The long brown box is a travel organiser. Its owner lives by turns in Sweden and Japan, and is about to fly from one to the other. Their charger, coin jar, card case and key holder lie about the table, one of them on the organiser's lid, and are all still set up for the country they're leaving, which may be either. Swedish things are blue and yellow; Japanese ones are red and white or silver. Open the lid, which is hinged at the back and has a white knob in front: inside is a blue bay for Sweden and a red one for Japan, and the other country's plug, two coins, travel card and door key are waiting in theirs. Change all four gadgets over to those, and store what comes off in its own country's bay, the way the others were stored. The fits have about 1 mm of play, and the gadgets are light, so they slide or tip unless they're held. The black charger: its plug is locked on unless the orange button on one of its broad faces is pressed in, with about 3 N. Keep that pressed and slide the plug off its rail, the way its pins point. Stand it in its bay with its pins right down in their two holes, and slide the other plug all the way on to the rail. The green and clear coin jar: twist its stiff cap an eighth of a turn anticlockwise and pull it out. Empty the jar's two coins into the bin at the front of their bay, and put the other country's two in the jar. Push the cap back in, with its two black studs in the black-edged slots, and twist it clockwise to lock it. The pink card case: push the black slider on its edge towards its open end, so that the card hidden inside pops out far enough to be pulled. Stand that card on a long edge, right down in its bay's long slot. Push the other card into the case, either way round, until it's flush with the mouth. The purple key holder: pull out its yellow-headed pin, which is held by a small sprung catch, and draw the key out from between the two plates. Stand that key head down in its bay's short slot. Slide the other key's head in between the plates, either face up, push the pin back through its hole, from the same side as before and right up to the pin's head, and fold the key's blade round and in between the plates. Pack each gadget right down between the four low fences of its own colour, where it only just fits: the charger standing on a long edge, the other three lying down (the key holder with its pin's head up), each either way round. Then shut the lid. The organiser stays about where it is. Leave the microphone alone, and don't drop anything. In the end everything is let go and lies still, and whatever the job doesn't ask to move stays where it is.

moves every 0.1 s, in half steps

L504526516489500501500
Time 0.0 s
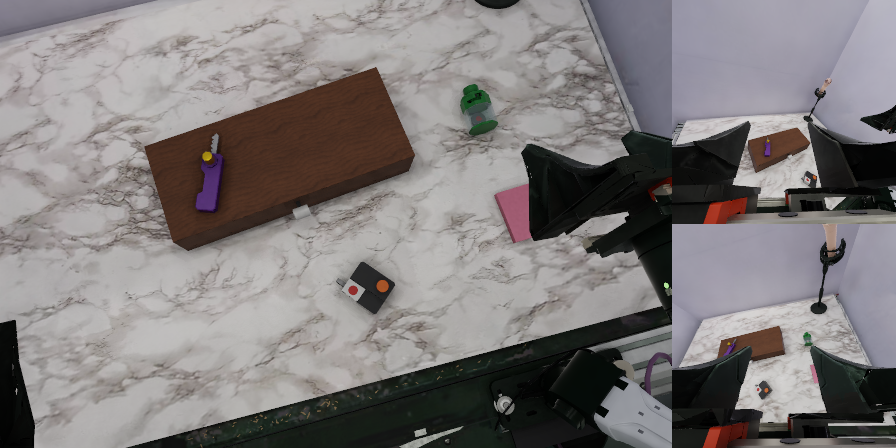C577 R549590289477516596596519520087 L439573253509472596596475484088

L510552534481500501500
L515574547470500503500
L511594561464498505500
L505608569459494508500
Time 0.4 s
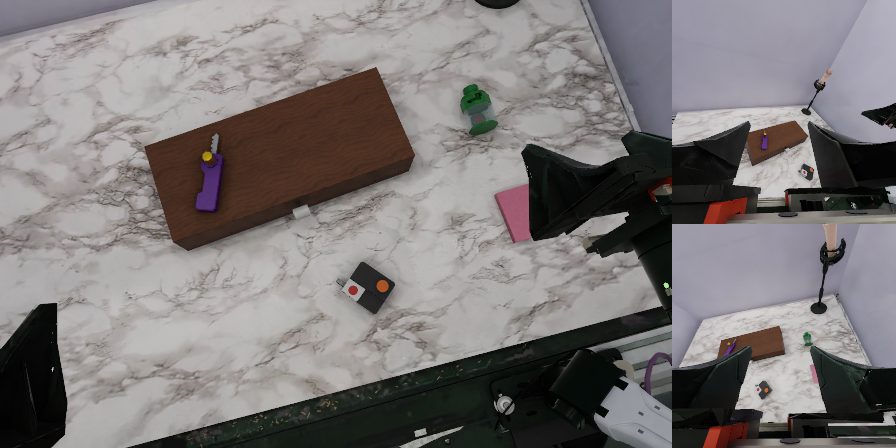C577 R549590289477516596596519520087 L443580257512482598595473484088

L502610566461494509500
L505606561462494511500
L506600557464496512500
L509596554466496512500
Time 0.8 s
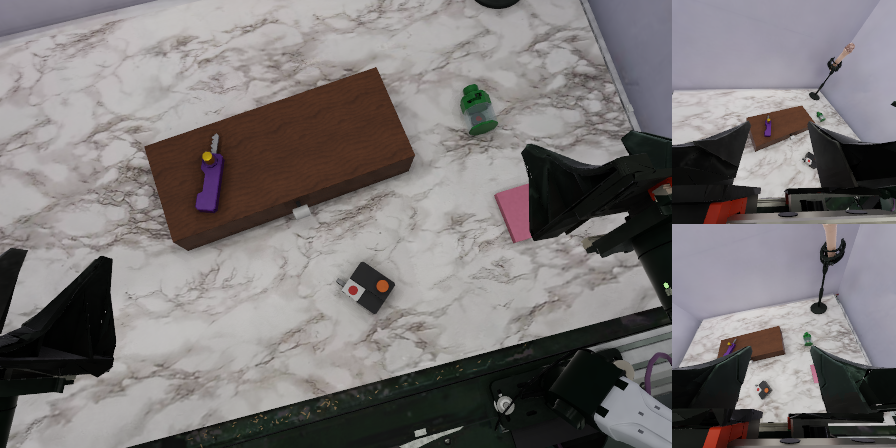C577 R549590289477516596596519520087 L444594267511502599596473490088

L509596554466498512500
L509598554466498514500
L509596554466500514500
L507570537476500513500
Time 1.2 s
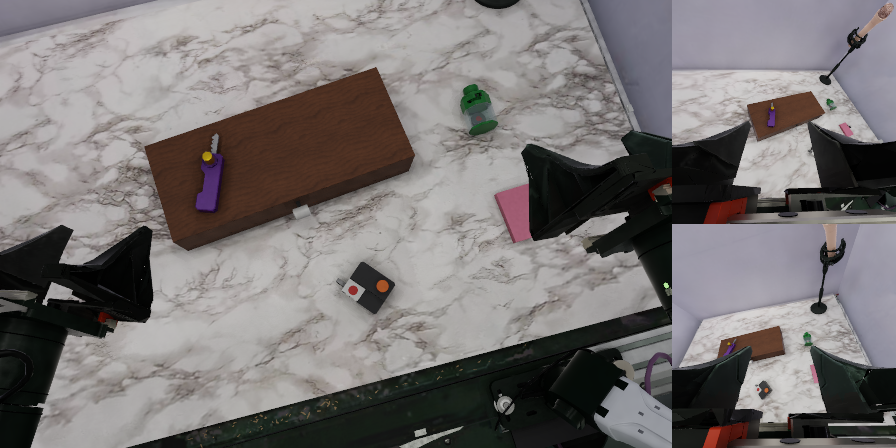C577 R549590289477516596596519520087 L446608275510520597597476495088

L508564533478500513500
L510562535478502513500
L512566542476502514500
L508552535480502514500
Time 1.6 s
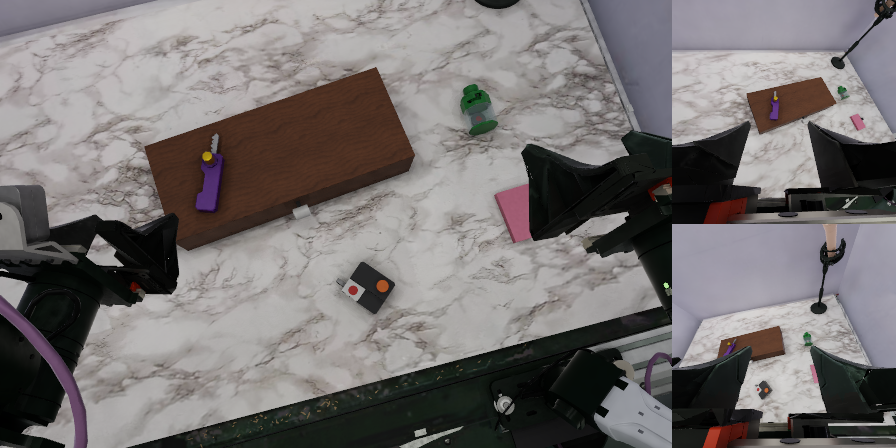C577 R549590289477516596596519520087 L447621281510535593598479497088

L510548535482502514461
L510544535484504514461
L513546547482504516473
L509536537486504513500
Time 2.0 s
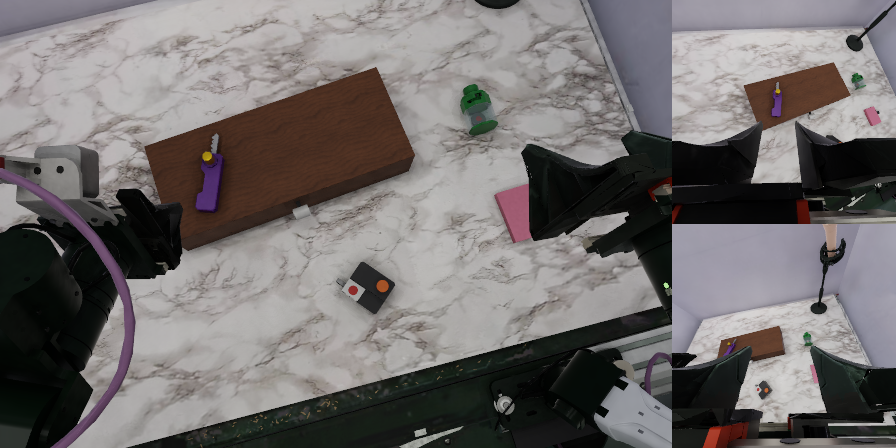C577 R549590289477516596596519520087 L449631287509548588599484498049

L510544535484504514500
L510546535482504516500
L512552549479506517500
L516568551475506518500
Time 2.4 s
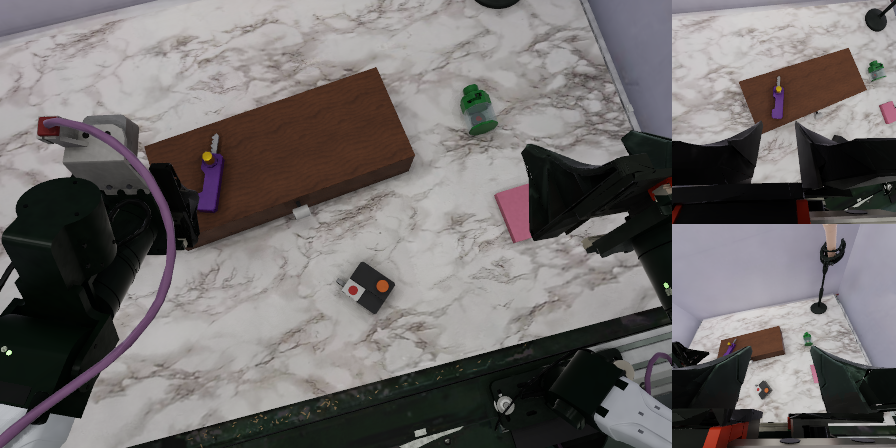C577 R549590289477516596596519520087 L451640293508558581599489498049

L511570544475506518500
L512558536479506517500
L509540531486506515500
L505520520493506513500
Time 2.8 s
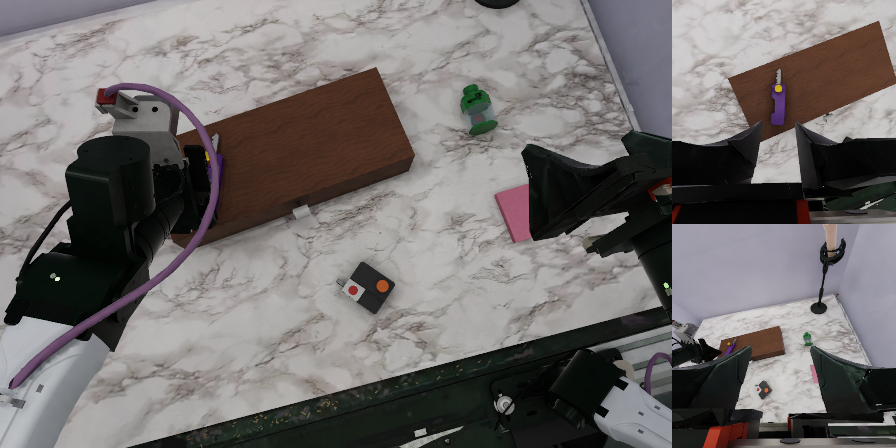C577 R549590289477516596596519520087 L453651299505568573600495497049

L503516513498504510500
L502514509500504508500
L504518509500504506500
L503522511500504506500
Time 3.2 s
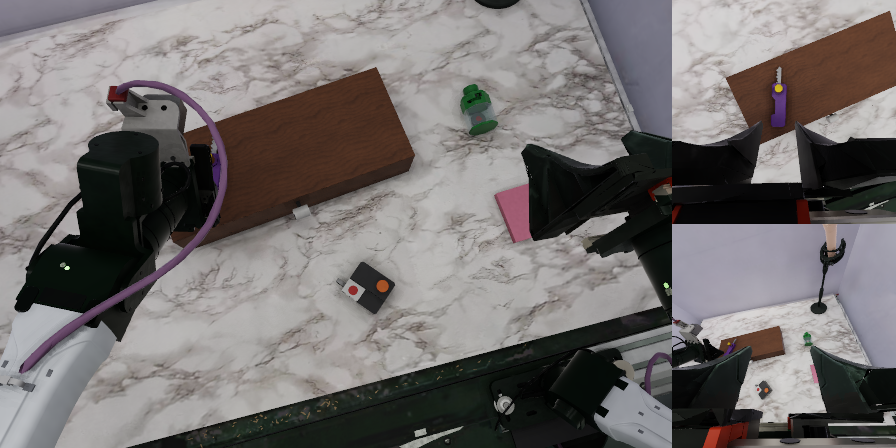C577 R549590289477516596596519520087 L452653299505570571600497497049

L503524511500504506500
L503524511501502504500
L504524509
L504526507
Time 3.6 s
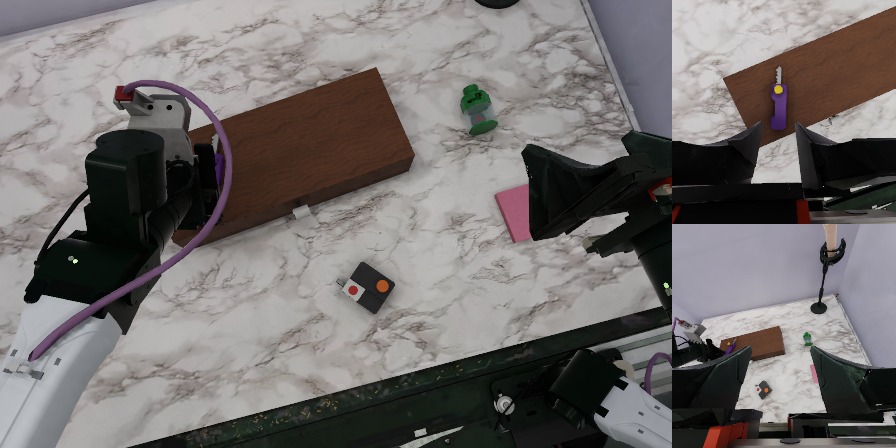C577 R549590289477516596596519520087 L453656300505571570600497496049

L504522507501502504500
L504516507
L502510507
L503506505503502505500
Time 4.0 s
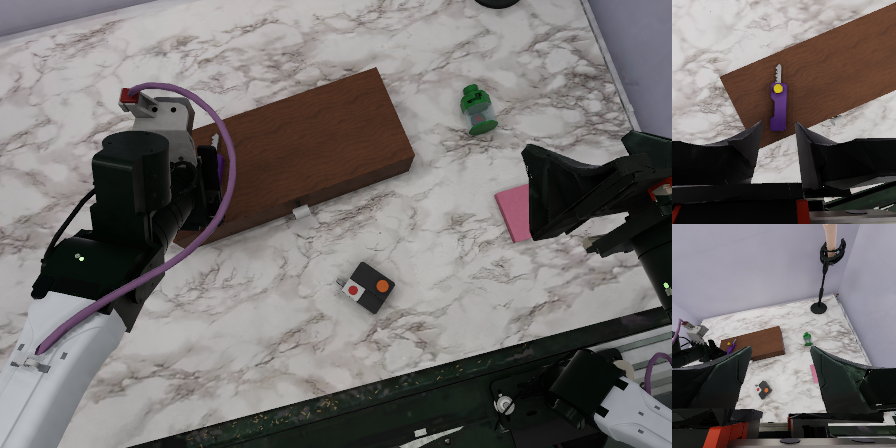C577 R549590289477516596596519520087 L453657300504571570600498496049

L503504505503502505500
L503506505
L501508502
L498506501
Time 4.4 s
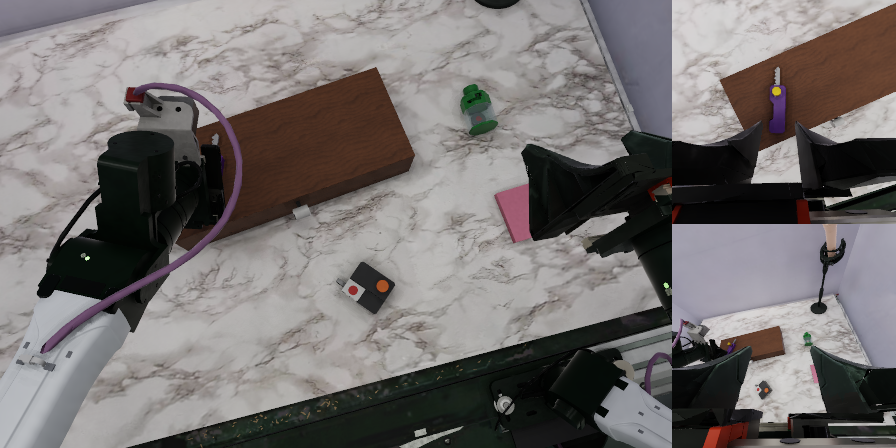C577 R549590289477516596596519520087 L453658301504571571600499495049

L498504500
hold
hold
hold
L499512498
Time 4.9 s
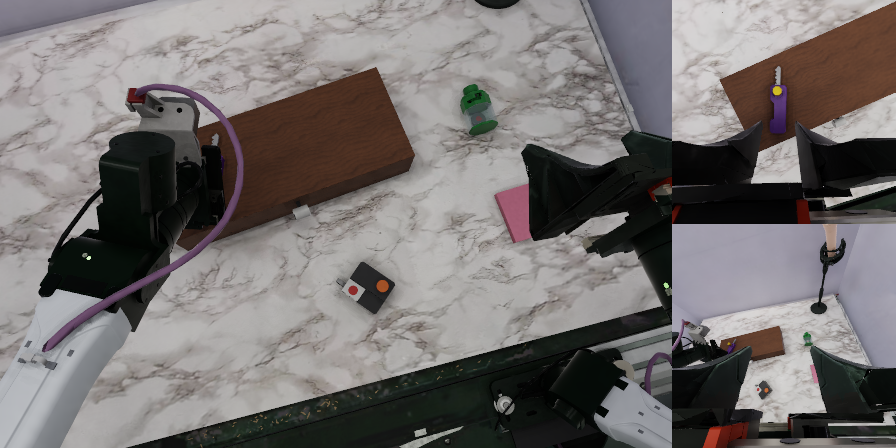C577 R549590289477516596596519520087 L453658301503571571600500495049

L497524497500502498500
L495532497
L496522499
L499512504502504499500
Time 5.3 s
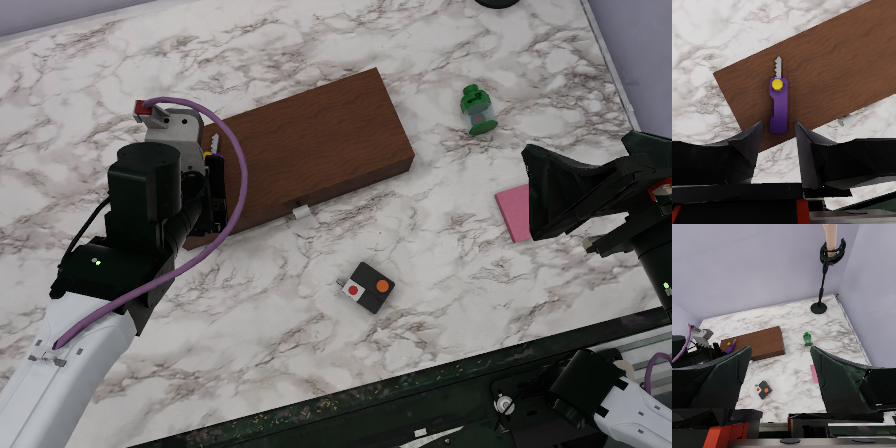C577 R549590289477516596596519520087 L453663300503571570600501495049

L502508507505504497500
L501512502
L500518500
L502518500500504498500
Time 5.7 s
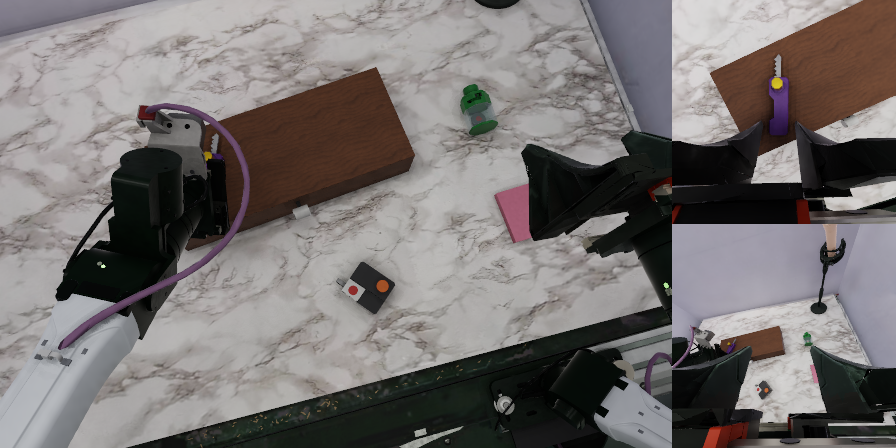C577 R549590289477516596596519520087 L452665299503571571600501494049

L501512502
L501506504
L501502502
hold
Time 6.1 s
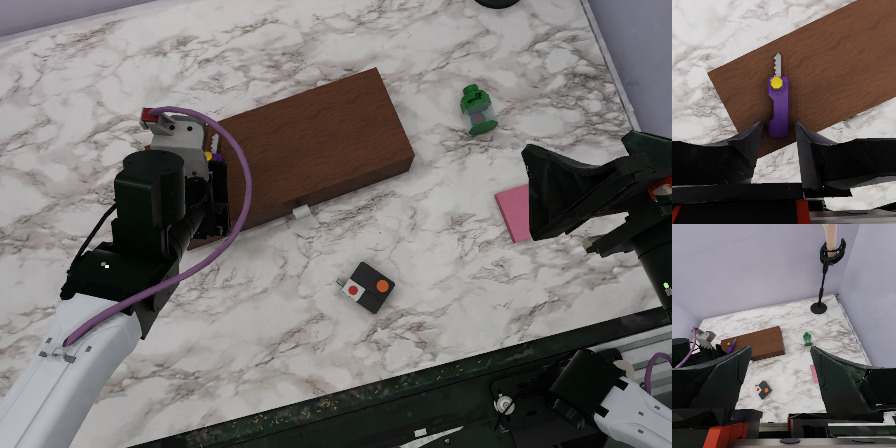C577 R549590289477516596596519520087 L452666300504570571600502493049

hold
hold
hold
hold
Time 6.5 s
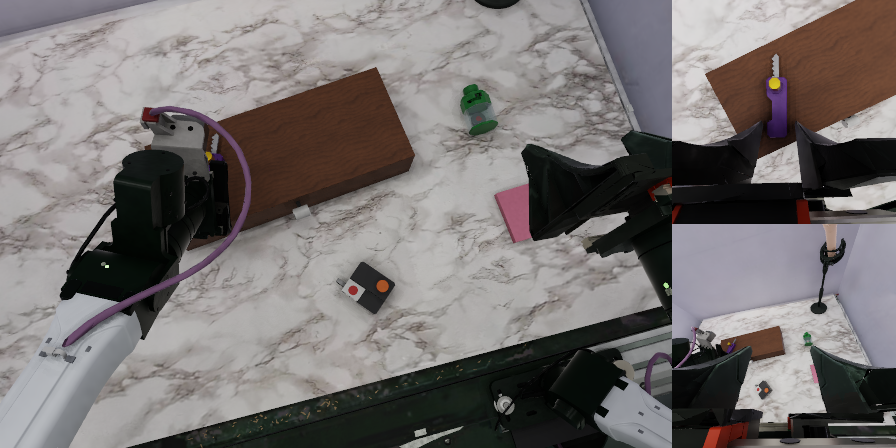C577 R549590289477516596596519520087 L453666300505570571600501492049

hold
hold
hold
hold
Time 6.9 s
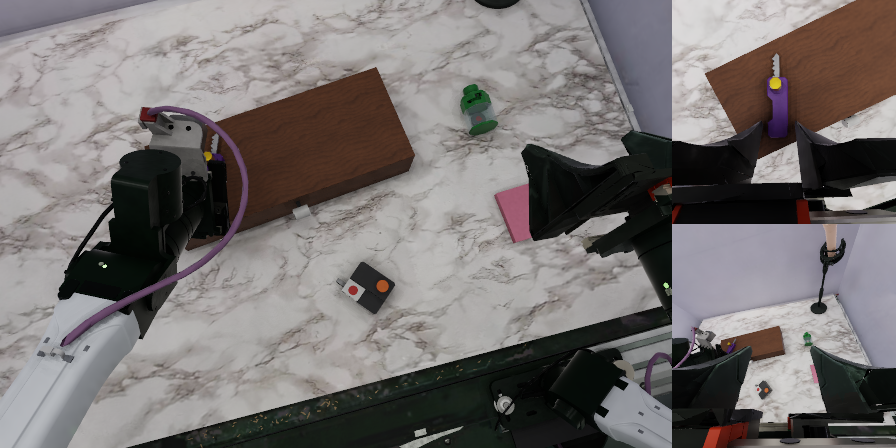C577 R549590289477516596596519520087 L453666300506570571600500492049

hold
L500500500500500500460
L500500500500500500460
L500500500500500500463
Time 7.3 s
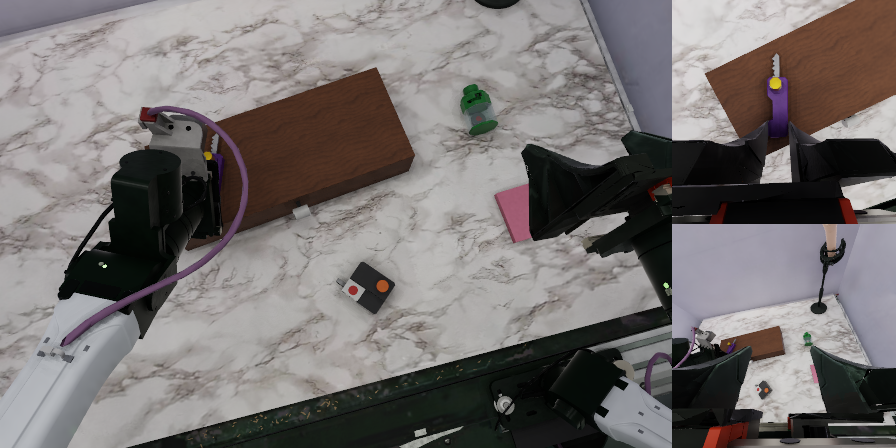C577 R549590289477516596596519520087 L453666300506570571600500492029

L500500500500500500472
L500500500500500500472
L500500500500500500472
R476510514499498498500 L500480500
R453522529 L500462500
R431530544497496495500 L500442498
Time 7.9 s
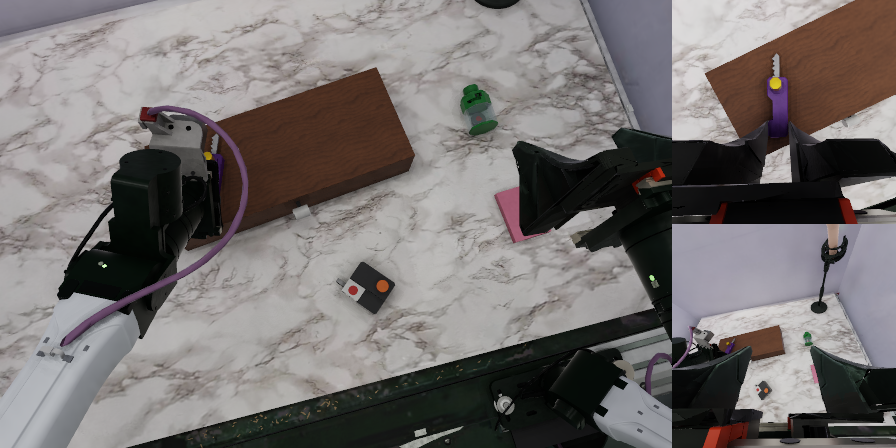C577 R547593291477519596597517520087 L453666299505571570600500492029

R439522538 L500442500
R437512538502496500500 L502438499506500500490
R437504536505494503500 L503440497509500498490
R430502540505494505500 L504438493511500499490
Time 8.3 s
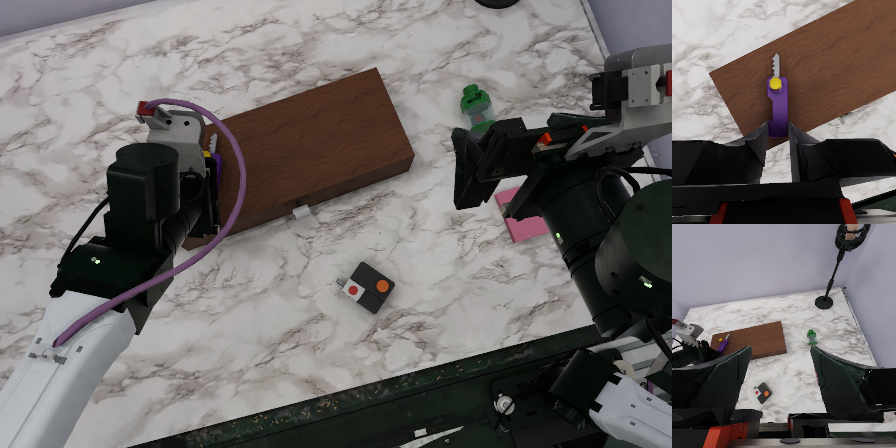C577 R537600298477525594597512520087 L453664299505572569600500492029

R442496533507494506500 L505436495511500499490
R435504535505494505500 L507438496515498498490
R431500534505492505500 L508442492517498498490
R422502540505492505500 L507444489519496497490
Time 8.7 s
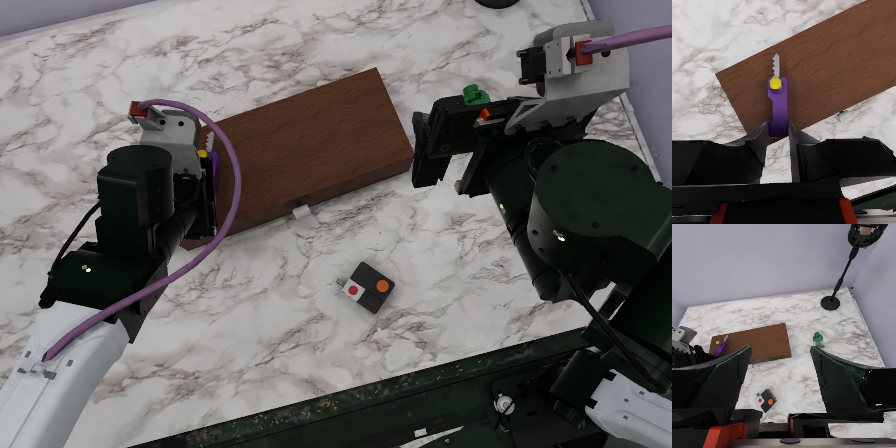C577 R528605305477527593597510521087 L452660298506571571600500492029

R434498533505492503500 L504452491517496496490
R432492532505492505500 L508454485524494496490
R430476534508492508500 L513454481530492495490
R419474541510490509500 L516452471537488493490
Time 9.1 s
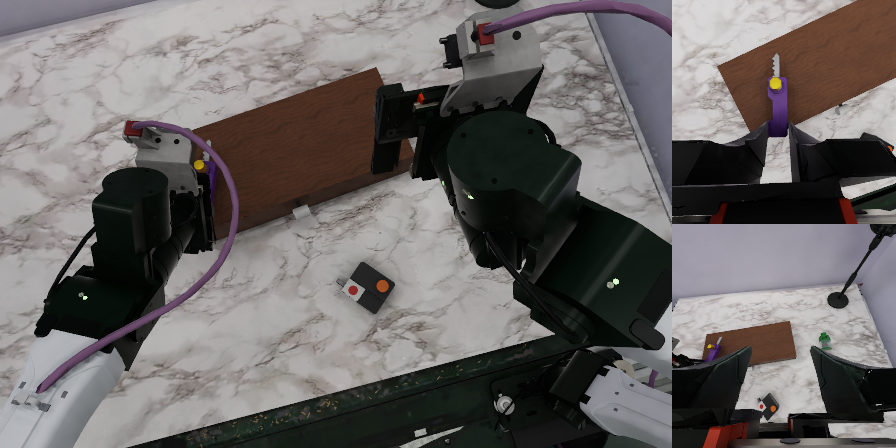C577 R520612310477531592597507522087 L453660293505568574600500493029

R430472534510492509500 L515446483535490492490
R430478534508490508500 L512438493540488489490
R427474535508492508500 L508438494542486488490
R415470542508490508500 L509446482542484488490
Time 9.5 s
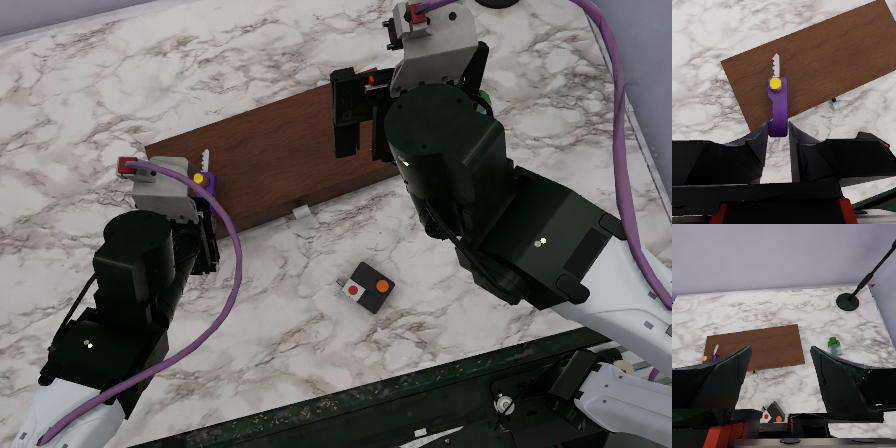C577 R511617316475533591597506524087 L454659288505558581600499495029

R430472534508492508500 L510448486538488489490
R428480531507490506460 L510440492539486485490
R428480533507490506460 L508440492541486484490
R413476542509490506470 L509446482542486482490
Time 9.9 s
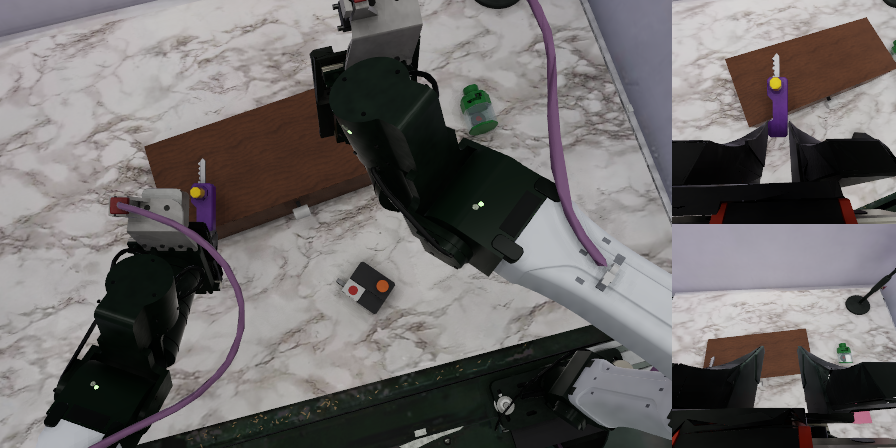C577 R502620322474536590596505526048 L455657284504548587600496498029

R428476533509492506500 L510448486537488485490
R428484533507492504500 L509442490537486483490
R426482533505490503500 L509442490538486479490
R413478542507490506500 L507446479541486477490
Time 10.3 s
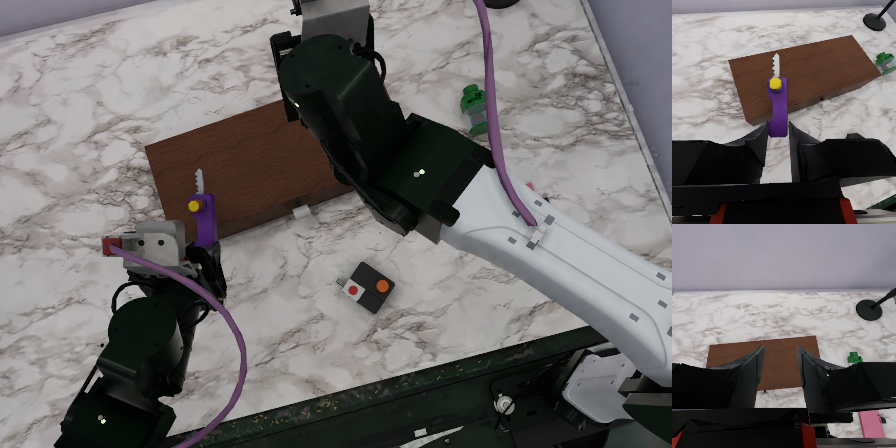C577 R492624329473537589596504528047 L456656280503538593600491500029

R430480532505490503500 L504450483534488480490
R433492528504492501500 L505448497529488485490
R431494530502490500500 L502448509522490487490
R418492537502490500500 L502458509517492490490
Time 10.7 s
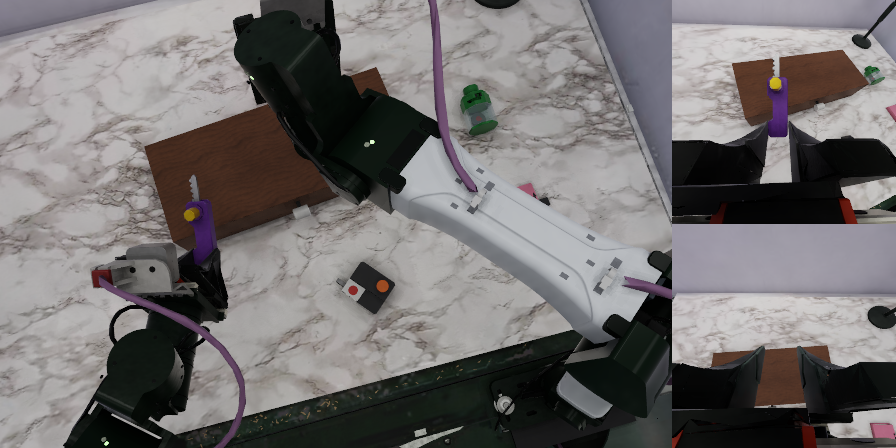C577 R482627335471537588595504530047 L456653278502530595599487502029

R433494526502492499500 L502466507513494491490
R442508526501492496500 L503468505510494492490
R450510525501492496500 L503472505510496492490
R447500530502492499500 L503476503508498494490
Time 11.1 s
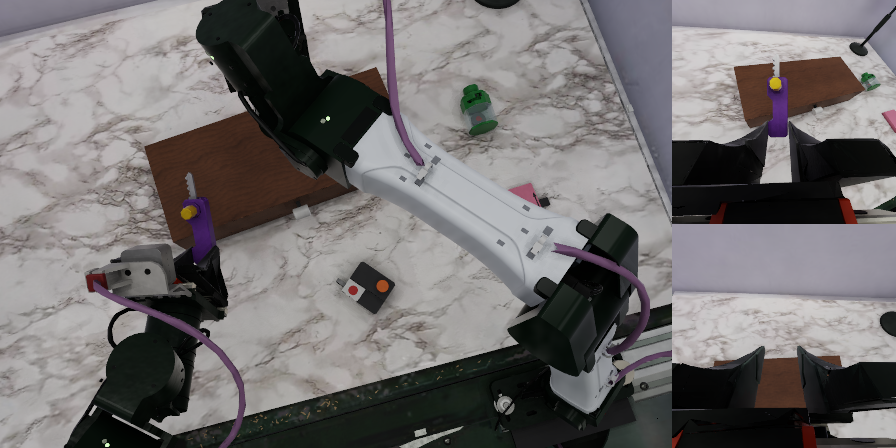C577 R474632341470539587595502532047 L456651278501527596599484504029

R456498526502494500500 L501482504505498495490
R470500521 L501490502
R481498518 L501496502
R485492517 L503496503
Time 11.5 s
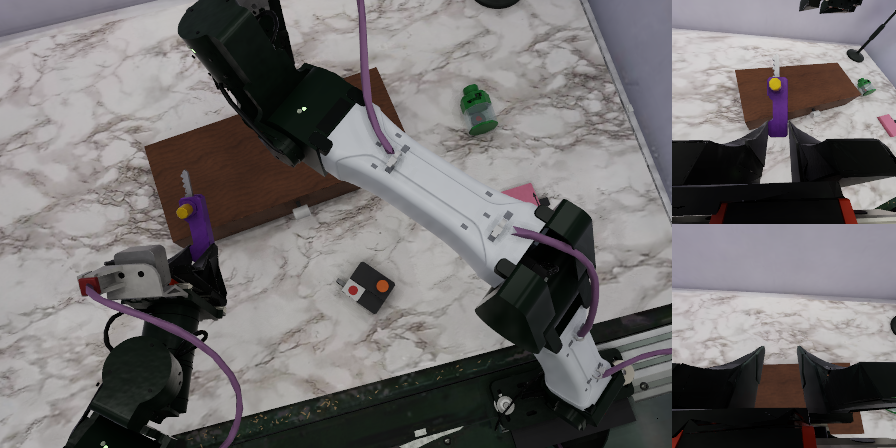C577 R469637344469541586594501533047 L456650278500525597598483504029

R485488517505496503500 L501496502
R487486517505496503500 L501496502
R489482518505498503500
R490480522507498506500
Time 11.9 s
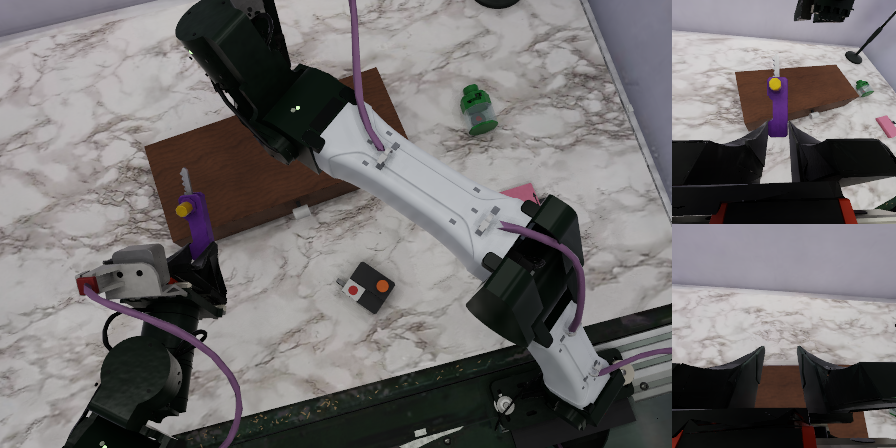C577 R468639345469542585594501534047 L456649279500524597598482504029

R490478522507498506500 L500504498
R493478519507498504500 L500506498
R492474516507498506500 L500506498
R493470513509498506500 L500506498
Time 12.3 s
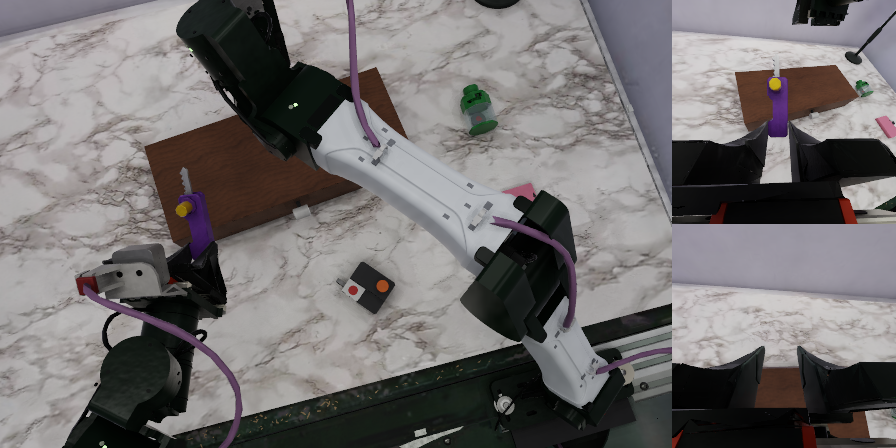C577 R467641346469542585594500534047 L456649279500524597598482504029

R493464511509498506500 L500506498
R493462511509500506500 L500506498
R493462511509500506500 L502504500
R495466511509500506500
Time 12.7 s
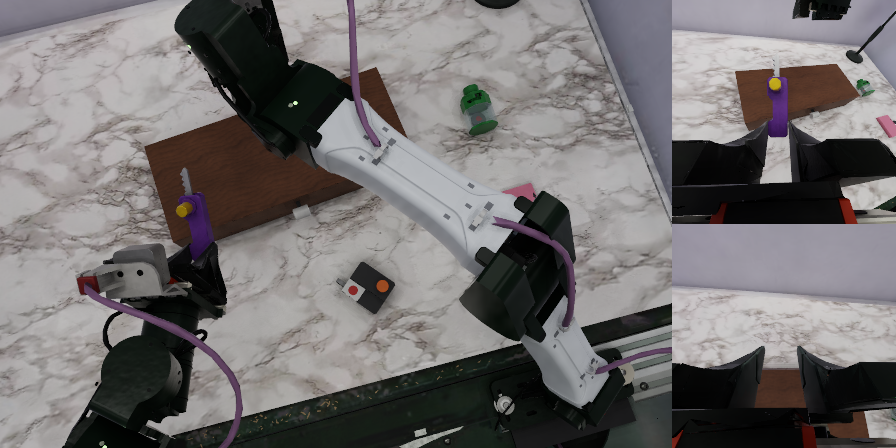C577 R467639347468540586594501535047 L456649279500524597598482504029

R498478508505500505500
R500492506
R501496502
hold
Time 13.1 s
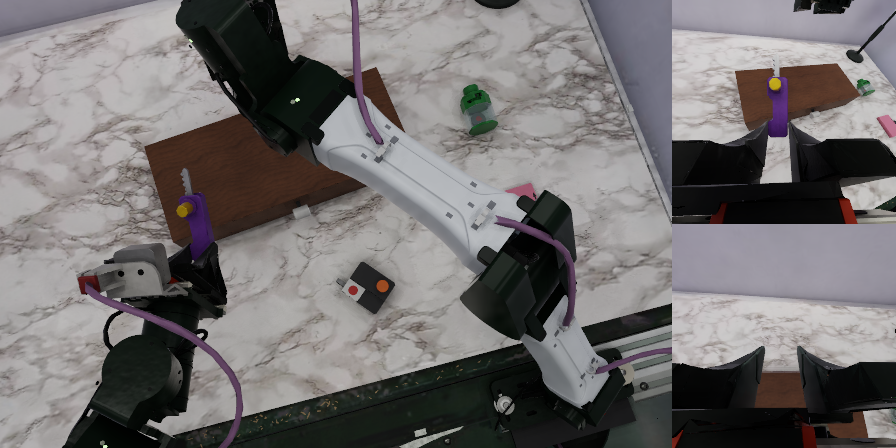C577 R467637348468539586594501535047 L456649279500525597598483504029

R498496500
R497496497
R497498497
hold
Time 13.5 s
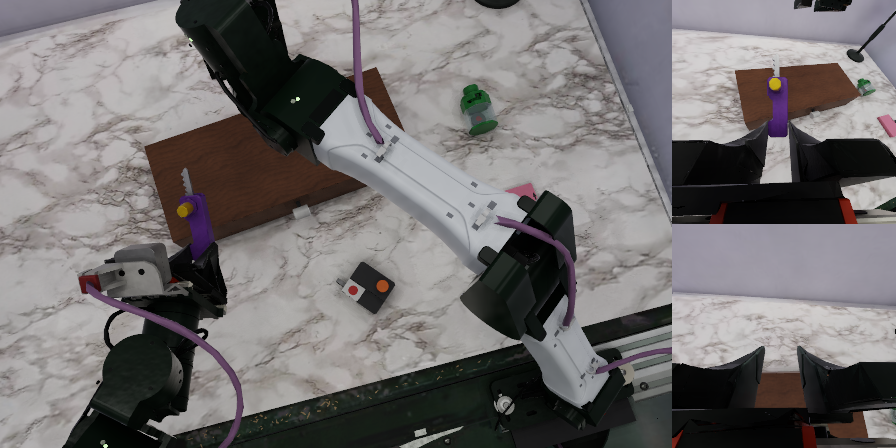C577 R467637348467538586594502535047 L456649279500525597598483504029

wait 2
R507512471496498499500
R516522444494498499500
R525532420490498498500
R521506427493500502500
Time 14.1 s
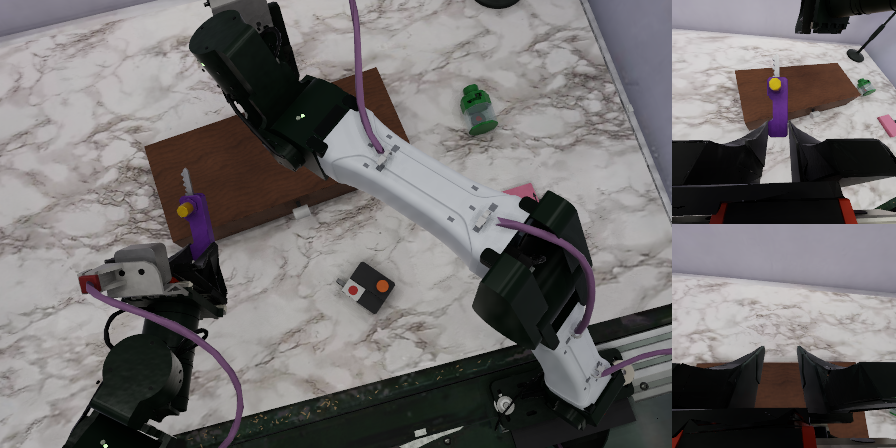C577 R471647343470546584594498535047 L456650279500525597598483504029

R515472423498500510500
R518464422499502512500
R535484412496504509500
R529488433496504507500
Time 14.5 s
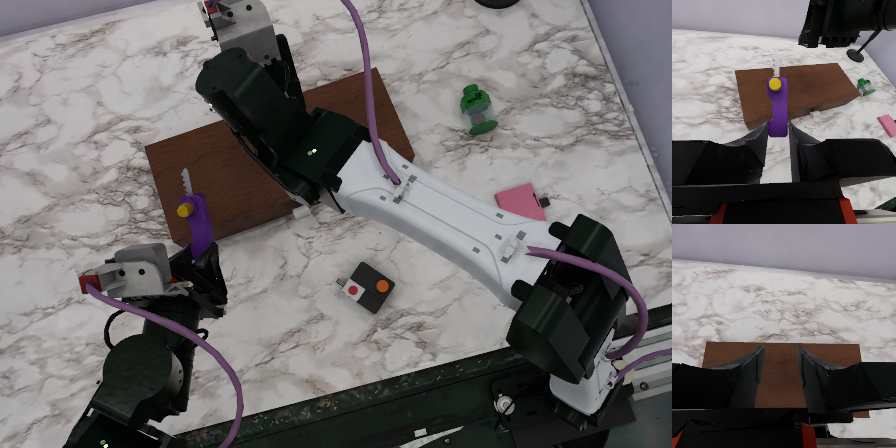C577 R472647331467548581593501537047 L456650279500525597598483504029

R528496431497504505500
R530502429497506505500
R541516413494506500500
R532504430498506501500
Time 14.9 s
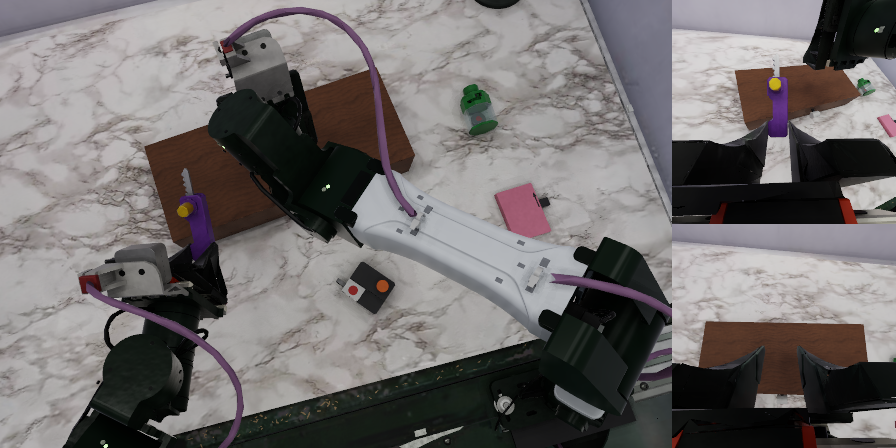C577 R476651321467551579593501538047 L456650279500525597598483504029

R530496431499506504500
R536500431497508503500
R548514417496508501500
R538508433496508501500
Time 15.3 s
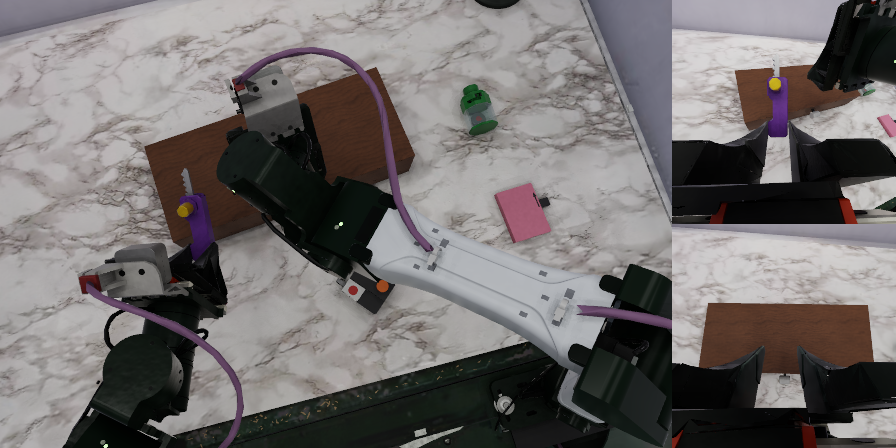C577 R479653311466553578592503538047 L456650279500525597598483504029

R538510431498508500500
R541514430498508500500
R554528417495508495500
R544518433497508495500
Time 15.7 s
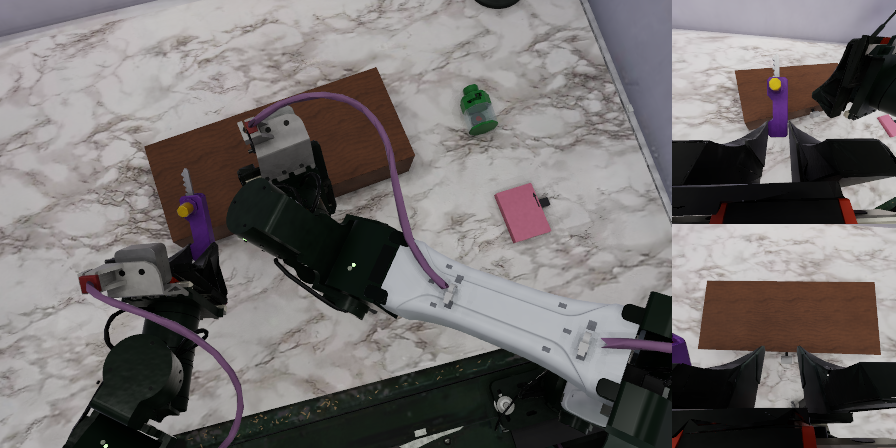C577 R482656300466555576592503539047 L456650279500525597598483504029

R543514435499508498500
R550522434497510495500
R552526443498510493500
R545526452498508493500
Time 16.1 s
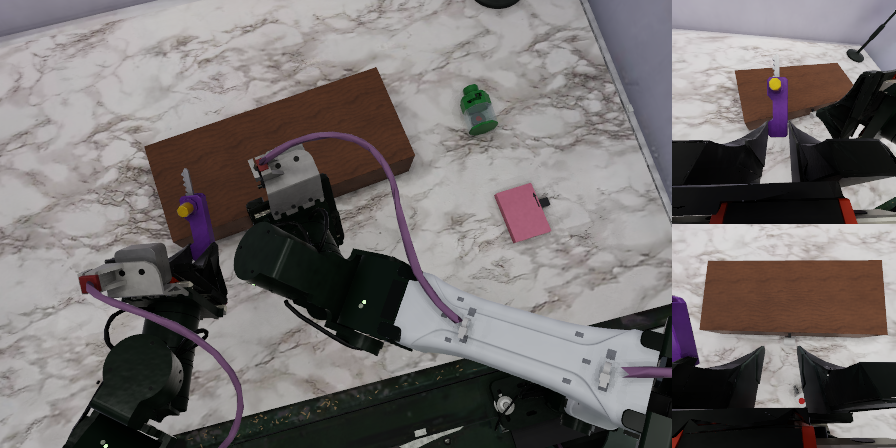C577 R484658291466556576592504538047 L456649279500525597598483504029

R542526463500508494500
R543536476500510492500
R535538482500508492500
R526534496501508496500
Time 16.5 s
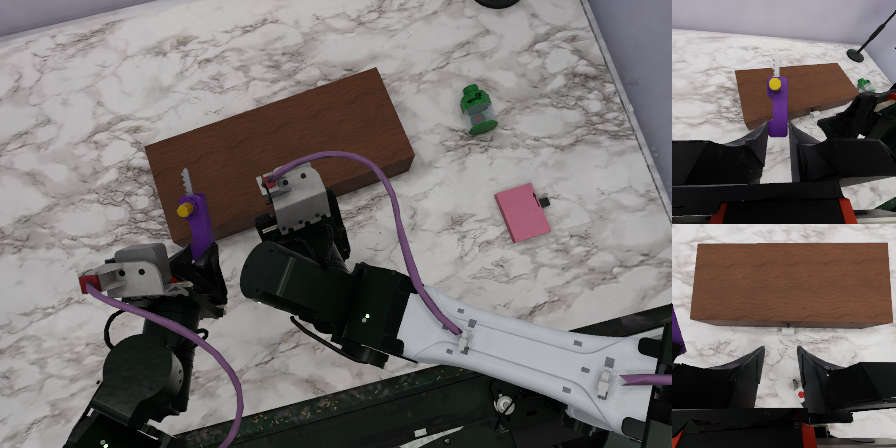C577 R486662288468558575593503538047 L456649279500525597598483504029

R521532505503508497500
R520534509503508497500
R520538511501508494500
R522542512502506492500
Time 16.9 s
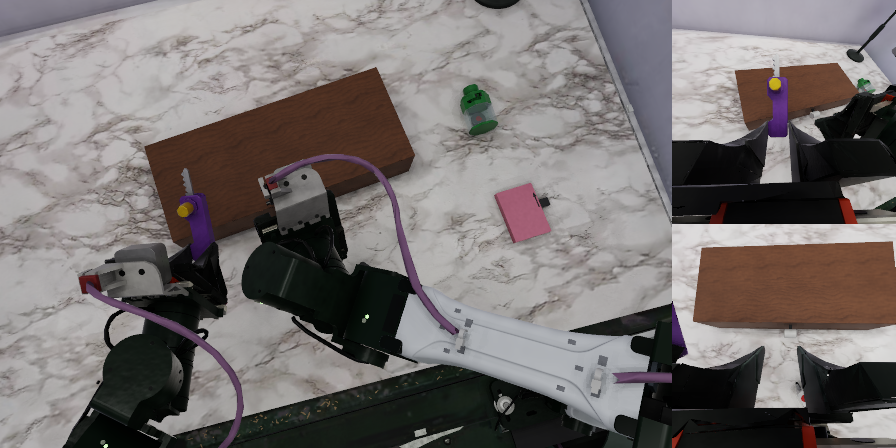C577 R485663289466556576593506538047 L456649279500525597598483504029

R524546512501506490500
R526544513501506490500
R526540513501506490500
R525536508501506490500
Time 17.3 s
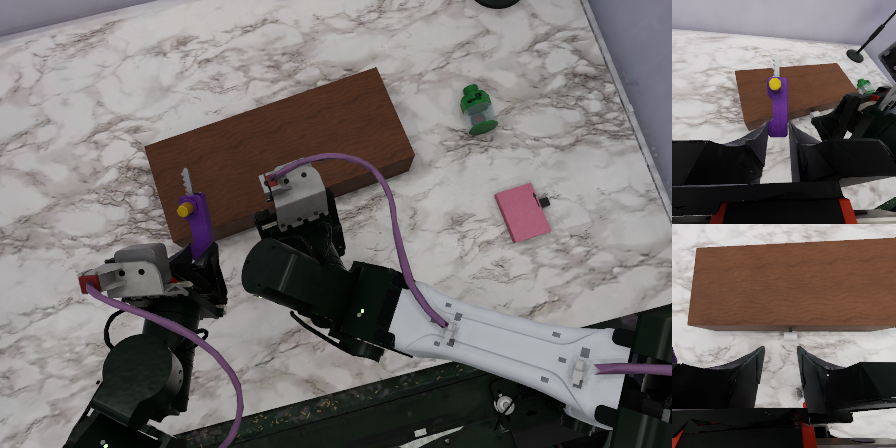C577 R484665290466555576593506536047 L456649279500525597598483504029

R526532504501504490500
R529532501499504487500
R529530501499504487500
R531530500499504487500
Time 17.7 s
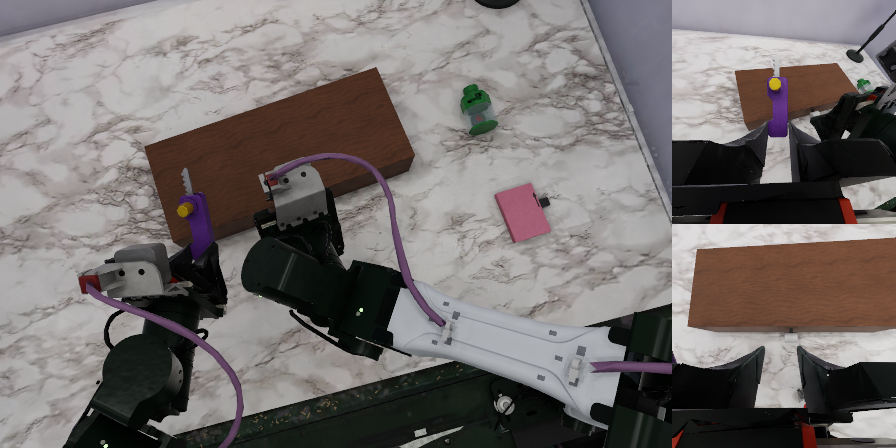C577 R484665291466555576593507536047 L456649279500525597598483504029

R531530500499504487500
R529528501499504487500
R520518501500504492500
R512508503501502494500
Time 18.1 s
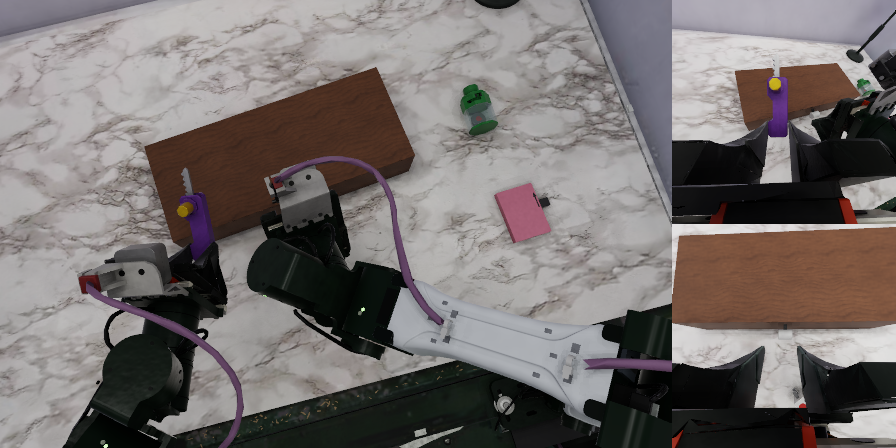C577 R487668291469557576593504535047 L456649279500525597598483504029

R510504501
R506502500
R504500499
hold
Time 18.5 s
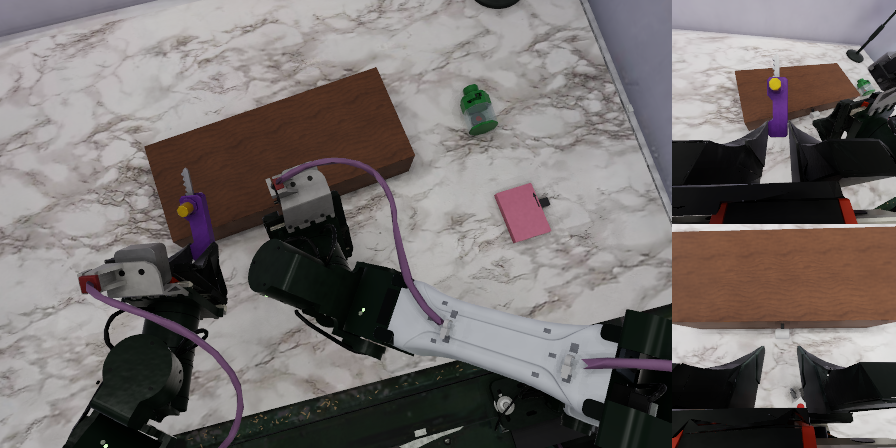C577 R488669291470557577594502535047 L456649279500525597598483504029

hold
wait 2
R497506512
R495512521
R493516527
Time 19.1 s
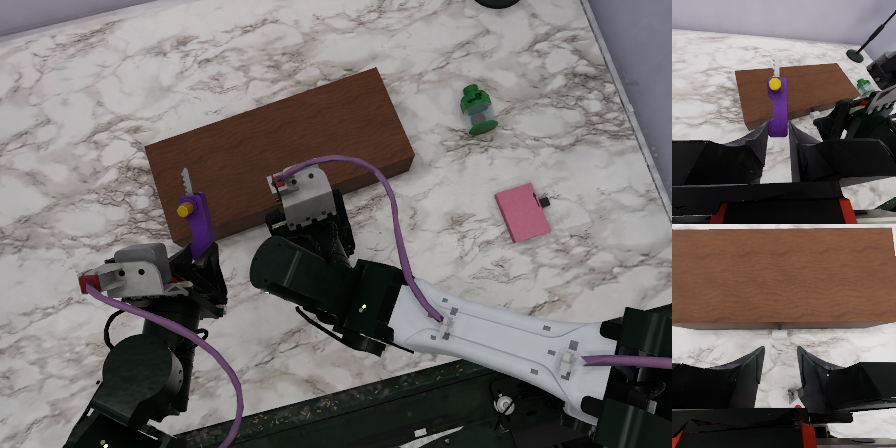C577 R489670292472557577594500534047 L456649279500525597598483504029

R487518526
R482510516
R475504510500496508500
R472502512500496508500
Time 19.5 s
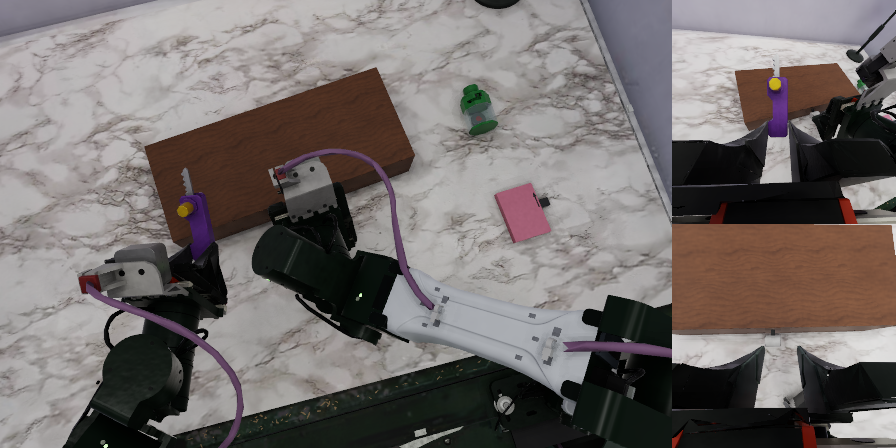C577 R490673295474558577594498533047 L456649279500525597598483504029

R471504515500496508500
R473504518500496508500
R471498517499496510500
R472492513499496510500
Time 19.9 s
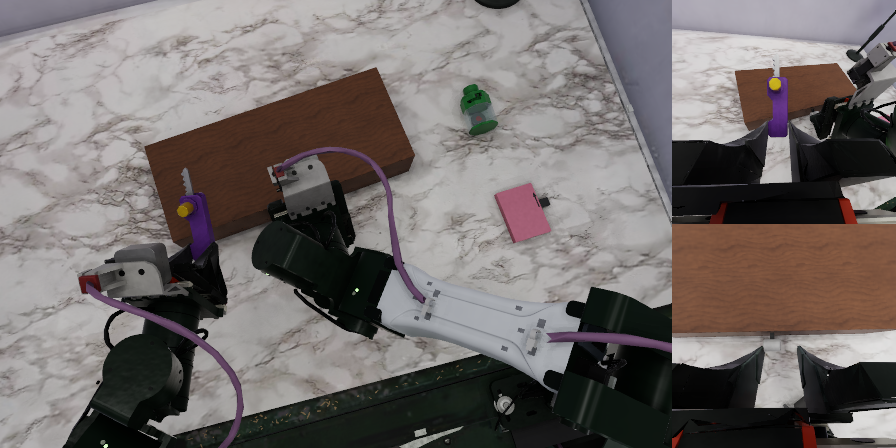C577 R489675297474558577594497533047 L456649279500525597598483504029

R473490510499496510500
R473486508499496510500
R475486508499496510500
R476486506499496510500
R476486506499496510500
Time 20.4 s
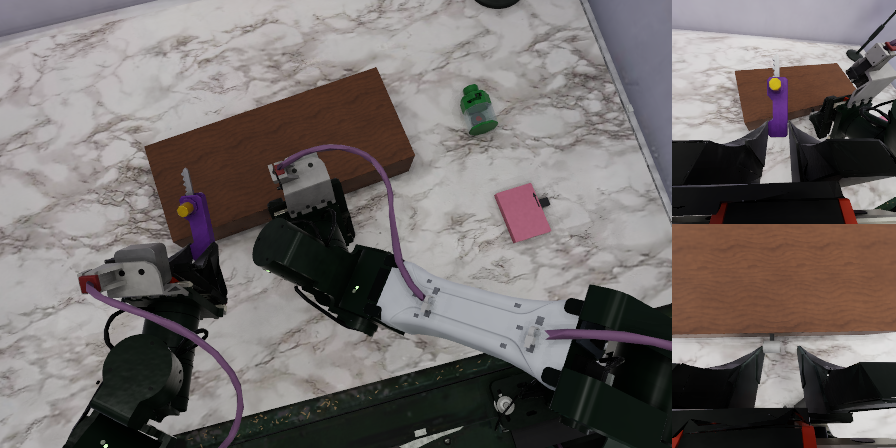C577 R489675297474558577594498534047 L456649279500525597598483504029

R476486506502498509500
R476486504502498509500
R483490502500498506500
R490494498
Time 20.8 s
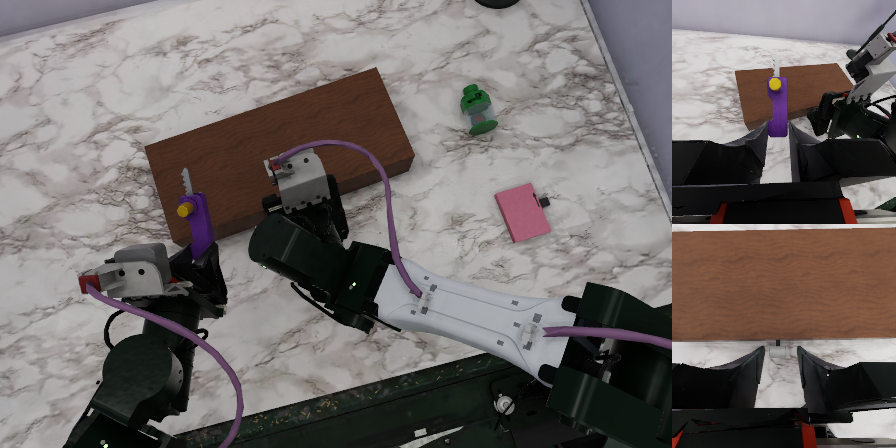C577 R486674298471557577594501534047 L456649279500525597598483504029

R497498497
hold
hold
hold
R500498498500500500469
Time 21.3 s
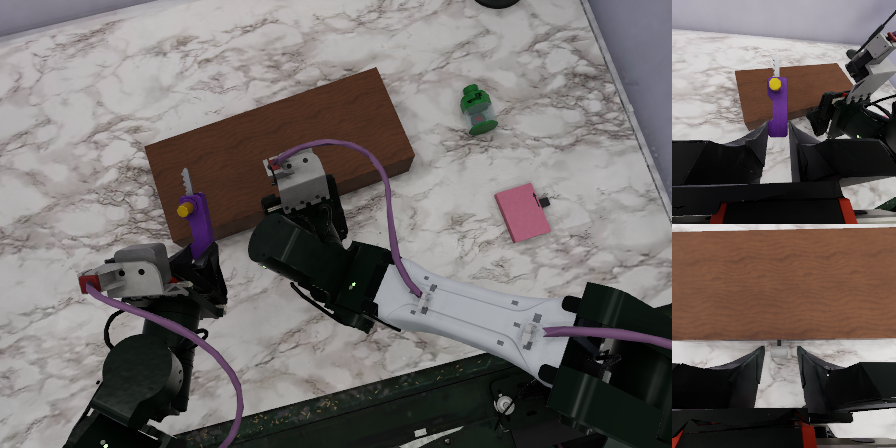C577 R486674298471557577594502535043 L456649279500525597598483504029

R500498498500500500469
R500498498500500500478
R502500500500502498493
R504500501500502498493
R504500501500502498492
R502492500
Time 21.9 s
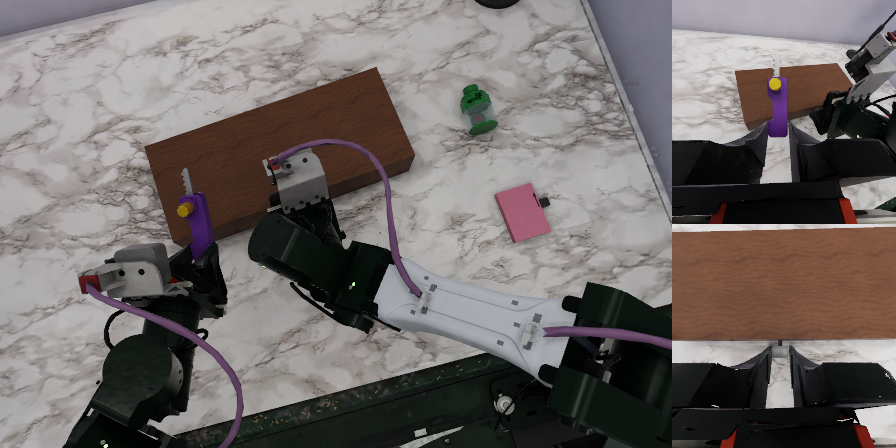C577 R486674298470557576594502535024 L456649279500525597598483504029

R500486500502500499490
R501478504
R502472509504502501490
R501464511
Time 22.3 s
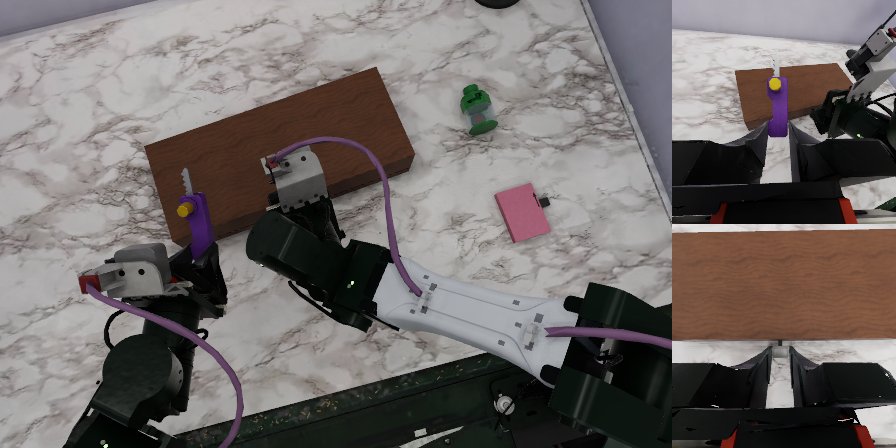C577 R486673298471558576594501535024 L456649279500525597598483504029

R499456512
R497444514507500504490
R496434517509500504490
R494422525511500507490
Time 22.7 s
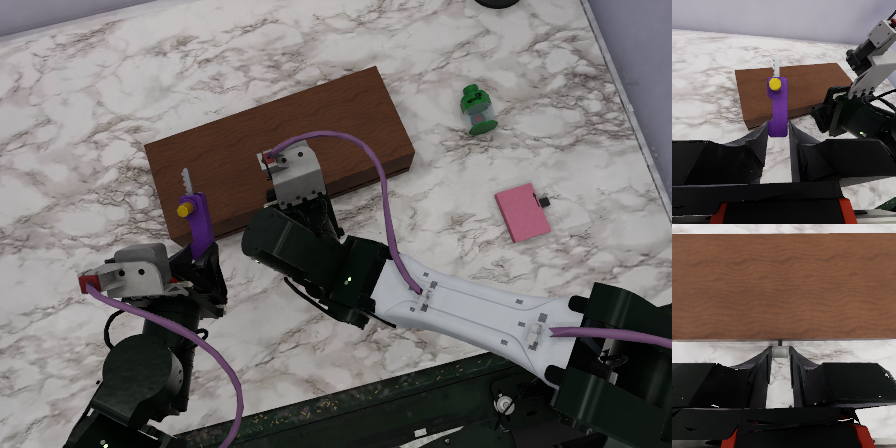C577 R486671298472559576594500535024 L456649279500525597598483504029

R490410531513500507490
R488398540515500508490
R486390548516500508490
R481388557518500509490
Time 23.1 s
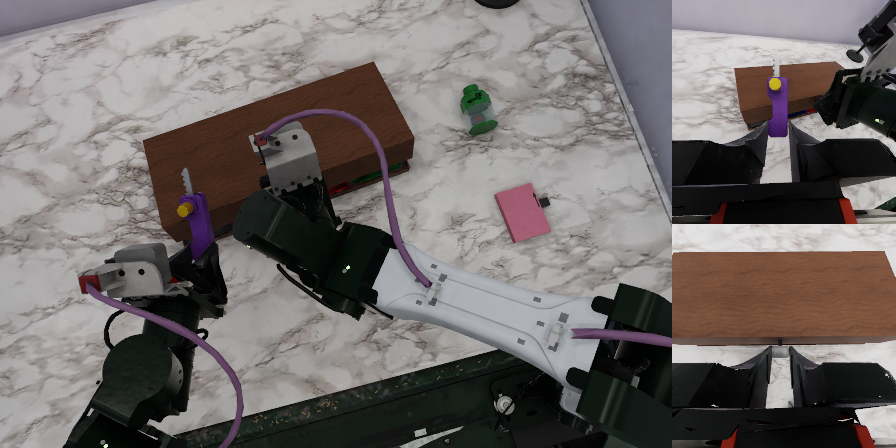C577 R484663301472559576594500534024 L456649279500525597598483504029

R479388565520500511490
R475394574520500511490
R474404578518500511490
R473420580515500508490
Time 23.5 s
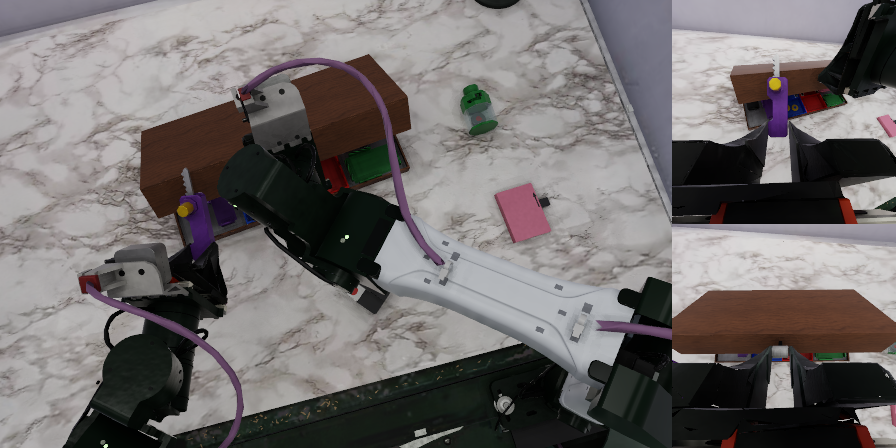C577 R481649311470552580594500535024 L456649279500525597598483504029

R473434580511500505490
R473444582509500504490
R473450584509500504490
R471462583509500504490
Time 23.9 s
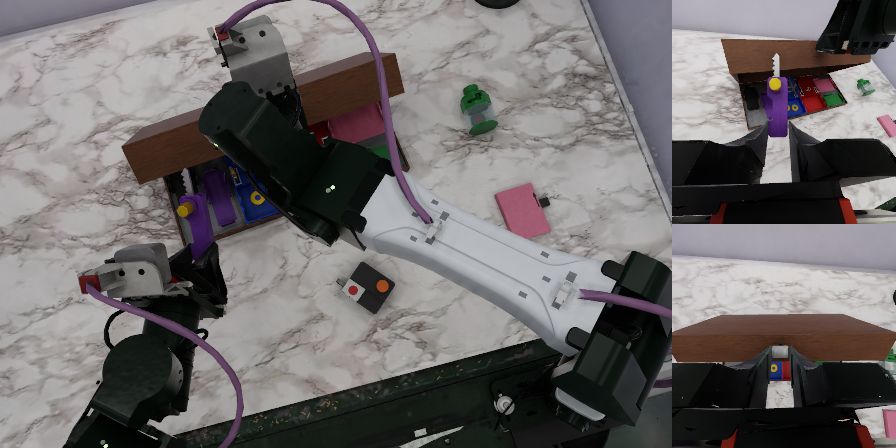C577 R476641323469548582594500535024 L456649279500525597598483504029

R471468581509500504490
R473478582509500504490
R473482580507500504490
R475490574507500504490
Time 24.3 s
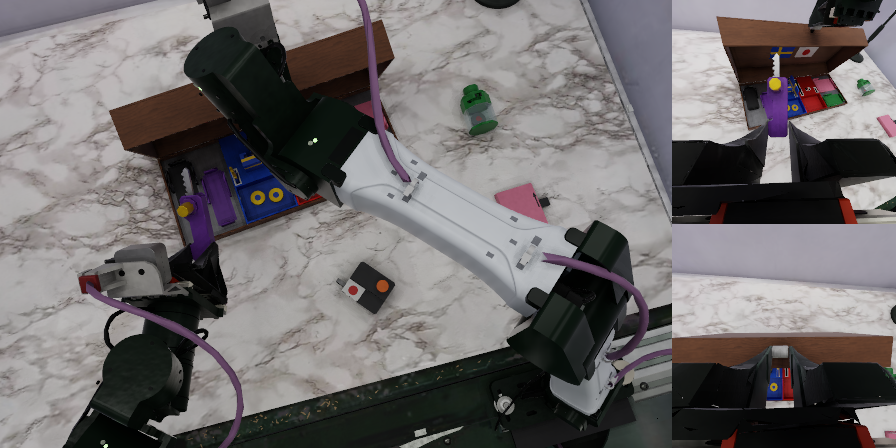C577 R472637335469544584594500535024 L456649279500525597598483504029

R475496572507500504490
R477500564507500504490
R480502561505500503490
R482506555505500503490
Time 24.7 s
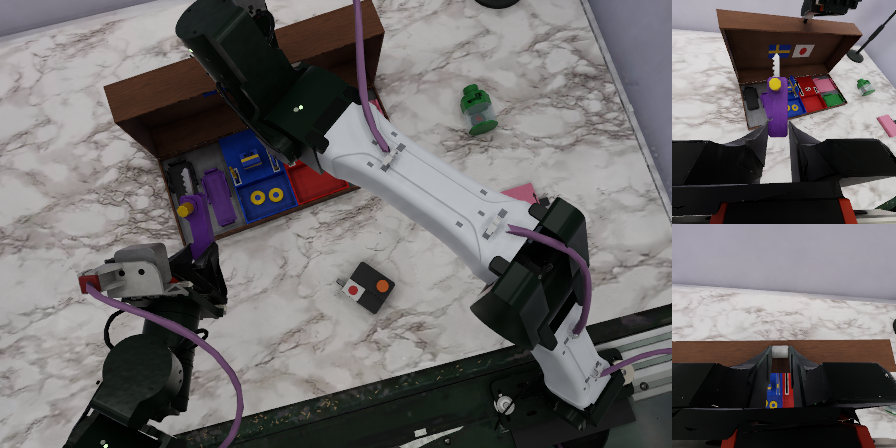C577 R468638345468542585594500535024 L456649279500525597598483504029

R483506549
R490506532
R491506529
R494506525503500503490
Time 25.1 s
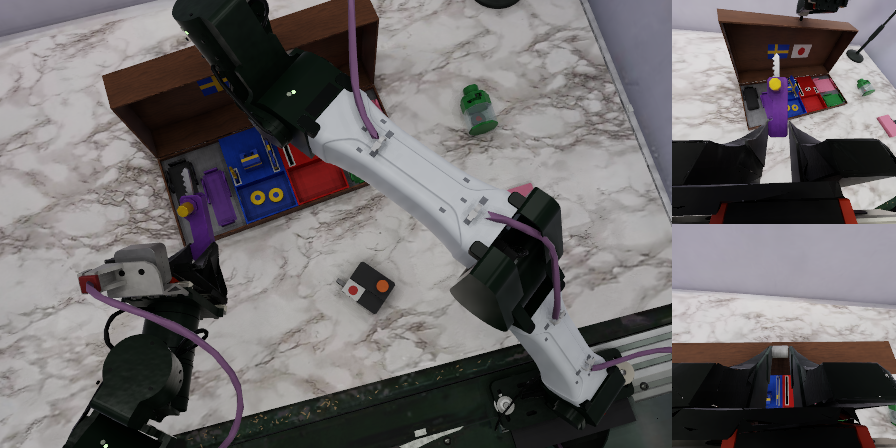C577 R466639350468541586594500535024 L456649279500525597598483504029

R494506525
R494506523
R492506525
R492506525
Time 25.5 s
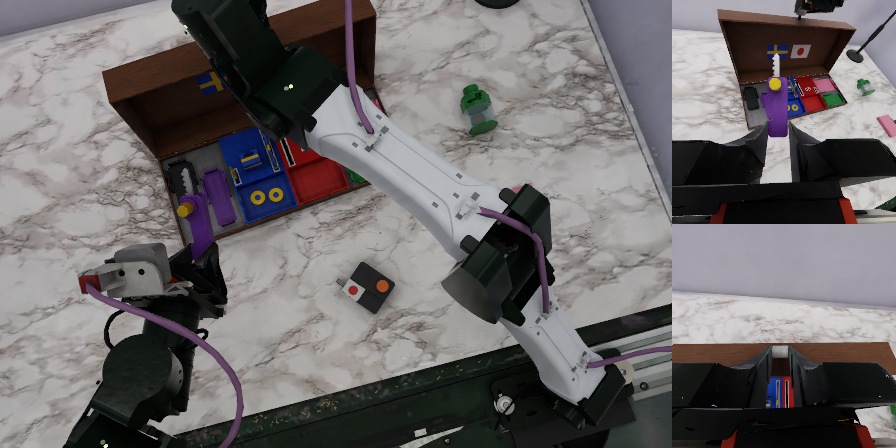C577 R465640352468540586594500535024 L456649279500525597598483504029

R492508525
R494508523503500503490
R496506517
R497504514
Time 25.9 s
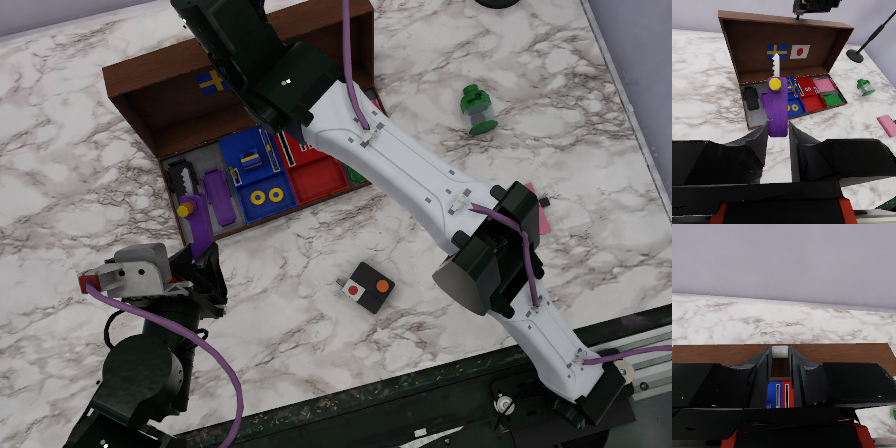C577 R465640354468540586594500535024 L456649279500525597598483504029

R497504512
R497504512
R497504512
R497502512
R497502512
R498502508
R500500506
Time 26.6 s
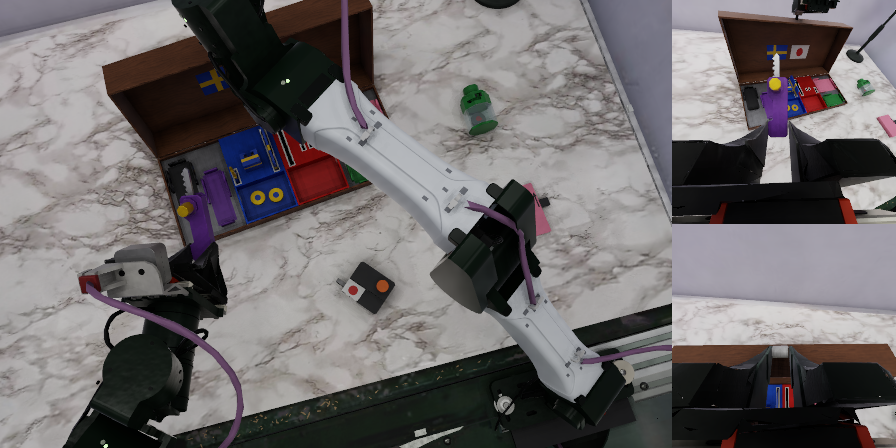C577 R464641355468539586594500535024 L456649279500525597598483504029

R501500502
hold
R501500502500500502522
R501500502500500502522
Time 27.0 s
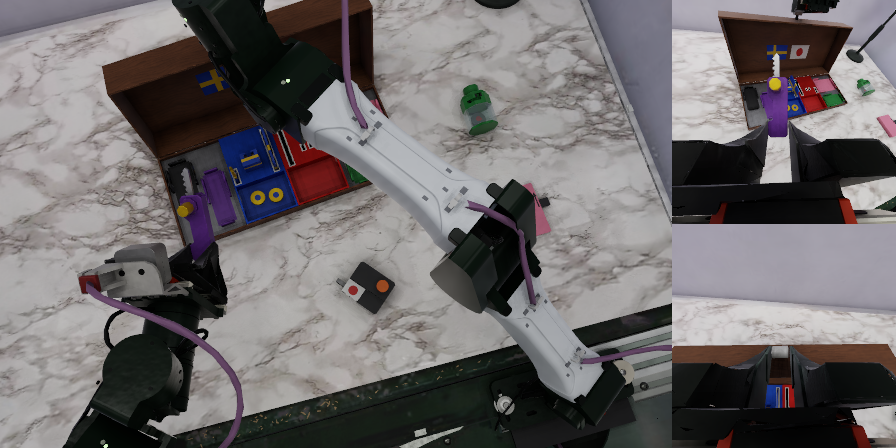C577 R464640356468538587594501534035 L456649279500525597598483504029

R500500500500500502519
R499504496
R495508488
R493508488
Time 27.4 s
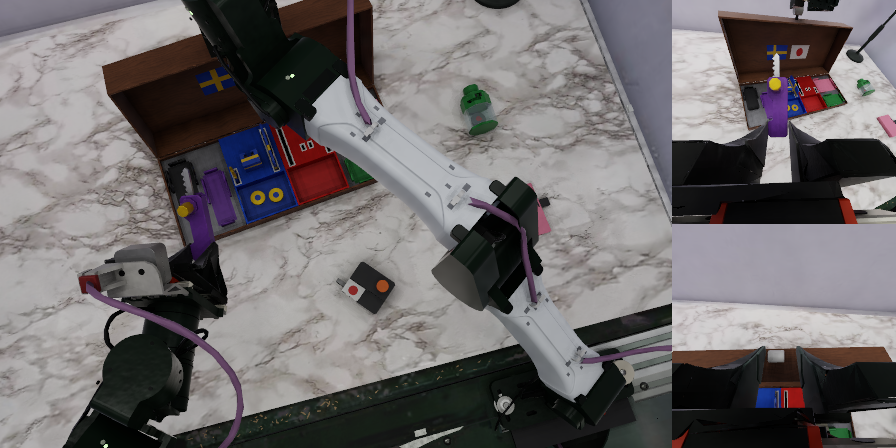C577 R465640357468537587594502534045 L456649279500525597598483504029

R495508488
R507494465 L526500503500510502490
R517482440494498500500 L552500505500520502490
R526464416496498501500 L576498509501530502490
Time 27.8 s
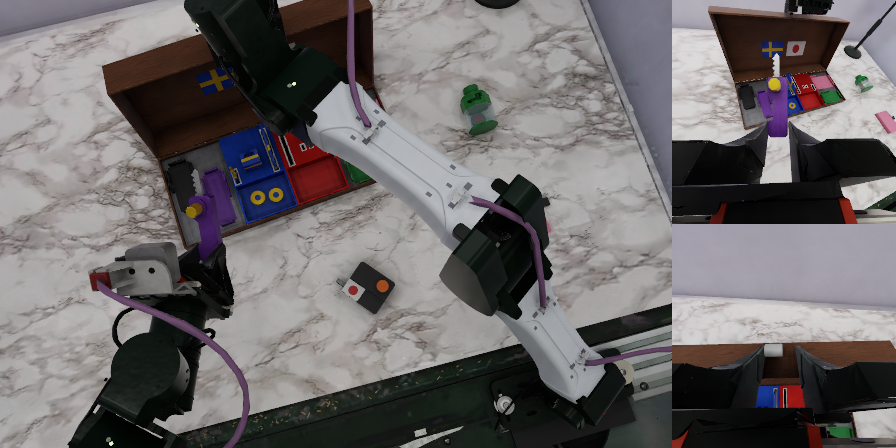C577 R467643355469539586594501534045 L460651279504526596599483500029

R520442421 L566492509502526500490
R520442431489498510500 L569488511506528500490
R526442447482502516500 L580484512506532500490
R540452455473504518500 L587484514506536500490
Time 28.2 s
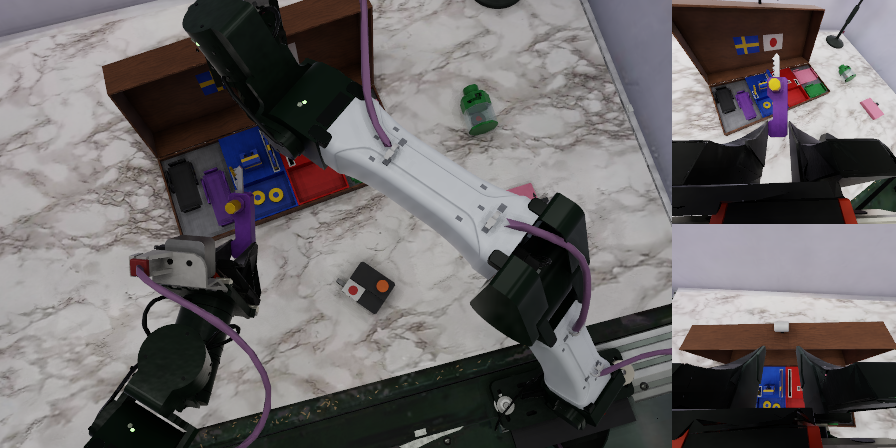C577 R468638344465543583593507535045 L471651280518527595598483487029

R549452446464504520500 L565486510506528501490
R556446444457504524500 L535484507506516500490
R560446441452506527500 L514484503506508501490
R557444436449508528500 L508484502506504501490
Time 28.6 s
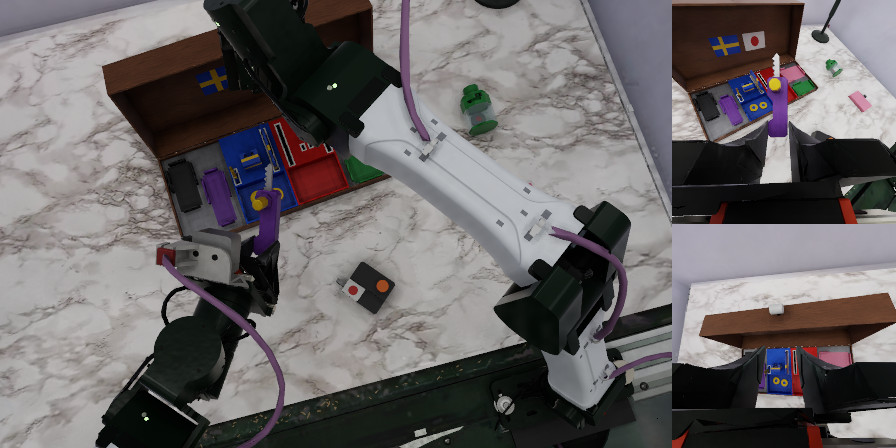C577 R474636338463556574593523530045 L477651281525527593596482479029

R550440432449510528500 L505486503506504501490
R543438428449510530500 L505488503
R539440427448512528500 L503488503
R540446425446514525500 L503490503
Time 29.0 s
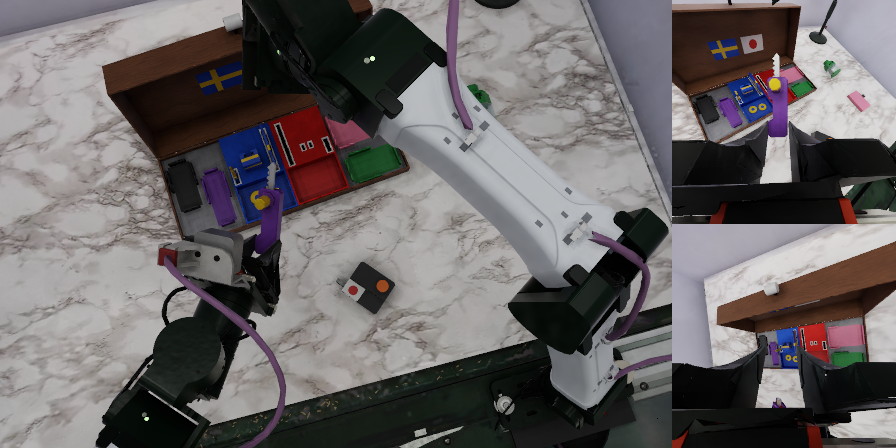C577 R479632330459568561590540517045 L477650281527525593596483477029

R539452427447516524500 L501494502
R536466424445516521500
R534480424442518518500
R532478423442520518500
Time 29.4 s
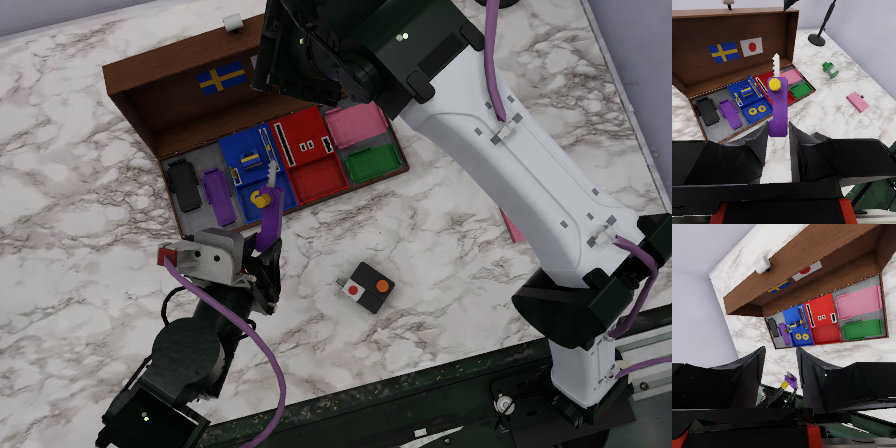C577 R482629322456577547586551497045 L477649281527524593596484477029

R527474424444522517484
R525482426445524515484
R523488425443524512488
R523488427443526512500
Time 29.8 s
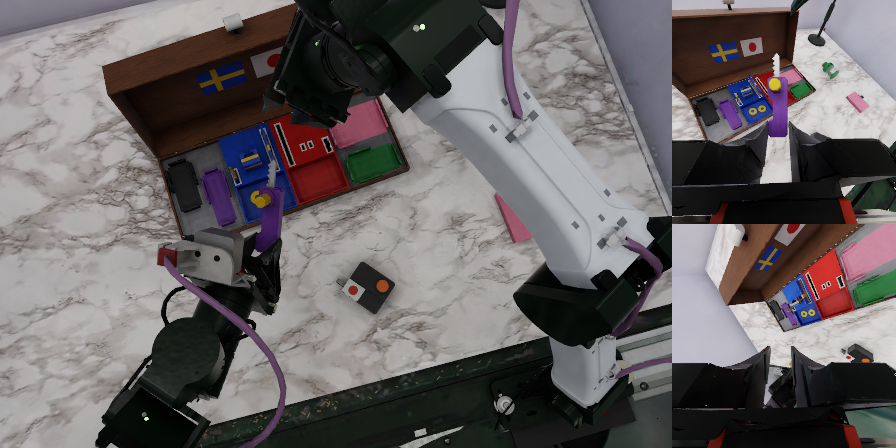C577 R483629314455584531581553475029 L477649281527524593596484477029

R521486425444526510500
R519486424444526510500
R516490420442528508500
R517492418441528506500
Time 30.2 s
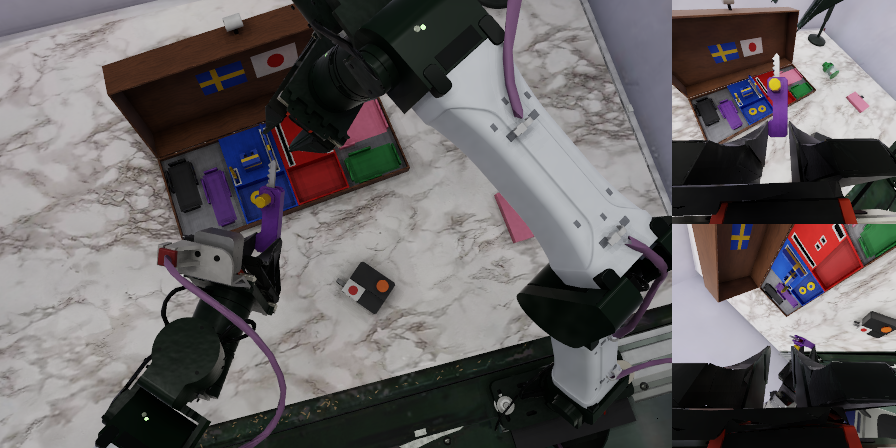C577 R484631306454588515574547452029 L477649281527524593596484477029

R515490417443530506500
R511490416443528506500
R508494420447528505500
R502492428455524505500
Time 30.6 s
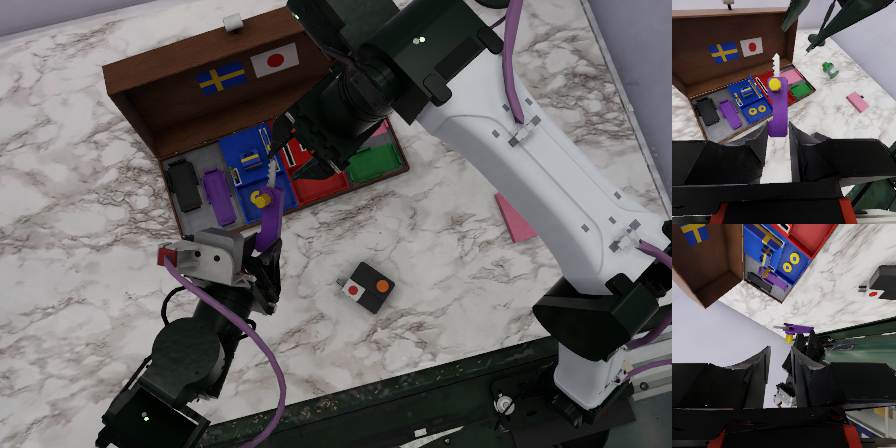C577 R485634297455589500565533431029 L477649281527524593596484476029

R497492439464518505500
R491492454476510506500
R488490466486506507500
R490492473492502506500
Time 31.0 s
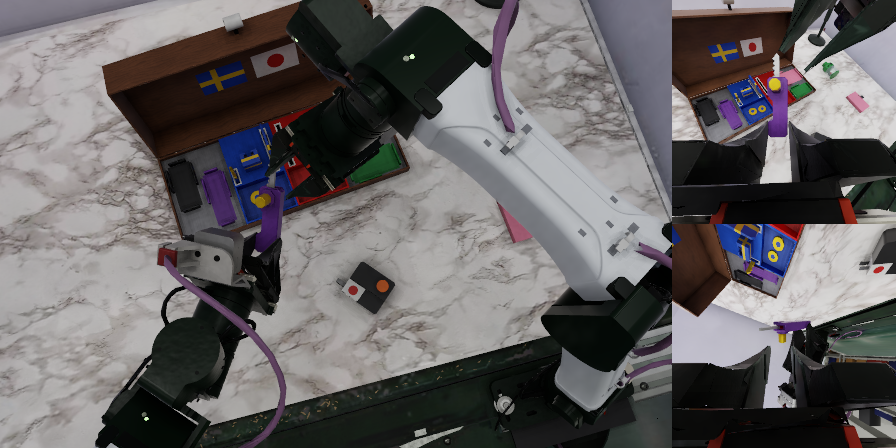C577 R483637293454588493559524423029 L477649281527524593596484476029

R492490473495500505500
R492488473497498505500
R492488473
R494490474
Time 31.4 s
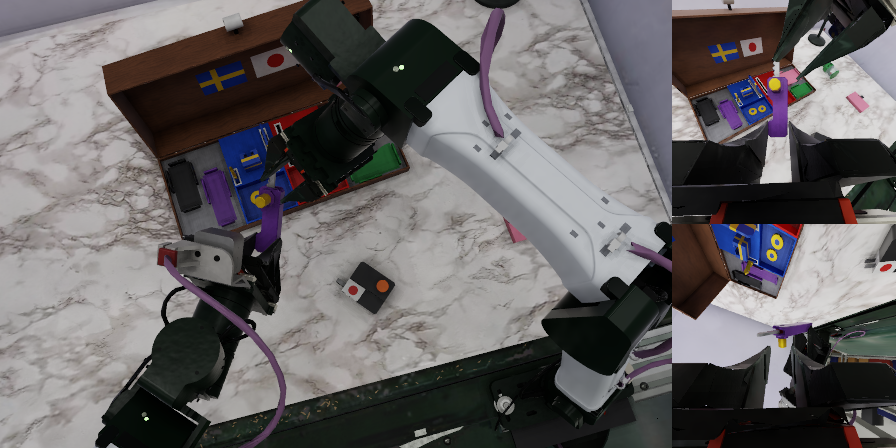C577 R482639293453588492558524422029 L477649281527524593596484476029

R498484475
R502480478
R503476478
R506476477
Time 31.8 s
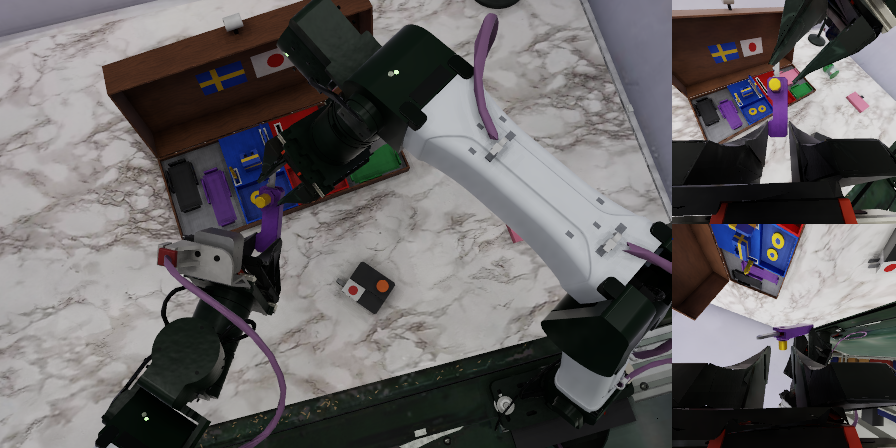C577 R481640293453588492558525422029 L477649281527524593596484476029

R506476477
R506476475
R506478477
R507486481
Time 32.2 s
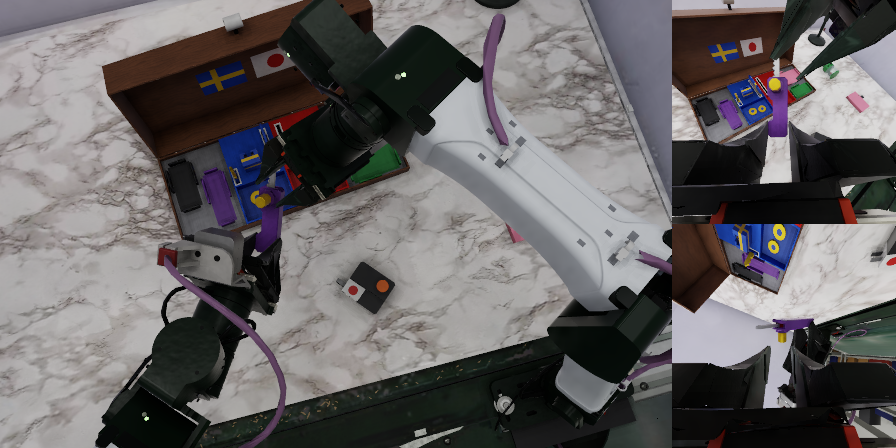C577 R481636291451587493558527423029 L477649281527524593596484477029

R507498487495500497500
R505508495495502497500
R502510499
R501508502
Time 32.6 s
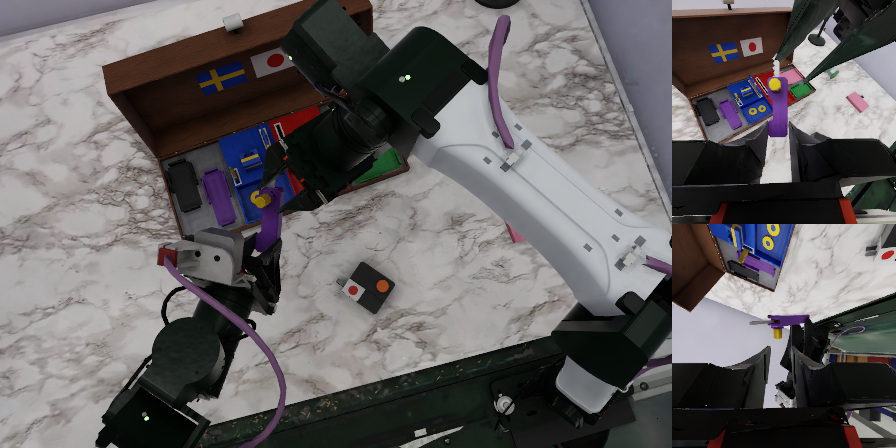C577 R482636289452587491558524423029 L477649281527524593596484477029

R500506502
R499504504
R499504504
R499502504
R499502504
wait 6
R493510504
R489518503
R486524505500500498500
R489522503
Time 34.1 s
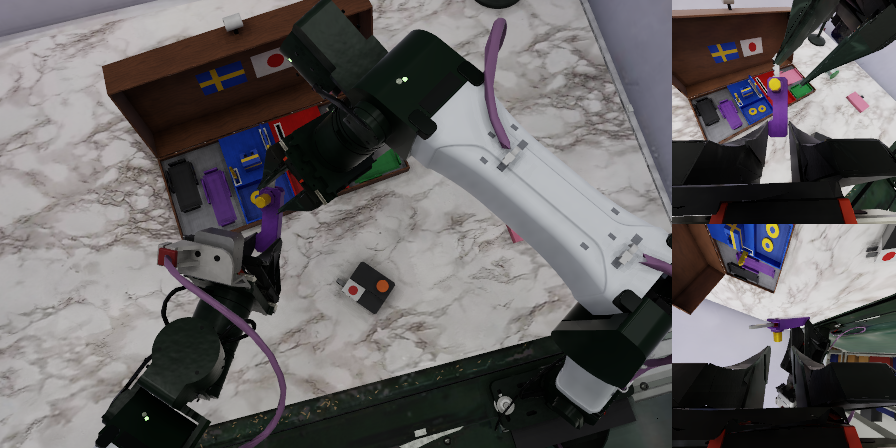C577 R481637290451587491558524422029 L477649281527524593596484477029

R485520502
R485526502
R483532502499498498500
R483536502
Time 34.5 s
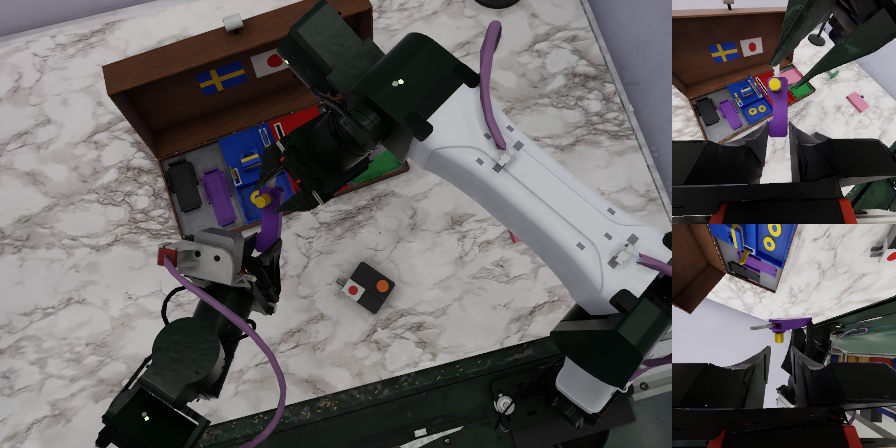C577 R480638290451587491558525422029 L477649281527524593596484477029

R485534502
R487528501
R488520499
R490518499
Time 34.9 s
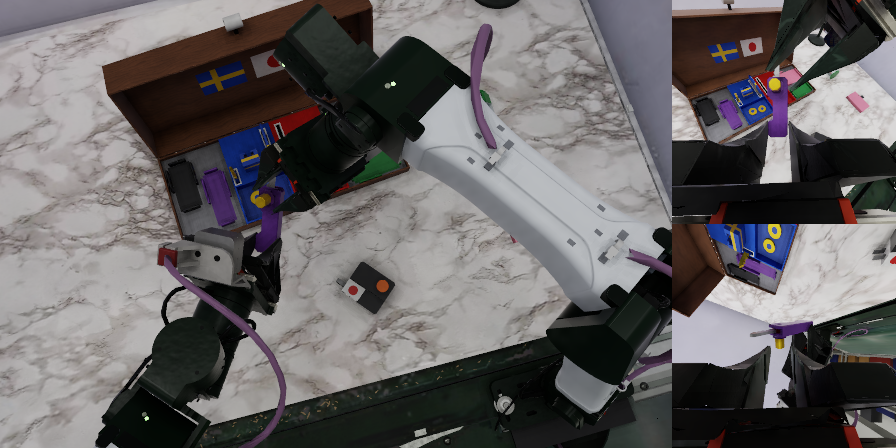C577 R479640290451587491558525422029 L477649281527524593596484477029

R492518500
R494516500
R496512501
R500504500
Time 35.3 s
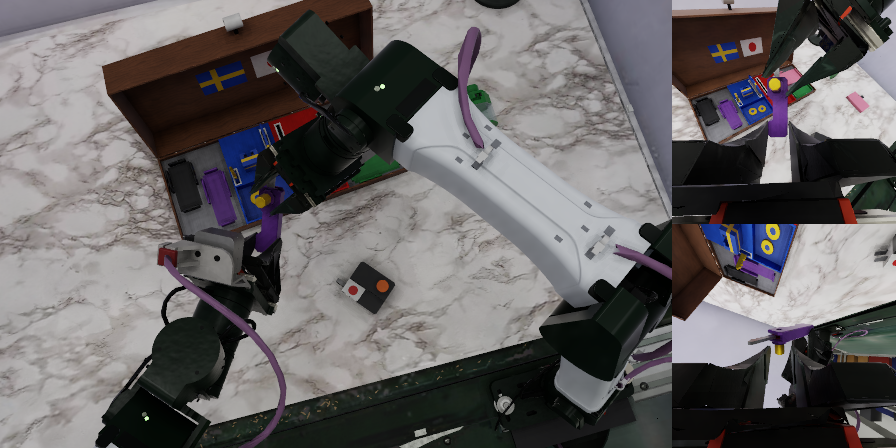C577 R478642290452587490559523422029 L477649281527524593596484477029

hold
hold
hold
R502500500500500498471
R502498500500500498471
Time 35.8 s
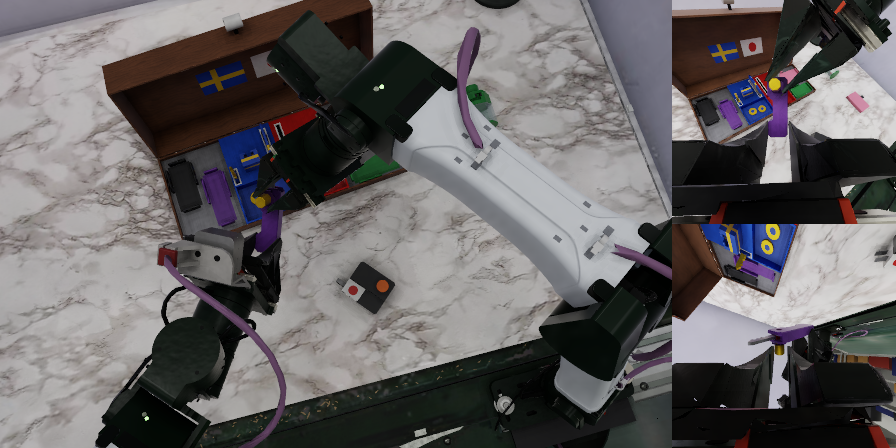C577 R478642290452587490559523423016 L478649281527524593596484476029

R502498500500500498482
R502498500500500498488
R502498500500500500488
R502498500500500500488
R499494498 L499504498498500501490
R497492495500498502490 L499510498
R495488495499498504490 L497514495495500503490
R494484492499498506490 L498518493493500504490
R490482489498496508490 L498522493491500504490
R488478489498496510490 L498528491490500506490
R490478489498496508490 L498524491491500504490
R491476487498498508490 L498522493493500504490
R491476487499498506490 L498520493493500504490
R491474487499498506490 L498516493493500502490
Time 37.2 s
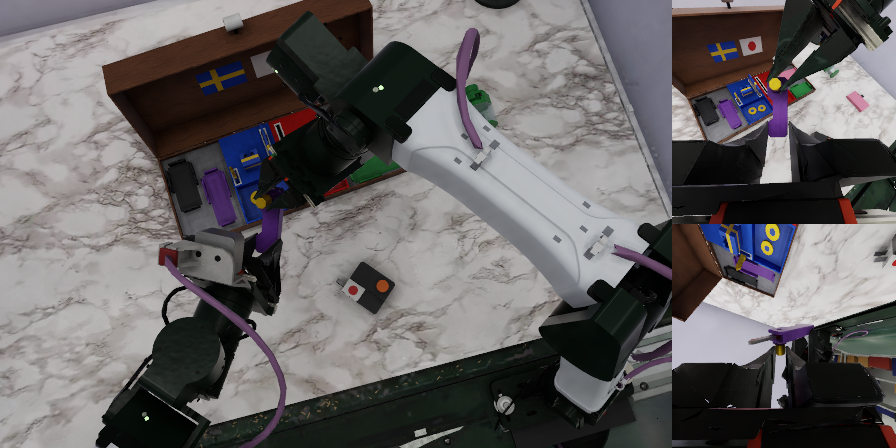C577 R478642290452587490559523422013 L478650281527525593596484476029

R491474487499498506490 L499514496495500503490
R491474485499498506490 L499512496
R489470485499498506490 L499510498
R488464481 L499508498498500501490
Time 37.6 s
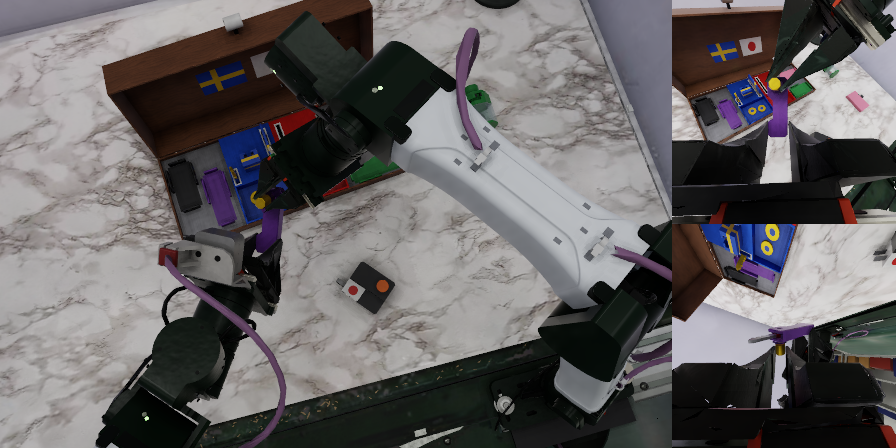C577 R478641289453588491558523422013 L478650281527524593596483476029

R488462481 L499506498
R490468481498498501490 L498504500
R493472486 L498500500500500500490
R497476489 L498498500
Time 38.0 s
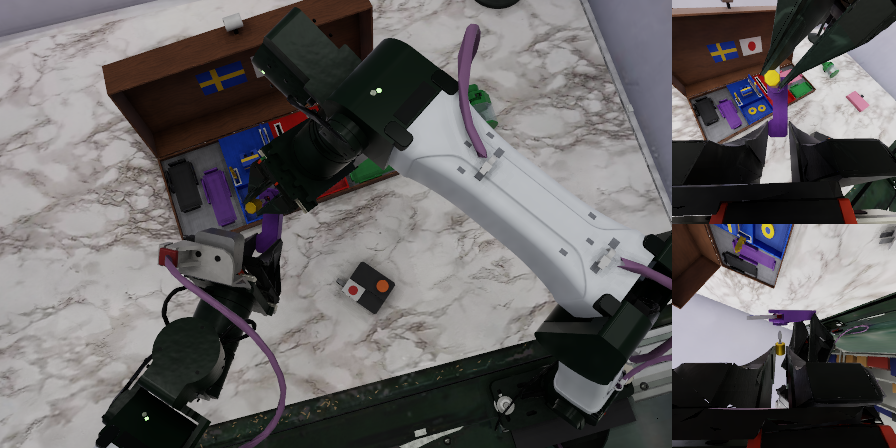C577 R476636287452587490559525423014 L478650281527525593596484476029

R500488494
hold
hold
R498498501
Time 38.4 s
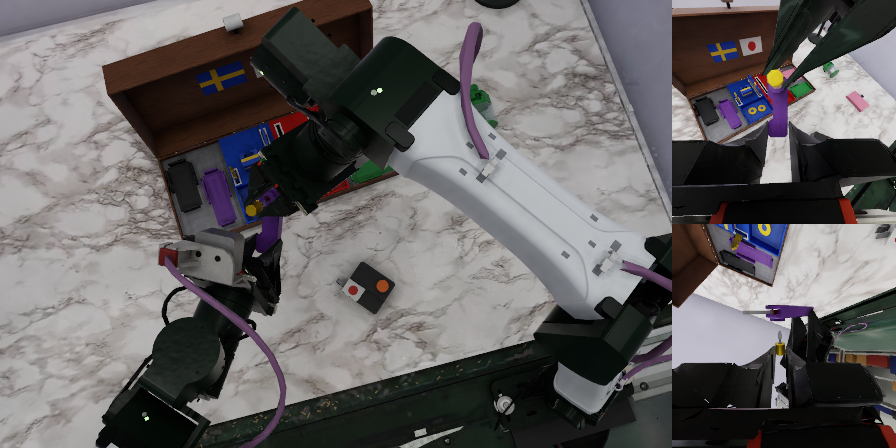C577 R477636286453588489560523423014 L478650281527525593596484476029

R495498503
R495498503
R497498503
hold
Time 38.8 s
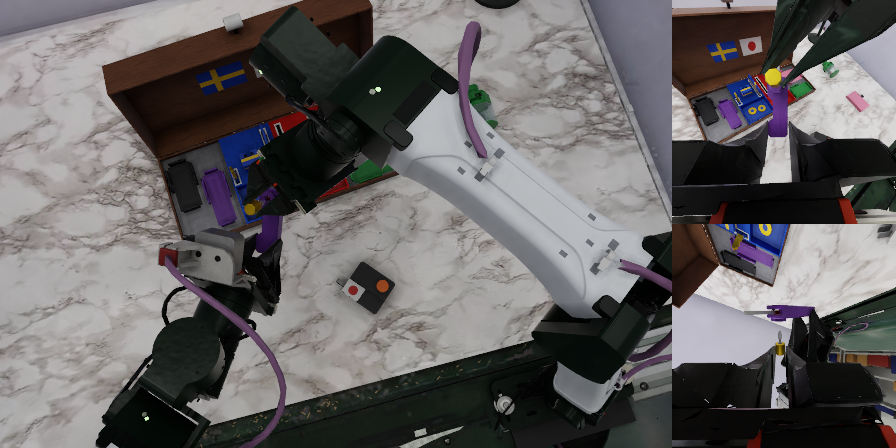C577 R476636286453587489559523423014 L478650281527525593596484476029

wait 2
R529496507511494499490
R558496515521488497490
R570496516526484494490
R592492519535480492490
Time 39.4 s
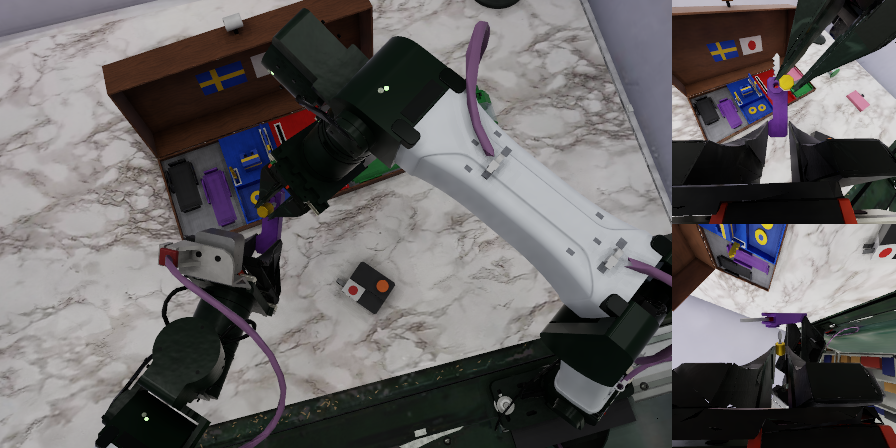C577 R481637286455589490563524426014 L477650281527525593596484476029

R601480524545476495490
R593482517541476494490
R596488518543472492490
R595496522548470491490
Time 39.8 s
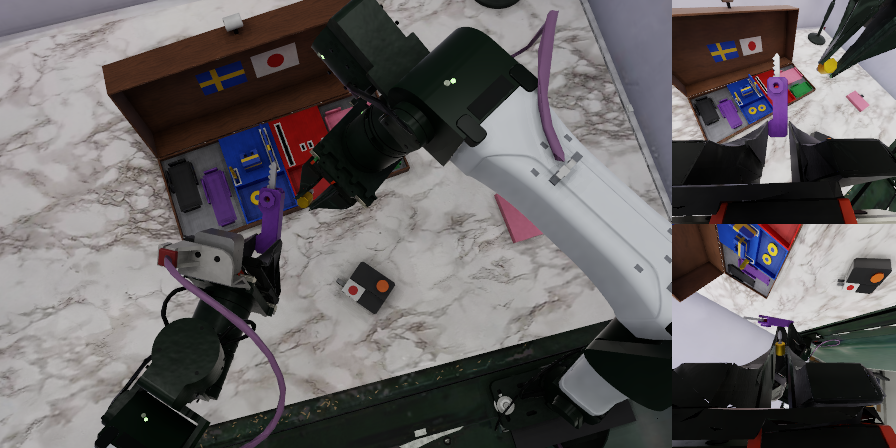C577 R493635289457590499570533437014 L477650281527525593596484476029

R582508517538474489490
R586510518542472488490
R585508522547470487490
R595522518552466482490
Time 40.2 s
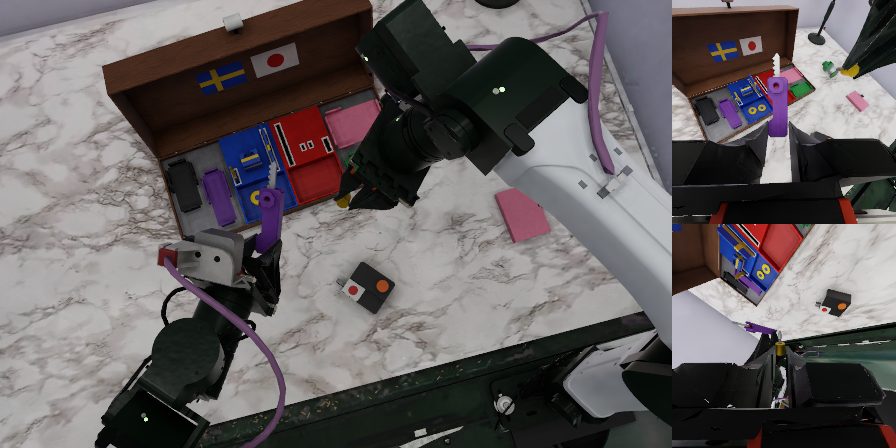C577 R504637289461592507579537452014 L477650281527525593596484476029

R598524521554464481490
R591530523557462479490
R585536524557462477490
R575546523556462475490
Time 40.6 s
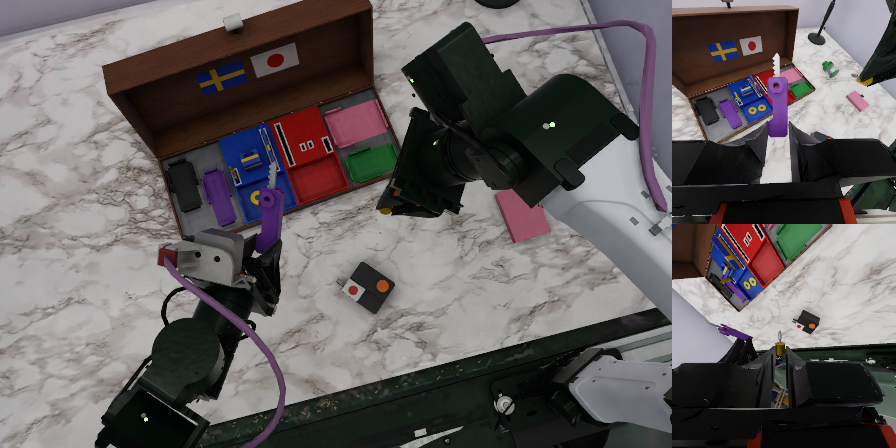C577 R516642289466592518589538473014 L477650281527525593596484476029

R568554524556462473490
R560560525554464473490
R554564524555464471490
R546570524555466471490
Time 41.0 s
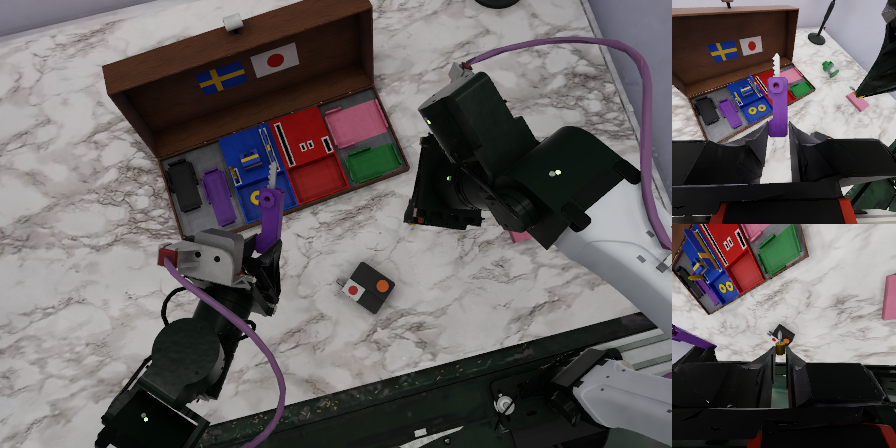C577 R525653288473592529595530495014 L477650281527525593596484476029

R536576521555466469490
R526578519555466471490
R521578522553470470490
R515554529547478477490
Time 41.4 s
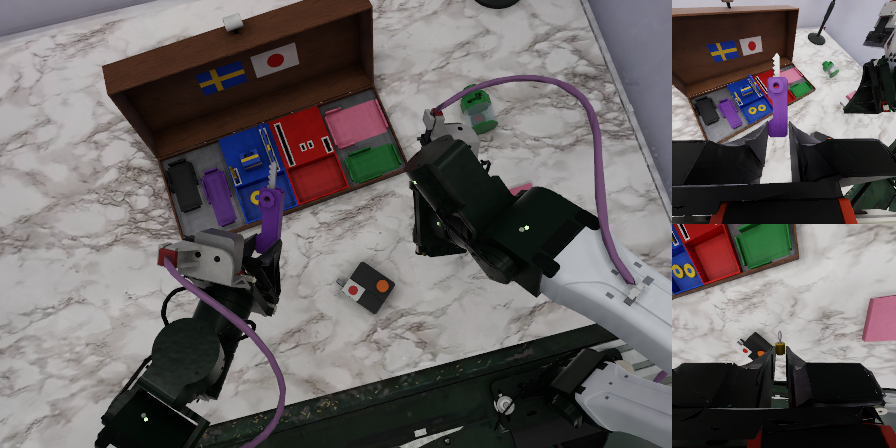C577 R529668285480590539598515516014 L477650281527525593596484476029

R511550532544482480490
R508544533541486484490
R510538527534490488490
R511538523527494490490
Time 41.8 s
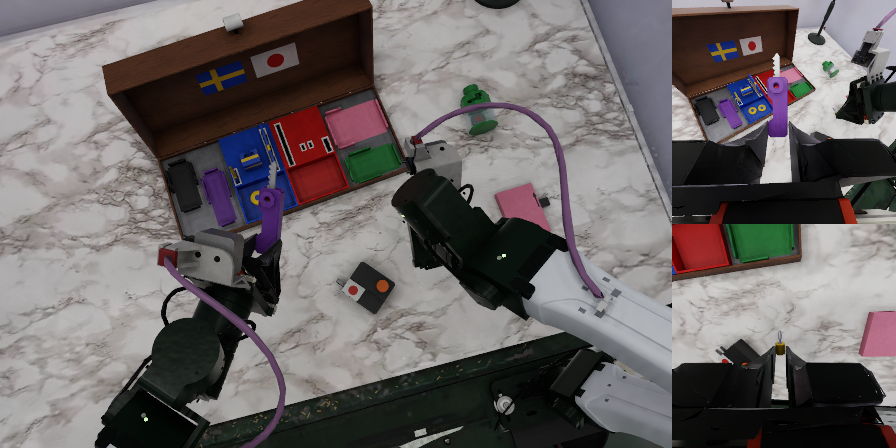C577 R530675286482586547597506525014 L477650281527525593596484476029

R508532527522496493490
R508528525520498493490
R510530519516500494490
R511530515514500493490
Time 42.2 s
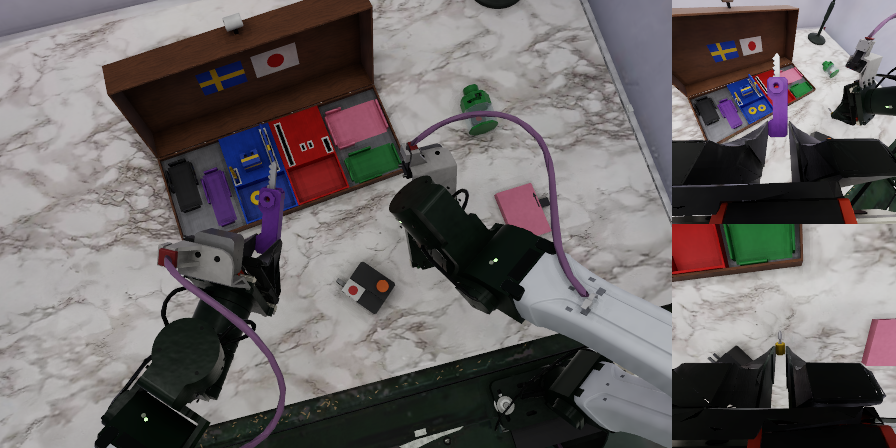C577 R529679288482584551596505526014 L477650281527525593596484476029

R511528513514500495490
R511528513512500495490
R512526511512500495490
R511520513512500495490
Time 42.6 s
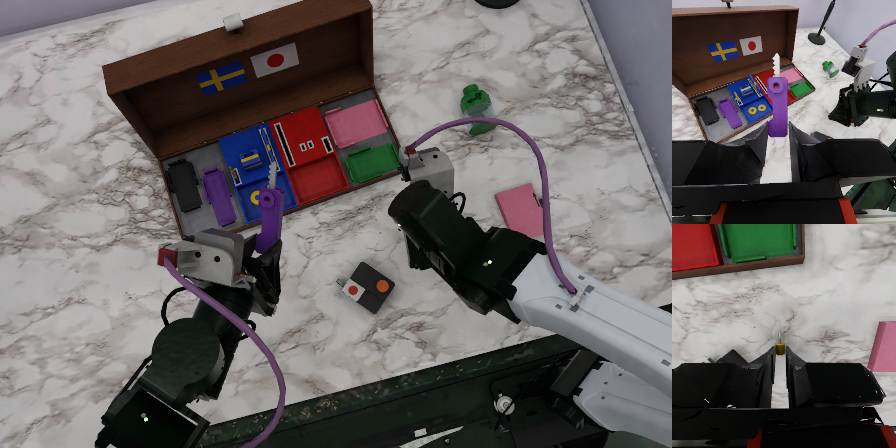C577 R529682288482584551596505527014 L477650281527525593596484476029

R514520512512500495490
R514522512510500492490
R514520510510502492490
R514516510510502492490
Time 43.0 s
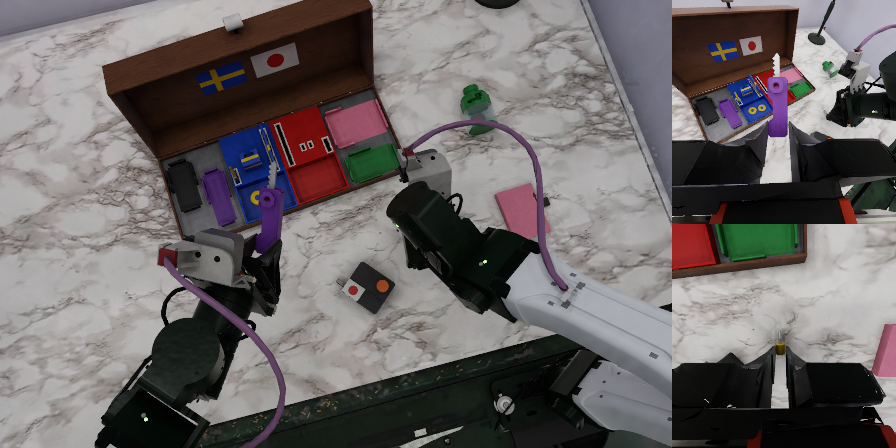C577 R529684288482584551596505527014 L477650281527525593596484476029

R516512508510502494490
R516508508510502494490
R516508508510502494490
R516508508510502494490
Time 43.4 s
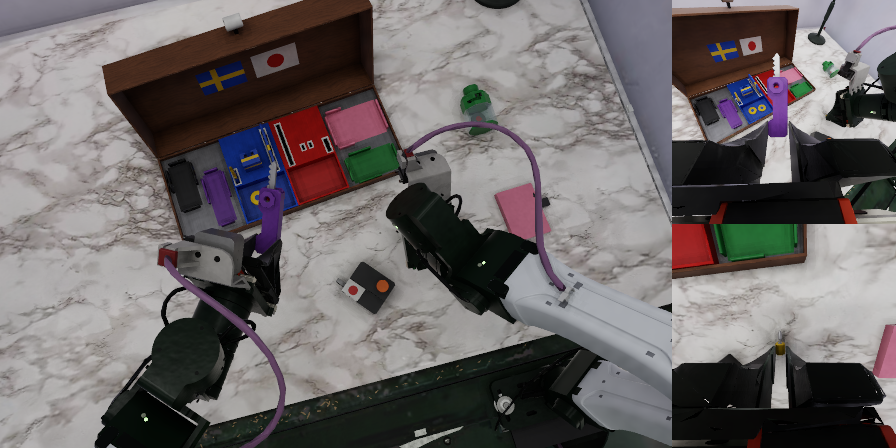C577 R529685288482583552596504526014 L477650281527525593596484476029

R515506506508500494490
R509500506507500496490
R505500503
R504498501
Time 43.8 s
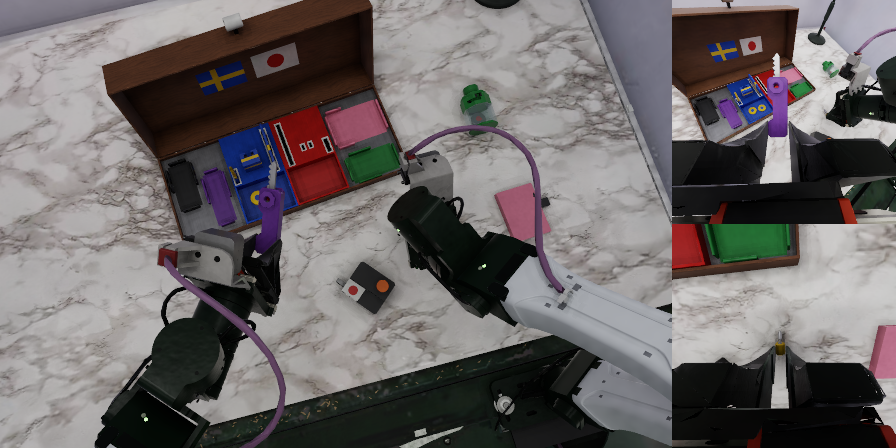C577 R531686290484582555596501526014 L477650281527525593596484476029

hold
hold
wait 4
R500500498500500500517
R500500498500500500517
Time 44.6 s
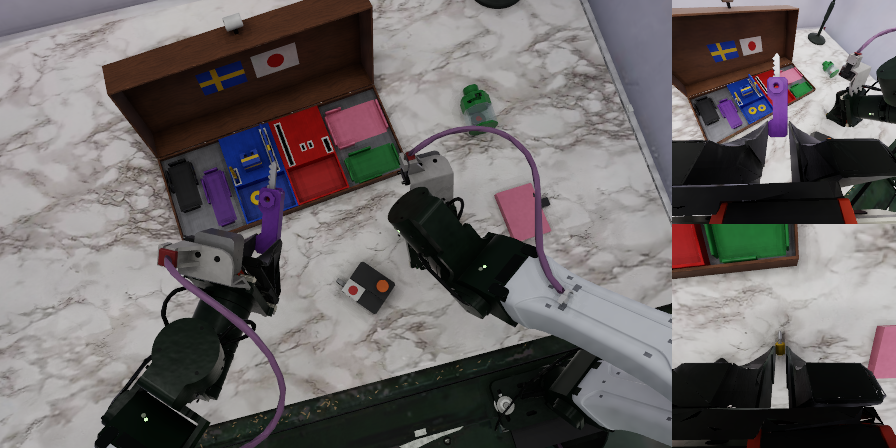C577 R531686290484582555596501526021 L477650281527525593596484476029

R500500498500500500515
hold
hold
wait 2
R500460500498500501500
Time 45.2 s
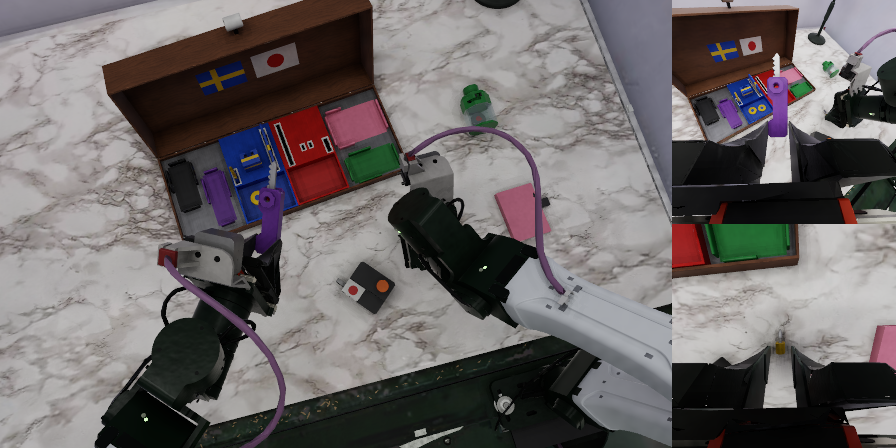C577 R531686289484582555596501527029 L477650281527525593596484476029

R500420502
R485396509490492508500
R464384522484486514500
R451408523472476520500
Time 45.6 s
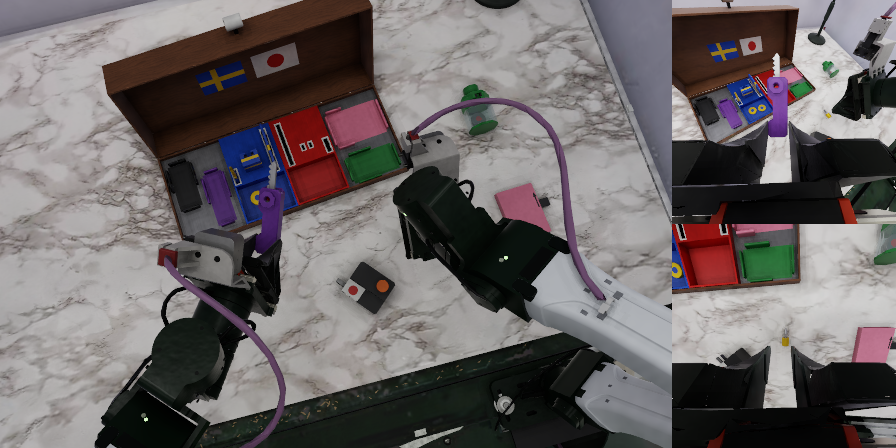C577 R528670292479581554595506529029 L477650281527525593596484476029

R453438515462470519500
R447460507456462520500
R439464503453458523500
R433456504456458528500
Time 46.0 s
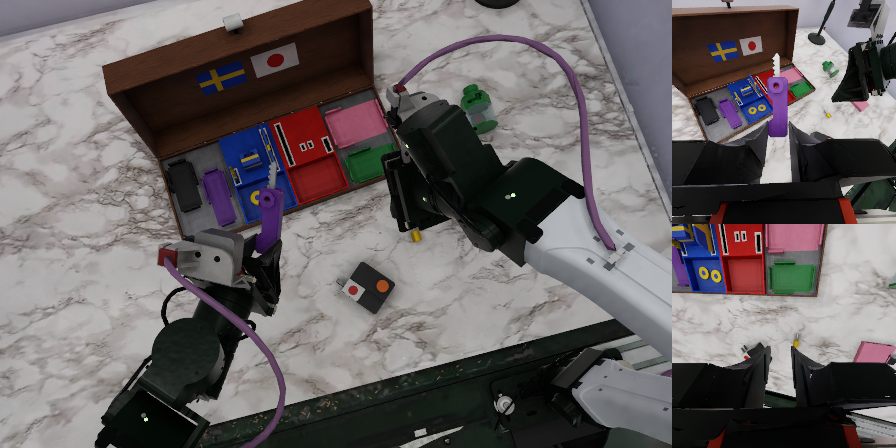C577 R521663296466587536590519539029 L477650281527525593596484476029

R431448505458458535500
R431444505460460537500
R433444506461460540500
R433442506462462542492
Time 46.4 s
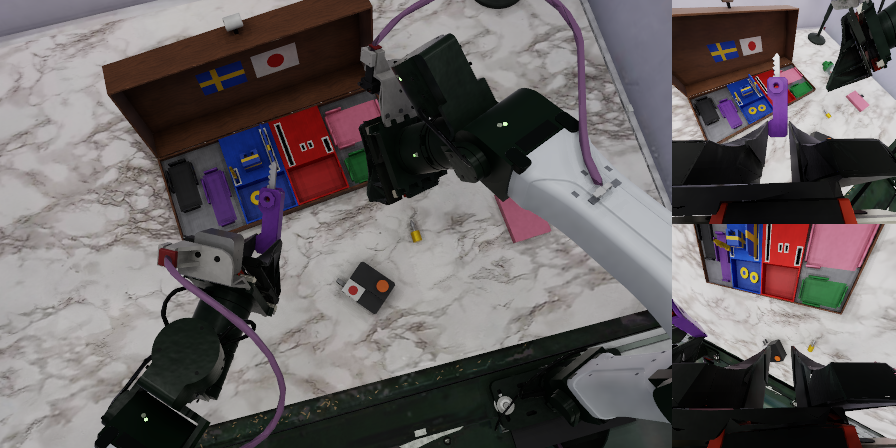C577 R512655299449585516579538548028 L477650281527525593596484476029

R433442504462462544492
R433438504463464548494
R433436504464464551500
R435434504466466553500
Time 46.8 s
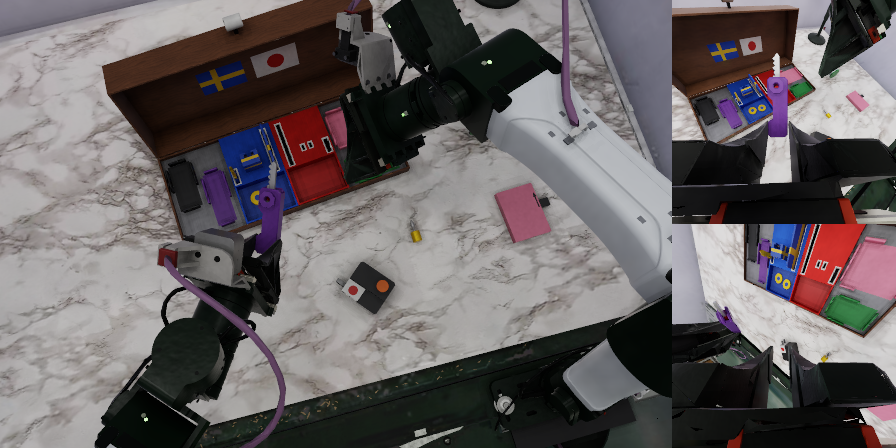C577 R503648302434575497563558551021 L477650281527525593596484476029

R437430505467468556500
R439430505468470554500
R441432504470472554500
R445444498473476549500
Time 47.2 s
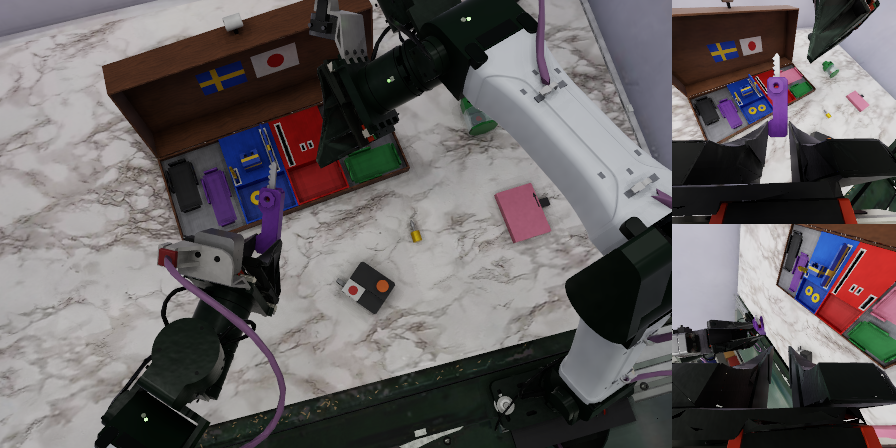C577 R494641305421559481544574550021 L477650281527525593596484476029

R451456492477478542500
R463464493481484532500
R464470495487488526500
R467478494489492520500
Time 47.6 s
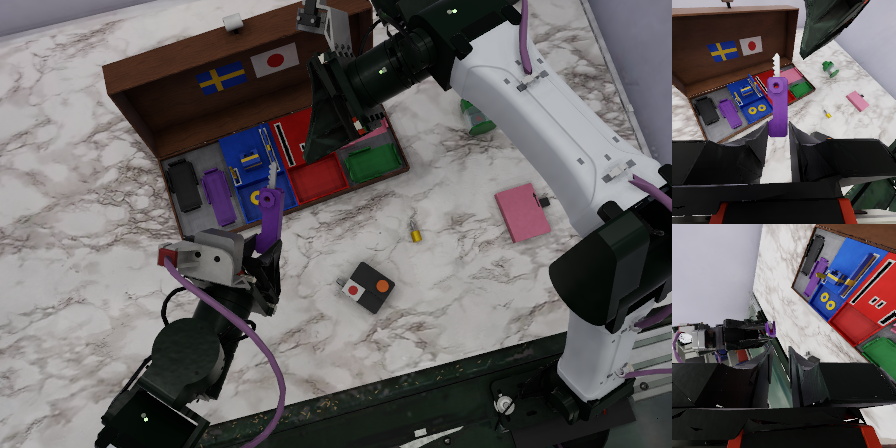C577 R490639304417550474534581548021 L477650281527525593596484476029

R467482494491492518500
R465488493492492516500
R466492496492494516500
R468496496490494514500
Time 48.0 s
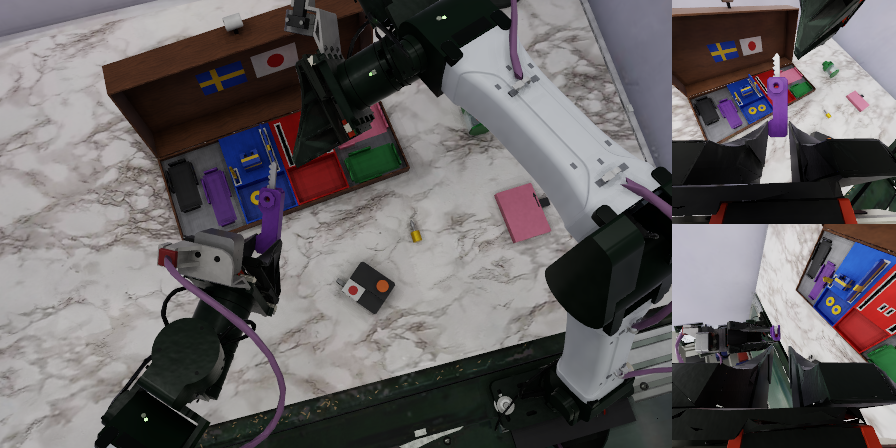C577 R486638303417548474532581549021 L477650281527525593596484476029

R472498497490494514500
R481500495489494512500
R484500496489494512500
R488500497489496510500
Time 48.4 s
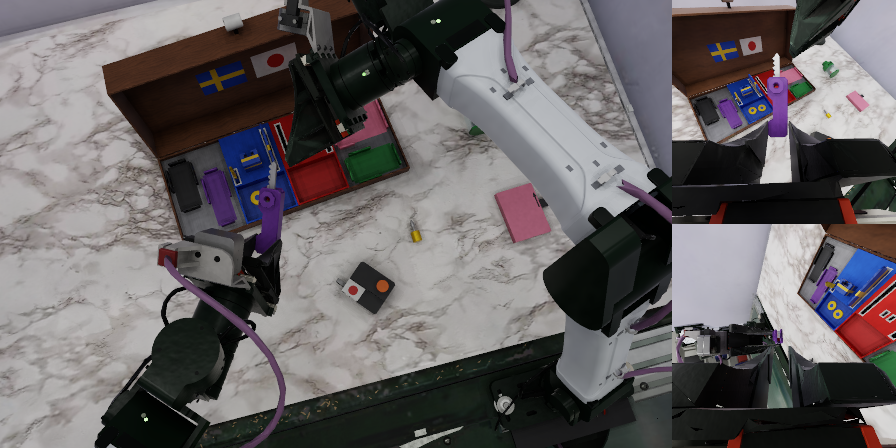C577 R485638303416547474531581549021 L477650281527525593596484476029

R488502497489494510500
R491502496487494509500
R491502496489494510500
R493498496492496508500
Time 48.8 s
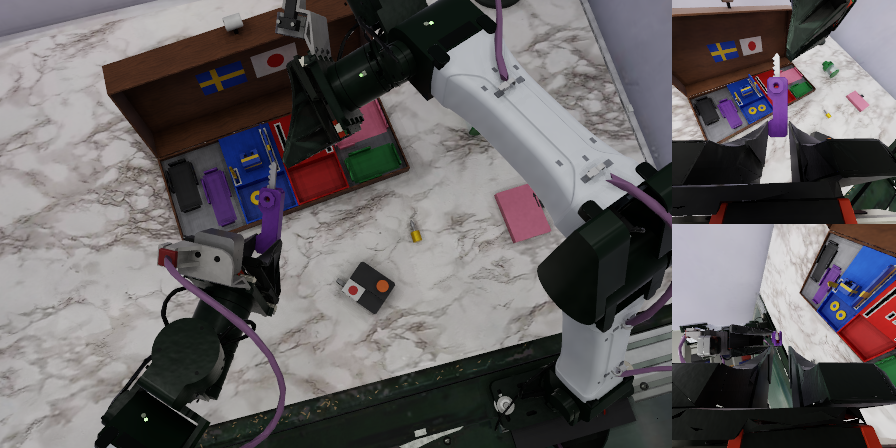C577 R484639303415544471528584546021 L477650281527525593596484476029

R497492497497498505500
R499490496
R502494499
R502496499
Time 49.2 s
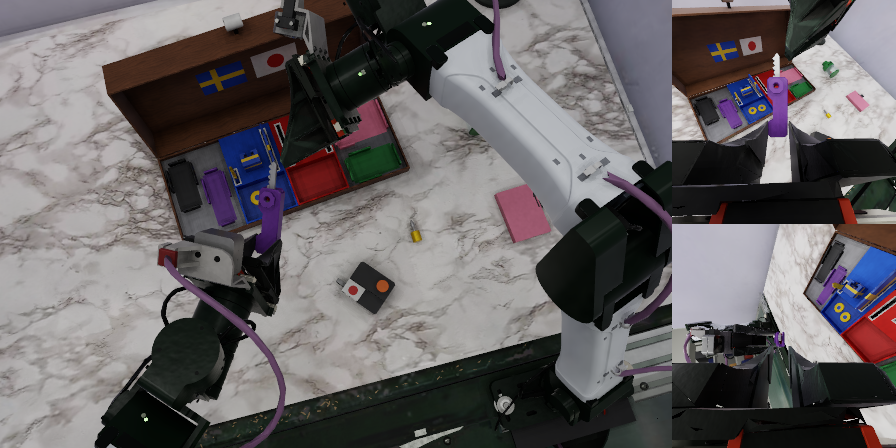C577 R483638303415542469526585545021 L477650281527525593596484476029

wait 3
R493504496
R484508492
R478510490
R479506493
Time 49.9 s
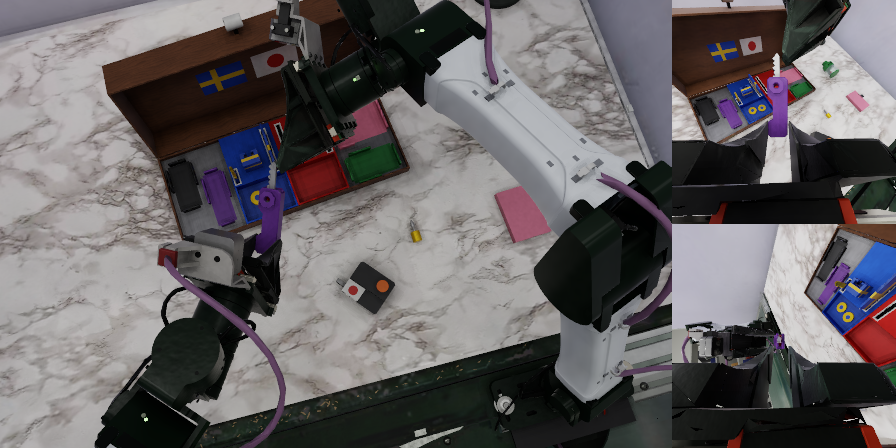C577 R481640301415542468526586544021 L477650281527525593596484476029

R482502498504502501500
R485504502
R485508502
R482506499
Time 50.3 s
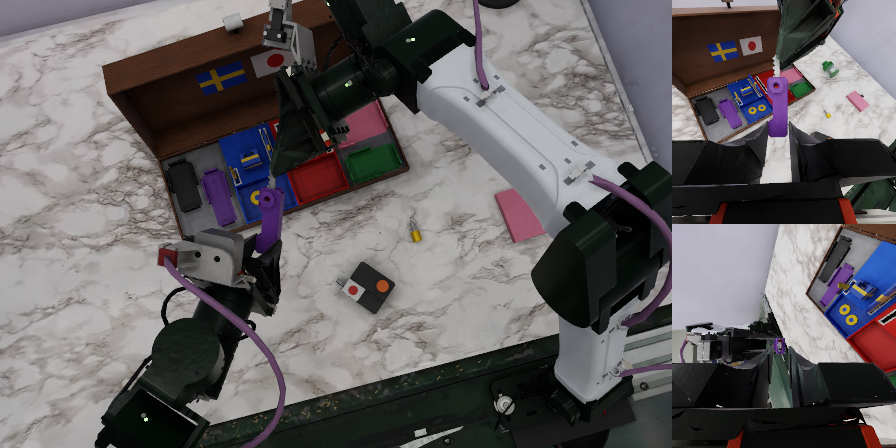C577 R479641300415541468525587543021 L477650281527525593596484476029

R480504497
R484502500
R491502504504504499500
R496500507504504499500
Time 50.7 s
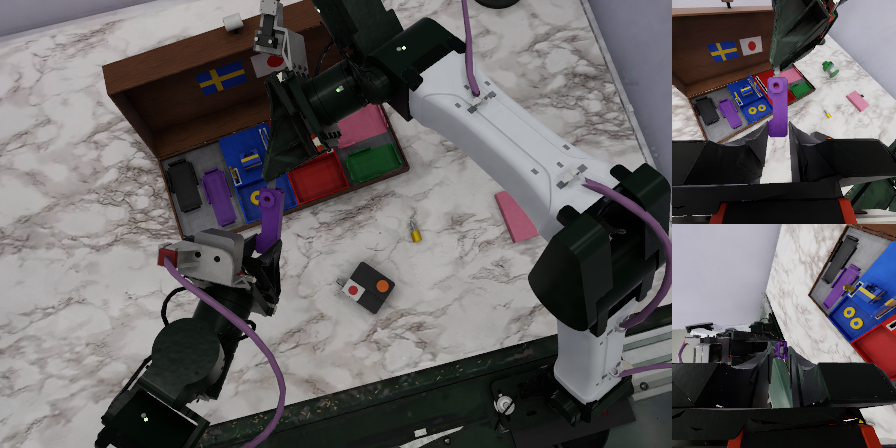C577 R477641299415540467524587543021 L477650281527525593596484476029

R498502508504504499500
R498502508507504498500
R498502508507504498500
R500500506507504498500
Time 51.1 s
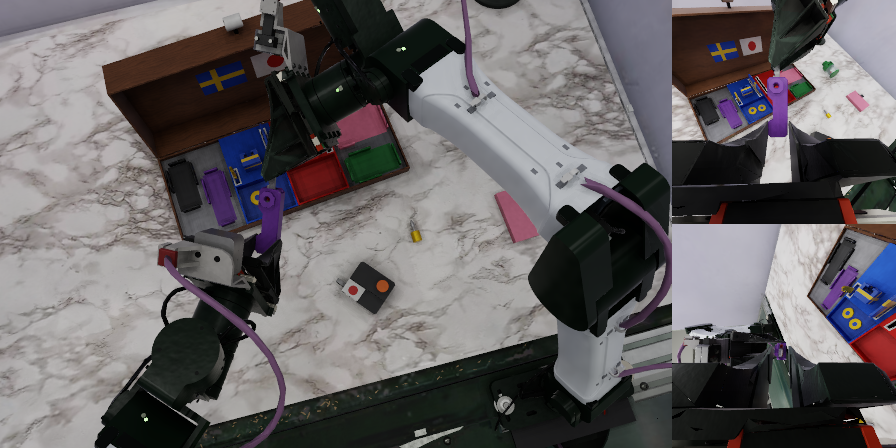C577 R477642300414541468525587543021 L477650281527525593596484476029

R501500504
R500498502
R500492500
R500490500
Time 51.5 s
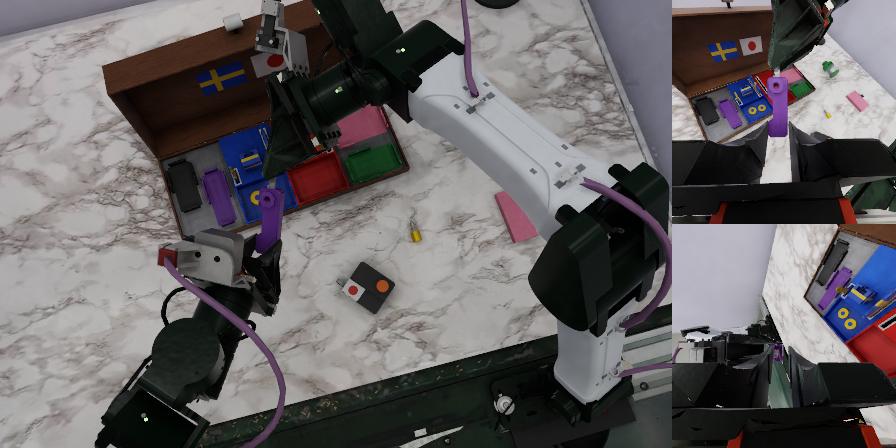C577 R477643300415542470527586544021 L477650281527525593596484476029

R500488498
R500488498
R500490498
R500494498
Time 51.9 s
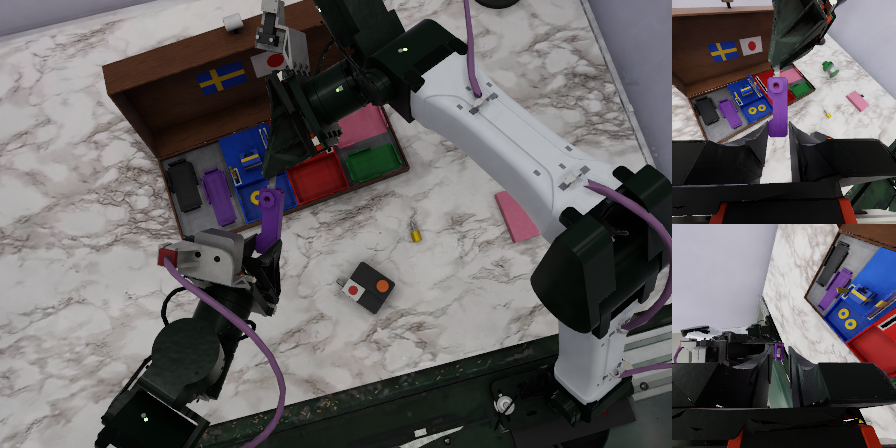C577 R477642300414542470527585545021 L477650281527525593596484476029

hold
hold
hold
R498500500498500501479
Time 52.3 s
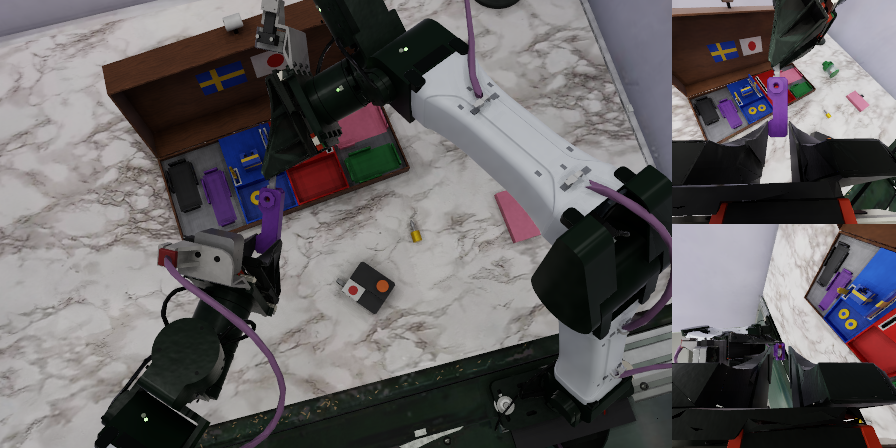C577 R477642300414542470527585545017 L477650281527525593596484476029

R498500500498500501479
R498500500498500501488
hold
hold
hold
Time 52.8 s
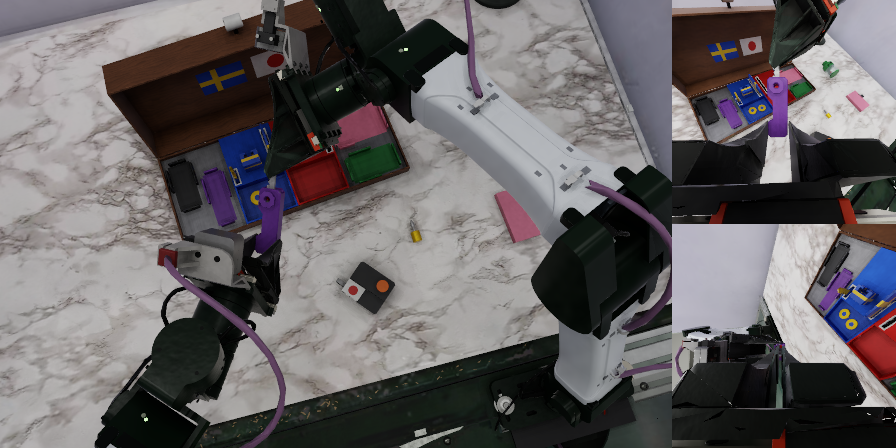C577 R477641300414542470527586544003 L477650281527525593596484476029

R502496509 L500504492
R504492516 L500510484
R507488522 L498514475
R507486529 L496520468
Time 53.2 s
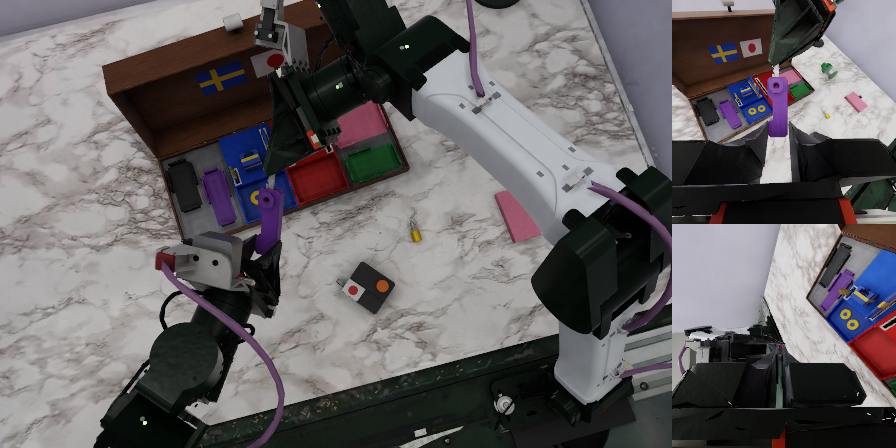C577 R477639300414542470526586545004 L477648280528522593596483476029

R506492533500500498498 L494530466
R510506535501502496498 L492540467495500505490
R515520537502506490498 L486540474494500509490
R518528534506508485498 L480534481496500509490
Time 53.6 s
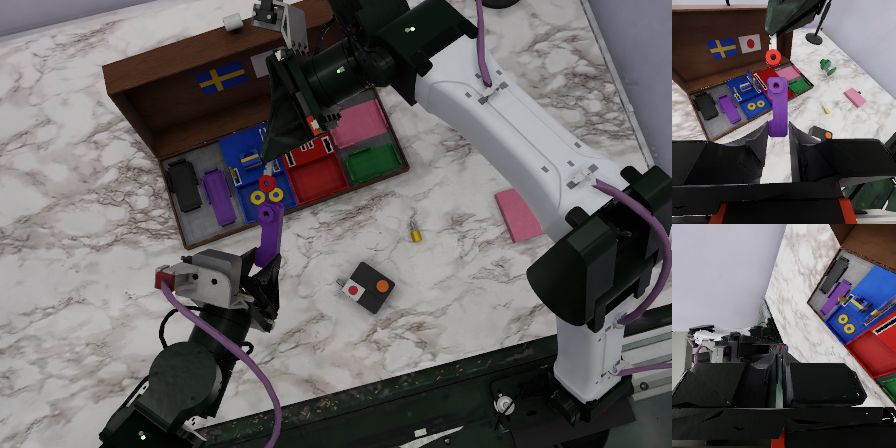C577 R477636303413541472525584547004 L477651276528523593595483475029

R519542538516514477498 L466518489502500515490
R522552543526520471498 L452512494506504524490
R527558548533526467498 L433510497513508538490
R533558548538530464498 L419506502517512548490
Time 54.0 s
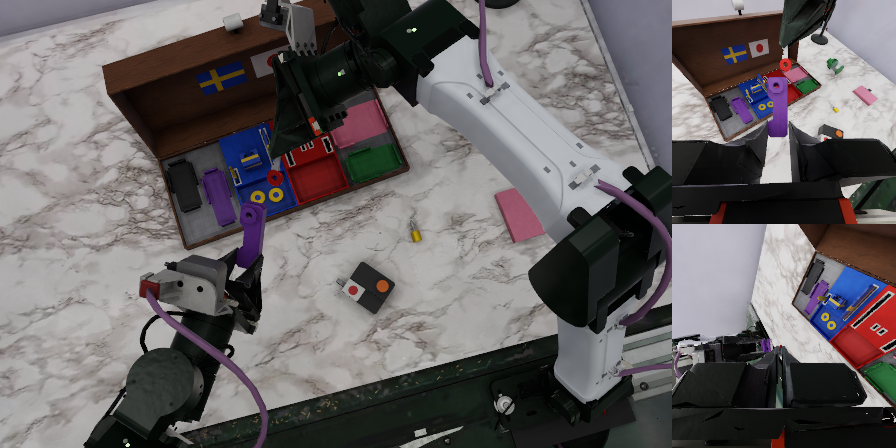C577 R479642307417553482538577551004 L470650276526520594597493475029

R534546552544532466498 L419508500519516554490
R531532555552532468498 L425506502520520559490
R527528556553532470498 L436508500522524561490
R527532554553532470498 L442506502522524561490
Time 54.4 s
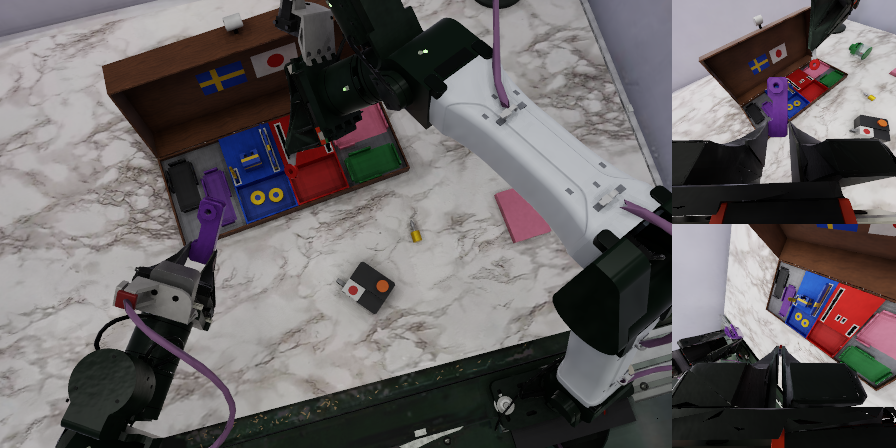C577 R484647311425566504555560558004 L456649278525518595594519472029

R528536559551534472498 L448504503524524562490
R529538563551538472498 L451500504526524560490
R529534565552540472498 L453498507528522561490
R528530567552542474498 L455498507528522561490
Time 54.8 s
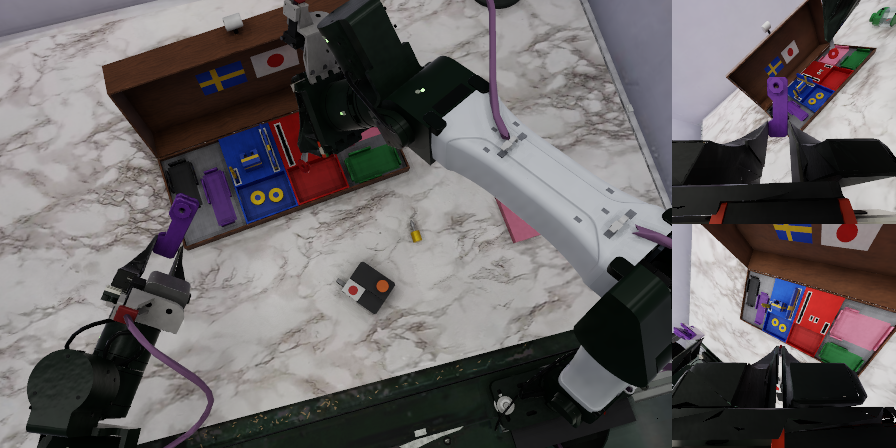C577 R487654315436572527570540559004 L446648279526513596584546470029

R530522568553544476498 L461498509528520561490
R531518572553546478498 L465500510526520560490
R533516572552548480498 L466502510526518560490
R533514572552550482498 L468502511528516559490
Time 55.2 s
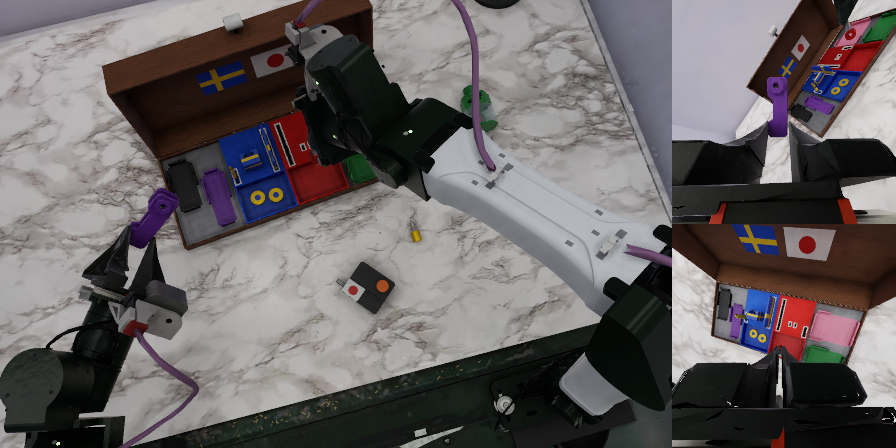C577 R491660319450571550582520554004 L438647282528509595567569474029

R532520568551550484498 L470502511528514559490
R533522566549550486498 L472502512528514559490
R527522556541540492498 L477496511527512554490
R520520551532532496498 L483494508523510547490
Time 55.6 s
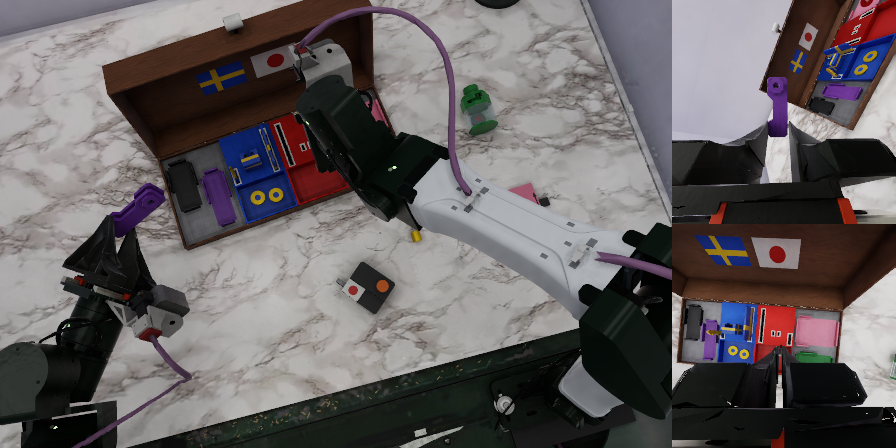C577 R494665324463563569590505543004 L432647285530505595547586481029

R516524543521524497498 L491496504519510538490
R513528536515520498498 L494500500515508531490
R512534528509516496498 L494506499511506523490
R513540522506514493498 L492510498509506523490
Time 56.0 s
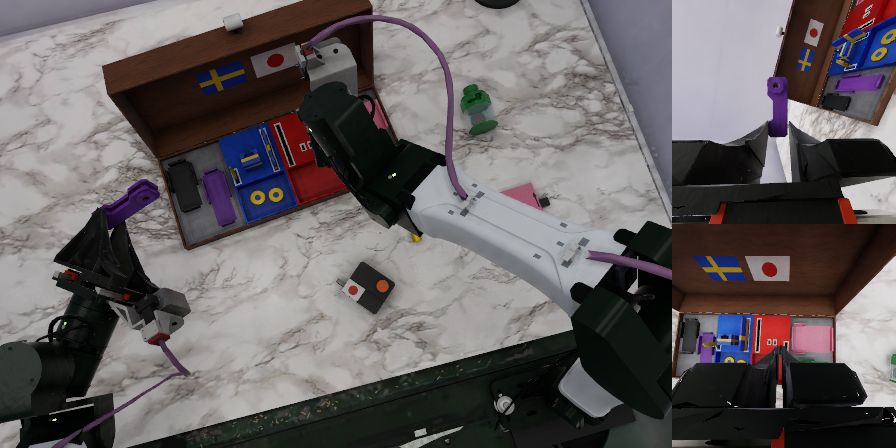C577 R494665327465557575592505539004 L431644286532501595534593487029

R512538518502512492498 L492512500508506525490
R513534516502510492498 L487514501510504527490
R513530514502510492498 L487514503510504527490
R513530514502510492498 L492510500509504523490
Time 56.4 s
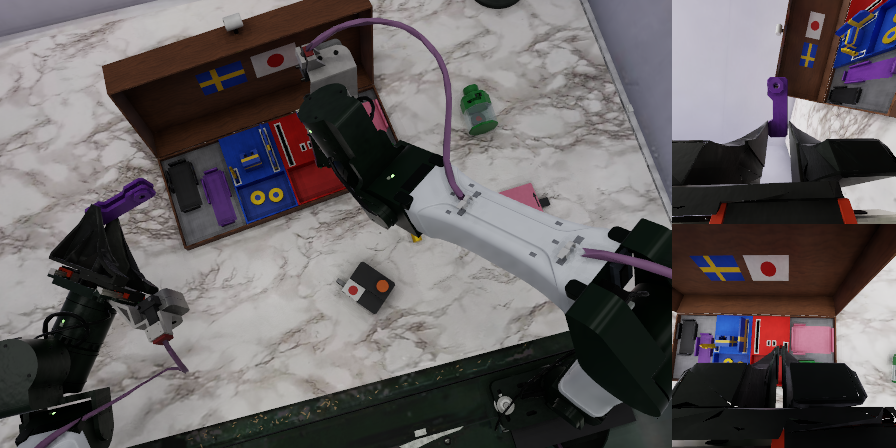C577 R494665327466556575592505538004 L428645287533500595524597492029

R513530514502510492498 L497508497506504516490
R512530511500508492498 L501506496503504511490
R511522507500506494498 L501510494499504506490
R507508504 L501516496
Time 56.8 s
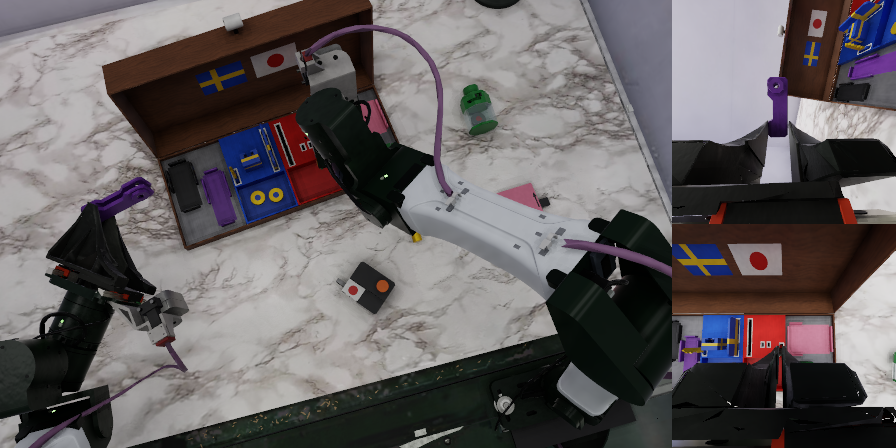C577 R495670328471558576594501535004 L428644287534498594519598495029

R503496503 L499516496
R501494502 L501516496
R500494500 L501518496
R498496500 L500516498
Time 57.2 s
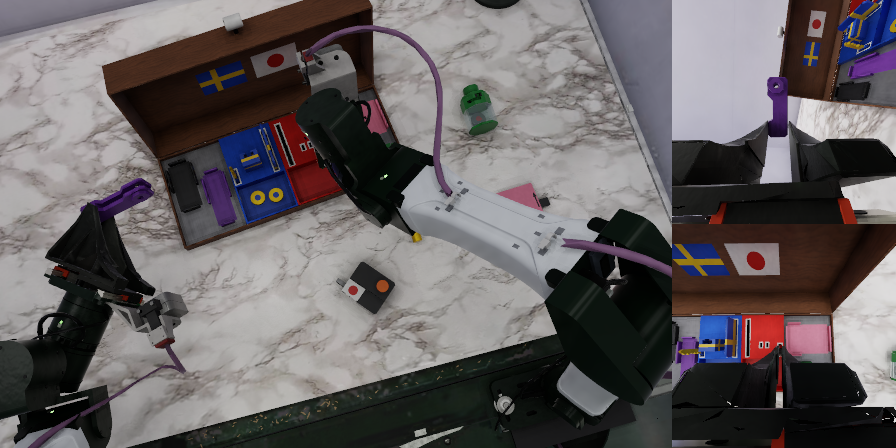C577 R496670329472558577594500535004 L428644287535499594517598495029

R498496500 L500516498
R498494500 L499514498
R498494500 L498510500
R498496500 L500506500
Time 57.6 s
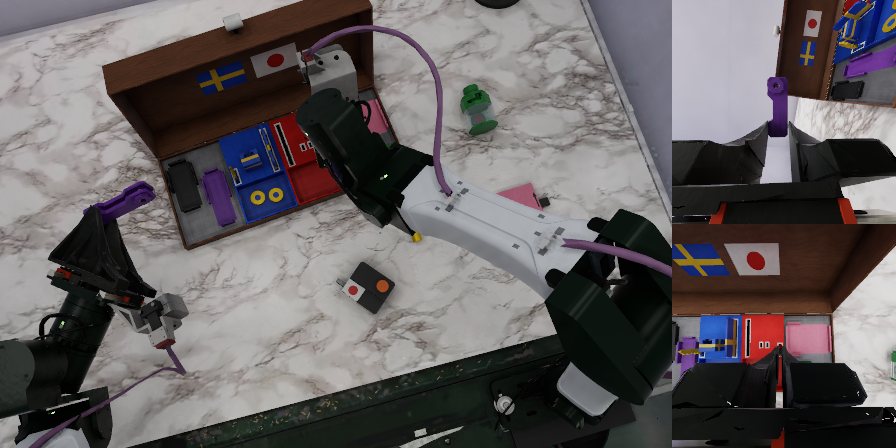C577 R496670329472558577594500535004 L428646287535501594518598493029

R498496500
R500496500
R498496500
R500496500
R498498500
R498500500
R497502497501500502498
R497504497
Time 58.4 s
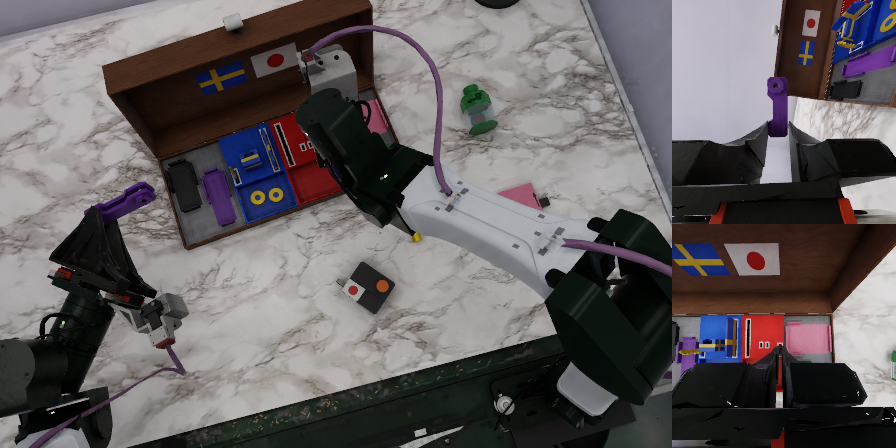C577 R496670329471558577594501534004 L428646287535501594518598492029

R497504497
R499504498
R499504498
R499504498
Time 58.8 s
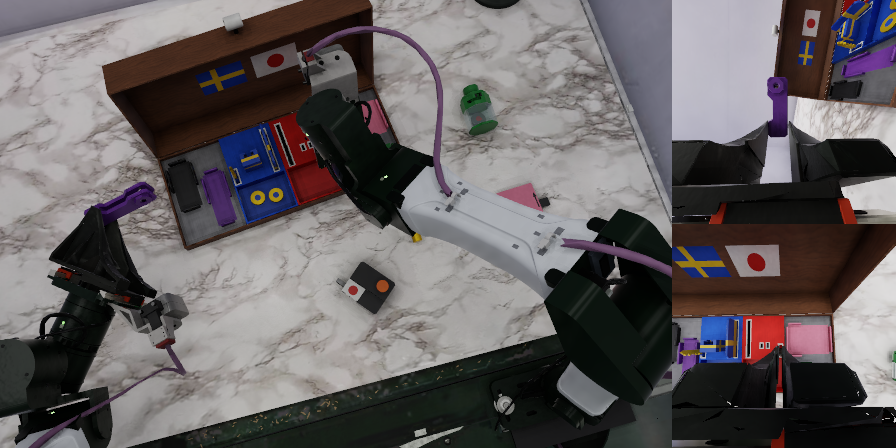C577 R496670329471557577594501534004 L428646287535501594518598492029

R499504496
R499502498
hold
hold
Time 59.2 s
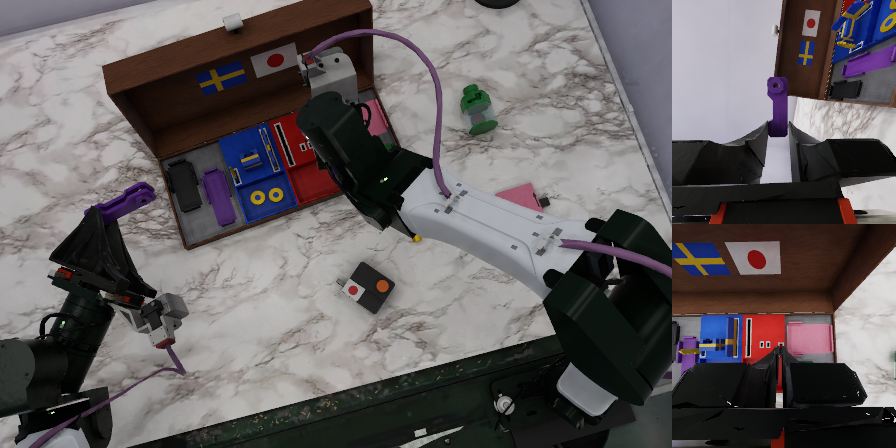C577 R495670328471557577594501535004 L428646287535501594518598492029

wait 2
R500502498
R499504498
R499508498
R500510498
R502514499
R502518500
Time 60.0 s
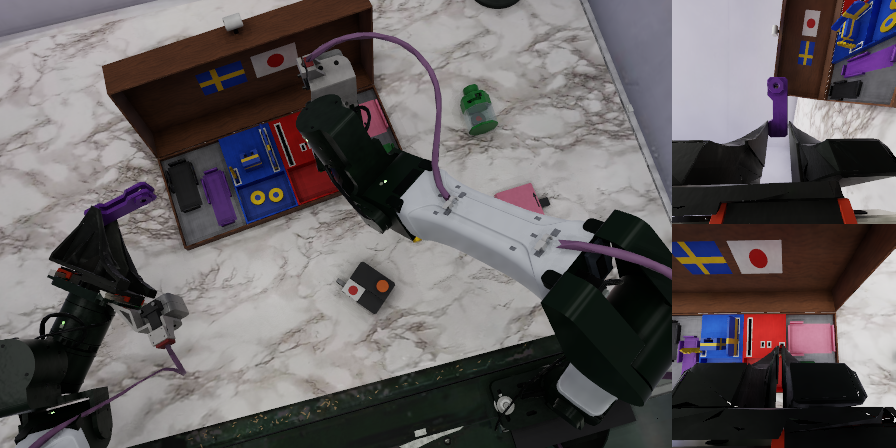C577 R495671328470557577594502535004 L428646287535501594518598492029

R502516500
R501512502
R502514500
R502514500
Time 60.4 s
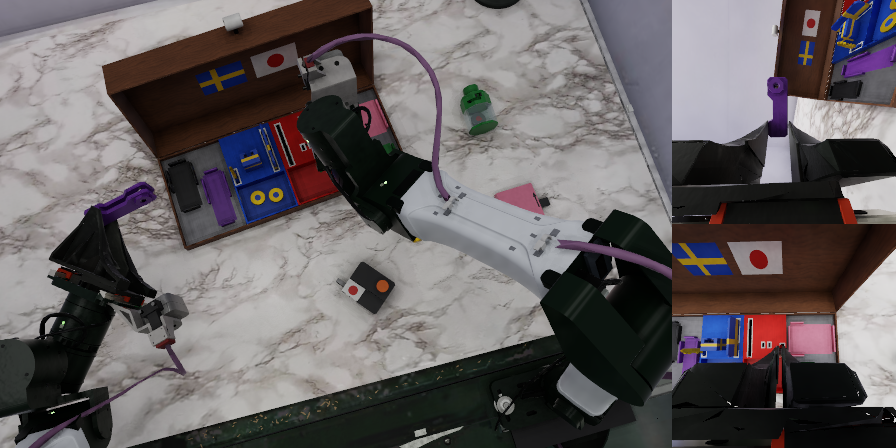C577 R495671328470556577594502535004 L428646287535501594518598492029

R502514500
R504514501
R504514501
R502514500
R502512499
R502510499
R500508498
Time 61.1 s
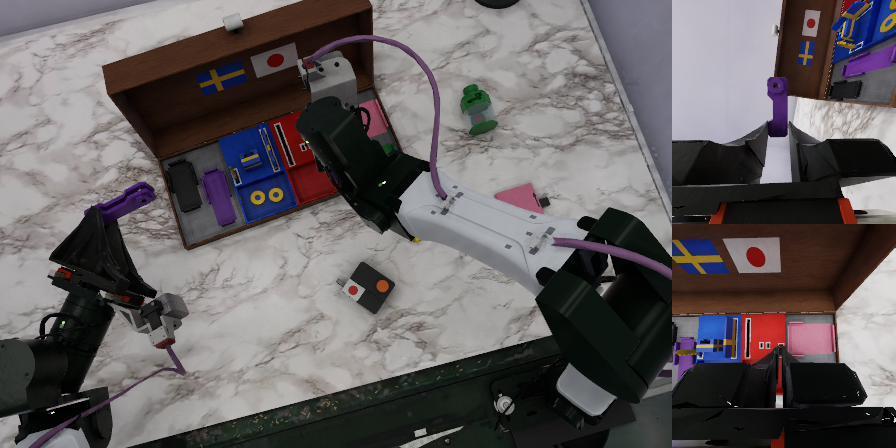C577 R495672328471556577594501534004 L428646287535501594518598492029

R500504498
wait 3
R498504500
R498510500
R498516500
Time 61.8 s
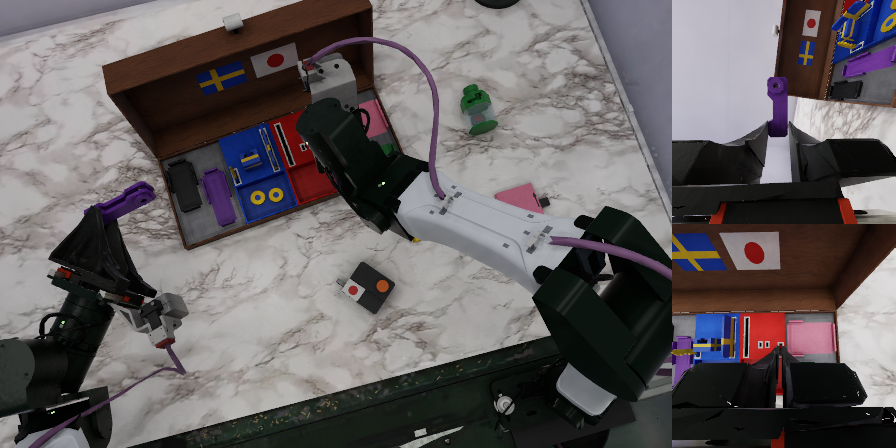C577 R495673328471557577594501534004 L428646287535501594518598492029

R498520500
R498520500
R498516500
R498510500
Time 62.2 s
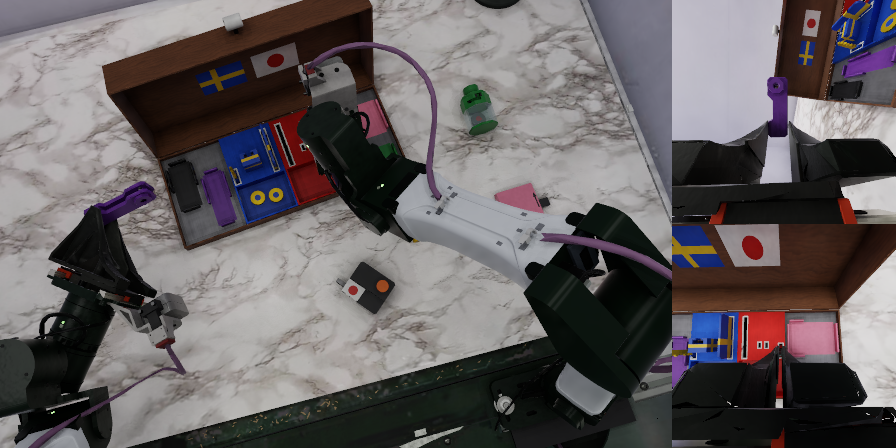C577 R495675328471556577594501534004 L428646287535501594518598492029

R498506500
R499506498
R498506500
R498506500
R499506498
R500506498
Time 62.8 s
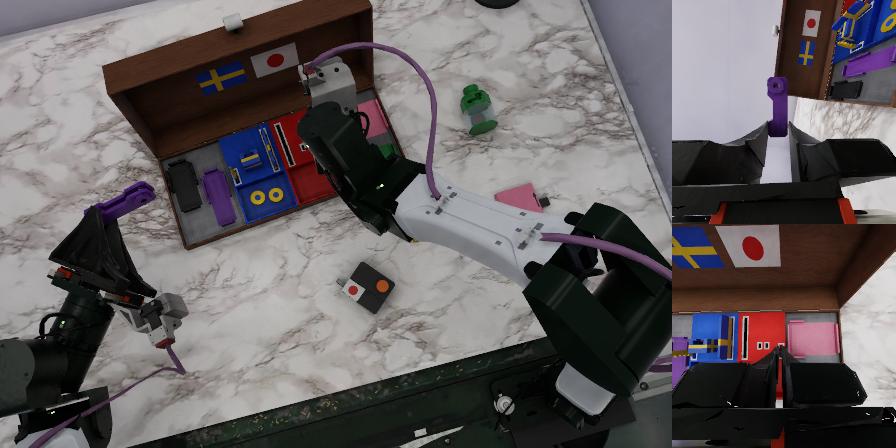C577 R495675328471556578594501534004 L428646287535501594518598492029

R500506498
R500506498
R500506498
R500506498
R500504498
R500504498500500498517
R500504498500500498517
R502504499500500498515
R500492502
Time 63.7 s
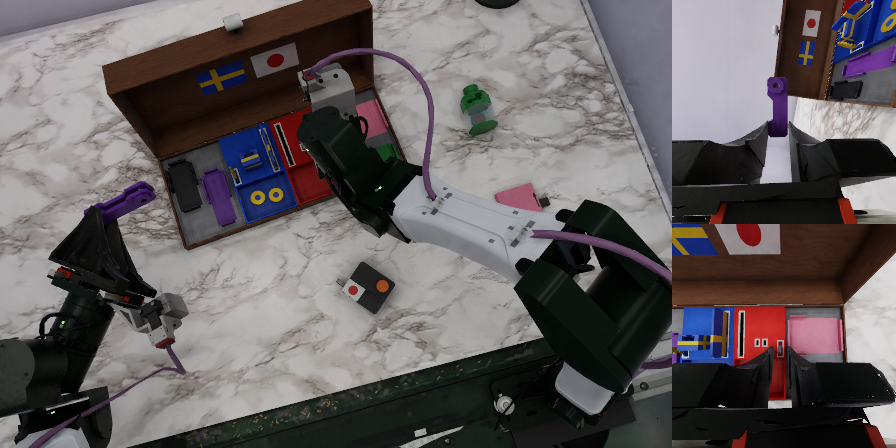C577 R496679327472558576594500535020 L428646287535501594518598492029

R497480505
R497478505
R497478505
R499454506
R500428508
R500406506
R498384510505500505500
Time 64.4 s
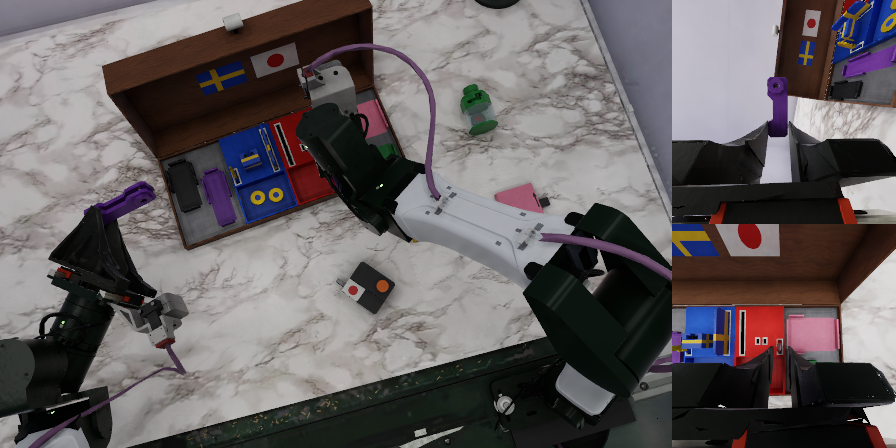C577 R496675327472559576594500535020 L428646287535501594518598492029

R498394510505502505500
R502418507
R508446502
R511462499
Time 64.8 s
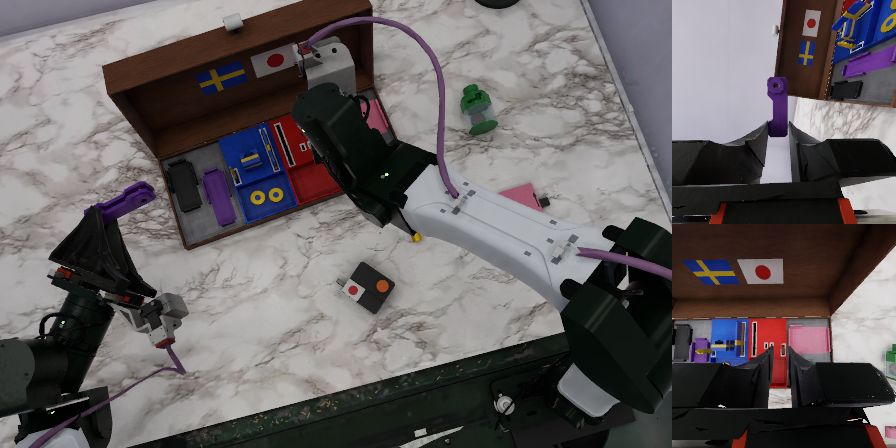C577 R495665328471557577594501535020 L428646287535501594518598492029

R508460500
R503452503
R499450504
R498450501
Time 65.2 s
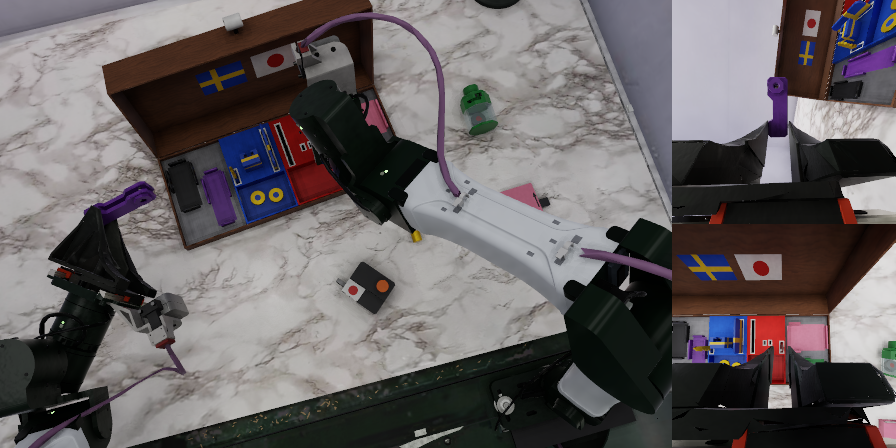C577 R495664328472559576594500535020 L428646287535501594518598492029

R496452501
R492454500505500505500
R470462486505500505500
R449470475503502505500
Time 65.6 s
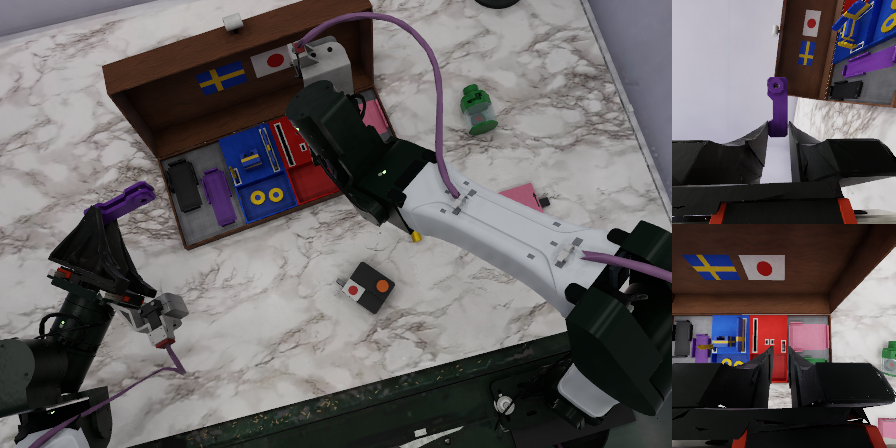C577 R493663326471559576593500536020 L428646287535501594518598492029

R429480463503502505500
R421492461
R429518463498506500500
R437536465497510495500
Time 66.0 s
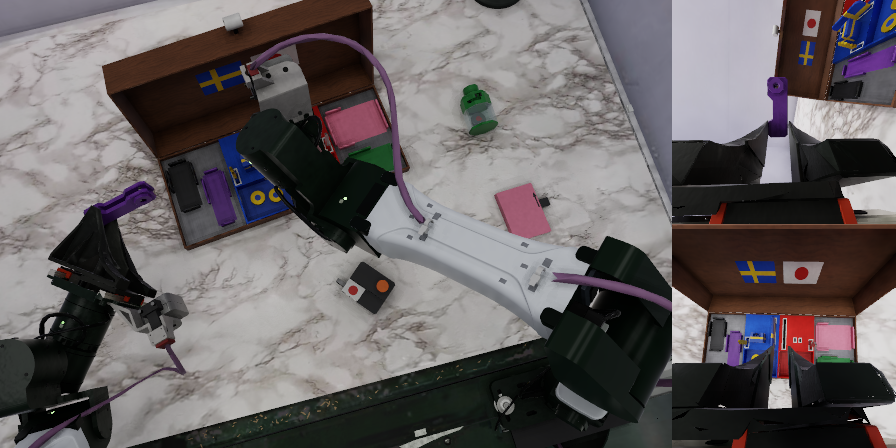C577 R479661318466556575592503539020 L428646287535501594518598492029

R440536466497512495500
R444526469499512496500
R461514482500510498500
R470510488500510498500
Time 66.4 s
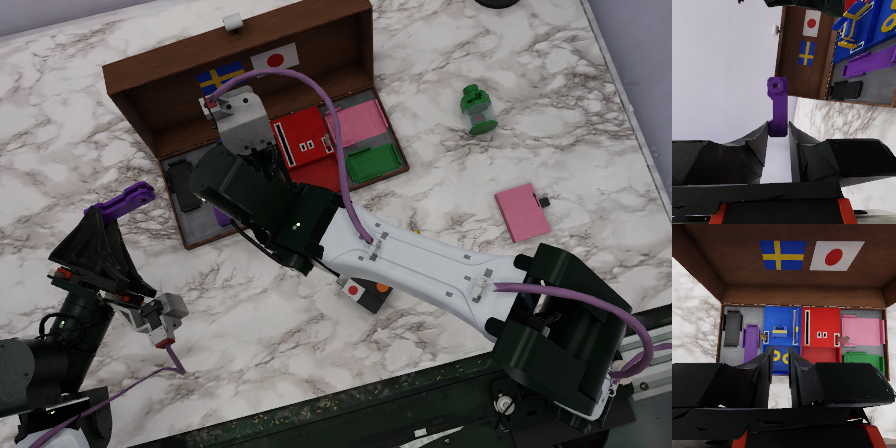C577 R469665312467557575592503539020 L428646287535501594518598492029

R479510495500510498500
R479510495503510497500
R478512490501508496500
R484514490501508496500
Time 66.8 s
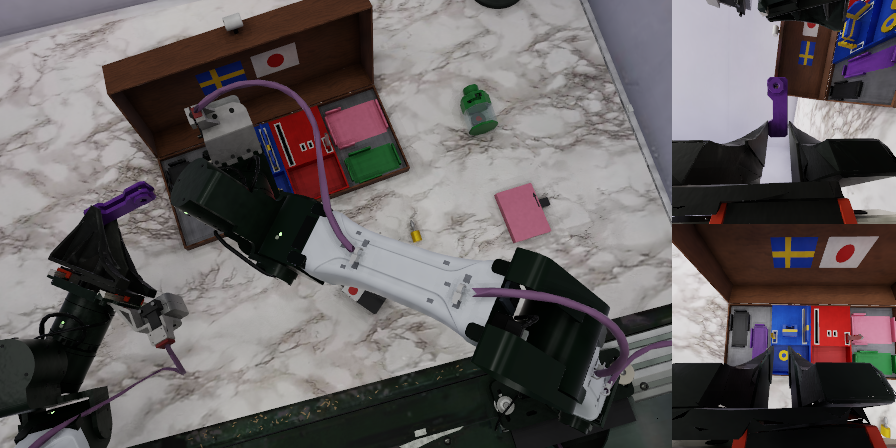C577 R464667309467557575592503538020 L428646287535501594518598492029

R486510497501508496500
R492508500501508496500
R491508502501508496500
R492508500501508496500
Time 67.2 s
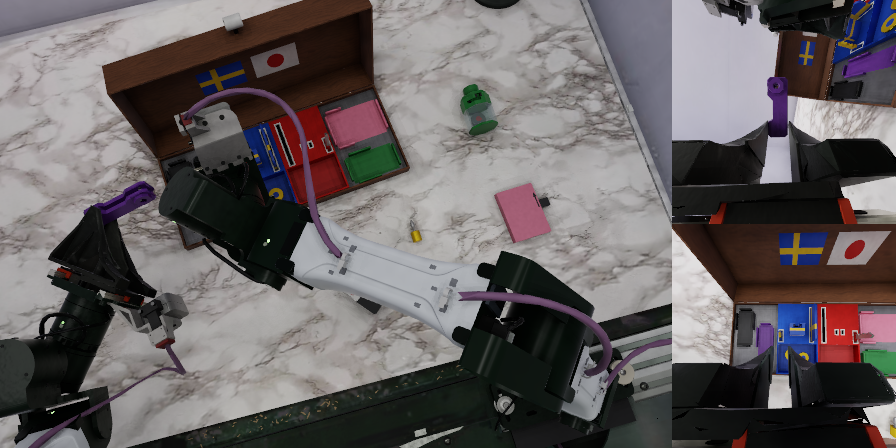C577 R461667308467557576593504537020 L428646287535501594518598492029

R492510498501506494500
R498508501501506494500
R503506505501506494500
R506504508501506496500
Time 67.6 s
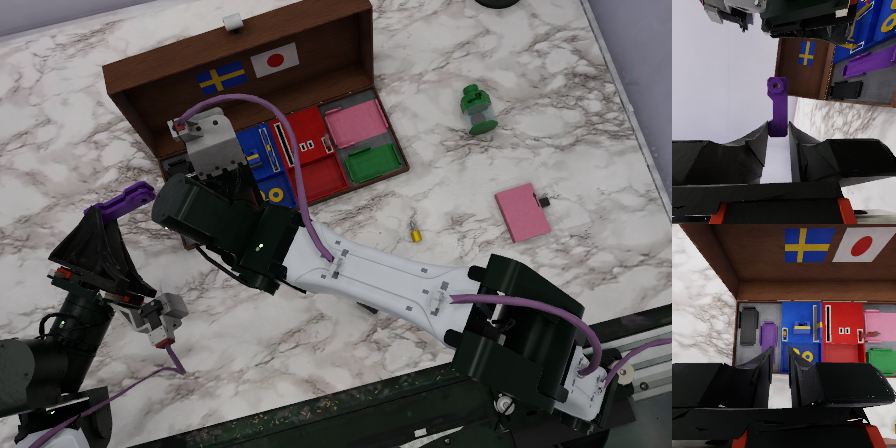C577 R460668307467557575593503537020 L428646287535501594518598492029

R508504510503506497500
R506504510503506497500
R506504508501506496500
R505504505
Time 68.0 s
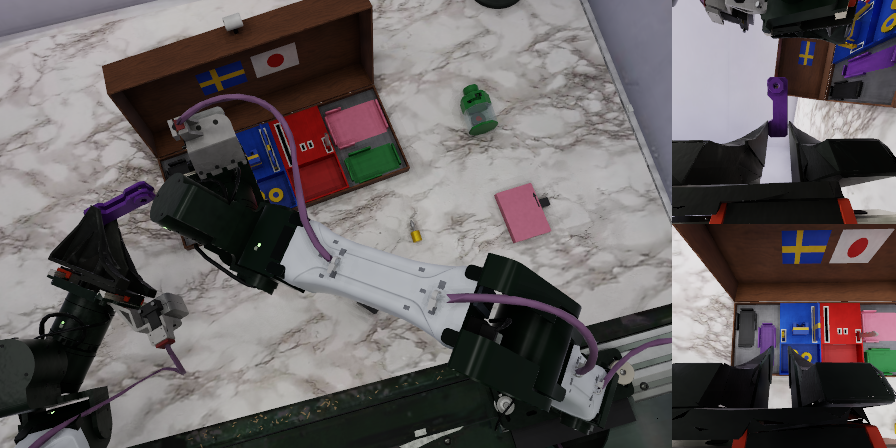C577 R460668308469557577593502536020 L428646287535501594518598492029

R505502503
R504500501
hold
hold
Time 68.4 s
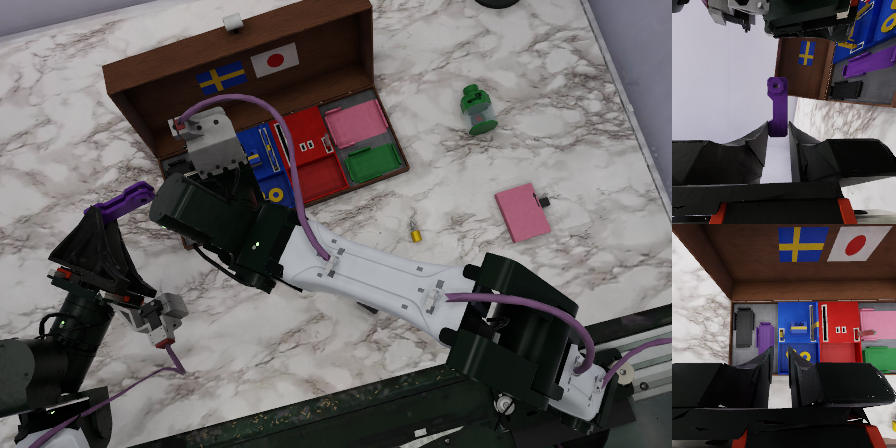C577 R461669308471557577594501535020 L428646287535501594518598492029

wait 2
R500508515
R500516525
R498518524
R495520528
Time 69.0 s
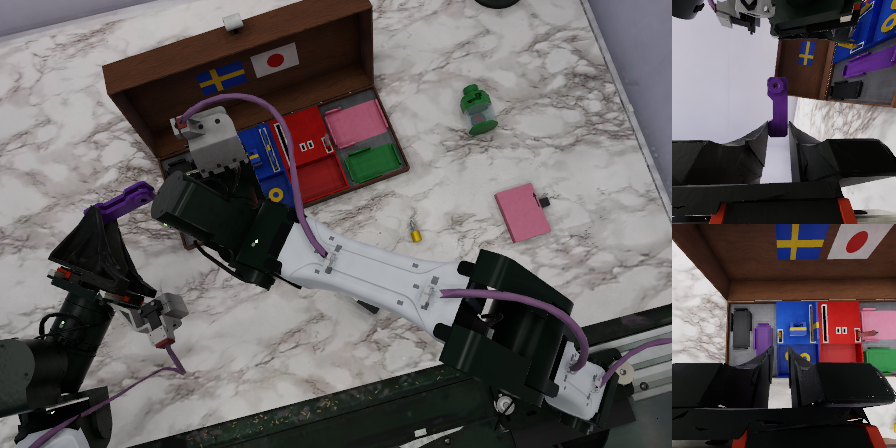C577 R461671309472558577594500534020 L428646287535501594518598492029

R491516527
R486506521
R483504518503496505500
R483504518503496505500
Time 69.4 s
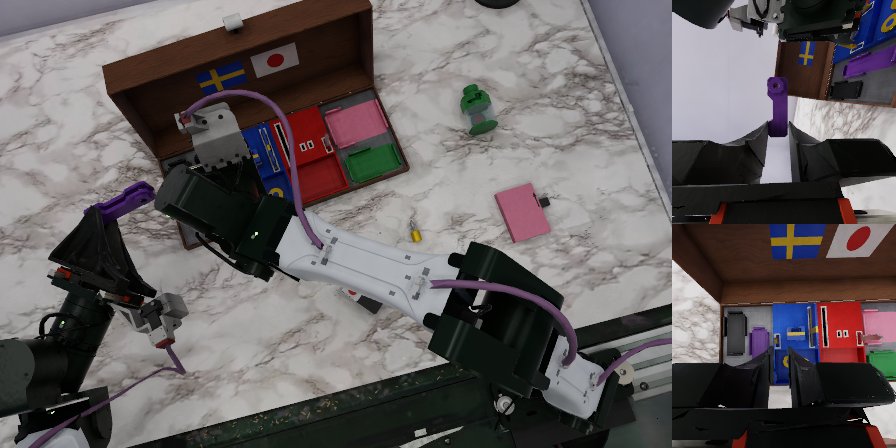C577 R461673311473558577595500533020 L428646287535501594518598492029

R485506519503496505500
R487506517
R489506518
R487504519
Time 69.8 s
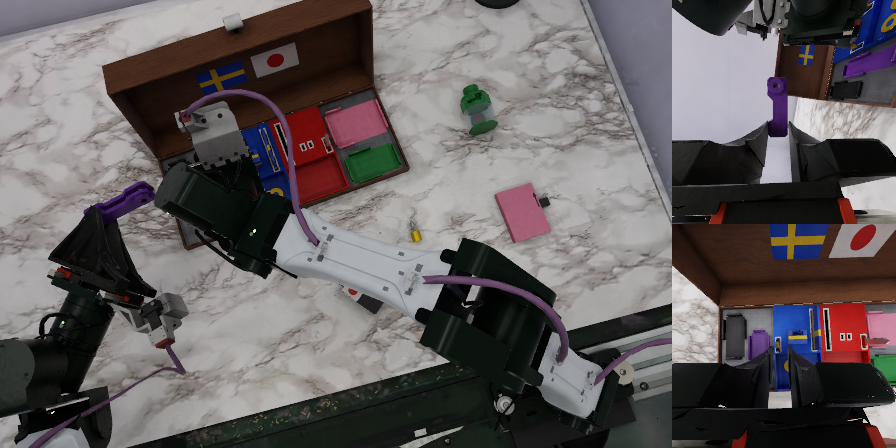C577 R460675313473557577595500532020 L428646287535501594518598492029

R485504519501494502500
R486502515501494502500
R489502510500494502500
R490500506500494502500
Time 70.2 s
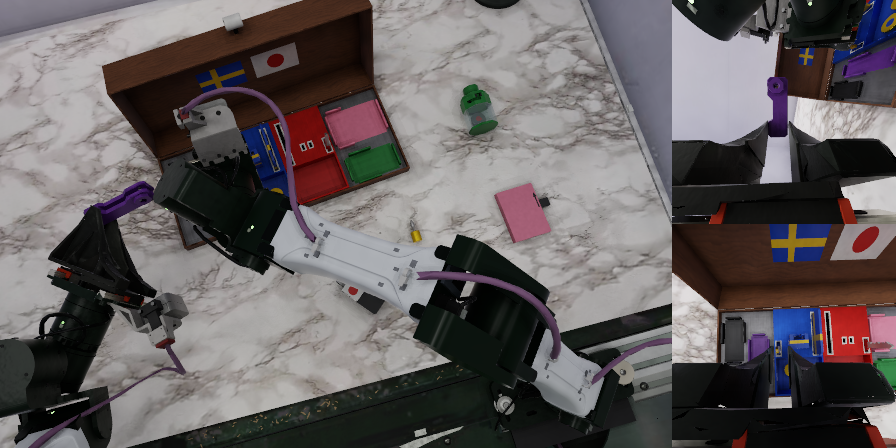C577 R460676314474557578595500532020 L428646287535501594518598492029

R490498506500494502500
R490498506500494502500
R493500504500494502500
R495502503
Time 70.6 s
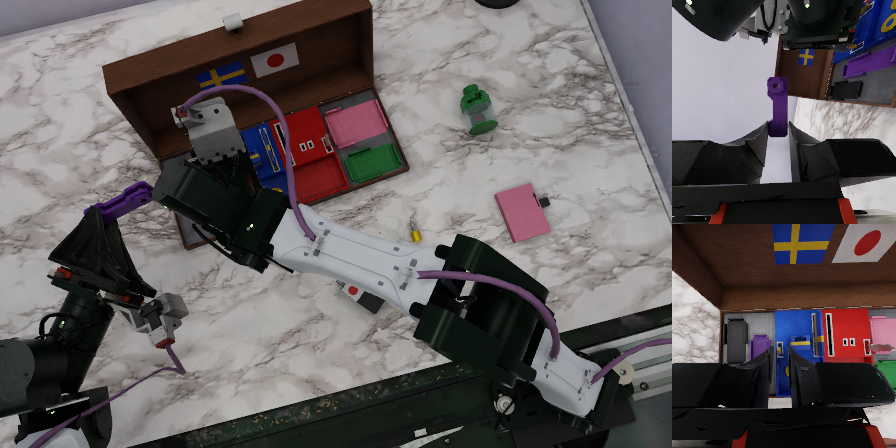C577 R459675315472557577594501533020 L428646287535501594518598492029

R495502503
hold
hold
R502504499
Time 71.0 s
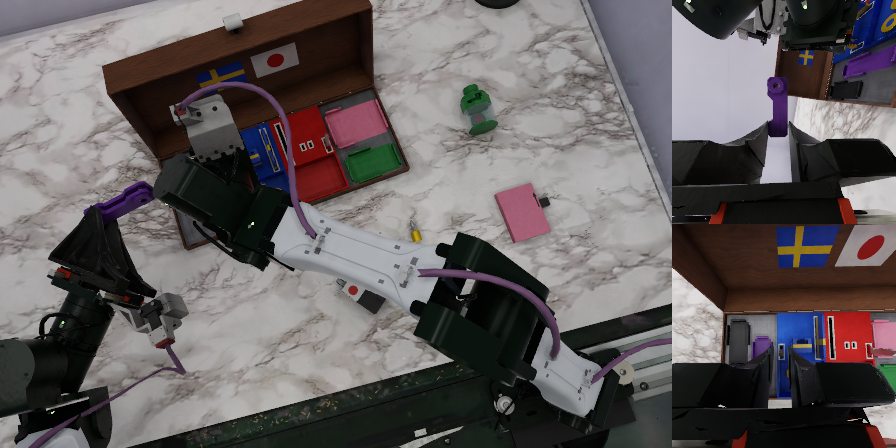C577 R458675315470557577594502535020 L428646287535501594518598492029

R502504499
R504506499
R504506499
R504506499
R504506499500500498481
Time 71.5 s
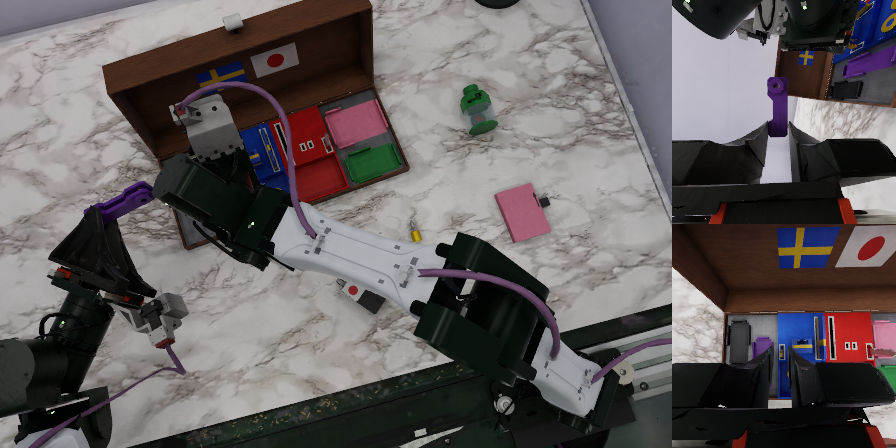C577 R458675315470556577594502535016 L428646287535501594518598492029

R504506499500500498481
R504506499499500498488
R505506497
R505506497
R505506497
R503486495
R503466495
R503446495
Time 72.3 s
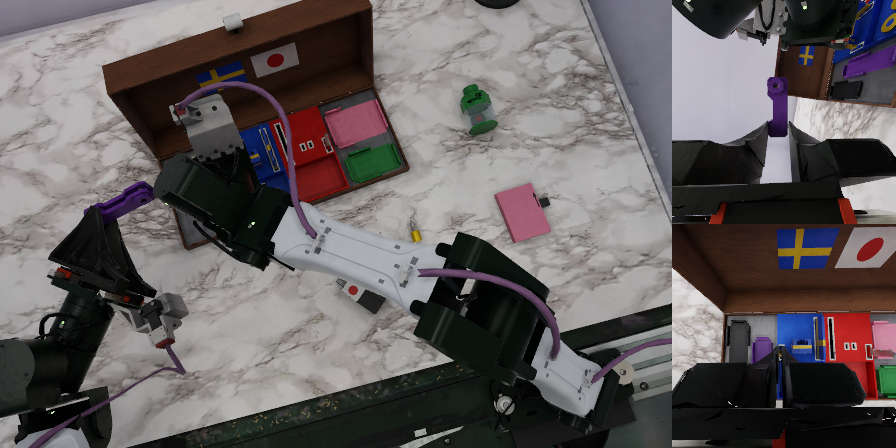C577 R458675315471556577594501535003 L428646287535501594518598492029

R505426495
R503420497
R503418497
R503418497
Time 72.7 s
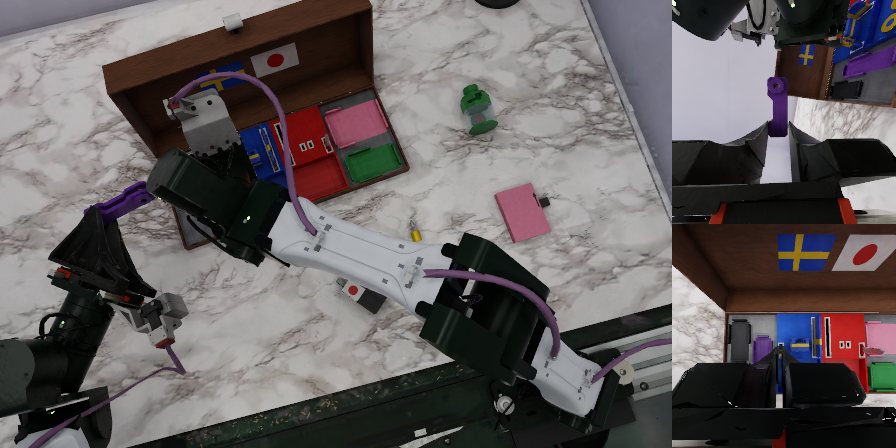C577 R458672315472559576594500535003 L428646287535501594518598492029

R504412499503502505498
R504408501505502505498
R504402501505502505498
R509394496502494507498
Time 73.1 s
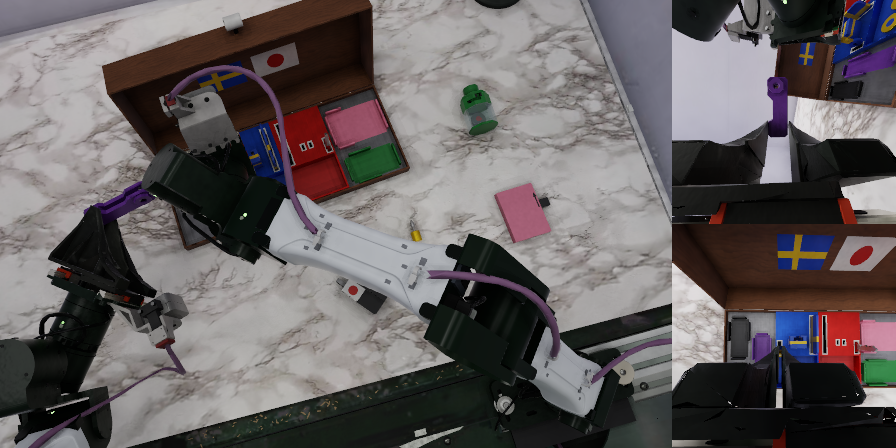C577 R459670314473561574593498536003 L428646287535501594518598492029

R513386491500486506498
R525374482495472503498
R534368472492460500498
R543370461488452497498
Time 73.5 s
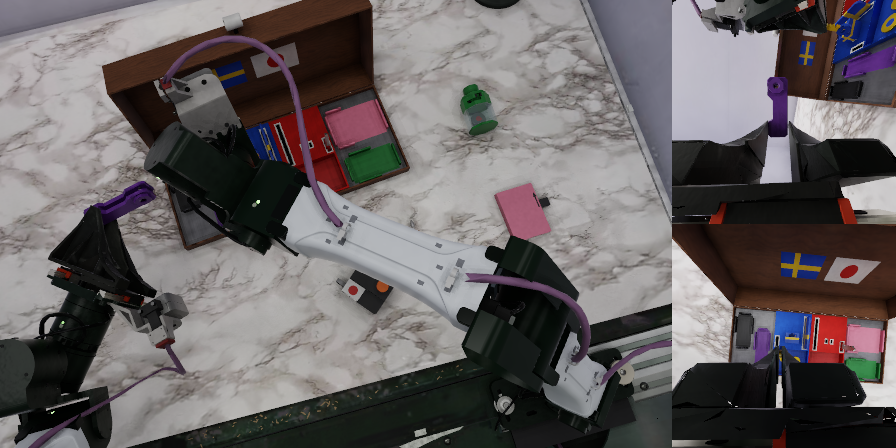C577 R462660313466564568589499546003 L428646287535501594518598492029

R549382453485446494498
R549396446485440492498
R550410441484438492498
R546418441485440494498 L530502497500508500490
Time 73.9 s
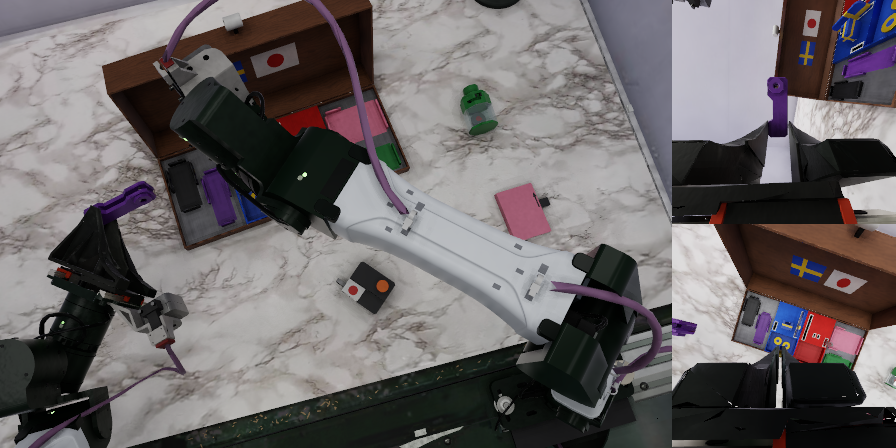C577 R469648309453571553576501565003 L428646287535501594518598492029

R543422443488444499498 L561502497500518500490
R539422446491448502498 L586502495500524500490
R537418445492450506498 L597504494500528500490
R537414445494450509498 L595506491500528500490
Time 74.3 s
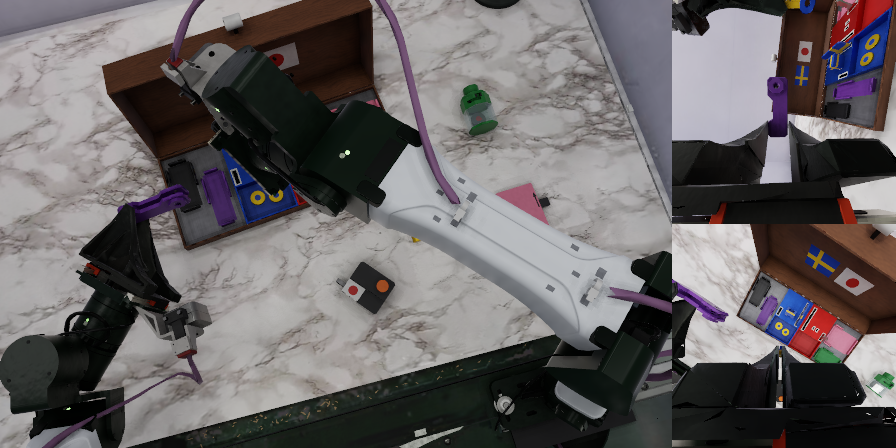C577 R475642304445575537560504580003 L441645287547500589516598491029

R534416447496452509498 L589508492498526500490
R536414447497452514498 L588510494498526500490
R536410447496452516498 L590512494496526499490
R534406447498454518498 L587512497496524499490
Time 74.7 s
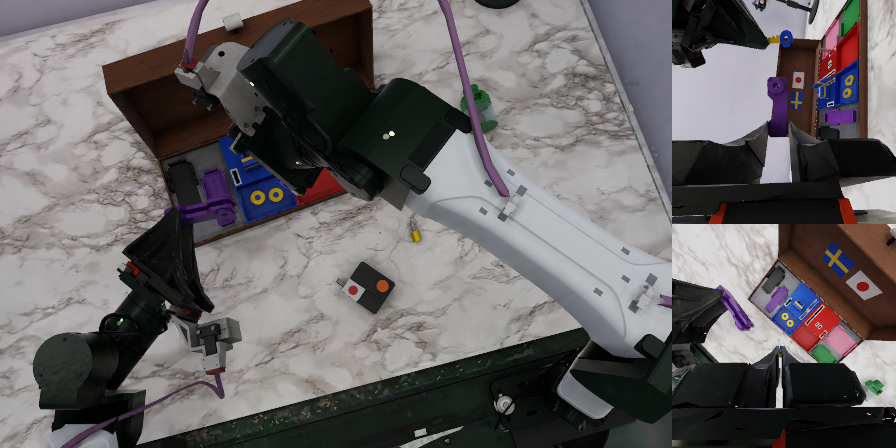C577 R480636300438575523544509589003 L455645285560500580515598489029

R532408448499456518498 L589510500496524501490
R527410449501458521498 L588510502498524501490
R525410451503460521498 L586510503498524501490
R521414458503466521498 L584514503496524501490
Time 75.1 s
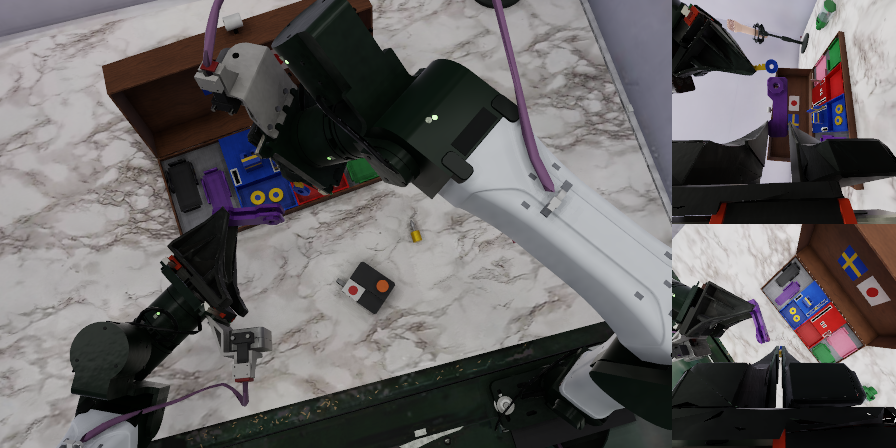C577 R484632296433573510530514595003 L470645285571500571513598487029

R518422461503472519498 L576512501496522501490
R511428464504476517498 L568508499498520500490
R508432467504480517498 L560510499498518500490
R507434471504484516498 L543514501498512501490
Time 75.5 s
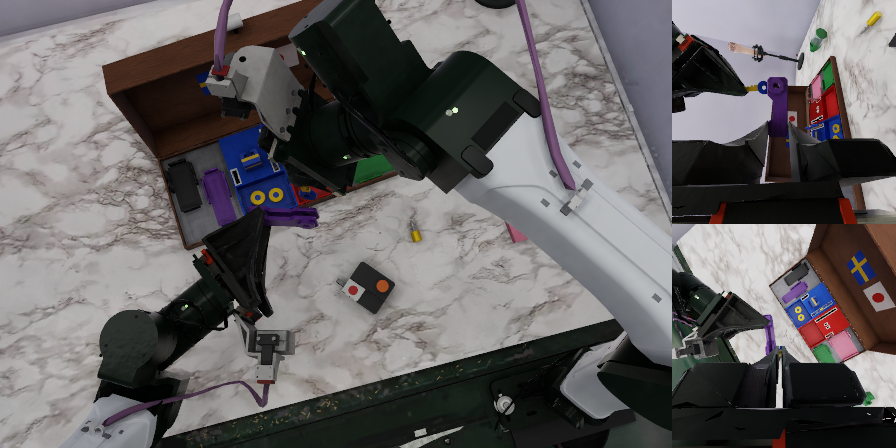C577 R486630293430572504522516596003 L480645285577500564512598486029

R509436471506484518498 L527512501496508501490
R514440470506484518498 L513510499
R512448470506484518498 L508510500
R509462471504486516498 L506512500
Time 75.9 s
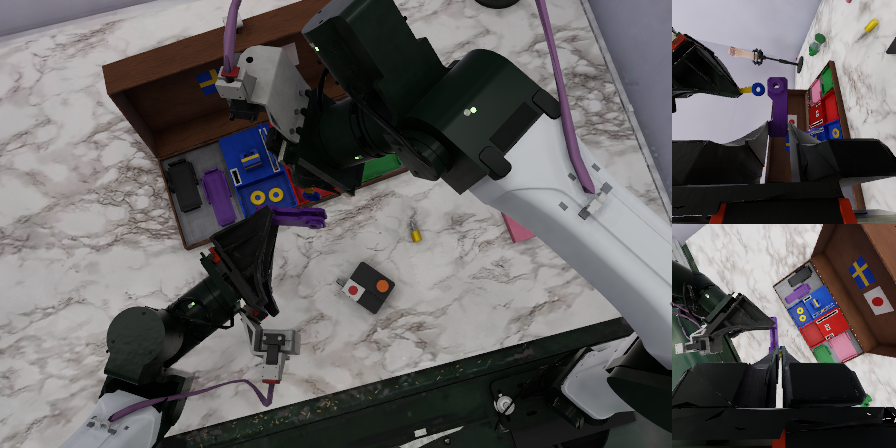C577 R488628292428570502518516597003 L481645285578500563511598486029

R504474474503490513498 L506512500
R499480479503490513498 L506512500
R499478481505492514498 L506512500
R497474481507492514498 L506512500
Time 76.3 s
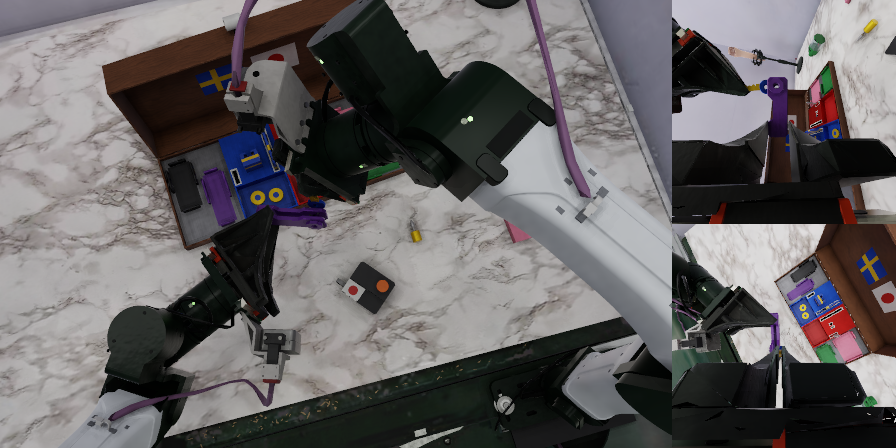C577 R489632291429570500516517597004 L482645285578500562511598486029

R496464483507492514498 L504510499
R496458483507492514498 L502508499
R494454484507492514498 L500504500
R494454484507492514498
R494454482507492514498
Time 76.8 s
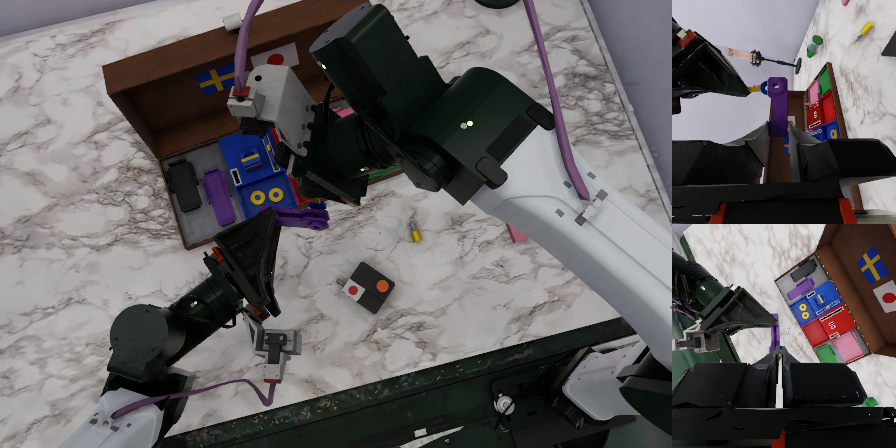C577 R489632291429570500516517597004 L482646285579501562511598485029

R496456483505492514498
R496458484505494514498
R497470487501496511498
R495486495501498504498
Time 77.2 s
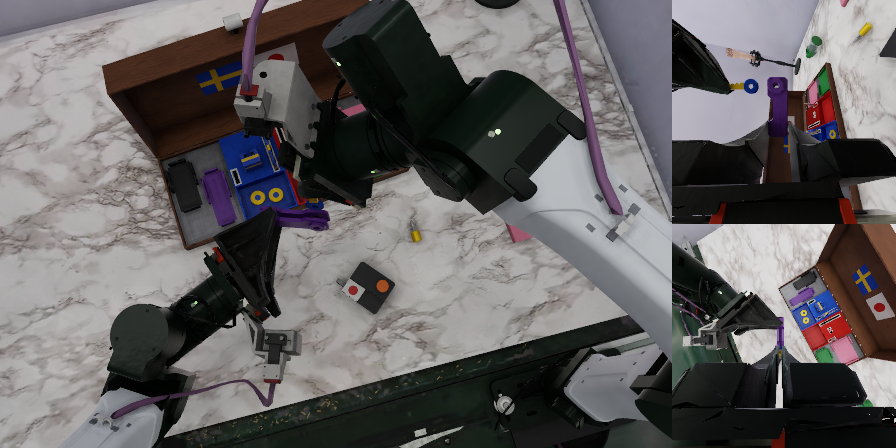C577 R489626289424565500512515598004 L482646284579501561511598484029

hold
R497512503
R497510503
R499510504
R499510504
R497510503
R499510504
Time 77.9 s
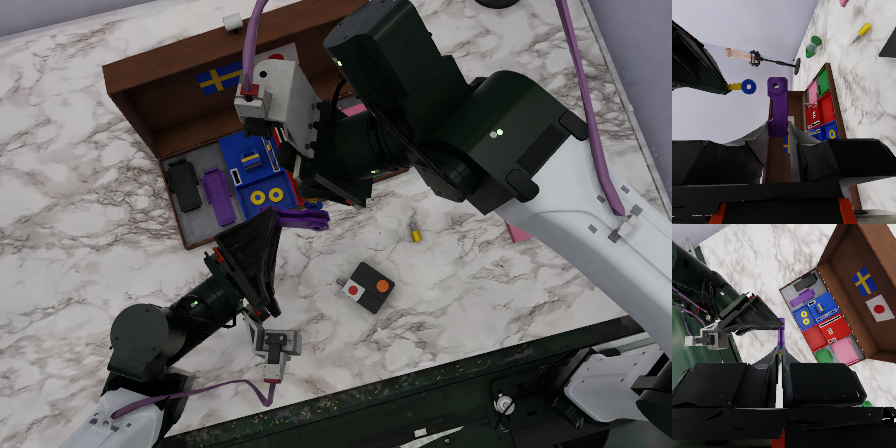C577 R488626289424565499512515598004 L482646284579501561511598484029

R500506502
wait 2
R502496500
R502502499
R503508497
R503514495500500500498
R504520493
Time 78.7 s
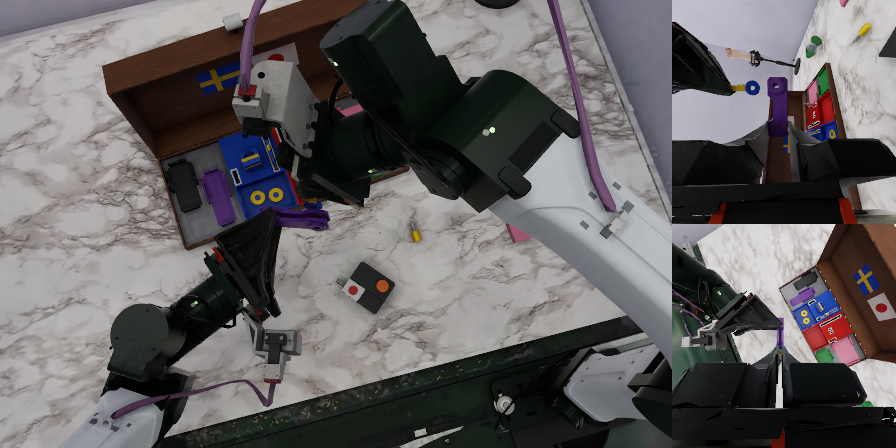C577 R488628289425566499513516598004 L482646284579501561511598484029

R504518493
R504516493
R504510493
R504512493
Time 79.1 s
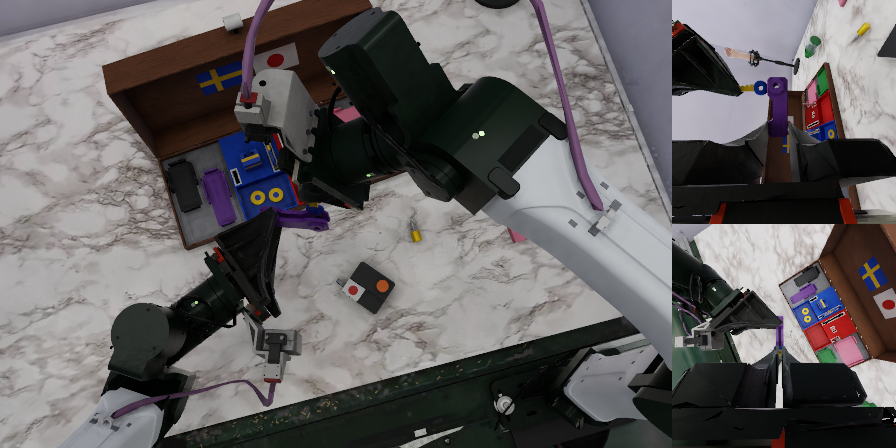C577 R488631289426567499513516598004 L482647285579502561511598483029

R507512489
R507506489 L500492500
R506504491 L500490500
R504504491 L500488500
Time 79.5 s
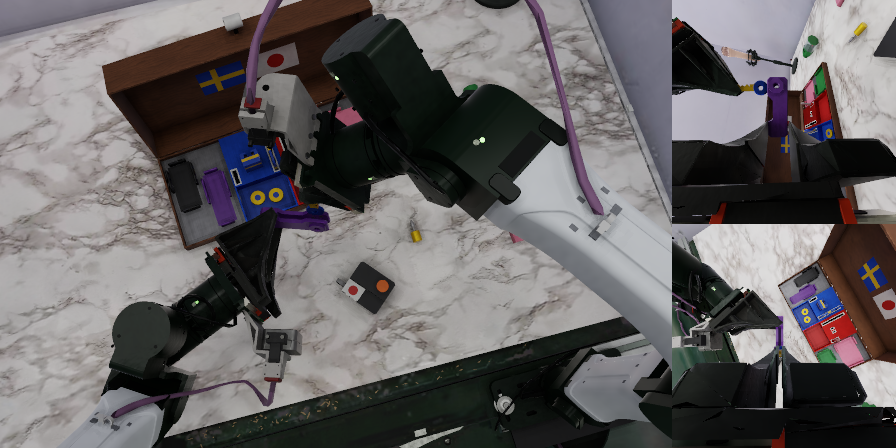C577 R489632289425566499513516598004 L482648285579503561510598482029

R504504491 L500490500
R504504491 L500488500
R506504491 L500490500
R506504491 L500490500
R504504491 L500490500
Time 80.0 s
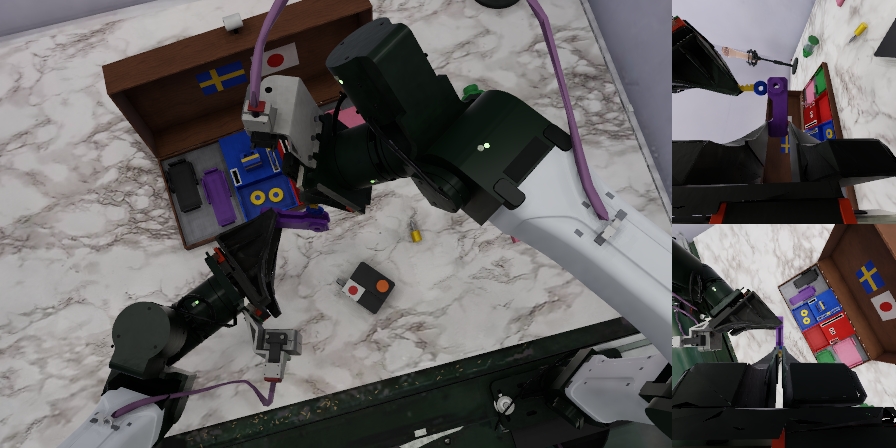C577 R489632289424565500512514598004 L482648285579503561510598482029

R504506493 L500490500
R503506495 L500492500
R505506497 L500494500
R506502501
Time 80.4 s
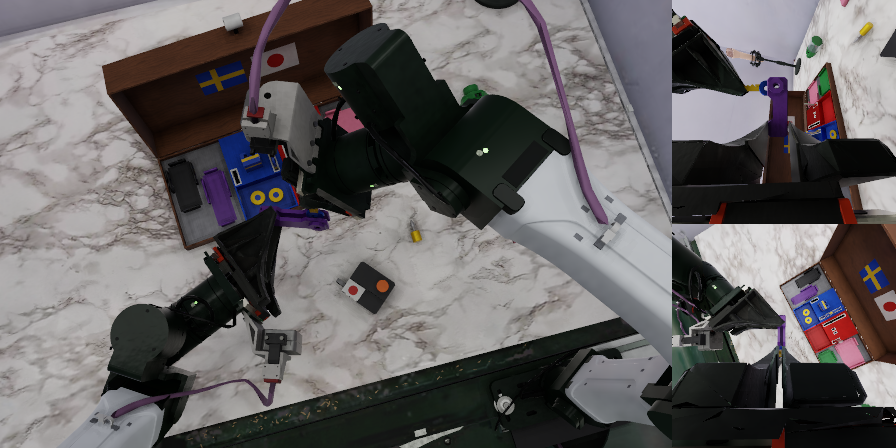C577 R489632287424565499512515598004 L482646285579501561511598485029

R504502501
R504502501
R504502501
R504502501
R504502501
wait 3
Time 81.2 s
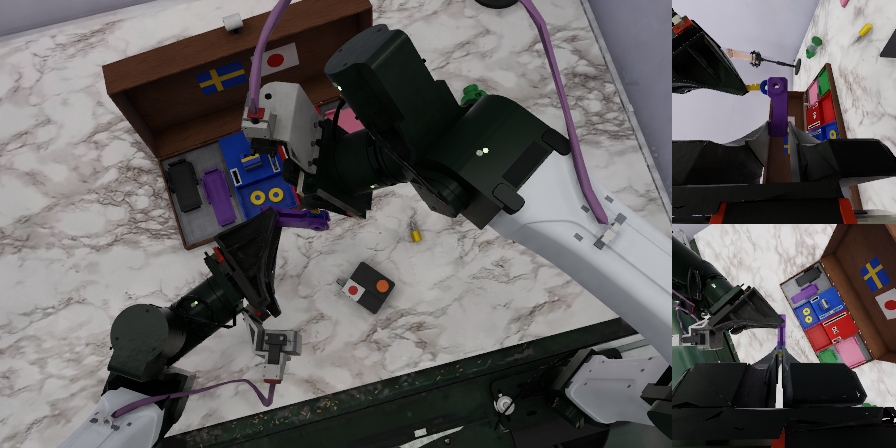C577 R489633287425566499512515598004 L482646284579501561511598484029

hold
R502506500
R502512499
R503518497
R502518499500502500498
R498506500
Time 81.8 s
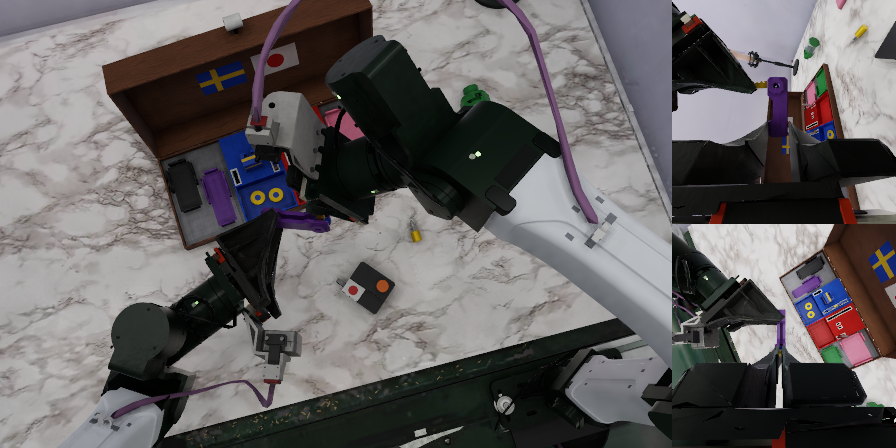C577 R490637286427568498513517598004 L483647284579502561510598483029

R496500501505500505498 L500496502
R496502501505500505498 L500496502
R497502503505500505498 L500494502
R497502503 L500494502
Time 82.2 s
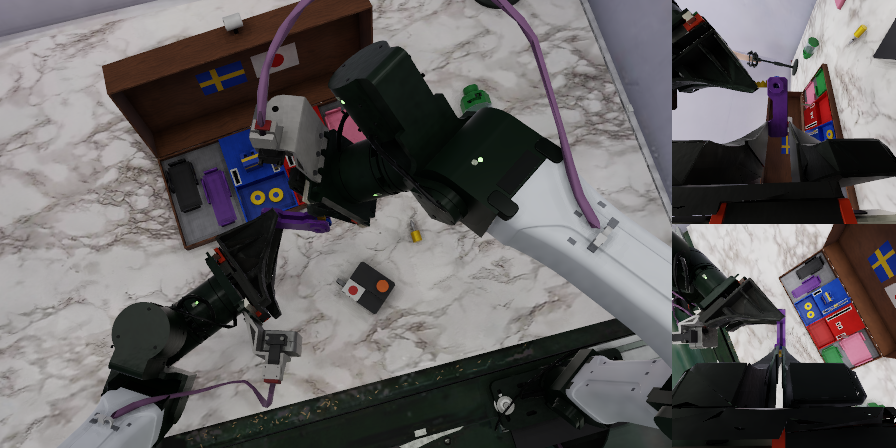C577 R491637286426567499513516598004 L483647284579503561510598482029

R497500503 L500494502
R495500503 L498494501
R495500503 L500494502
R495500503 L500494502
R497500503 L500494500
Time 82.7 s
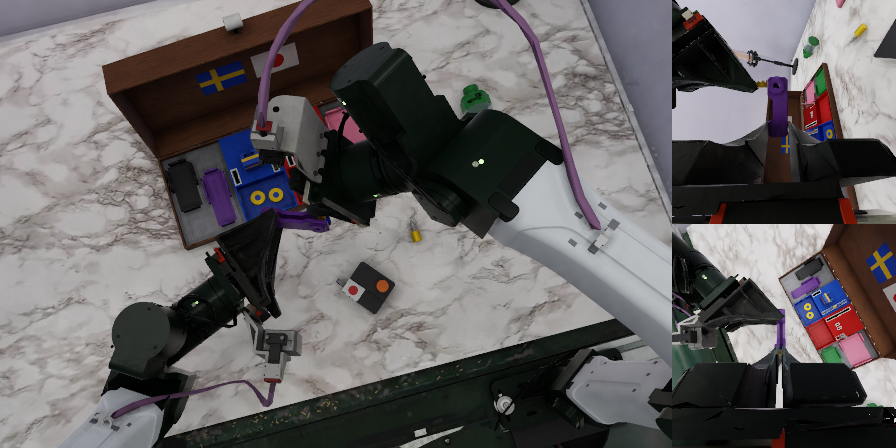C577 R490637287425567500513515598004 L482647284579503561510598482029

L500494500
L500494500
L500494498
L502494499
L502494499
L502494499
L502494499
R498498501 L502494499
R495494505496500501498 L502494499
R492492506 L502494499
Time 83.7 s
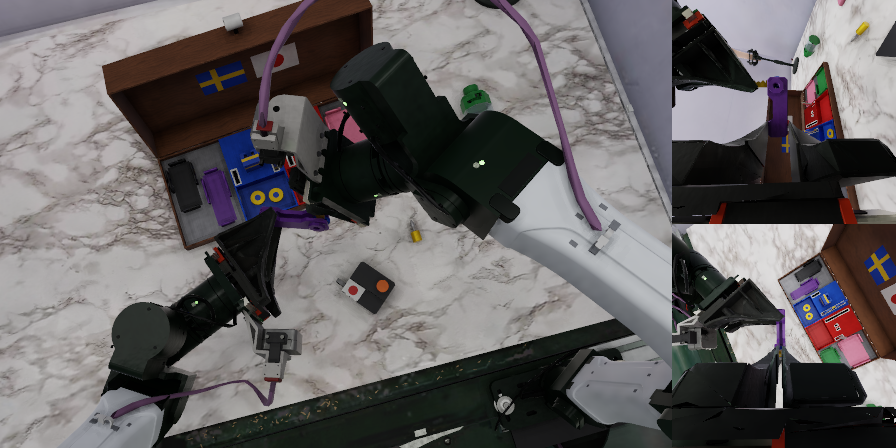C577 R490637287425566500513515598004 L482647285579502562510598483029

R488488507 L502496499
R488488505 L502496499
R489494503494498500498
R489500503494496499498 L500506498
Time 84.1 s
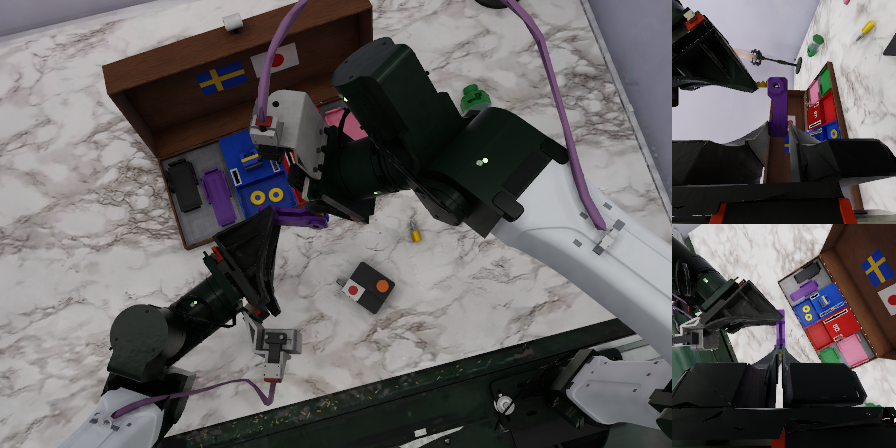C577 R490636287425566501514515598004 L482646285578500562511598485029

R489502503494496499498 L500508498
R490508499 L500508498
R492514498 L502508499
R495518497 L502506499
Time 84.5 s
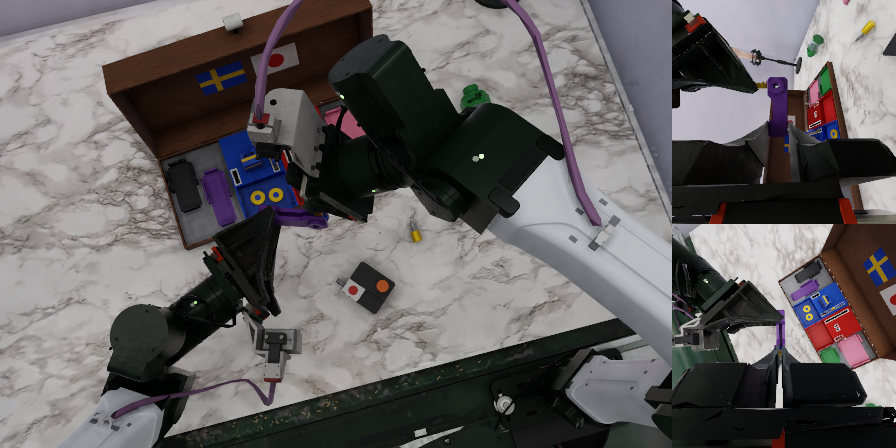C577 R490636287425566500514516598004 L482646285578501562511598485029

R495524497 L500506498
R495524497 L500506498
R495520497 L502504499
R495514497
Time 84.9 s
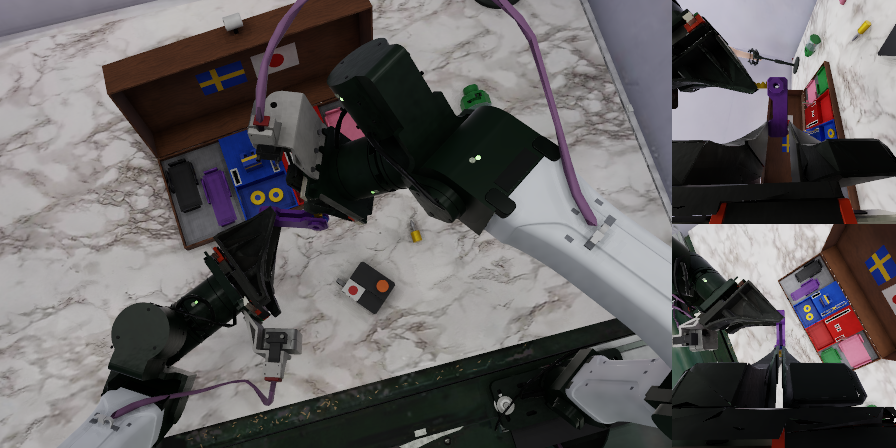C577 R490637287425566499514516598004 L482647285578502562511598483029

R497514497
R497514497
R497514497
R497512497 L500496498
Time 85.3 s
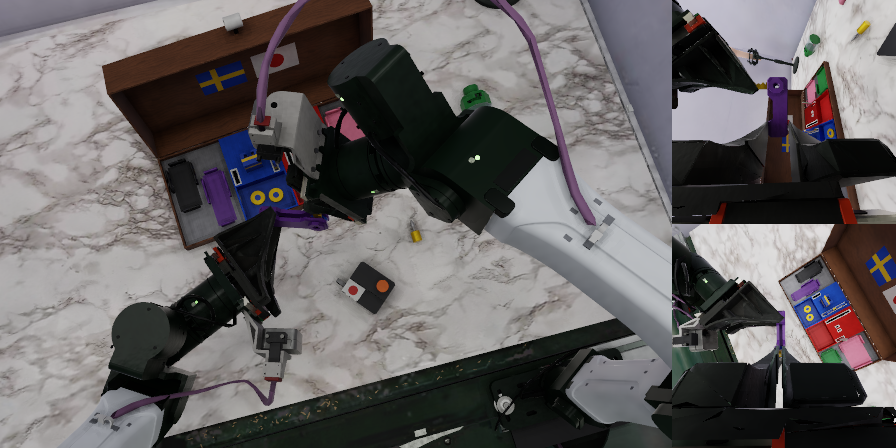C577 R489637287425566499513516598004 L482647285578503562511598483029

R499512498 L500496498
R498510500 L500494498
R500510500 L500494500
R500510500 L500494500
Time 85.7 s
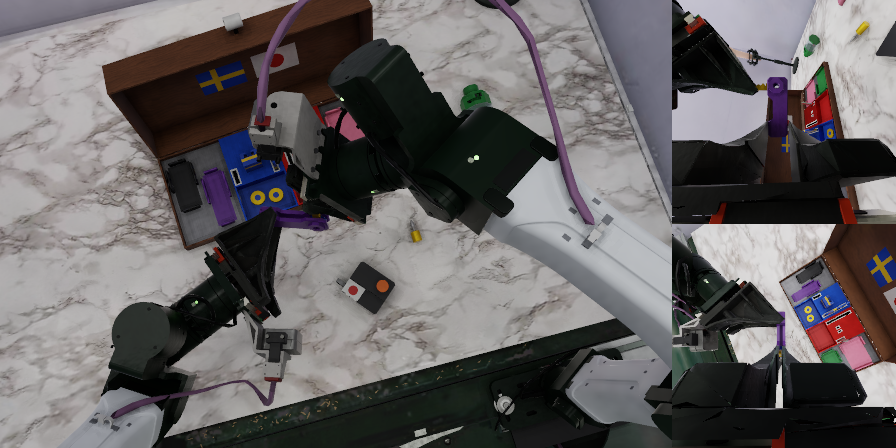C577 R489637287424565498512517598004 L482647285579503562510598482029

R500508500 L500494500
R500508500 L500494500
R502506499 L500492500
R502504499 L500492500
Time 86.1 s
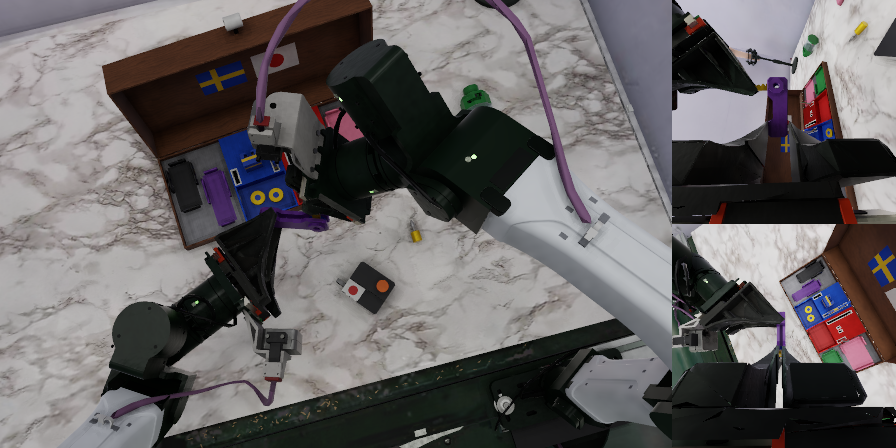C577 R489638287424565498512517598004 L482648285579503562510598482029

R502504499 L500492500
R502504499 L500492500
R502504499 L500492500
R502504499 L500492500
R502504499 L500492500
R502504499 L500492500
R502504500 L500492500
R502504500 L500492500
R502504500 L500492500
R502504500500500500514 L500492500
R502504500500500500512 L502492500
R502504500500500500510 L500492500
R500492500 L497508503
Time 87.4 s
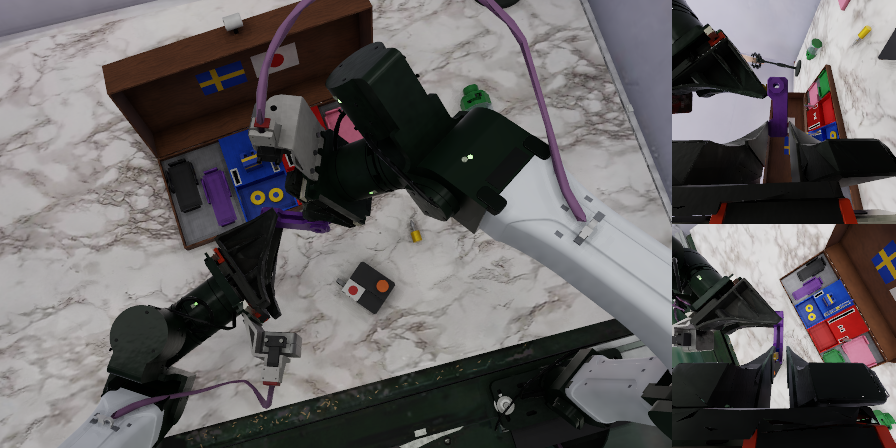C577 R489639287425566497512518598015 L483646284580500560511598485029

R500492500 L497508505
R500492500 L497508505
R518478502 L497508505
R538462504 L497508505
R548456504502502500500 L497508505
R555448502 L497508505
R555450504505508497500 L494508507
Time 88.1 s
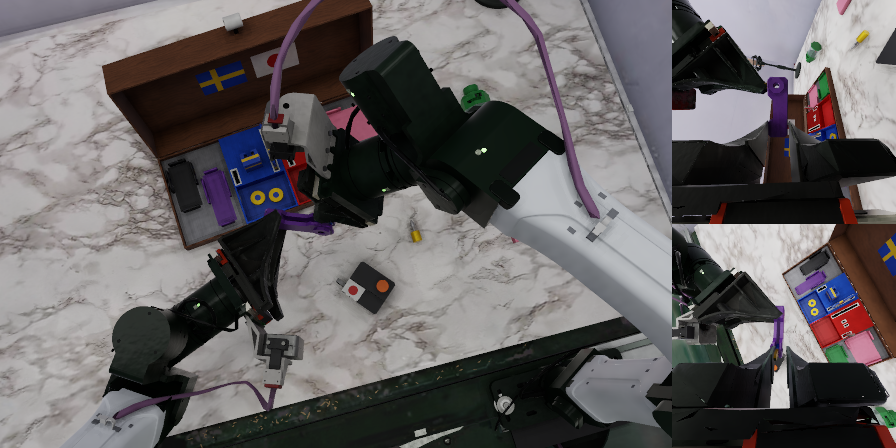C577 R493639286426567494512522597015 L484645283580500559511598485029

R551452509509510498500 L492508506
R553468511507518496500 L495510505
R556482516508526494500 L495512503
R562496522509536490500 L497524497491498504490
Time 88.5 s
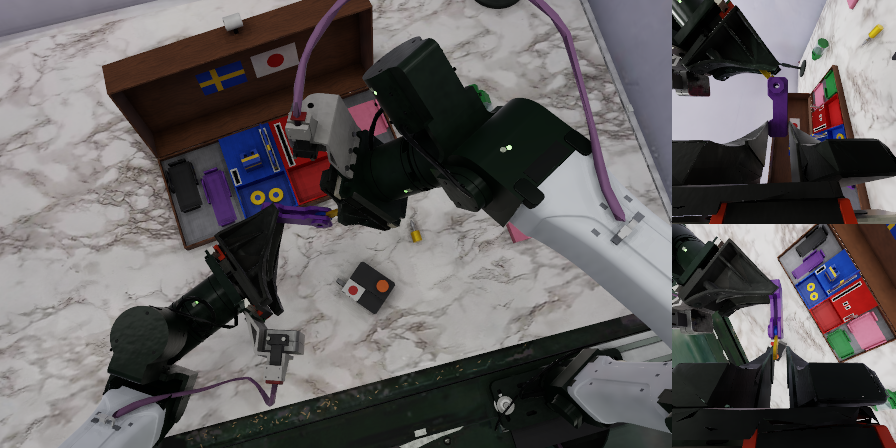C577 R501641286431572497520523595015 L483643285579497561512599488029

R570508526507546487500 L497528495491500504490
R570512532509554488500 L498528493491502504490
R569516536511560488500 L500528494491502504490
R560514542515562491500 L500528494491502504490
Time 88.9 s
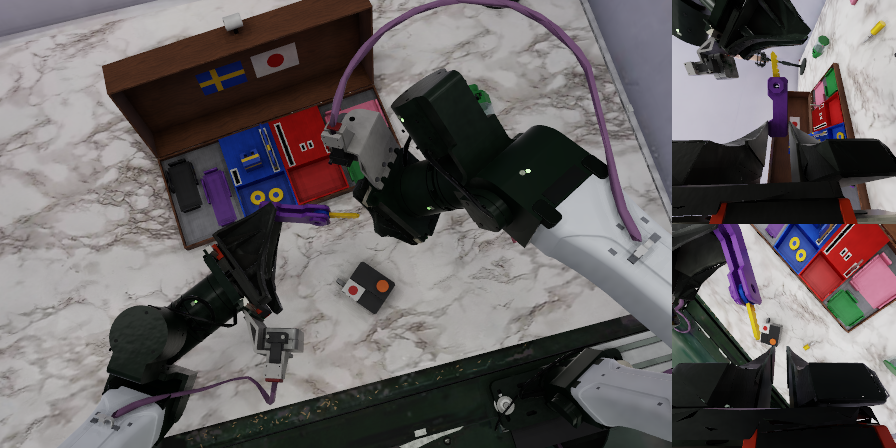C577 R514651285443582507543522588015 L483643285578498562512599488029

R548508545518562494500 L502526492491502504490
R540508545521562497500 L502522492493502502490
R536508546523562498500 L501514494
R530510545527564501514 L503506497
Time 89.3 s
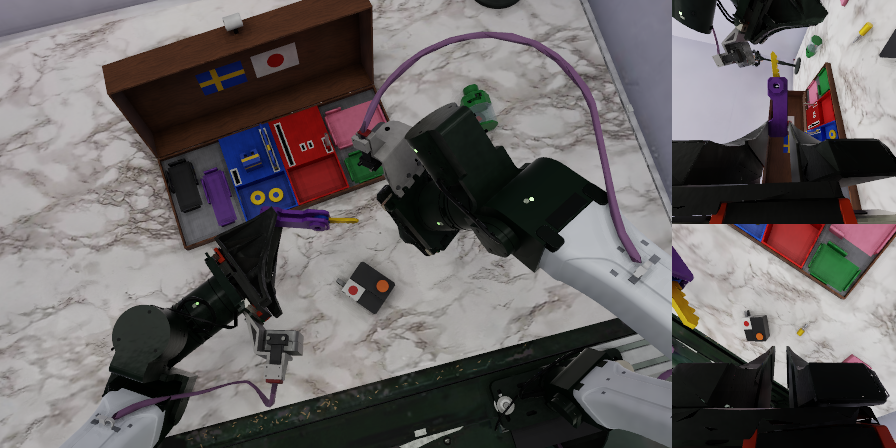C577 R524661285458588520566515574017 L482646284579501562511598484029

R526508546529566501514
R518508544532566504511
R512508542533566506500
R504508542537564509500
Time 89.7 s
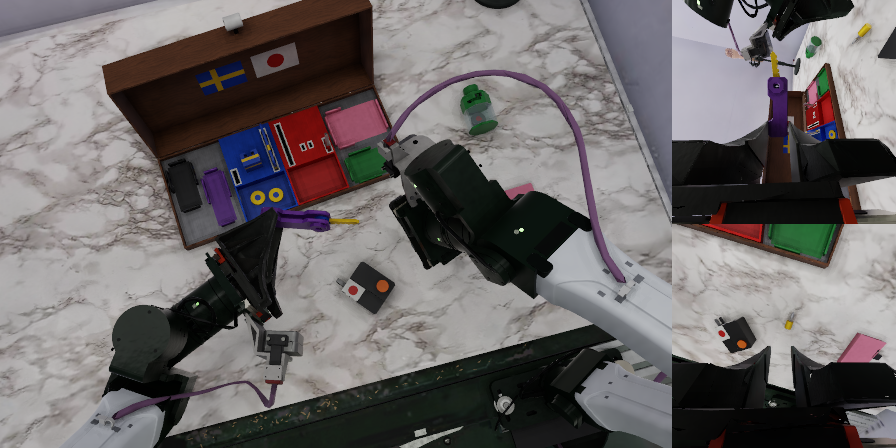C577 R531671284473591533584505554029 L483646284579501562511598484029

R499504543536562511500
R491490545536550513500
R484484547533540517500
R478480548530530518500
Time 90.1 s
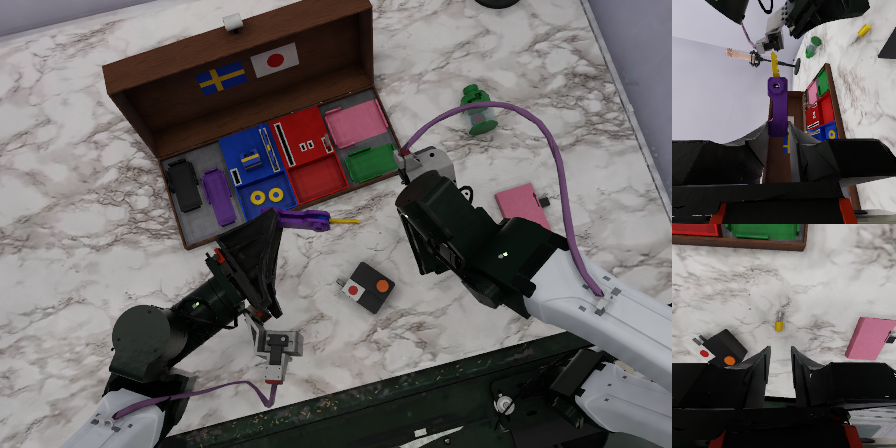C577 R534677285484589544593498537029 L483646284579501562511598484029

R477484544527522517500
R476484537523516516500
R477484535521514516500
R477486535521512514500
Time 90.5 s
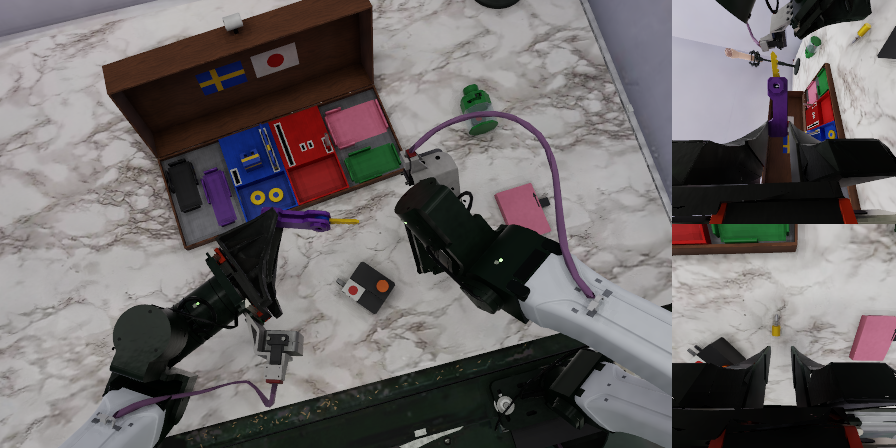C577 R534680285486587547595498532029 L483647284579501562511598484029

R475486533519512513500
R475486533519510513500
R475480533519510513500
R475474533519510515500
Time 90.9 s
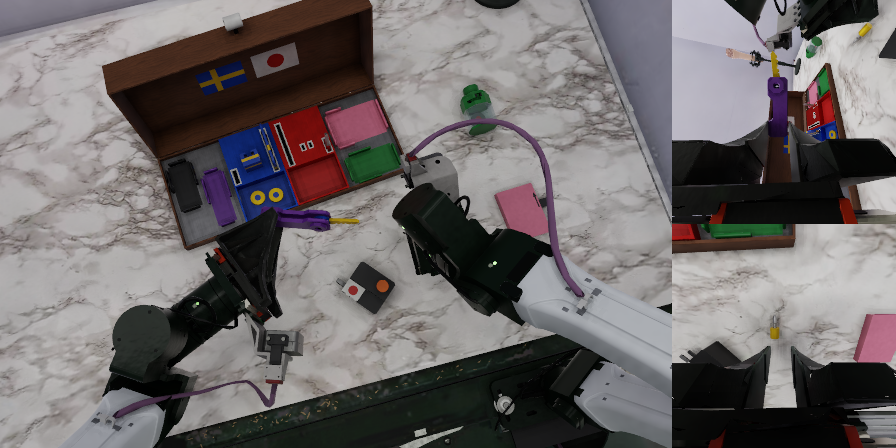C577 R534683285487587548595497530029 L483646284579501562511598485029

R475470533519508515500
R475468533517508515500
R476468531517506513500
R476468531517506513500
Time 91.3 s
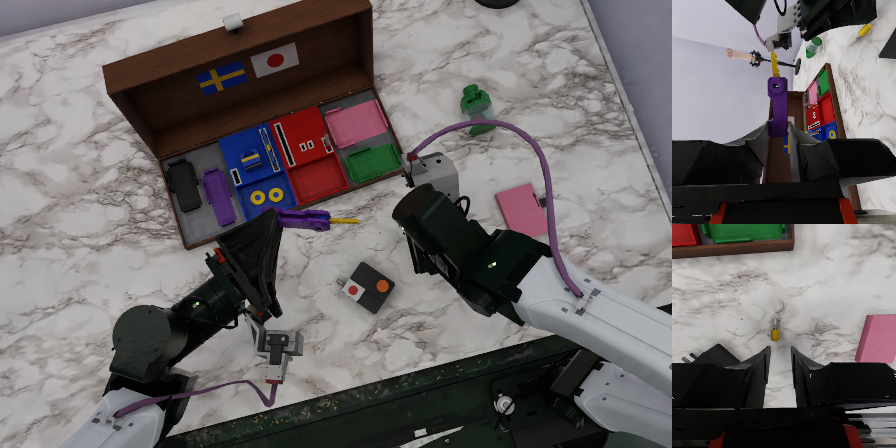C577 R534682286487586550596498528029 L483646284579501562511598485029

R478470530515506512500
R481472524512504509500
R485476517509502506500
R489480512507500506500
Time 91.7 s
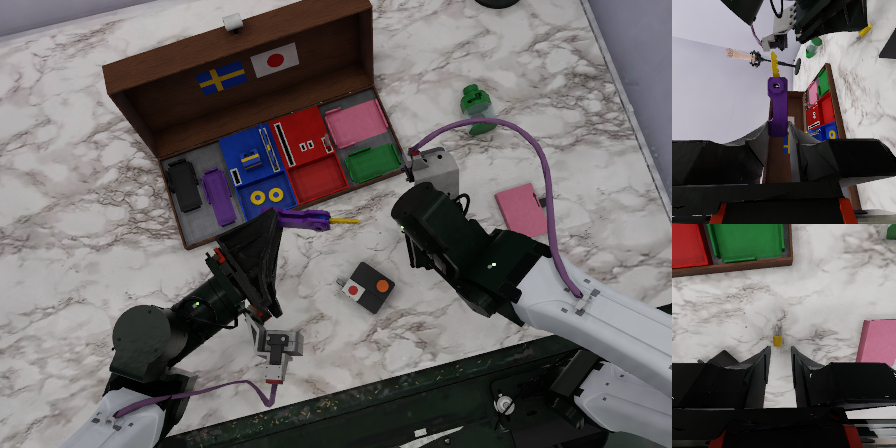C577 R532681289486583554596499526029 L483646284579501562511598485029

R490482508505500505500
R492486506
R495492503
hold
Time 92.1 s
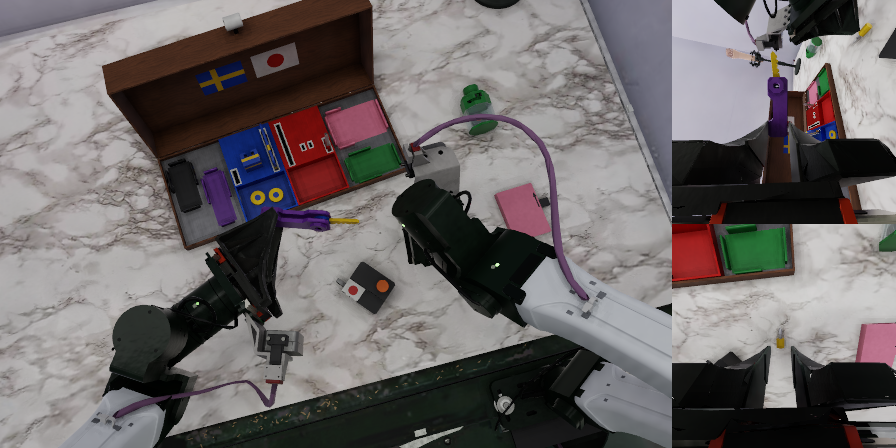C577 R531679290484581556597501526029 L483646284579501562511598485029

hold
R501504496
R501502496
R501502496
R503502497
R503502497
R502502499
hold
R502502499
R502514499
R500522498
R500528498
R502528499
R505536495
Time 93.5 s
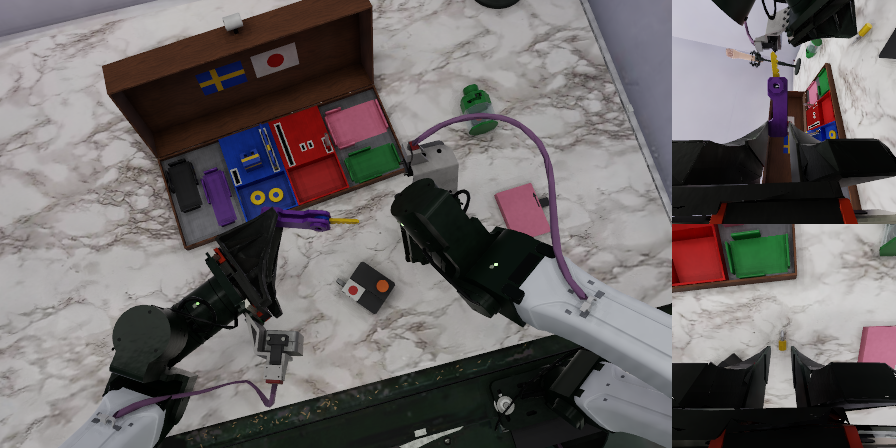C577 R530679291483580557596502526029 L483646284579501562511598485029

R508542492495500495500
R511546490495500495500
R511548490495500495500
R511544490
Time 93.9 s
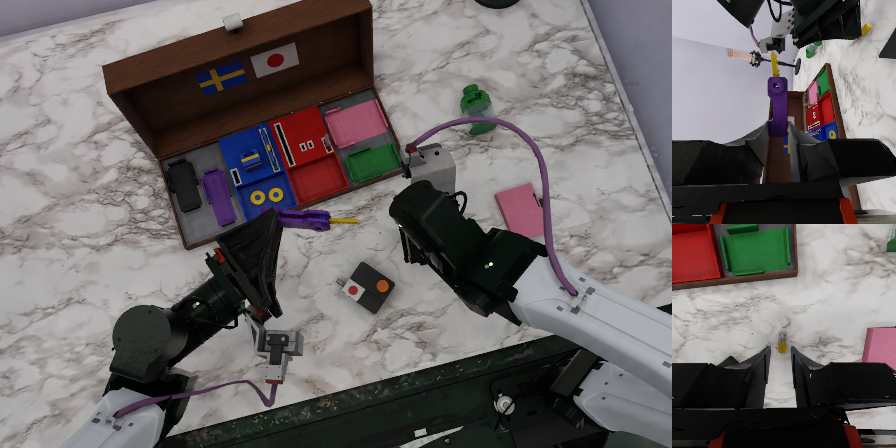C577 R530681291483581557596502526029 L483646284579501562511598485029

R508538492
R508532492
R508528492
R511528490
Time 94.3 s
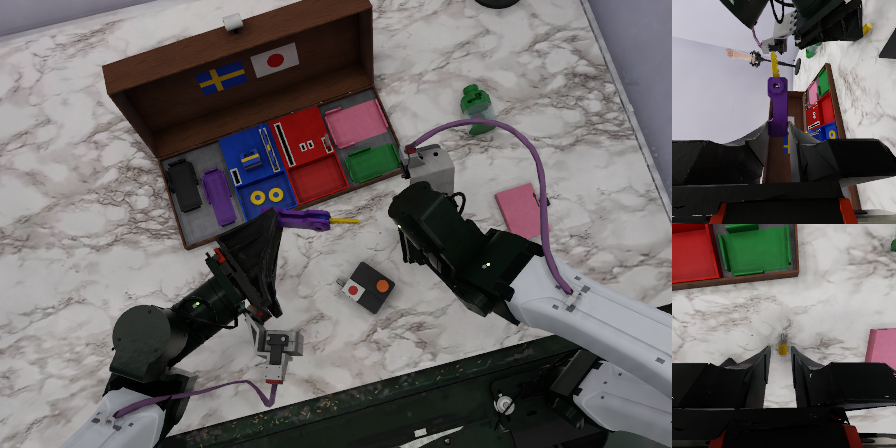C577 R530682291483580557596502526029 L483646284579501562511598485029

R511528488495500495500
R511528488495500495500
R511526488495500495500
R508516494
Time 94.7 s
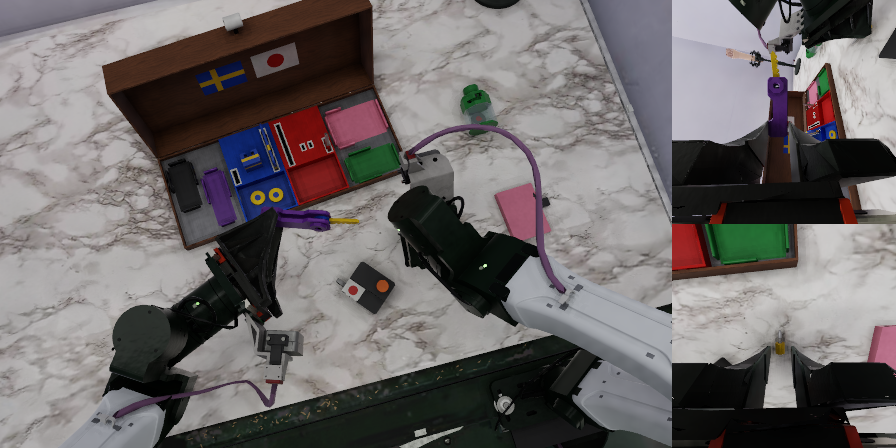C577 R531685290485582555596500526029 L483646284579501562511598485029

hold
hold
hold
hold
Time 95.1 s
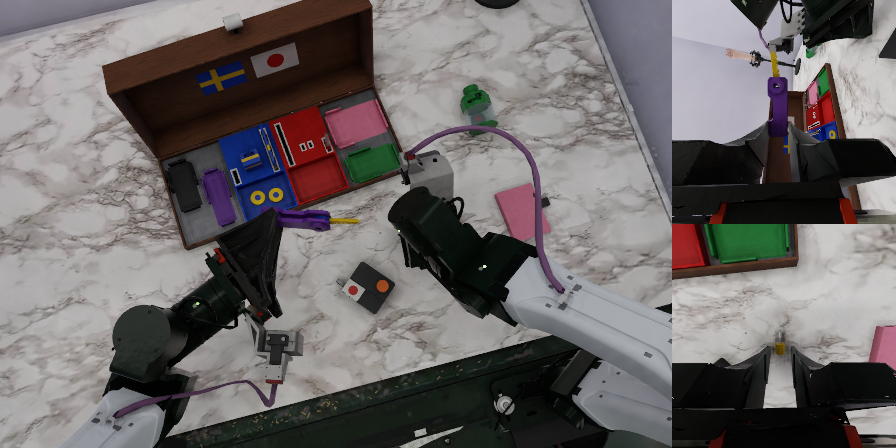C577 R531686290484582556596501526029 L483646284579501562511598485029

hold
R500500500500500500471
R500500500500500500471
R500500500500500500482
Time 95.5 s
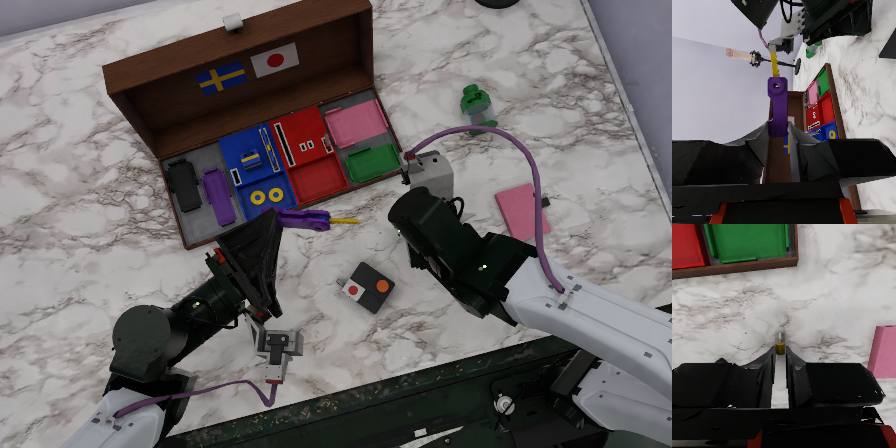C577 R531686290484582556596501526013 L483646284579501562511598485029

R500500500500500500488
R500500500500500500488
R500500500500500500488
R499464498
R499428498500502502490
R486408488498506508490
R467392485500508516490
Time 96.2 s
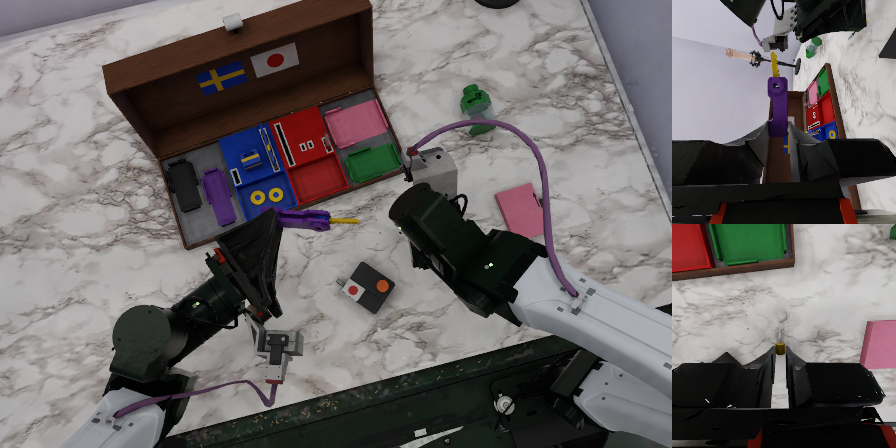C577 R530680289484582555597502525013 L483646284579501562511598485029

R441394471499516529490
R431406454494522533490
R424410443490530541490
R419406444489534545490
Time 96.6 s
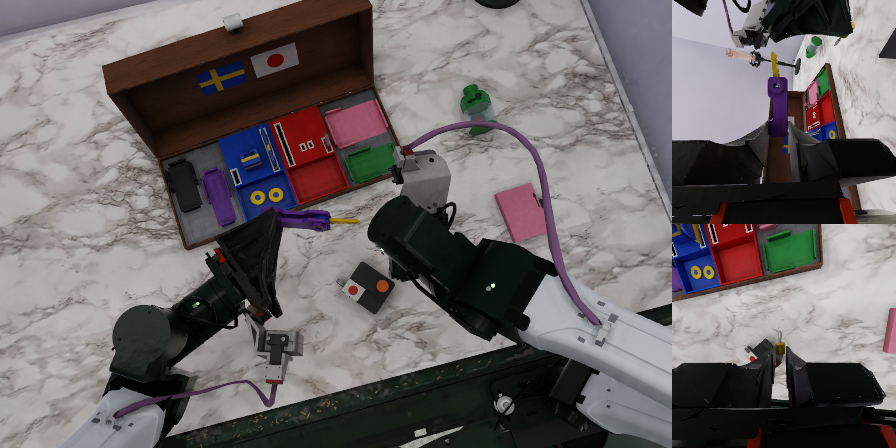C577 R519668282475581554597517519014 L483646284579501562511598485029

R418400448488538548490
R419398453485540550490
R419398453483540551490
R419400453481540551490
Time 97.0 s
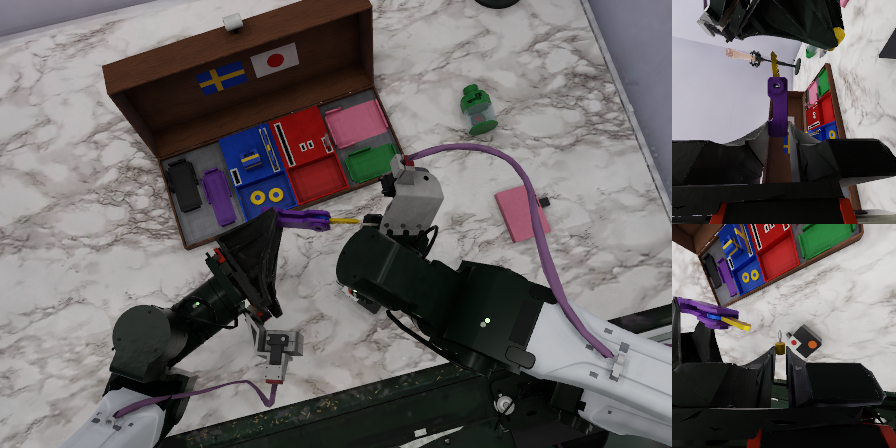C577 R505656273465578552592540502014 L483646284579501562511598485029

R430412459481536543490
R440424466482532537490
R459444483485526527490
R473460493489520520490
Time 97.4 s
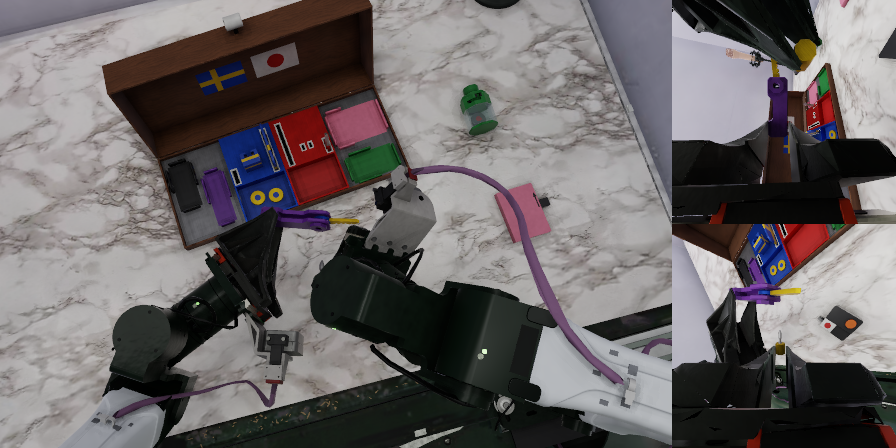C577 R495648267458575551582555487014 L483646284579501562511598485029

R484468506493516513490
R486468513495512511490
R489472520498508508490
R494476523500504506490
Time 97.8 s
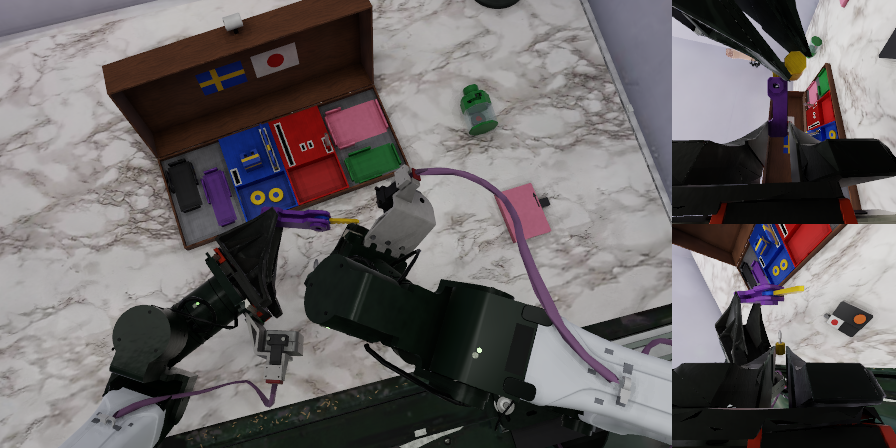C577 R494647268458575551580558481014 L483646284579501562511598485029

R496478526
R495478528
R493478527
R492478525500498506490
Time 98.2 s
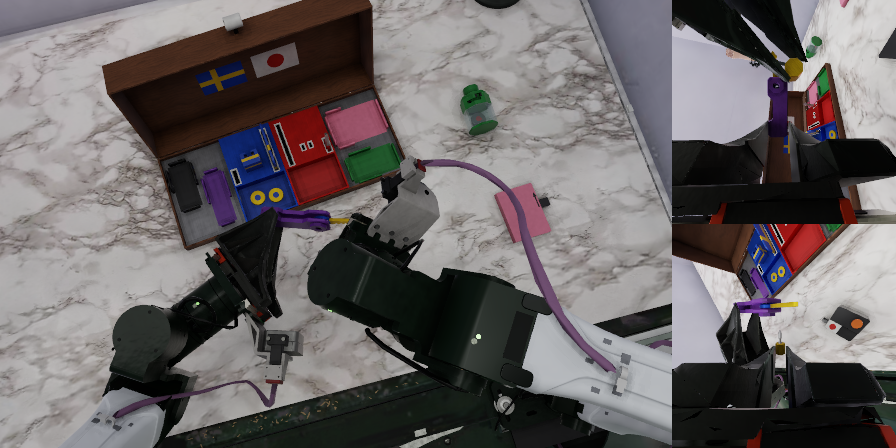C577 R495647271459575552579557479014 L483646284579501562511598485029

R489476520502496507490
R488474514502496507490
R488474507503494505490
R488474507503494505490
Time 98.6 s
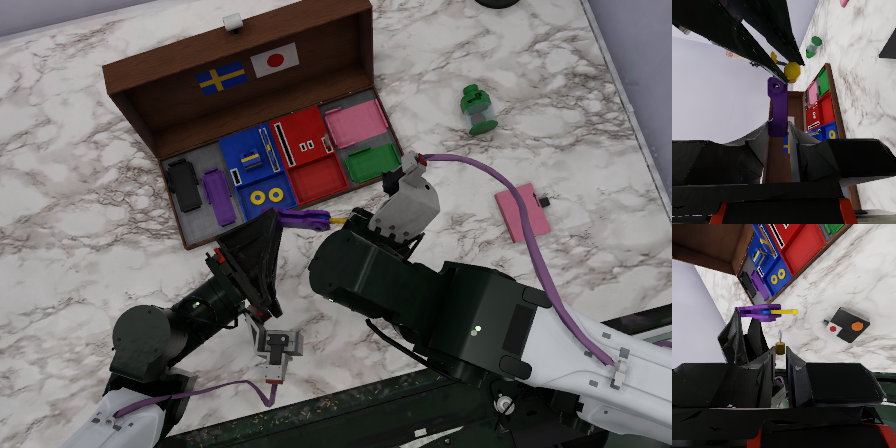C577 R495647272459575551579558478014 L483646284579501562511598485029

R490474508503496505490
R490474508503496505490
R490474508503496505490
R495484505
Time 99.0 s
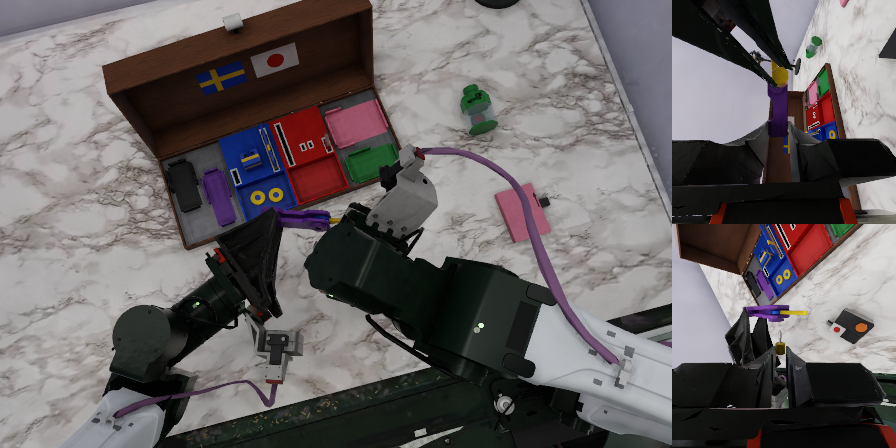C577 R493645273457574551578559480014 L483646284579501562511598485029

R498494501
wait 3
R502500507502502500490
R503500511504504499490
R504498517506506500490
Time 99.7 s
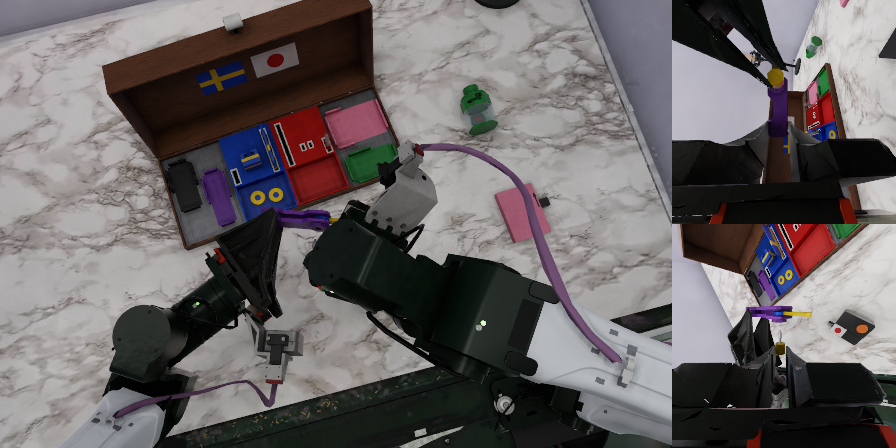C577 R493644274456574551578560481014 L483646284579501562511598485029

R505498522507506498490
R505500522507506498490
R505500522507506498490
R505498522506506500490
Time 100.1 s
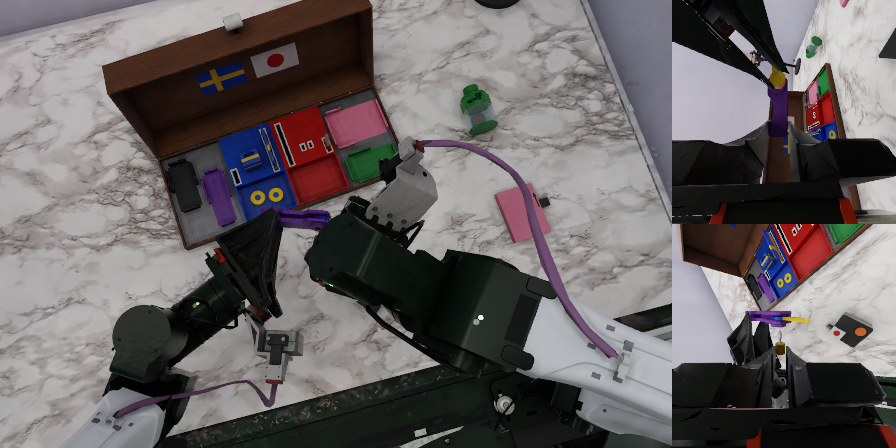C577 R493645275457574552578559481014 L483646284579501562511598485029

R504496524506504500490
R504496526504504499490
R503498521
R501498513
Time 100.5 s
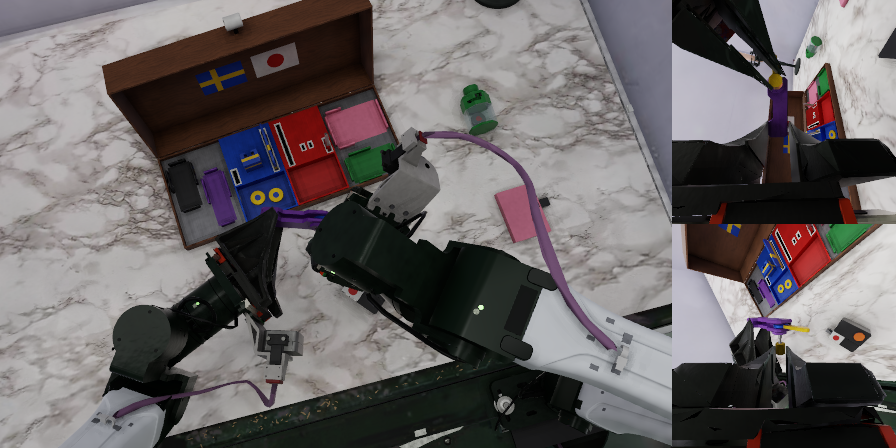C577 R494644278458573553578559480014 L483646284579501562511598484029

R500498506
R499498504
R499498504
R499498504
R499498504
R499498504
R499498504
R501498504
R501498504
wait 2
R502498509504502501490
R503500513504504501490 L500498500
R503500519506504501490 L500498498
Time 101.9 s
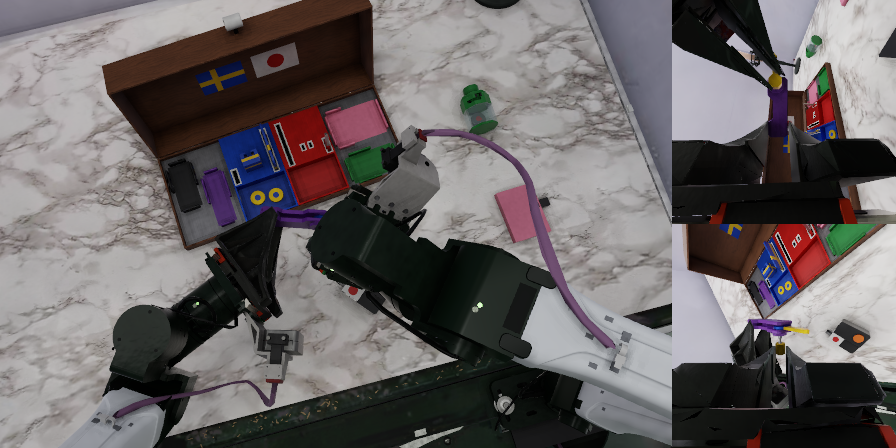C577 R494644279458573554578559480014 L482646284579501562511598484029

R505500522506506501490 L503498497500504500490
R503502521506504500490 L505498495
R503502521506504501490 L505498495
R505502522506504501490 L505498495
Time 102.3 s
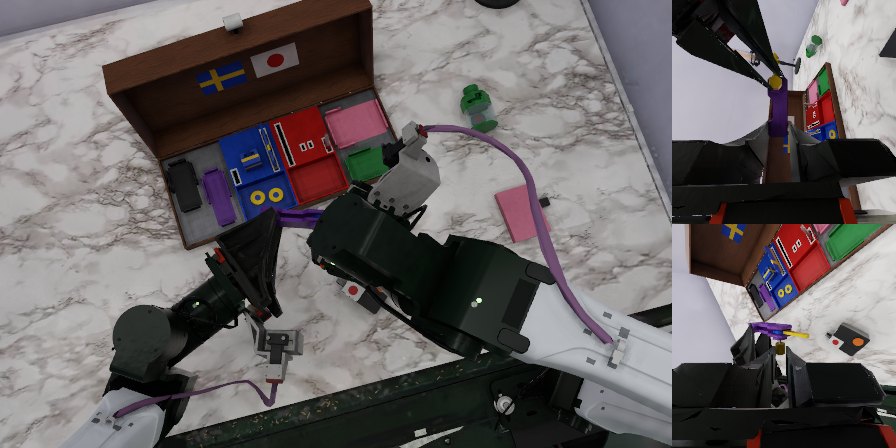C577 R494644280459573555578559481014 L482646284579501562511598485029

R503502519504504501490 L505498495
R505502514 L505498495
R503502511 L505498495
R502500509 L505498497
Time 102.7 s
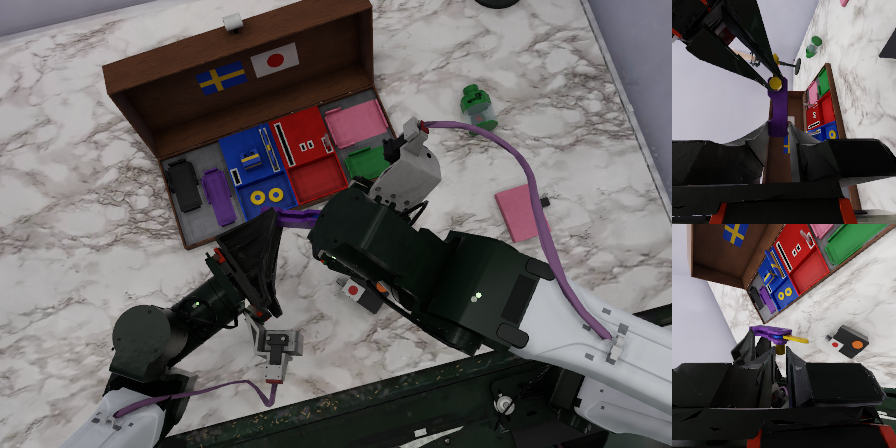C577 R494644281459572556578559481014 L483646284579501562511598485029

R502500509 L503498497
R502500509 L503498497
R502500507 L503498497
R502502507 L503498497
R502500507 L503498497
R502502507 L503498497
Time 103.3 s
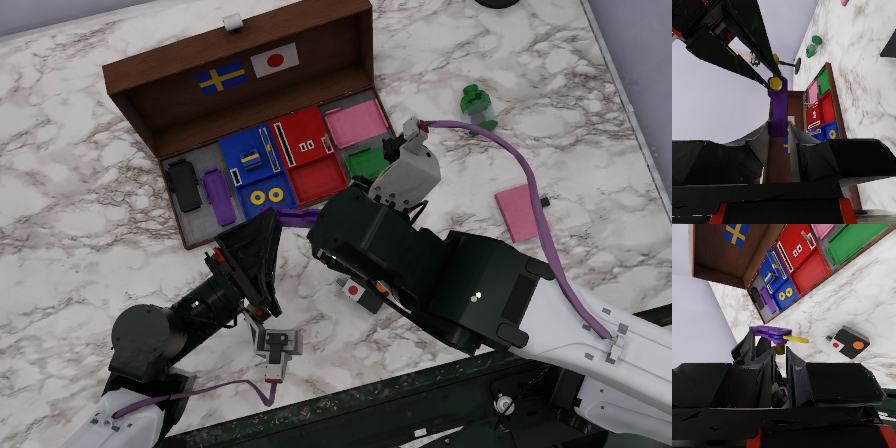C577 R494644282459572556578559481014 L482646285579501562511598484029

R503502505
R503504505 L503500497
R503502505 L503500497
R503502503 L503500497
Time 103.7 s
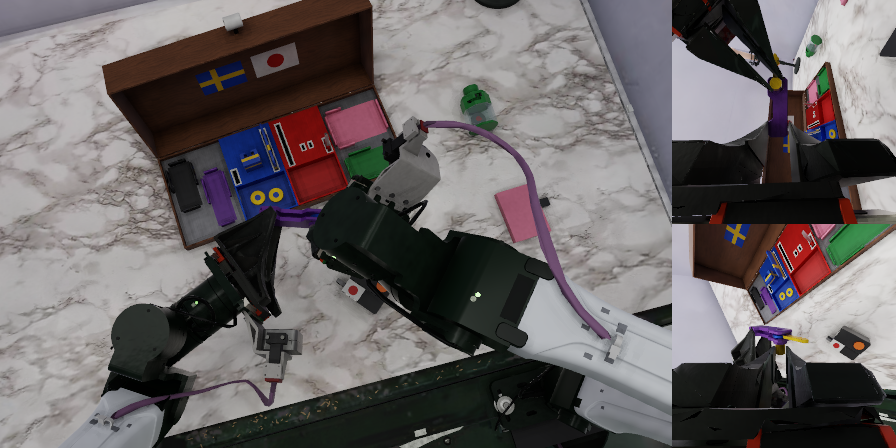C577 R494644282459572556578560481014 L482646285578502562511598484029

R503502503 L503498497
R503502503 L503498497
R503500503 L503498497
R503500503 L503498497
R503500503 L503498497
L500498498
R502500500
R500500500500500500490 L498498501502500500490
R498500500 L495498503
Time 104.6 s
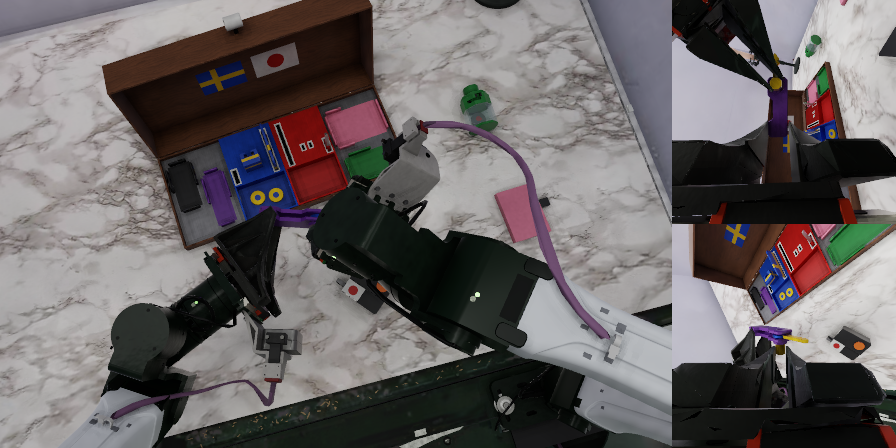C577 R494645282459572556578560481014 L482646285579502562511598484029

R498500500500498500514 L495498503
R500500500500498500510 L498498501
R500500498500498500509
R502504492 L497500503
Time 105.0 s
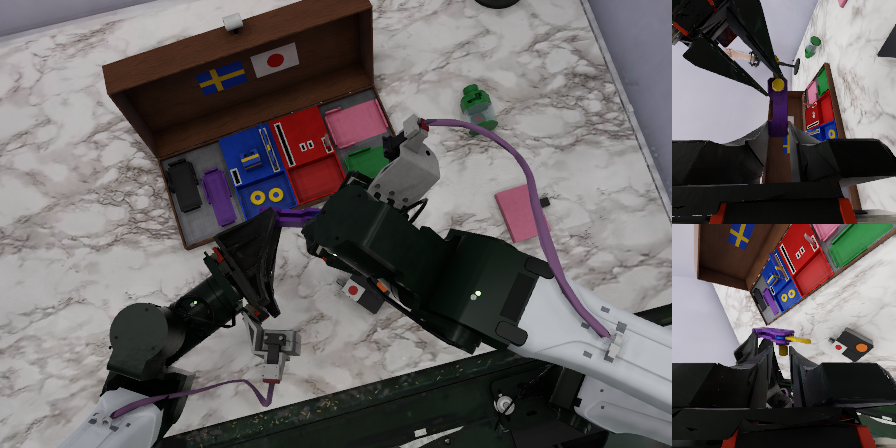C577 R494644283458571557577561481024 L482646284579502561511598484029

R502504492 L497500503
R502504492 L497500503
R510496492 L497500503
R516488494496496499500 L497500503
R520482493494496499500 L497500503
R520484493494496499500 L497500503
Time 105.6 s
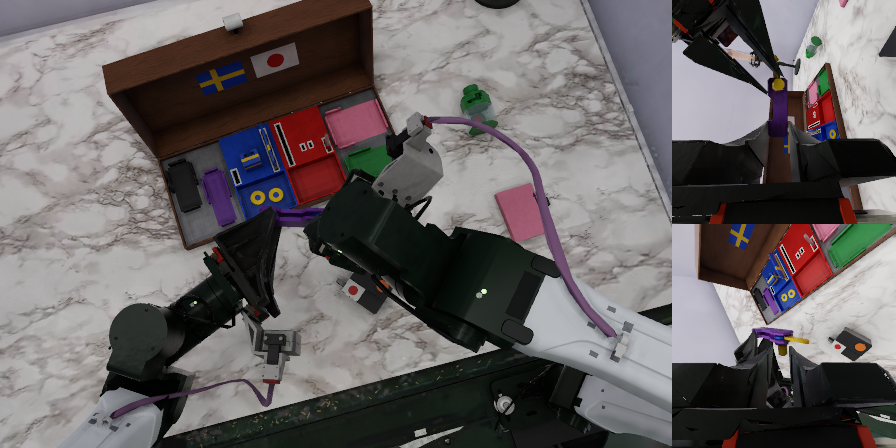C577 R495643283458571557577561480024 L482646284579501561510598484029

R520484493495496497500 L497502503
R511482482494492499500 L495504505
R510480478494490499500 L494502507498494500490
R511476474492488498500 L492502506498494500490
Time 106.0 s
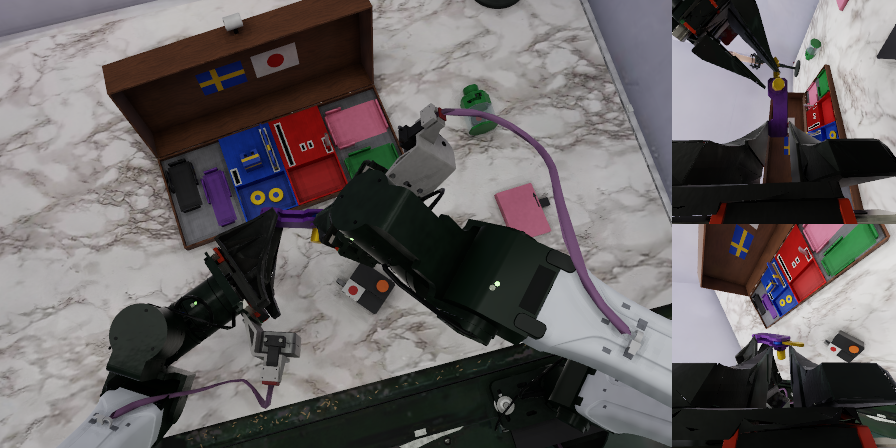C577 R498642285459571558577561480023 L483646284580501560510598485029

R511474474492488500500 L494502507498494500490
R507474473491488502500 L494502507
R499478473491488502500 L495502505
R493480469491488502500 L495502505
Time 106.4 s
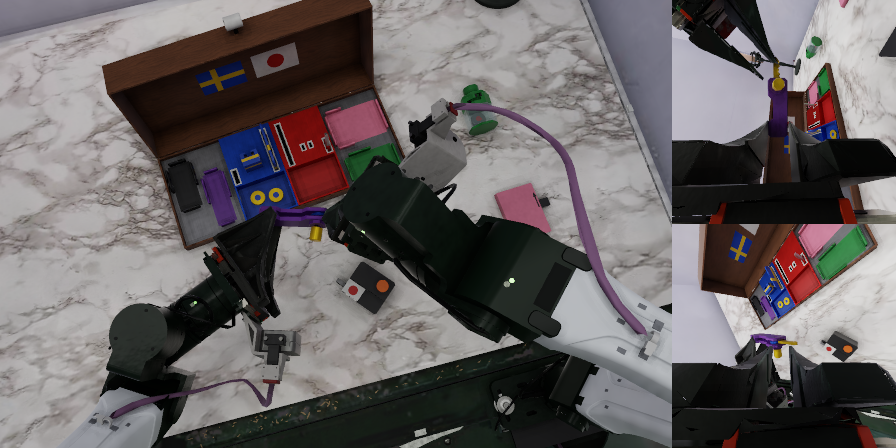C577 R500641286460571558577560479023 L482646284579501561510598485029

R489482468491486502500 L497502503
R489482468493486502500 L497502503
R489484468493486502500
R489486470493488502500
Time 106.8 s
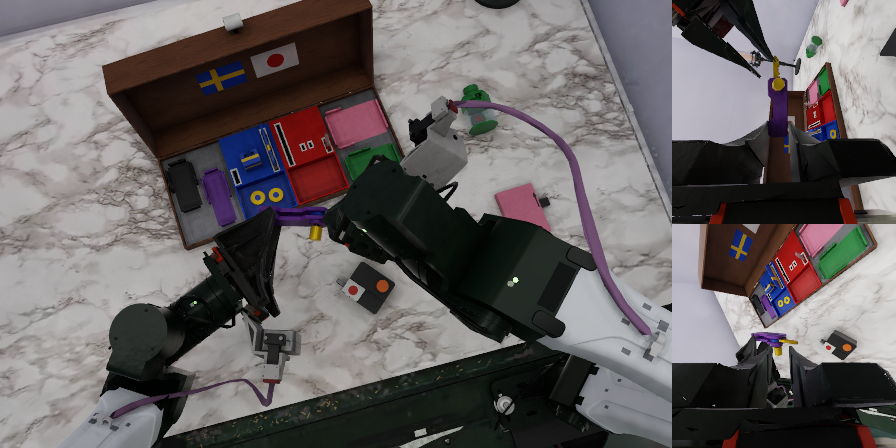C577 R500640285460572557578560480023 L482646285579501561511598485029

R490490473493490502500
R493494480493492502500
R494500484496494501500
R496502491
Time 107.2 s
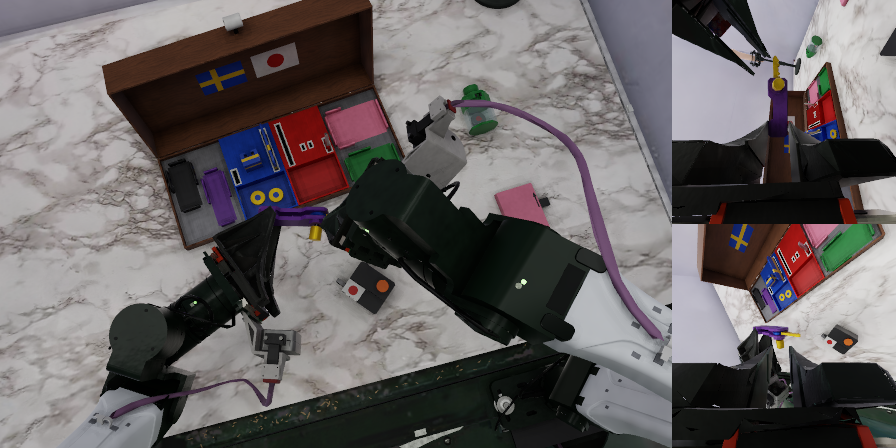C577 R499639283457573553578560480023 L482646285579501561511598485029

R497502495
hold
hold
hold
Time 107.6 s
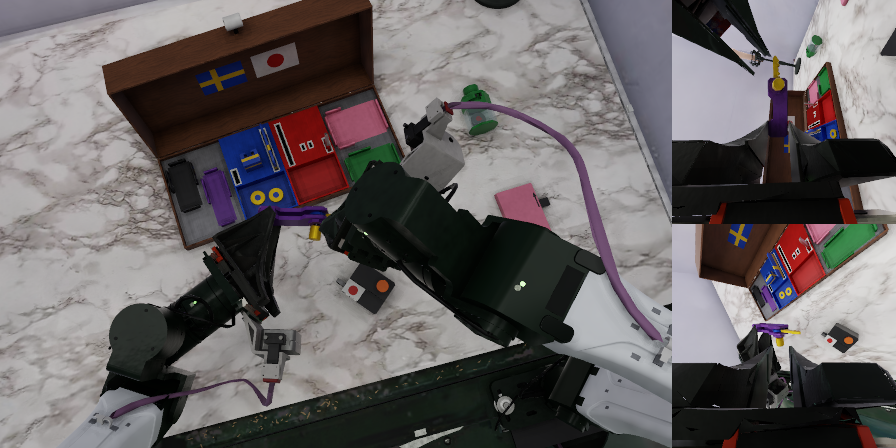C577 R499639282457573553578560481023 L482646285579501562511598484029

R500500502502502500477
R500500502502502500477
R500500502502502500486
R501502504
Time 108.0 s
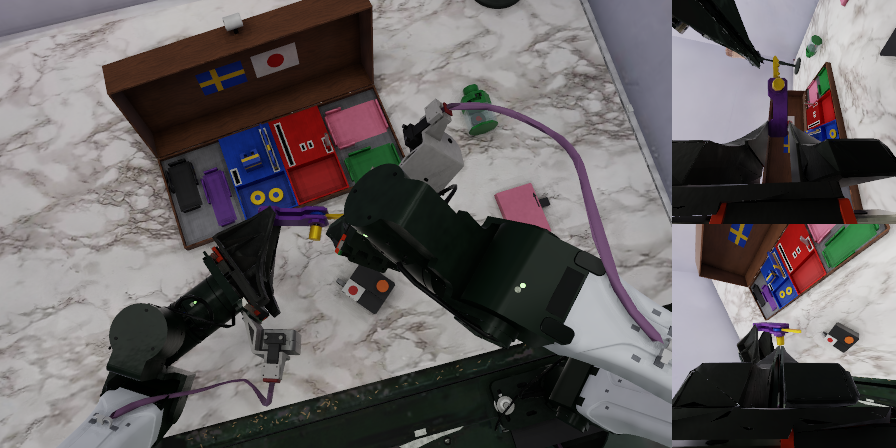C577 R499639282456573552578560481000 L482646285579501562511598484029

R501502504
R501502504
R501502519501500504500
R502504532500496508500
R503506544499492510500
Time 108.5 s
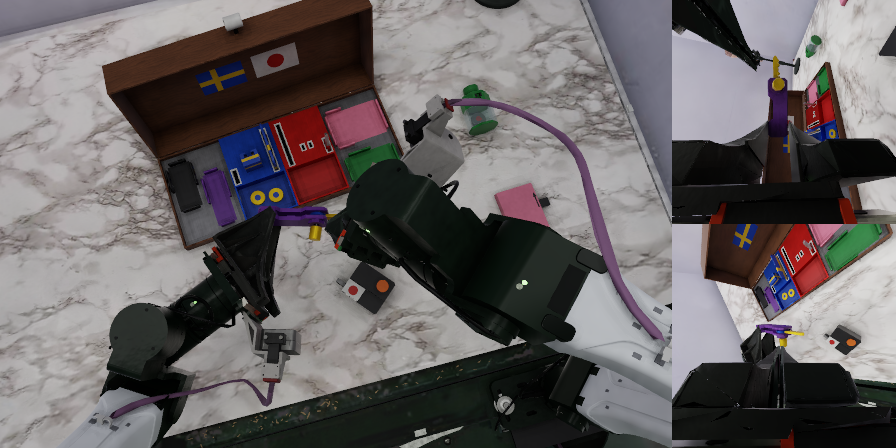C577 R499638284455571554576562482000 L482646285579502562511598484029

R504512549497490512500
R497512528498488510500
R487512509497488505500
R484514496496488501500
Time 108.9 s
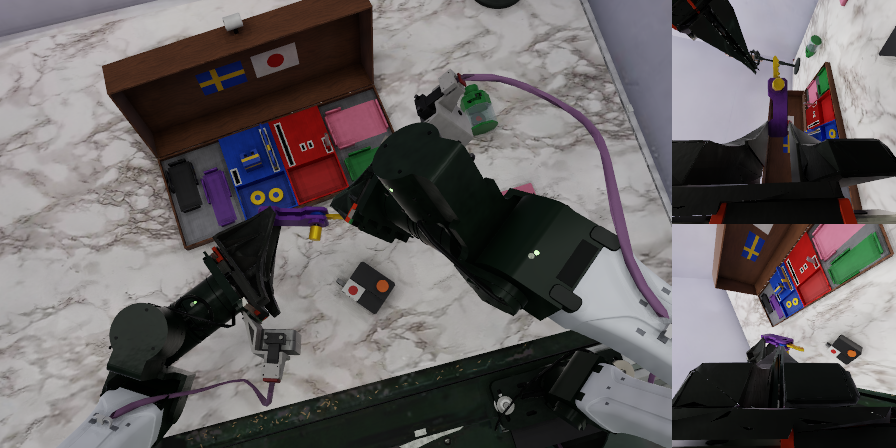C577 R500637290451569554573566483000 L482646285579502562511598484029

R487516495496490499500
R480514497495492495500
R471510501496494493500
R463510501494492484500
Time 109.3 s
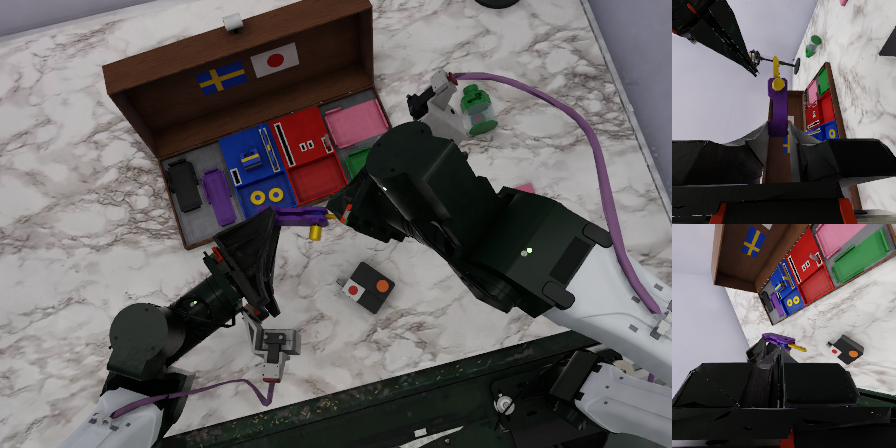C577 R498637290450569552574565485000 L482646285579502562511598484029

R461508500495492478500
R467512500494494466500
R475522500493494455500
R484532498493494445500
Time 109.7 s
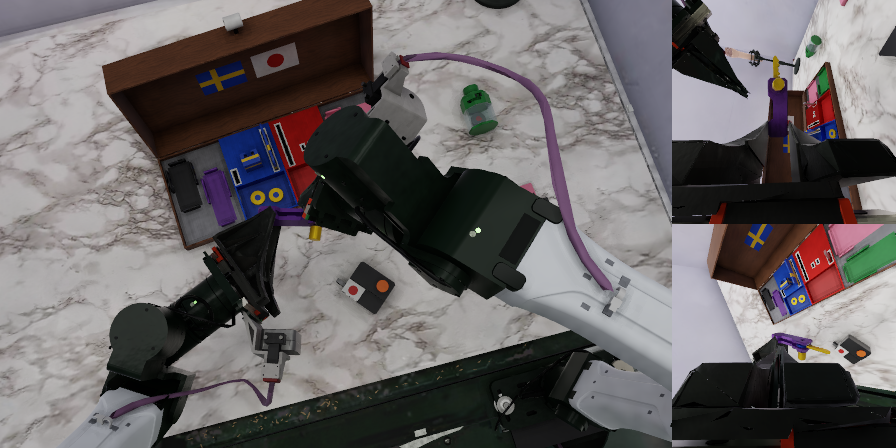C577 R489635290456574550581557487000 L482646285579502562511598484029

R493542494491494438500
R511544490492496449500
R517546490491496452500
R523544489492498459500
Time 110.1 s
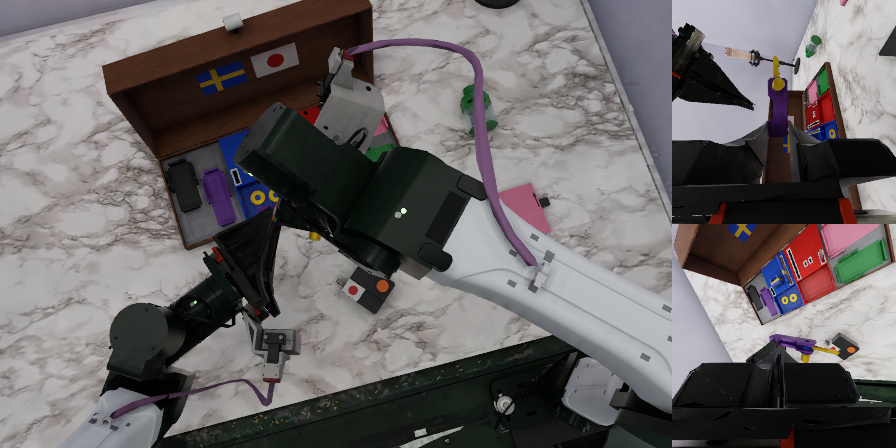C577 R486638290470582548591540489000 L482646285579502562511598484029

R514536493493498461500
R508538492494498466500
R511542488494496467500
R513542489494498467500
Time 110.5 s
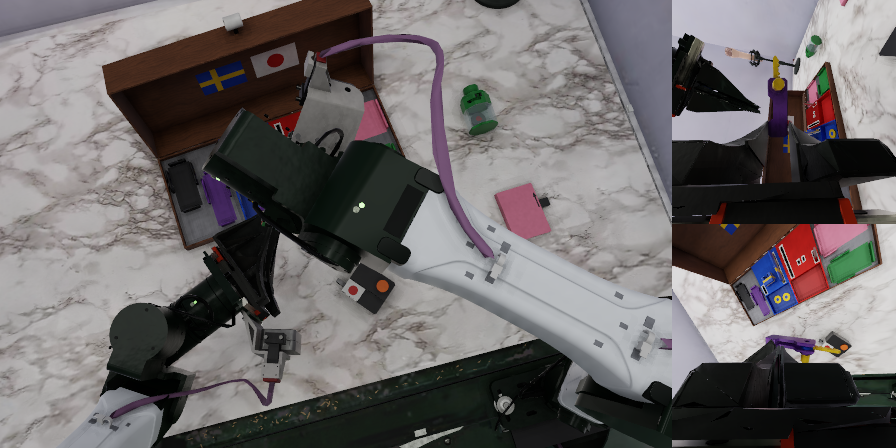C577 R485640289478586547595530490000 L482646285579501562511598484029

R514534493496498474500
R511526497497500481500
R515524498496500483500
R515520500496500484500
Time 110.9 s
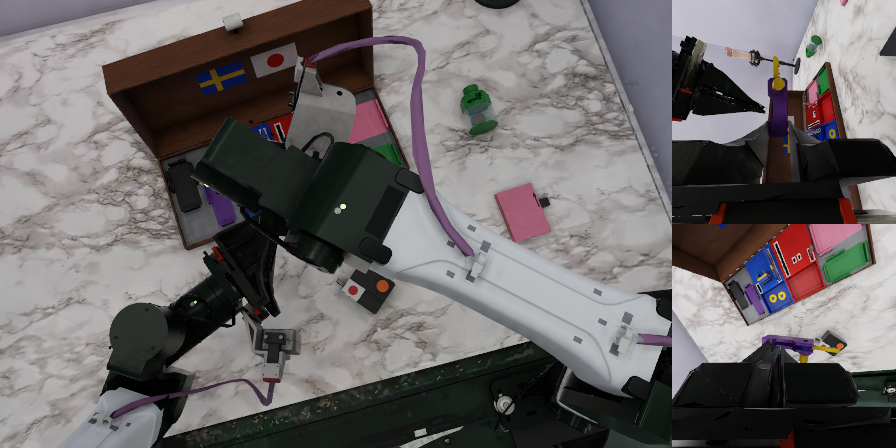C577 R485641288482587547596525490000 L482646285579501562511598484029

R513520499497500487500
R513522499497500489500
R511520499497500489500
R509516498498500491500
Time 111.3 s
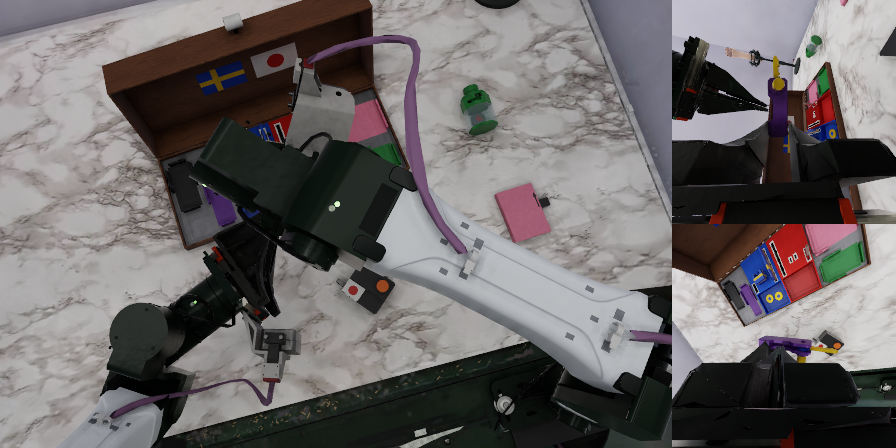C577 R486643288485588546597522490000 L482646285579502562511598484029

R506512500498500493500
R504504499
L500492498
L500492498
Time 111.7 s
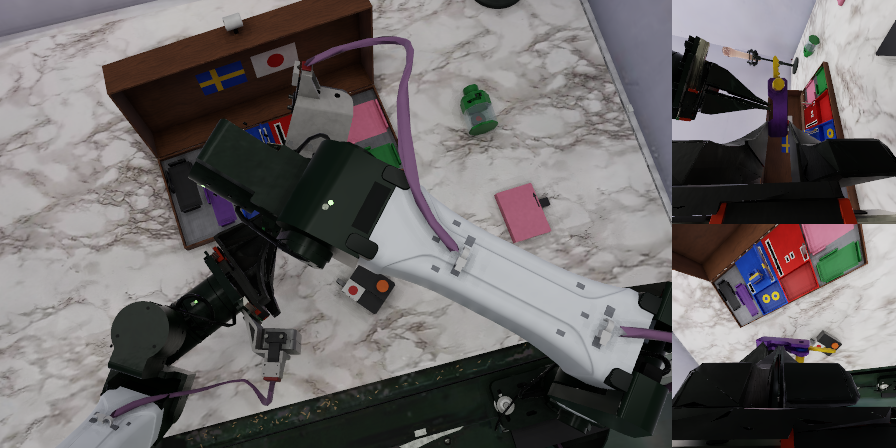C577 R487644289487588545598520490000 L482647285579503562510598483029

L500492498
L500492498
L500492498
R496486499499504510500 L500492500
R496472499499508518500 L500492500
R496468499500510525500 L500492500
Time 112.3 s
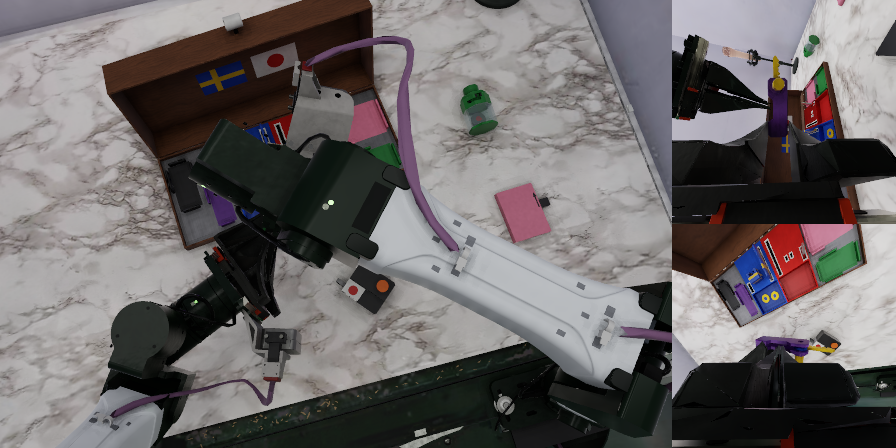C577 R487644288487588545598519490000 L482647285579503562510598483029

R499464498500510531500 L500492500
R502462492501510537500 L500494500
R504460491502510540500 L500496498
R510460492502512550500
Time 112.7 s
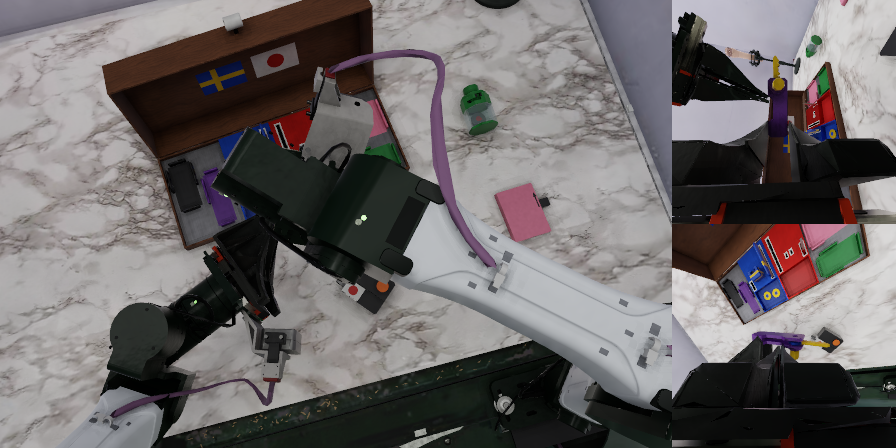C577 R489642286481587546595528488000 L482646285579501562511598484029

R514462495504512559500
R520464495504512565500
R526464494506512567500
R517464496506512567500 L496502501
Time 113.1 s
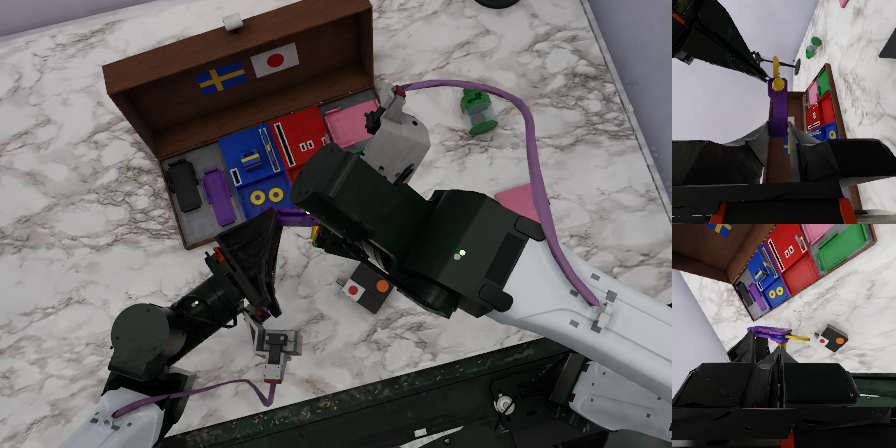C577 R497641283466580549587547483000 L483646284579501561511598484029

R504466499507510570500
R494468500508510574500 L498504500
R491474502507508576500 L500504498
R493478504509508577500 L500504498
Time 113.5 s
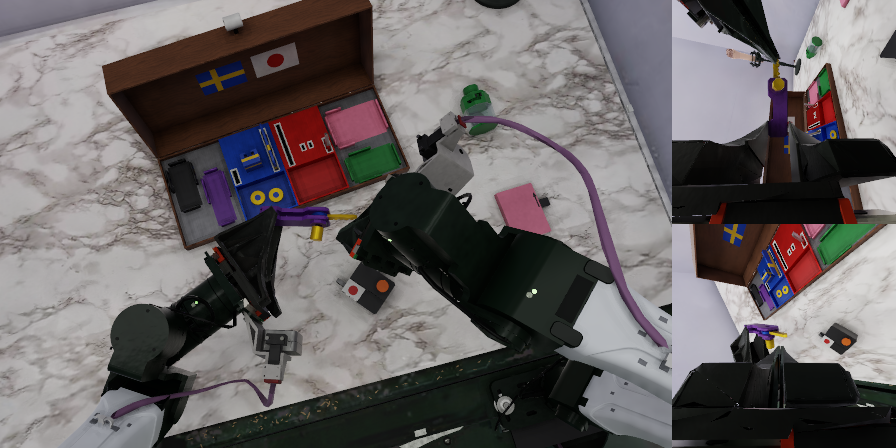C577 R502644281451570552572566480000 L482646284579501561511598485029

R490474506509508579500 L500504498
R488472505511508579500 L500506500
R486470505512506582500 L500506500
R484472504513506580500 L500506500
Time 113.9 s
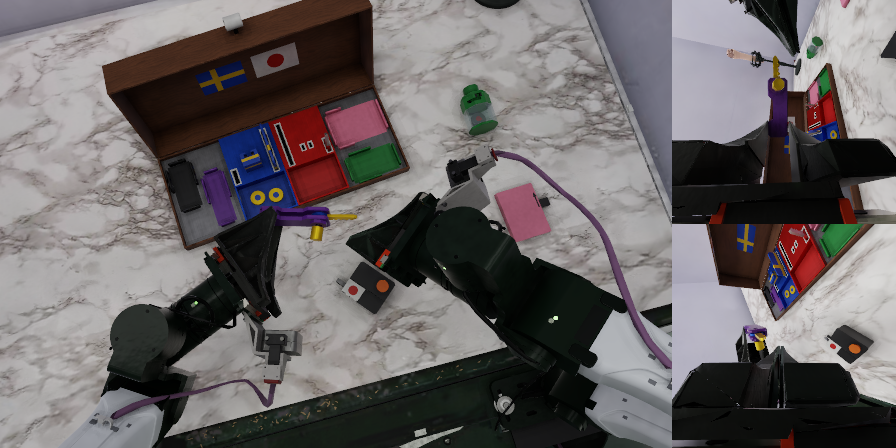C577 R505650281439555557552582477000 L482646284579501561511598485029

R482468506514504576500 L500506500
R480458507514502567500 L500506500
R480450507513502561500 L500506500
R482448508513500555500 L500506500
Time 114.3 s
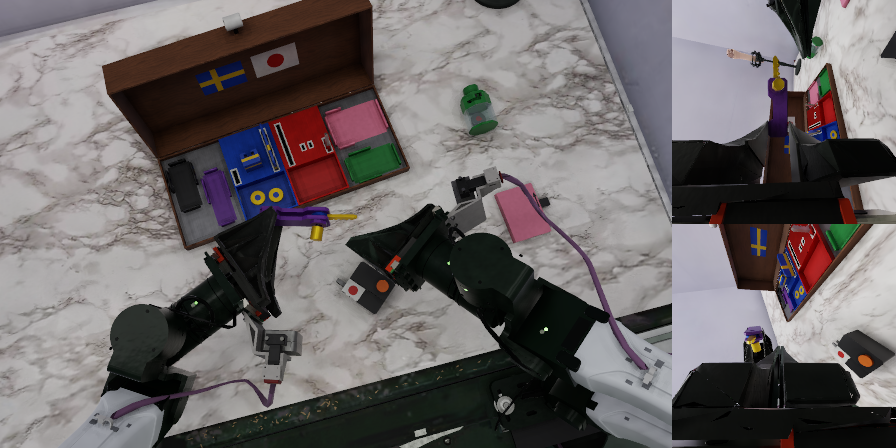C577 R505652281431540561533592478000 L482646284579501561511598485029

R484460504512500549500 L500506500
R488472499510498542500 L500506500
R492474498509498539500 L500506500
R493470496509498539500 L500506500
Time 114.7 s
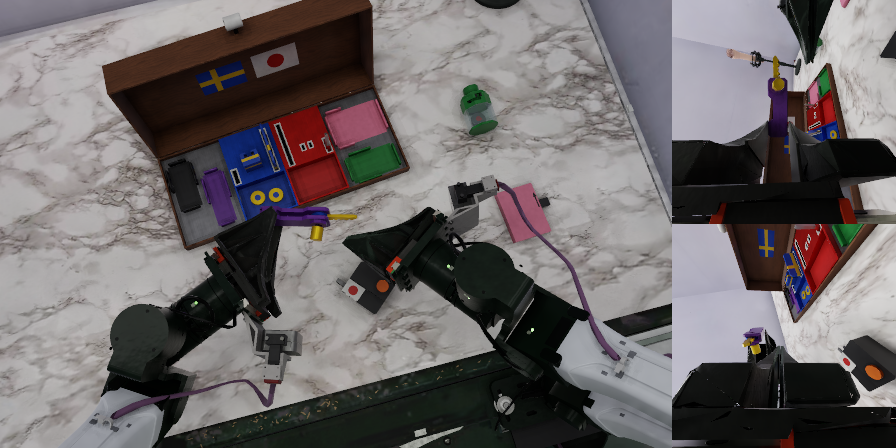C577 R504655282429532562523595478000 L482646284579501561511598485029

R493464496510498535500 L500504500
R495460495509498531500 L500504500
R497456495508498527500
R498458493507496522500
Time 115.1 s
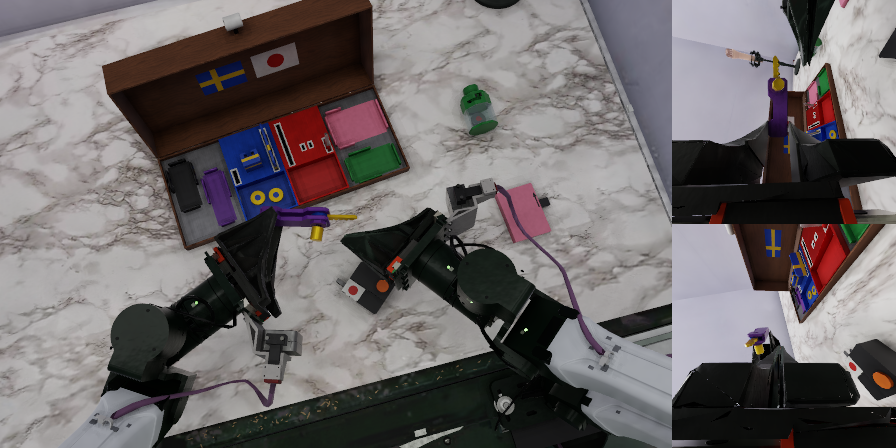C577 R503654282427526563516597480000 L482646284579501561511598484029

R498468491506496518500
R500472492504496516500
R500474494504496516500
R499474496505496514500
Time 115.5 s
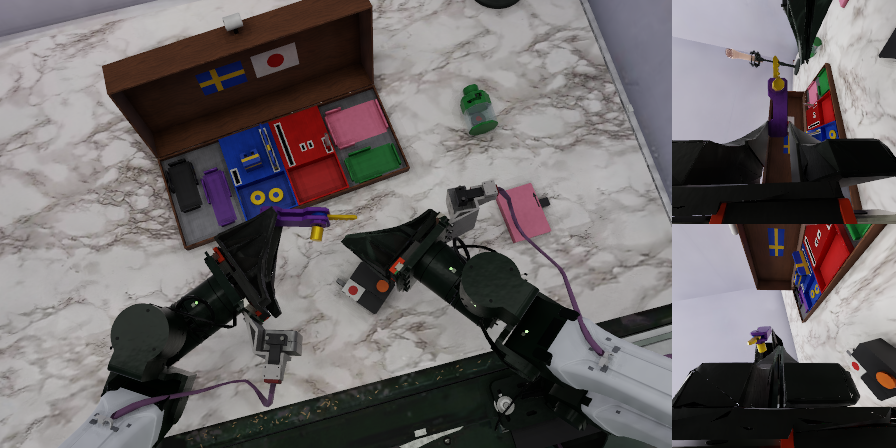C577 R503653282426523563513597480000 L482646284579501561511598484029

R497474497505496512500
R497482497504498507500
R500490500
hold
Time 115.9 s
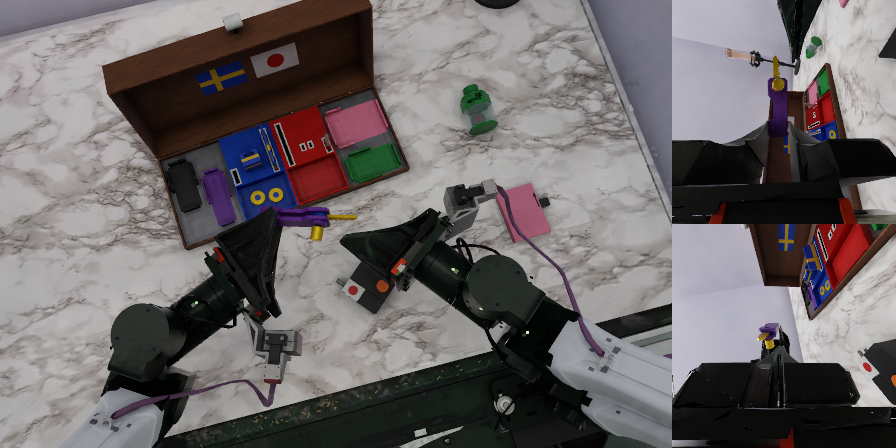C577 R502649281424518563508598482000 L482646284579501561511598484029

hold
R502506500
R502506500
R502506500
R500506500
R500506500
R500506500
R500506500
R502506500
R504504516
R507504529501498496500
R509502537
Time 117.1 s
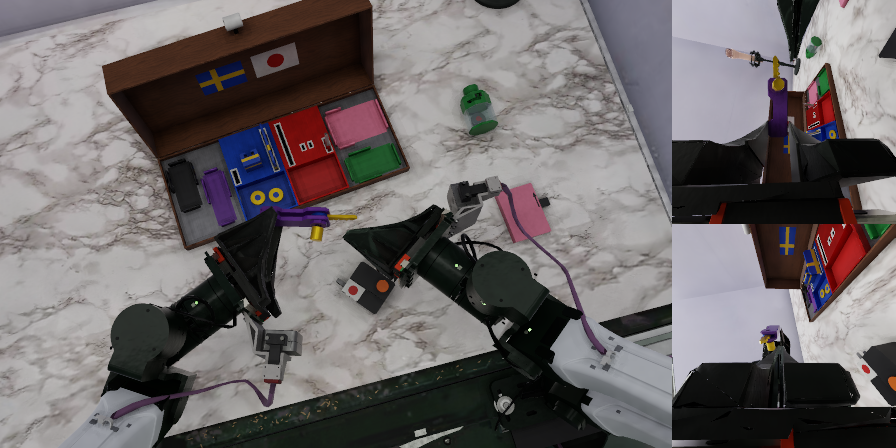C577 R504650284425518564508598482000 L482646284579501561511598484029

R504500540501492496500
R494490523502490499500
R486478513506490501500
R483474504506490501500
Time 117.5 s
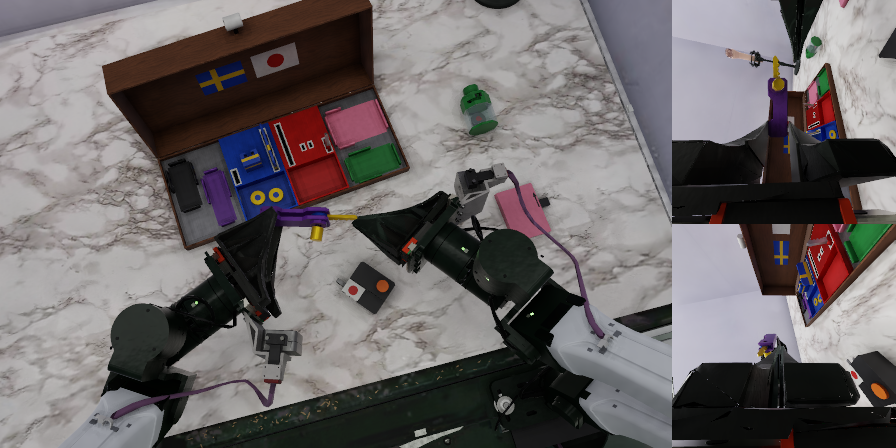C577 R506652287425521563510597480000 L482646284579501561511598484029

R484474504506492501500
R484466506507494498500
R485456509506494493500
R483448510505494487500
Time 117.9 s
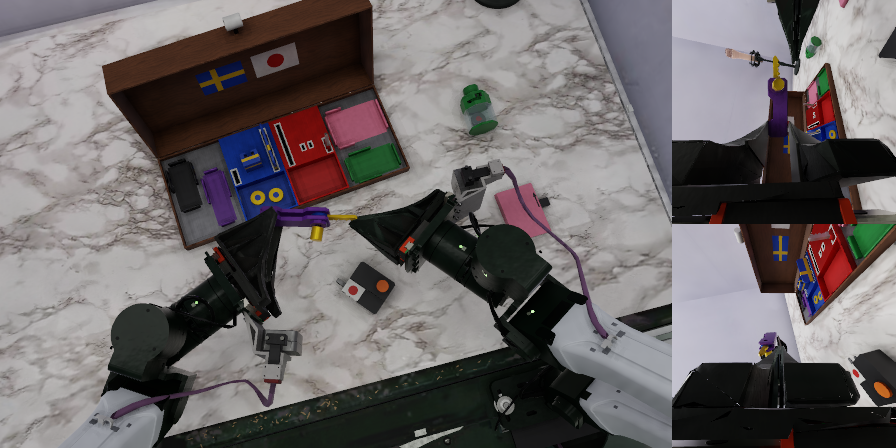C577 R505650287424522561512597480000 L482646284579501561511598484029

R482442508506492483500
R482452508503492472500
R480468505498490458500
R479480503497490448500
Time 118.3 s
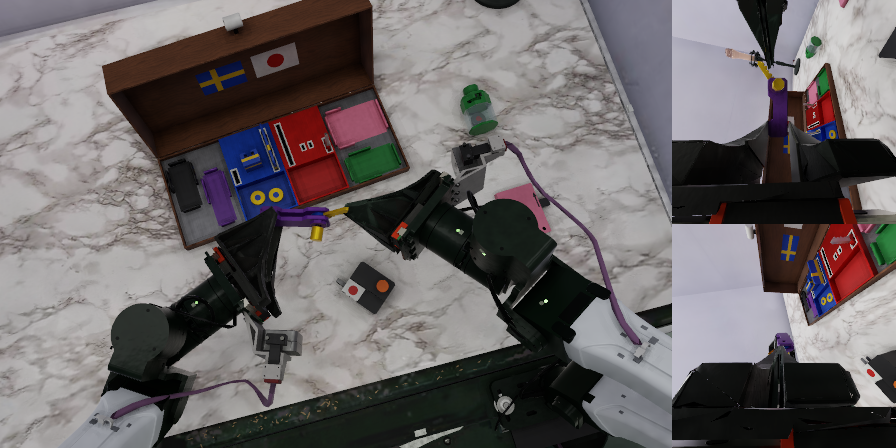C577 R503641290425529560523596482000 L482646284579501561511598484029

R479484501496490441500
R481498495495488437500
R484514498493490432500
R486524498491490430500
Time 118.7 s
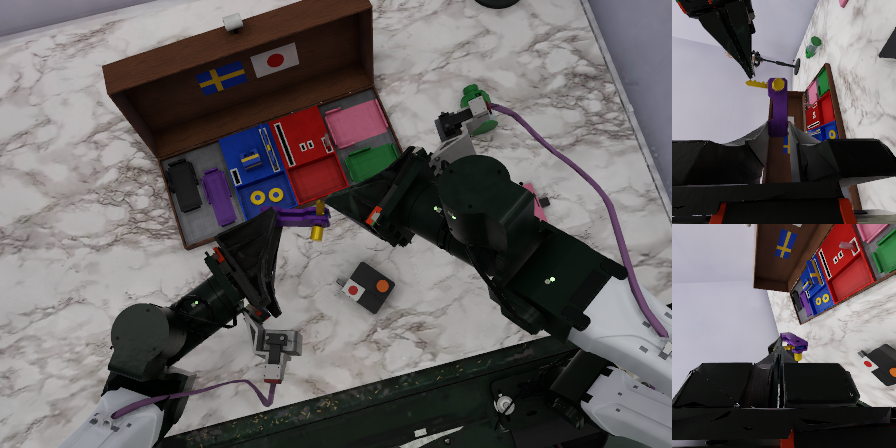C577 R498636291431546556545588483000 L482646284579501561511598484029

R489526495492492428500
R489524493493490428500
R490522491495490429500
R492526492495490431500
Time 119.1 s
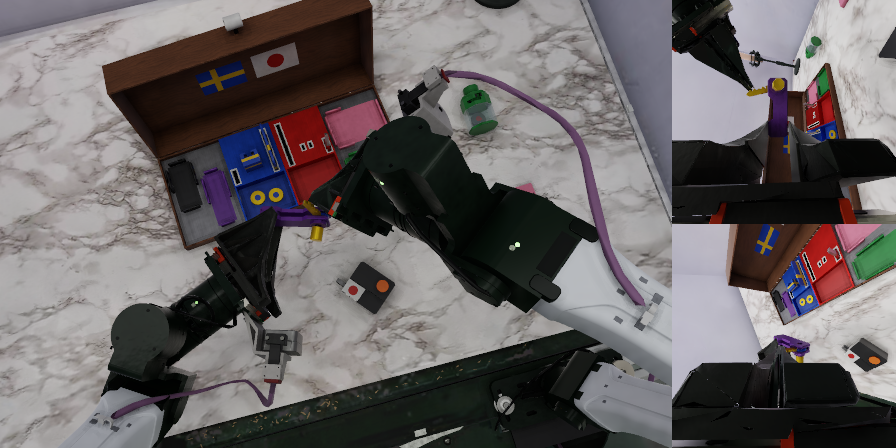C577 R493636291445566552569570484000 L482646284579501561511598484029

R492528490495490431500
R495532488495490431500
R497532487495490429500
R507528487495494445500
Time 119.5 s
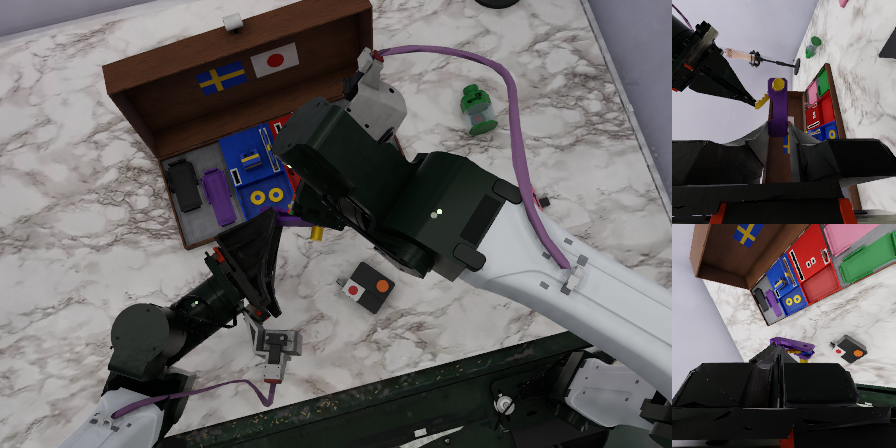C577 R487638291463579548586549486000 L482646284579501561511598484029

R514528485496494451500
R520526485496496458500
R514518487500496461500
R505520489501494465500
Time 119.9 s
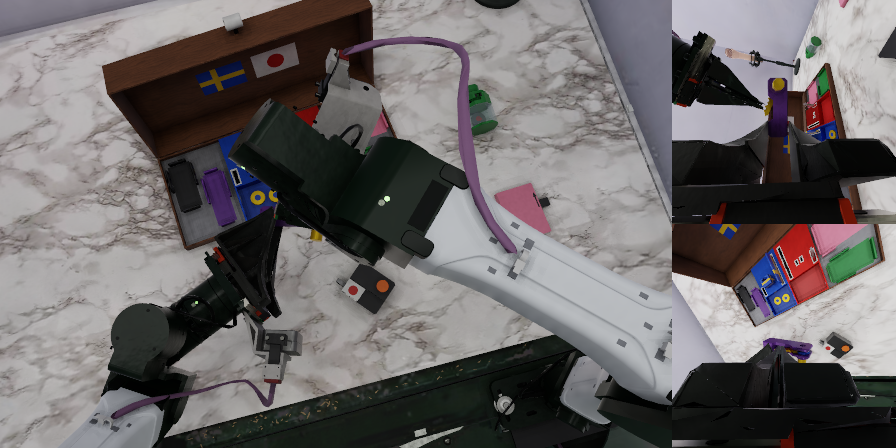C577 R487641290475585546593534487000 L482646284579501561511598484029

R505524487500496469500
R507522487499496471500
R507518487500496475500
R508510492501496482500
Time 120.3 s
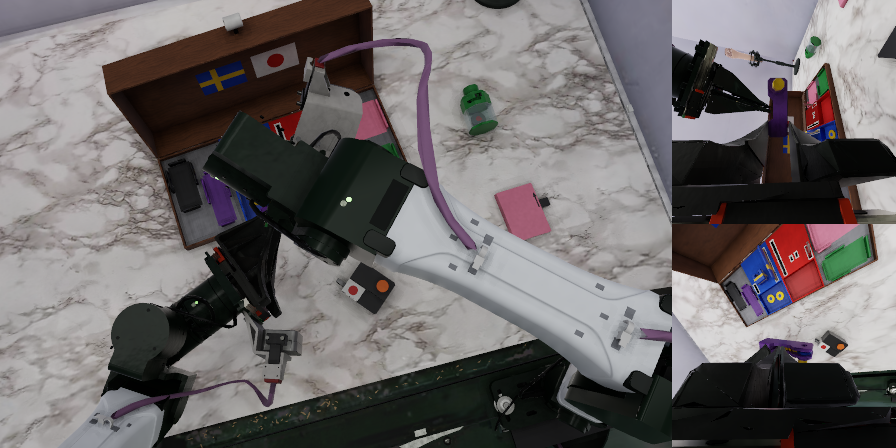C577 R486644289482588545596526488000 L482647284579502561511598484029

R511506497502498486500
R511504497501498488500
R511504497501498488500
R509504496501498488500
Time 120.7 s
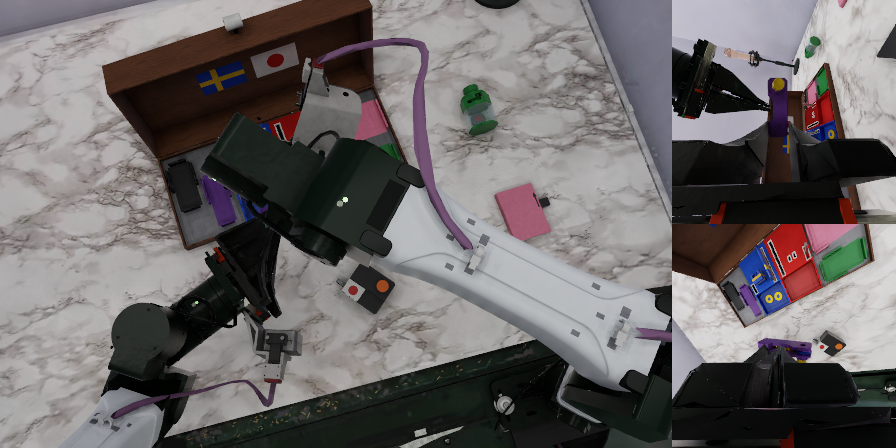C577 R487644289484588545596524488000 L482647284579502561511598483029

R507504496501498490500
R505504497500498492500
R505504497
R505504497
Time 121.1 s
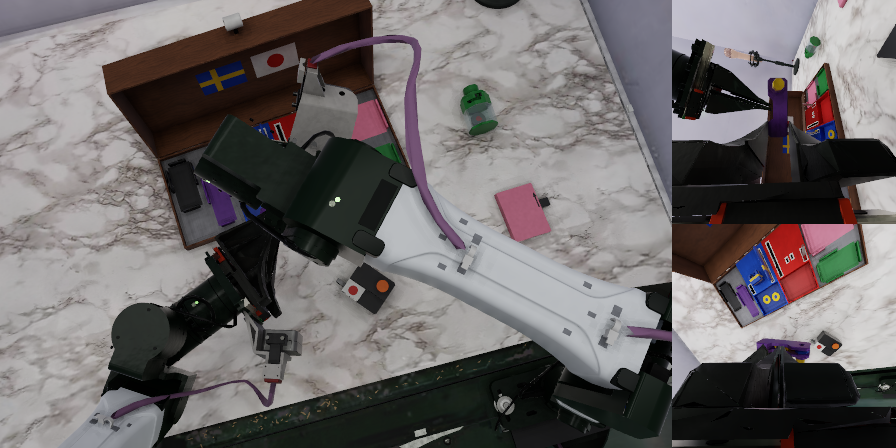C577 R487644289486588545597521489000 L482647284579502561511598483029

R503504497
R503504497
R503504497
R503502497
R502502499
hold
R512474503
R522446510
R520444509
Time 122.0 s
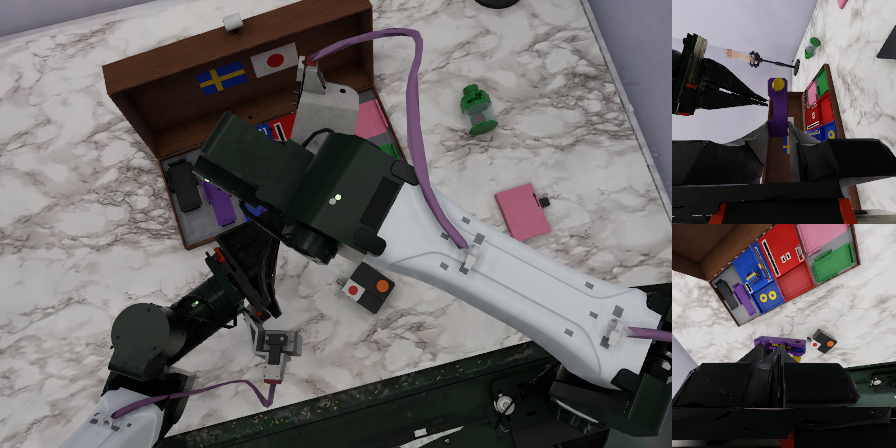C577 R489641288488589545598518490000 L483646284579502561511598484029

R520446511
R521458514
R525468515 L495506503487492495490
R525470517502502509500 L492510506474486487490
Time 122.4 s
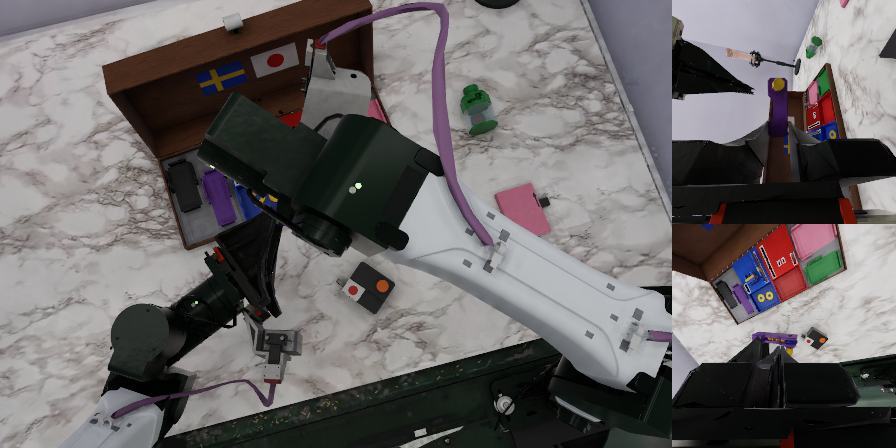C577 R493636289490589544598516491000 L482646285578501562512598483029

R537486516502498509500 L487514509461478482490
R550496513502496509500 L485516511452474478490
R564500514505494512500 L487516509454476478490
R565498519508492518500 L489516512456478478490
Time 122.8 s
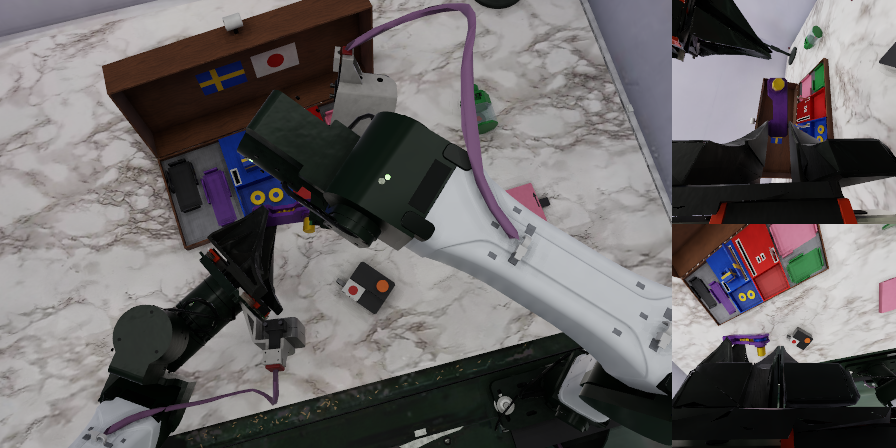C577 R503641289495591541599509492000 L479648286571506570522592469029

R562500522511490521500 L488516514459480481490
R535492523511490521500 L493512511469486486490
R531496524513490522500 L496506509471486484490
R533504525514488520500 L496504507471486484490
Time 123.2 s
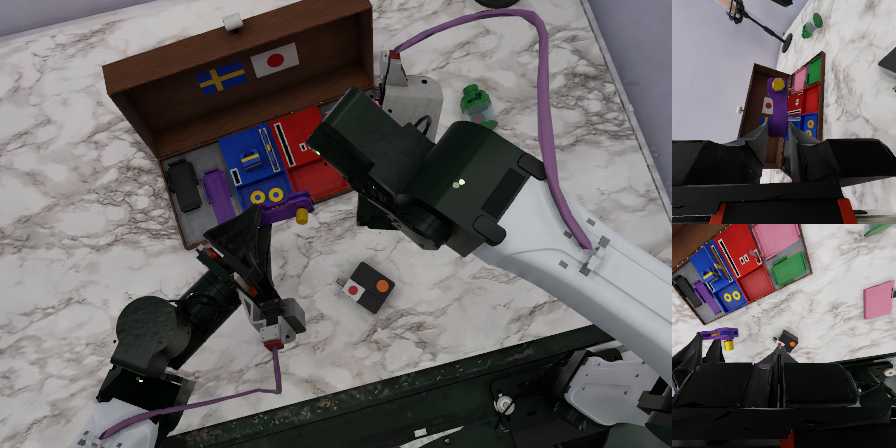C577 R514644289492591541599510497000 L477651287565513575531585458029

R552520522512486518500 L496500509470484482490
R540504522512490518500 L499494506477486486490
R535498525517488521500 L499496506477486484490
R534502527520486519500 L499500506475484483490
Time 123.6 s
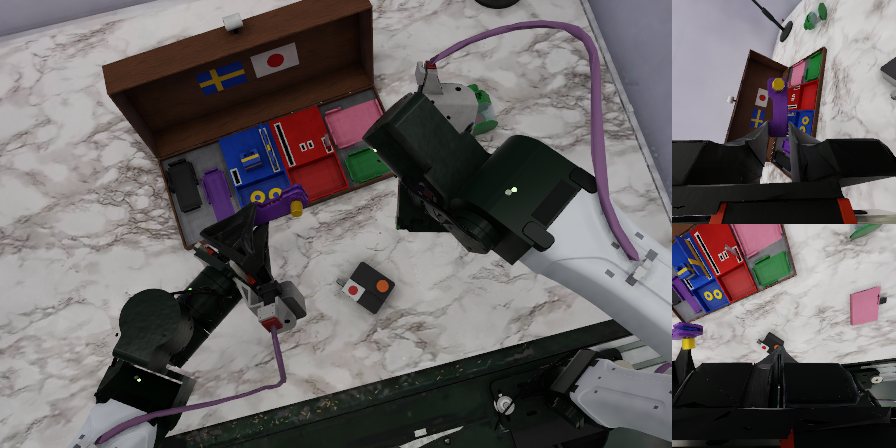C577 R525649290491591541600510501000 L476652288560518578539578452029

R552518523518486517500 L496502507471482482490
R539506524516490517500 L498496508479486486490
R536504528518488517500 L498494508479486484490
R536506528521486516500 L497496505477484484490
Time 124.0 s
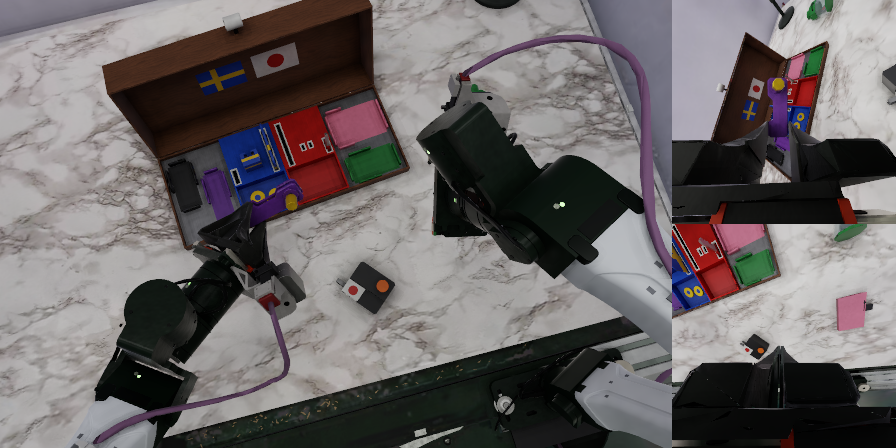C577 R535654290489590543599510506000 L474654290555523580548570447029

R553520526521484514500 L496496507474482481490
R541510525519488513500 L499492506479484484490
R538506528523486514540 L499492506479484484490
R537508532526484513540 L497496505479482484490
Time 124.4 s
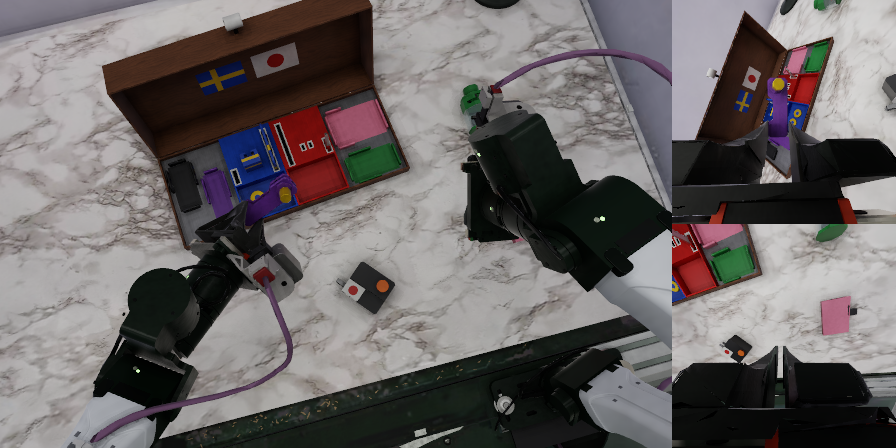C577 R546659290487589544599509511022 L473655291549528582556562445029

R552520530526484511540 L496496507478480482490
R540510529524488510540 L499492506483484485490
R538508530527484509539 L497496505481482485490
R539508533529482507526 L497500505479480484490
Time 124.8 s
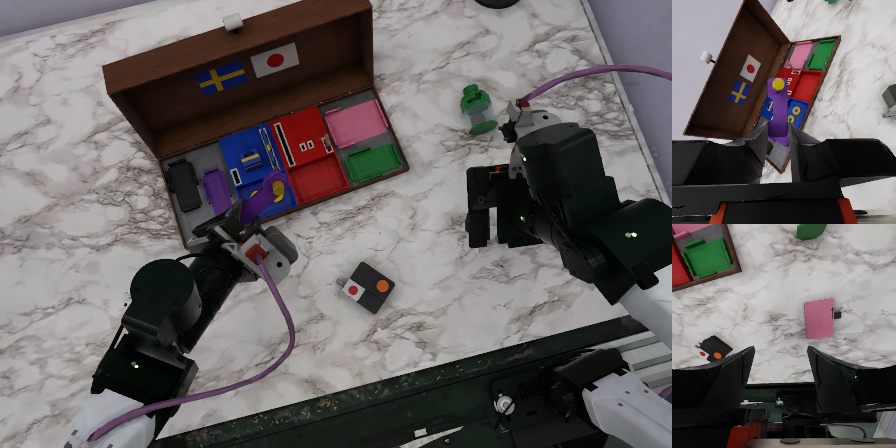C577 R556664290487587547599507515079 L471656292543532584565554446029

R556518531530482505500 L496502507476478481490
R544510532527486507500 L499502506481482485490
R539508535530482505500 L496508507479480484490
R540508537532480504500 L492516506475476483490
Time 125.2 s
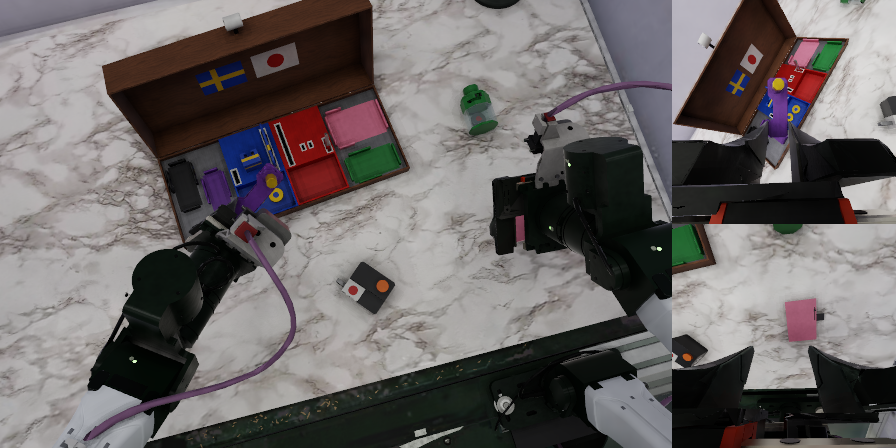C577 R566669291487585551598504520081 L469656293537536586573545449029

R547514535532480504500 L492516508475474483490
R545514532532484502500 L487516511472468480490
R532512535532482502500 L482520512470462478490
R513522536530484504500 L480524514469456478490
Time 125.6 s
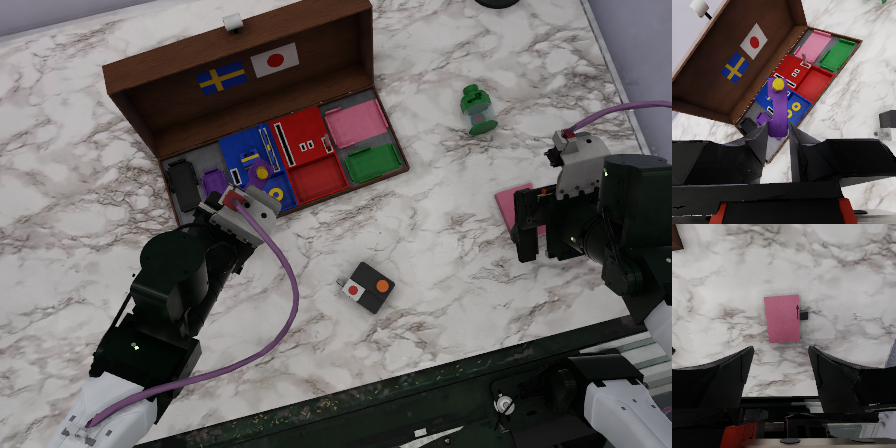C577 R575675290486583554597500524081 L467658295528543586584533456029

R505532538527486507500 L476526513469452476490
R496518538525490506500 L473528510469450476490
R493502537523494508500 L473528508471448476490
R490482539523496508500 L471528509473446477490
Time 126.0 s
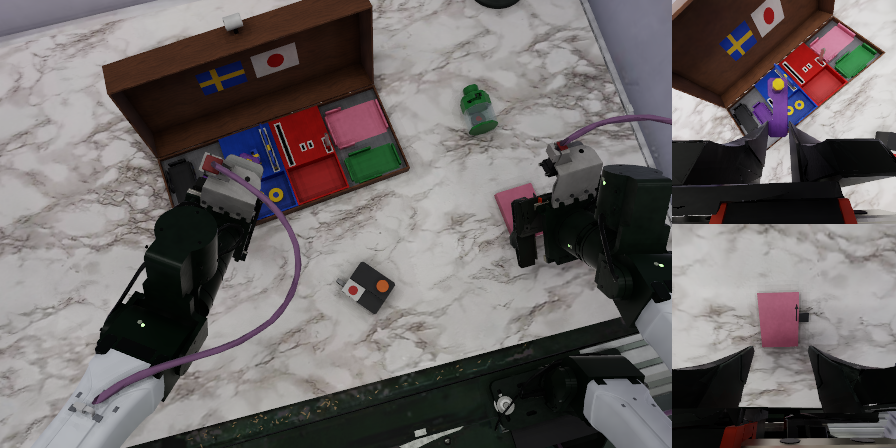C577 R576681291485582555596499528081 L464661297514551585594519473029

R491478537523496508500 L469528509474446479490
R490482531520498509500 L467528506476444480490
R491482529518498509500 L467528506478442480490
R491484527516498508500 L468528504482440481490
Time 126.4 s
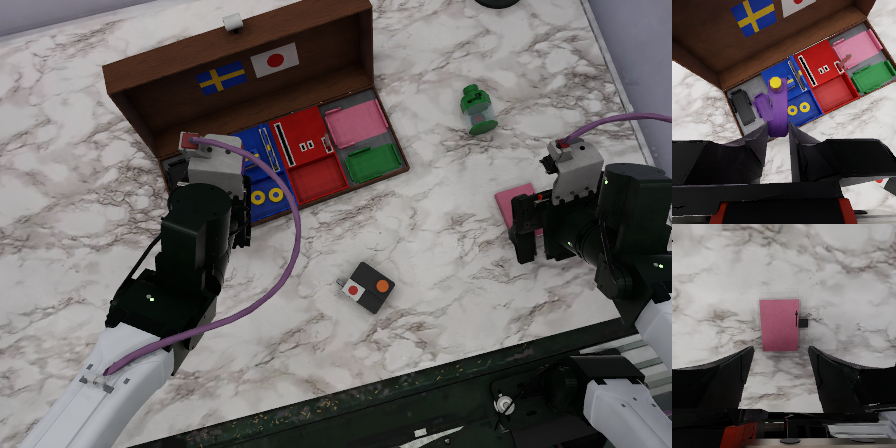C577 R576680292483580558596500529081 L461665299499559581600508495029

R495486521515500506500 L466528506484440483490
R496488517512500503500 L462534503485438486490
R498492510508500502500 L462536503487440486490
R501496504 L467528500490452491490
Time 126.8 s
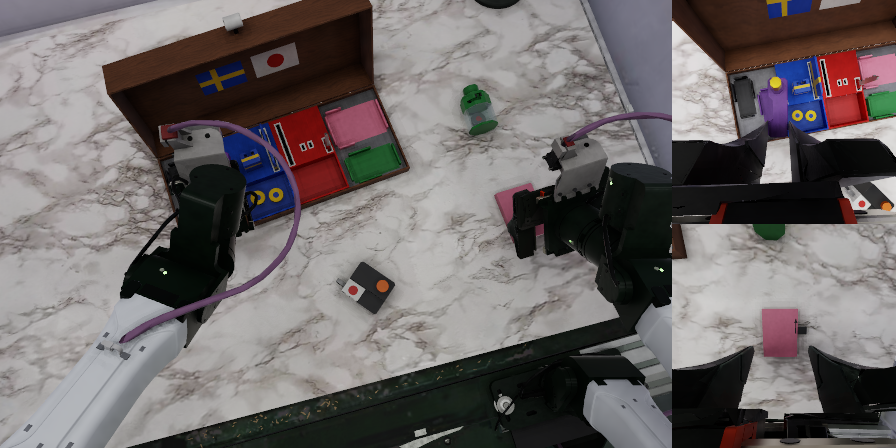C577 R575678295481576562596500530081 L458670301484564575598501520029

L474526496491466496490
R502502499 L479522495494478499490
R501504496 L482520498496484499490
R501504496 L484522498496486501490
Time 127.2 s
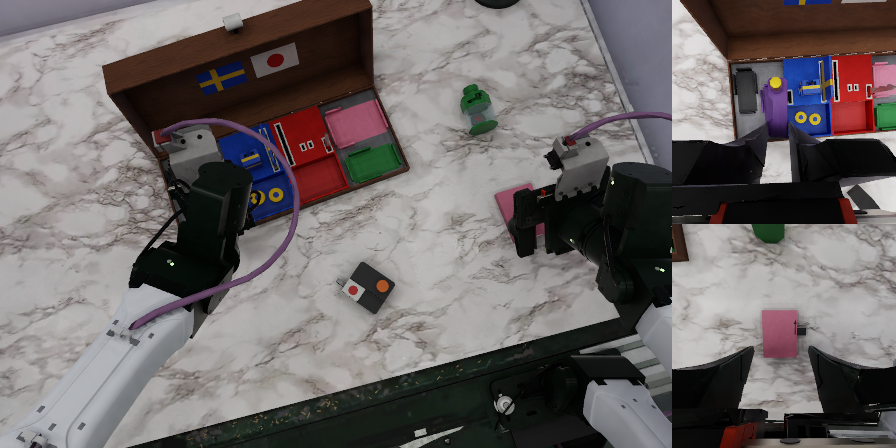C577 R575678295481575563596500529081 L456673301479566572596499529029

R501504496 L484522498496488501490
L484524498497488503490
L484522500498490501490
L484518500500490502490
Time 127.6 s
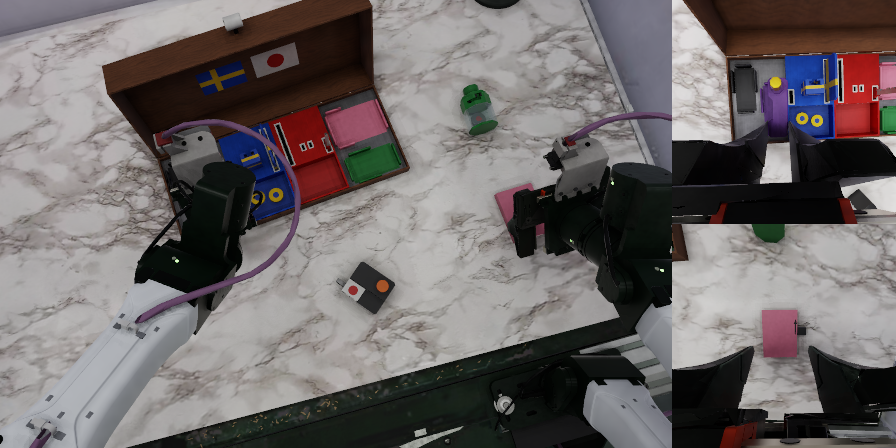C577 R575678295481576563596500529081 L456675301478567571595499531029

L486516498497492503490
L484514496497492503490
L485514494497492503490
L485512494497492503490
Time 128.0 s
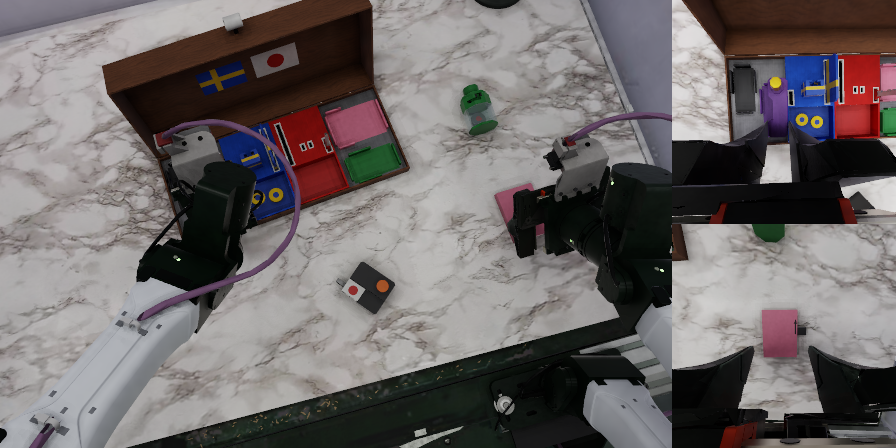C577 R575678295481576562596500529081 L456676301477567571595498532029

L485510494497492503490
L485510494497494503490
L487510495497496503490
L491506494
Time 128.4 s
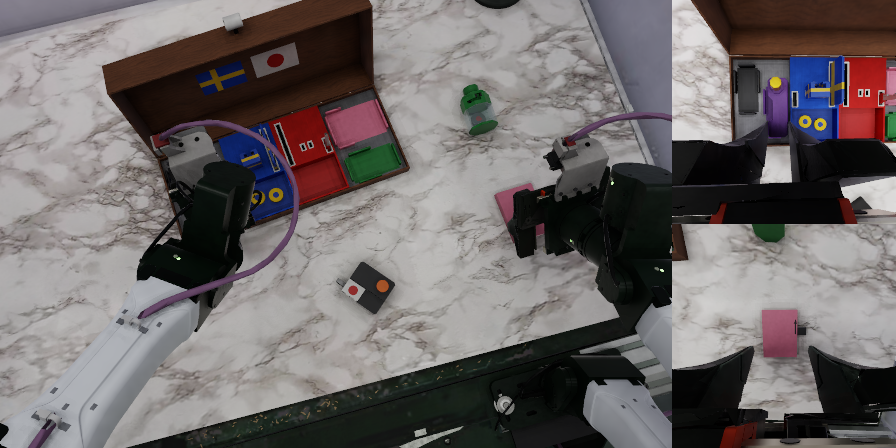C577 R575678295481576562596500529081 L455677301474566570594499535029

L497504495
L499502496
L501502496
L501502496
L501502496
L501502496
hold
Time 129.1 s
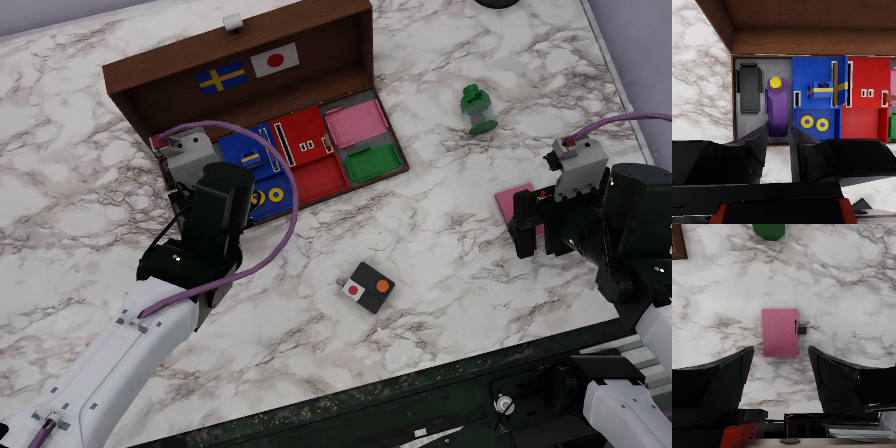C577 R575678295481576562596500529081 L454677301474566570594500535029

hold
hold
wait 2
R500510500 L500500498
R499520498 L500502498
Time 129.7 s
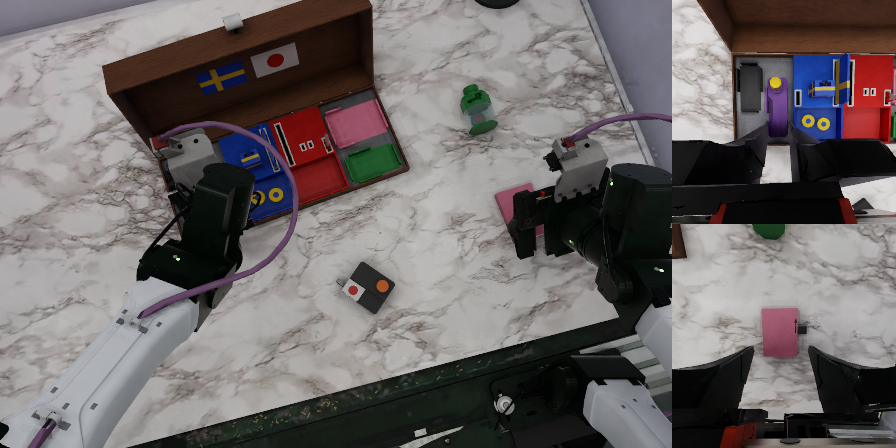C577 R575679294481576561596501529081 L454677300474567569594501535029

R498524500 L499502496498500500490
R499514506
R498506514506500500500
R499504518508500500500 L500496500
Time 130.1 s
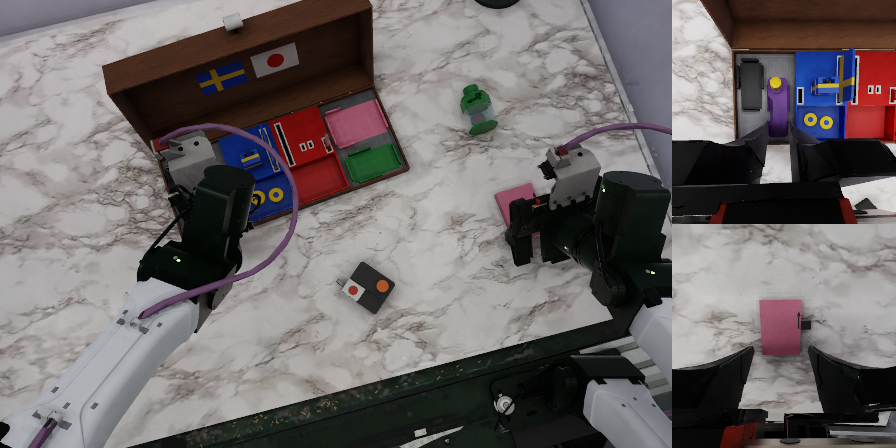C577 R575683292481578560596501529081 L454678300473568569594501535029

R498508516508500500500 L500496500
R499512512506500501500 L500498500
R499508512508500502500 L500498498501500496490
R498500516508500502500
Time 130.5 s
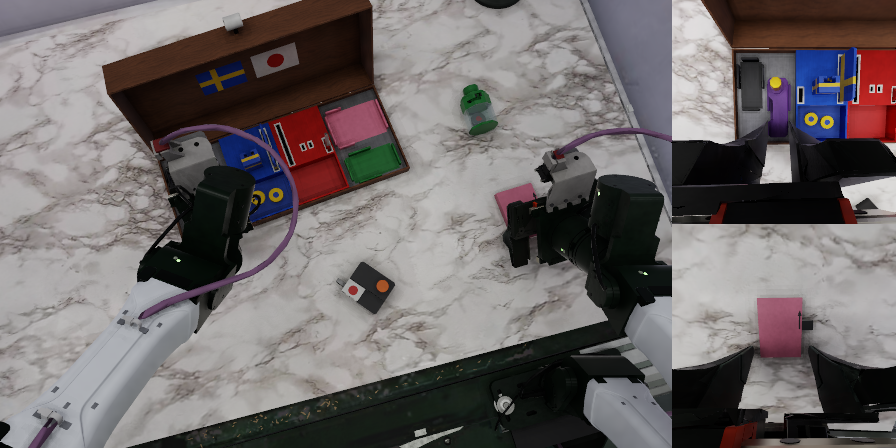C577 R575685292481578560596501529081 L453679299473568568594502535029

R496496516508500502500 L500496500
R497496512 L501494502
R496496509 L501492502
R498496510 L501492502
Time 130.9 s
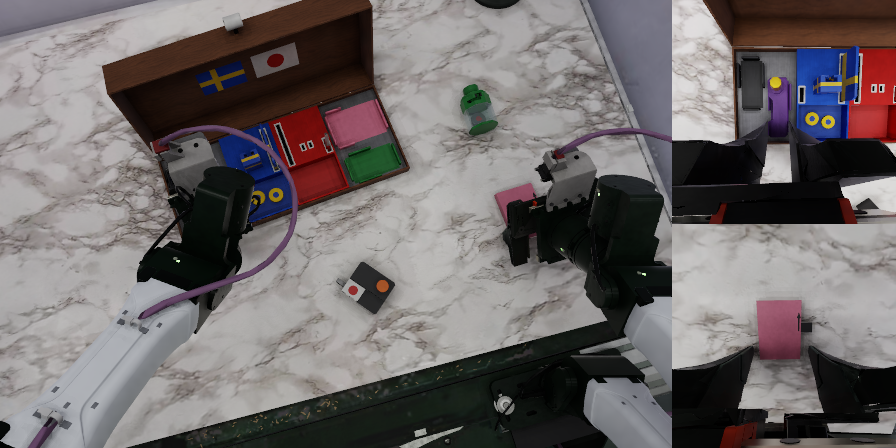C577 R575685293481577561596500529081 L453679299473568568593501535029

R496496507 L501492502
R498498508 L503492503
R497498505 L501492502
R497498503 L501492502
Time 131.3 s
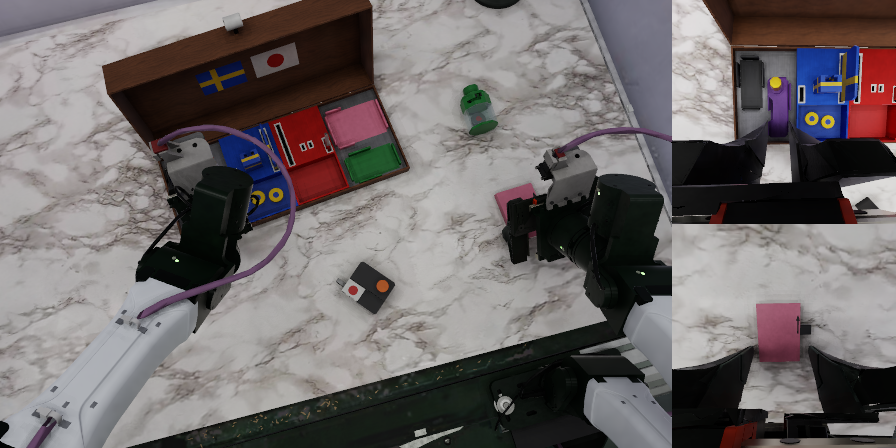C577 R575685294481576562596500528081 L453679299474569568594501535029

L501492502
L501492502
L501494502
hold
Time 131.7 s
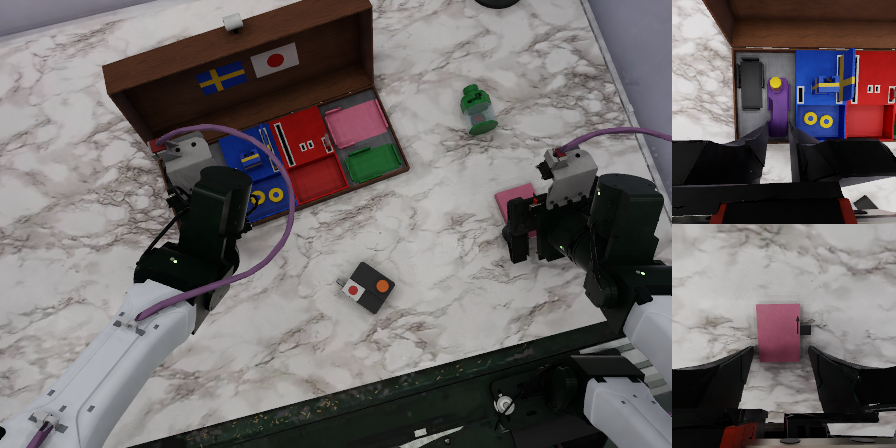C577 R575685294481576562596500528081 L453678299474568568594500535029

hold
hold
R500498500500498500460
R500498500500498500460
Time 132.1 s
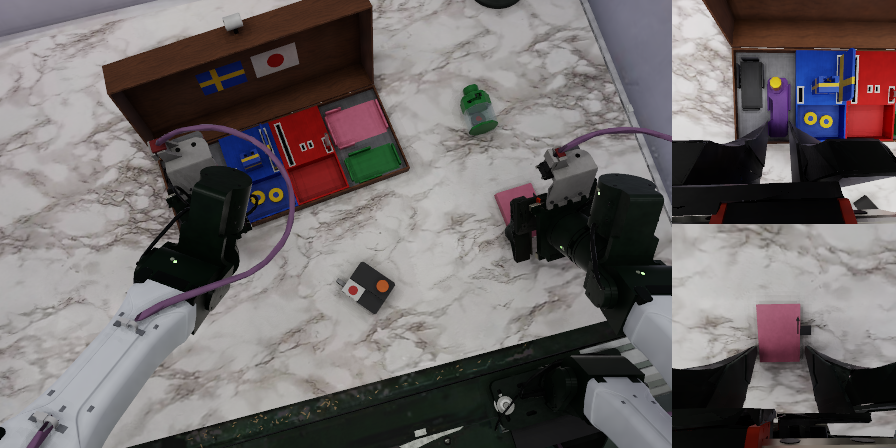C577 R575685294481576562596501528065 L453678299474568568594500535029

R500498500500498500460
R498498500500498498460
R500500500500498498460
R500500500500500498460
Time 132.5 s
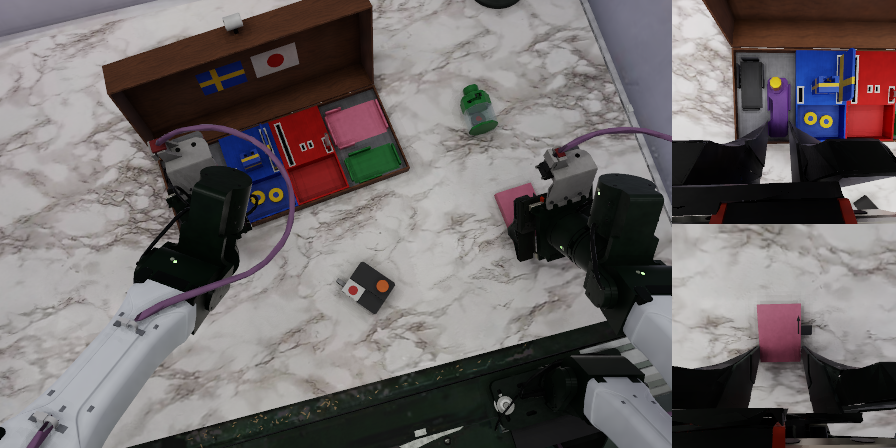C577 R575685294481576562596501529060 L453678299474568568594500535029

R502478499 L502500500
R502460499
R502448500
R502440509 L502502500
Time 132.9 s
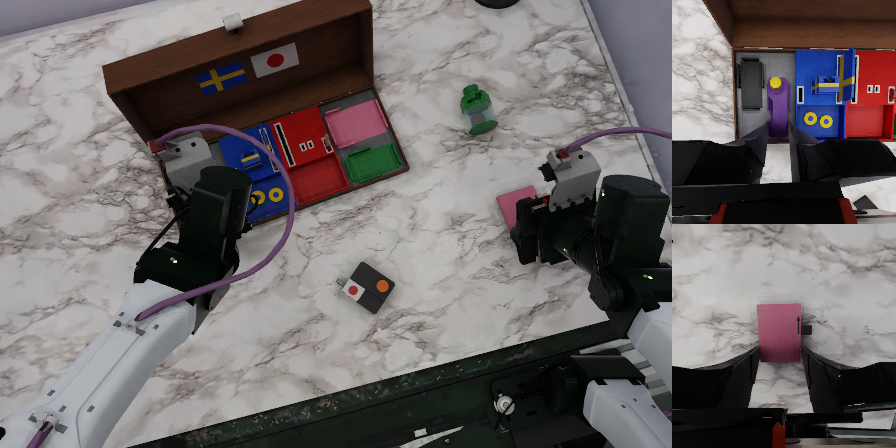C577 R575682293481576561596501529060 L453678299474568568594500535029

R503444511 L504502501
R503456505
R503464503
R503464505
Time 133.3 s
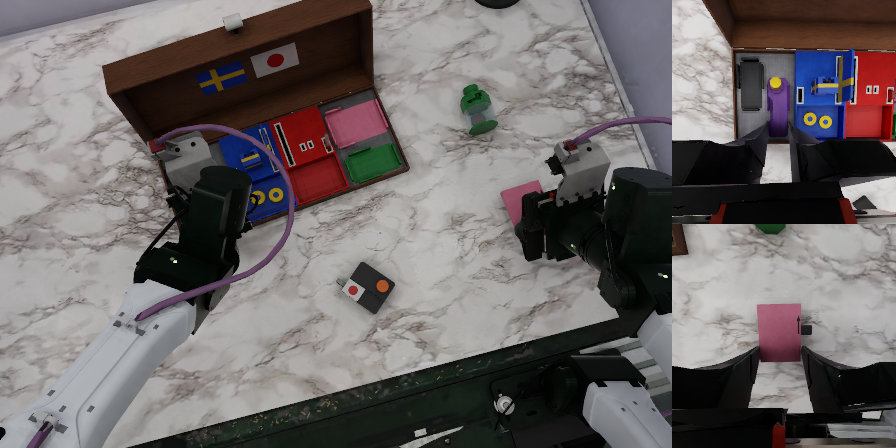C577 R575678293481577561596501528060 L454678299474568569593499535029

R504468509 L500506500
R503472511 L498510500
R503476511 L498516500
R501478513 L499520498
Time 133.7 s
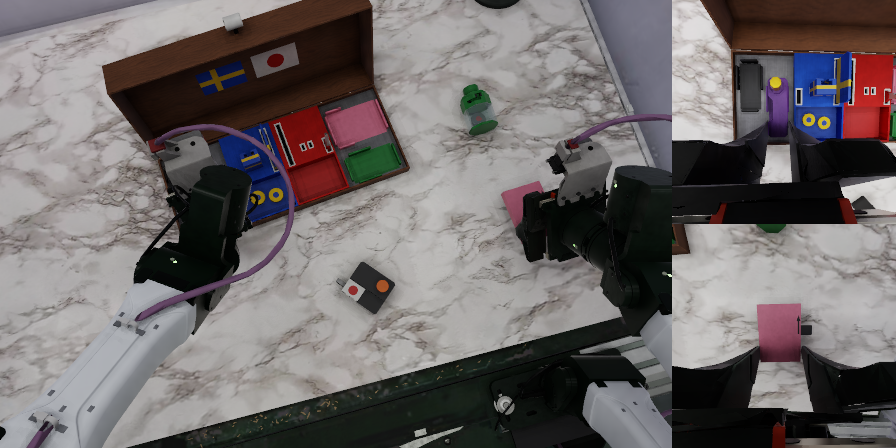C577 R575677292481578560596502528060 L454678300475567570593498536029

R502476515 L497520495
R502478515 L497520495
R503484511 L497518495493500502490
R501494502 L497518495493500502490
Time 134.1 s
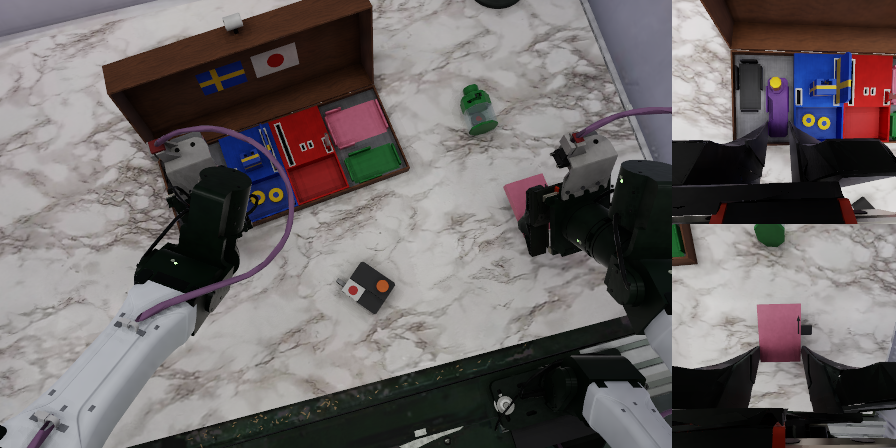C577 R575674294481576562596501529060 L454678300475567570593498536029

L497518495493500502490
L497518495493500502490
R504502499 L497518495493500502490
R502502500 L497516495495500503490
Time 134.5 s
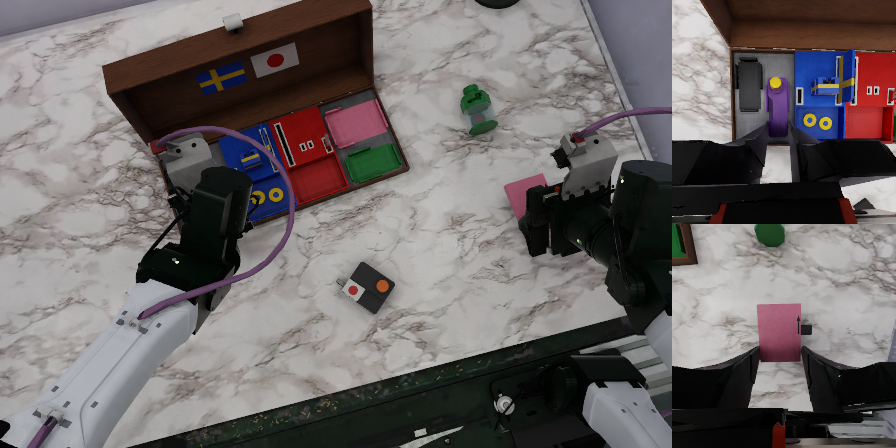C577 R575674294481576562596501529060 L454679300475568569593499536029

L499510496
L499504498
hold
hold
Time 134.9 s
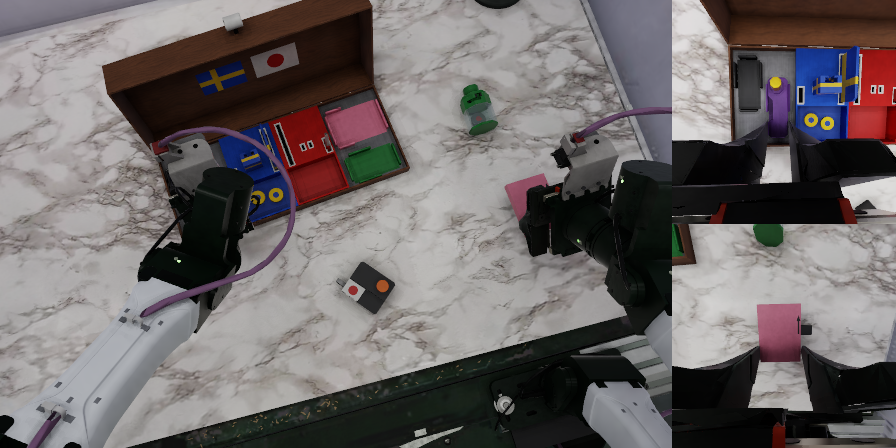C577 R575674294482576562596500528060 L454680300474568569593499536029

hold
R476496496506486500490 L498506500
R452490494513470497490 L498512500
R432484491520458495490 L498510500
R423484487524452496490 L498508500
R423490485524452496490 L498504501
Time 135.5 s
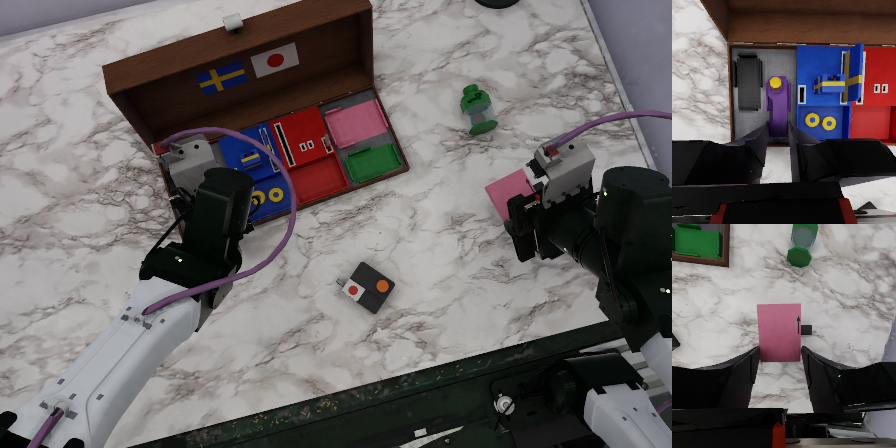C577 R566669294472570565589494545060 L454681299474569568593500536029

R426496483522450495490 L500504502
R423496485524450496490 L500504500500500500514
R423494487526450496490 L500504500500500500508
R423494487528450497490 L498474500500500500507
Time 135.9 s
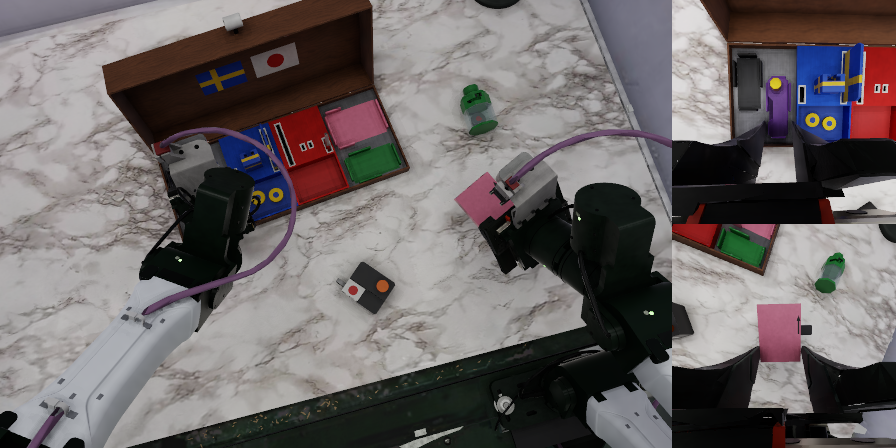C577 R556667292459564565576484564060 L454681299474569568593500536038

R422492489527450499490 L498444500
R442496492521464499490 L498440500
R442494492522464502490 L502412499500506498500
R440494491525462500490 L502392492499512496500
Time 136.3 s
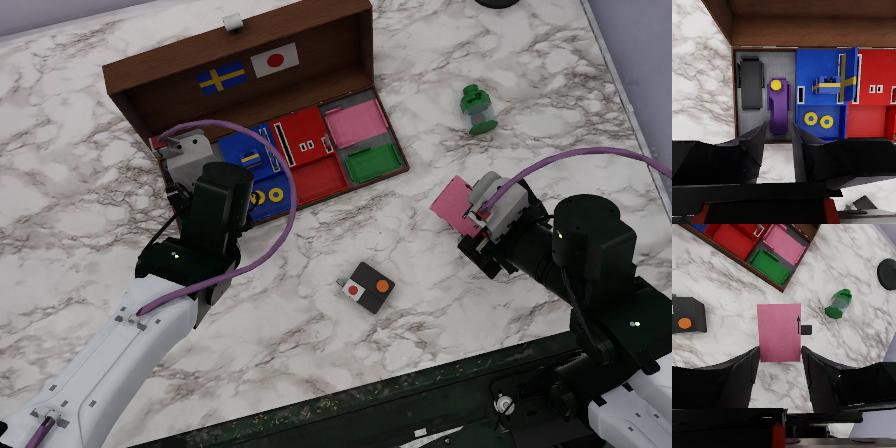C577 R547665291448558563562476574060 L454677299474570567594501535036

R449498489520466501490 L502402490499512496500
R441494489522462502490 L505406481492526492500
R437490488527460501490 L506418467482538491500
R425490485531454502490 L509424455474548489500
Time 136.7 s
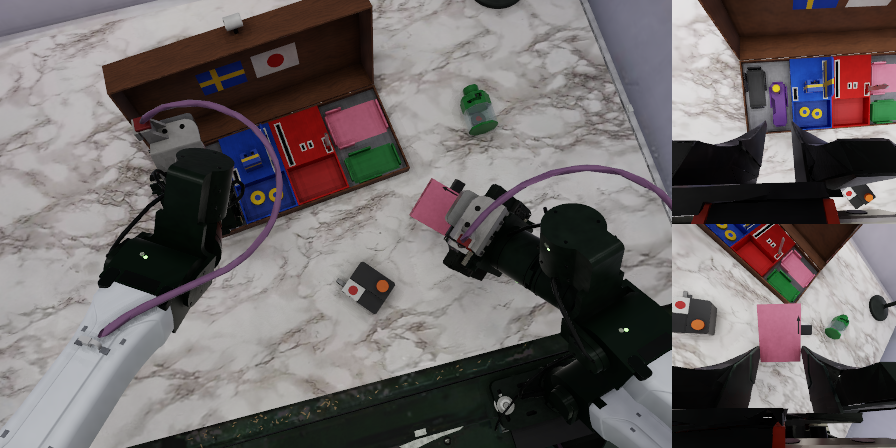C577 R540662290439552559549466580060 L453665298481572567596500527036

R420492482533450500490 L517418451474556487500
R421490484534450503490 L527416449477560484500
R421486486536450503490 L535418445478564482500
R421484484538450505490 L543418443478564480500
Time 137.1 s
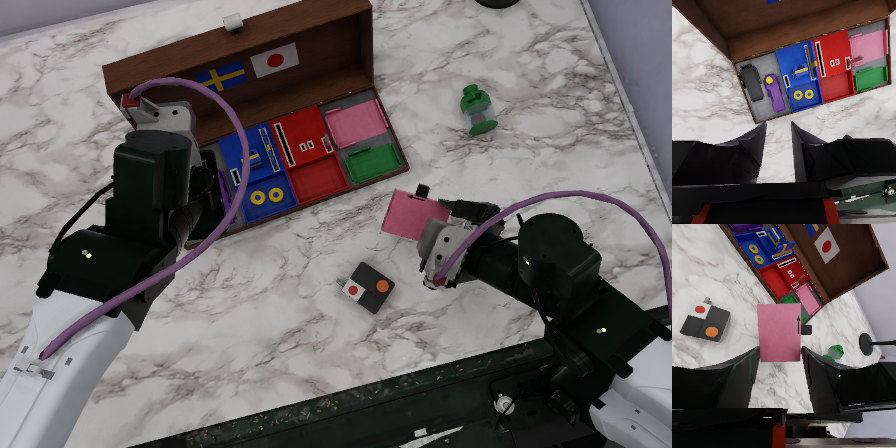C577 R529661288427545551530454584060 L455655294500579561600496505036

R420482484538450505490 L548418442481566479500
R420482482540450506490 L555416440483566477493
R421480480542450506490 L557416438486566476493
R421478480541450508490 L561414439488566472495
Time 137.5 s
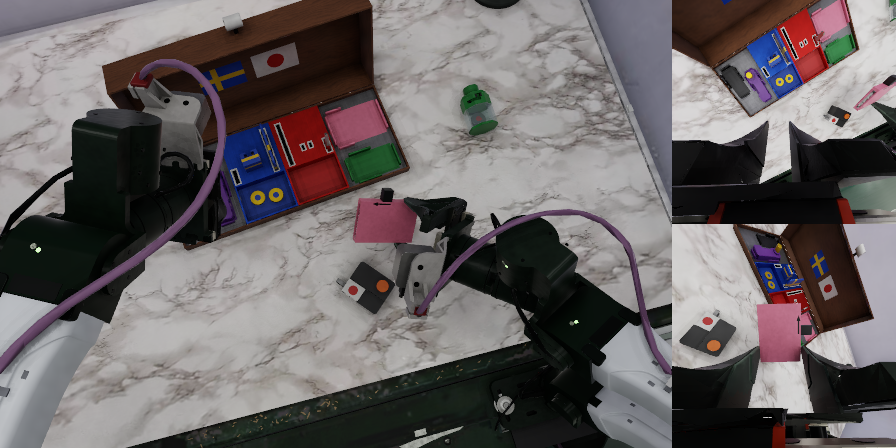C577 R519659287417538541512441580060 L461645290522582553597488479030

R421476478543448511490 L565416440489566470500
R422476476543450511490 L571422442489562470500
R422472474544448513490 L574432443489560470500
R420464473546448516490 L569452447488554472500
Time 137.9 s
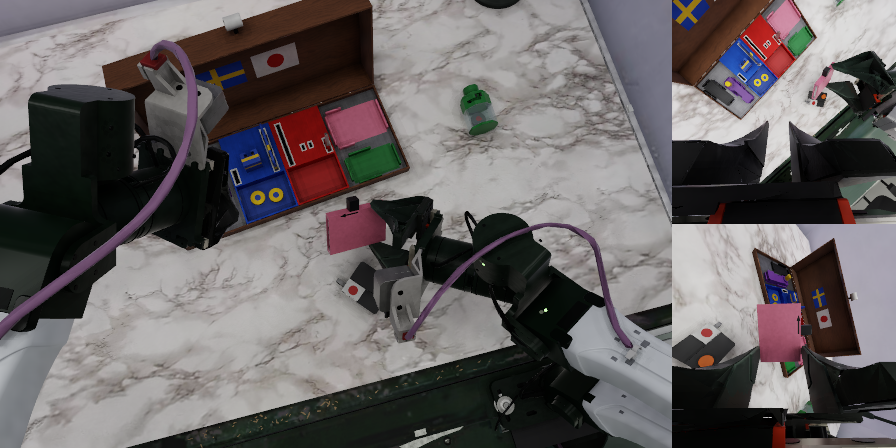C577 R509659286410532528497429570060 L469633286542579545587478457030

R420458475547448518490 L566464453490548475500
R421452478546452520490 L555476460491538479500
R425446479544456522490 L552482468494530482500
R435444481540460522490 L546486473496524484500
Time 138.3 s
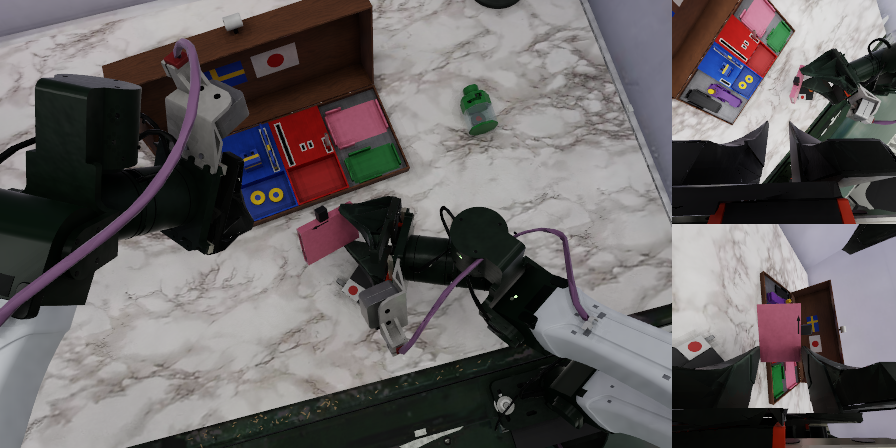C577 R499657285404525515487418556060 L474632283552577537580472447030

R447450480534466519490 L543492478495520486500
R455458480529470518490 L539496483497516487500
R464466480523474514490 L536500487497514489500
R468472480520476511490 L535502490499512489500
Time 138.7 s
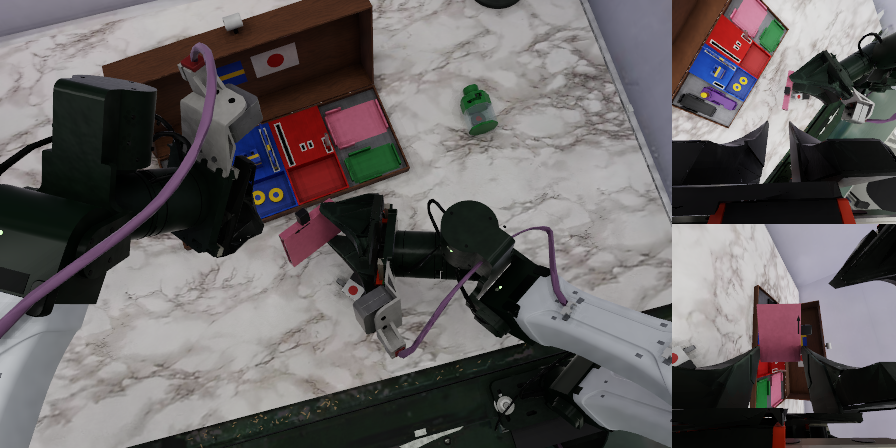C577 R494654284402519507486412545060 L477632283554577535578471444030

R470476480516478510490 L535504492499512489500
R470478480516480510490 L534510494497510489500
R472482480514480510490 L533510494497510489500
R480484482511484507490 L529506491497508489500
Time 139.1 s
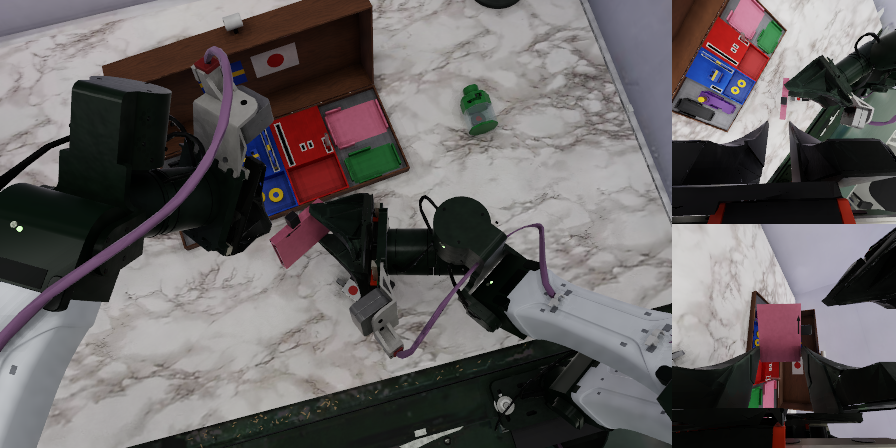C577 R491653284401517502485409539060 L478634283554577534577471443030

R486484484507488506490 L525500490497508489500
R489484485505490505490 L523494489497508489500
R489486485503490505490 L521492489497508489500
R491488485503490505490 L522492487497508489500
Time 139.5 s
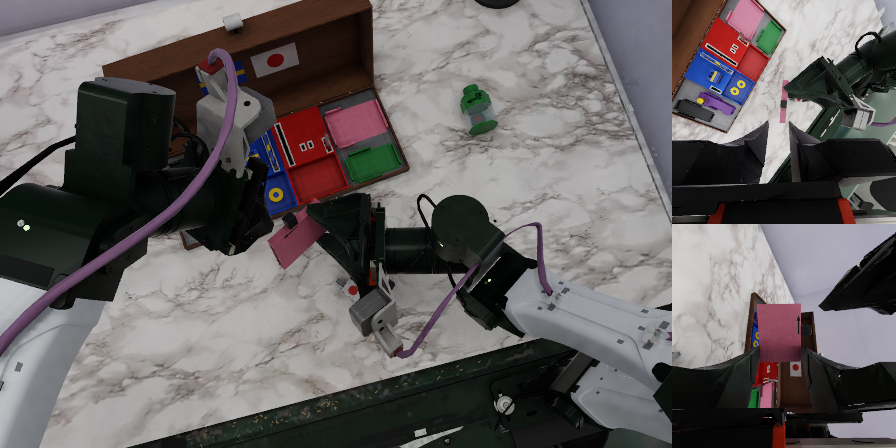C577 R490652283401516501485409538060 L479635284555577534577471443030

R491488485503492505490 L522492487497508489500
R493492486503492505490 L519492488496506491500
R494494490501496502490 L515494489498504493500
R497498495 L508496494497502495500
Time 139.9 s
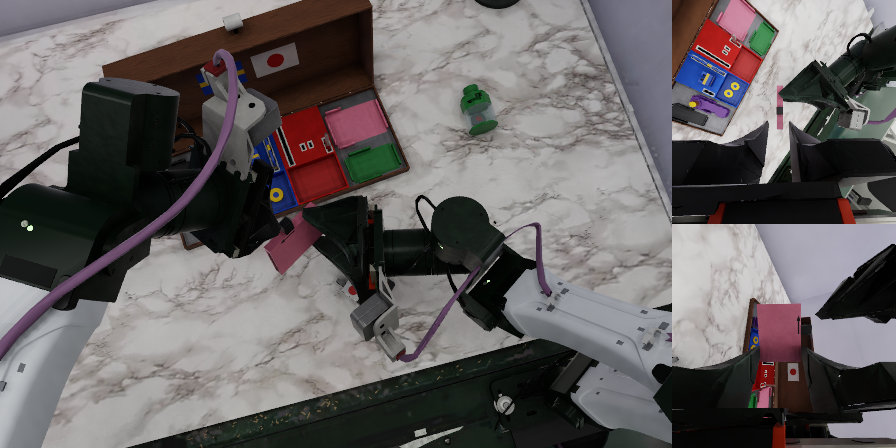C577 R489651282401514498486408536060 L481634282558575532574467441030

L503498497
hold
hold
hold
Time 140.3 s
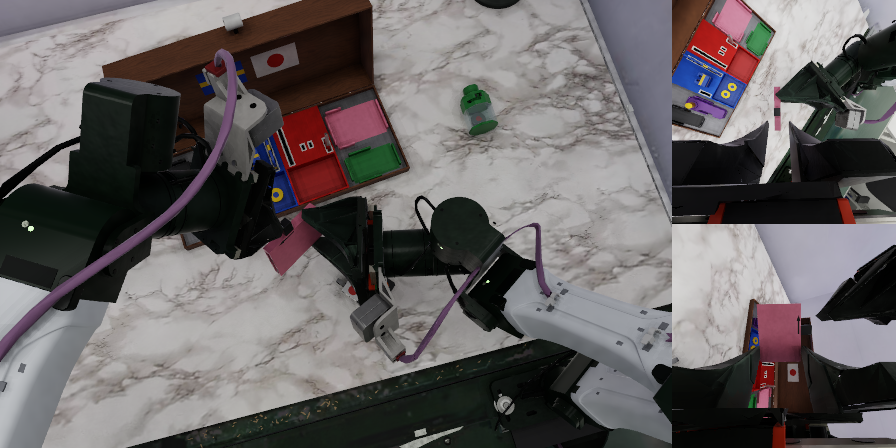C577 R489651282401514498486408536060 L482634282559574531573466441030

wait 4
L503512503
L509520504501500502500
L513526507
L513522507
L512518509506500501500
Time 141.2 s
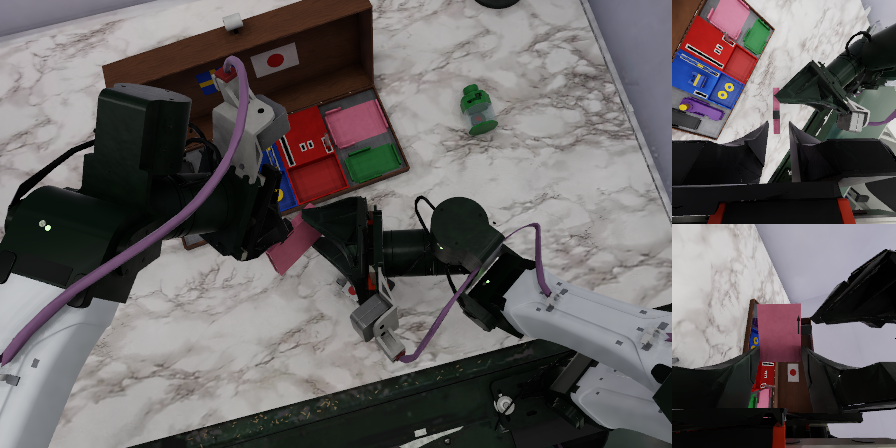C577 R489651282401514498486408536060 L483636282560574530573465441030

L510518511506498501500
L510520511505498503500
L510516511507498504500
L509514513507498504500
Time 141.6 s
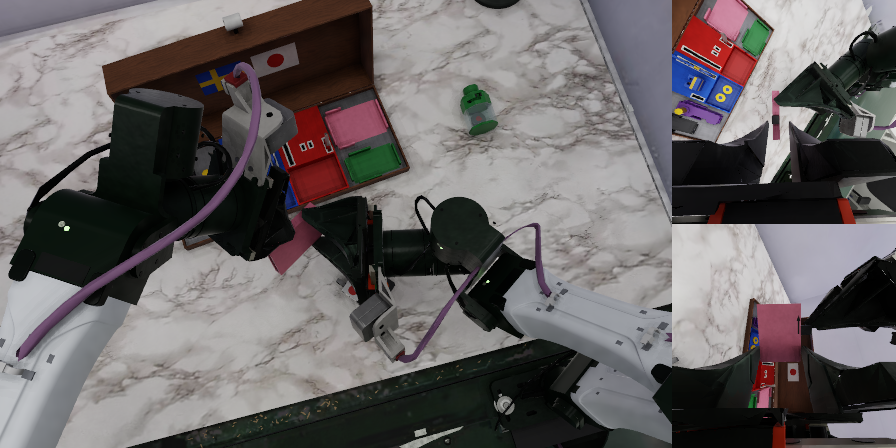C577 R489651282401514498486408536060 L485639282560574530573465440030

L505514512507498504500
L501508511505498503500
L500504508505498503500
L500502508505498503500
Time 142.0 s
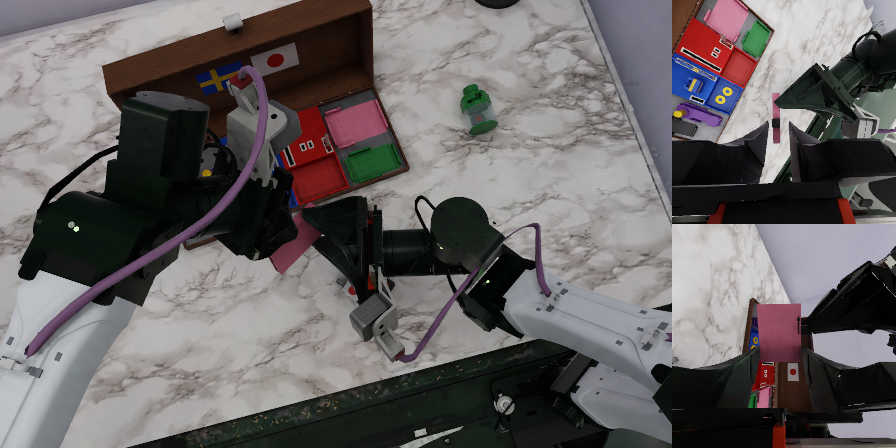C577 R489651282401514498486408536060 L486640283560574531572466440030

L499504506505498503500
L499504506
L499502504
L500496502
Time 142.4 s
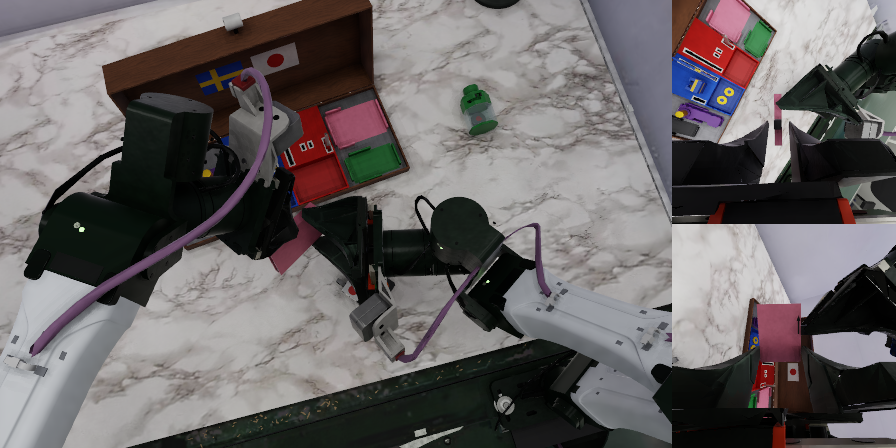C577 R489651282401514498486408536060 L486641283559574532573468440030

L500496502
L500494500
L500496500
L499496498
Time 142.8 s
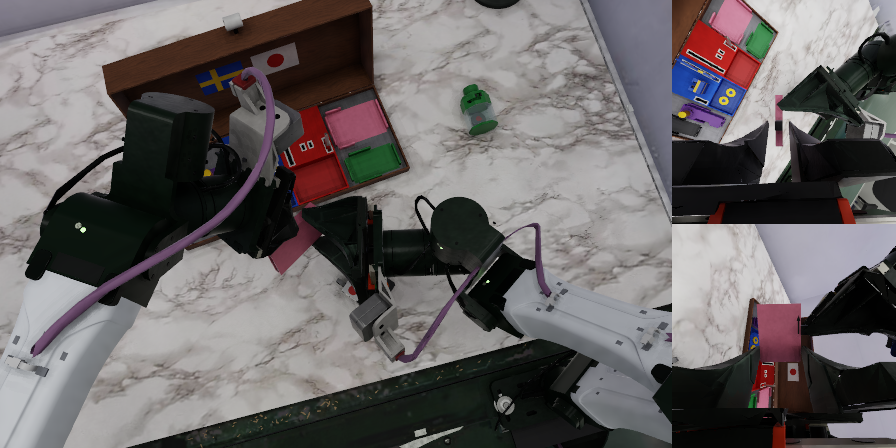C577 R489651282401514498486408536060 L485641284558574533574468440030

L499496498
L499496498
L500496498500500500477
L500496498500500500477
L499496498500500500485
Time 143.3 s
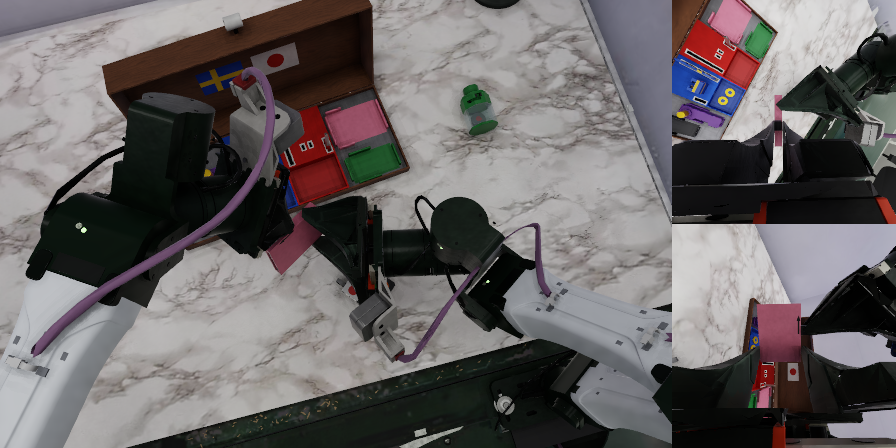C577 R489651282401514498486408536060 L486641284559574532574468440011

L498496500
L498496500
L498496500
L491494494
L485494488
L485494488
L484494483
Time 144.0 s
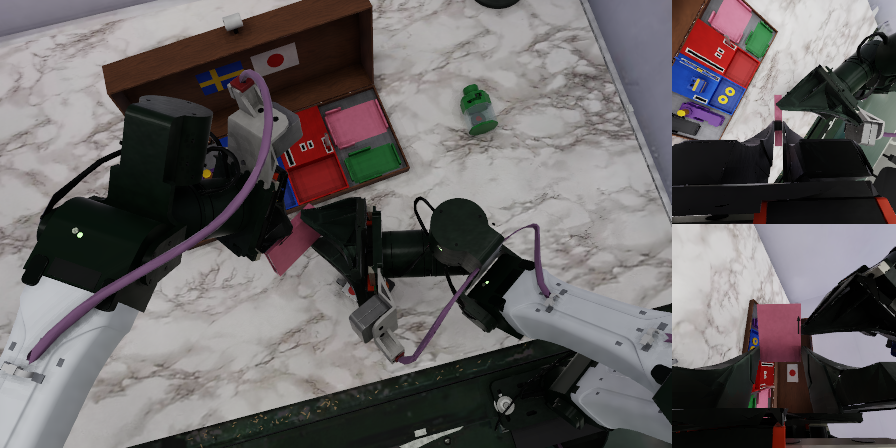C577 R489650281401514497486407535060 L485641283558574533574468440011

R503504503 L484496482
R503504503 L482496481
R503504505 L480496481
R505504505 L476496480
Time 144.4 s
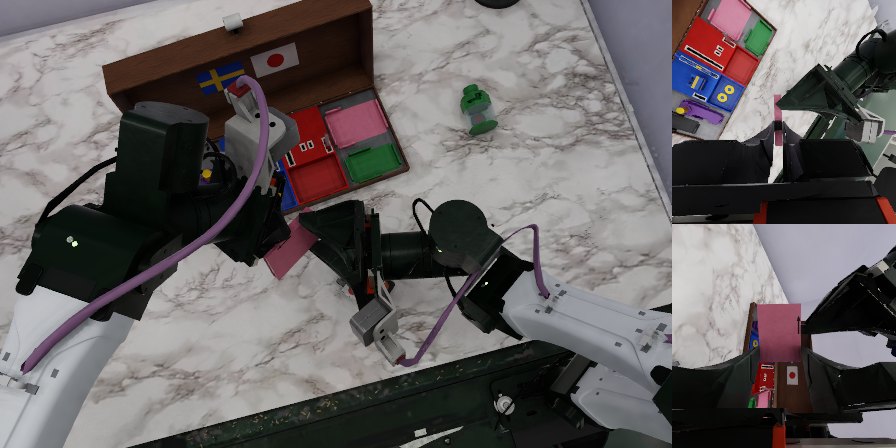C577 R488650280401513495486407535060 L485640282558574533574469440011

R504506507 L475496477
R504506507 L476496480
R506506510 L478496482
R506506510 L481496487
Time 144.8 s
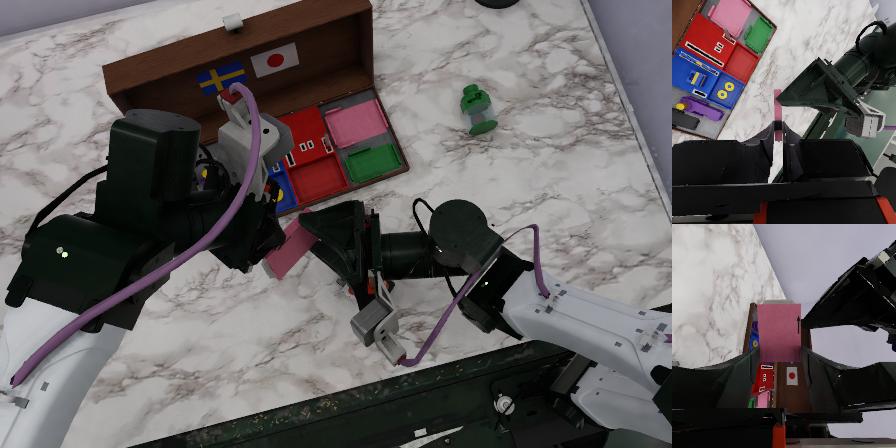C577 R488650280401513495486407534060 L483640280558574533574469441011

R504506507 L486498490
R503506503 L489498493
R501504502 L489498493
R502504500 L493498494
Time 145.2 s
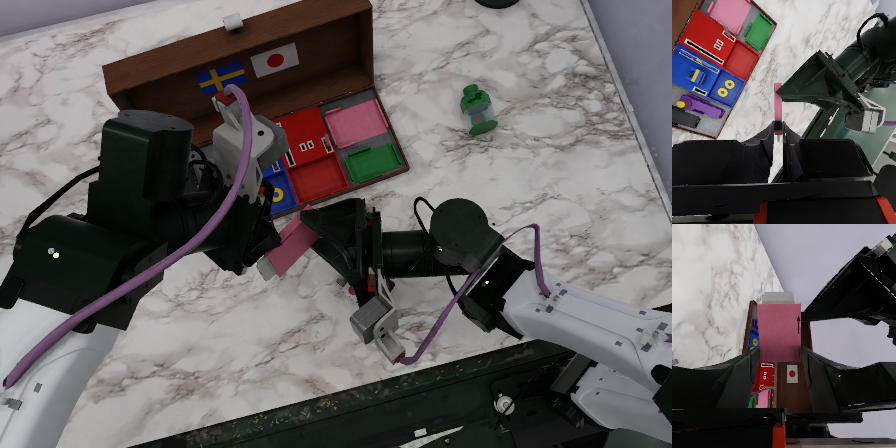C577 R489650281401514497486407535060 L482640279558574532574468440011

L497498497
hold
hold
hold
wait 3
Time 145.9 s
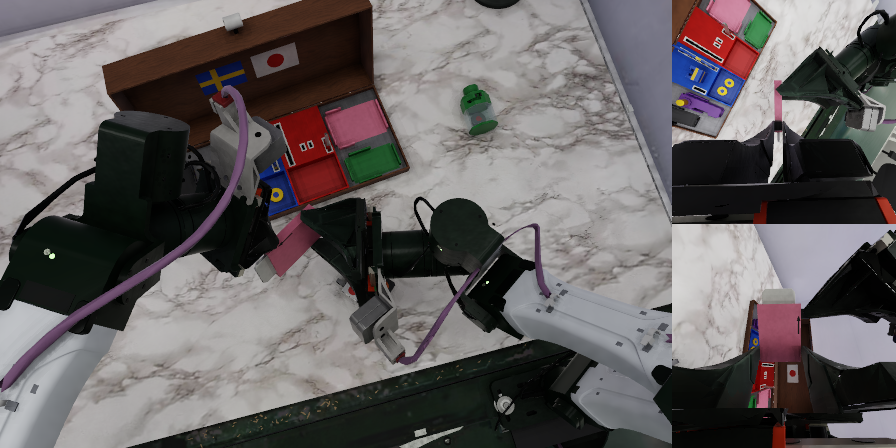C577 R489650281401514497486408535060 L481640279558575532573468440011

L501500502500498500519
L501500502500498500519
L501500502500498500515
R493484494506494508490 L501504502
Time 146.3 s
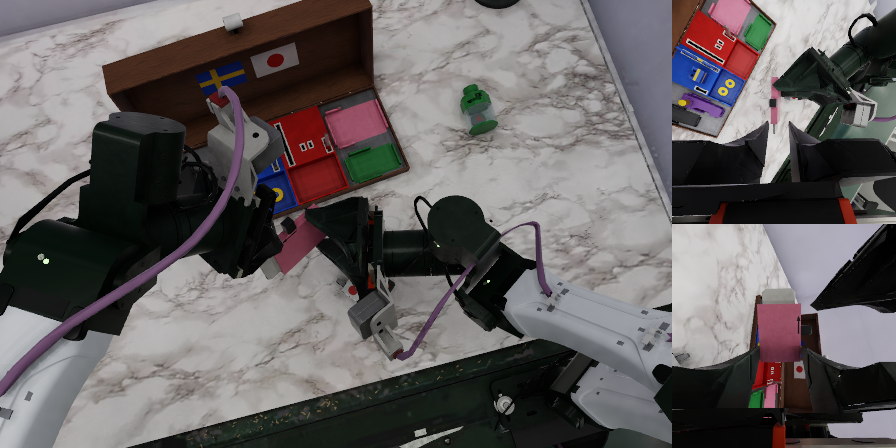C577 R490654282402518499483410540060 L481639278559574533573469440029

R492476492510494511490 L501508502
R492476492510494511490 L501508502
R492478492508494508490 L501508502
R494484492506494508490 L492510492
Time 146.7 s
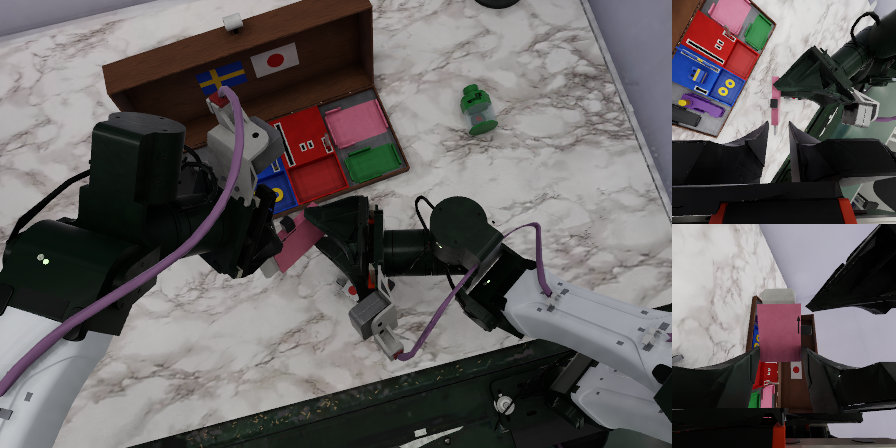C577 R490652282401516499485409538060 L481639278559574533573469440029

R495490495505496505490 L482510481498500500500
R497494495503496503490 L482510481
L484504482
R499504498 L492498483
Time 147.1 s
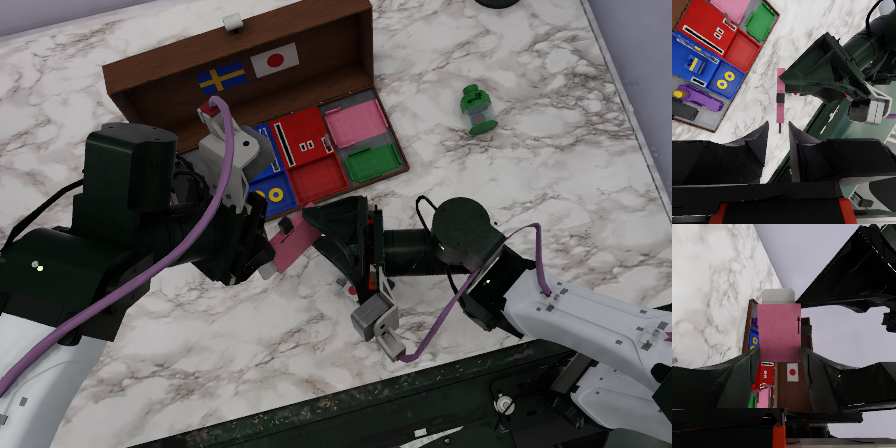C577 R489650282401513498487408536060 L479641276558575532575468442029

R500504500 L499506481502506499500
R500504500 L502510484504506499500
L504508493505506497500
L505508495505506497500
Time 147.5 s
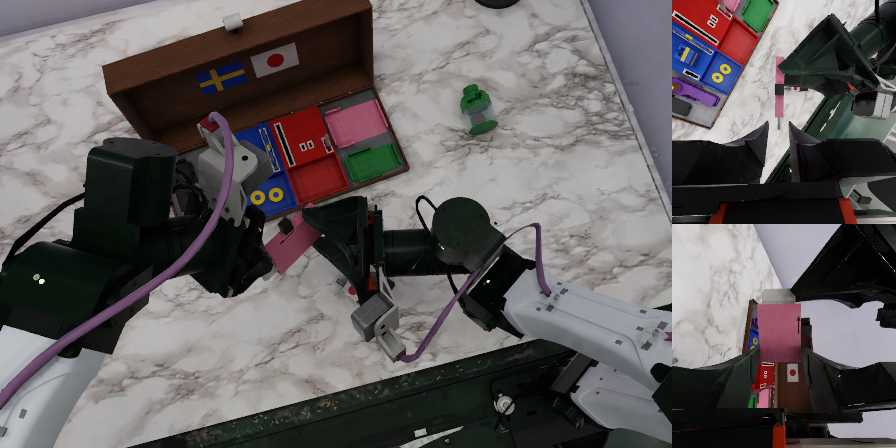C577 R489650282401513497487408536060 L478643273557576531575467442029

L508506500507506498500
L511508499507506496500
L511510497507506496500
L511510497507506496500
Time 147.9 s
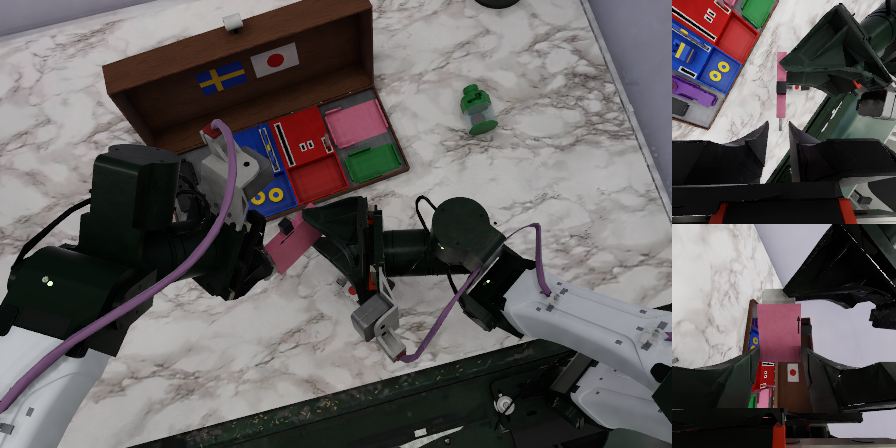C577 R489651282401514497486408536060 L478646273557576530575467442029

L512502501509506496500
L512496503507504496500
L512492503507504496500
L510492502507504498500
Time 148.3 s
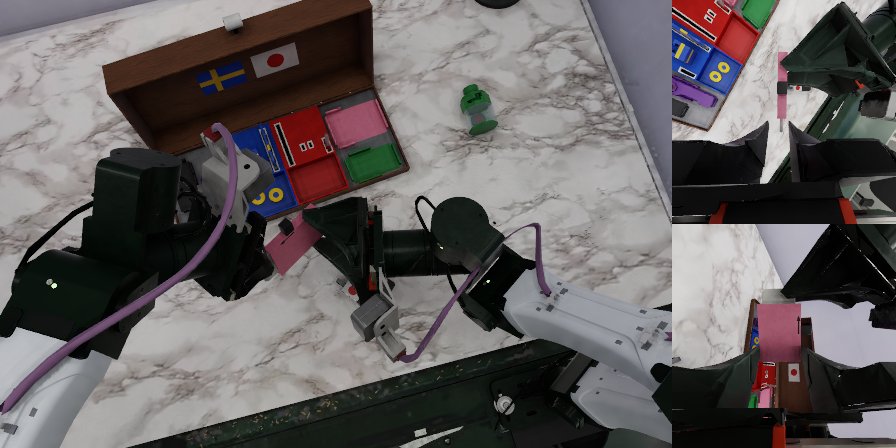C577 R489651281401514497486408536060 L478647273557576531575467442029

L508492500507504498500
L508492500505504497500
L508494500505504497500
L509496498
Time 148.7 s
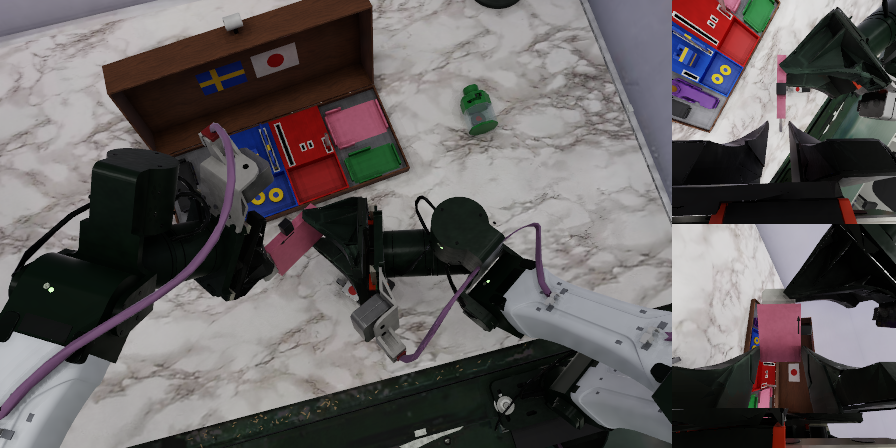C577 R489651281401514497486408536060 L478646273558575533574468441029

L507498498
L505500497
hold
hold
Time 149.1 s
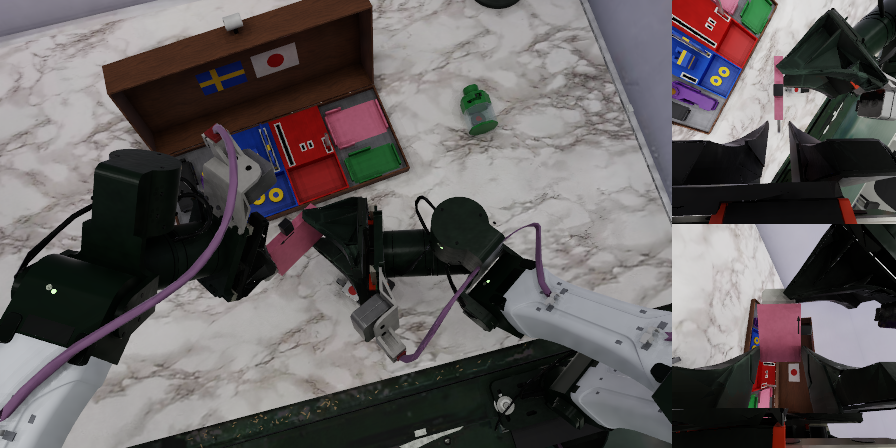C577 R489651281401514497486408536060 L479646273559574532573468440029

hold
L500500500500500500471
L500500500500500500471
L500500500500500500482
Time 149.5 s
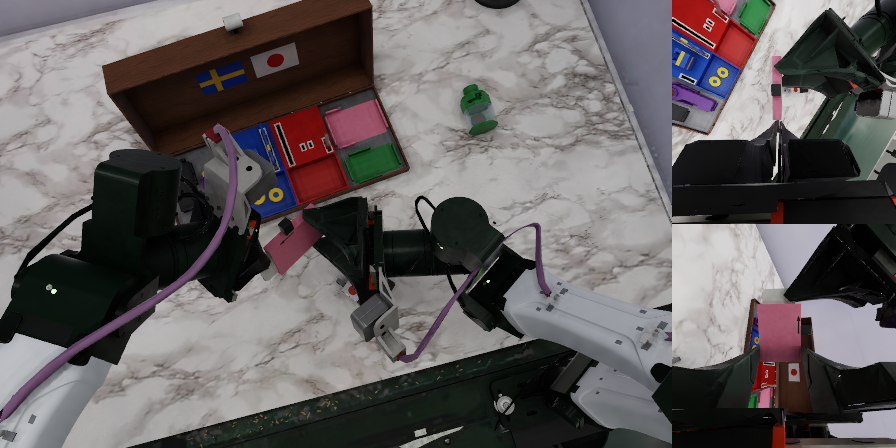C577 R489651282401515497486408536060 L479646273559574532573468440004

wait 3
R500498506500502500490 L493502494498498501497
R503500511500504500490 L488502489495496503497
R505502514500506500490 L486502484493496502497
R506502516500508498490 L481504479491496504497
R504502516500508498490 L478502472491496504497
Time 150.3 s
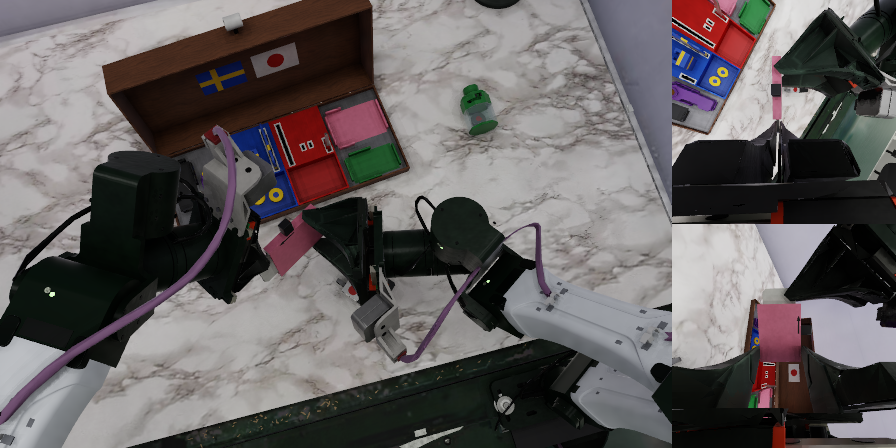C577 R489651281401514497485408536060 L479646273559574532573468440004

R503502511500506498490 L475502467491496504497
R503502511 L471500462491496502497
R503502511 L469500461491498502497
R503502511 L471498462491498502497
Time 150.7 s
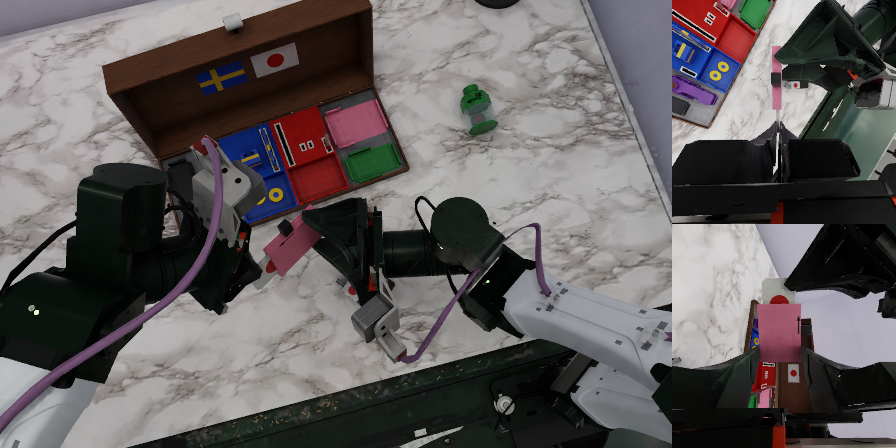C577 R489651281401514497485408536060 L476645270559574533573469440004

R503502511500506500490 L470500464491498502497
R504502509 L470498464491498502497
R502502509498504500490 L470498464492498500497
R502502507 L472498464492498500497
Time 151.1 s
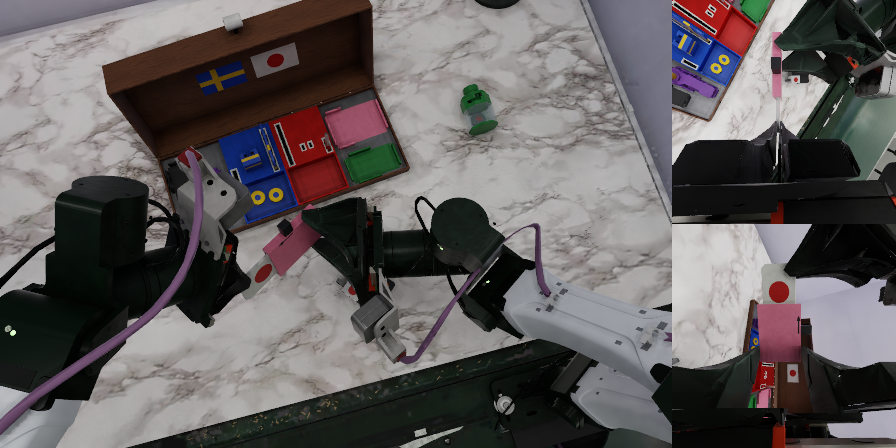C577 R489650281401514497486407535060 L473644266558574533574469440004

R503502505 L473500466494500500497
R501504504 L476500471494500500497
R501504502498502500490 L478500472494500500497
R501504502 L480500474492498500497
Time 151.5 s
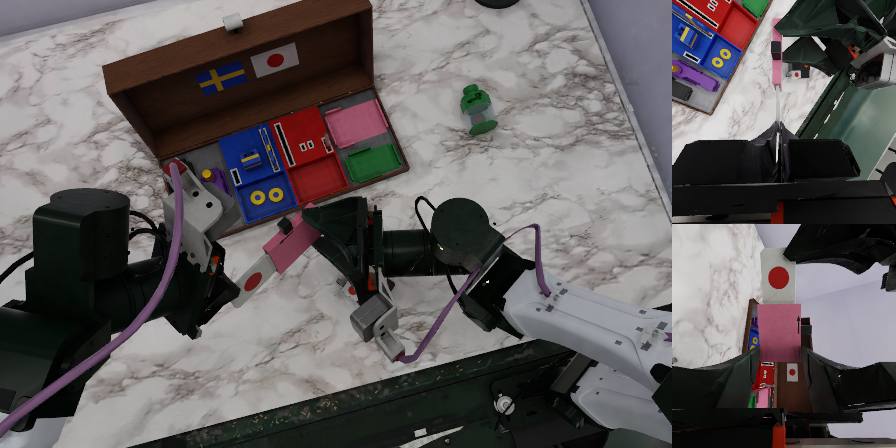C577 R489650282401514498486407535060 L470643264558574534574470440004

R500502500 L482500473492500498497
L485504478492500498497
L488508482492500500497
L493508488492498500497
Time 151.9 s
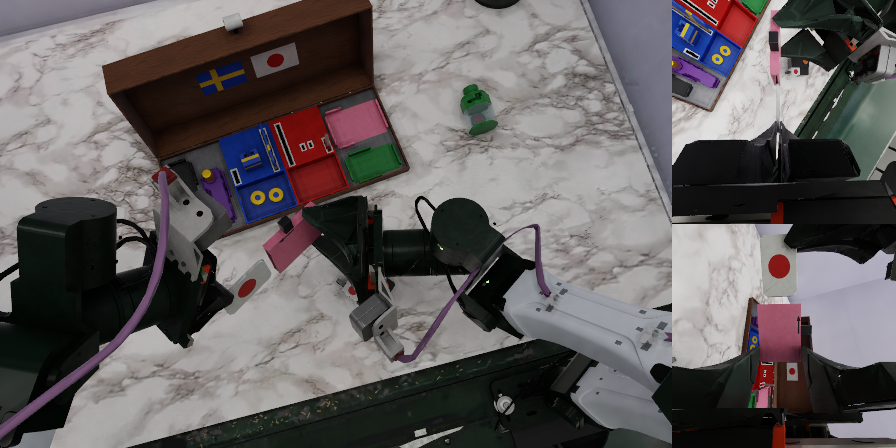C577 R489650282401514499487407535060 L469642262558574534573470439004

R501502496 L494508490492498500497
R501502496 L494508490492498500497
R501502496 L494508490492498500497
R501502496 L494506490492498500497
R501502496 L496506493494498499497
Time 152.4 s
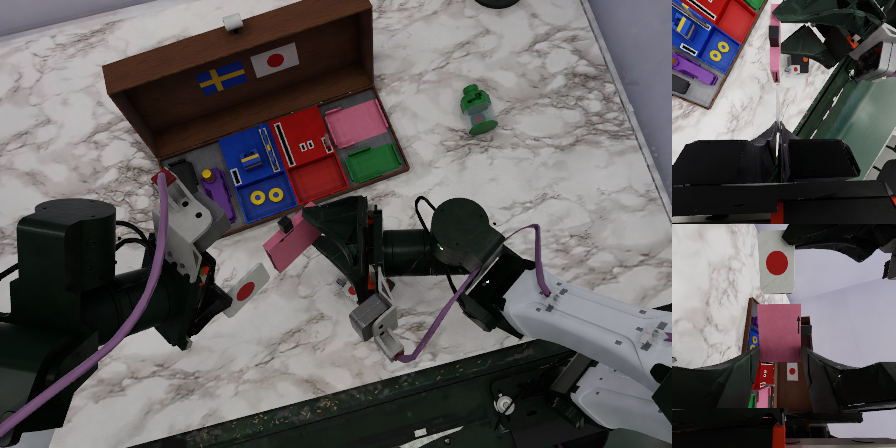C577 R489650282401514499487407535060 L468643261558574533574469440004

L499504496
hold
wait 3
R525502517500506500490 L505502520499492506497
R548500537500516500490 L509502539498484510497
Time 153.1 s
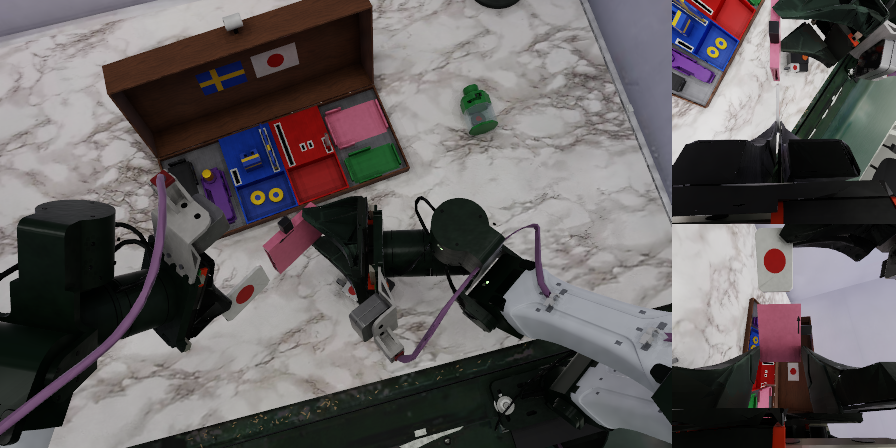C577 R490651282401514499486408536060 L468643261558575532574467442004

R571500555500524500490 L512504557498476516497
R562496549500522502490 L510500558502478515497
R560494548501522502490 L508498566506474518497
R562500547500522502490 L504496573508470518497
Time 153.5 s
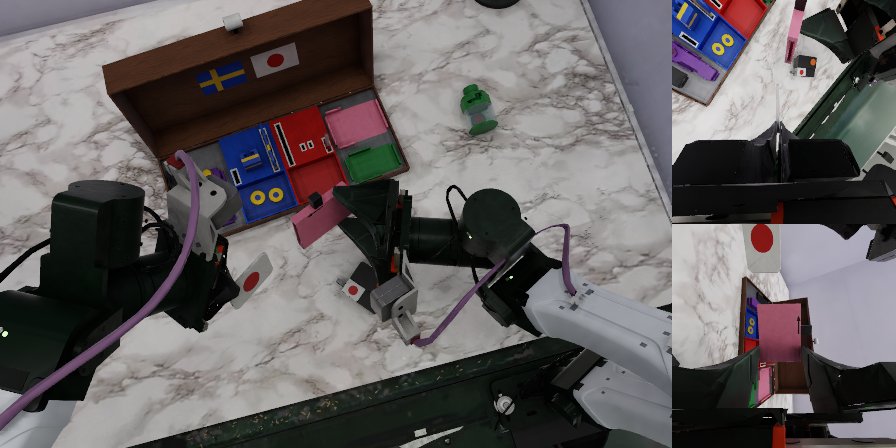C577 R499651290402514511491408538060 L470645265551580533581469450004

R574500556500526502490 L507494584509466521497
R560496546501522502490 L506496574510472517497
R559492544501520502490 L504498573510470517497
R561494544501520502490 L504498575512468518497
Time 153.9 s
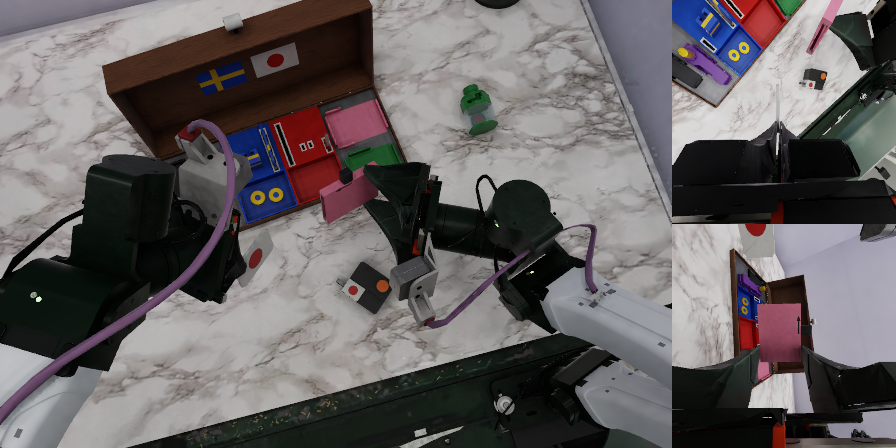C577 R508651297404514523496408539060 L471647273541583537588475459004

R575496554501524502490 L507496586514464520497
R561498544500520500490 L507496572514470516497
R558500540500518500490 L504498573514468516497
R558498540500518502490 L502498575516466517497
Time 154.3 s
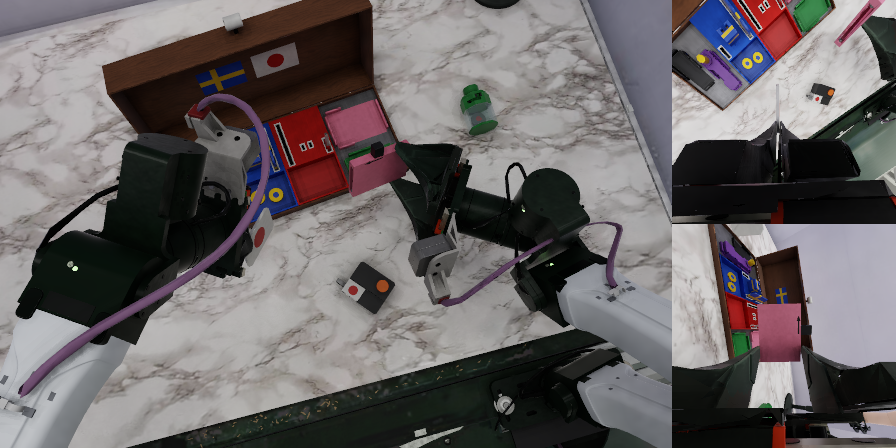C577 R518650305407513534501408539060 L472649280530586542594481470004

R572498551501524502490 L507498586518462517497
R561500542500520502490 L508496574519470515497
R534500521502510500490 L507502584521464516497
R511500505 L508504597524456519497
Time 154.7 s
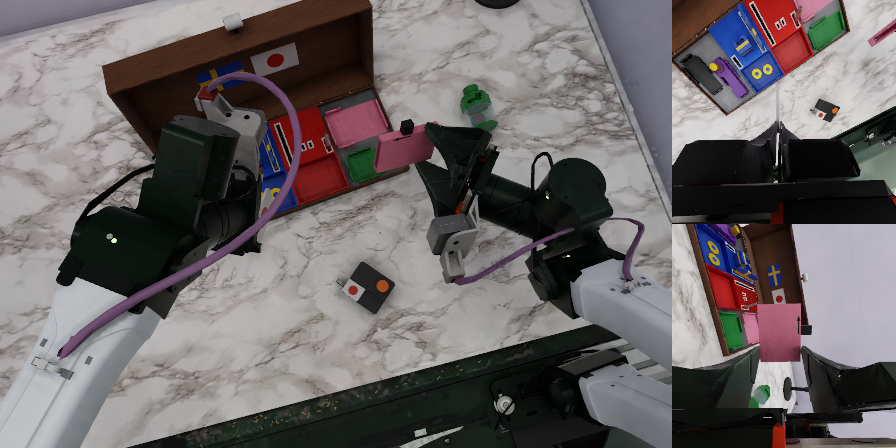C577 R526650311411513544506408539060 L474651287519586546598488482004

R504500501 L508498589525462515497
R504500501 L511506594527458515497
R504500501 L507508595529454516497
L505498586528460513497
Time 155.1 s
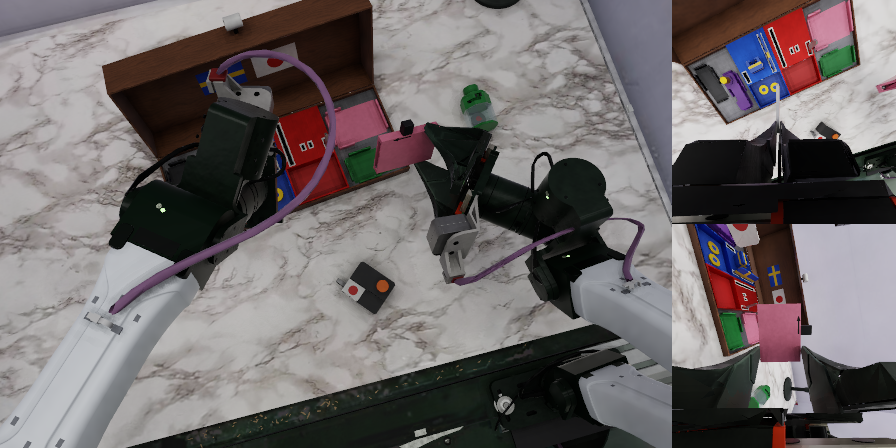C577 R526650311411513544506408539060 L476655297506585553600495497004

L509504595532458512497
L507510595534454513497
L507498584534462511497
L510504589536460511497
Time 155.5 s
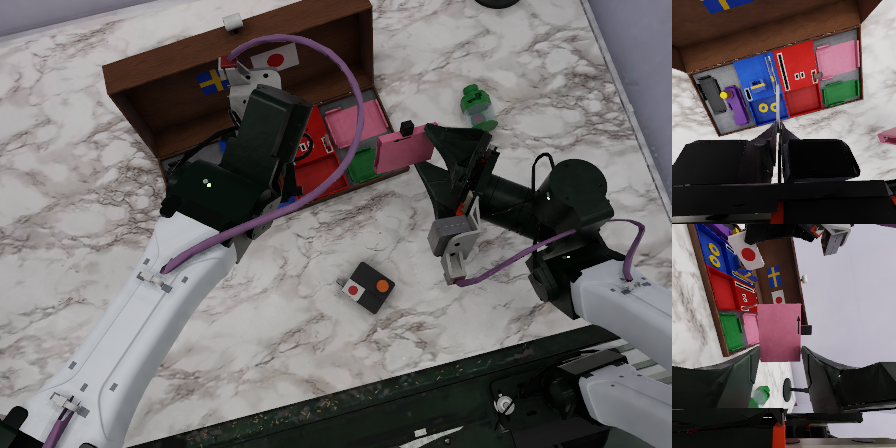C577 R526650311411512543506408539060 L477661306493581559599500512004

L507504586537460509497
L506496582537462509497
L506504574535466509497
L505504563531470508497
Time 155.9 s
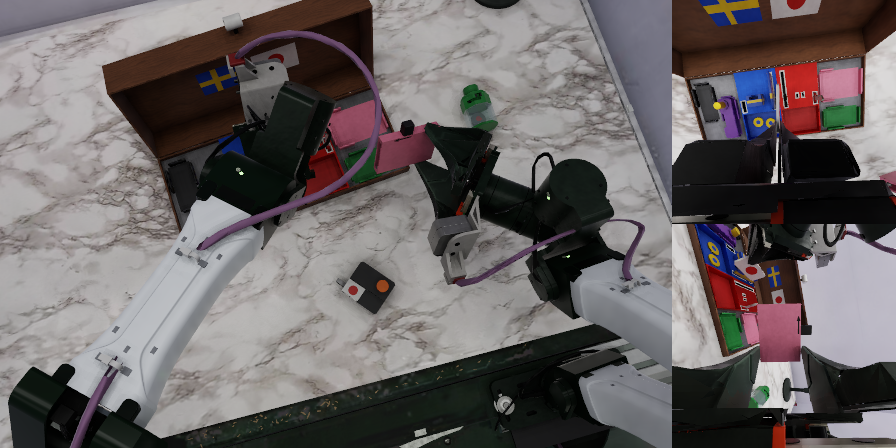C577 R526650311411512543506408538060 L478666314483576563597501524004

L506498559531474508497
L504498550527478507497
L502496540523482506497
L502494533521486505497
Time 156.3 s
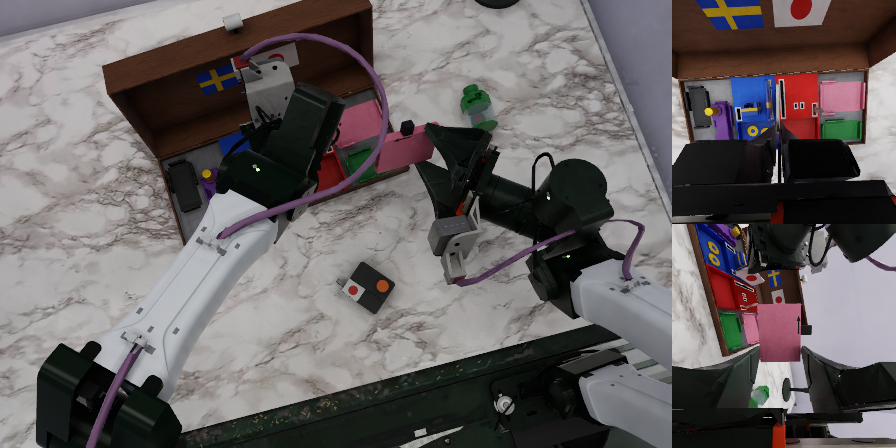C577 R526650311411512543506408538060 L479669318478572566595501530004

L503496530519488505497
L502500525517490504497
L501508521515490506497
L500514516513490507497
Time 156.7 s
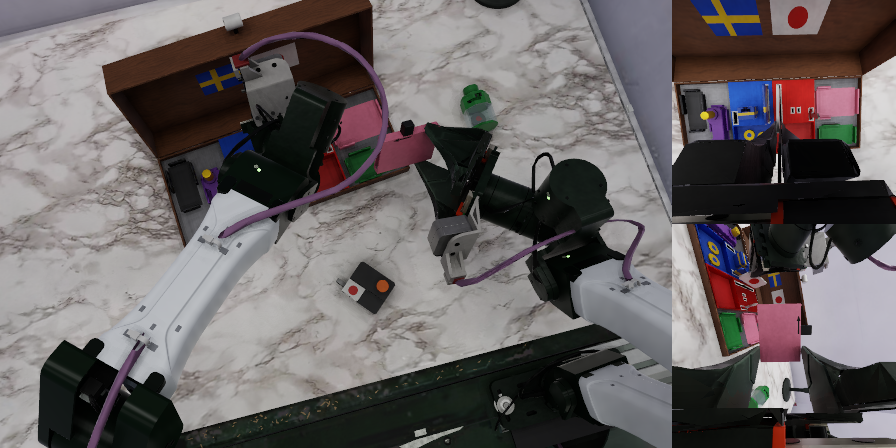C577 R526650311411512543506408538060 L479669320479570568595499531004

L498512514510490509497
L497508514510490509497
L497504512510492509497
L497498512512492509497
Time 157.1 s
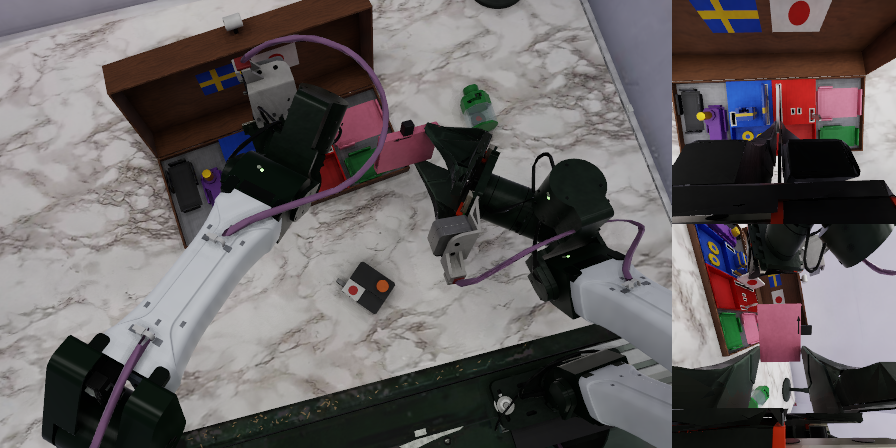C577 R526650311411512543506408538060 L479671320478570568595499532004

L497498512510492509497
L497498512510492509497
L498498510511492507497
L496498509509494506497
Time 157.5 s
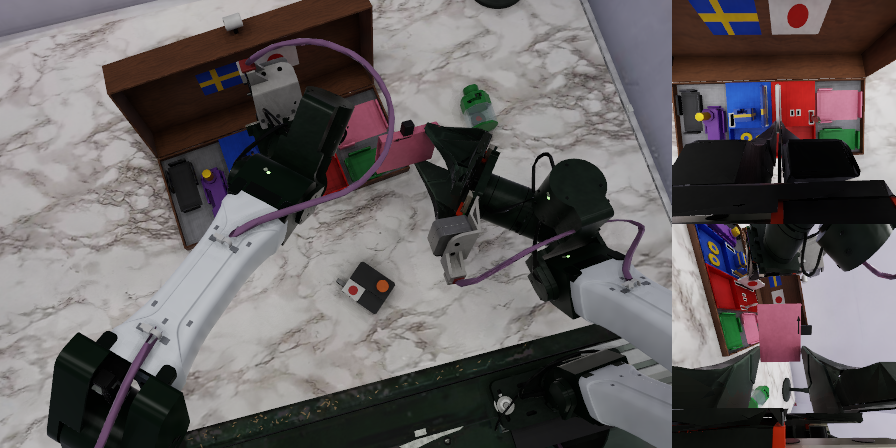C577 R526650311411512543506408538060 L480671321476568569594500533004

L494496507505494503497
L493496504
L494500500
hold
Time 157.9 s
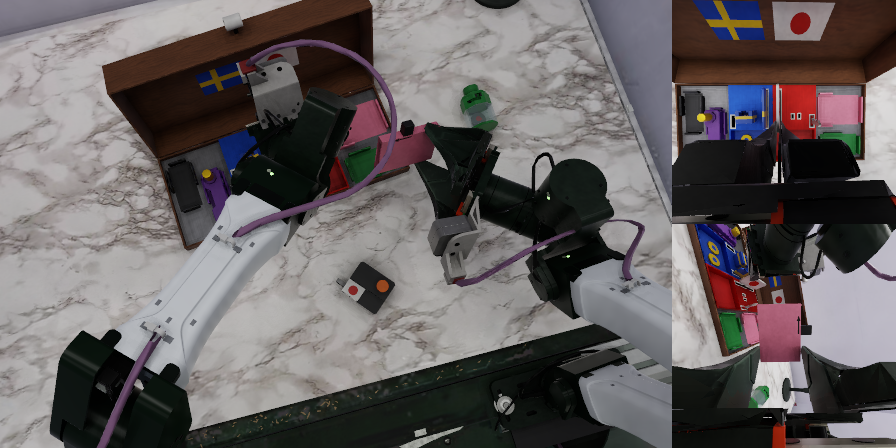C577 R526650311411512543506408538060 L479671321473566570594501535004

hold
hold
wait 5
L502496499
L504496501
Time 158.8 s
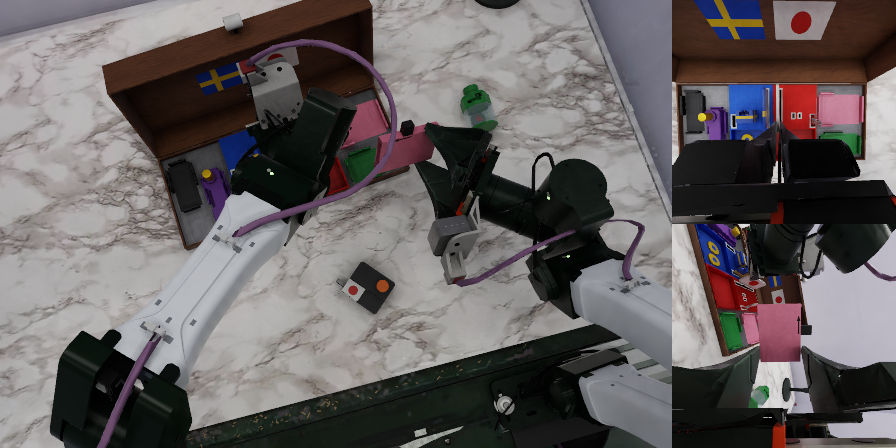C577 R526650311411512543506408538060 L479671321473566570594501535004

hold
hold
hold
hold
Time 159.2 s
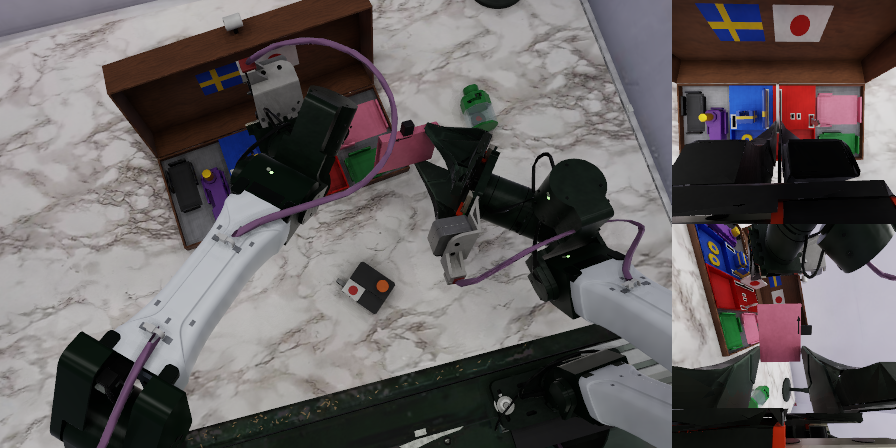C577 R526650311411512543506408538060 L479670321473566570594501535004

hold
L498506500
L496510499500500498497
L496512499
L498514500503500497497
L498518500
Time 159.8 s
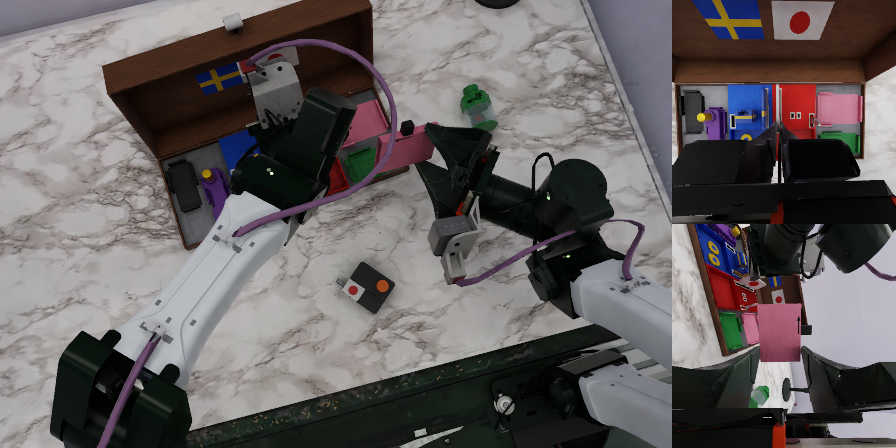C577 R526650311411512543506408538060 L479671321473566570594501535004

L500518500
L500514502
L501514504
L500514502
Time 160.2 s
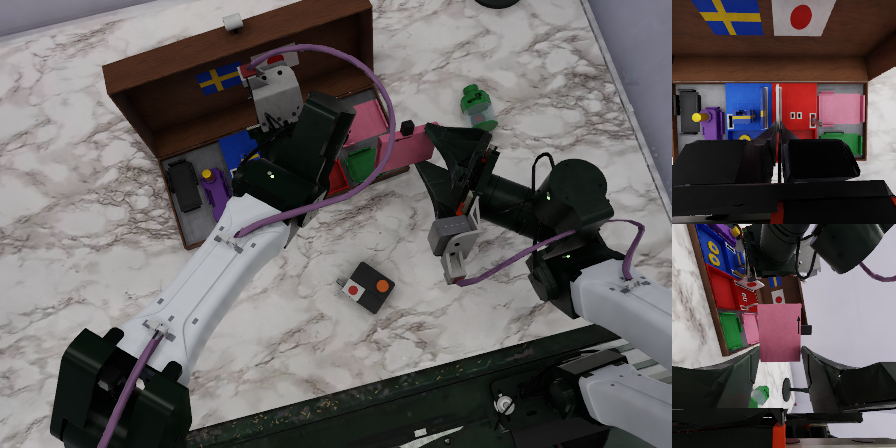C577 R526650311411512543506408538060 L479672321474566570594500535004

L500512502
L498510500
L498510500
L498510500
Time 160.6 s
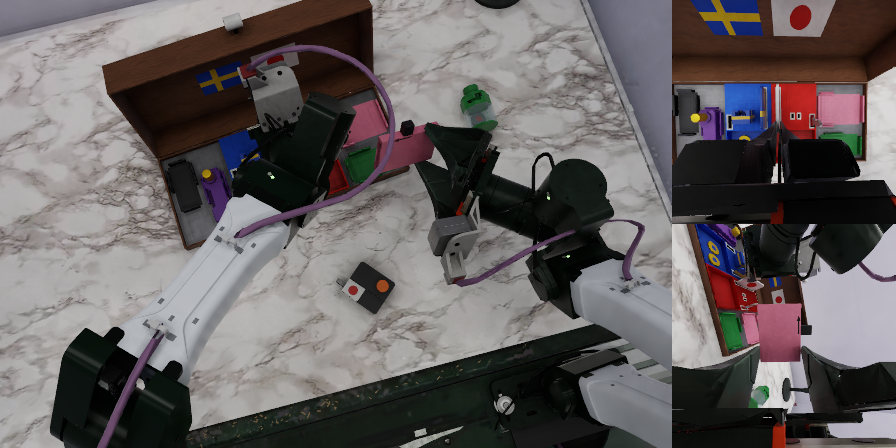C577 R526650311411512543506408538060 L480673321474566571594499535004

L498510500
L498508500
hold
hold
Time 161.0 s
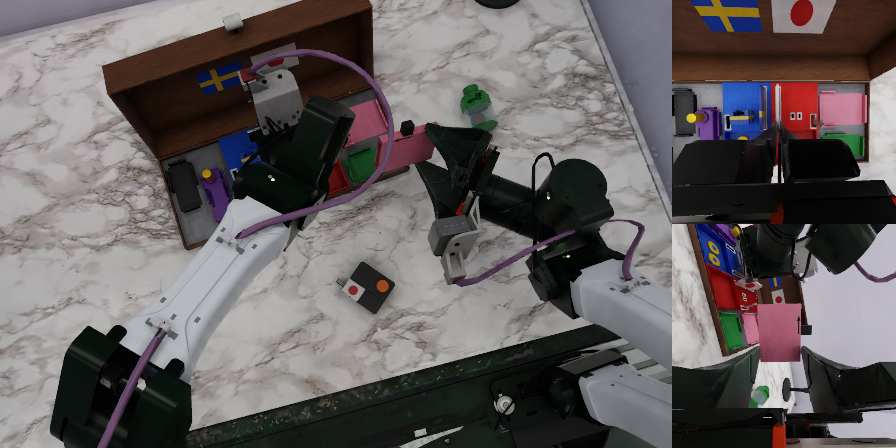C577 R526650311411512543506408538060 L480674321474566571594499535004

hold
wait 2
L500512500
L500524500
L500524500
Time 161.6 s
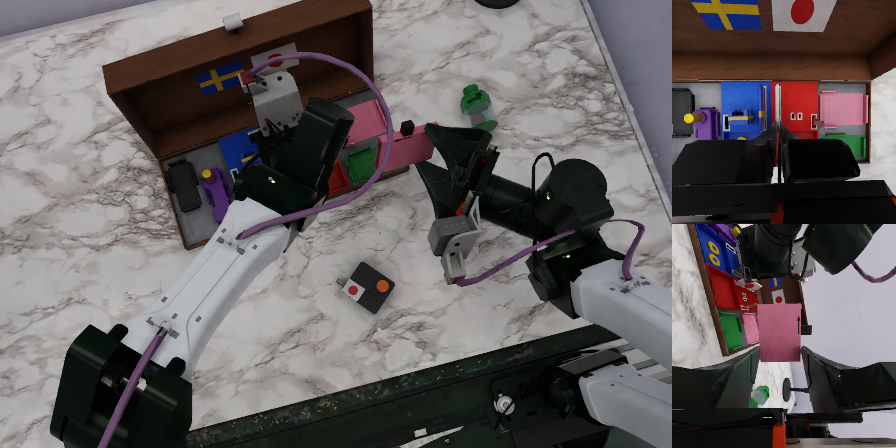C577 R526650311411513543506408538060 L480675321474565571594498535004

L502518500
L502512500
L502512500
L502512500498502501514
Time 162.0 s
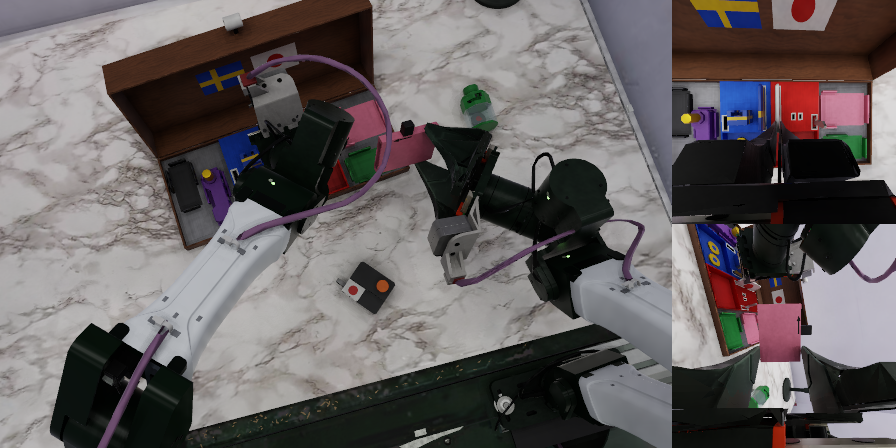C577 R526650311411513543506408538060 L480676321475565571594498535004

L500512500498502501509
L500512500498502501508
L500510500
L498508500
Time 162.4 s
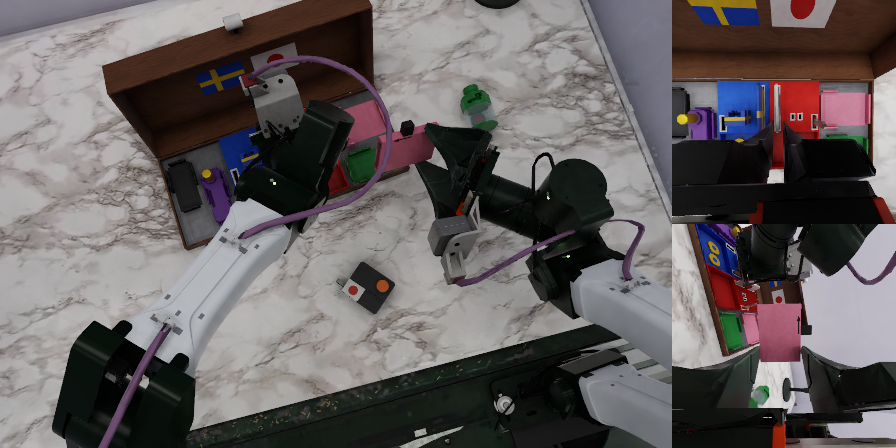C577 R526650311411513543506408538060 L480677321475566571594498535013

hold
hold
L506480483
L513464466
L516454454
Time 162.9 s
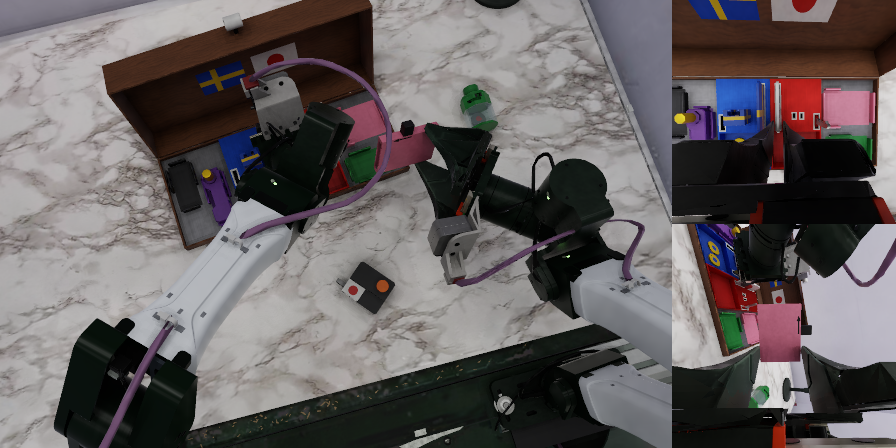C577 R526650311411513543506408538060 L480679320474567570594500535013

L515438448
L518426455
L513422464507496498500
L503434472506496500500
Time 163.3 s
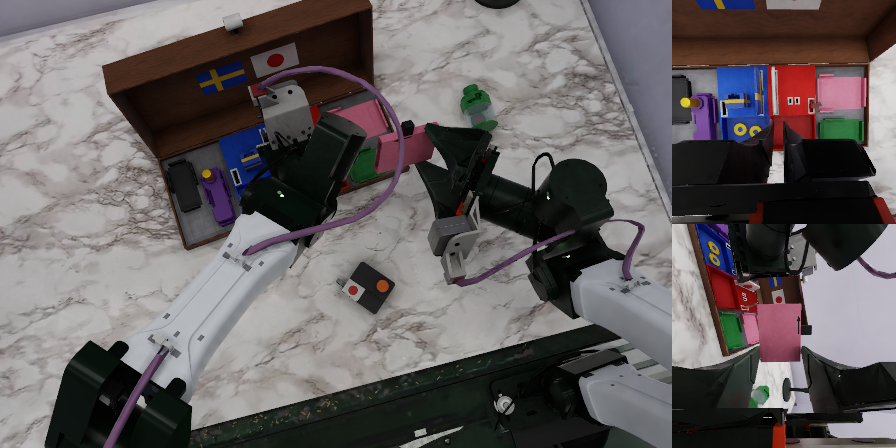C577 R526650311411513543506408538060 L483674315476568570594499533013

L494448474504494501500
L491456477503494503500
L491456479506494501500
L481460485506496501508
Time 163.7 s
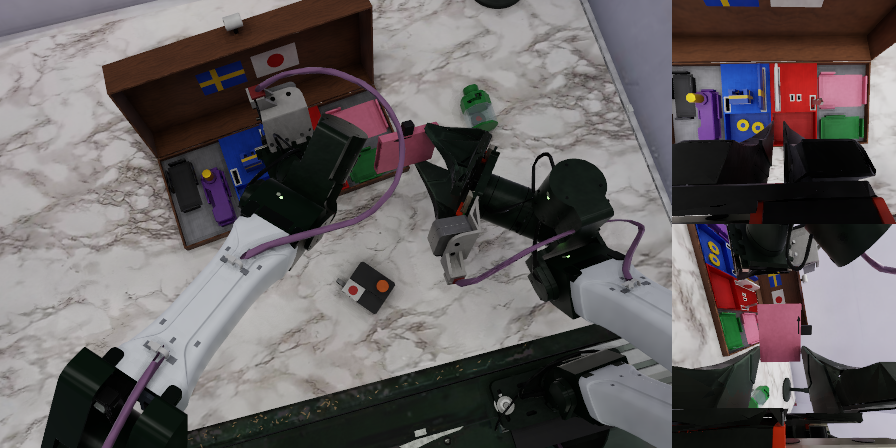C577 R526650311411513543506408538060 L482674313476569569594500534014

L474464487506496501508
L470464495506496500506
L475462500508496500500
L474460506509496498500
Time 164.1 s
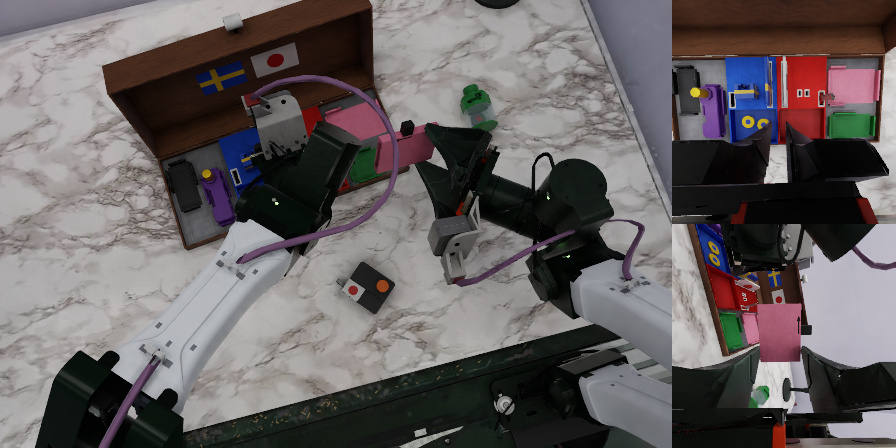C577 R526650311411513543506408538060 L480676311474570567594502534020

L475460508511498499500
L477460509509498498500
L480460507509500498500
L485456509509500496500
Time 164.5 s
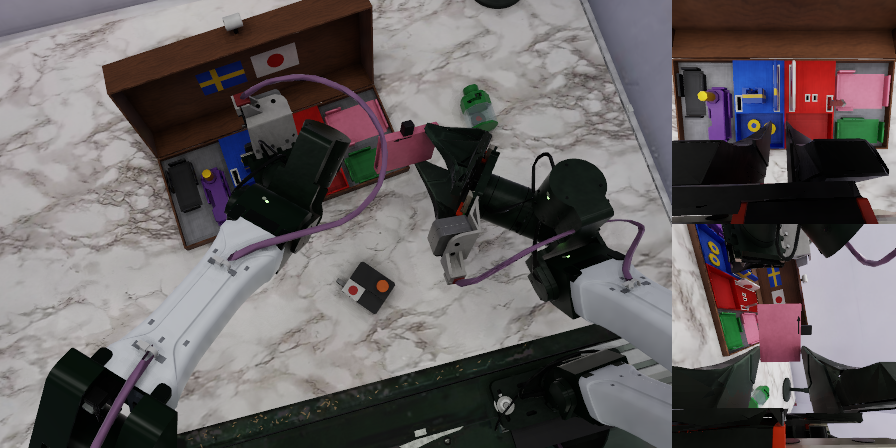C577 R526650311411513543506408538060 L477676312473569567593502536020

L490456506509502496500
L495456503509502496500
L500454502509502496500
L499454504509500496500
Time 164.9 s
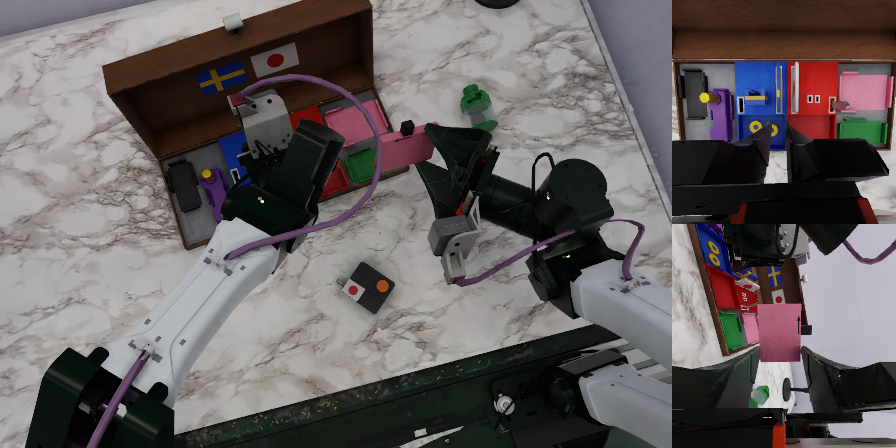C577 R526650311411513543506408538060 L476677312473569567594502535020

L499454504509500496500
L499458504509500498500
L500472502506500500500
L498490501
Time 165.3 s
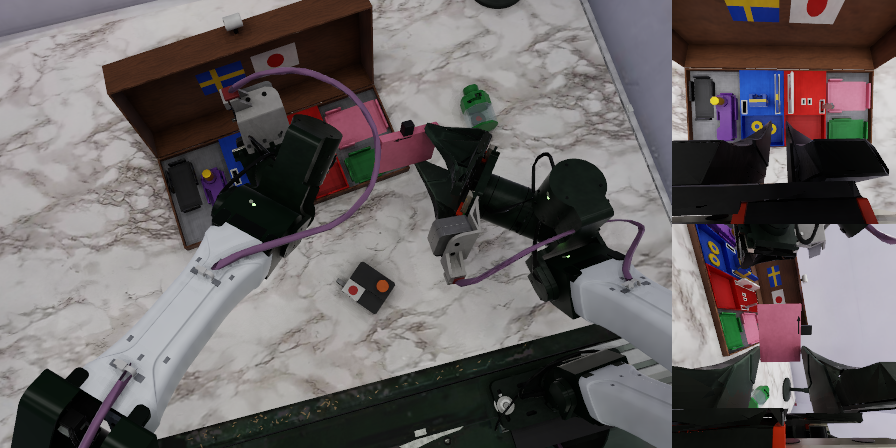C577 R526650311411513543506408538060 L476670313475567570594498535020

L496506499
L496512499
L496512499
L496510499
L496510499
L498510500
L498510500
L498510500
L498510500
L492518506
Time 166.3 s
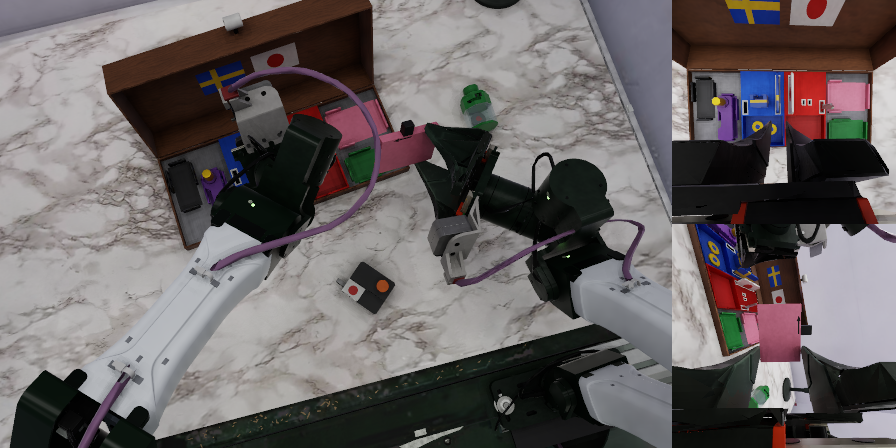C577 R526650311411513543506408538060 L476670313475566571594498535020

L488526514
L486532521
L488530524
L496520517
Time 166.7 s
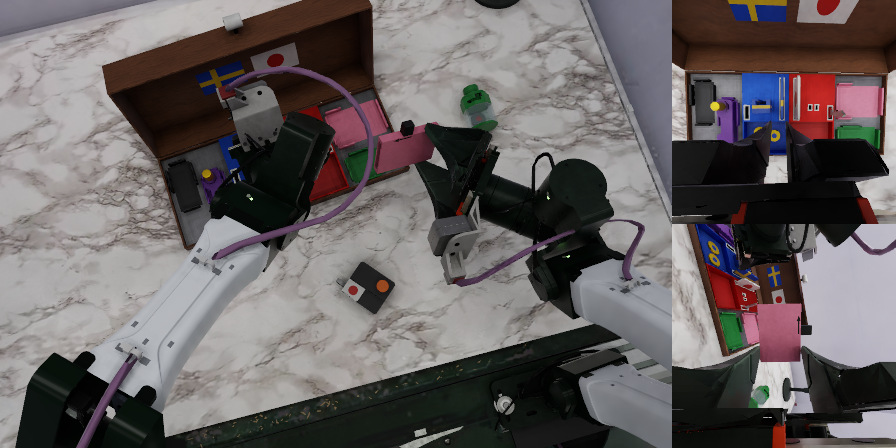C577 R526650311411513543506408538060 L473674315473567569593501536020

L502512517
L506506518
L505508522
L504508517
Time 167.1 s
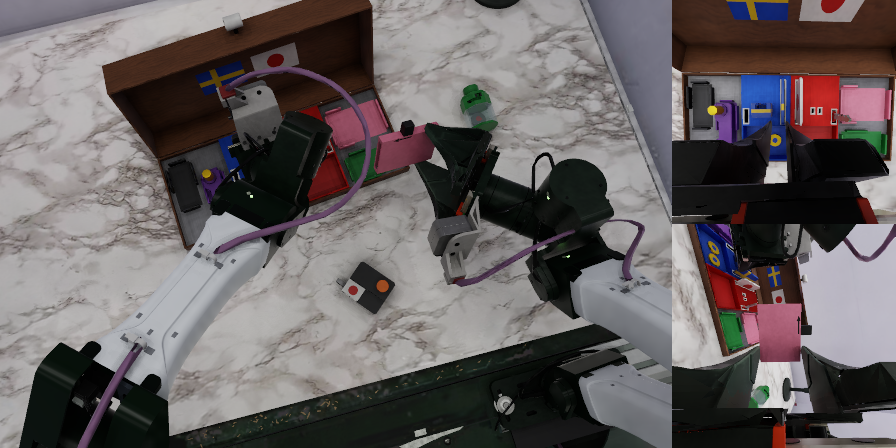C577 R526650311411513543506408538060 L472676316472567569593502536020

L505508520
L509502523501504494500
L511502523501504494500
L511500521501504494500
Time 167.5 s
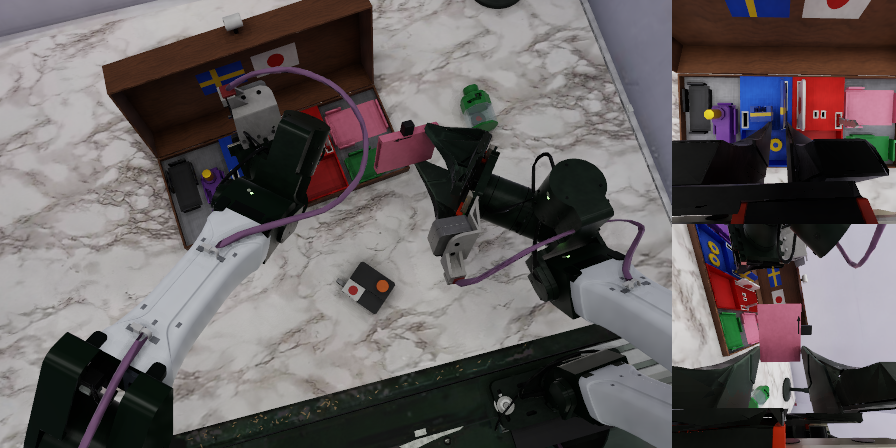C577 R526650311411513543506408538060 L472678317471567569593502537020

L512494518504504493500
L513490516504504493500
L513490516504504493500
L513490514504504493500
L513490514504504493500
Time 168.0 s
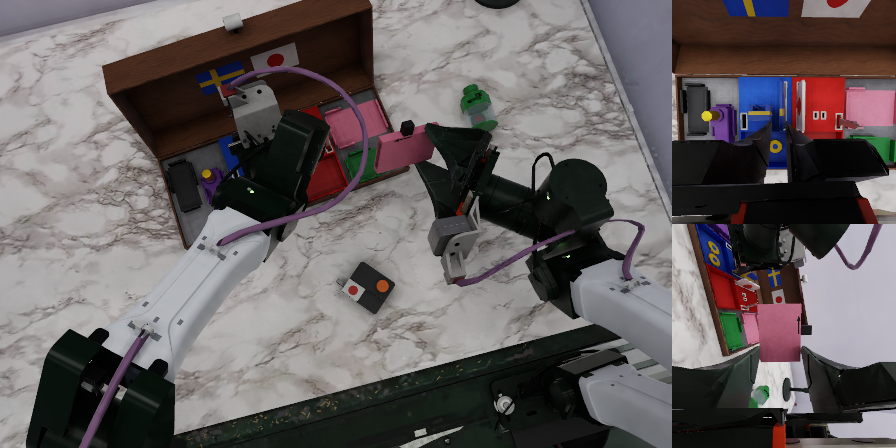C577 R526650311411513543506408538060 L472679318472567569593502536020

L511490513504502493500
L509490513503502495500
L507490512
L504492509
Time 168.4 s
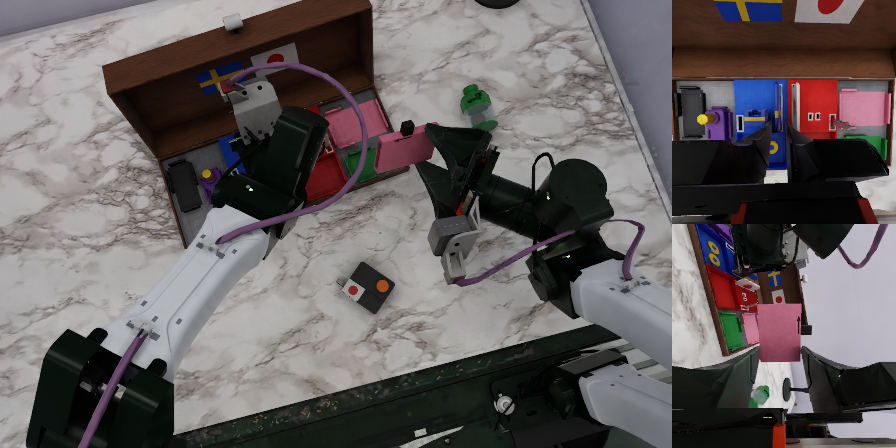C577 R526650311411513543506408538060 L473677319475567570594499535020

L501496502
L500506494
L500508492
L500508492
L500508492
L500508492
L500508492
L500508492
L500506492
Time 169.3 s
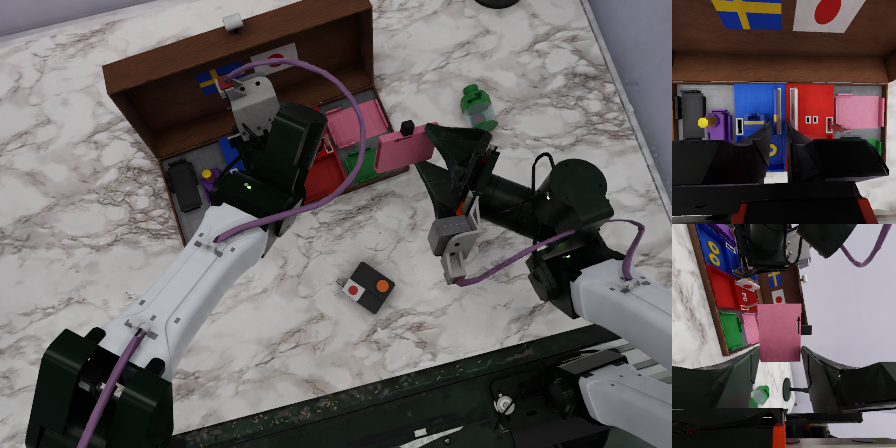C577 R526650311411513543506408538060 L473677320475566571594498535020

L500506494
L499504496
L499504498
hold
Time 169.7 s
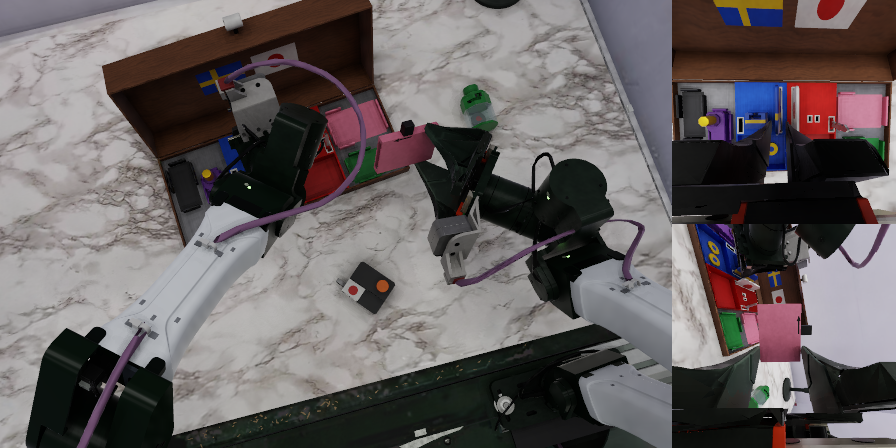C577 R526650311411513543506408538060 L473677320474567570594499535020

hold
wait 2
L499500498500500500480
L500500500500500500480
L500500500500500500488
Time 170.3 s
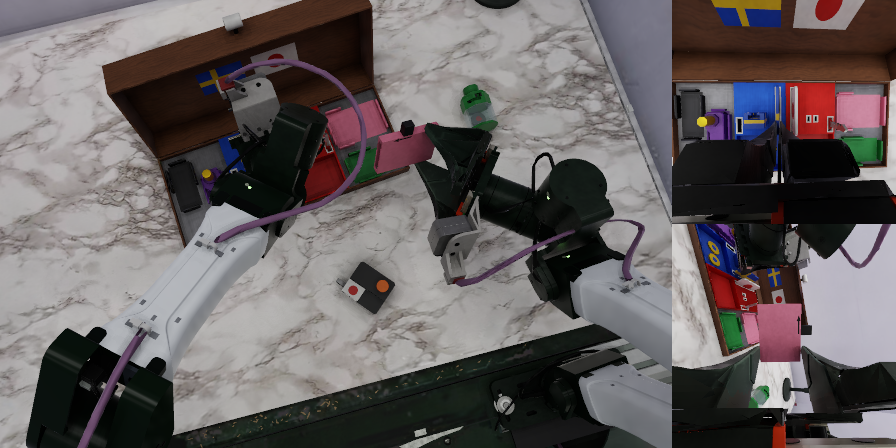C577 R526650311411513543506408538060 L473677320475567570594498535004

L497502497
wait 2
L500480498
L503460497
L500440498
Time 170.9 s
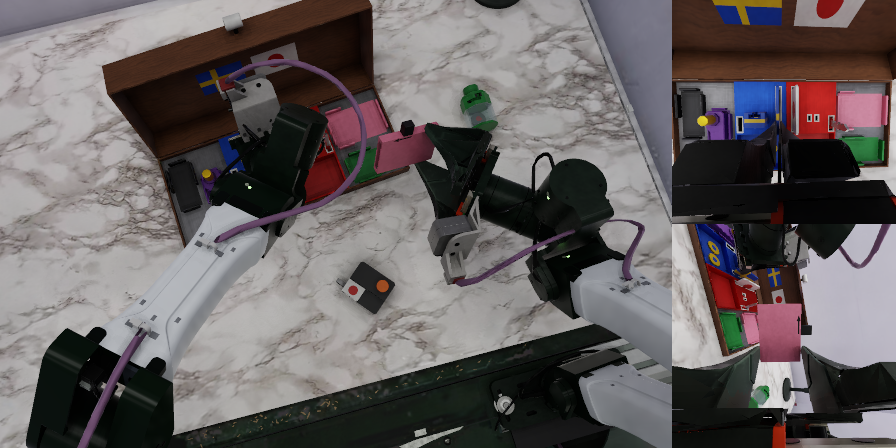C577 R526650311411513543506408538060 L473677319475567570594499535004

L497422497
L494418499
L497420497
L497420497
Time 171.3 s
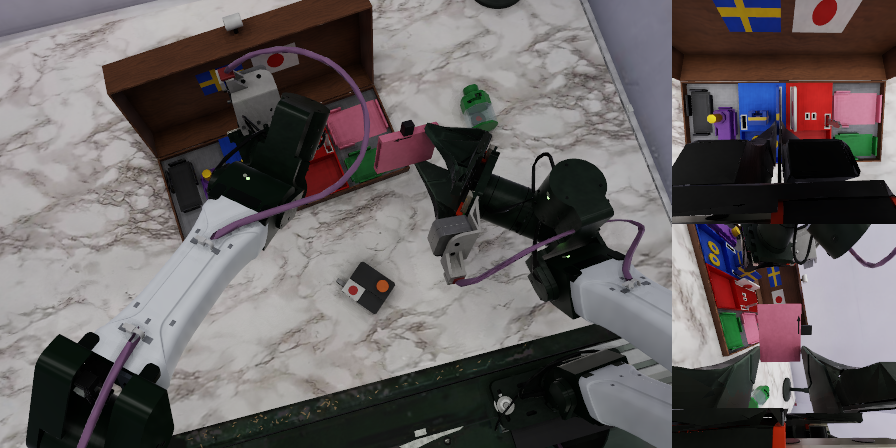C577 R526650311411513543506408538060 L473673319474569568594501535004

L496418499506498500497
L498414501509500498497
L499410504511500497497
L498412501512502495497
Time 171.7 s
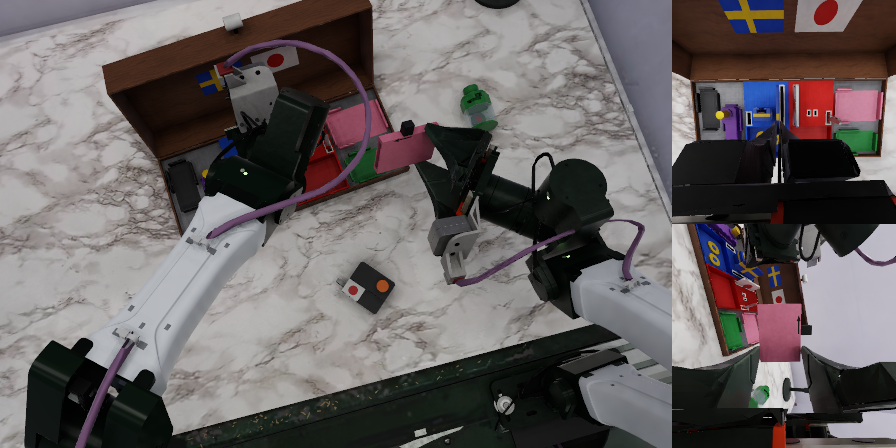C577 R526650311411513543506408538060 L472671318473571566594504535004

L498414500512502495497
R462500470500486500490 L492416482504512493497
R423500439500472500490 L485418463498520491497
R392502413500460500490 L475418436490532489497
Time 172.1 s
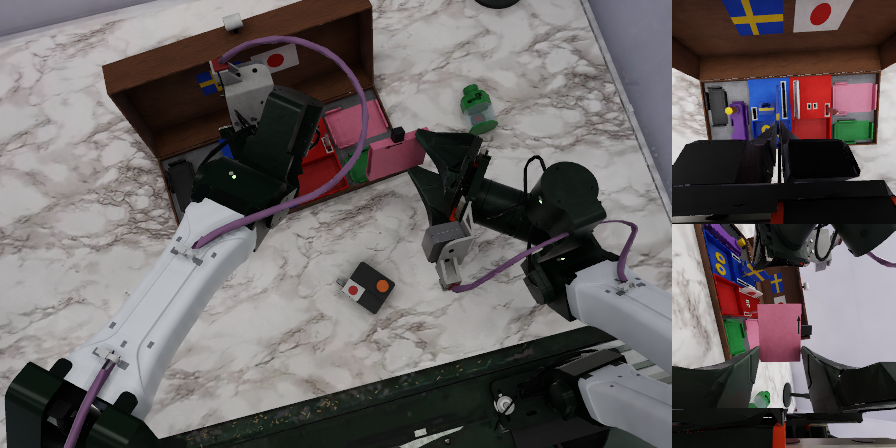C577 R521650307408513537503408539060 L471666314477572565596504529004

R377502399498454500490 L462424416483540487497
R384502404498454500490 L462432406479548486497
R384500411500456500490 L469438401479552484497
R381492414501456502490 L479448396480556482497
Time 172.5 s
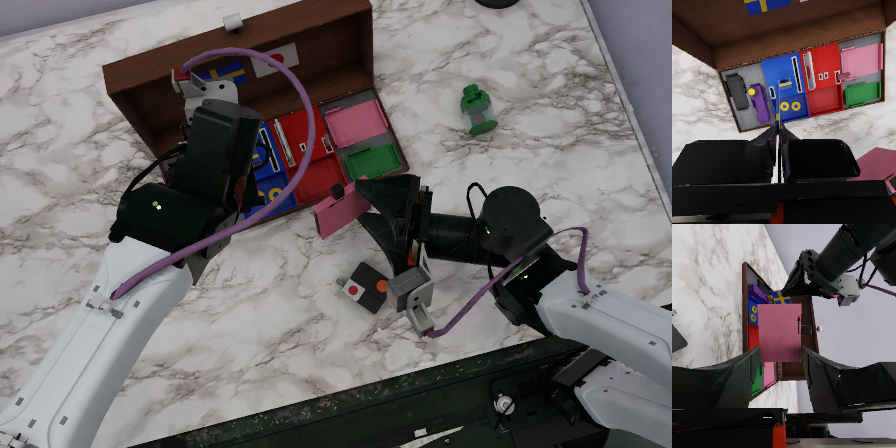C577 R503654290402516513491409541060 L464658301493580559599501511004

R377478415505456505490 L488452392480560482497
R413470445506470508490 L495452391483562479497
R449466475508482508490 L498450392486562476497
R478466497506494508490 L503452389488562472497
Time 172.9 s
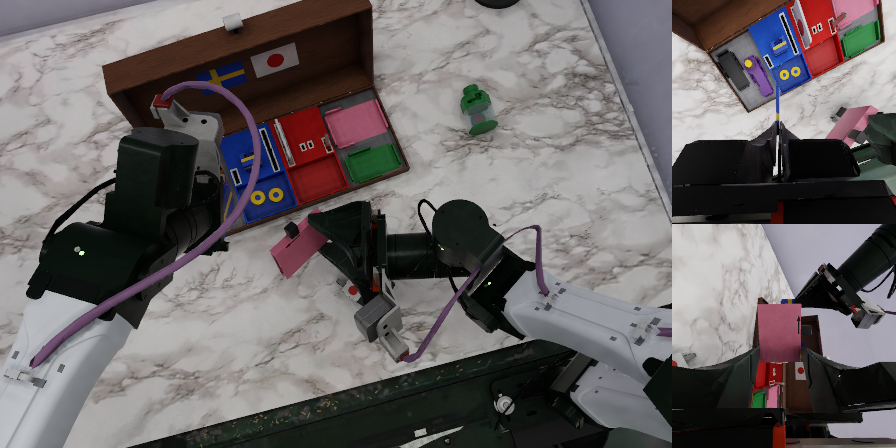C577 R491655281401517497484410540060 L460653286513586550599494486004

R485468502506496508490 L508452388491562471497
R487470503506496508490 L516452388496562468497
R487470503506496508490 L520452388498562467497
R489474501506496508490 L526454397501558465497
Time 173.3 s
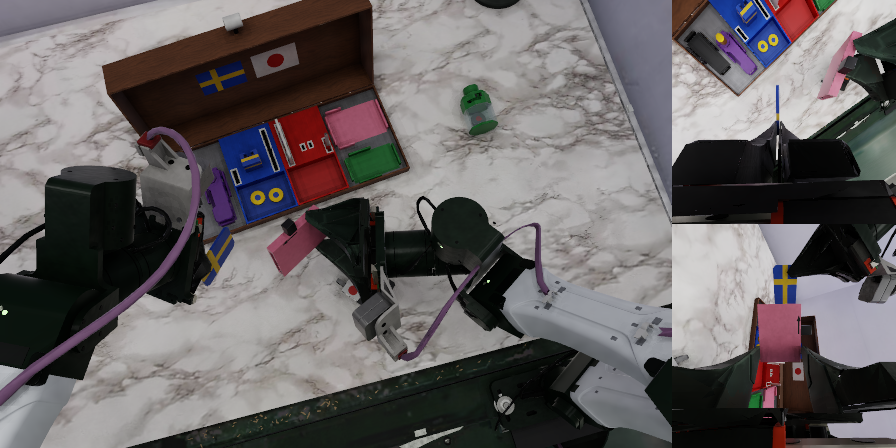C577 R490653282401515497485409538060 L459648271534585541591482463004

R492482498505496505490 L528456408503552466497
R497490497 L531464427504542470497
R499496498 L531470442503536474497
L533474459503528478497
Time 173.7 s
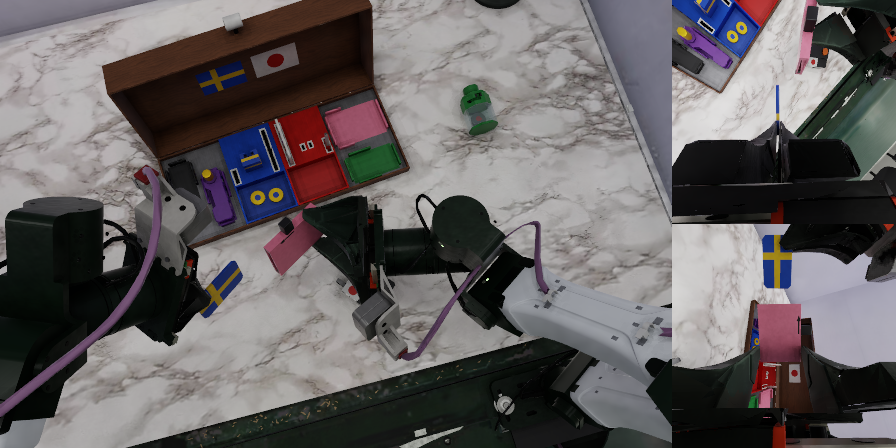C577 R489651282401513496486408537060 L462645261549581534581473447004

L534476472503524478497
L539482493504516483497
L549486510504512484497
L542486513503510486497
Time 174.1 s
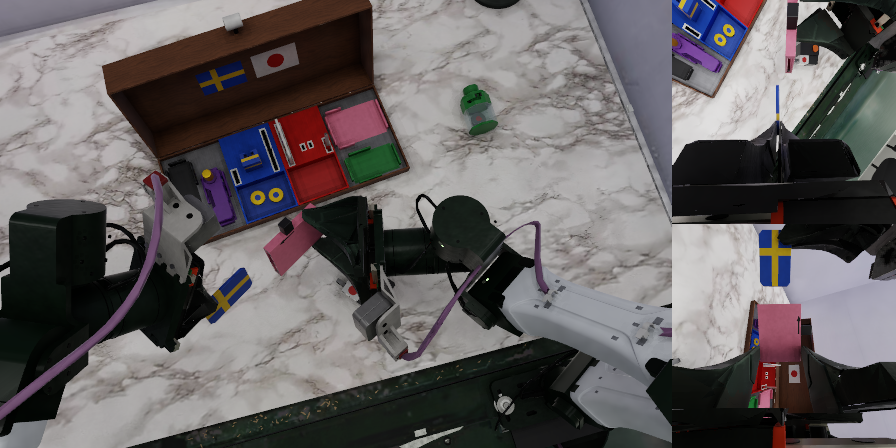C577 R489651281401513496486408537060 L464645260553579530576471442004

L536486513503506486497
L524480512505504487497
L522474512507502487497
L520474509507502487497
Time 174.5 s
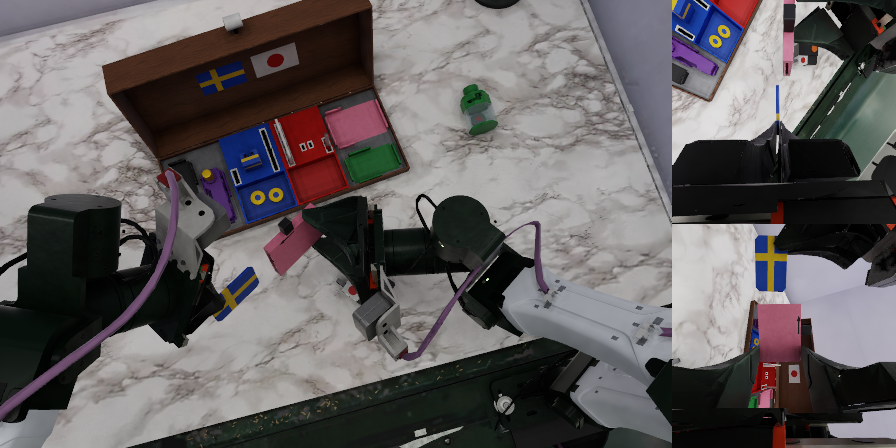C577 R489651281401513496486408537060 L466646261554579529576470442004

L520474509505502487497
L519476507505502489497
L515478506504502491497
L509486504503502495497
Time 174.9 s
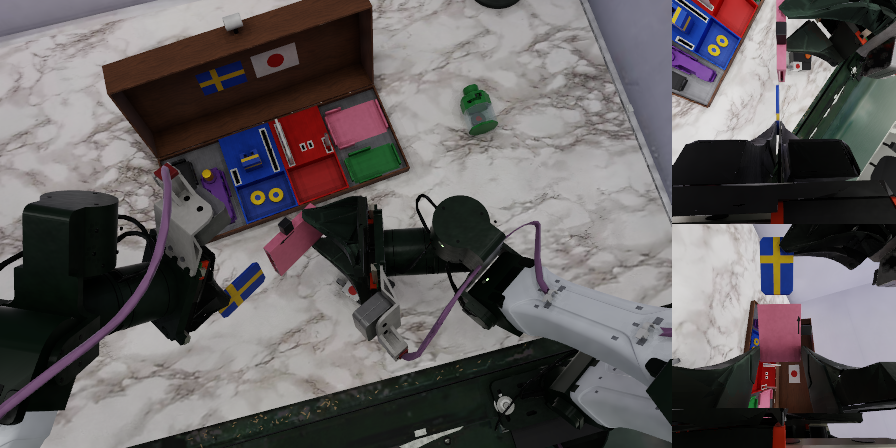C577 R489651281401513496486408537060 L468644262558576530574467441004

L506492501
hold
hold
hold
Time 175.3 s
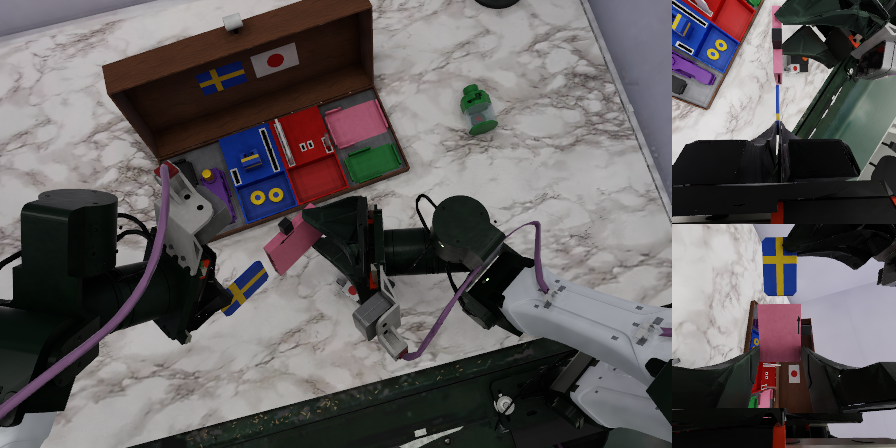C577 R489651281401513496486408537060 L468643262559575530573467440004

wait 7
L501504502
L505504503
L511506507502498500497
L512506511
L510508517
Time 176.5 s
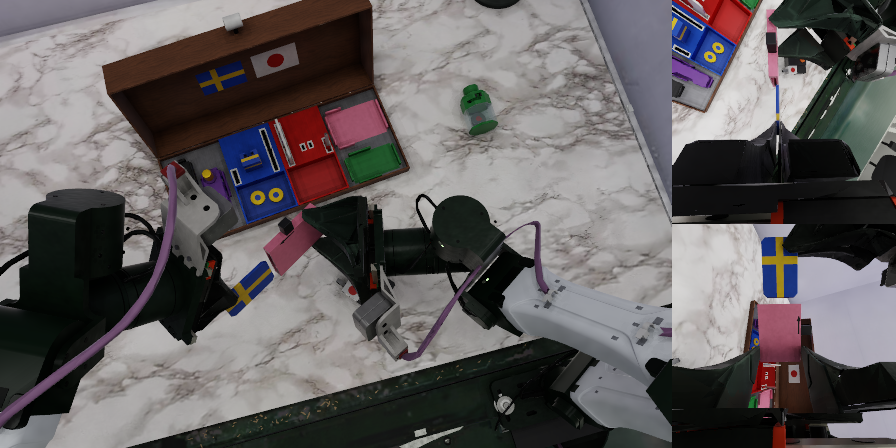C577 R489651281401513496486408537060 L470643262560574530572467439004

L506510518
L505512520
L505512522
L501510519
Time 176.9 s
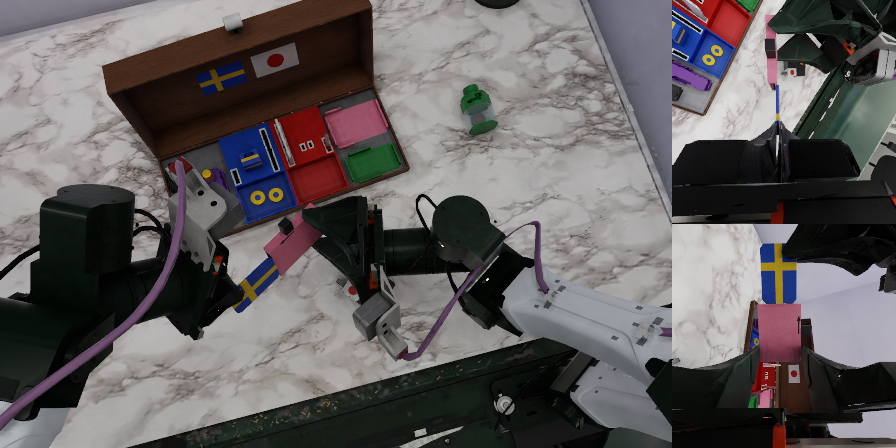C577 R489651282401513496486408537060 L472643263560574530572466440004

L498506516
L498506514
L498506514
L498506514
L498506514
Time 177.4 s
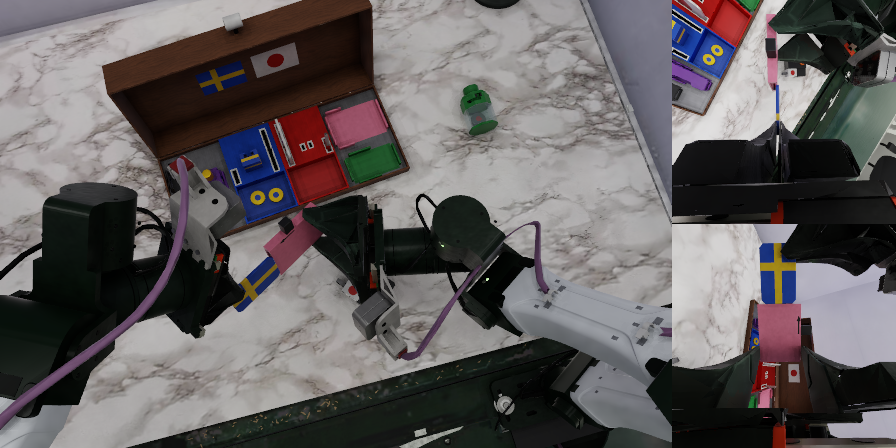C577 R489651282401513497486408537060 L472644263559575530573466440004

L497504514
L497504512
R499500496 L498502510
R499500496 L498500508
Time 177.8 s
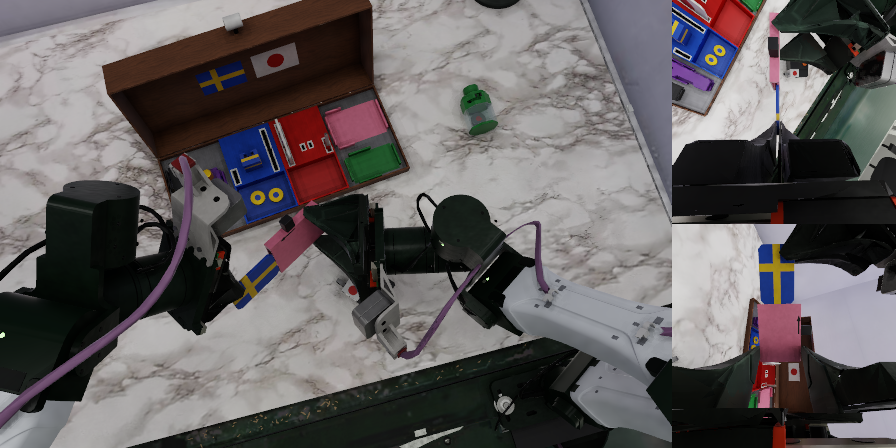C577 R490651282401513498487408537060 L472644264558575530573467441004

R500498494 L499498506
R498500493 L500498506
R498500493
R499500496
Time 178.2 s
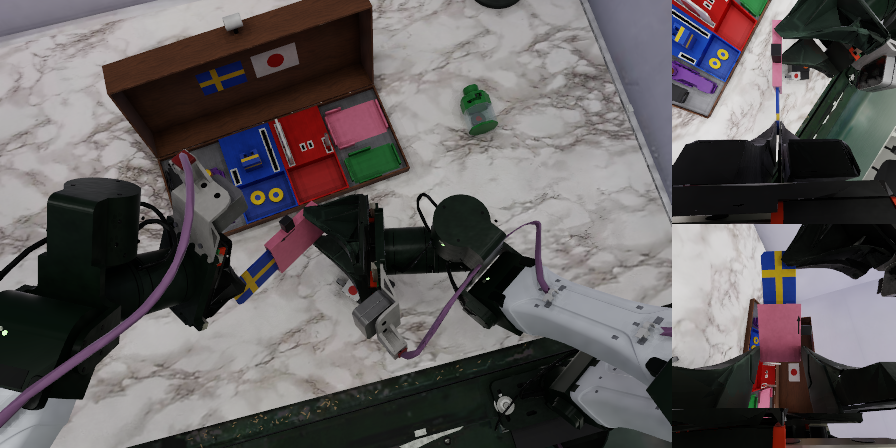C577 R490651282401513497487408537060 L472644266558575532574468440004

R499500496 L497500495
R499500496 L497500495
R499500496 L499500496
R499500496 L500500494
L500500494
L499500496
L499500496
L499500496
R495494486500494502490 L507494506503502497497
R492490475501488504490 L514490518507502496497
R488486464500482506490 L522486528514502493497
R485482453502476507490 L527482542518504492497
R487482455502478507490 L530484545518504492497
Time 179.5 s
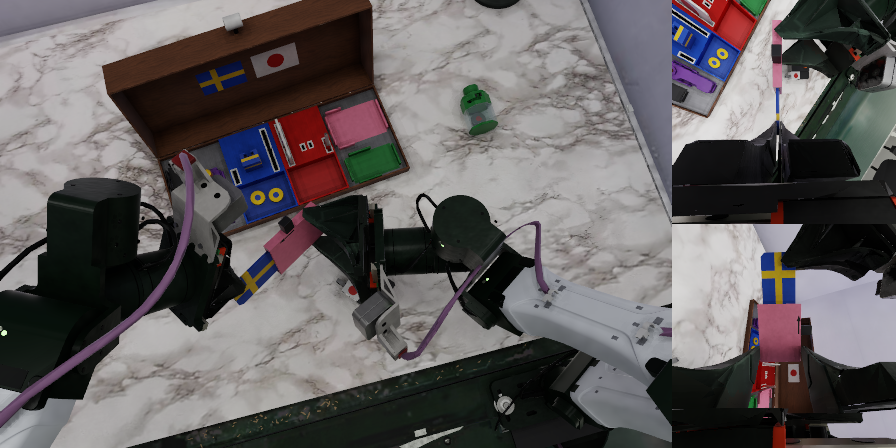C577 R489650281401513496487408536060 L473644266559575531573467440004

R488484458500478506490 L531484547518504492497
R491488469501484504490 L527488548516500494497
R495490478499488504490 L521486547516498494497
R497490481499488504490 L523488549516500494497
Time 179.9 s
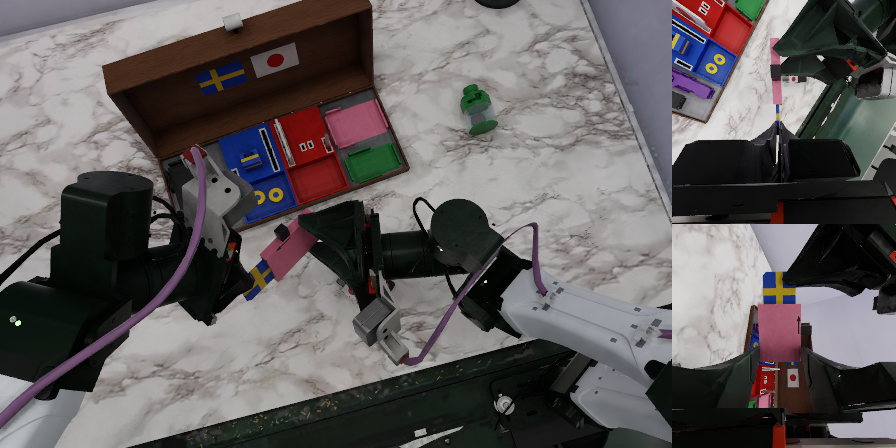C577 R488650279401512493486408536060 L475644267560574531572467440004

R497490481501488504490 L525488550518500494497
R498492485501490502490 L526490550516500496497
R499494487501492502490 L528494551516500496497
R500496492501494502490 L529496549513498497497
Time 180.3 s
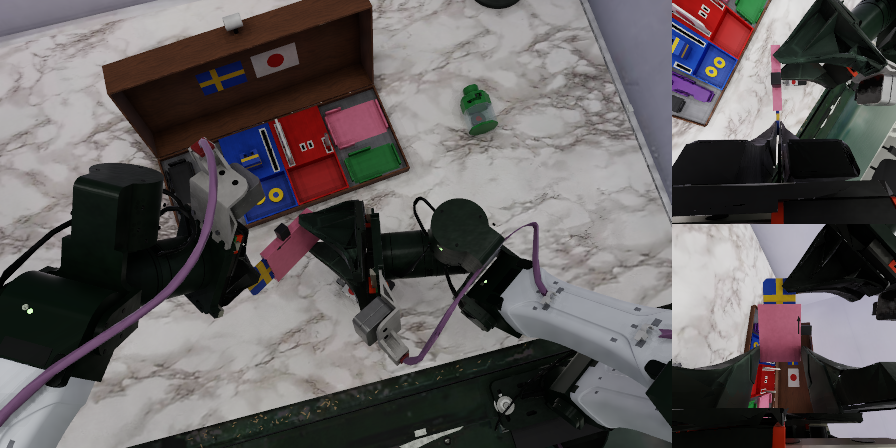C577 R488650280401512493486408536060 L476645269559574530573466440004

R501496496500496502490 L527498546511498497497
R502498499500498500490 L526498544511498499497
R503500503500500500490 L525500539509500498497
R503500503 L520500536509500498497
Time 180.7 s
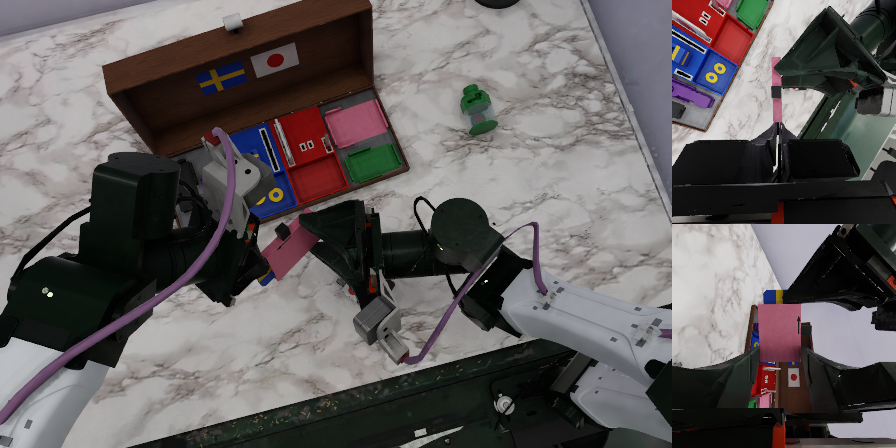C577 R489650280401512493486408536060 L479646272559575530573466441004

L515498531509500498497
L514498526509500498497
L513496524511500499497
R499498498 L513496524511500499497
R500498498 L513496524511500499497
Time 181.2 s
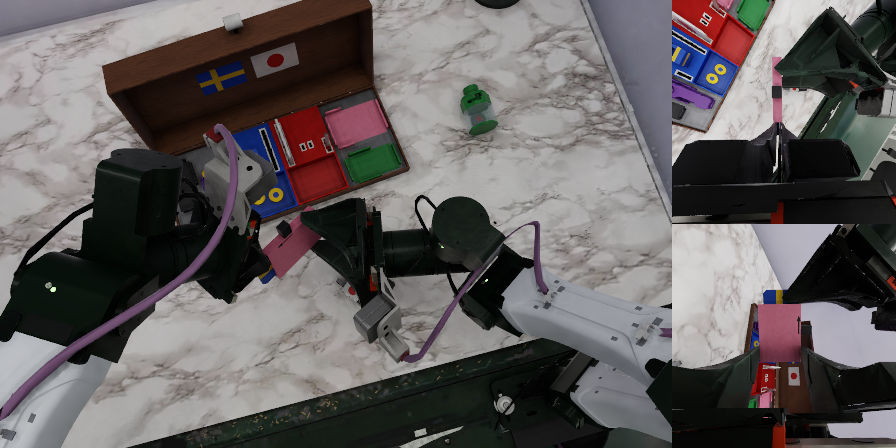C577 R489650280401512494486408537060 L479646272559575531573466441004

R499498498 L513496524509500498497
R499496496 L511496521509500496497
R498496493 L510496519509500496497
R496496491 L508494517509500496497
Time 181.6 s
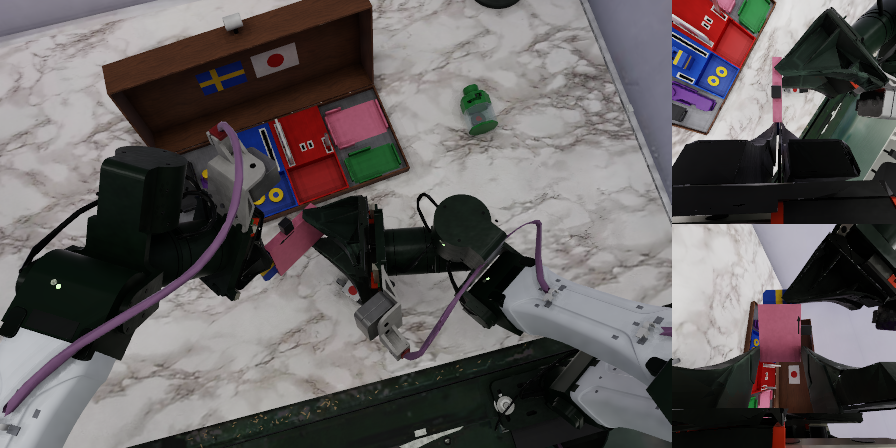C577 R489651281401513495486408537060 L480646273559575531573467441004

R496496491 L507494514507500498497
R496496491 L507494514507500498497
R496496491 L507494514507500496497
R496496491 L507494514507500496497
R494496490 L507494514507500496497
R495496488 L507494514507500498497
R496496491 L507494514507500496497
R496496491 L507494514507500496497
R496496491 L507494514507500496497
R494496490 L507494514507500496497
R494496490 L507494514507500498514
R496496491 L507494514507500496509
R496496491 L507494514507500496507
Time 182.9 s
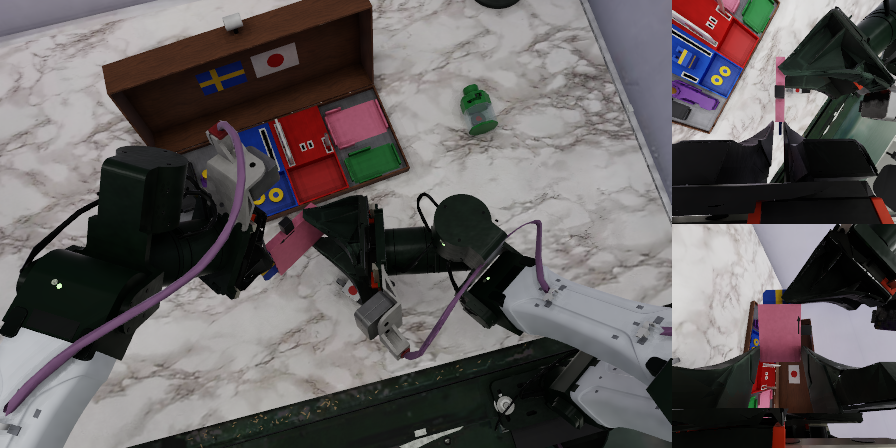C577 R490651282401513495486408537060 L479646274557576532575469441013

R494496490 L512492509506504493500
R495496488 L512492509506504493500
R495496488 L510492509506504493500
R495496488 L510492509506504493500
R496498491500498500490 L496492493503502495500
R497500495 L481492479501502496500
R500502500500502500490 L468492465499502498500
R501502504 L460492453496502499500
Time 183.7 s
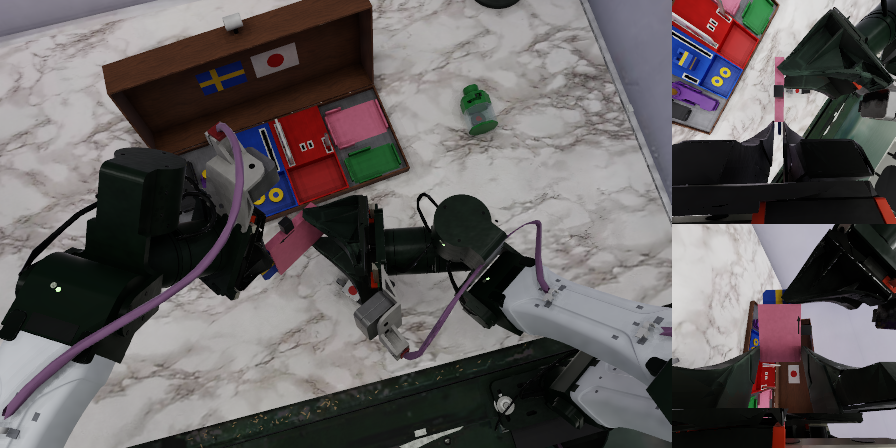C577 R489650281401512495487408537060 L479646273558575533574469440012

R502504507500504500490 L460492446494502500500
R505508512499506498490 L460498445491502504500
R506512516497508495490 L459508444486502507500
R508516518495510495490 L462518447472500497500
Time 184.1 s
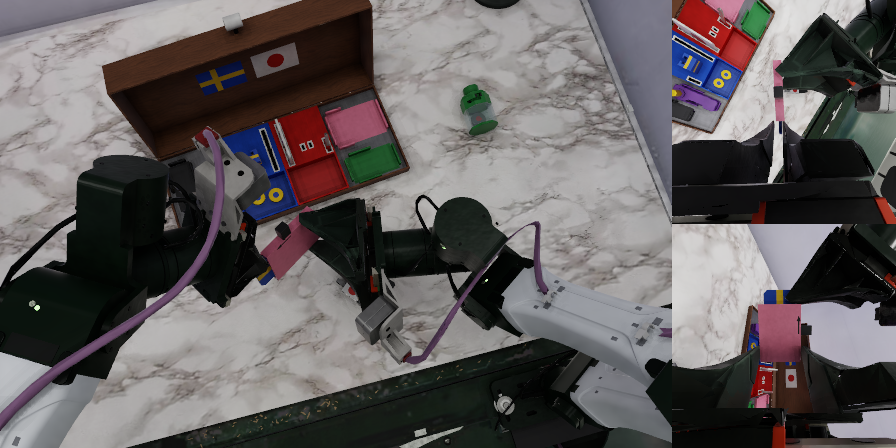C577 R489649280401510493488407535060 L478643272560572535572469438012

R510518519495512495490 L464524446458498487500
R509518521495512495490 L466530446446496478500
R509516521495512495490 L471536445437496474500
R510514519495512495490 L473536444433494471500
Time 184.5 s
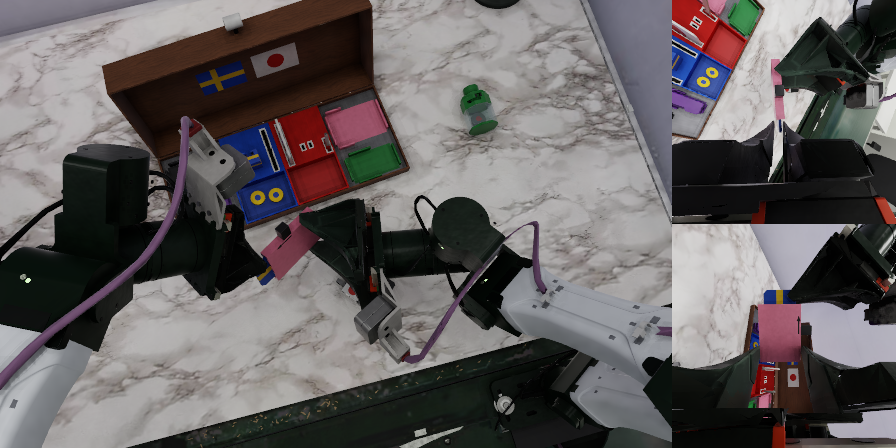C577 R489650280401512493486408536060 L478645272570567525566452442012

R508508517499510498490 L474532442431494470500
R507500514500508500490 L476526438430494468500
R504496509 L480522439428494467500
R502494507 L480518439438494478500
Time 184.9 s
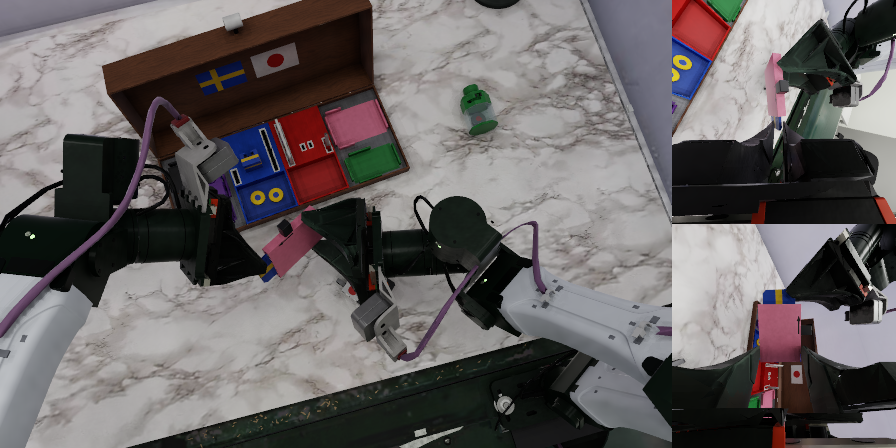C577 R489652281401515496485409538060 L478647272581557513556431453012

R503492505 L480514439449494489500
R501488504 L478508441459494498500
R501486504 L477506443465494501500
R499486504 L477506443465494501500
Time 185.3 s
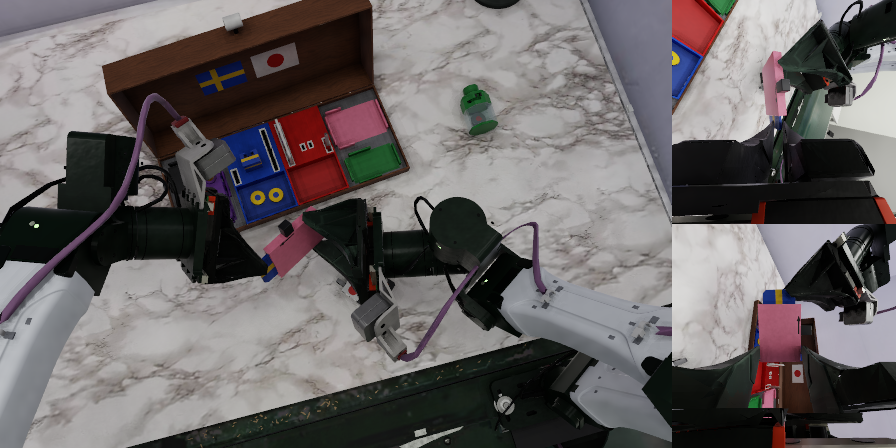C577 R489653281401515496485409538060 L478648272584554511553427456012

R499488504 L477508443464494503500
R499488504 L479510443464496503500
R501492504 L479512445467496506500
R501494504 L482514448469496509500
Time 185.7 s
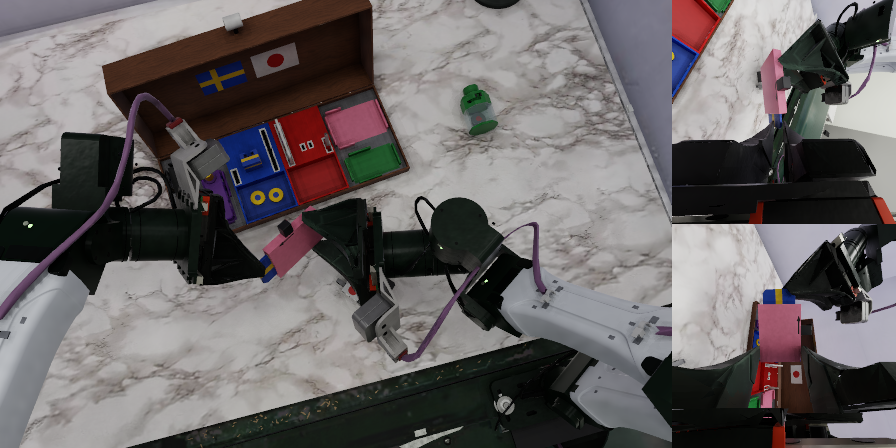C577 R489652281401514495486409538060 L477647271585552510551424459013

R501494504 L484514450471498509500
R500494506 L487514455475498508500
R500494506 L489514460477498509500
R502496509 L491512461477500509500
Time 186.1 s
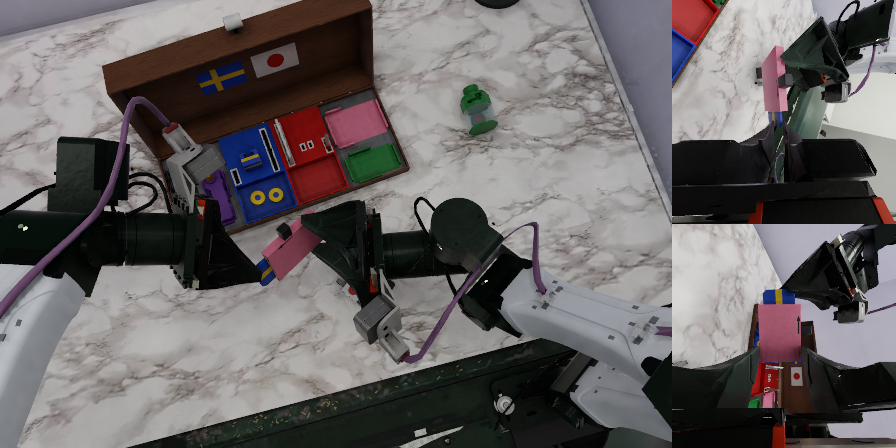C577 R489652280401513493485409538060 L476647269585552509551423461013

R501496511 L493512463479500509500
R502496509 L492512465479500509500
R501494511 L494512466480500507500
R500496506 L497508470484500506500
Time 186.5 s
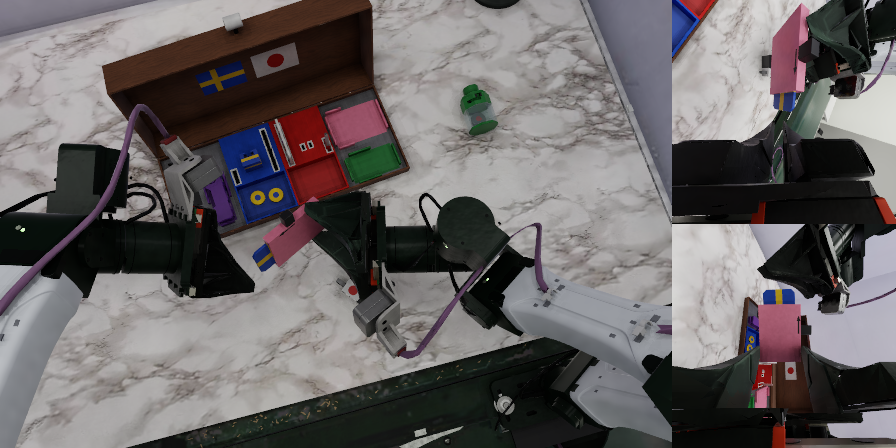C577 R490649284400510500491407535060 L473650266581559506558424469012

R497512487495494495490 L512490486495504497500
R493522478492490492490 L517482498502506490500
R495524478490490489490 L518480502504504491500
R497522481490490491490 L515480508507504489500
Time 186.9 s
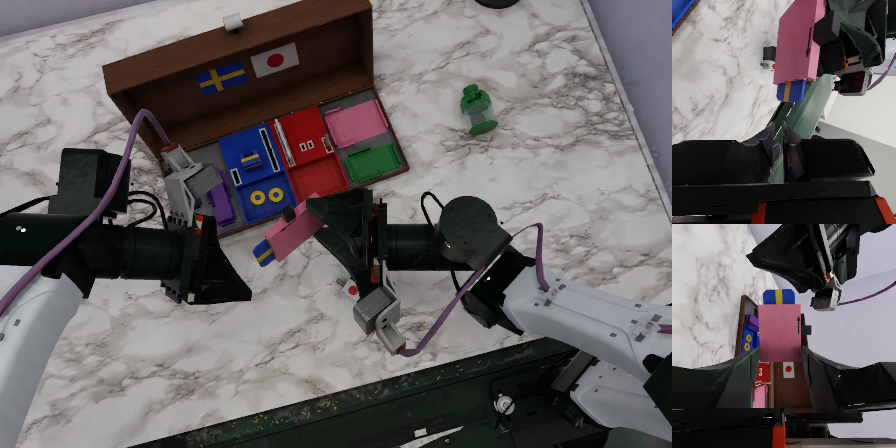C577 R490649284401510501491407535060 L472651264580560504559424472012

R497520481492492492490 L515480508507502489500
R496512484495492495490 L515482508506502491500
R496506491497494497490 L511486507506502493500
R497500495 L508488508505502495500
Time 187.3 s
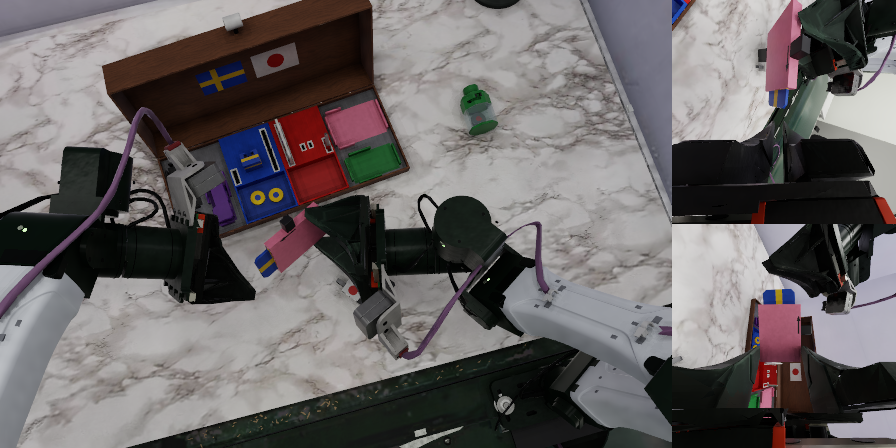C577 R490652282401514497486409538060 L474649264582557504556422470012

R498496501 L502492507
R497494503 L501498504
R499494504
R499498504 L498504500
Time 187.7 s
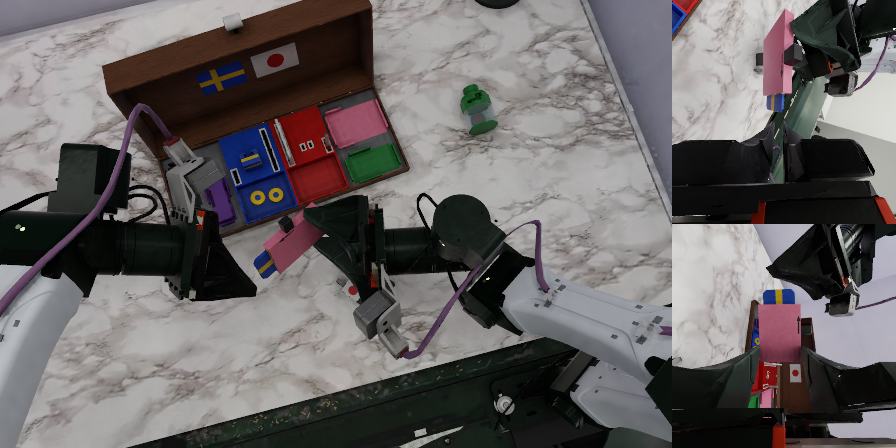C577 R490651282401513496486409538060 L475648265583556505555422469012

L498504500
L499504498
L499504498
L498504500
L499504498
L498504500
L498504500
L498504500
L498504500
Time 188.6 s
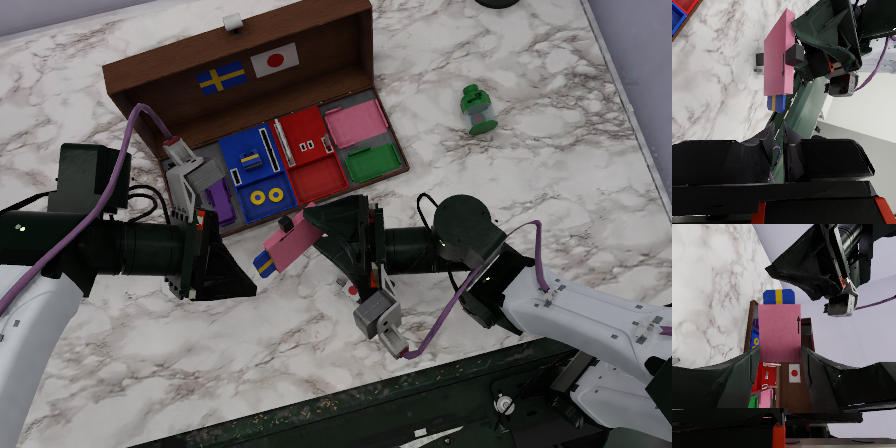C577 R490651282401513496487408537060 L475648265583556505555422469012

L499504498
L499504498
L499504498
L499504498
L499504498498500501488
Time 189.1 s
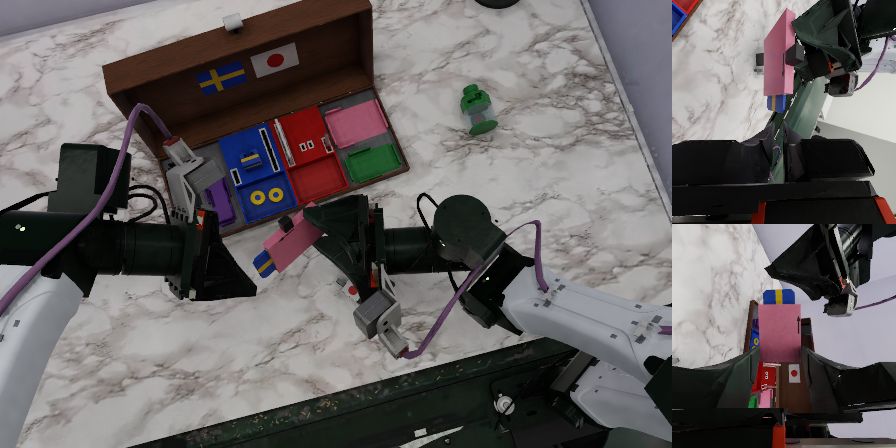C577 R490651282401513496487408537060 L475648265583556505555422469009

L499504498498500501488
L499504498498500501494
hold
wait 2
L511506513498506500500
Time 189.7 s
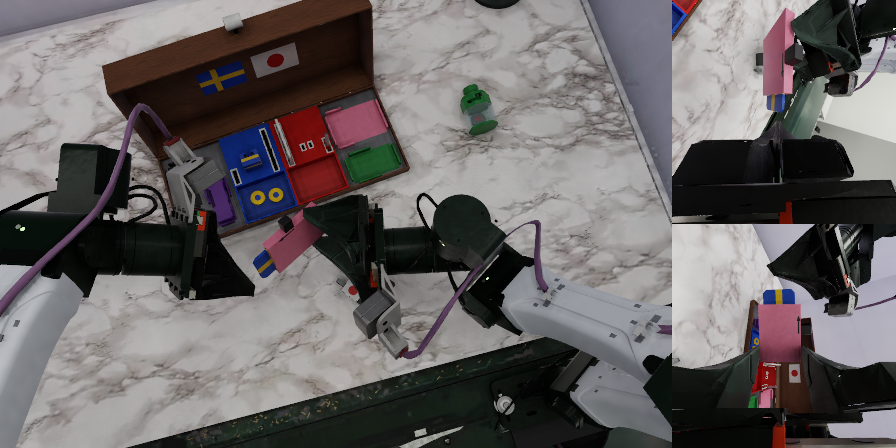C577 R489651282401513496487408537060 L475648265583556505555422469000

L524510529499512498500
R499500498 L527510534500512498500
R498498493 L527502532505510497500
R498498493500498500490 L521492522507506496500
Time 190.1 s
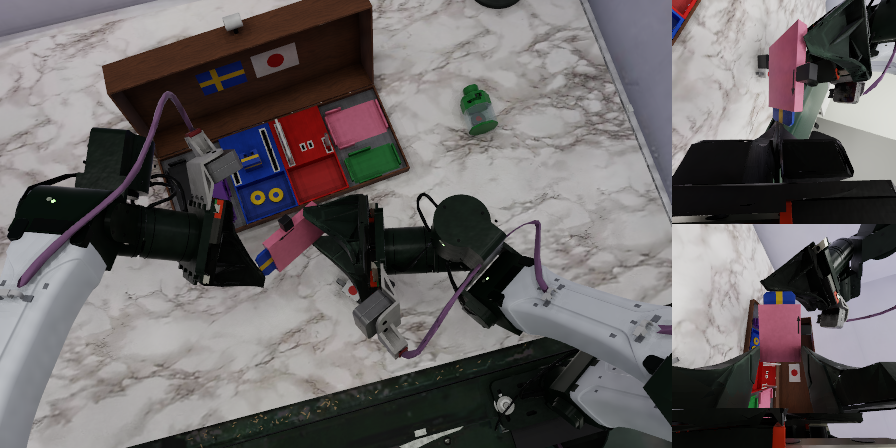C577 R490651282401513497487408537060 L477652268583556499554421469000

R496498491 L521484524509504496500
R497496489 L522486526509502496500
R495496486502494500490 L524490529507502496500
R496496484502494500490 L520490528507500496500
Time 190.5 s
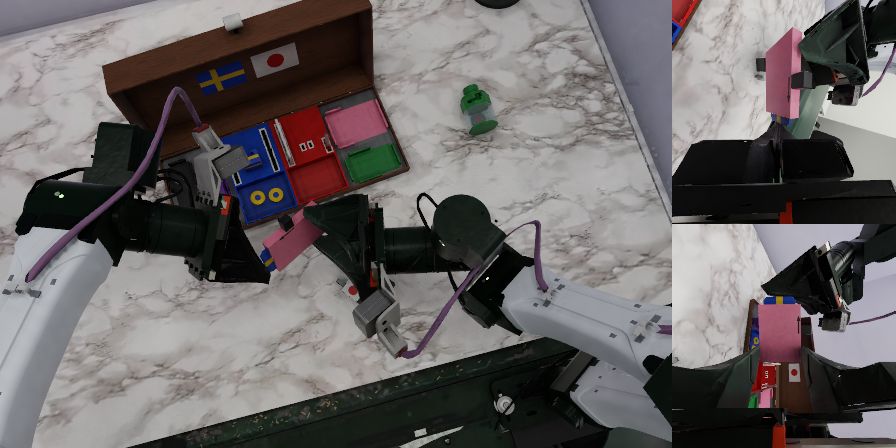C577 R490651282401513497487408537060 L479652269583556498553421468000

R494496482501492502490 L518488527509500496500
R494494482500492502490 L516488527510500494500
R493494480500490502490 L516486527510500494500
R493494480500492502490 L514486524510500494500
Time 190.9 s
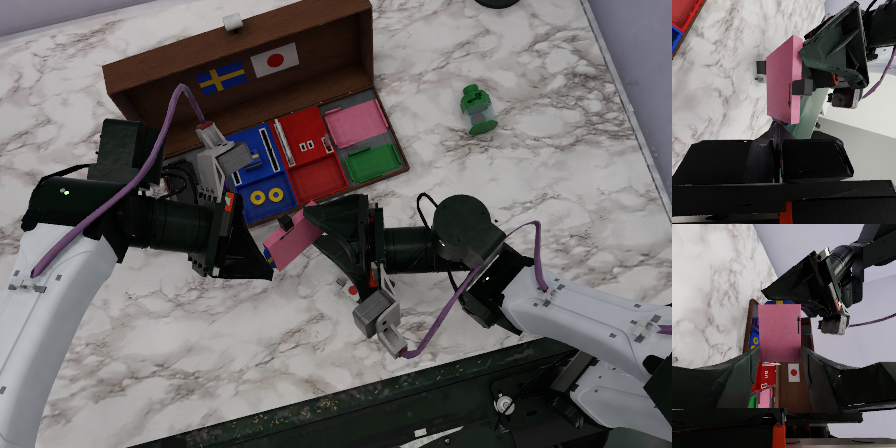C577 R490651282401513497487408537060 L480652270583556498553422468000

R493494480500492502490 L513486522510500494500
R499498489500496500490 L501484511507500496500
R502502500498500500490 L492484500503498497500
L484482490
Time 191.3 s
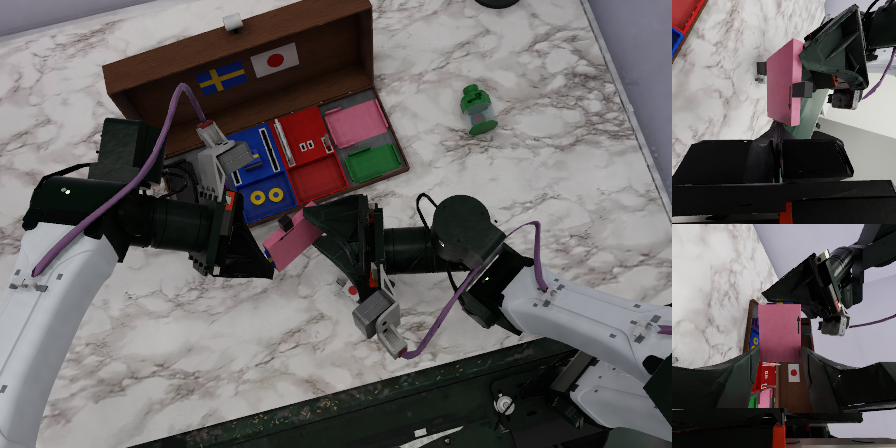C577 R489651282401513497487408537060 L480652270583556498553422468000

L480480482
L475480477
L480476482505500497500
L484472483507500496500
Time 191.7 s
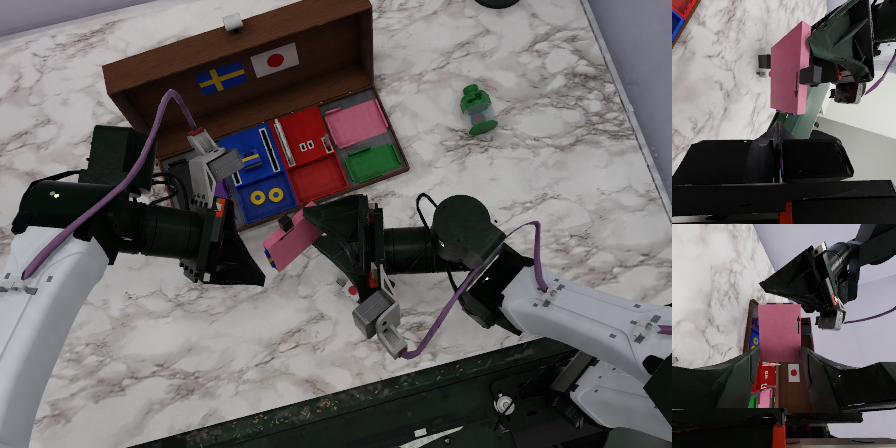C577 R489651282401513497487408537060 L477653268582557498553421469000

L487472484507502496500
L486474482507500496500
L484474482507500496500
L484474482507500496500
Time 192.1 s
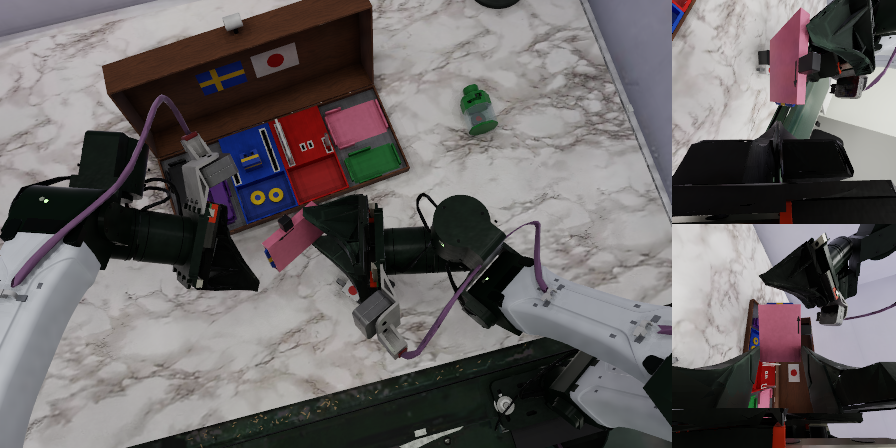C577 R489651282401513497487408537060 L475652266582557498553422468000

L487474486507500496500
L492476490505500495500
L496480491505500495500
L500480494505500495500
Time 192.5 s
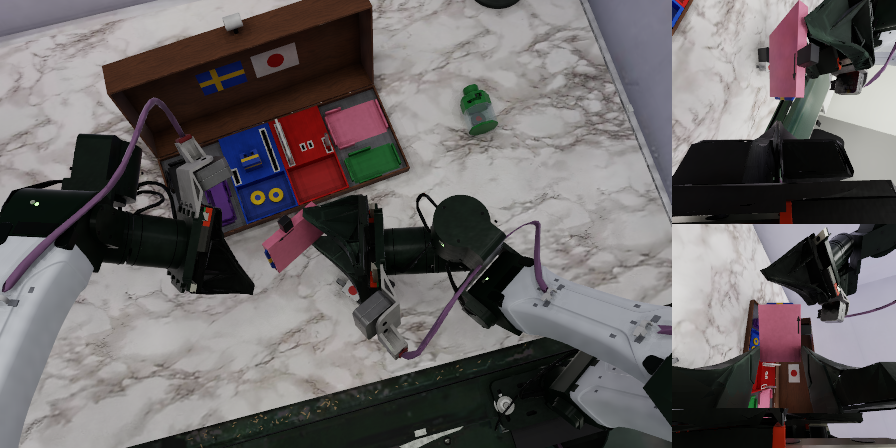C577 R489651282401513496487408537060 L474652266582557498553422468000

L499480496505500495500
L499478498505498495500
L499478498505498495500
L499478498505498495500
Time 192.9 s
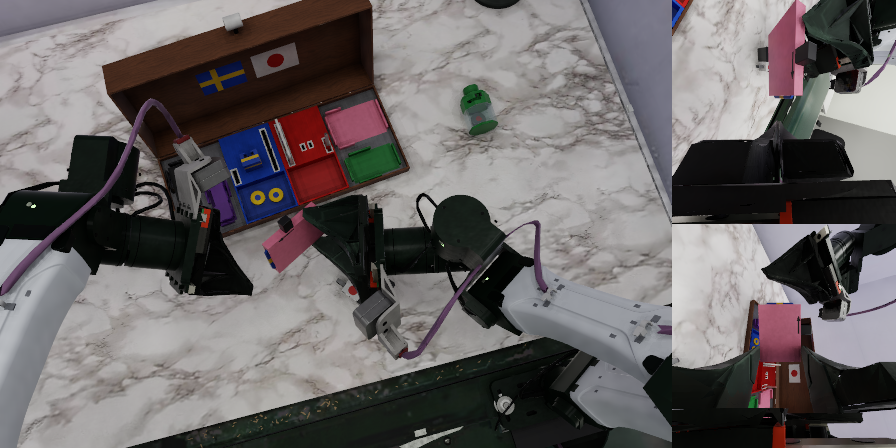C577 R489651282401513496487408537060 L473650265582557499553422467000

L500484498
L502492499
hold
hold
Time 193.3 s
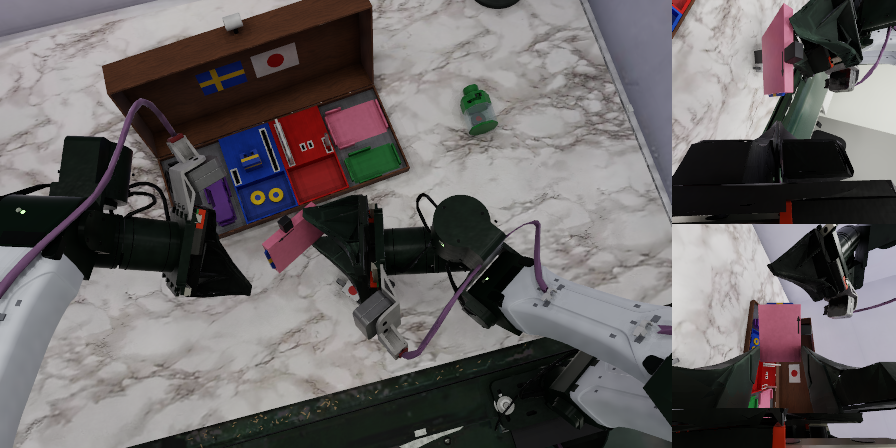C577 R489651282401513496487408537060 L474648265583555500552422466000

hold
hold
L500504500
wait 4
L510506509
L520508519
L528510528
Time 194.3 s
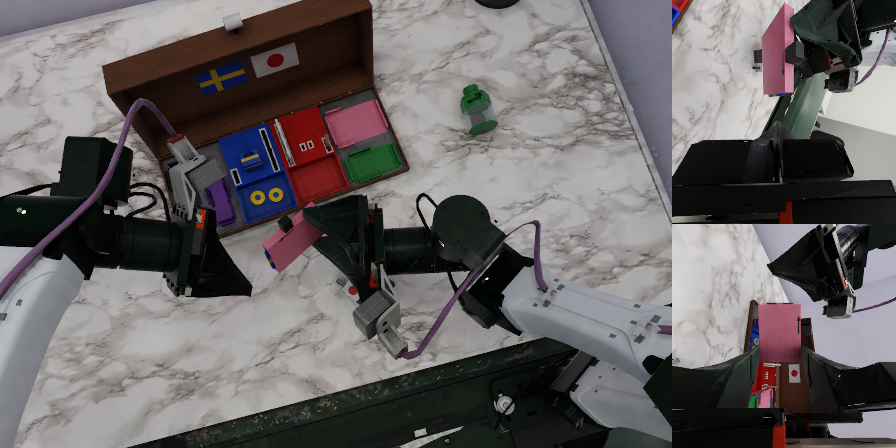C577 R489651282401513496487408537060 L474649265584555500552421467000

L534514537
R498498493 L535508542
R497498489502496500490 L530502543506500500500
R495496486 L527498542511500499500
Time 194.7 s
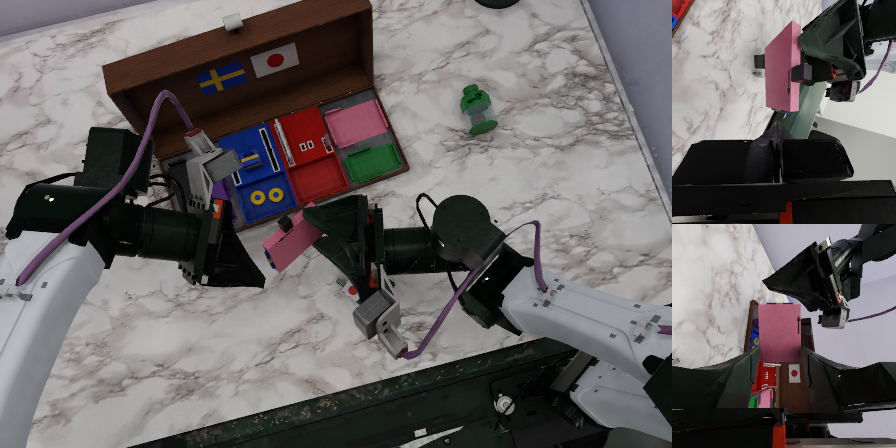C577 R489651282401513496487408537060 L477651268584555499552420469000

R494494484501494502490 L525498541511500499500
R494492482501492502490 L522498536511502499500
R493492480501490502490 L521496532511502499500
R493490480501490502490 L517494529511502499500
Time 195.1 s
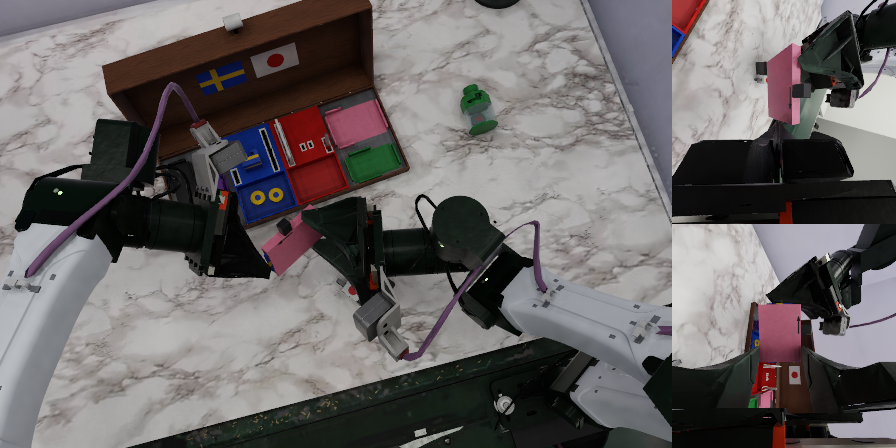C577 R489651281401513495486408537060 L479651271584555499552420468000

R491488477503490503490 L518494527513502499500
R493488478503490503490 L516494527513502499500
R493488480503490503490 L516494527513502499500
R492488482503490503490 L514494524511502499500
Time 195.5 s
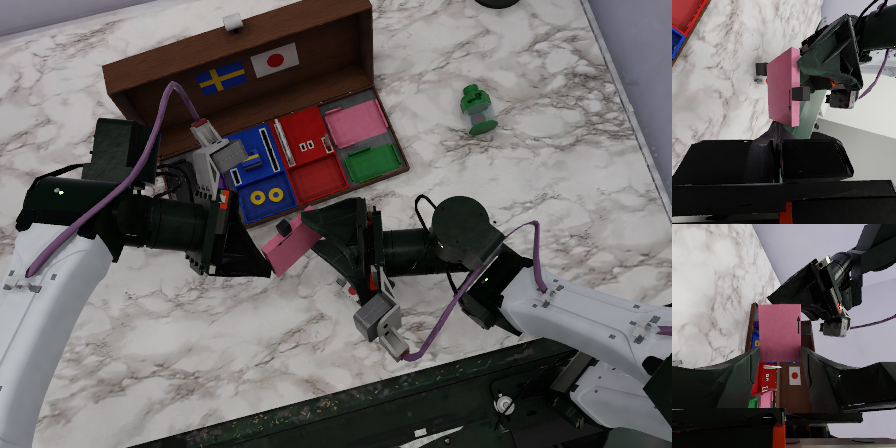C577 R489651281401513494486408537060 L479651271584554500551420468000

R493490480503490503490 L514494524511502499500
R497492489501494502490 L508494518508500500500
R500496498502500500490 L501494511506500500500
R503498505502502500490 L497494503504500501500
R505502512500506498490 L493494496501500502500
R505502512500506498490 L485492488
R503500511 L478490480
R504500509 L475490475
R504498509 L477488478
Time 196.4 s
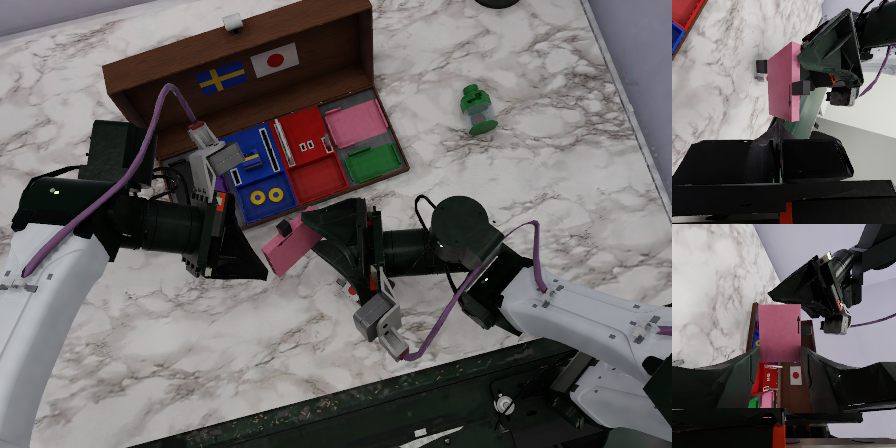C577 R489651281401513494486409538060 L478651270584555499552420469000

R503496511502506500490 L480488474
R503496511502506500490 L482486475
R503496511502506500490 L480488472
R502496509 L480488474
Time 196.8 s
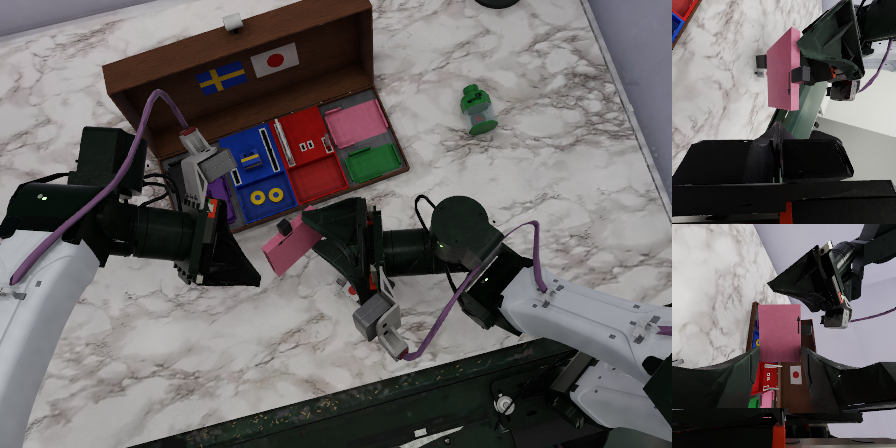C577 R489651281401513495486409538060 L476651268584555499552421468000

R502496507 L480488474
R501496502 L483488477
L488488482
L491490485
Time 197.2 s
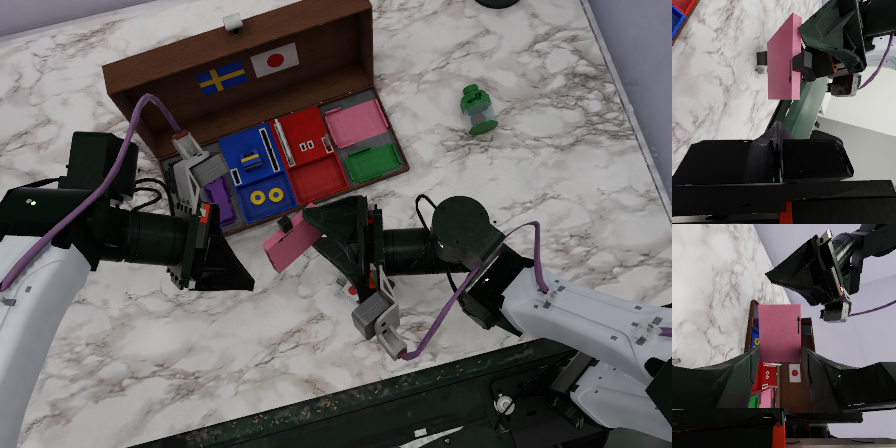C577 R489651282401513497487408537060 L474650267584555499552421468000

L493492486
L493492488
L493492488
L494490490
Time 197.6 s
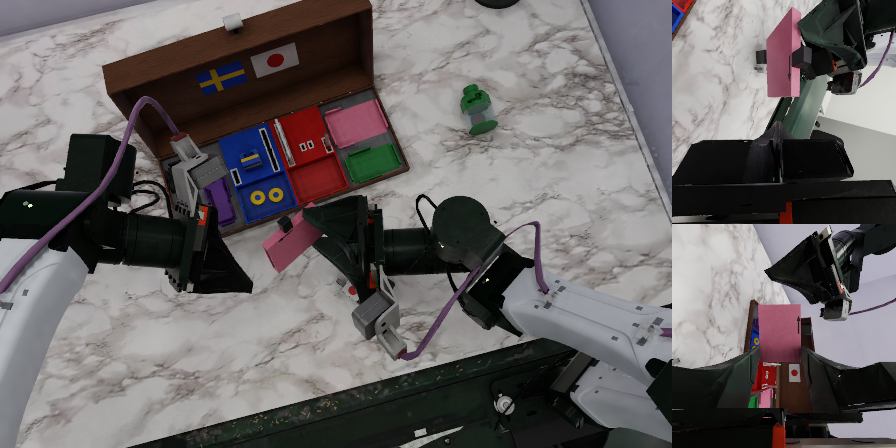C577 R489651282401513497487408537060 L474650266584555500552421467000

L496494493
L499498496
hold
L500504500
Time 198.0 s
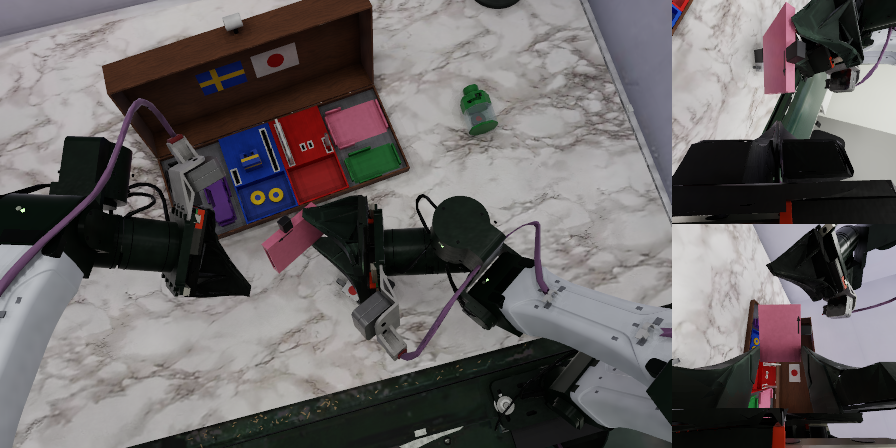C577 R489651282401513497487408537060 L473649265584555500552421466000

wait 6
R511496523491504487490
R519492548481508477490
R525486570472512466490
R527482579468514463490
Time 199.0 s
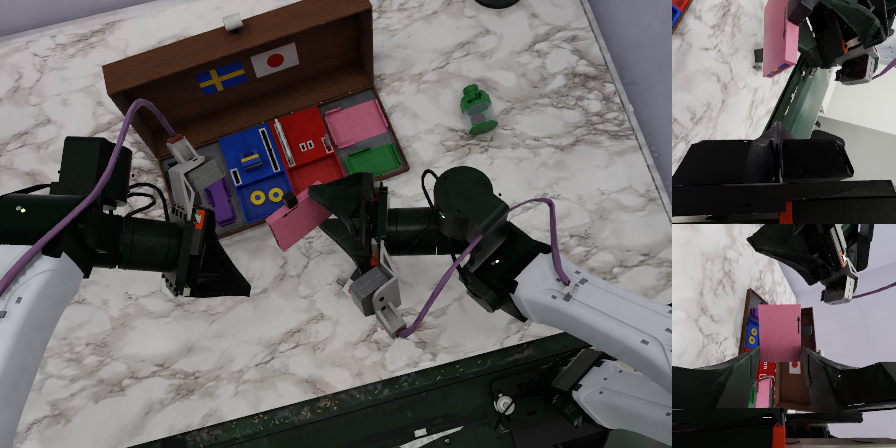C577 R492647290402521502482412543060 L473649265584555500552421466000

R532508570459512457490
R537534559452510453490
R540550555446508451490
R540562555442508452490
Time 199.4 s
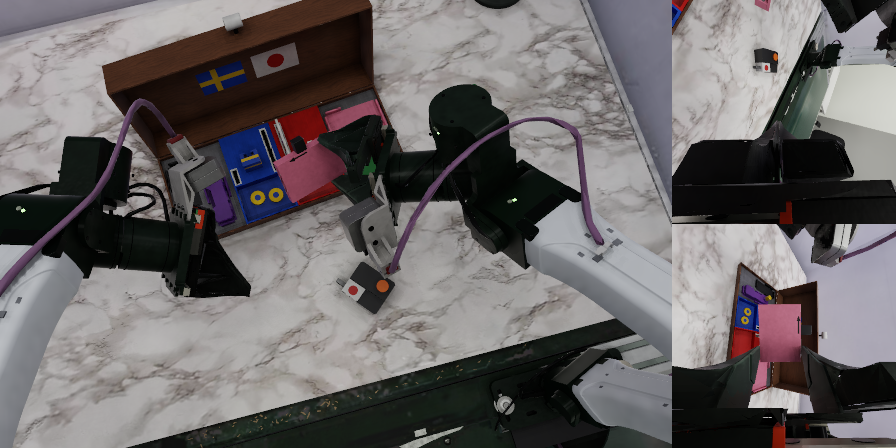C577 R496644305408537507473423557060 L473649265584555500552421466000

R540572554440508454490
R541572550439508456490
R542570548440506460490
R543570548440508462490
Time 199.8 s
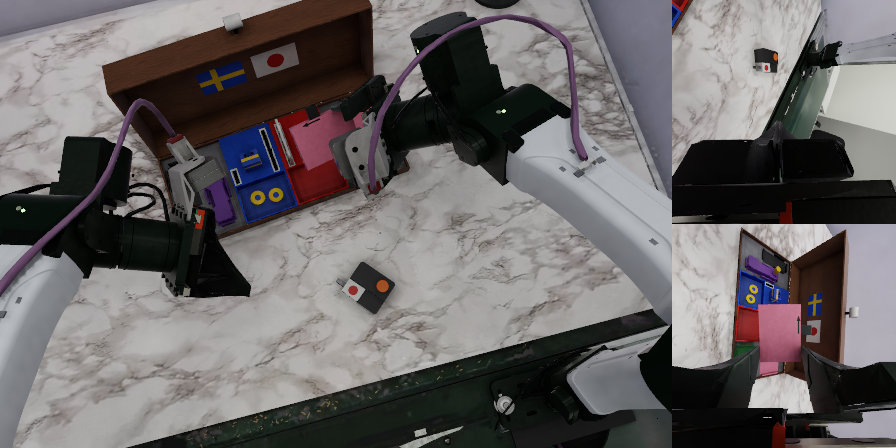C577 R500650318417555503465444575060 L473649265584555500552421466000

R535558523454504472490
R535562517453504474490
R534564519451504475490
R527550523458504479490
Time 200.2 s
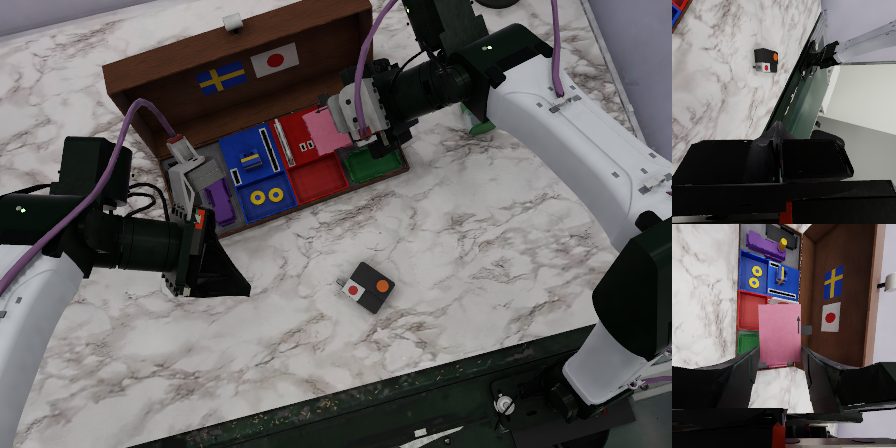C577 R503657325423564495463462585060 L473649265584555500552421466000

R533560533456506478490
R541570525450508477490
R532558519455506480490
R531562516457506483490
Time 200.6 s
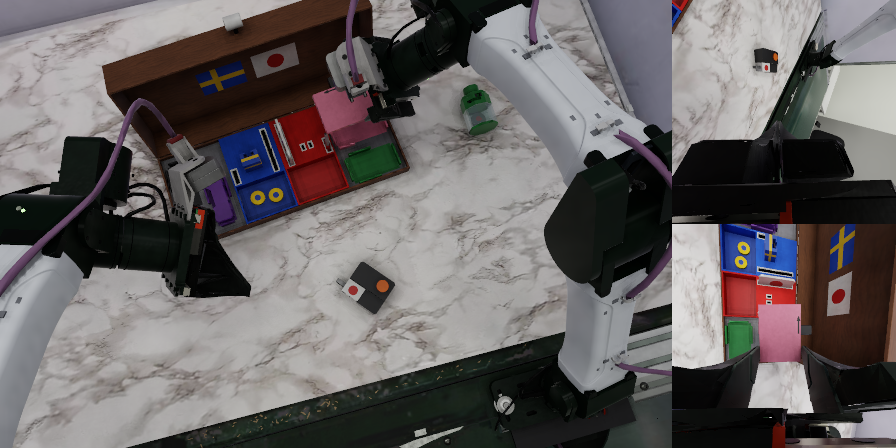C577 R507664335428569489465478591060 L473649265584555500552421467000

R533562500459504483490
R525552500462502486490
R522544495468502488490
R520544485471502491490
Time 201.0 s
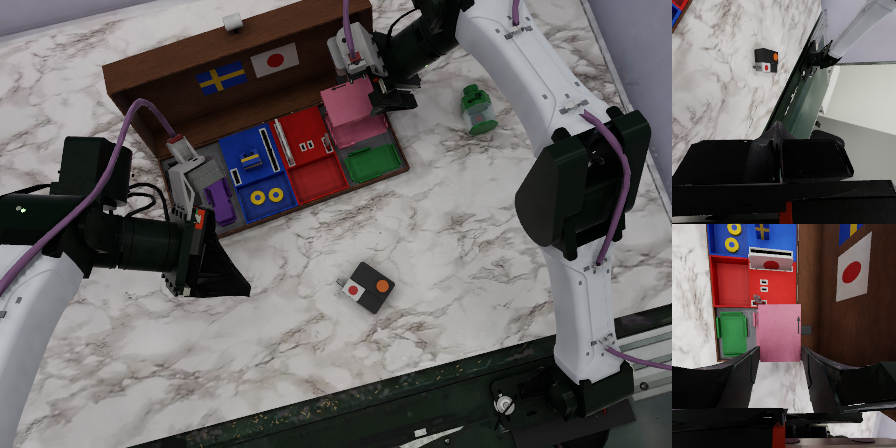C577 R509671340431571484466488593060 L473649265584555500552421467000

R517540475475500492490
R515536475479500495490
R511536480483500496490
R508536484484500496490
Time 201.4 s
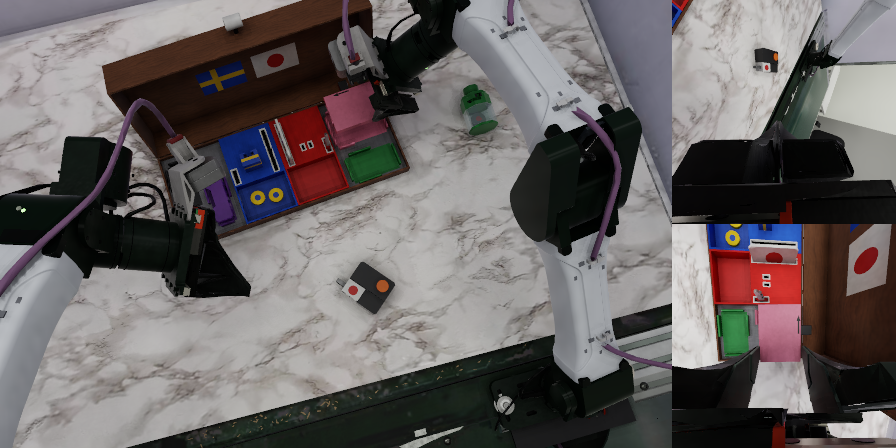C577 R510673339433572481466493594060 L473649265583555500552421467000

R508538484484500498490
R510544484484500498490
R511544482484500498490
R511540482484500498490
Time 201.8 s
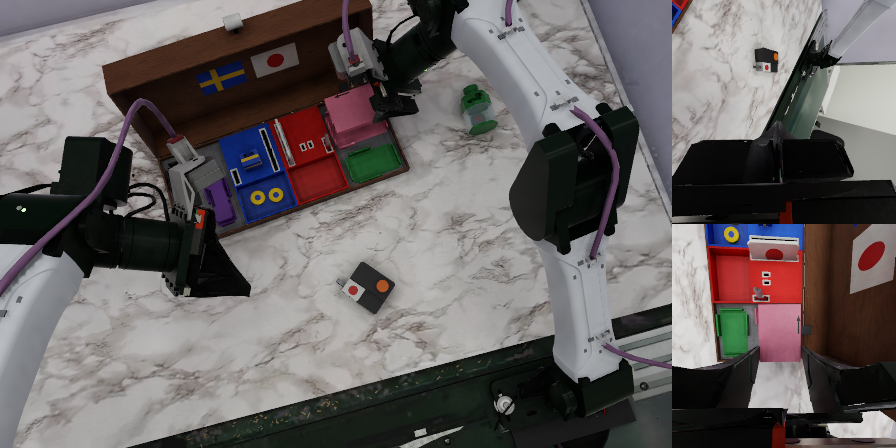C577 R510675339433572481466493594060 L473649265583555500552421467000

R509536482484500498490
R506532483486500498490
R506530483486500498490
R506530483486500498490
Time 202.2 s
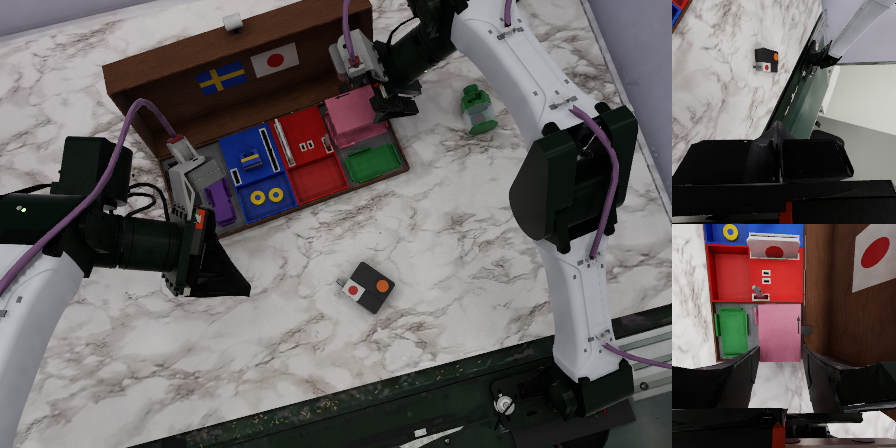C577 R510676339433572480466494594060 L473649265583555500552421467000

R507528481486500498490
R506520483488500499490
R503506488492500500490
R498494493
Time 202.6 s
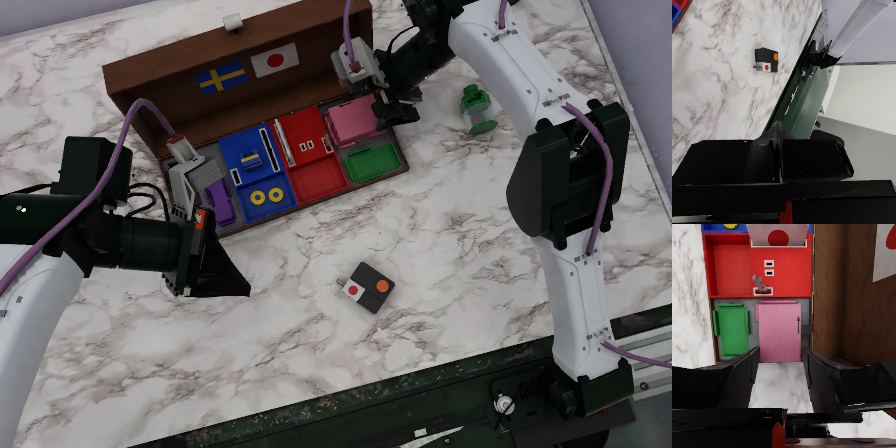C577 R512680338434572477466499594060 L473649265583555500552421467000

R497490495
R494490499
R494490500
R493490502
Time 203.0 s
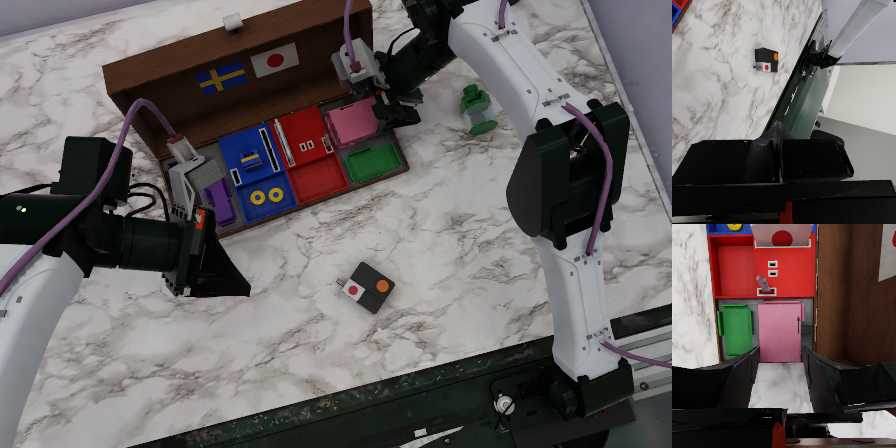C577 R512680337435572476466501594060 L473649265583555500552421467000

R495490505
R495492505
R497494503
hold
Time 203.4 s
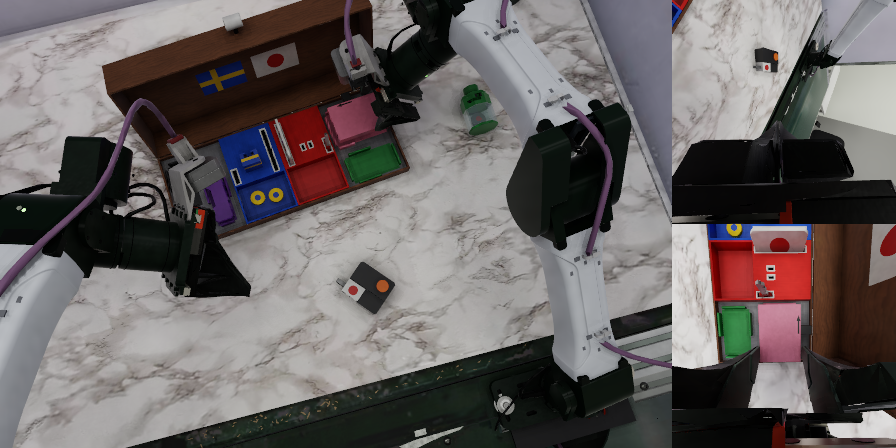C577 R511679337434571477466499594060 L473649265583555500552421467000

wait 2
R499504498
R495506495500498500490
R495508495
R497510495
R499514496
R499518496
R499520496
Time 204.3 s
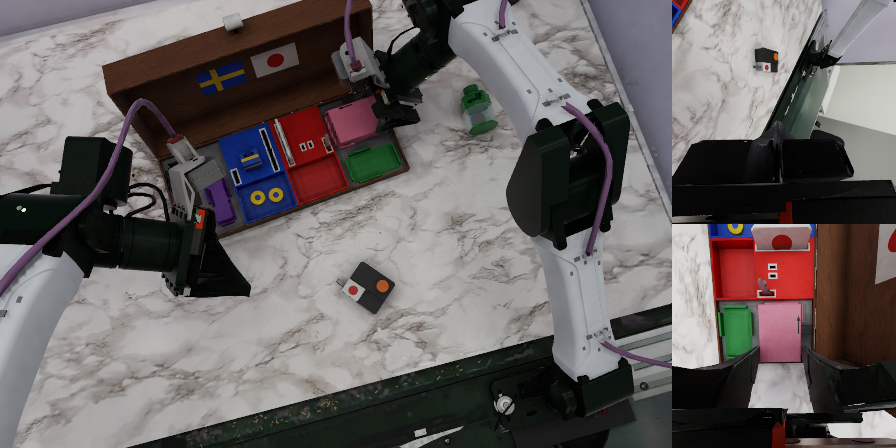C577 R512680337434571476466501594060 L473649265583555500552421467000

R498518500
R498514500
R498512500
R499512498
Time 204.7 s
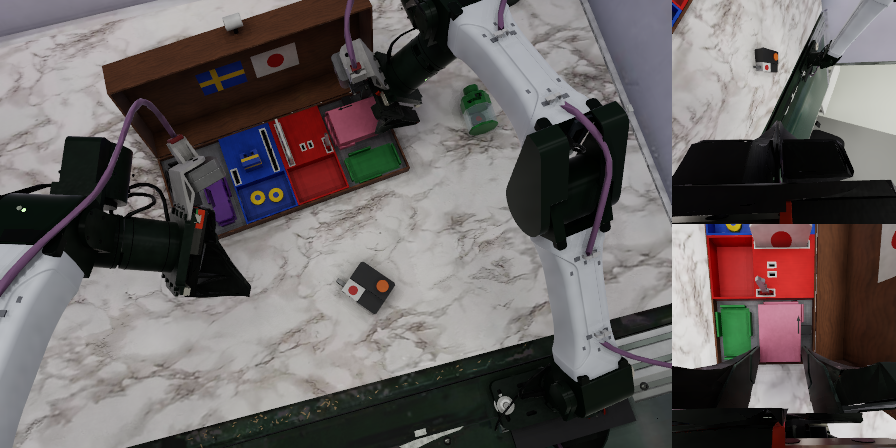C577 R511681337434571476466500594060 L473649265583555500552421467000

R499510498
R499510498
R499510496
R501508496
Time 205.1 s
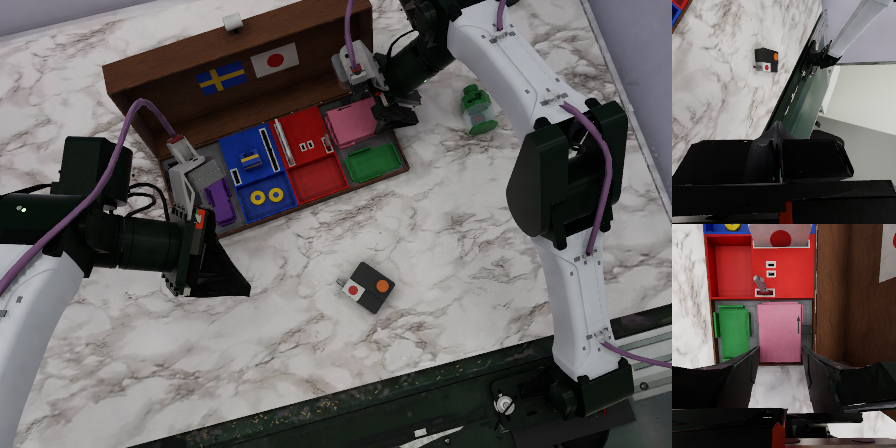C577 R511682337433571476466500594060 L473649265583555500552421467000

hold
hold
R500496500
R500496500
R500496500
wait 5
R500502500
R500506500
R500506500
R500506500
R500506500
R500506500
R500506498502500500514
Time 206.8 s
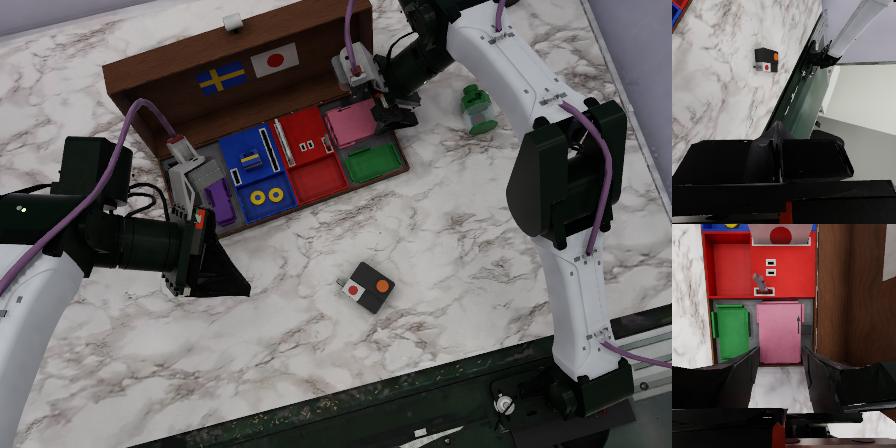C577 R511683337433571476466499594060 L473649265583555500552421467000

R500506498502500500508
R500506498500500500507
R502504500
R502504500
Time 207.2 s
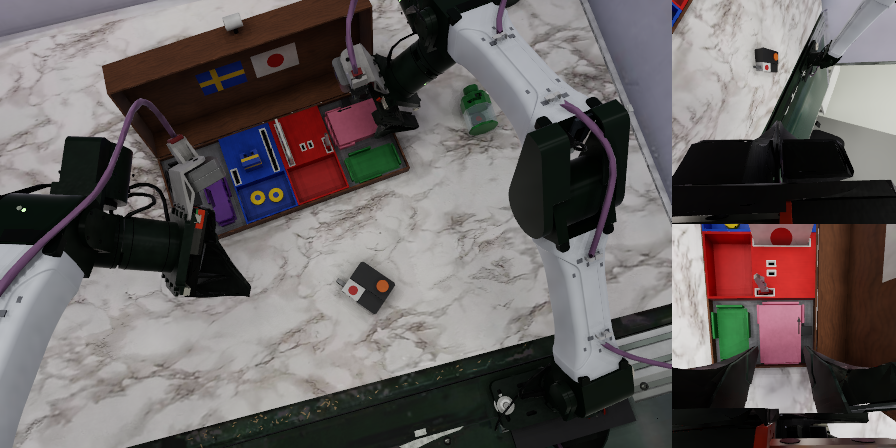C577 R511683337433570477466498594067 L473649265583555500552421467000

R501504502
R501504502
R501474502
R501442502
R500430498499502496500
R500432494497504495500
R504458476488510489500
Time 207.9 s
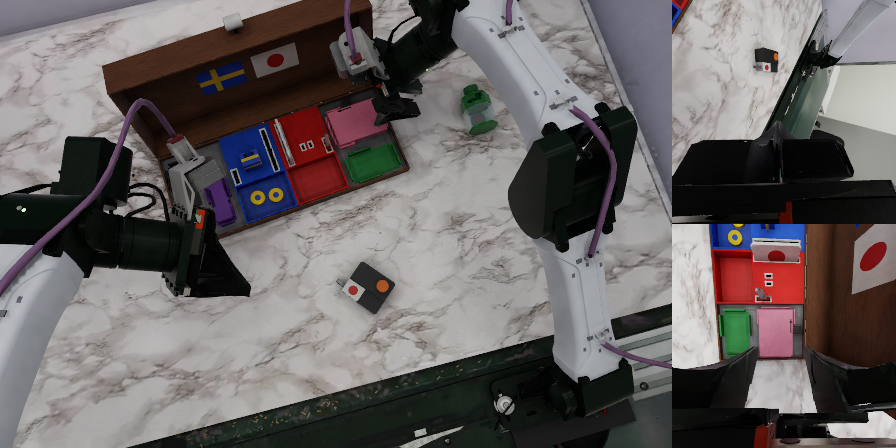C577 R510674338433571479466496594067 L473649265583555500552421467000

R507470465482516481500
R506472460479526476500
R505470458478532472500
R506468454477538467500
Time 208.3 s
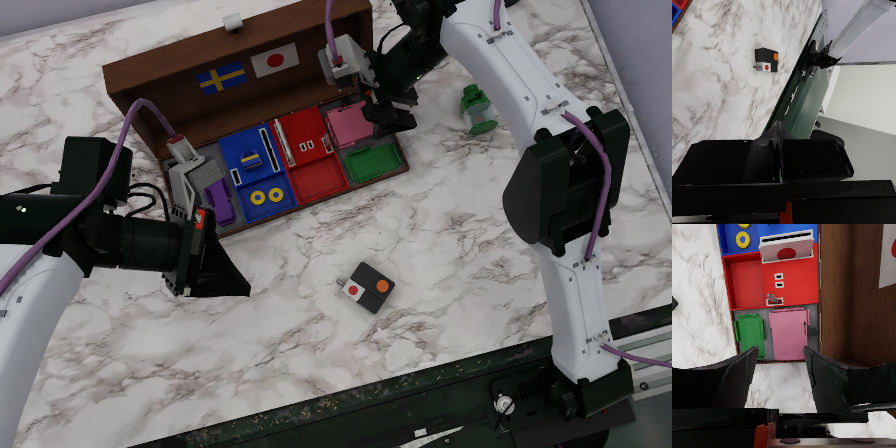C577 R510675332440576476474510596067 L473649265583555500552421467000

R506464454478542465500
R507466454478546464500
R512470453478548464500
R514472454478548464500
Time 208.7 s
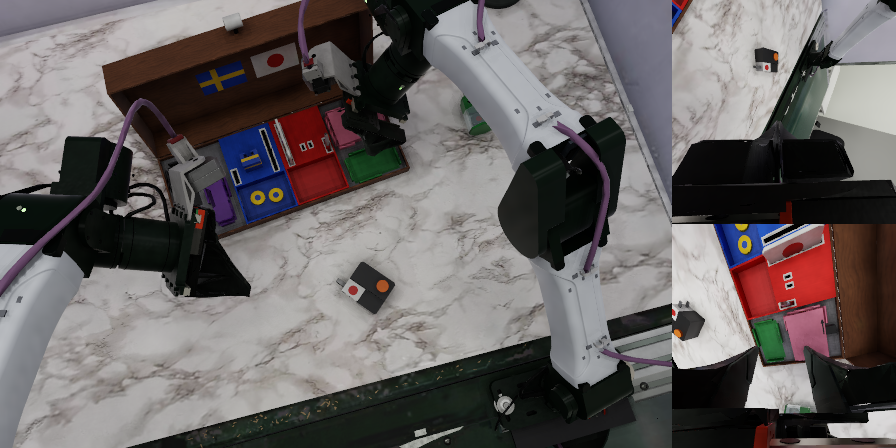C577 R510675325450583476492523597067 L473649265583555500552421467000

R514474454480550464500
R513472456482552465500
R514474454485552463500
R511470455488554464500
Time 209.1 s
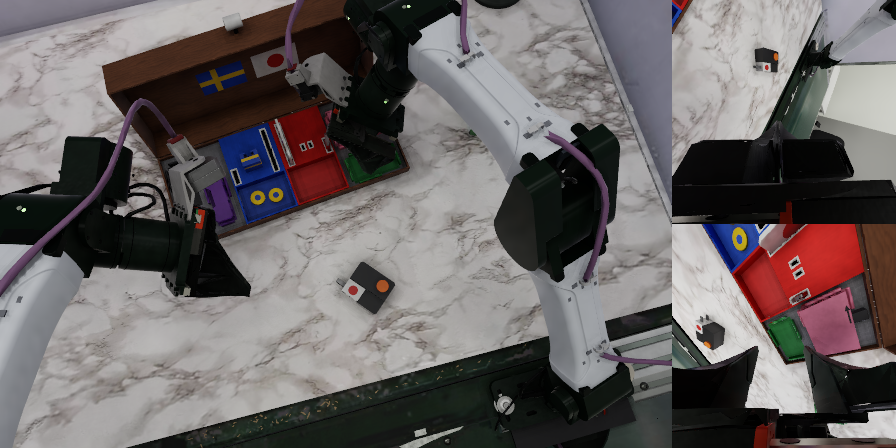C577 R510675318460589477516532593067 L473649265583555500552421467000

R509470455490554465500
R511472457494556466500
R510472461496556466500
R509474463500558467500
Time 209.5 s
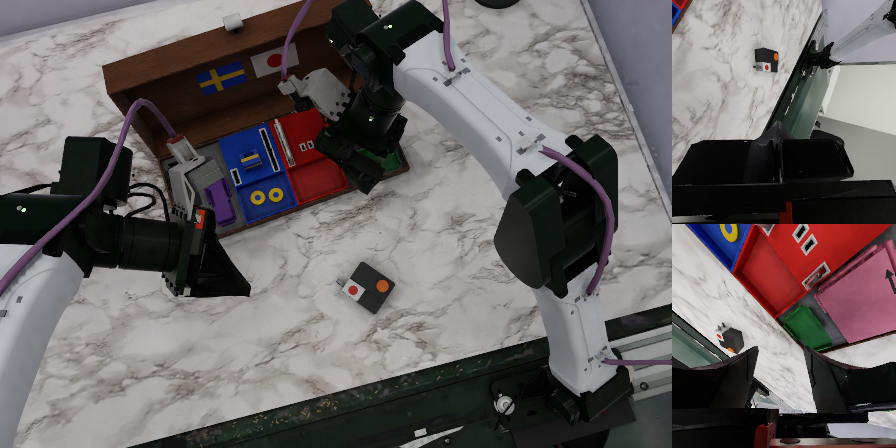C577 R511675309473594478542533585067 L473649265583555500552421467000

R508474467502558468500
R508476467505558470500
R506474468509558471500
R506476468513560472500
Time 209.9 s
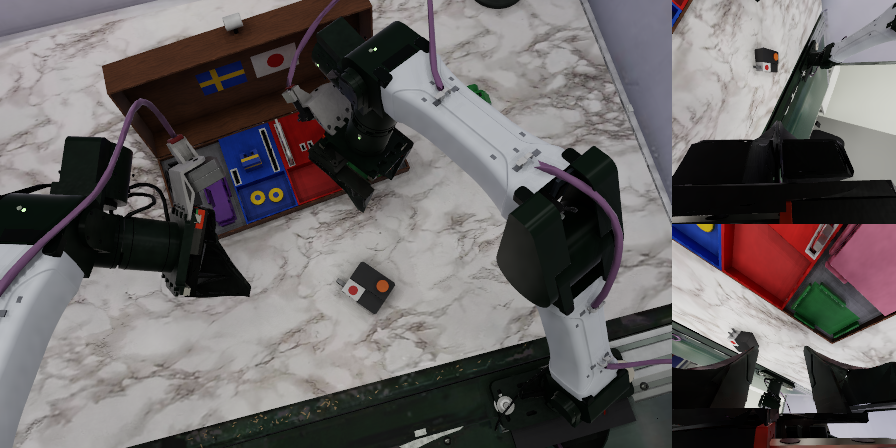C577 R513675302484597481564525572067 L473649265583555500552421467000

R503474472515560473500
R503476474519562476500
R502476476520562478500
R506480477522564479500
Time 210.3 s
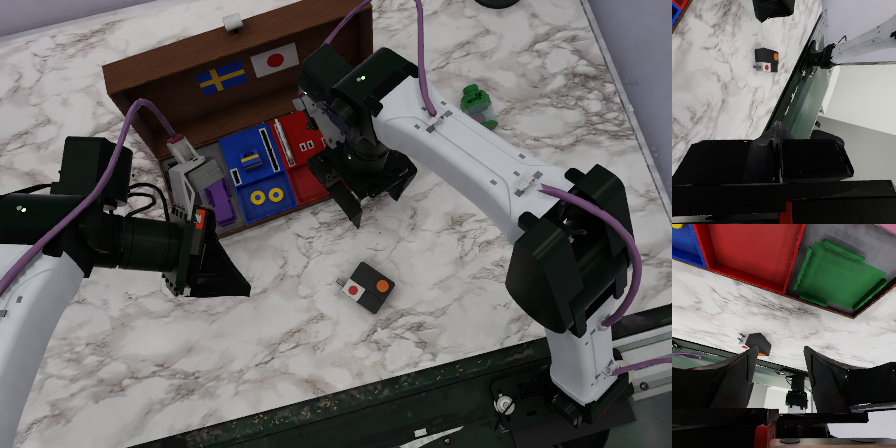C577 R513674295495599487582511556067 L473649265583555500552421467000

R503478478526564480500
R503478480527564482514
R502478478529564483514
R501478480531562485511
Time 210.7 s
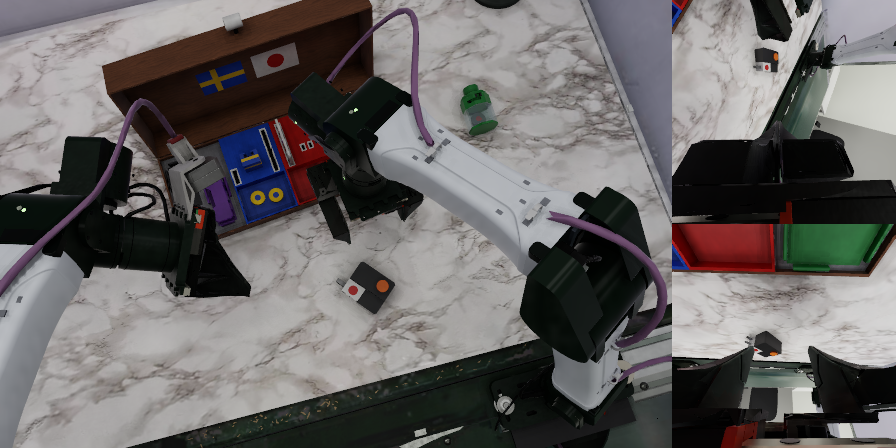C577 R513673288504600495594498534081 L473649265583555500552421467000

R503480480534564486500
R503480480536564488500
R504480483537564491500
R502480484538564495500
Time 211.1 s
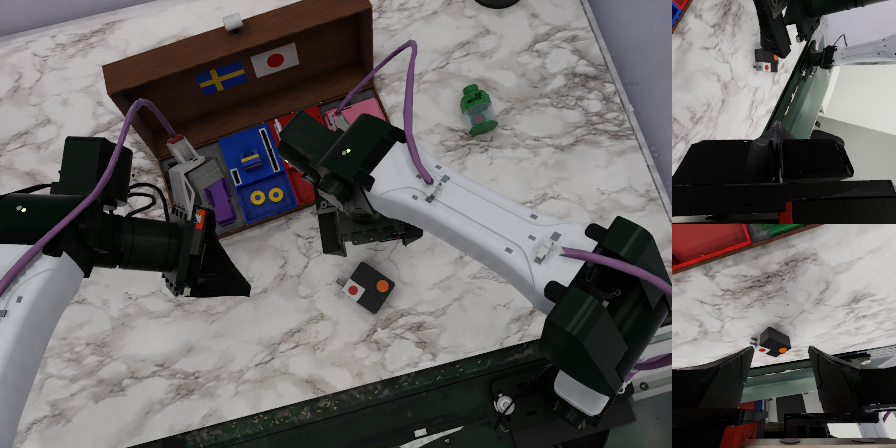C577 R513672282511599505599488510081 L473649265583555500552421467000

R503480486540562496500
R503482486542562498500
R501482488543562501500
R503482486545562503500
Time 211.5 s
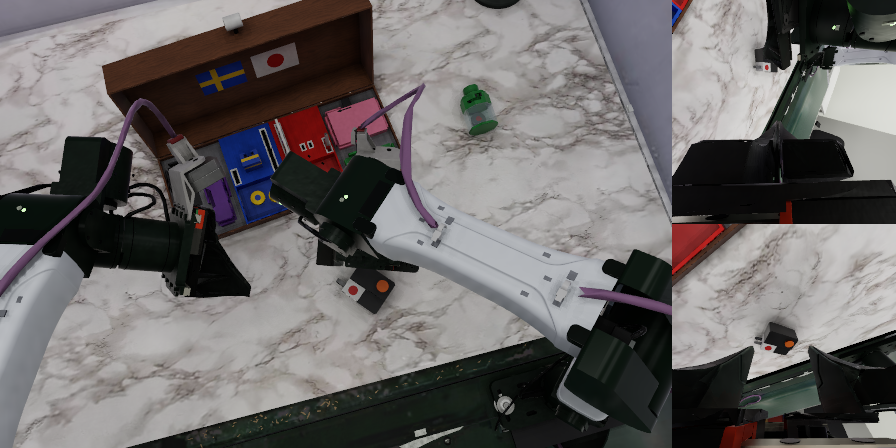C577 R513672276516597516598486485081 L473649265583555500552421467000

R503482488547560504500
R505484489548560504500
R506484491548560504500
R508492494546556506500
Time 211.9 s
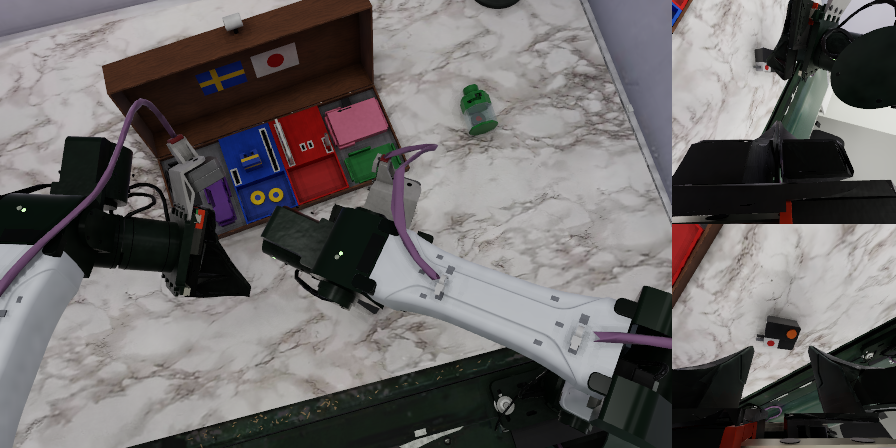C577 R512672270521594527592491462081 L473649265583555500552421467000

R511494499542552505500
R515494508534540503500
R514496516526530503500
R515498520520520501500
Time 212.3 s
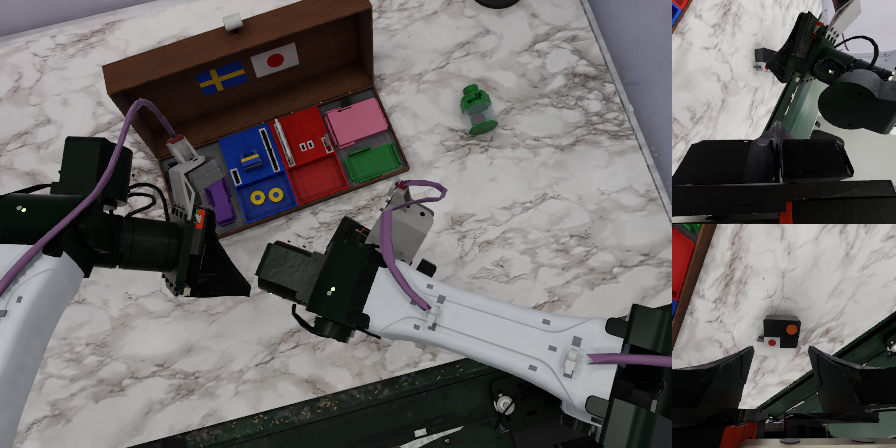C577 R512673267524591533585497447081 L473649265583555500552421467000

R516502518516514500500
R510504517516510500500
R506506518516510500500
R506504518514508502500
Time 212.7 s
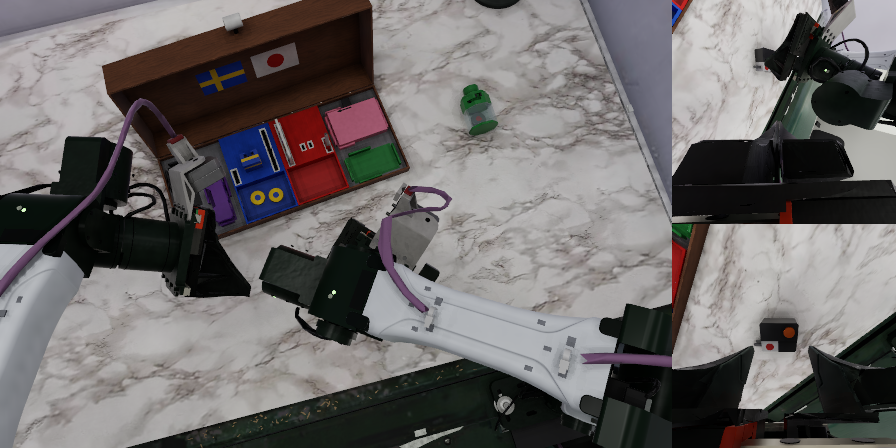C577 R513675267525590534583498445081 L473649265583555500552421467000

R506502518515506500500
R508500518513506499500
R508496518513506499500
R508494518513506499500
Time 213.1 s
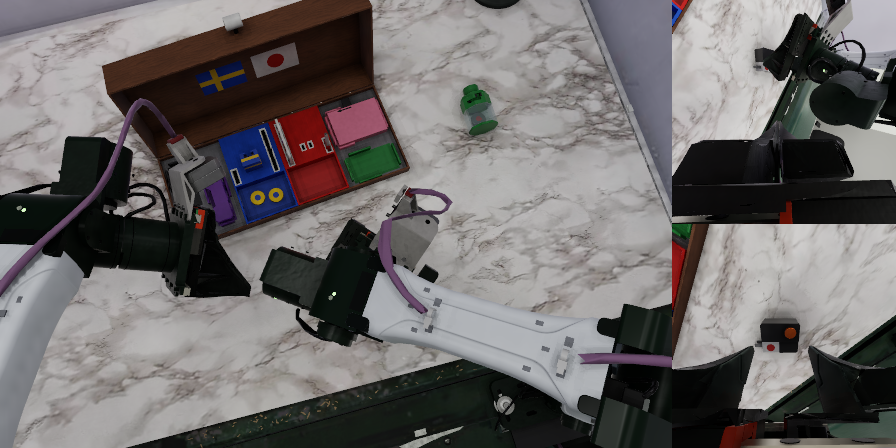C577 R512676267525590535583499444081 L473649265583555500552421467000

R508494517511504497500
R510494517511504497500
R509496515511504499500
R508496510507502498500
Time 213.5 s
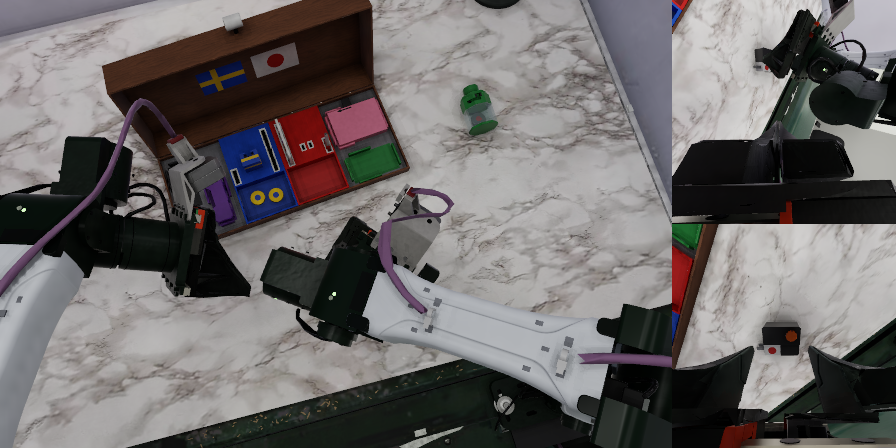C577 R513676269526589538582500443081 L473649265583555500552421467000

R505496505
R501494504
R500496502
R500496500
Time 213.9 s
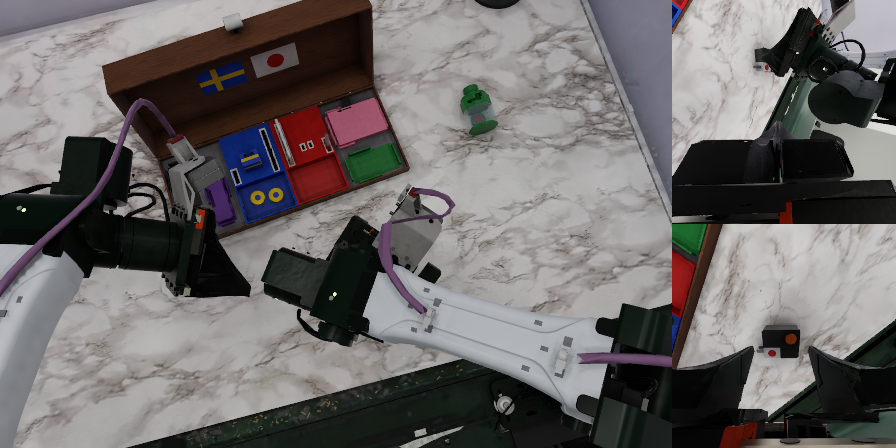C577 R513676270527588539582500443081 L473649265583555500552421467000

R498496500
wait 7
R502510500
R504522501
R506532501
R504534499500502502500
R504534501
R500532502
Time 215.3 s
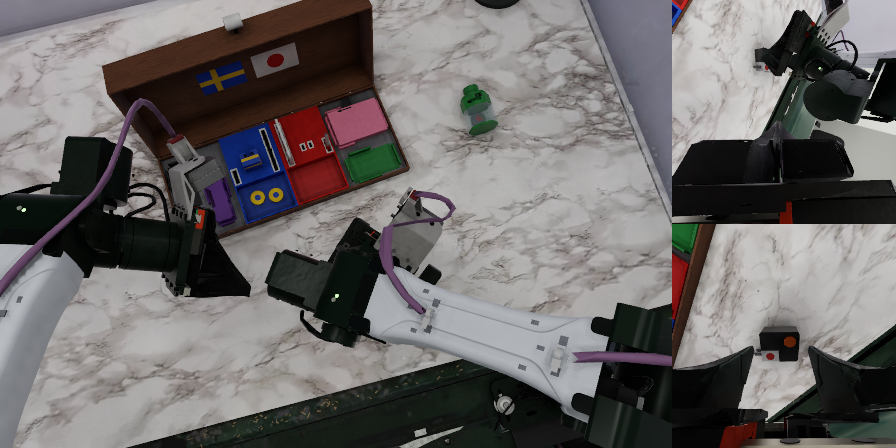C577 R514678269526588539582501443081 L473649265583555500552421467000

R500534500
R502538499
R502540499
R502540499
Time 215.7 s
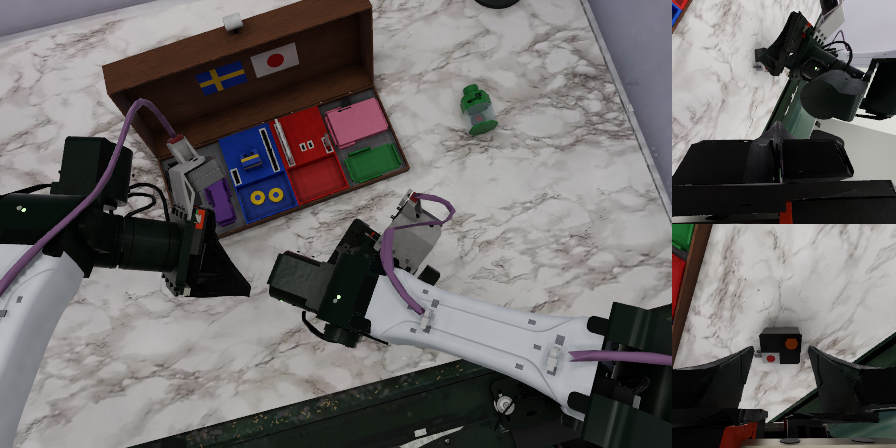C577 R513680270525588540582502443081 L473649265583555500552421467000

R502534499
R504532499
R507530498
R507530498
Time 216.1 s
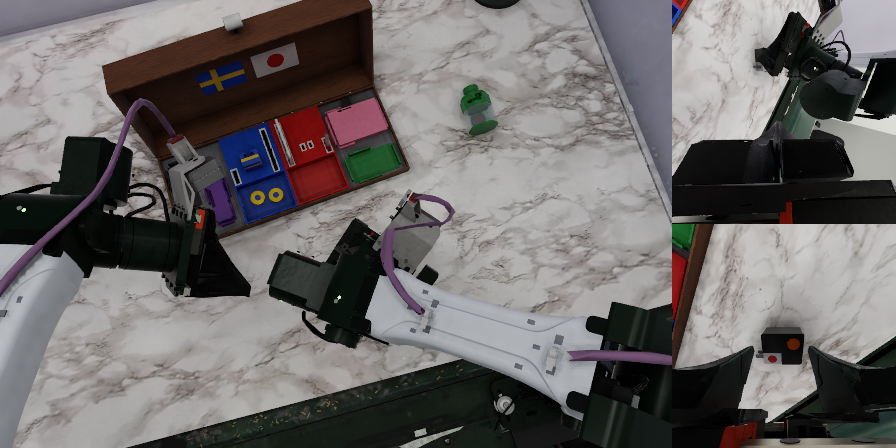C577 R513680270524588540582504443081 L473649265583555500552421467000

R509530496497500495500
R509530496497500495500
R509528496497500495500
R504520499
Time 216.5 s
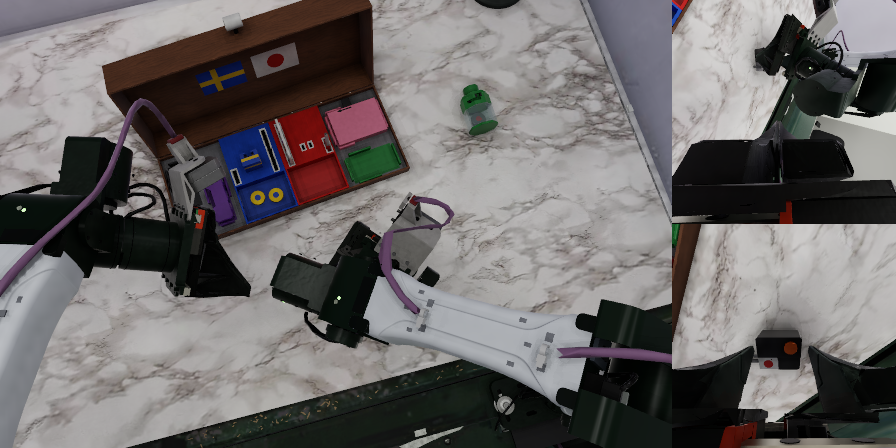C577 R514683269526588539582502443081 L473649265583555500552421467000

R500510500
hold
hold
hold
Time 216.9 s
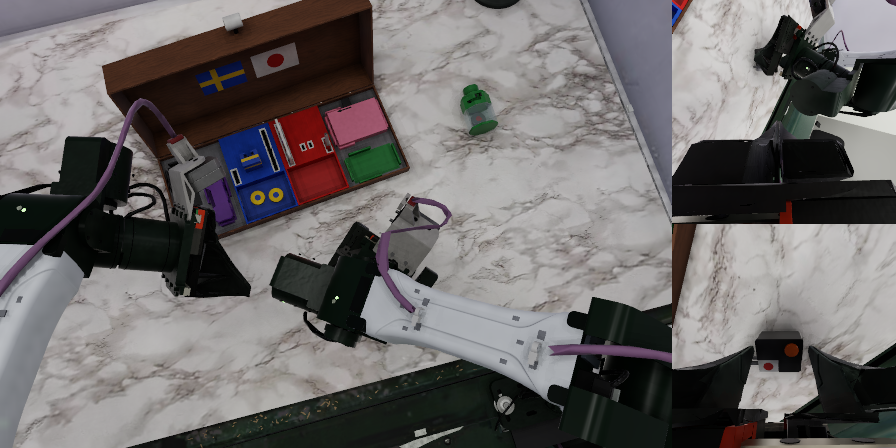C577 R514684270526588539582502443081 L473649265583555500552421467000

hold
R500498498498500500460
R500498498498500500460
R500498498498500500460
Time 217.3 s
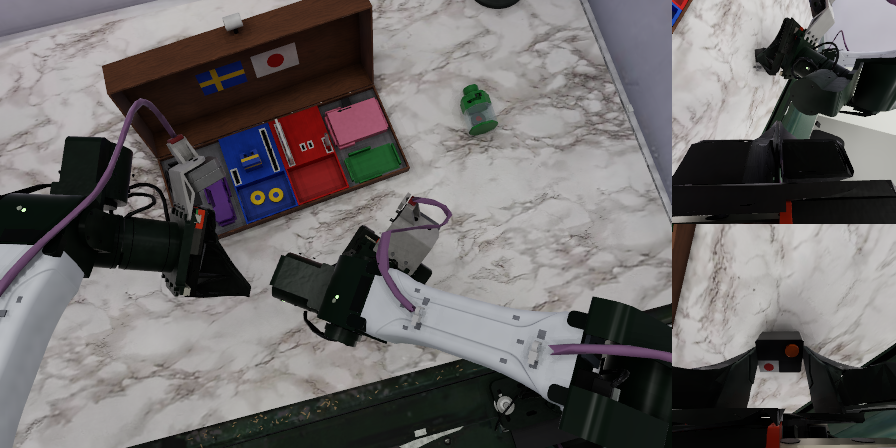C577 R514684270526588539582502442062 L473649265583555500552421467000

R500498498499500498460
R500498498500500498460
R500498498500500498460
R500468500500496498490 L497498503487490501500
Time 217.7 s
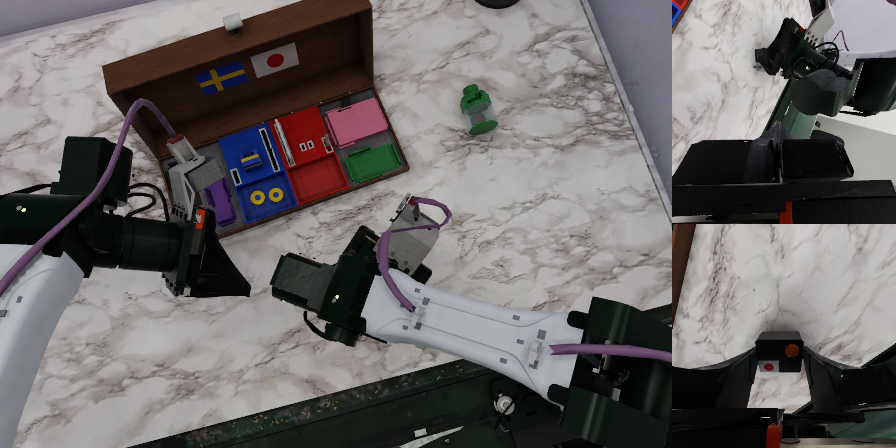C577 R514684270526588539582502442062 L473649265583555500552421467000

R498438500500492498490 L494494509477482502500
R496428499502492499490 L494494509474480504500
R483424504508476502490 L490490514466474506500
R478428507512462503490 L487486519461470507500
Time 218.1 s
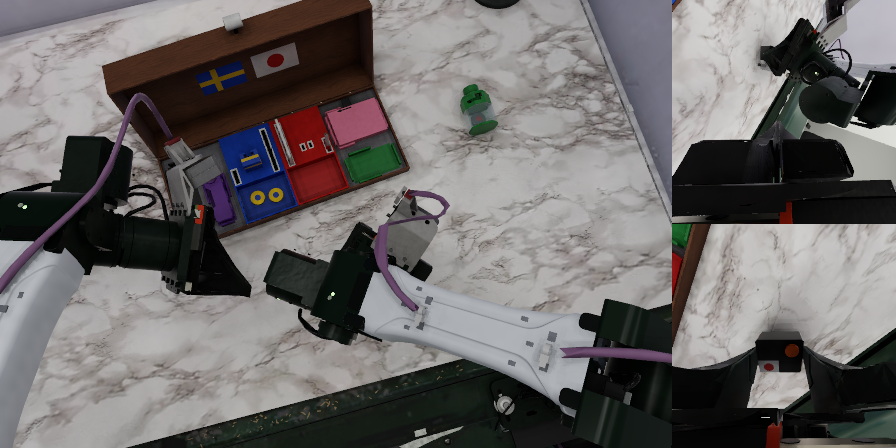C577 R514679269527588539584498446062 L473649265583556499555418481000

R475432510516450502490 L485482525457466508500
R466434514520442503490 L484482523454462509500
R458440518524440504490 L484484521450462510500
R453444521525438506490 L485482519450460510500
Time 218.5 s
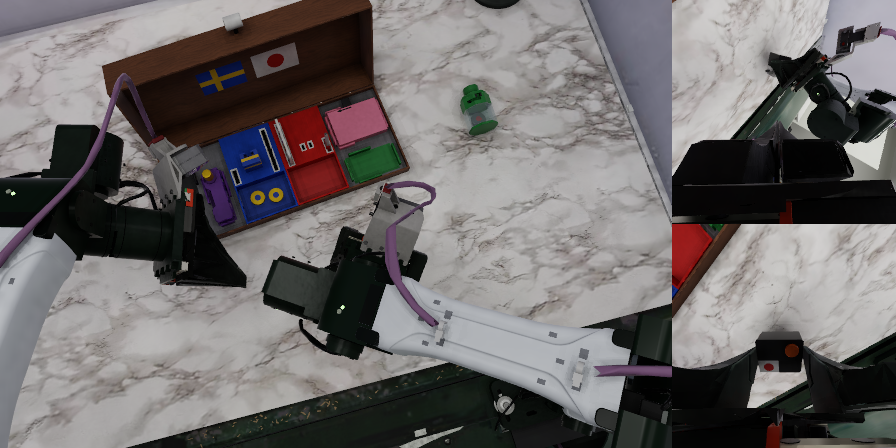C577 R512674269519587545594497467062 L472647268581558500558419507000

R453448523528438505490 L485482519450460510500
R455452522530438505490 L483484516450458510500
R458456520532438502490 L483484516450458510500
R460458521532440502490 L485484519450458510500
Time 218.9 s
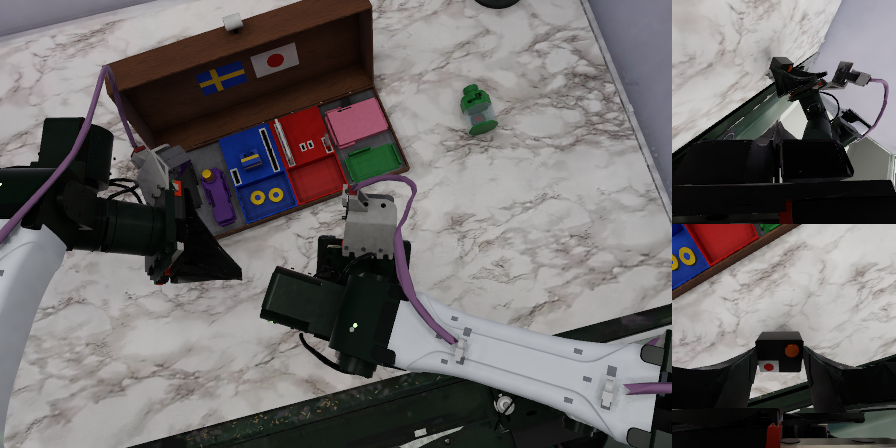C577 R509671270506584554600496495062 L470644270579561501557426535000

R453454521534442503490 L485484519450458510500
R451450523536444503490 L485484519450458510500
R449448522541444502490 L483484516450456510500
R449446520543446503490 L483484516450456510500
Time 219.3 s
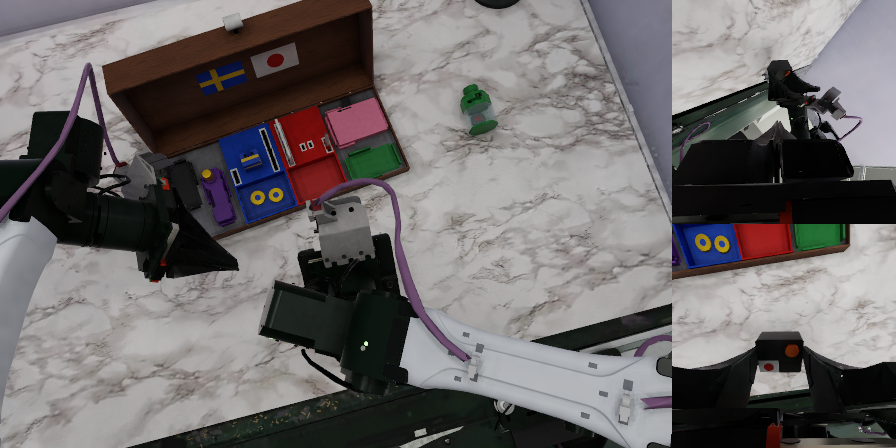C577 R505669271494579561597491521062 L469642272577564501551439560000

R449446520545448503490 L483484516450456510540
R449442520545450503490 L483482516452456510540
R447440522547452504490 L483484516452456510540
R445436521548452504490 L483484516452454510513
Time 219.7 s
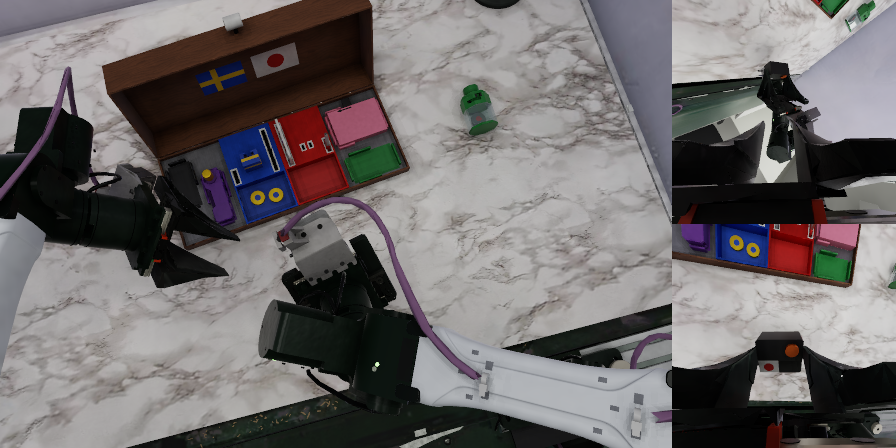C577 R501668272482572567588481544062 L468640273574567501540455580045

R446434519551454503490 L483484516450454510509
R444432519553456503490 L483484516450454510500
R444428519553460503490 L484482514452454510500
R444426519555462504490 L484484514450452510500
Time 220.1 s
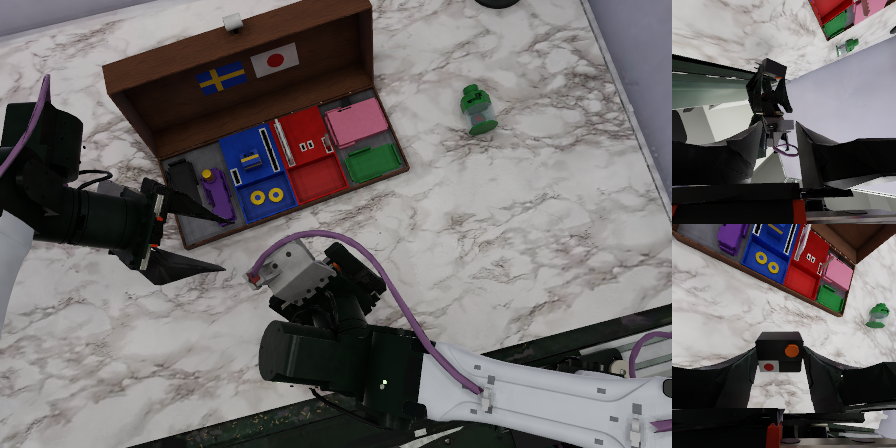C577 R497666273471562573573465559062 L467638275572570500524475594050

R444424517557466504490 L484484513452452510500
R447422515557466504490 L484484513452452510500
R447420513559470505490 L487488511456456511500
R447420513559472505490 L492490508460460511500
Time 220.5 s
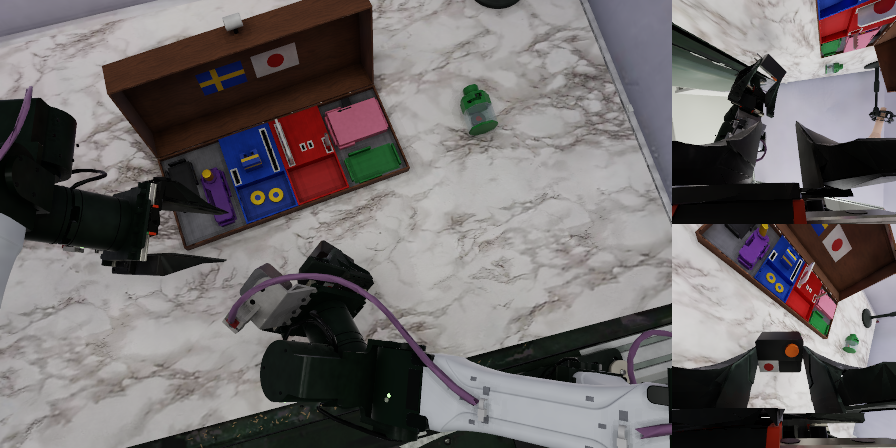C577 R493664274461550577556447563062 L466636277569572499506495600050

R447420513559476505490 L496496507466468510500
R447422513559478505490 L501500504473472508500
R448428511560482501490 L514514503482480506500
R452434509558484500490 L522524503488486505500
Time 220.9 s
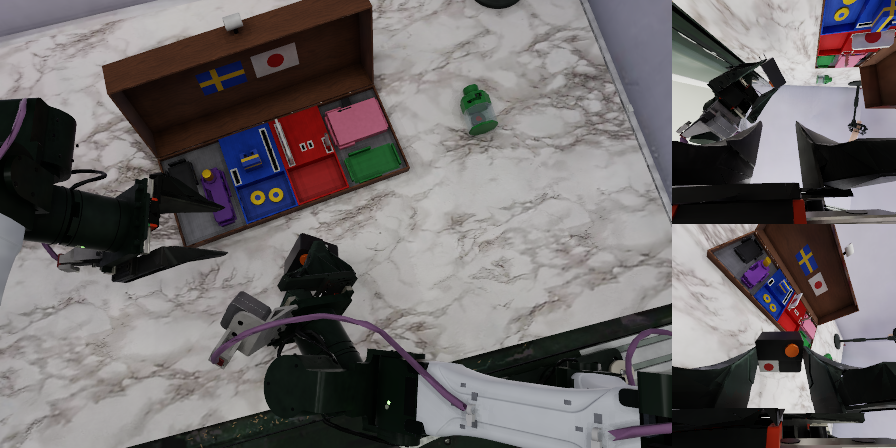C577 R487660276453535581542429556062 L466637278568573498493509599050

R462438505546490506490 L525524500495492505500
R464434503546492506490 L516510502501496504500
R464430505548494506490 L505496505505496505500
R464432503550494505490 L499490504505496505500
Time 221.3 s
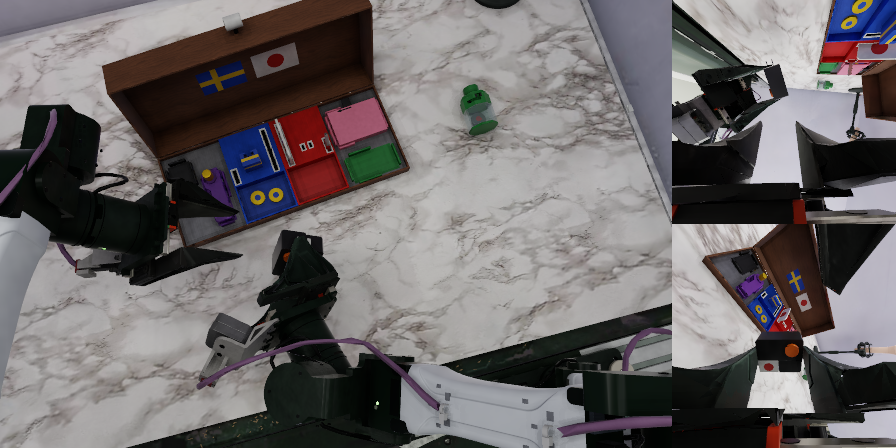C577 R482657277449523583531415543062 L469641278568573496492512599050

R469438500547496504490 L498490501505496505500
R475436500544496507490 L498490500505498503500
R477432500539498510490 L498490500505498503500
R480432499538498512490 L500490498505498503500
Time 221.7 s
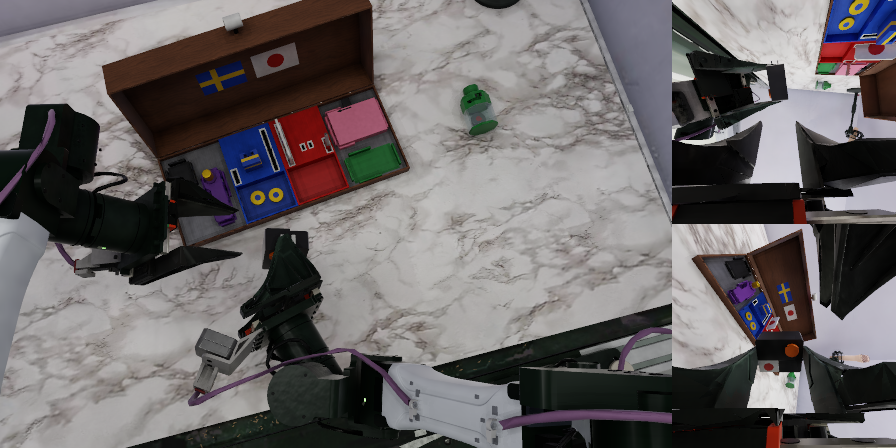C577 R479656278447513584520406527062 L469640278567574498491511599050

R482436499536498511490 L500492498
R484440498530498514490 L500496498
R491442496520498518490
R493442494513500522490 L500506500
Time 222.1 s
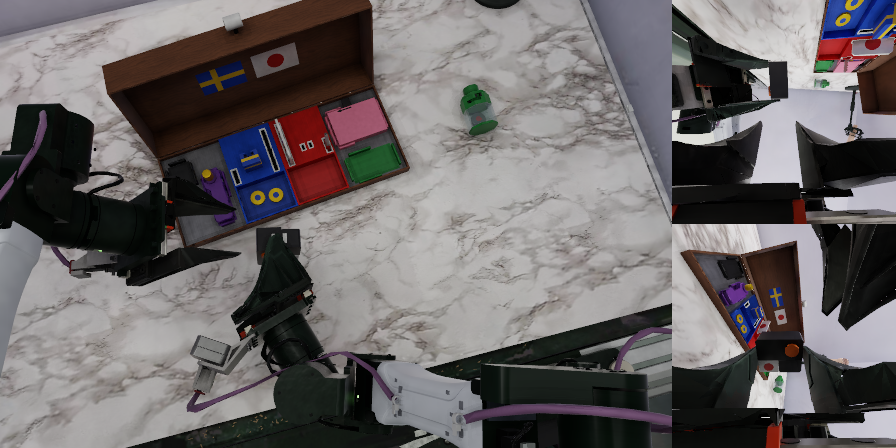C577 R477654279446506584514402516062 L469639278566575500490509599050

R495446495508500525490 L500506500
R496452493506500524490 L502504500
R498456493504500526490 L500504500
R498460493502500523490
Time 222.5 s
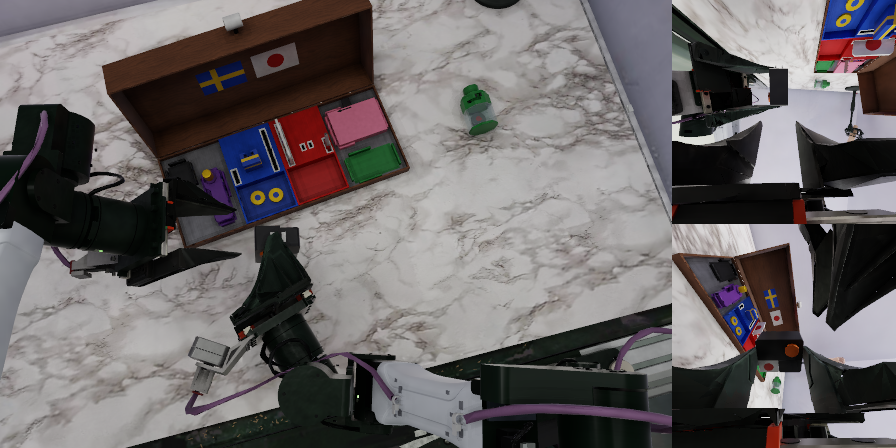C577 R477652279446502584517402513062 L469639278566575500490509599050

R498466493501500521490
R497474495500498516490
R497478497500498515490
R498484500499500510490
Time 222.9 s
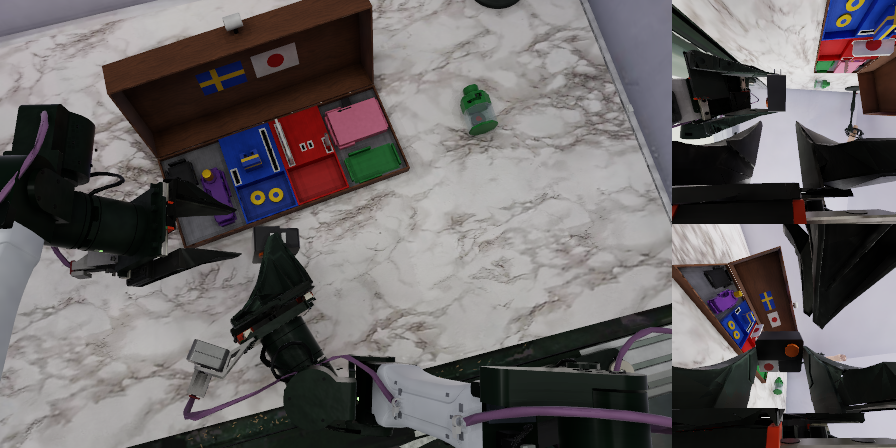C577 R477649278446498584523403513062 L469639278566575500490509599050

R498488500500500506490
R498494500
R498496500
R498496500
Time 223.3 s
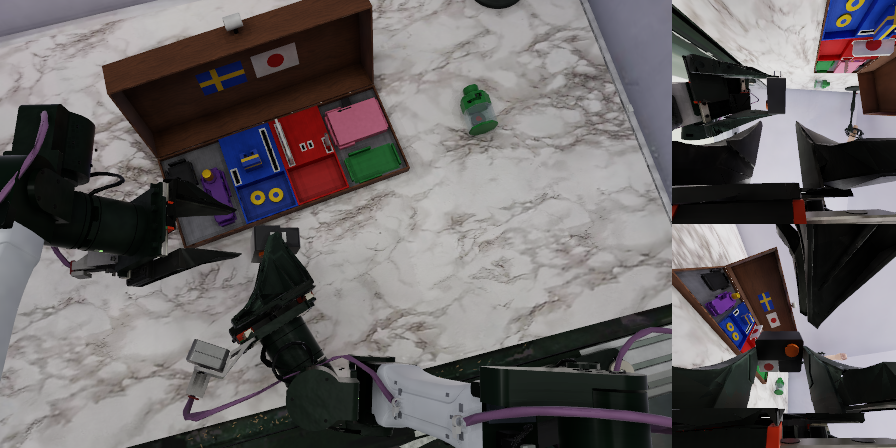C577 R477648278446497584525404512062 L469639278566575500490509599050

hold
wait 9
L509504498
L515506498502500500500
L521510497
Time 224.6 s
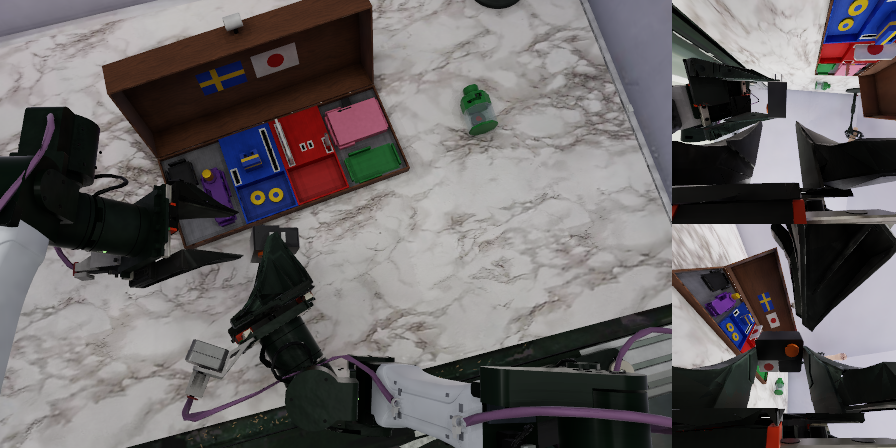C577 R476648278446497584525404512062 L469641277566575498490511599050

L527506499508500502500
L529508501508500502500
L530510504510498501500
L528506505512498501500
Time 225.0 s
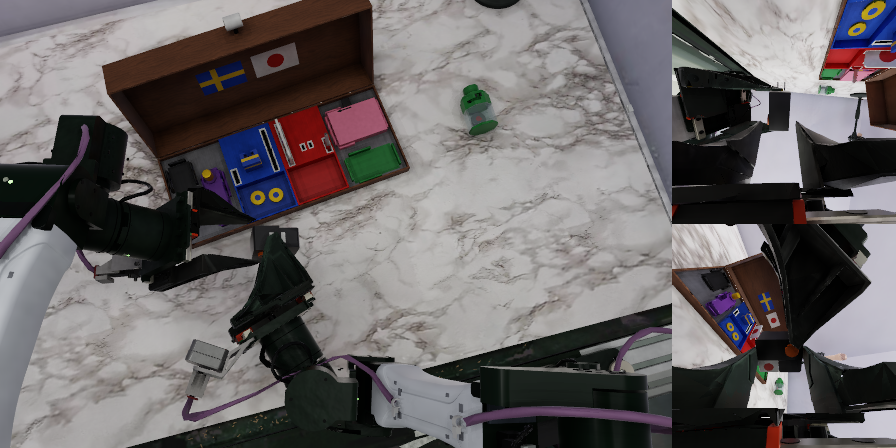C577 R476648278446497584524404512062 L474646276566575496492513599050

L525502506512496501500
L520494509512496501500
L514486510512496501500
L513486507512498501500
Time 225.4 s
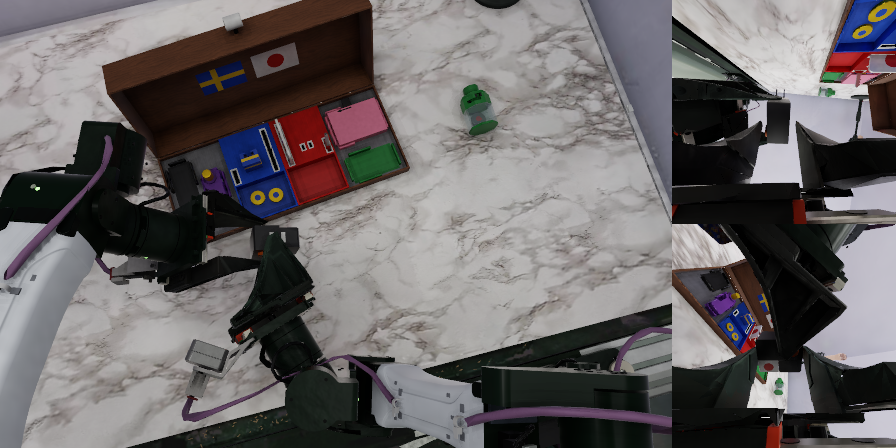C577 R476648278446497584524404512062 L476649277566575496491512599050

L511488505512498501500
L514492503510498501500
L516492502510498501500
L514488503510498501500
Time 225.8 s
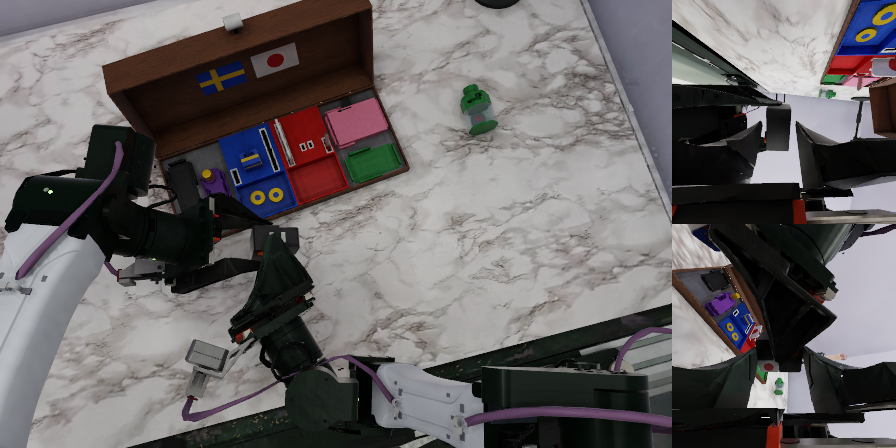C577 R476648278446497584524404512062 L478651276566575496491513599050

L509484504510498501500
L505478505510498501500
L503478505510498501500
L503478503510498501500
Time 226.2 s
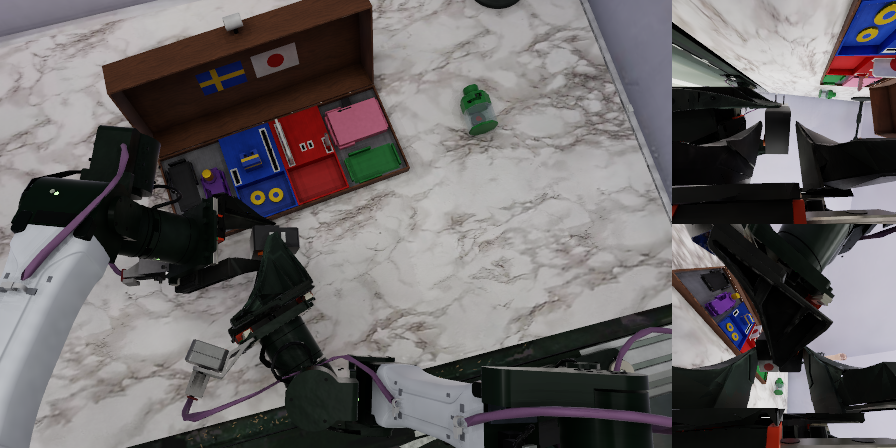C577 R476648278446497584524404512062 L479652277566575497491513599050

L503478503510498501500
L502480500510500501500
L502486500506500501500
hold
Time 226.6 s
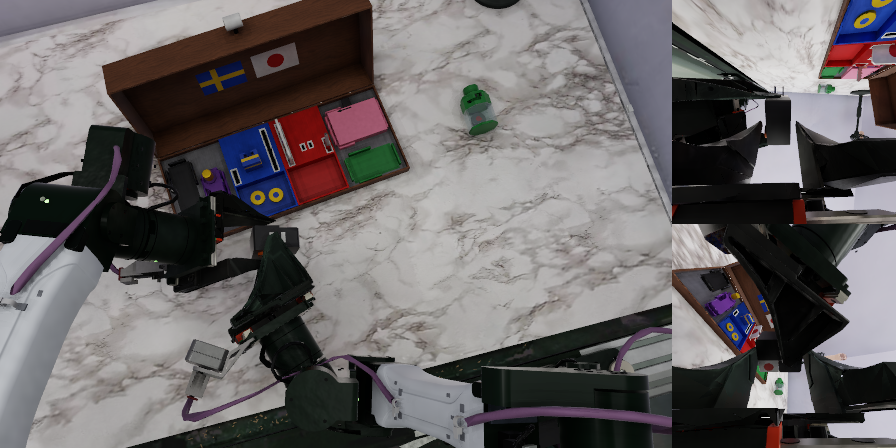C577 R476648278446497584524404512062 L479649277566575500490508599050

hold
hold
hold
hold
L500502502500500500460
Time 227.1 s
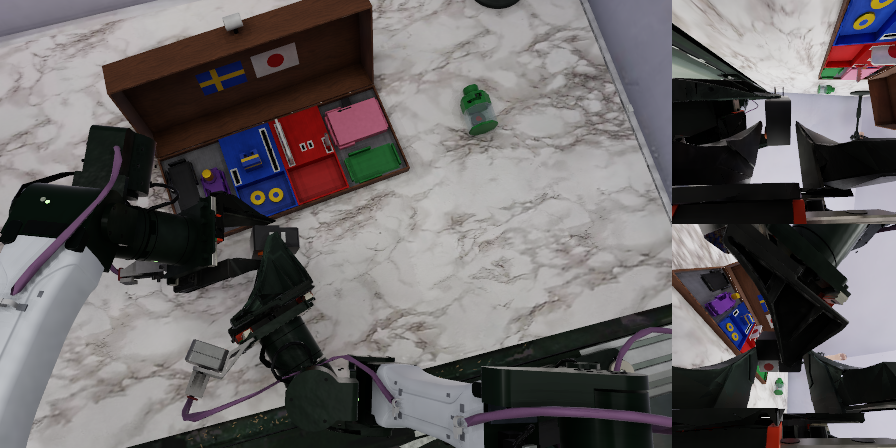C577 R476648278446497584524404512062 L479649277566575500490508599045

L500502502500500500460
L500502502500500500461
L500502500500502500470
L500502500498502500470
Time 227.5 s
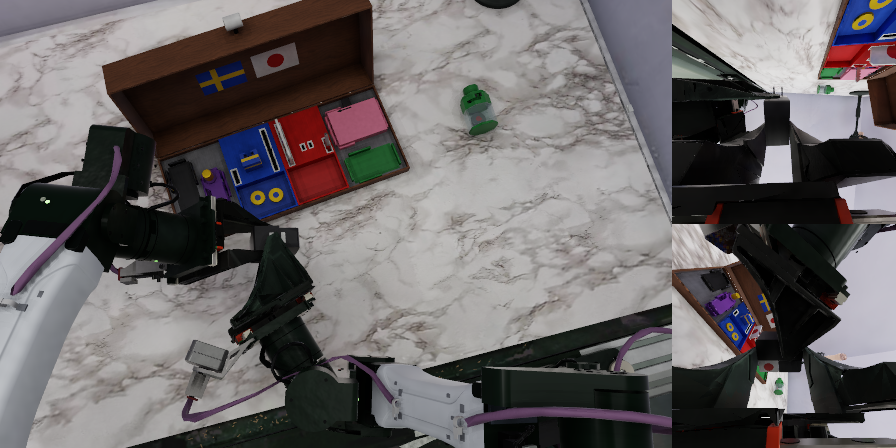C577 R476648278446497584524404512062 L479649277566576501490508599031

L500502500498500500470
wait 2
R500500500500500500518
R500500500500500500518
R500500500500500500517
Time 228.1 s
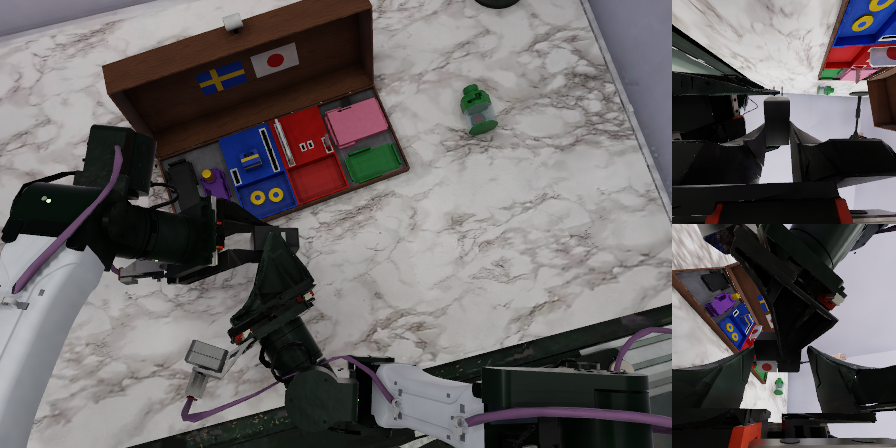C577 R476648278446497584525404512078 L479649277565576500490508599031

hold
L500494500
L502492500
R500504500 L502492500
R515506475 L502492500
R529506452 L502492500
R538508441498498500500 L500494500
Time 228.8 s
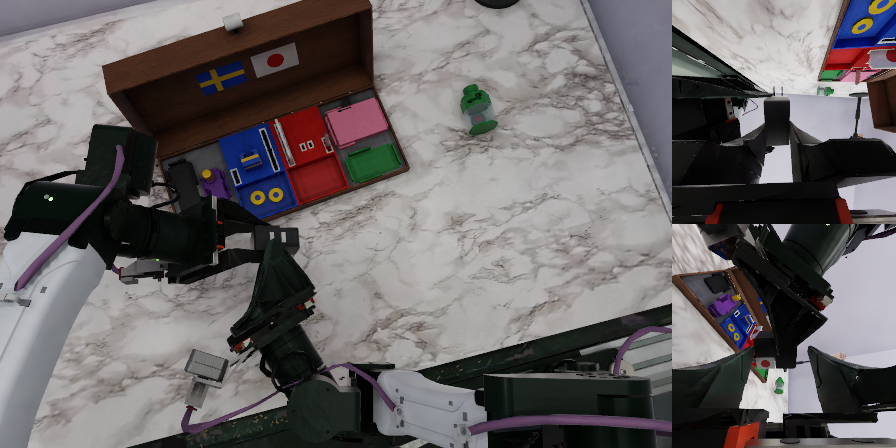C577 R477647274445496584526404513079 L479650277565576500490509599031

R546512448496498499500 L500494500
R550516474493500502500 L500494500
R552522491488500507500 L500494500
R557530504478496515500 L500494500
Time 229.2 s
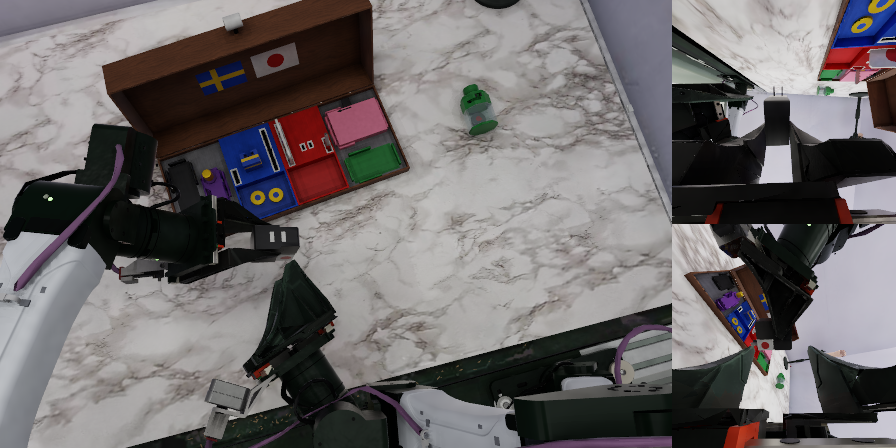C577 R483646268444497583528405515079 L479650277565576500490509599031

R559534511470490521500 L500496498
R558538515463486526500 L502496499510514501490
R552544515458482527500 L504494501518526502490
R543552517454482526500 L506494501526538504490
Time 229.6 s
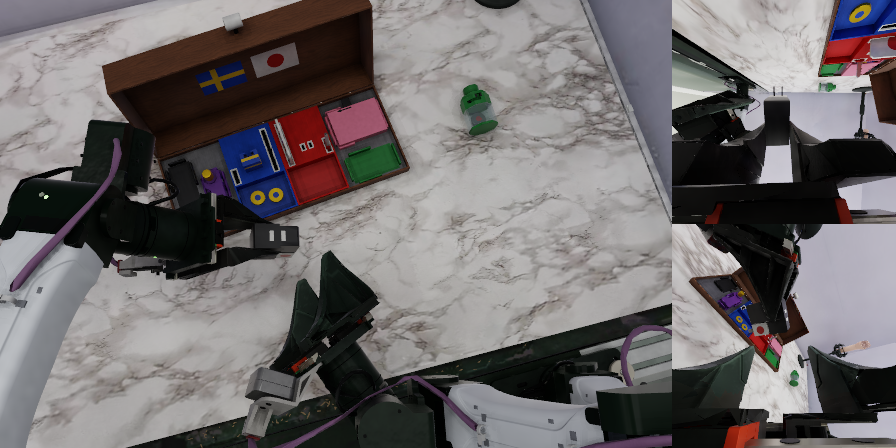C577 R492644270440498580543415531079 L479647278565576502495502600031

R536560513451482521500 L506504500527544507490
R527566507448480518460 L505520495522546510490
R522568503446480517460 L504526491521548514490
R518574502443482514471 L502526492521548514490
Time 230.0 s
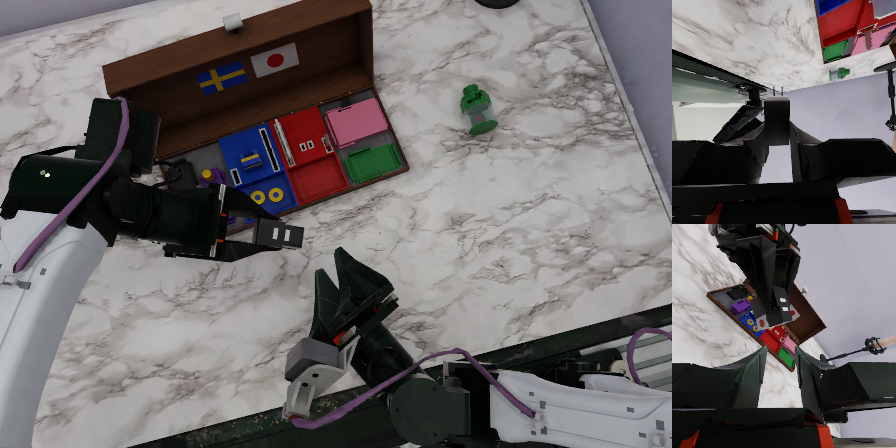C577 R496645272434503575554432550040 L481645279564577500515487598031

R515578500441484512500 L502522492523550514490
R509580496440486509500 L500522492522550512490
R506582493438486507500 L500524492522550512490
R501580494443488504500 L501524490522550512490
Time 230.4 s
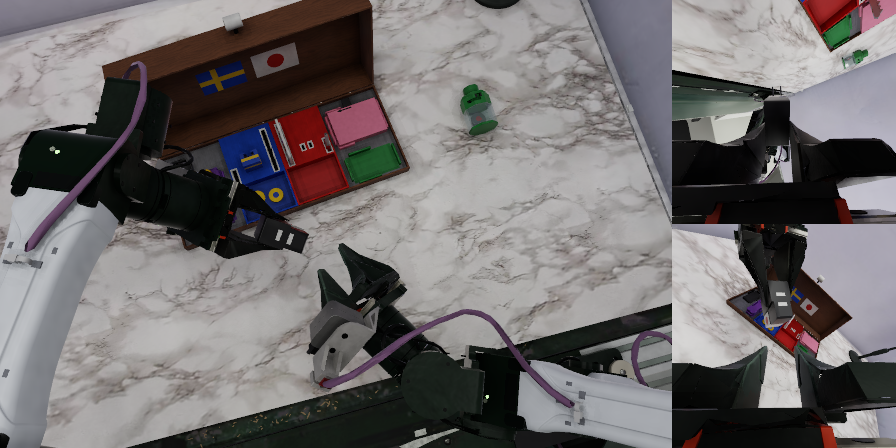C577 R497648274429512569557453567039 L482645280561579498537474589031

R498572493448490501500 L501524490521552514490
R491558496458494502500 L499524489514538512490
R484542498465494501500 L496524491506526510490
R479522503475496502500 L491528487498514508490
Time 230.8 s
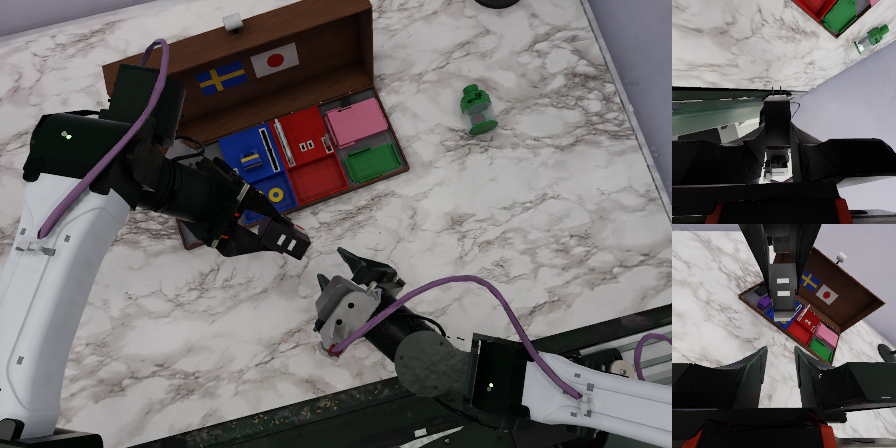C577 R496652274426521564557467576039 L483644280559581496552467579031

R478518507482498499500 L492526492494508507490
R480522507487498495500 L493526496494504507490
R483530508490500491500 L494526499494502507490
R487532511490500489500 L494522499495502505490
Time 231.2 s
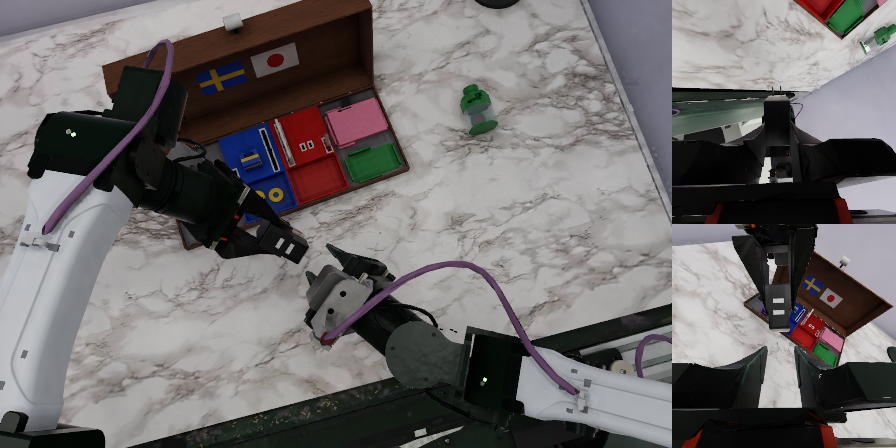C577 R492650274425522563556471577039 L482646279557582493554469578031

R487528511492500492500 L497514497
R489528512492500492500 L499506498
R492530508492502492500
R496532507492502492500
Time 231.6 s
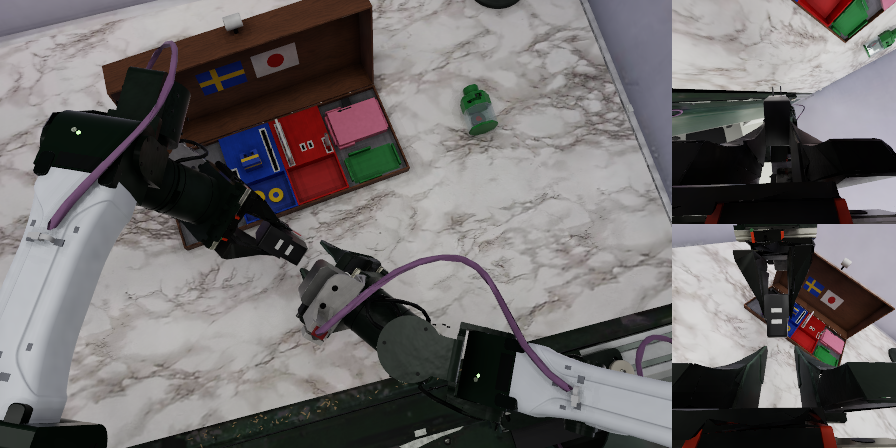C577 R491650275425522562556472578039 L482648279556582492555470578031

R499534506492502492500
R501532504494502492500
R501532504494502492500
R501532504494502492500
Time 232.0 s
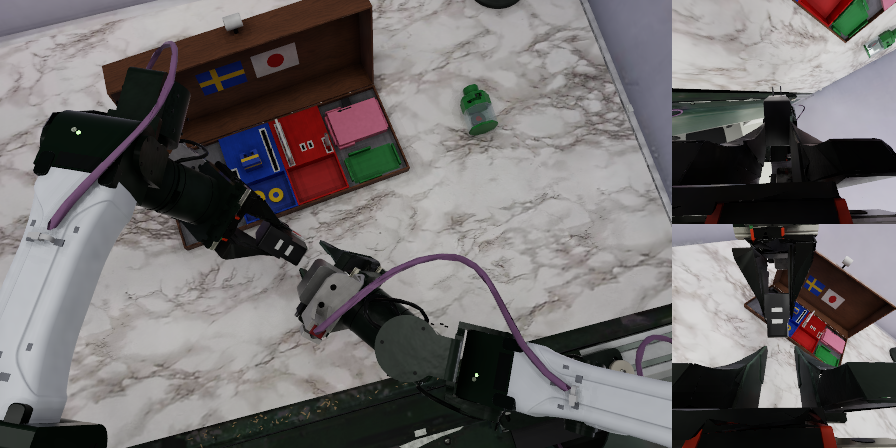C577 R490651275425523562556472578039 L482648279556582492555470578031

R501530504494502492500
R501518504495500495500
R500506502
hold
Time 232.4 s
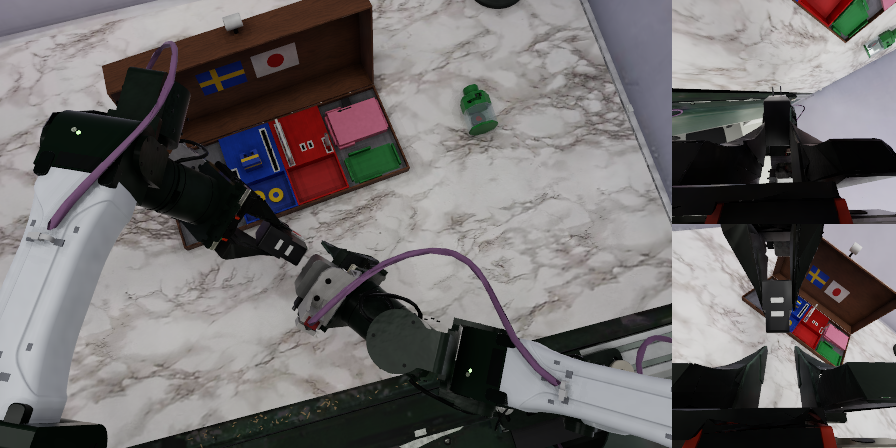C577 R491654276427527562556472578039 L482648279556582492555470578031

R498496500
hold
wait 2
R495496503
R490496508502502499500
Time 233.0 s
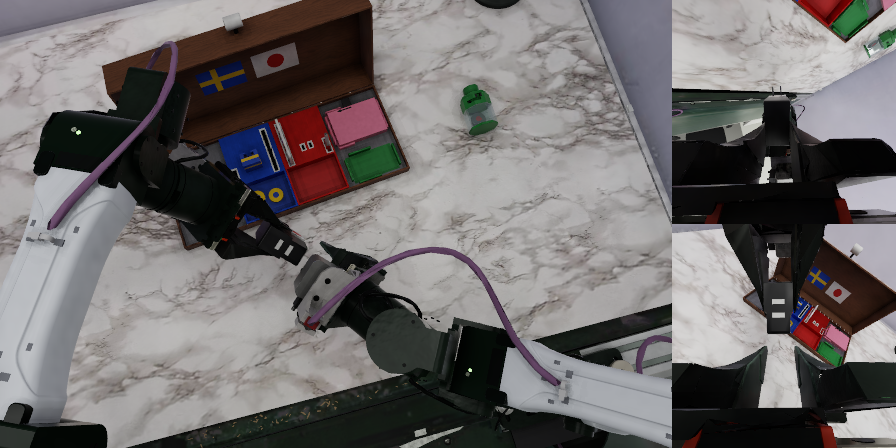C577 R490654276426527562555473579039 L482648279556582492555470578031

R487496511
R486500513501502496500
R484498514
R480492515
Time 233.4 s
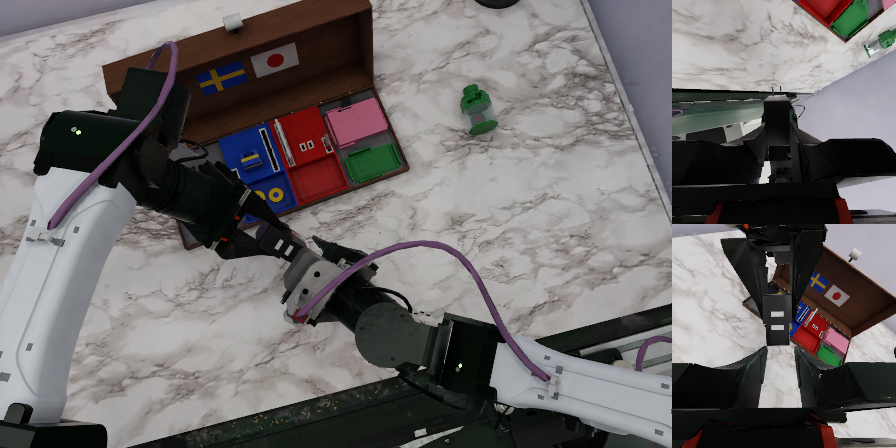C577 R487652277427527562556473578039 L482648279556582492555470578031

R476488514
R476490513
R485498509
R495506505
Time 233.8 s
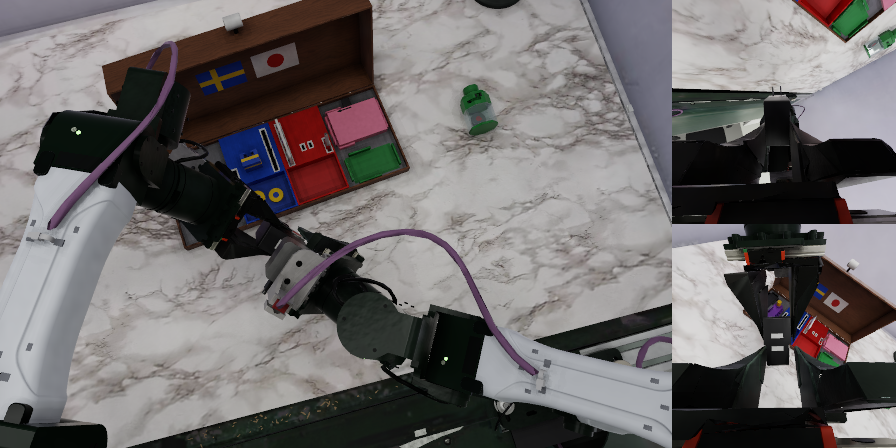C577 R484649279426526563557473578039 L482648279556582492555470578031

R502510500501498494500
R502510500
R502510500
R502510500
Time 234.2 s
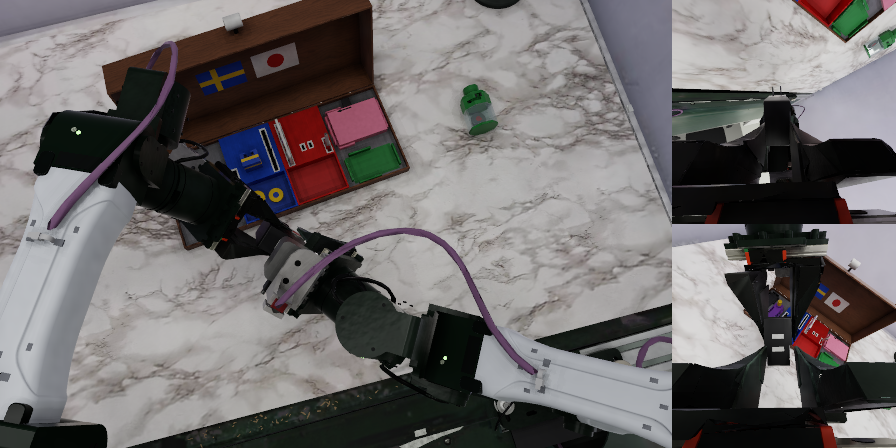C577 R483650279426527562556473578039 L482648279556582492555470578031

R504510501
R504508501
R504506501
R502504500
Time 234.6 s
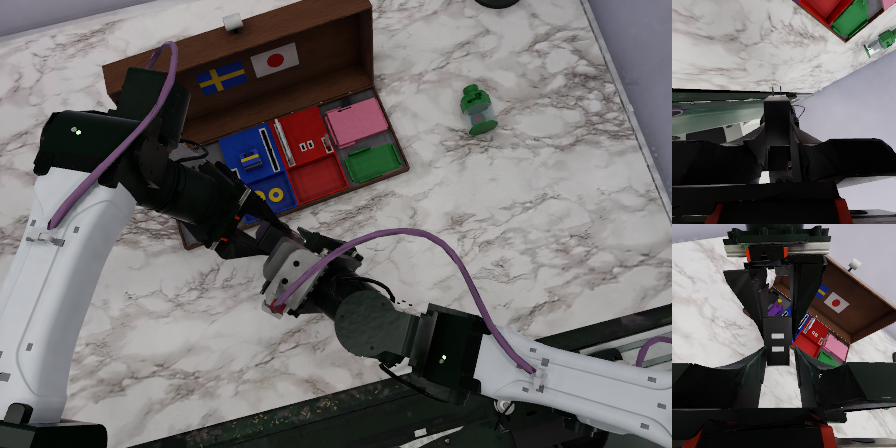C577 R483650279426527562556472578039 L482648279556582492555470578031

R502506500
R502504499
R502504499
R502504499
R502504499
R502504499
R502504499
R502504499
R502504499498500500461
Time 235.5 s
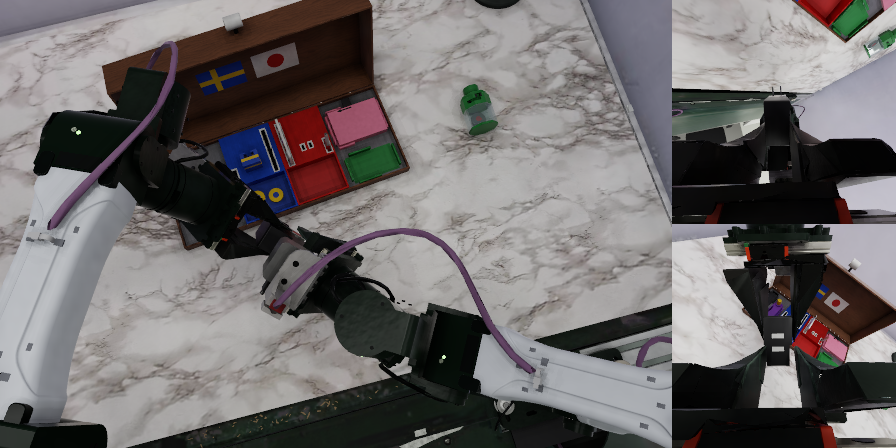C577 R483650280426527562555472578033 L482648279556582492555470578031

R502504499498502500461
R502504499498502500474
R502502500500502500474
R500502500500500500473
R500506502 L501492494
R499510504 L502484490
R499514506 L505476487
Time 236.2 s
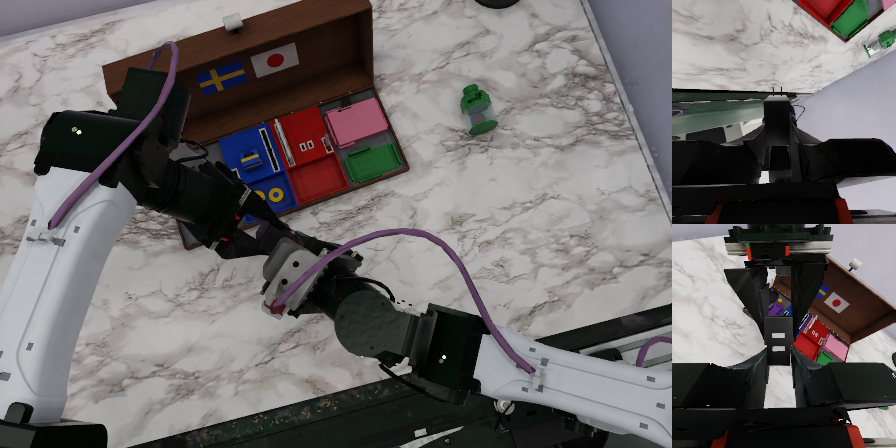C577 R483650279426527562555472578028 L482648279556582492555470578031

R498518508 L507468481
R498522510 L508460477
R499524512 L511452474
R499518510 L508448477
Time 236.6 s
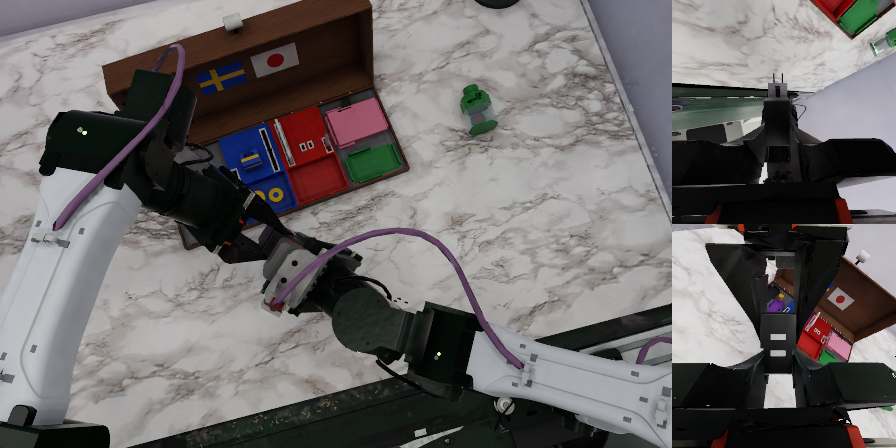C577 R484655280427530561554471579028 L483647277555582489556473579031

R499508510 L502444482506498500490
R499498504502500507490 L495444486509498498490
R500494502502500509490 L492446490509498498490
R509496496502500509490 L487448495509498498490
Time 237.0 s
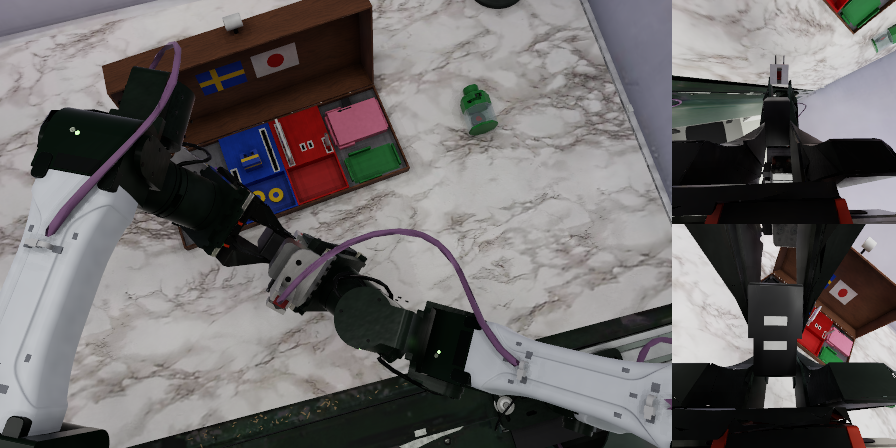C577 R486658280428532562554470579028 L483644276555582489555474579031

R517496492502500509490 L482452499509498498490
R519492497502502509490 L461456507509494498490
R514480503501504513490 L443462512508492500490
R503464513500506516490 L417476518506482500490
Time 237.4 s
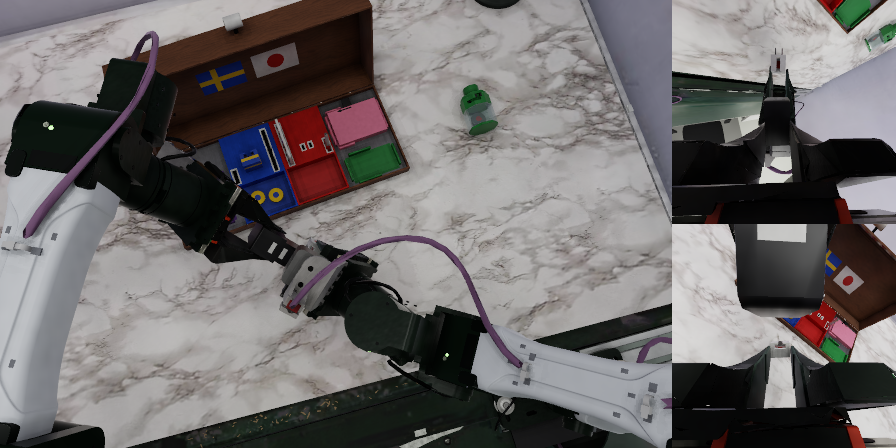C577 R490663279430536561553469579028 L479640277556582491552473581031

R498462518498508516490 L404488519506476500490
R497466522496508516490 L408498514506474500490
R492468533493512513490 L409502508508474500490
R489468543489514512490 L410496512512474501490
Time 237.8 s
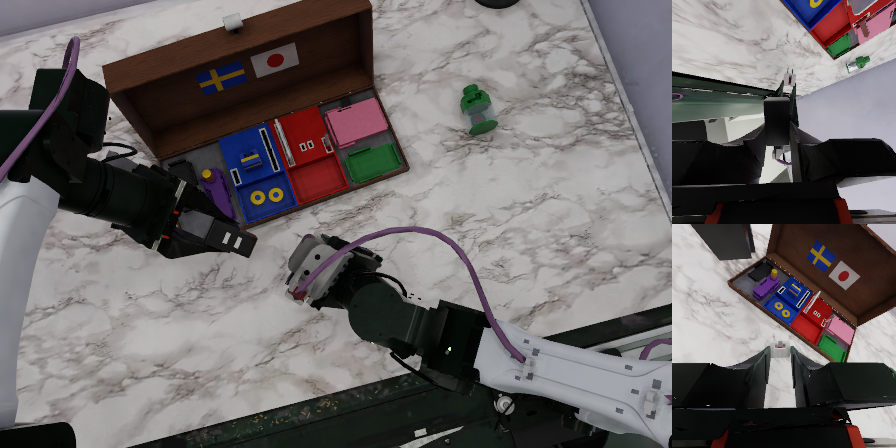C577 R492663282432536564558472577028 L465643279557582496540477589031

R484468554487518511490 L407494518516472502490
R479468540489512510490 L432490516516480502490
R478478544486516507490 L431494513514478502490
R481486551482518506490 L428496515514476502490
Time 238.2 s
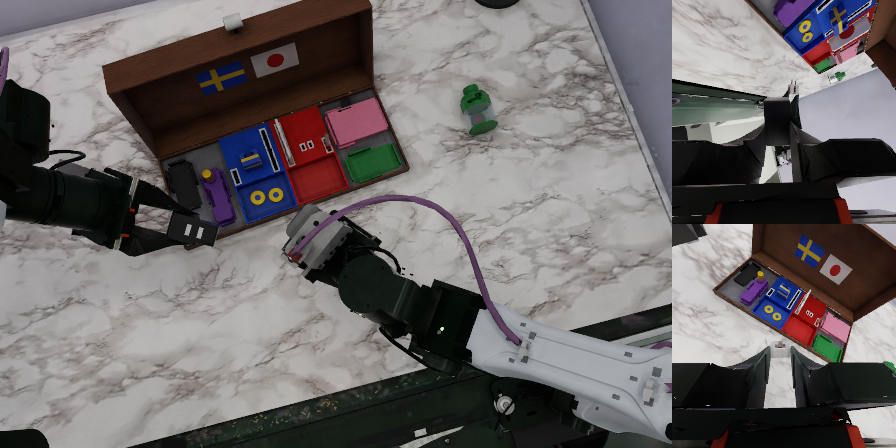C577 R491662289437539567564477573028 L454644282557582505528475593031

R478484569478524505490 L414500515512470501490
R481486584474530506490 L431494513512476503490
R483488591472532505490 L456488511514486503490
R485490566476526504490 L486482505512496503490
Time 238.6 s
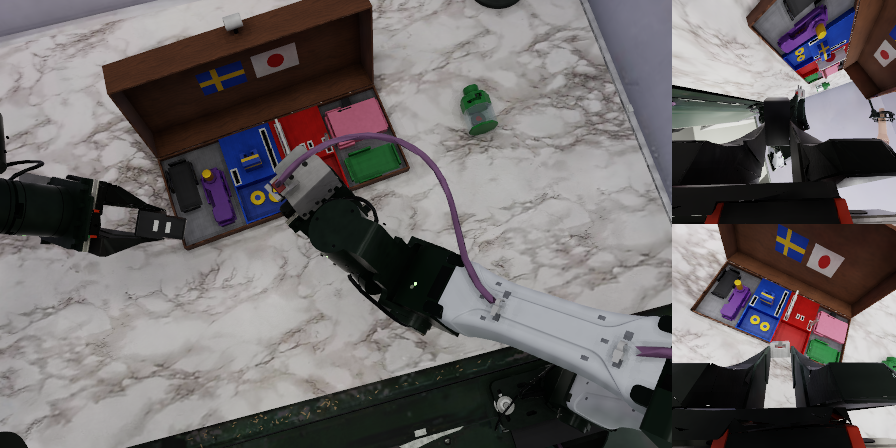C577 R489662301447547571574485565028 L444646283556582512517474595031

R489494567474528504490 L498482501512500503490
R491496570472530503490 L498482500510500502490
R489492561478526505490 L500482500510500502490
R492492572478532507490 L499484498508498502490
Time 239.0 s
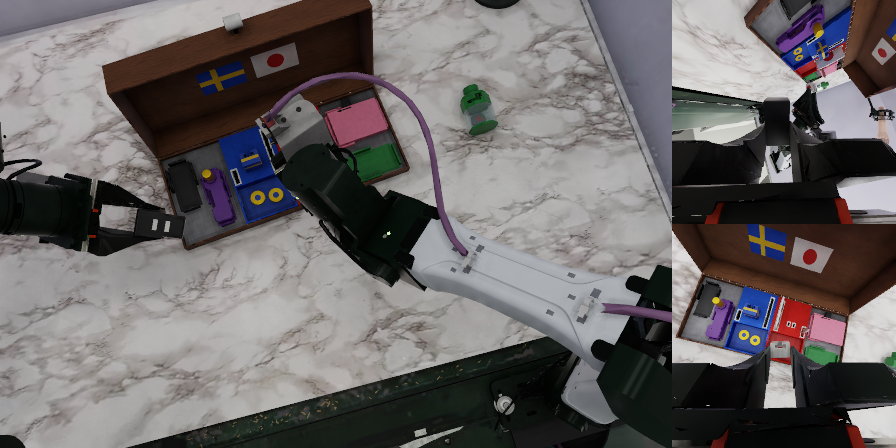C577 R489663312457555572583492556028 L444645283556582514518472594031

R497496567476532504490 L499488498506498501490
R491492560480528505490 L498496500
R495492559483528504490
R500496548483526504490 L499506504
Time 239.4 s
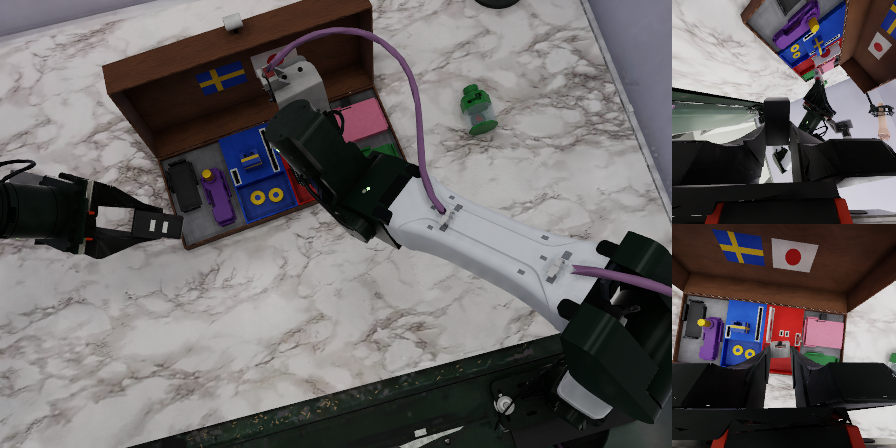C577 R488665320466562571589497545028 L444643283555582516518470594031

R497492534487520503490 L500506502
R498498532491518504490 L500506502
R501502527493516502490 L500506500
R496496524497512503490 L500504500
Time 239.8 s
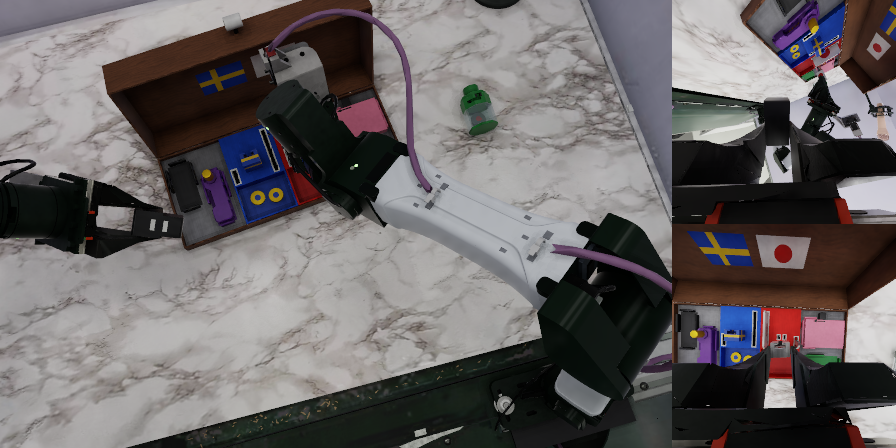C577 R488667324472567569592499539028 L444643283555582516517470594031

R495498521499510504490 L500504500
R496496517501508504490 L500504502
R494494517503506505490 L500504502
R493496519505506505490 L500504500
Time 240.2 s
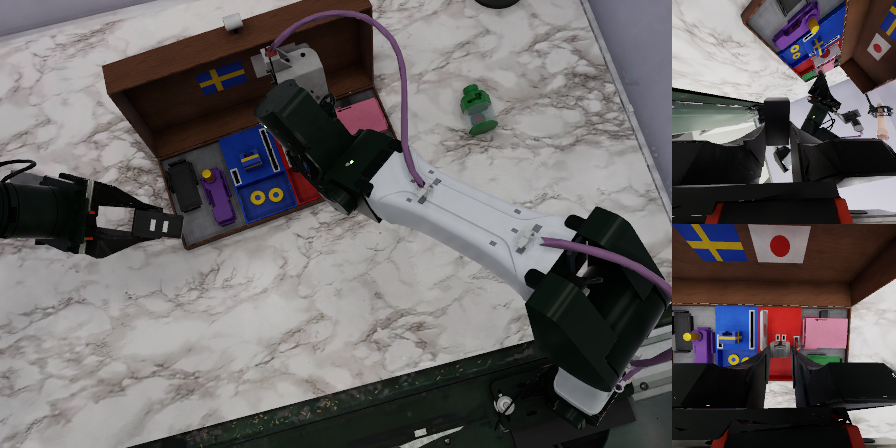C577 R488670324473569568593500537028 L444643283555582516517470594031

R493498519505506505490
R493502519505506505490
R493500519505506505490
R495496519507506506490
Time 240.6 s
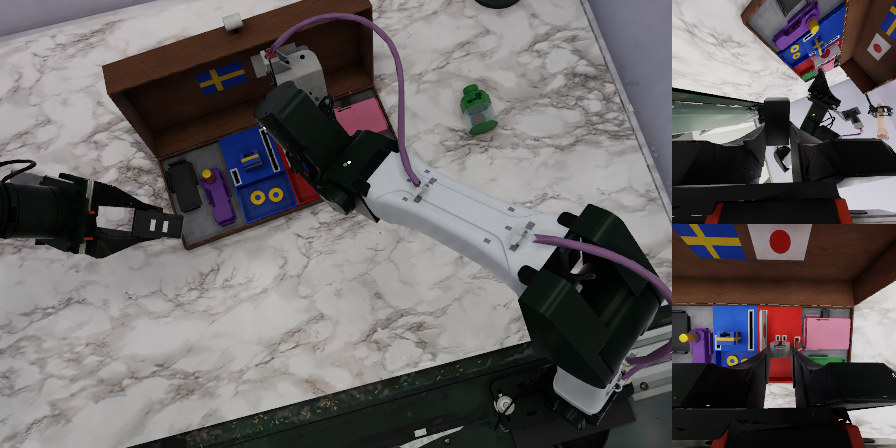C577 R488671324474569567593500537028 L444643283555582516517470594031

R496492517507506506490
R496490517507506506490
R498492516505506505490
R498492514505504503490
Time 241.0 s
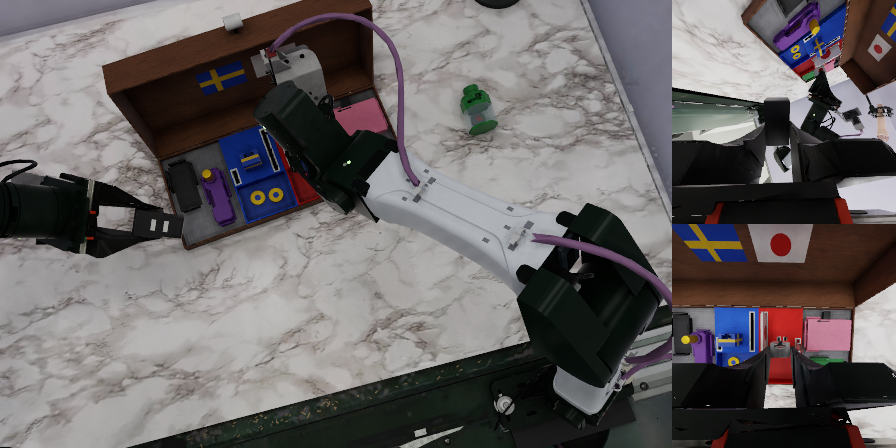C577 R487671325473568568593501536028 L444644283555582516517470594031

R500494515505504503490
R499494510
R500498506
hold
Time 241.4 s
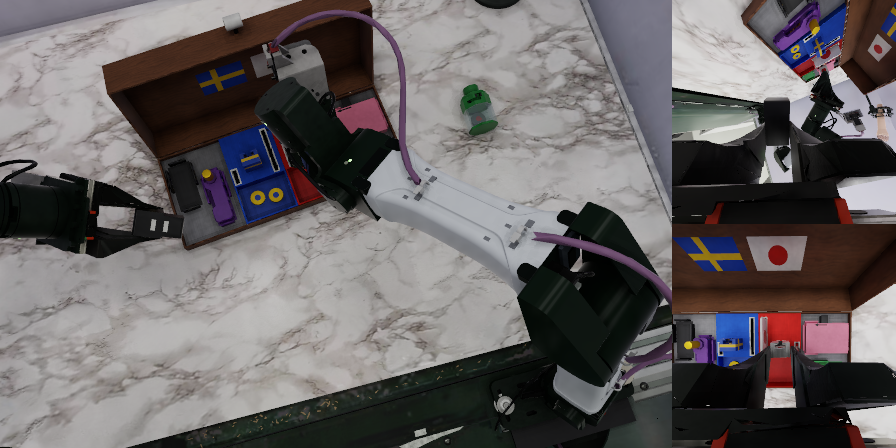C577 R487670327473566570594501535028 L444644283555582516517470594031

hold
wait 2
R499506498
R497510497
R498512500500502498490
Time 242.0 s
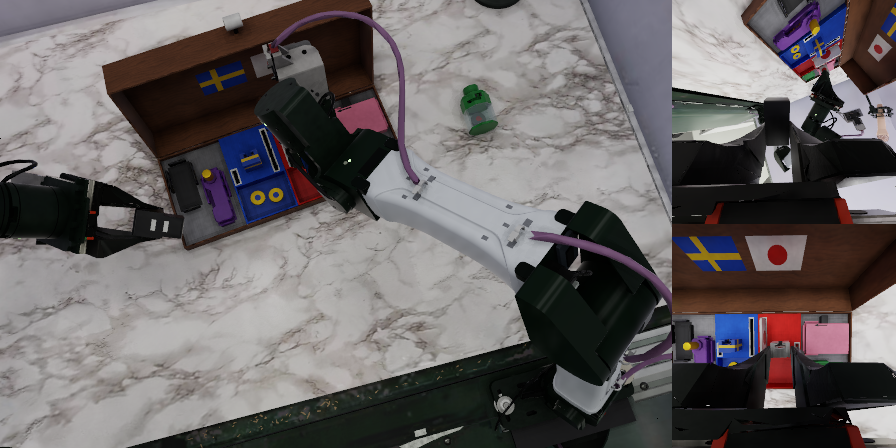C577 R487671327473566570594501535028 L444644283555582516517470594031

R498514501
R498514500
R496512499
R497512497
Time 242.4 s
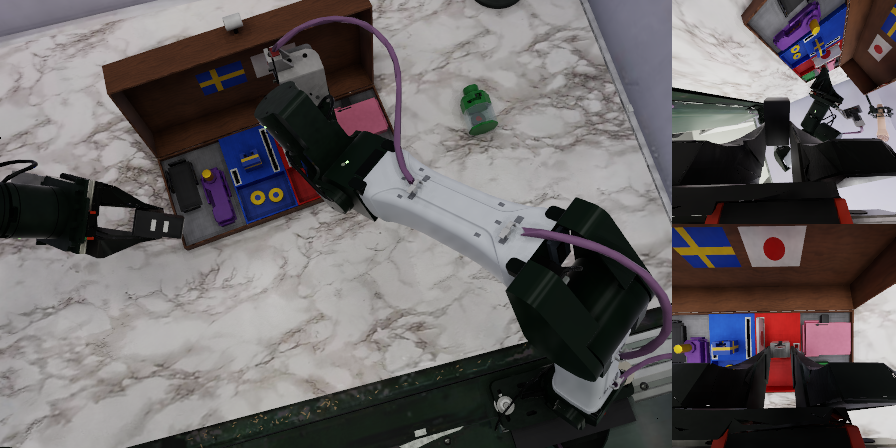C577 R488673327475566571594500534028 L444644283555582516517471594031

R494510499
R495508497
R497506495
R497506495
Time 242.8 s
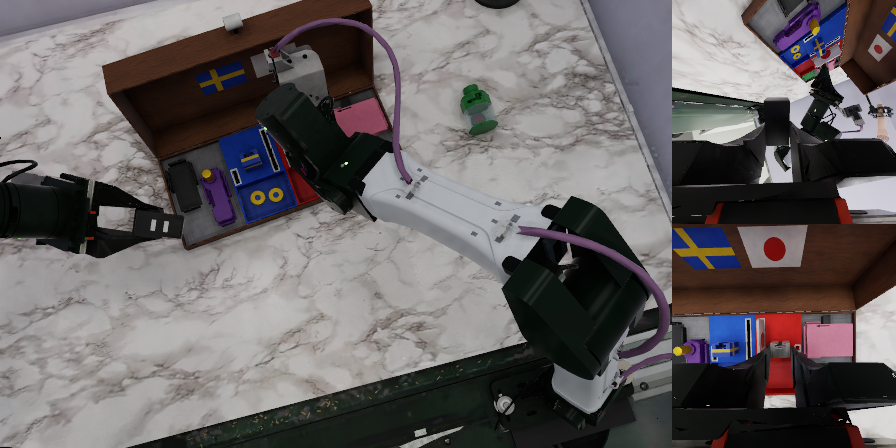C577 R487674328474566571594501533028 L444644283555582516517471594031

R500504494
R499502496
R501502496
hold
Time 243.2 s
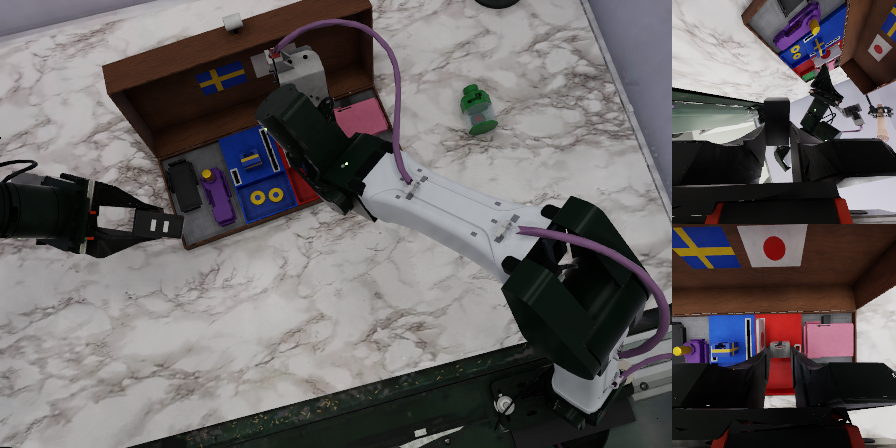C577 R487674328474566571594501533028 L444644283555582516517471594031

hold
R502516500500500498490
R502528500
R502528500
R498520500
R498508500
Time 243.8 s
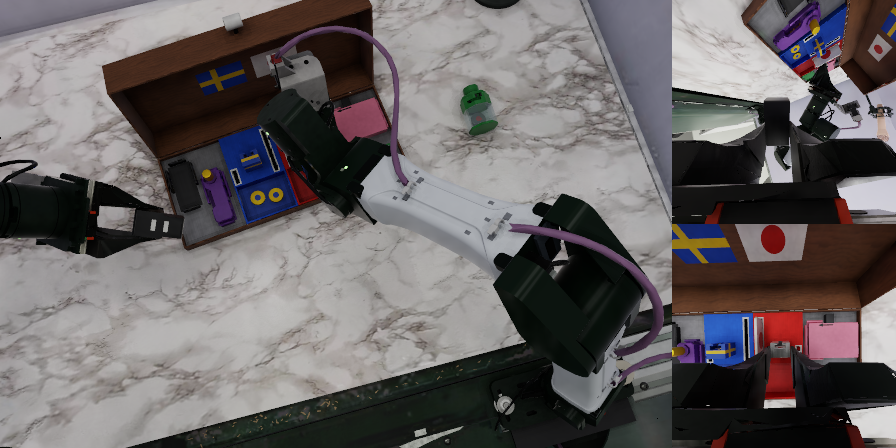C577 R487677327474566571594501533028 L444644283555582516517471594031

R498506500
R498506500500500498514
R499506498500500498505
R498506500
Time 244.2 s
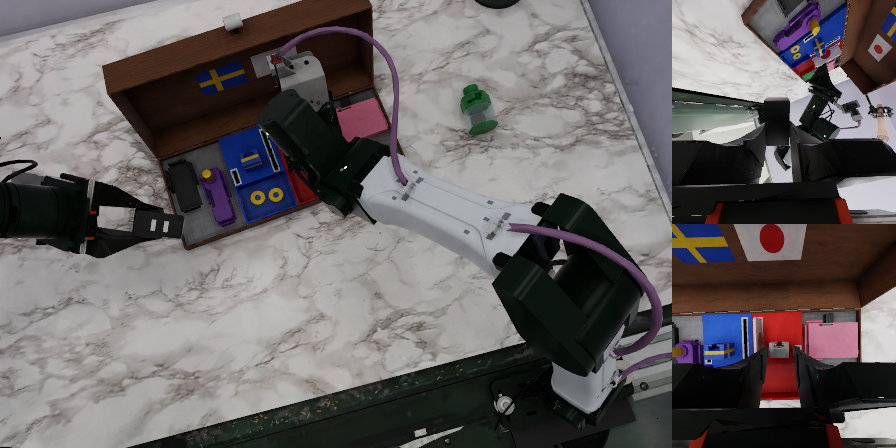C577 R488677328475566571595501533035 L444644283555582516517471594031

R499504498
R497500497
R497498497
R496498499
R503480480
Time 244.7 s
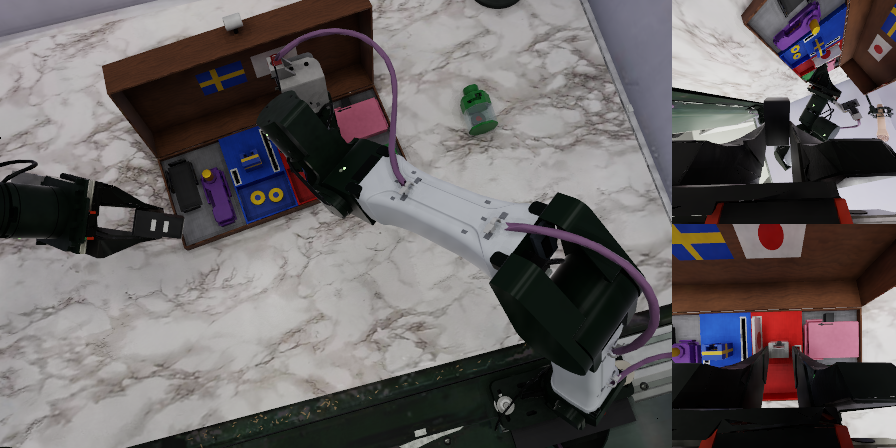C577 R488678327475566571595500533033 L444644283555582516517471594031

R510462461
R514450452
R514426452
R509418463504502509500
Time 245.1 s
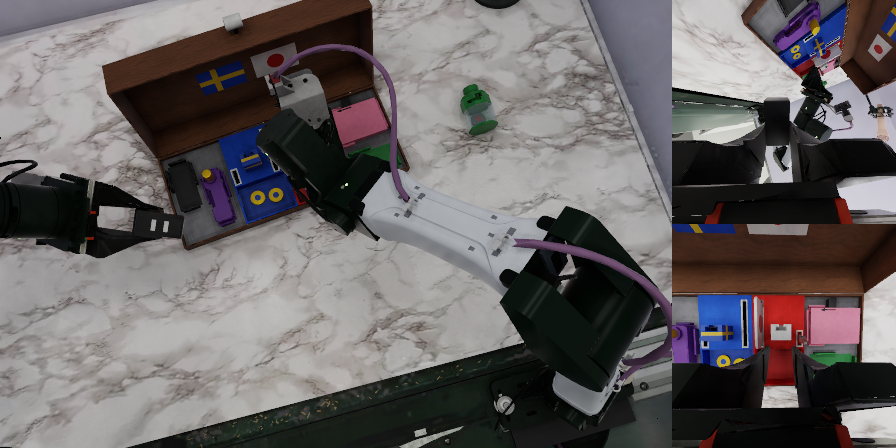C577 R489677321476567570594498535033 L444644283555582516517471594031

R507426473504504509500
R502448478500504506500
R499464479
R470474478
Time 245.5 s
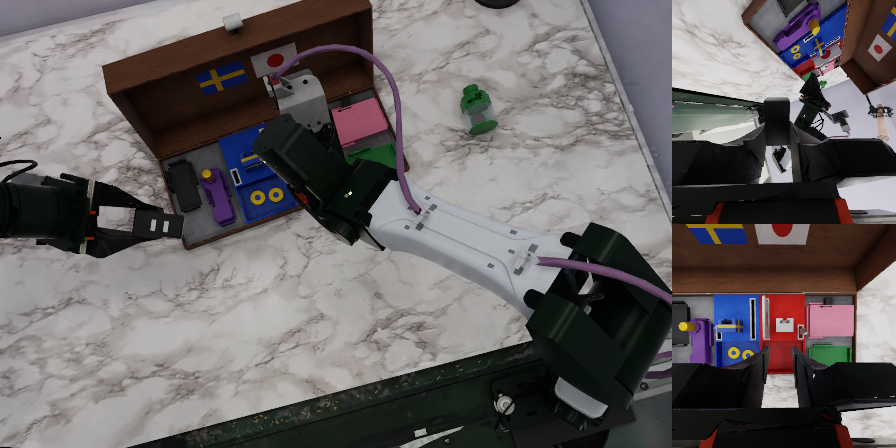C577 R489672318475567570594498534033 L444644283555582516517471594031

R443474479
R430472484500502506500
R428480490500502506514
R449492491497504503514
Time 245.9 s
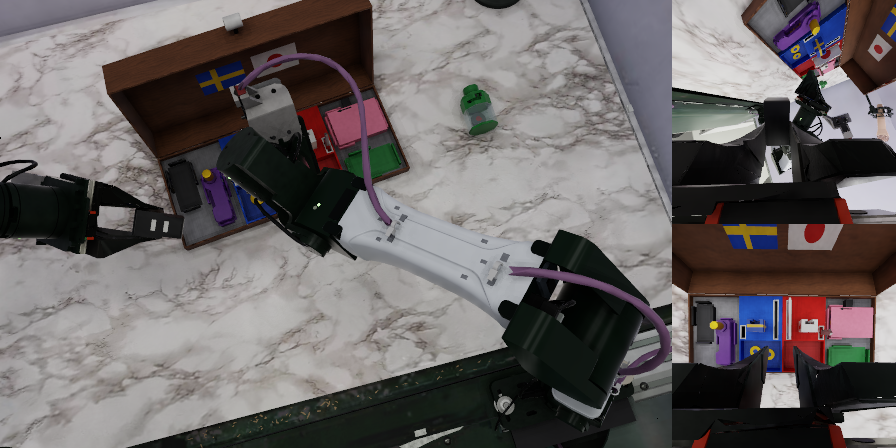C577 R478671314473566570593500536041 L444644283555582516517471594031

R462492495498506501510
R466488497498506501500
R469482498
R473482499
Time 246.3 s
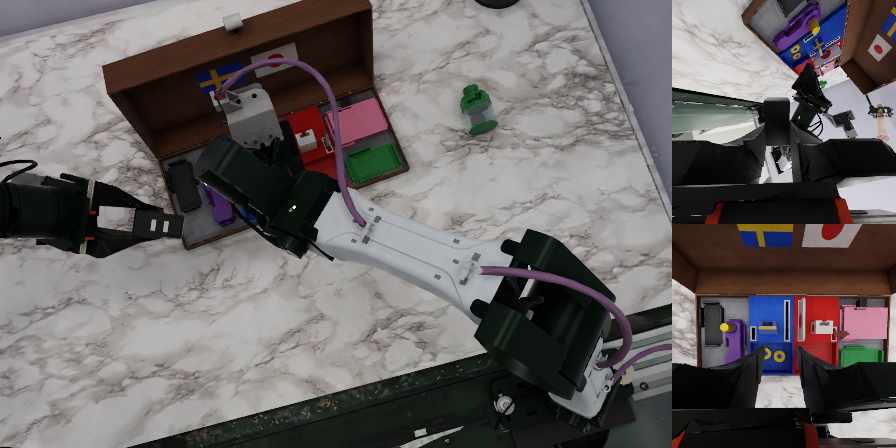C577 R473672313474566570593500536046 L444644283555582516517471594031

R480484499
R482486499
R480486499
R478484498
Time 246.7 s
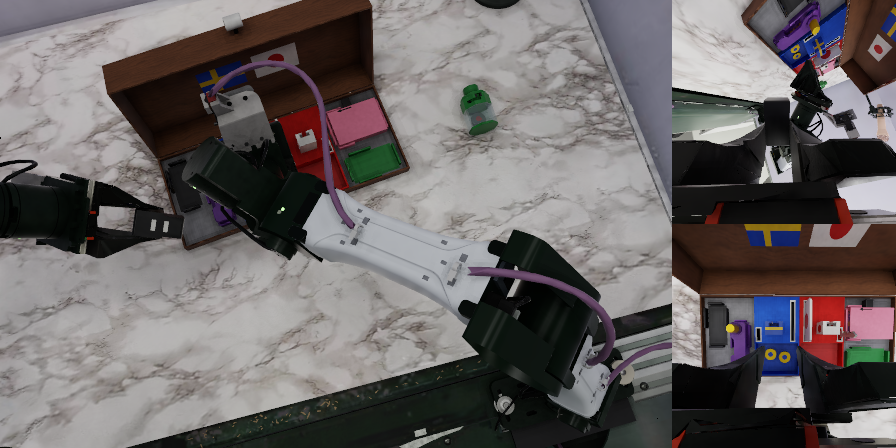C577 R470672313474567570594499535046 L444644283555582516517471594031

R484482500
R489482501
R495480503
R497480505
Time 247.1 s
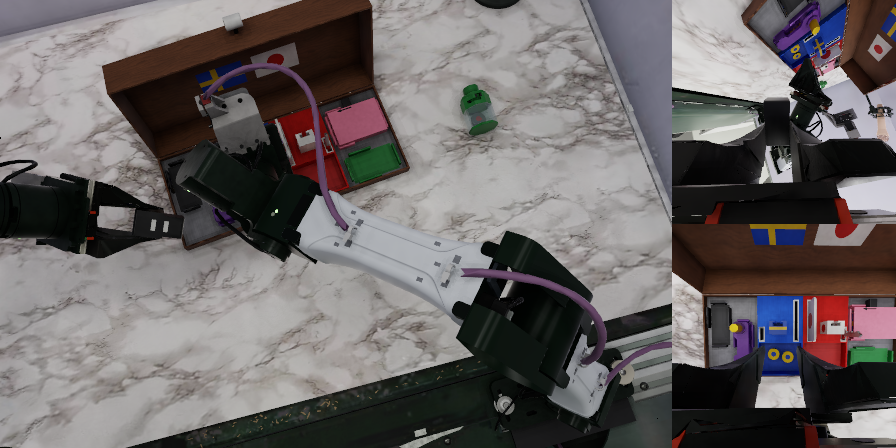C577 R469673312474567570594499535046 L444644283555582516517471594031

R495480505
R495480505
R495482505
R499490504
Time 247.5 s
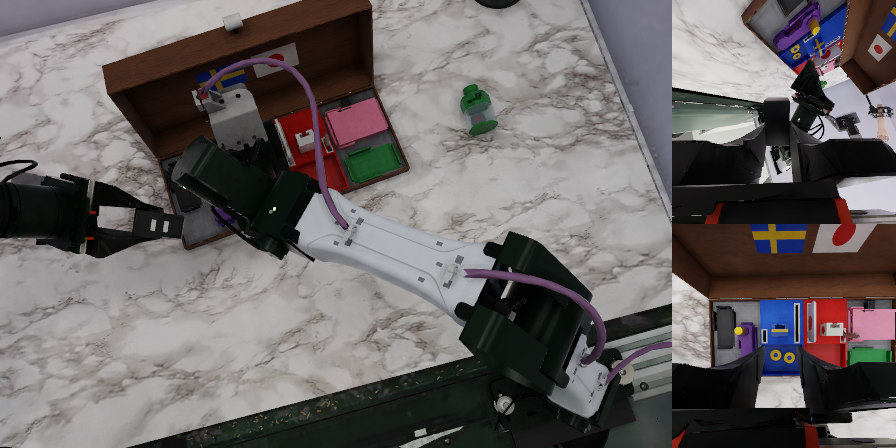C577 R468670313474566570594501534046 L444644283555582516517471594031

hold
hold
hold
hold
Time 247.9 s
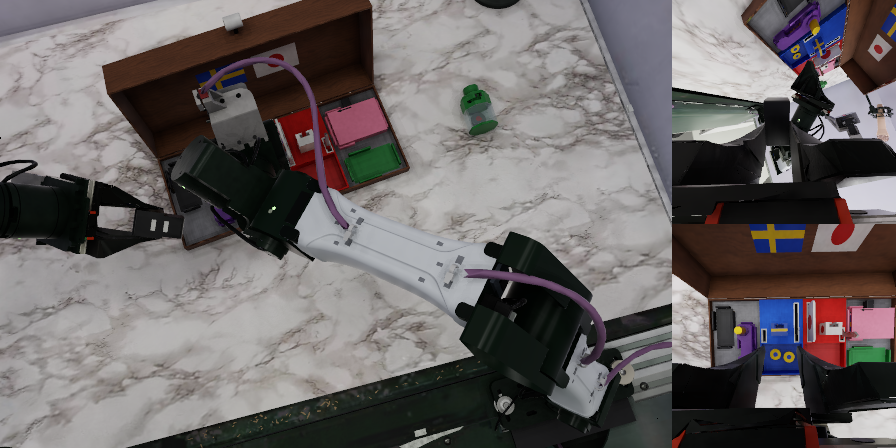C577 R468670312474567570594500534046 L444644283555582516517471594031

hold
R497508512
R497516522
R495522528
R493524529
R494512525
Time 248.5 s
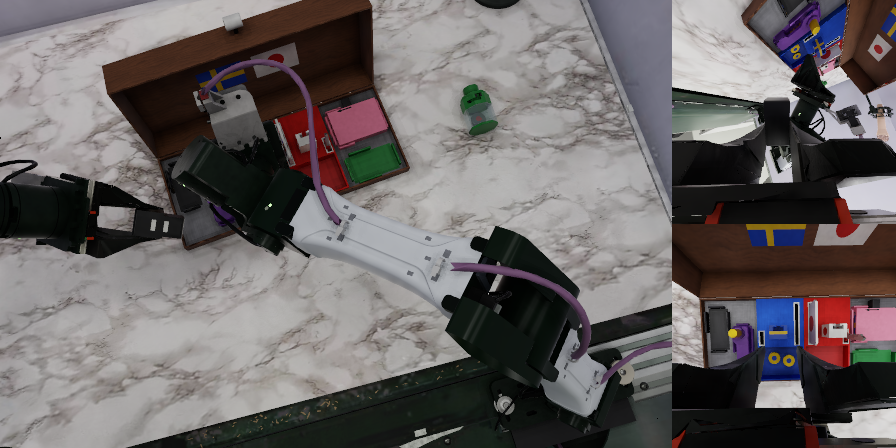C577 R468675314476568570594499533046 L444644283555582516517471594031

R489504526503498505500
R486500523502496507500
R483500525502496507500
R487502519503496505500
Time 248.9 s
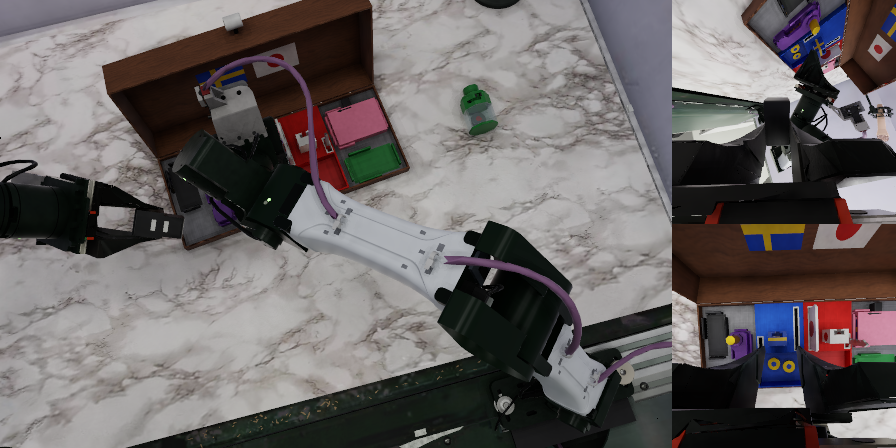C577 R468676316476567570595500532046 L444644283555582516517471594031

R489506520501494504500
R487508517501494504500
R485506519501494504500
R485504517501494504500
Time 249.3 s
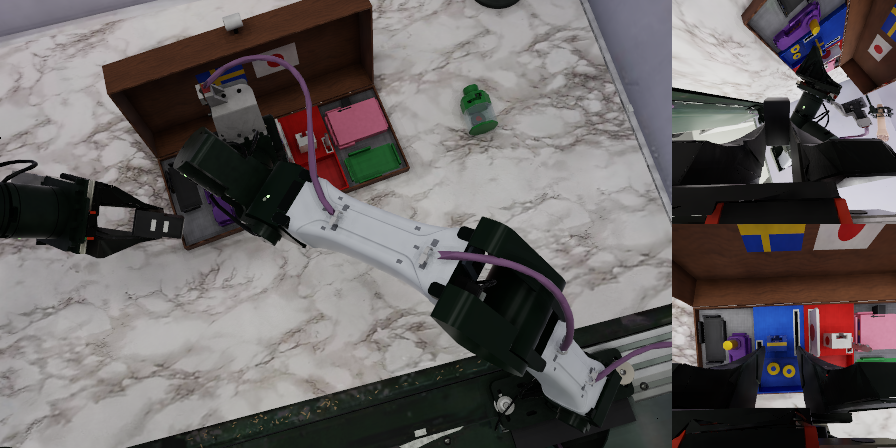C577 R467677318477567570595500532046 L444644283555582516517471594031

R488500514501494504500
R489496510501494504500
R490494508501494504500
R490494508501494504500
R490494508501494504500
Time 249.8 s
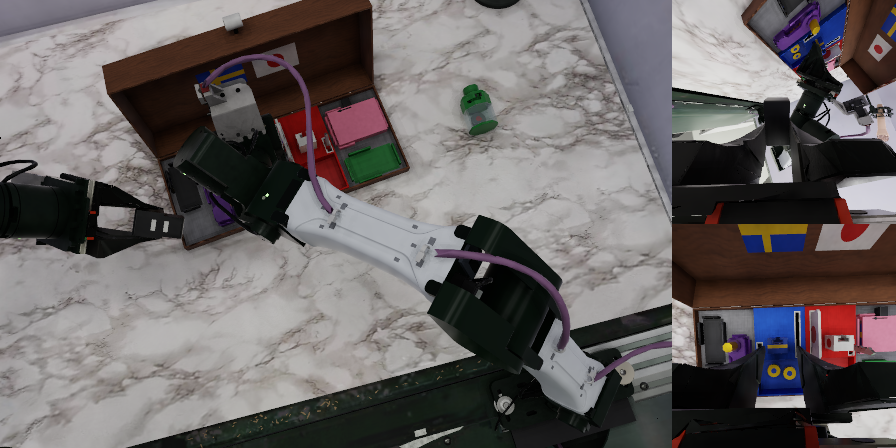C577 R467678318476567570595500533046 L444644283555582516517471594031

R492496508501494504500
R494496507
R497498503
hold
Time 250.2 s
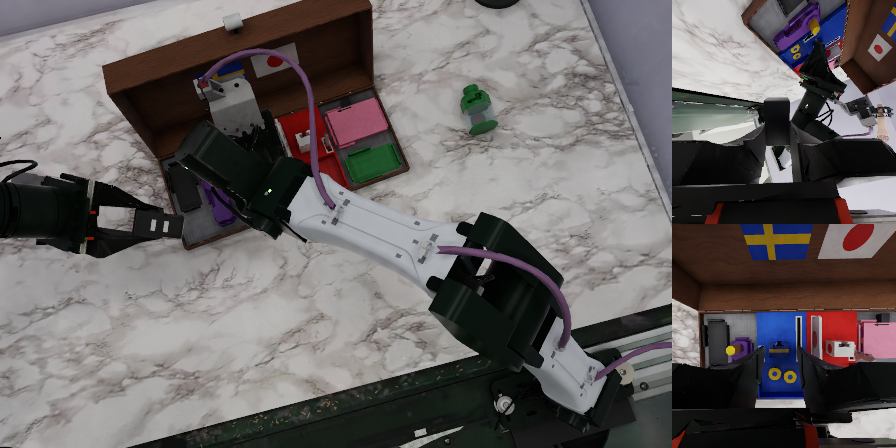C577 R466677319473566570594502534046 L444644283555582516517471594031

hold
R501502496
R503502497
R503502497
R503502497
R503502497
R503502497
R503502497
R503502497500502498460
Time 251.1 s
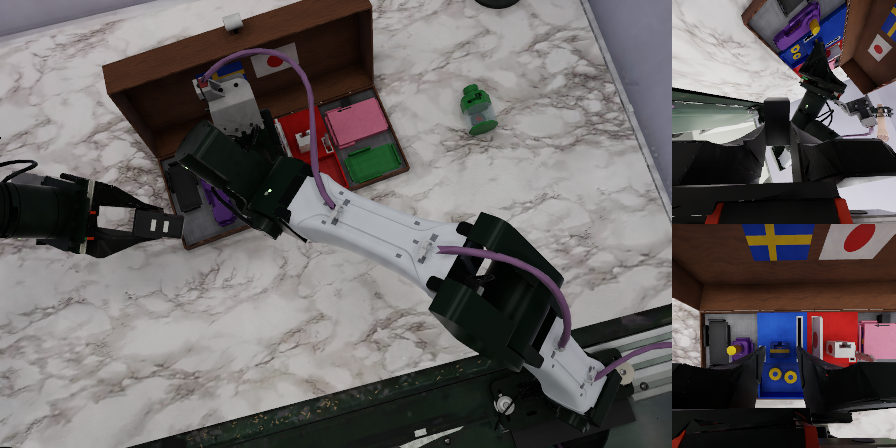C577 R465677319473566570594502535040 L444644283555582516517471594031

R503502497500502498460
R502502499500502498467
R506502501500502498474
R506502501500502498474
R506502501500502498473
R503482497
R501464494
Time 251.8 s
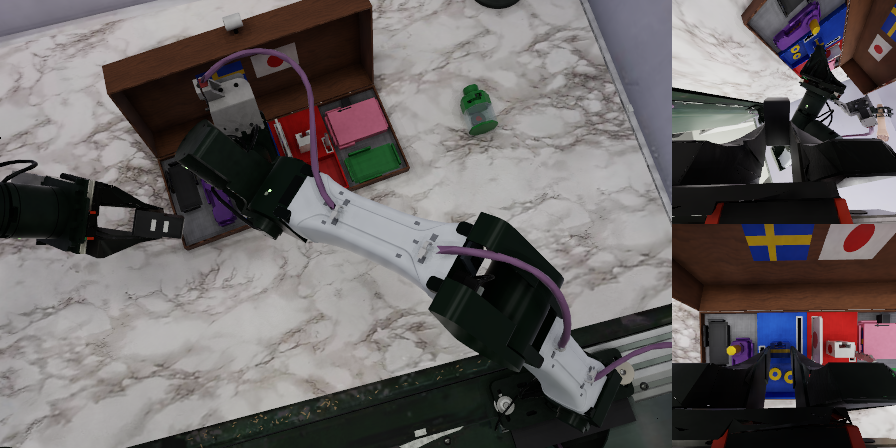C577 R466677319473566570594502535028 L444644283555582516517471594031

R503446497
R504426499
R504424499
R504426499
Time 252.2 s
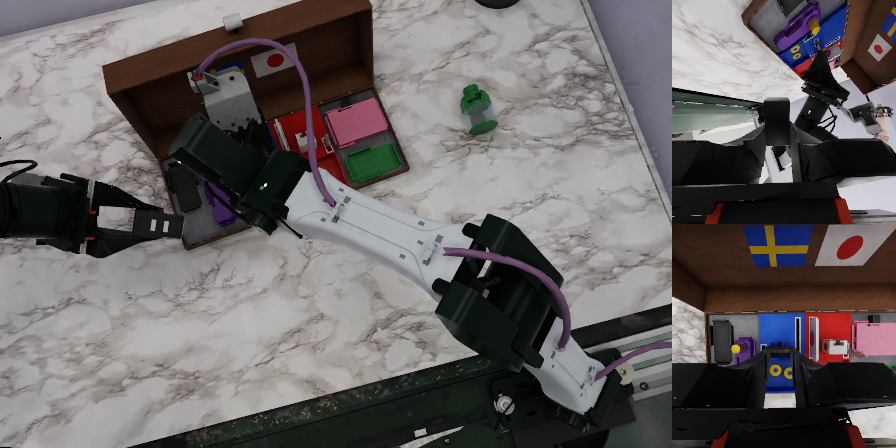C577 R466673319475567569594500534028 L444644283555582516517471594031

R504428499
R502424500
R500422502504500507490
R498420501504500507490
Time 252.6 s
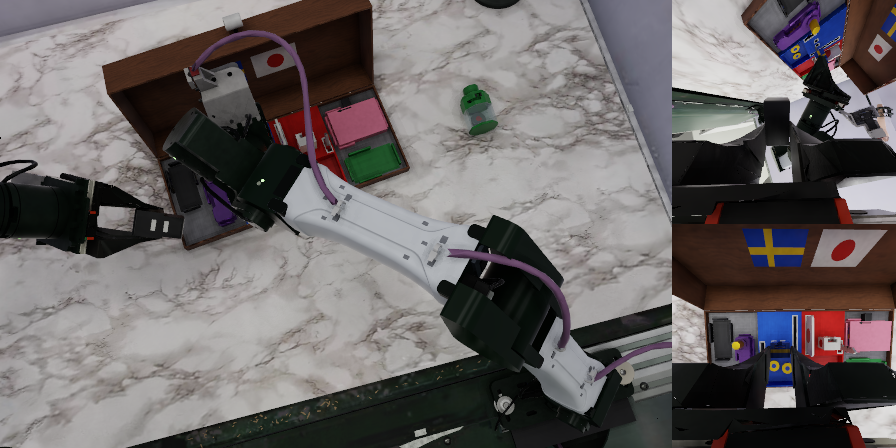C577 R467671319477569568594498534028 L444644283555582516517471594031

R498422500506498508490
R495422495508496510490
R498426493508494510490
R501432488510492509490
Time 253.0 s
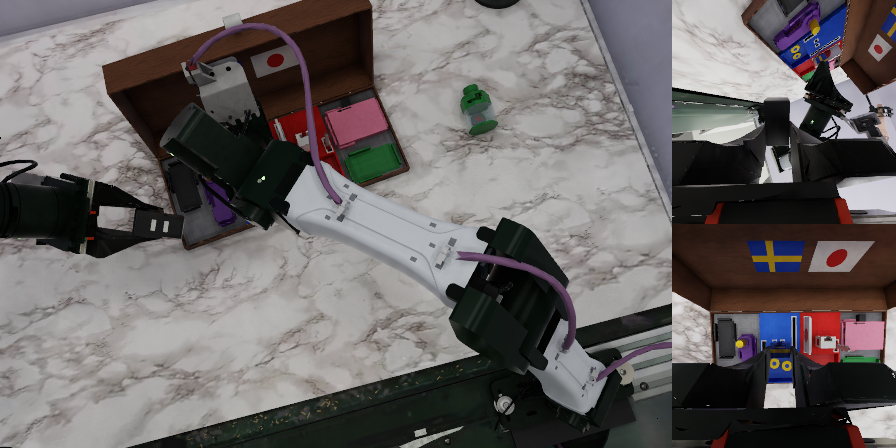C577 R467667319476568569594499534028 L444644283555582516517471594031

R520444464516480508490
R532458440521468507490
R523458444522468510490
R504440445529462518490
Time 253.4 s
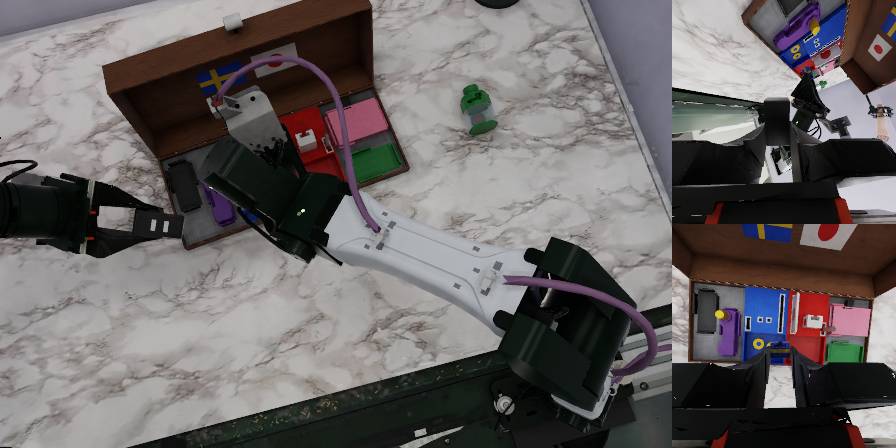C577 R477668310472567569590493543028 L444644283555582516517471594031

R491432448533458523490
R495446453528462520490
R496448450527462517490 L530500497500510500490
R491444452530462520490 L560500492500520500490
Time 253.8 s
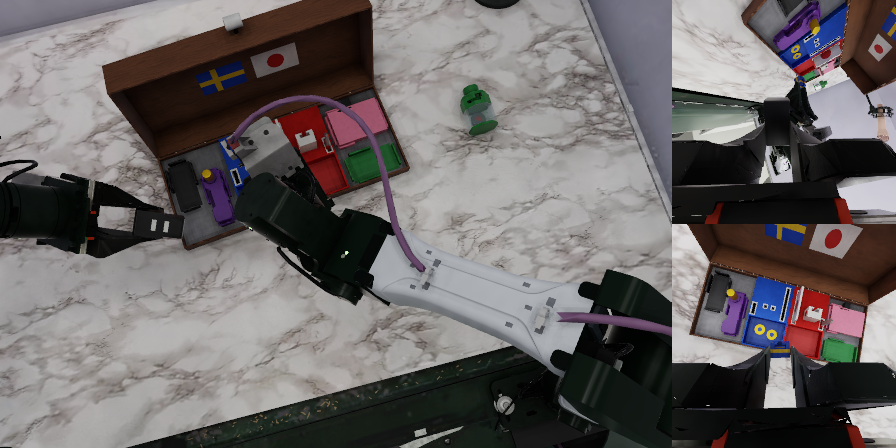C577 R481666303460559570583490555028 L445644283555582515518471594031

R499452448528462520490 L575500490500524500490
R505454439529460518490 L589500490502528500490
R501450438532460520490 L587500491502528500490
R500450444530464520490 L573500496502524500490
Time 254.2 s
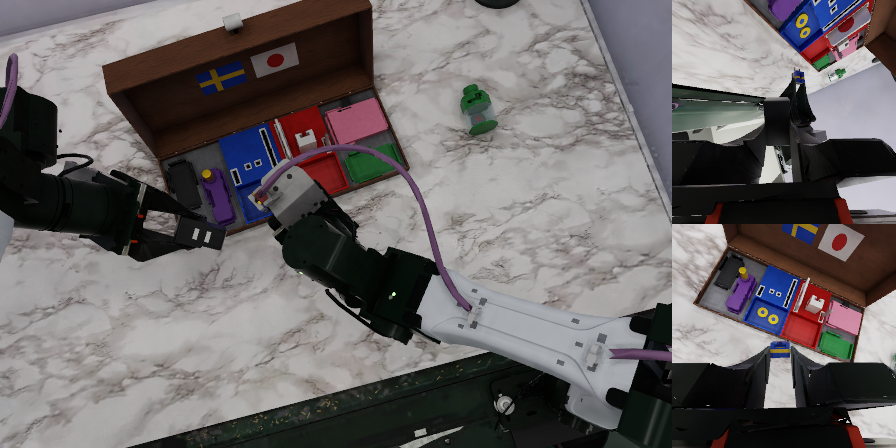C577 R488666294449551569574485566028 L458644280557582506532471590031

R501452440532462519490 L577500497502526500490
R503452439534462519490 L581500498502526500490
R505456441532464519490 L575498498502524500490
R498456452529470518490 L578496495500526500490
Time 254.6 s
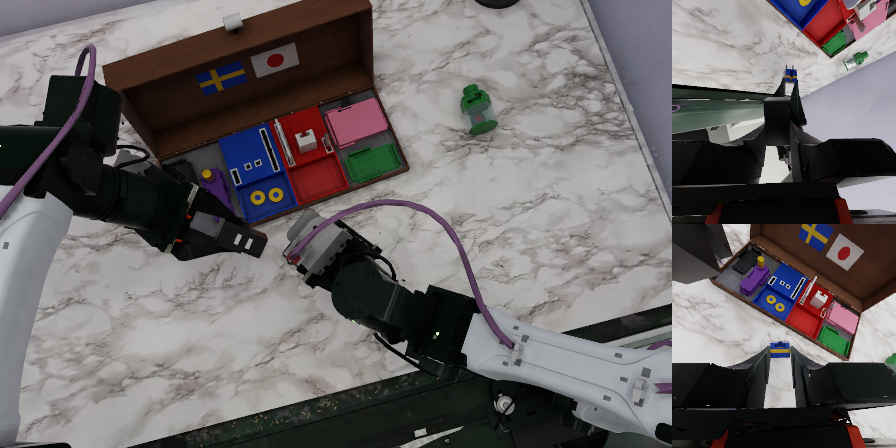C577 R493666285438542566564477574028 L471644280557582499544470585031

R486450467524476519490 L569496495500522500490
R481452477518480517490 L563496495500520502490
R483460479514484516490 L554498491500518502490
R485464478513484514490 L533496494500512502490
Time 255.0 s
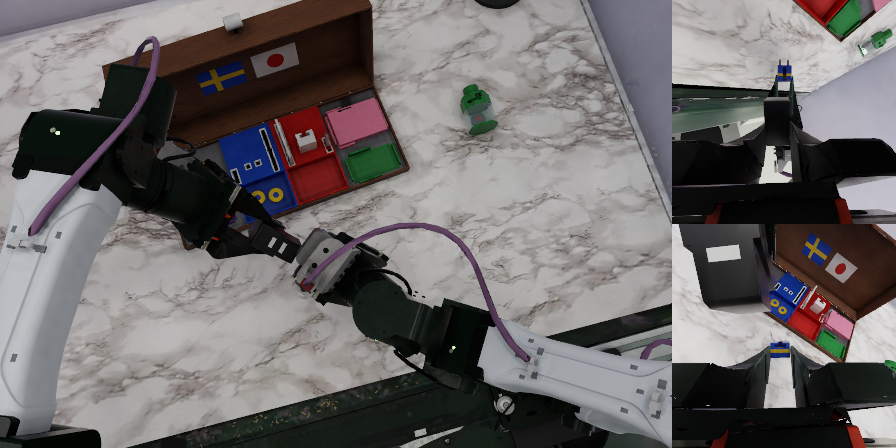C577 R494664282433536565560474576028 L481644279557582493553470579031

R486466476513482514490 L513498497
R483466477514484512490
R478462482511484513490
R470460488509486513490
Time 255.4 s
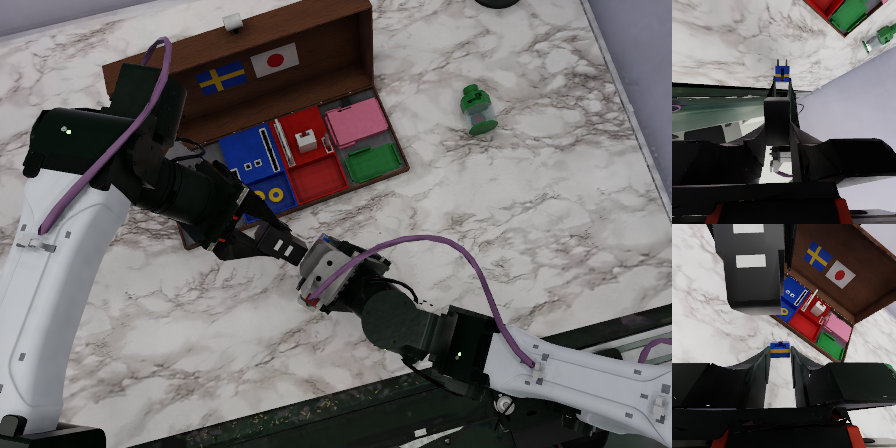C577 R494663280431533564558471576028 L482644278557582492554470579031

R468462494507488512490
R466462497505490512490
R463460501505490512490
R458458504505490512490
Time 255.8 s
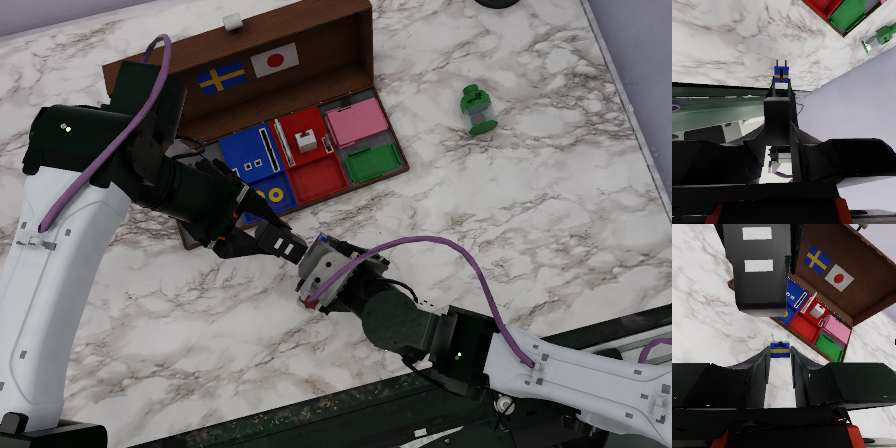C577 R493662281430532564557470577028 L482644278557582492554470579031

R455456505505490512490
R460462504503492511490
R467468502504492509490
R471472499502492509490
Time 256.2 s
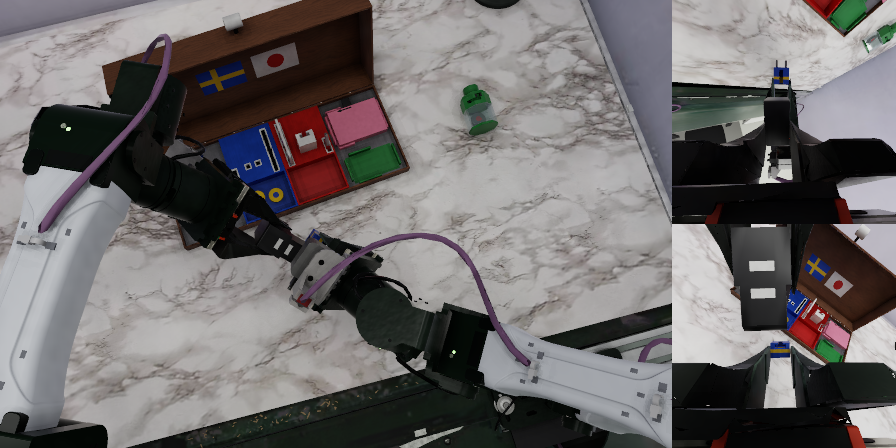C577 R491660281429530564557471577028 L482644278557582492555470578031

R473474499502492509490
R473474499502492509490
R472474497502492509490
R476476498502494507490
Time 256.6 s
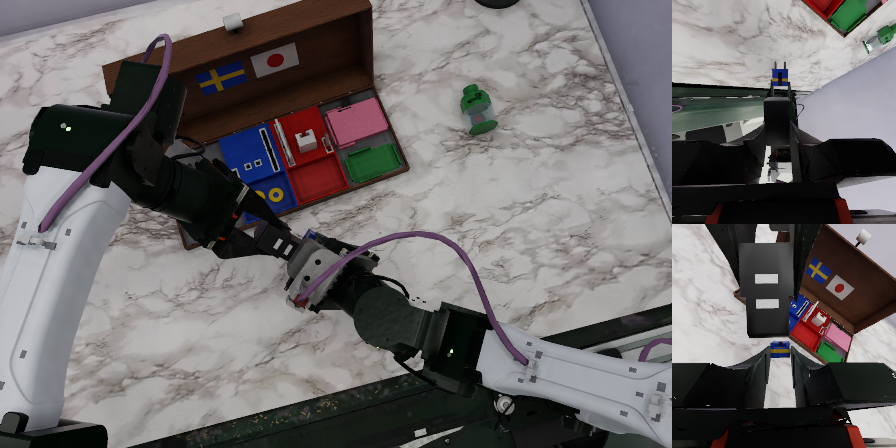C577 R489659281428529563556471578028 L482644278556582492555470578031

R484482500502496507490
R492488500
R498496500
hold
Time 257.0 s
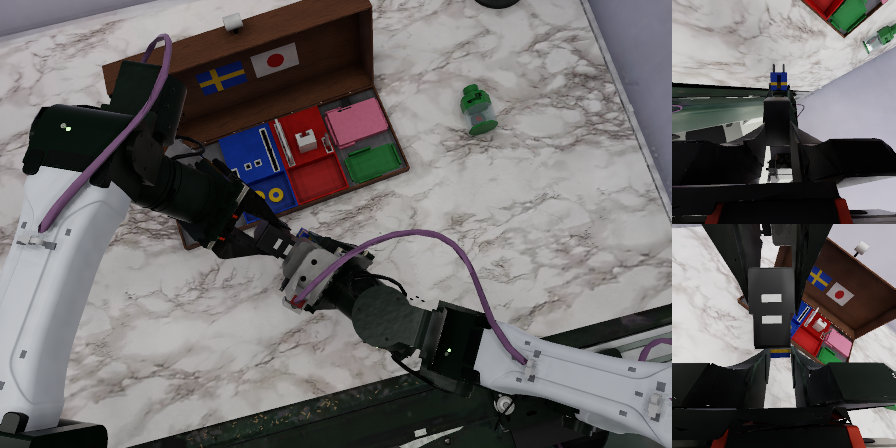C577 R487657281426527562555472579028 L482644278556582492555470578031

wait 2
R502504500
R502504500
R502504500
R502504500
R502504500
R502504500
R499500498
R495496495500498498490
R489492501
R483488508
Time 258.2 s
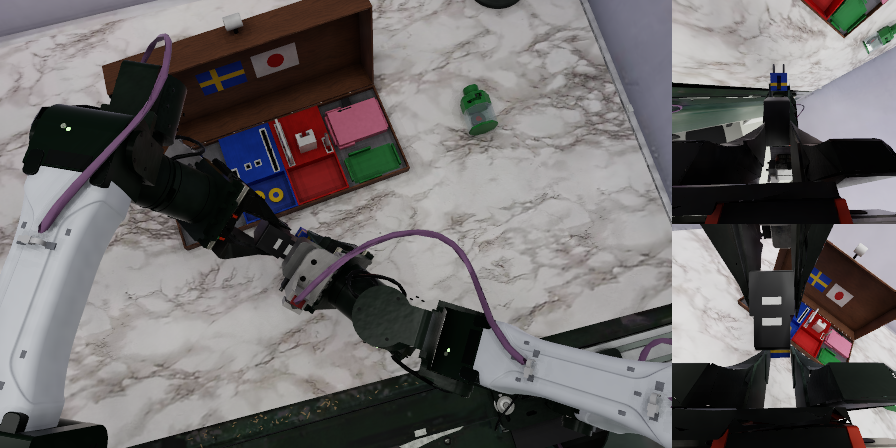C577 R487657281426526562555472579028 L482644278556582492555470578031

R477484511
R474484512
R483490508
R491494502
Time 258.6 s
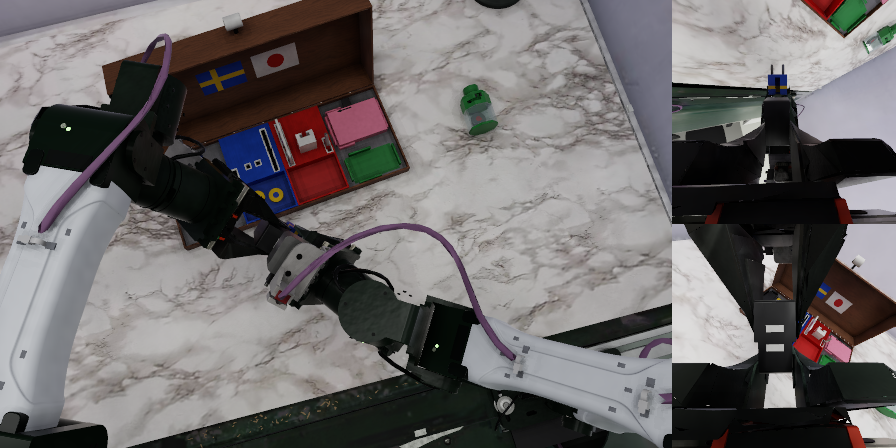C577 R483654282425525562555472579028 L482644278556582492555470578031

R499496496
R499492496
R499486496
R499480496
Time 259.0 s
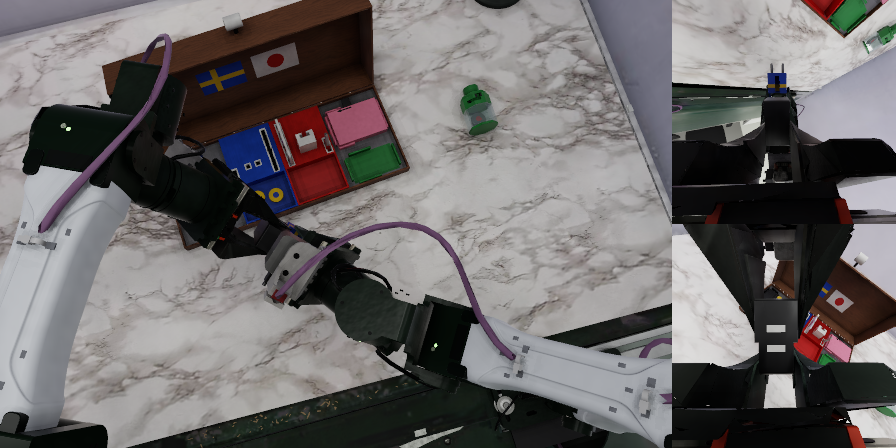C577 R483655282426527561555472579028 L482644278556582492555470578031

R500476494
R498472493
R498466491
R498466491
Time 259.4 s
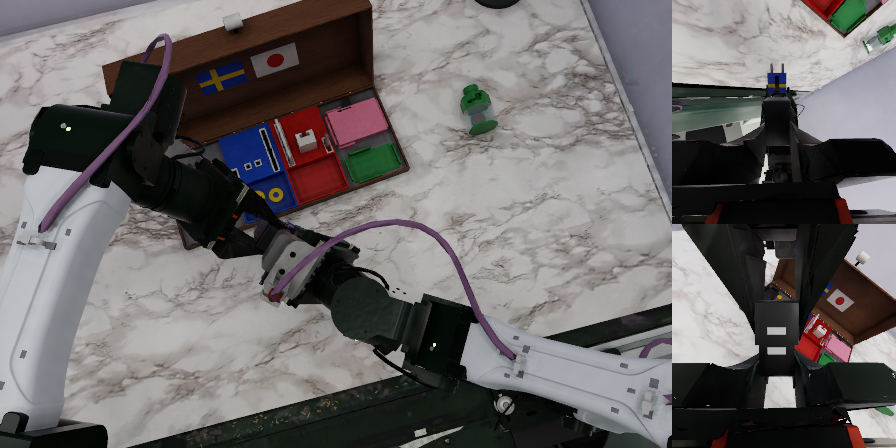C577 R483654282426529561554471579028 L482644278556582492555470578031

R498468491
R500472492
R500476494
R500474494
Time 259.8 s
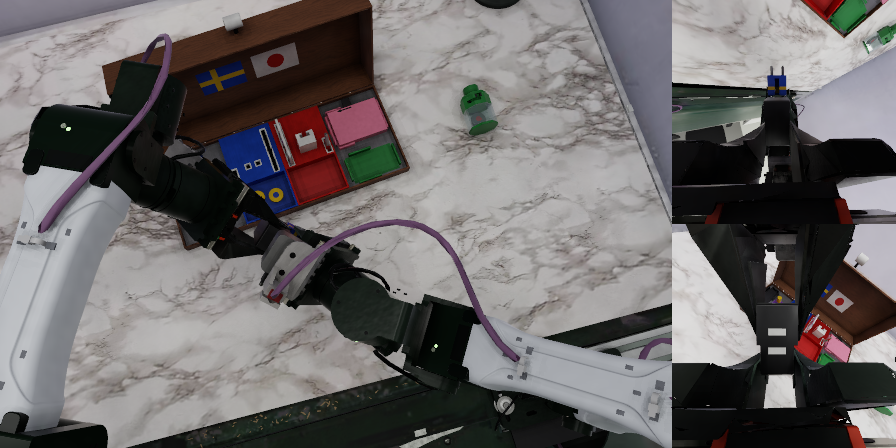C577 R483654282426529561554471579028 L482644278556582492555470578031

R500474494
R499476496
R499482498
R500492500
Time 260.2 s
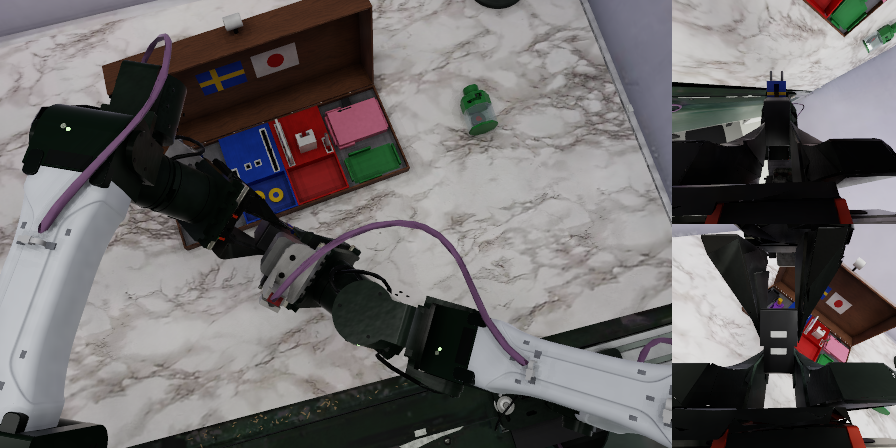C577 R483652281426529561553471579028 L482644278556582492555470578031

R500492502
R500492502
R500492502
R500492502
R500492502
R500492502
R500494502
R498494501
R498494501
R498494501
R498494501
R498498508500502502490
R497504512498504500490
R494508515
R493512519497504497490
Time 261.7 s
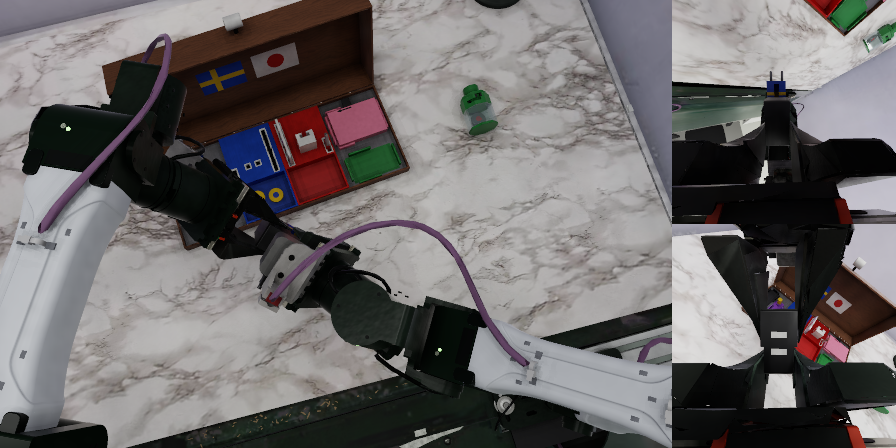C577 R483651281426529561554471579028 L482644278556582492555470578031

R492512516
R494520509497502495490
R495518505497500495490 L505496497
R498514501497500495490 L505496497
R498510501497500495490 L505496497
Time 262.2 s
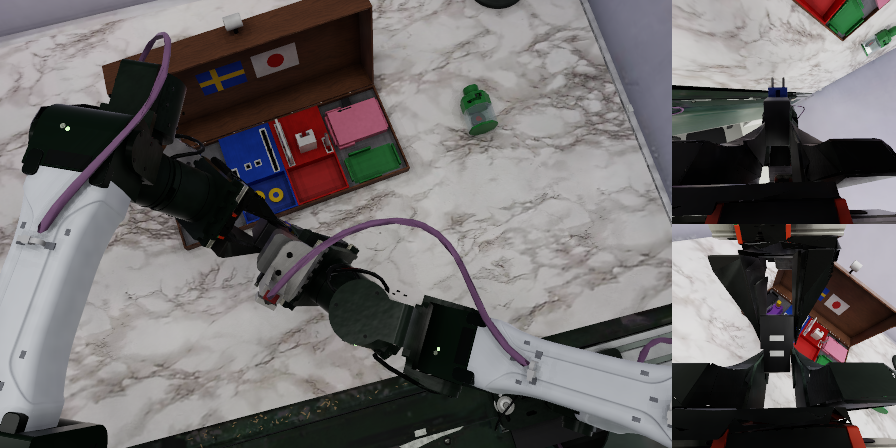C577 R482650281426528561555471579028 L481644279555583493555470578031

R500504500497500495490 L505496497
R500506500 L505496497
R500506500 L505496497
R500506500 L505496497
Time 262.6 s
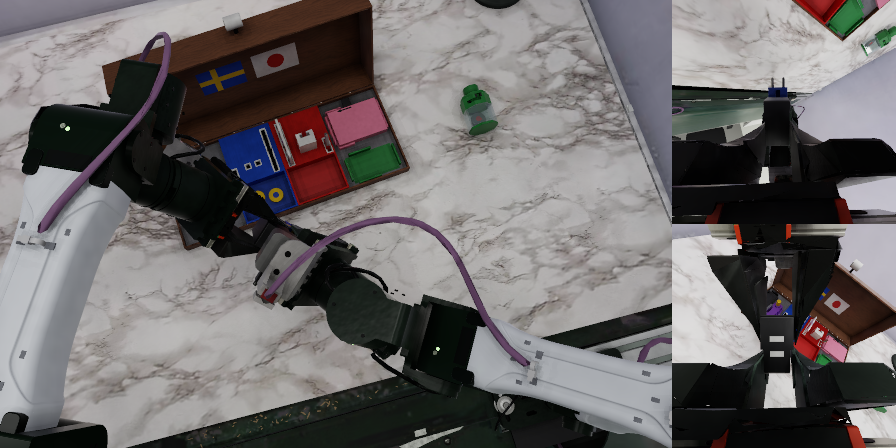C577 R482650281427529562555471579028 L481644279555583493555470578031

R500506502 L505496497
R500506502 L503496497
R500506500 L503496497
R500506500 L503496497
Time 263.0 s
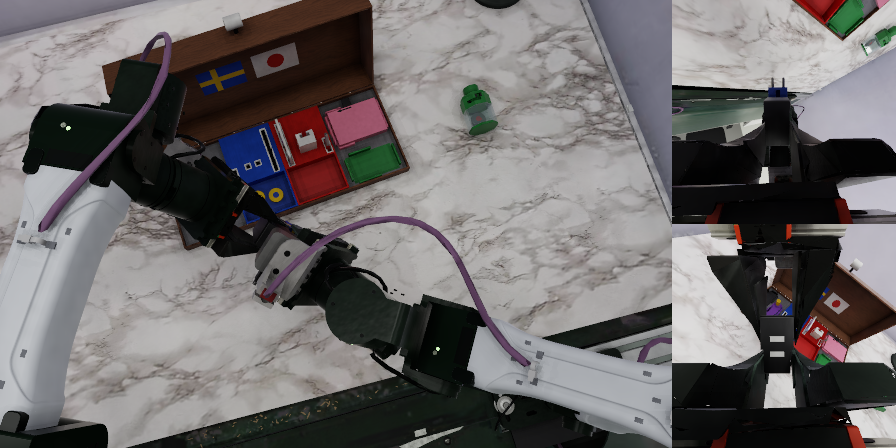C577 R482650281427530562555471579028 L481644279555583493555470578031

R500504500 L503496497
R500504500 L503496497
R500504500 L503496497
R498504500 L503496497
R498504500 L503496497
R498504500 L503496497
R499498496 L500498498
R500494492 L498500500
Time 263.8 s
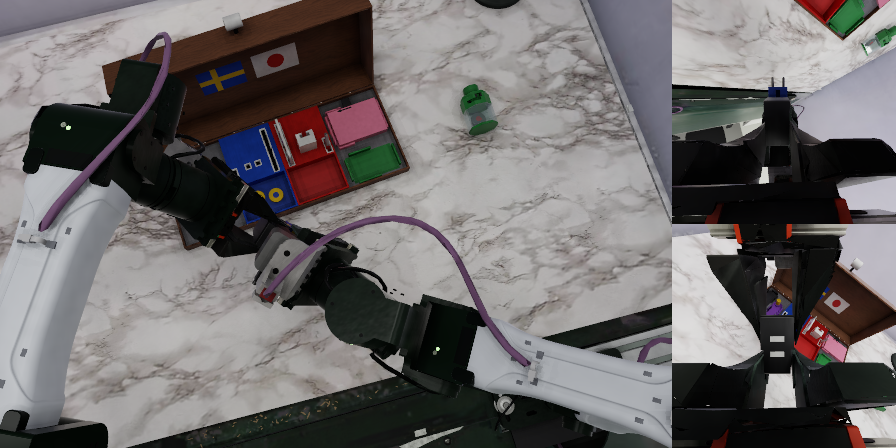C577 R482650281427530562555471579028 L481644279555583493555470578031

R503488488
R505482489500500502490 L498502501
R503480486 L495506503501498502490
R501478488 L494508507
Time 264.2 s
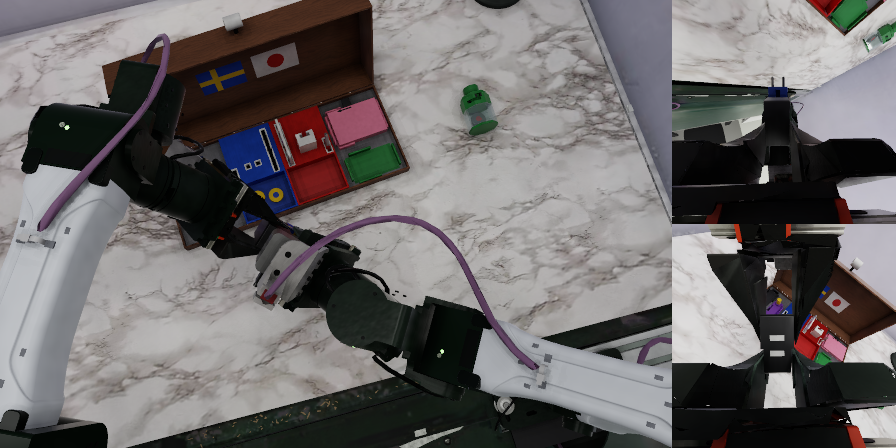C577 R483649280427531561554471579028 L482643278557581491554471579031

R501474488503500505490 L491512510505498505490
R499472489503500505490 L491514512504500507490
R499472489502500507490 L489516512506500508490
R496472493502500507490 L488518514506498508490
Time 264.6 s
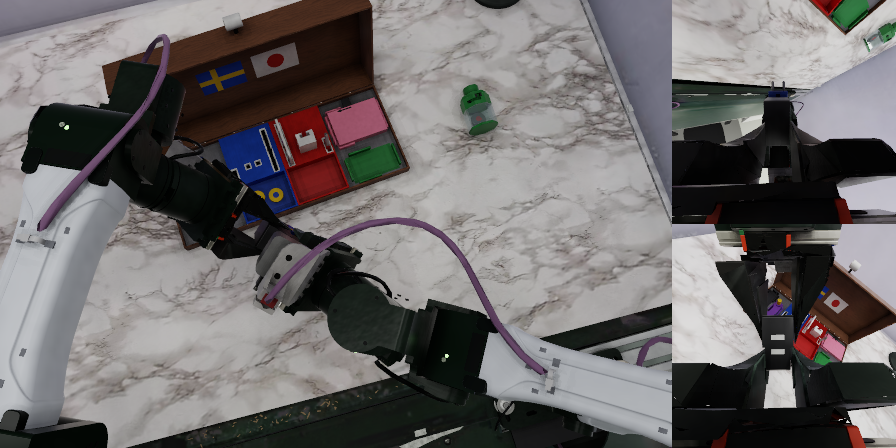C577 R483648280427531561554471579028 L482643278558581491554471579031

R493470494504500509490 L485520517508498510490
R493468494503500511490 L485522519508498510490
R493468494503500511490 L485522519508498510490
R493468494503500511490 L485522519508498510490
R491468494503500511490 L485522517508500510490
R491468494503500511490 L487522517508500510490
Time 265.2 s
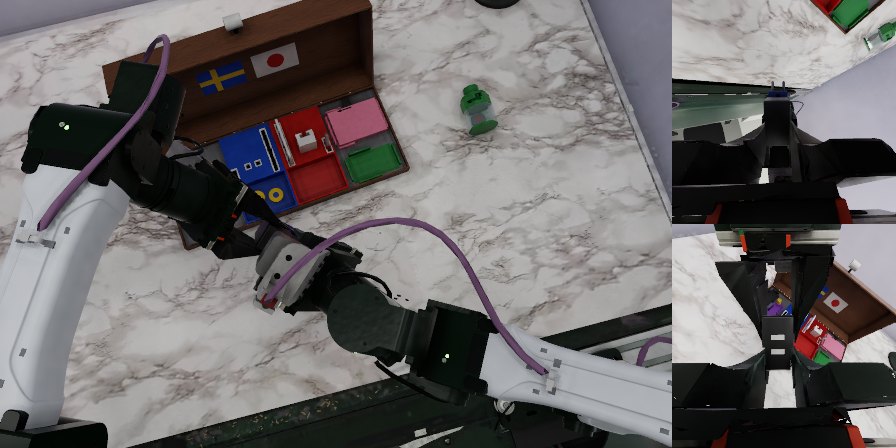C577 R484647279427531561554471579028 L482643278558581491554471579031

R491468494503498511490 L487522517508500510490
R493470494503498511490 L487522517508498510490
R493472496504498509490 L488522515505500512490
R492480500502500507490 L491518512504500509490
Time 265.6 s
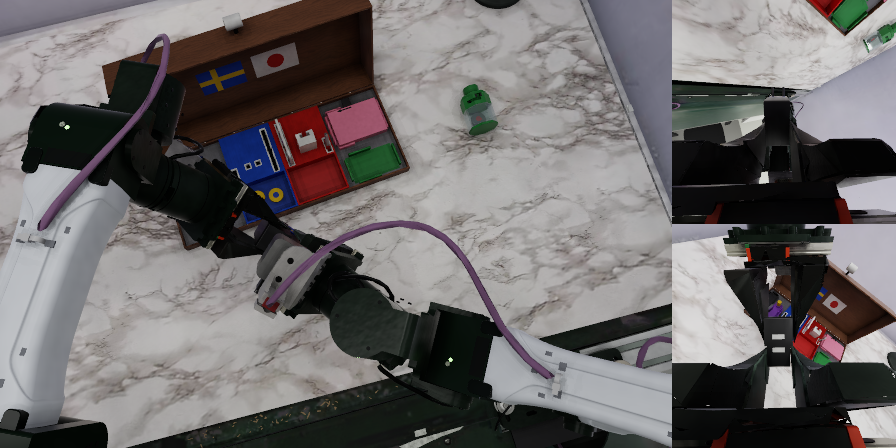C577 R484646279427530561555472579028 L482643278557581491554471579031

R492482500502498507490 L491518510504500507490
R492482500502498507490 L491516512504500507490
R492482500502498507490 L491516510504500507490
R492482500502500507490 L491516510504500507490
R492482500502500507490 L491516510504500507490
R492482500502500507490 L493516511504500507490
R492484500502500507490 L494516509504500507490
R492484500502500507490 L493516511504500507490
R494484500502500507490 L491516510504500507490
R494484500502500507490 L491516510504500507490
R494484500502500507490 L491516510504500507490
R494484500502500507490 L493516511504500507490
R494484500502498507490 L491516510504500507490
R494484500502498507490 L491516510504500507490
R497492503501500504490 L497512505503500505490
R499500506501500502490 L500508502
R502508507500500500490 L502504499501502502490
R504514507500500498490 L503500497500500500490
R505514505500500498514
R504514507500502498512
R504514507500502498511
R513532507499502489500 L509488488496502493490
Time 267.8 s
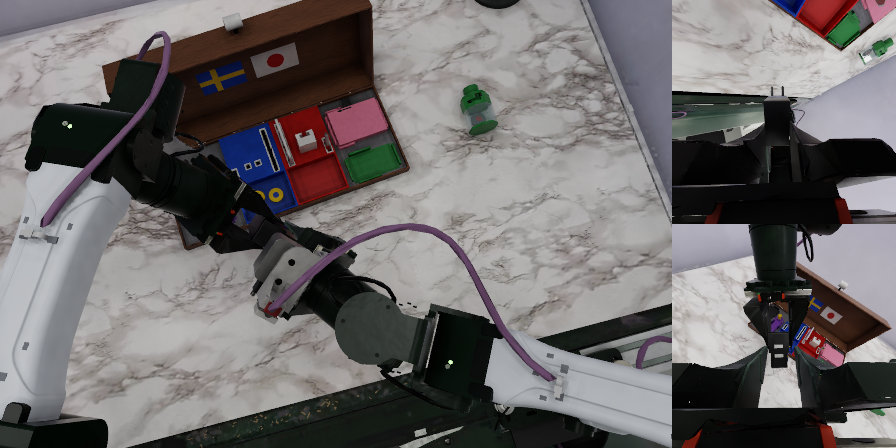C577 R480636279423517562558476578039 L479648281552585494555472578031

R525564506493502478500 L518474480493502488490
R538614505489504460500 L518466480495502486490
R560650492486502451500 L517466482497502487490
R560648491486502451500 L516468486497500487490
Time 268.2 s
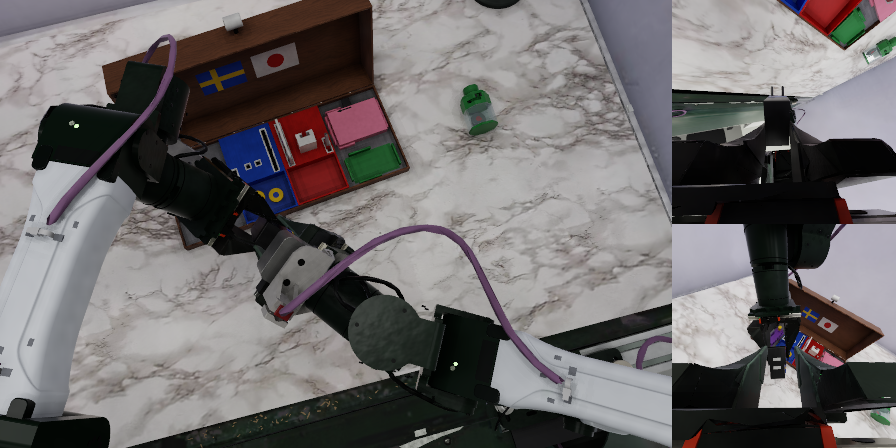C577 R480634279422513562558478578039 L480648280553585492556473579031

R573644479487502455500 L511470488499500489490
R572612483488502464500 L508472492501500490490
R580618487489504462500 L506474491502500492490
R577616499488508460500 L484486506514506503490
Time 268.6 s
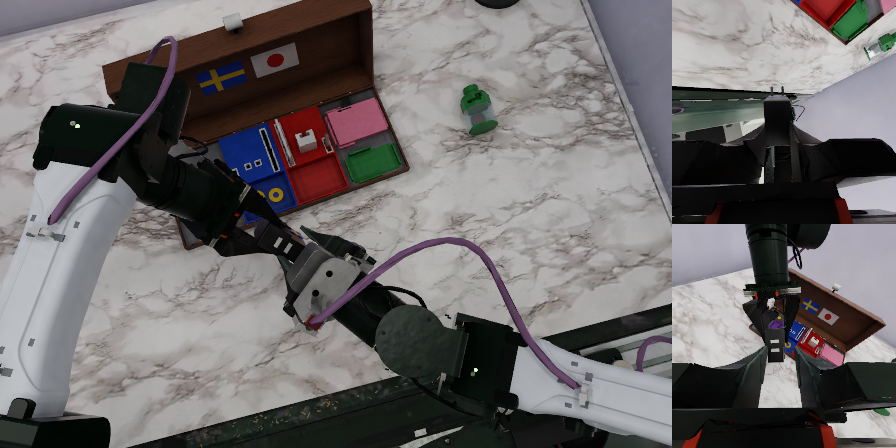C577 R486638277422513561558478578039 L481647279555583491555472579031

R572618508484510457500 L462496521527510515490
R585620532481516454500 L449504530535514523490
R577620530481516454500 L454506527531512522490
R592622546475520452500 L446512534532512527490
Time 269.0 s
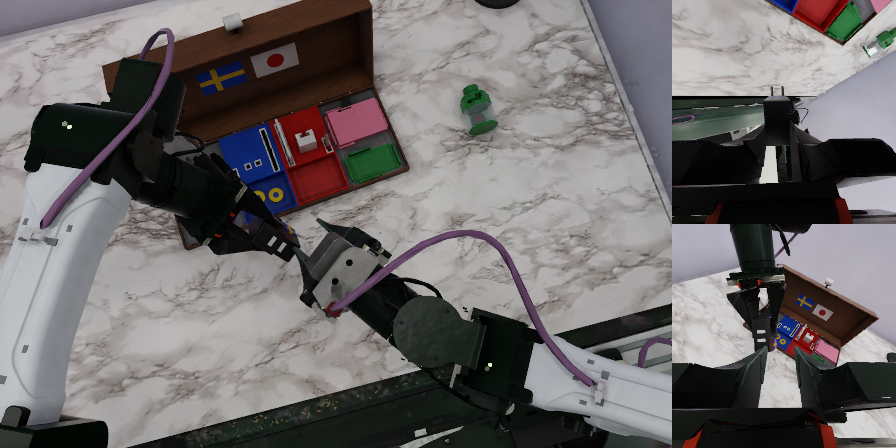C577 R490638280425514564561478576039 L479647280551586495560468573031

R578622528477516453500 L456512528526508521490
R584622534473516452500 L450516535530510526490
R588608537472518458500 L440522541533510531490
R598600545468520463500 L430530546536510536490
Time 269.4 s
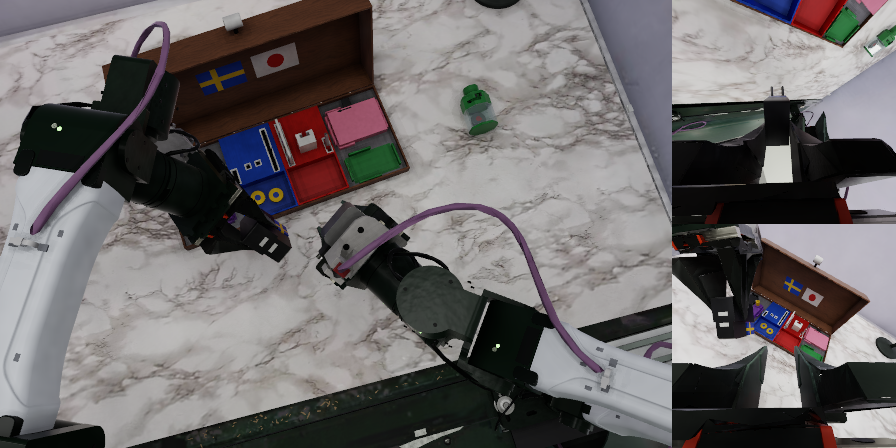C577 R499644289433523570566476571039 L476647281547588499565466568031

R604596553468524465500 L426534555540510537490
R581590529469514467500 L436532550535506534490
R577588524467512469500 L434536549532506535490
R578586526464514472500 L431540551534508537490
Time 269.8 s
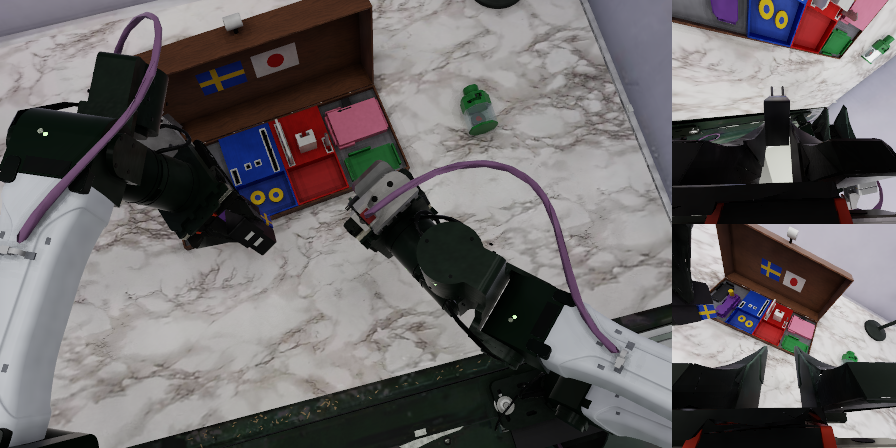C577 R508648298441530575572477565039 L471648284539592507571465561031

R587582539463518474500 L426542555535508540490
R573572529467516477500 L433536553532506535490
R568568525466514479500 L430534556534506537490
R568572525462514480500 L427532558535506540490
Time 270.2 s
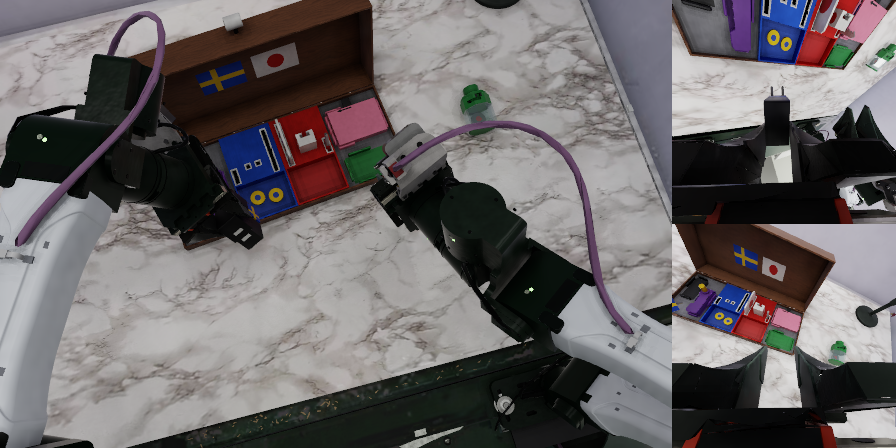C577 R517649306449535579578480559039 L467652287531594514577466554031

R577578536458518479500 L421536558536506544490
R570578526460516479500 L428528556531504539490
R567578519459514481526 L425528559533502539490
R568578517456514485526 L422528563535502542490
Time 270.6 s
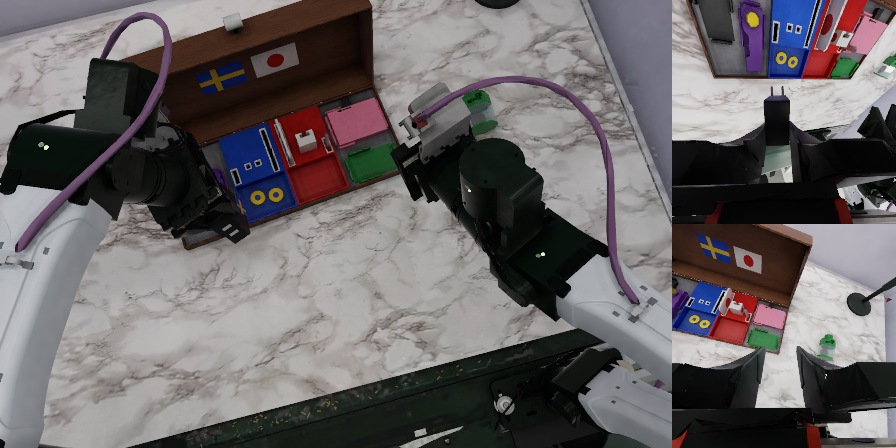C577 R526651315457541581583482553055 L462655289522595521583470547031

R578578528454518486519 L418530564536502544490
R569574520458516487500 L427522560533500539490
R566576515457516489500 L424520563533500541490
R567578513455516491500 L422520565534500544490
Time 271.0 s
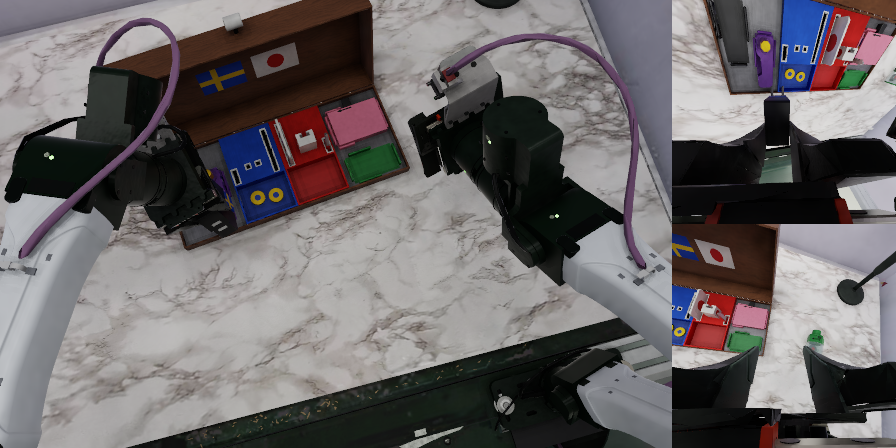C577 R535653324465546582588485546065 L457658292514595528587475542031

R575576523452520494500 L415522567536500546490
R567572513456518493500 L423518561533498541490
R566574509453518496500 L422516563533498541490
R564576506453518498500 L419512566534498544490
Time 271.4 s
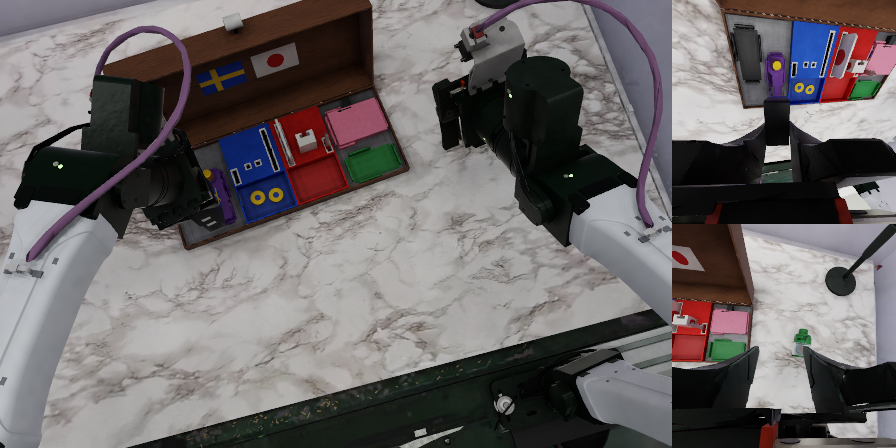C577 R543654333473551582592490537065 L452662295505594534591482537031

R574574519451520500500 L412514569537496549490
R566574507455518499500 L420510562532494543490
R559574496454516501500 L420514564532494543490
R549576488454514503500 L420514564534494544490
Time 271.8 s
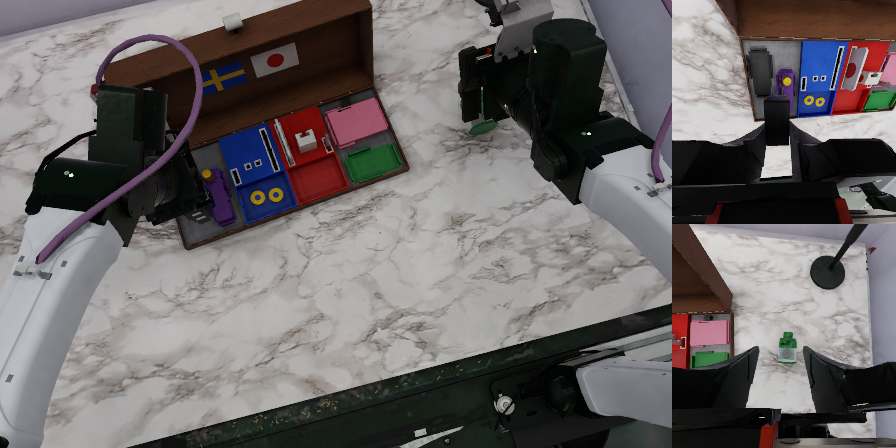C577 R552656341479556580596494529065 L447665298495591541594490533031

R537570483456510501500 L425512559531494539490
R536572478459510500500 L433518551527492534490
R529574466461508500500 L442516551526490527490
R523574465463506501500 L446522548525490525490
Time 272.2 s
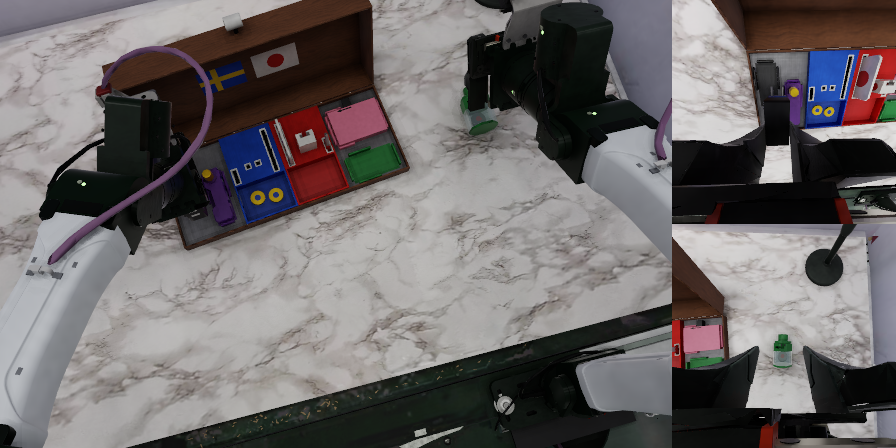C577 R555658345481558579597497525065 L445670300491589545595494531031

R521570464463506499500 L448522542521488524490
R521572464465504499500 L450510541521488524490
R518570463468504498500 L452502542519488521490
R516574461468504498500 L453502540517488521490
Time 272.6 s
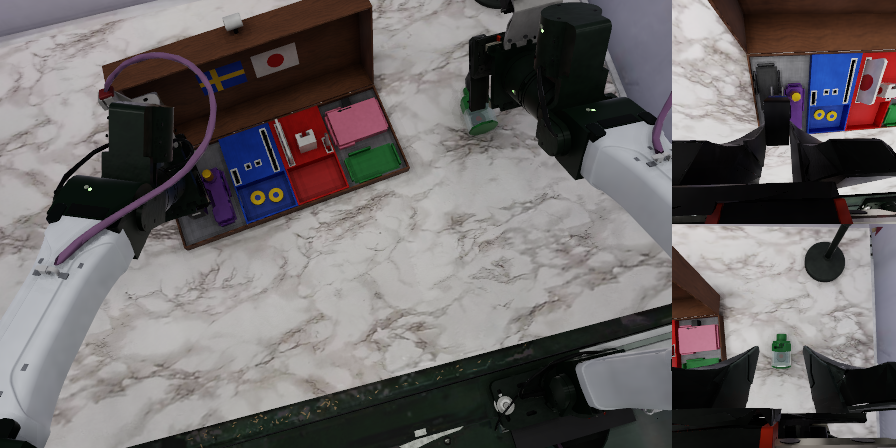C577 R556661345482560578597497525065 L444672301490588547595495531031

R516576461469504498500 L454502536515488520490
R516580461469504498500 L452502533515488520490
R516580461469504498500 L452502533515488520490
R517580457468504498500 L455504530514490520490
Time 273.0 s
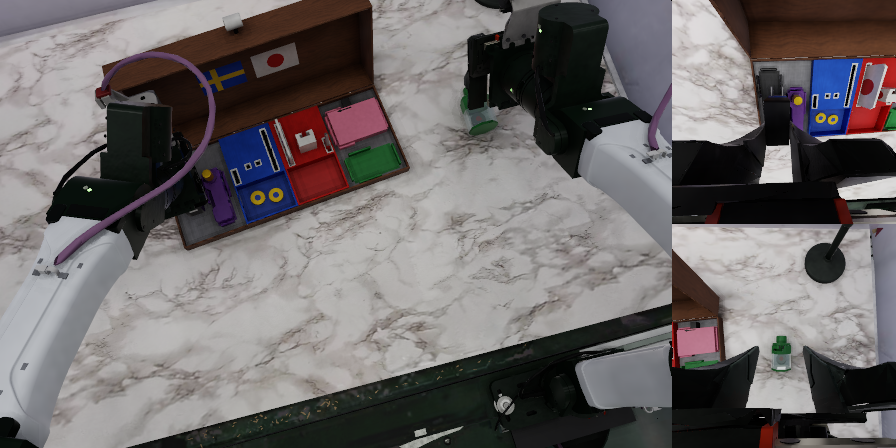C577 R556661346482559578597498524065 L442672303487586549595496532031

R518580453468504498500 L463502526512490518490
R519578451468502498500 L474502522509492515490
R519576451468502498500 L484502514506494510490
R519576449466502497500 L492506508502496507490
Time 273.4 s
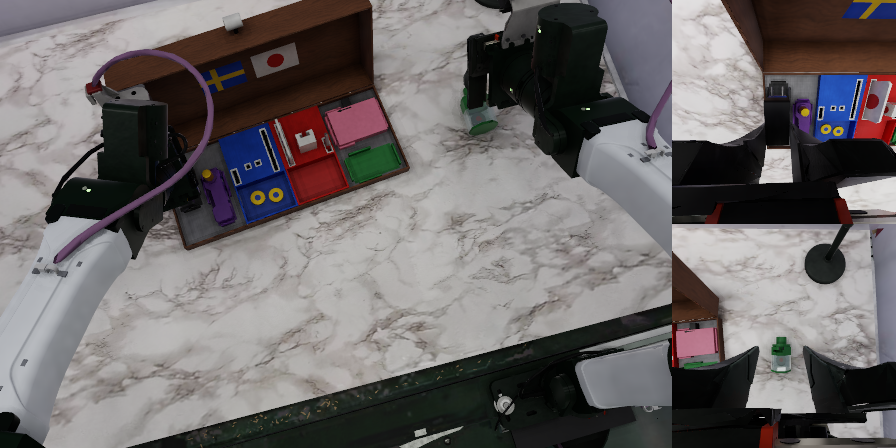C577 R556662347482559579597498524065 L439671306480583553594500535031

R519578449466502497500 L498506501
R517574451468502498500 L500504498
R512562453470502496500 L503502497
R505540462476502498500 L505502497
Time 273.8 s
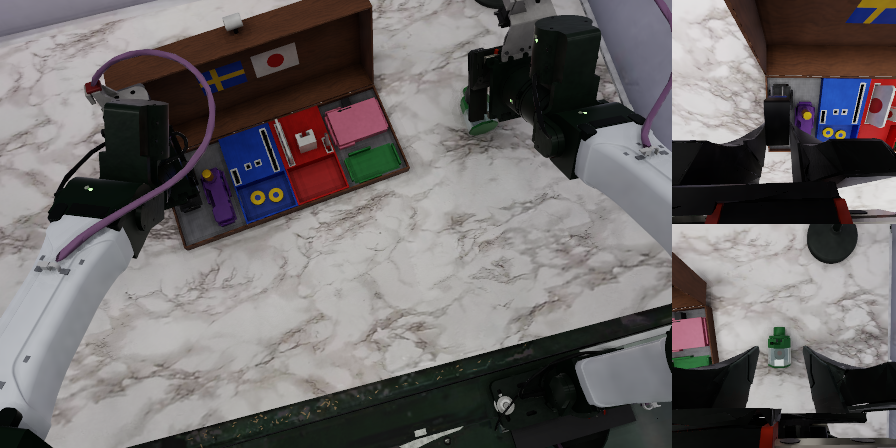C577 R558669343483566573597500523065 L438672306478582553593502536031

R503520474484500498500 L505502497
R502510482490500498500 L505502497
R501504490 L505502497
L503502497
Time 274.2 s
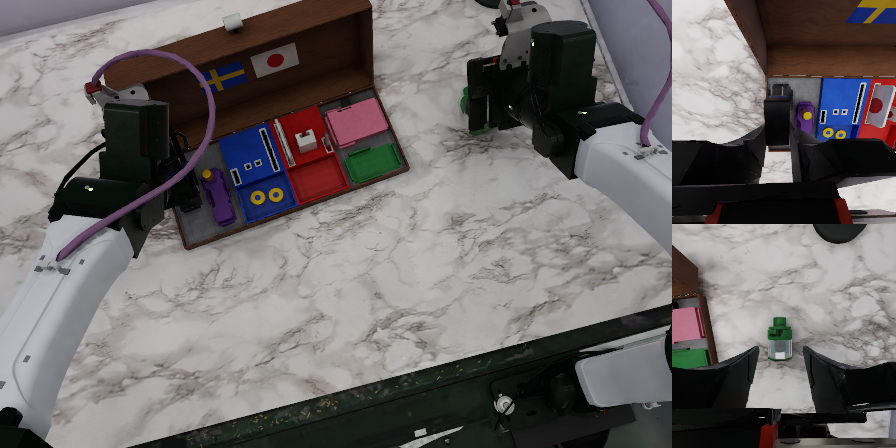C577 R559672340483571569597501523065 L438672306478582553593502536031

R500496502 L503502497
R499492504
R500492506 L503502497
R500492506
R500492506
R500492506
R500492506
R500492506
R499510506 L500504498499502496490
R496526507 L500504500
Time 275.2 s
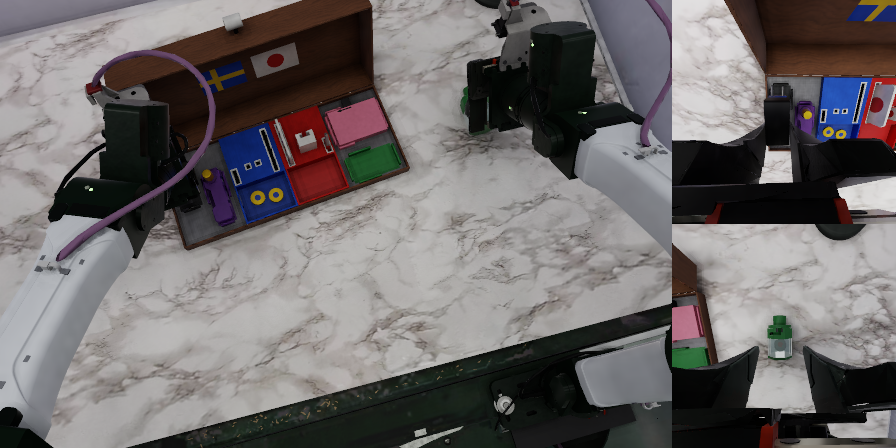C577 R559672340483571569597501523065 L438672306479583552593501536031

R494536507 L501506502500502494490
R495540503 L501502504
R497548495 L499502506
R497546495 L495502505
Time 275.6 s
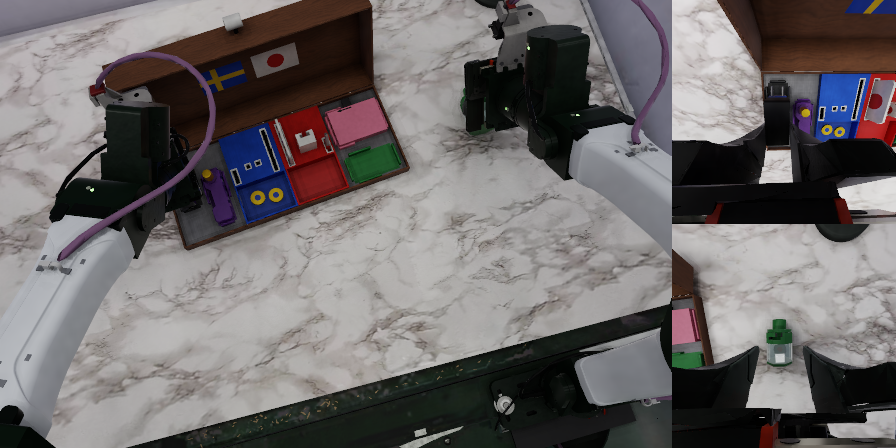C577 R558675341483570570597500523065 L439673305481583552594500534031

R497542495 L494502507503500497490
R495542495 L492502506
R496540493 L494500509
R495540495 L493498511505500497490
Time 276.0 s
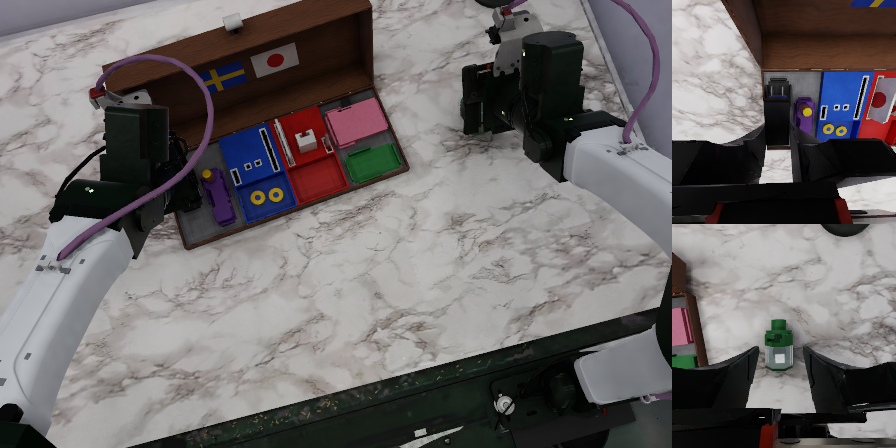C577 R558678342483569570597500523065 L439674305482584551594499534031

R496540493 L495496513505500497490
R496534493 L495496513
R496530491 L495496513
R496522491 L497496512
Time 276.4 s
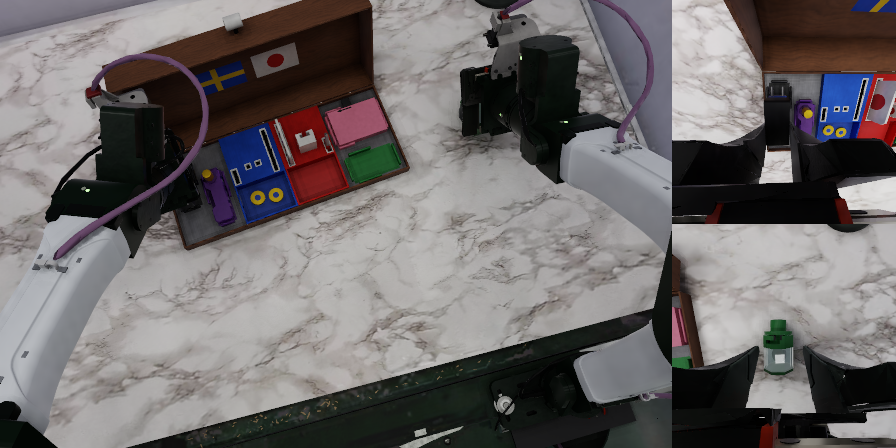C577 R558680342483569570597500523065 L438674305483584551594498535031

R496522491 L500496508
R497522489 L500494506
R497524489 L501494504
R497522489 L500496502
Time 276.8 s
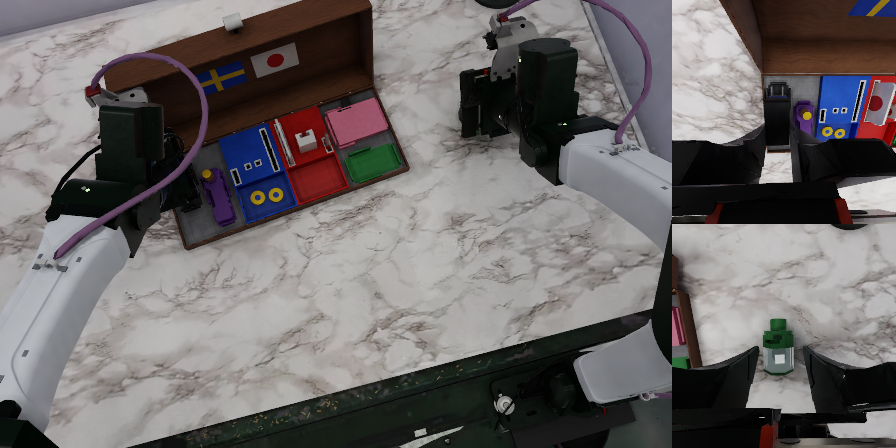C577 R558681341483569570597500523065 L438674306483584552594497535031

R496514493 L500496502
R497504497 L500496502
L500496502
R500496502
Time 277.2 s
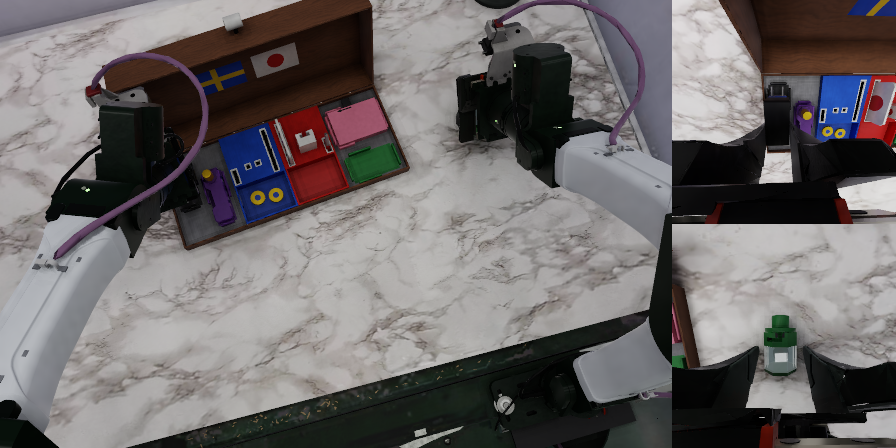C577 R558683341483570569597500523065 L438674306483584552594497534031

L500496502
L500496502
L500496502
L500496502
L500496502
R500498500500500500460
R500498500500500500460
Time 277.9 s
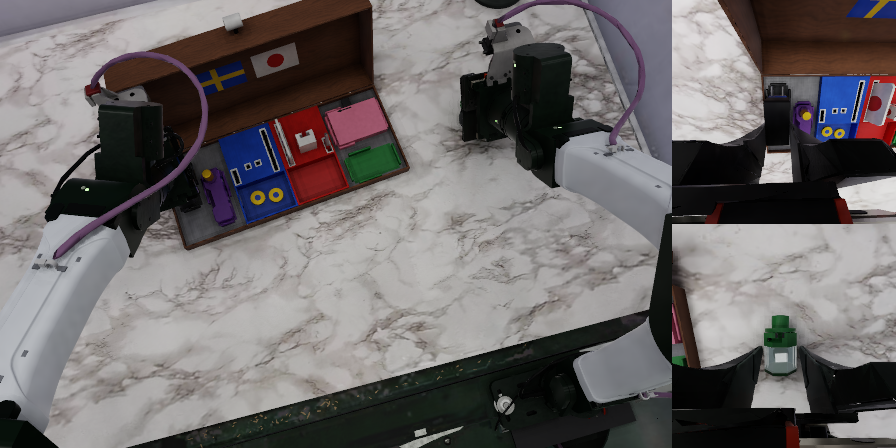C577 R558683341483570569597500523049 L438673306483583553594497534031

R500498500500500500460
R500498500500500502460
R500498500500500502460
R500498500500500500460
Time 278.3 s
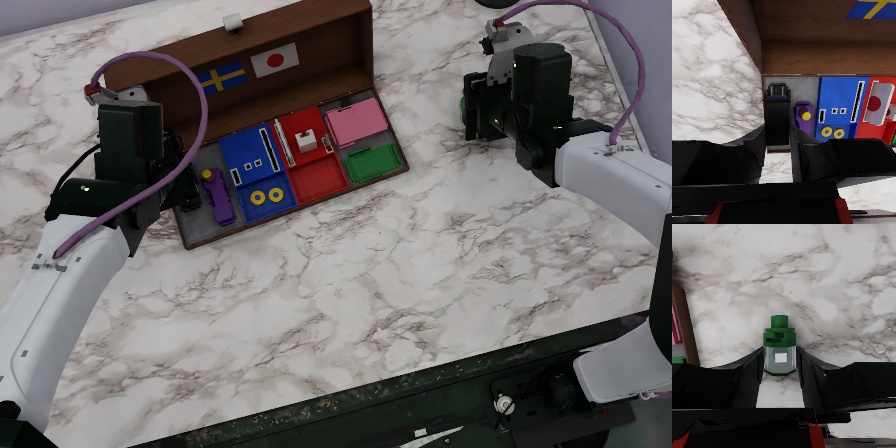C577 R558683341484570569597500523044 L438673306483583553594497534031

R502478500
R502460500 L500502498
R502448500
R502438500 L500502498500500498490
R500430508
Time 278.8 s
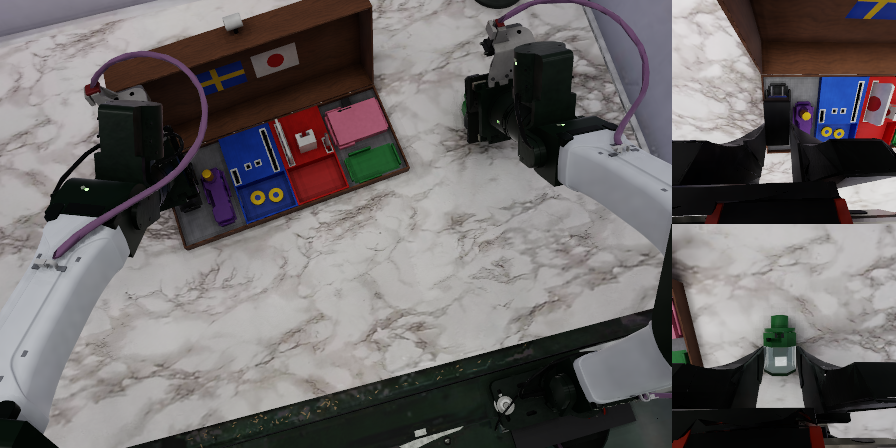C577 R558682338484573566597500523044 L438673306483583553594497534031

R500428515508500502490
R499428518510500502490 L500504498
R499434518510500502490
R500442516510500502490 L500508498
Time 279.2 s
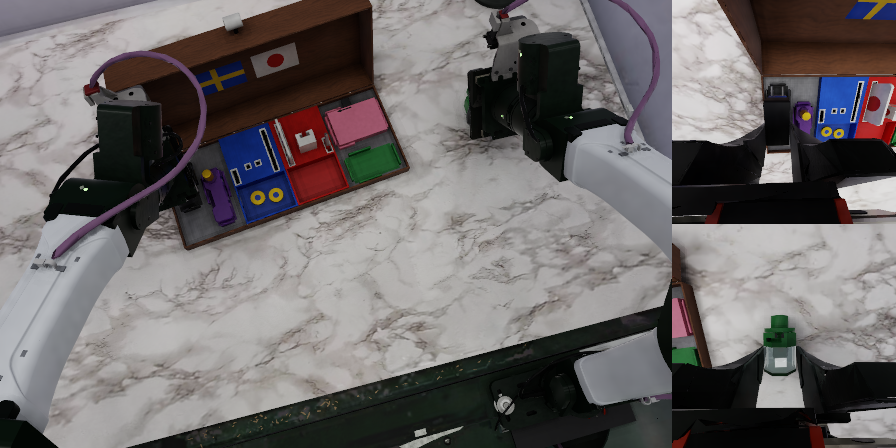C577 R558678338484574566597500523044 L438673307484583553594497534031

R499446518512500503490 L500512498
R501450519512500503490 L499516498
R501450521512500503490 L499518498
R501450521512500503490 L499516498
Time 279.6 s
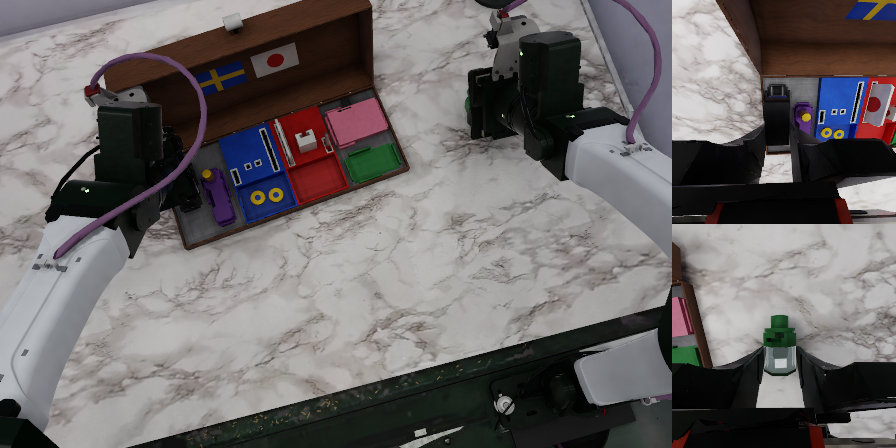C577 R558678338484574565597500523044 L438674307484583554594496534031

R501450521514500503490 L499514496
R499452520514500503490 L499514496
R498466516510500502490 L500514494
R499484510 L499512496
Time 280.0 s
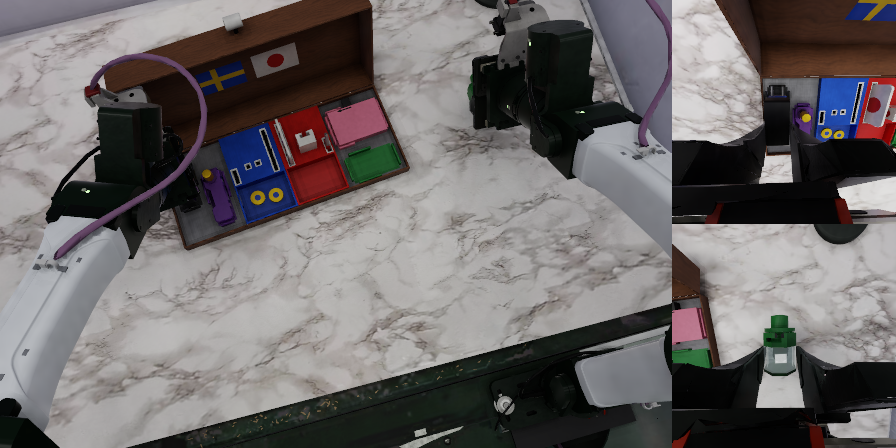C577 R558671340483570570597500523044 L438674307484583554594496534031

R501502504 L499512496
R502512499 L499510496
R500512498 L499510496
R500512498 L500508498
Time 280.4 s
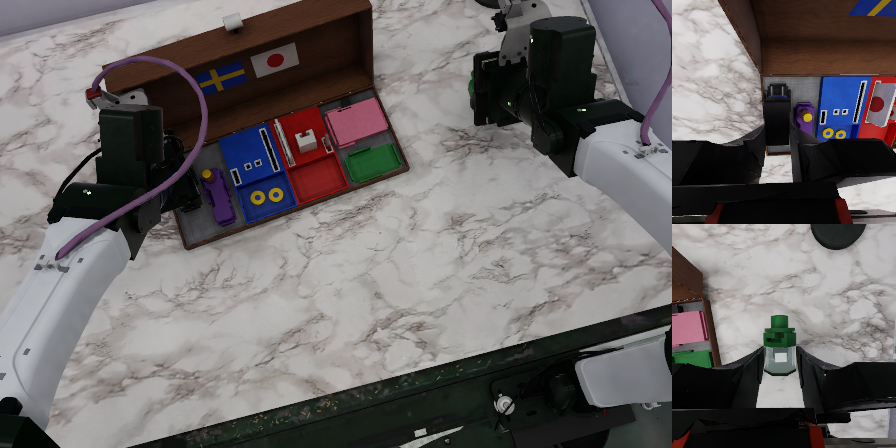C577 R558670341483569570597500523044 L438675306484583553594496534031

R500512498 L500504500
R500512498
R500512498
R500510498
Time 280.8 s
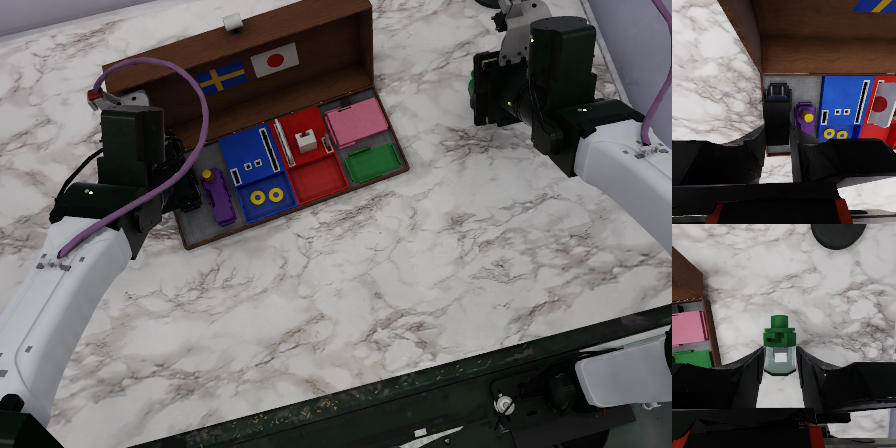C577 R558670341483569570597501523044 L438676306484583553594496534031

R500510498
R500510498
R500508498
R500506498
hold
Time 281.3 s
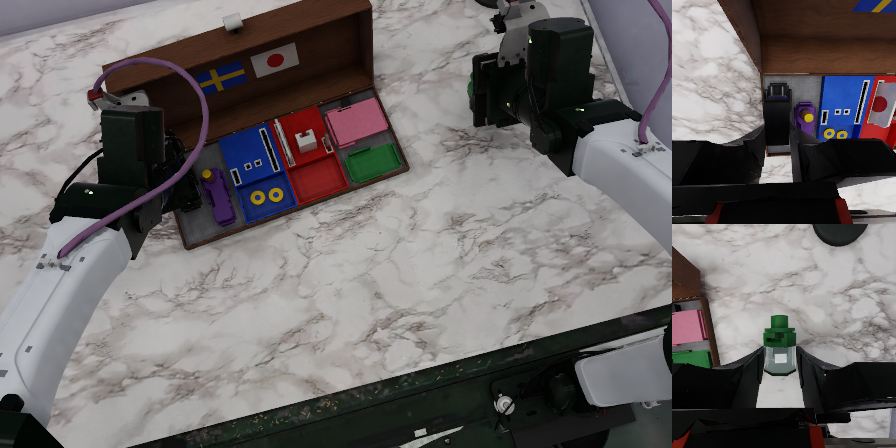C577 R558671341483570569597501523044 L438676306484583553594496534031

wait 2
R476494481503484503490 L500504502
R450488462507466506490 L501512502
R431482447511452507490 L501512502
R419468438516442508490 L501508502
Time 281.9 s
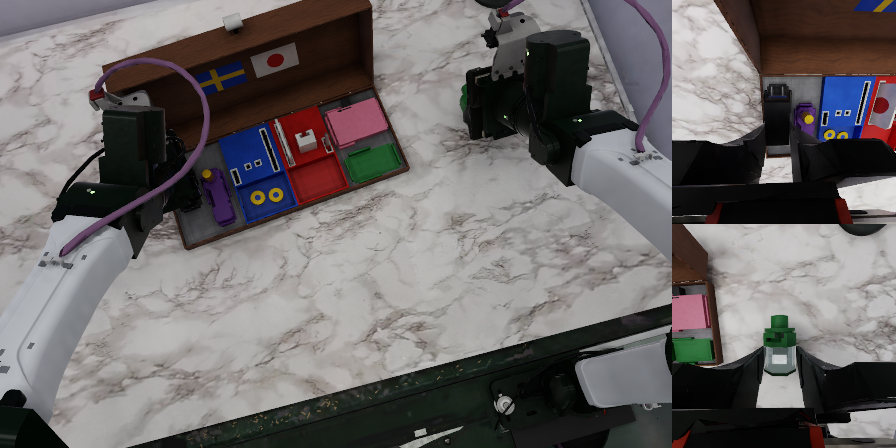C577 R554674336475571565594503533044 L438677307484583553594496534031

R408450441524438512490 L500506500
R404442447528436513490 L500506498
R407448445528436513490 L500504498500498500515
R408454441526436513490 L500506498500498500515
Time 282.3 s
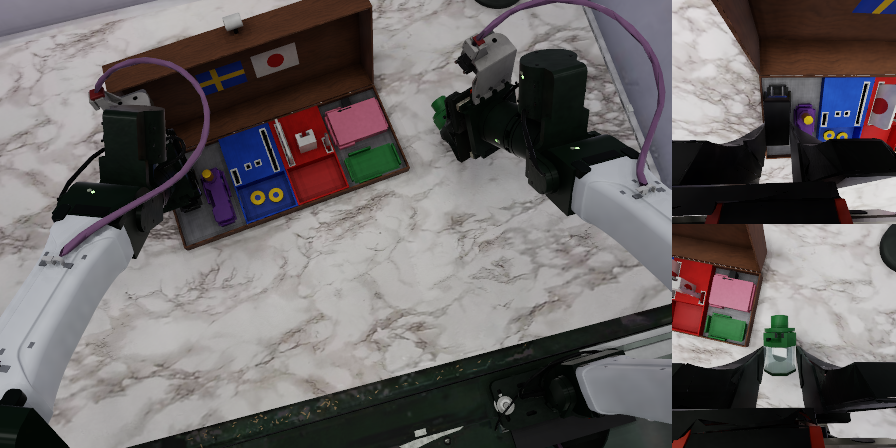C577 R543669328453564561582505557044 L438677307484583553594496534037

R409458438525436515490 L499474496498498500515
R409458436525436515490 L500444494
R411454436527436515490 L500420492
R411454434527436515490 L500400492498500500500
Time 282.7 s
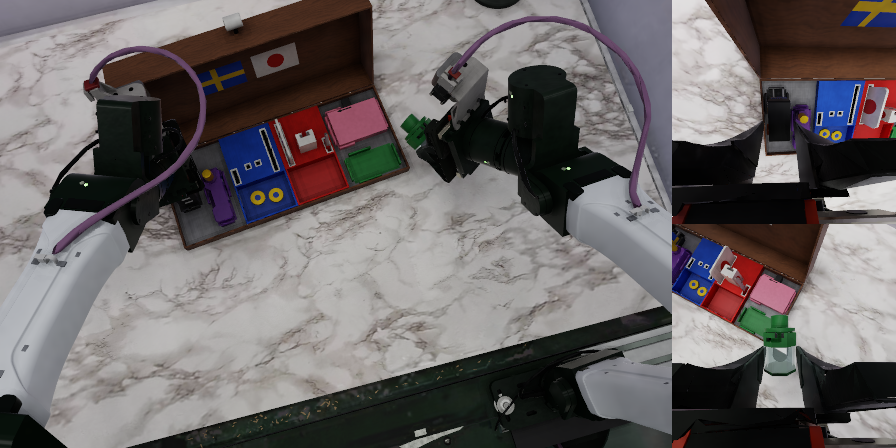C577 R531666320435556551563504577044 L438672309484583554594496534045

R412454432529436518490 L508406477499506498500
R412456430529436518490 L513416464497512495500
R413458426528436520490 L529424450501524490500
R415456427528436520490 L543428445503536486500
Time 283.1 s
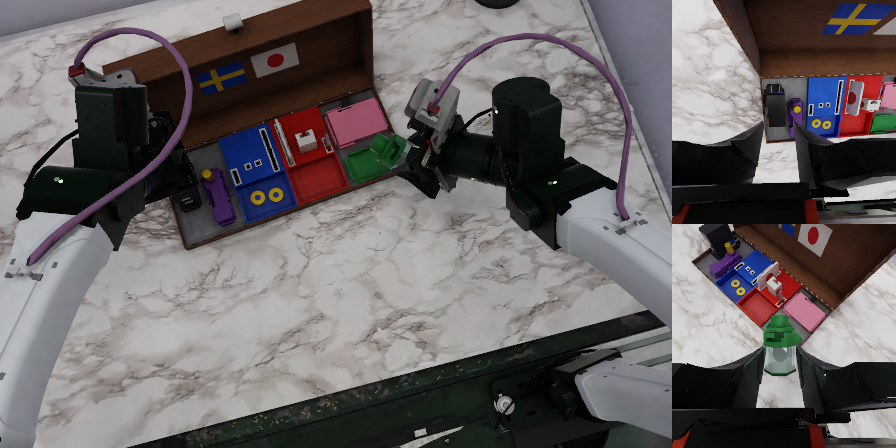C577 R520663313419547536541500591044 L440662307489583555595493530045

R416454425530436520490 L557432440506546483500
R418456424530438522490 L563444431505552481500
R421458422530438522490 L569454431507558481500
R423464421529438524490 L573458432507560479500
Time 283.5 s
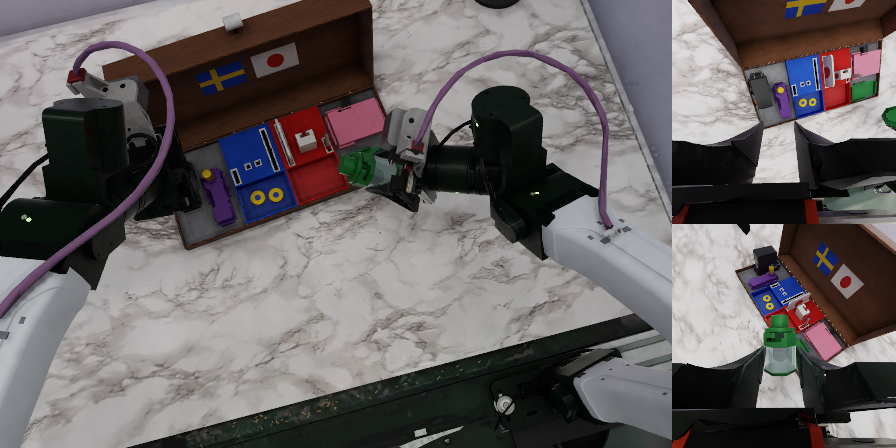C577 R509658304409537518516491598044 L447655299507581559598484510045

R425466423527438523490 L574456434511562480500
R425472423527438523490 L577448439516562479500
R425478421525438523490 L577446441519562480496
R425474423525440523490 L577446441522562479500
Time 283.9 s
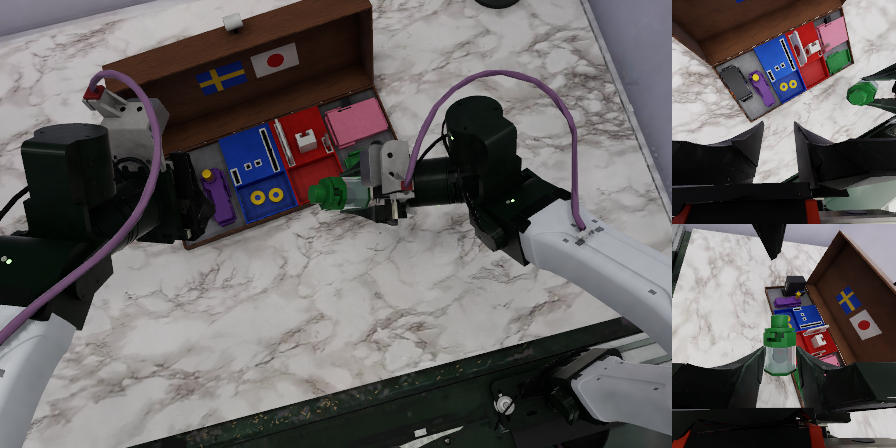C577 R499656295404527497491482598044 L455650291529576559596475485043

R426464427527440525490 L575448441524562479500
R425456431528440528490 L577448439526562480500
R444458451525454525490 L577448439528562480500
R466466464518470517490 L580448438528562480500
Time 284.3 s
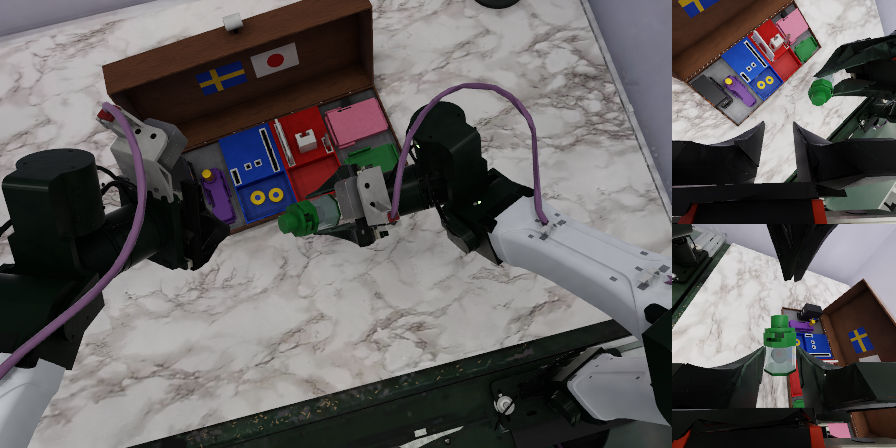C577 R489653287405520477472471592044 L463644284549567557587470461042

R485476478512482511490 L576452445527556482500
R490480483506488508490 L571458450525552484500
R491482485505488505490 L564470460520542486500
R491484485505490505490 L557478469516536487500
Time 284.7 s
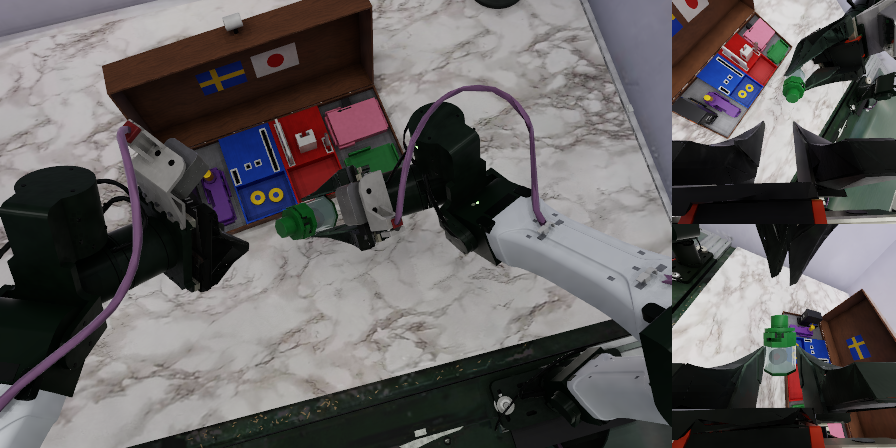C577 R489652287405518474470468590044 L470640280563558552576470442042

R491486487503492505490 L560494484511528490500
R495492488501494502490 L563506497508522492500
R498496493 L552508499506516493500
L536510497501512494500
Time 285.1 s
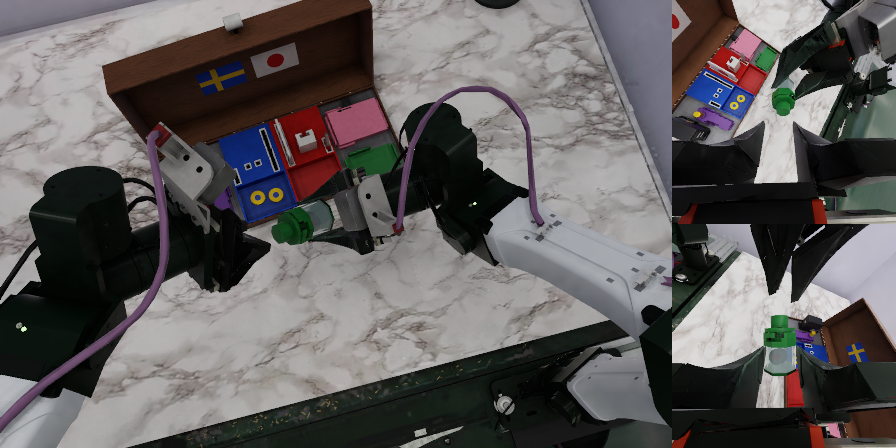C577 R488651285406516471467466588044 L477640280568554550570471435042

L520506493499508496500
L515500491499506496500
L515502489499506496500
L516502487497506497500
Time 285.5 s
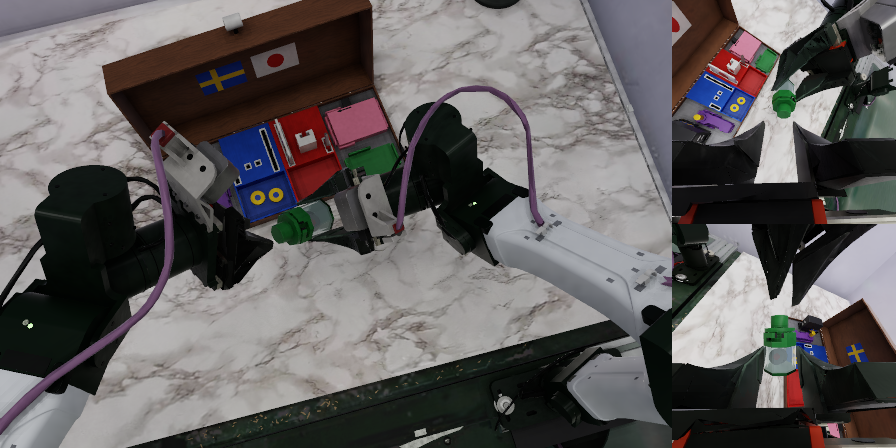C577 R488650285406516471467466588044 L477641281568553550570472434042

L514502487497506497500
L511500488497506497500
L506500491
L501502494
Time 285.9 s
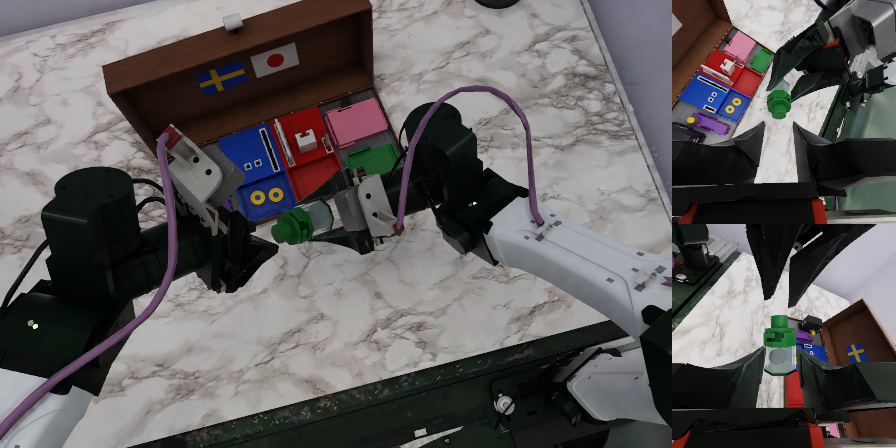C577 R488650285406516471467466588044 L479640280571552548568471432042

L501502496
L499502498
L499502498
L499504498
hold
L507508504
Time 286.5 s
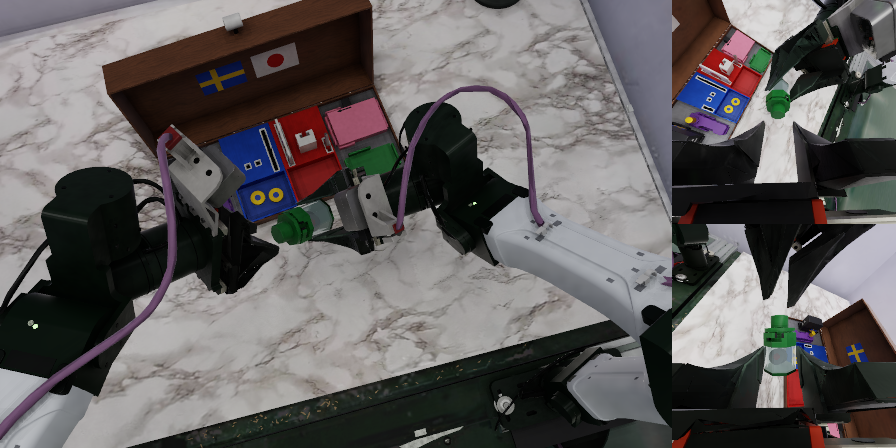C577 R488650285406516471467466588044 L479640279571552547567470432042

L514514510500498498500
L519518513
L513514516
L509508521506496500500
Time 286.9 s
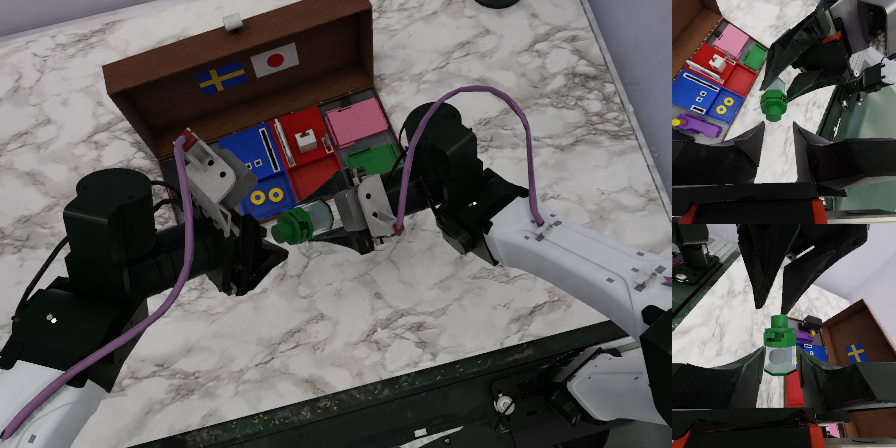C577 R488650285406516471467466588044 L482643279572553545566467433042

L508504525509496498500
L510506525511496499500
L510510525508496500500
L510510525508494500500
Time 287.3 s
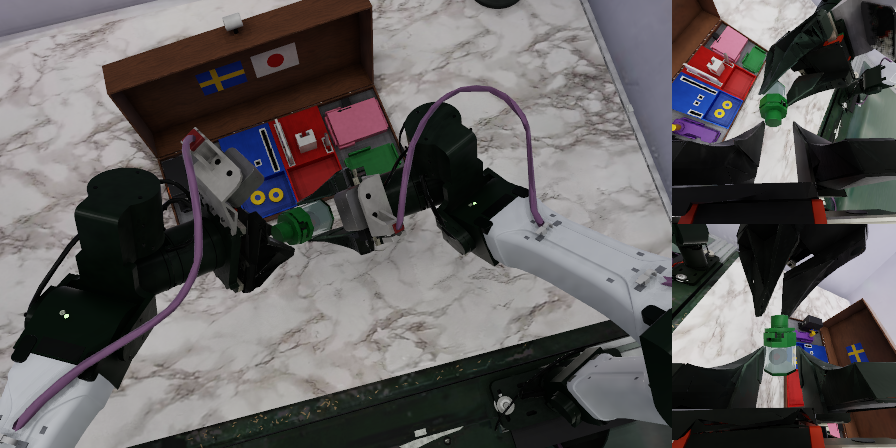C577 R488650285406516471467466588044 L484645280573552545565467432042

L506504524508494500500
L503500521510494501500
L497498520508494502500
L495498519508494502500
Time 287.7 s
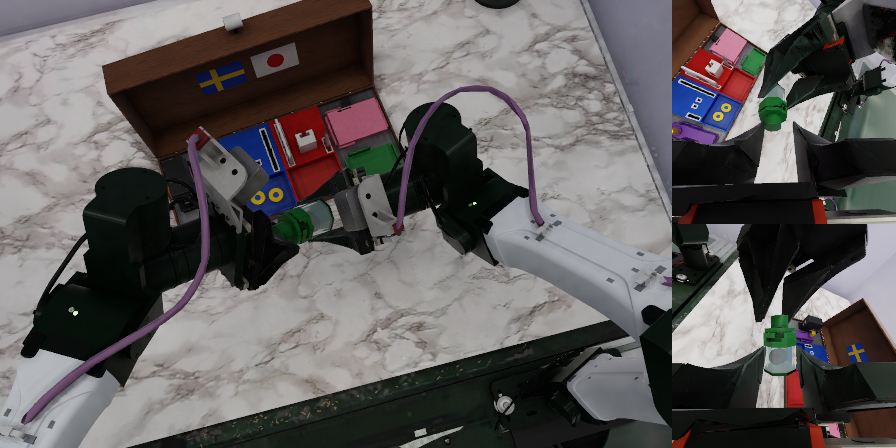C577 R488650285406516471467466588044 L485645280573551545565467432042

L496498517508494502500
L496498517508494502500
L496500516506494501500
L497500512503496503500
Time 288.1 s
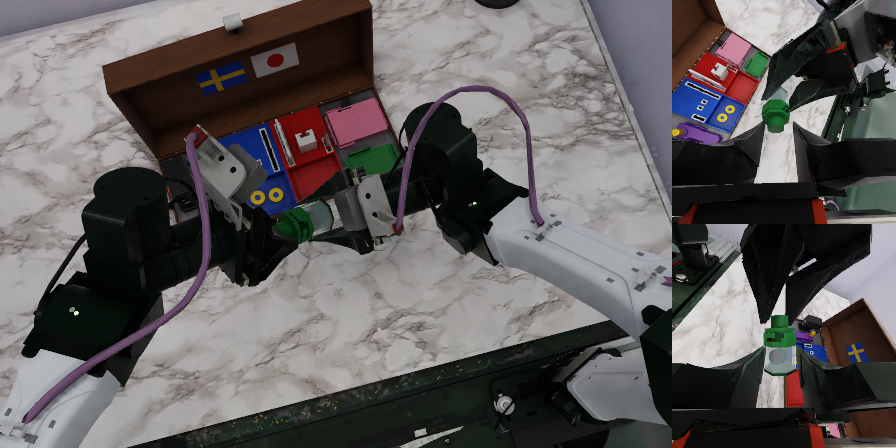C577 R488651285406516471467466588044 L484645282572550548567469432042

L499502506
hold
hold
hold
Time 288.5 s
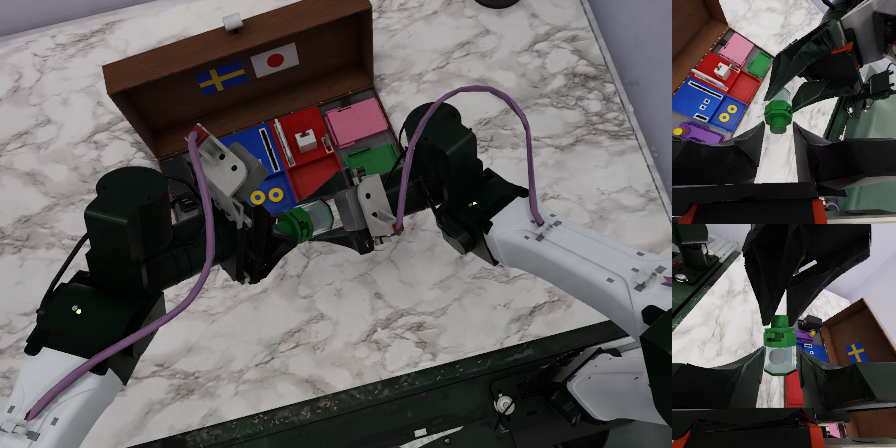C577 R488651285406517471467466588044 L484645283571551549568470433042

L500496498
hold
hold
L500496498
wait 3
L500496500500500500460
L500496498500500500460
L500496500500500500472
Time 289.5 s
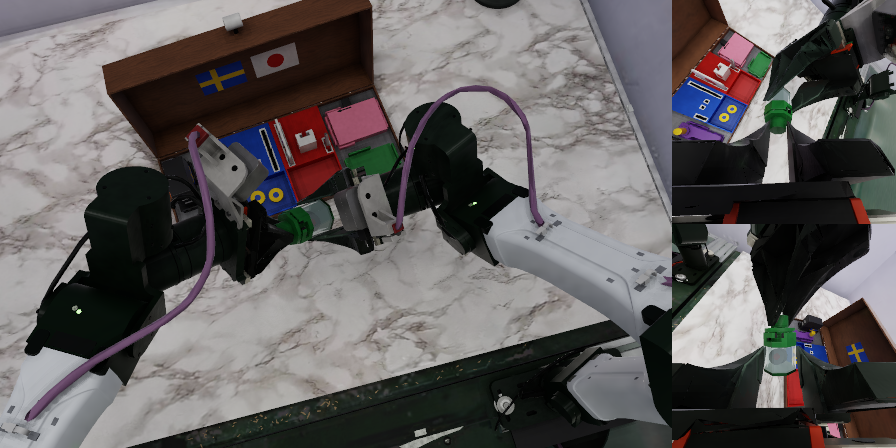C577 R488651285406517471467466588044 L484645283571551549568470433024

L500496500500500500477
L500496500500500500477
L500496500500500500477
L498498501488492491490
L495498503477484484490
L495500505465476475490
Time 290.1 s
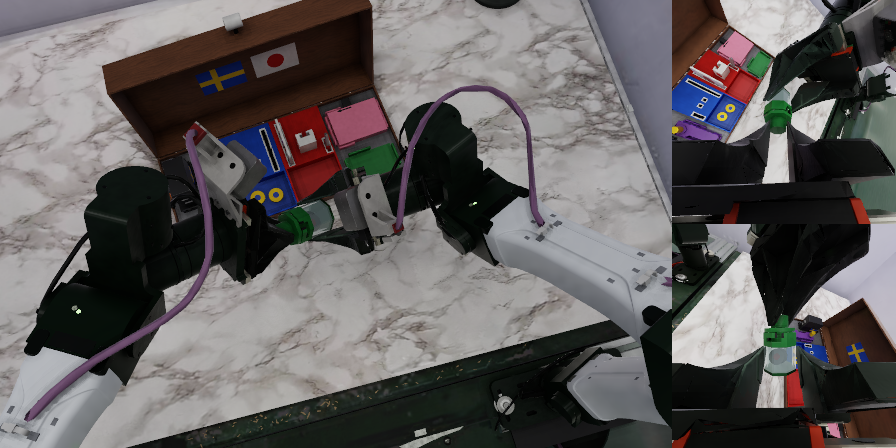C577 R488650285406517471467466588044 L484645282571551549569465436024

L497502503458472471490
L497502503453470467490
L497504503453470465490
L497504503451470465490
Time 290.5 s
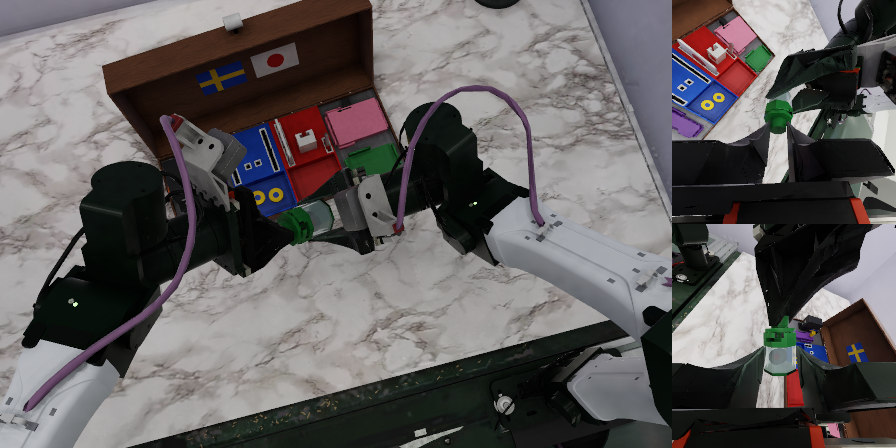C577 R488650285406516471467466588044 L484646283570552549571447455024

L497504503451470465490
L497504503452470463490
L497504503452470463490
L497504503454470463490
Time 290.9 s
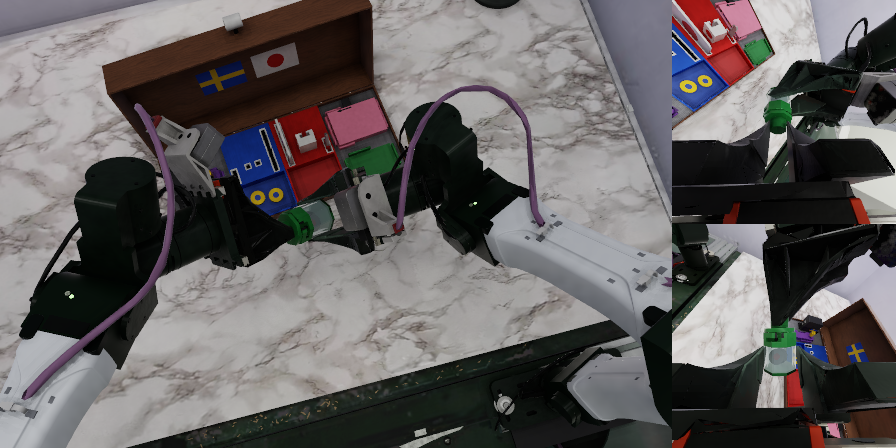C577 R488650285406516471467466588044 L484646283570552549567429478024

L497506503454470463490
L498506501466478473490
L500508502476488480490
L500506500487494486490
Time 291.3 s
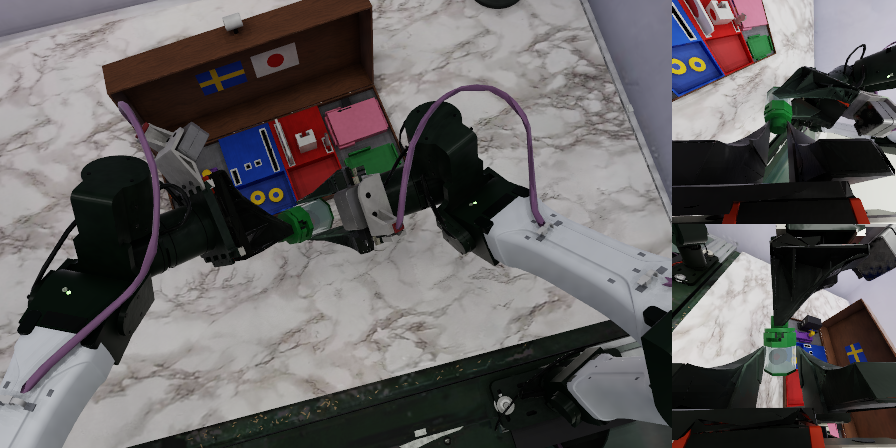C577 R488650285406516471467466588044 L483646283570553549562422495024

L500506500490498489490
L500506500492498490490
L500506500492498490490
L500504500492496490490
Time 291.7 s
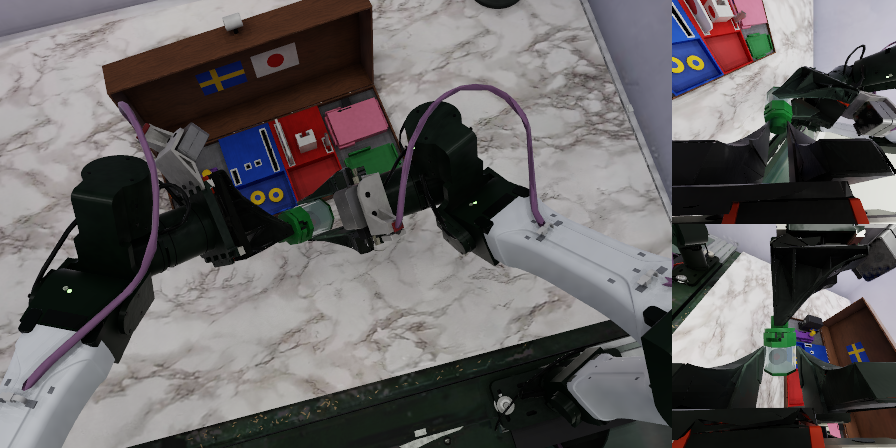C577 R488650285406517471467467589044 L483646283571552548561421496024

L500504500494498492490
L500502502495498495490
hold
hold
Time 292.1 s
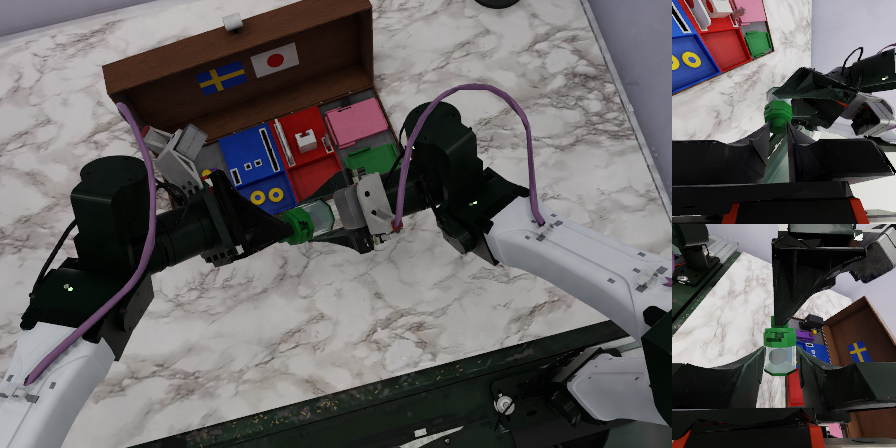C577 R488651285406517471467468589044 L483646283572551547558419499024

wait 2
R501500504502500500490 L498498500501500502490
R502502507502502500490 L498498500503502503490
R502504507 L496496499507502504490
R502504507502502499490 L495494497509504506490
R500504502 L491492494511504507490
R498502500502500500490 L486490490511506507490
R501504502 L477484484511506507490
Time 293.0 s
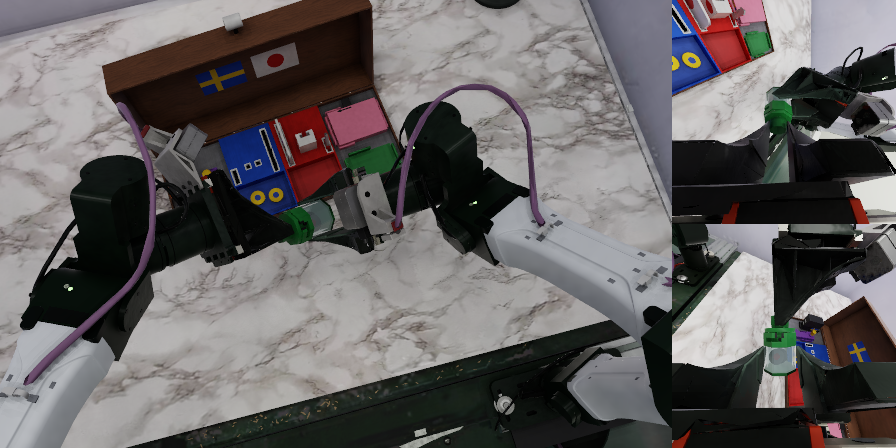C577 R488650285406517471467467589044 L483646283572551547558419498024

R508506508 L470478478511506507490
R510510511 L463474474508504508490
R514514512 L458472469508502510490
R516522517495506495490 L453476467505500512490
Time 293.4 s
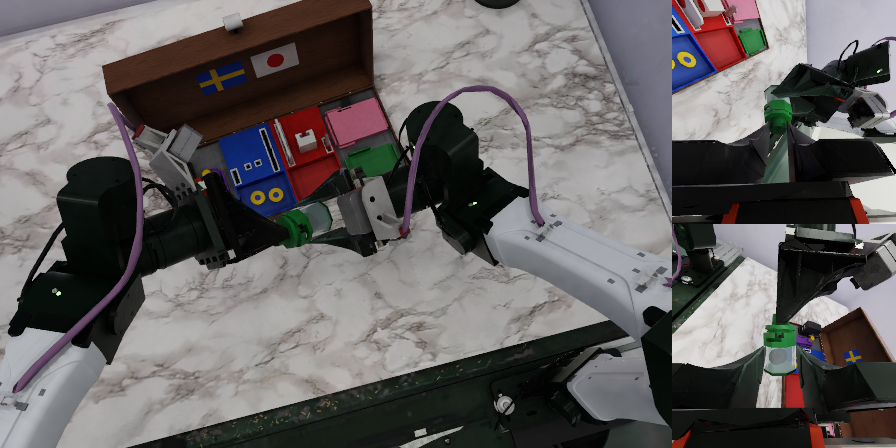C577 R487648283407514467464463586044 L482644281575548545557418494024

R521530522494510492490 L446480468505496514490
R523534524491512487490 L442490469500494516490
R524538527489514487490 L438498468495492519490
R526542529487516484490 L421518455484486531490
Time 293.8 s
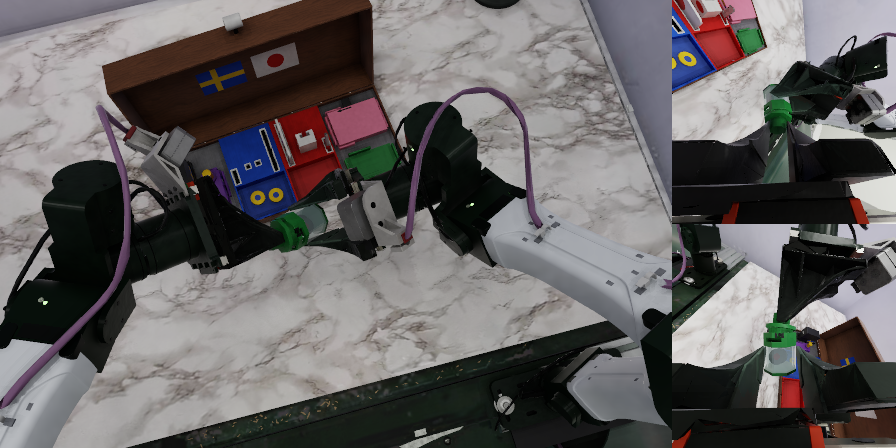C577 R486646282407512464463459583044 L481642280575548545557418492024

R529546530486518484490 L403538442475480543490
R530546535486518484490 L387556432465476555490
R535546542486522484490 L373572424460472566490
R539548549484524482490 L379572434463474563490
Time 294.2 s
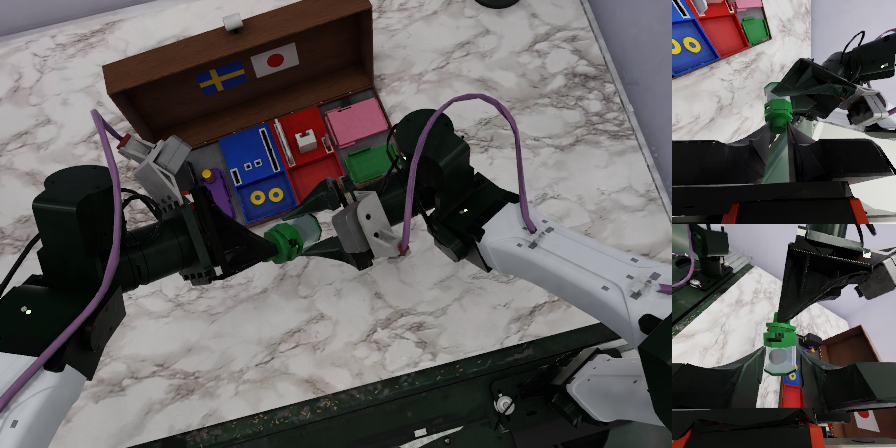C577 R484646278409511461460457581044 L479641276573553543561421496024

R542550554482526481490 L383574441467474558490
R545552559482528481490 L386574446467474556490
R546552561480528481490 L387576449470474554490
R546552561481528479490 L368592434460472568490
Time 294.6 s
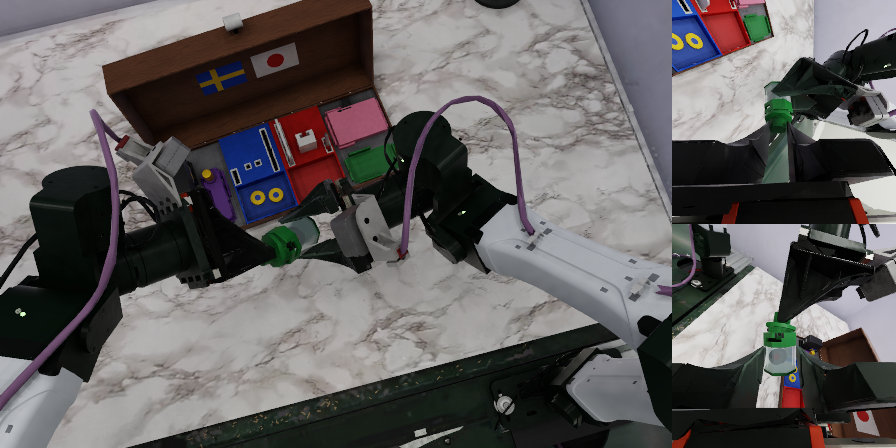C577 R484645278409511460459456580044 L479641275572555542562421496024

R546552561481528479490 L368592435460472568490
R546552563481530479490 L368592435460472566490
R548552564481530479490 L369592438461472564490
R546548563482528481490 L375592439463474563490
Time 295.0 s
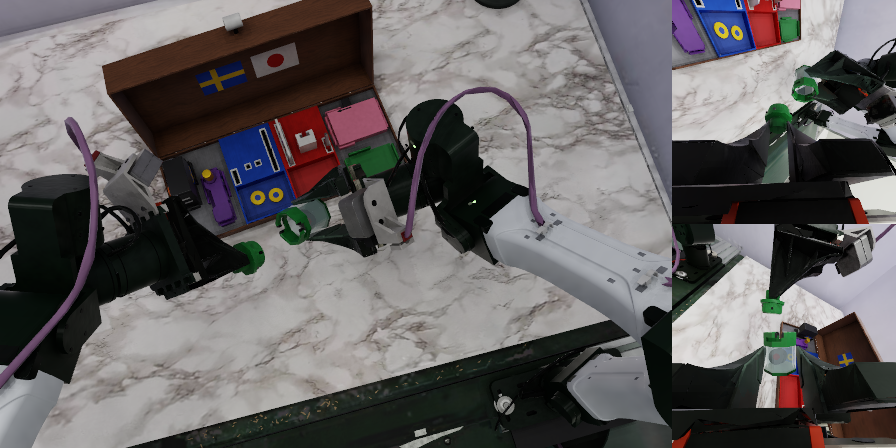C577 R488648287405514470467458585044 L467647273557570544571432516024

R526538521481514485490 L414578433469494558490
R504534483481500487490 L438566428471508557490
R500528475484498490490 L432568427467512558490
R499522479487496493490 L428566428464514559490
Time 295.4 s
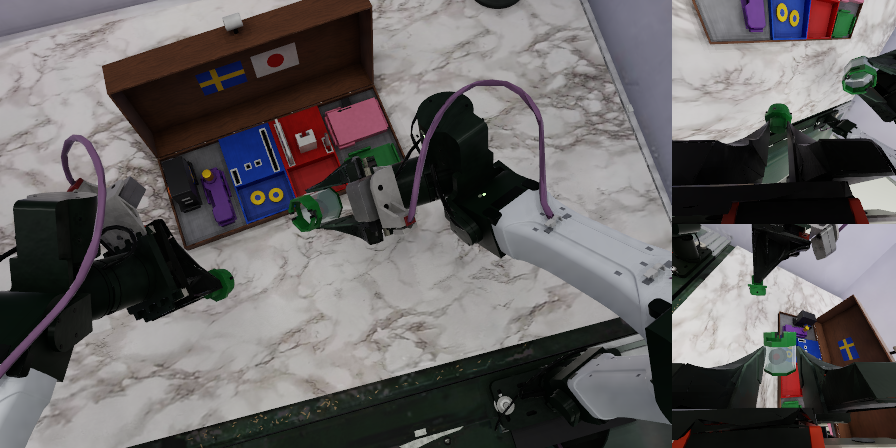C577 R490651288405517474469463588044 L458656265539586534582451530024

R499514487491498496490 L425566431462516559490
R499506496 L424564433460520558490
L424556435460522558490
L427554438463524555490
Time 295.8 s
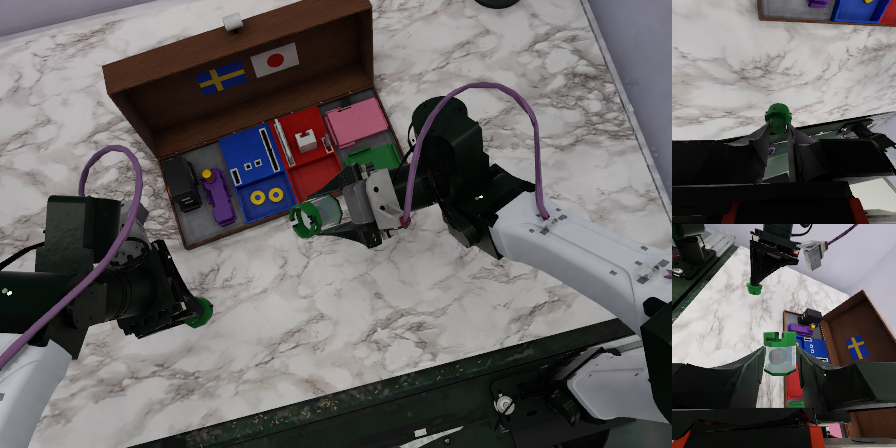C577 R490653287405518473468467589044 L449666258519597515590477537024

R498496500 L432548443465524549490
R498496500 L445532455474524537490
R498496500 L458534461480522530490
R498496500 L468536465484522523490
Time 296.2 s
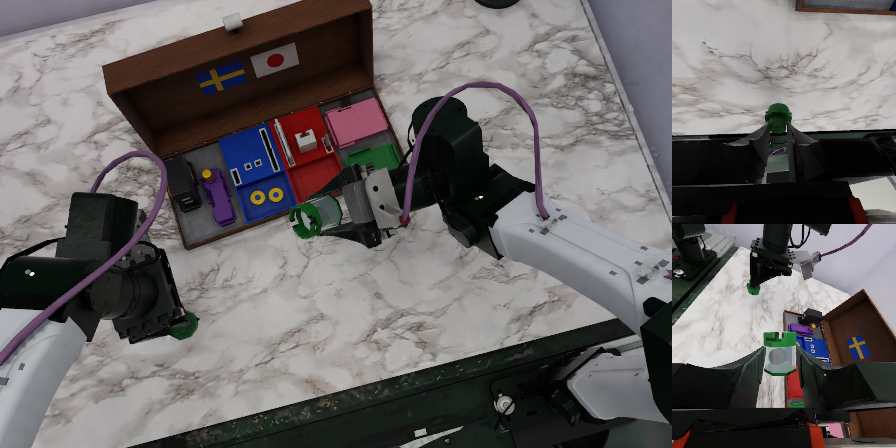C577 R490653287405518473468468589044 L444672254506600505593492536024

R500496502 L473532466485522519490
R500496502 L479532478488520514490
L483530485493520511490
L485528488495520511490
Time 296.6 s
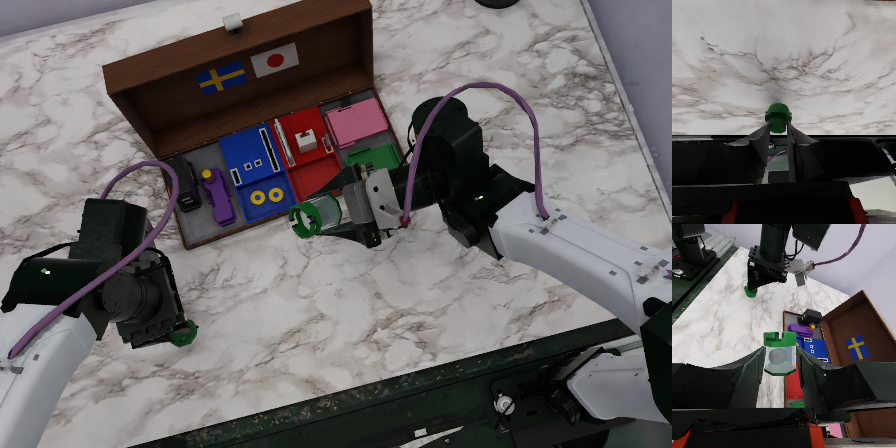C577 R490652287405518473468467589044 L443676252504600501593496536024

L485522486496520509490
L486518488496520509490
L486518488496520509490
L487518486494520509490
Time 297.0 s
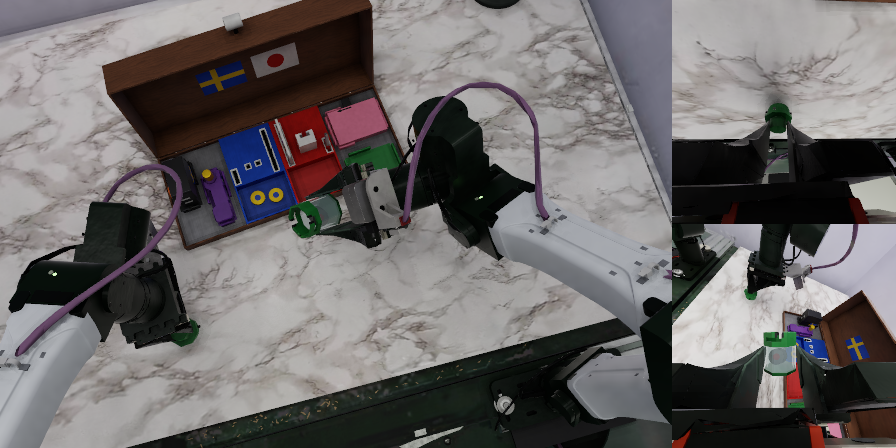C577 R490652287405518473468467589044 L442679252503600502593496536024

L487520484494520509490
L487520484494520509490
L487518484494520509490
L487512484494520509490
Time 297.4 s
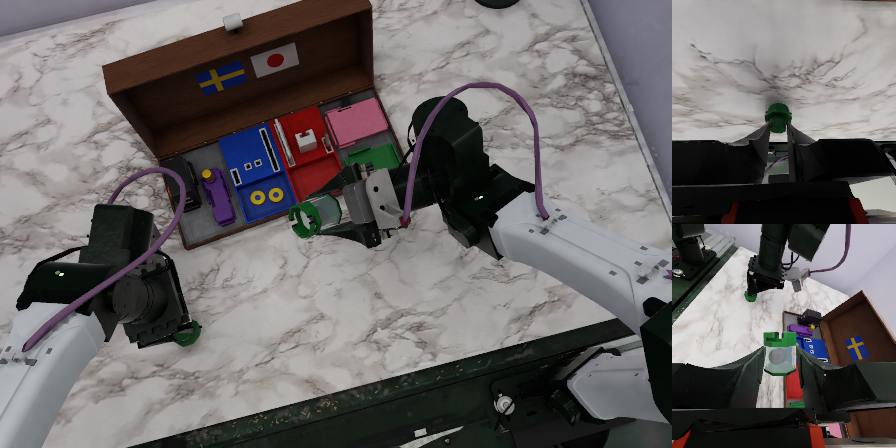C577 R490652287405518473468467589044 L442681252503600502593496536024

L487508486494520509490
L487508484494520509490
L487508484494520509490
L487508484494520509490
L487508486494518509490
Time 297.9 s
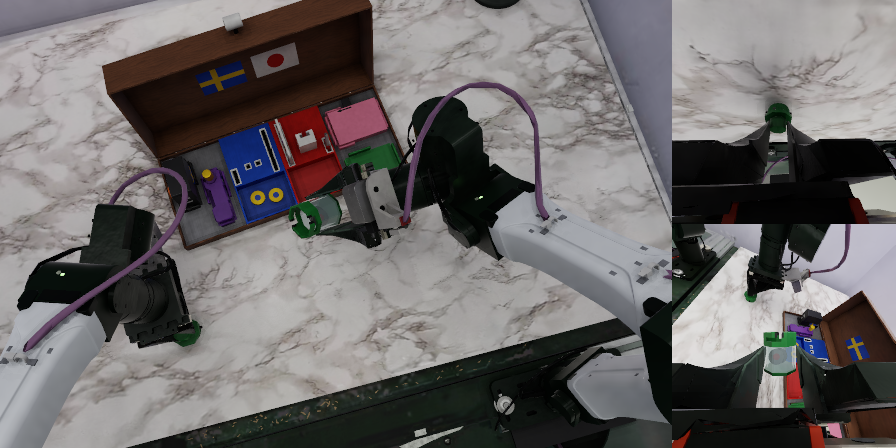C577 R490652287405517473468467589044 L442681252503600502594496534024

L487508486494516509490
L487508486494516509490
L487508486494514509490
L487508486494514509490
L485508486494514509490
L485508486494514509490
L487508486494514509490
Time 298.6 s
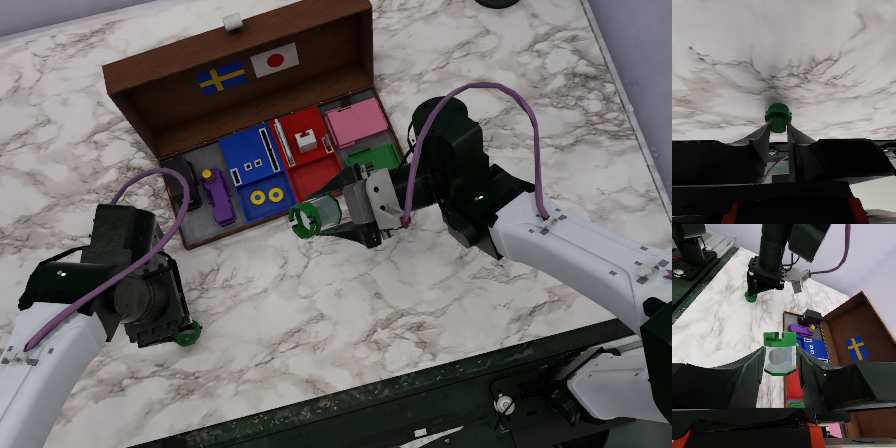C577 R490652287405517472468467589044 L443681252503600502594496533024

L487508486494512509490
L485508486494512509490
L485508486494510509490
L485508486494510509490
L485508486494510509520
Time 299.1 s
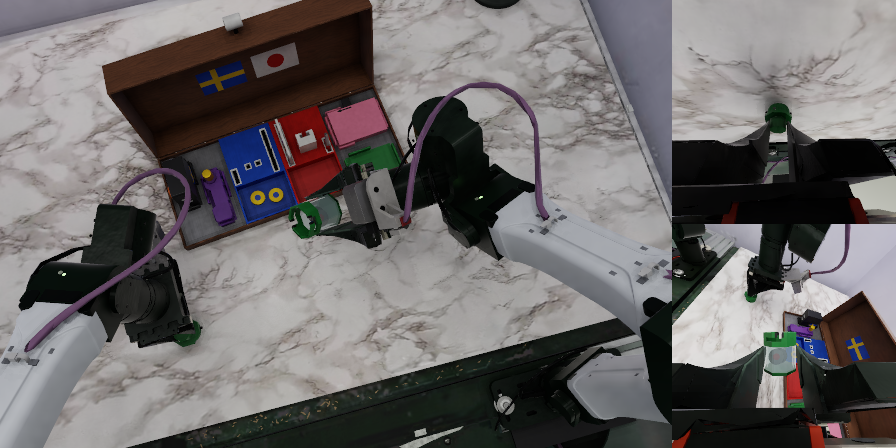C577 R490652287405517472468467589044 L443681252503600502595496532024

L485508486494510509520
L485508486494510509519
L492502490497508505500
L494498492497506503500
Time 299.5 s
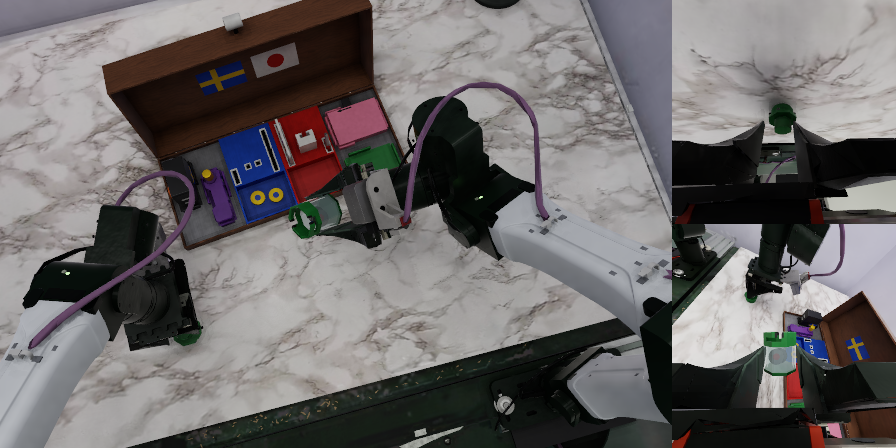C577 R490652287405517472468467589044 L442682252501600501596499529043

L494498492497504503500
L494498492
R517510523508508500490 L495474495
R536520544517516498490 L495448495
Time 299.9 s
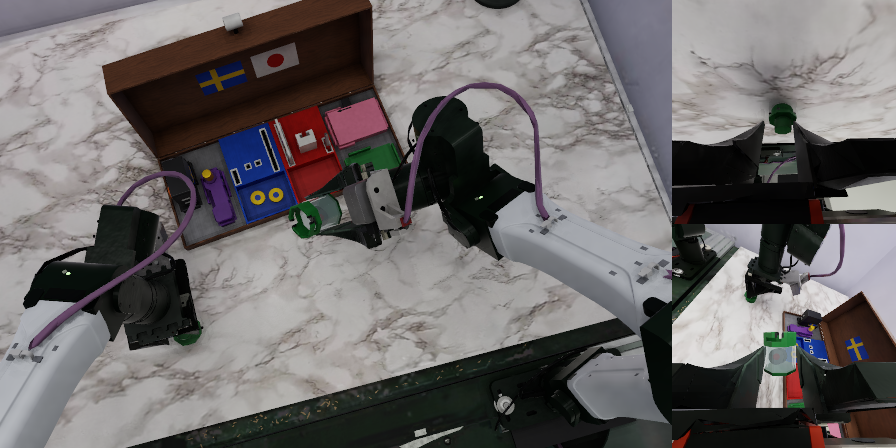C577 R491652288405517473469465588044 L441682251500600500596500528043

R550528562523522498490 L495424495
R555540574528528495490 L502416507504502499500
R552546579533530494490 L509418513510506494500
R539540566531528493490 L512434509510506492500
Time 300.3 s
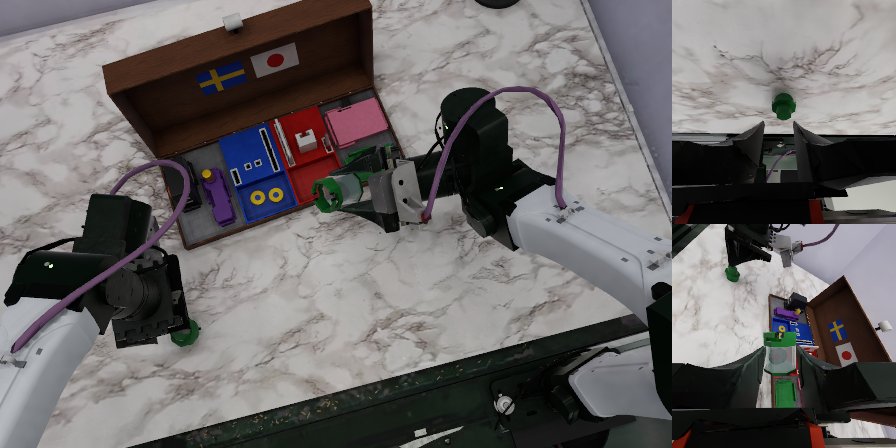C577 R498656298403520486478455586044 L440674252498600500597502525043

R529544573535530490490 L520442519513512489500
R521546582540536489490 L527448532518518484500
R507544586542536488490 L535450550528528480500
R500544582543538486490 L542452562535534476500
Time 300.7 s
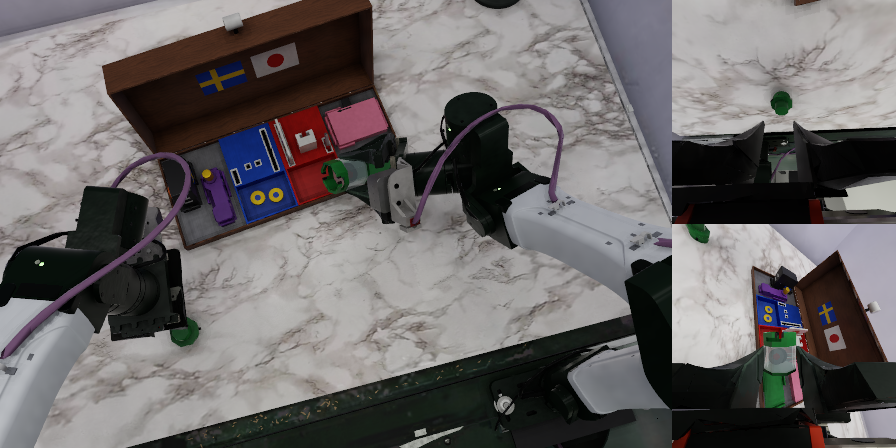C577 R500663307403526501486443581044 L441671254500600503599500516043

R495540567539532483490 L548454570540540473500
R493532554536526480490 L553452584547542471500
R492532533531516475490 L553448590551544472500
R494536525529512468490 L555444592552544472500
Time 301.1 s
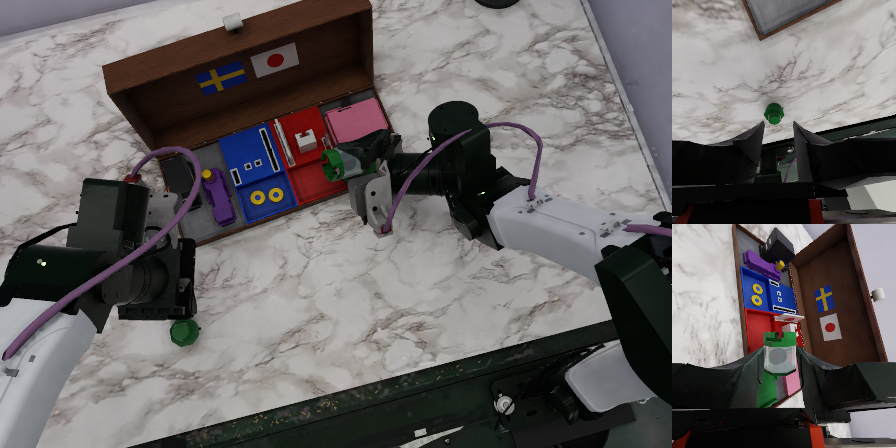C577 R499670312407534514486434574044 L445670261509599514600492497043

R495532519526510463490 L555442592554546473500
R495524519522508460490 L557440593556546473500
R496514517522508460490 L556438595558546475500
R498508518521508458490 L557436593558546475500
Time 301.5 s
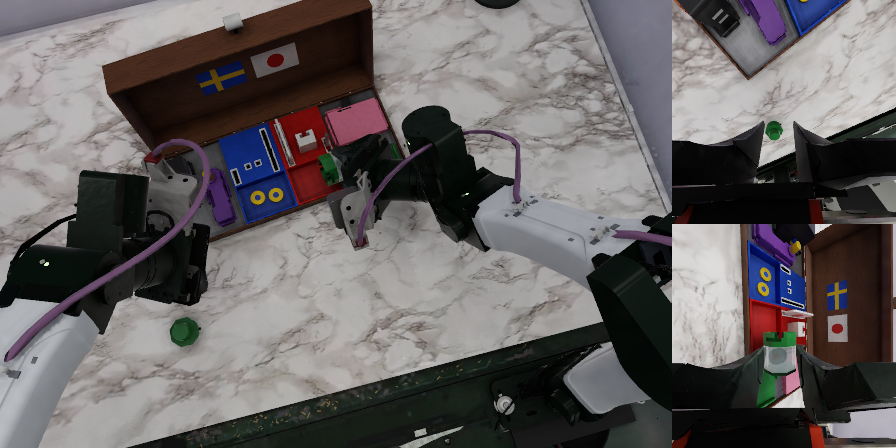C577 R498675313414548517475431568044 L449669271519594527596488475043

R498506514521508458490 L557434591559548478500
R499500512522508456490 L556434589559548478500
R501496513522508456490 L556436587559548480500
R503494513521508458490 L556438580556546481500
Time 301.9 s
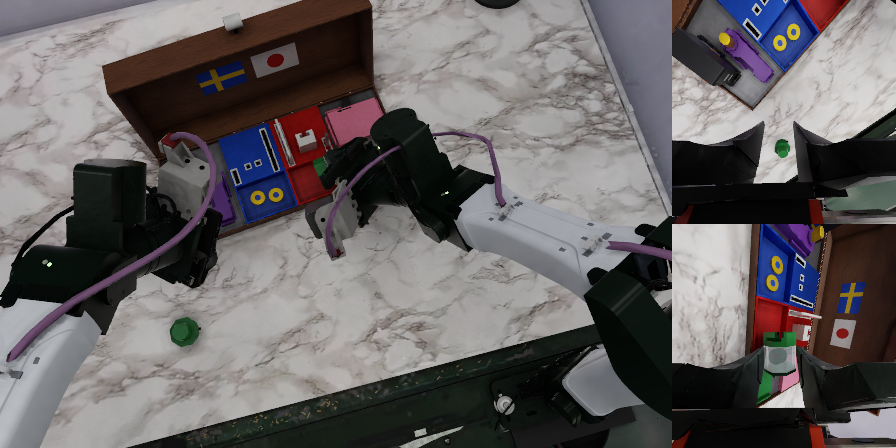C577 R496676312425562521462432563044 L453666281529587540589491454043

R507492514519508468490 L548444562546536483500
R507492512518508471490 L544450554541534484500
R507494512515508475490 L542452548537530483500
R503490513514506477490 L540454545535530484500
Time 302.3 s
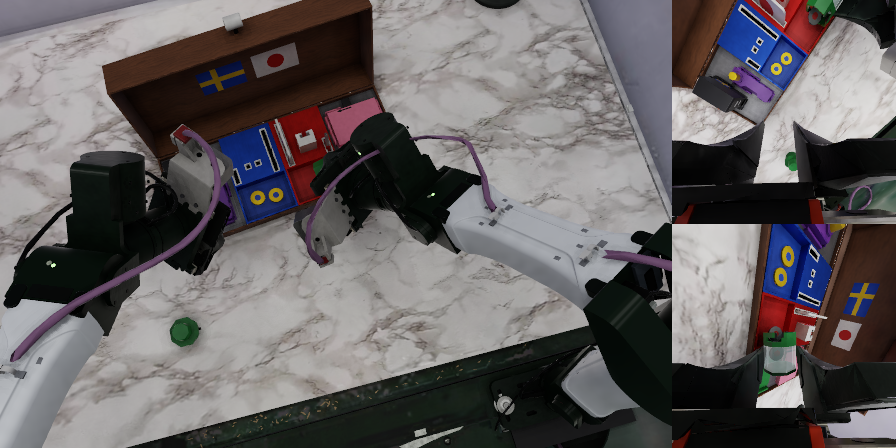C577 R496677312433570525453435560044 L456664286536580547582497442043

R498486514513506481490 L539456541533526484500
R500488515512506485490 L535460534527522484500
R501494511514506477490 L530464526520516485500
R498496510516506469490 L528466520516512486500
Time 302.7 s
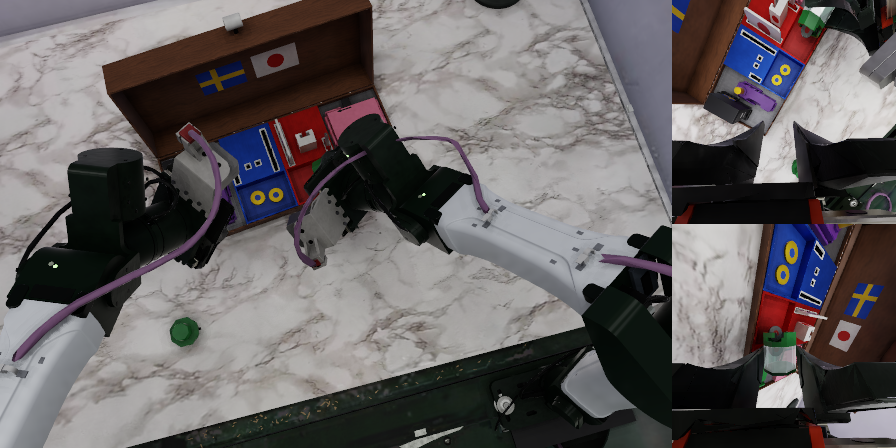C577 R496677312439575527448437557044 L458662289540576551577501437043

R494494509520504464490 L525468517514510485500
R494492509521504460490 L523470514512508485500
R502494509521506458490 L523470514512508486500
R508496510522508456490 L520472511510506486500
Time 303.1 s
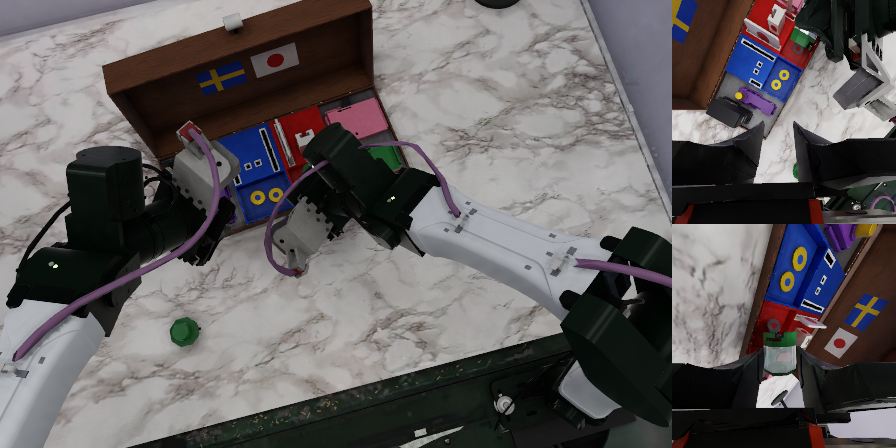C577 R493677312451581532438442552044 L459661291543574552576501435043

R512496511519508466490 L515478508507504489500
R516494510515508475490 L511482505506502493500
R518492511510508484490 L506486501
R515488512509506490490 L502488500
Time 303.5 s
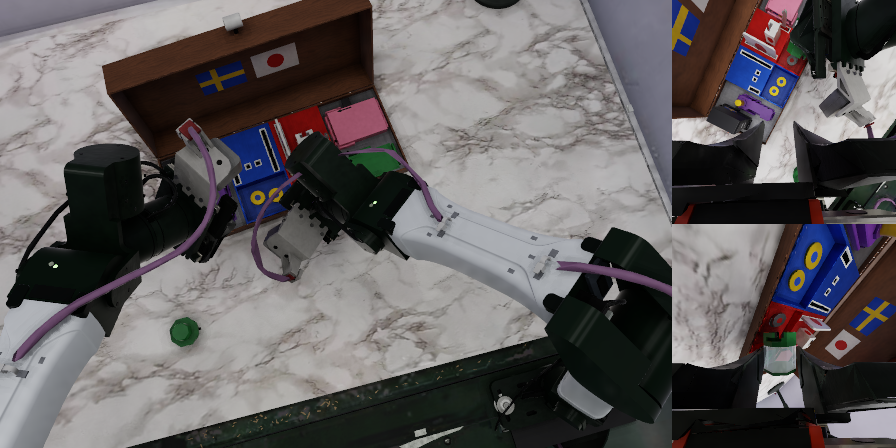C577 R494678312460585535432447551044 L461660292547571553574500433043

R507486512508506494490 L498490500
R505484512507504496490 L498492500
R501486511507504496490 L498494500
R500490506 L498496500
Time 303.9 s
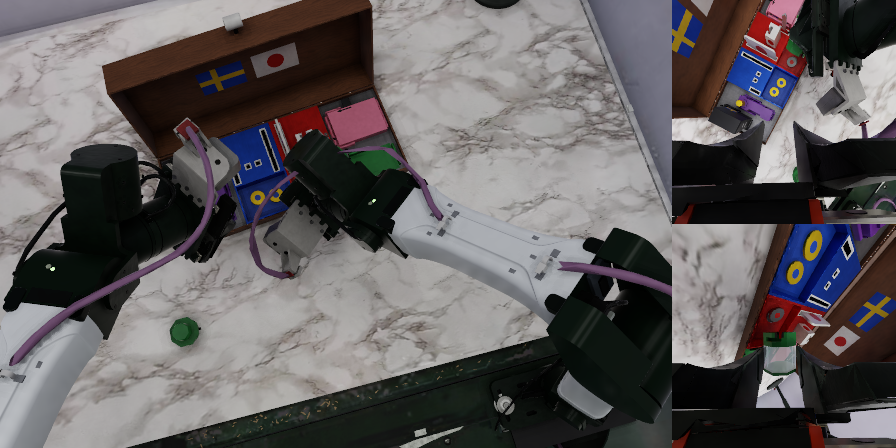C577 R494677313462584538432447550044 L461659291547570553575500433043

R501496502
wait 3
R499502498
hold
hold
R504480501494500515490 L488512507500504502500
R509458504488500530490 L480522515500508502500
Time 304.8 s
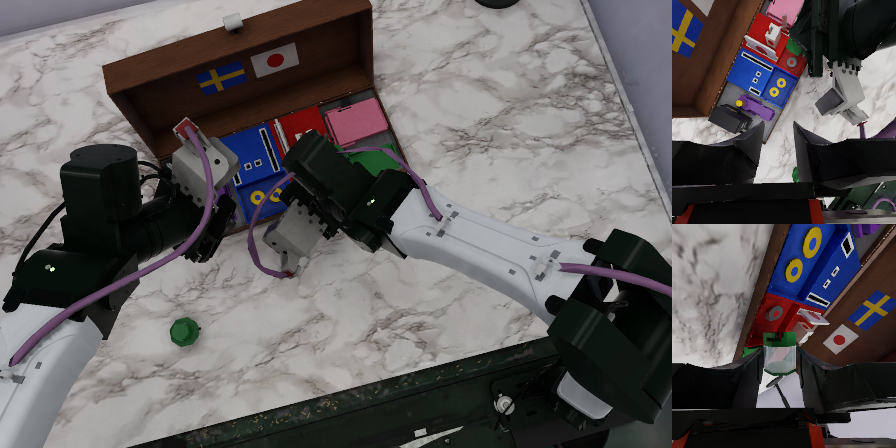C577 R494677313462584538432447550044 L461658292547570553575500433043

R512444503483500543490 L484530523498510501500
R514428502482502553490 L491536529498514500500
R510426494481506559490 L519546540498518500492
R496434484480506563490 L543548548498522500492
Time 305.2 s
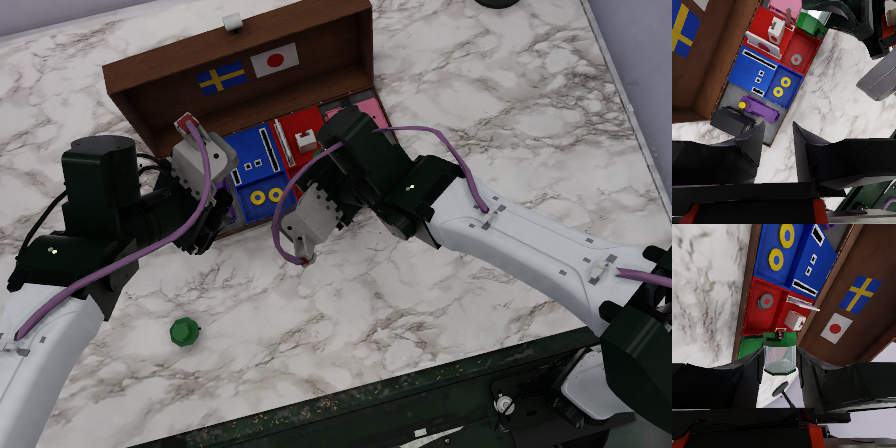C577 R497669314448579533444439556044 L459663295548572551573500431039

R490452473475506564490 L560544555500522498494
R489464470474506563490 L569538555505522497500
R487466470474508563490 L560534538505518497500
R485460471475508564490 L546532530505514497500
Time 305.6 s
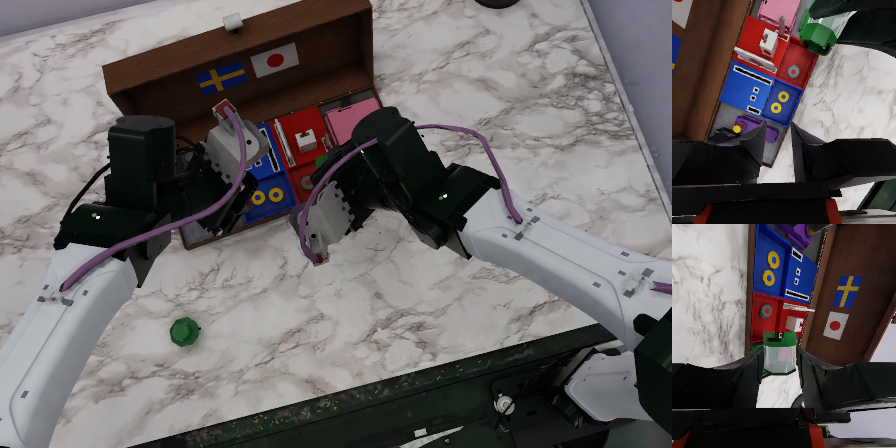C577 R498668310432569527461436566044 L467668301551572547568500426036

R483454471475506566490 L529546524505510497500
R485448471475504568490 L520560519505508497500
R485446471475502568490 L515554514503506497500
R487446470475498566490 L512548503500506498500
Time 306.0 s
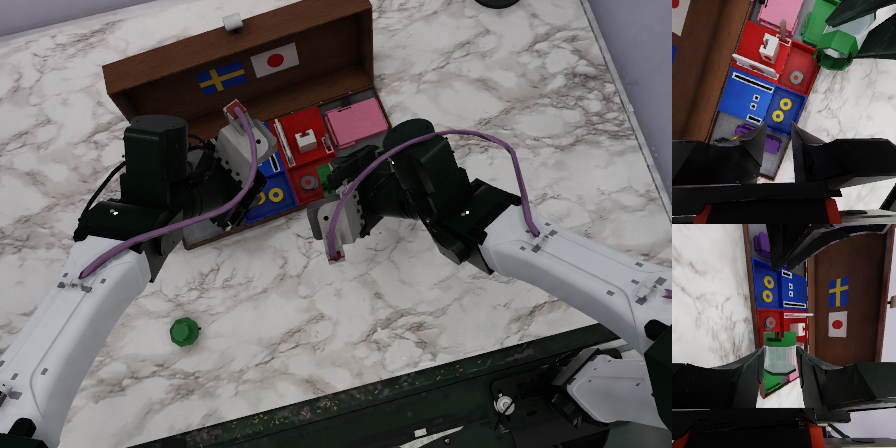C577 R497667306419554523480438576044 L469672304552571548567501426036

R486446466473494565490 L513536499499506498500
R487444464473490565490 L513528499499506498500
R488442460472486563490 L511528497496506499500
R488440458472482561490 L512530495496506499500
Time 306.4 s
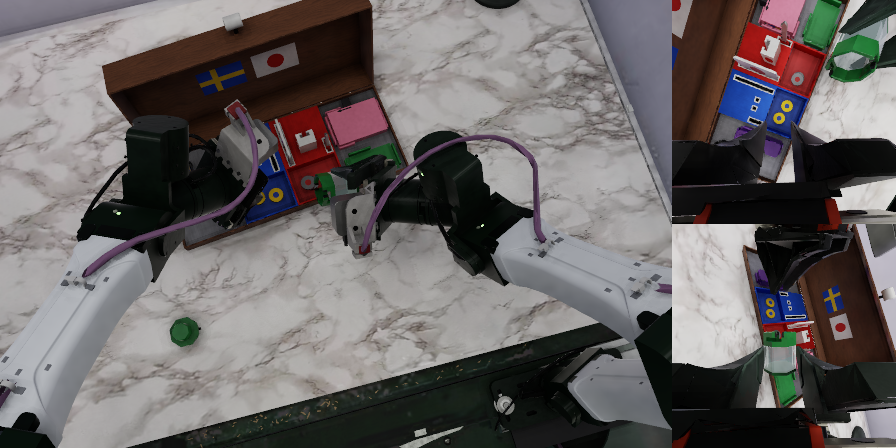C577 R497665301408535516494446584044 L469673305552570549567502426036

R491444454471476557490 L510530492494506499500
R494454451470472554490 L506522493496506499500
R499466448470470546490 L503510497
R501470449472468538490
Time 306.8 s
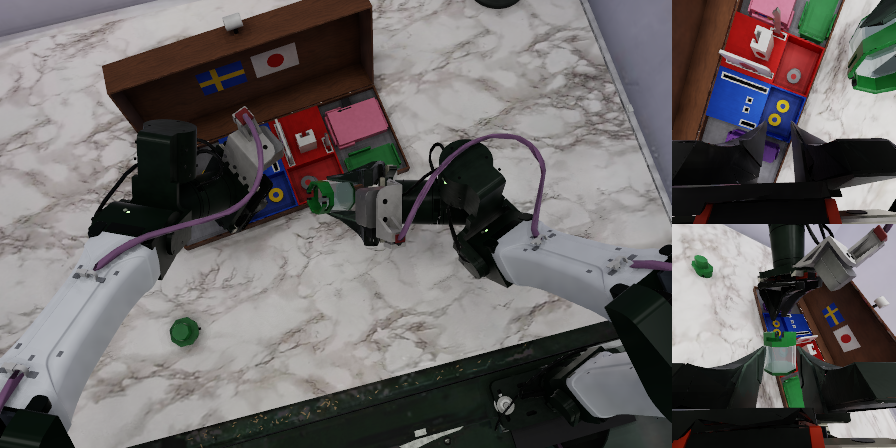C577 R495661297401515504497458591044 L470676303554571546565500424036

R504468452478470531490 L500496502
R505468464488478524490 L498496501
R509476465489480520490
R511484466488480515490
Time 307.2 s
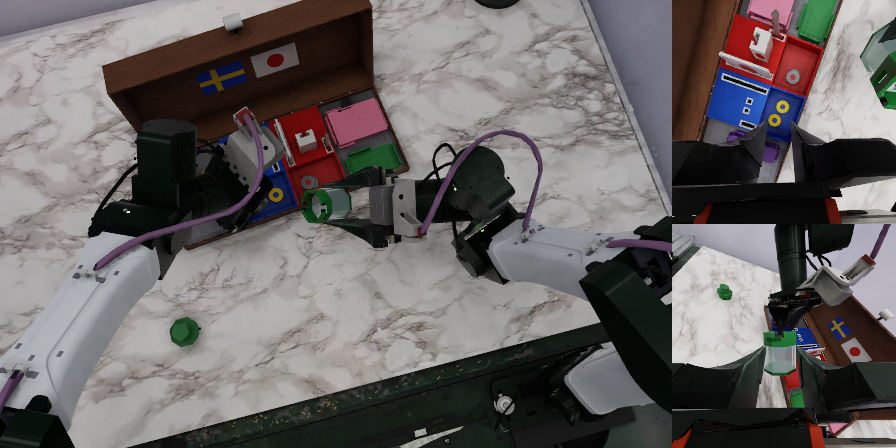C577 R494657293400503494493463593044 L470676303554570546564500423036

R513490466484478514490
R515494467482478512490
R516492471485482511490
R514490479492488508490
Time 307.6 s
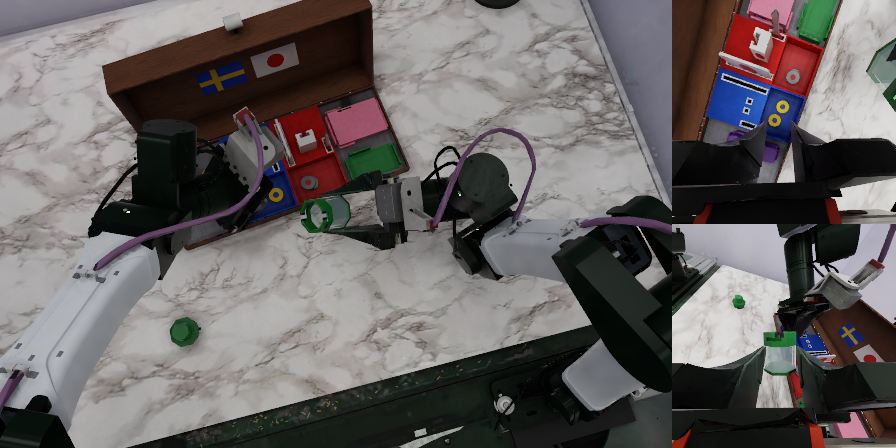C577 R494657289401498485486470594044 L470676303554570546564500423036

R514490485495492505490
R513494491
R514500493
R513502497
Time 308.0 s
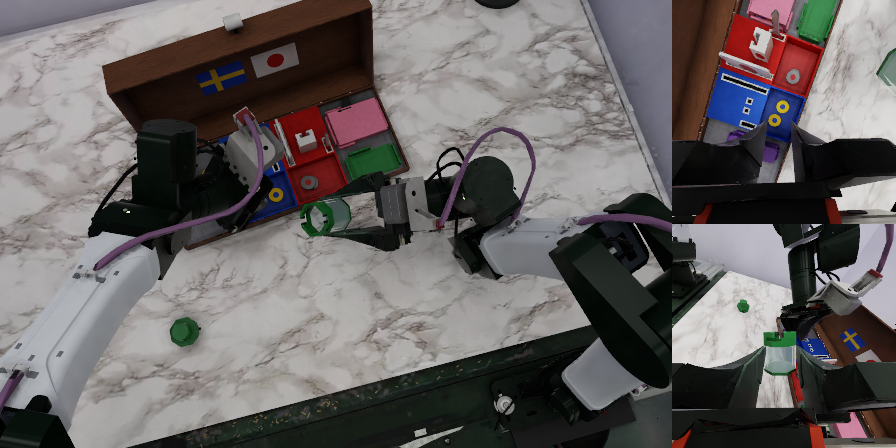C577 R494656288402495482485470594044 L470676303554570546564500423036

R511504497
R507506496
R503506495
R502504499
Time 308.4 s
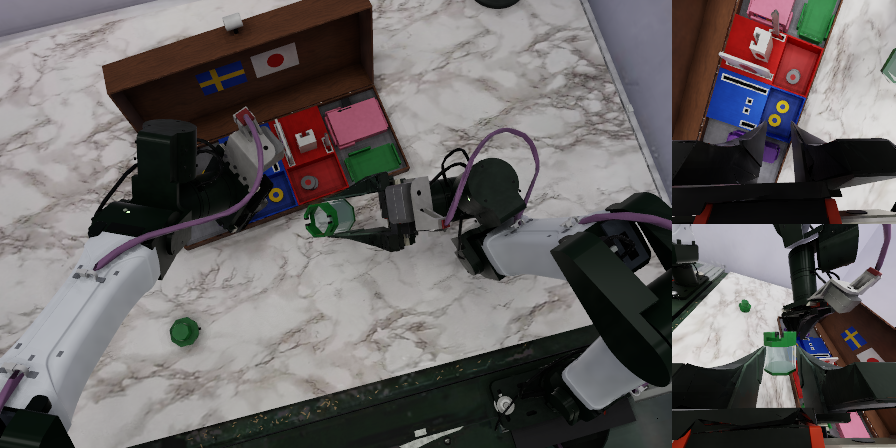C577 R495656288402495482484471594044 L470676303554570546564500423036

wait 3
L496508507
L495518513500498500500
L494522515
L496530516
L496530517
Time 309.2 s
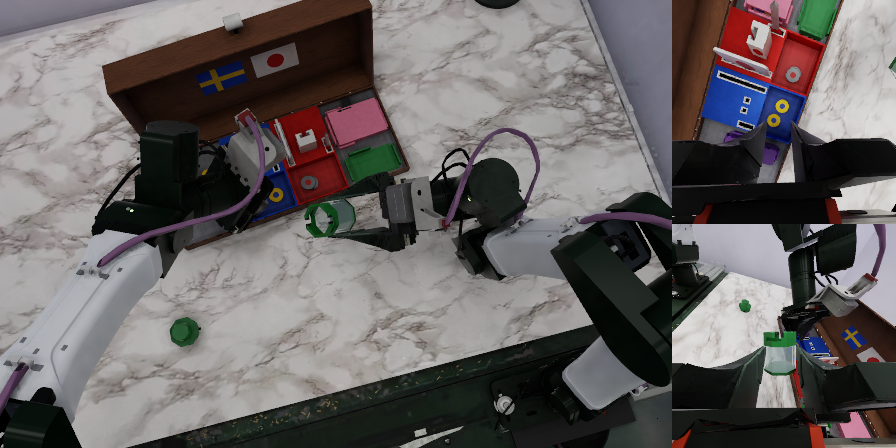C577 R495656288402495482484471594044 L470679303554571544564499423036

L496526517
L496524517
L496526516
L495530511
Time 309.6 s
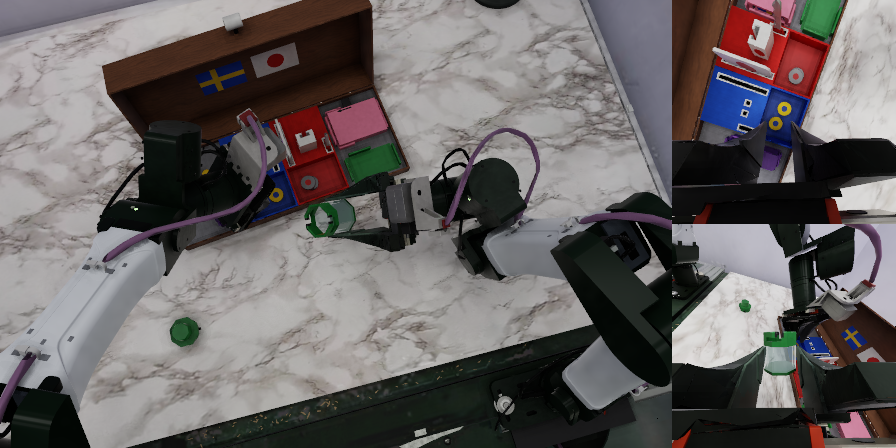C577 R495656288402495482484471594044 L470680305554571545564500423036

L494530509
L495526505
L493524502
L494524500
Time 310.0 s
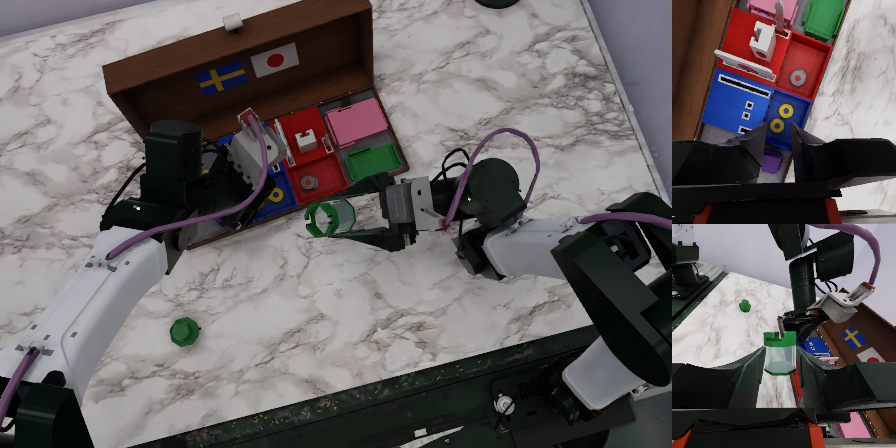C577 R495656288402495482484471594044 L471681306554570546564500423036

L494524500
L494524500
L494522499
L494514499
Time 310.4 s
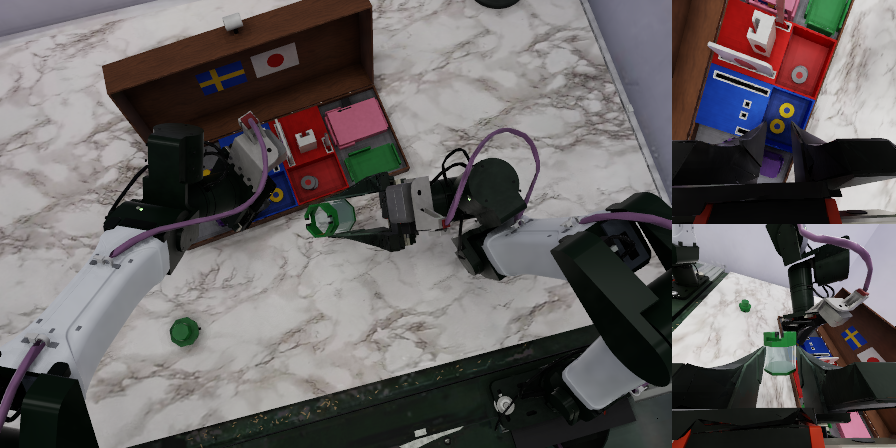C577 R495656288402495482484471594044 L470684305554571545565500424036

L496504501
hold
hold
hold
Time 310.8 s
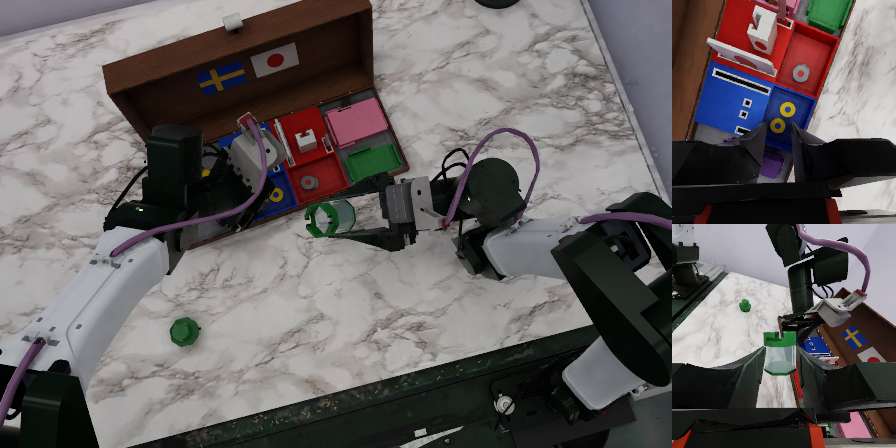C577 R495656288402495482484471595044 L470684305554571546565500424036

L500498500502500500465
L500498500502500500465
L500498500500500500478
L500500498500500500478
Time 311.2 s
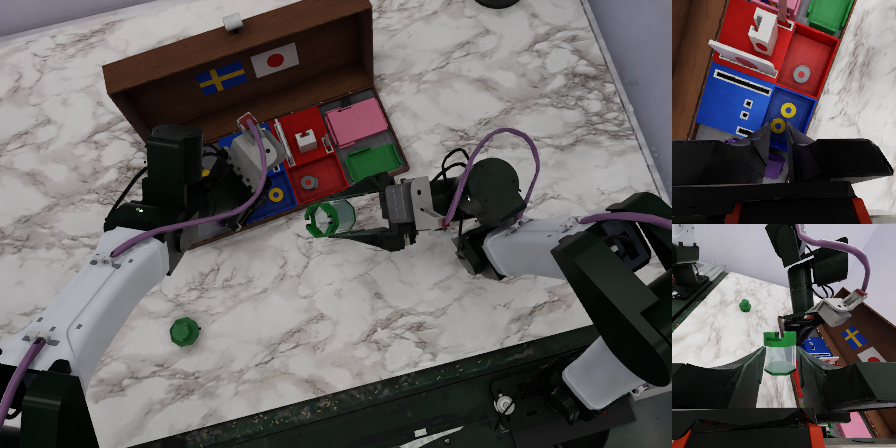C577 R495656288402495482484471595044 L470684306554570546565500424023

L500500498500500500478
L492452492
L485406486
L481364462500506498490
L486326451507512496490
L496354460510514494490
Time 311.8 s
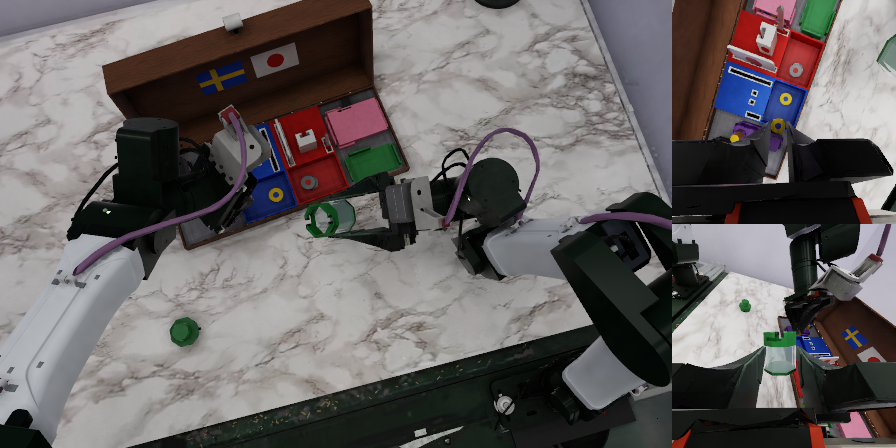C577 R495656288402495482484471595044 L466670302555570546564501423023

L515366442506520491490
L527386424500524492490
L550396408498528491490
L574382403503530488490
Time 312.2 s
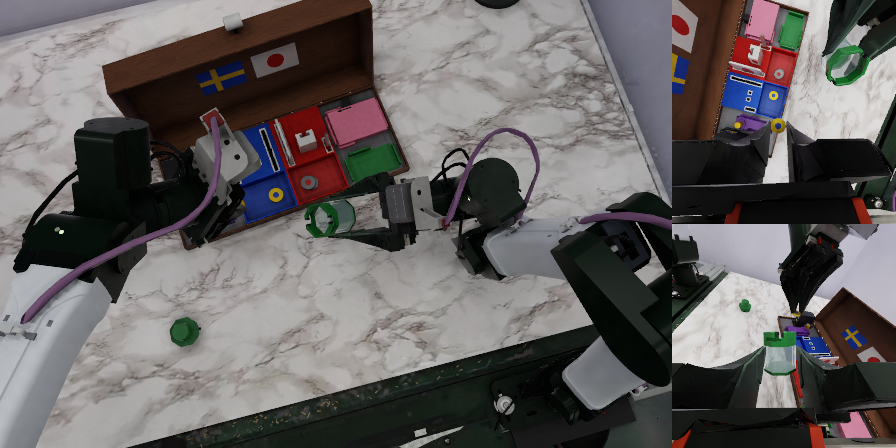C577 R495656288402495482484471595044 L468656293560568542557500418023

L593398418507530487490
L606424432505528487490
L580456454502518490490
L567480474498510491490
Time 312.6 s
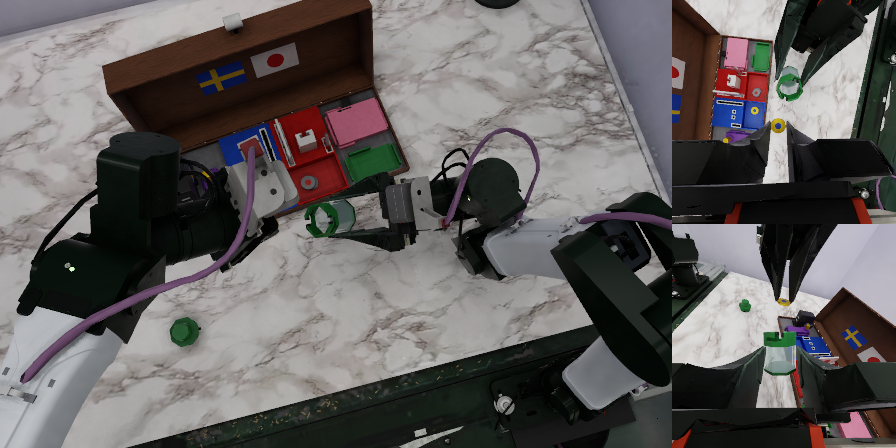C577 R495656288402495482484471595044 L481647285568564536545502411023

L556488490500504494490
L550490496500502494490
L549500502
L539508510
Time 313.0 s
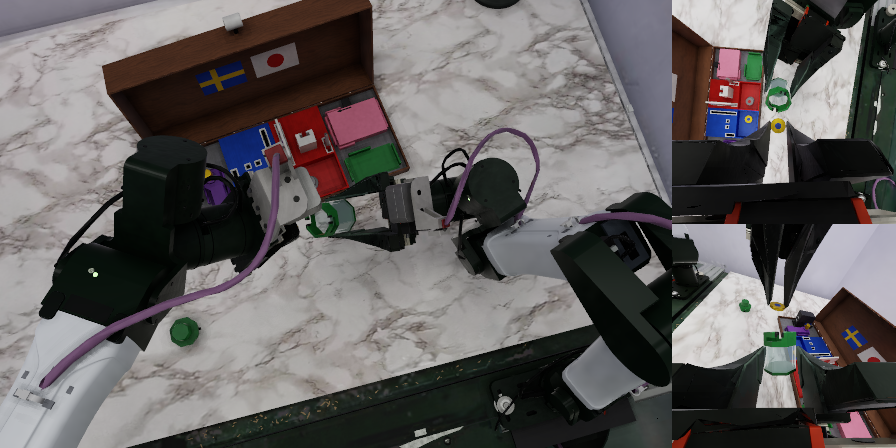C577 R495656288402495482484471595044 L488646283571562534542501409023

L533514515
L530514514
L526510513
L524508510
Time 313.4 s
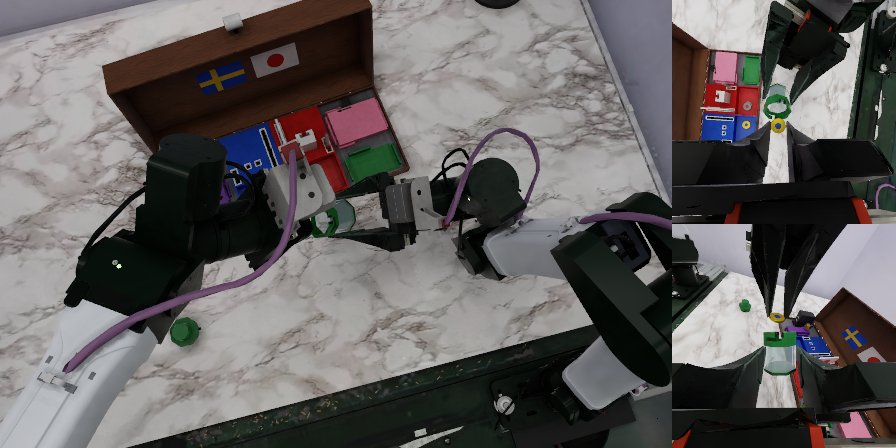C577 R495656288402495482484471595044 L491649284572562533542500409023

L524508510
L524508510
L520508509
L515506508
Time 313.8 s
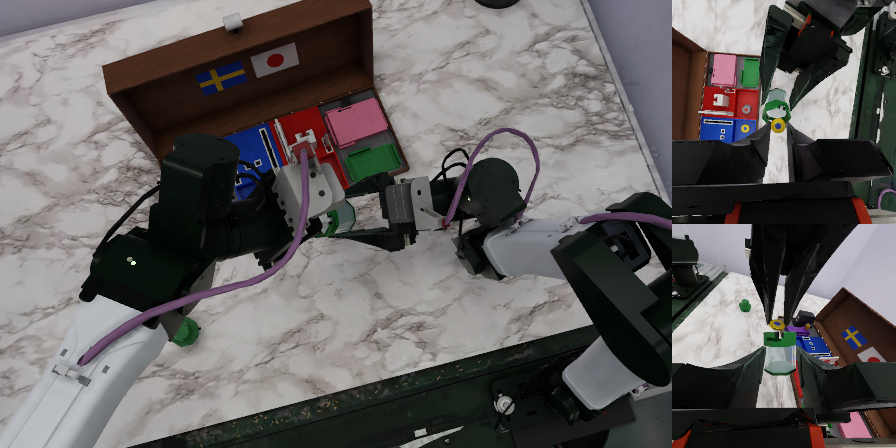C577 R495656288402495482484471595044 L493650285572562533542500409023

L511500507
L509498504
L509498504
L509498504
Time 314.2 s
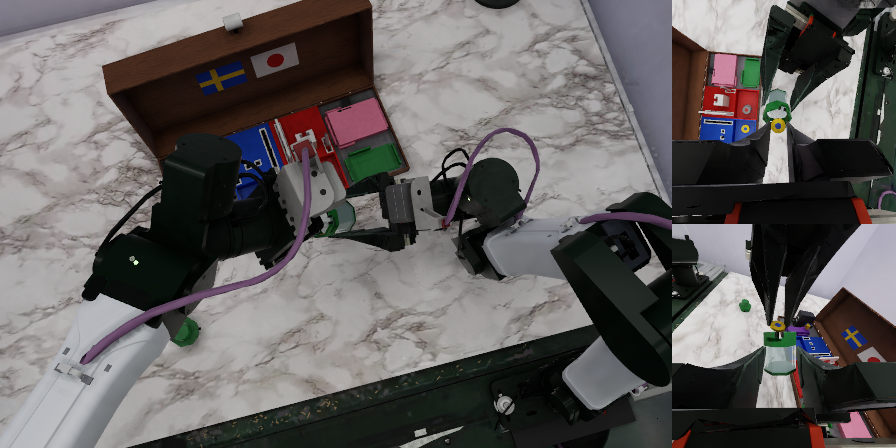C577 R495656288402496482484471595044 L494650286571562534543500410023

L507498504
L505498503
L501496504
L501494504
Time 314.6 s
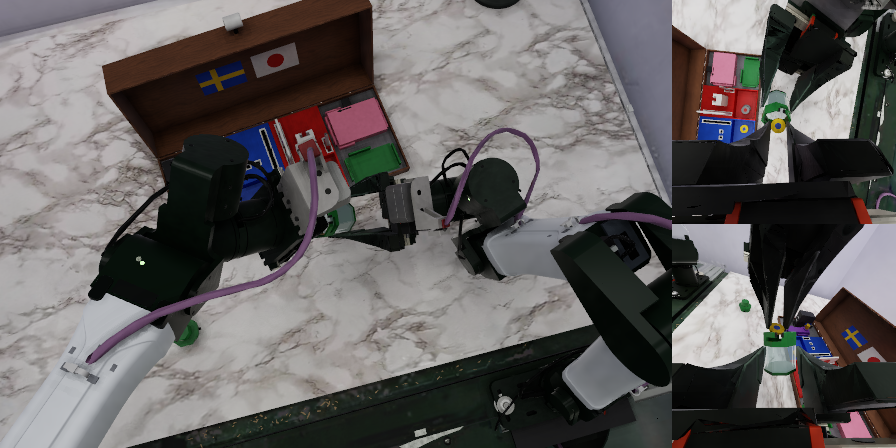C577 R495656288402496482484471595044 L494651286570562534544499410023

L501494502
L501494502
L501494502
L501494502
L501496502
hold
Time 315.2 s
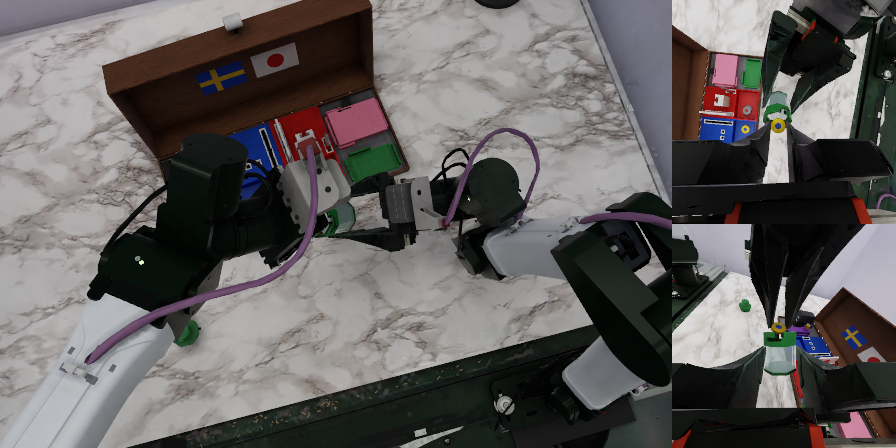C577 R495656288402496482484471595044 L494650286570562535544500410023

hold
hold
L500500500502502499514
L500500500502502499509
L500500498500502498508
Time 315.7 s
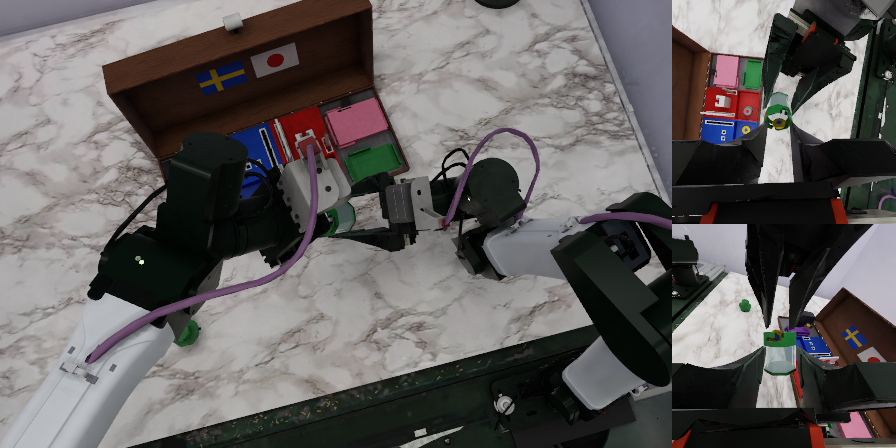C577 R495656288402496482484471595044 L494650287571561535544501410032

L499502496
L499502496
L499502496
L499502496
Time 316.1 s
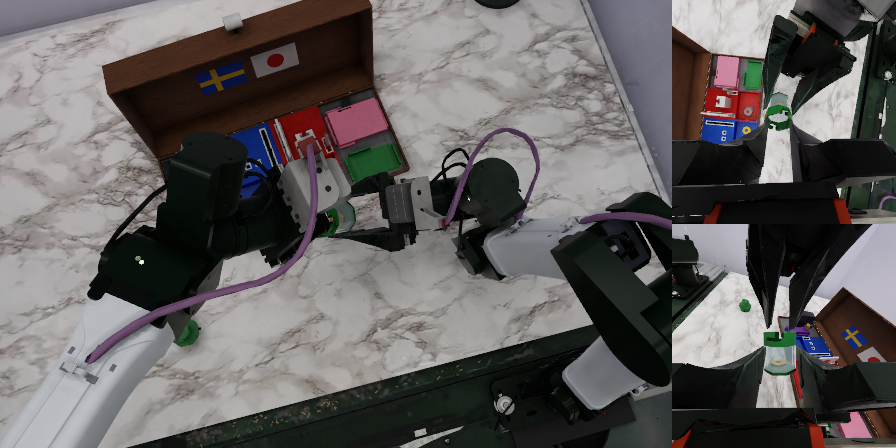C577 R495656288402496482484471595044 L495650287571561535544501410031

L472492489
L445484482498500501500
L445482480
L439484478
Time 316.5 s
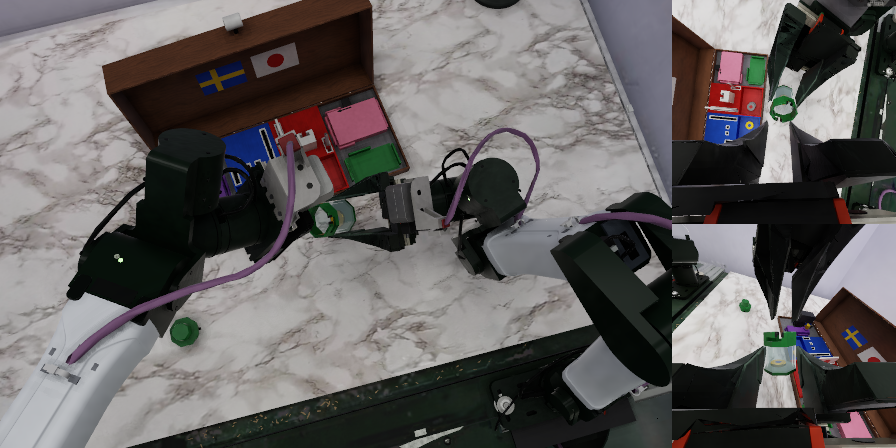C577 R495656288402496482484471595044 L489648287571561536545501411031

L450490477498498501500
L446512486495496505500
L438530501494490507500
L438546517492486508500
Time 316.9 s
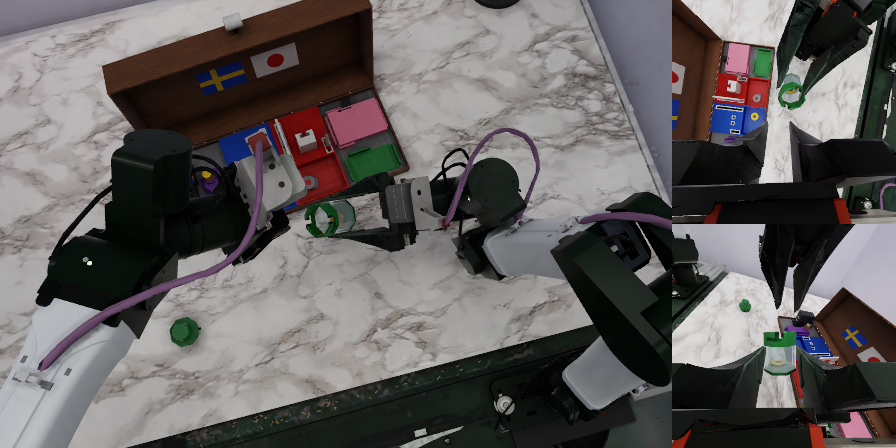C577 R495656288402496482484471595044 L482649288569562538548501412031

L441560530492484508500
L444572543491482510500
L458562535492486508500
L470564544493484511500
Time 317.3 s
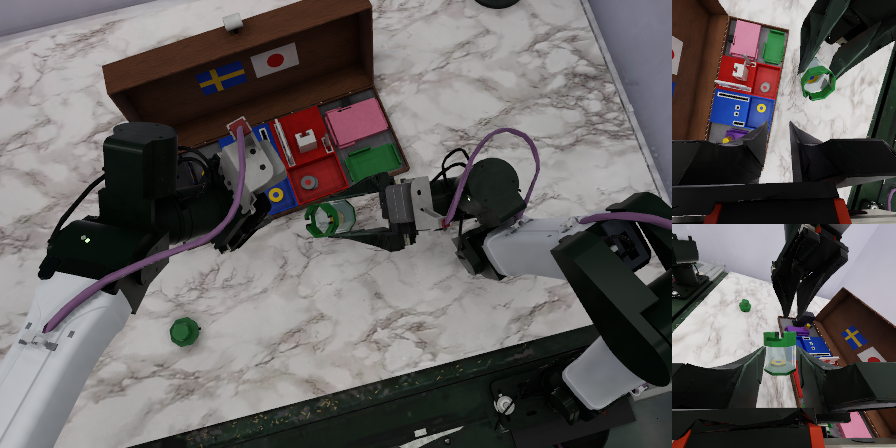C577 R495656288402496482484471595044 L476657292565565539553498415031

L480560553497480512500
L483568568497476514500
L492570572497476512500
L500560574499476510500
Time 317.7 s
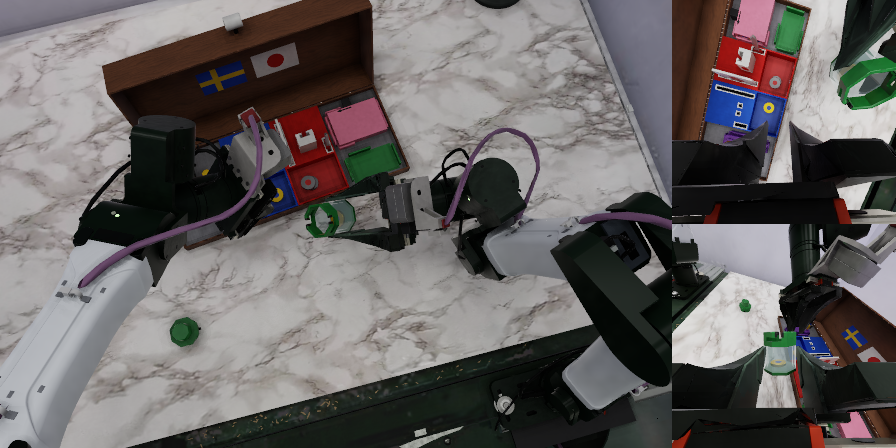C577 R495656288402496482484471595044 L475669300559570540559497419031

L500532558504480507500
L508526543505486505500
L509526531505488503500
L510528527505490503500
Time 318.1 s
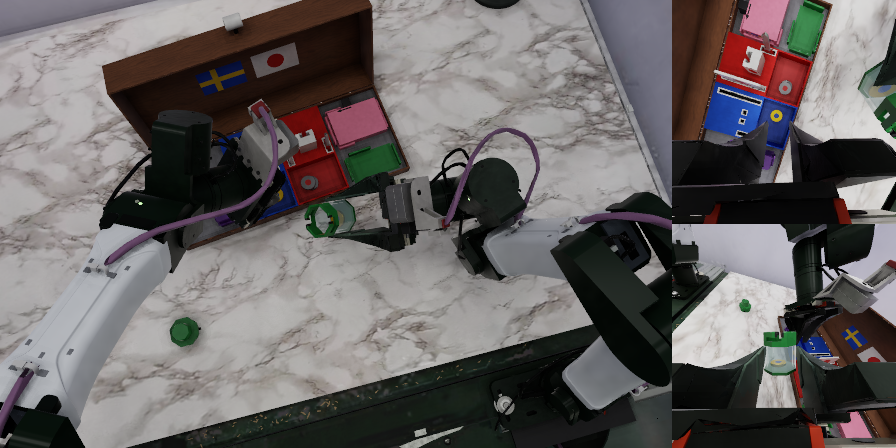C577 R495656288402496482484471595044 L476674305556570544562498422031

L507534520503492503500
L503536513501492504500
L500534506501494504500
L498536501499492504500
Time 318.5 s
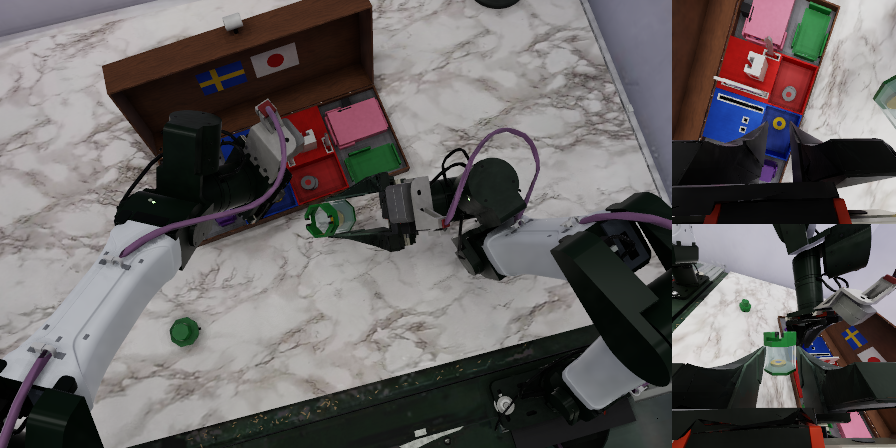C577 R495656288402496482484471595044 L477677307556569546563500422031

L496536499497494503500
L496536499497494503500
L496534499497494503500
L495534497497494503500
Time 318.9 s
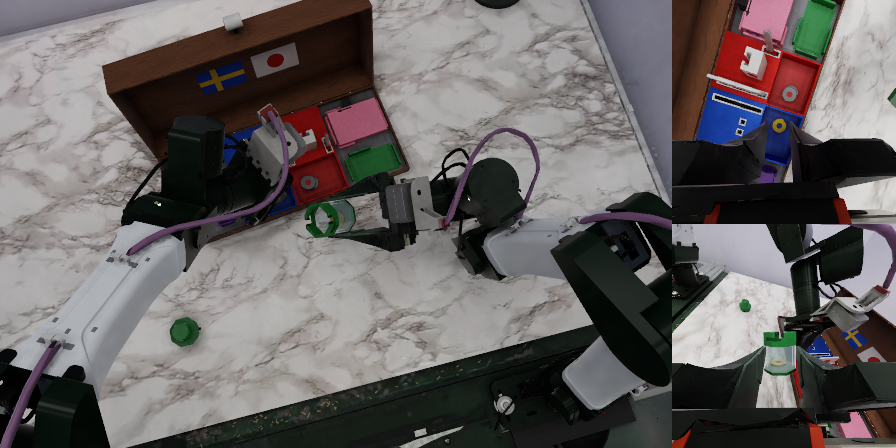C577 R495656288402496482484471595044 L477681307556569546563500422031

L495528497497494503500
L495522497497494503500
L497518497497494503500
L495518497495494505500
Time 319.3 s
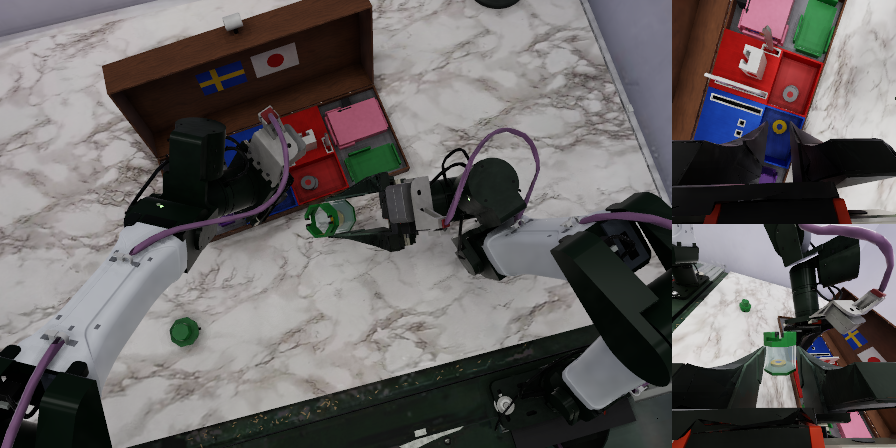C577 R495656288402496482484471595044 L477681307556568546563501422031

L495518495495494505500
L495518495495494505500
L495516495495494503500
L495512495497496503500
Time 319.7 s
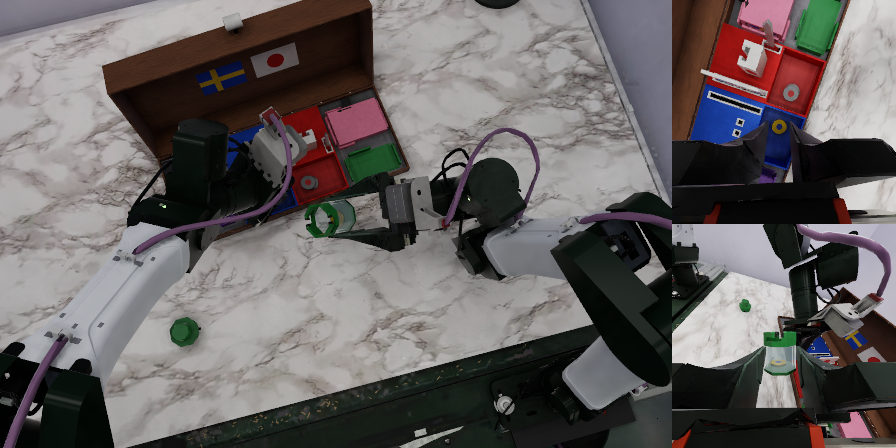C577 R495656288402496482484471595044 L477683307555570546564500424031

L497508497
hold
hold
hold
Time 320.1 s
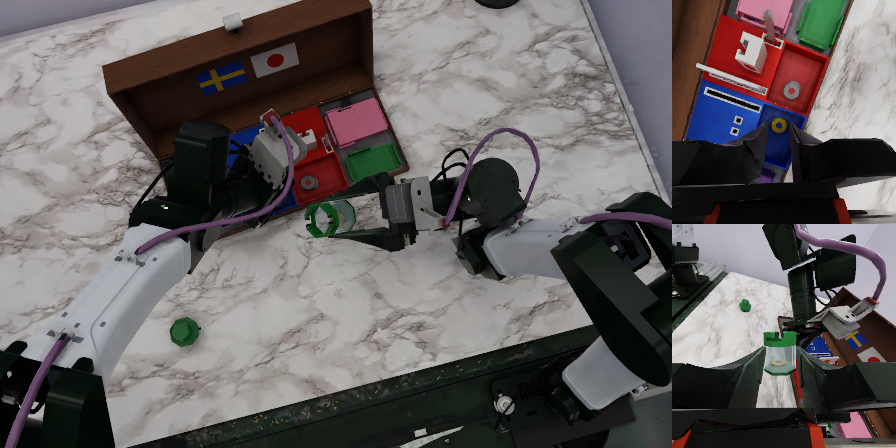C577 R495656288402496482484471595044 L477684307553571546565500424031

hold
L500498500500500500469
L502498500500500500469
L502498500500500500478
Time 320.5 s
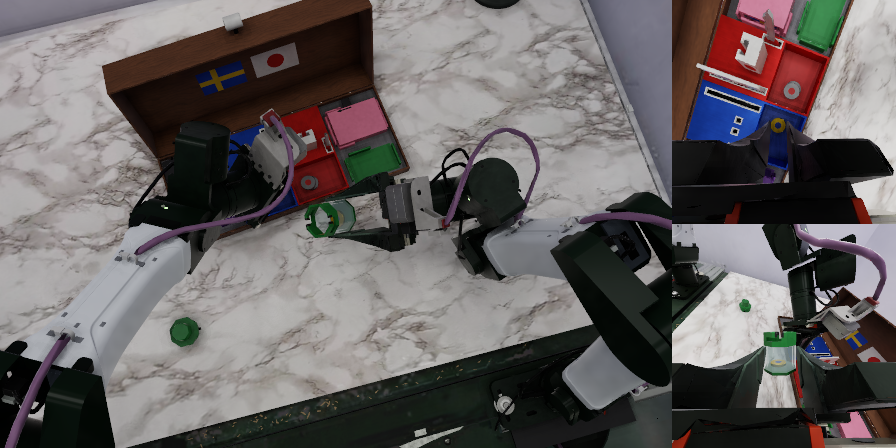C577 R495656288402496482484471595044 L477684307553571547565501424023

L500498500500500500478
L500498500500500500478
L491460496
L484420492
L476394471501506496490
L473368454505512495490
L482348433513520491490
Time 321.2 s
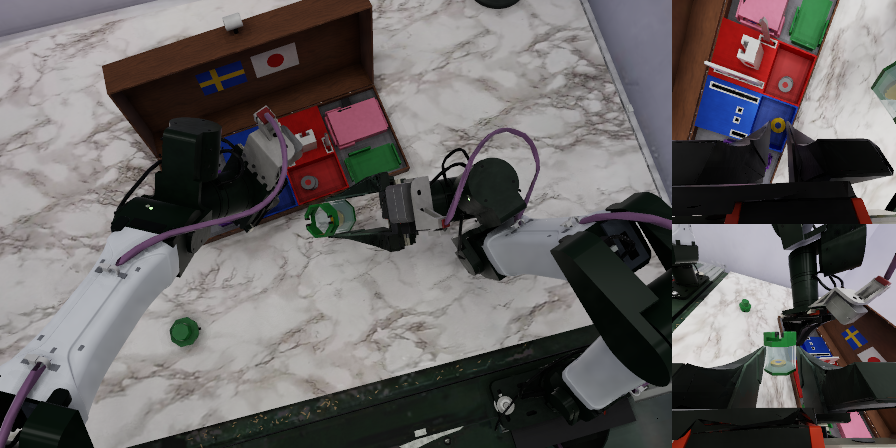C577 R495656288402496482484471595044 L475675303554572544564499423023

L489348415514528487490
L515362401510534486490
L536380391503536486490
L549404403501534488490
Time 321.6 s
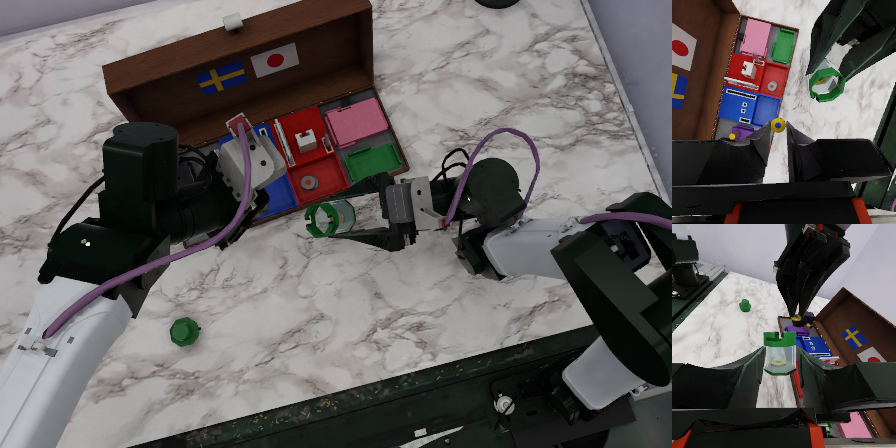C577 R495656288402496482484471595044 L476654292562565543556502417023

L558418418501530490490
L558436441502526490490
L551444463504520491490
L544460482504512491490
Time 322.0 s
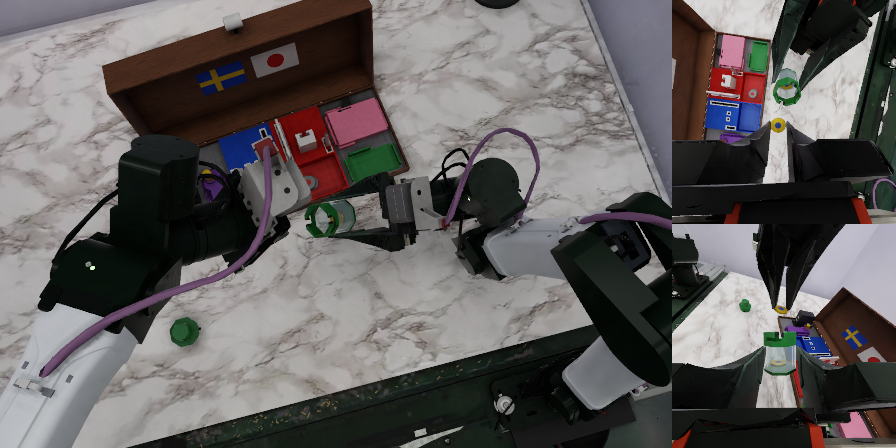C577 R495656288402496482484471595044 L484649285567565536547500412023

L541470492504510493490
L534472496504506493490
L530478505506504493490
L526486513506502493490
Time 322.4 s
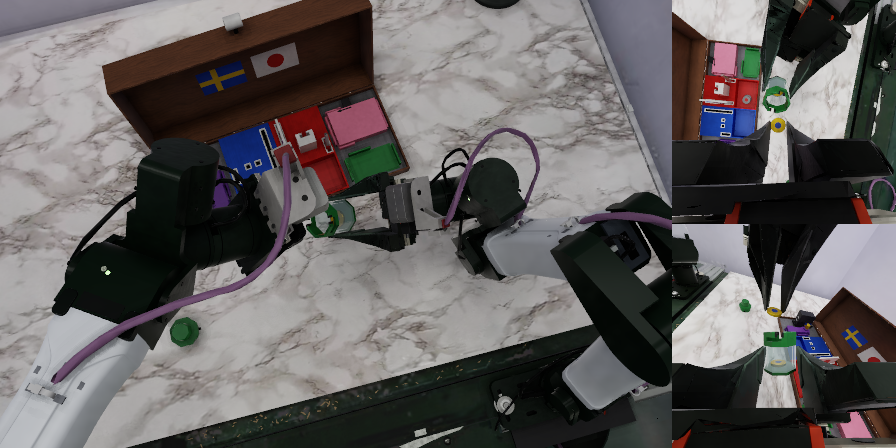C577 R495656288402496482484471595044 L488648283569564533544499410023

L525492517506502493490
L524496519505500495490
L522496518505500495490
L520494518507500496490
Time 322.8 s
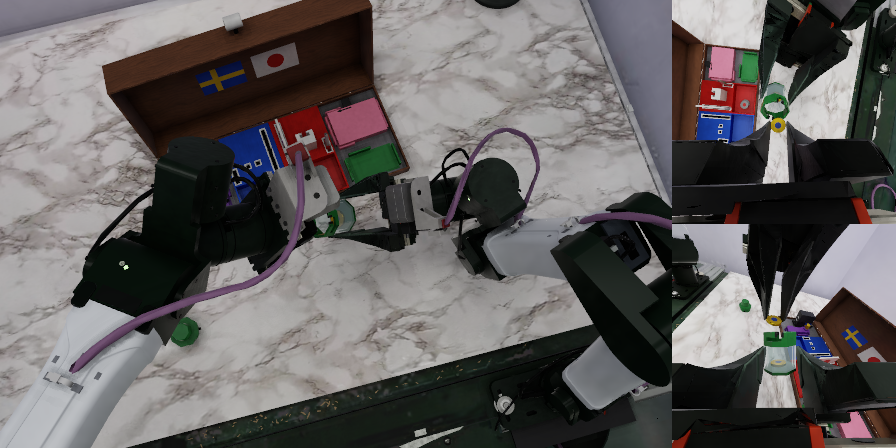C577 R495656288402496482484471595044 L492650284570563533543498410023

L518494517507500498490
L516494517507500498490
L511494515
L507490514505498497490
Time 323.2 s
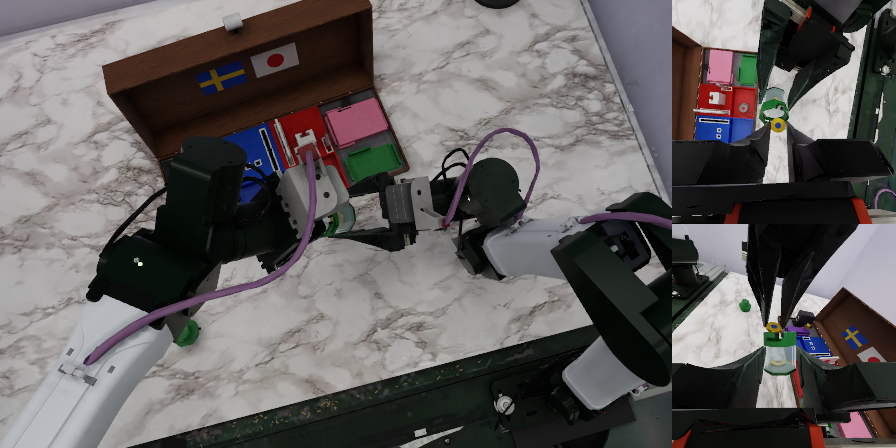C577 R495656288402496482484471595044 L494651284570563533543499410023

L503486513505498497490
L501484511505498497490
L501484511507500498490
L501484511507500498490
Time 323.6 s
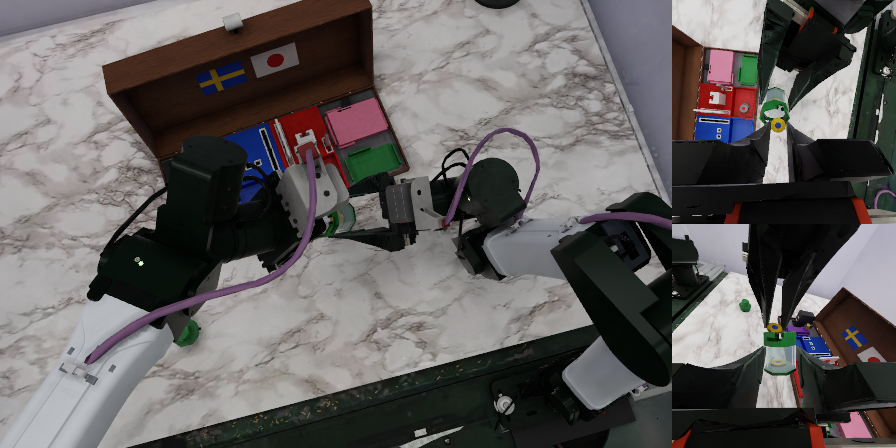C577 R495656288402496482484471595044 L494651285570563533544499410023

L501484511507500498490
L502486509
L500488506
L501490504
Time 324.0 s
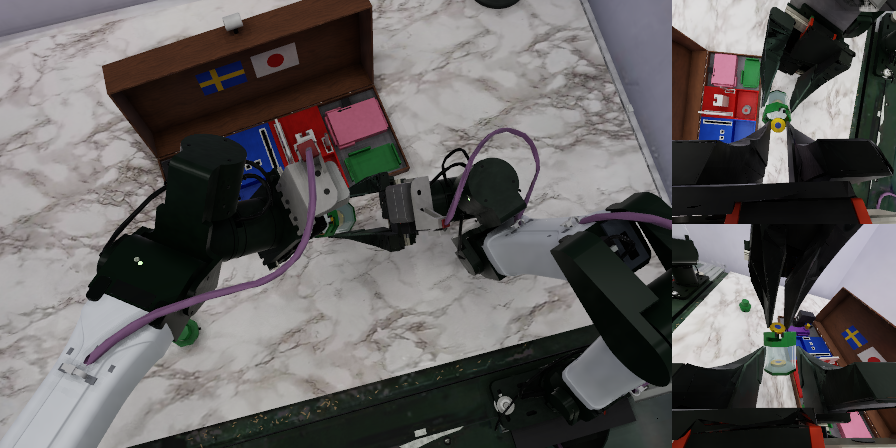C577 R495656288402496482484471595044 L494650286571562534544500410023

L500494502
L498496501
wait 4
L500498498500500500514
L500498498500500500509
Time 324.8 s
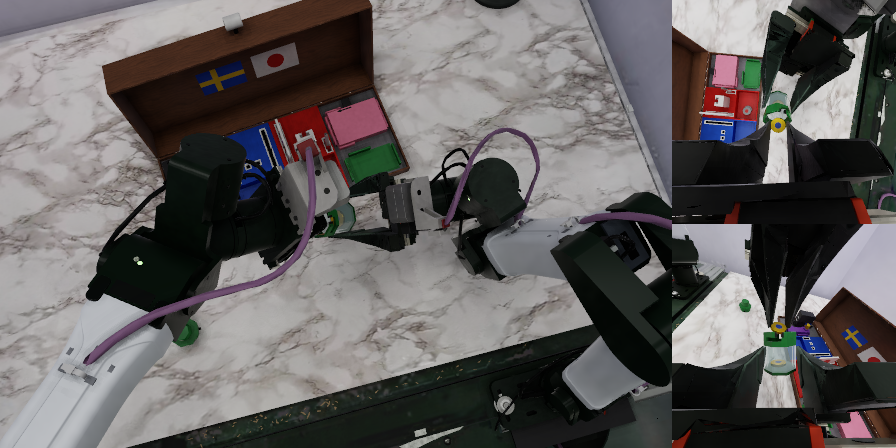C577 R495656288402496482484471595044 L494650286571561534544500410028

L500498498500500500509
hold
hold
hold
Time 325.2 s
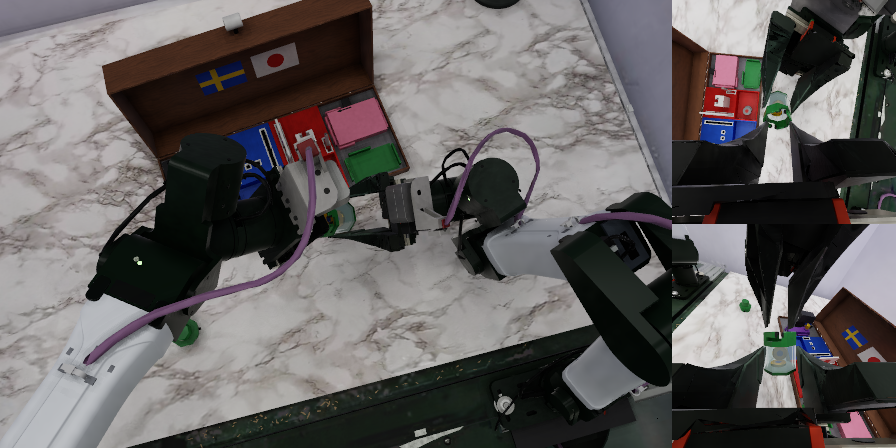C577 R495656288402496482484471595044 L494650286571561534544500410032

hold
L473488491498498500500
L445478482496496501500
L440474476
R482486491507494489490 L432484466485488502500
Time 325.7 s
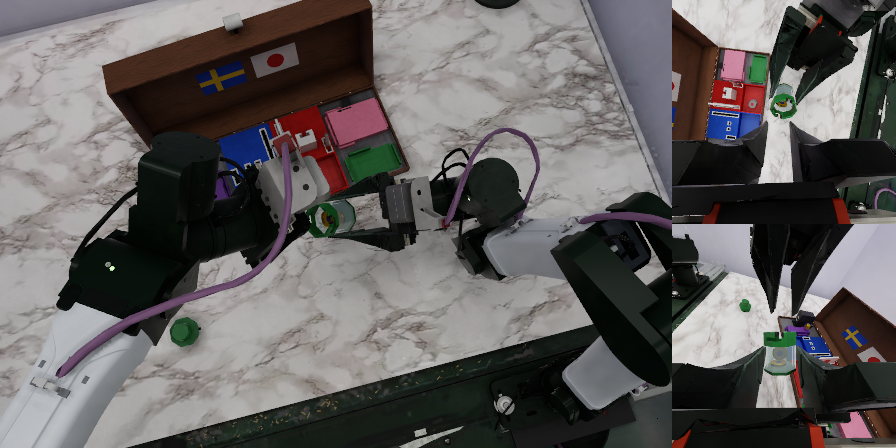C577 R495657288402496482484472595044 L488646286569561538548501412032

R465474483514488479490 L439502456474482504500
R454458480520480472490 L447524447461476507500
R444440477526474470490 L447538447454468509500
R463468482517480475490 L445544449452462510500
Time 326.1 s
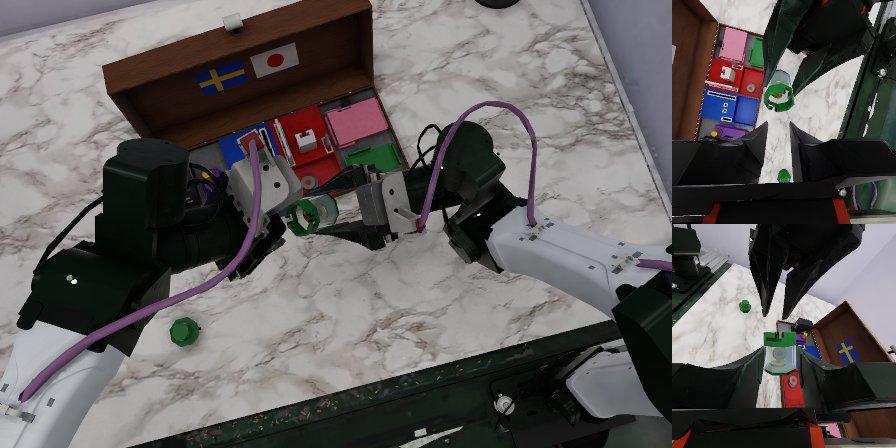C577 R488648287403507475475462589044 L481646282564567538556493417032

R486510482502488476490 L444544451452456510500
R501530482495494480490 L442542452452454510500
R502516484495496488490 L442542450451452512500
R497496489 L441544448451452512500
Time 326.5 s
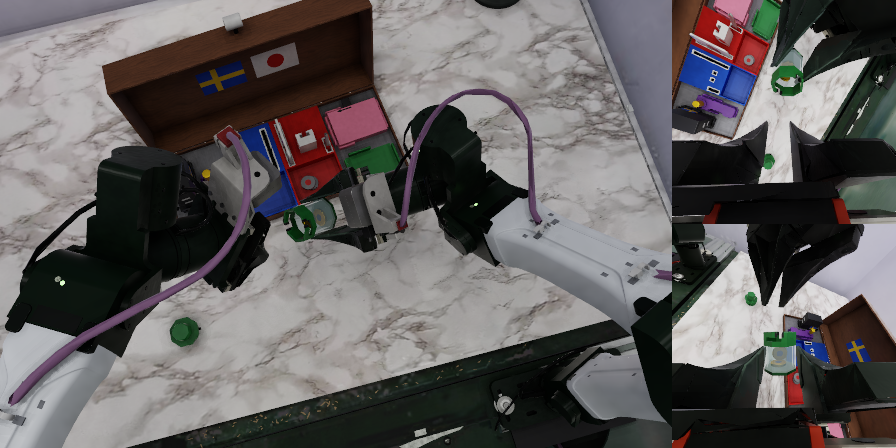C577 R489652286405515472469467589044 L475650277554576536571482432032

R494486492 L441544448453452515500
R491482494 L439544447453450515500
R491480496505496503490 L440544445455450515500
R492480498505498503490 L438544443455450515500
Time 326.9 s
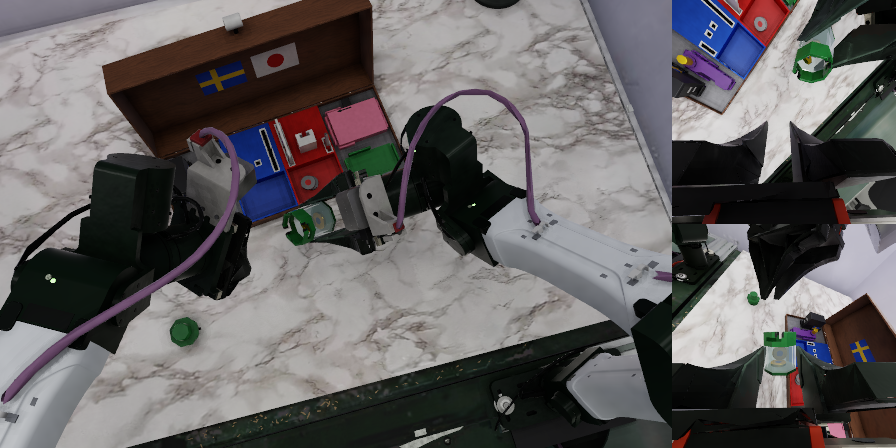C577 R488652285406516471467468589044 L468654273542585533585477453032

R496482499 L439546441455450515500
R500486500 L437548439454450517512
R500490500 L436552434454450519512
R500496500 L437554432454448519508
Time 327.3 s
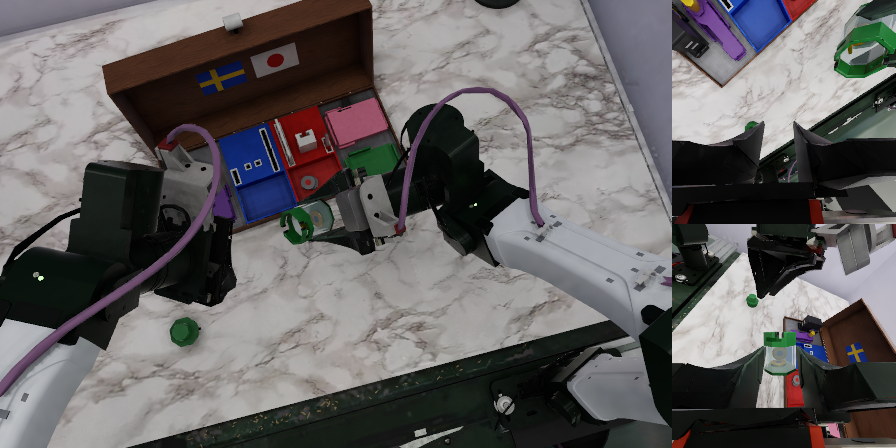C577 R488650285405516471468466588044 L461657269530591529594477476043

L435554430453448521500
L435554430453448521500
L436552428453448523500
L434556427453448523500
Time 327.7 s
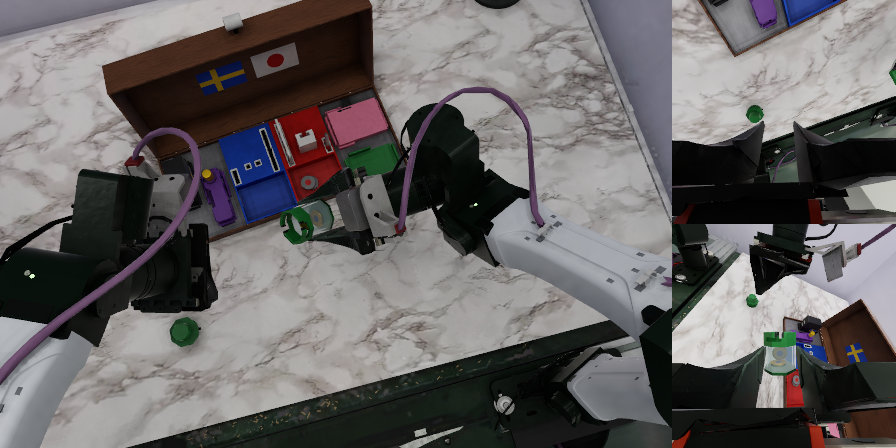C577 R488650285405516471468466588044 L453660264517596522598482501043

L434556426454450526500
L448552435460462521500
L456552439462466519500
L463550443465472516500
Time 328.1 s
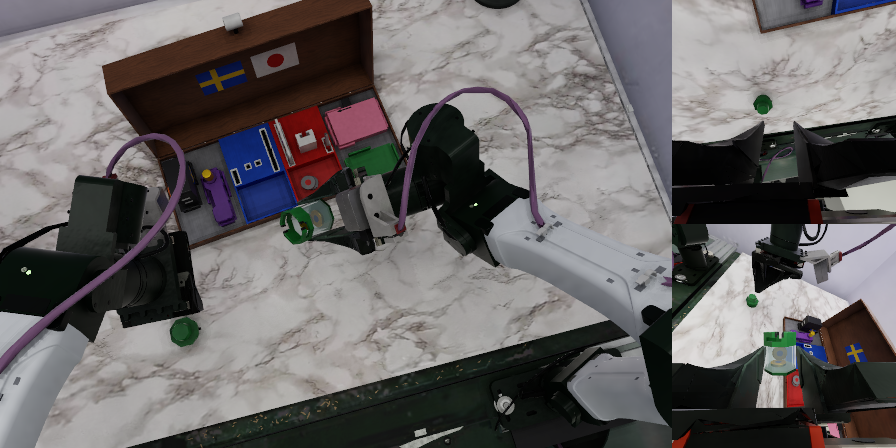C577 R488650285405516471468465588044 L448664260508599514597490520043

L465550444467474514500
L470550449470480511500
L476548455473486510500
L481548460475490508500
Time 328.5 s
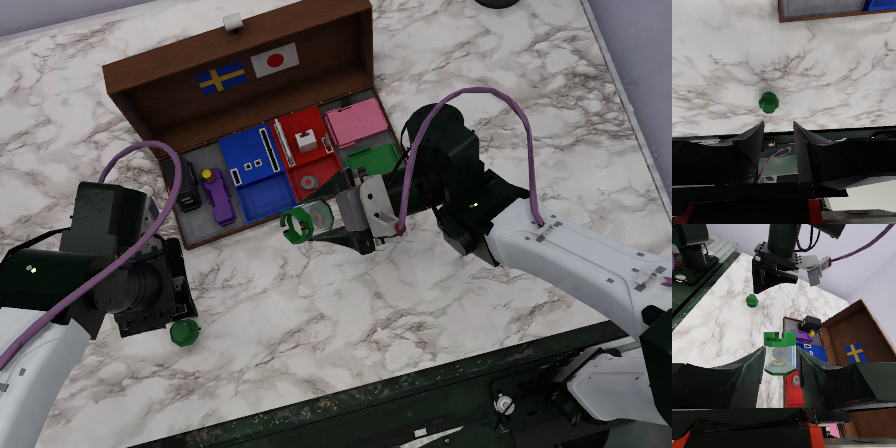C577 R488650285405516471468465588044 L445667257504600509596494528043

L484548465478492507500
L486546467482494506500
L485544471484494506500
L487540472484494506500
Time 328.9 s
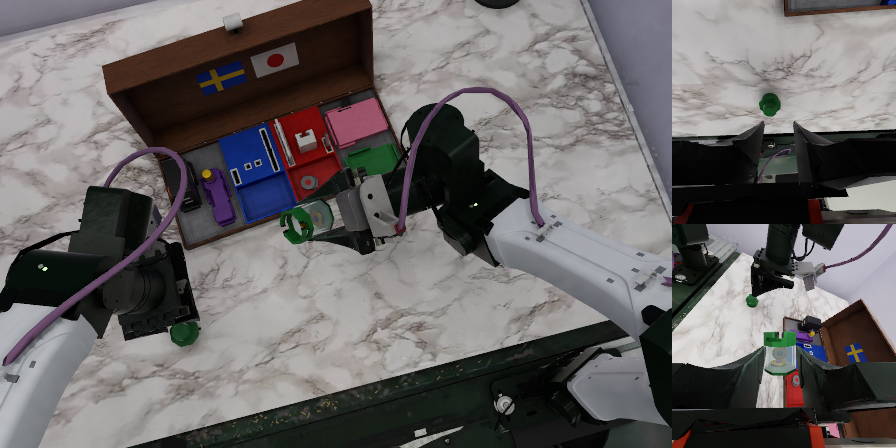C577 R488650285405516471468465588044 L445671256503600507596495529043

L486532474484494506500
L486528474484496506500
L487528472482496506500
L487528470482496506500
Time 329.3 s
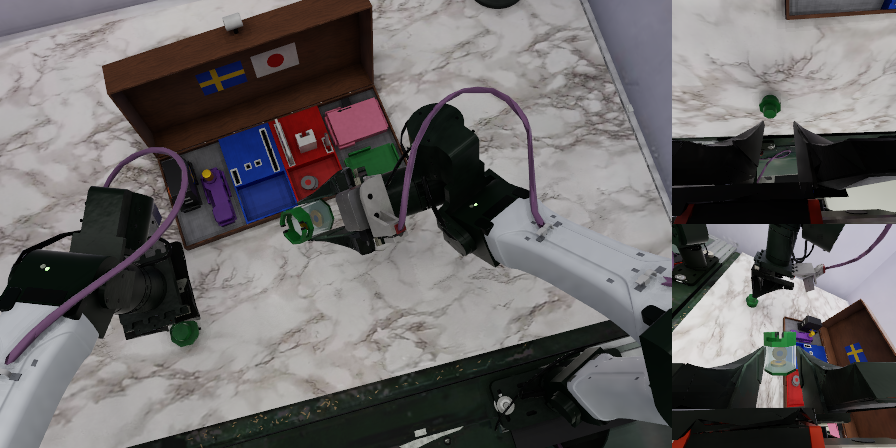C577 R488650285405516471468465588044 L445671256502600507595496530043

L487526470483496504500
L488522472484496504500
L491512479489498503500
L495504486493500502500
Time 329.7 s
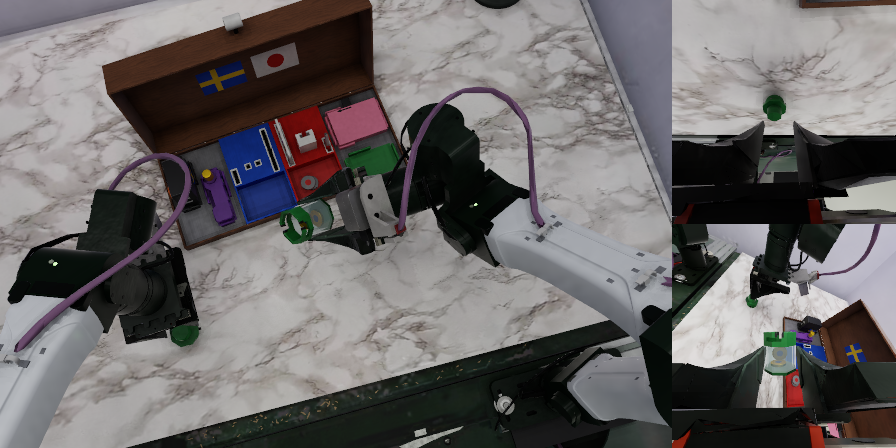C577 R488650285405516471468465588044 L443674254501600502595499531043

L499500489
L500500492
L501500494
L501500496
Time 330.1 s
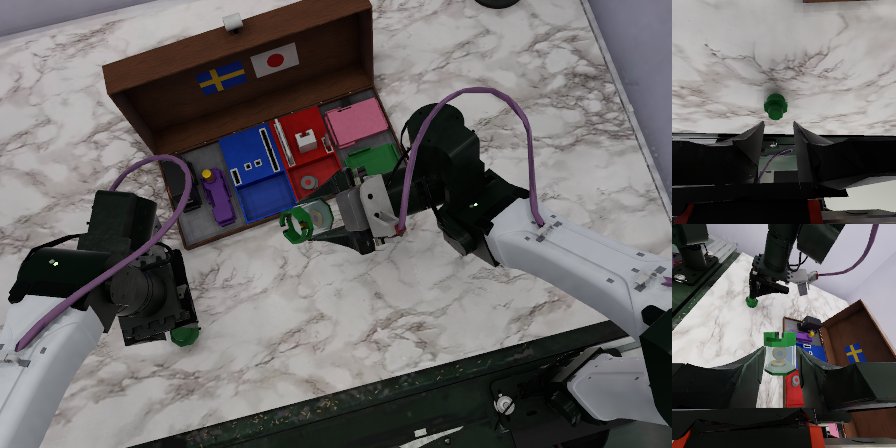C577 R488650285405516471468465588044 L443675253500600501595500531043

hold
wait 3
L499510498500506500500
L495520495500510500500
L495520497502510500500
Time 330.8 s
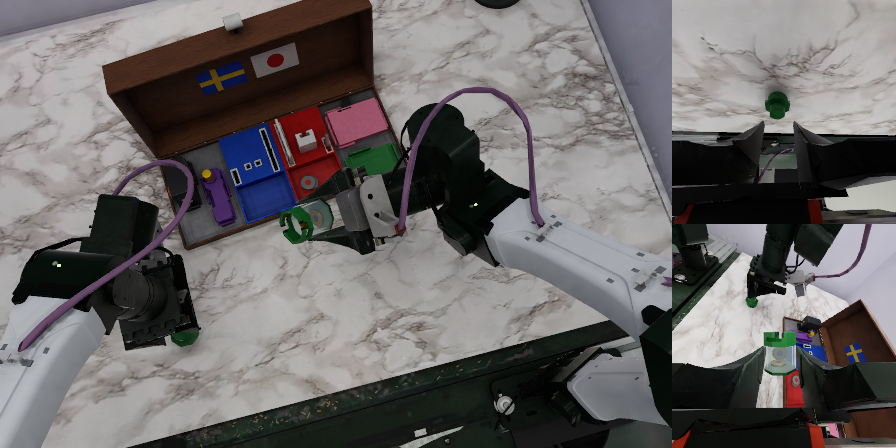C577 R488650285405516471468465588044 L443676251500600498595501530043

L495520503504510499500
L497518514506508500500
L498520518509506498500
L498520518507504498500
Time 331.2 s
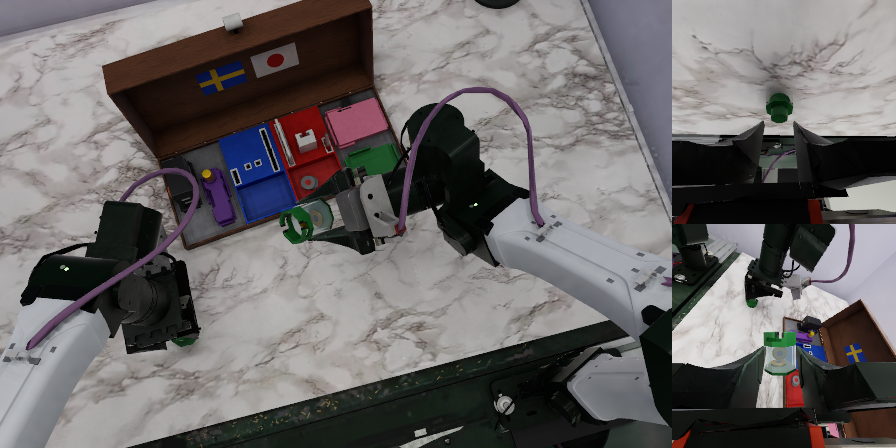C577 R488650285405516471468465588044 L442679250500600497596501528043

L498522516506504500500
L500520516506504500500
L500514516509504498500
L500506516509504498500
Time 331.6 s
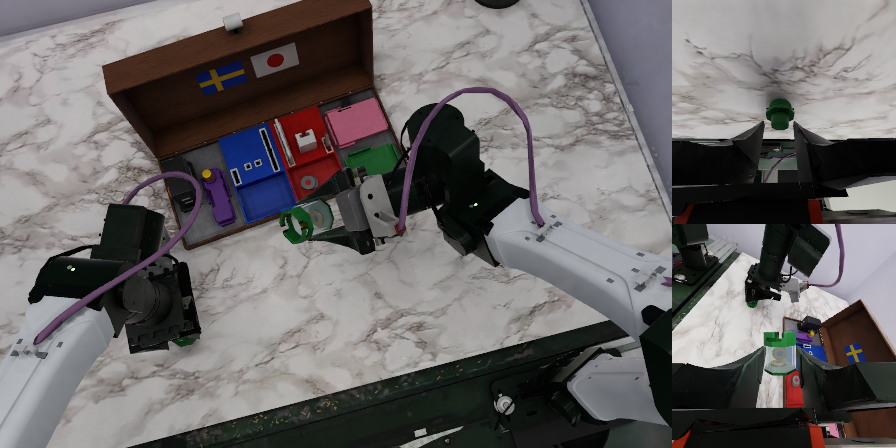C577 R488650285405516471468465588044 L442682250500600497596501528043

L500502516509504498500
L500500516506504500500
L500500516506504500500
L501498513506504500500
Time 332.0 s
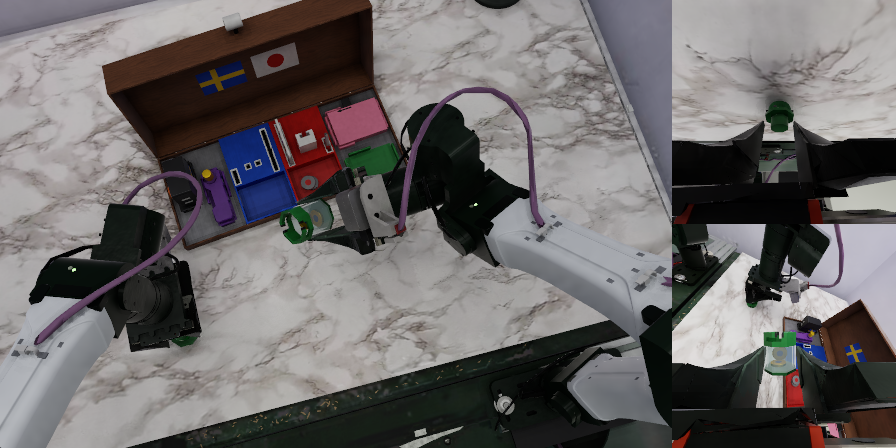C577 R488650285405516471468465588044 L442682251500600498596501527043

L501498511
L500498508
L501498504
hold
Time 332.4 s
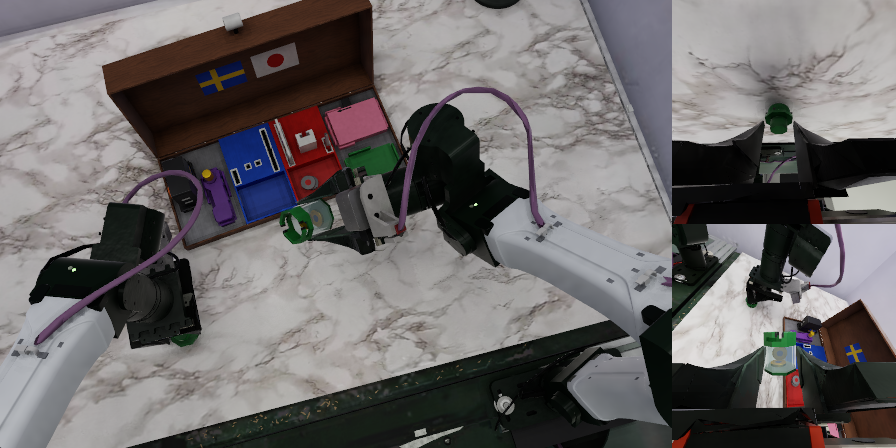C577 R488650285405516471468465588044 L442682252500600500597500526043

hold
hold
L500498502500500500460
L500498502500498500460
L500498500500498500470
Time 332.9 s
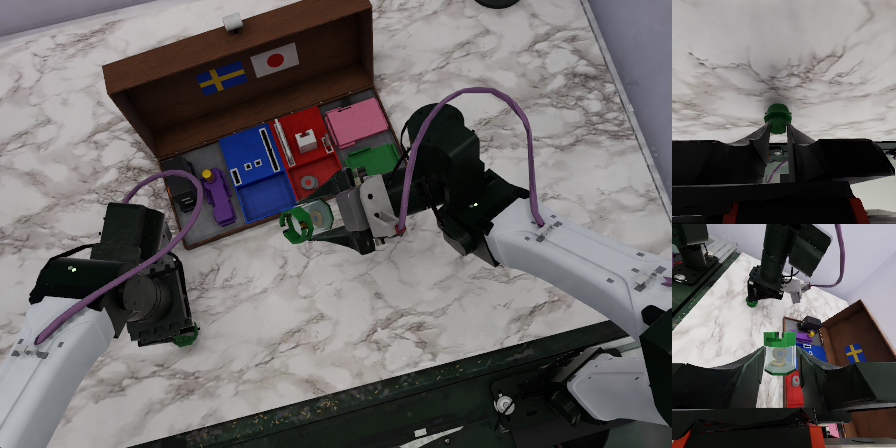C577 R488650285405516471468465588044 L442682252500600500597500526024

L500498500500498500477
L500498500500498500477
L500498500500498500477
L501460502500498498490
L503424503503498497490
L517402515512498486490
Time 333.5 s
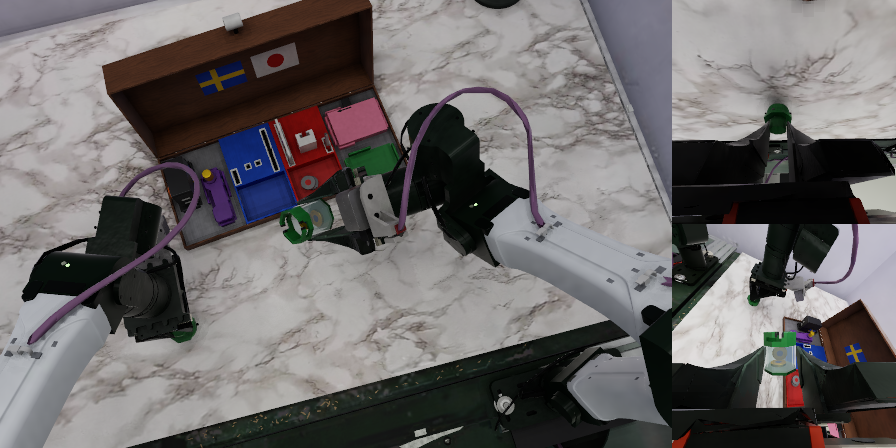C577 R488650285405516471468465588044 L442677254500600502597499526024

L530398514518496478490
L542412513521496466490
L553426518523496458490
L562432526526498453490
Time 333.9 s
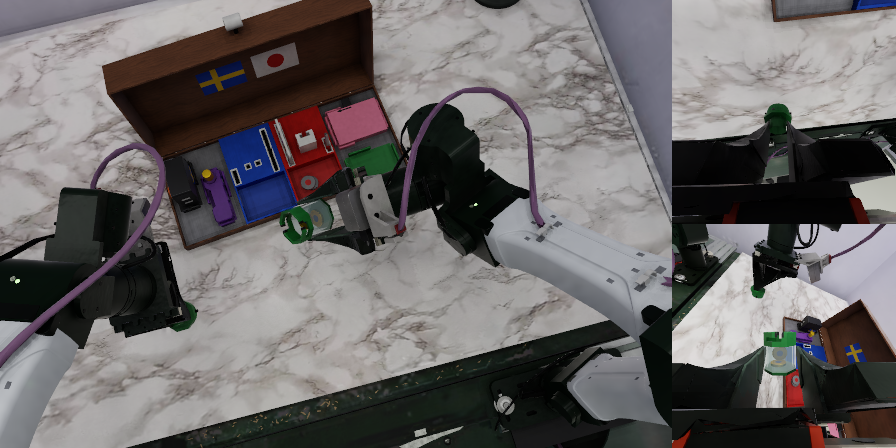C577 R488650285405516471468465588044 L446665257512598513595485526024

L567432536532500448490
L573426547539502446490
L574420556543504445490
L576418559543506445490
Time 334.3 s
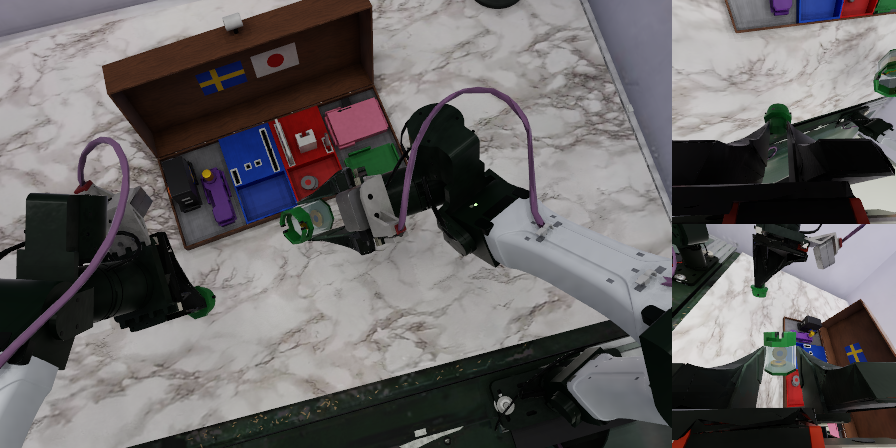C577 R488650285405516471468465588044 L454657262532591527590462523024

L576416559543508445490
L578414559543512445490
L580412559545516445490
L576414557544518449490
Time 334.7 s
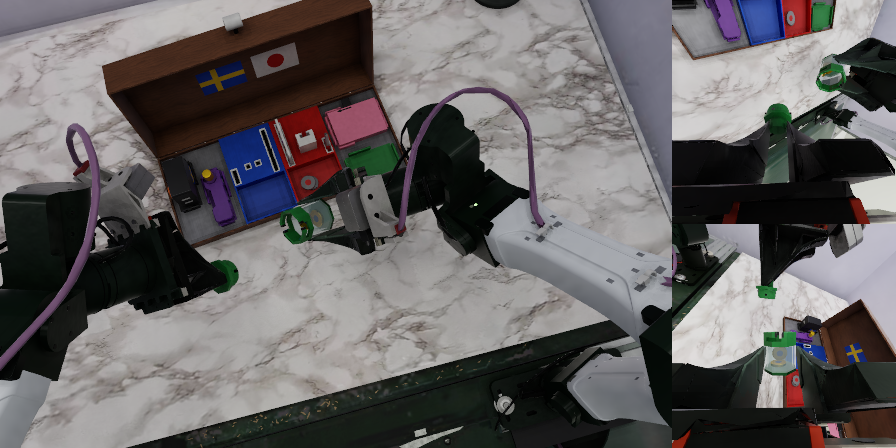C577 R488650285405516471468465588044 L463649269551577539580441512024

L574418552541520451490
L571434545535518459490
L565450537529516466490
L553466526521514474490
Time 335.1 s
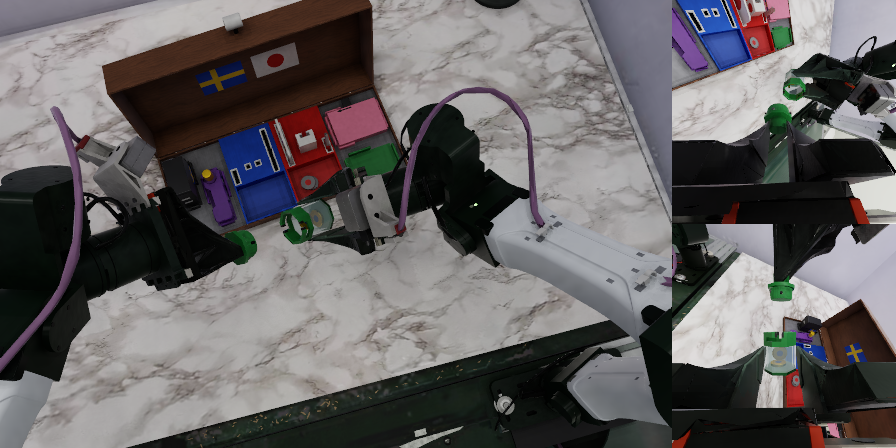C577 R488650285405516471468465588044 L469641276563562547570429500024

L547484518515512481490
L542498515510510486490
L538506514505510487490
L536510511505508489490
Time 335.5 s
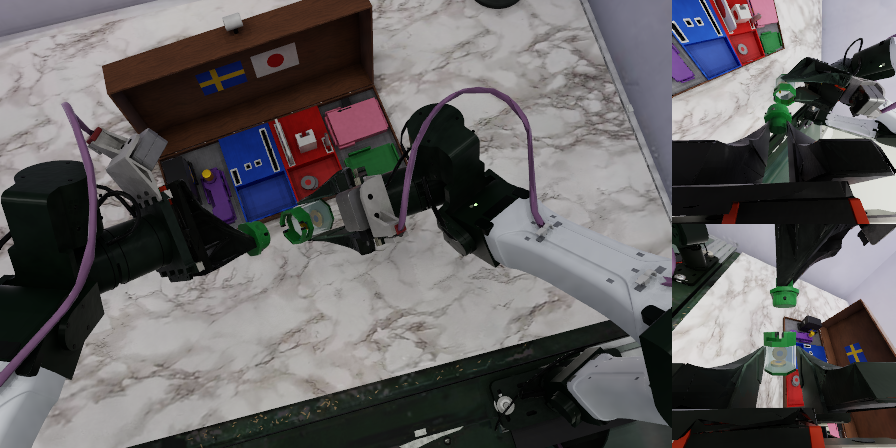C577 R488650285405516471468465588044 L473640278566558548568427496024

L534508513504508491490
L534506511504508491490
L534506513504508491490
L527504509504506493490
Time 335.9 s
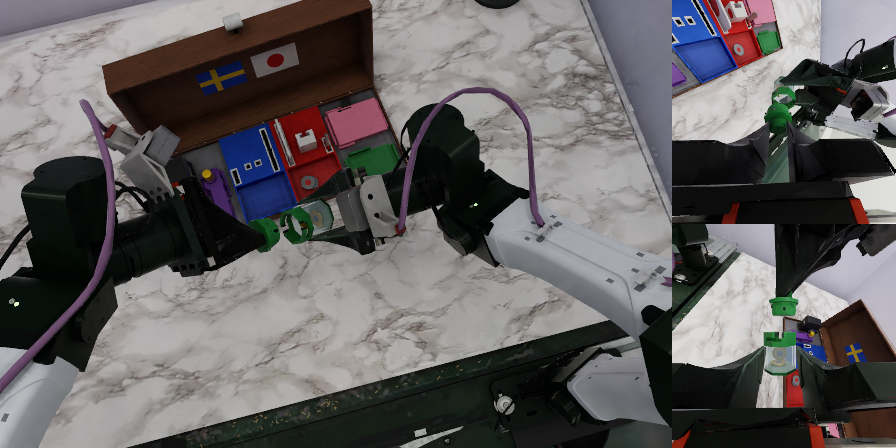C577 R488650285405516471468465588044 L476642280567557547567426496024

L523500508506506493490
L518498502506506493490
L518498502505506495490
L516500502503506495490
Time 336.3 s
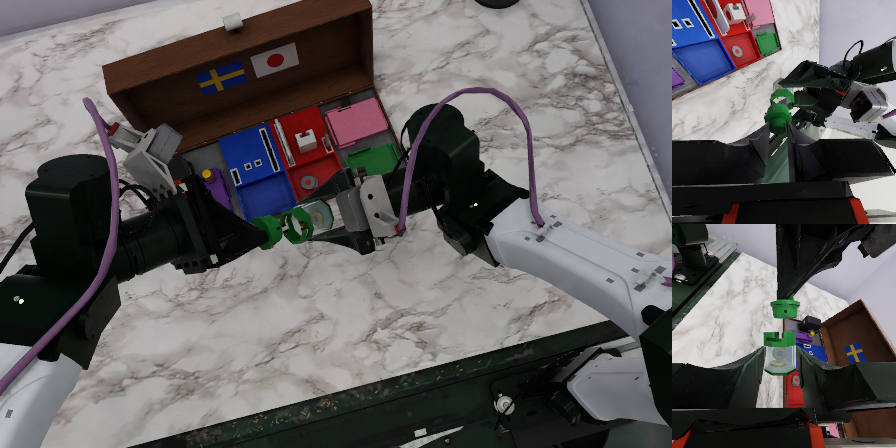C577 R488650285405516471468465588044 L476642280567557547566425495024

L516500500503506495490
L515502500503504495490
L511502499501504496490
L506500500
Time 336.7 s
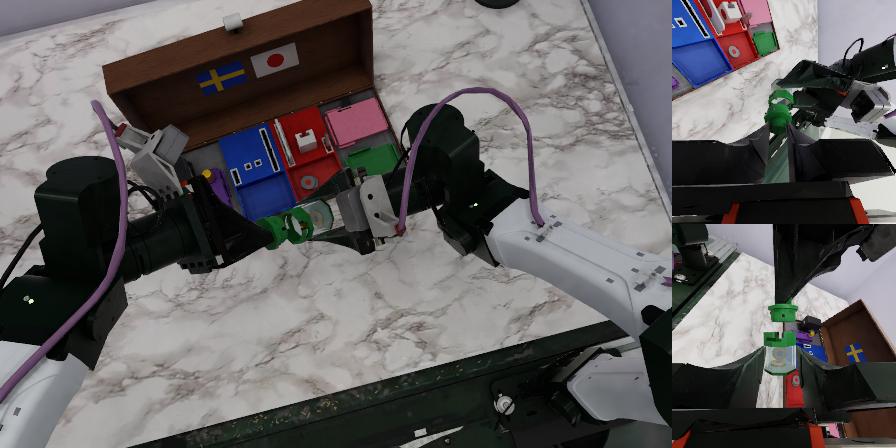C577 R488650285405516471468465588044 L478643280569555547565425494024

L504494501
L502494500
L500494500
L500494500
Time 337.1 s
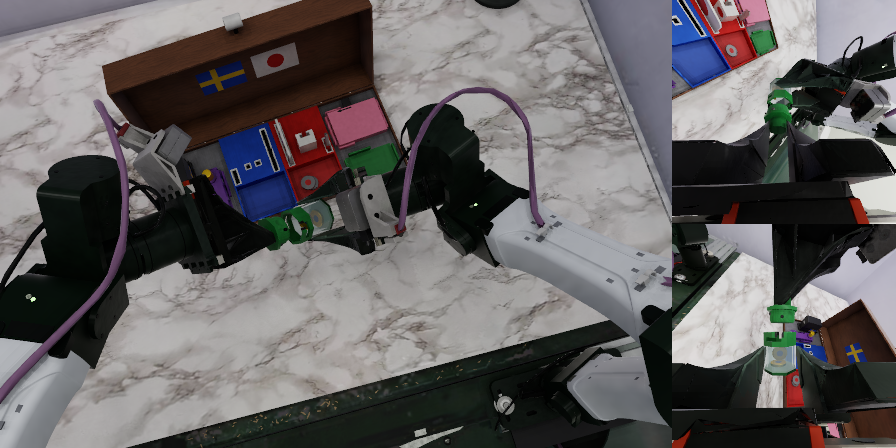C577 R488650285405516471468465588044 L478643280570555546565424493024

L500494502
L500494502
L500494502
L500494502
L500494502
L500496502
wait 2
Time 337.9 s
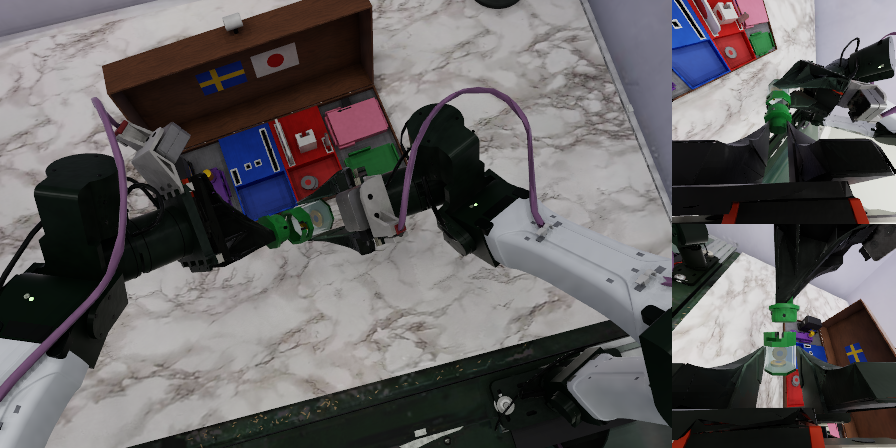C577 R488650285405516471468465588044 L478642281570554547564424493024

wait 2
L502506499500500498490
L507508498
L511512499501500496490
L515516500
L511518499
L507518498
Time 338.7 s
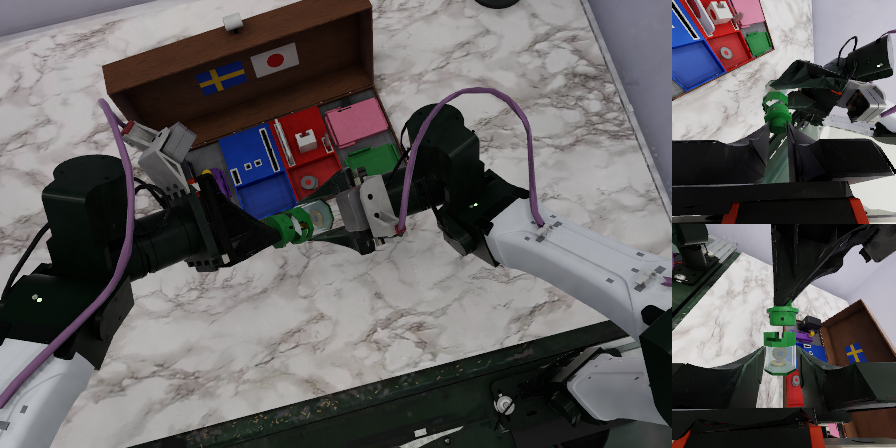C577 R488650285405516471468465588044 L480642281571553547563423491024

L502516499
L500516500
L500516498
L499516498
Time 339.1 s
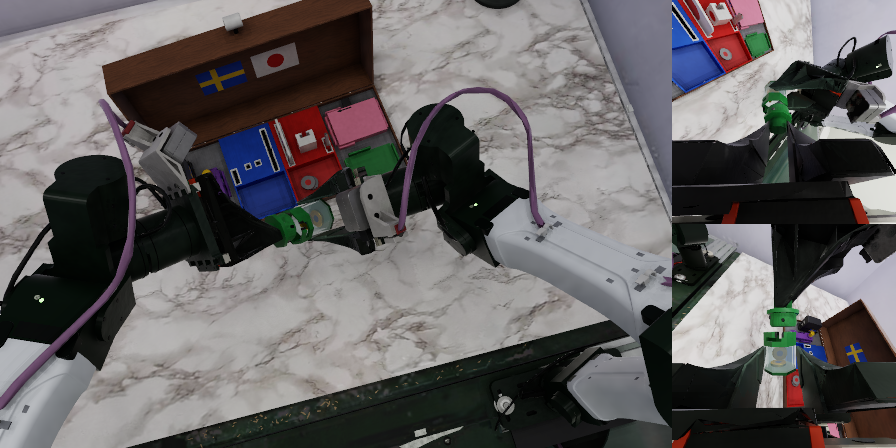C577 R488650285405516471468465588044 L480642281571553547563423491024

L499516498
L500508500
L500504502
hold
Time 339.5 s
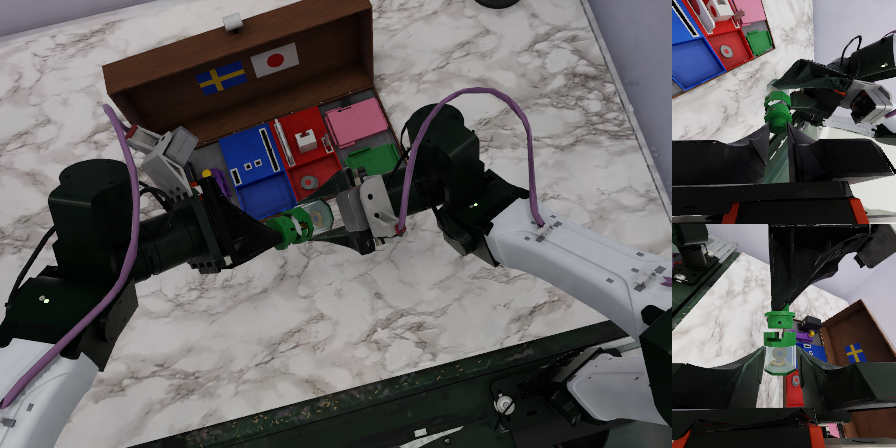C577 R488650285405516471468465588044 L480644280571553547563423492024

hold
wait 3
L498504501
L500504500
L502504500500500500490
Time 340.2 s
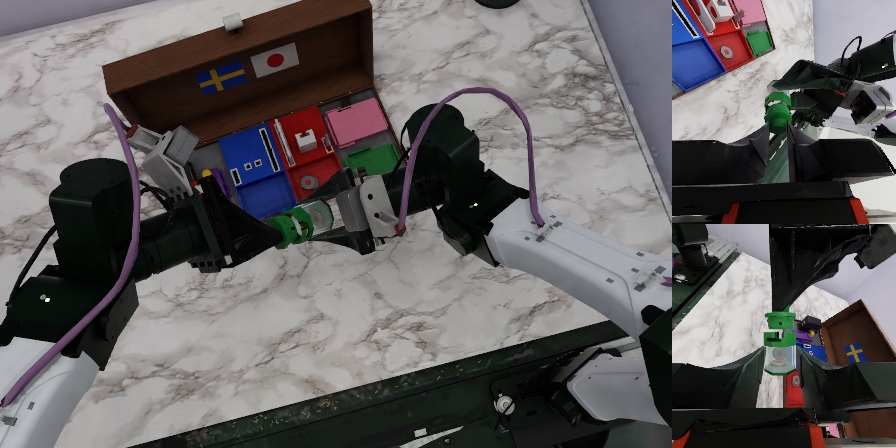C577 R488650285405516471468465588044 L480644281571553547563423492024

L505506503
L507506504
L508506508
L508506508
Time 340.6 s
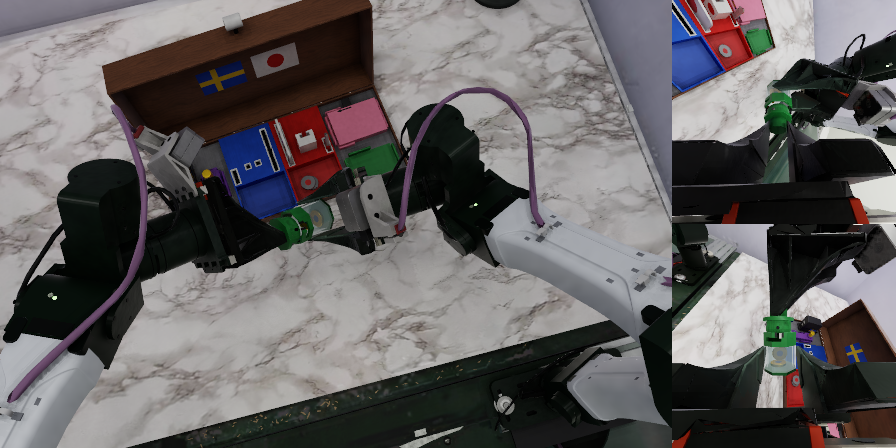C577 R488650285405516471468465588044 L482645281571553546563422492024

L506504510
L502502507
L501500504
hold
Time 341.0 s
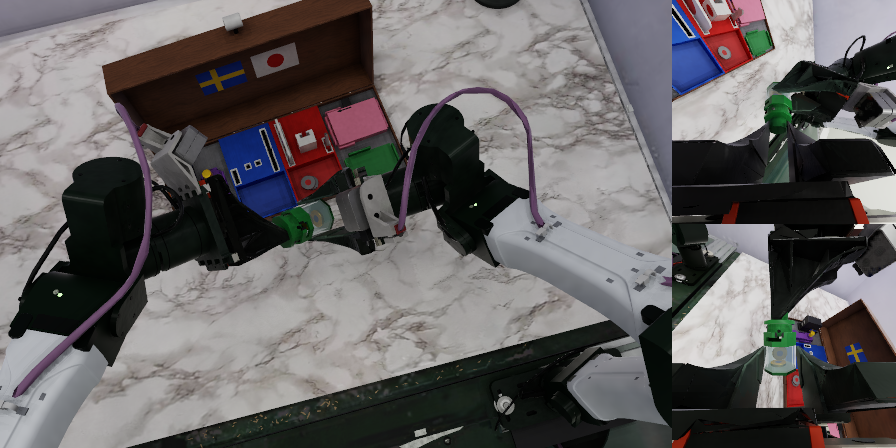C577 R488650285405516471468465588044 L482645281571552546562422492024

hold
R499496498 L503502505
R499494498501498502490 L507504506
R497492495 L511508507
R496488493503496505490 L511508507
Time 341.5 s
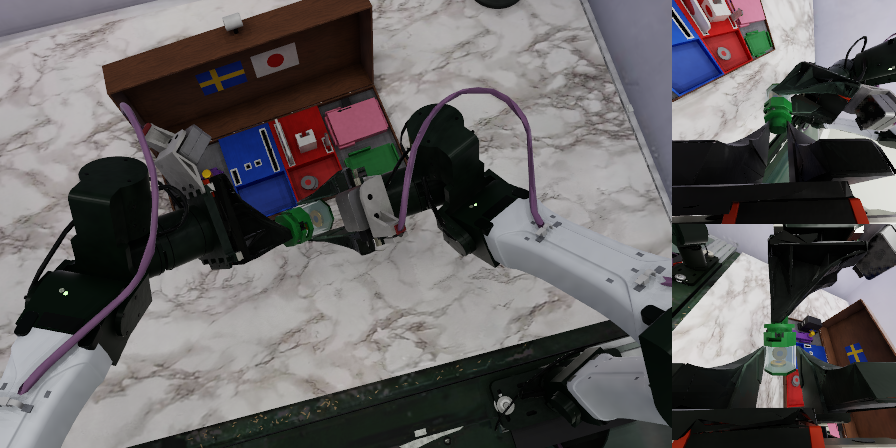C577 R488650285405516471468465588044 L483646282571553547563423492024

R496486493503494505490 L509508506
R496484491503494505490 L507506506
R496482491502492507490 L507506506
R495480488504492507490 L507508506
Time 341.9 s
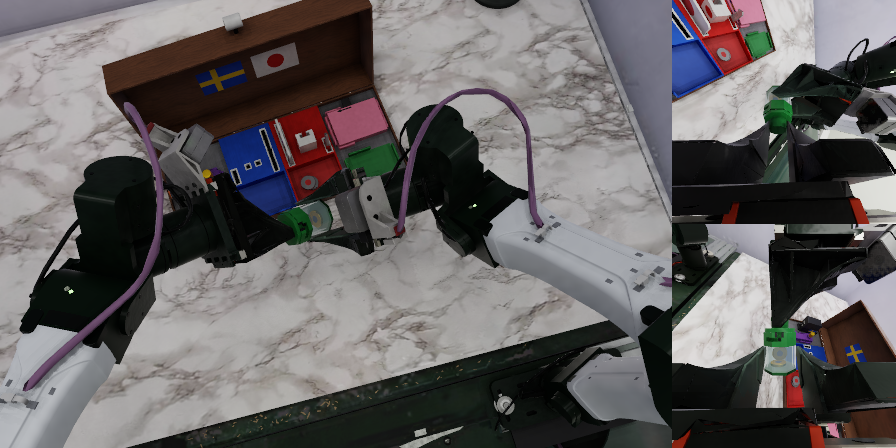C577 R487650285405516471468465588044 L484647282571553547563423492024

R495480488504492507490 L507508506
R495478488504492507490 L507506504
R495478488504490507490 L507506504
R495476486504490507490 L507506504
R495476486504490507490 L507506504
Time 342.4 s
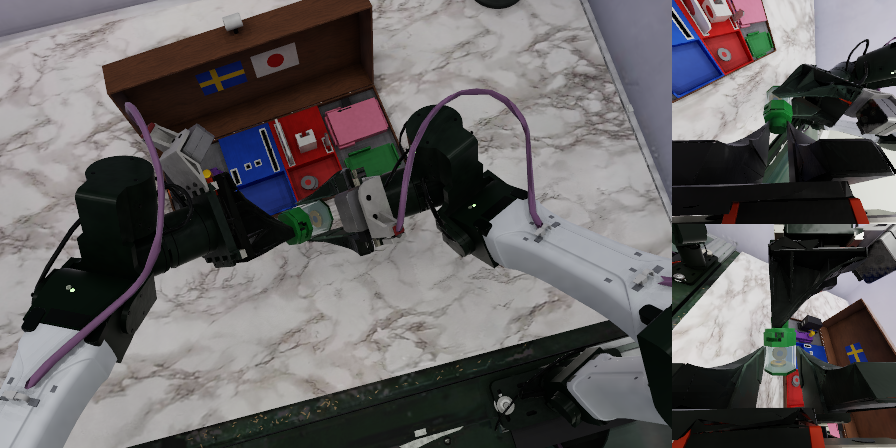C577 R487651285405516472468465588044 L484647283571553547563422493024

R495476486504490507490 L507504504
R495476488504490507490 L505504503
R493476488504490507490 L505504503
R493476488504490507490 L506504501
R495476488504490507490 L506504501
R495476488504492507490 L505504503
R495476488504492507490 L505504503
R495476488504492507490 L505504503
R495478488504492507490 L505504503
R495476488504492507490 L505504503
R495476488504492507490 L505504503
R494480490504492507490 L506502501514510510490
R496482493502494507490 L506500501525518517490
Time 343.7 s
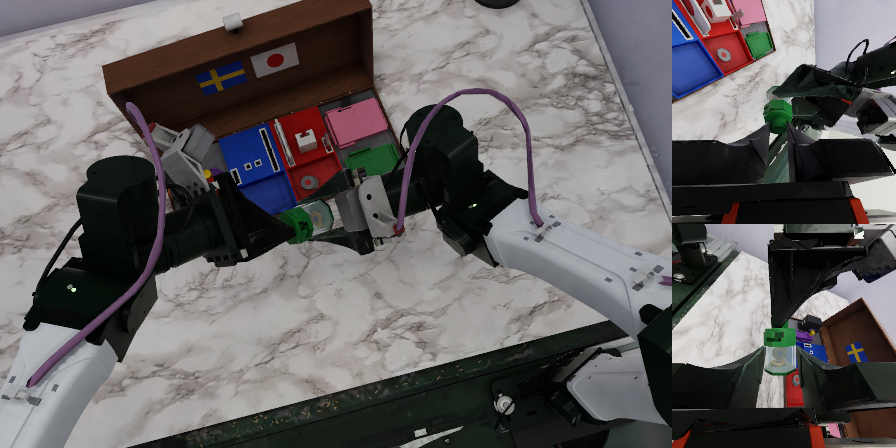C577 R488651285405516472468466588044 L484647283571553547563423491024

R497484495503496505490 L506498501537528524490
R499486498503496505490 L506496500546532530490
R500486498 L506494500551536534490
R498486500503498505490 L504492499553536536490
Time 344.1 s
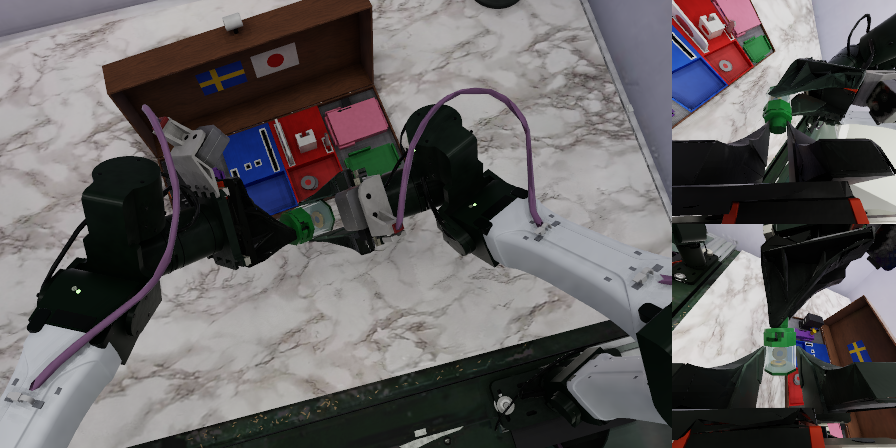C577 R488652285405517472468467589044 L484648283571552547568432472024

R498486500503498505490 L504490499553538536490
R498486500 L502490499553538536490
R500488502 L503490497553538536490
R498488500 L503490495551538536490
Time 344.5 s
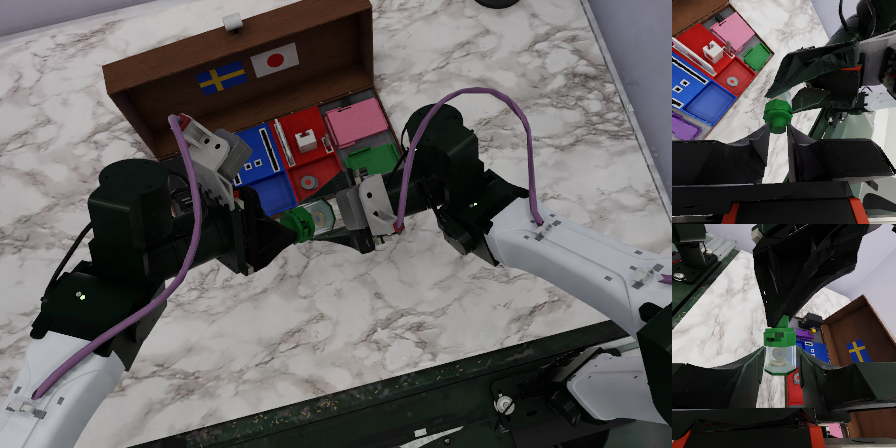C577 R488652285405517472468467589044 L485647283571552547570451448024

R500490502501500502490 L501490494551536536490
R500492500 L501490494549536535490
R498490500 L501490494538528528490
R498490500 L500492494526520519490
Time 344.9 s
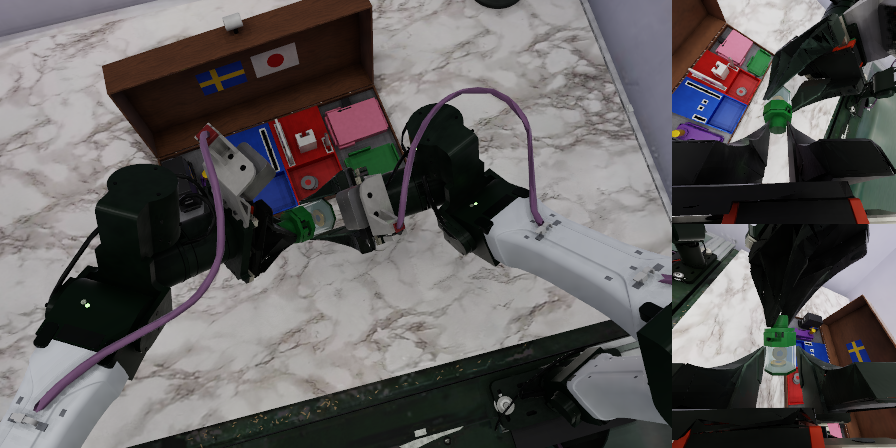C577 R488652285405517472468466589044 L485647283571552548567472431024

R498492500 L500492494515514512490
R500492500 L500490494510510509490
R500492500 L500490494511510507490
R498492500 L500490494511510507490
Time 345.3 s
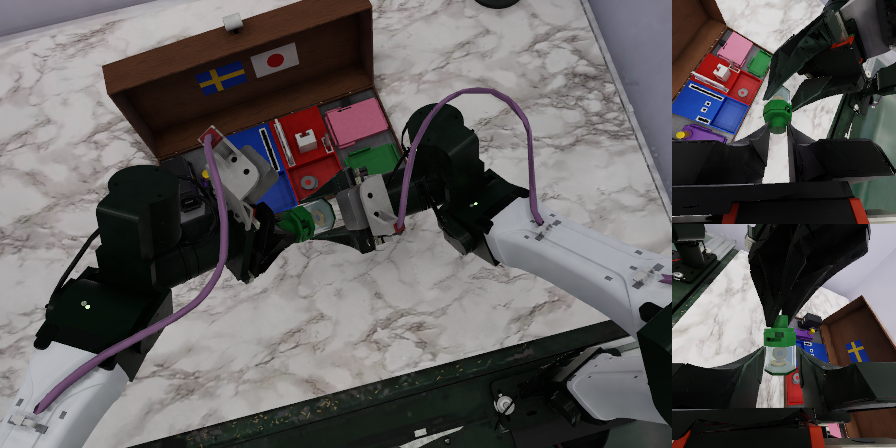C577 R488651286405516472468466588044 L485647283571552548567474430024

R500492500 L500492494509508506490
R500494500 L501494494507508506490
L502496492503506505490
L502498492501506502490
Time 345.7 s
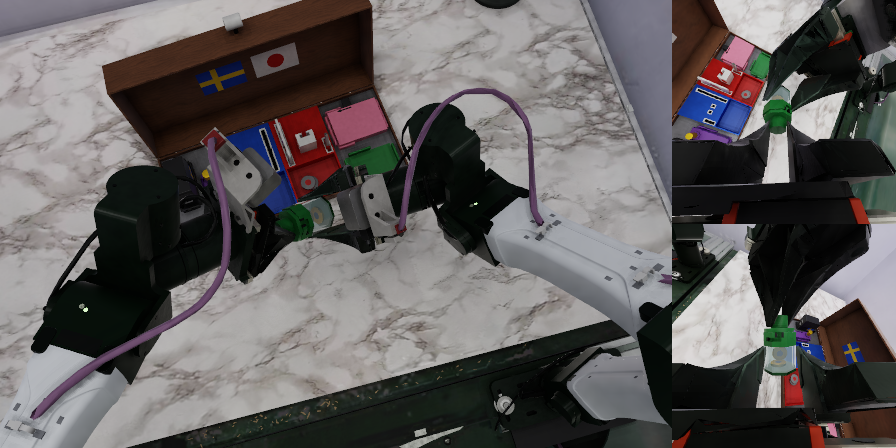C577 R488651286405516473469464588044 L485646283570552548566479428024

L502500492
L502500492
L501500494
L501500494
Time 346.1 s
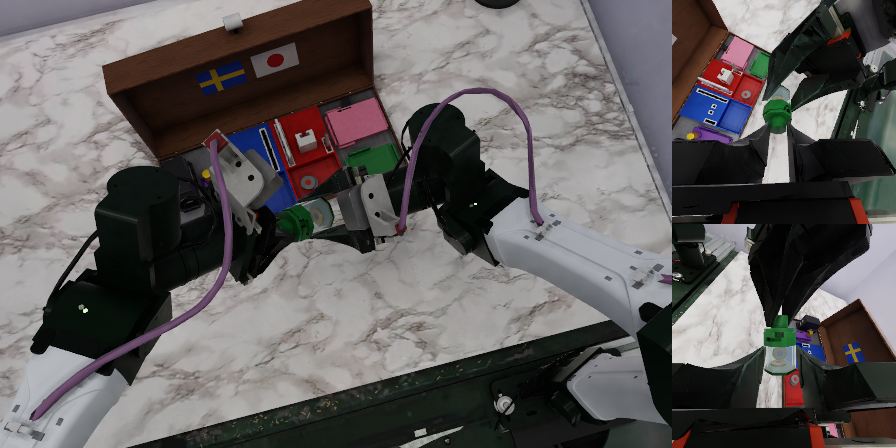C577 R488650286405515472468464588044 L485646283570553548565480427024

L501500494
L503500497
L503500497
hold
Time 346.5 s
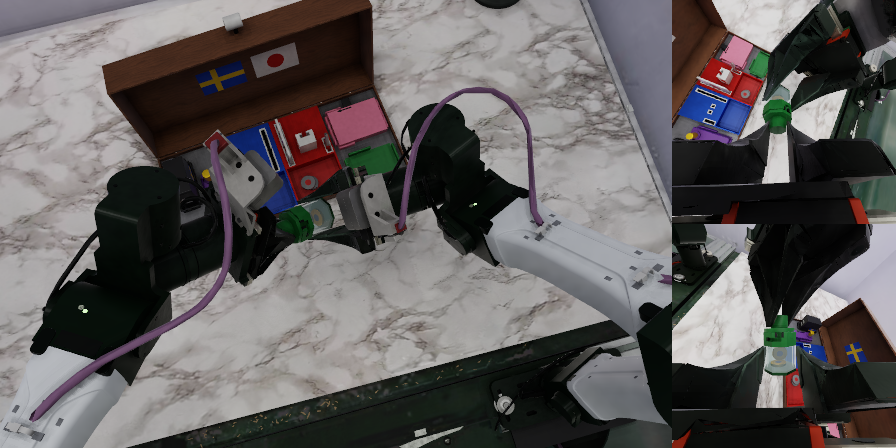C577 R488651285405515472468466588044 L485646283570553548565479427024

hold
hold
hold
hold
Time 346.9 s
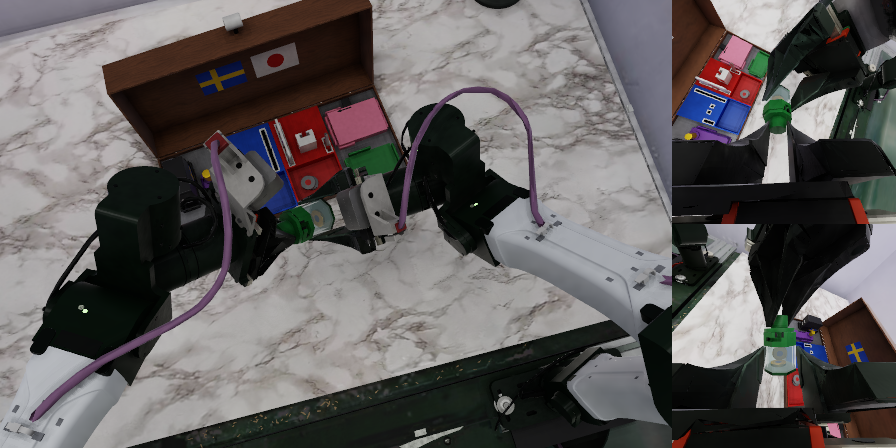C577 R488651285405516472468466588044 L485646282570553547565479427024

hold
L500500500500500500516
L500500500500500500516
L500500500500500500515
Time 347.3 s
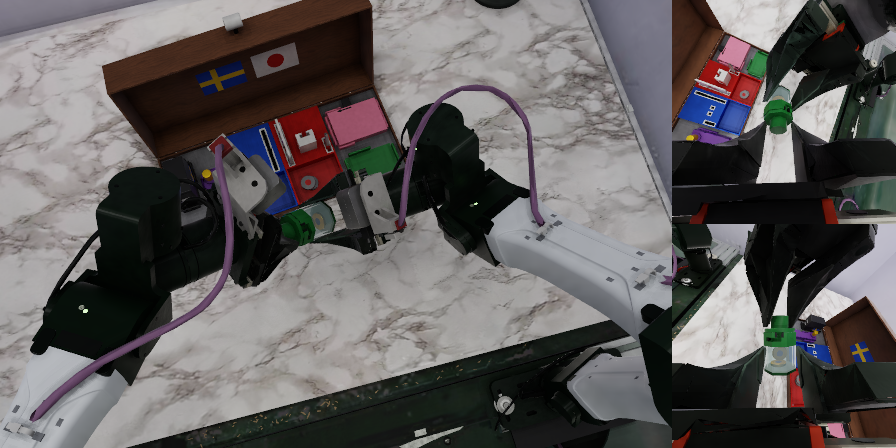C577 R488651284406516470466470589044 L485647282571553546562481424038

R498498510508502502490 L499498504497494497500
R497498512509504504490 L499498506495490497500
R497498512509504504490 L499498506495490495500
R497498512509504504490 L499498506495492497500
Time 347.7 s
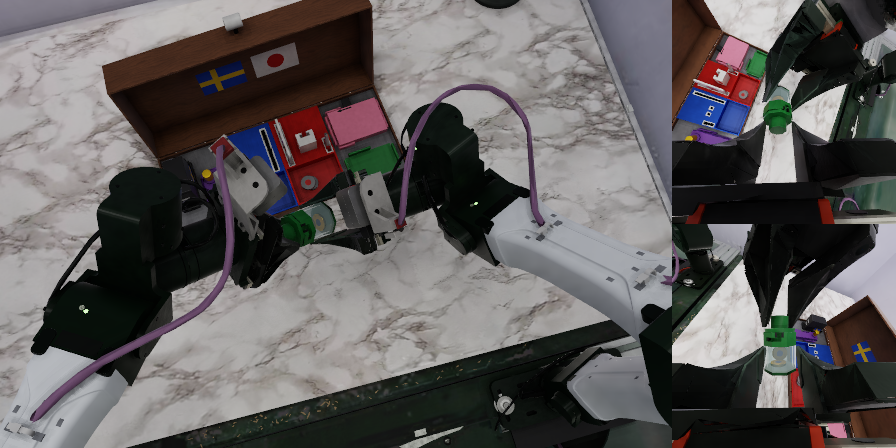C577 R488651284406516470466470589044 L485647281572553545562480424039

R497498512509504504490 L475484492497492497500
R498498510509502504490 L452470479498494500500
R498498508508502502490 L446468476
R518520525502510486490 L436476467
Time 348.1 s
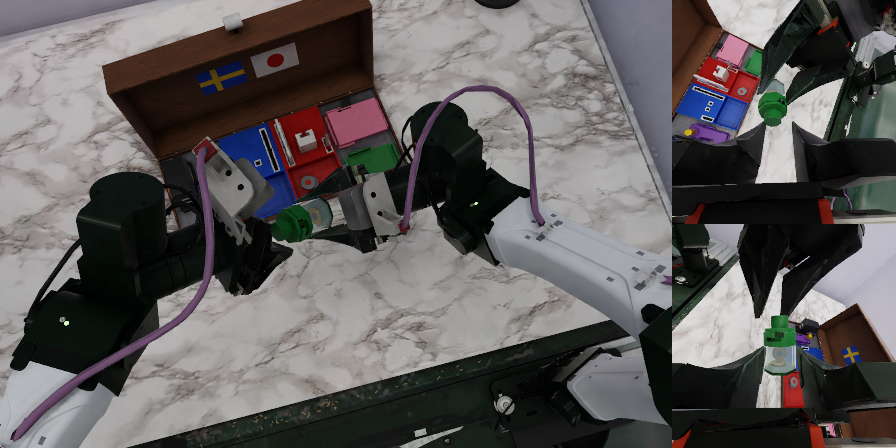C577 R487648285405514471468463587044 L483643279572552546563478426039

R538540545493518471490 L432488466500498506500
R543544548490520466490 L442500469500498506500
R555554553487522462490 L432516460498500510500
R560564546482522456490 L424528452496500509500
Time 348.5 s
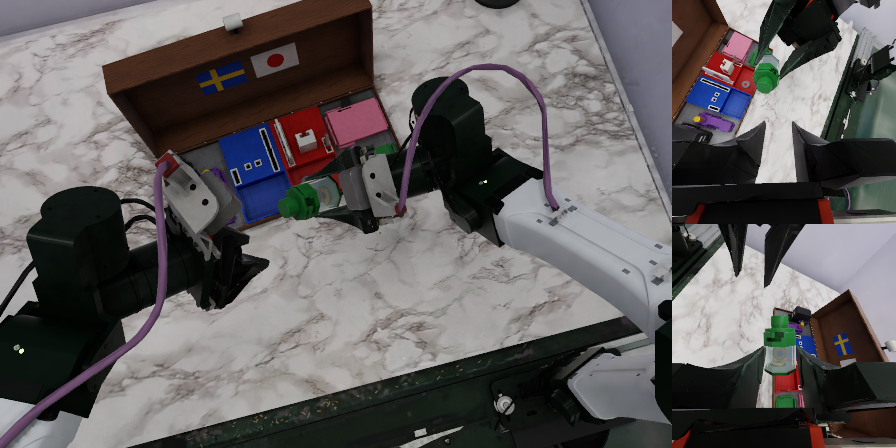C577 R491649294405522479471463588044 L475641275571552547564479426039

R561568542481520454490 L414532447496502509500
R567576544477518451490 L411532442498502508500
R570586542474514448490 L414530439499504506500
R571598537470512447490 L419530438499504504500
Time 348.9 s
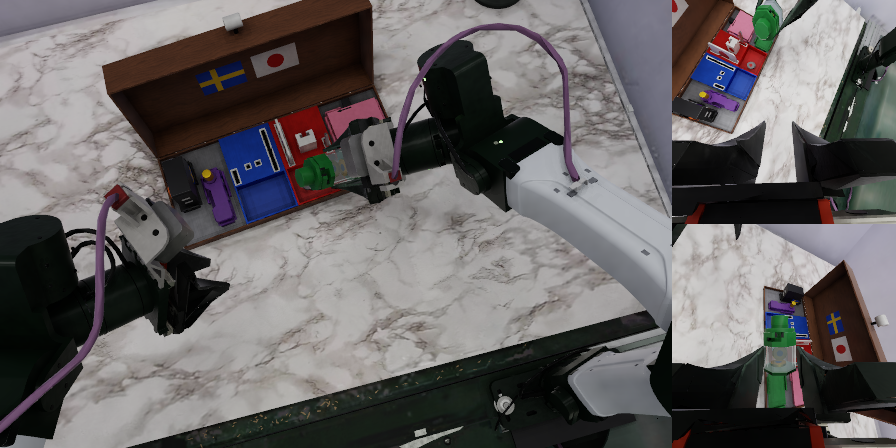C577 R496651304408536487474465590044 L463644268569554547566479428039

R577602532467508444490 L419530436
R580598527465506444490 L422530435500504500500
R579590522466504448490 L426530434500506498500
R582588519464500447490 L452524446500506498500
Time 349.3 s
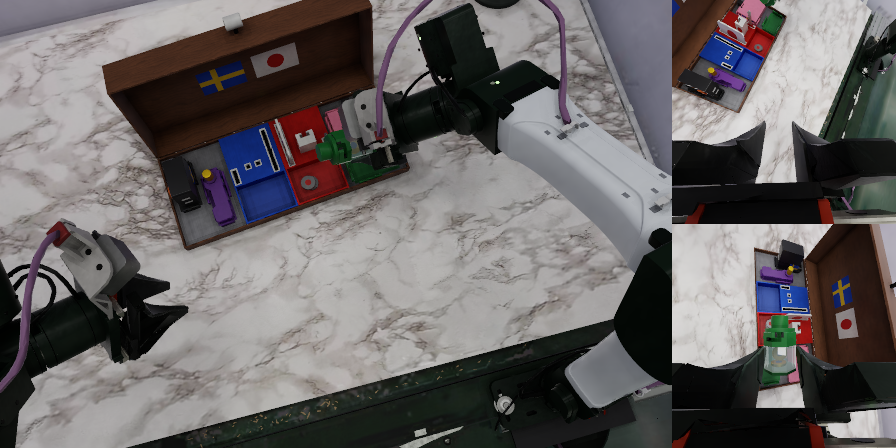C577 R503658315415552489472473592044 L450647262568554550568480429039

R580586508461498451490 L479518460500508498500
R571578497461496457490 L499512471499508498500
R566576484460496461490 L501508480499506498500
R561572470461496467490 L500506484
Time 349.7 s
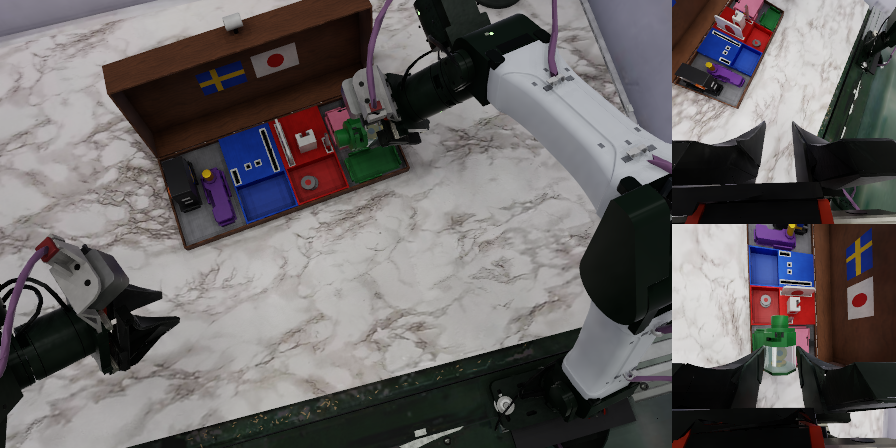C577 R509664323424564486468482593044 L449648259570553548566480427039

R550562467464498472490 L498506485
R543560461468498480490 L499506487
R537556460470500482490 L496506491
R533554461472500487490 L497504495
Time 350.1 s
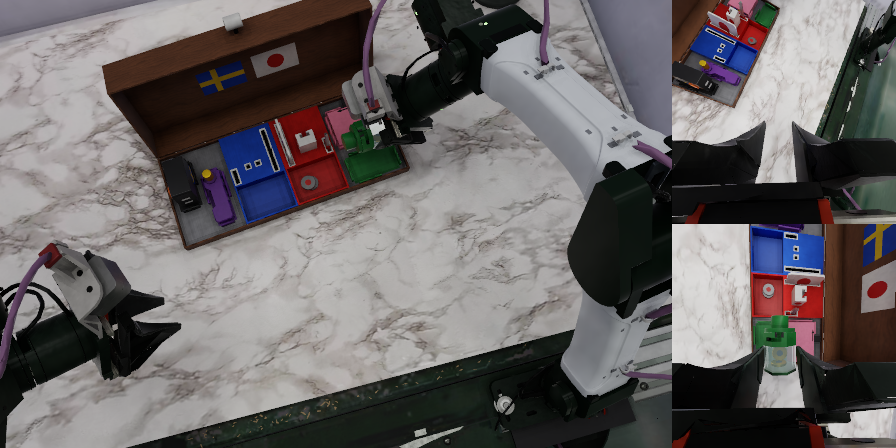C577 R511668323428567483465486593044 L449649257571553547564479426039

R530556462472502487490 L496502499
R530558462470502486490
R530562462470502486490
R530564462470502486490
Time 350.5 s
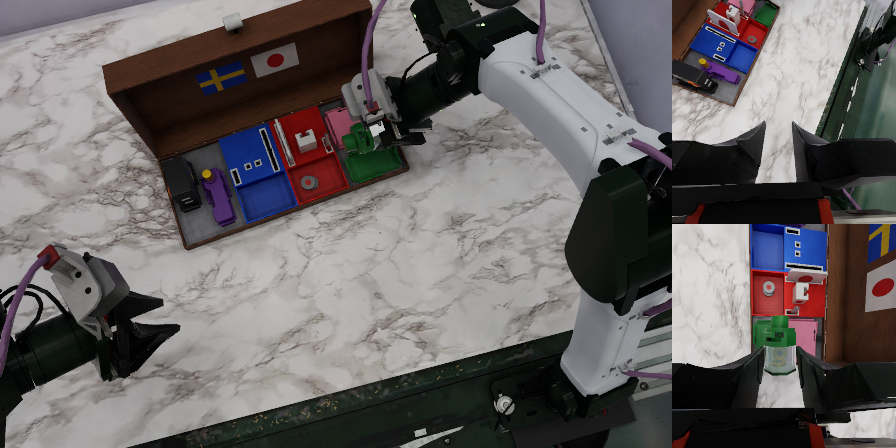C577 R511670323429568482465487593044 L449649257571553547564479427039

R530558462472502489490
R531550460472504489490
R529546460474504489490
R529546458472504489490
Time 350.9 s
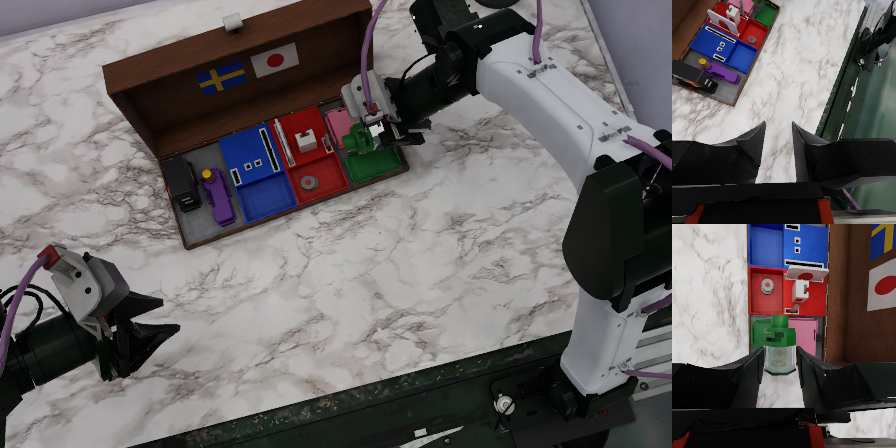C577 R511671324429568483465487593044 L449649257571553547564479427039

R530544456470504488490
R530542456470504488490
R529540458472502489490
R524534463476502490490
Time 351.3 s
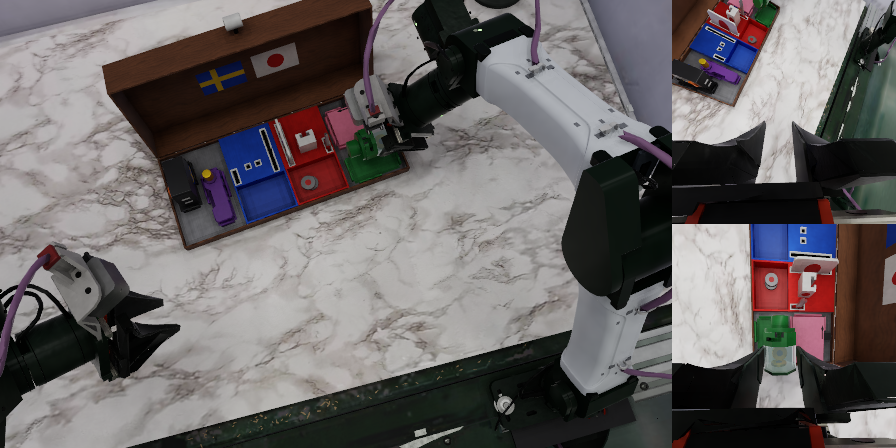C577 R514675322430569480465492594044 L449649257571553547564479427039

R516520469481500493490
R507504479488500497490
R501494488
R499494496
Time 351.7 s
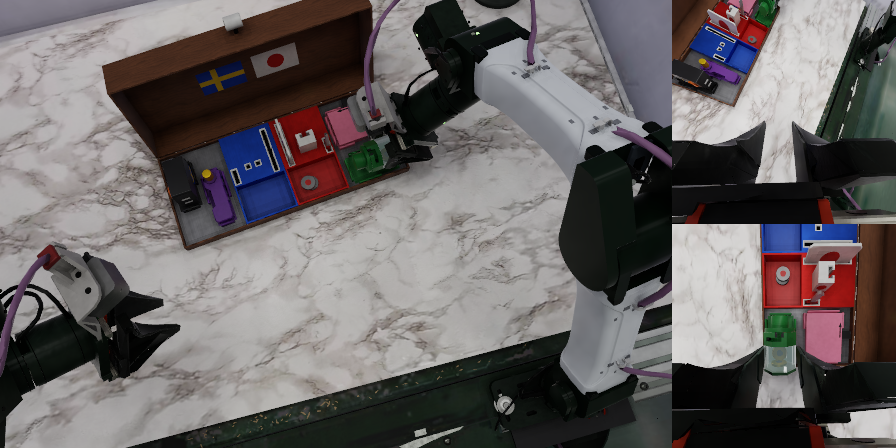C577 R515677319432569475466500594044 L449649257571553547564479427039

R498494501
R495494503
R495494503
R495494503
R495494503
R495494503
R497494503
R497494503
R497494503
R493496502504498501490
R492496500
R490498499
R492500500
R492500498
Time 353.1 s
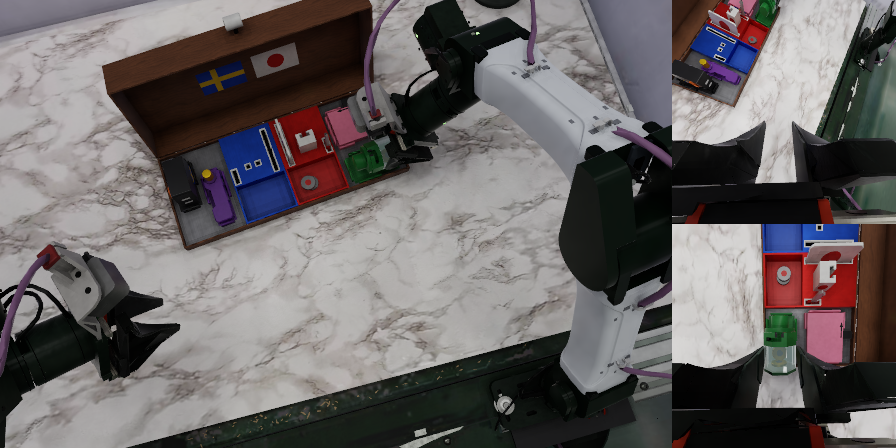C577 R516677319432569475466500594044 L449649257571553547564479427039

R495500497
R495500497
R495500495
R495500495
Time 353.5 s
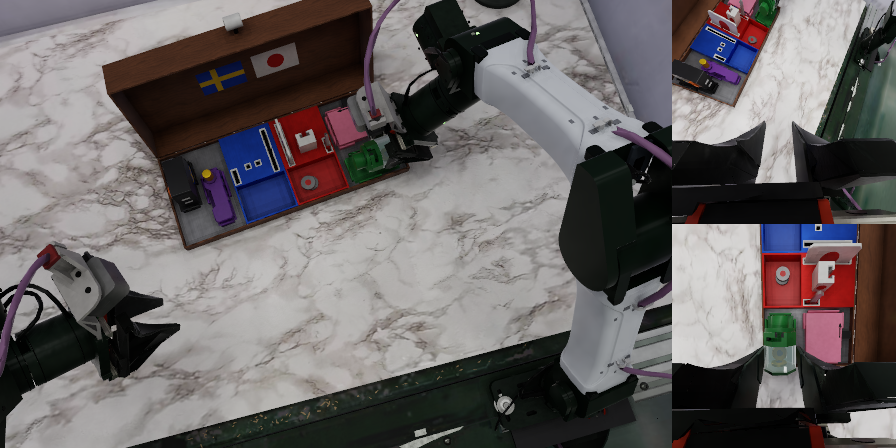C577 R515677319432569475466500594044 L449649257571553547564479427039

R495500495
R495500495
R497498495
hold
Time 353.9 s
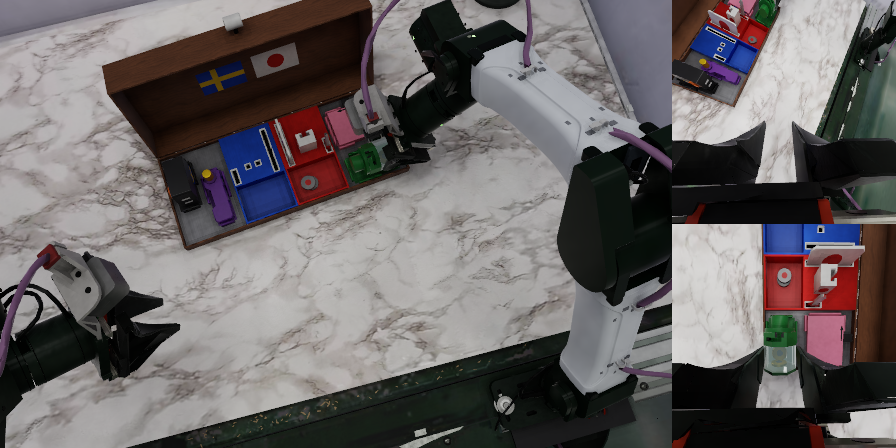C577 R515678318432569475465500594044 L449649257571553547564479427039

R502496500
R501496502
R501494502
R501494502
R501496502
R501496502
R501496502
R501496502
R501496502
R500496502
hold
R498500501502498500490
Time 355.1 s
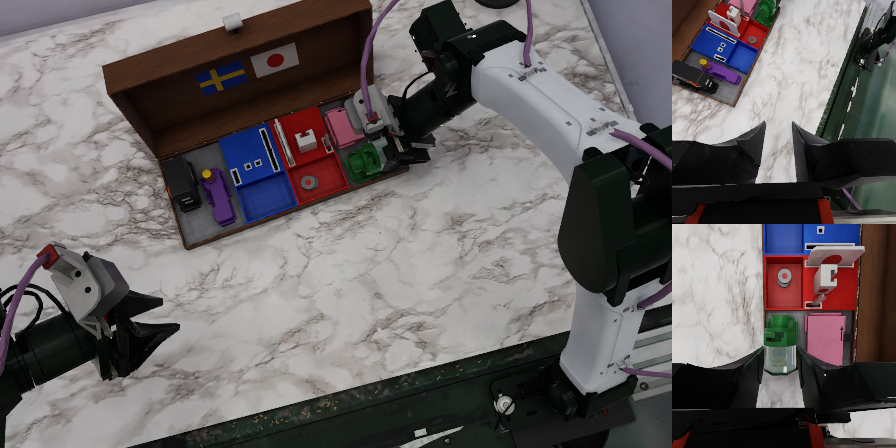C577 R515678318432569475465500594044 L449649257571553547564479427039

R500504502
R500508502
R500512502
R500516502
R500516502
R500516500
R500516498
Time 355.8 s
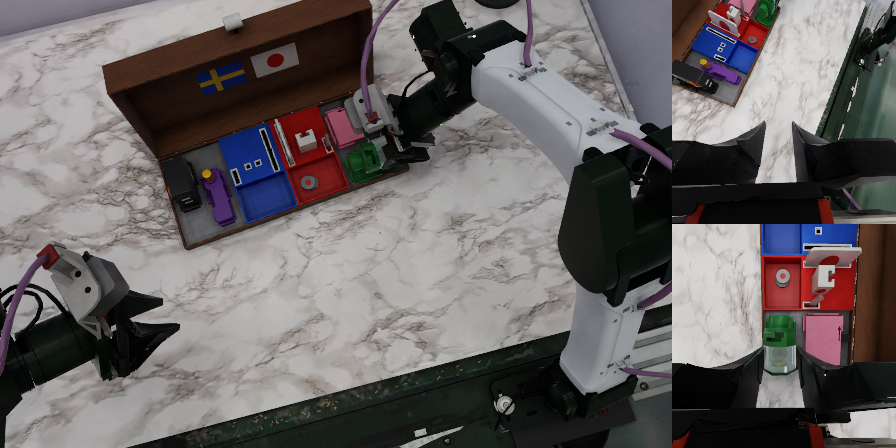C577 R514678319432569476465499594044 L449649257571553547564479427039

R500516498
R500514498
R500512498
R500512498
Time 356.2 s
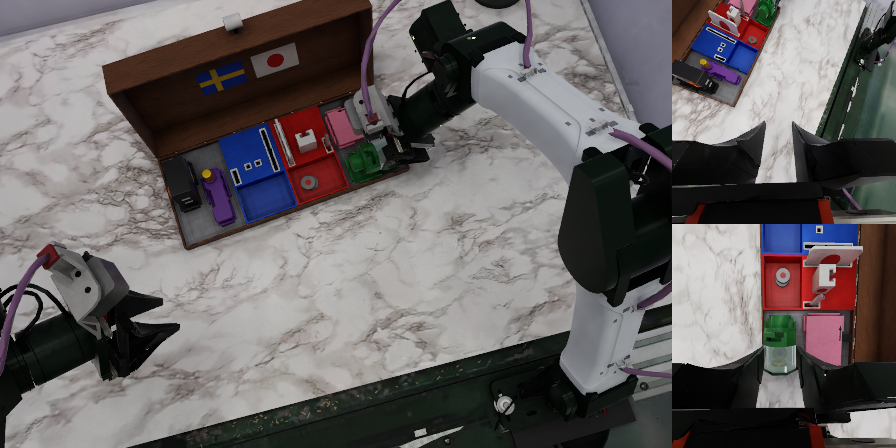C577 R514678318432569476465499594044 L449649257571553547564479427039

R500510498
R500508500
R500508500
R500508500
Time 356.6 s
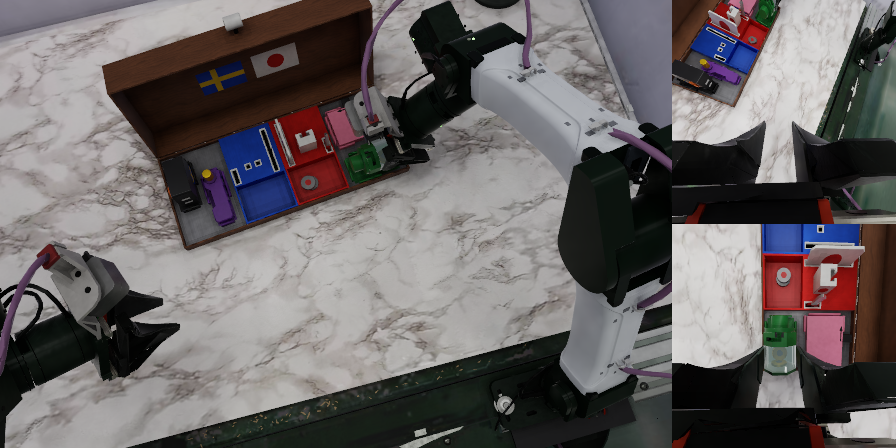C577 R514678318432569475464498593044 L449649257571553547564479427039

R500508500
R500508500
R500506500
hold
hold
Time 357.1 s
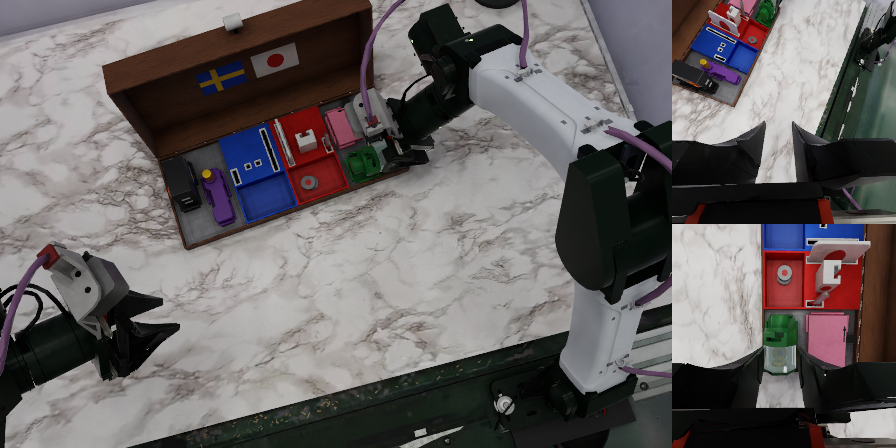C577 R515680318432569475464500593044 L449649257571553547564479427039

hold
R500496502
R500496502
R498496501
R500496502
R498496501
R500496502
R498502501 L510492527498492510500
R498506501 L517486556494484517500
R498508501 L518484568493482521500
R498508501 L516486583492474525500
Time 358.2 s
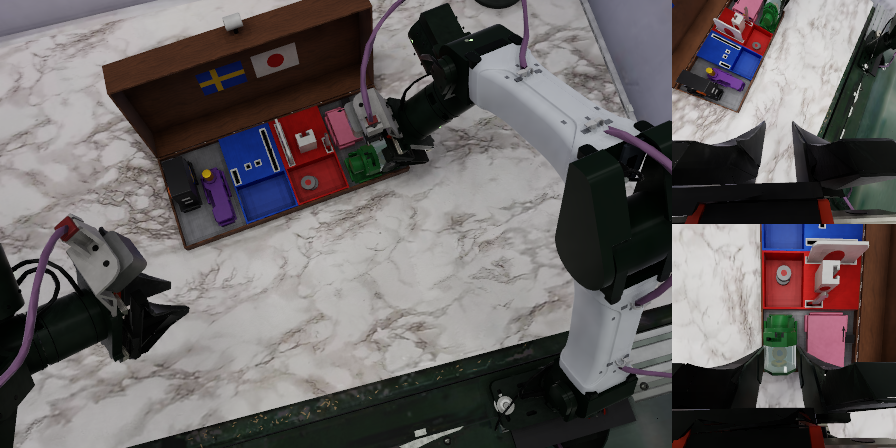C577 R514680319432569475464499593044 L452646264567557547567481429039

R498508500 L506492588489466528500
R500508498 L506492582491466529500
R500508498 L505490586495462528500
R499508498 L503488587497458528500
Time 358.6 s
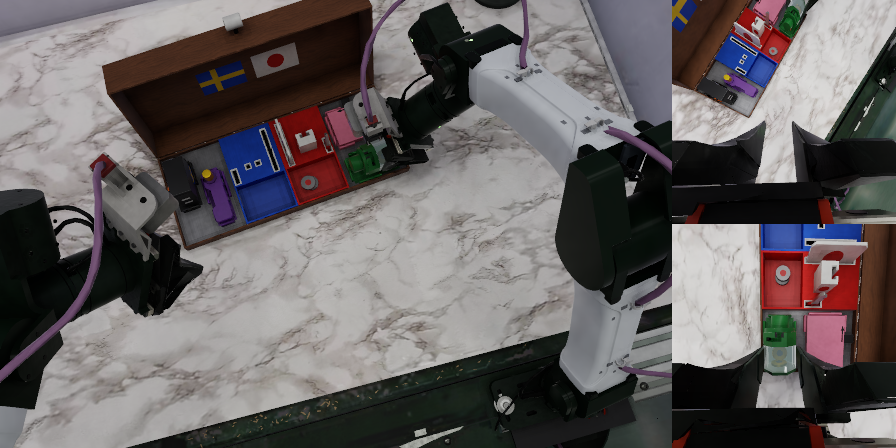C577 R514680319432569475464498593044 L456644275554567551577485438039

R500508498 L502488583499460527500
R501508496498500500514 L502484589502458525500
R501506496498500500508 L502484591506456524500
R501504496498500500508 L500484581507458522500
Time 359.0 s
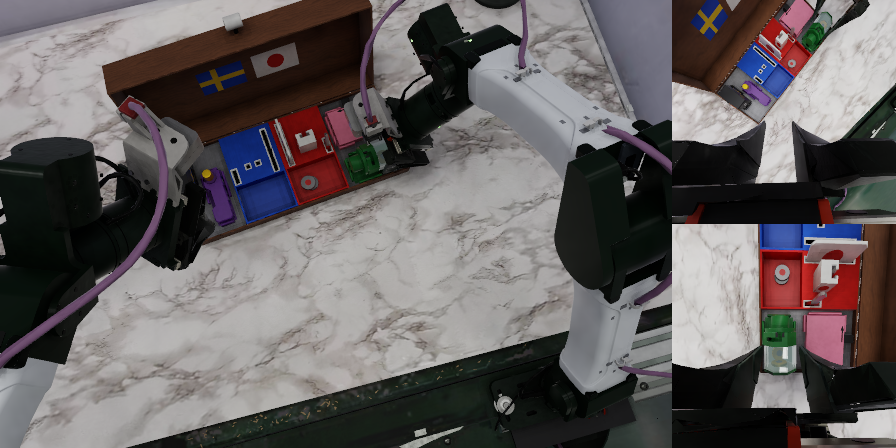C577 R514680319432569475464498593053 L459642287539573557587493451039

R501480496 L502482583511456521500
R503454495 L501478587514454520500
R503446497 L499476578514458516500
R502426499 L503474585519456515500
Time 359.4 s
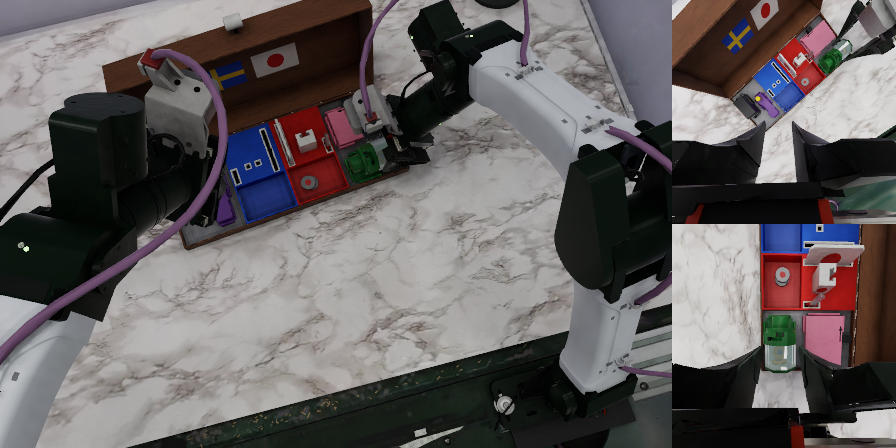C577 R514678319432569475464499593052 L461640299523573564594500465039

R502412499 L503472587521452514500
R505420495 L502472575522458512500
R509420490 L504470582524456510508
R515424483 L502468583527452509508
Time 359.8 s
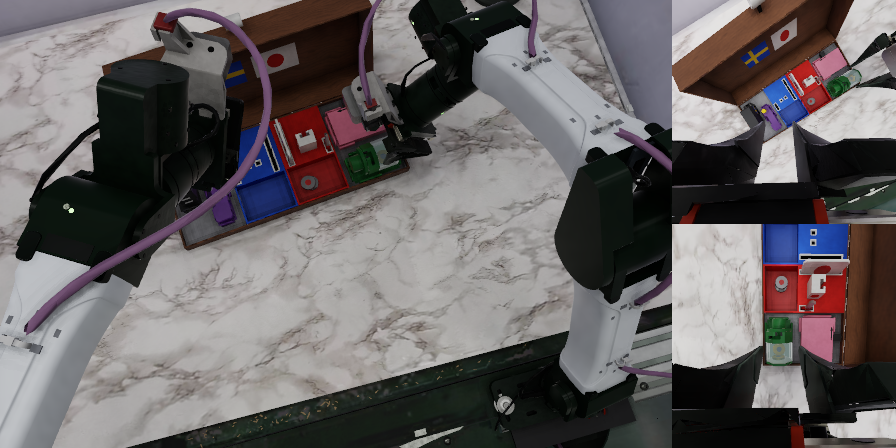C577 R514672319433569474464501593052 L463638309509570571598506482044

R514430485 L500468572525460506506
R521426481508502502500 L506468576530458505500
R529426474508502502500 L504468575530456504500
R529436476508502502500 L502464565528462503500
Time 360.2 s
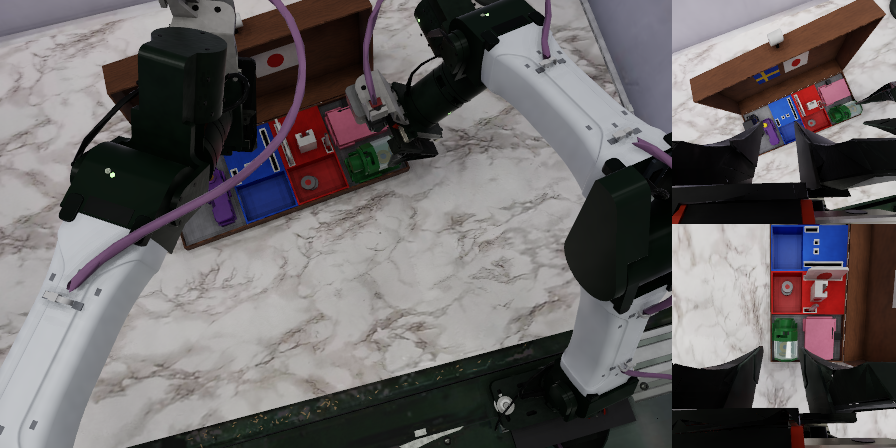C577 R515666316433569474464500593052 L465636320496563577600508498047

R544442457 L505466563531464502500
R557452444 L501470554529464501500
R571454431 L503464561531464500500
R575446430 L507464568533464498500
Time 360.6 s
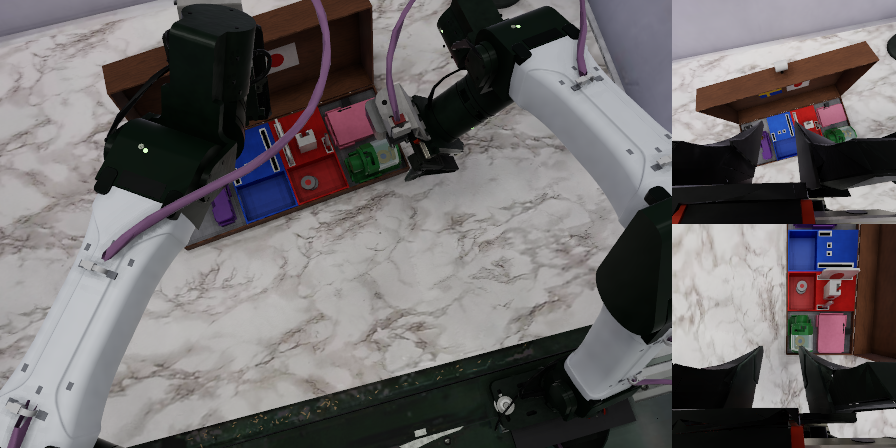C577 R522662309433569474465501594052 L467634328487556582599506512047

R574442430 L506468566533464498500
R572448428 L505470563532462498500
R571454425 L500476558530466497500
R568460428 L496482548525470498500
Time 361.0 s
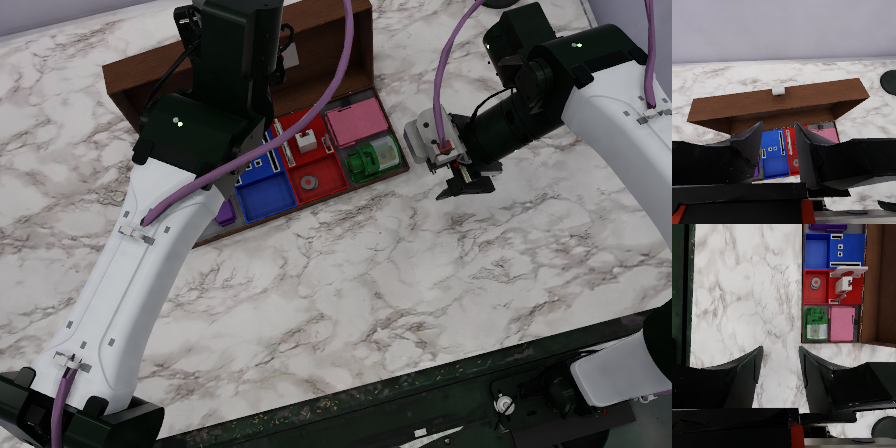C577 R531655300432569476465498594052 L468633338478547585597502524047

R560464435 L491488537521474499500
R552470441497498497500 L490486532518478501500
R541476451 L492484525518482502500
R530484464 L490490522514484502500
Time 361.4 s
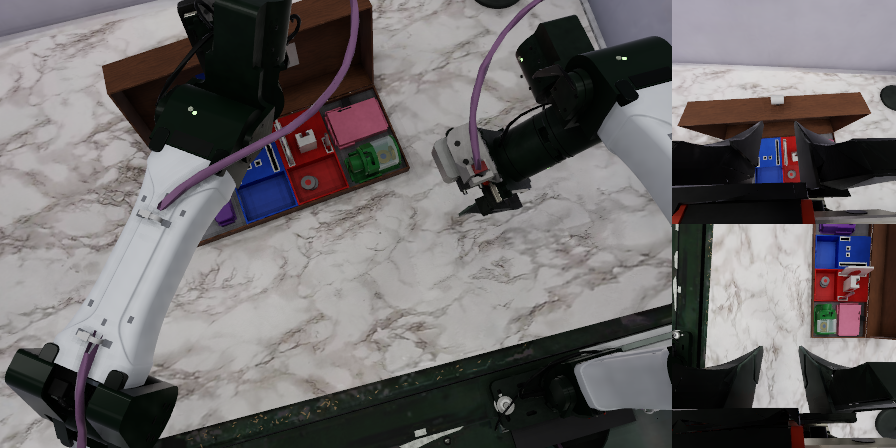C577 R536651294432569476464498593052 L468634342473544586595500530047

R523490473 L487496519512486503500
R518492480 L486500521512488503500
R517492482 L489502520509490504500
R517492484 L489502518509490504500
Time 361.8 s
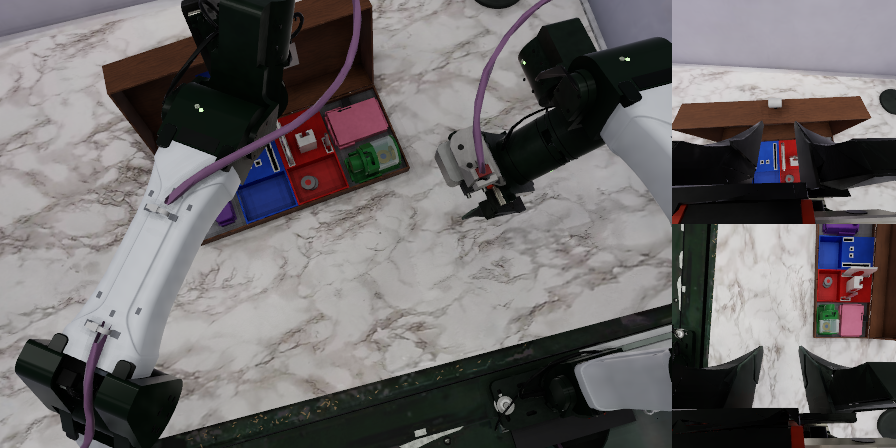C577 R537651293432569475464498593052 L469635345473543586595499531047

R517492484 L487504517509490504500
R516494486 L483502518509490504500
R511496490 L482498516509490504500
R505500495 L482496512507490504500
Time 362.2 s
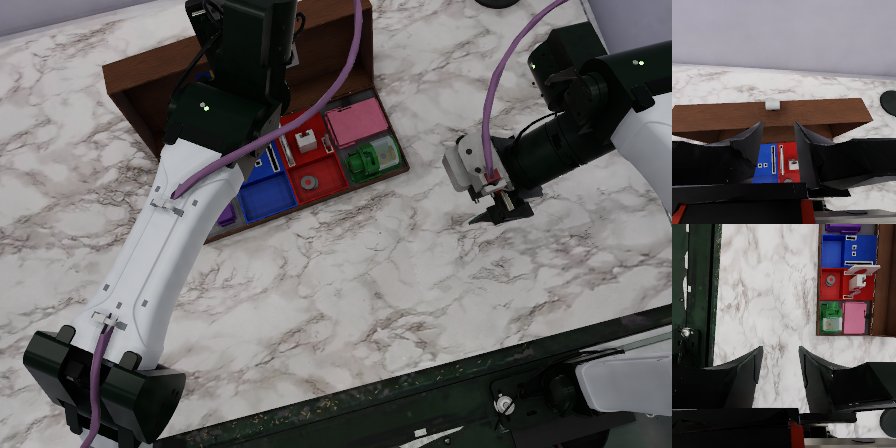C577 R539650291432569475464499593052 L469637346473542587595498531047

L483496510507490504500
L483494508507490504500
L484490506507490504500
L484490506507490504500
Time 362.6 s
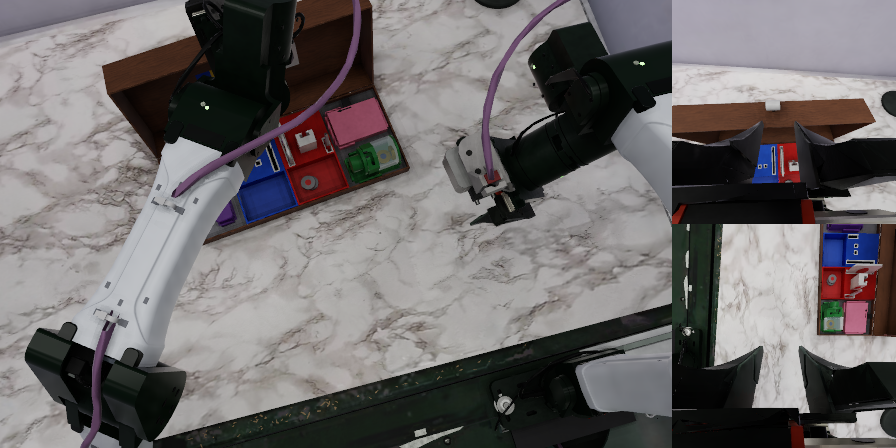C577 R539650290433570475464499593052 L469637347472542587595498531047

L484490506507490504500
L486490505505492503500
L489494503503494503500
L491496502
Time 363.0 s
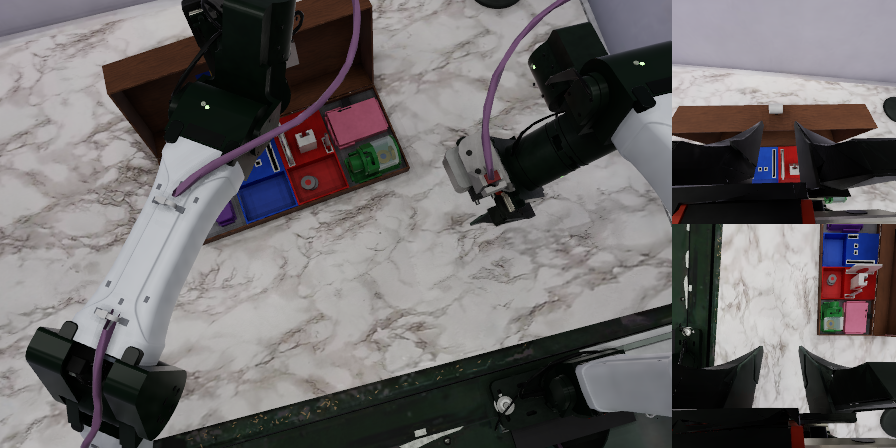C577 R539650290433570475464499593052 L467636347469540586594498534047

L496498501
hold
hold
hold
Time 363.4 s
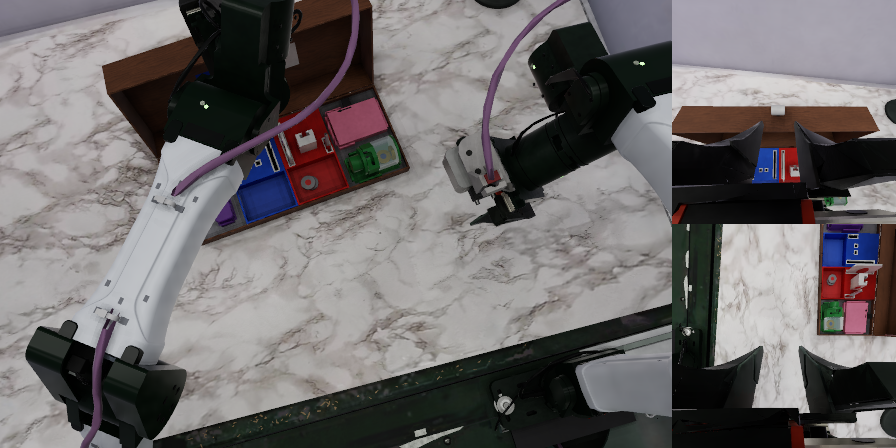C577 R539650290433570475464499593052 L466636347468539586594498535047

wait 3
L481500479492502500500
L459498457486502498500
L440496437478504498500
L447482439482504498500
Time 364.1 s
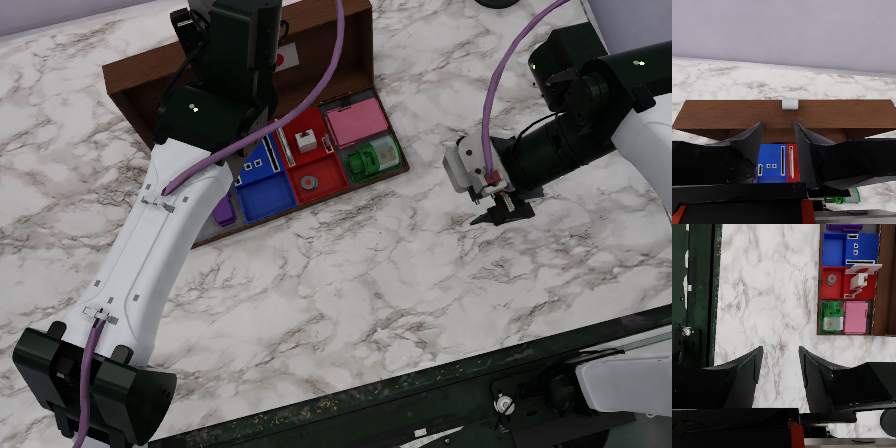C577 R539650291433570475464499593052 L461641344467545583593502536047

L449462431485506492500
L452472422482506491500
L449492409473508491500
L461496426477506492500
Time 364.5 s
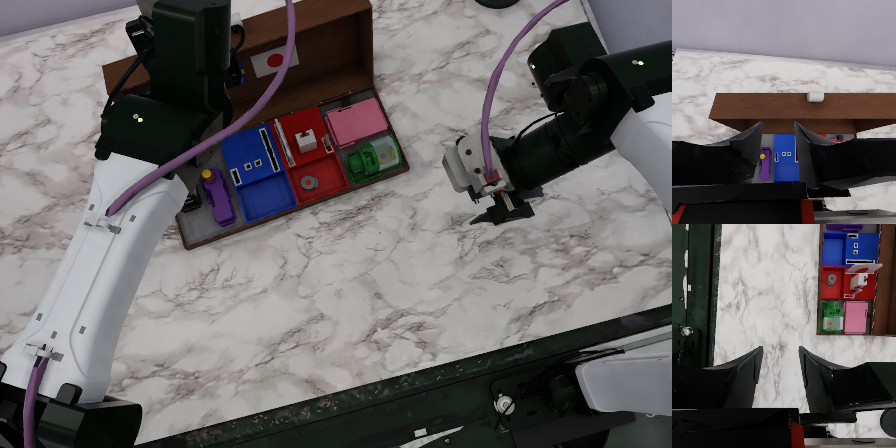C577 R539650291433570475464499593052 L452637336468551580593502536047

L463508425476506490500
L467522419474506489500
L464536406468508488500
L471524420474506487500
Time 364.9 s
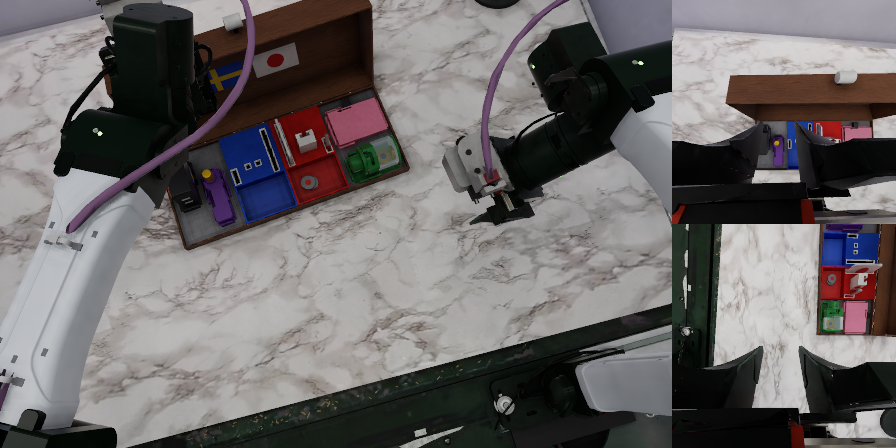C577 R539650291433570475464499593052 L445642328470561573593504535047

L476526424477504486500
L482536423477504484500
L485554414471504482500
L488542427477502486500
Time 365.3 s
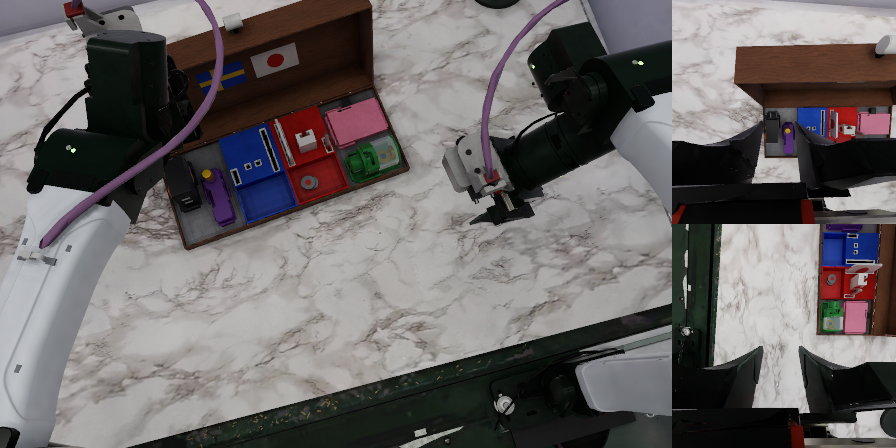C577 R539650291433570475464499593052 L440649319473571565594504534047

L490544434479500484500
L497544437482500483500
L500546436482500483500
L498538444486498484500
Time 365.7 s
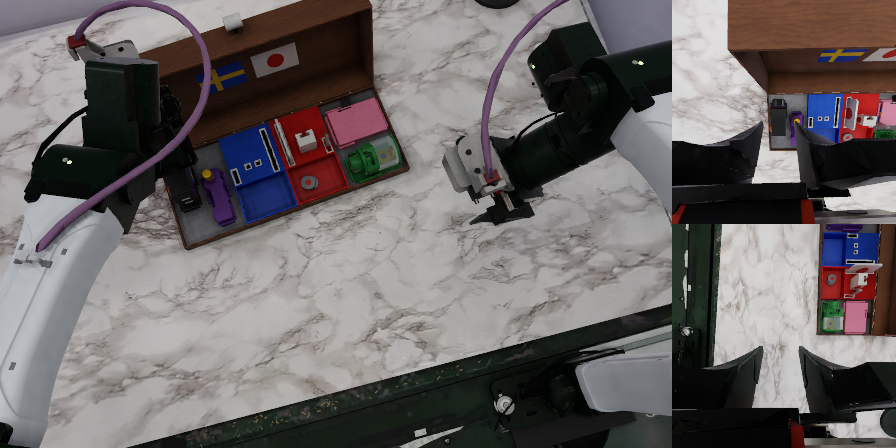C577 R539650291433570475464499593052 L438658313475578557594505534047

L503518457491498485500
L506512467497500487500
L508508475501500490500
L508510477501500490500
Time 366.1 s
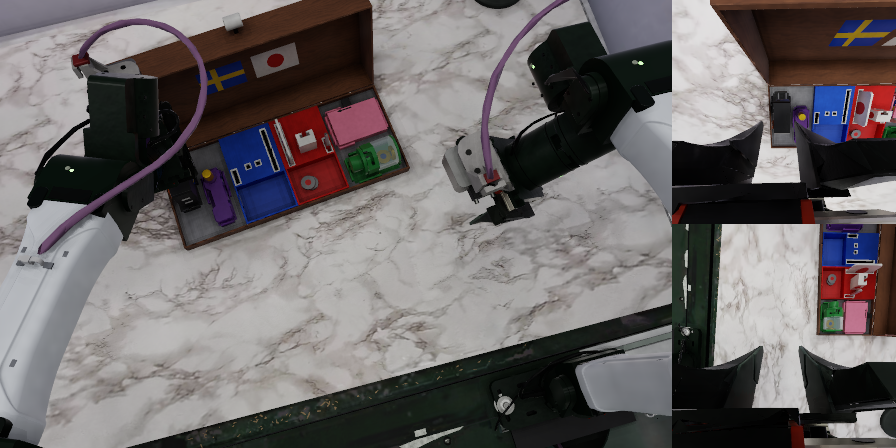C577 R539650291433570475464499593052 L437663309477581554594504534047

L507508481501498490500
L506504485502498490500
L506506485502498492500
L506510483502498492500
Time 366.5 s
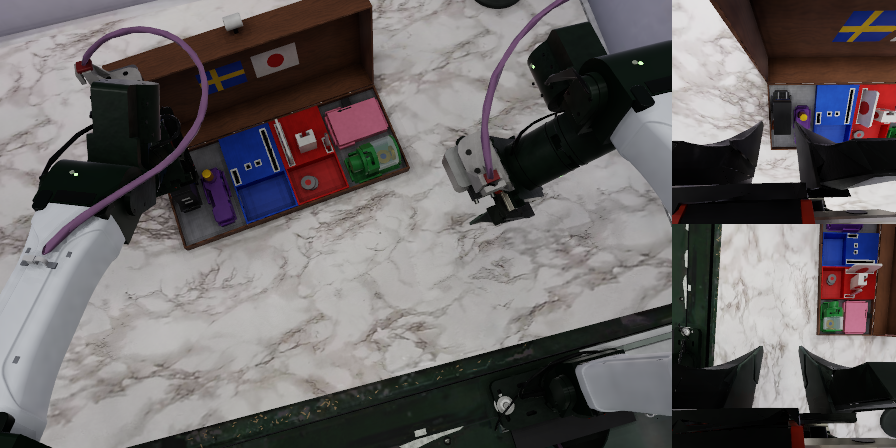C577 R539650291433570475464499593052 L437666309478581554594503534047

L506510483500498492500
L506506483500498492500
L508498485502498492500
L508498485502498492500
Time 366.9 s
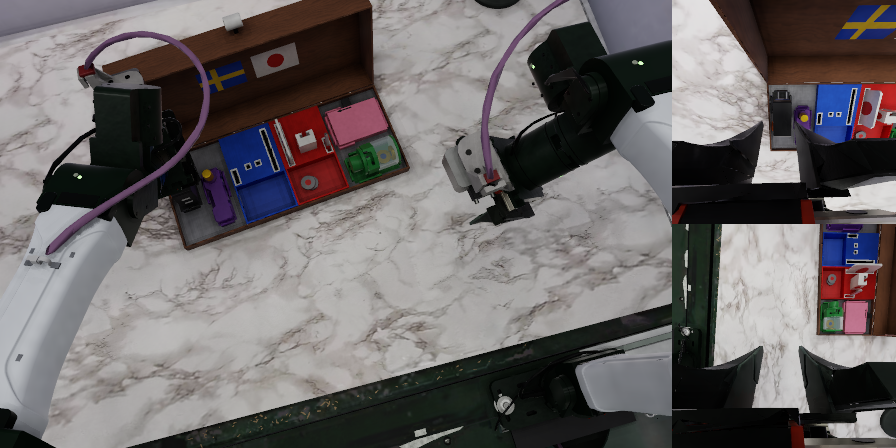C577 R539650291433570475464499593052 L437667309478581554594503534047

L508498485500498492500
L506496485500498492500
L506494485500500492500
L506494485500500494500
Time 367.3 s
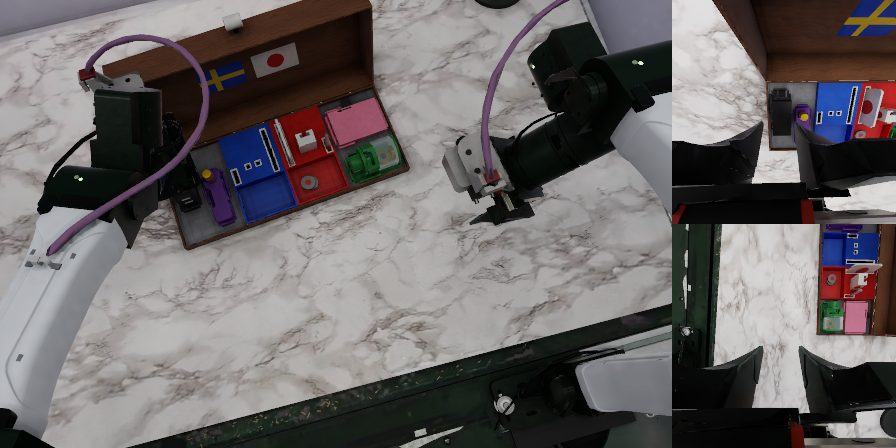C577 R539650291433570475464499593052 L437668308479582553594501535047

L505490489
L503488495
L501496496
L499502496
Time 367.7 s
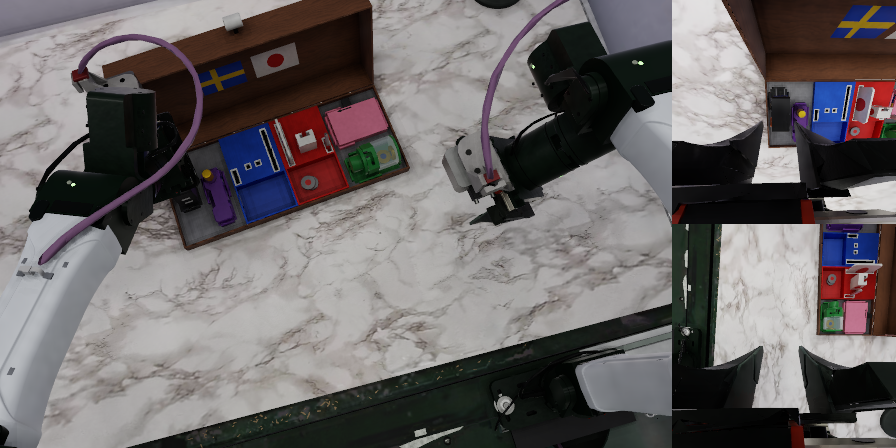C577 R539650291433570475464499593052 L438666307481581555594499535047

L499508496
L499508496
L499508496
L499506496
L499506498
L499506498
L499504498
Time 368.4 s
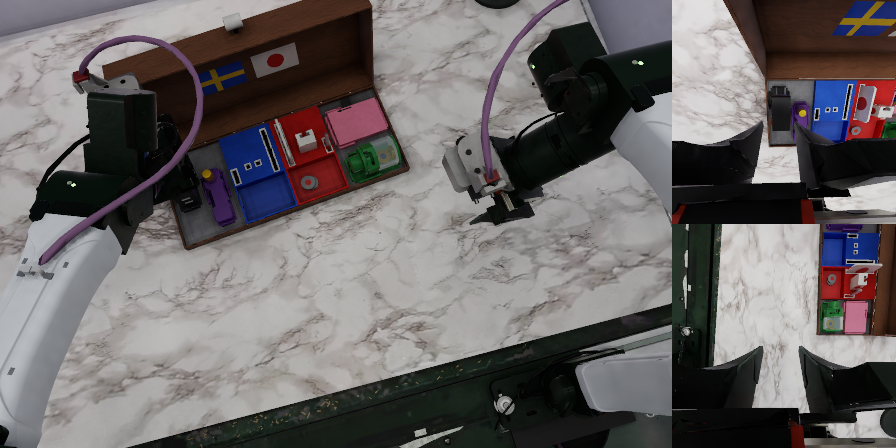C577 R539650291433570475464499593052 L438666307481582554594499535047

L498504500
hold
L502506500
L506510501
L505512503
L505514503
L505524503
L507534506
L506540508
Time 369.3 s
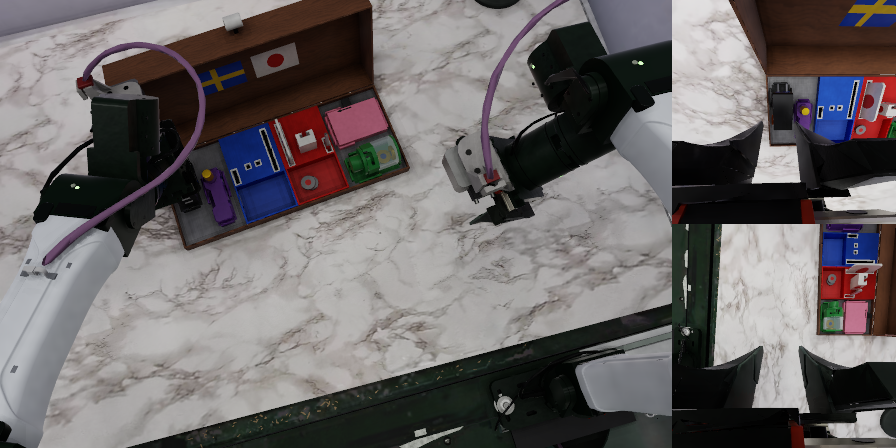C577 R539650291433570475464499593052 L438669305481583553594500535047

L507536514
L505536514
L505530514
L506526516
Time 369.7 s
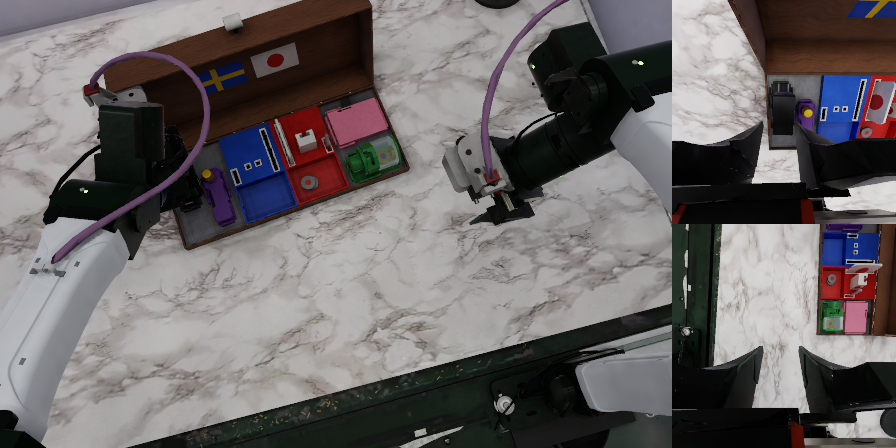C577 R539650291433570475464499593052 L438672305481583552594500535047

L506524516
L507528514
L505530514
L505524514
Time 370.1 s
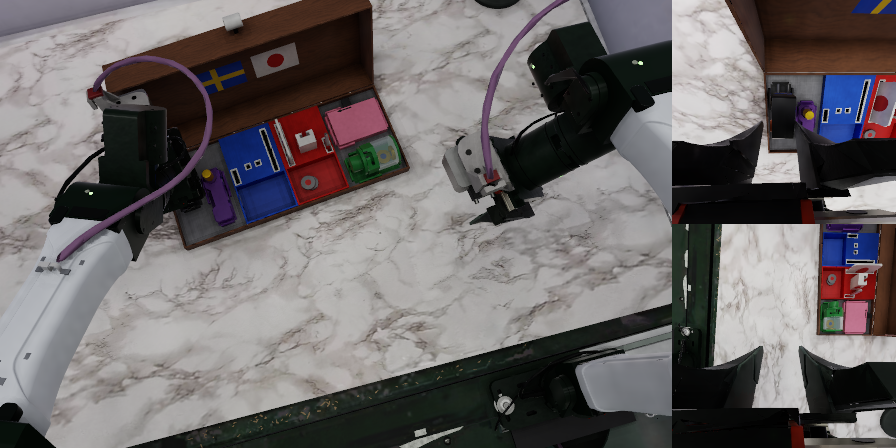C577 R539650291433570475464499593052 L438674305481583552594500535047

L504518516
L505512514
L505510514
L505512512
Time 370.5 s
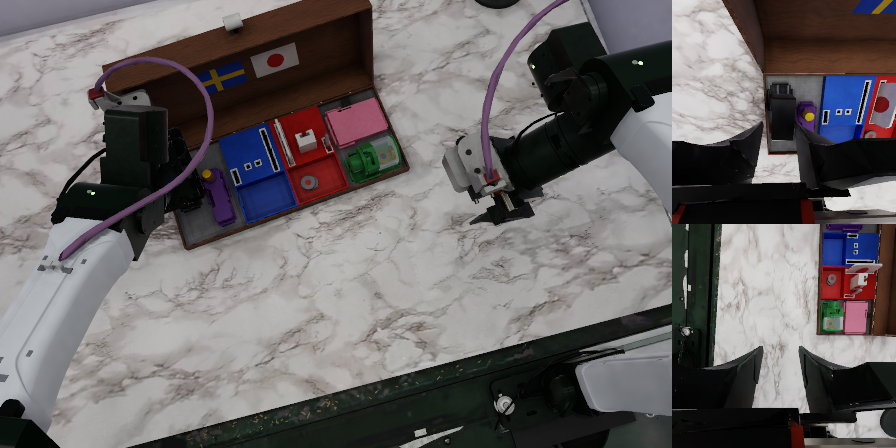C577 R539650291433570475464499593052 L438675306481583553594500535047

L505512512
L504512509
L500508506
L501502504
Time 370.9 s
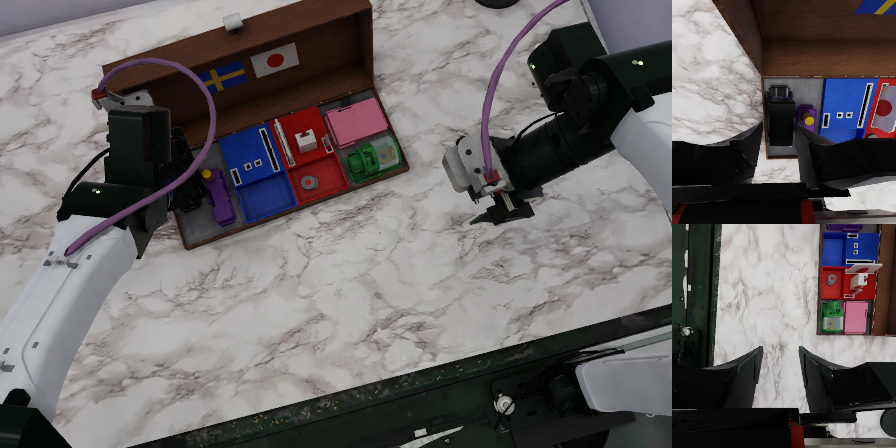C577 R539650291433570475464499593052 L438677307481582553594499535047

hold
hold
hold
hold
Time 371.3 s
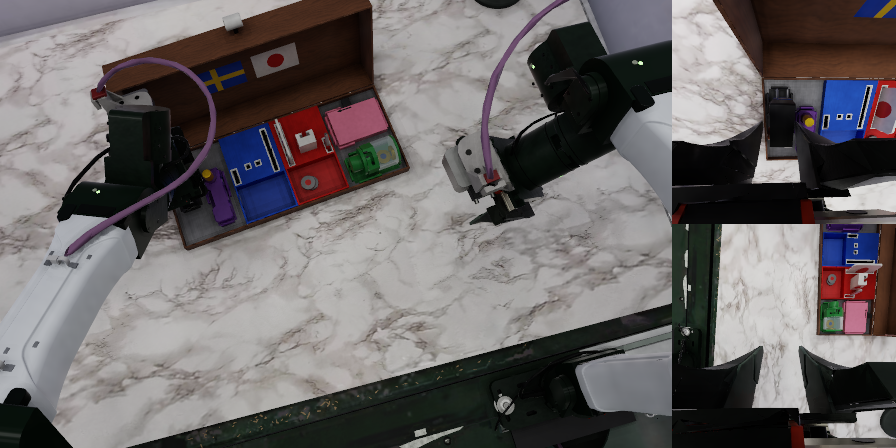C577 R539650291433570475464499593052 L438677307480582554593499536047

hold
L502498500500500500460
L502498500500500500460
L500498500500500500465
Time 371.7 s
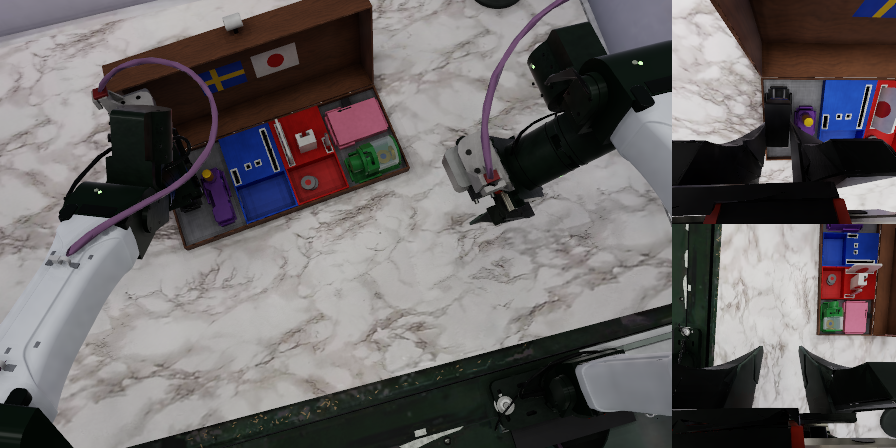C577 R539650291433570475464499593052 L438676307480582554594500535031

L500498500500500500469
L500498500500500500470
L500498500500500500470
L500498498
L501498496
L501496496
L501496494
L501498494
L501500494
L500500494
L500500494
L500500494
L500500494
L500500494
L500500494
L500500494
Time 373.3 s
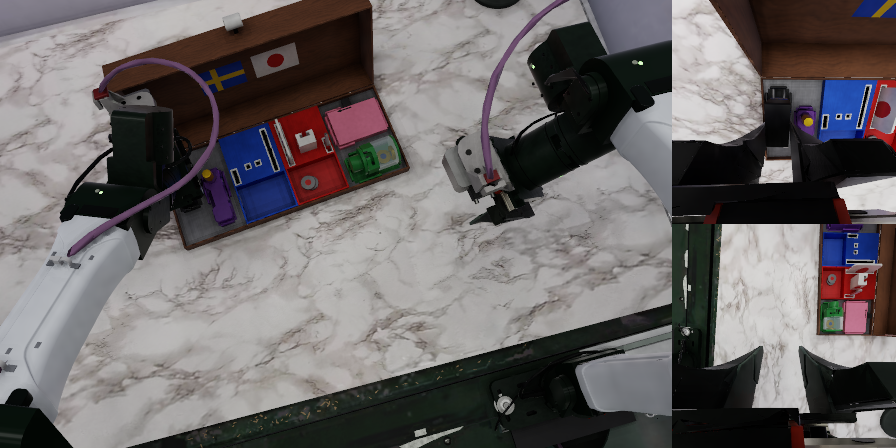C577 R539650291433570475464499593052 L438676307480582554593500535031

L500500494
L500500494
L500500494
L501500494
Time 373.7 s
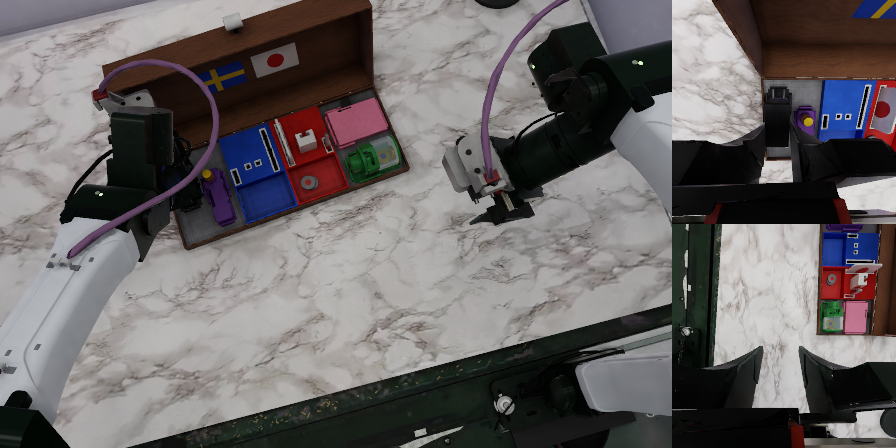C577 R539650291433570475464499593052 L438676307480581555593499536031

L501500494
L500500494
L500500494498500500515
L501500496498500500515
L501500496498502500515
L501494504
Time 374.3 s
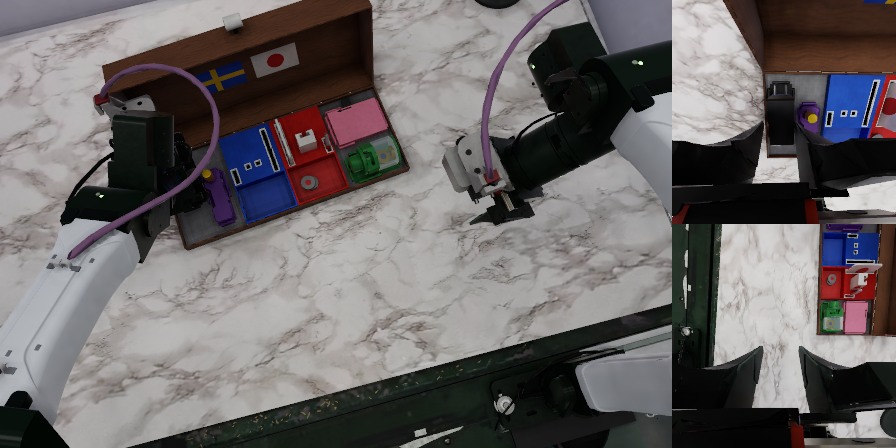C577 R539650291433570475464499593052 L438678305479583552593501536045

L501492511
L503490511
L503490511
L499464510
L498436510
L498416510
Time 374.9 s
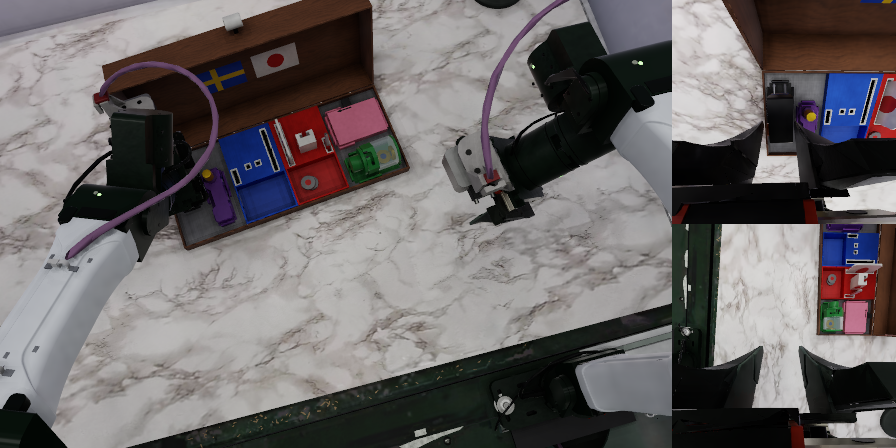C577 R539650291433570475464499593052 L438675305480583552594500535046

L498402510
L497418503
L497442495
L500464492
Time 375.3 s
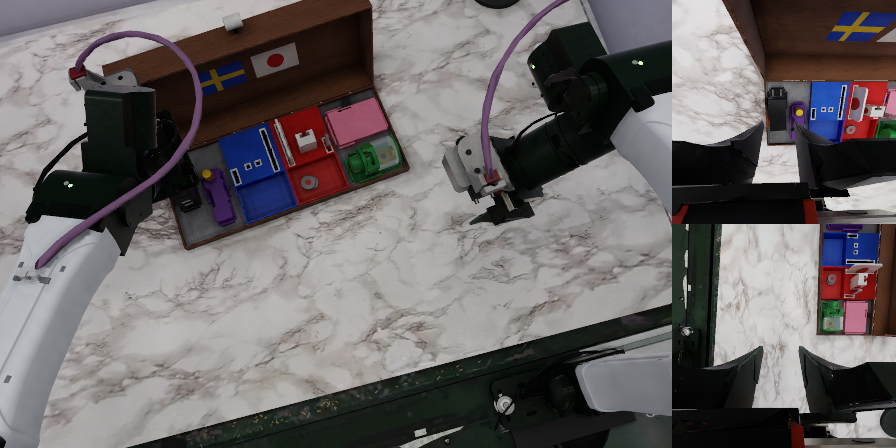C577 R539650291433570475464499593052 L439663307481581555594498535046

L503470495
L512464509503502505500
L519458521509502506500
L543442548521502514500
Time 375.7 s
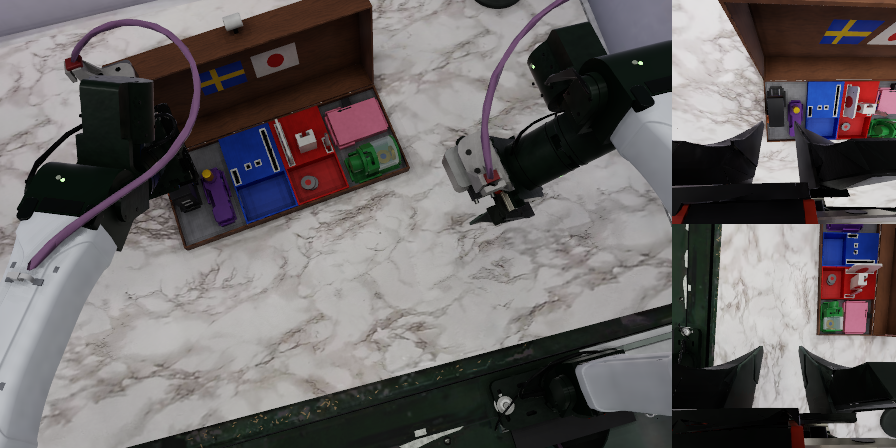C577 R539650291433570475464499593052 L440659308481580556594498534046

L564426572532502520500
L575414593540498522500
L577420604544496523500
L567430608544490522500
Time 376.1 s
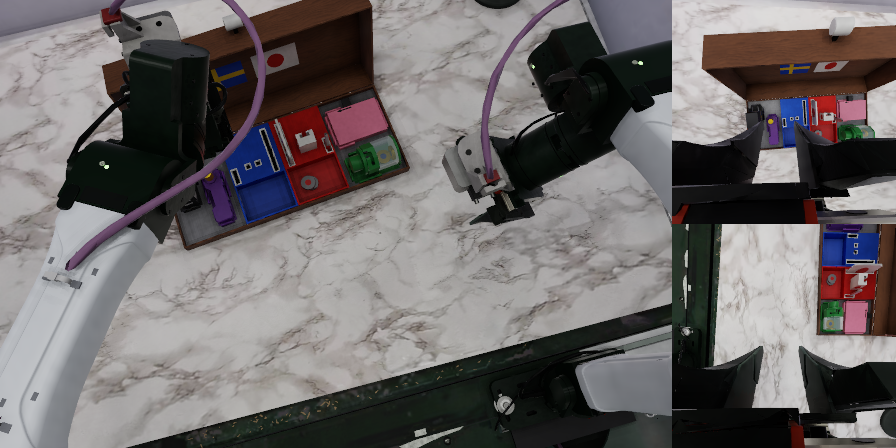C577 R539650291433570475464499593052 L455644319479566572596500529046

L564432607545488520500
L558430604544486515500
L555428599544486513500
L537450582534486511500
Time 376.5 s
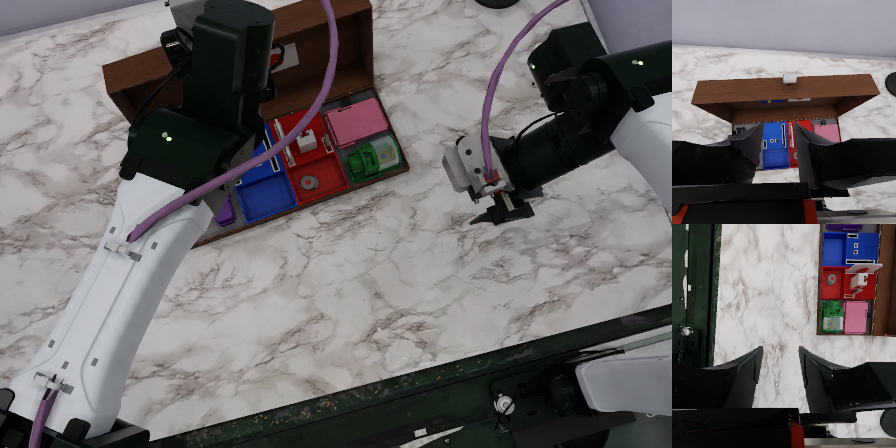C577 R539650291433570475464499593052 L466633333474549583595498530046

L522470568526488511500
L502496556518488511500
L493512552512490509500
L490522547509492506500
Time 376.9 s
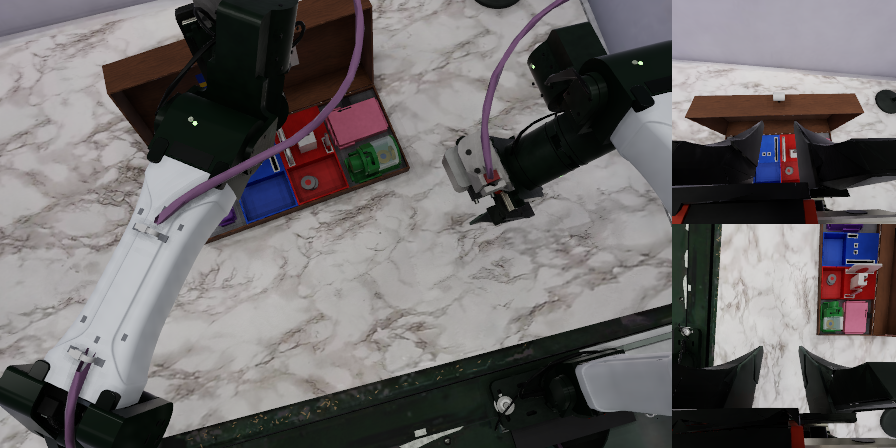C577 R539650291433570475464499593052 L469631340471542586594498533046

L487524542507494506500
L489524536507494506500
L487520534507496506500
L485520533505494503500
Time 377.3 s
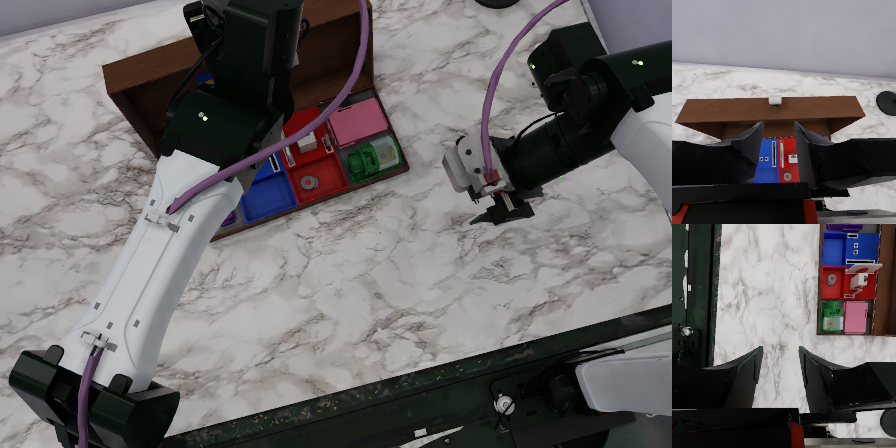C577 R539650291433570475464499593052 L470633342471541587595498532046

L483526533505494503500
L481530534503494505500
L480528532503494505500
L483524527503494505500
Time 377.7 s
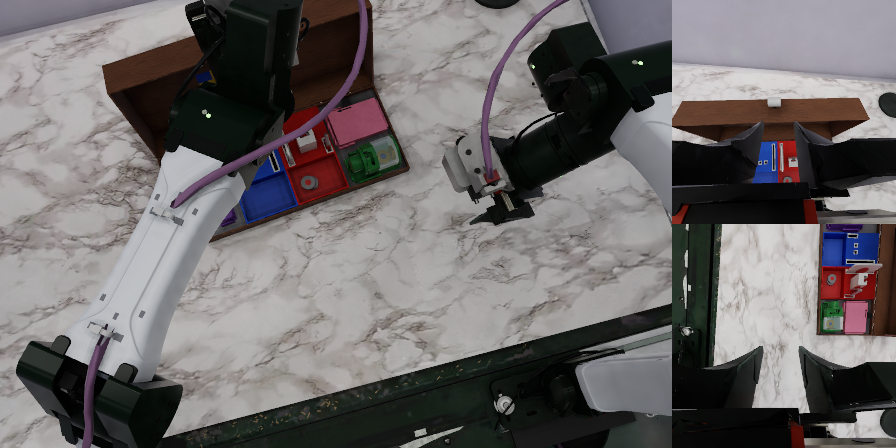C577 R539650291433570475464499593052 L469635344471541587594498533046

L484516523503494503500
L486510521503496503500
L486510521503496503500
L486510521503496503500
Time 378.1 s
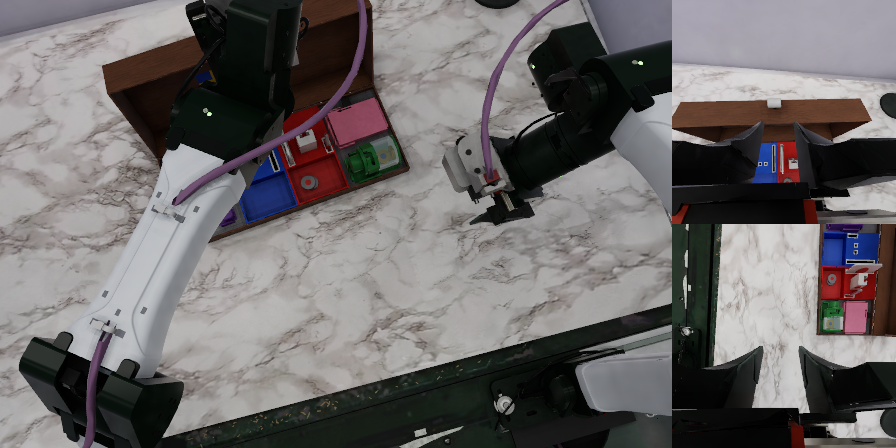C577 R539650291433570475464499593052 L469636345471540587594498533046

L487510517503496503500
L489508512
L495500505
L498496501
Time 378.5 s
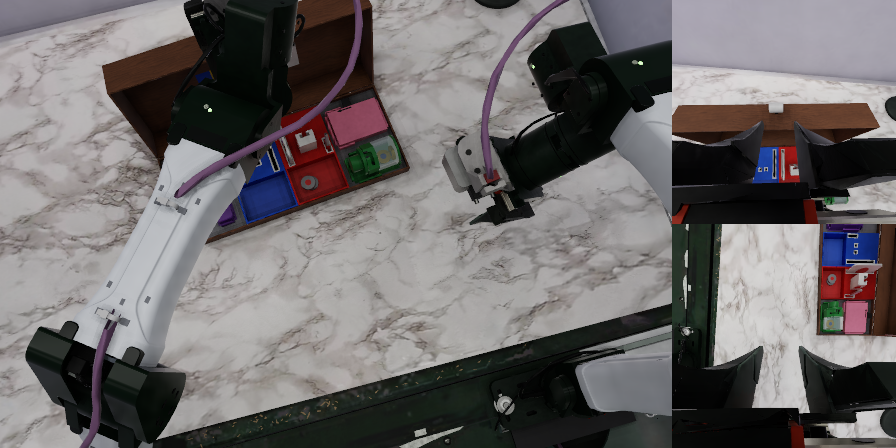C577 R539650291433570475464499593052 L467637347469539587594499534046

hold
hold
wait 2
L493506511
L487510519
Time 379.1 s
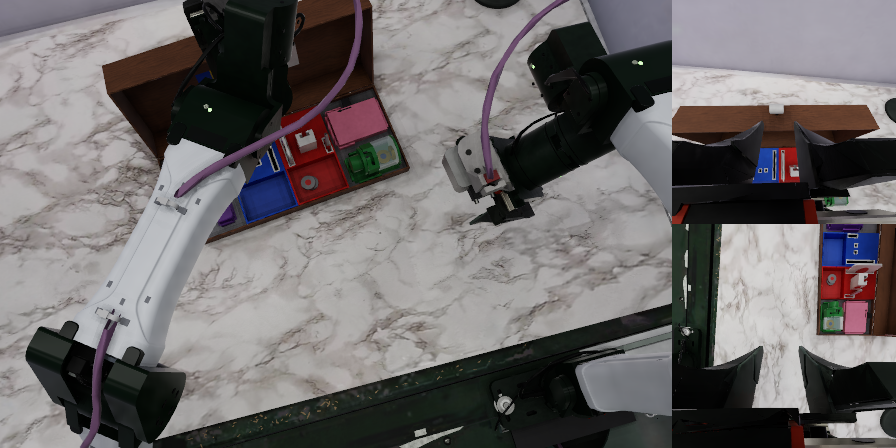C577 R539650291433570475464499593052 L467636348468538587594499535046

L481512526
L481516526
L487516519
L498512516
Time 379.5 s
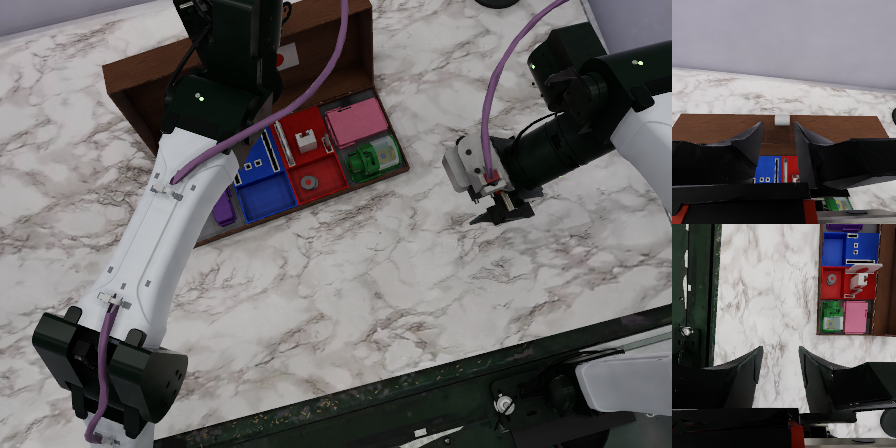C577 R539650291433570475464499593052 L463638351466537586593499537046

L505512514496506499500
L504512516496506499500
L500516515494506499500
L497524512492506500500
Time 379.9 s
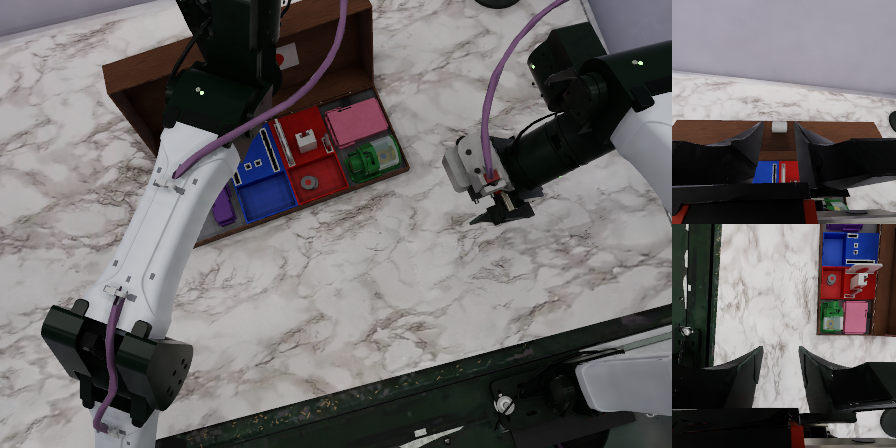C577 R539650291433570475464499593052 L463637354466535587593498537046

L498524508492506500500
L501522502492506500500
L505520497492506500500
L507514496492506498500
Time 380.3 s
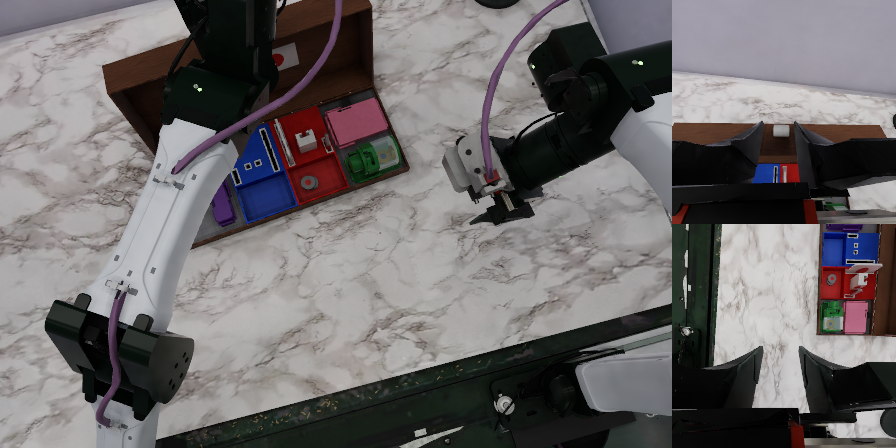C577 R539650291433570475464499593052 L462638355466536587593498537046

L507514496492506498500
L507514496492506498500
L507512498494504499500
L504512499
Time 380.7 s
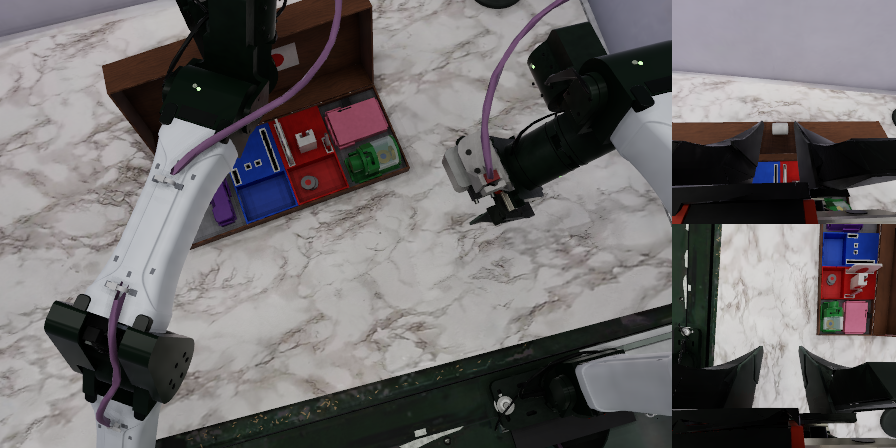C577 R539650291433570475464499593052 L463639355468538587594499535046

L502510499
L500506500
hold
hold
hold
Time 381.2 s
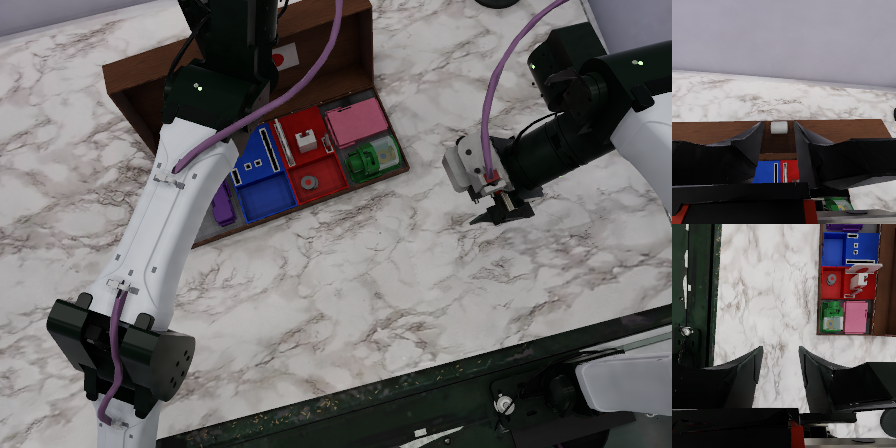C577 R539650291433570475464499593052 L463640355469539587594499534046

L500498500500500500471
L498498500500500500471
L498498500500500500478
L496498499500498502493
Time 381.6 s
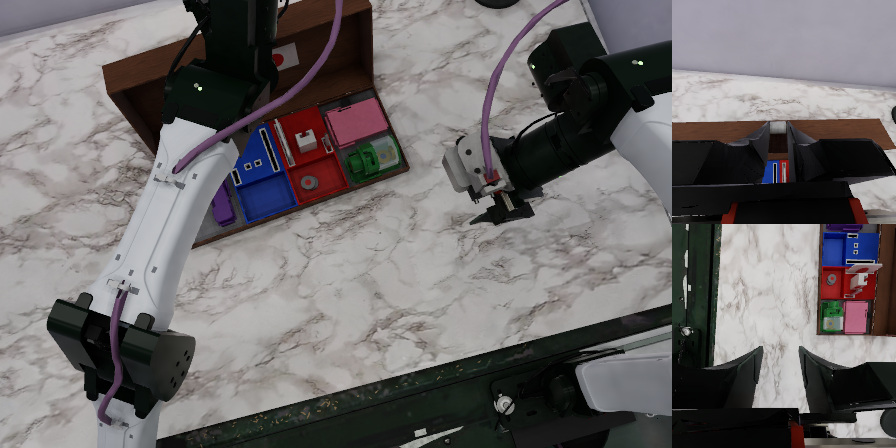C577 R539650291433570475464499593052 L463640355469539587594498534024

L496498499500498502493
L496498499500498502492
L502496492
L506494485
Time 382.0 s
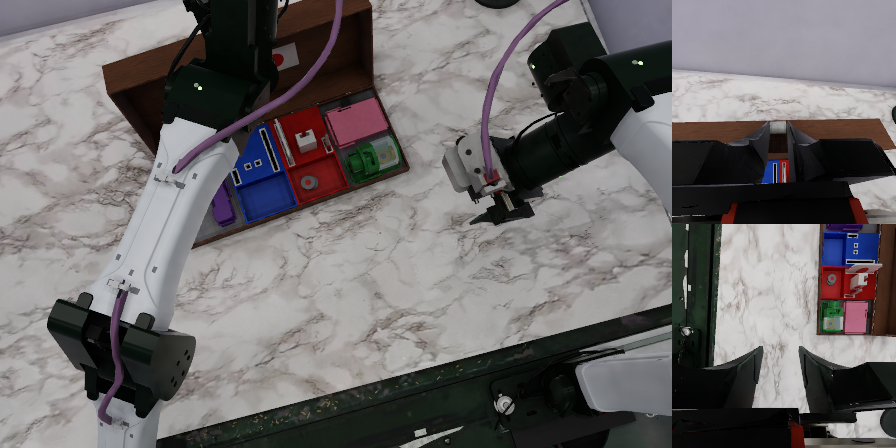C577 R539650291433570475464499593052 L463640355469539587594499534024

L507492479
L511490472498500500490
L514486462
L514484452
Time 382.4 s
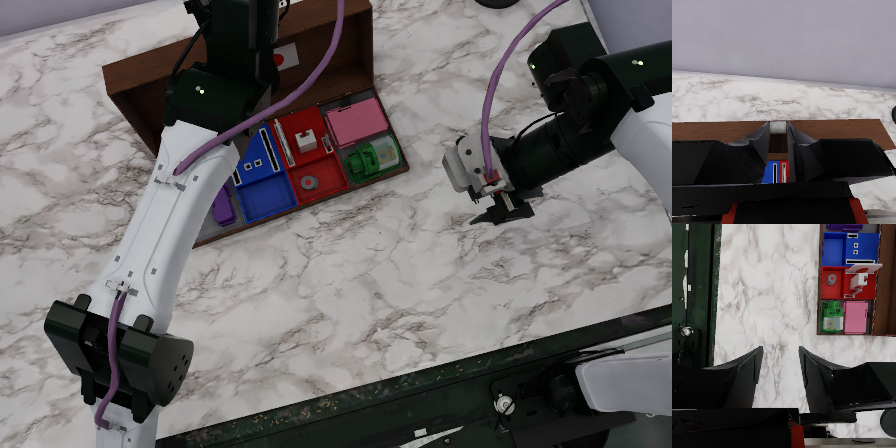C577 R539650291433570475464499593052 L464640354469538587594499534024

L516482444492498498490
L518482438492498498490
L519484433490498498490
L522486423490498498490
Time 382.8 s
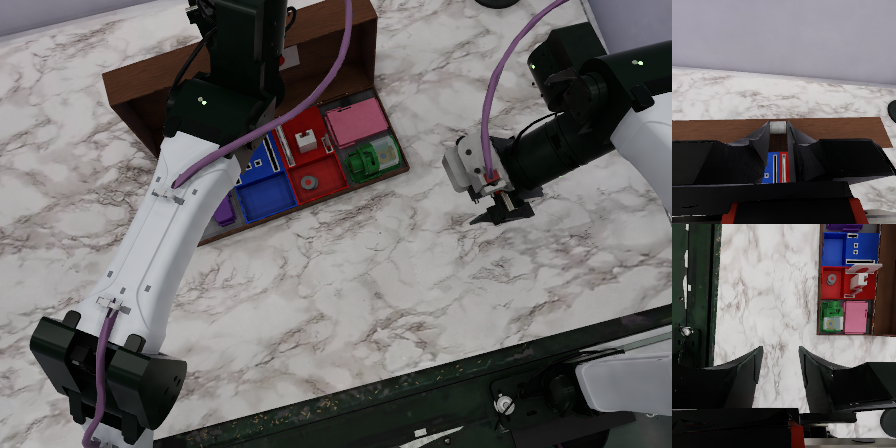C577 R539650291433570475464499593052 L466638349469539587594499534024

L524490415490498498490
L525494411490498498490
L528500406488498497490
L528506406488498497490
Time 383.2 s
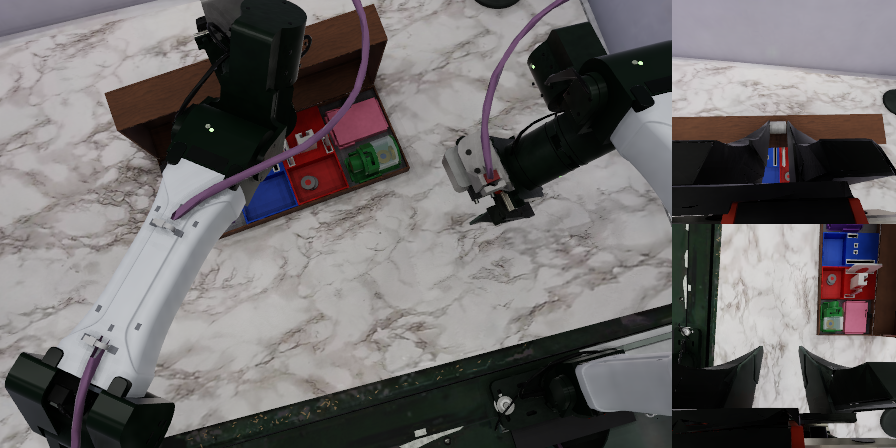C577 R539650291433570475464499593052 L469637339470541586594499534024

L529516400488498497490
L530524396488498497490
L533534395486498497490
L530542398486498497490
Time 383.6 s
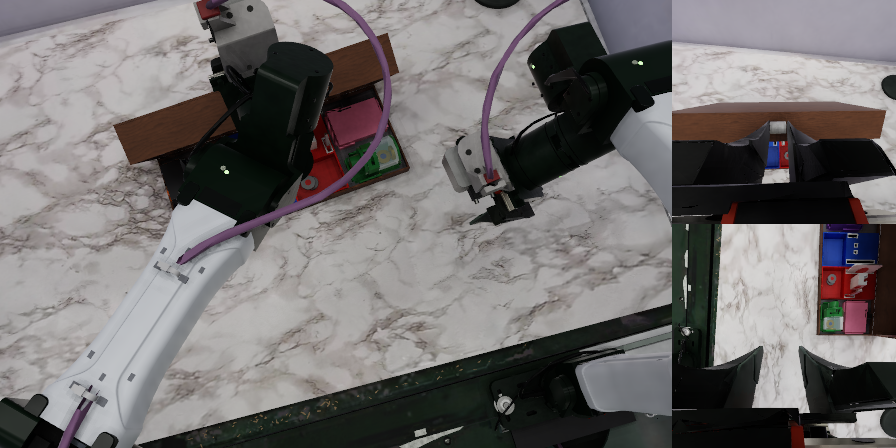C577 R539650291433570475464499593052 L474639327470545584594499534024

L529552400486498497490
L529560400486498497490
L528568408488498497490
L526574414488498497490
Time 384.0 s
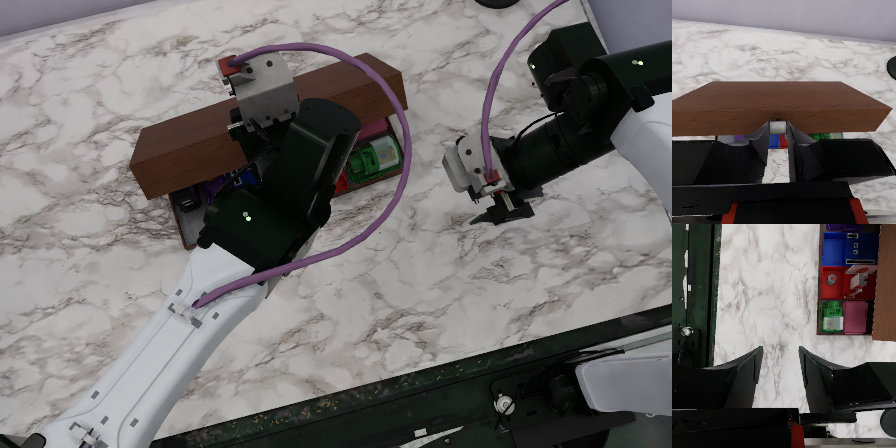C577 R539650291433570475464499593052 L479645314471549582594499534024

L522576423488498497490
L519578433490498498490
L516574444493498496490
L517572451495500497490
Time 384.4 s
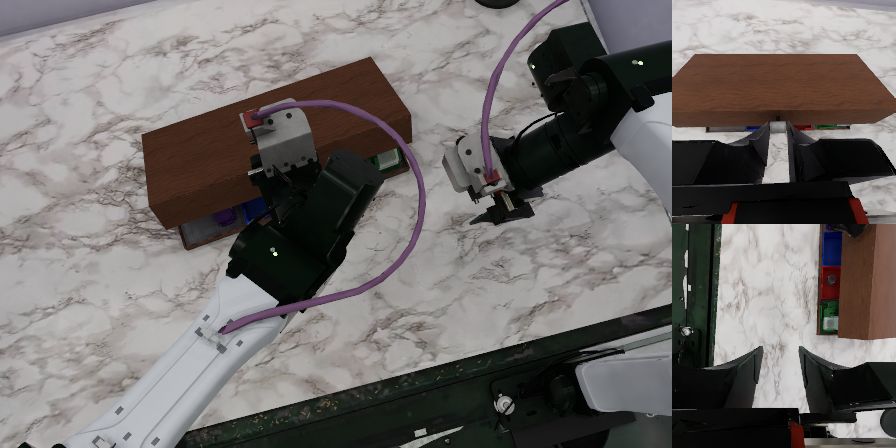C577 R539650291433570475464499593052 L483657304471554579594500534024

L514562462497500497490
L510554469
L508548475499500498490
L508550477
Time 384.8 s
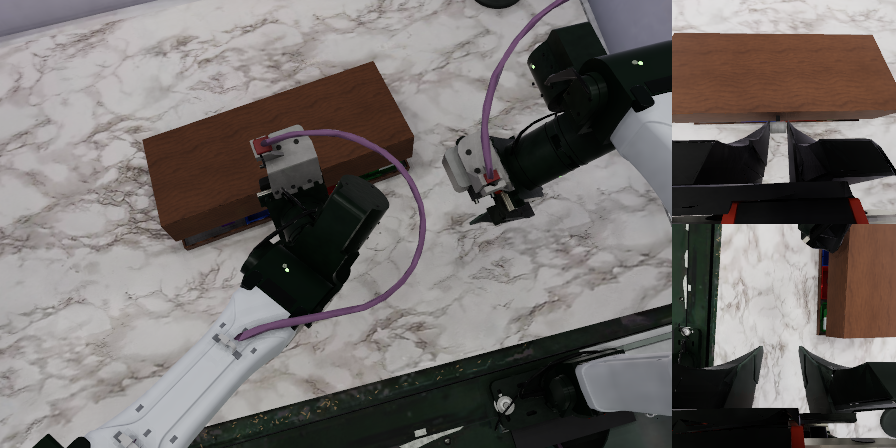C577 R539650291433570475464499593052 L484664300472556578594500534024

L504538483
L504540483
L504536484
L503534486498500500490
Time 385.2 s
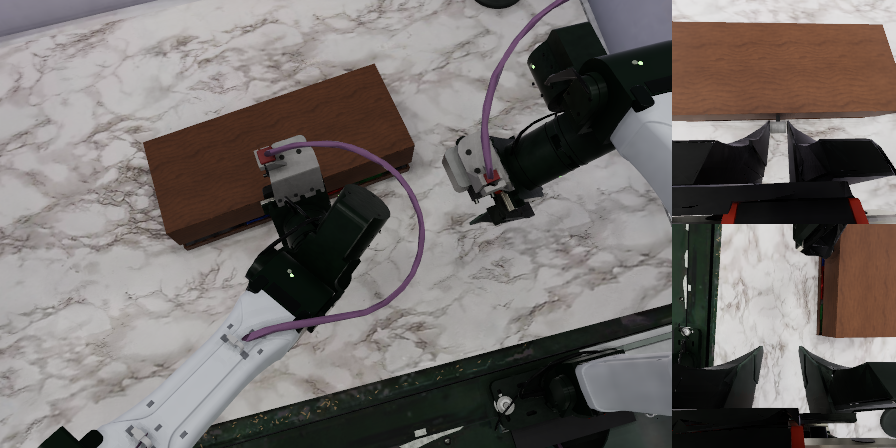C577 R539650291433570475464499593052 L485668299472556578594499534024

L503532486
L503530488
L503532488
L503536488
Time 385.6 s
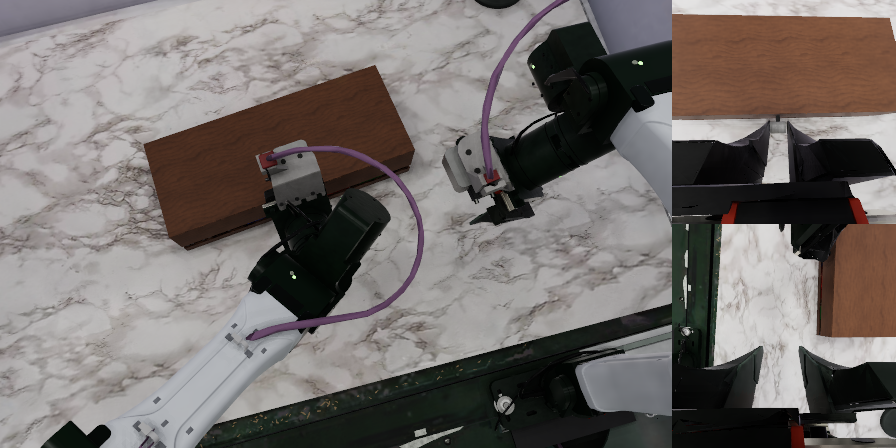C577 R539650291433570475464499593052 L485671298472557577594499534024

L503536488498500500490
L503530488
L502524490
L502518492
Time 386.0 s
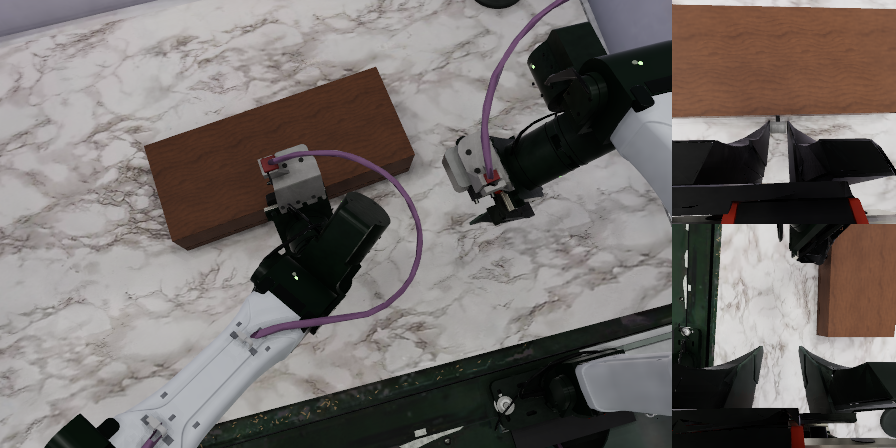C577 R539650291433570475464499593052 L485673297473558577594499534024

L500516492
L500516492
L502514492
L501512494
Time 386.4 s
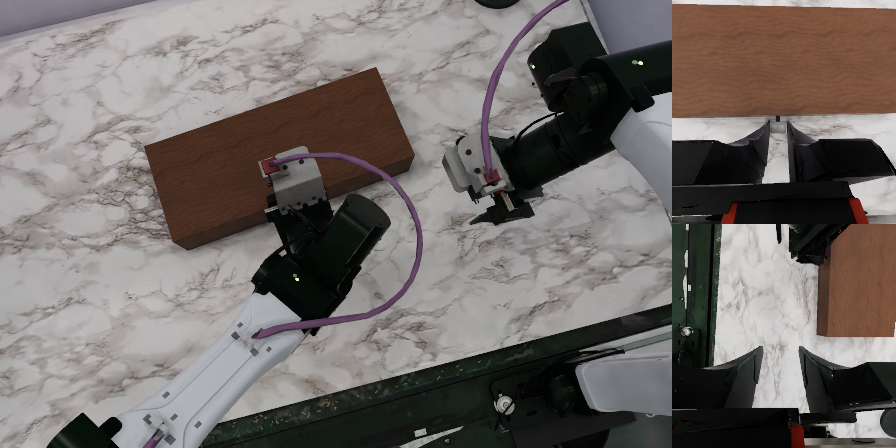C577 R539650291433570475464499593052 L485674297472557577594499534024

L500512494
L500512494
L500512494
L501512494
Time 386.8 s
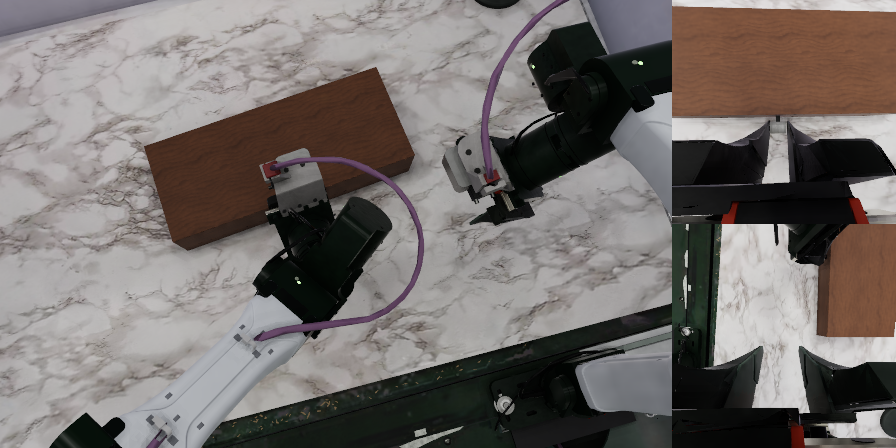C577 R539650291433570475464499593052 L485674297471555578594499535024

L501512494
L500512494494502499490
L500512494494500499490
L500512494494502499490
L501512494494502499490
L500512494494500499522
L501510494494500499522
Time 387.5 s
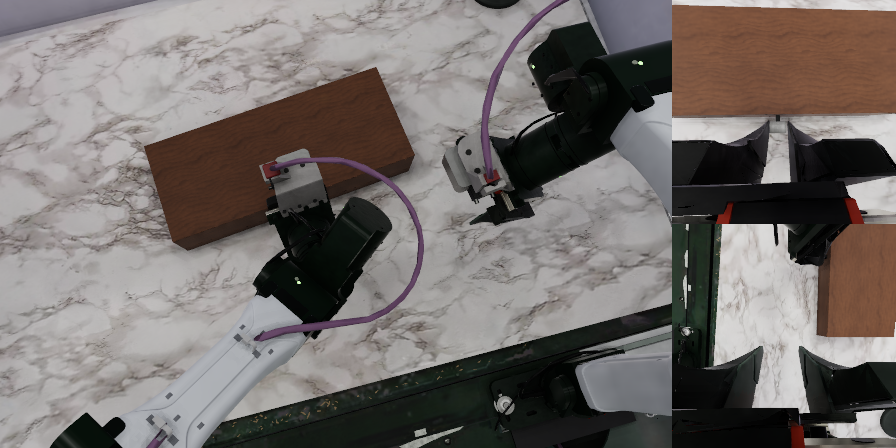C577 R539650291433570475464499593052 L485674297472556578594499535035

L501510494494502499519
hold
L498490500
L496488501
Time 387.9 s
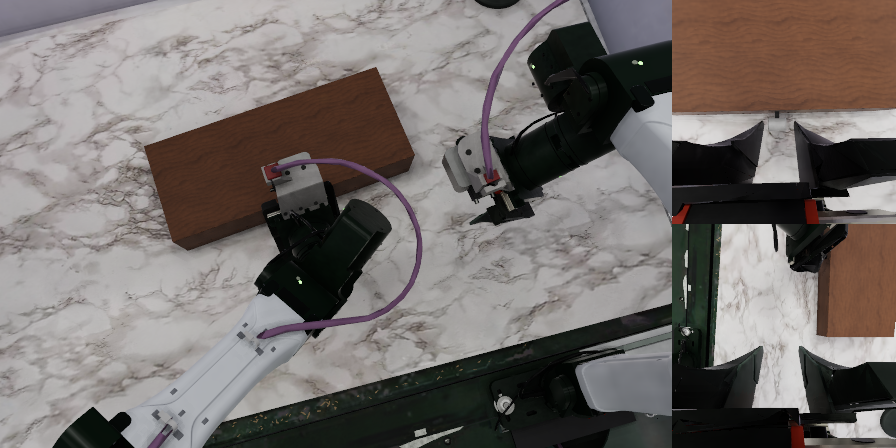C577 R539650291433570475464499593052 L486677296473559576594500534045

L495488503
L509464473
L521442443
L527412426
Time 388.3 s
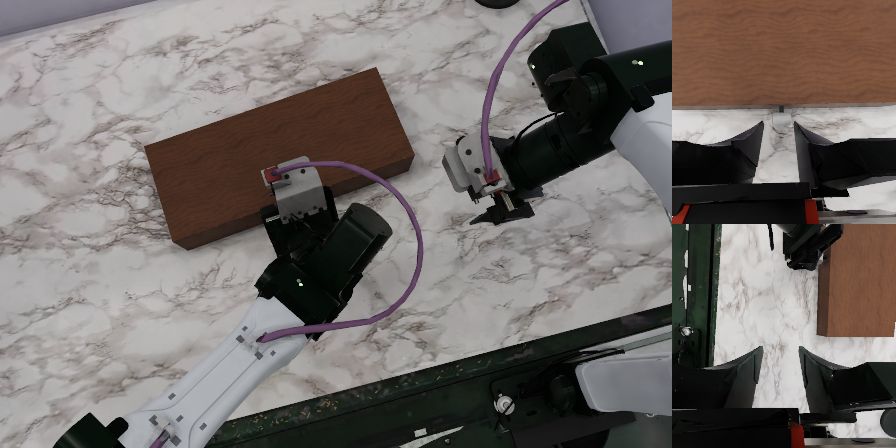C577 R539650291433570475464499593052 L486676292472561575594502534045

L530382423507498498500
L520366431509496498500
L508360442509492498500
L498396460508492502500
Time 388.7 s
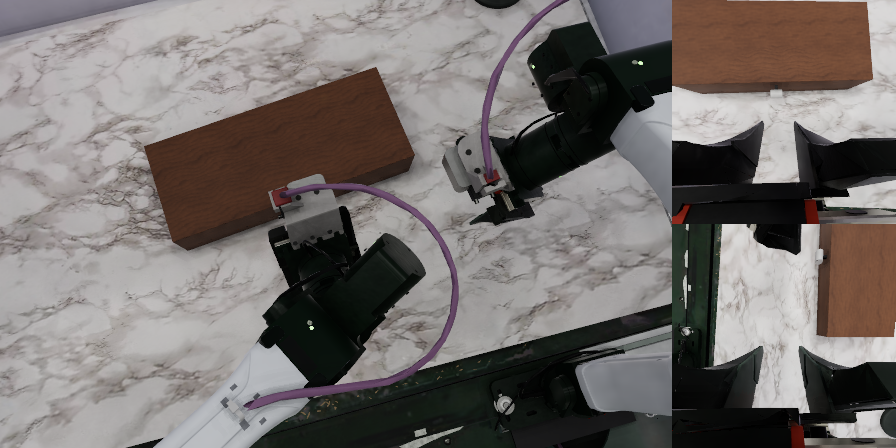C577 R539650291433570475464499593052 L491659282475560576595498532045

L490434475507492504500
L487468486505494505500
L487482493505496505500
L494478499507496504500
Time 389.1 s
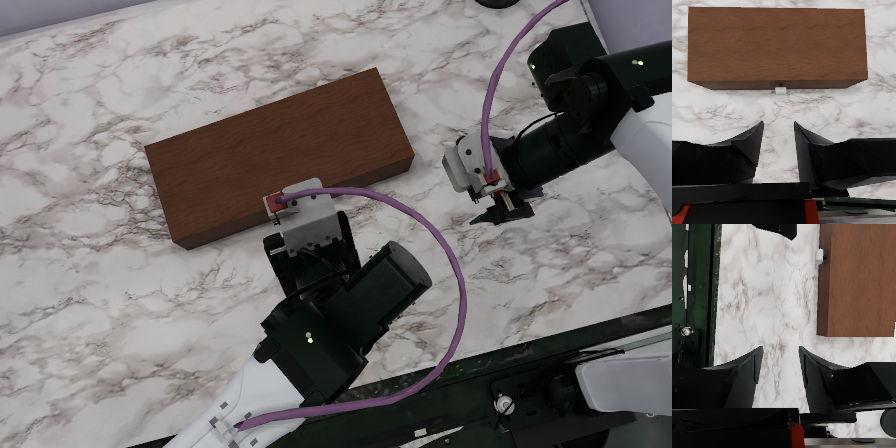C577 R539650291433570475464499593052 L490656280473561575594500534045

L498478500508498502500
L500478500508498502500
L504480501506500500500
L503480503507500498500
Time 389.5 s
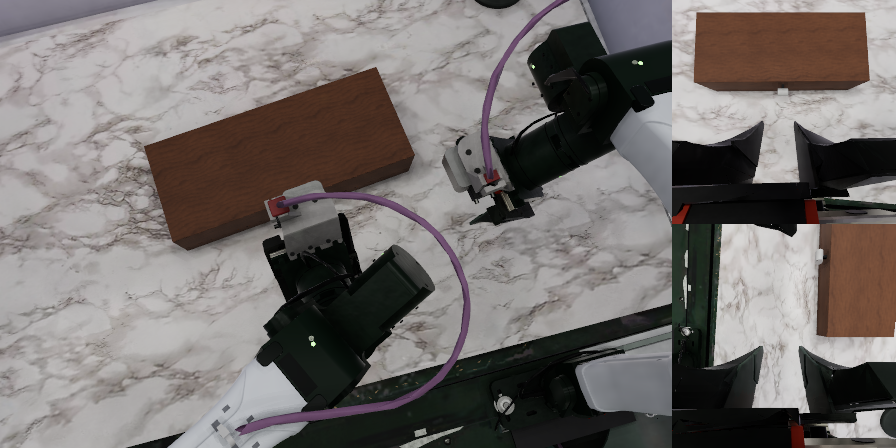C577 R539650291433570475464499593052 L490655279471559576594501535045

L503484505
L503490503
L503496503
L503502503
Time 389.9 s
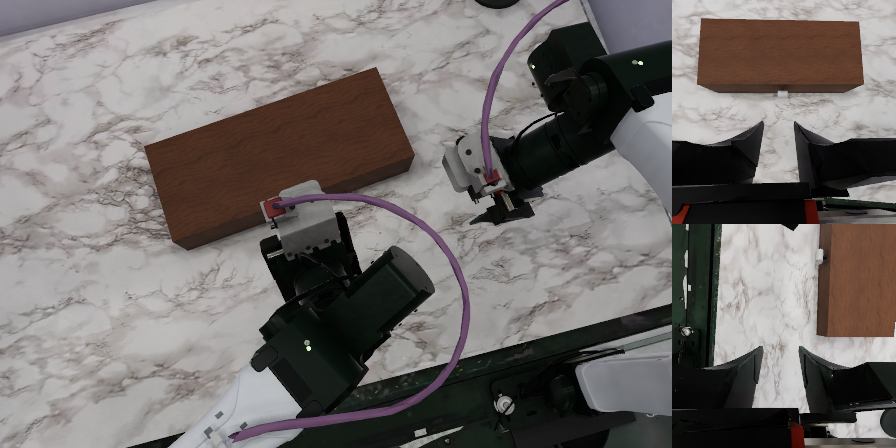C577 R539650291433570475464499593052 L489653280471558577594500535045

L503504503
L503504503
L504502501
L502504500
L502504500
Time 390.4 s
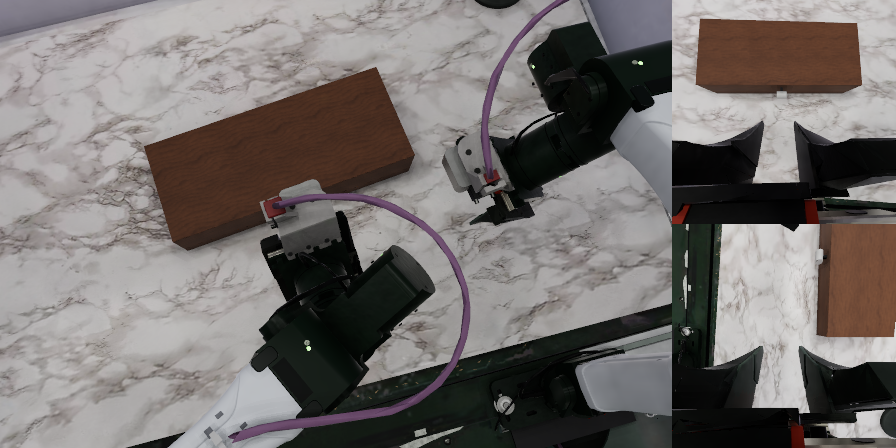C577 R539650291433570475464499593052 L490653280472557577594499535045

L502504500
L500504498
L500504498
L500504498
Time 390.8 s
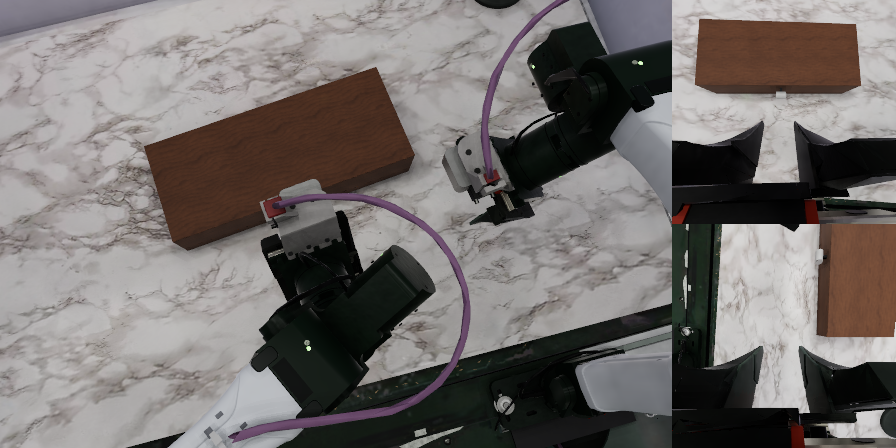C577 R539650291433570475464499593052 L490653280472557577594499535045

L500504498
L500504498
L500504498
L500504498
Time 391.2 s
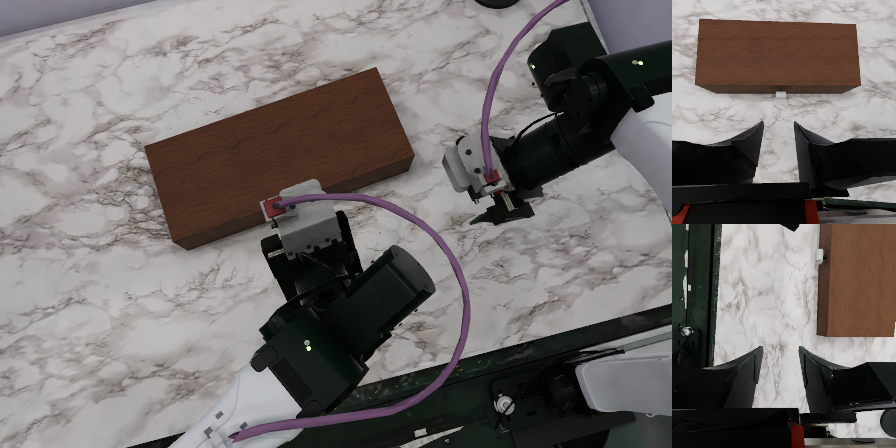C577 R539650291433570475464499593052 L490653280472557577594499535045

L500504498
L500504500
L500504498
L500504498
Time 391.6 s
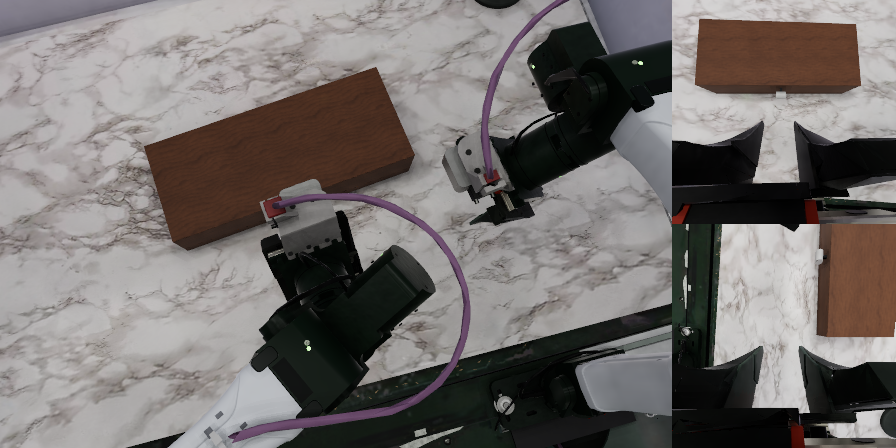C577 R539650291433570475464499593052 L490653280472557577594499535045

L500504500
done
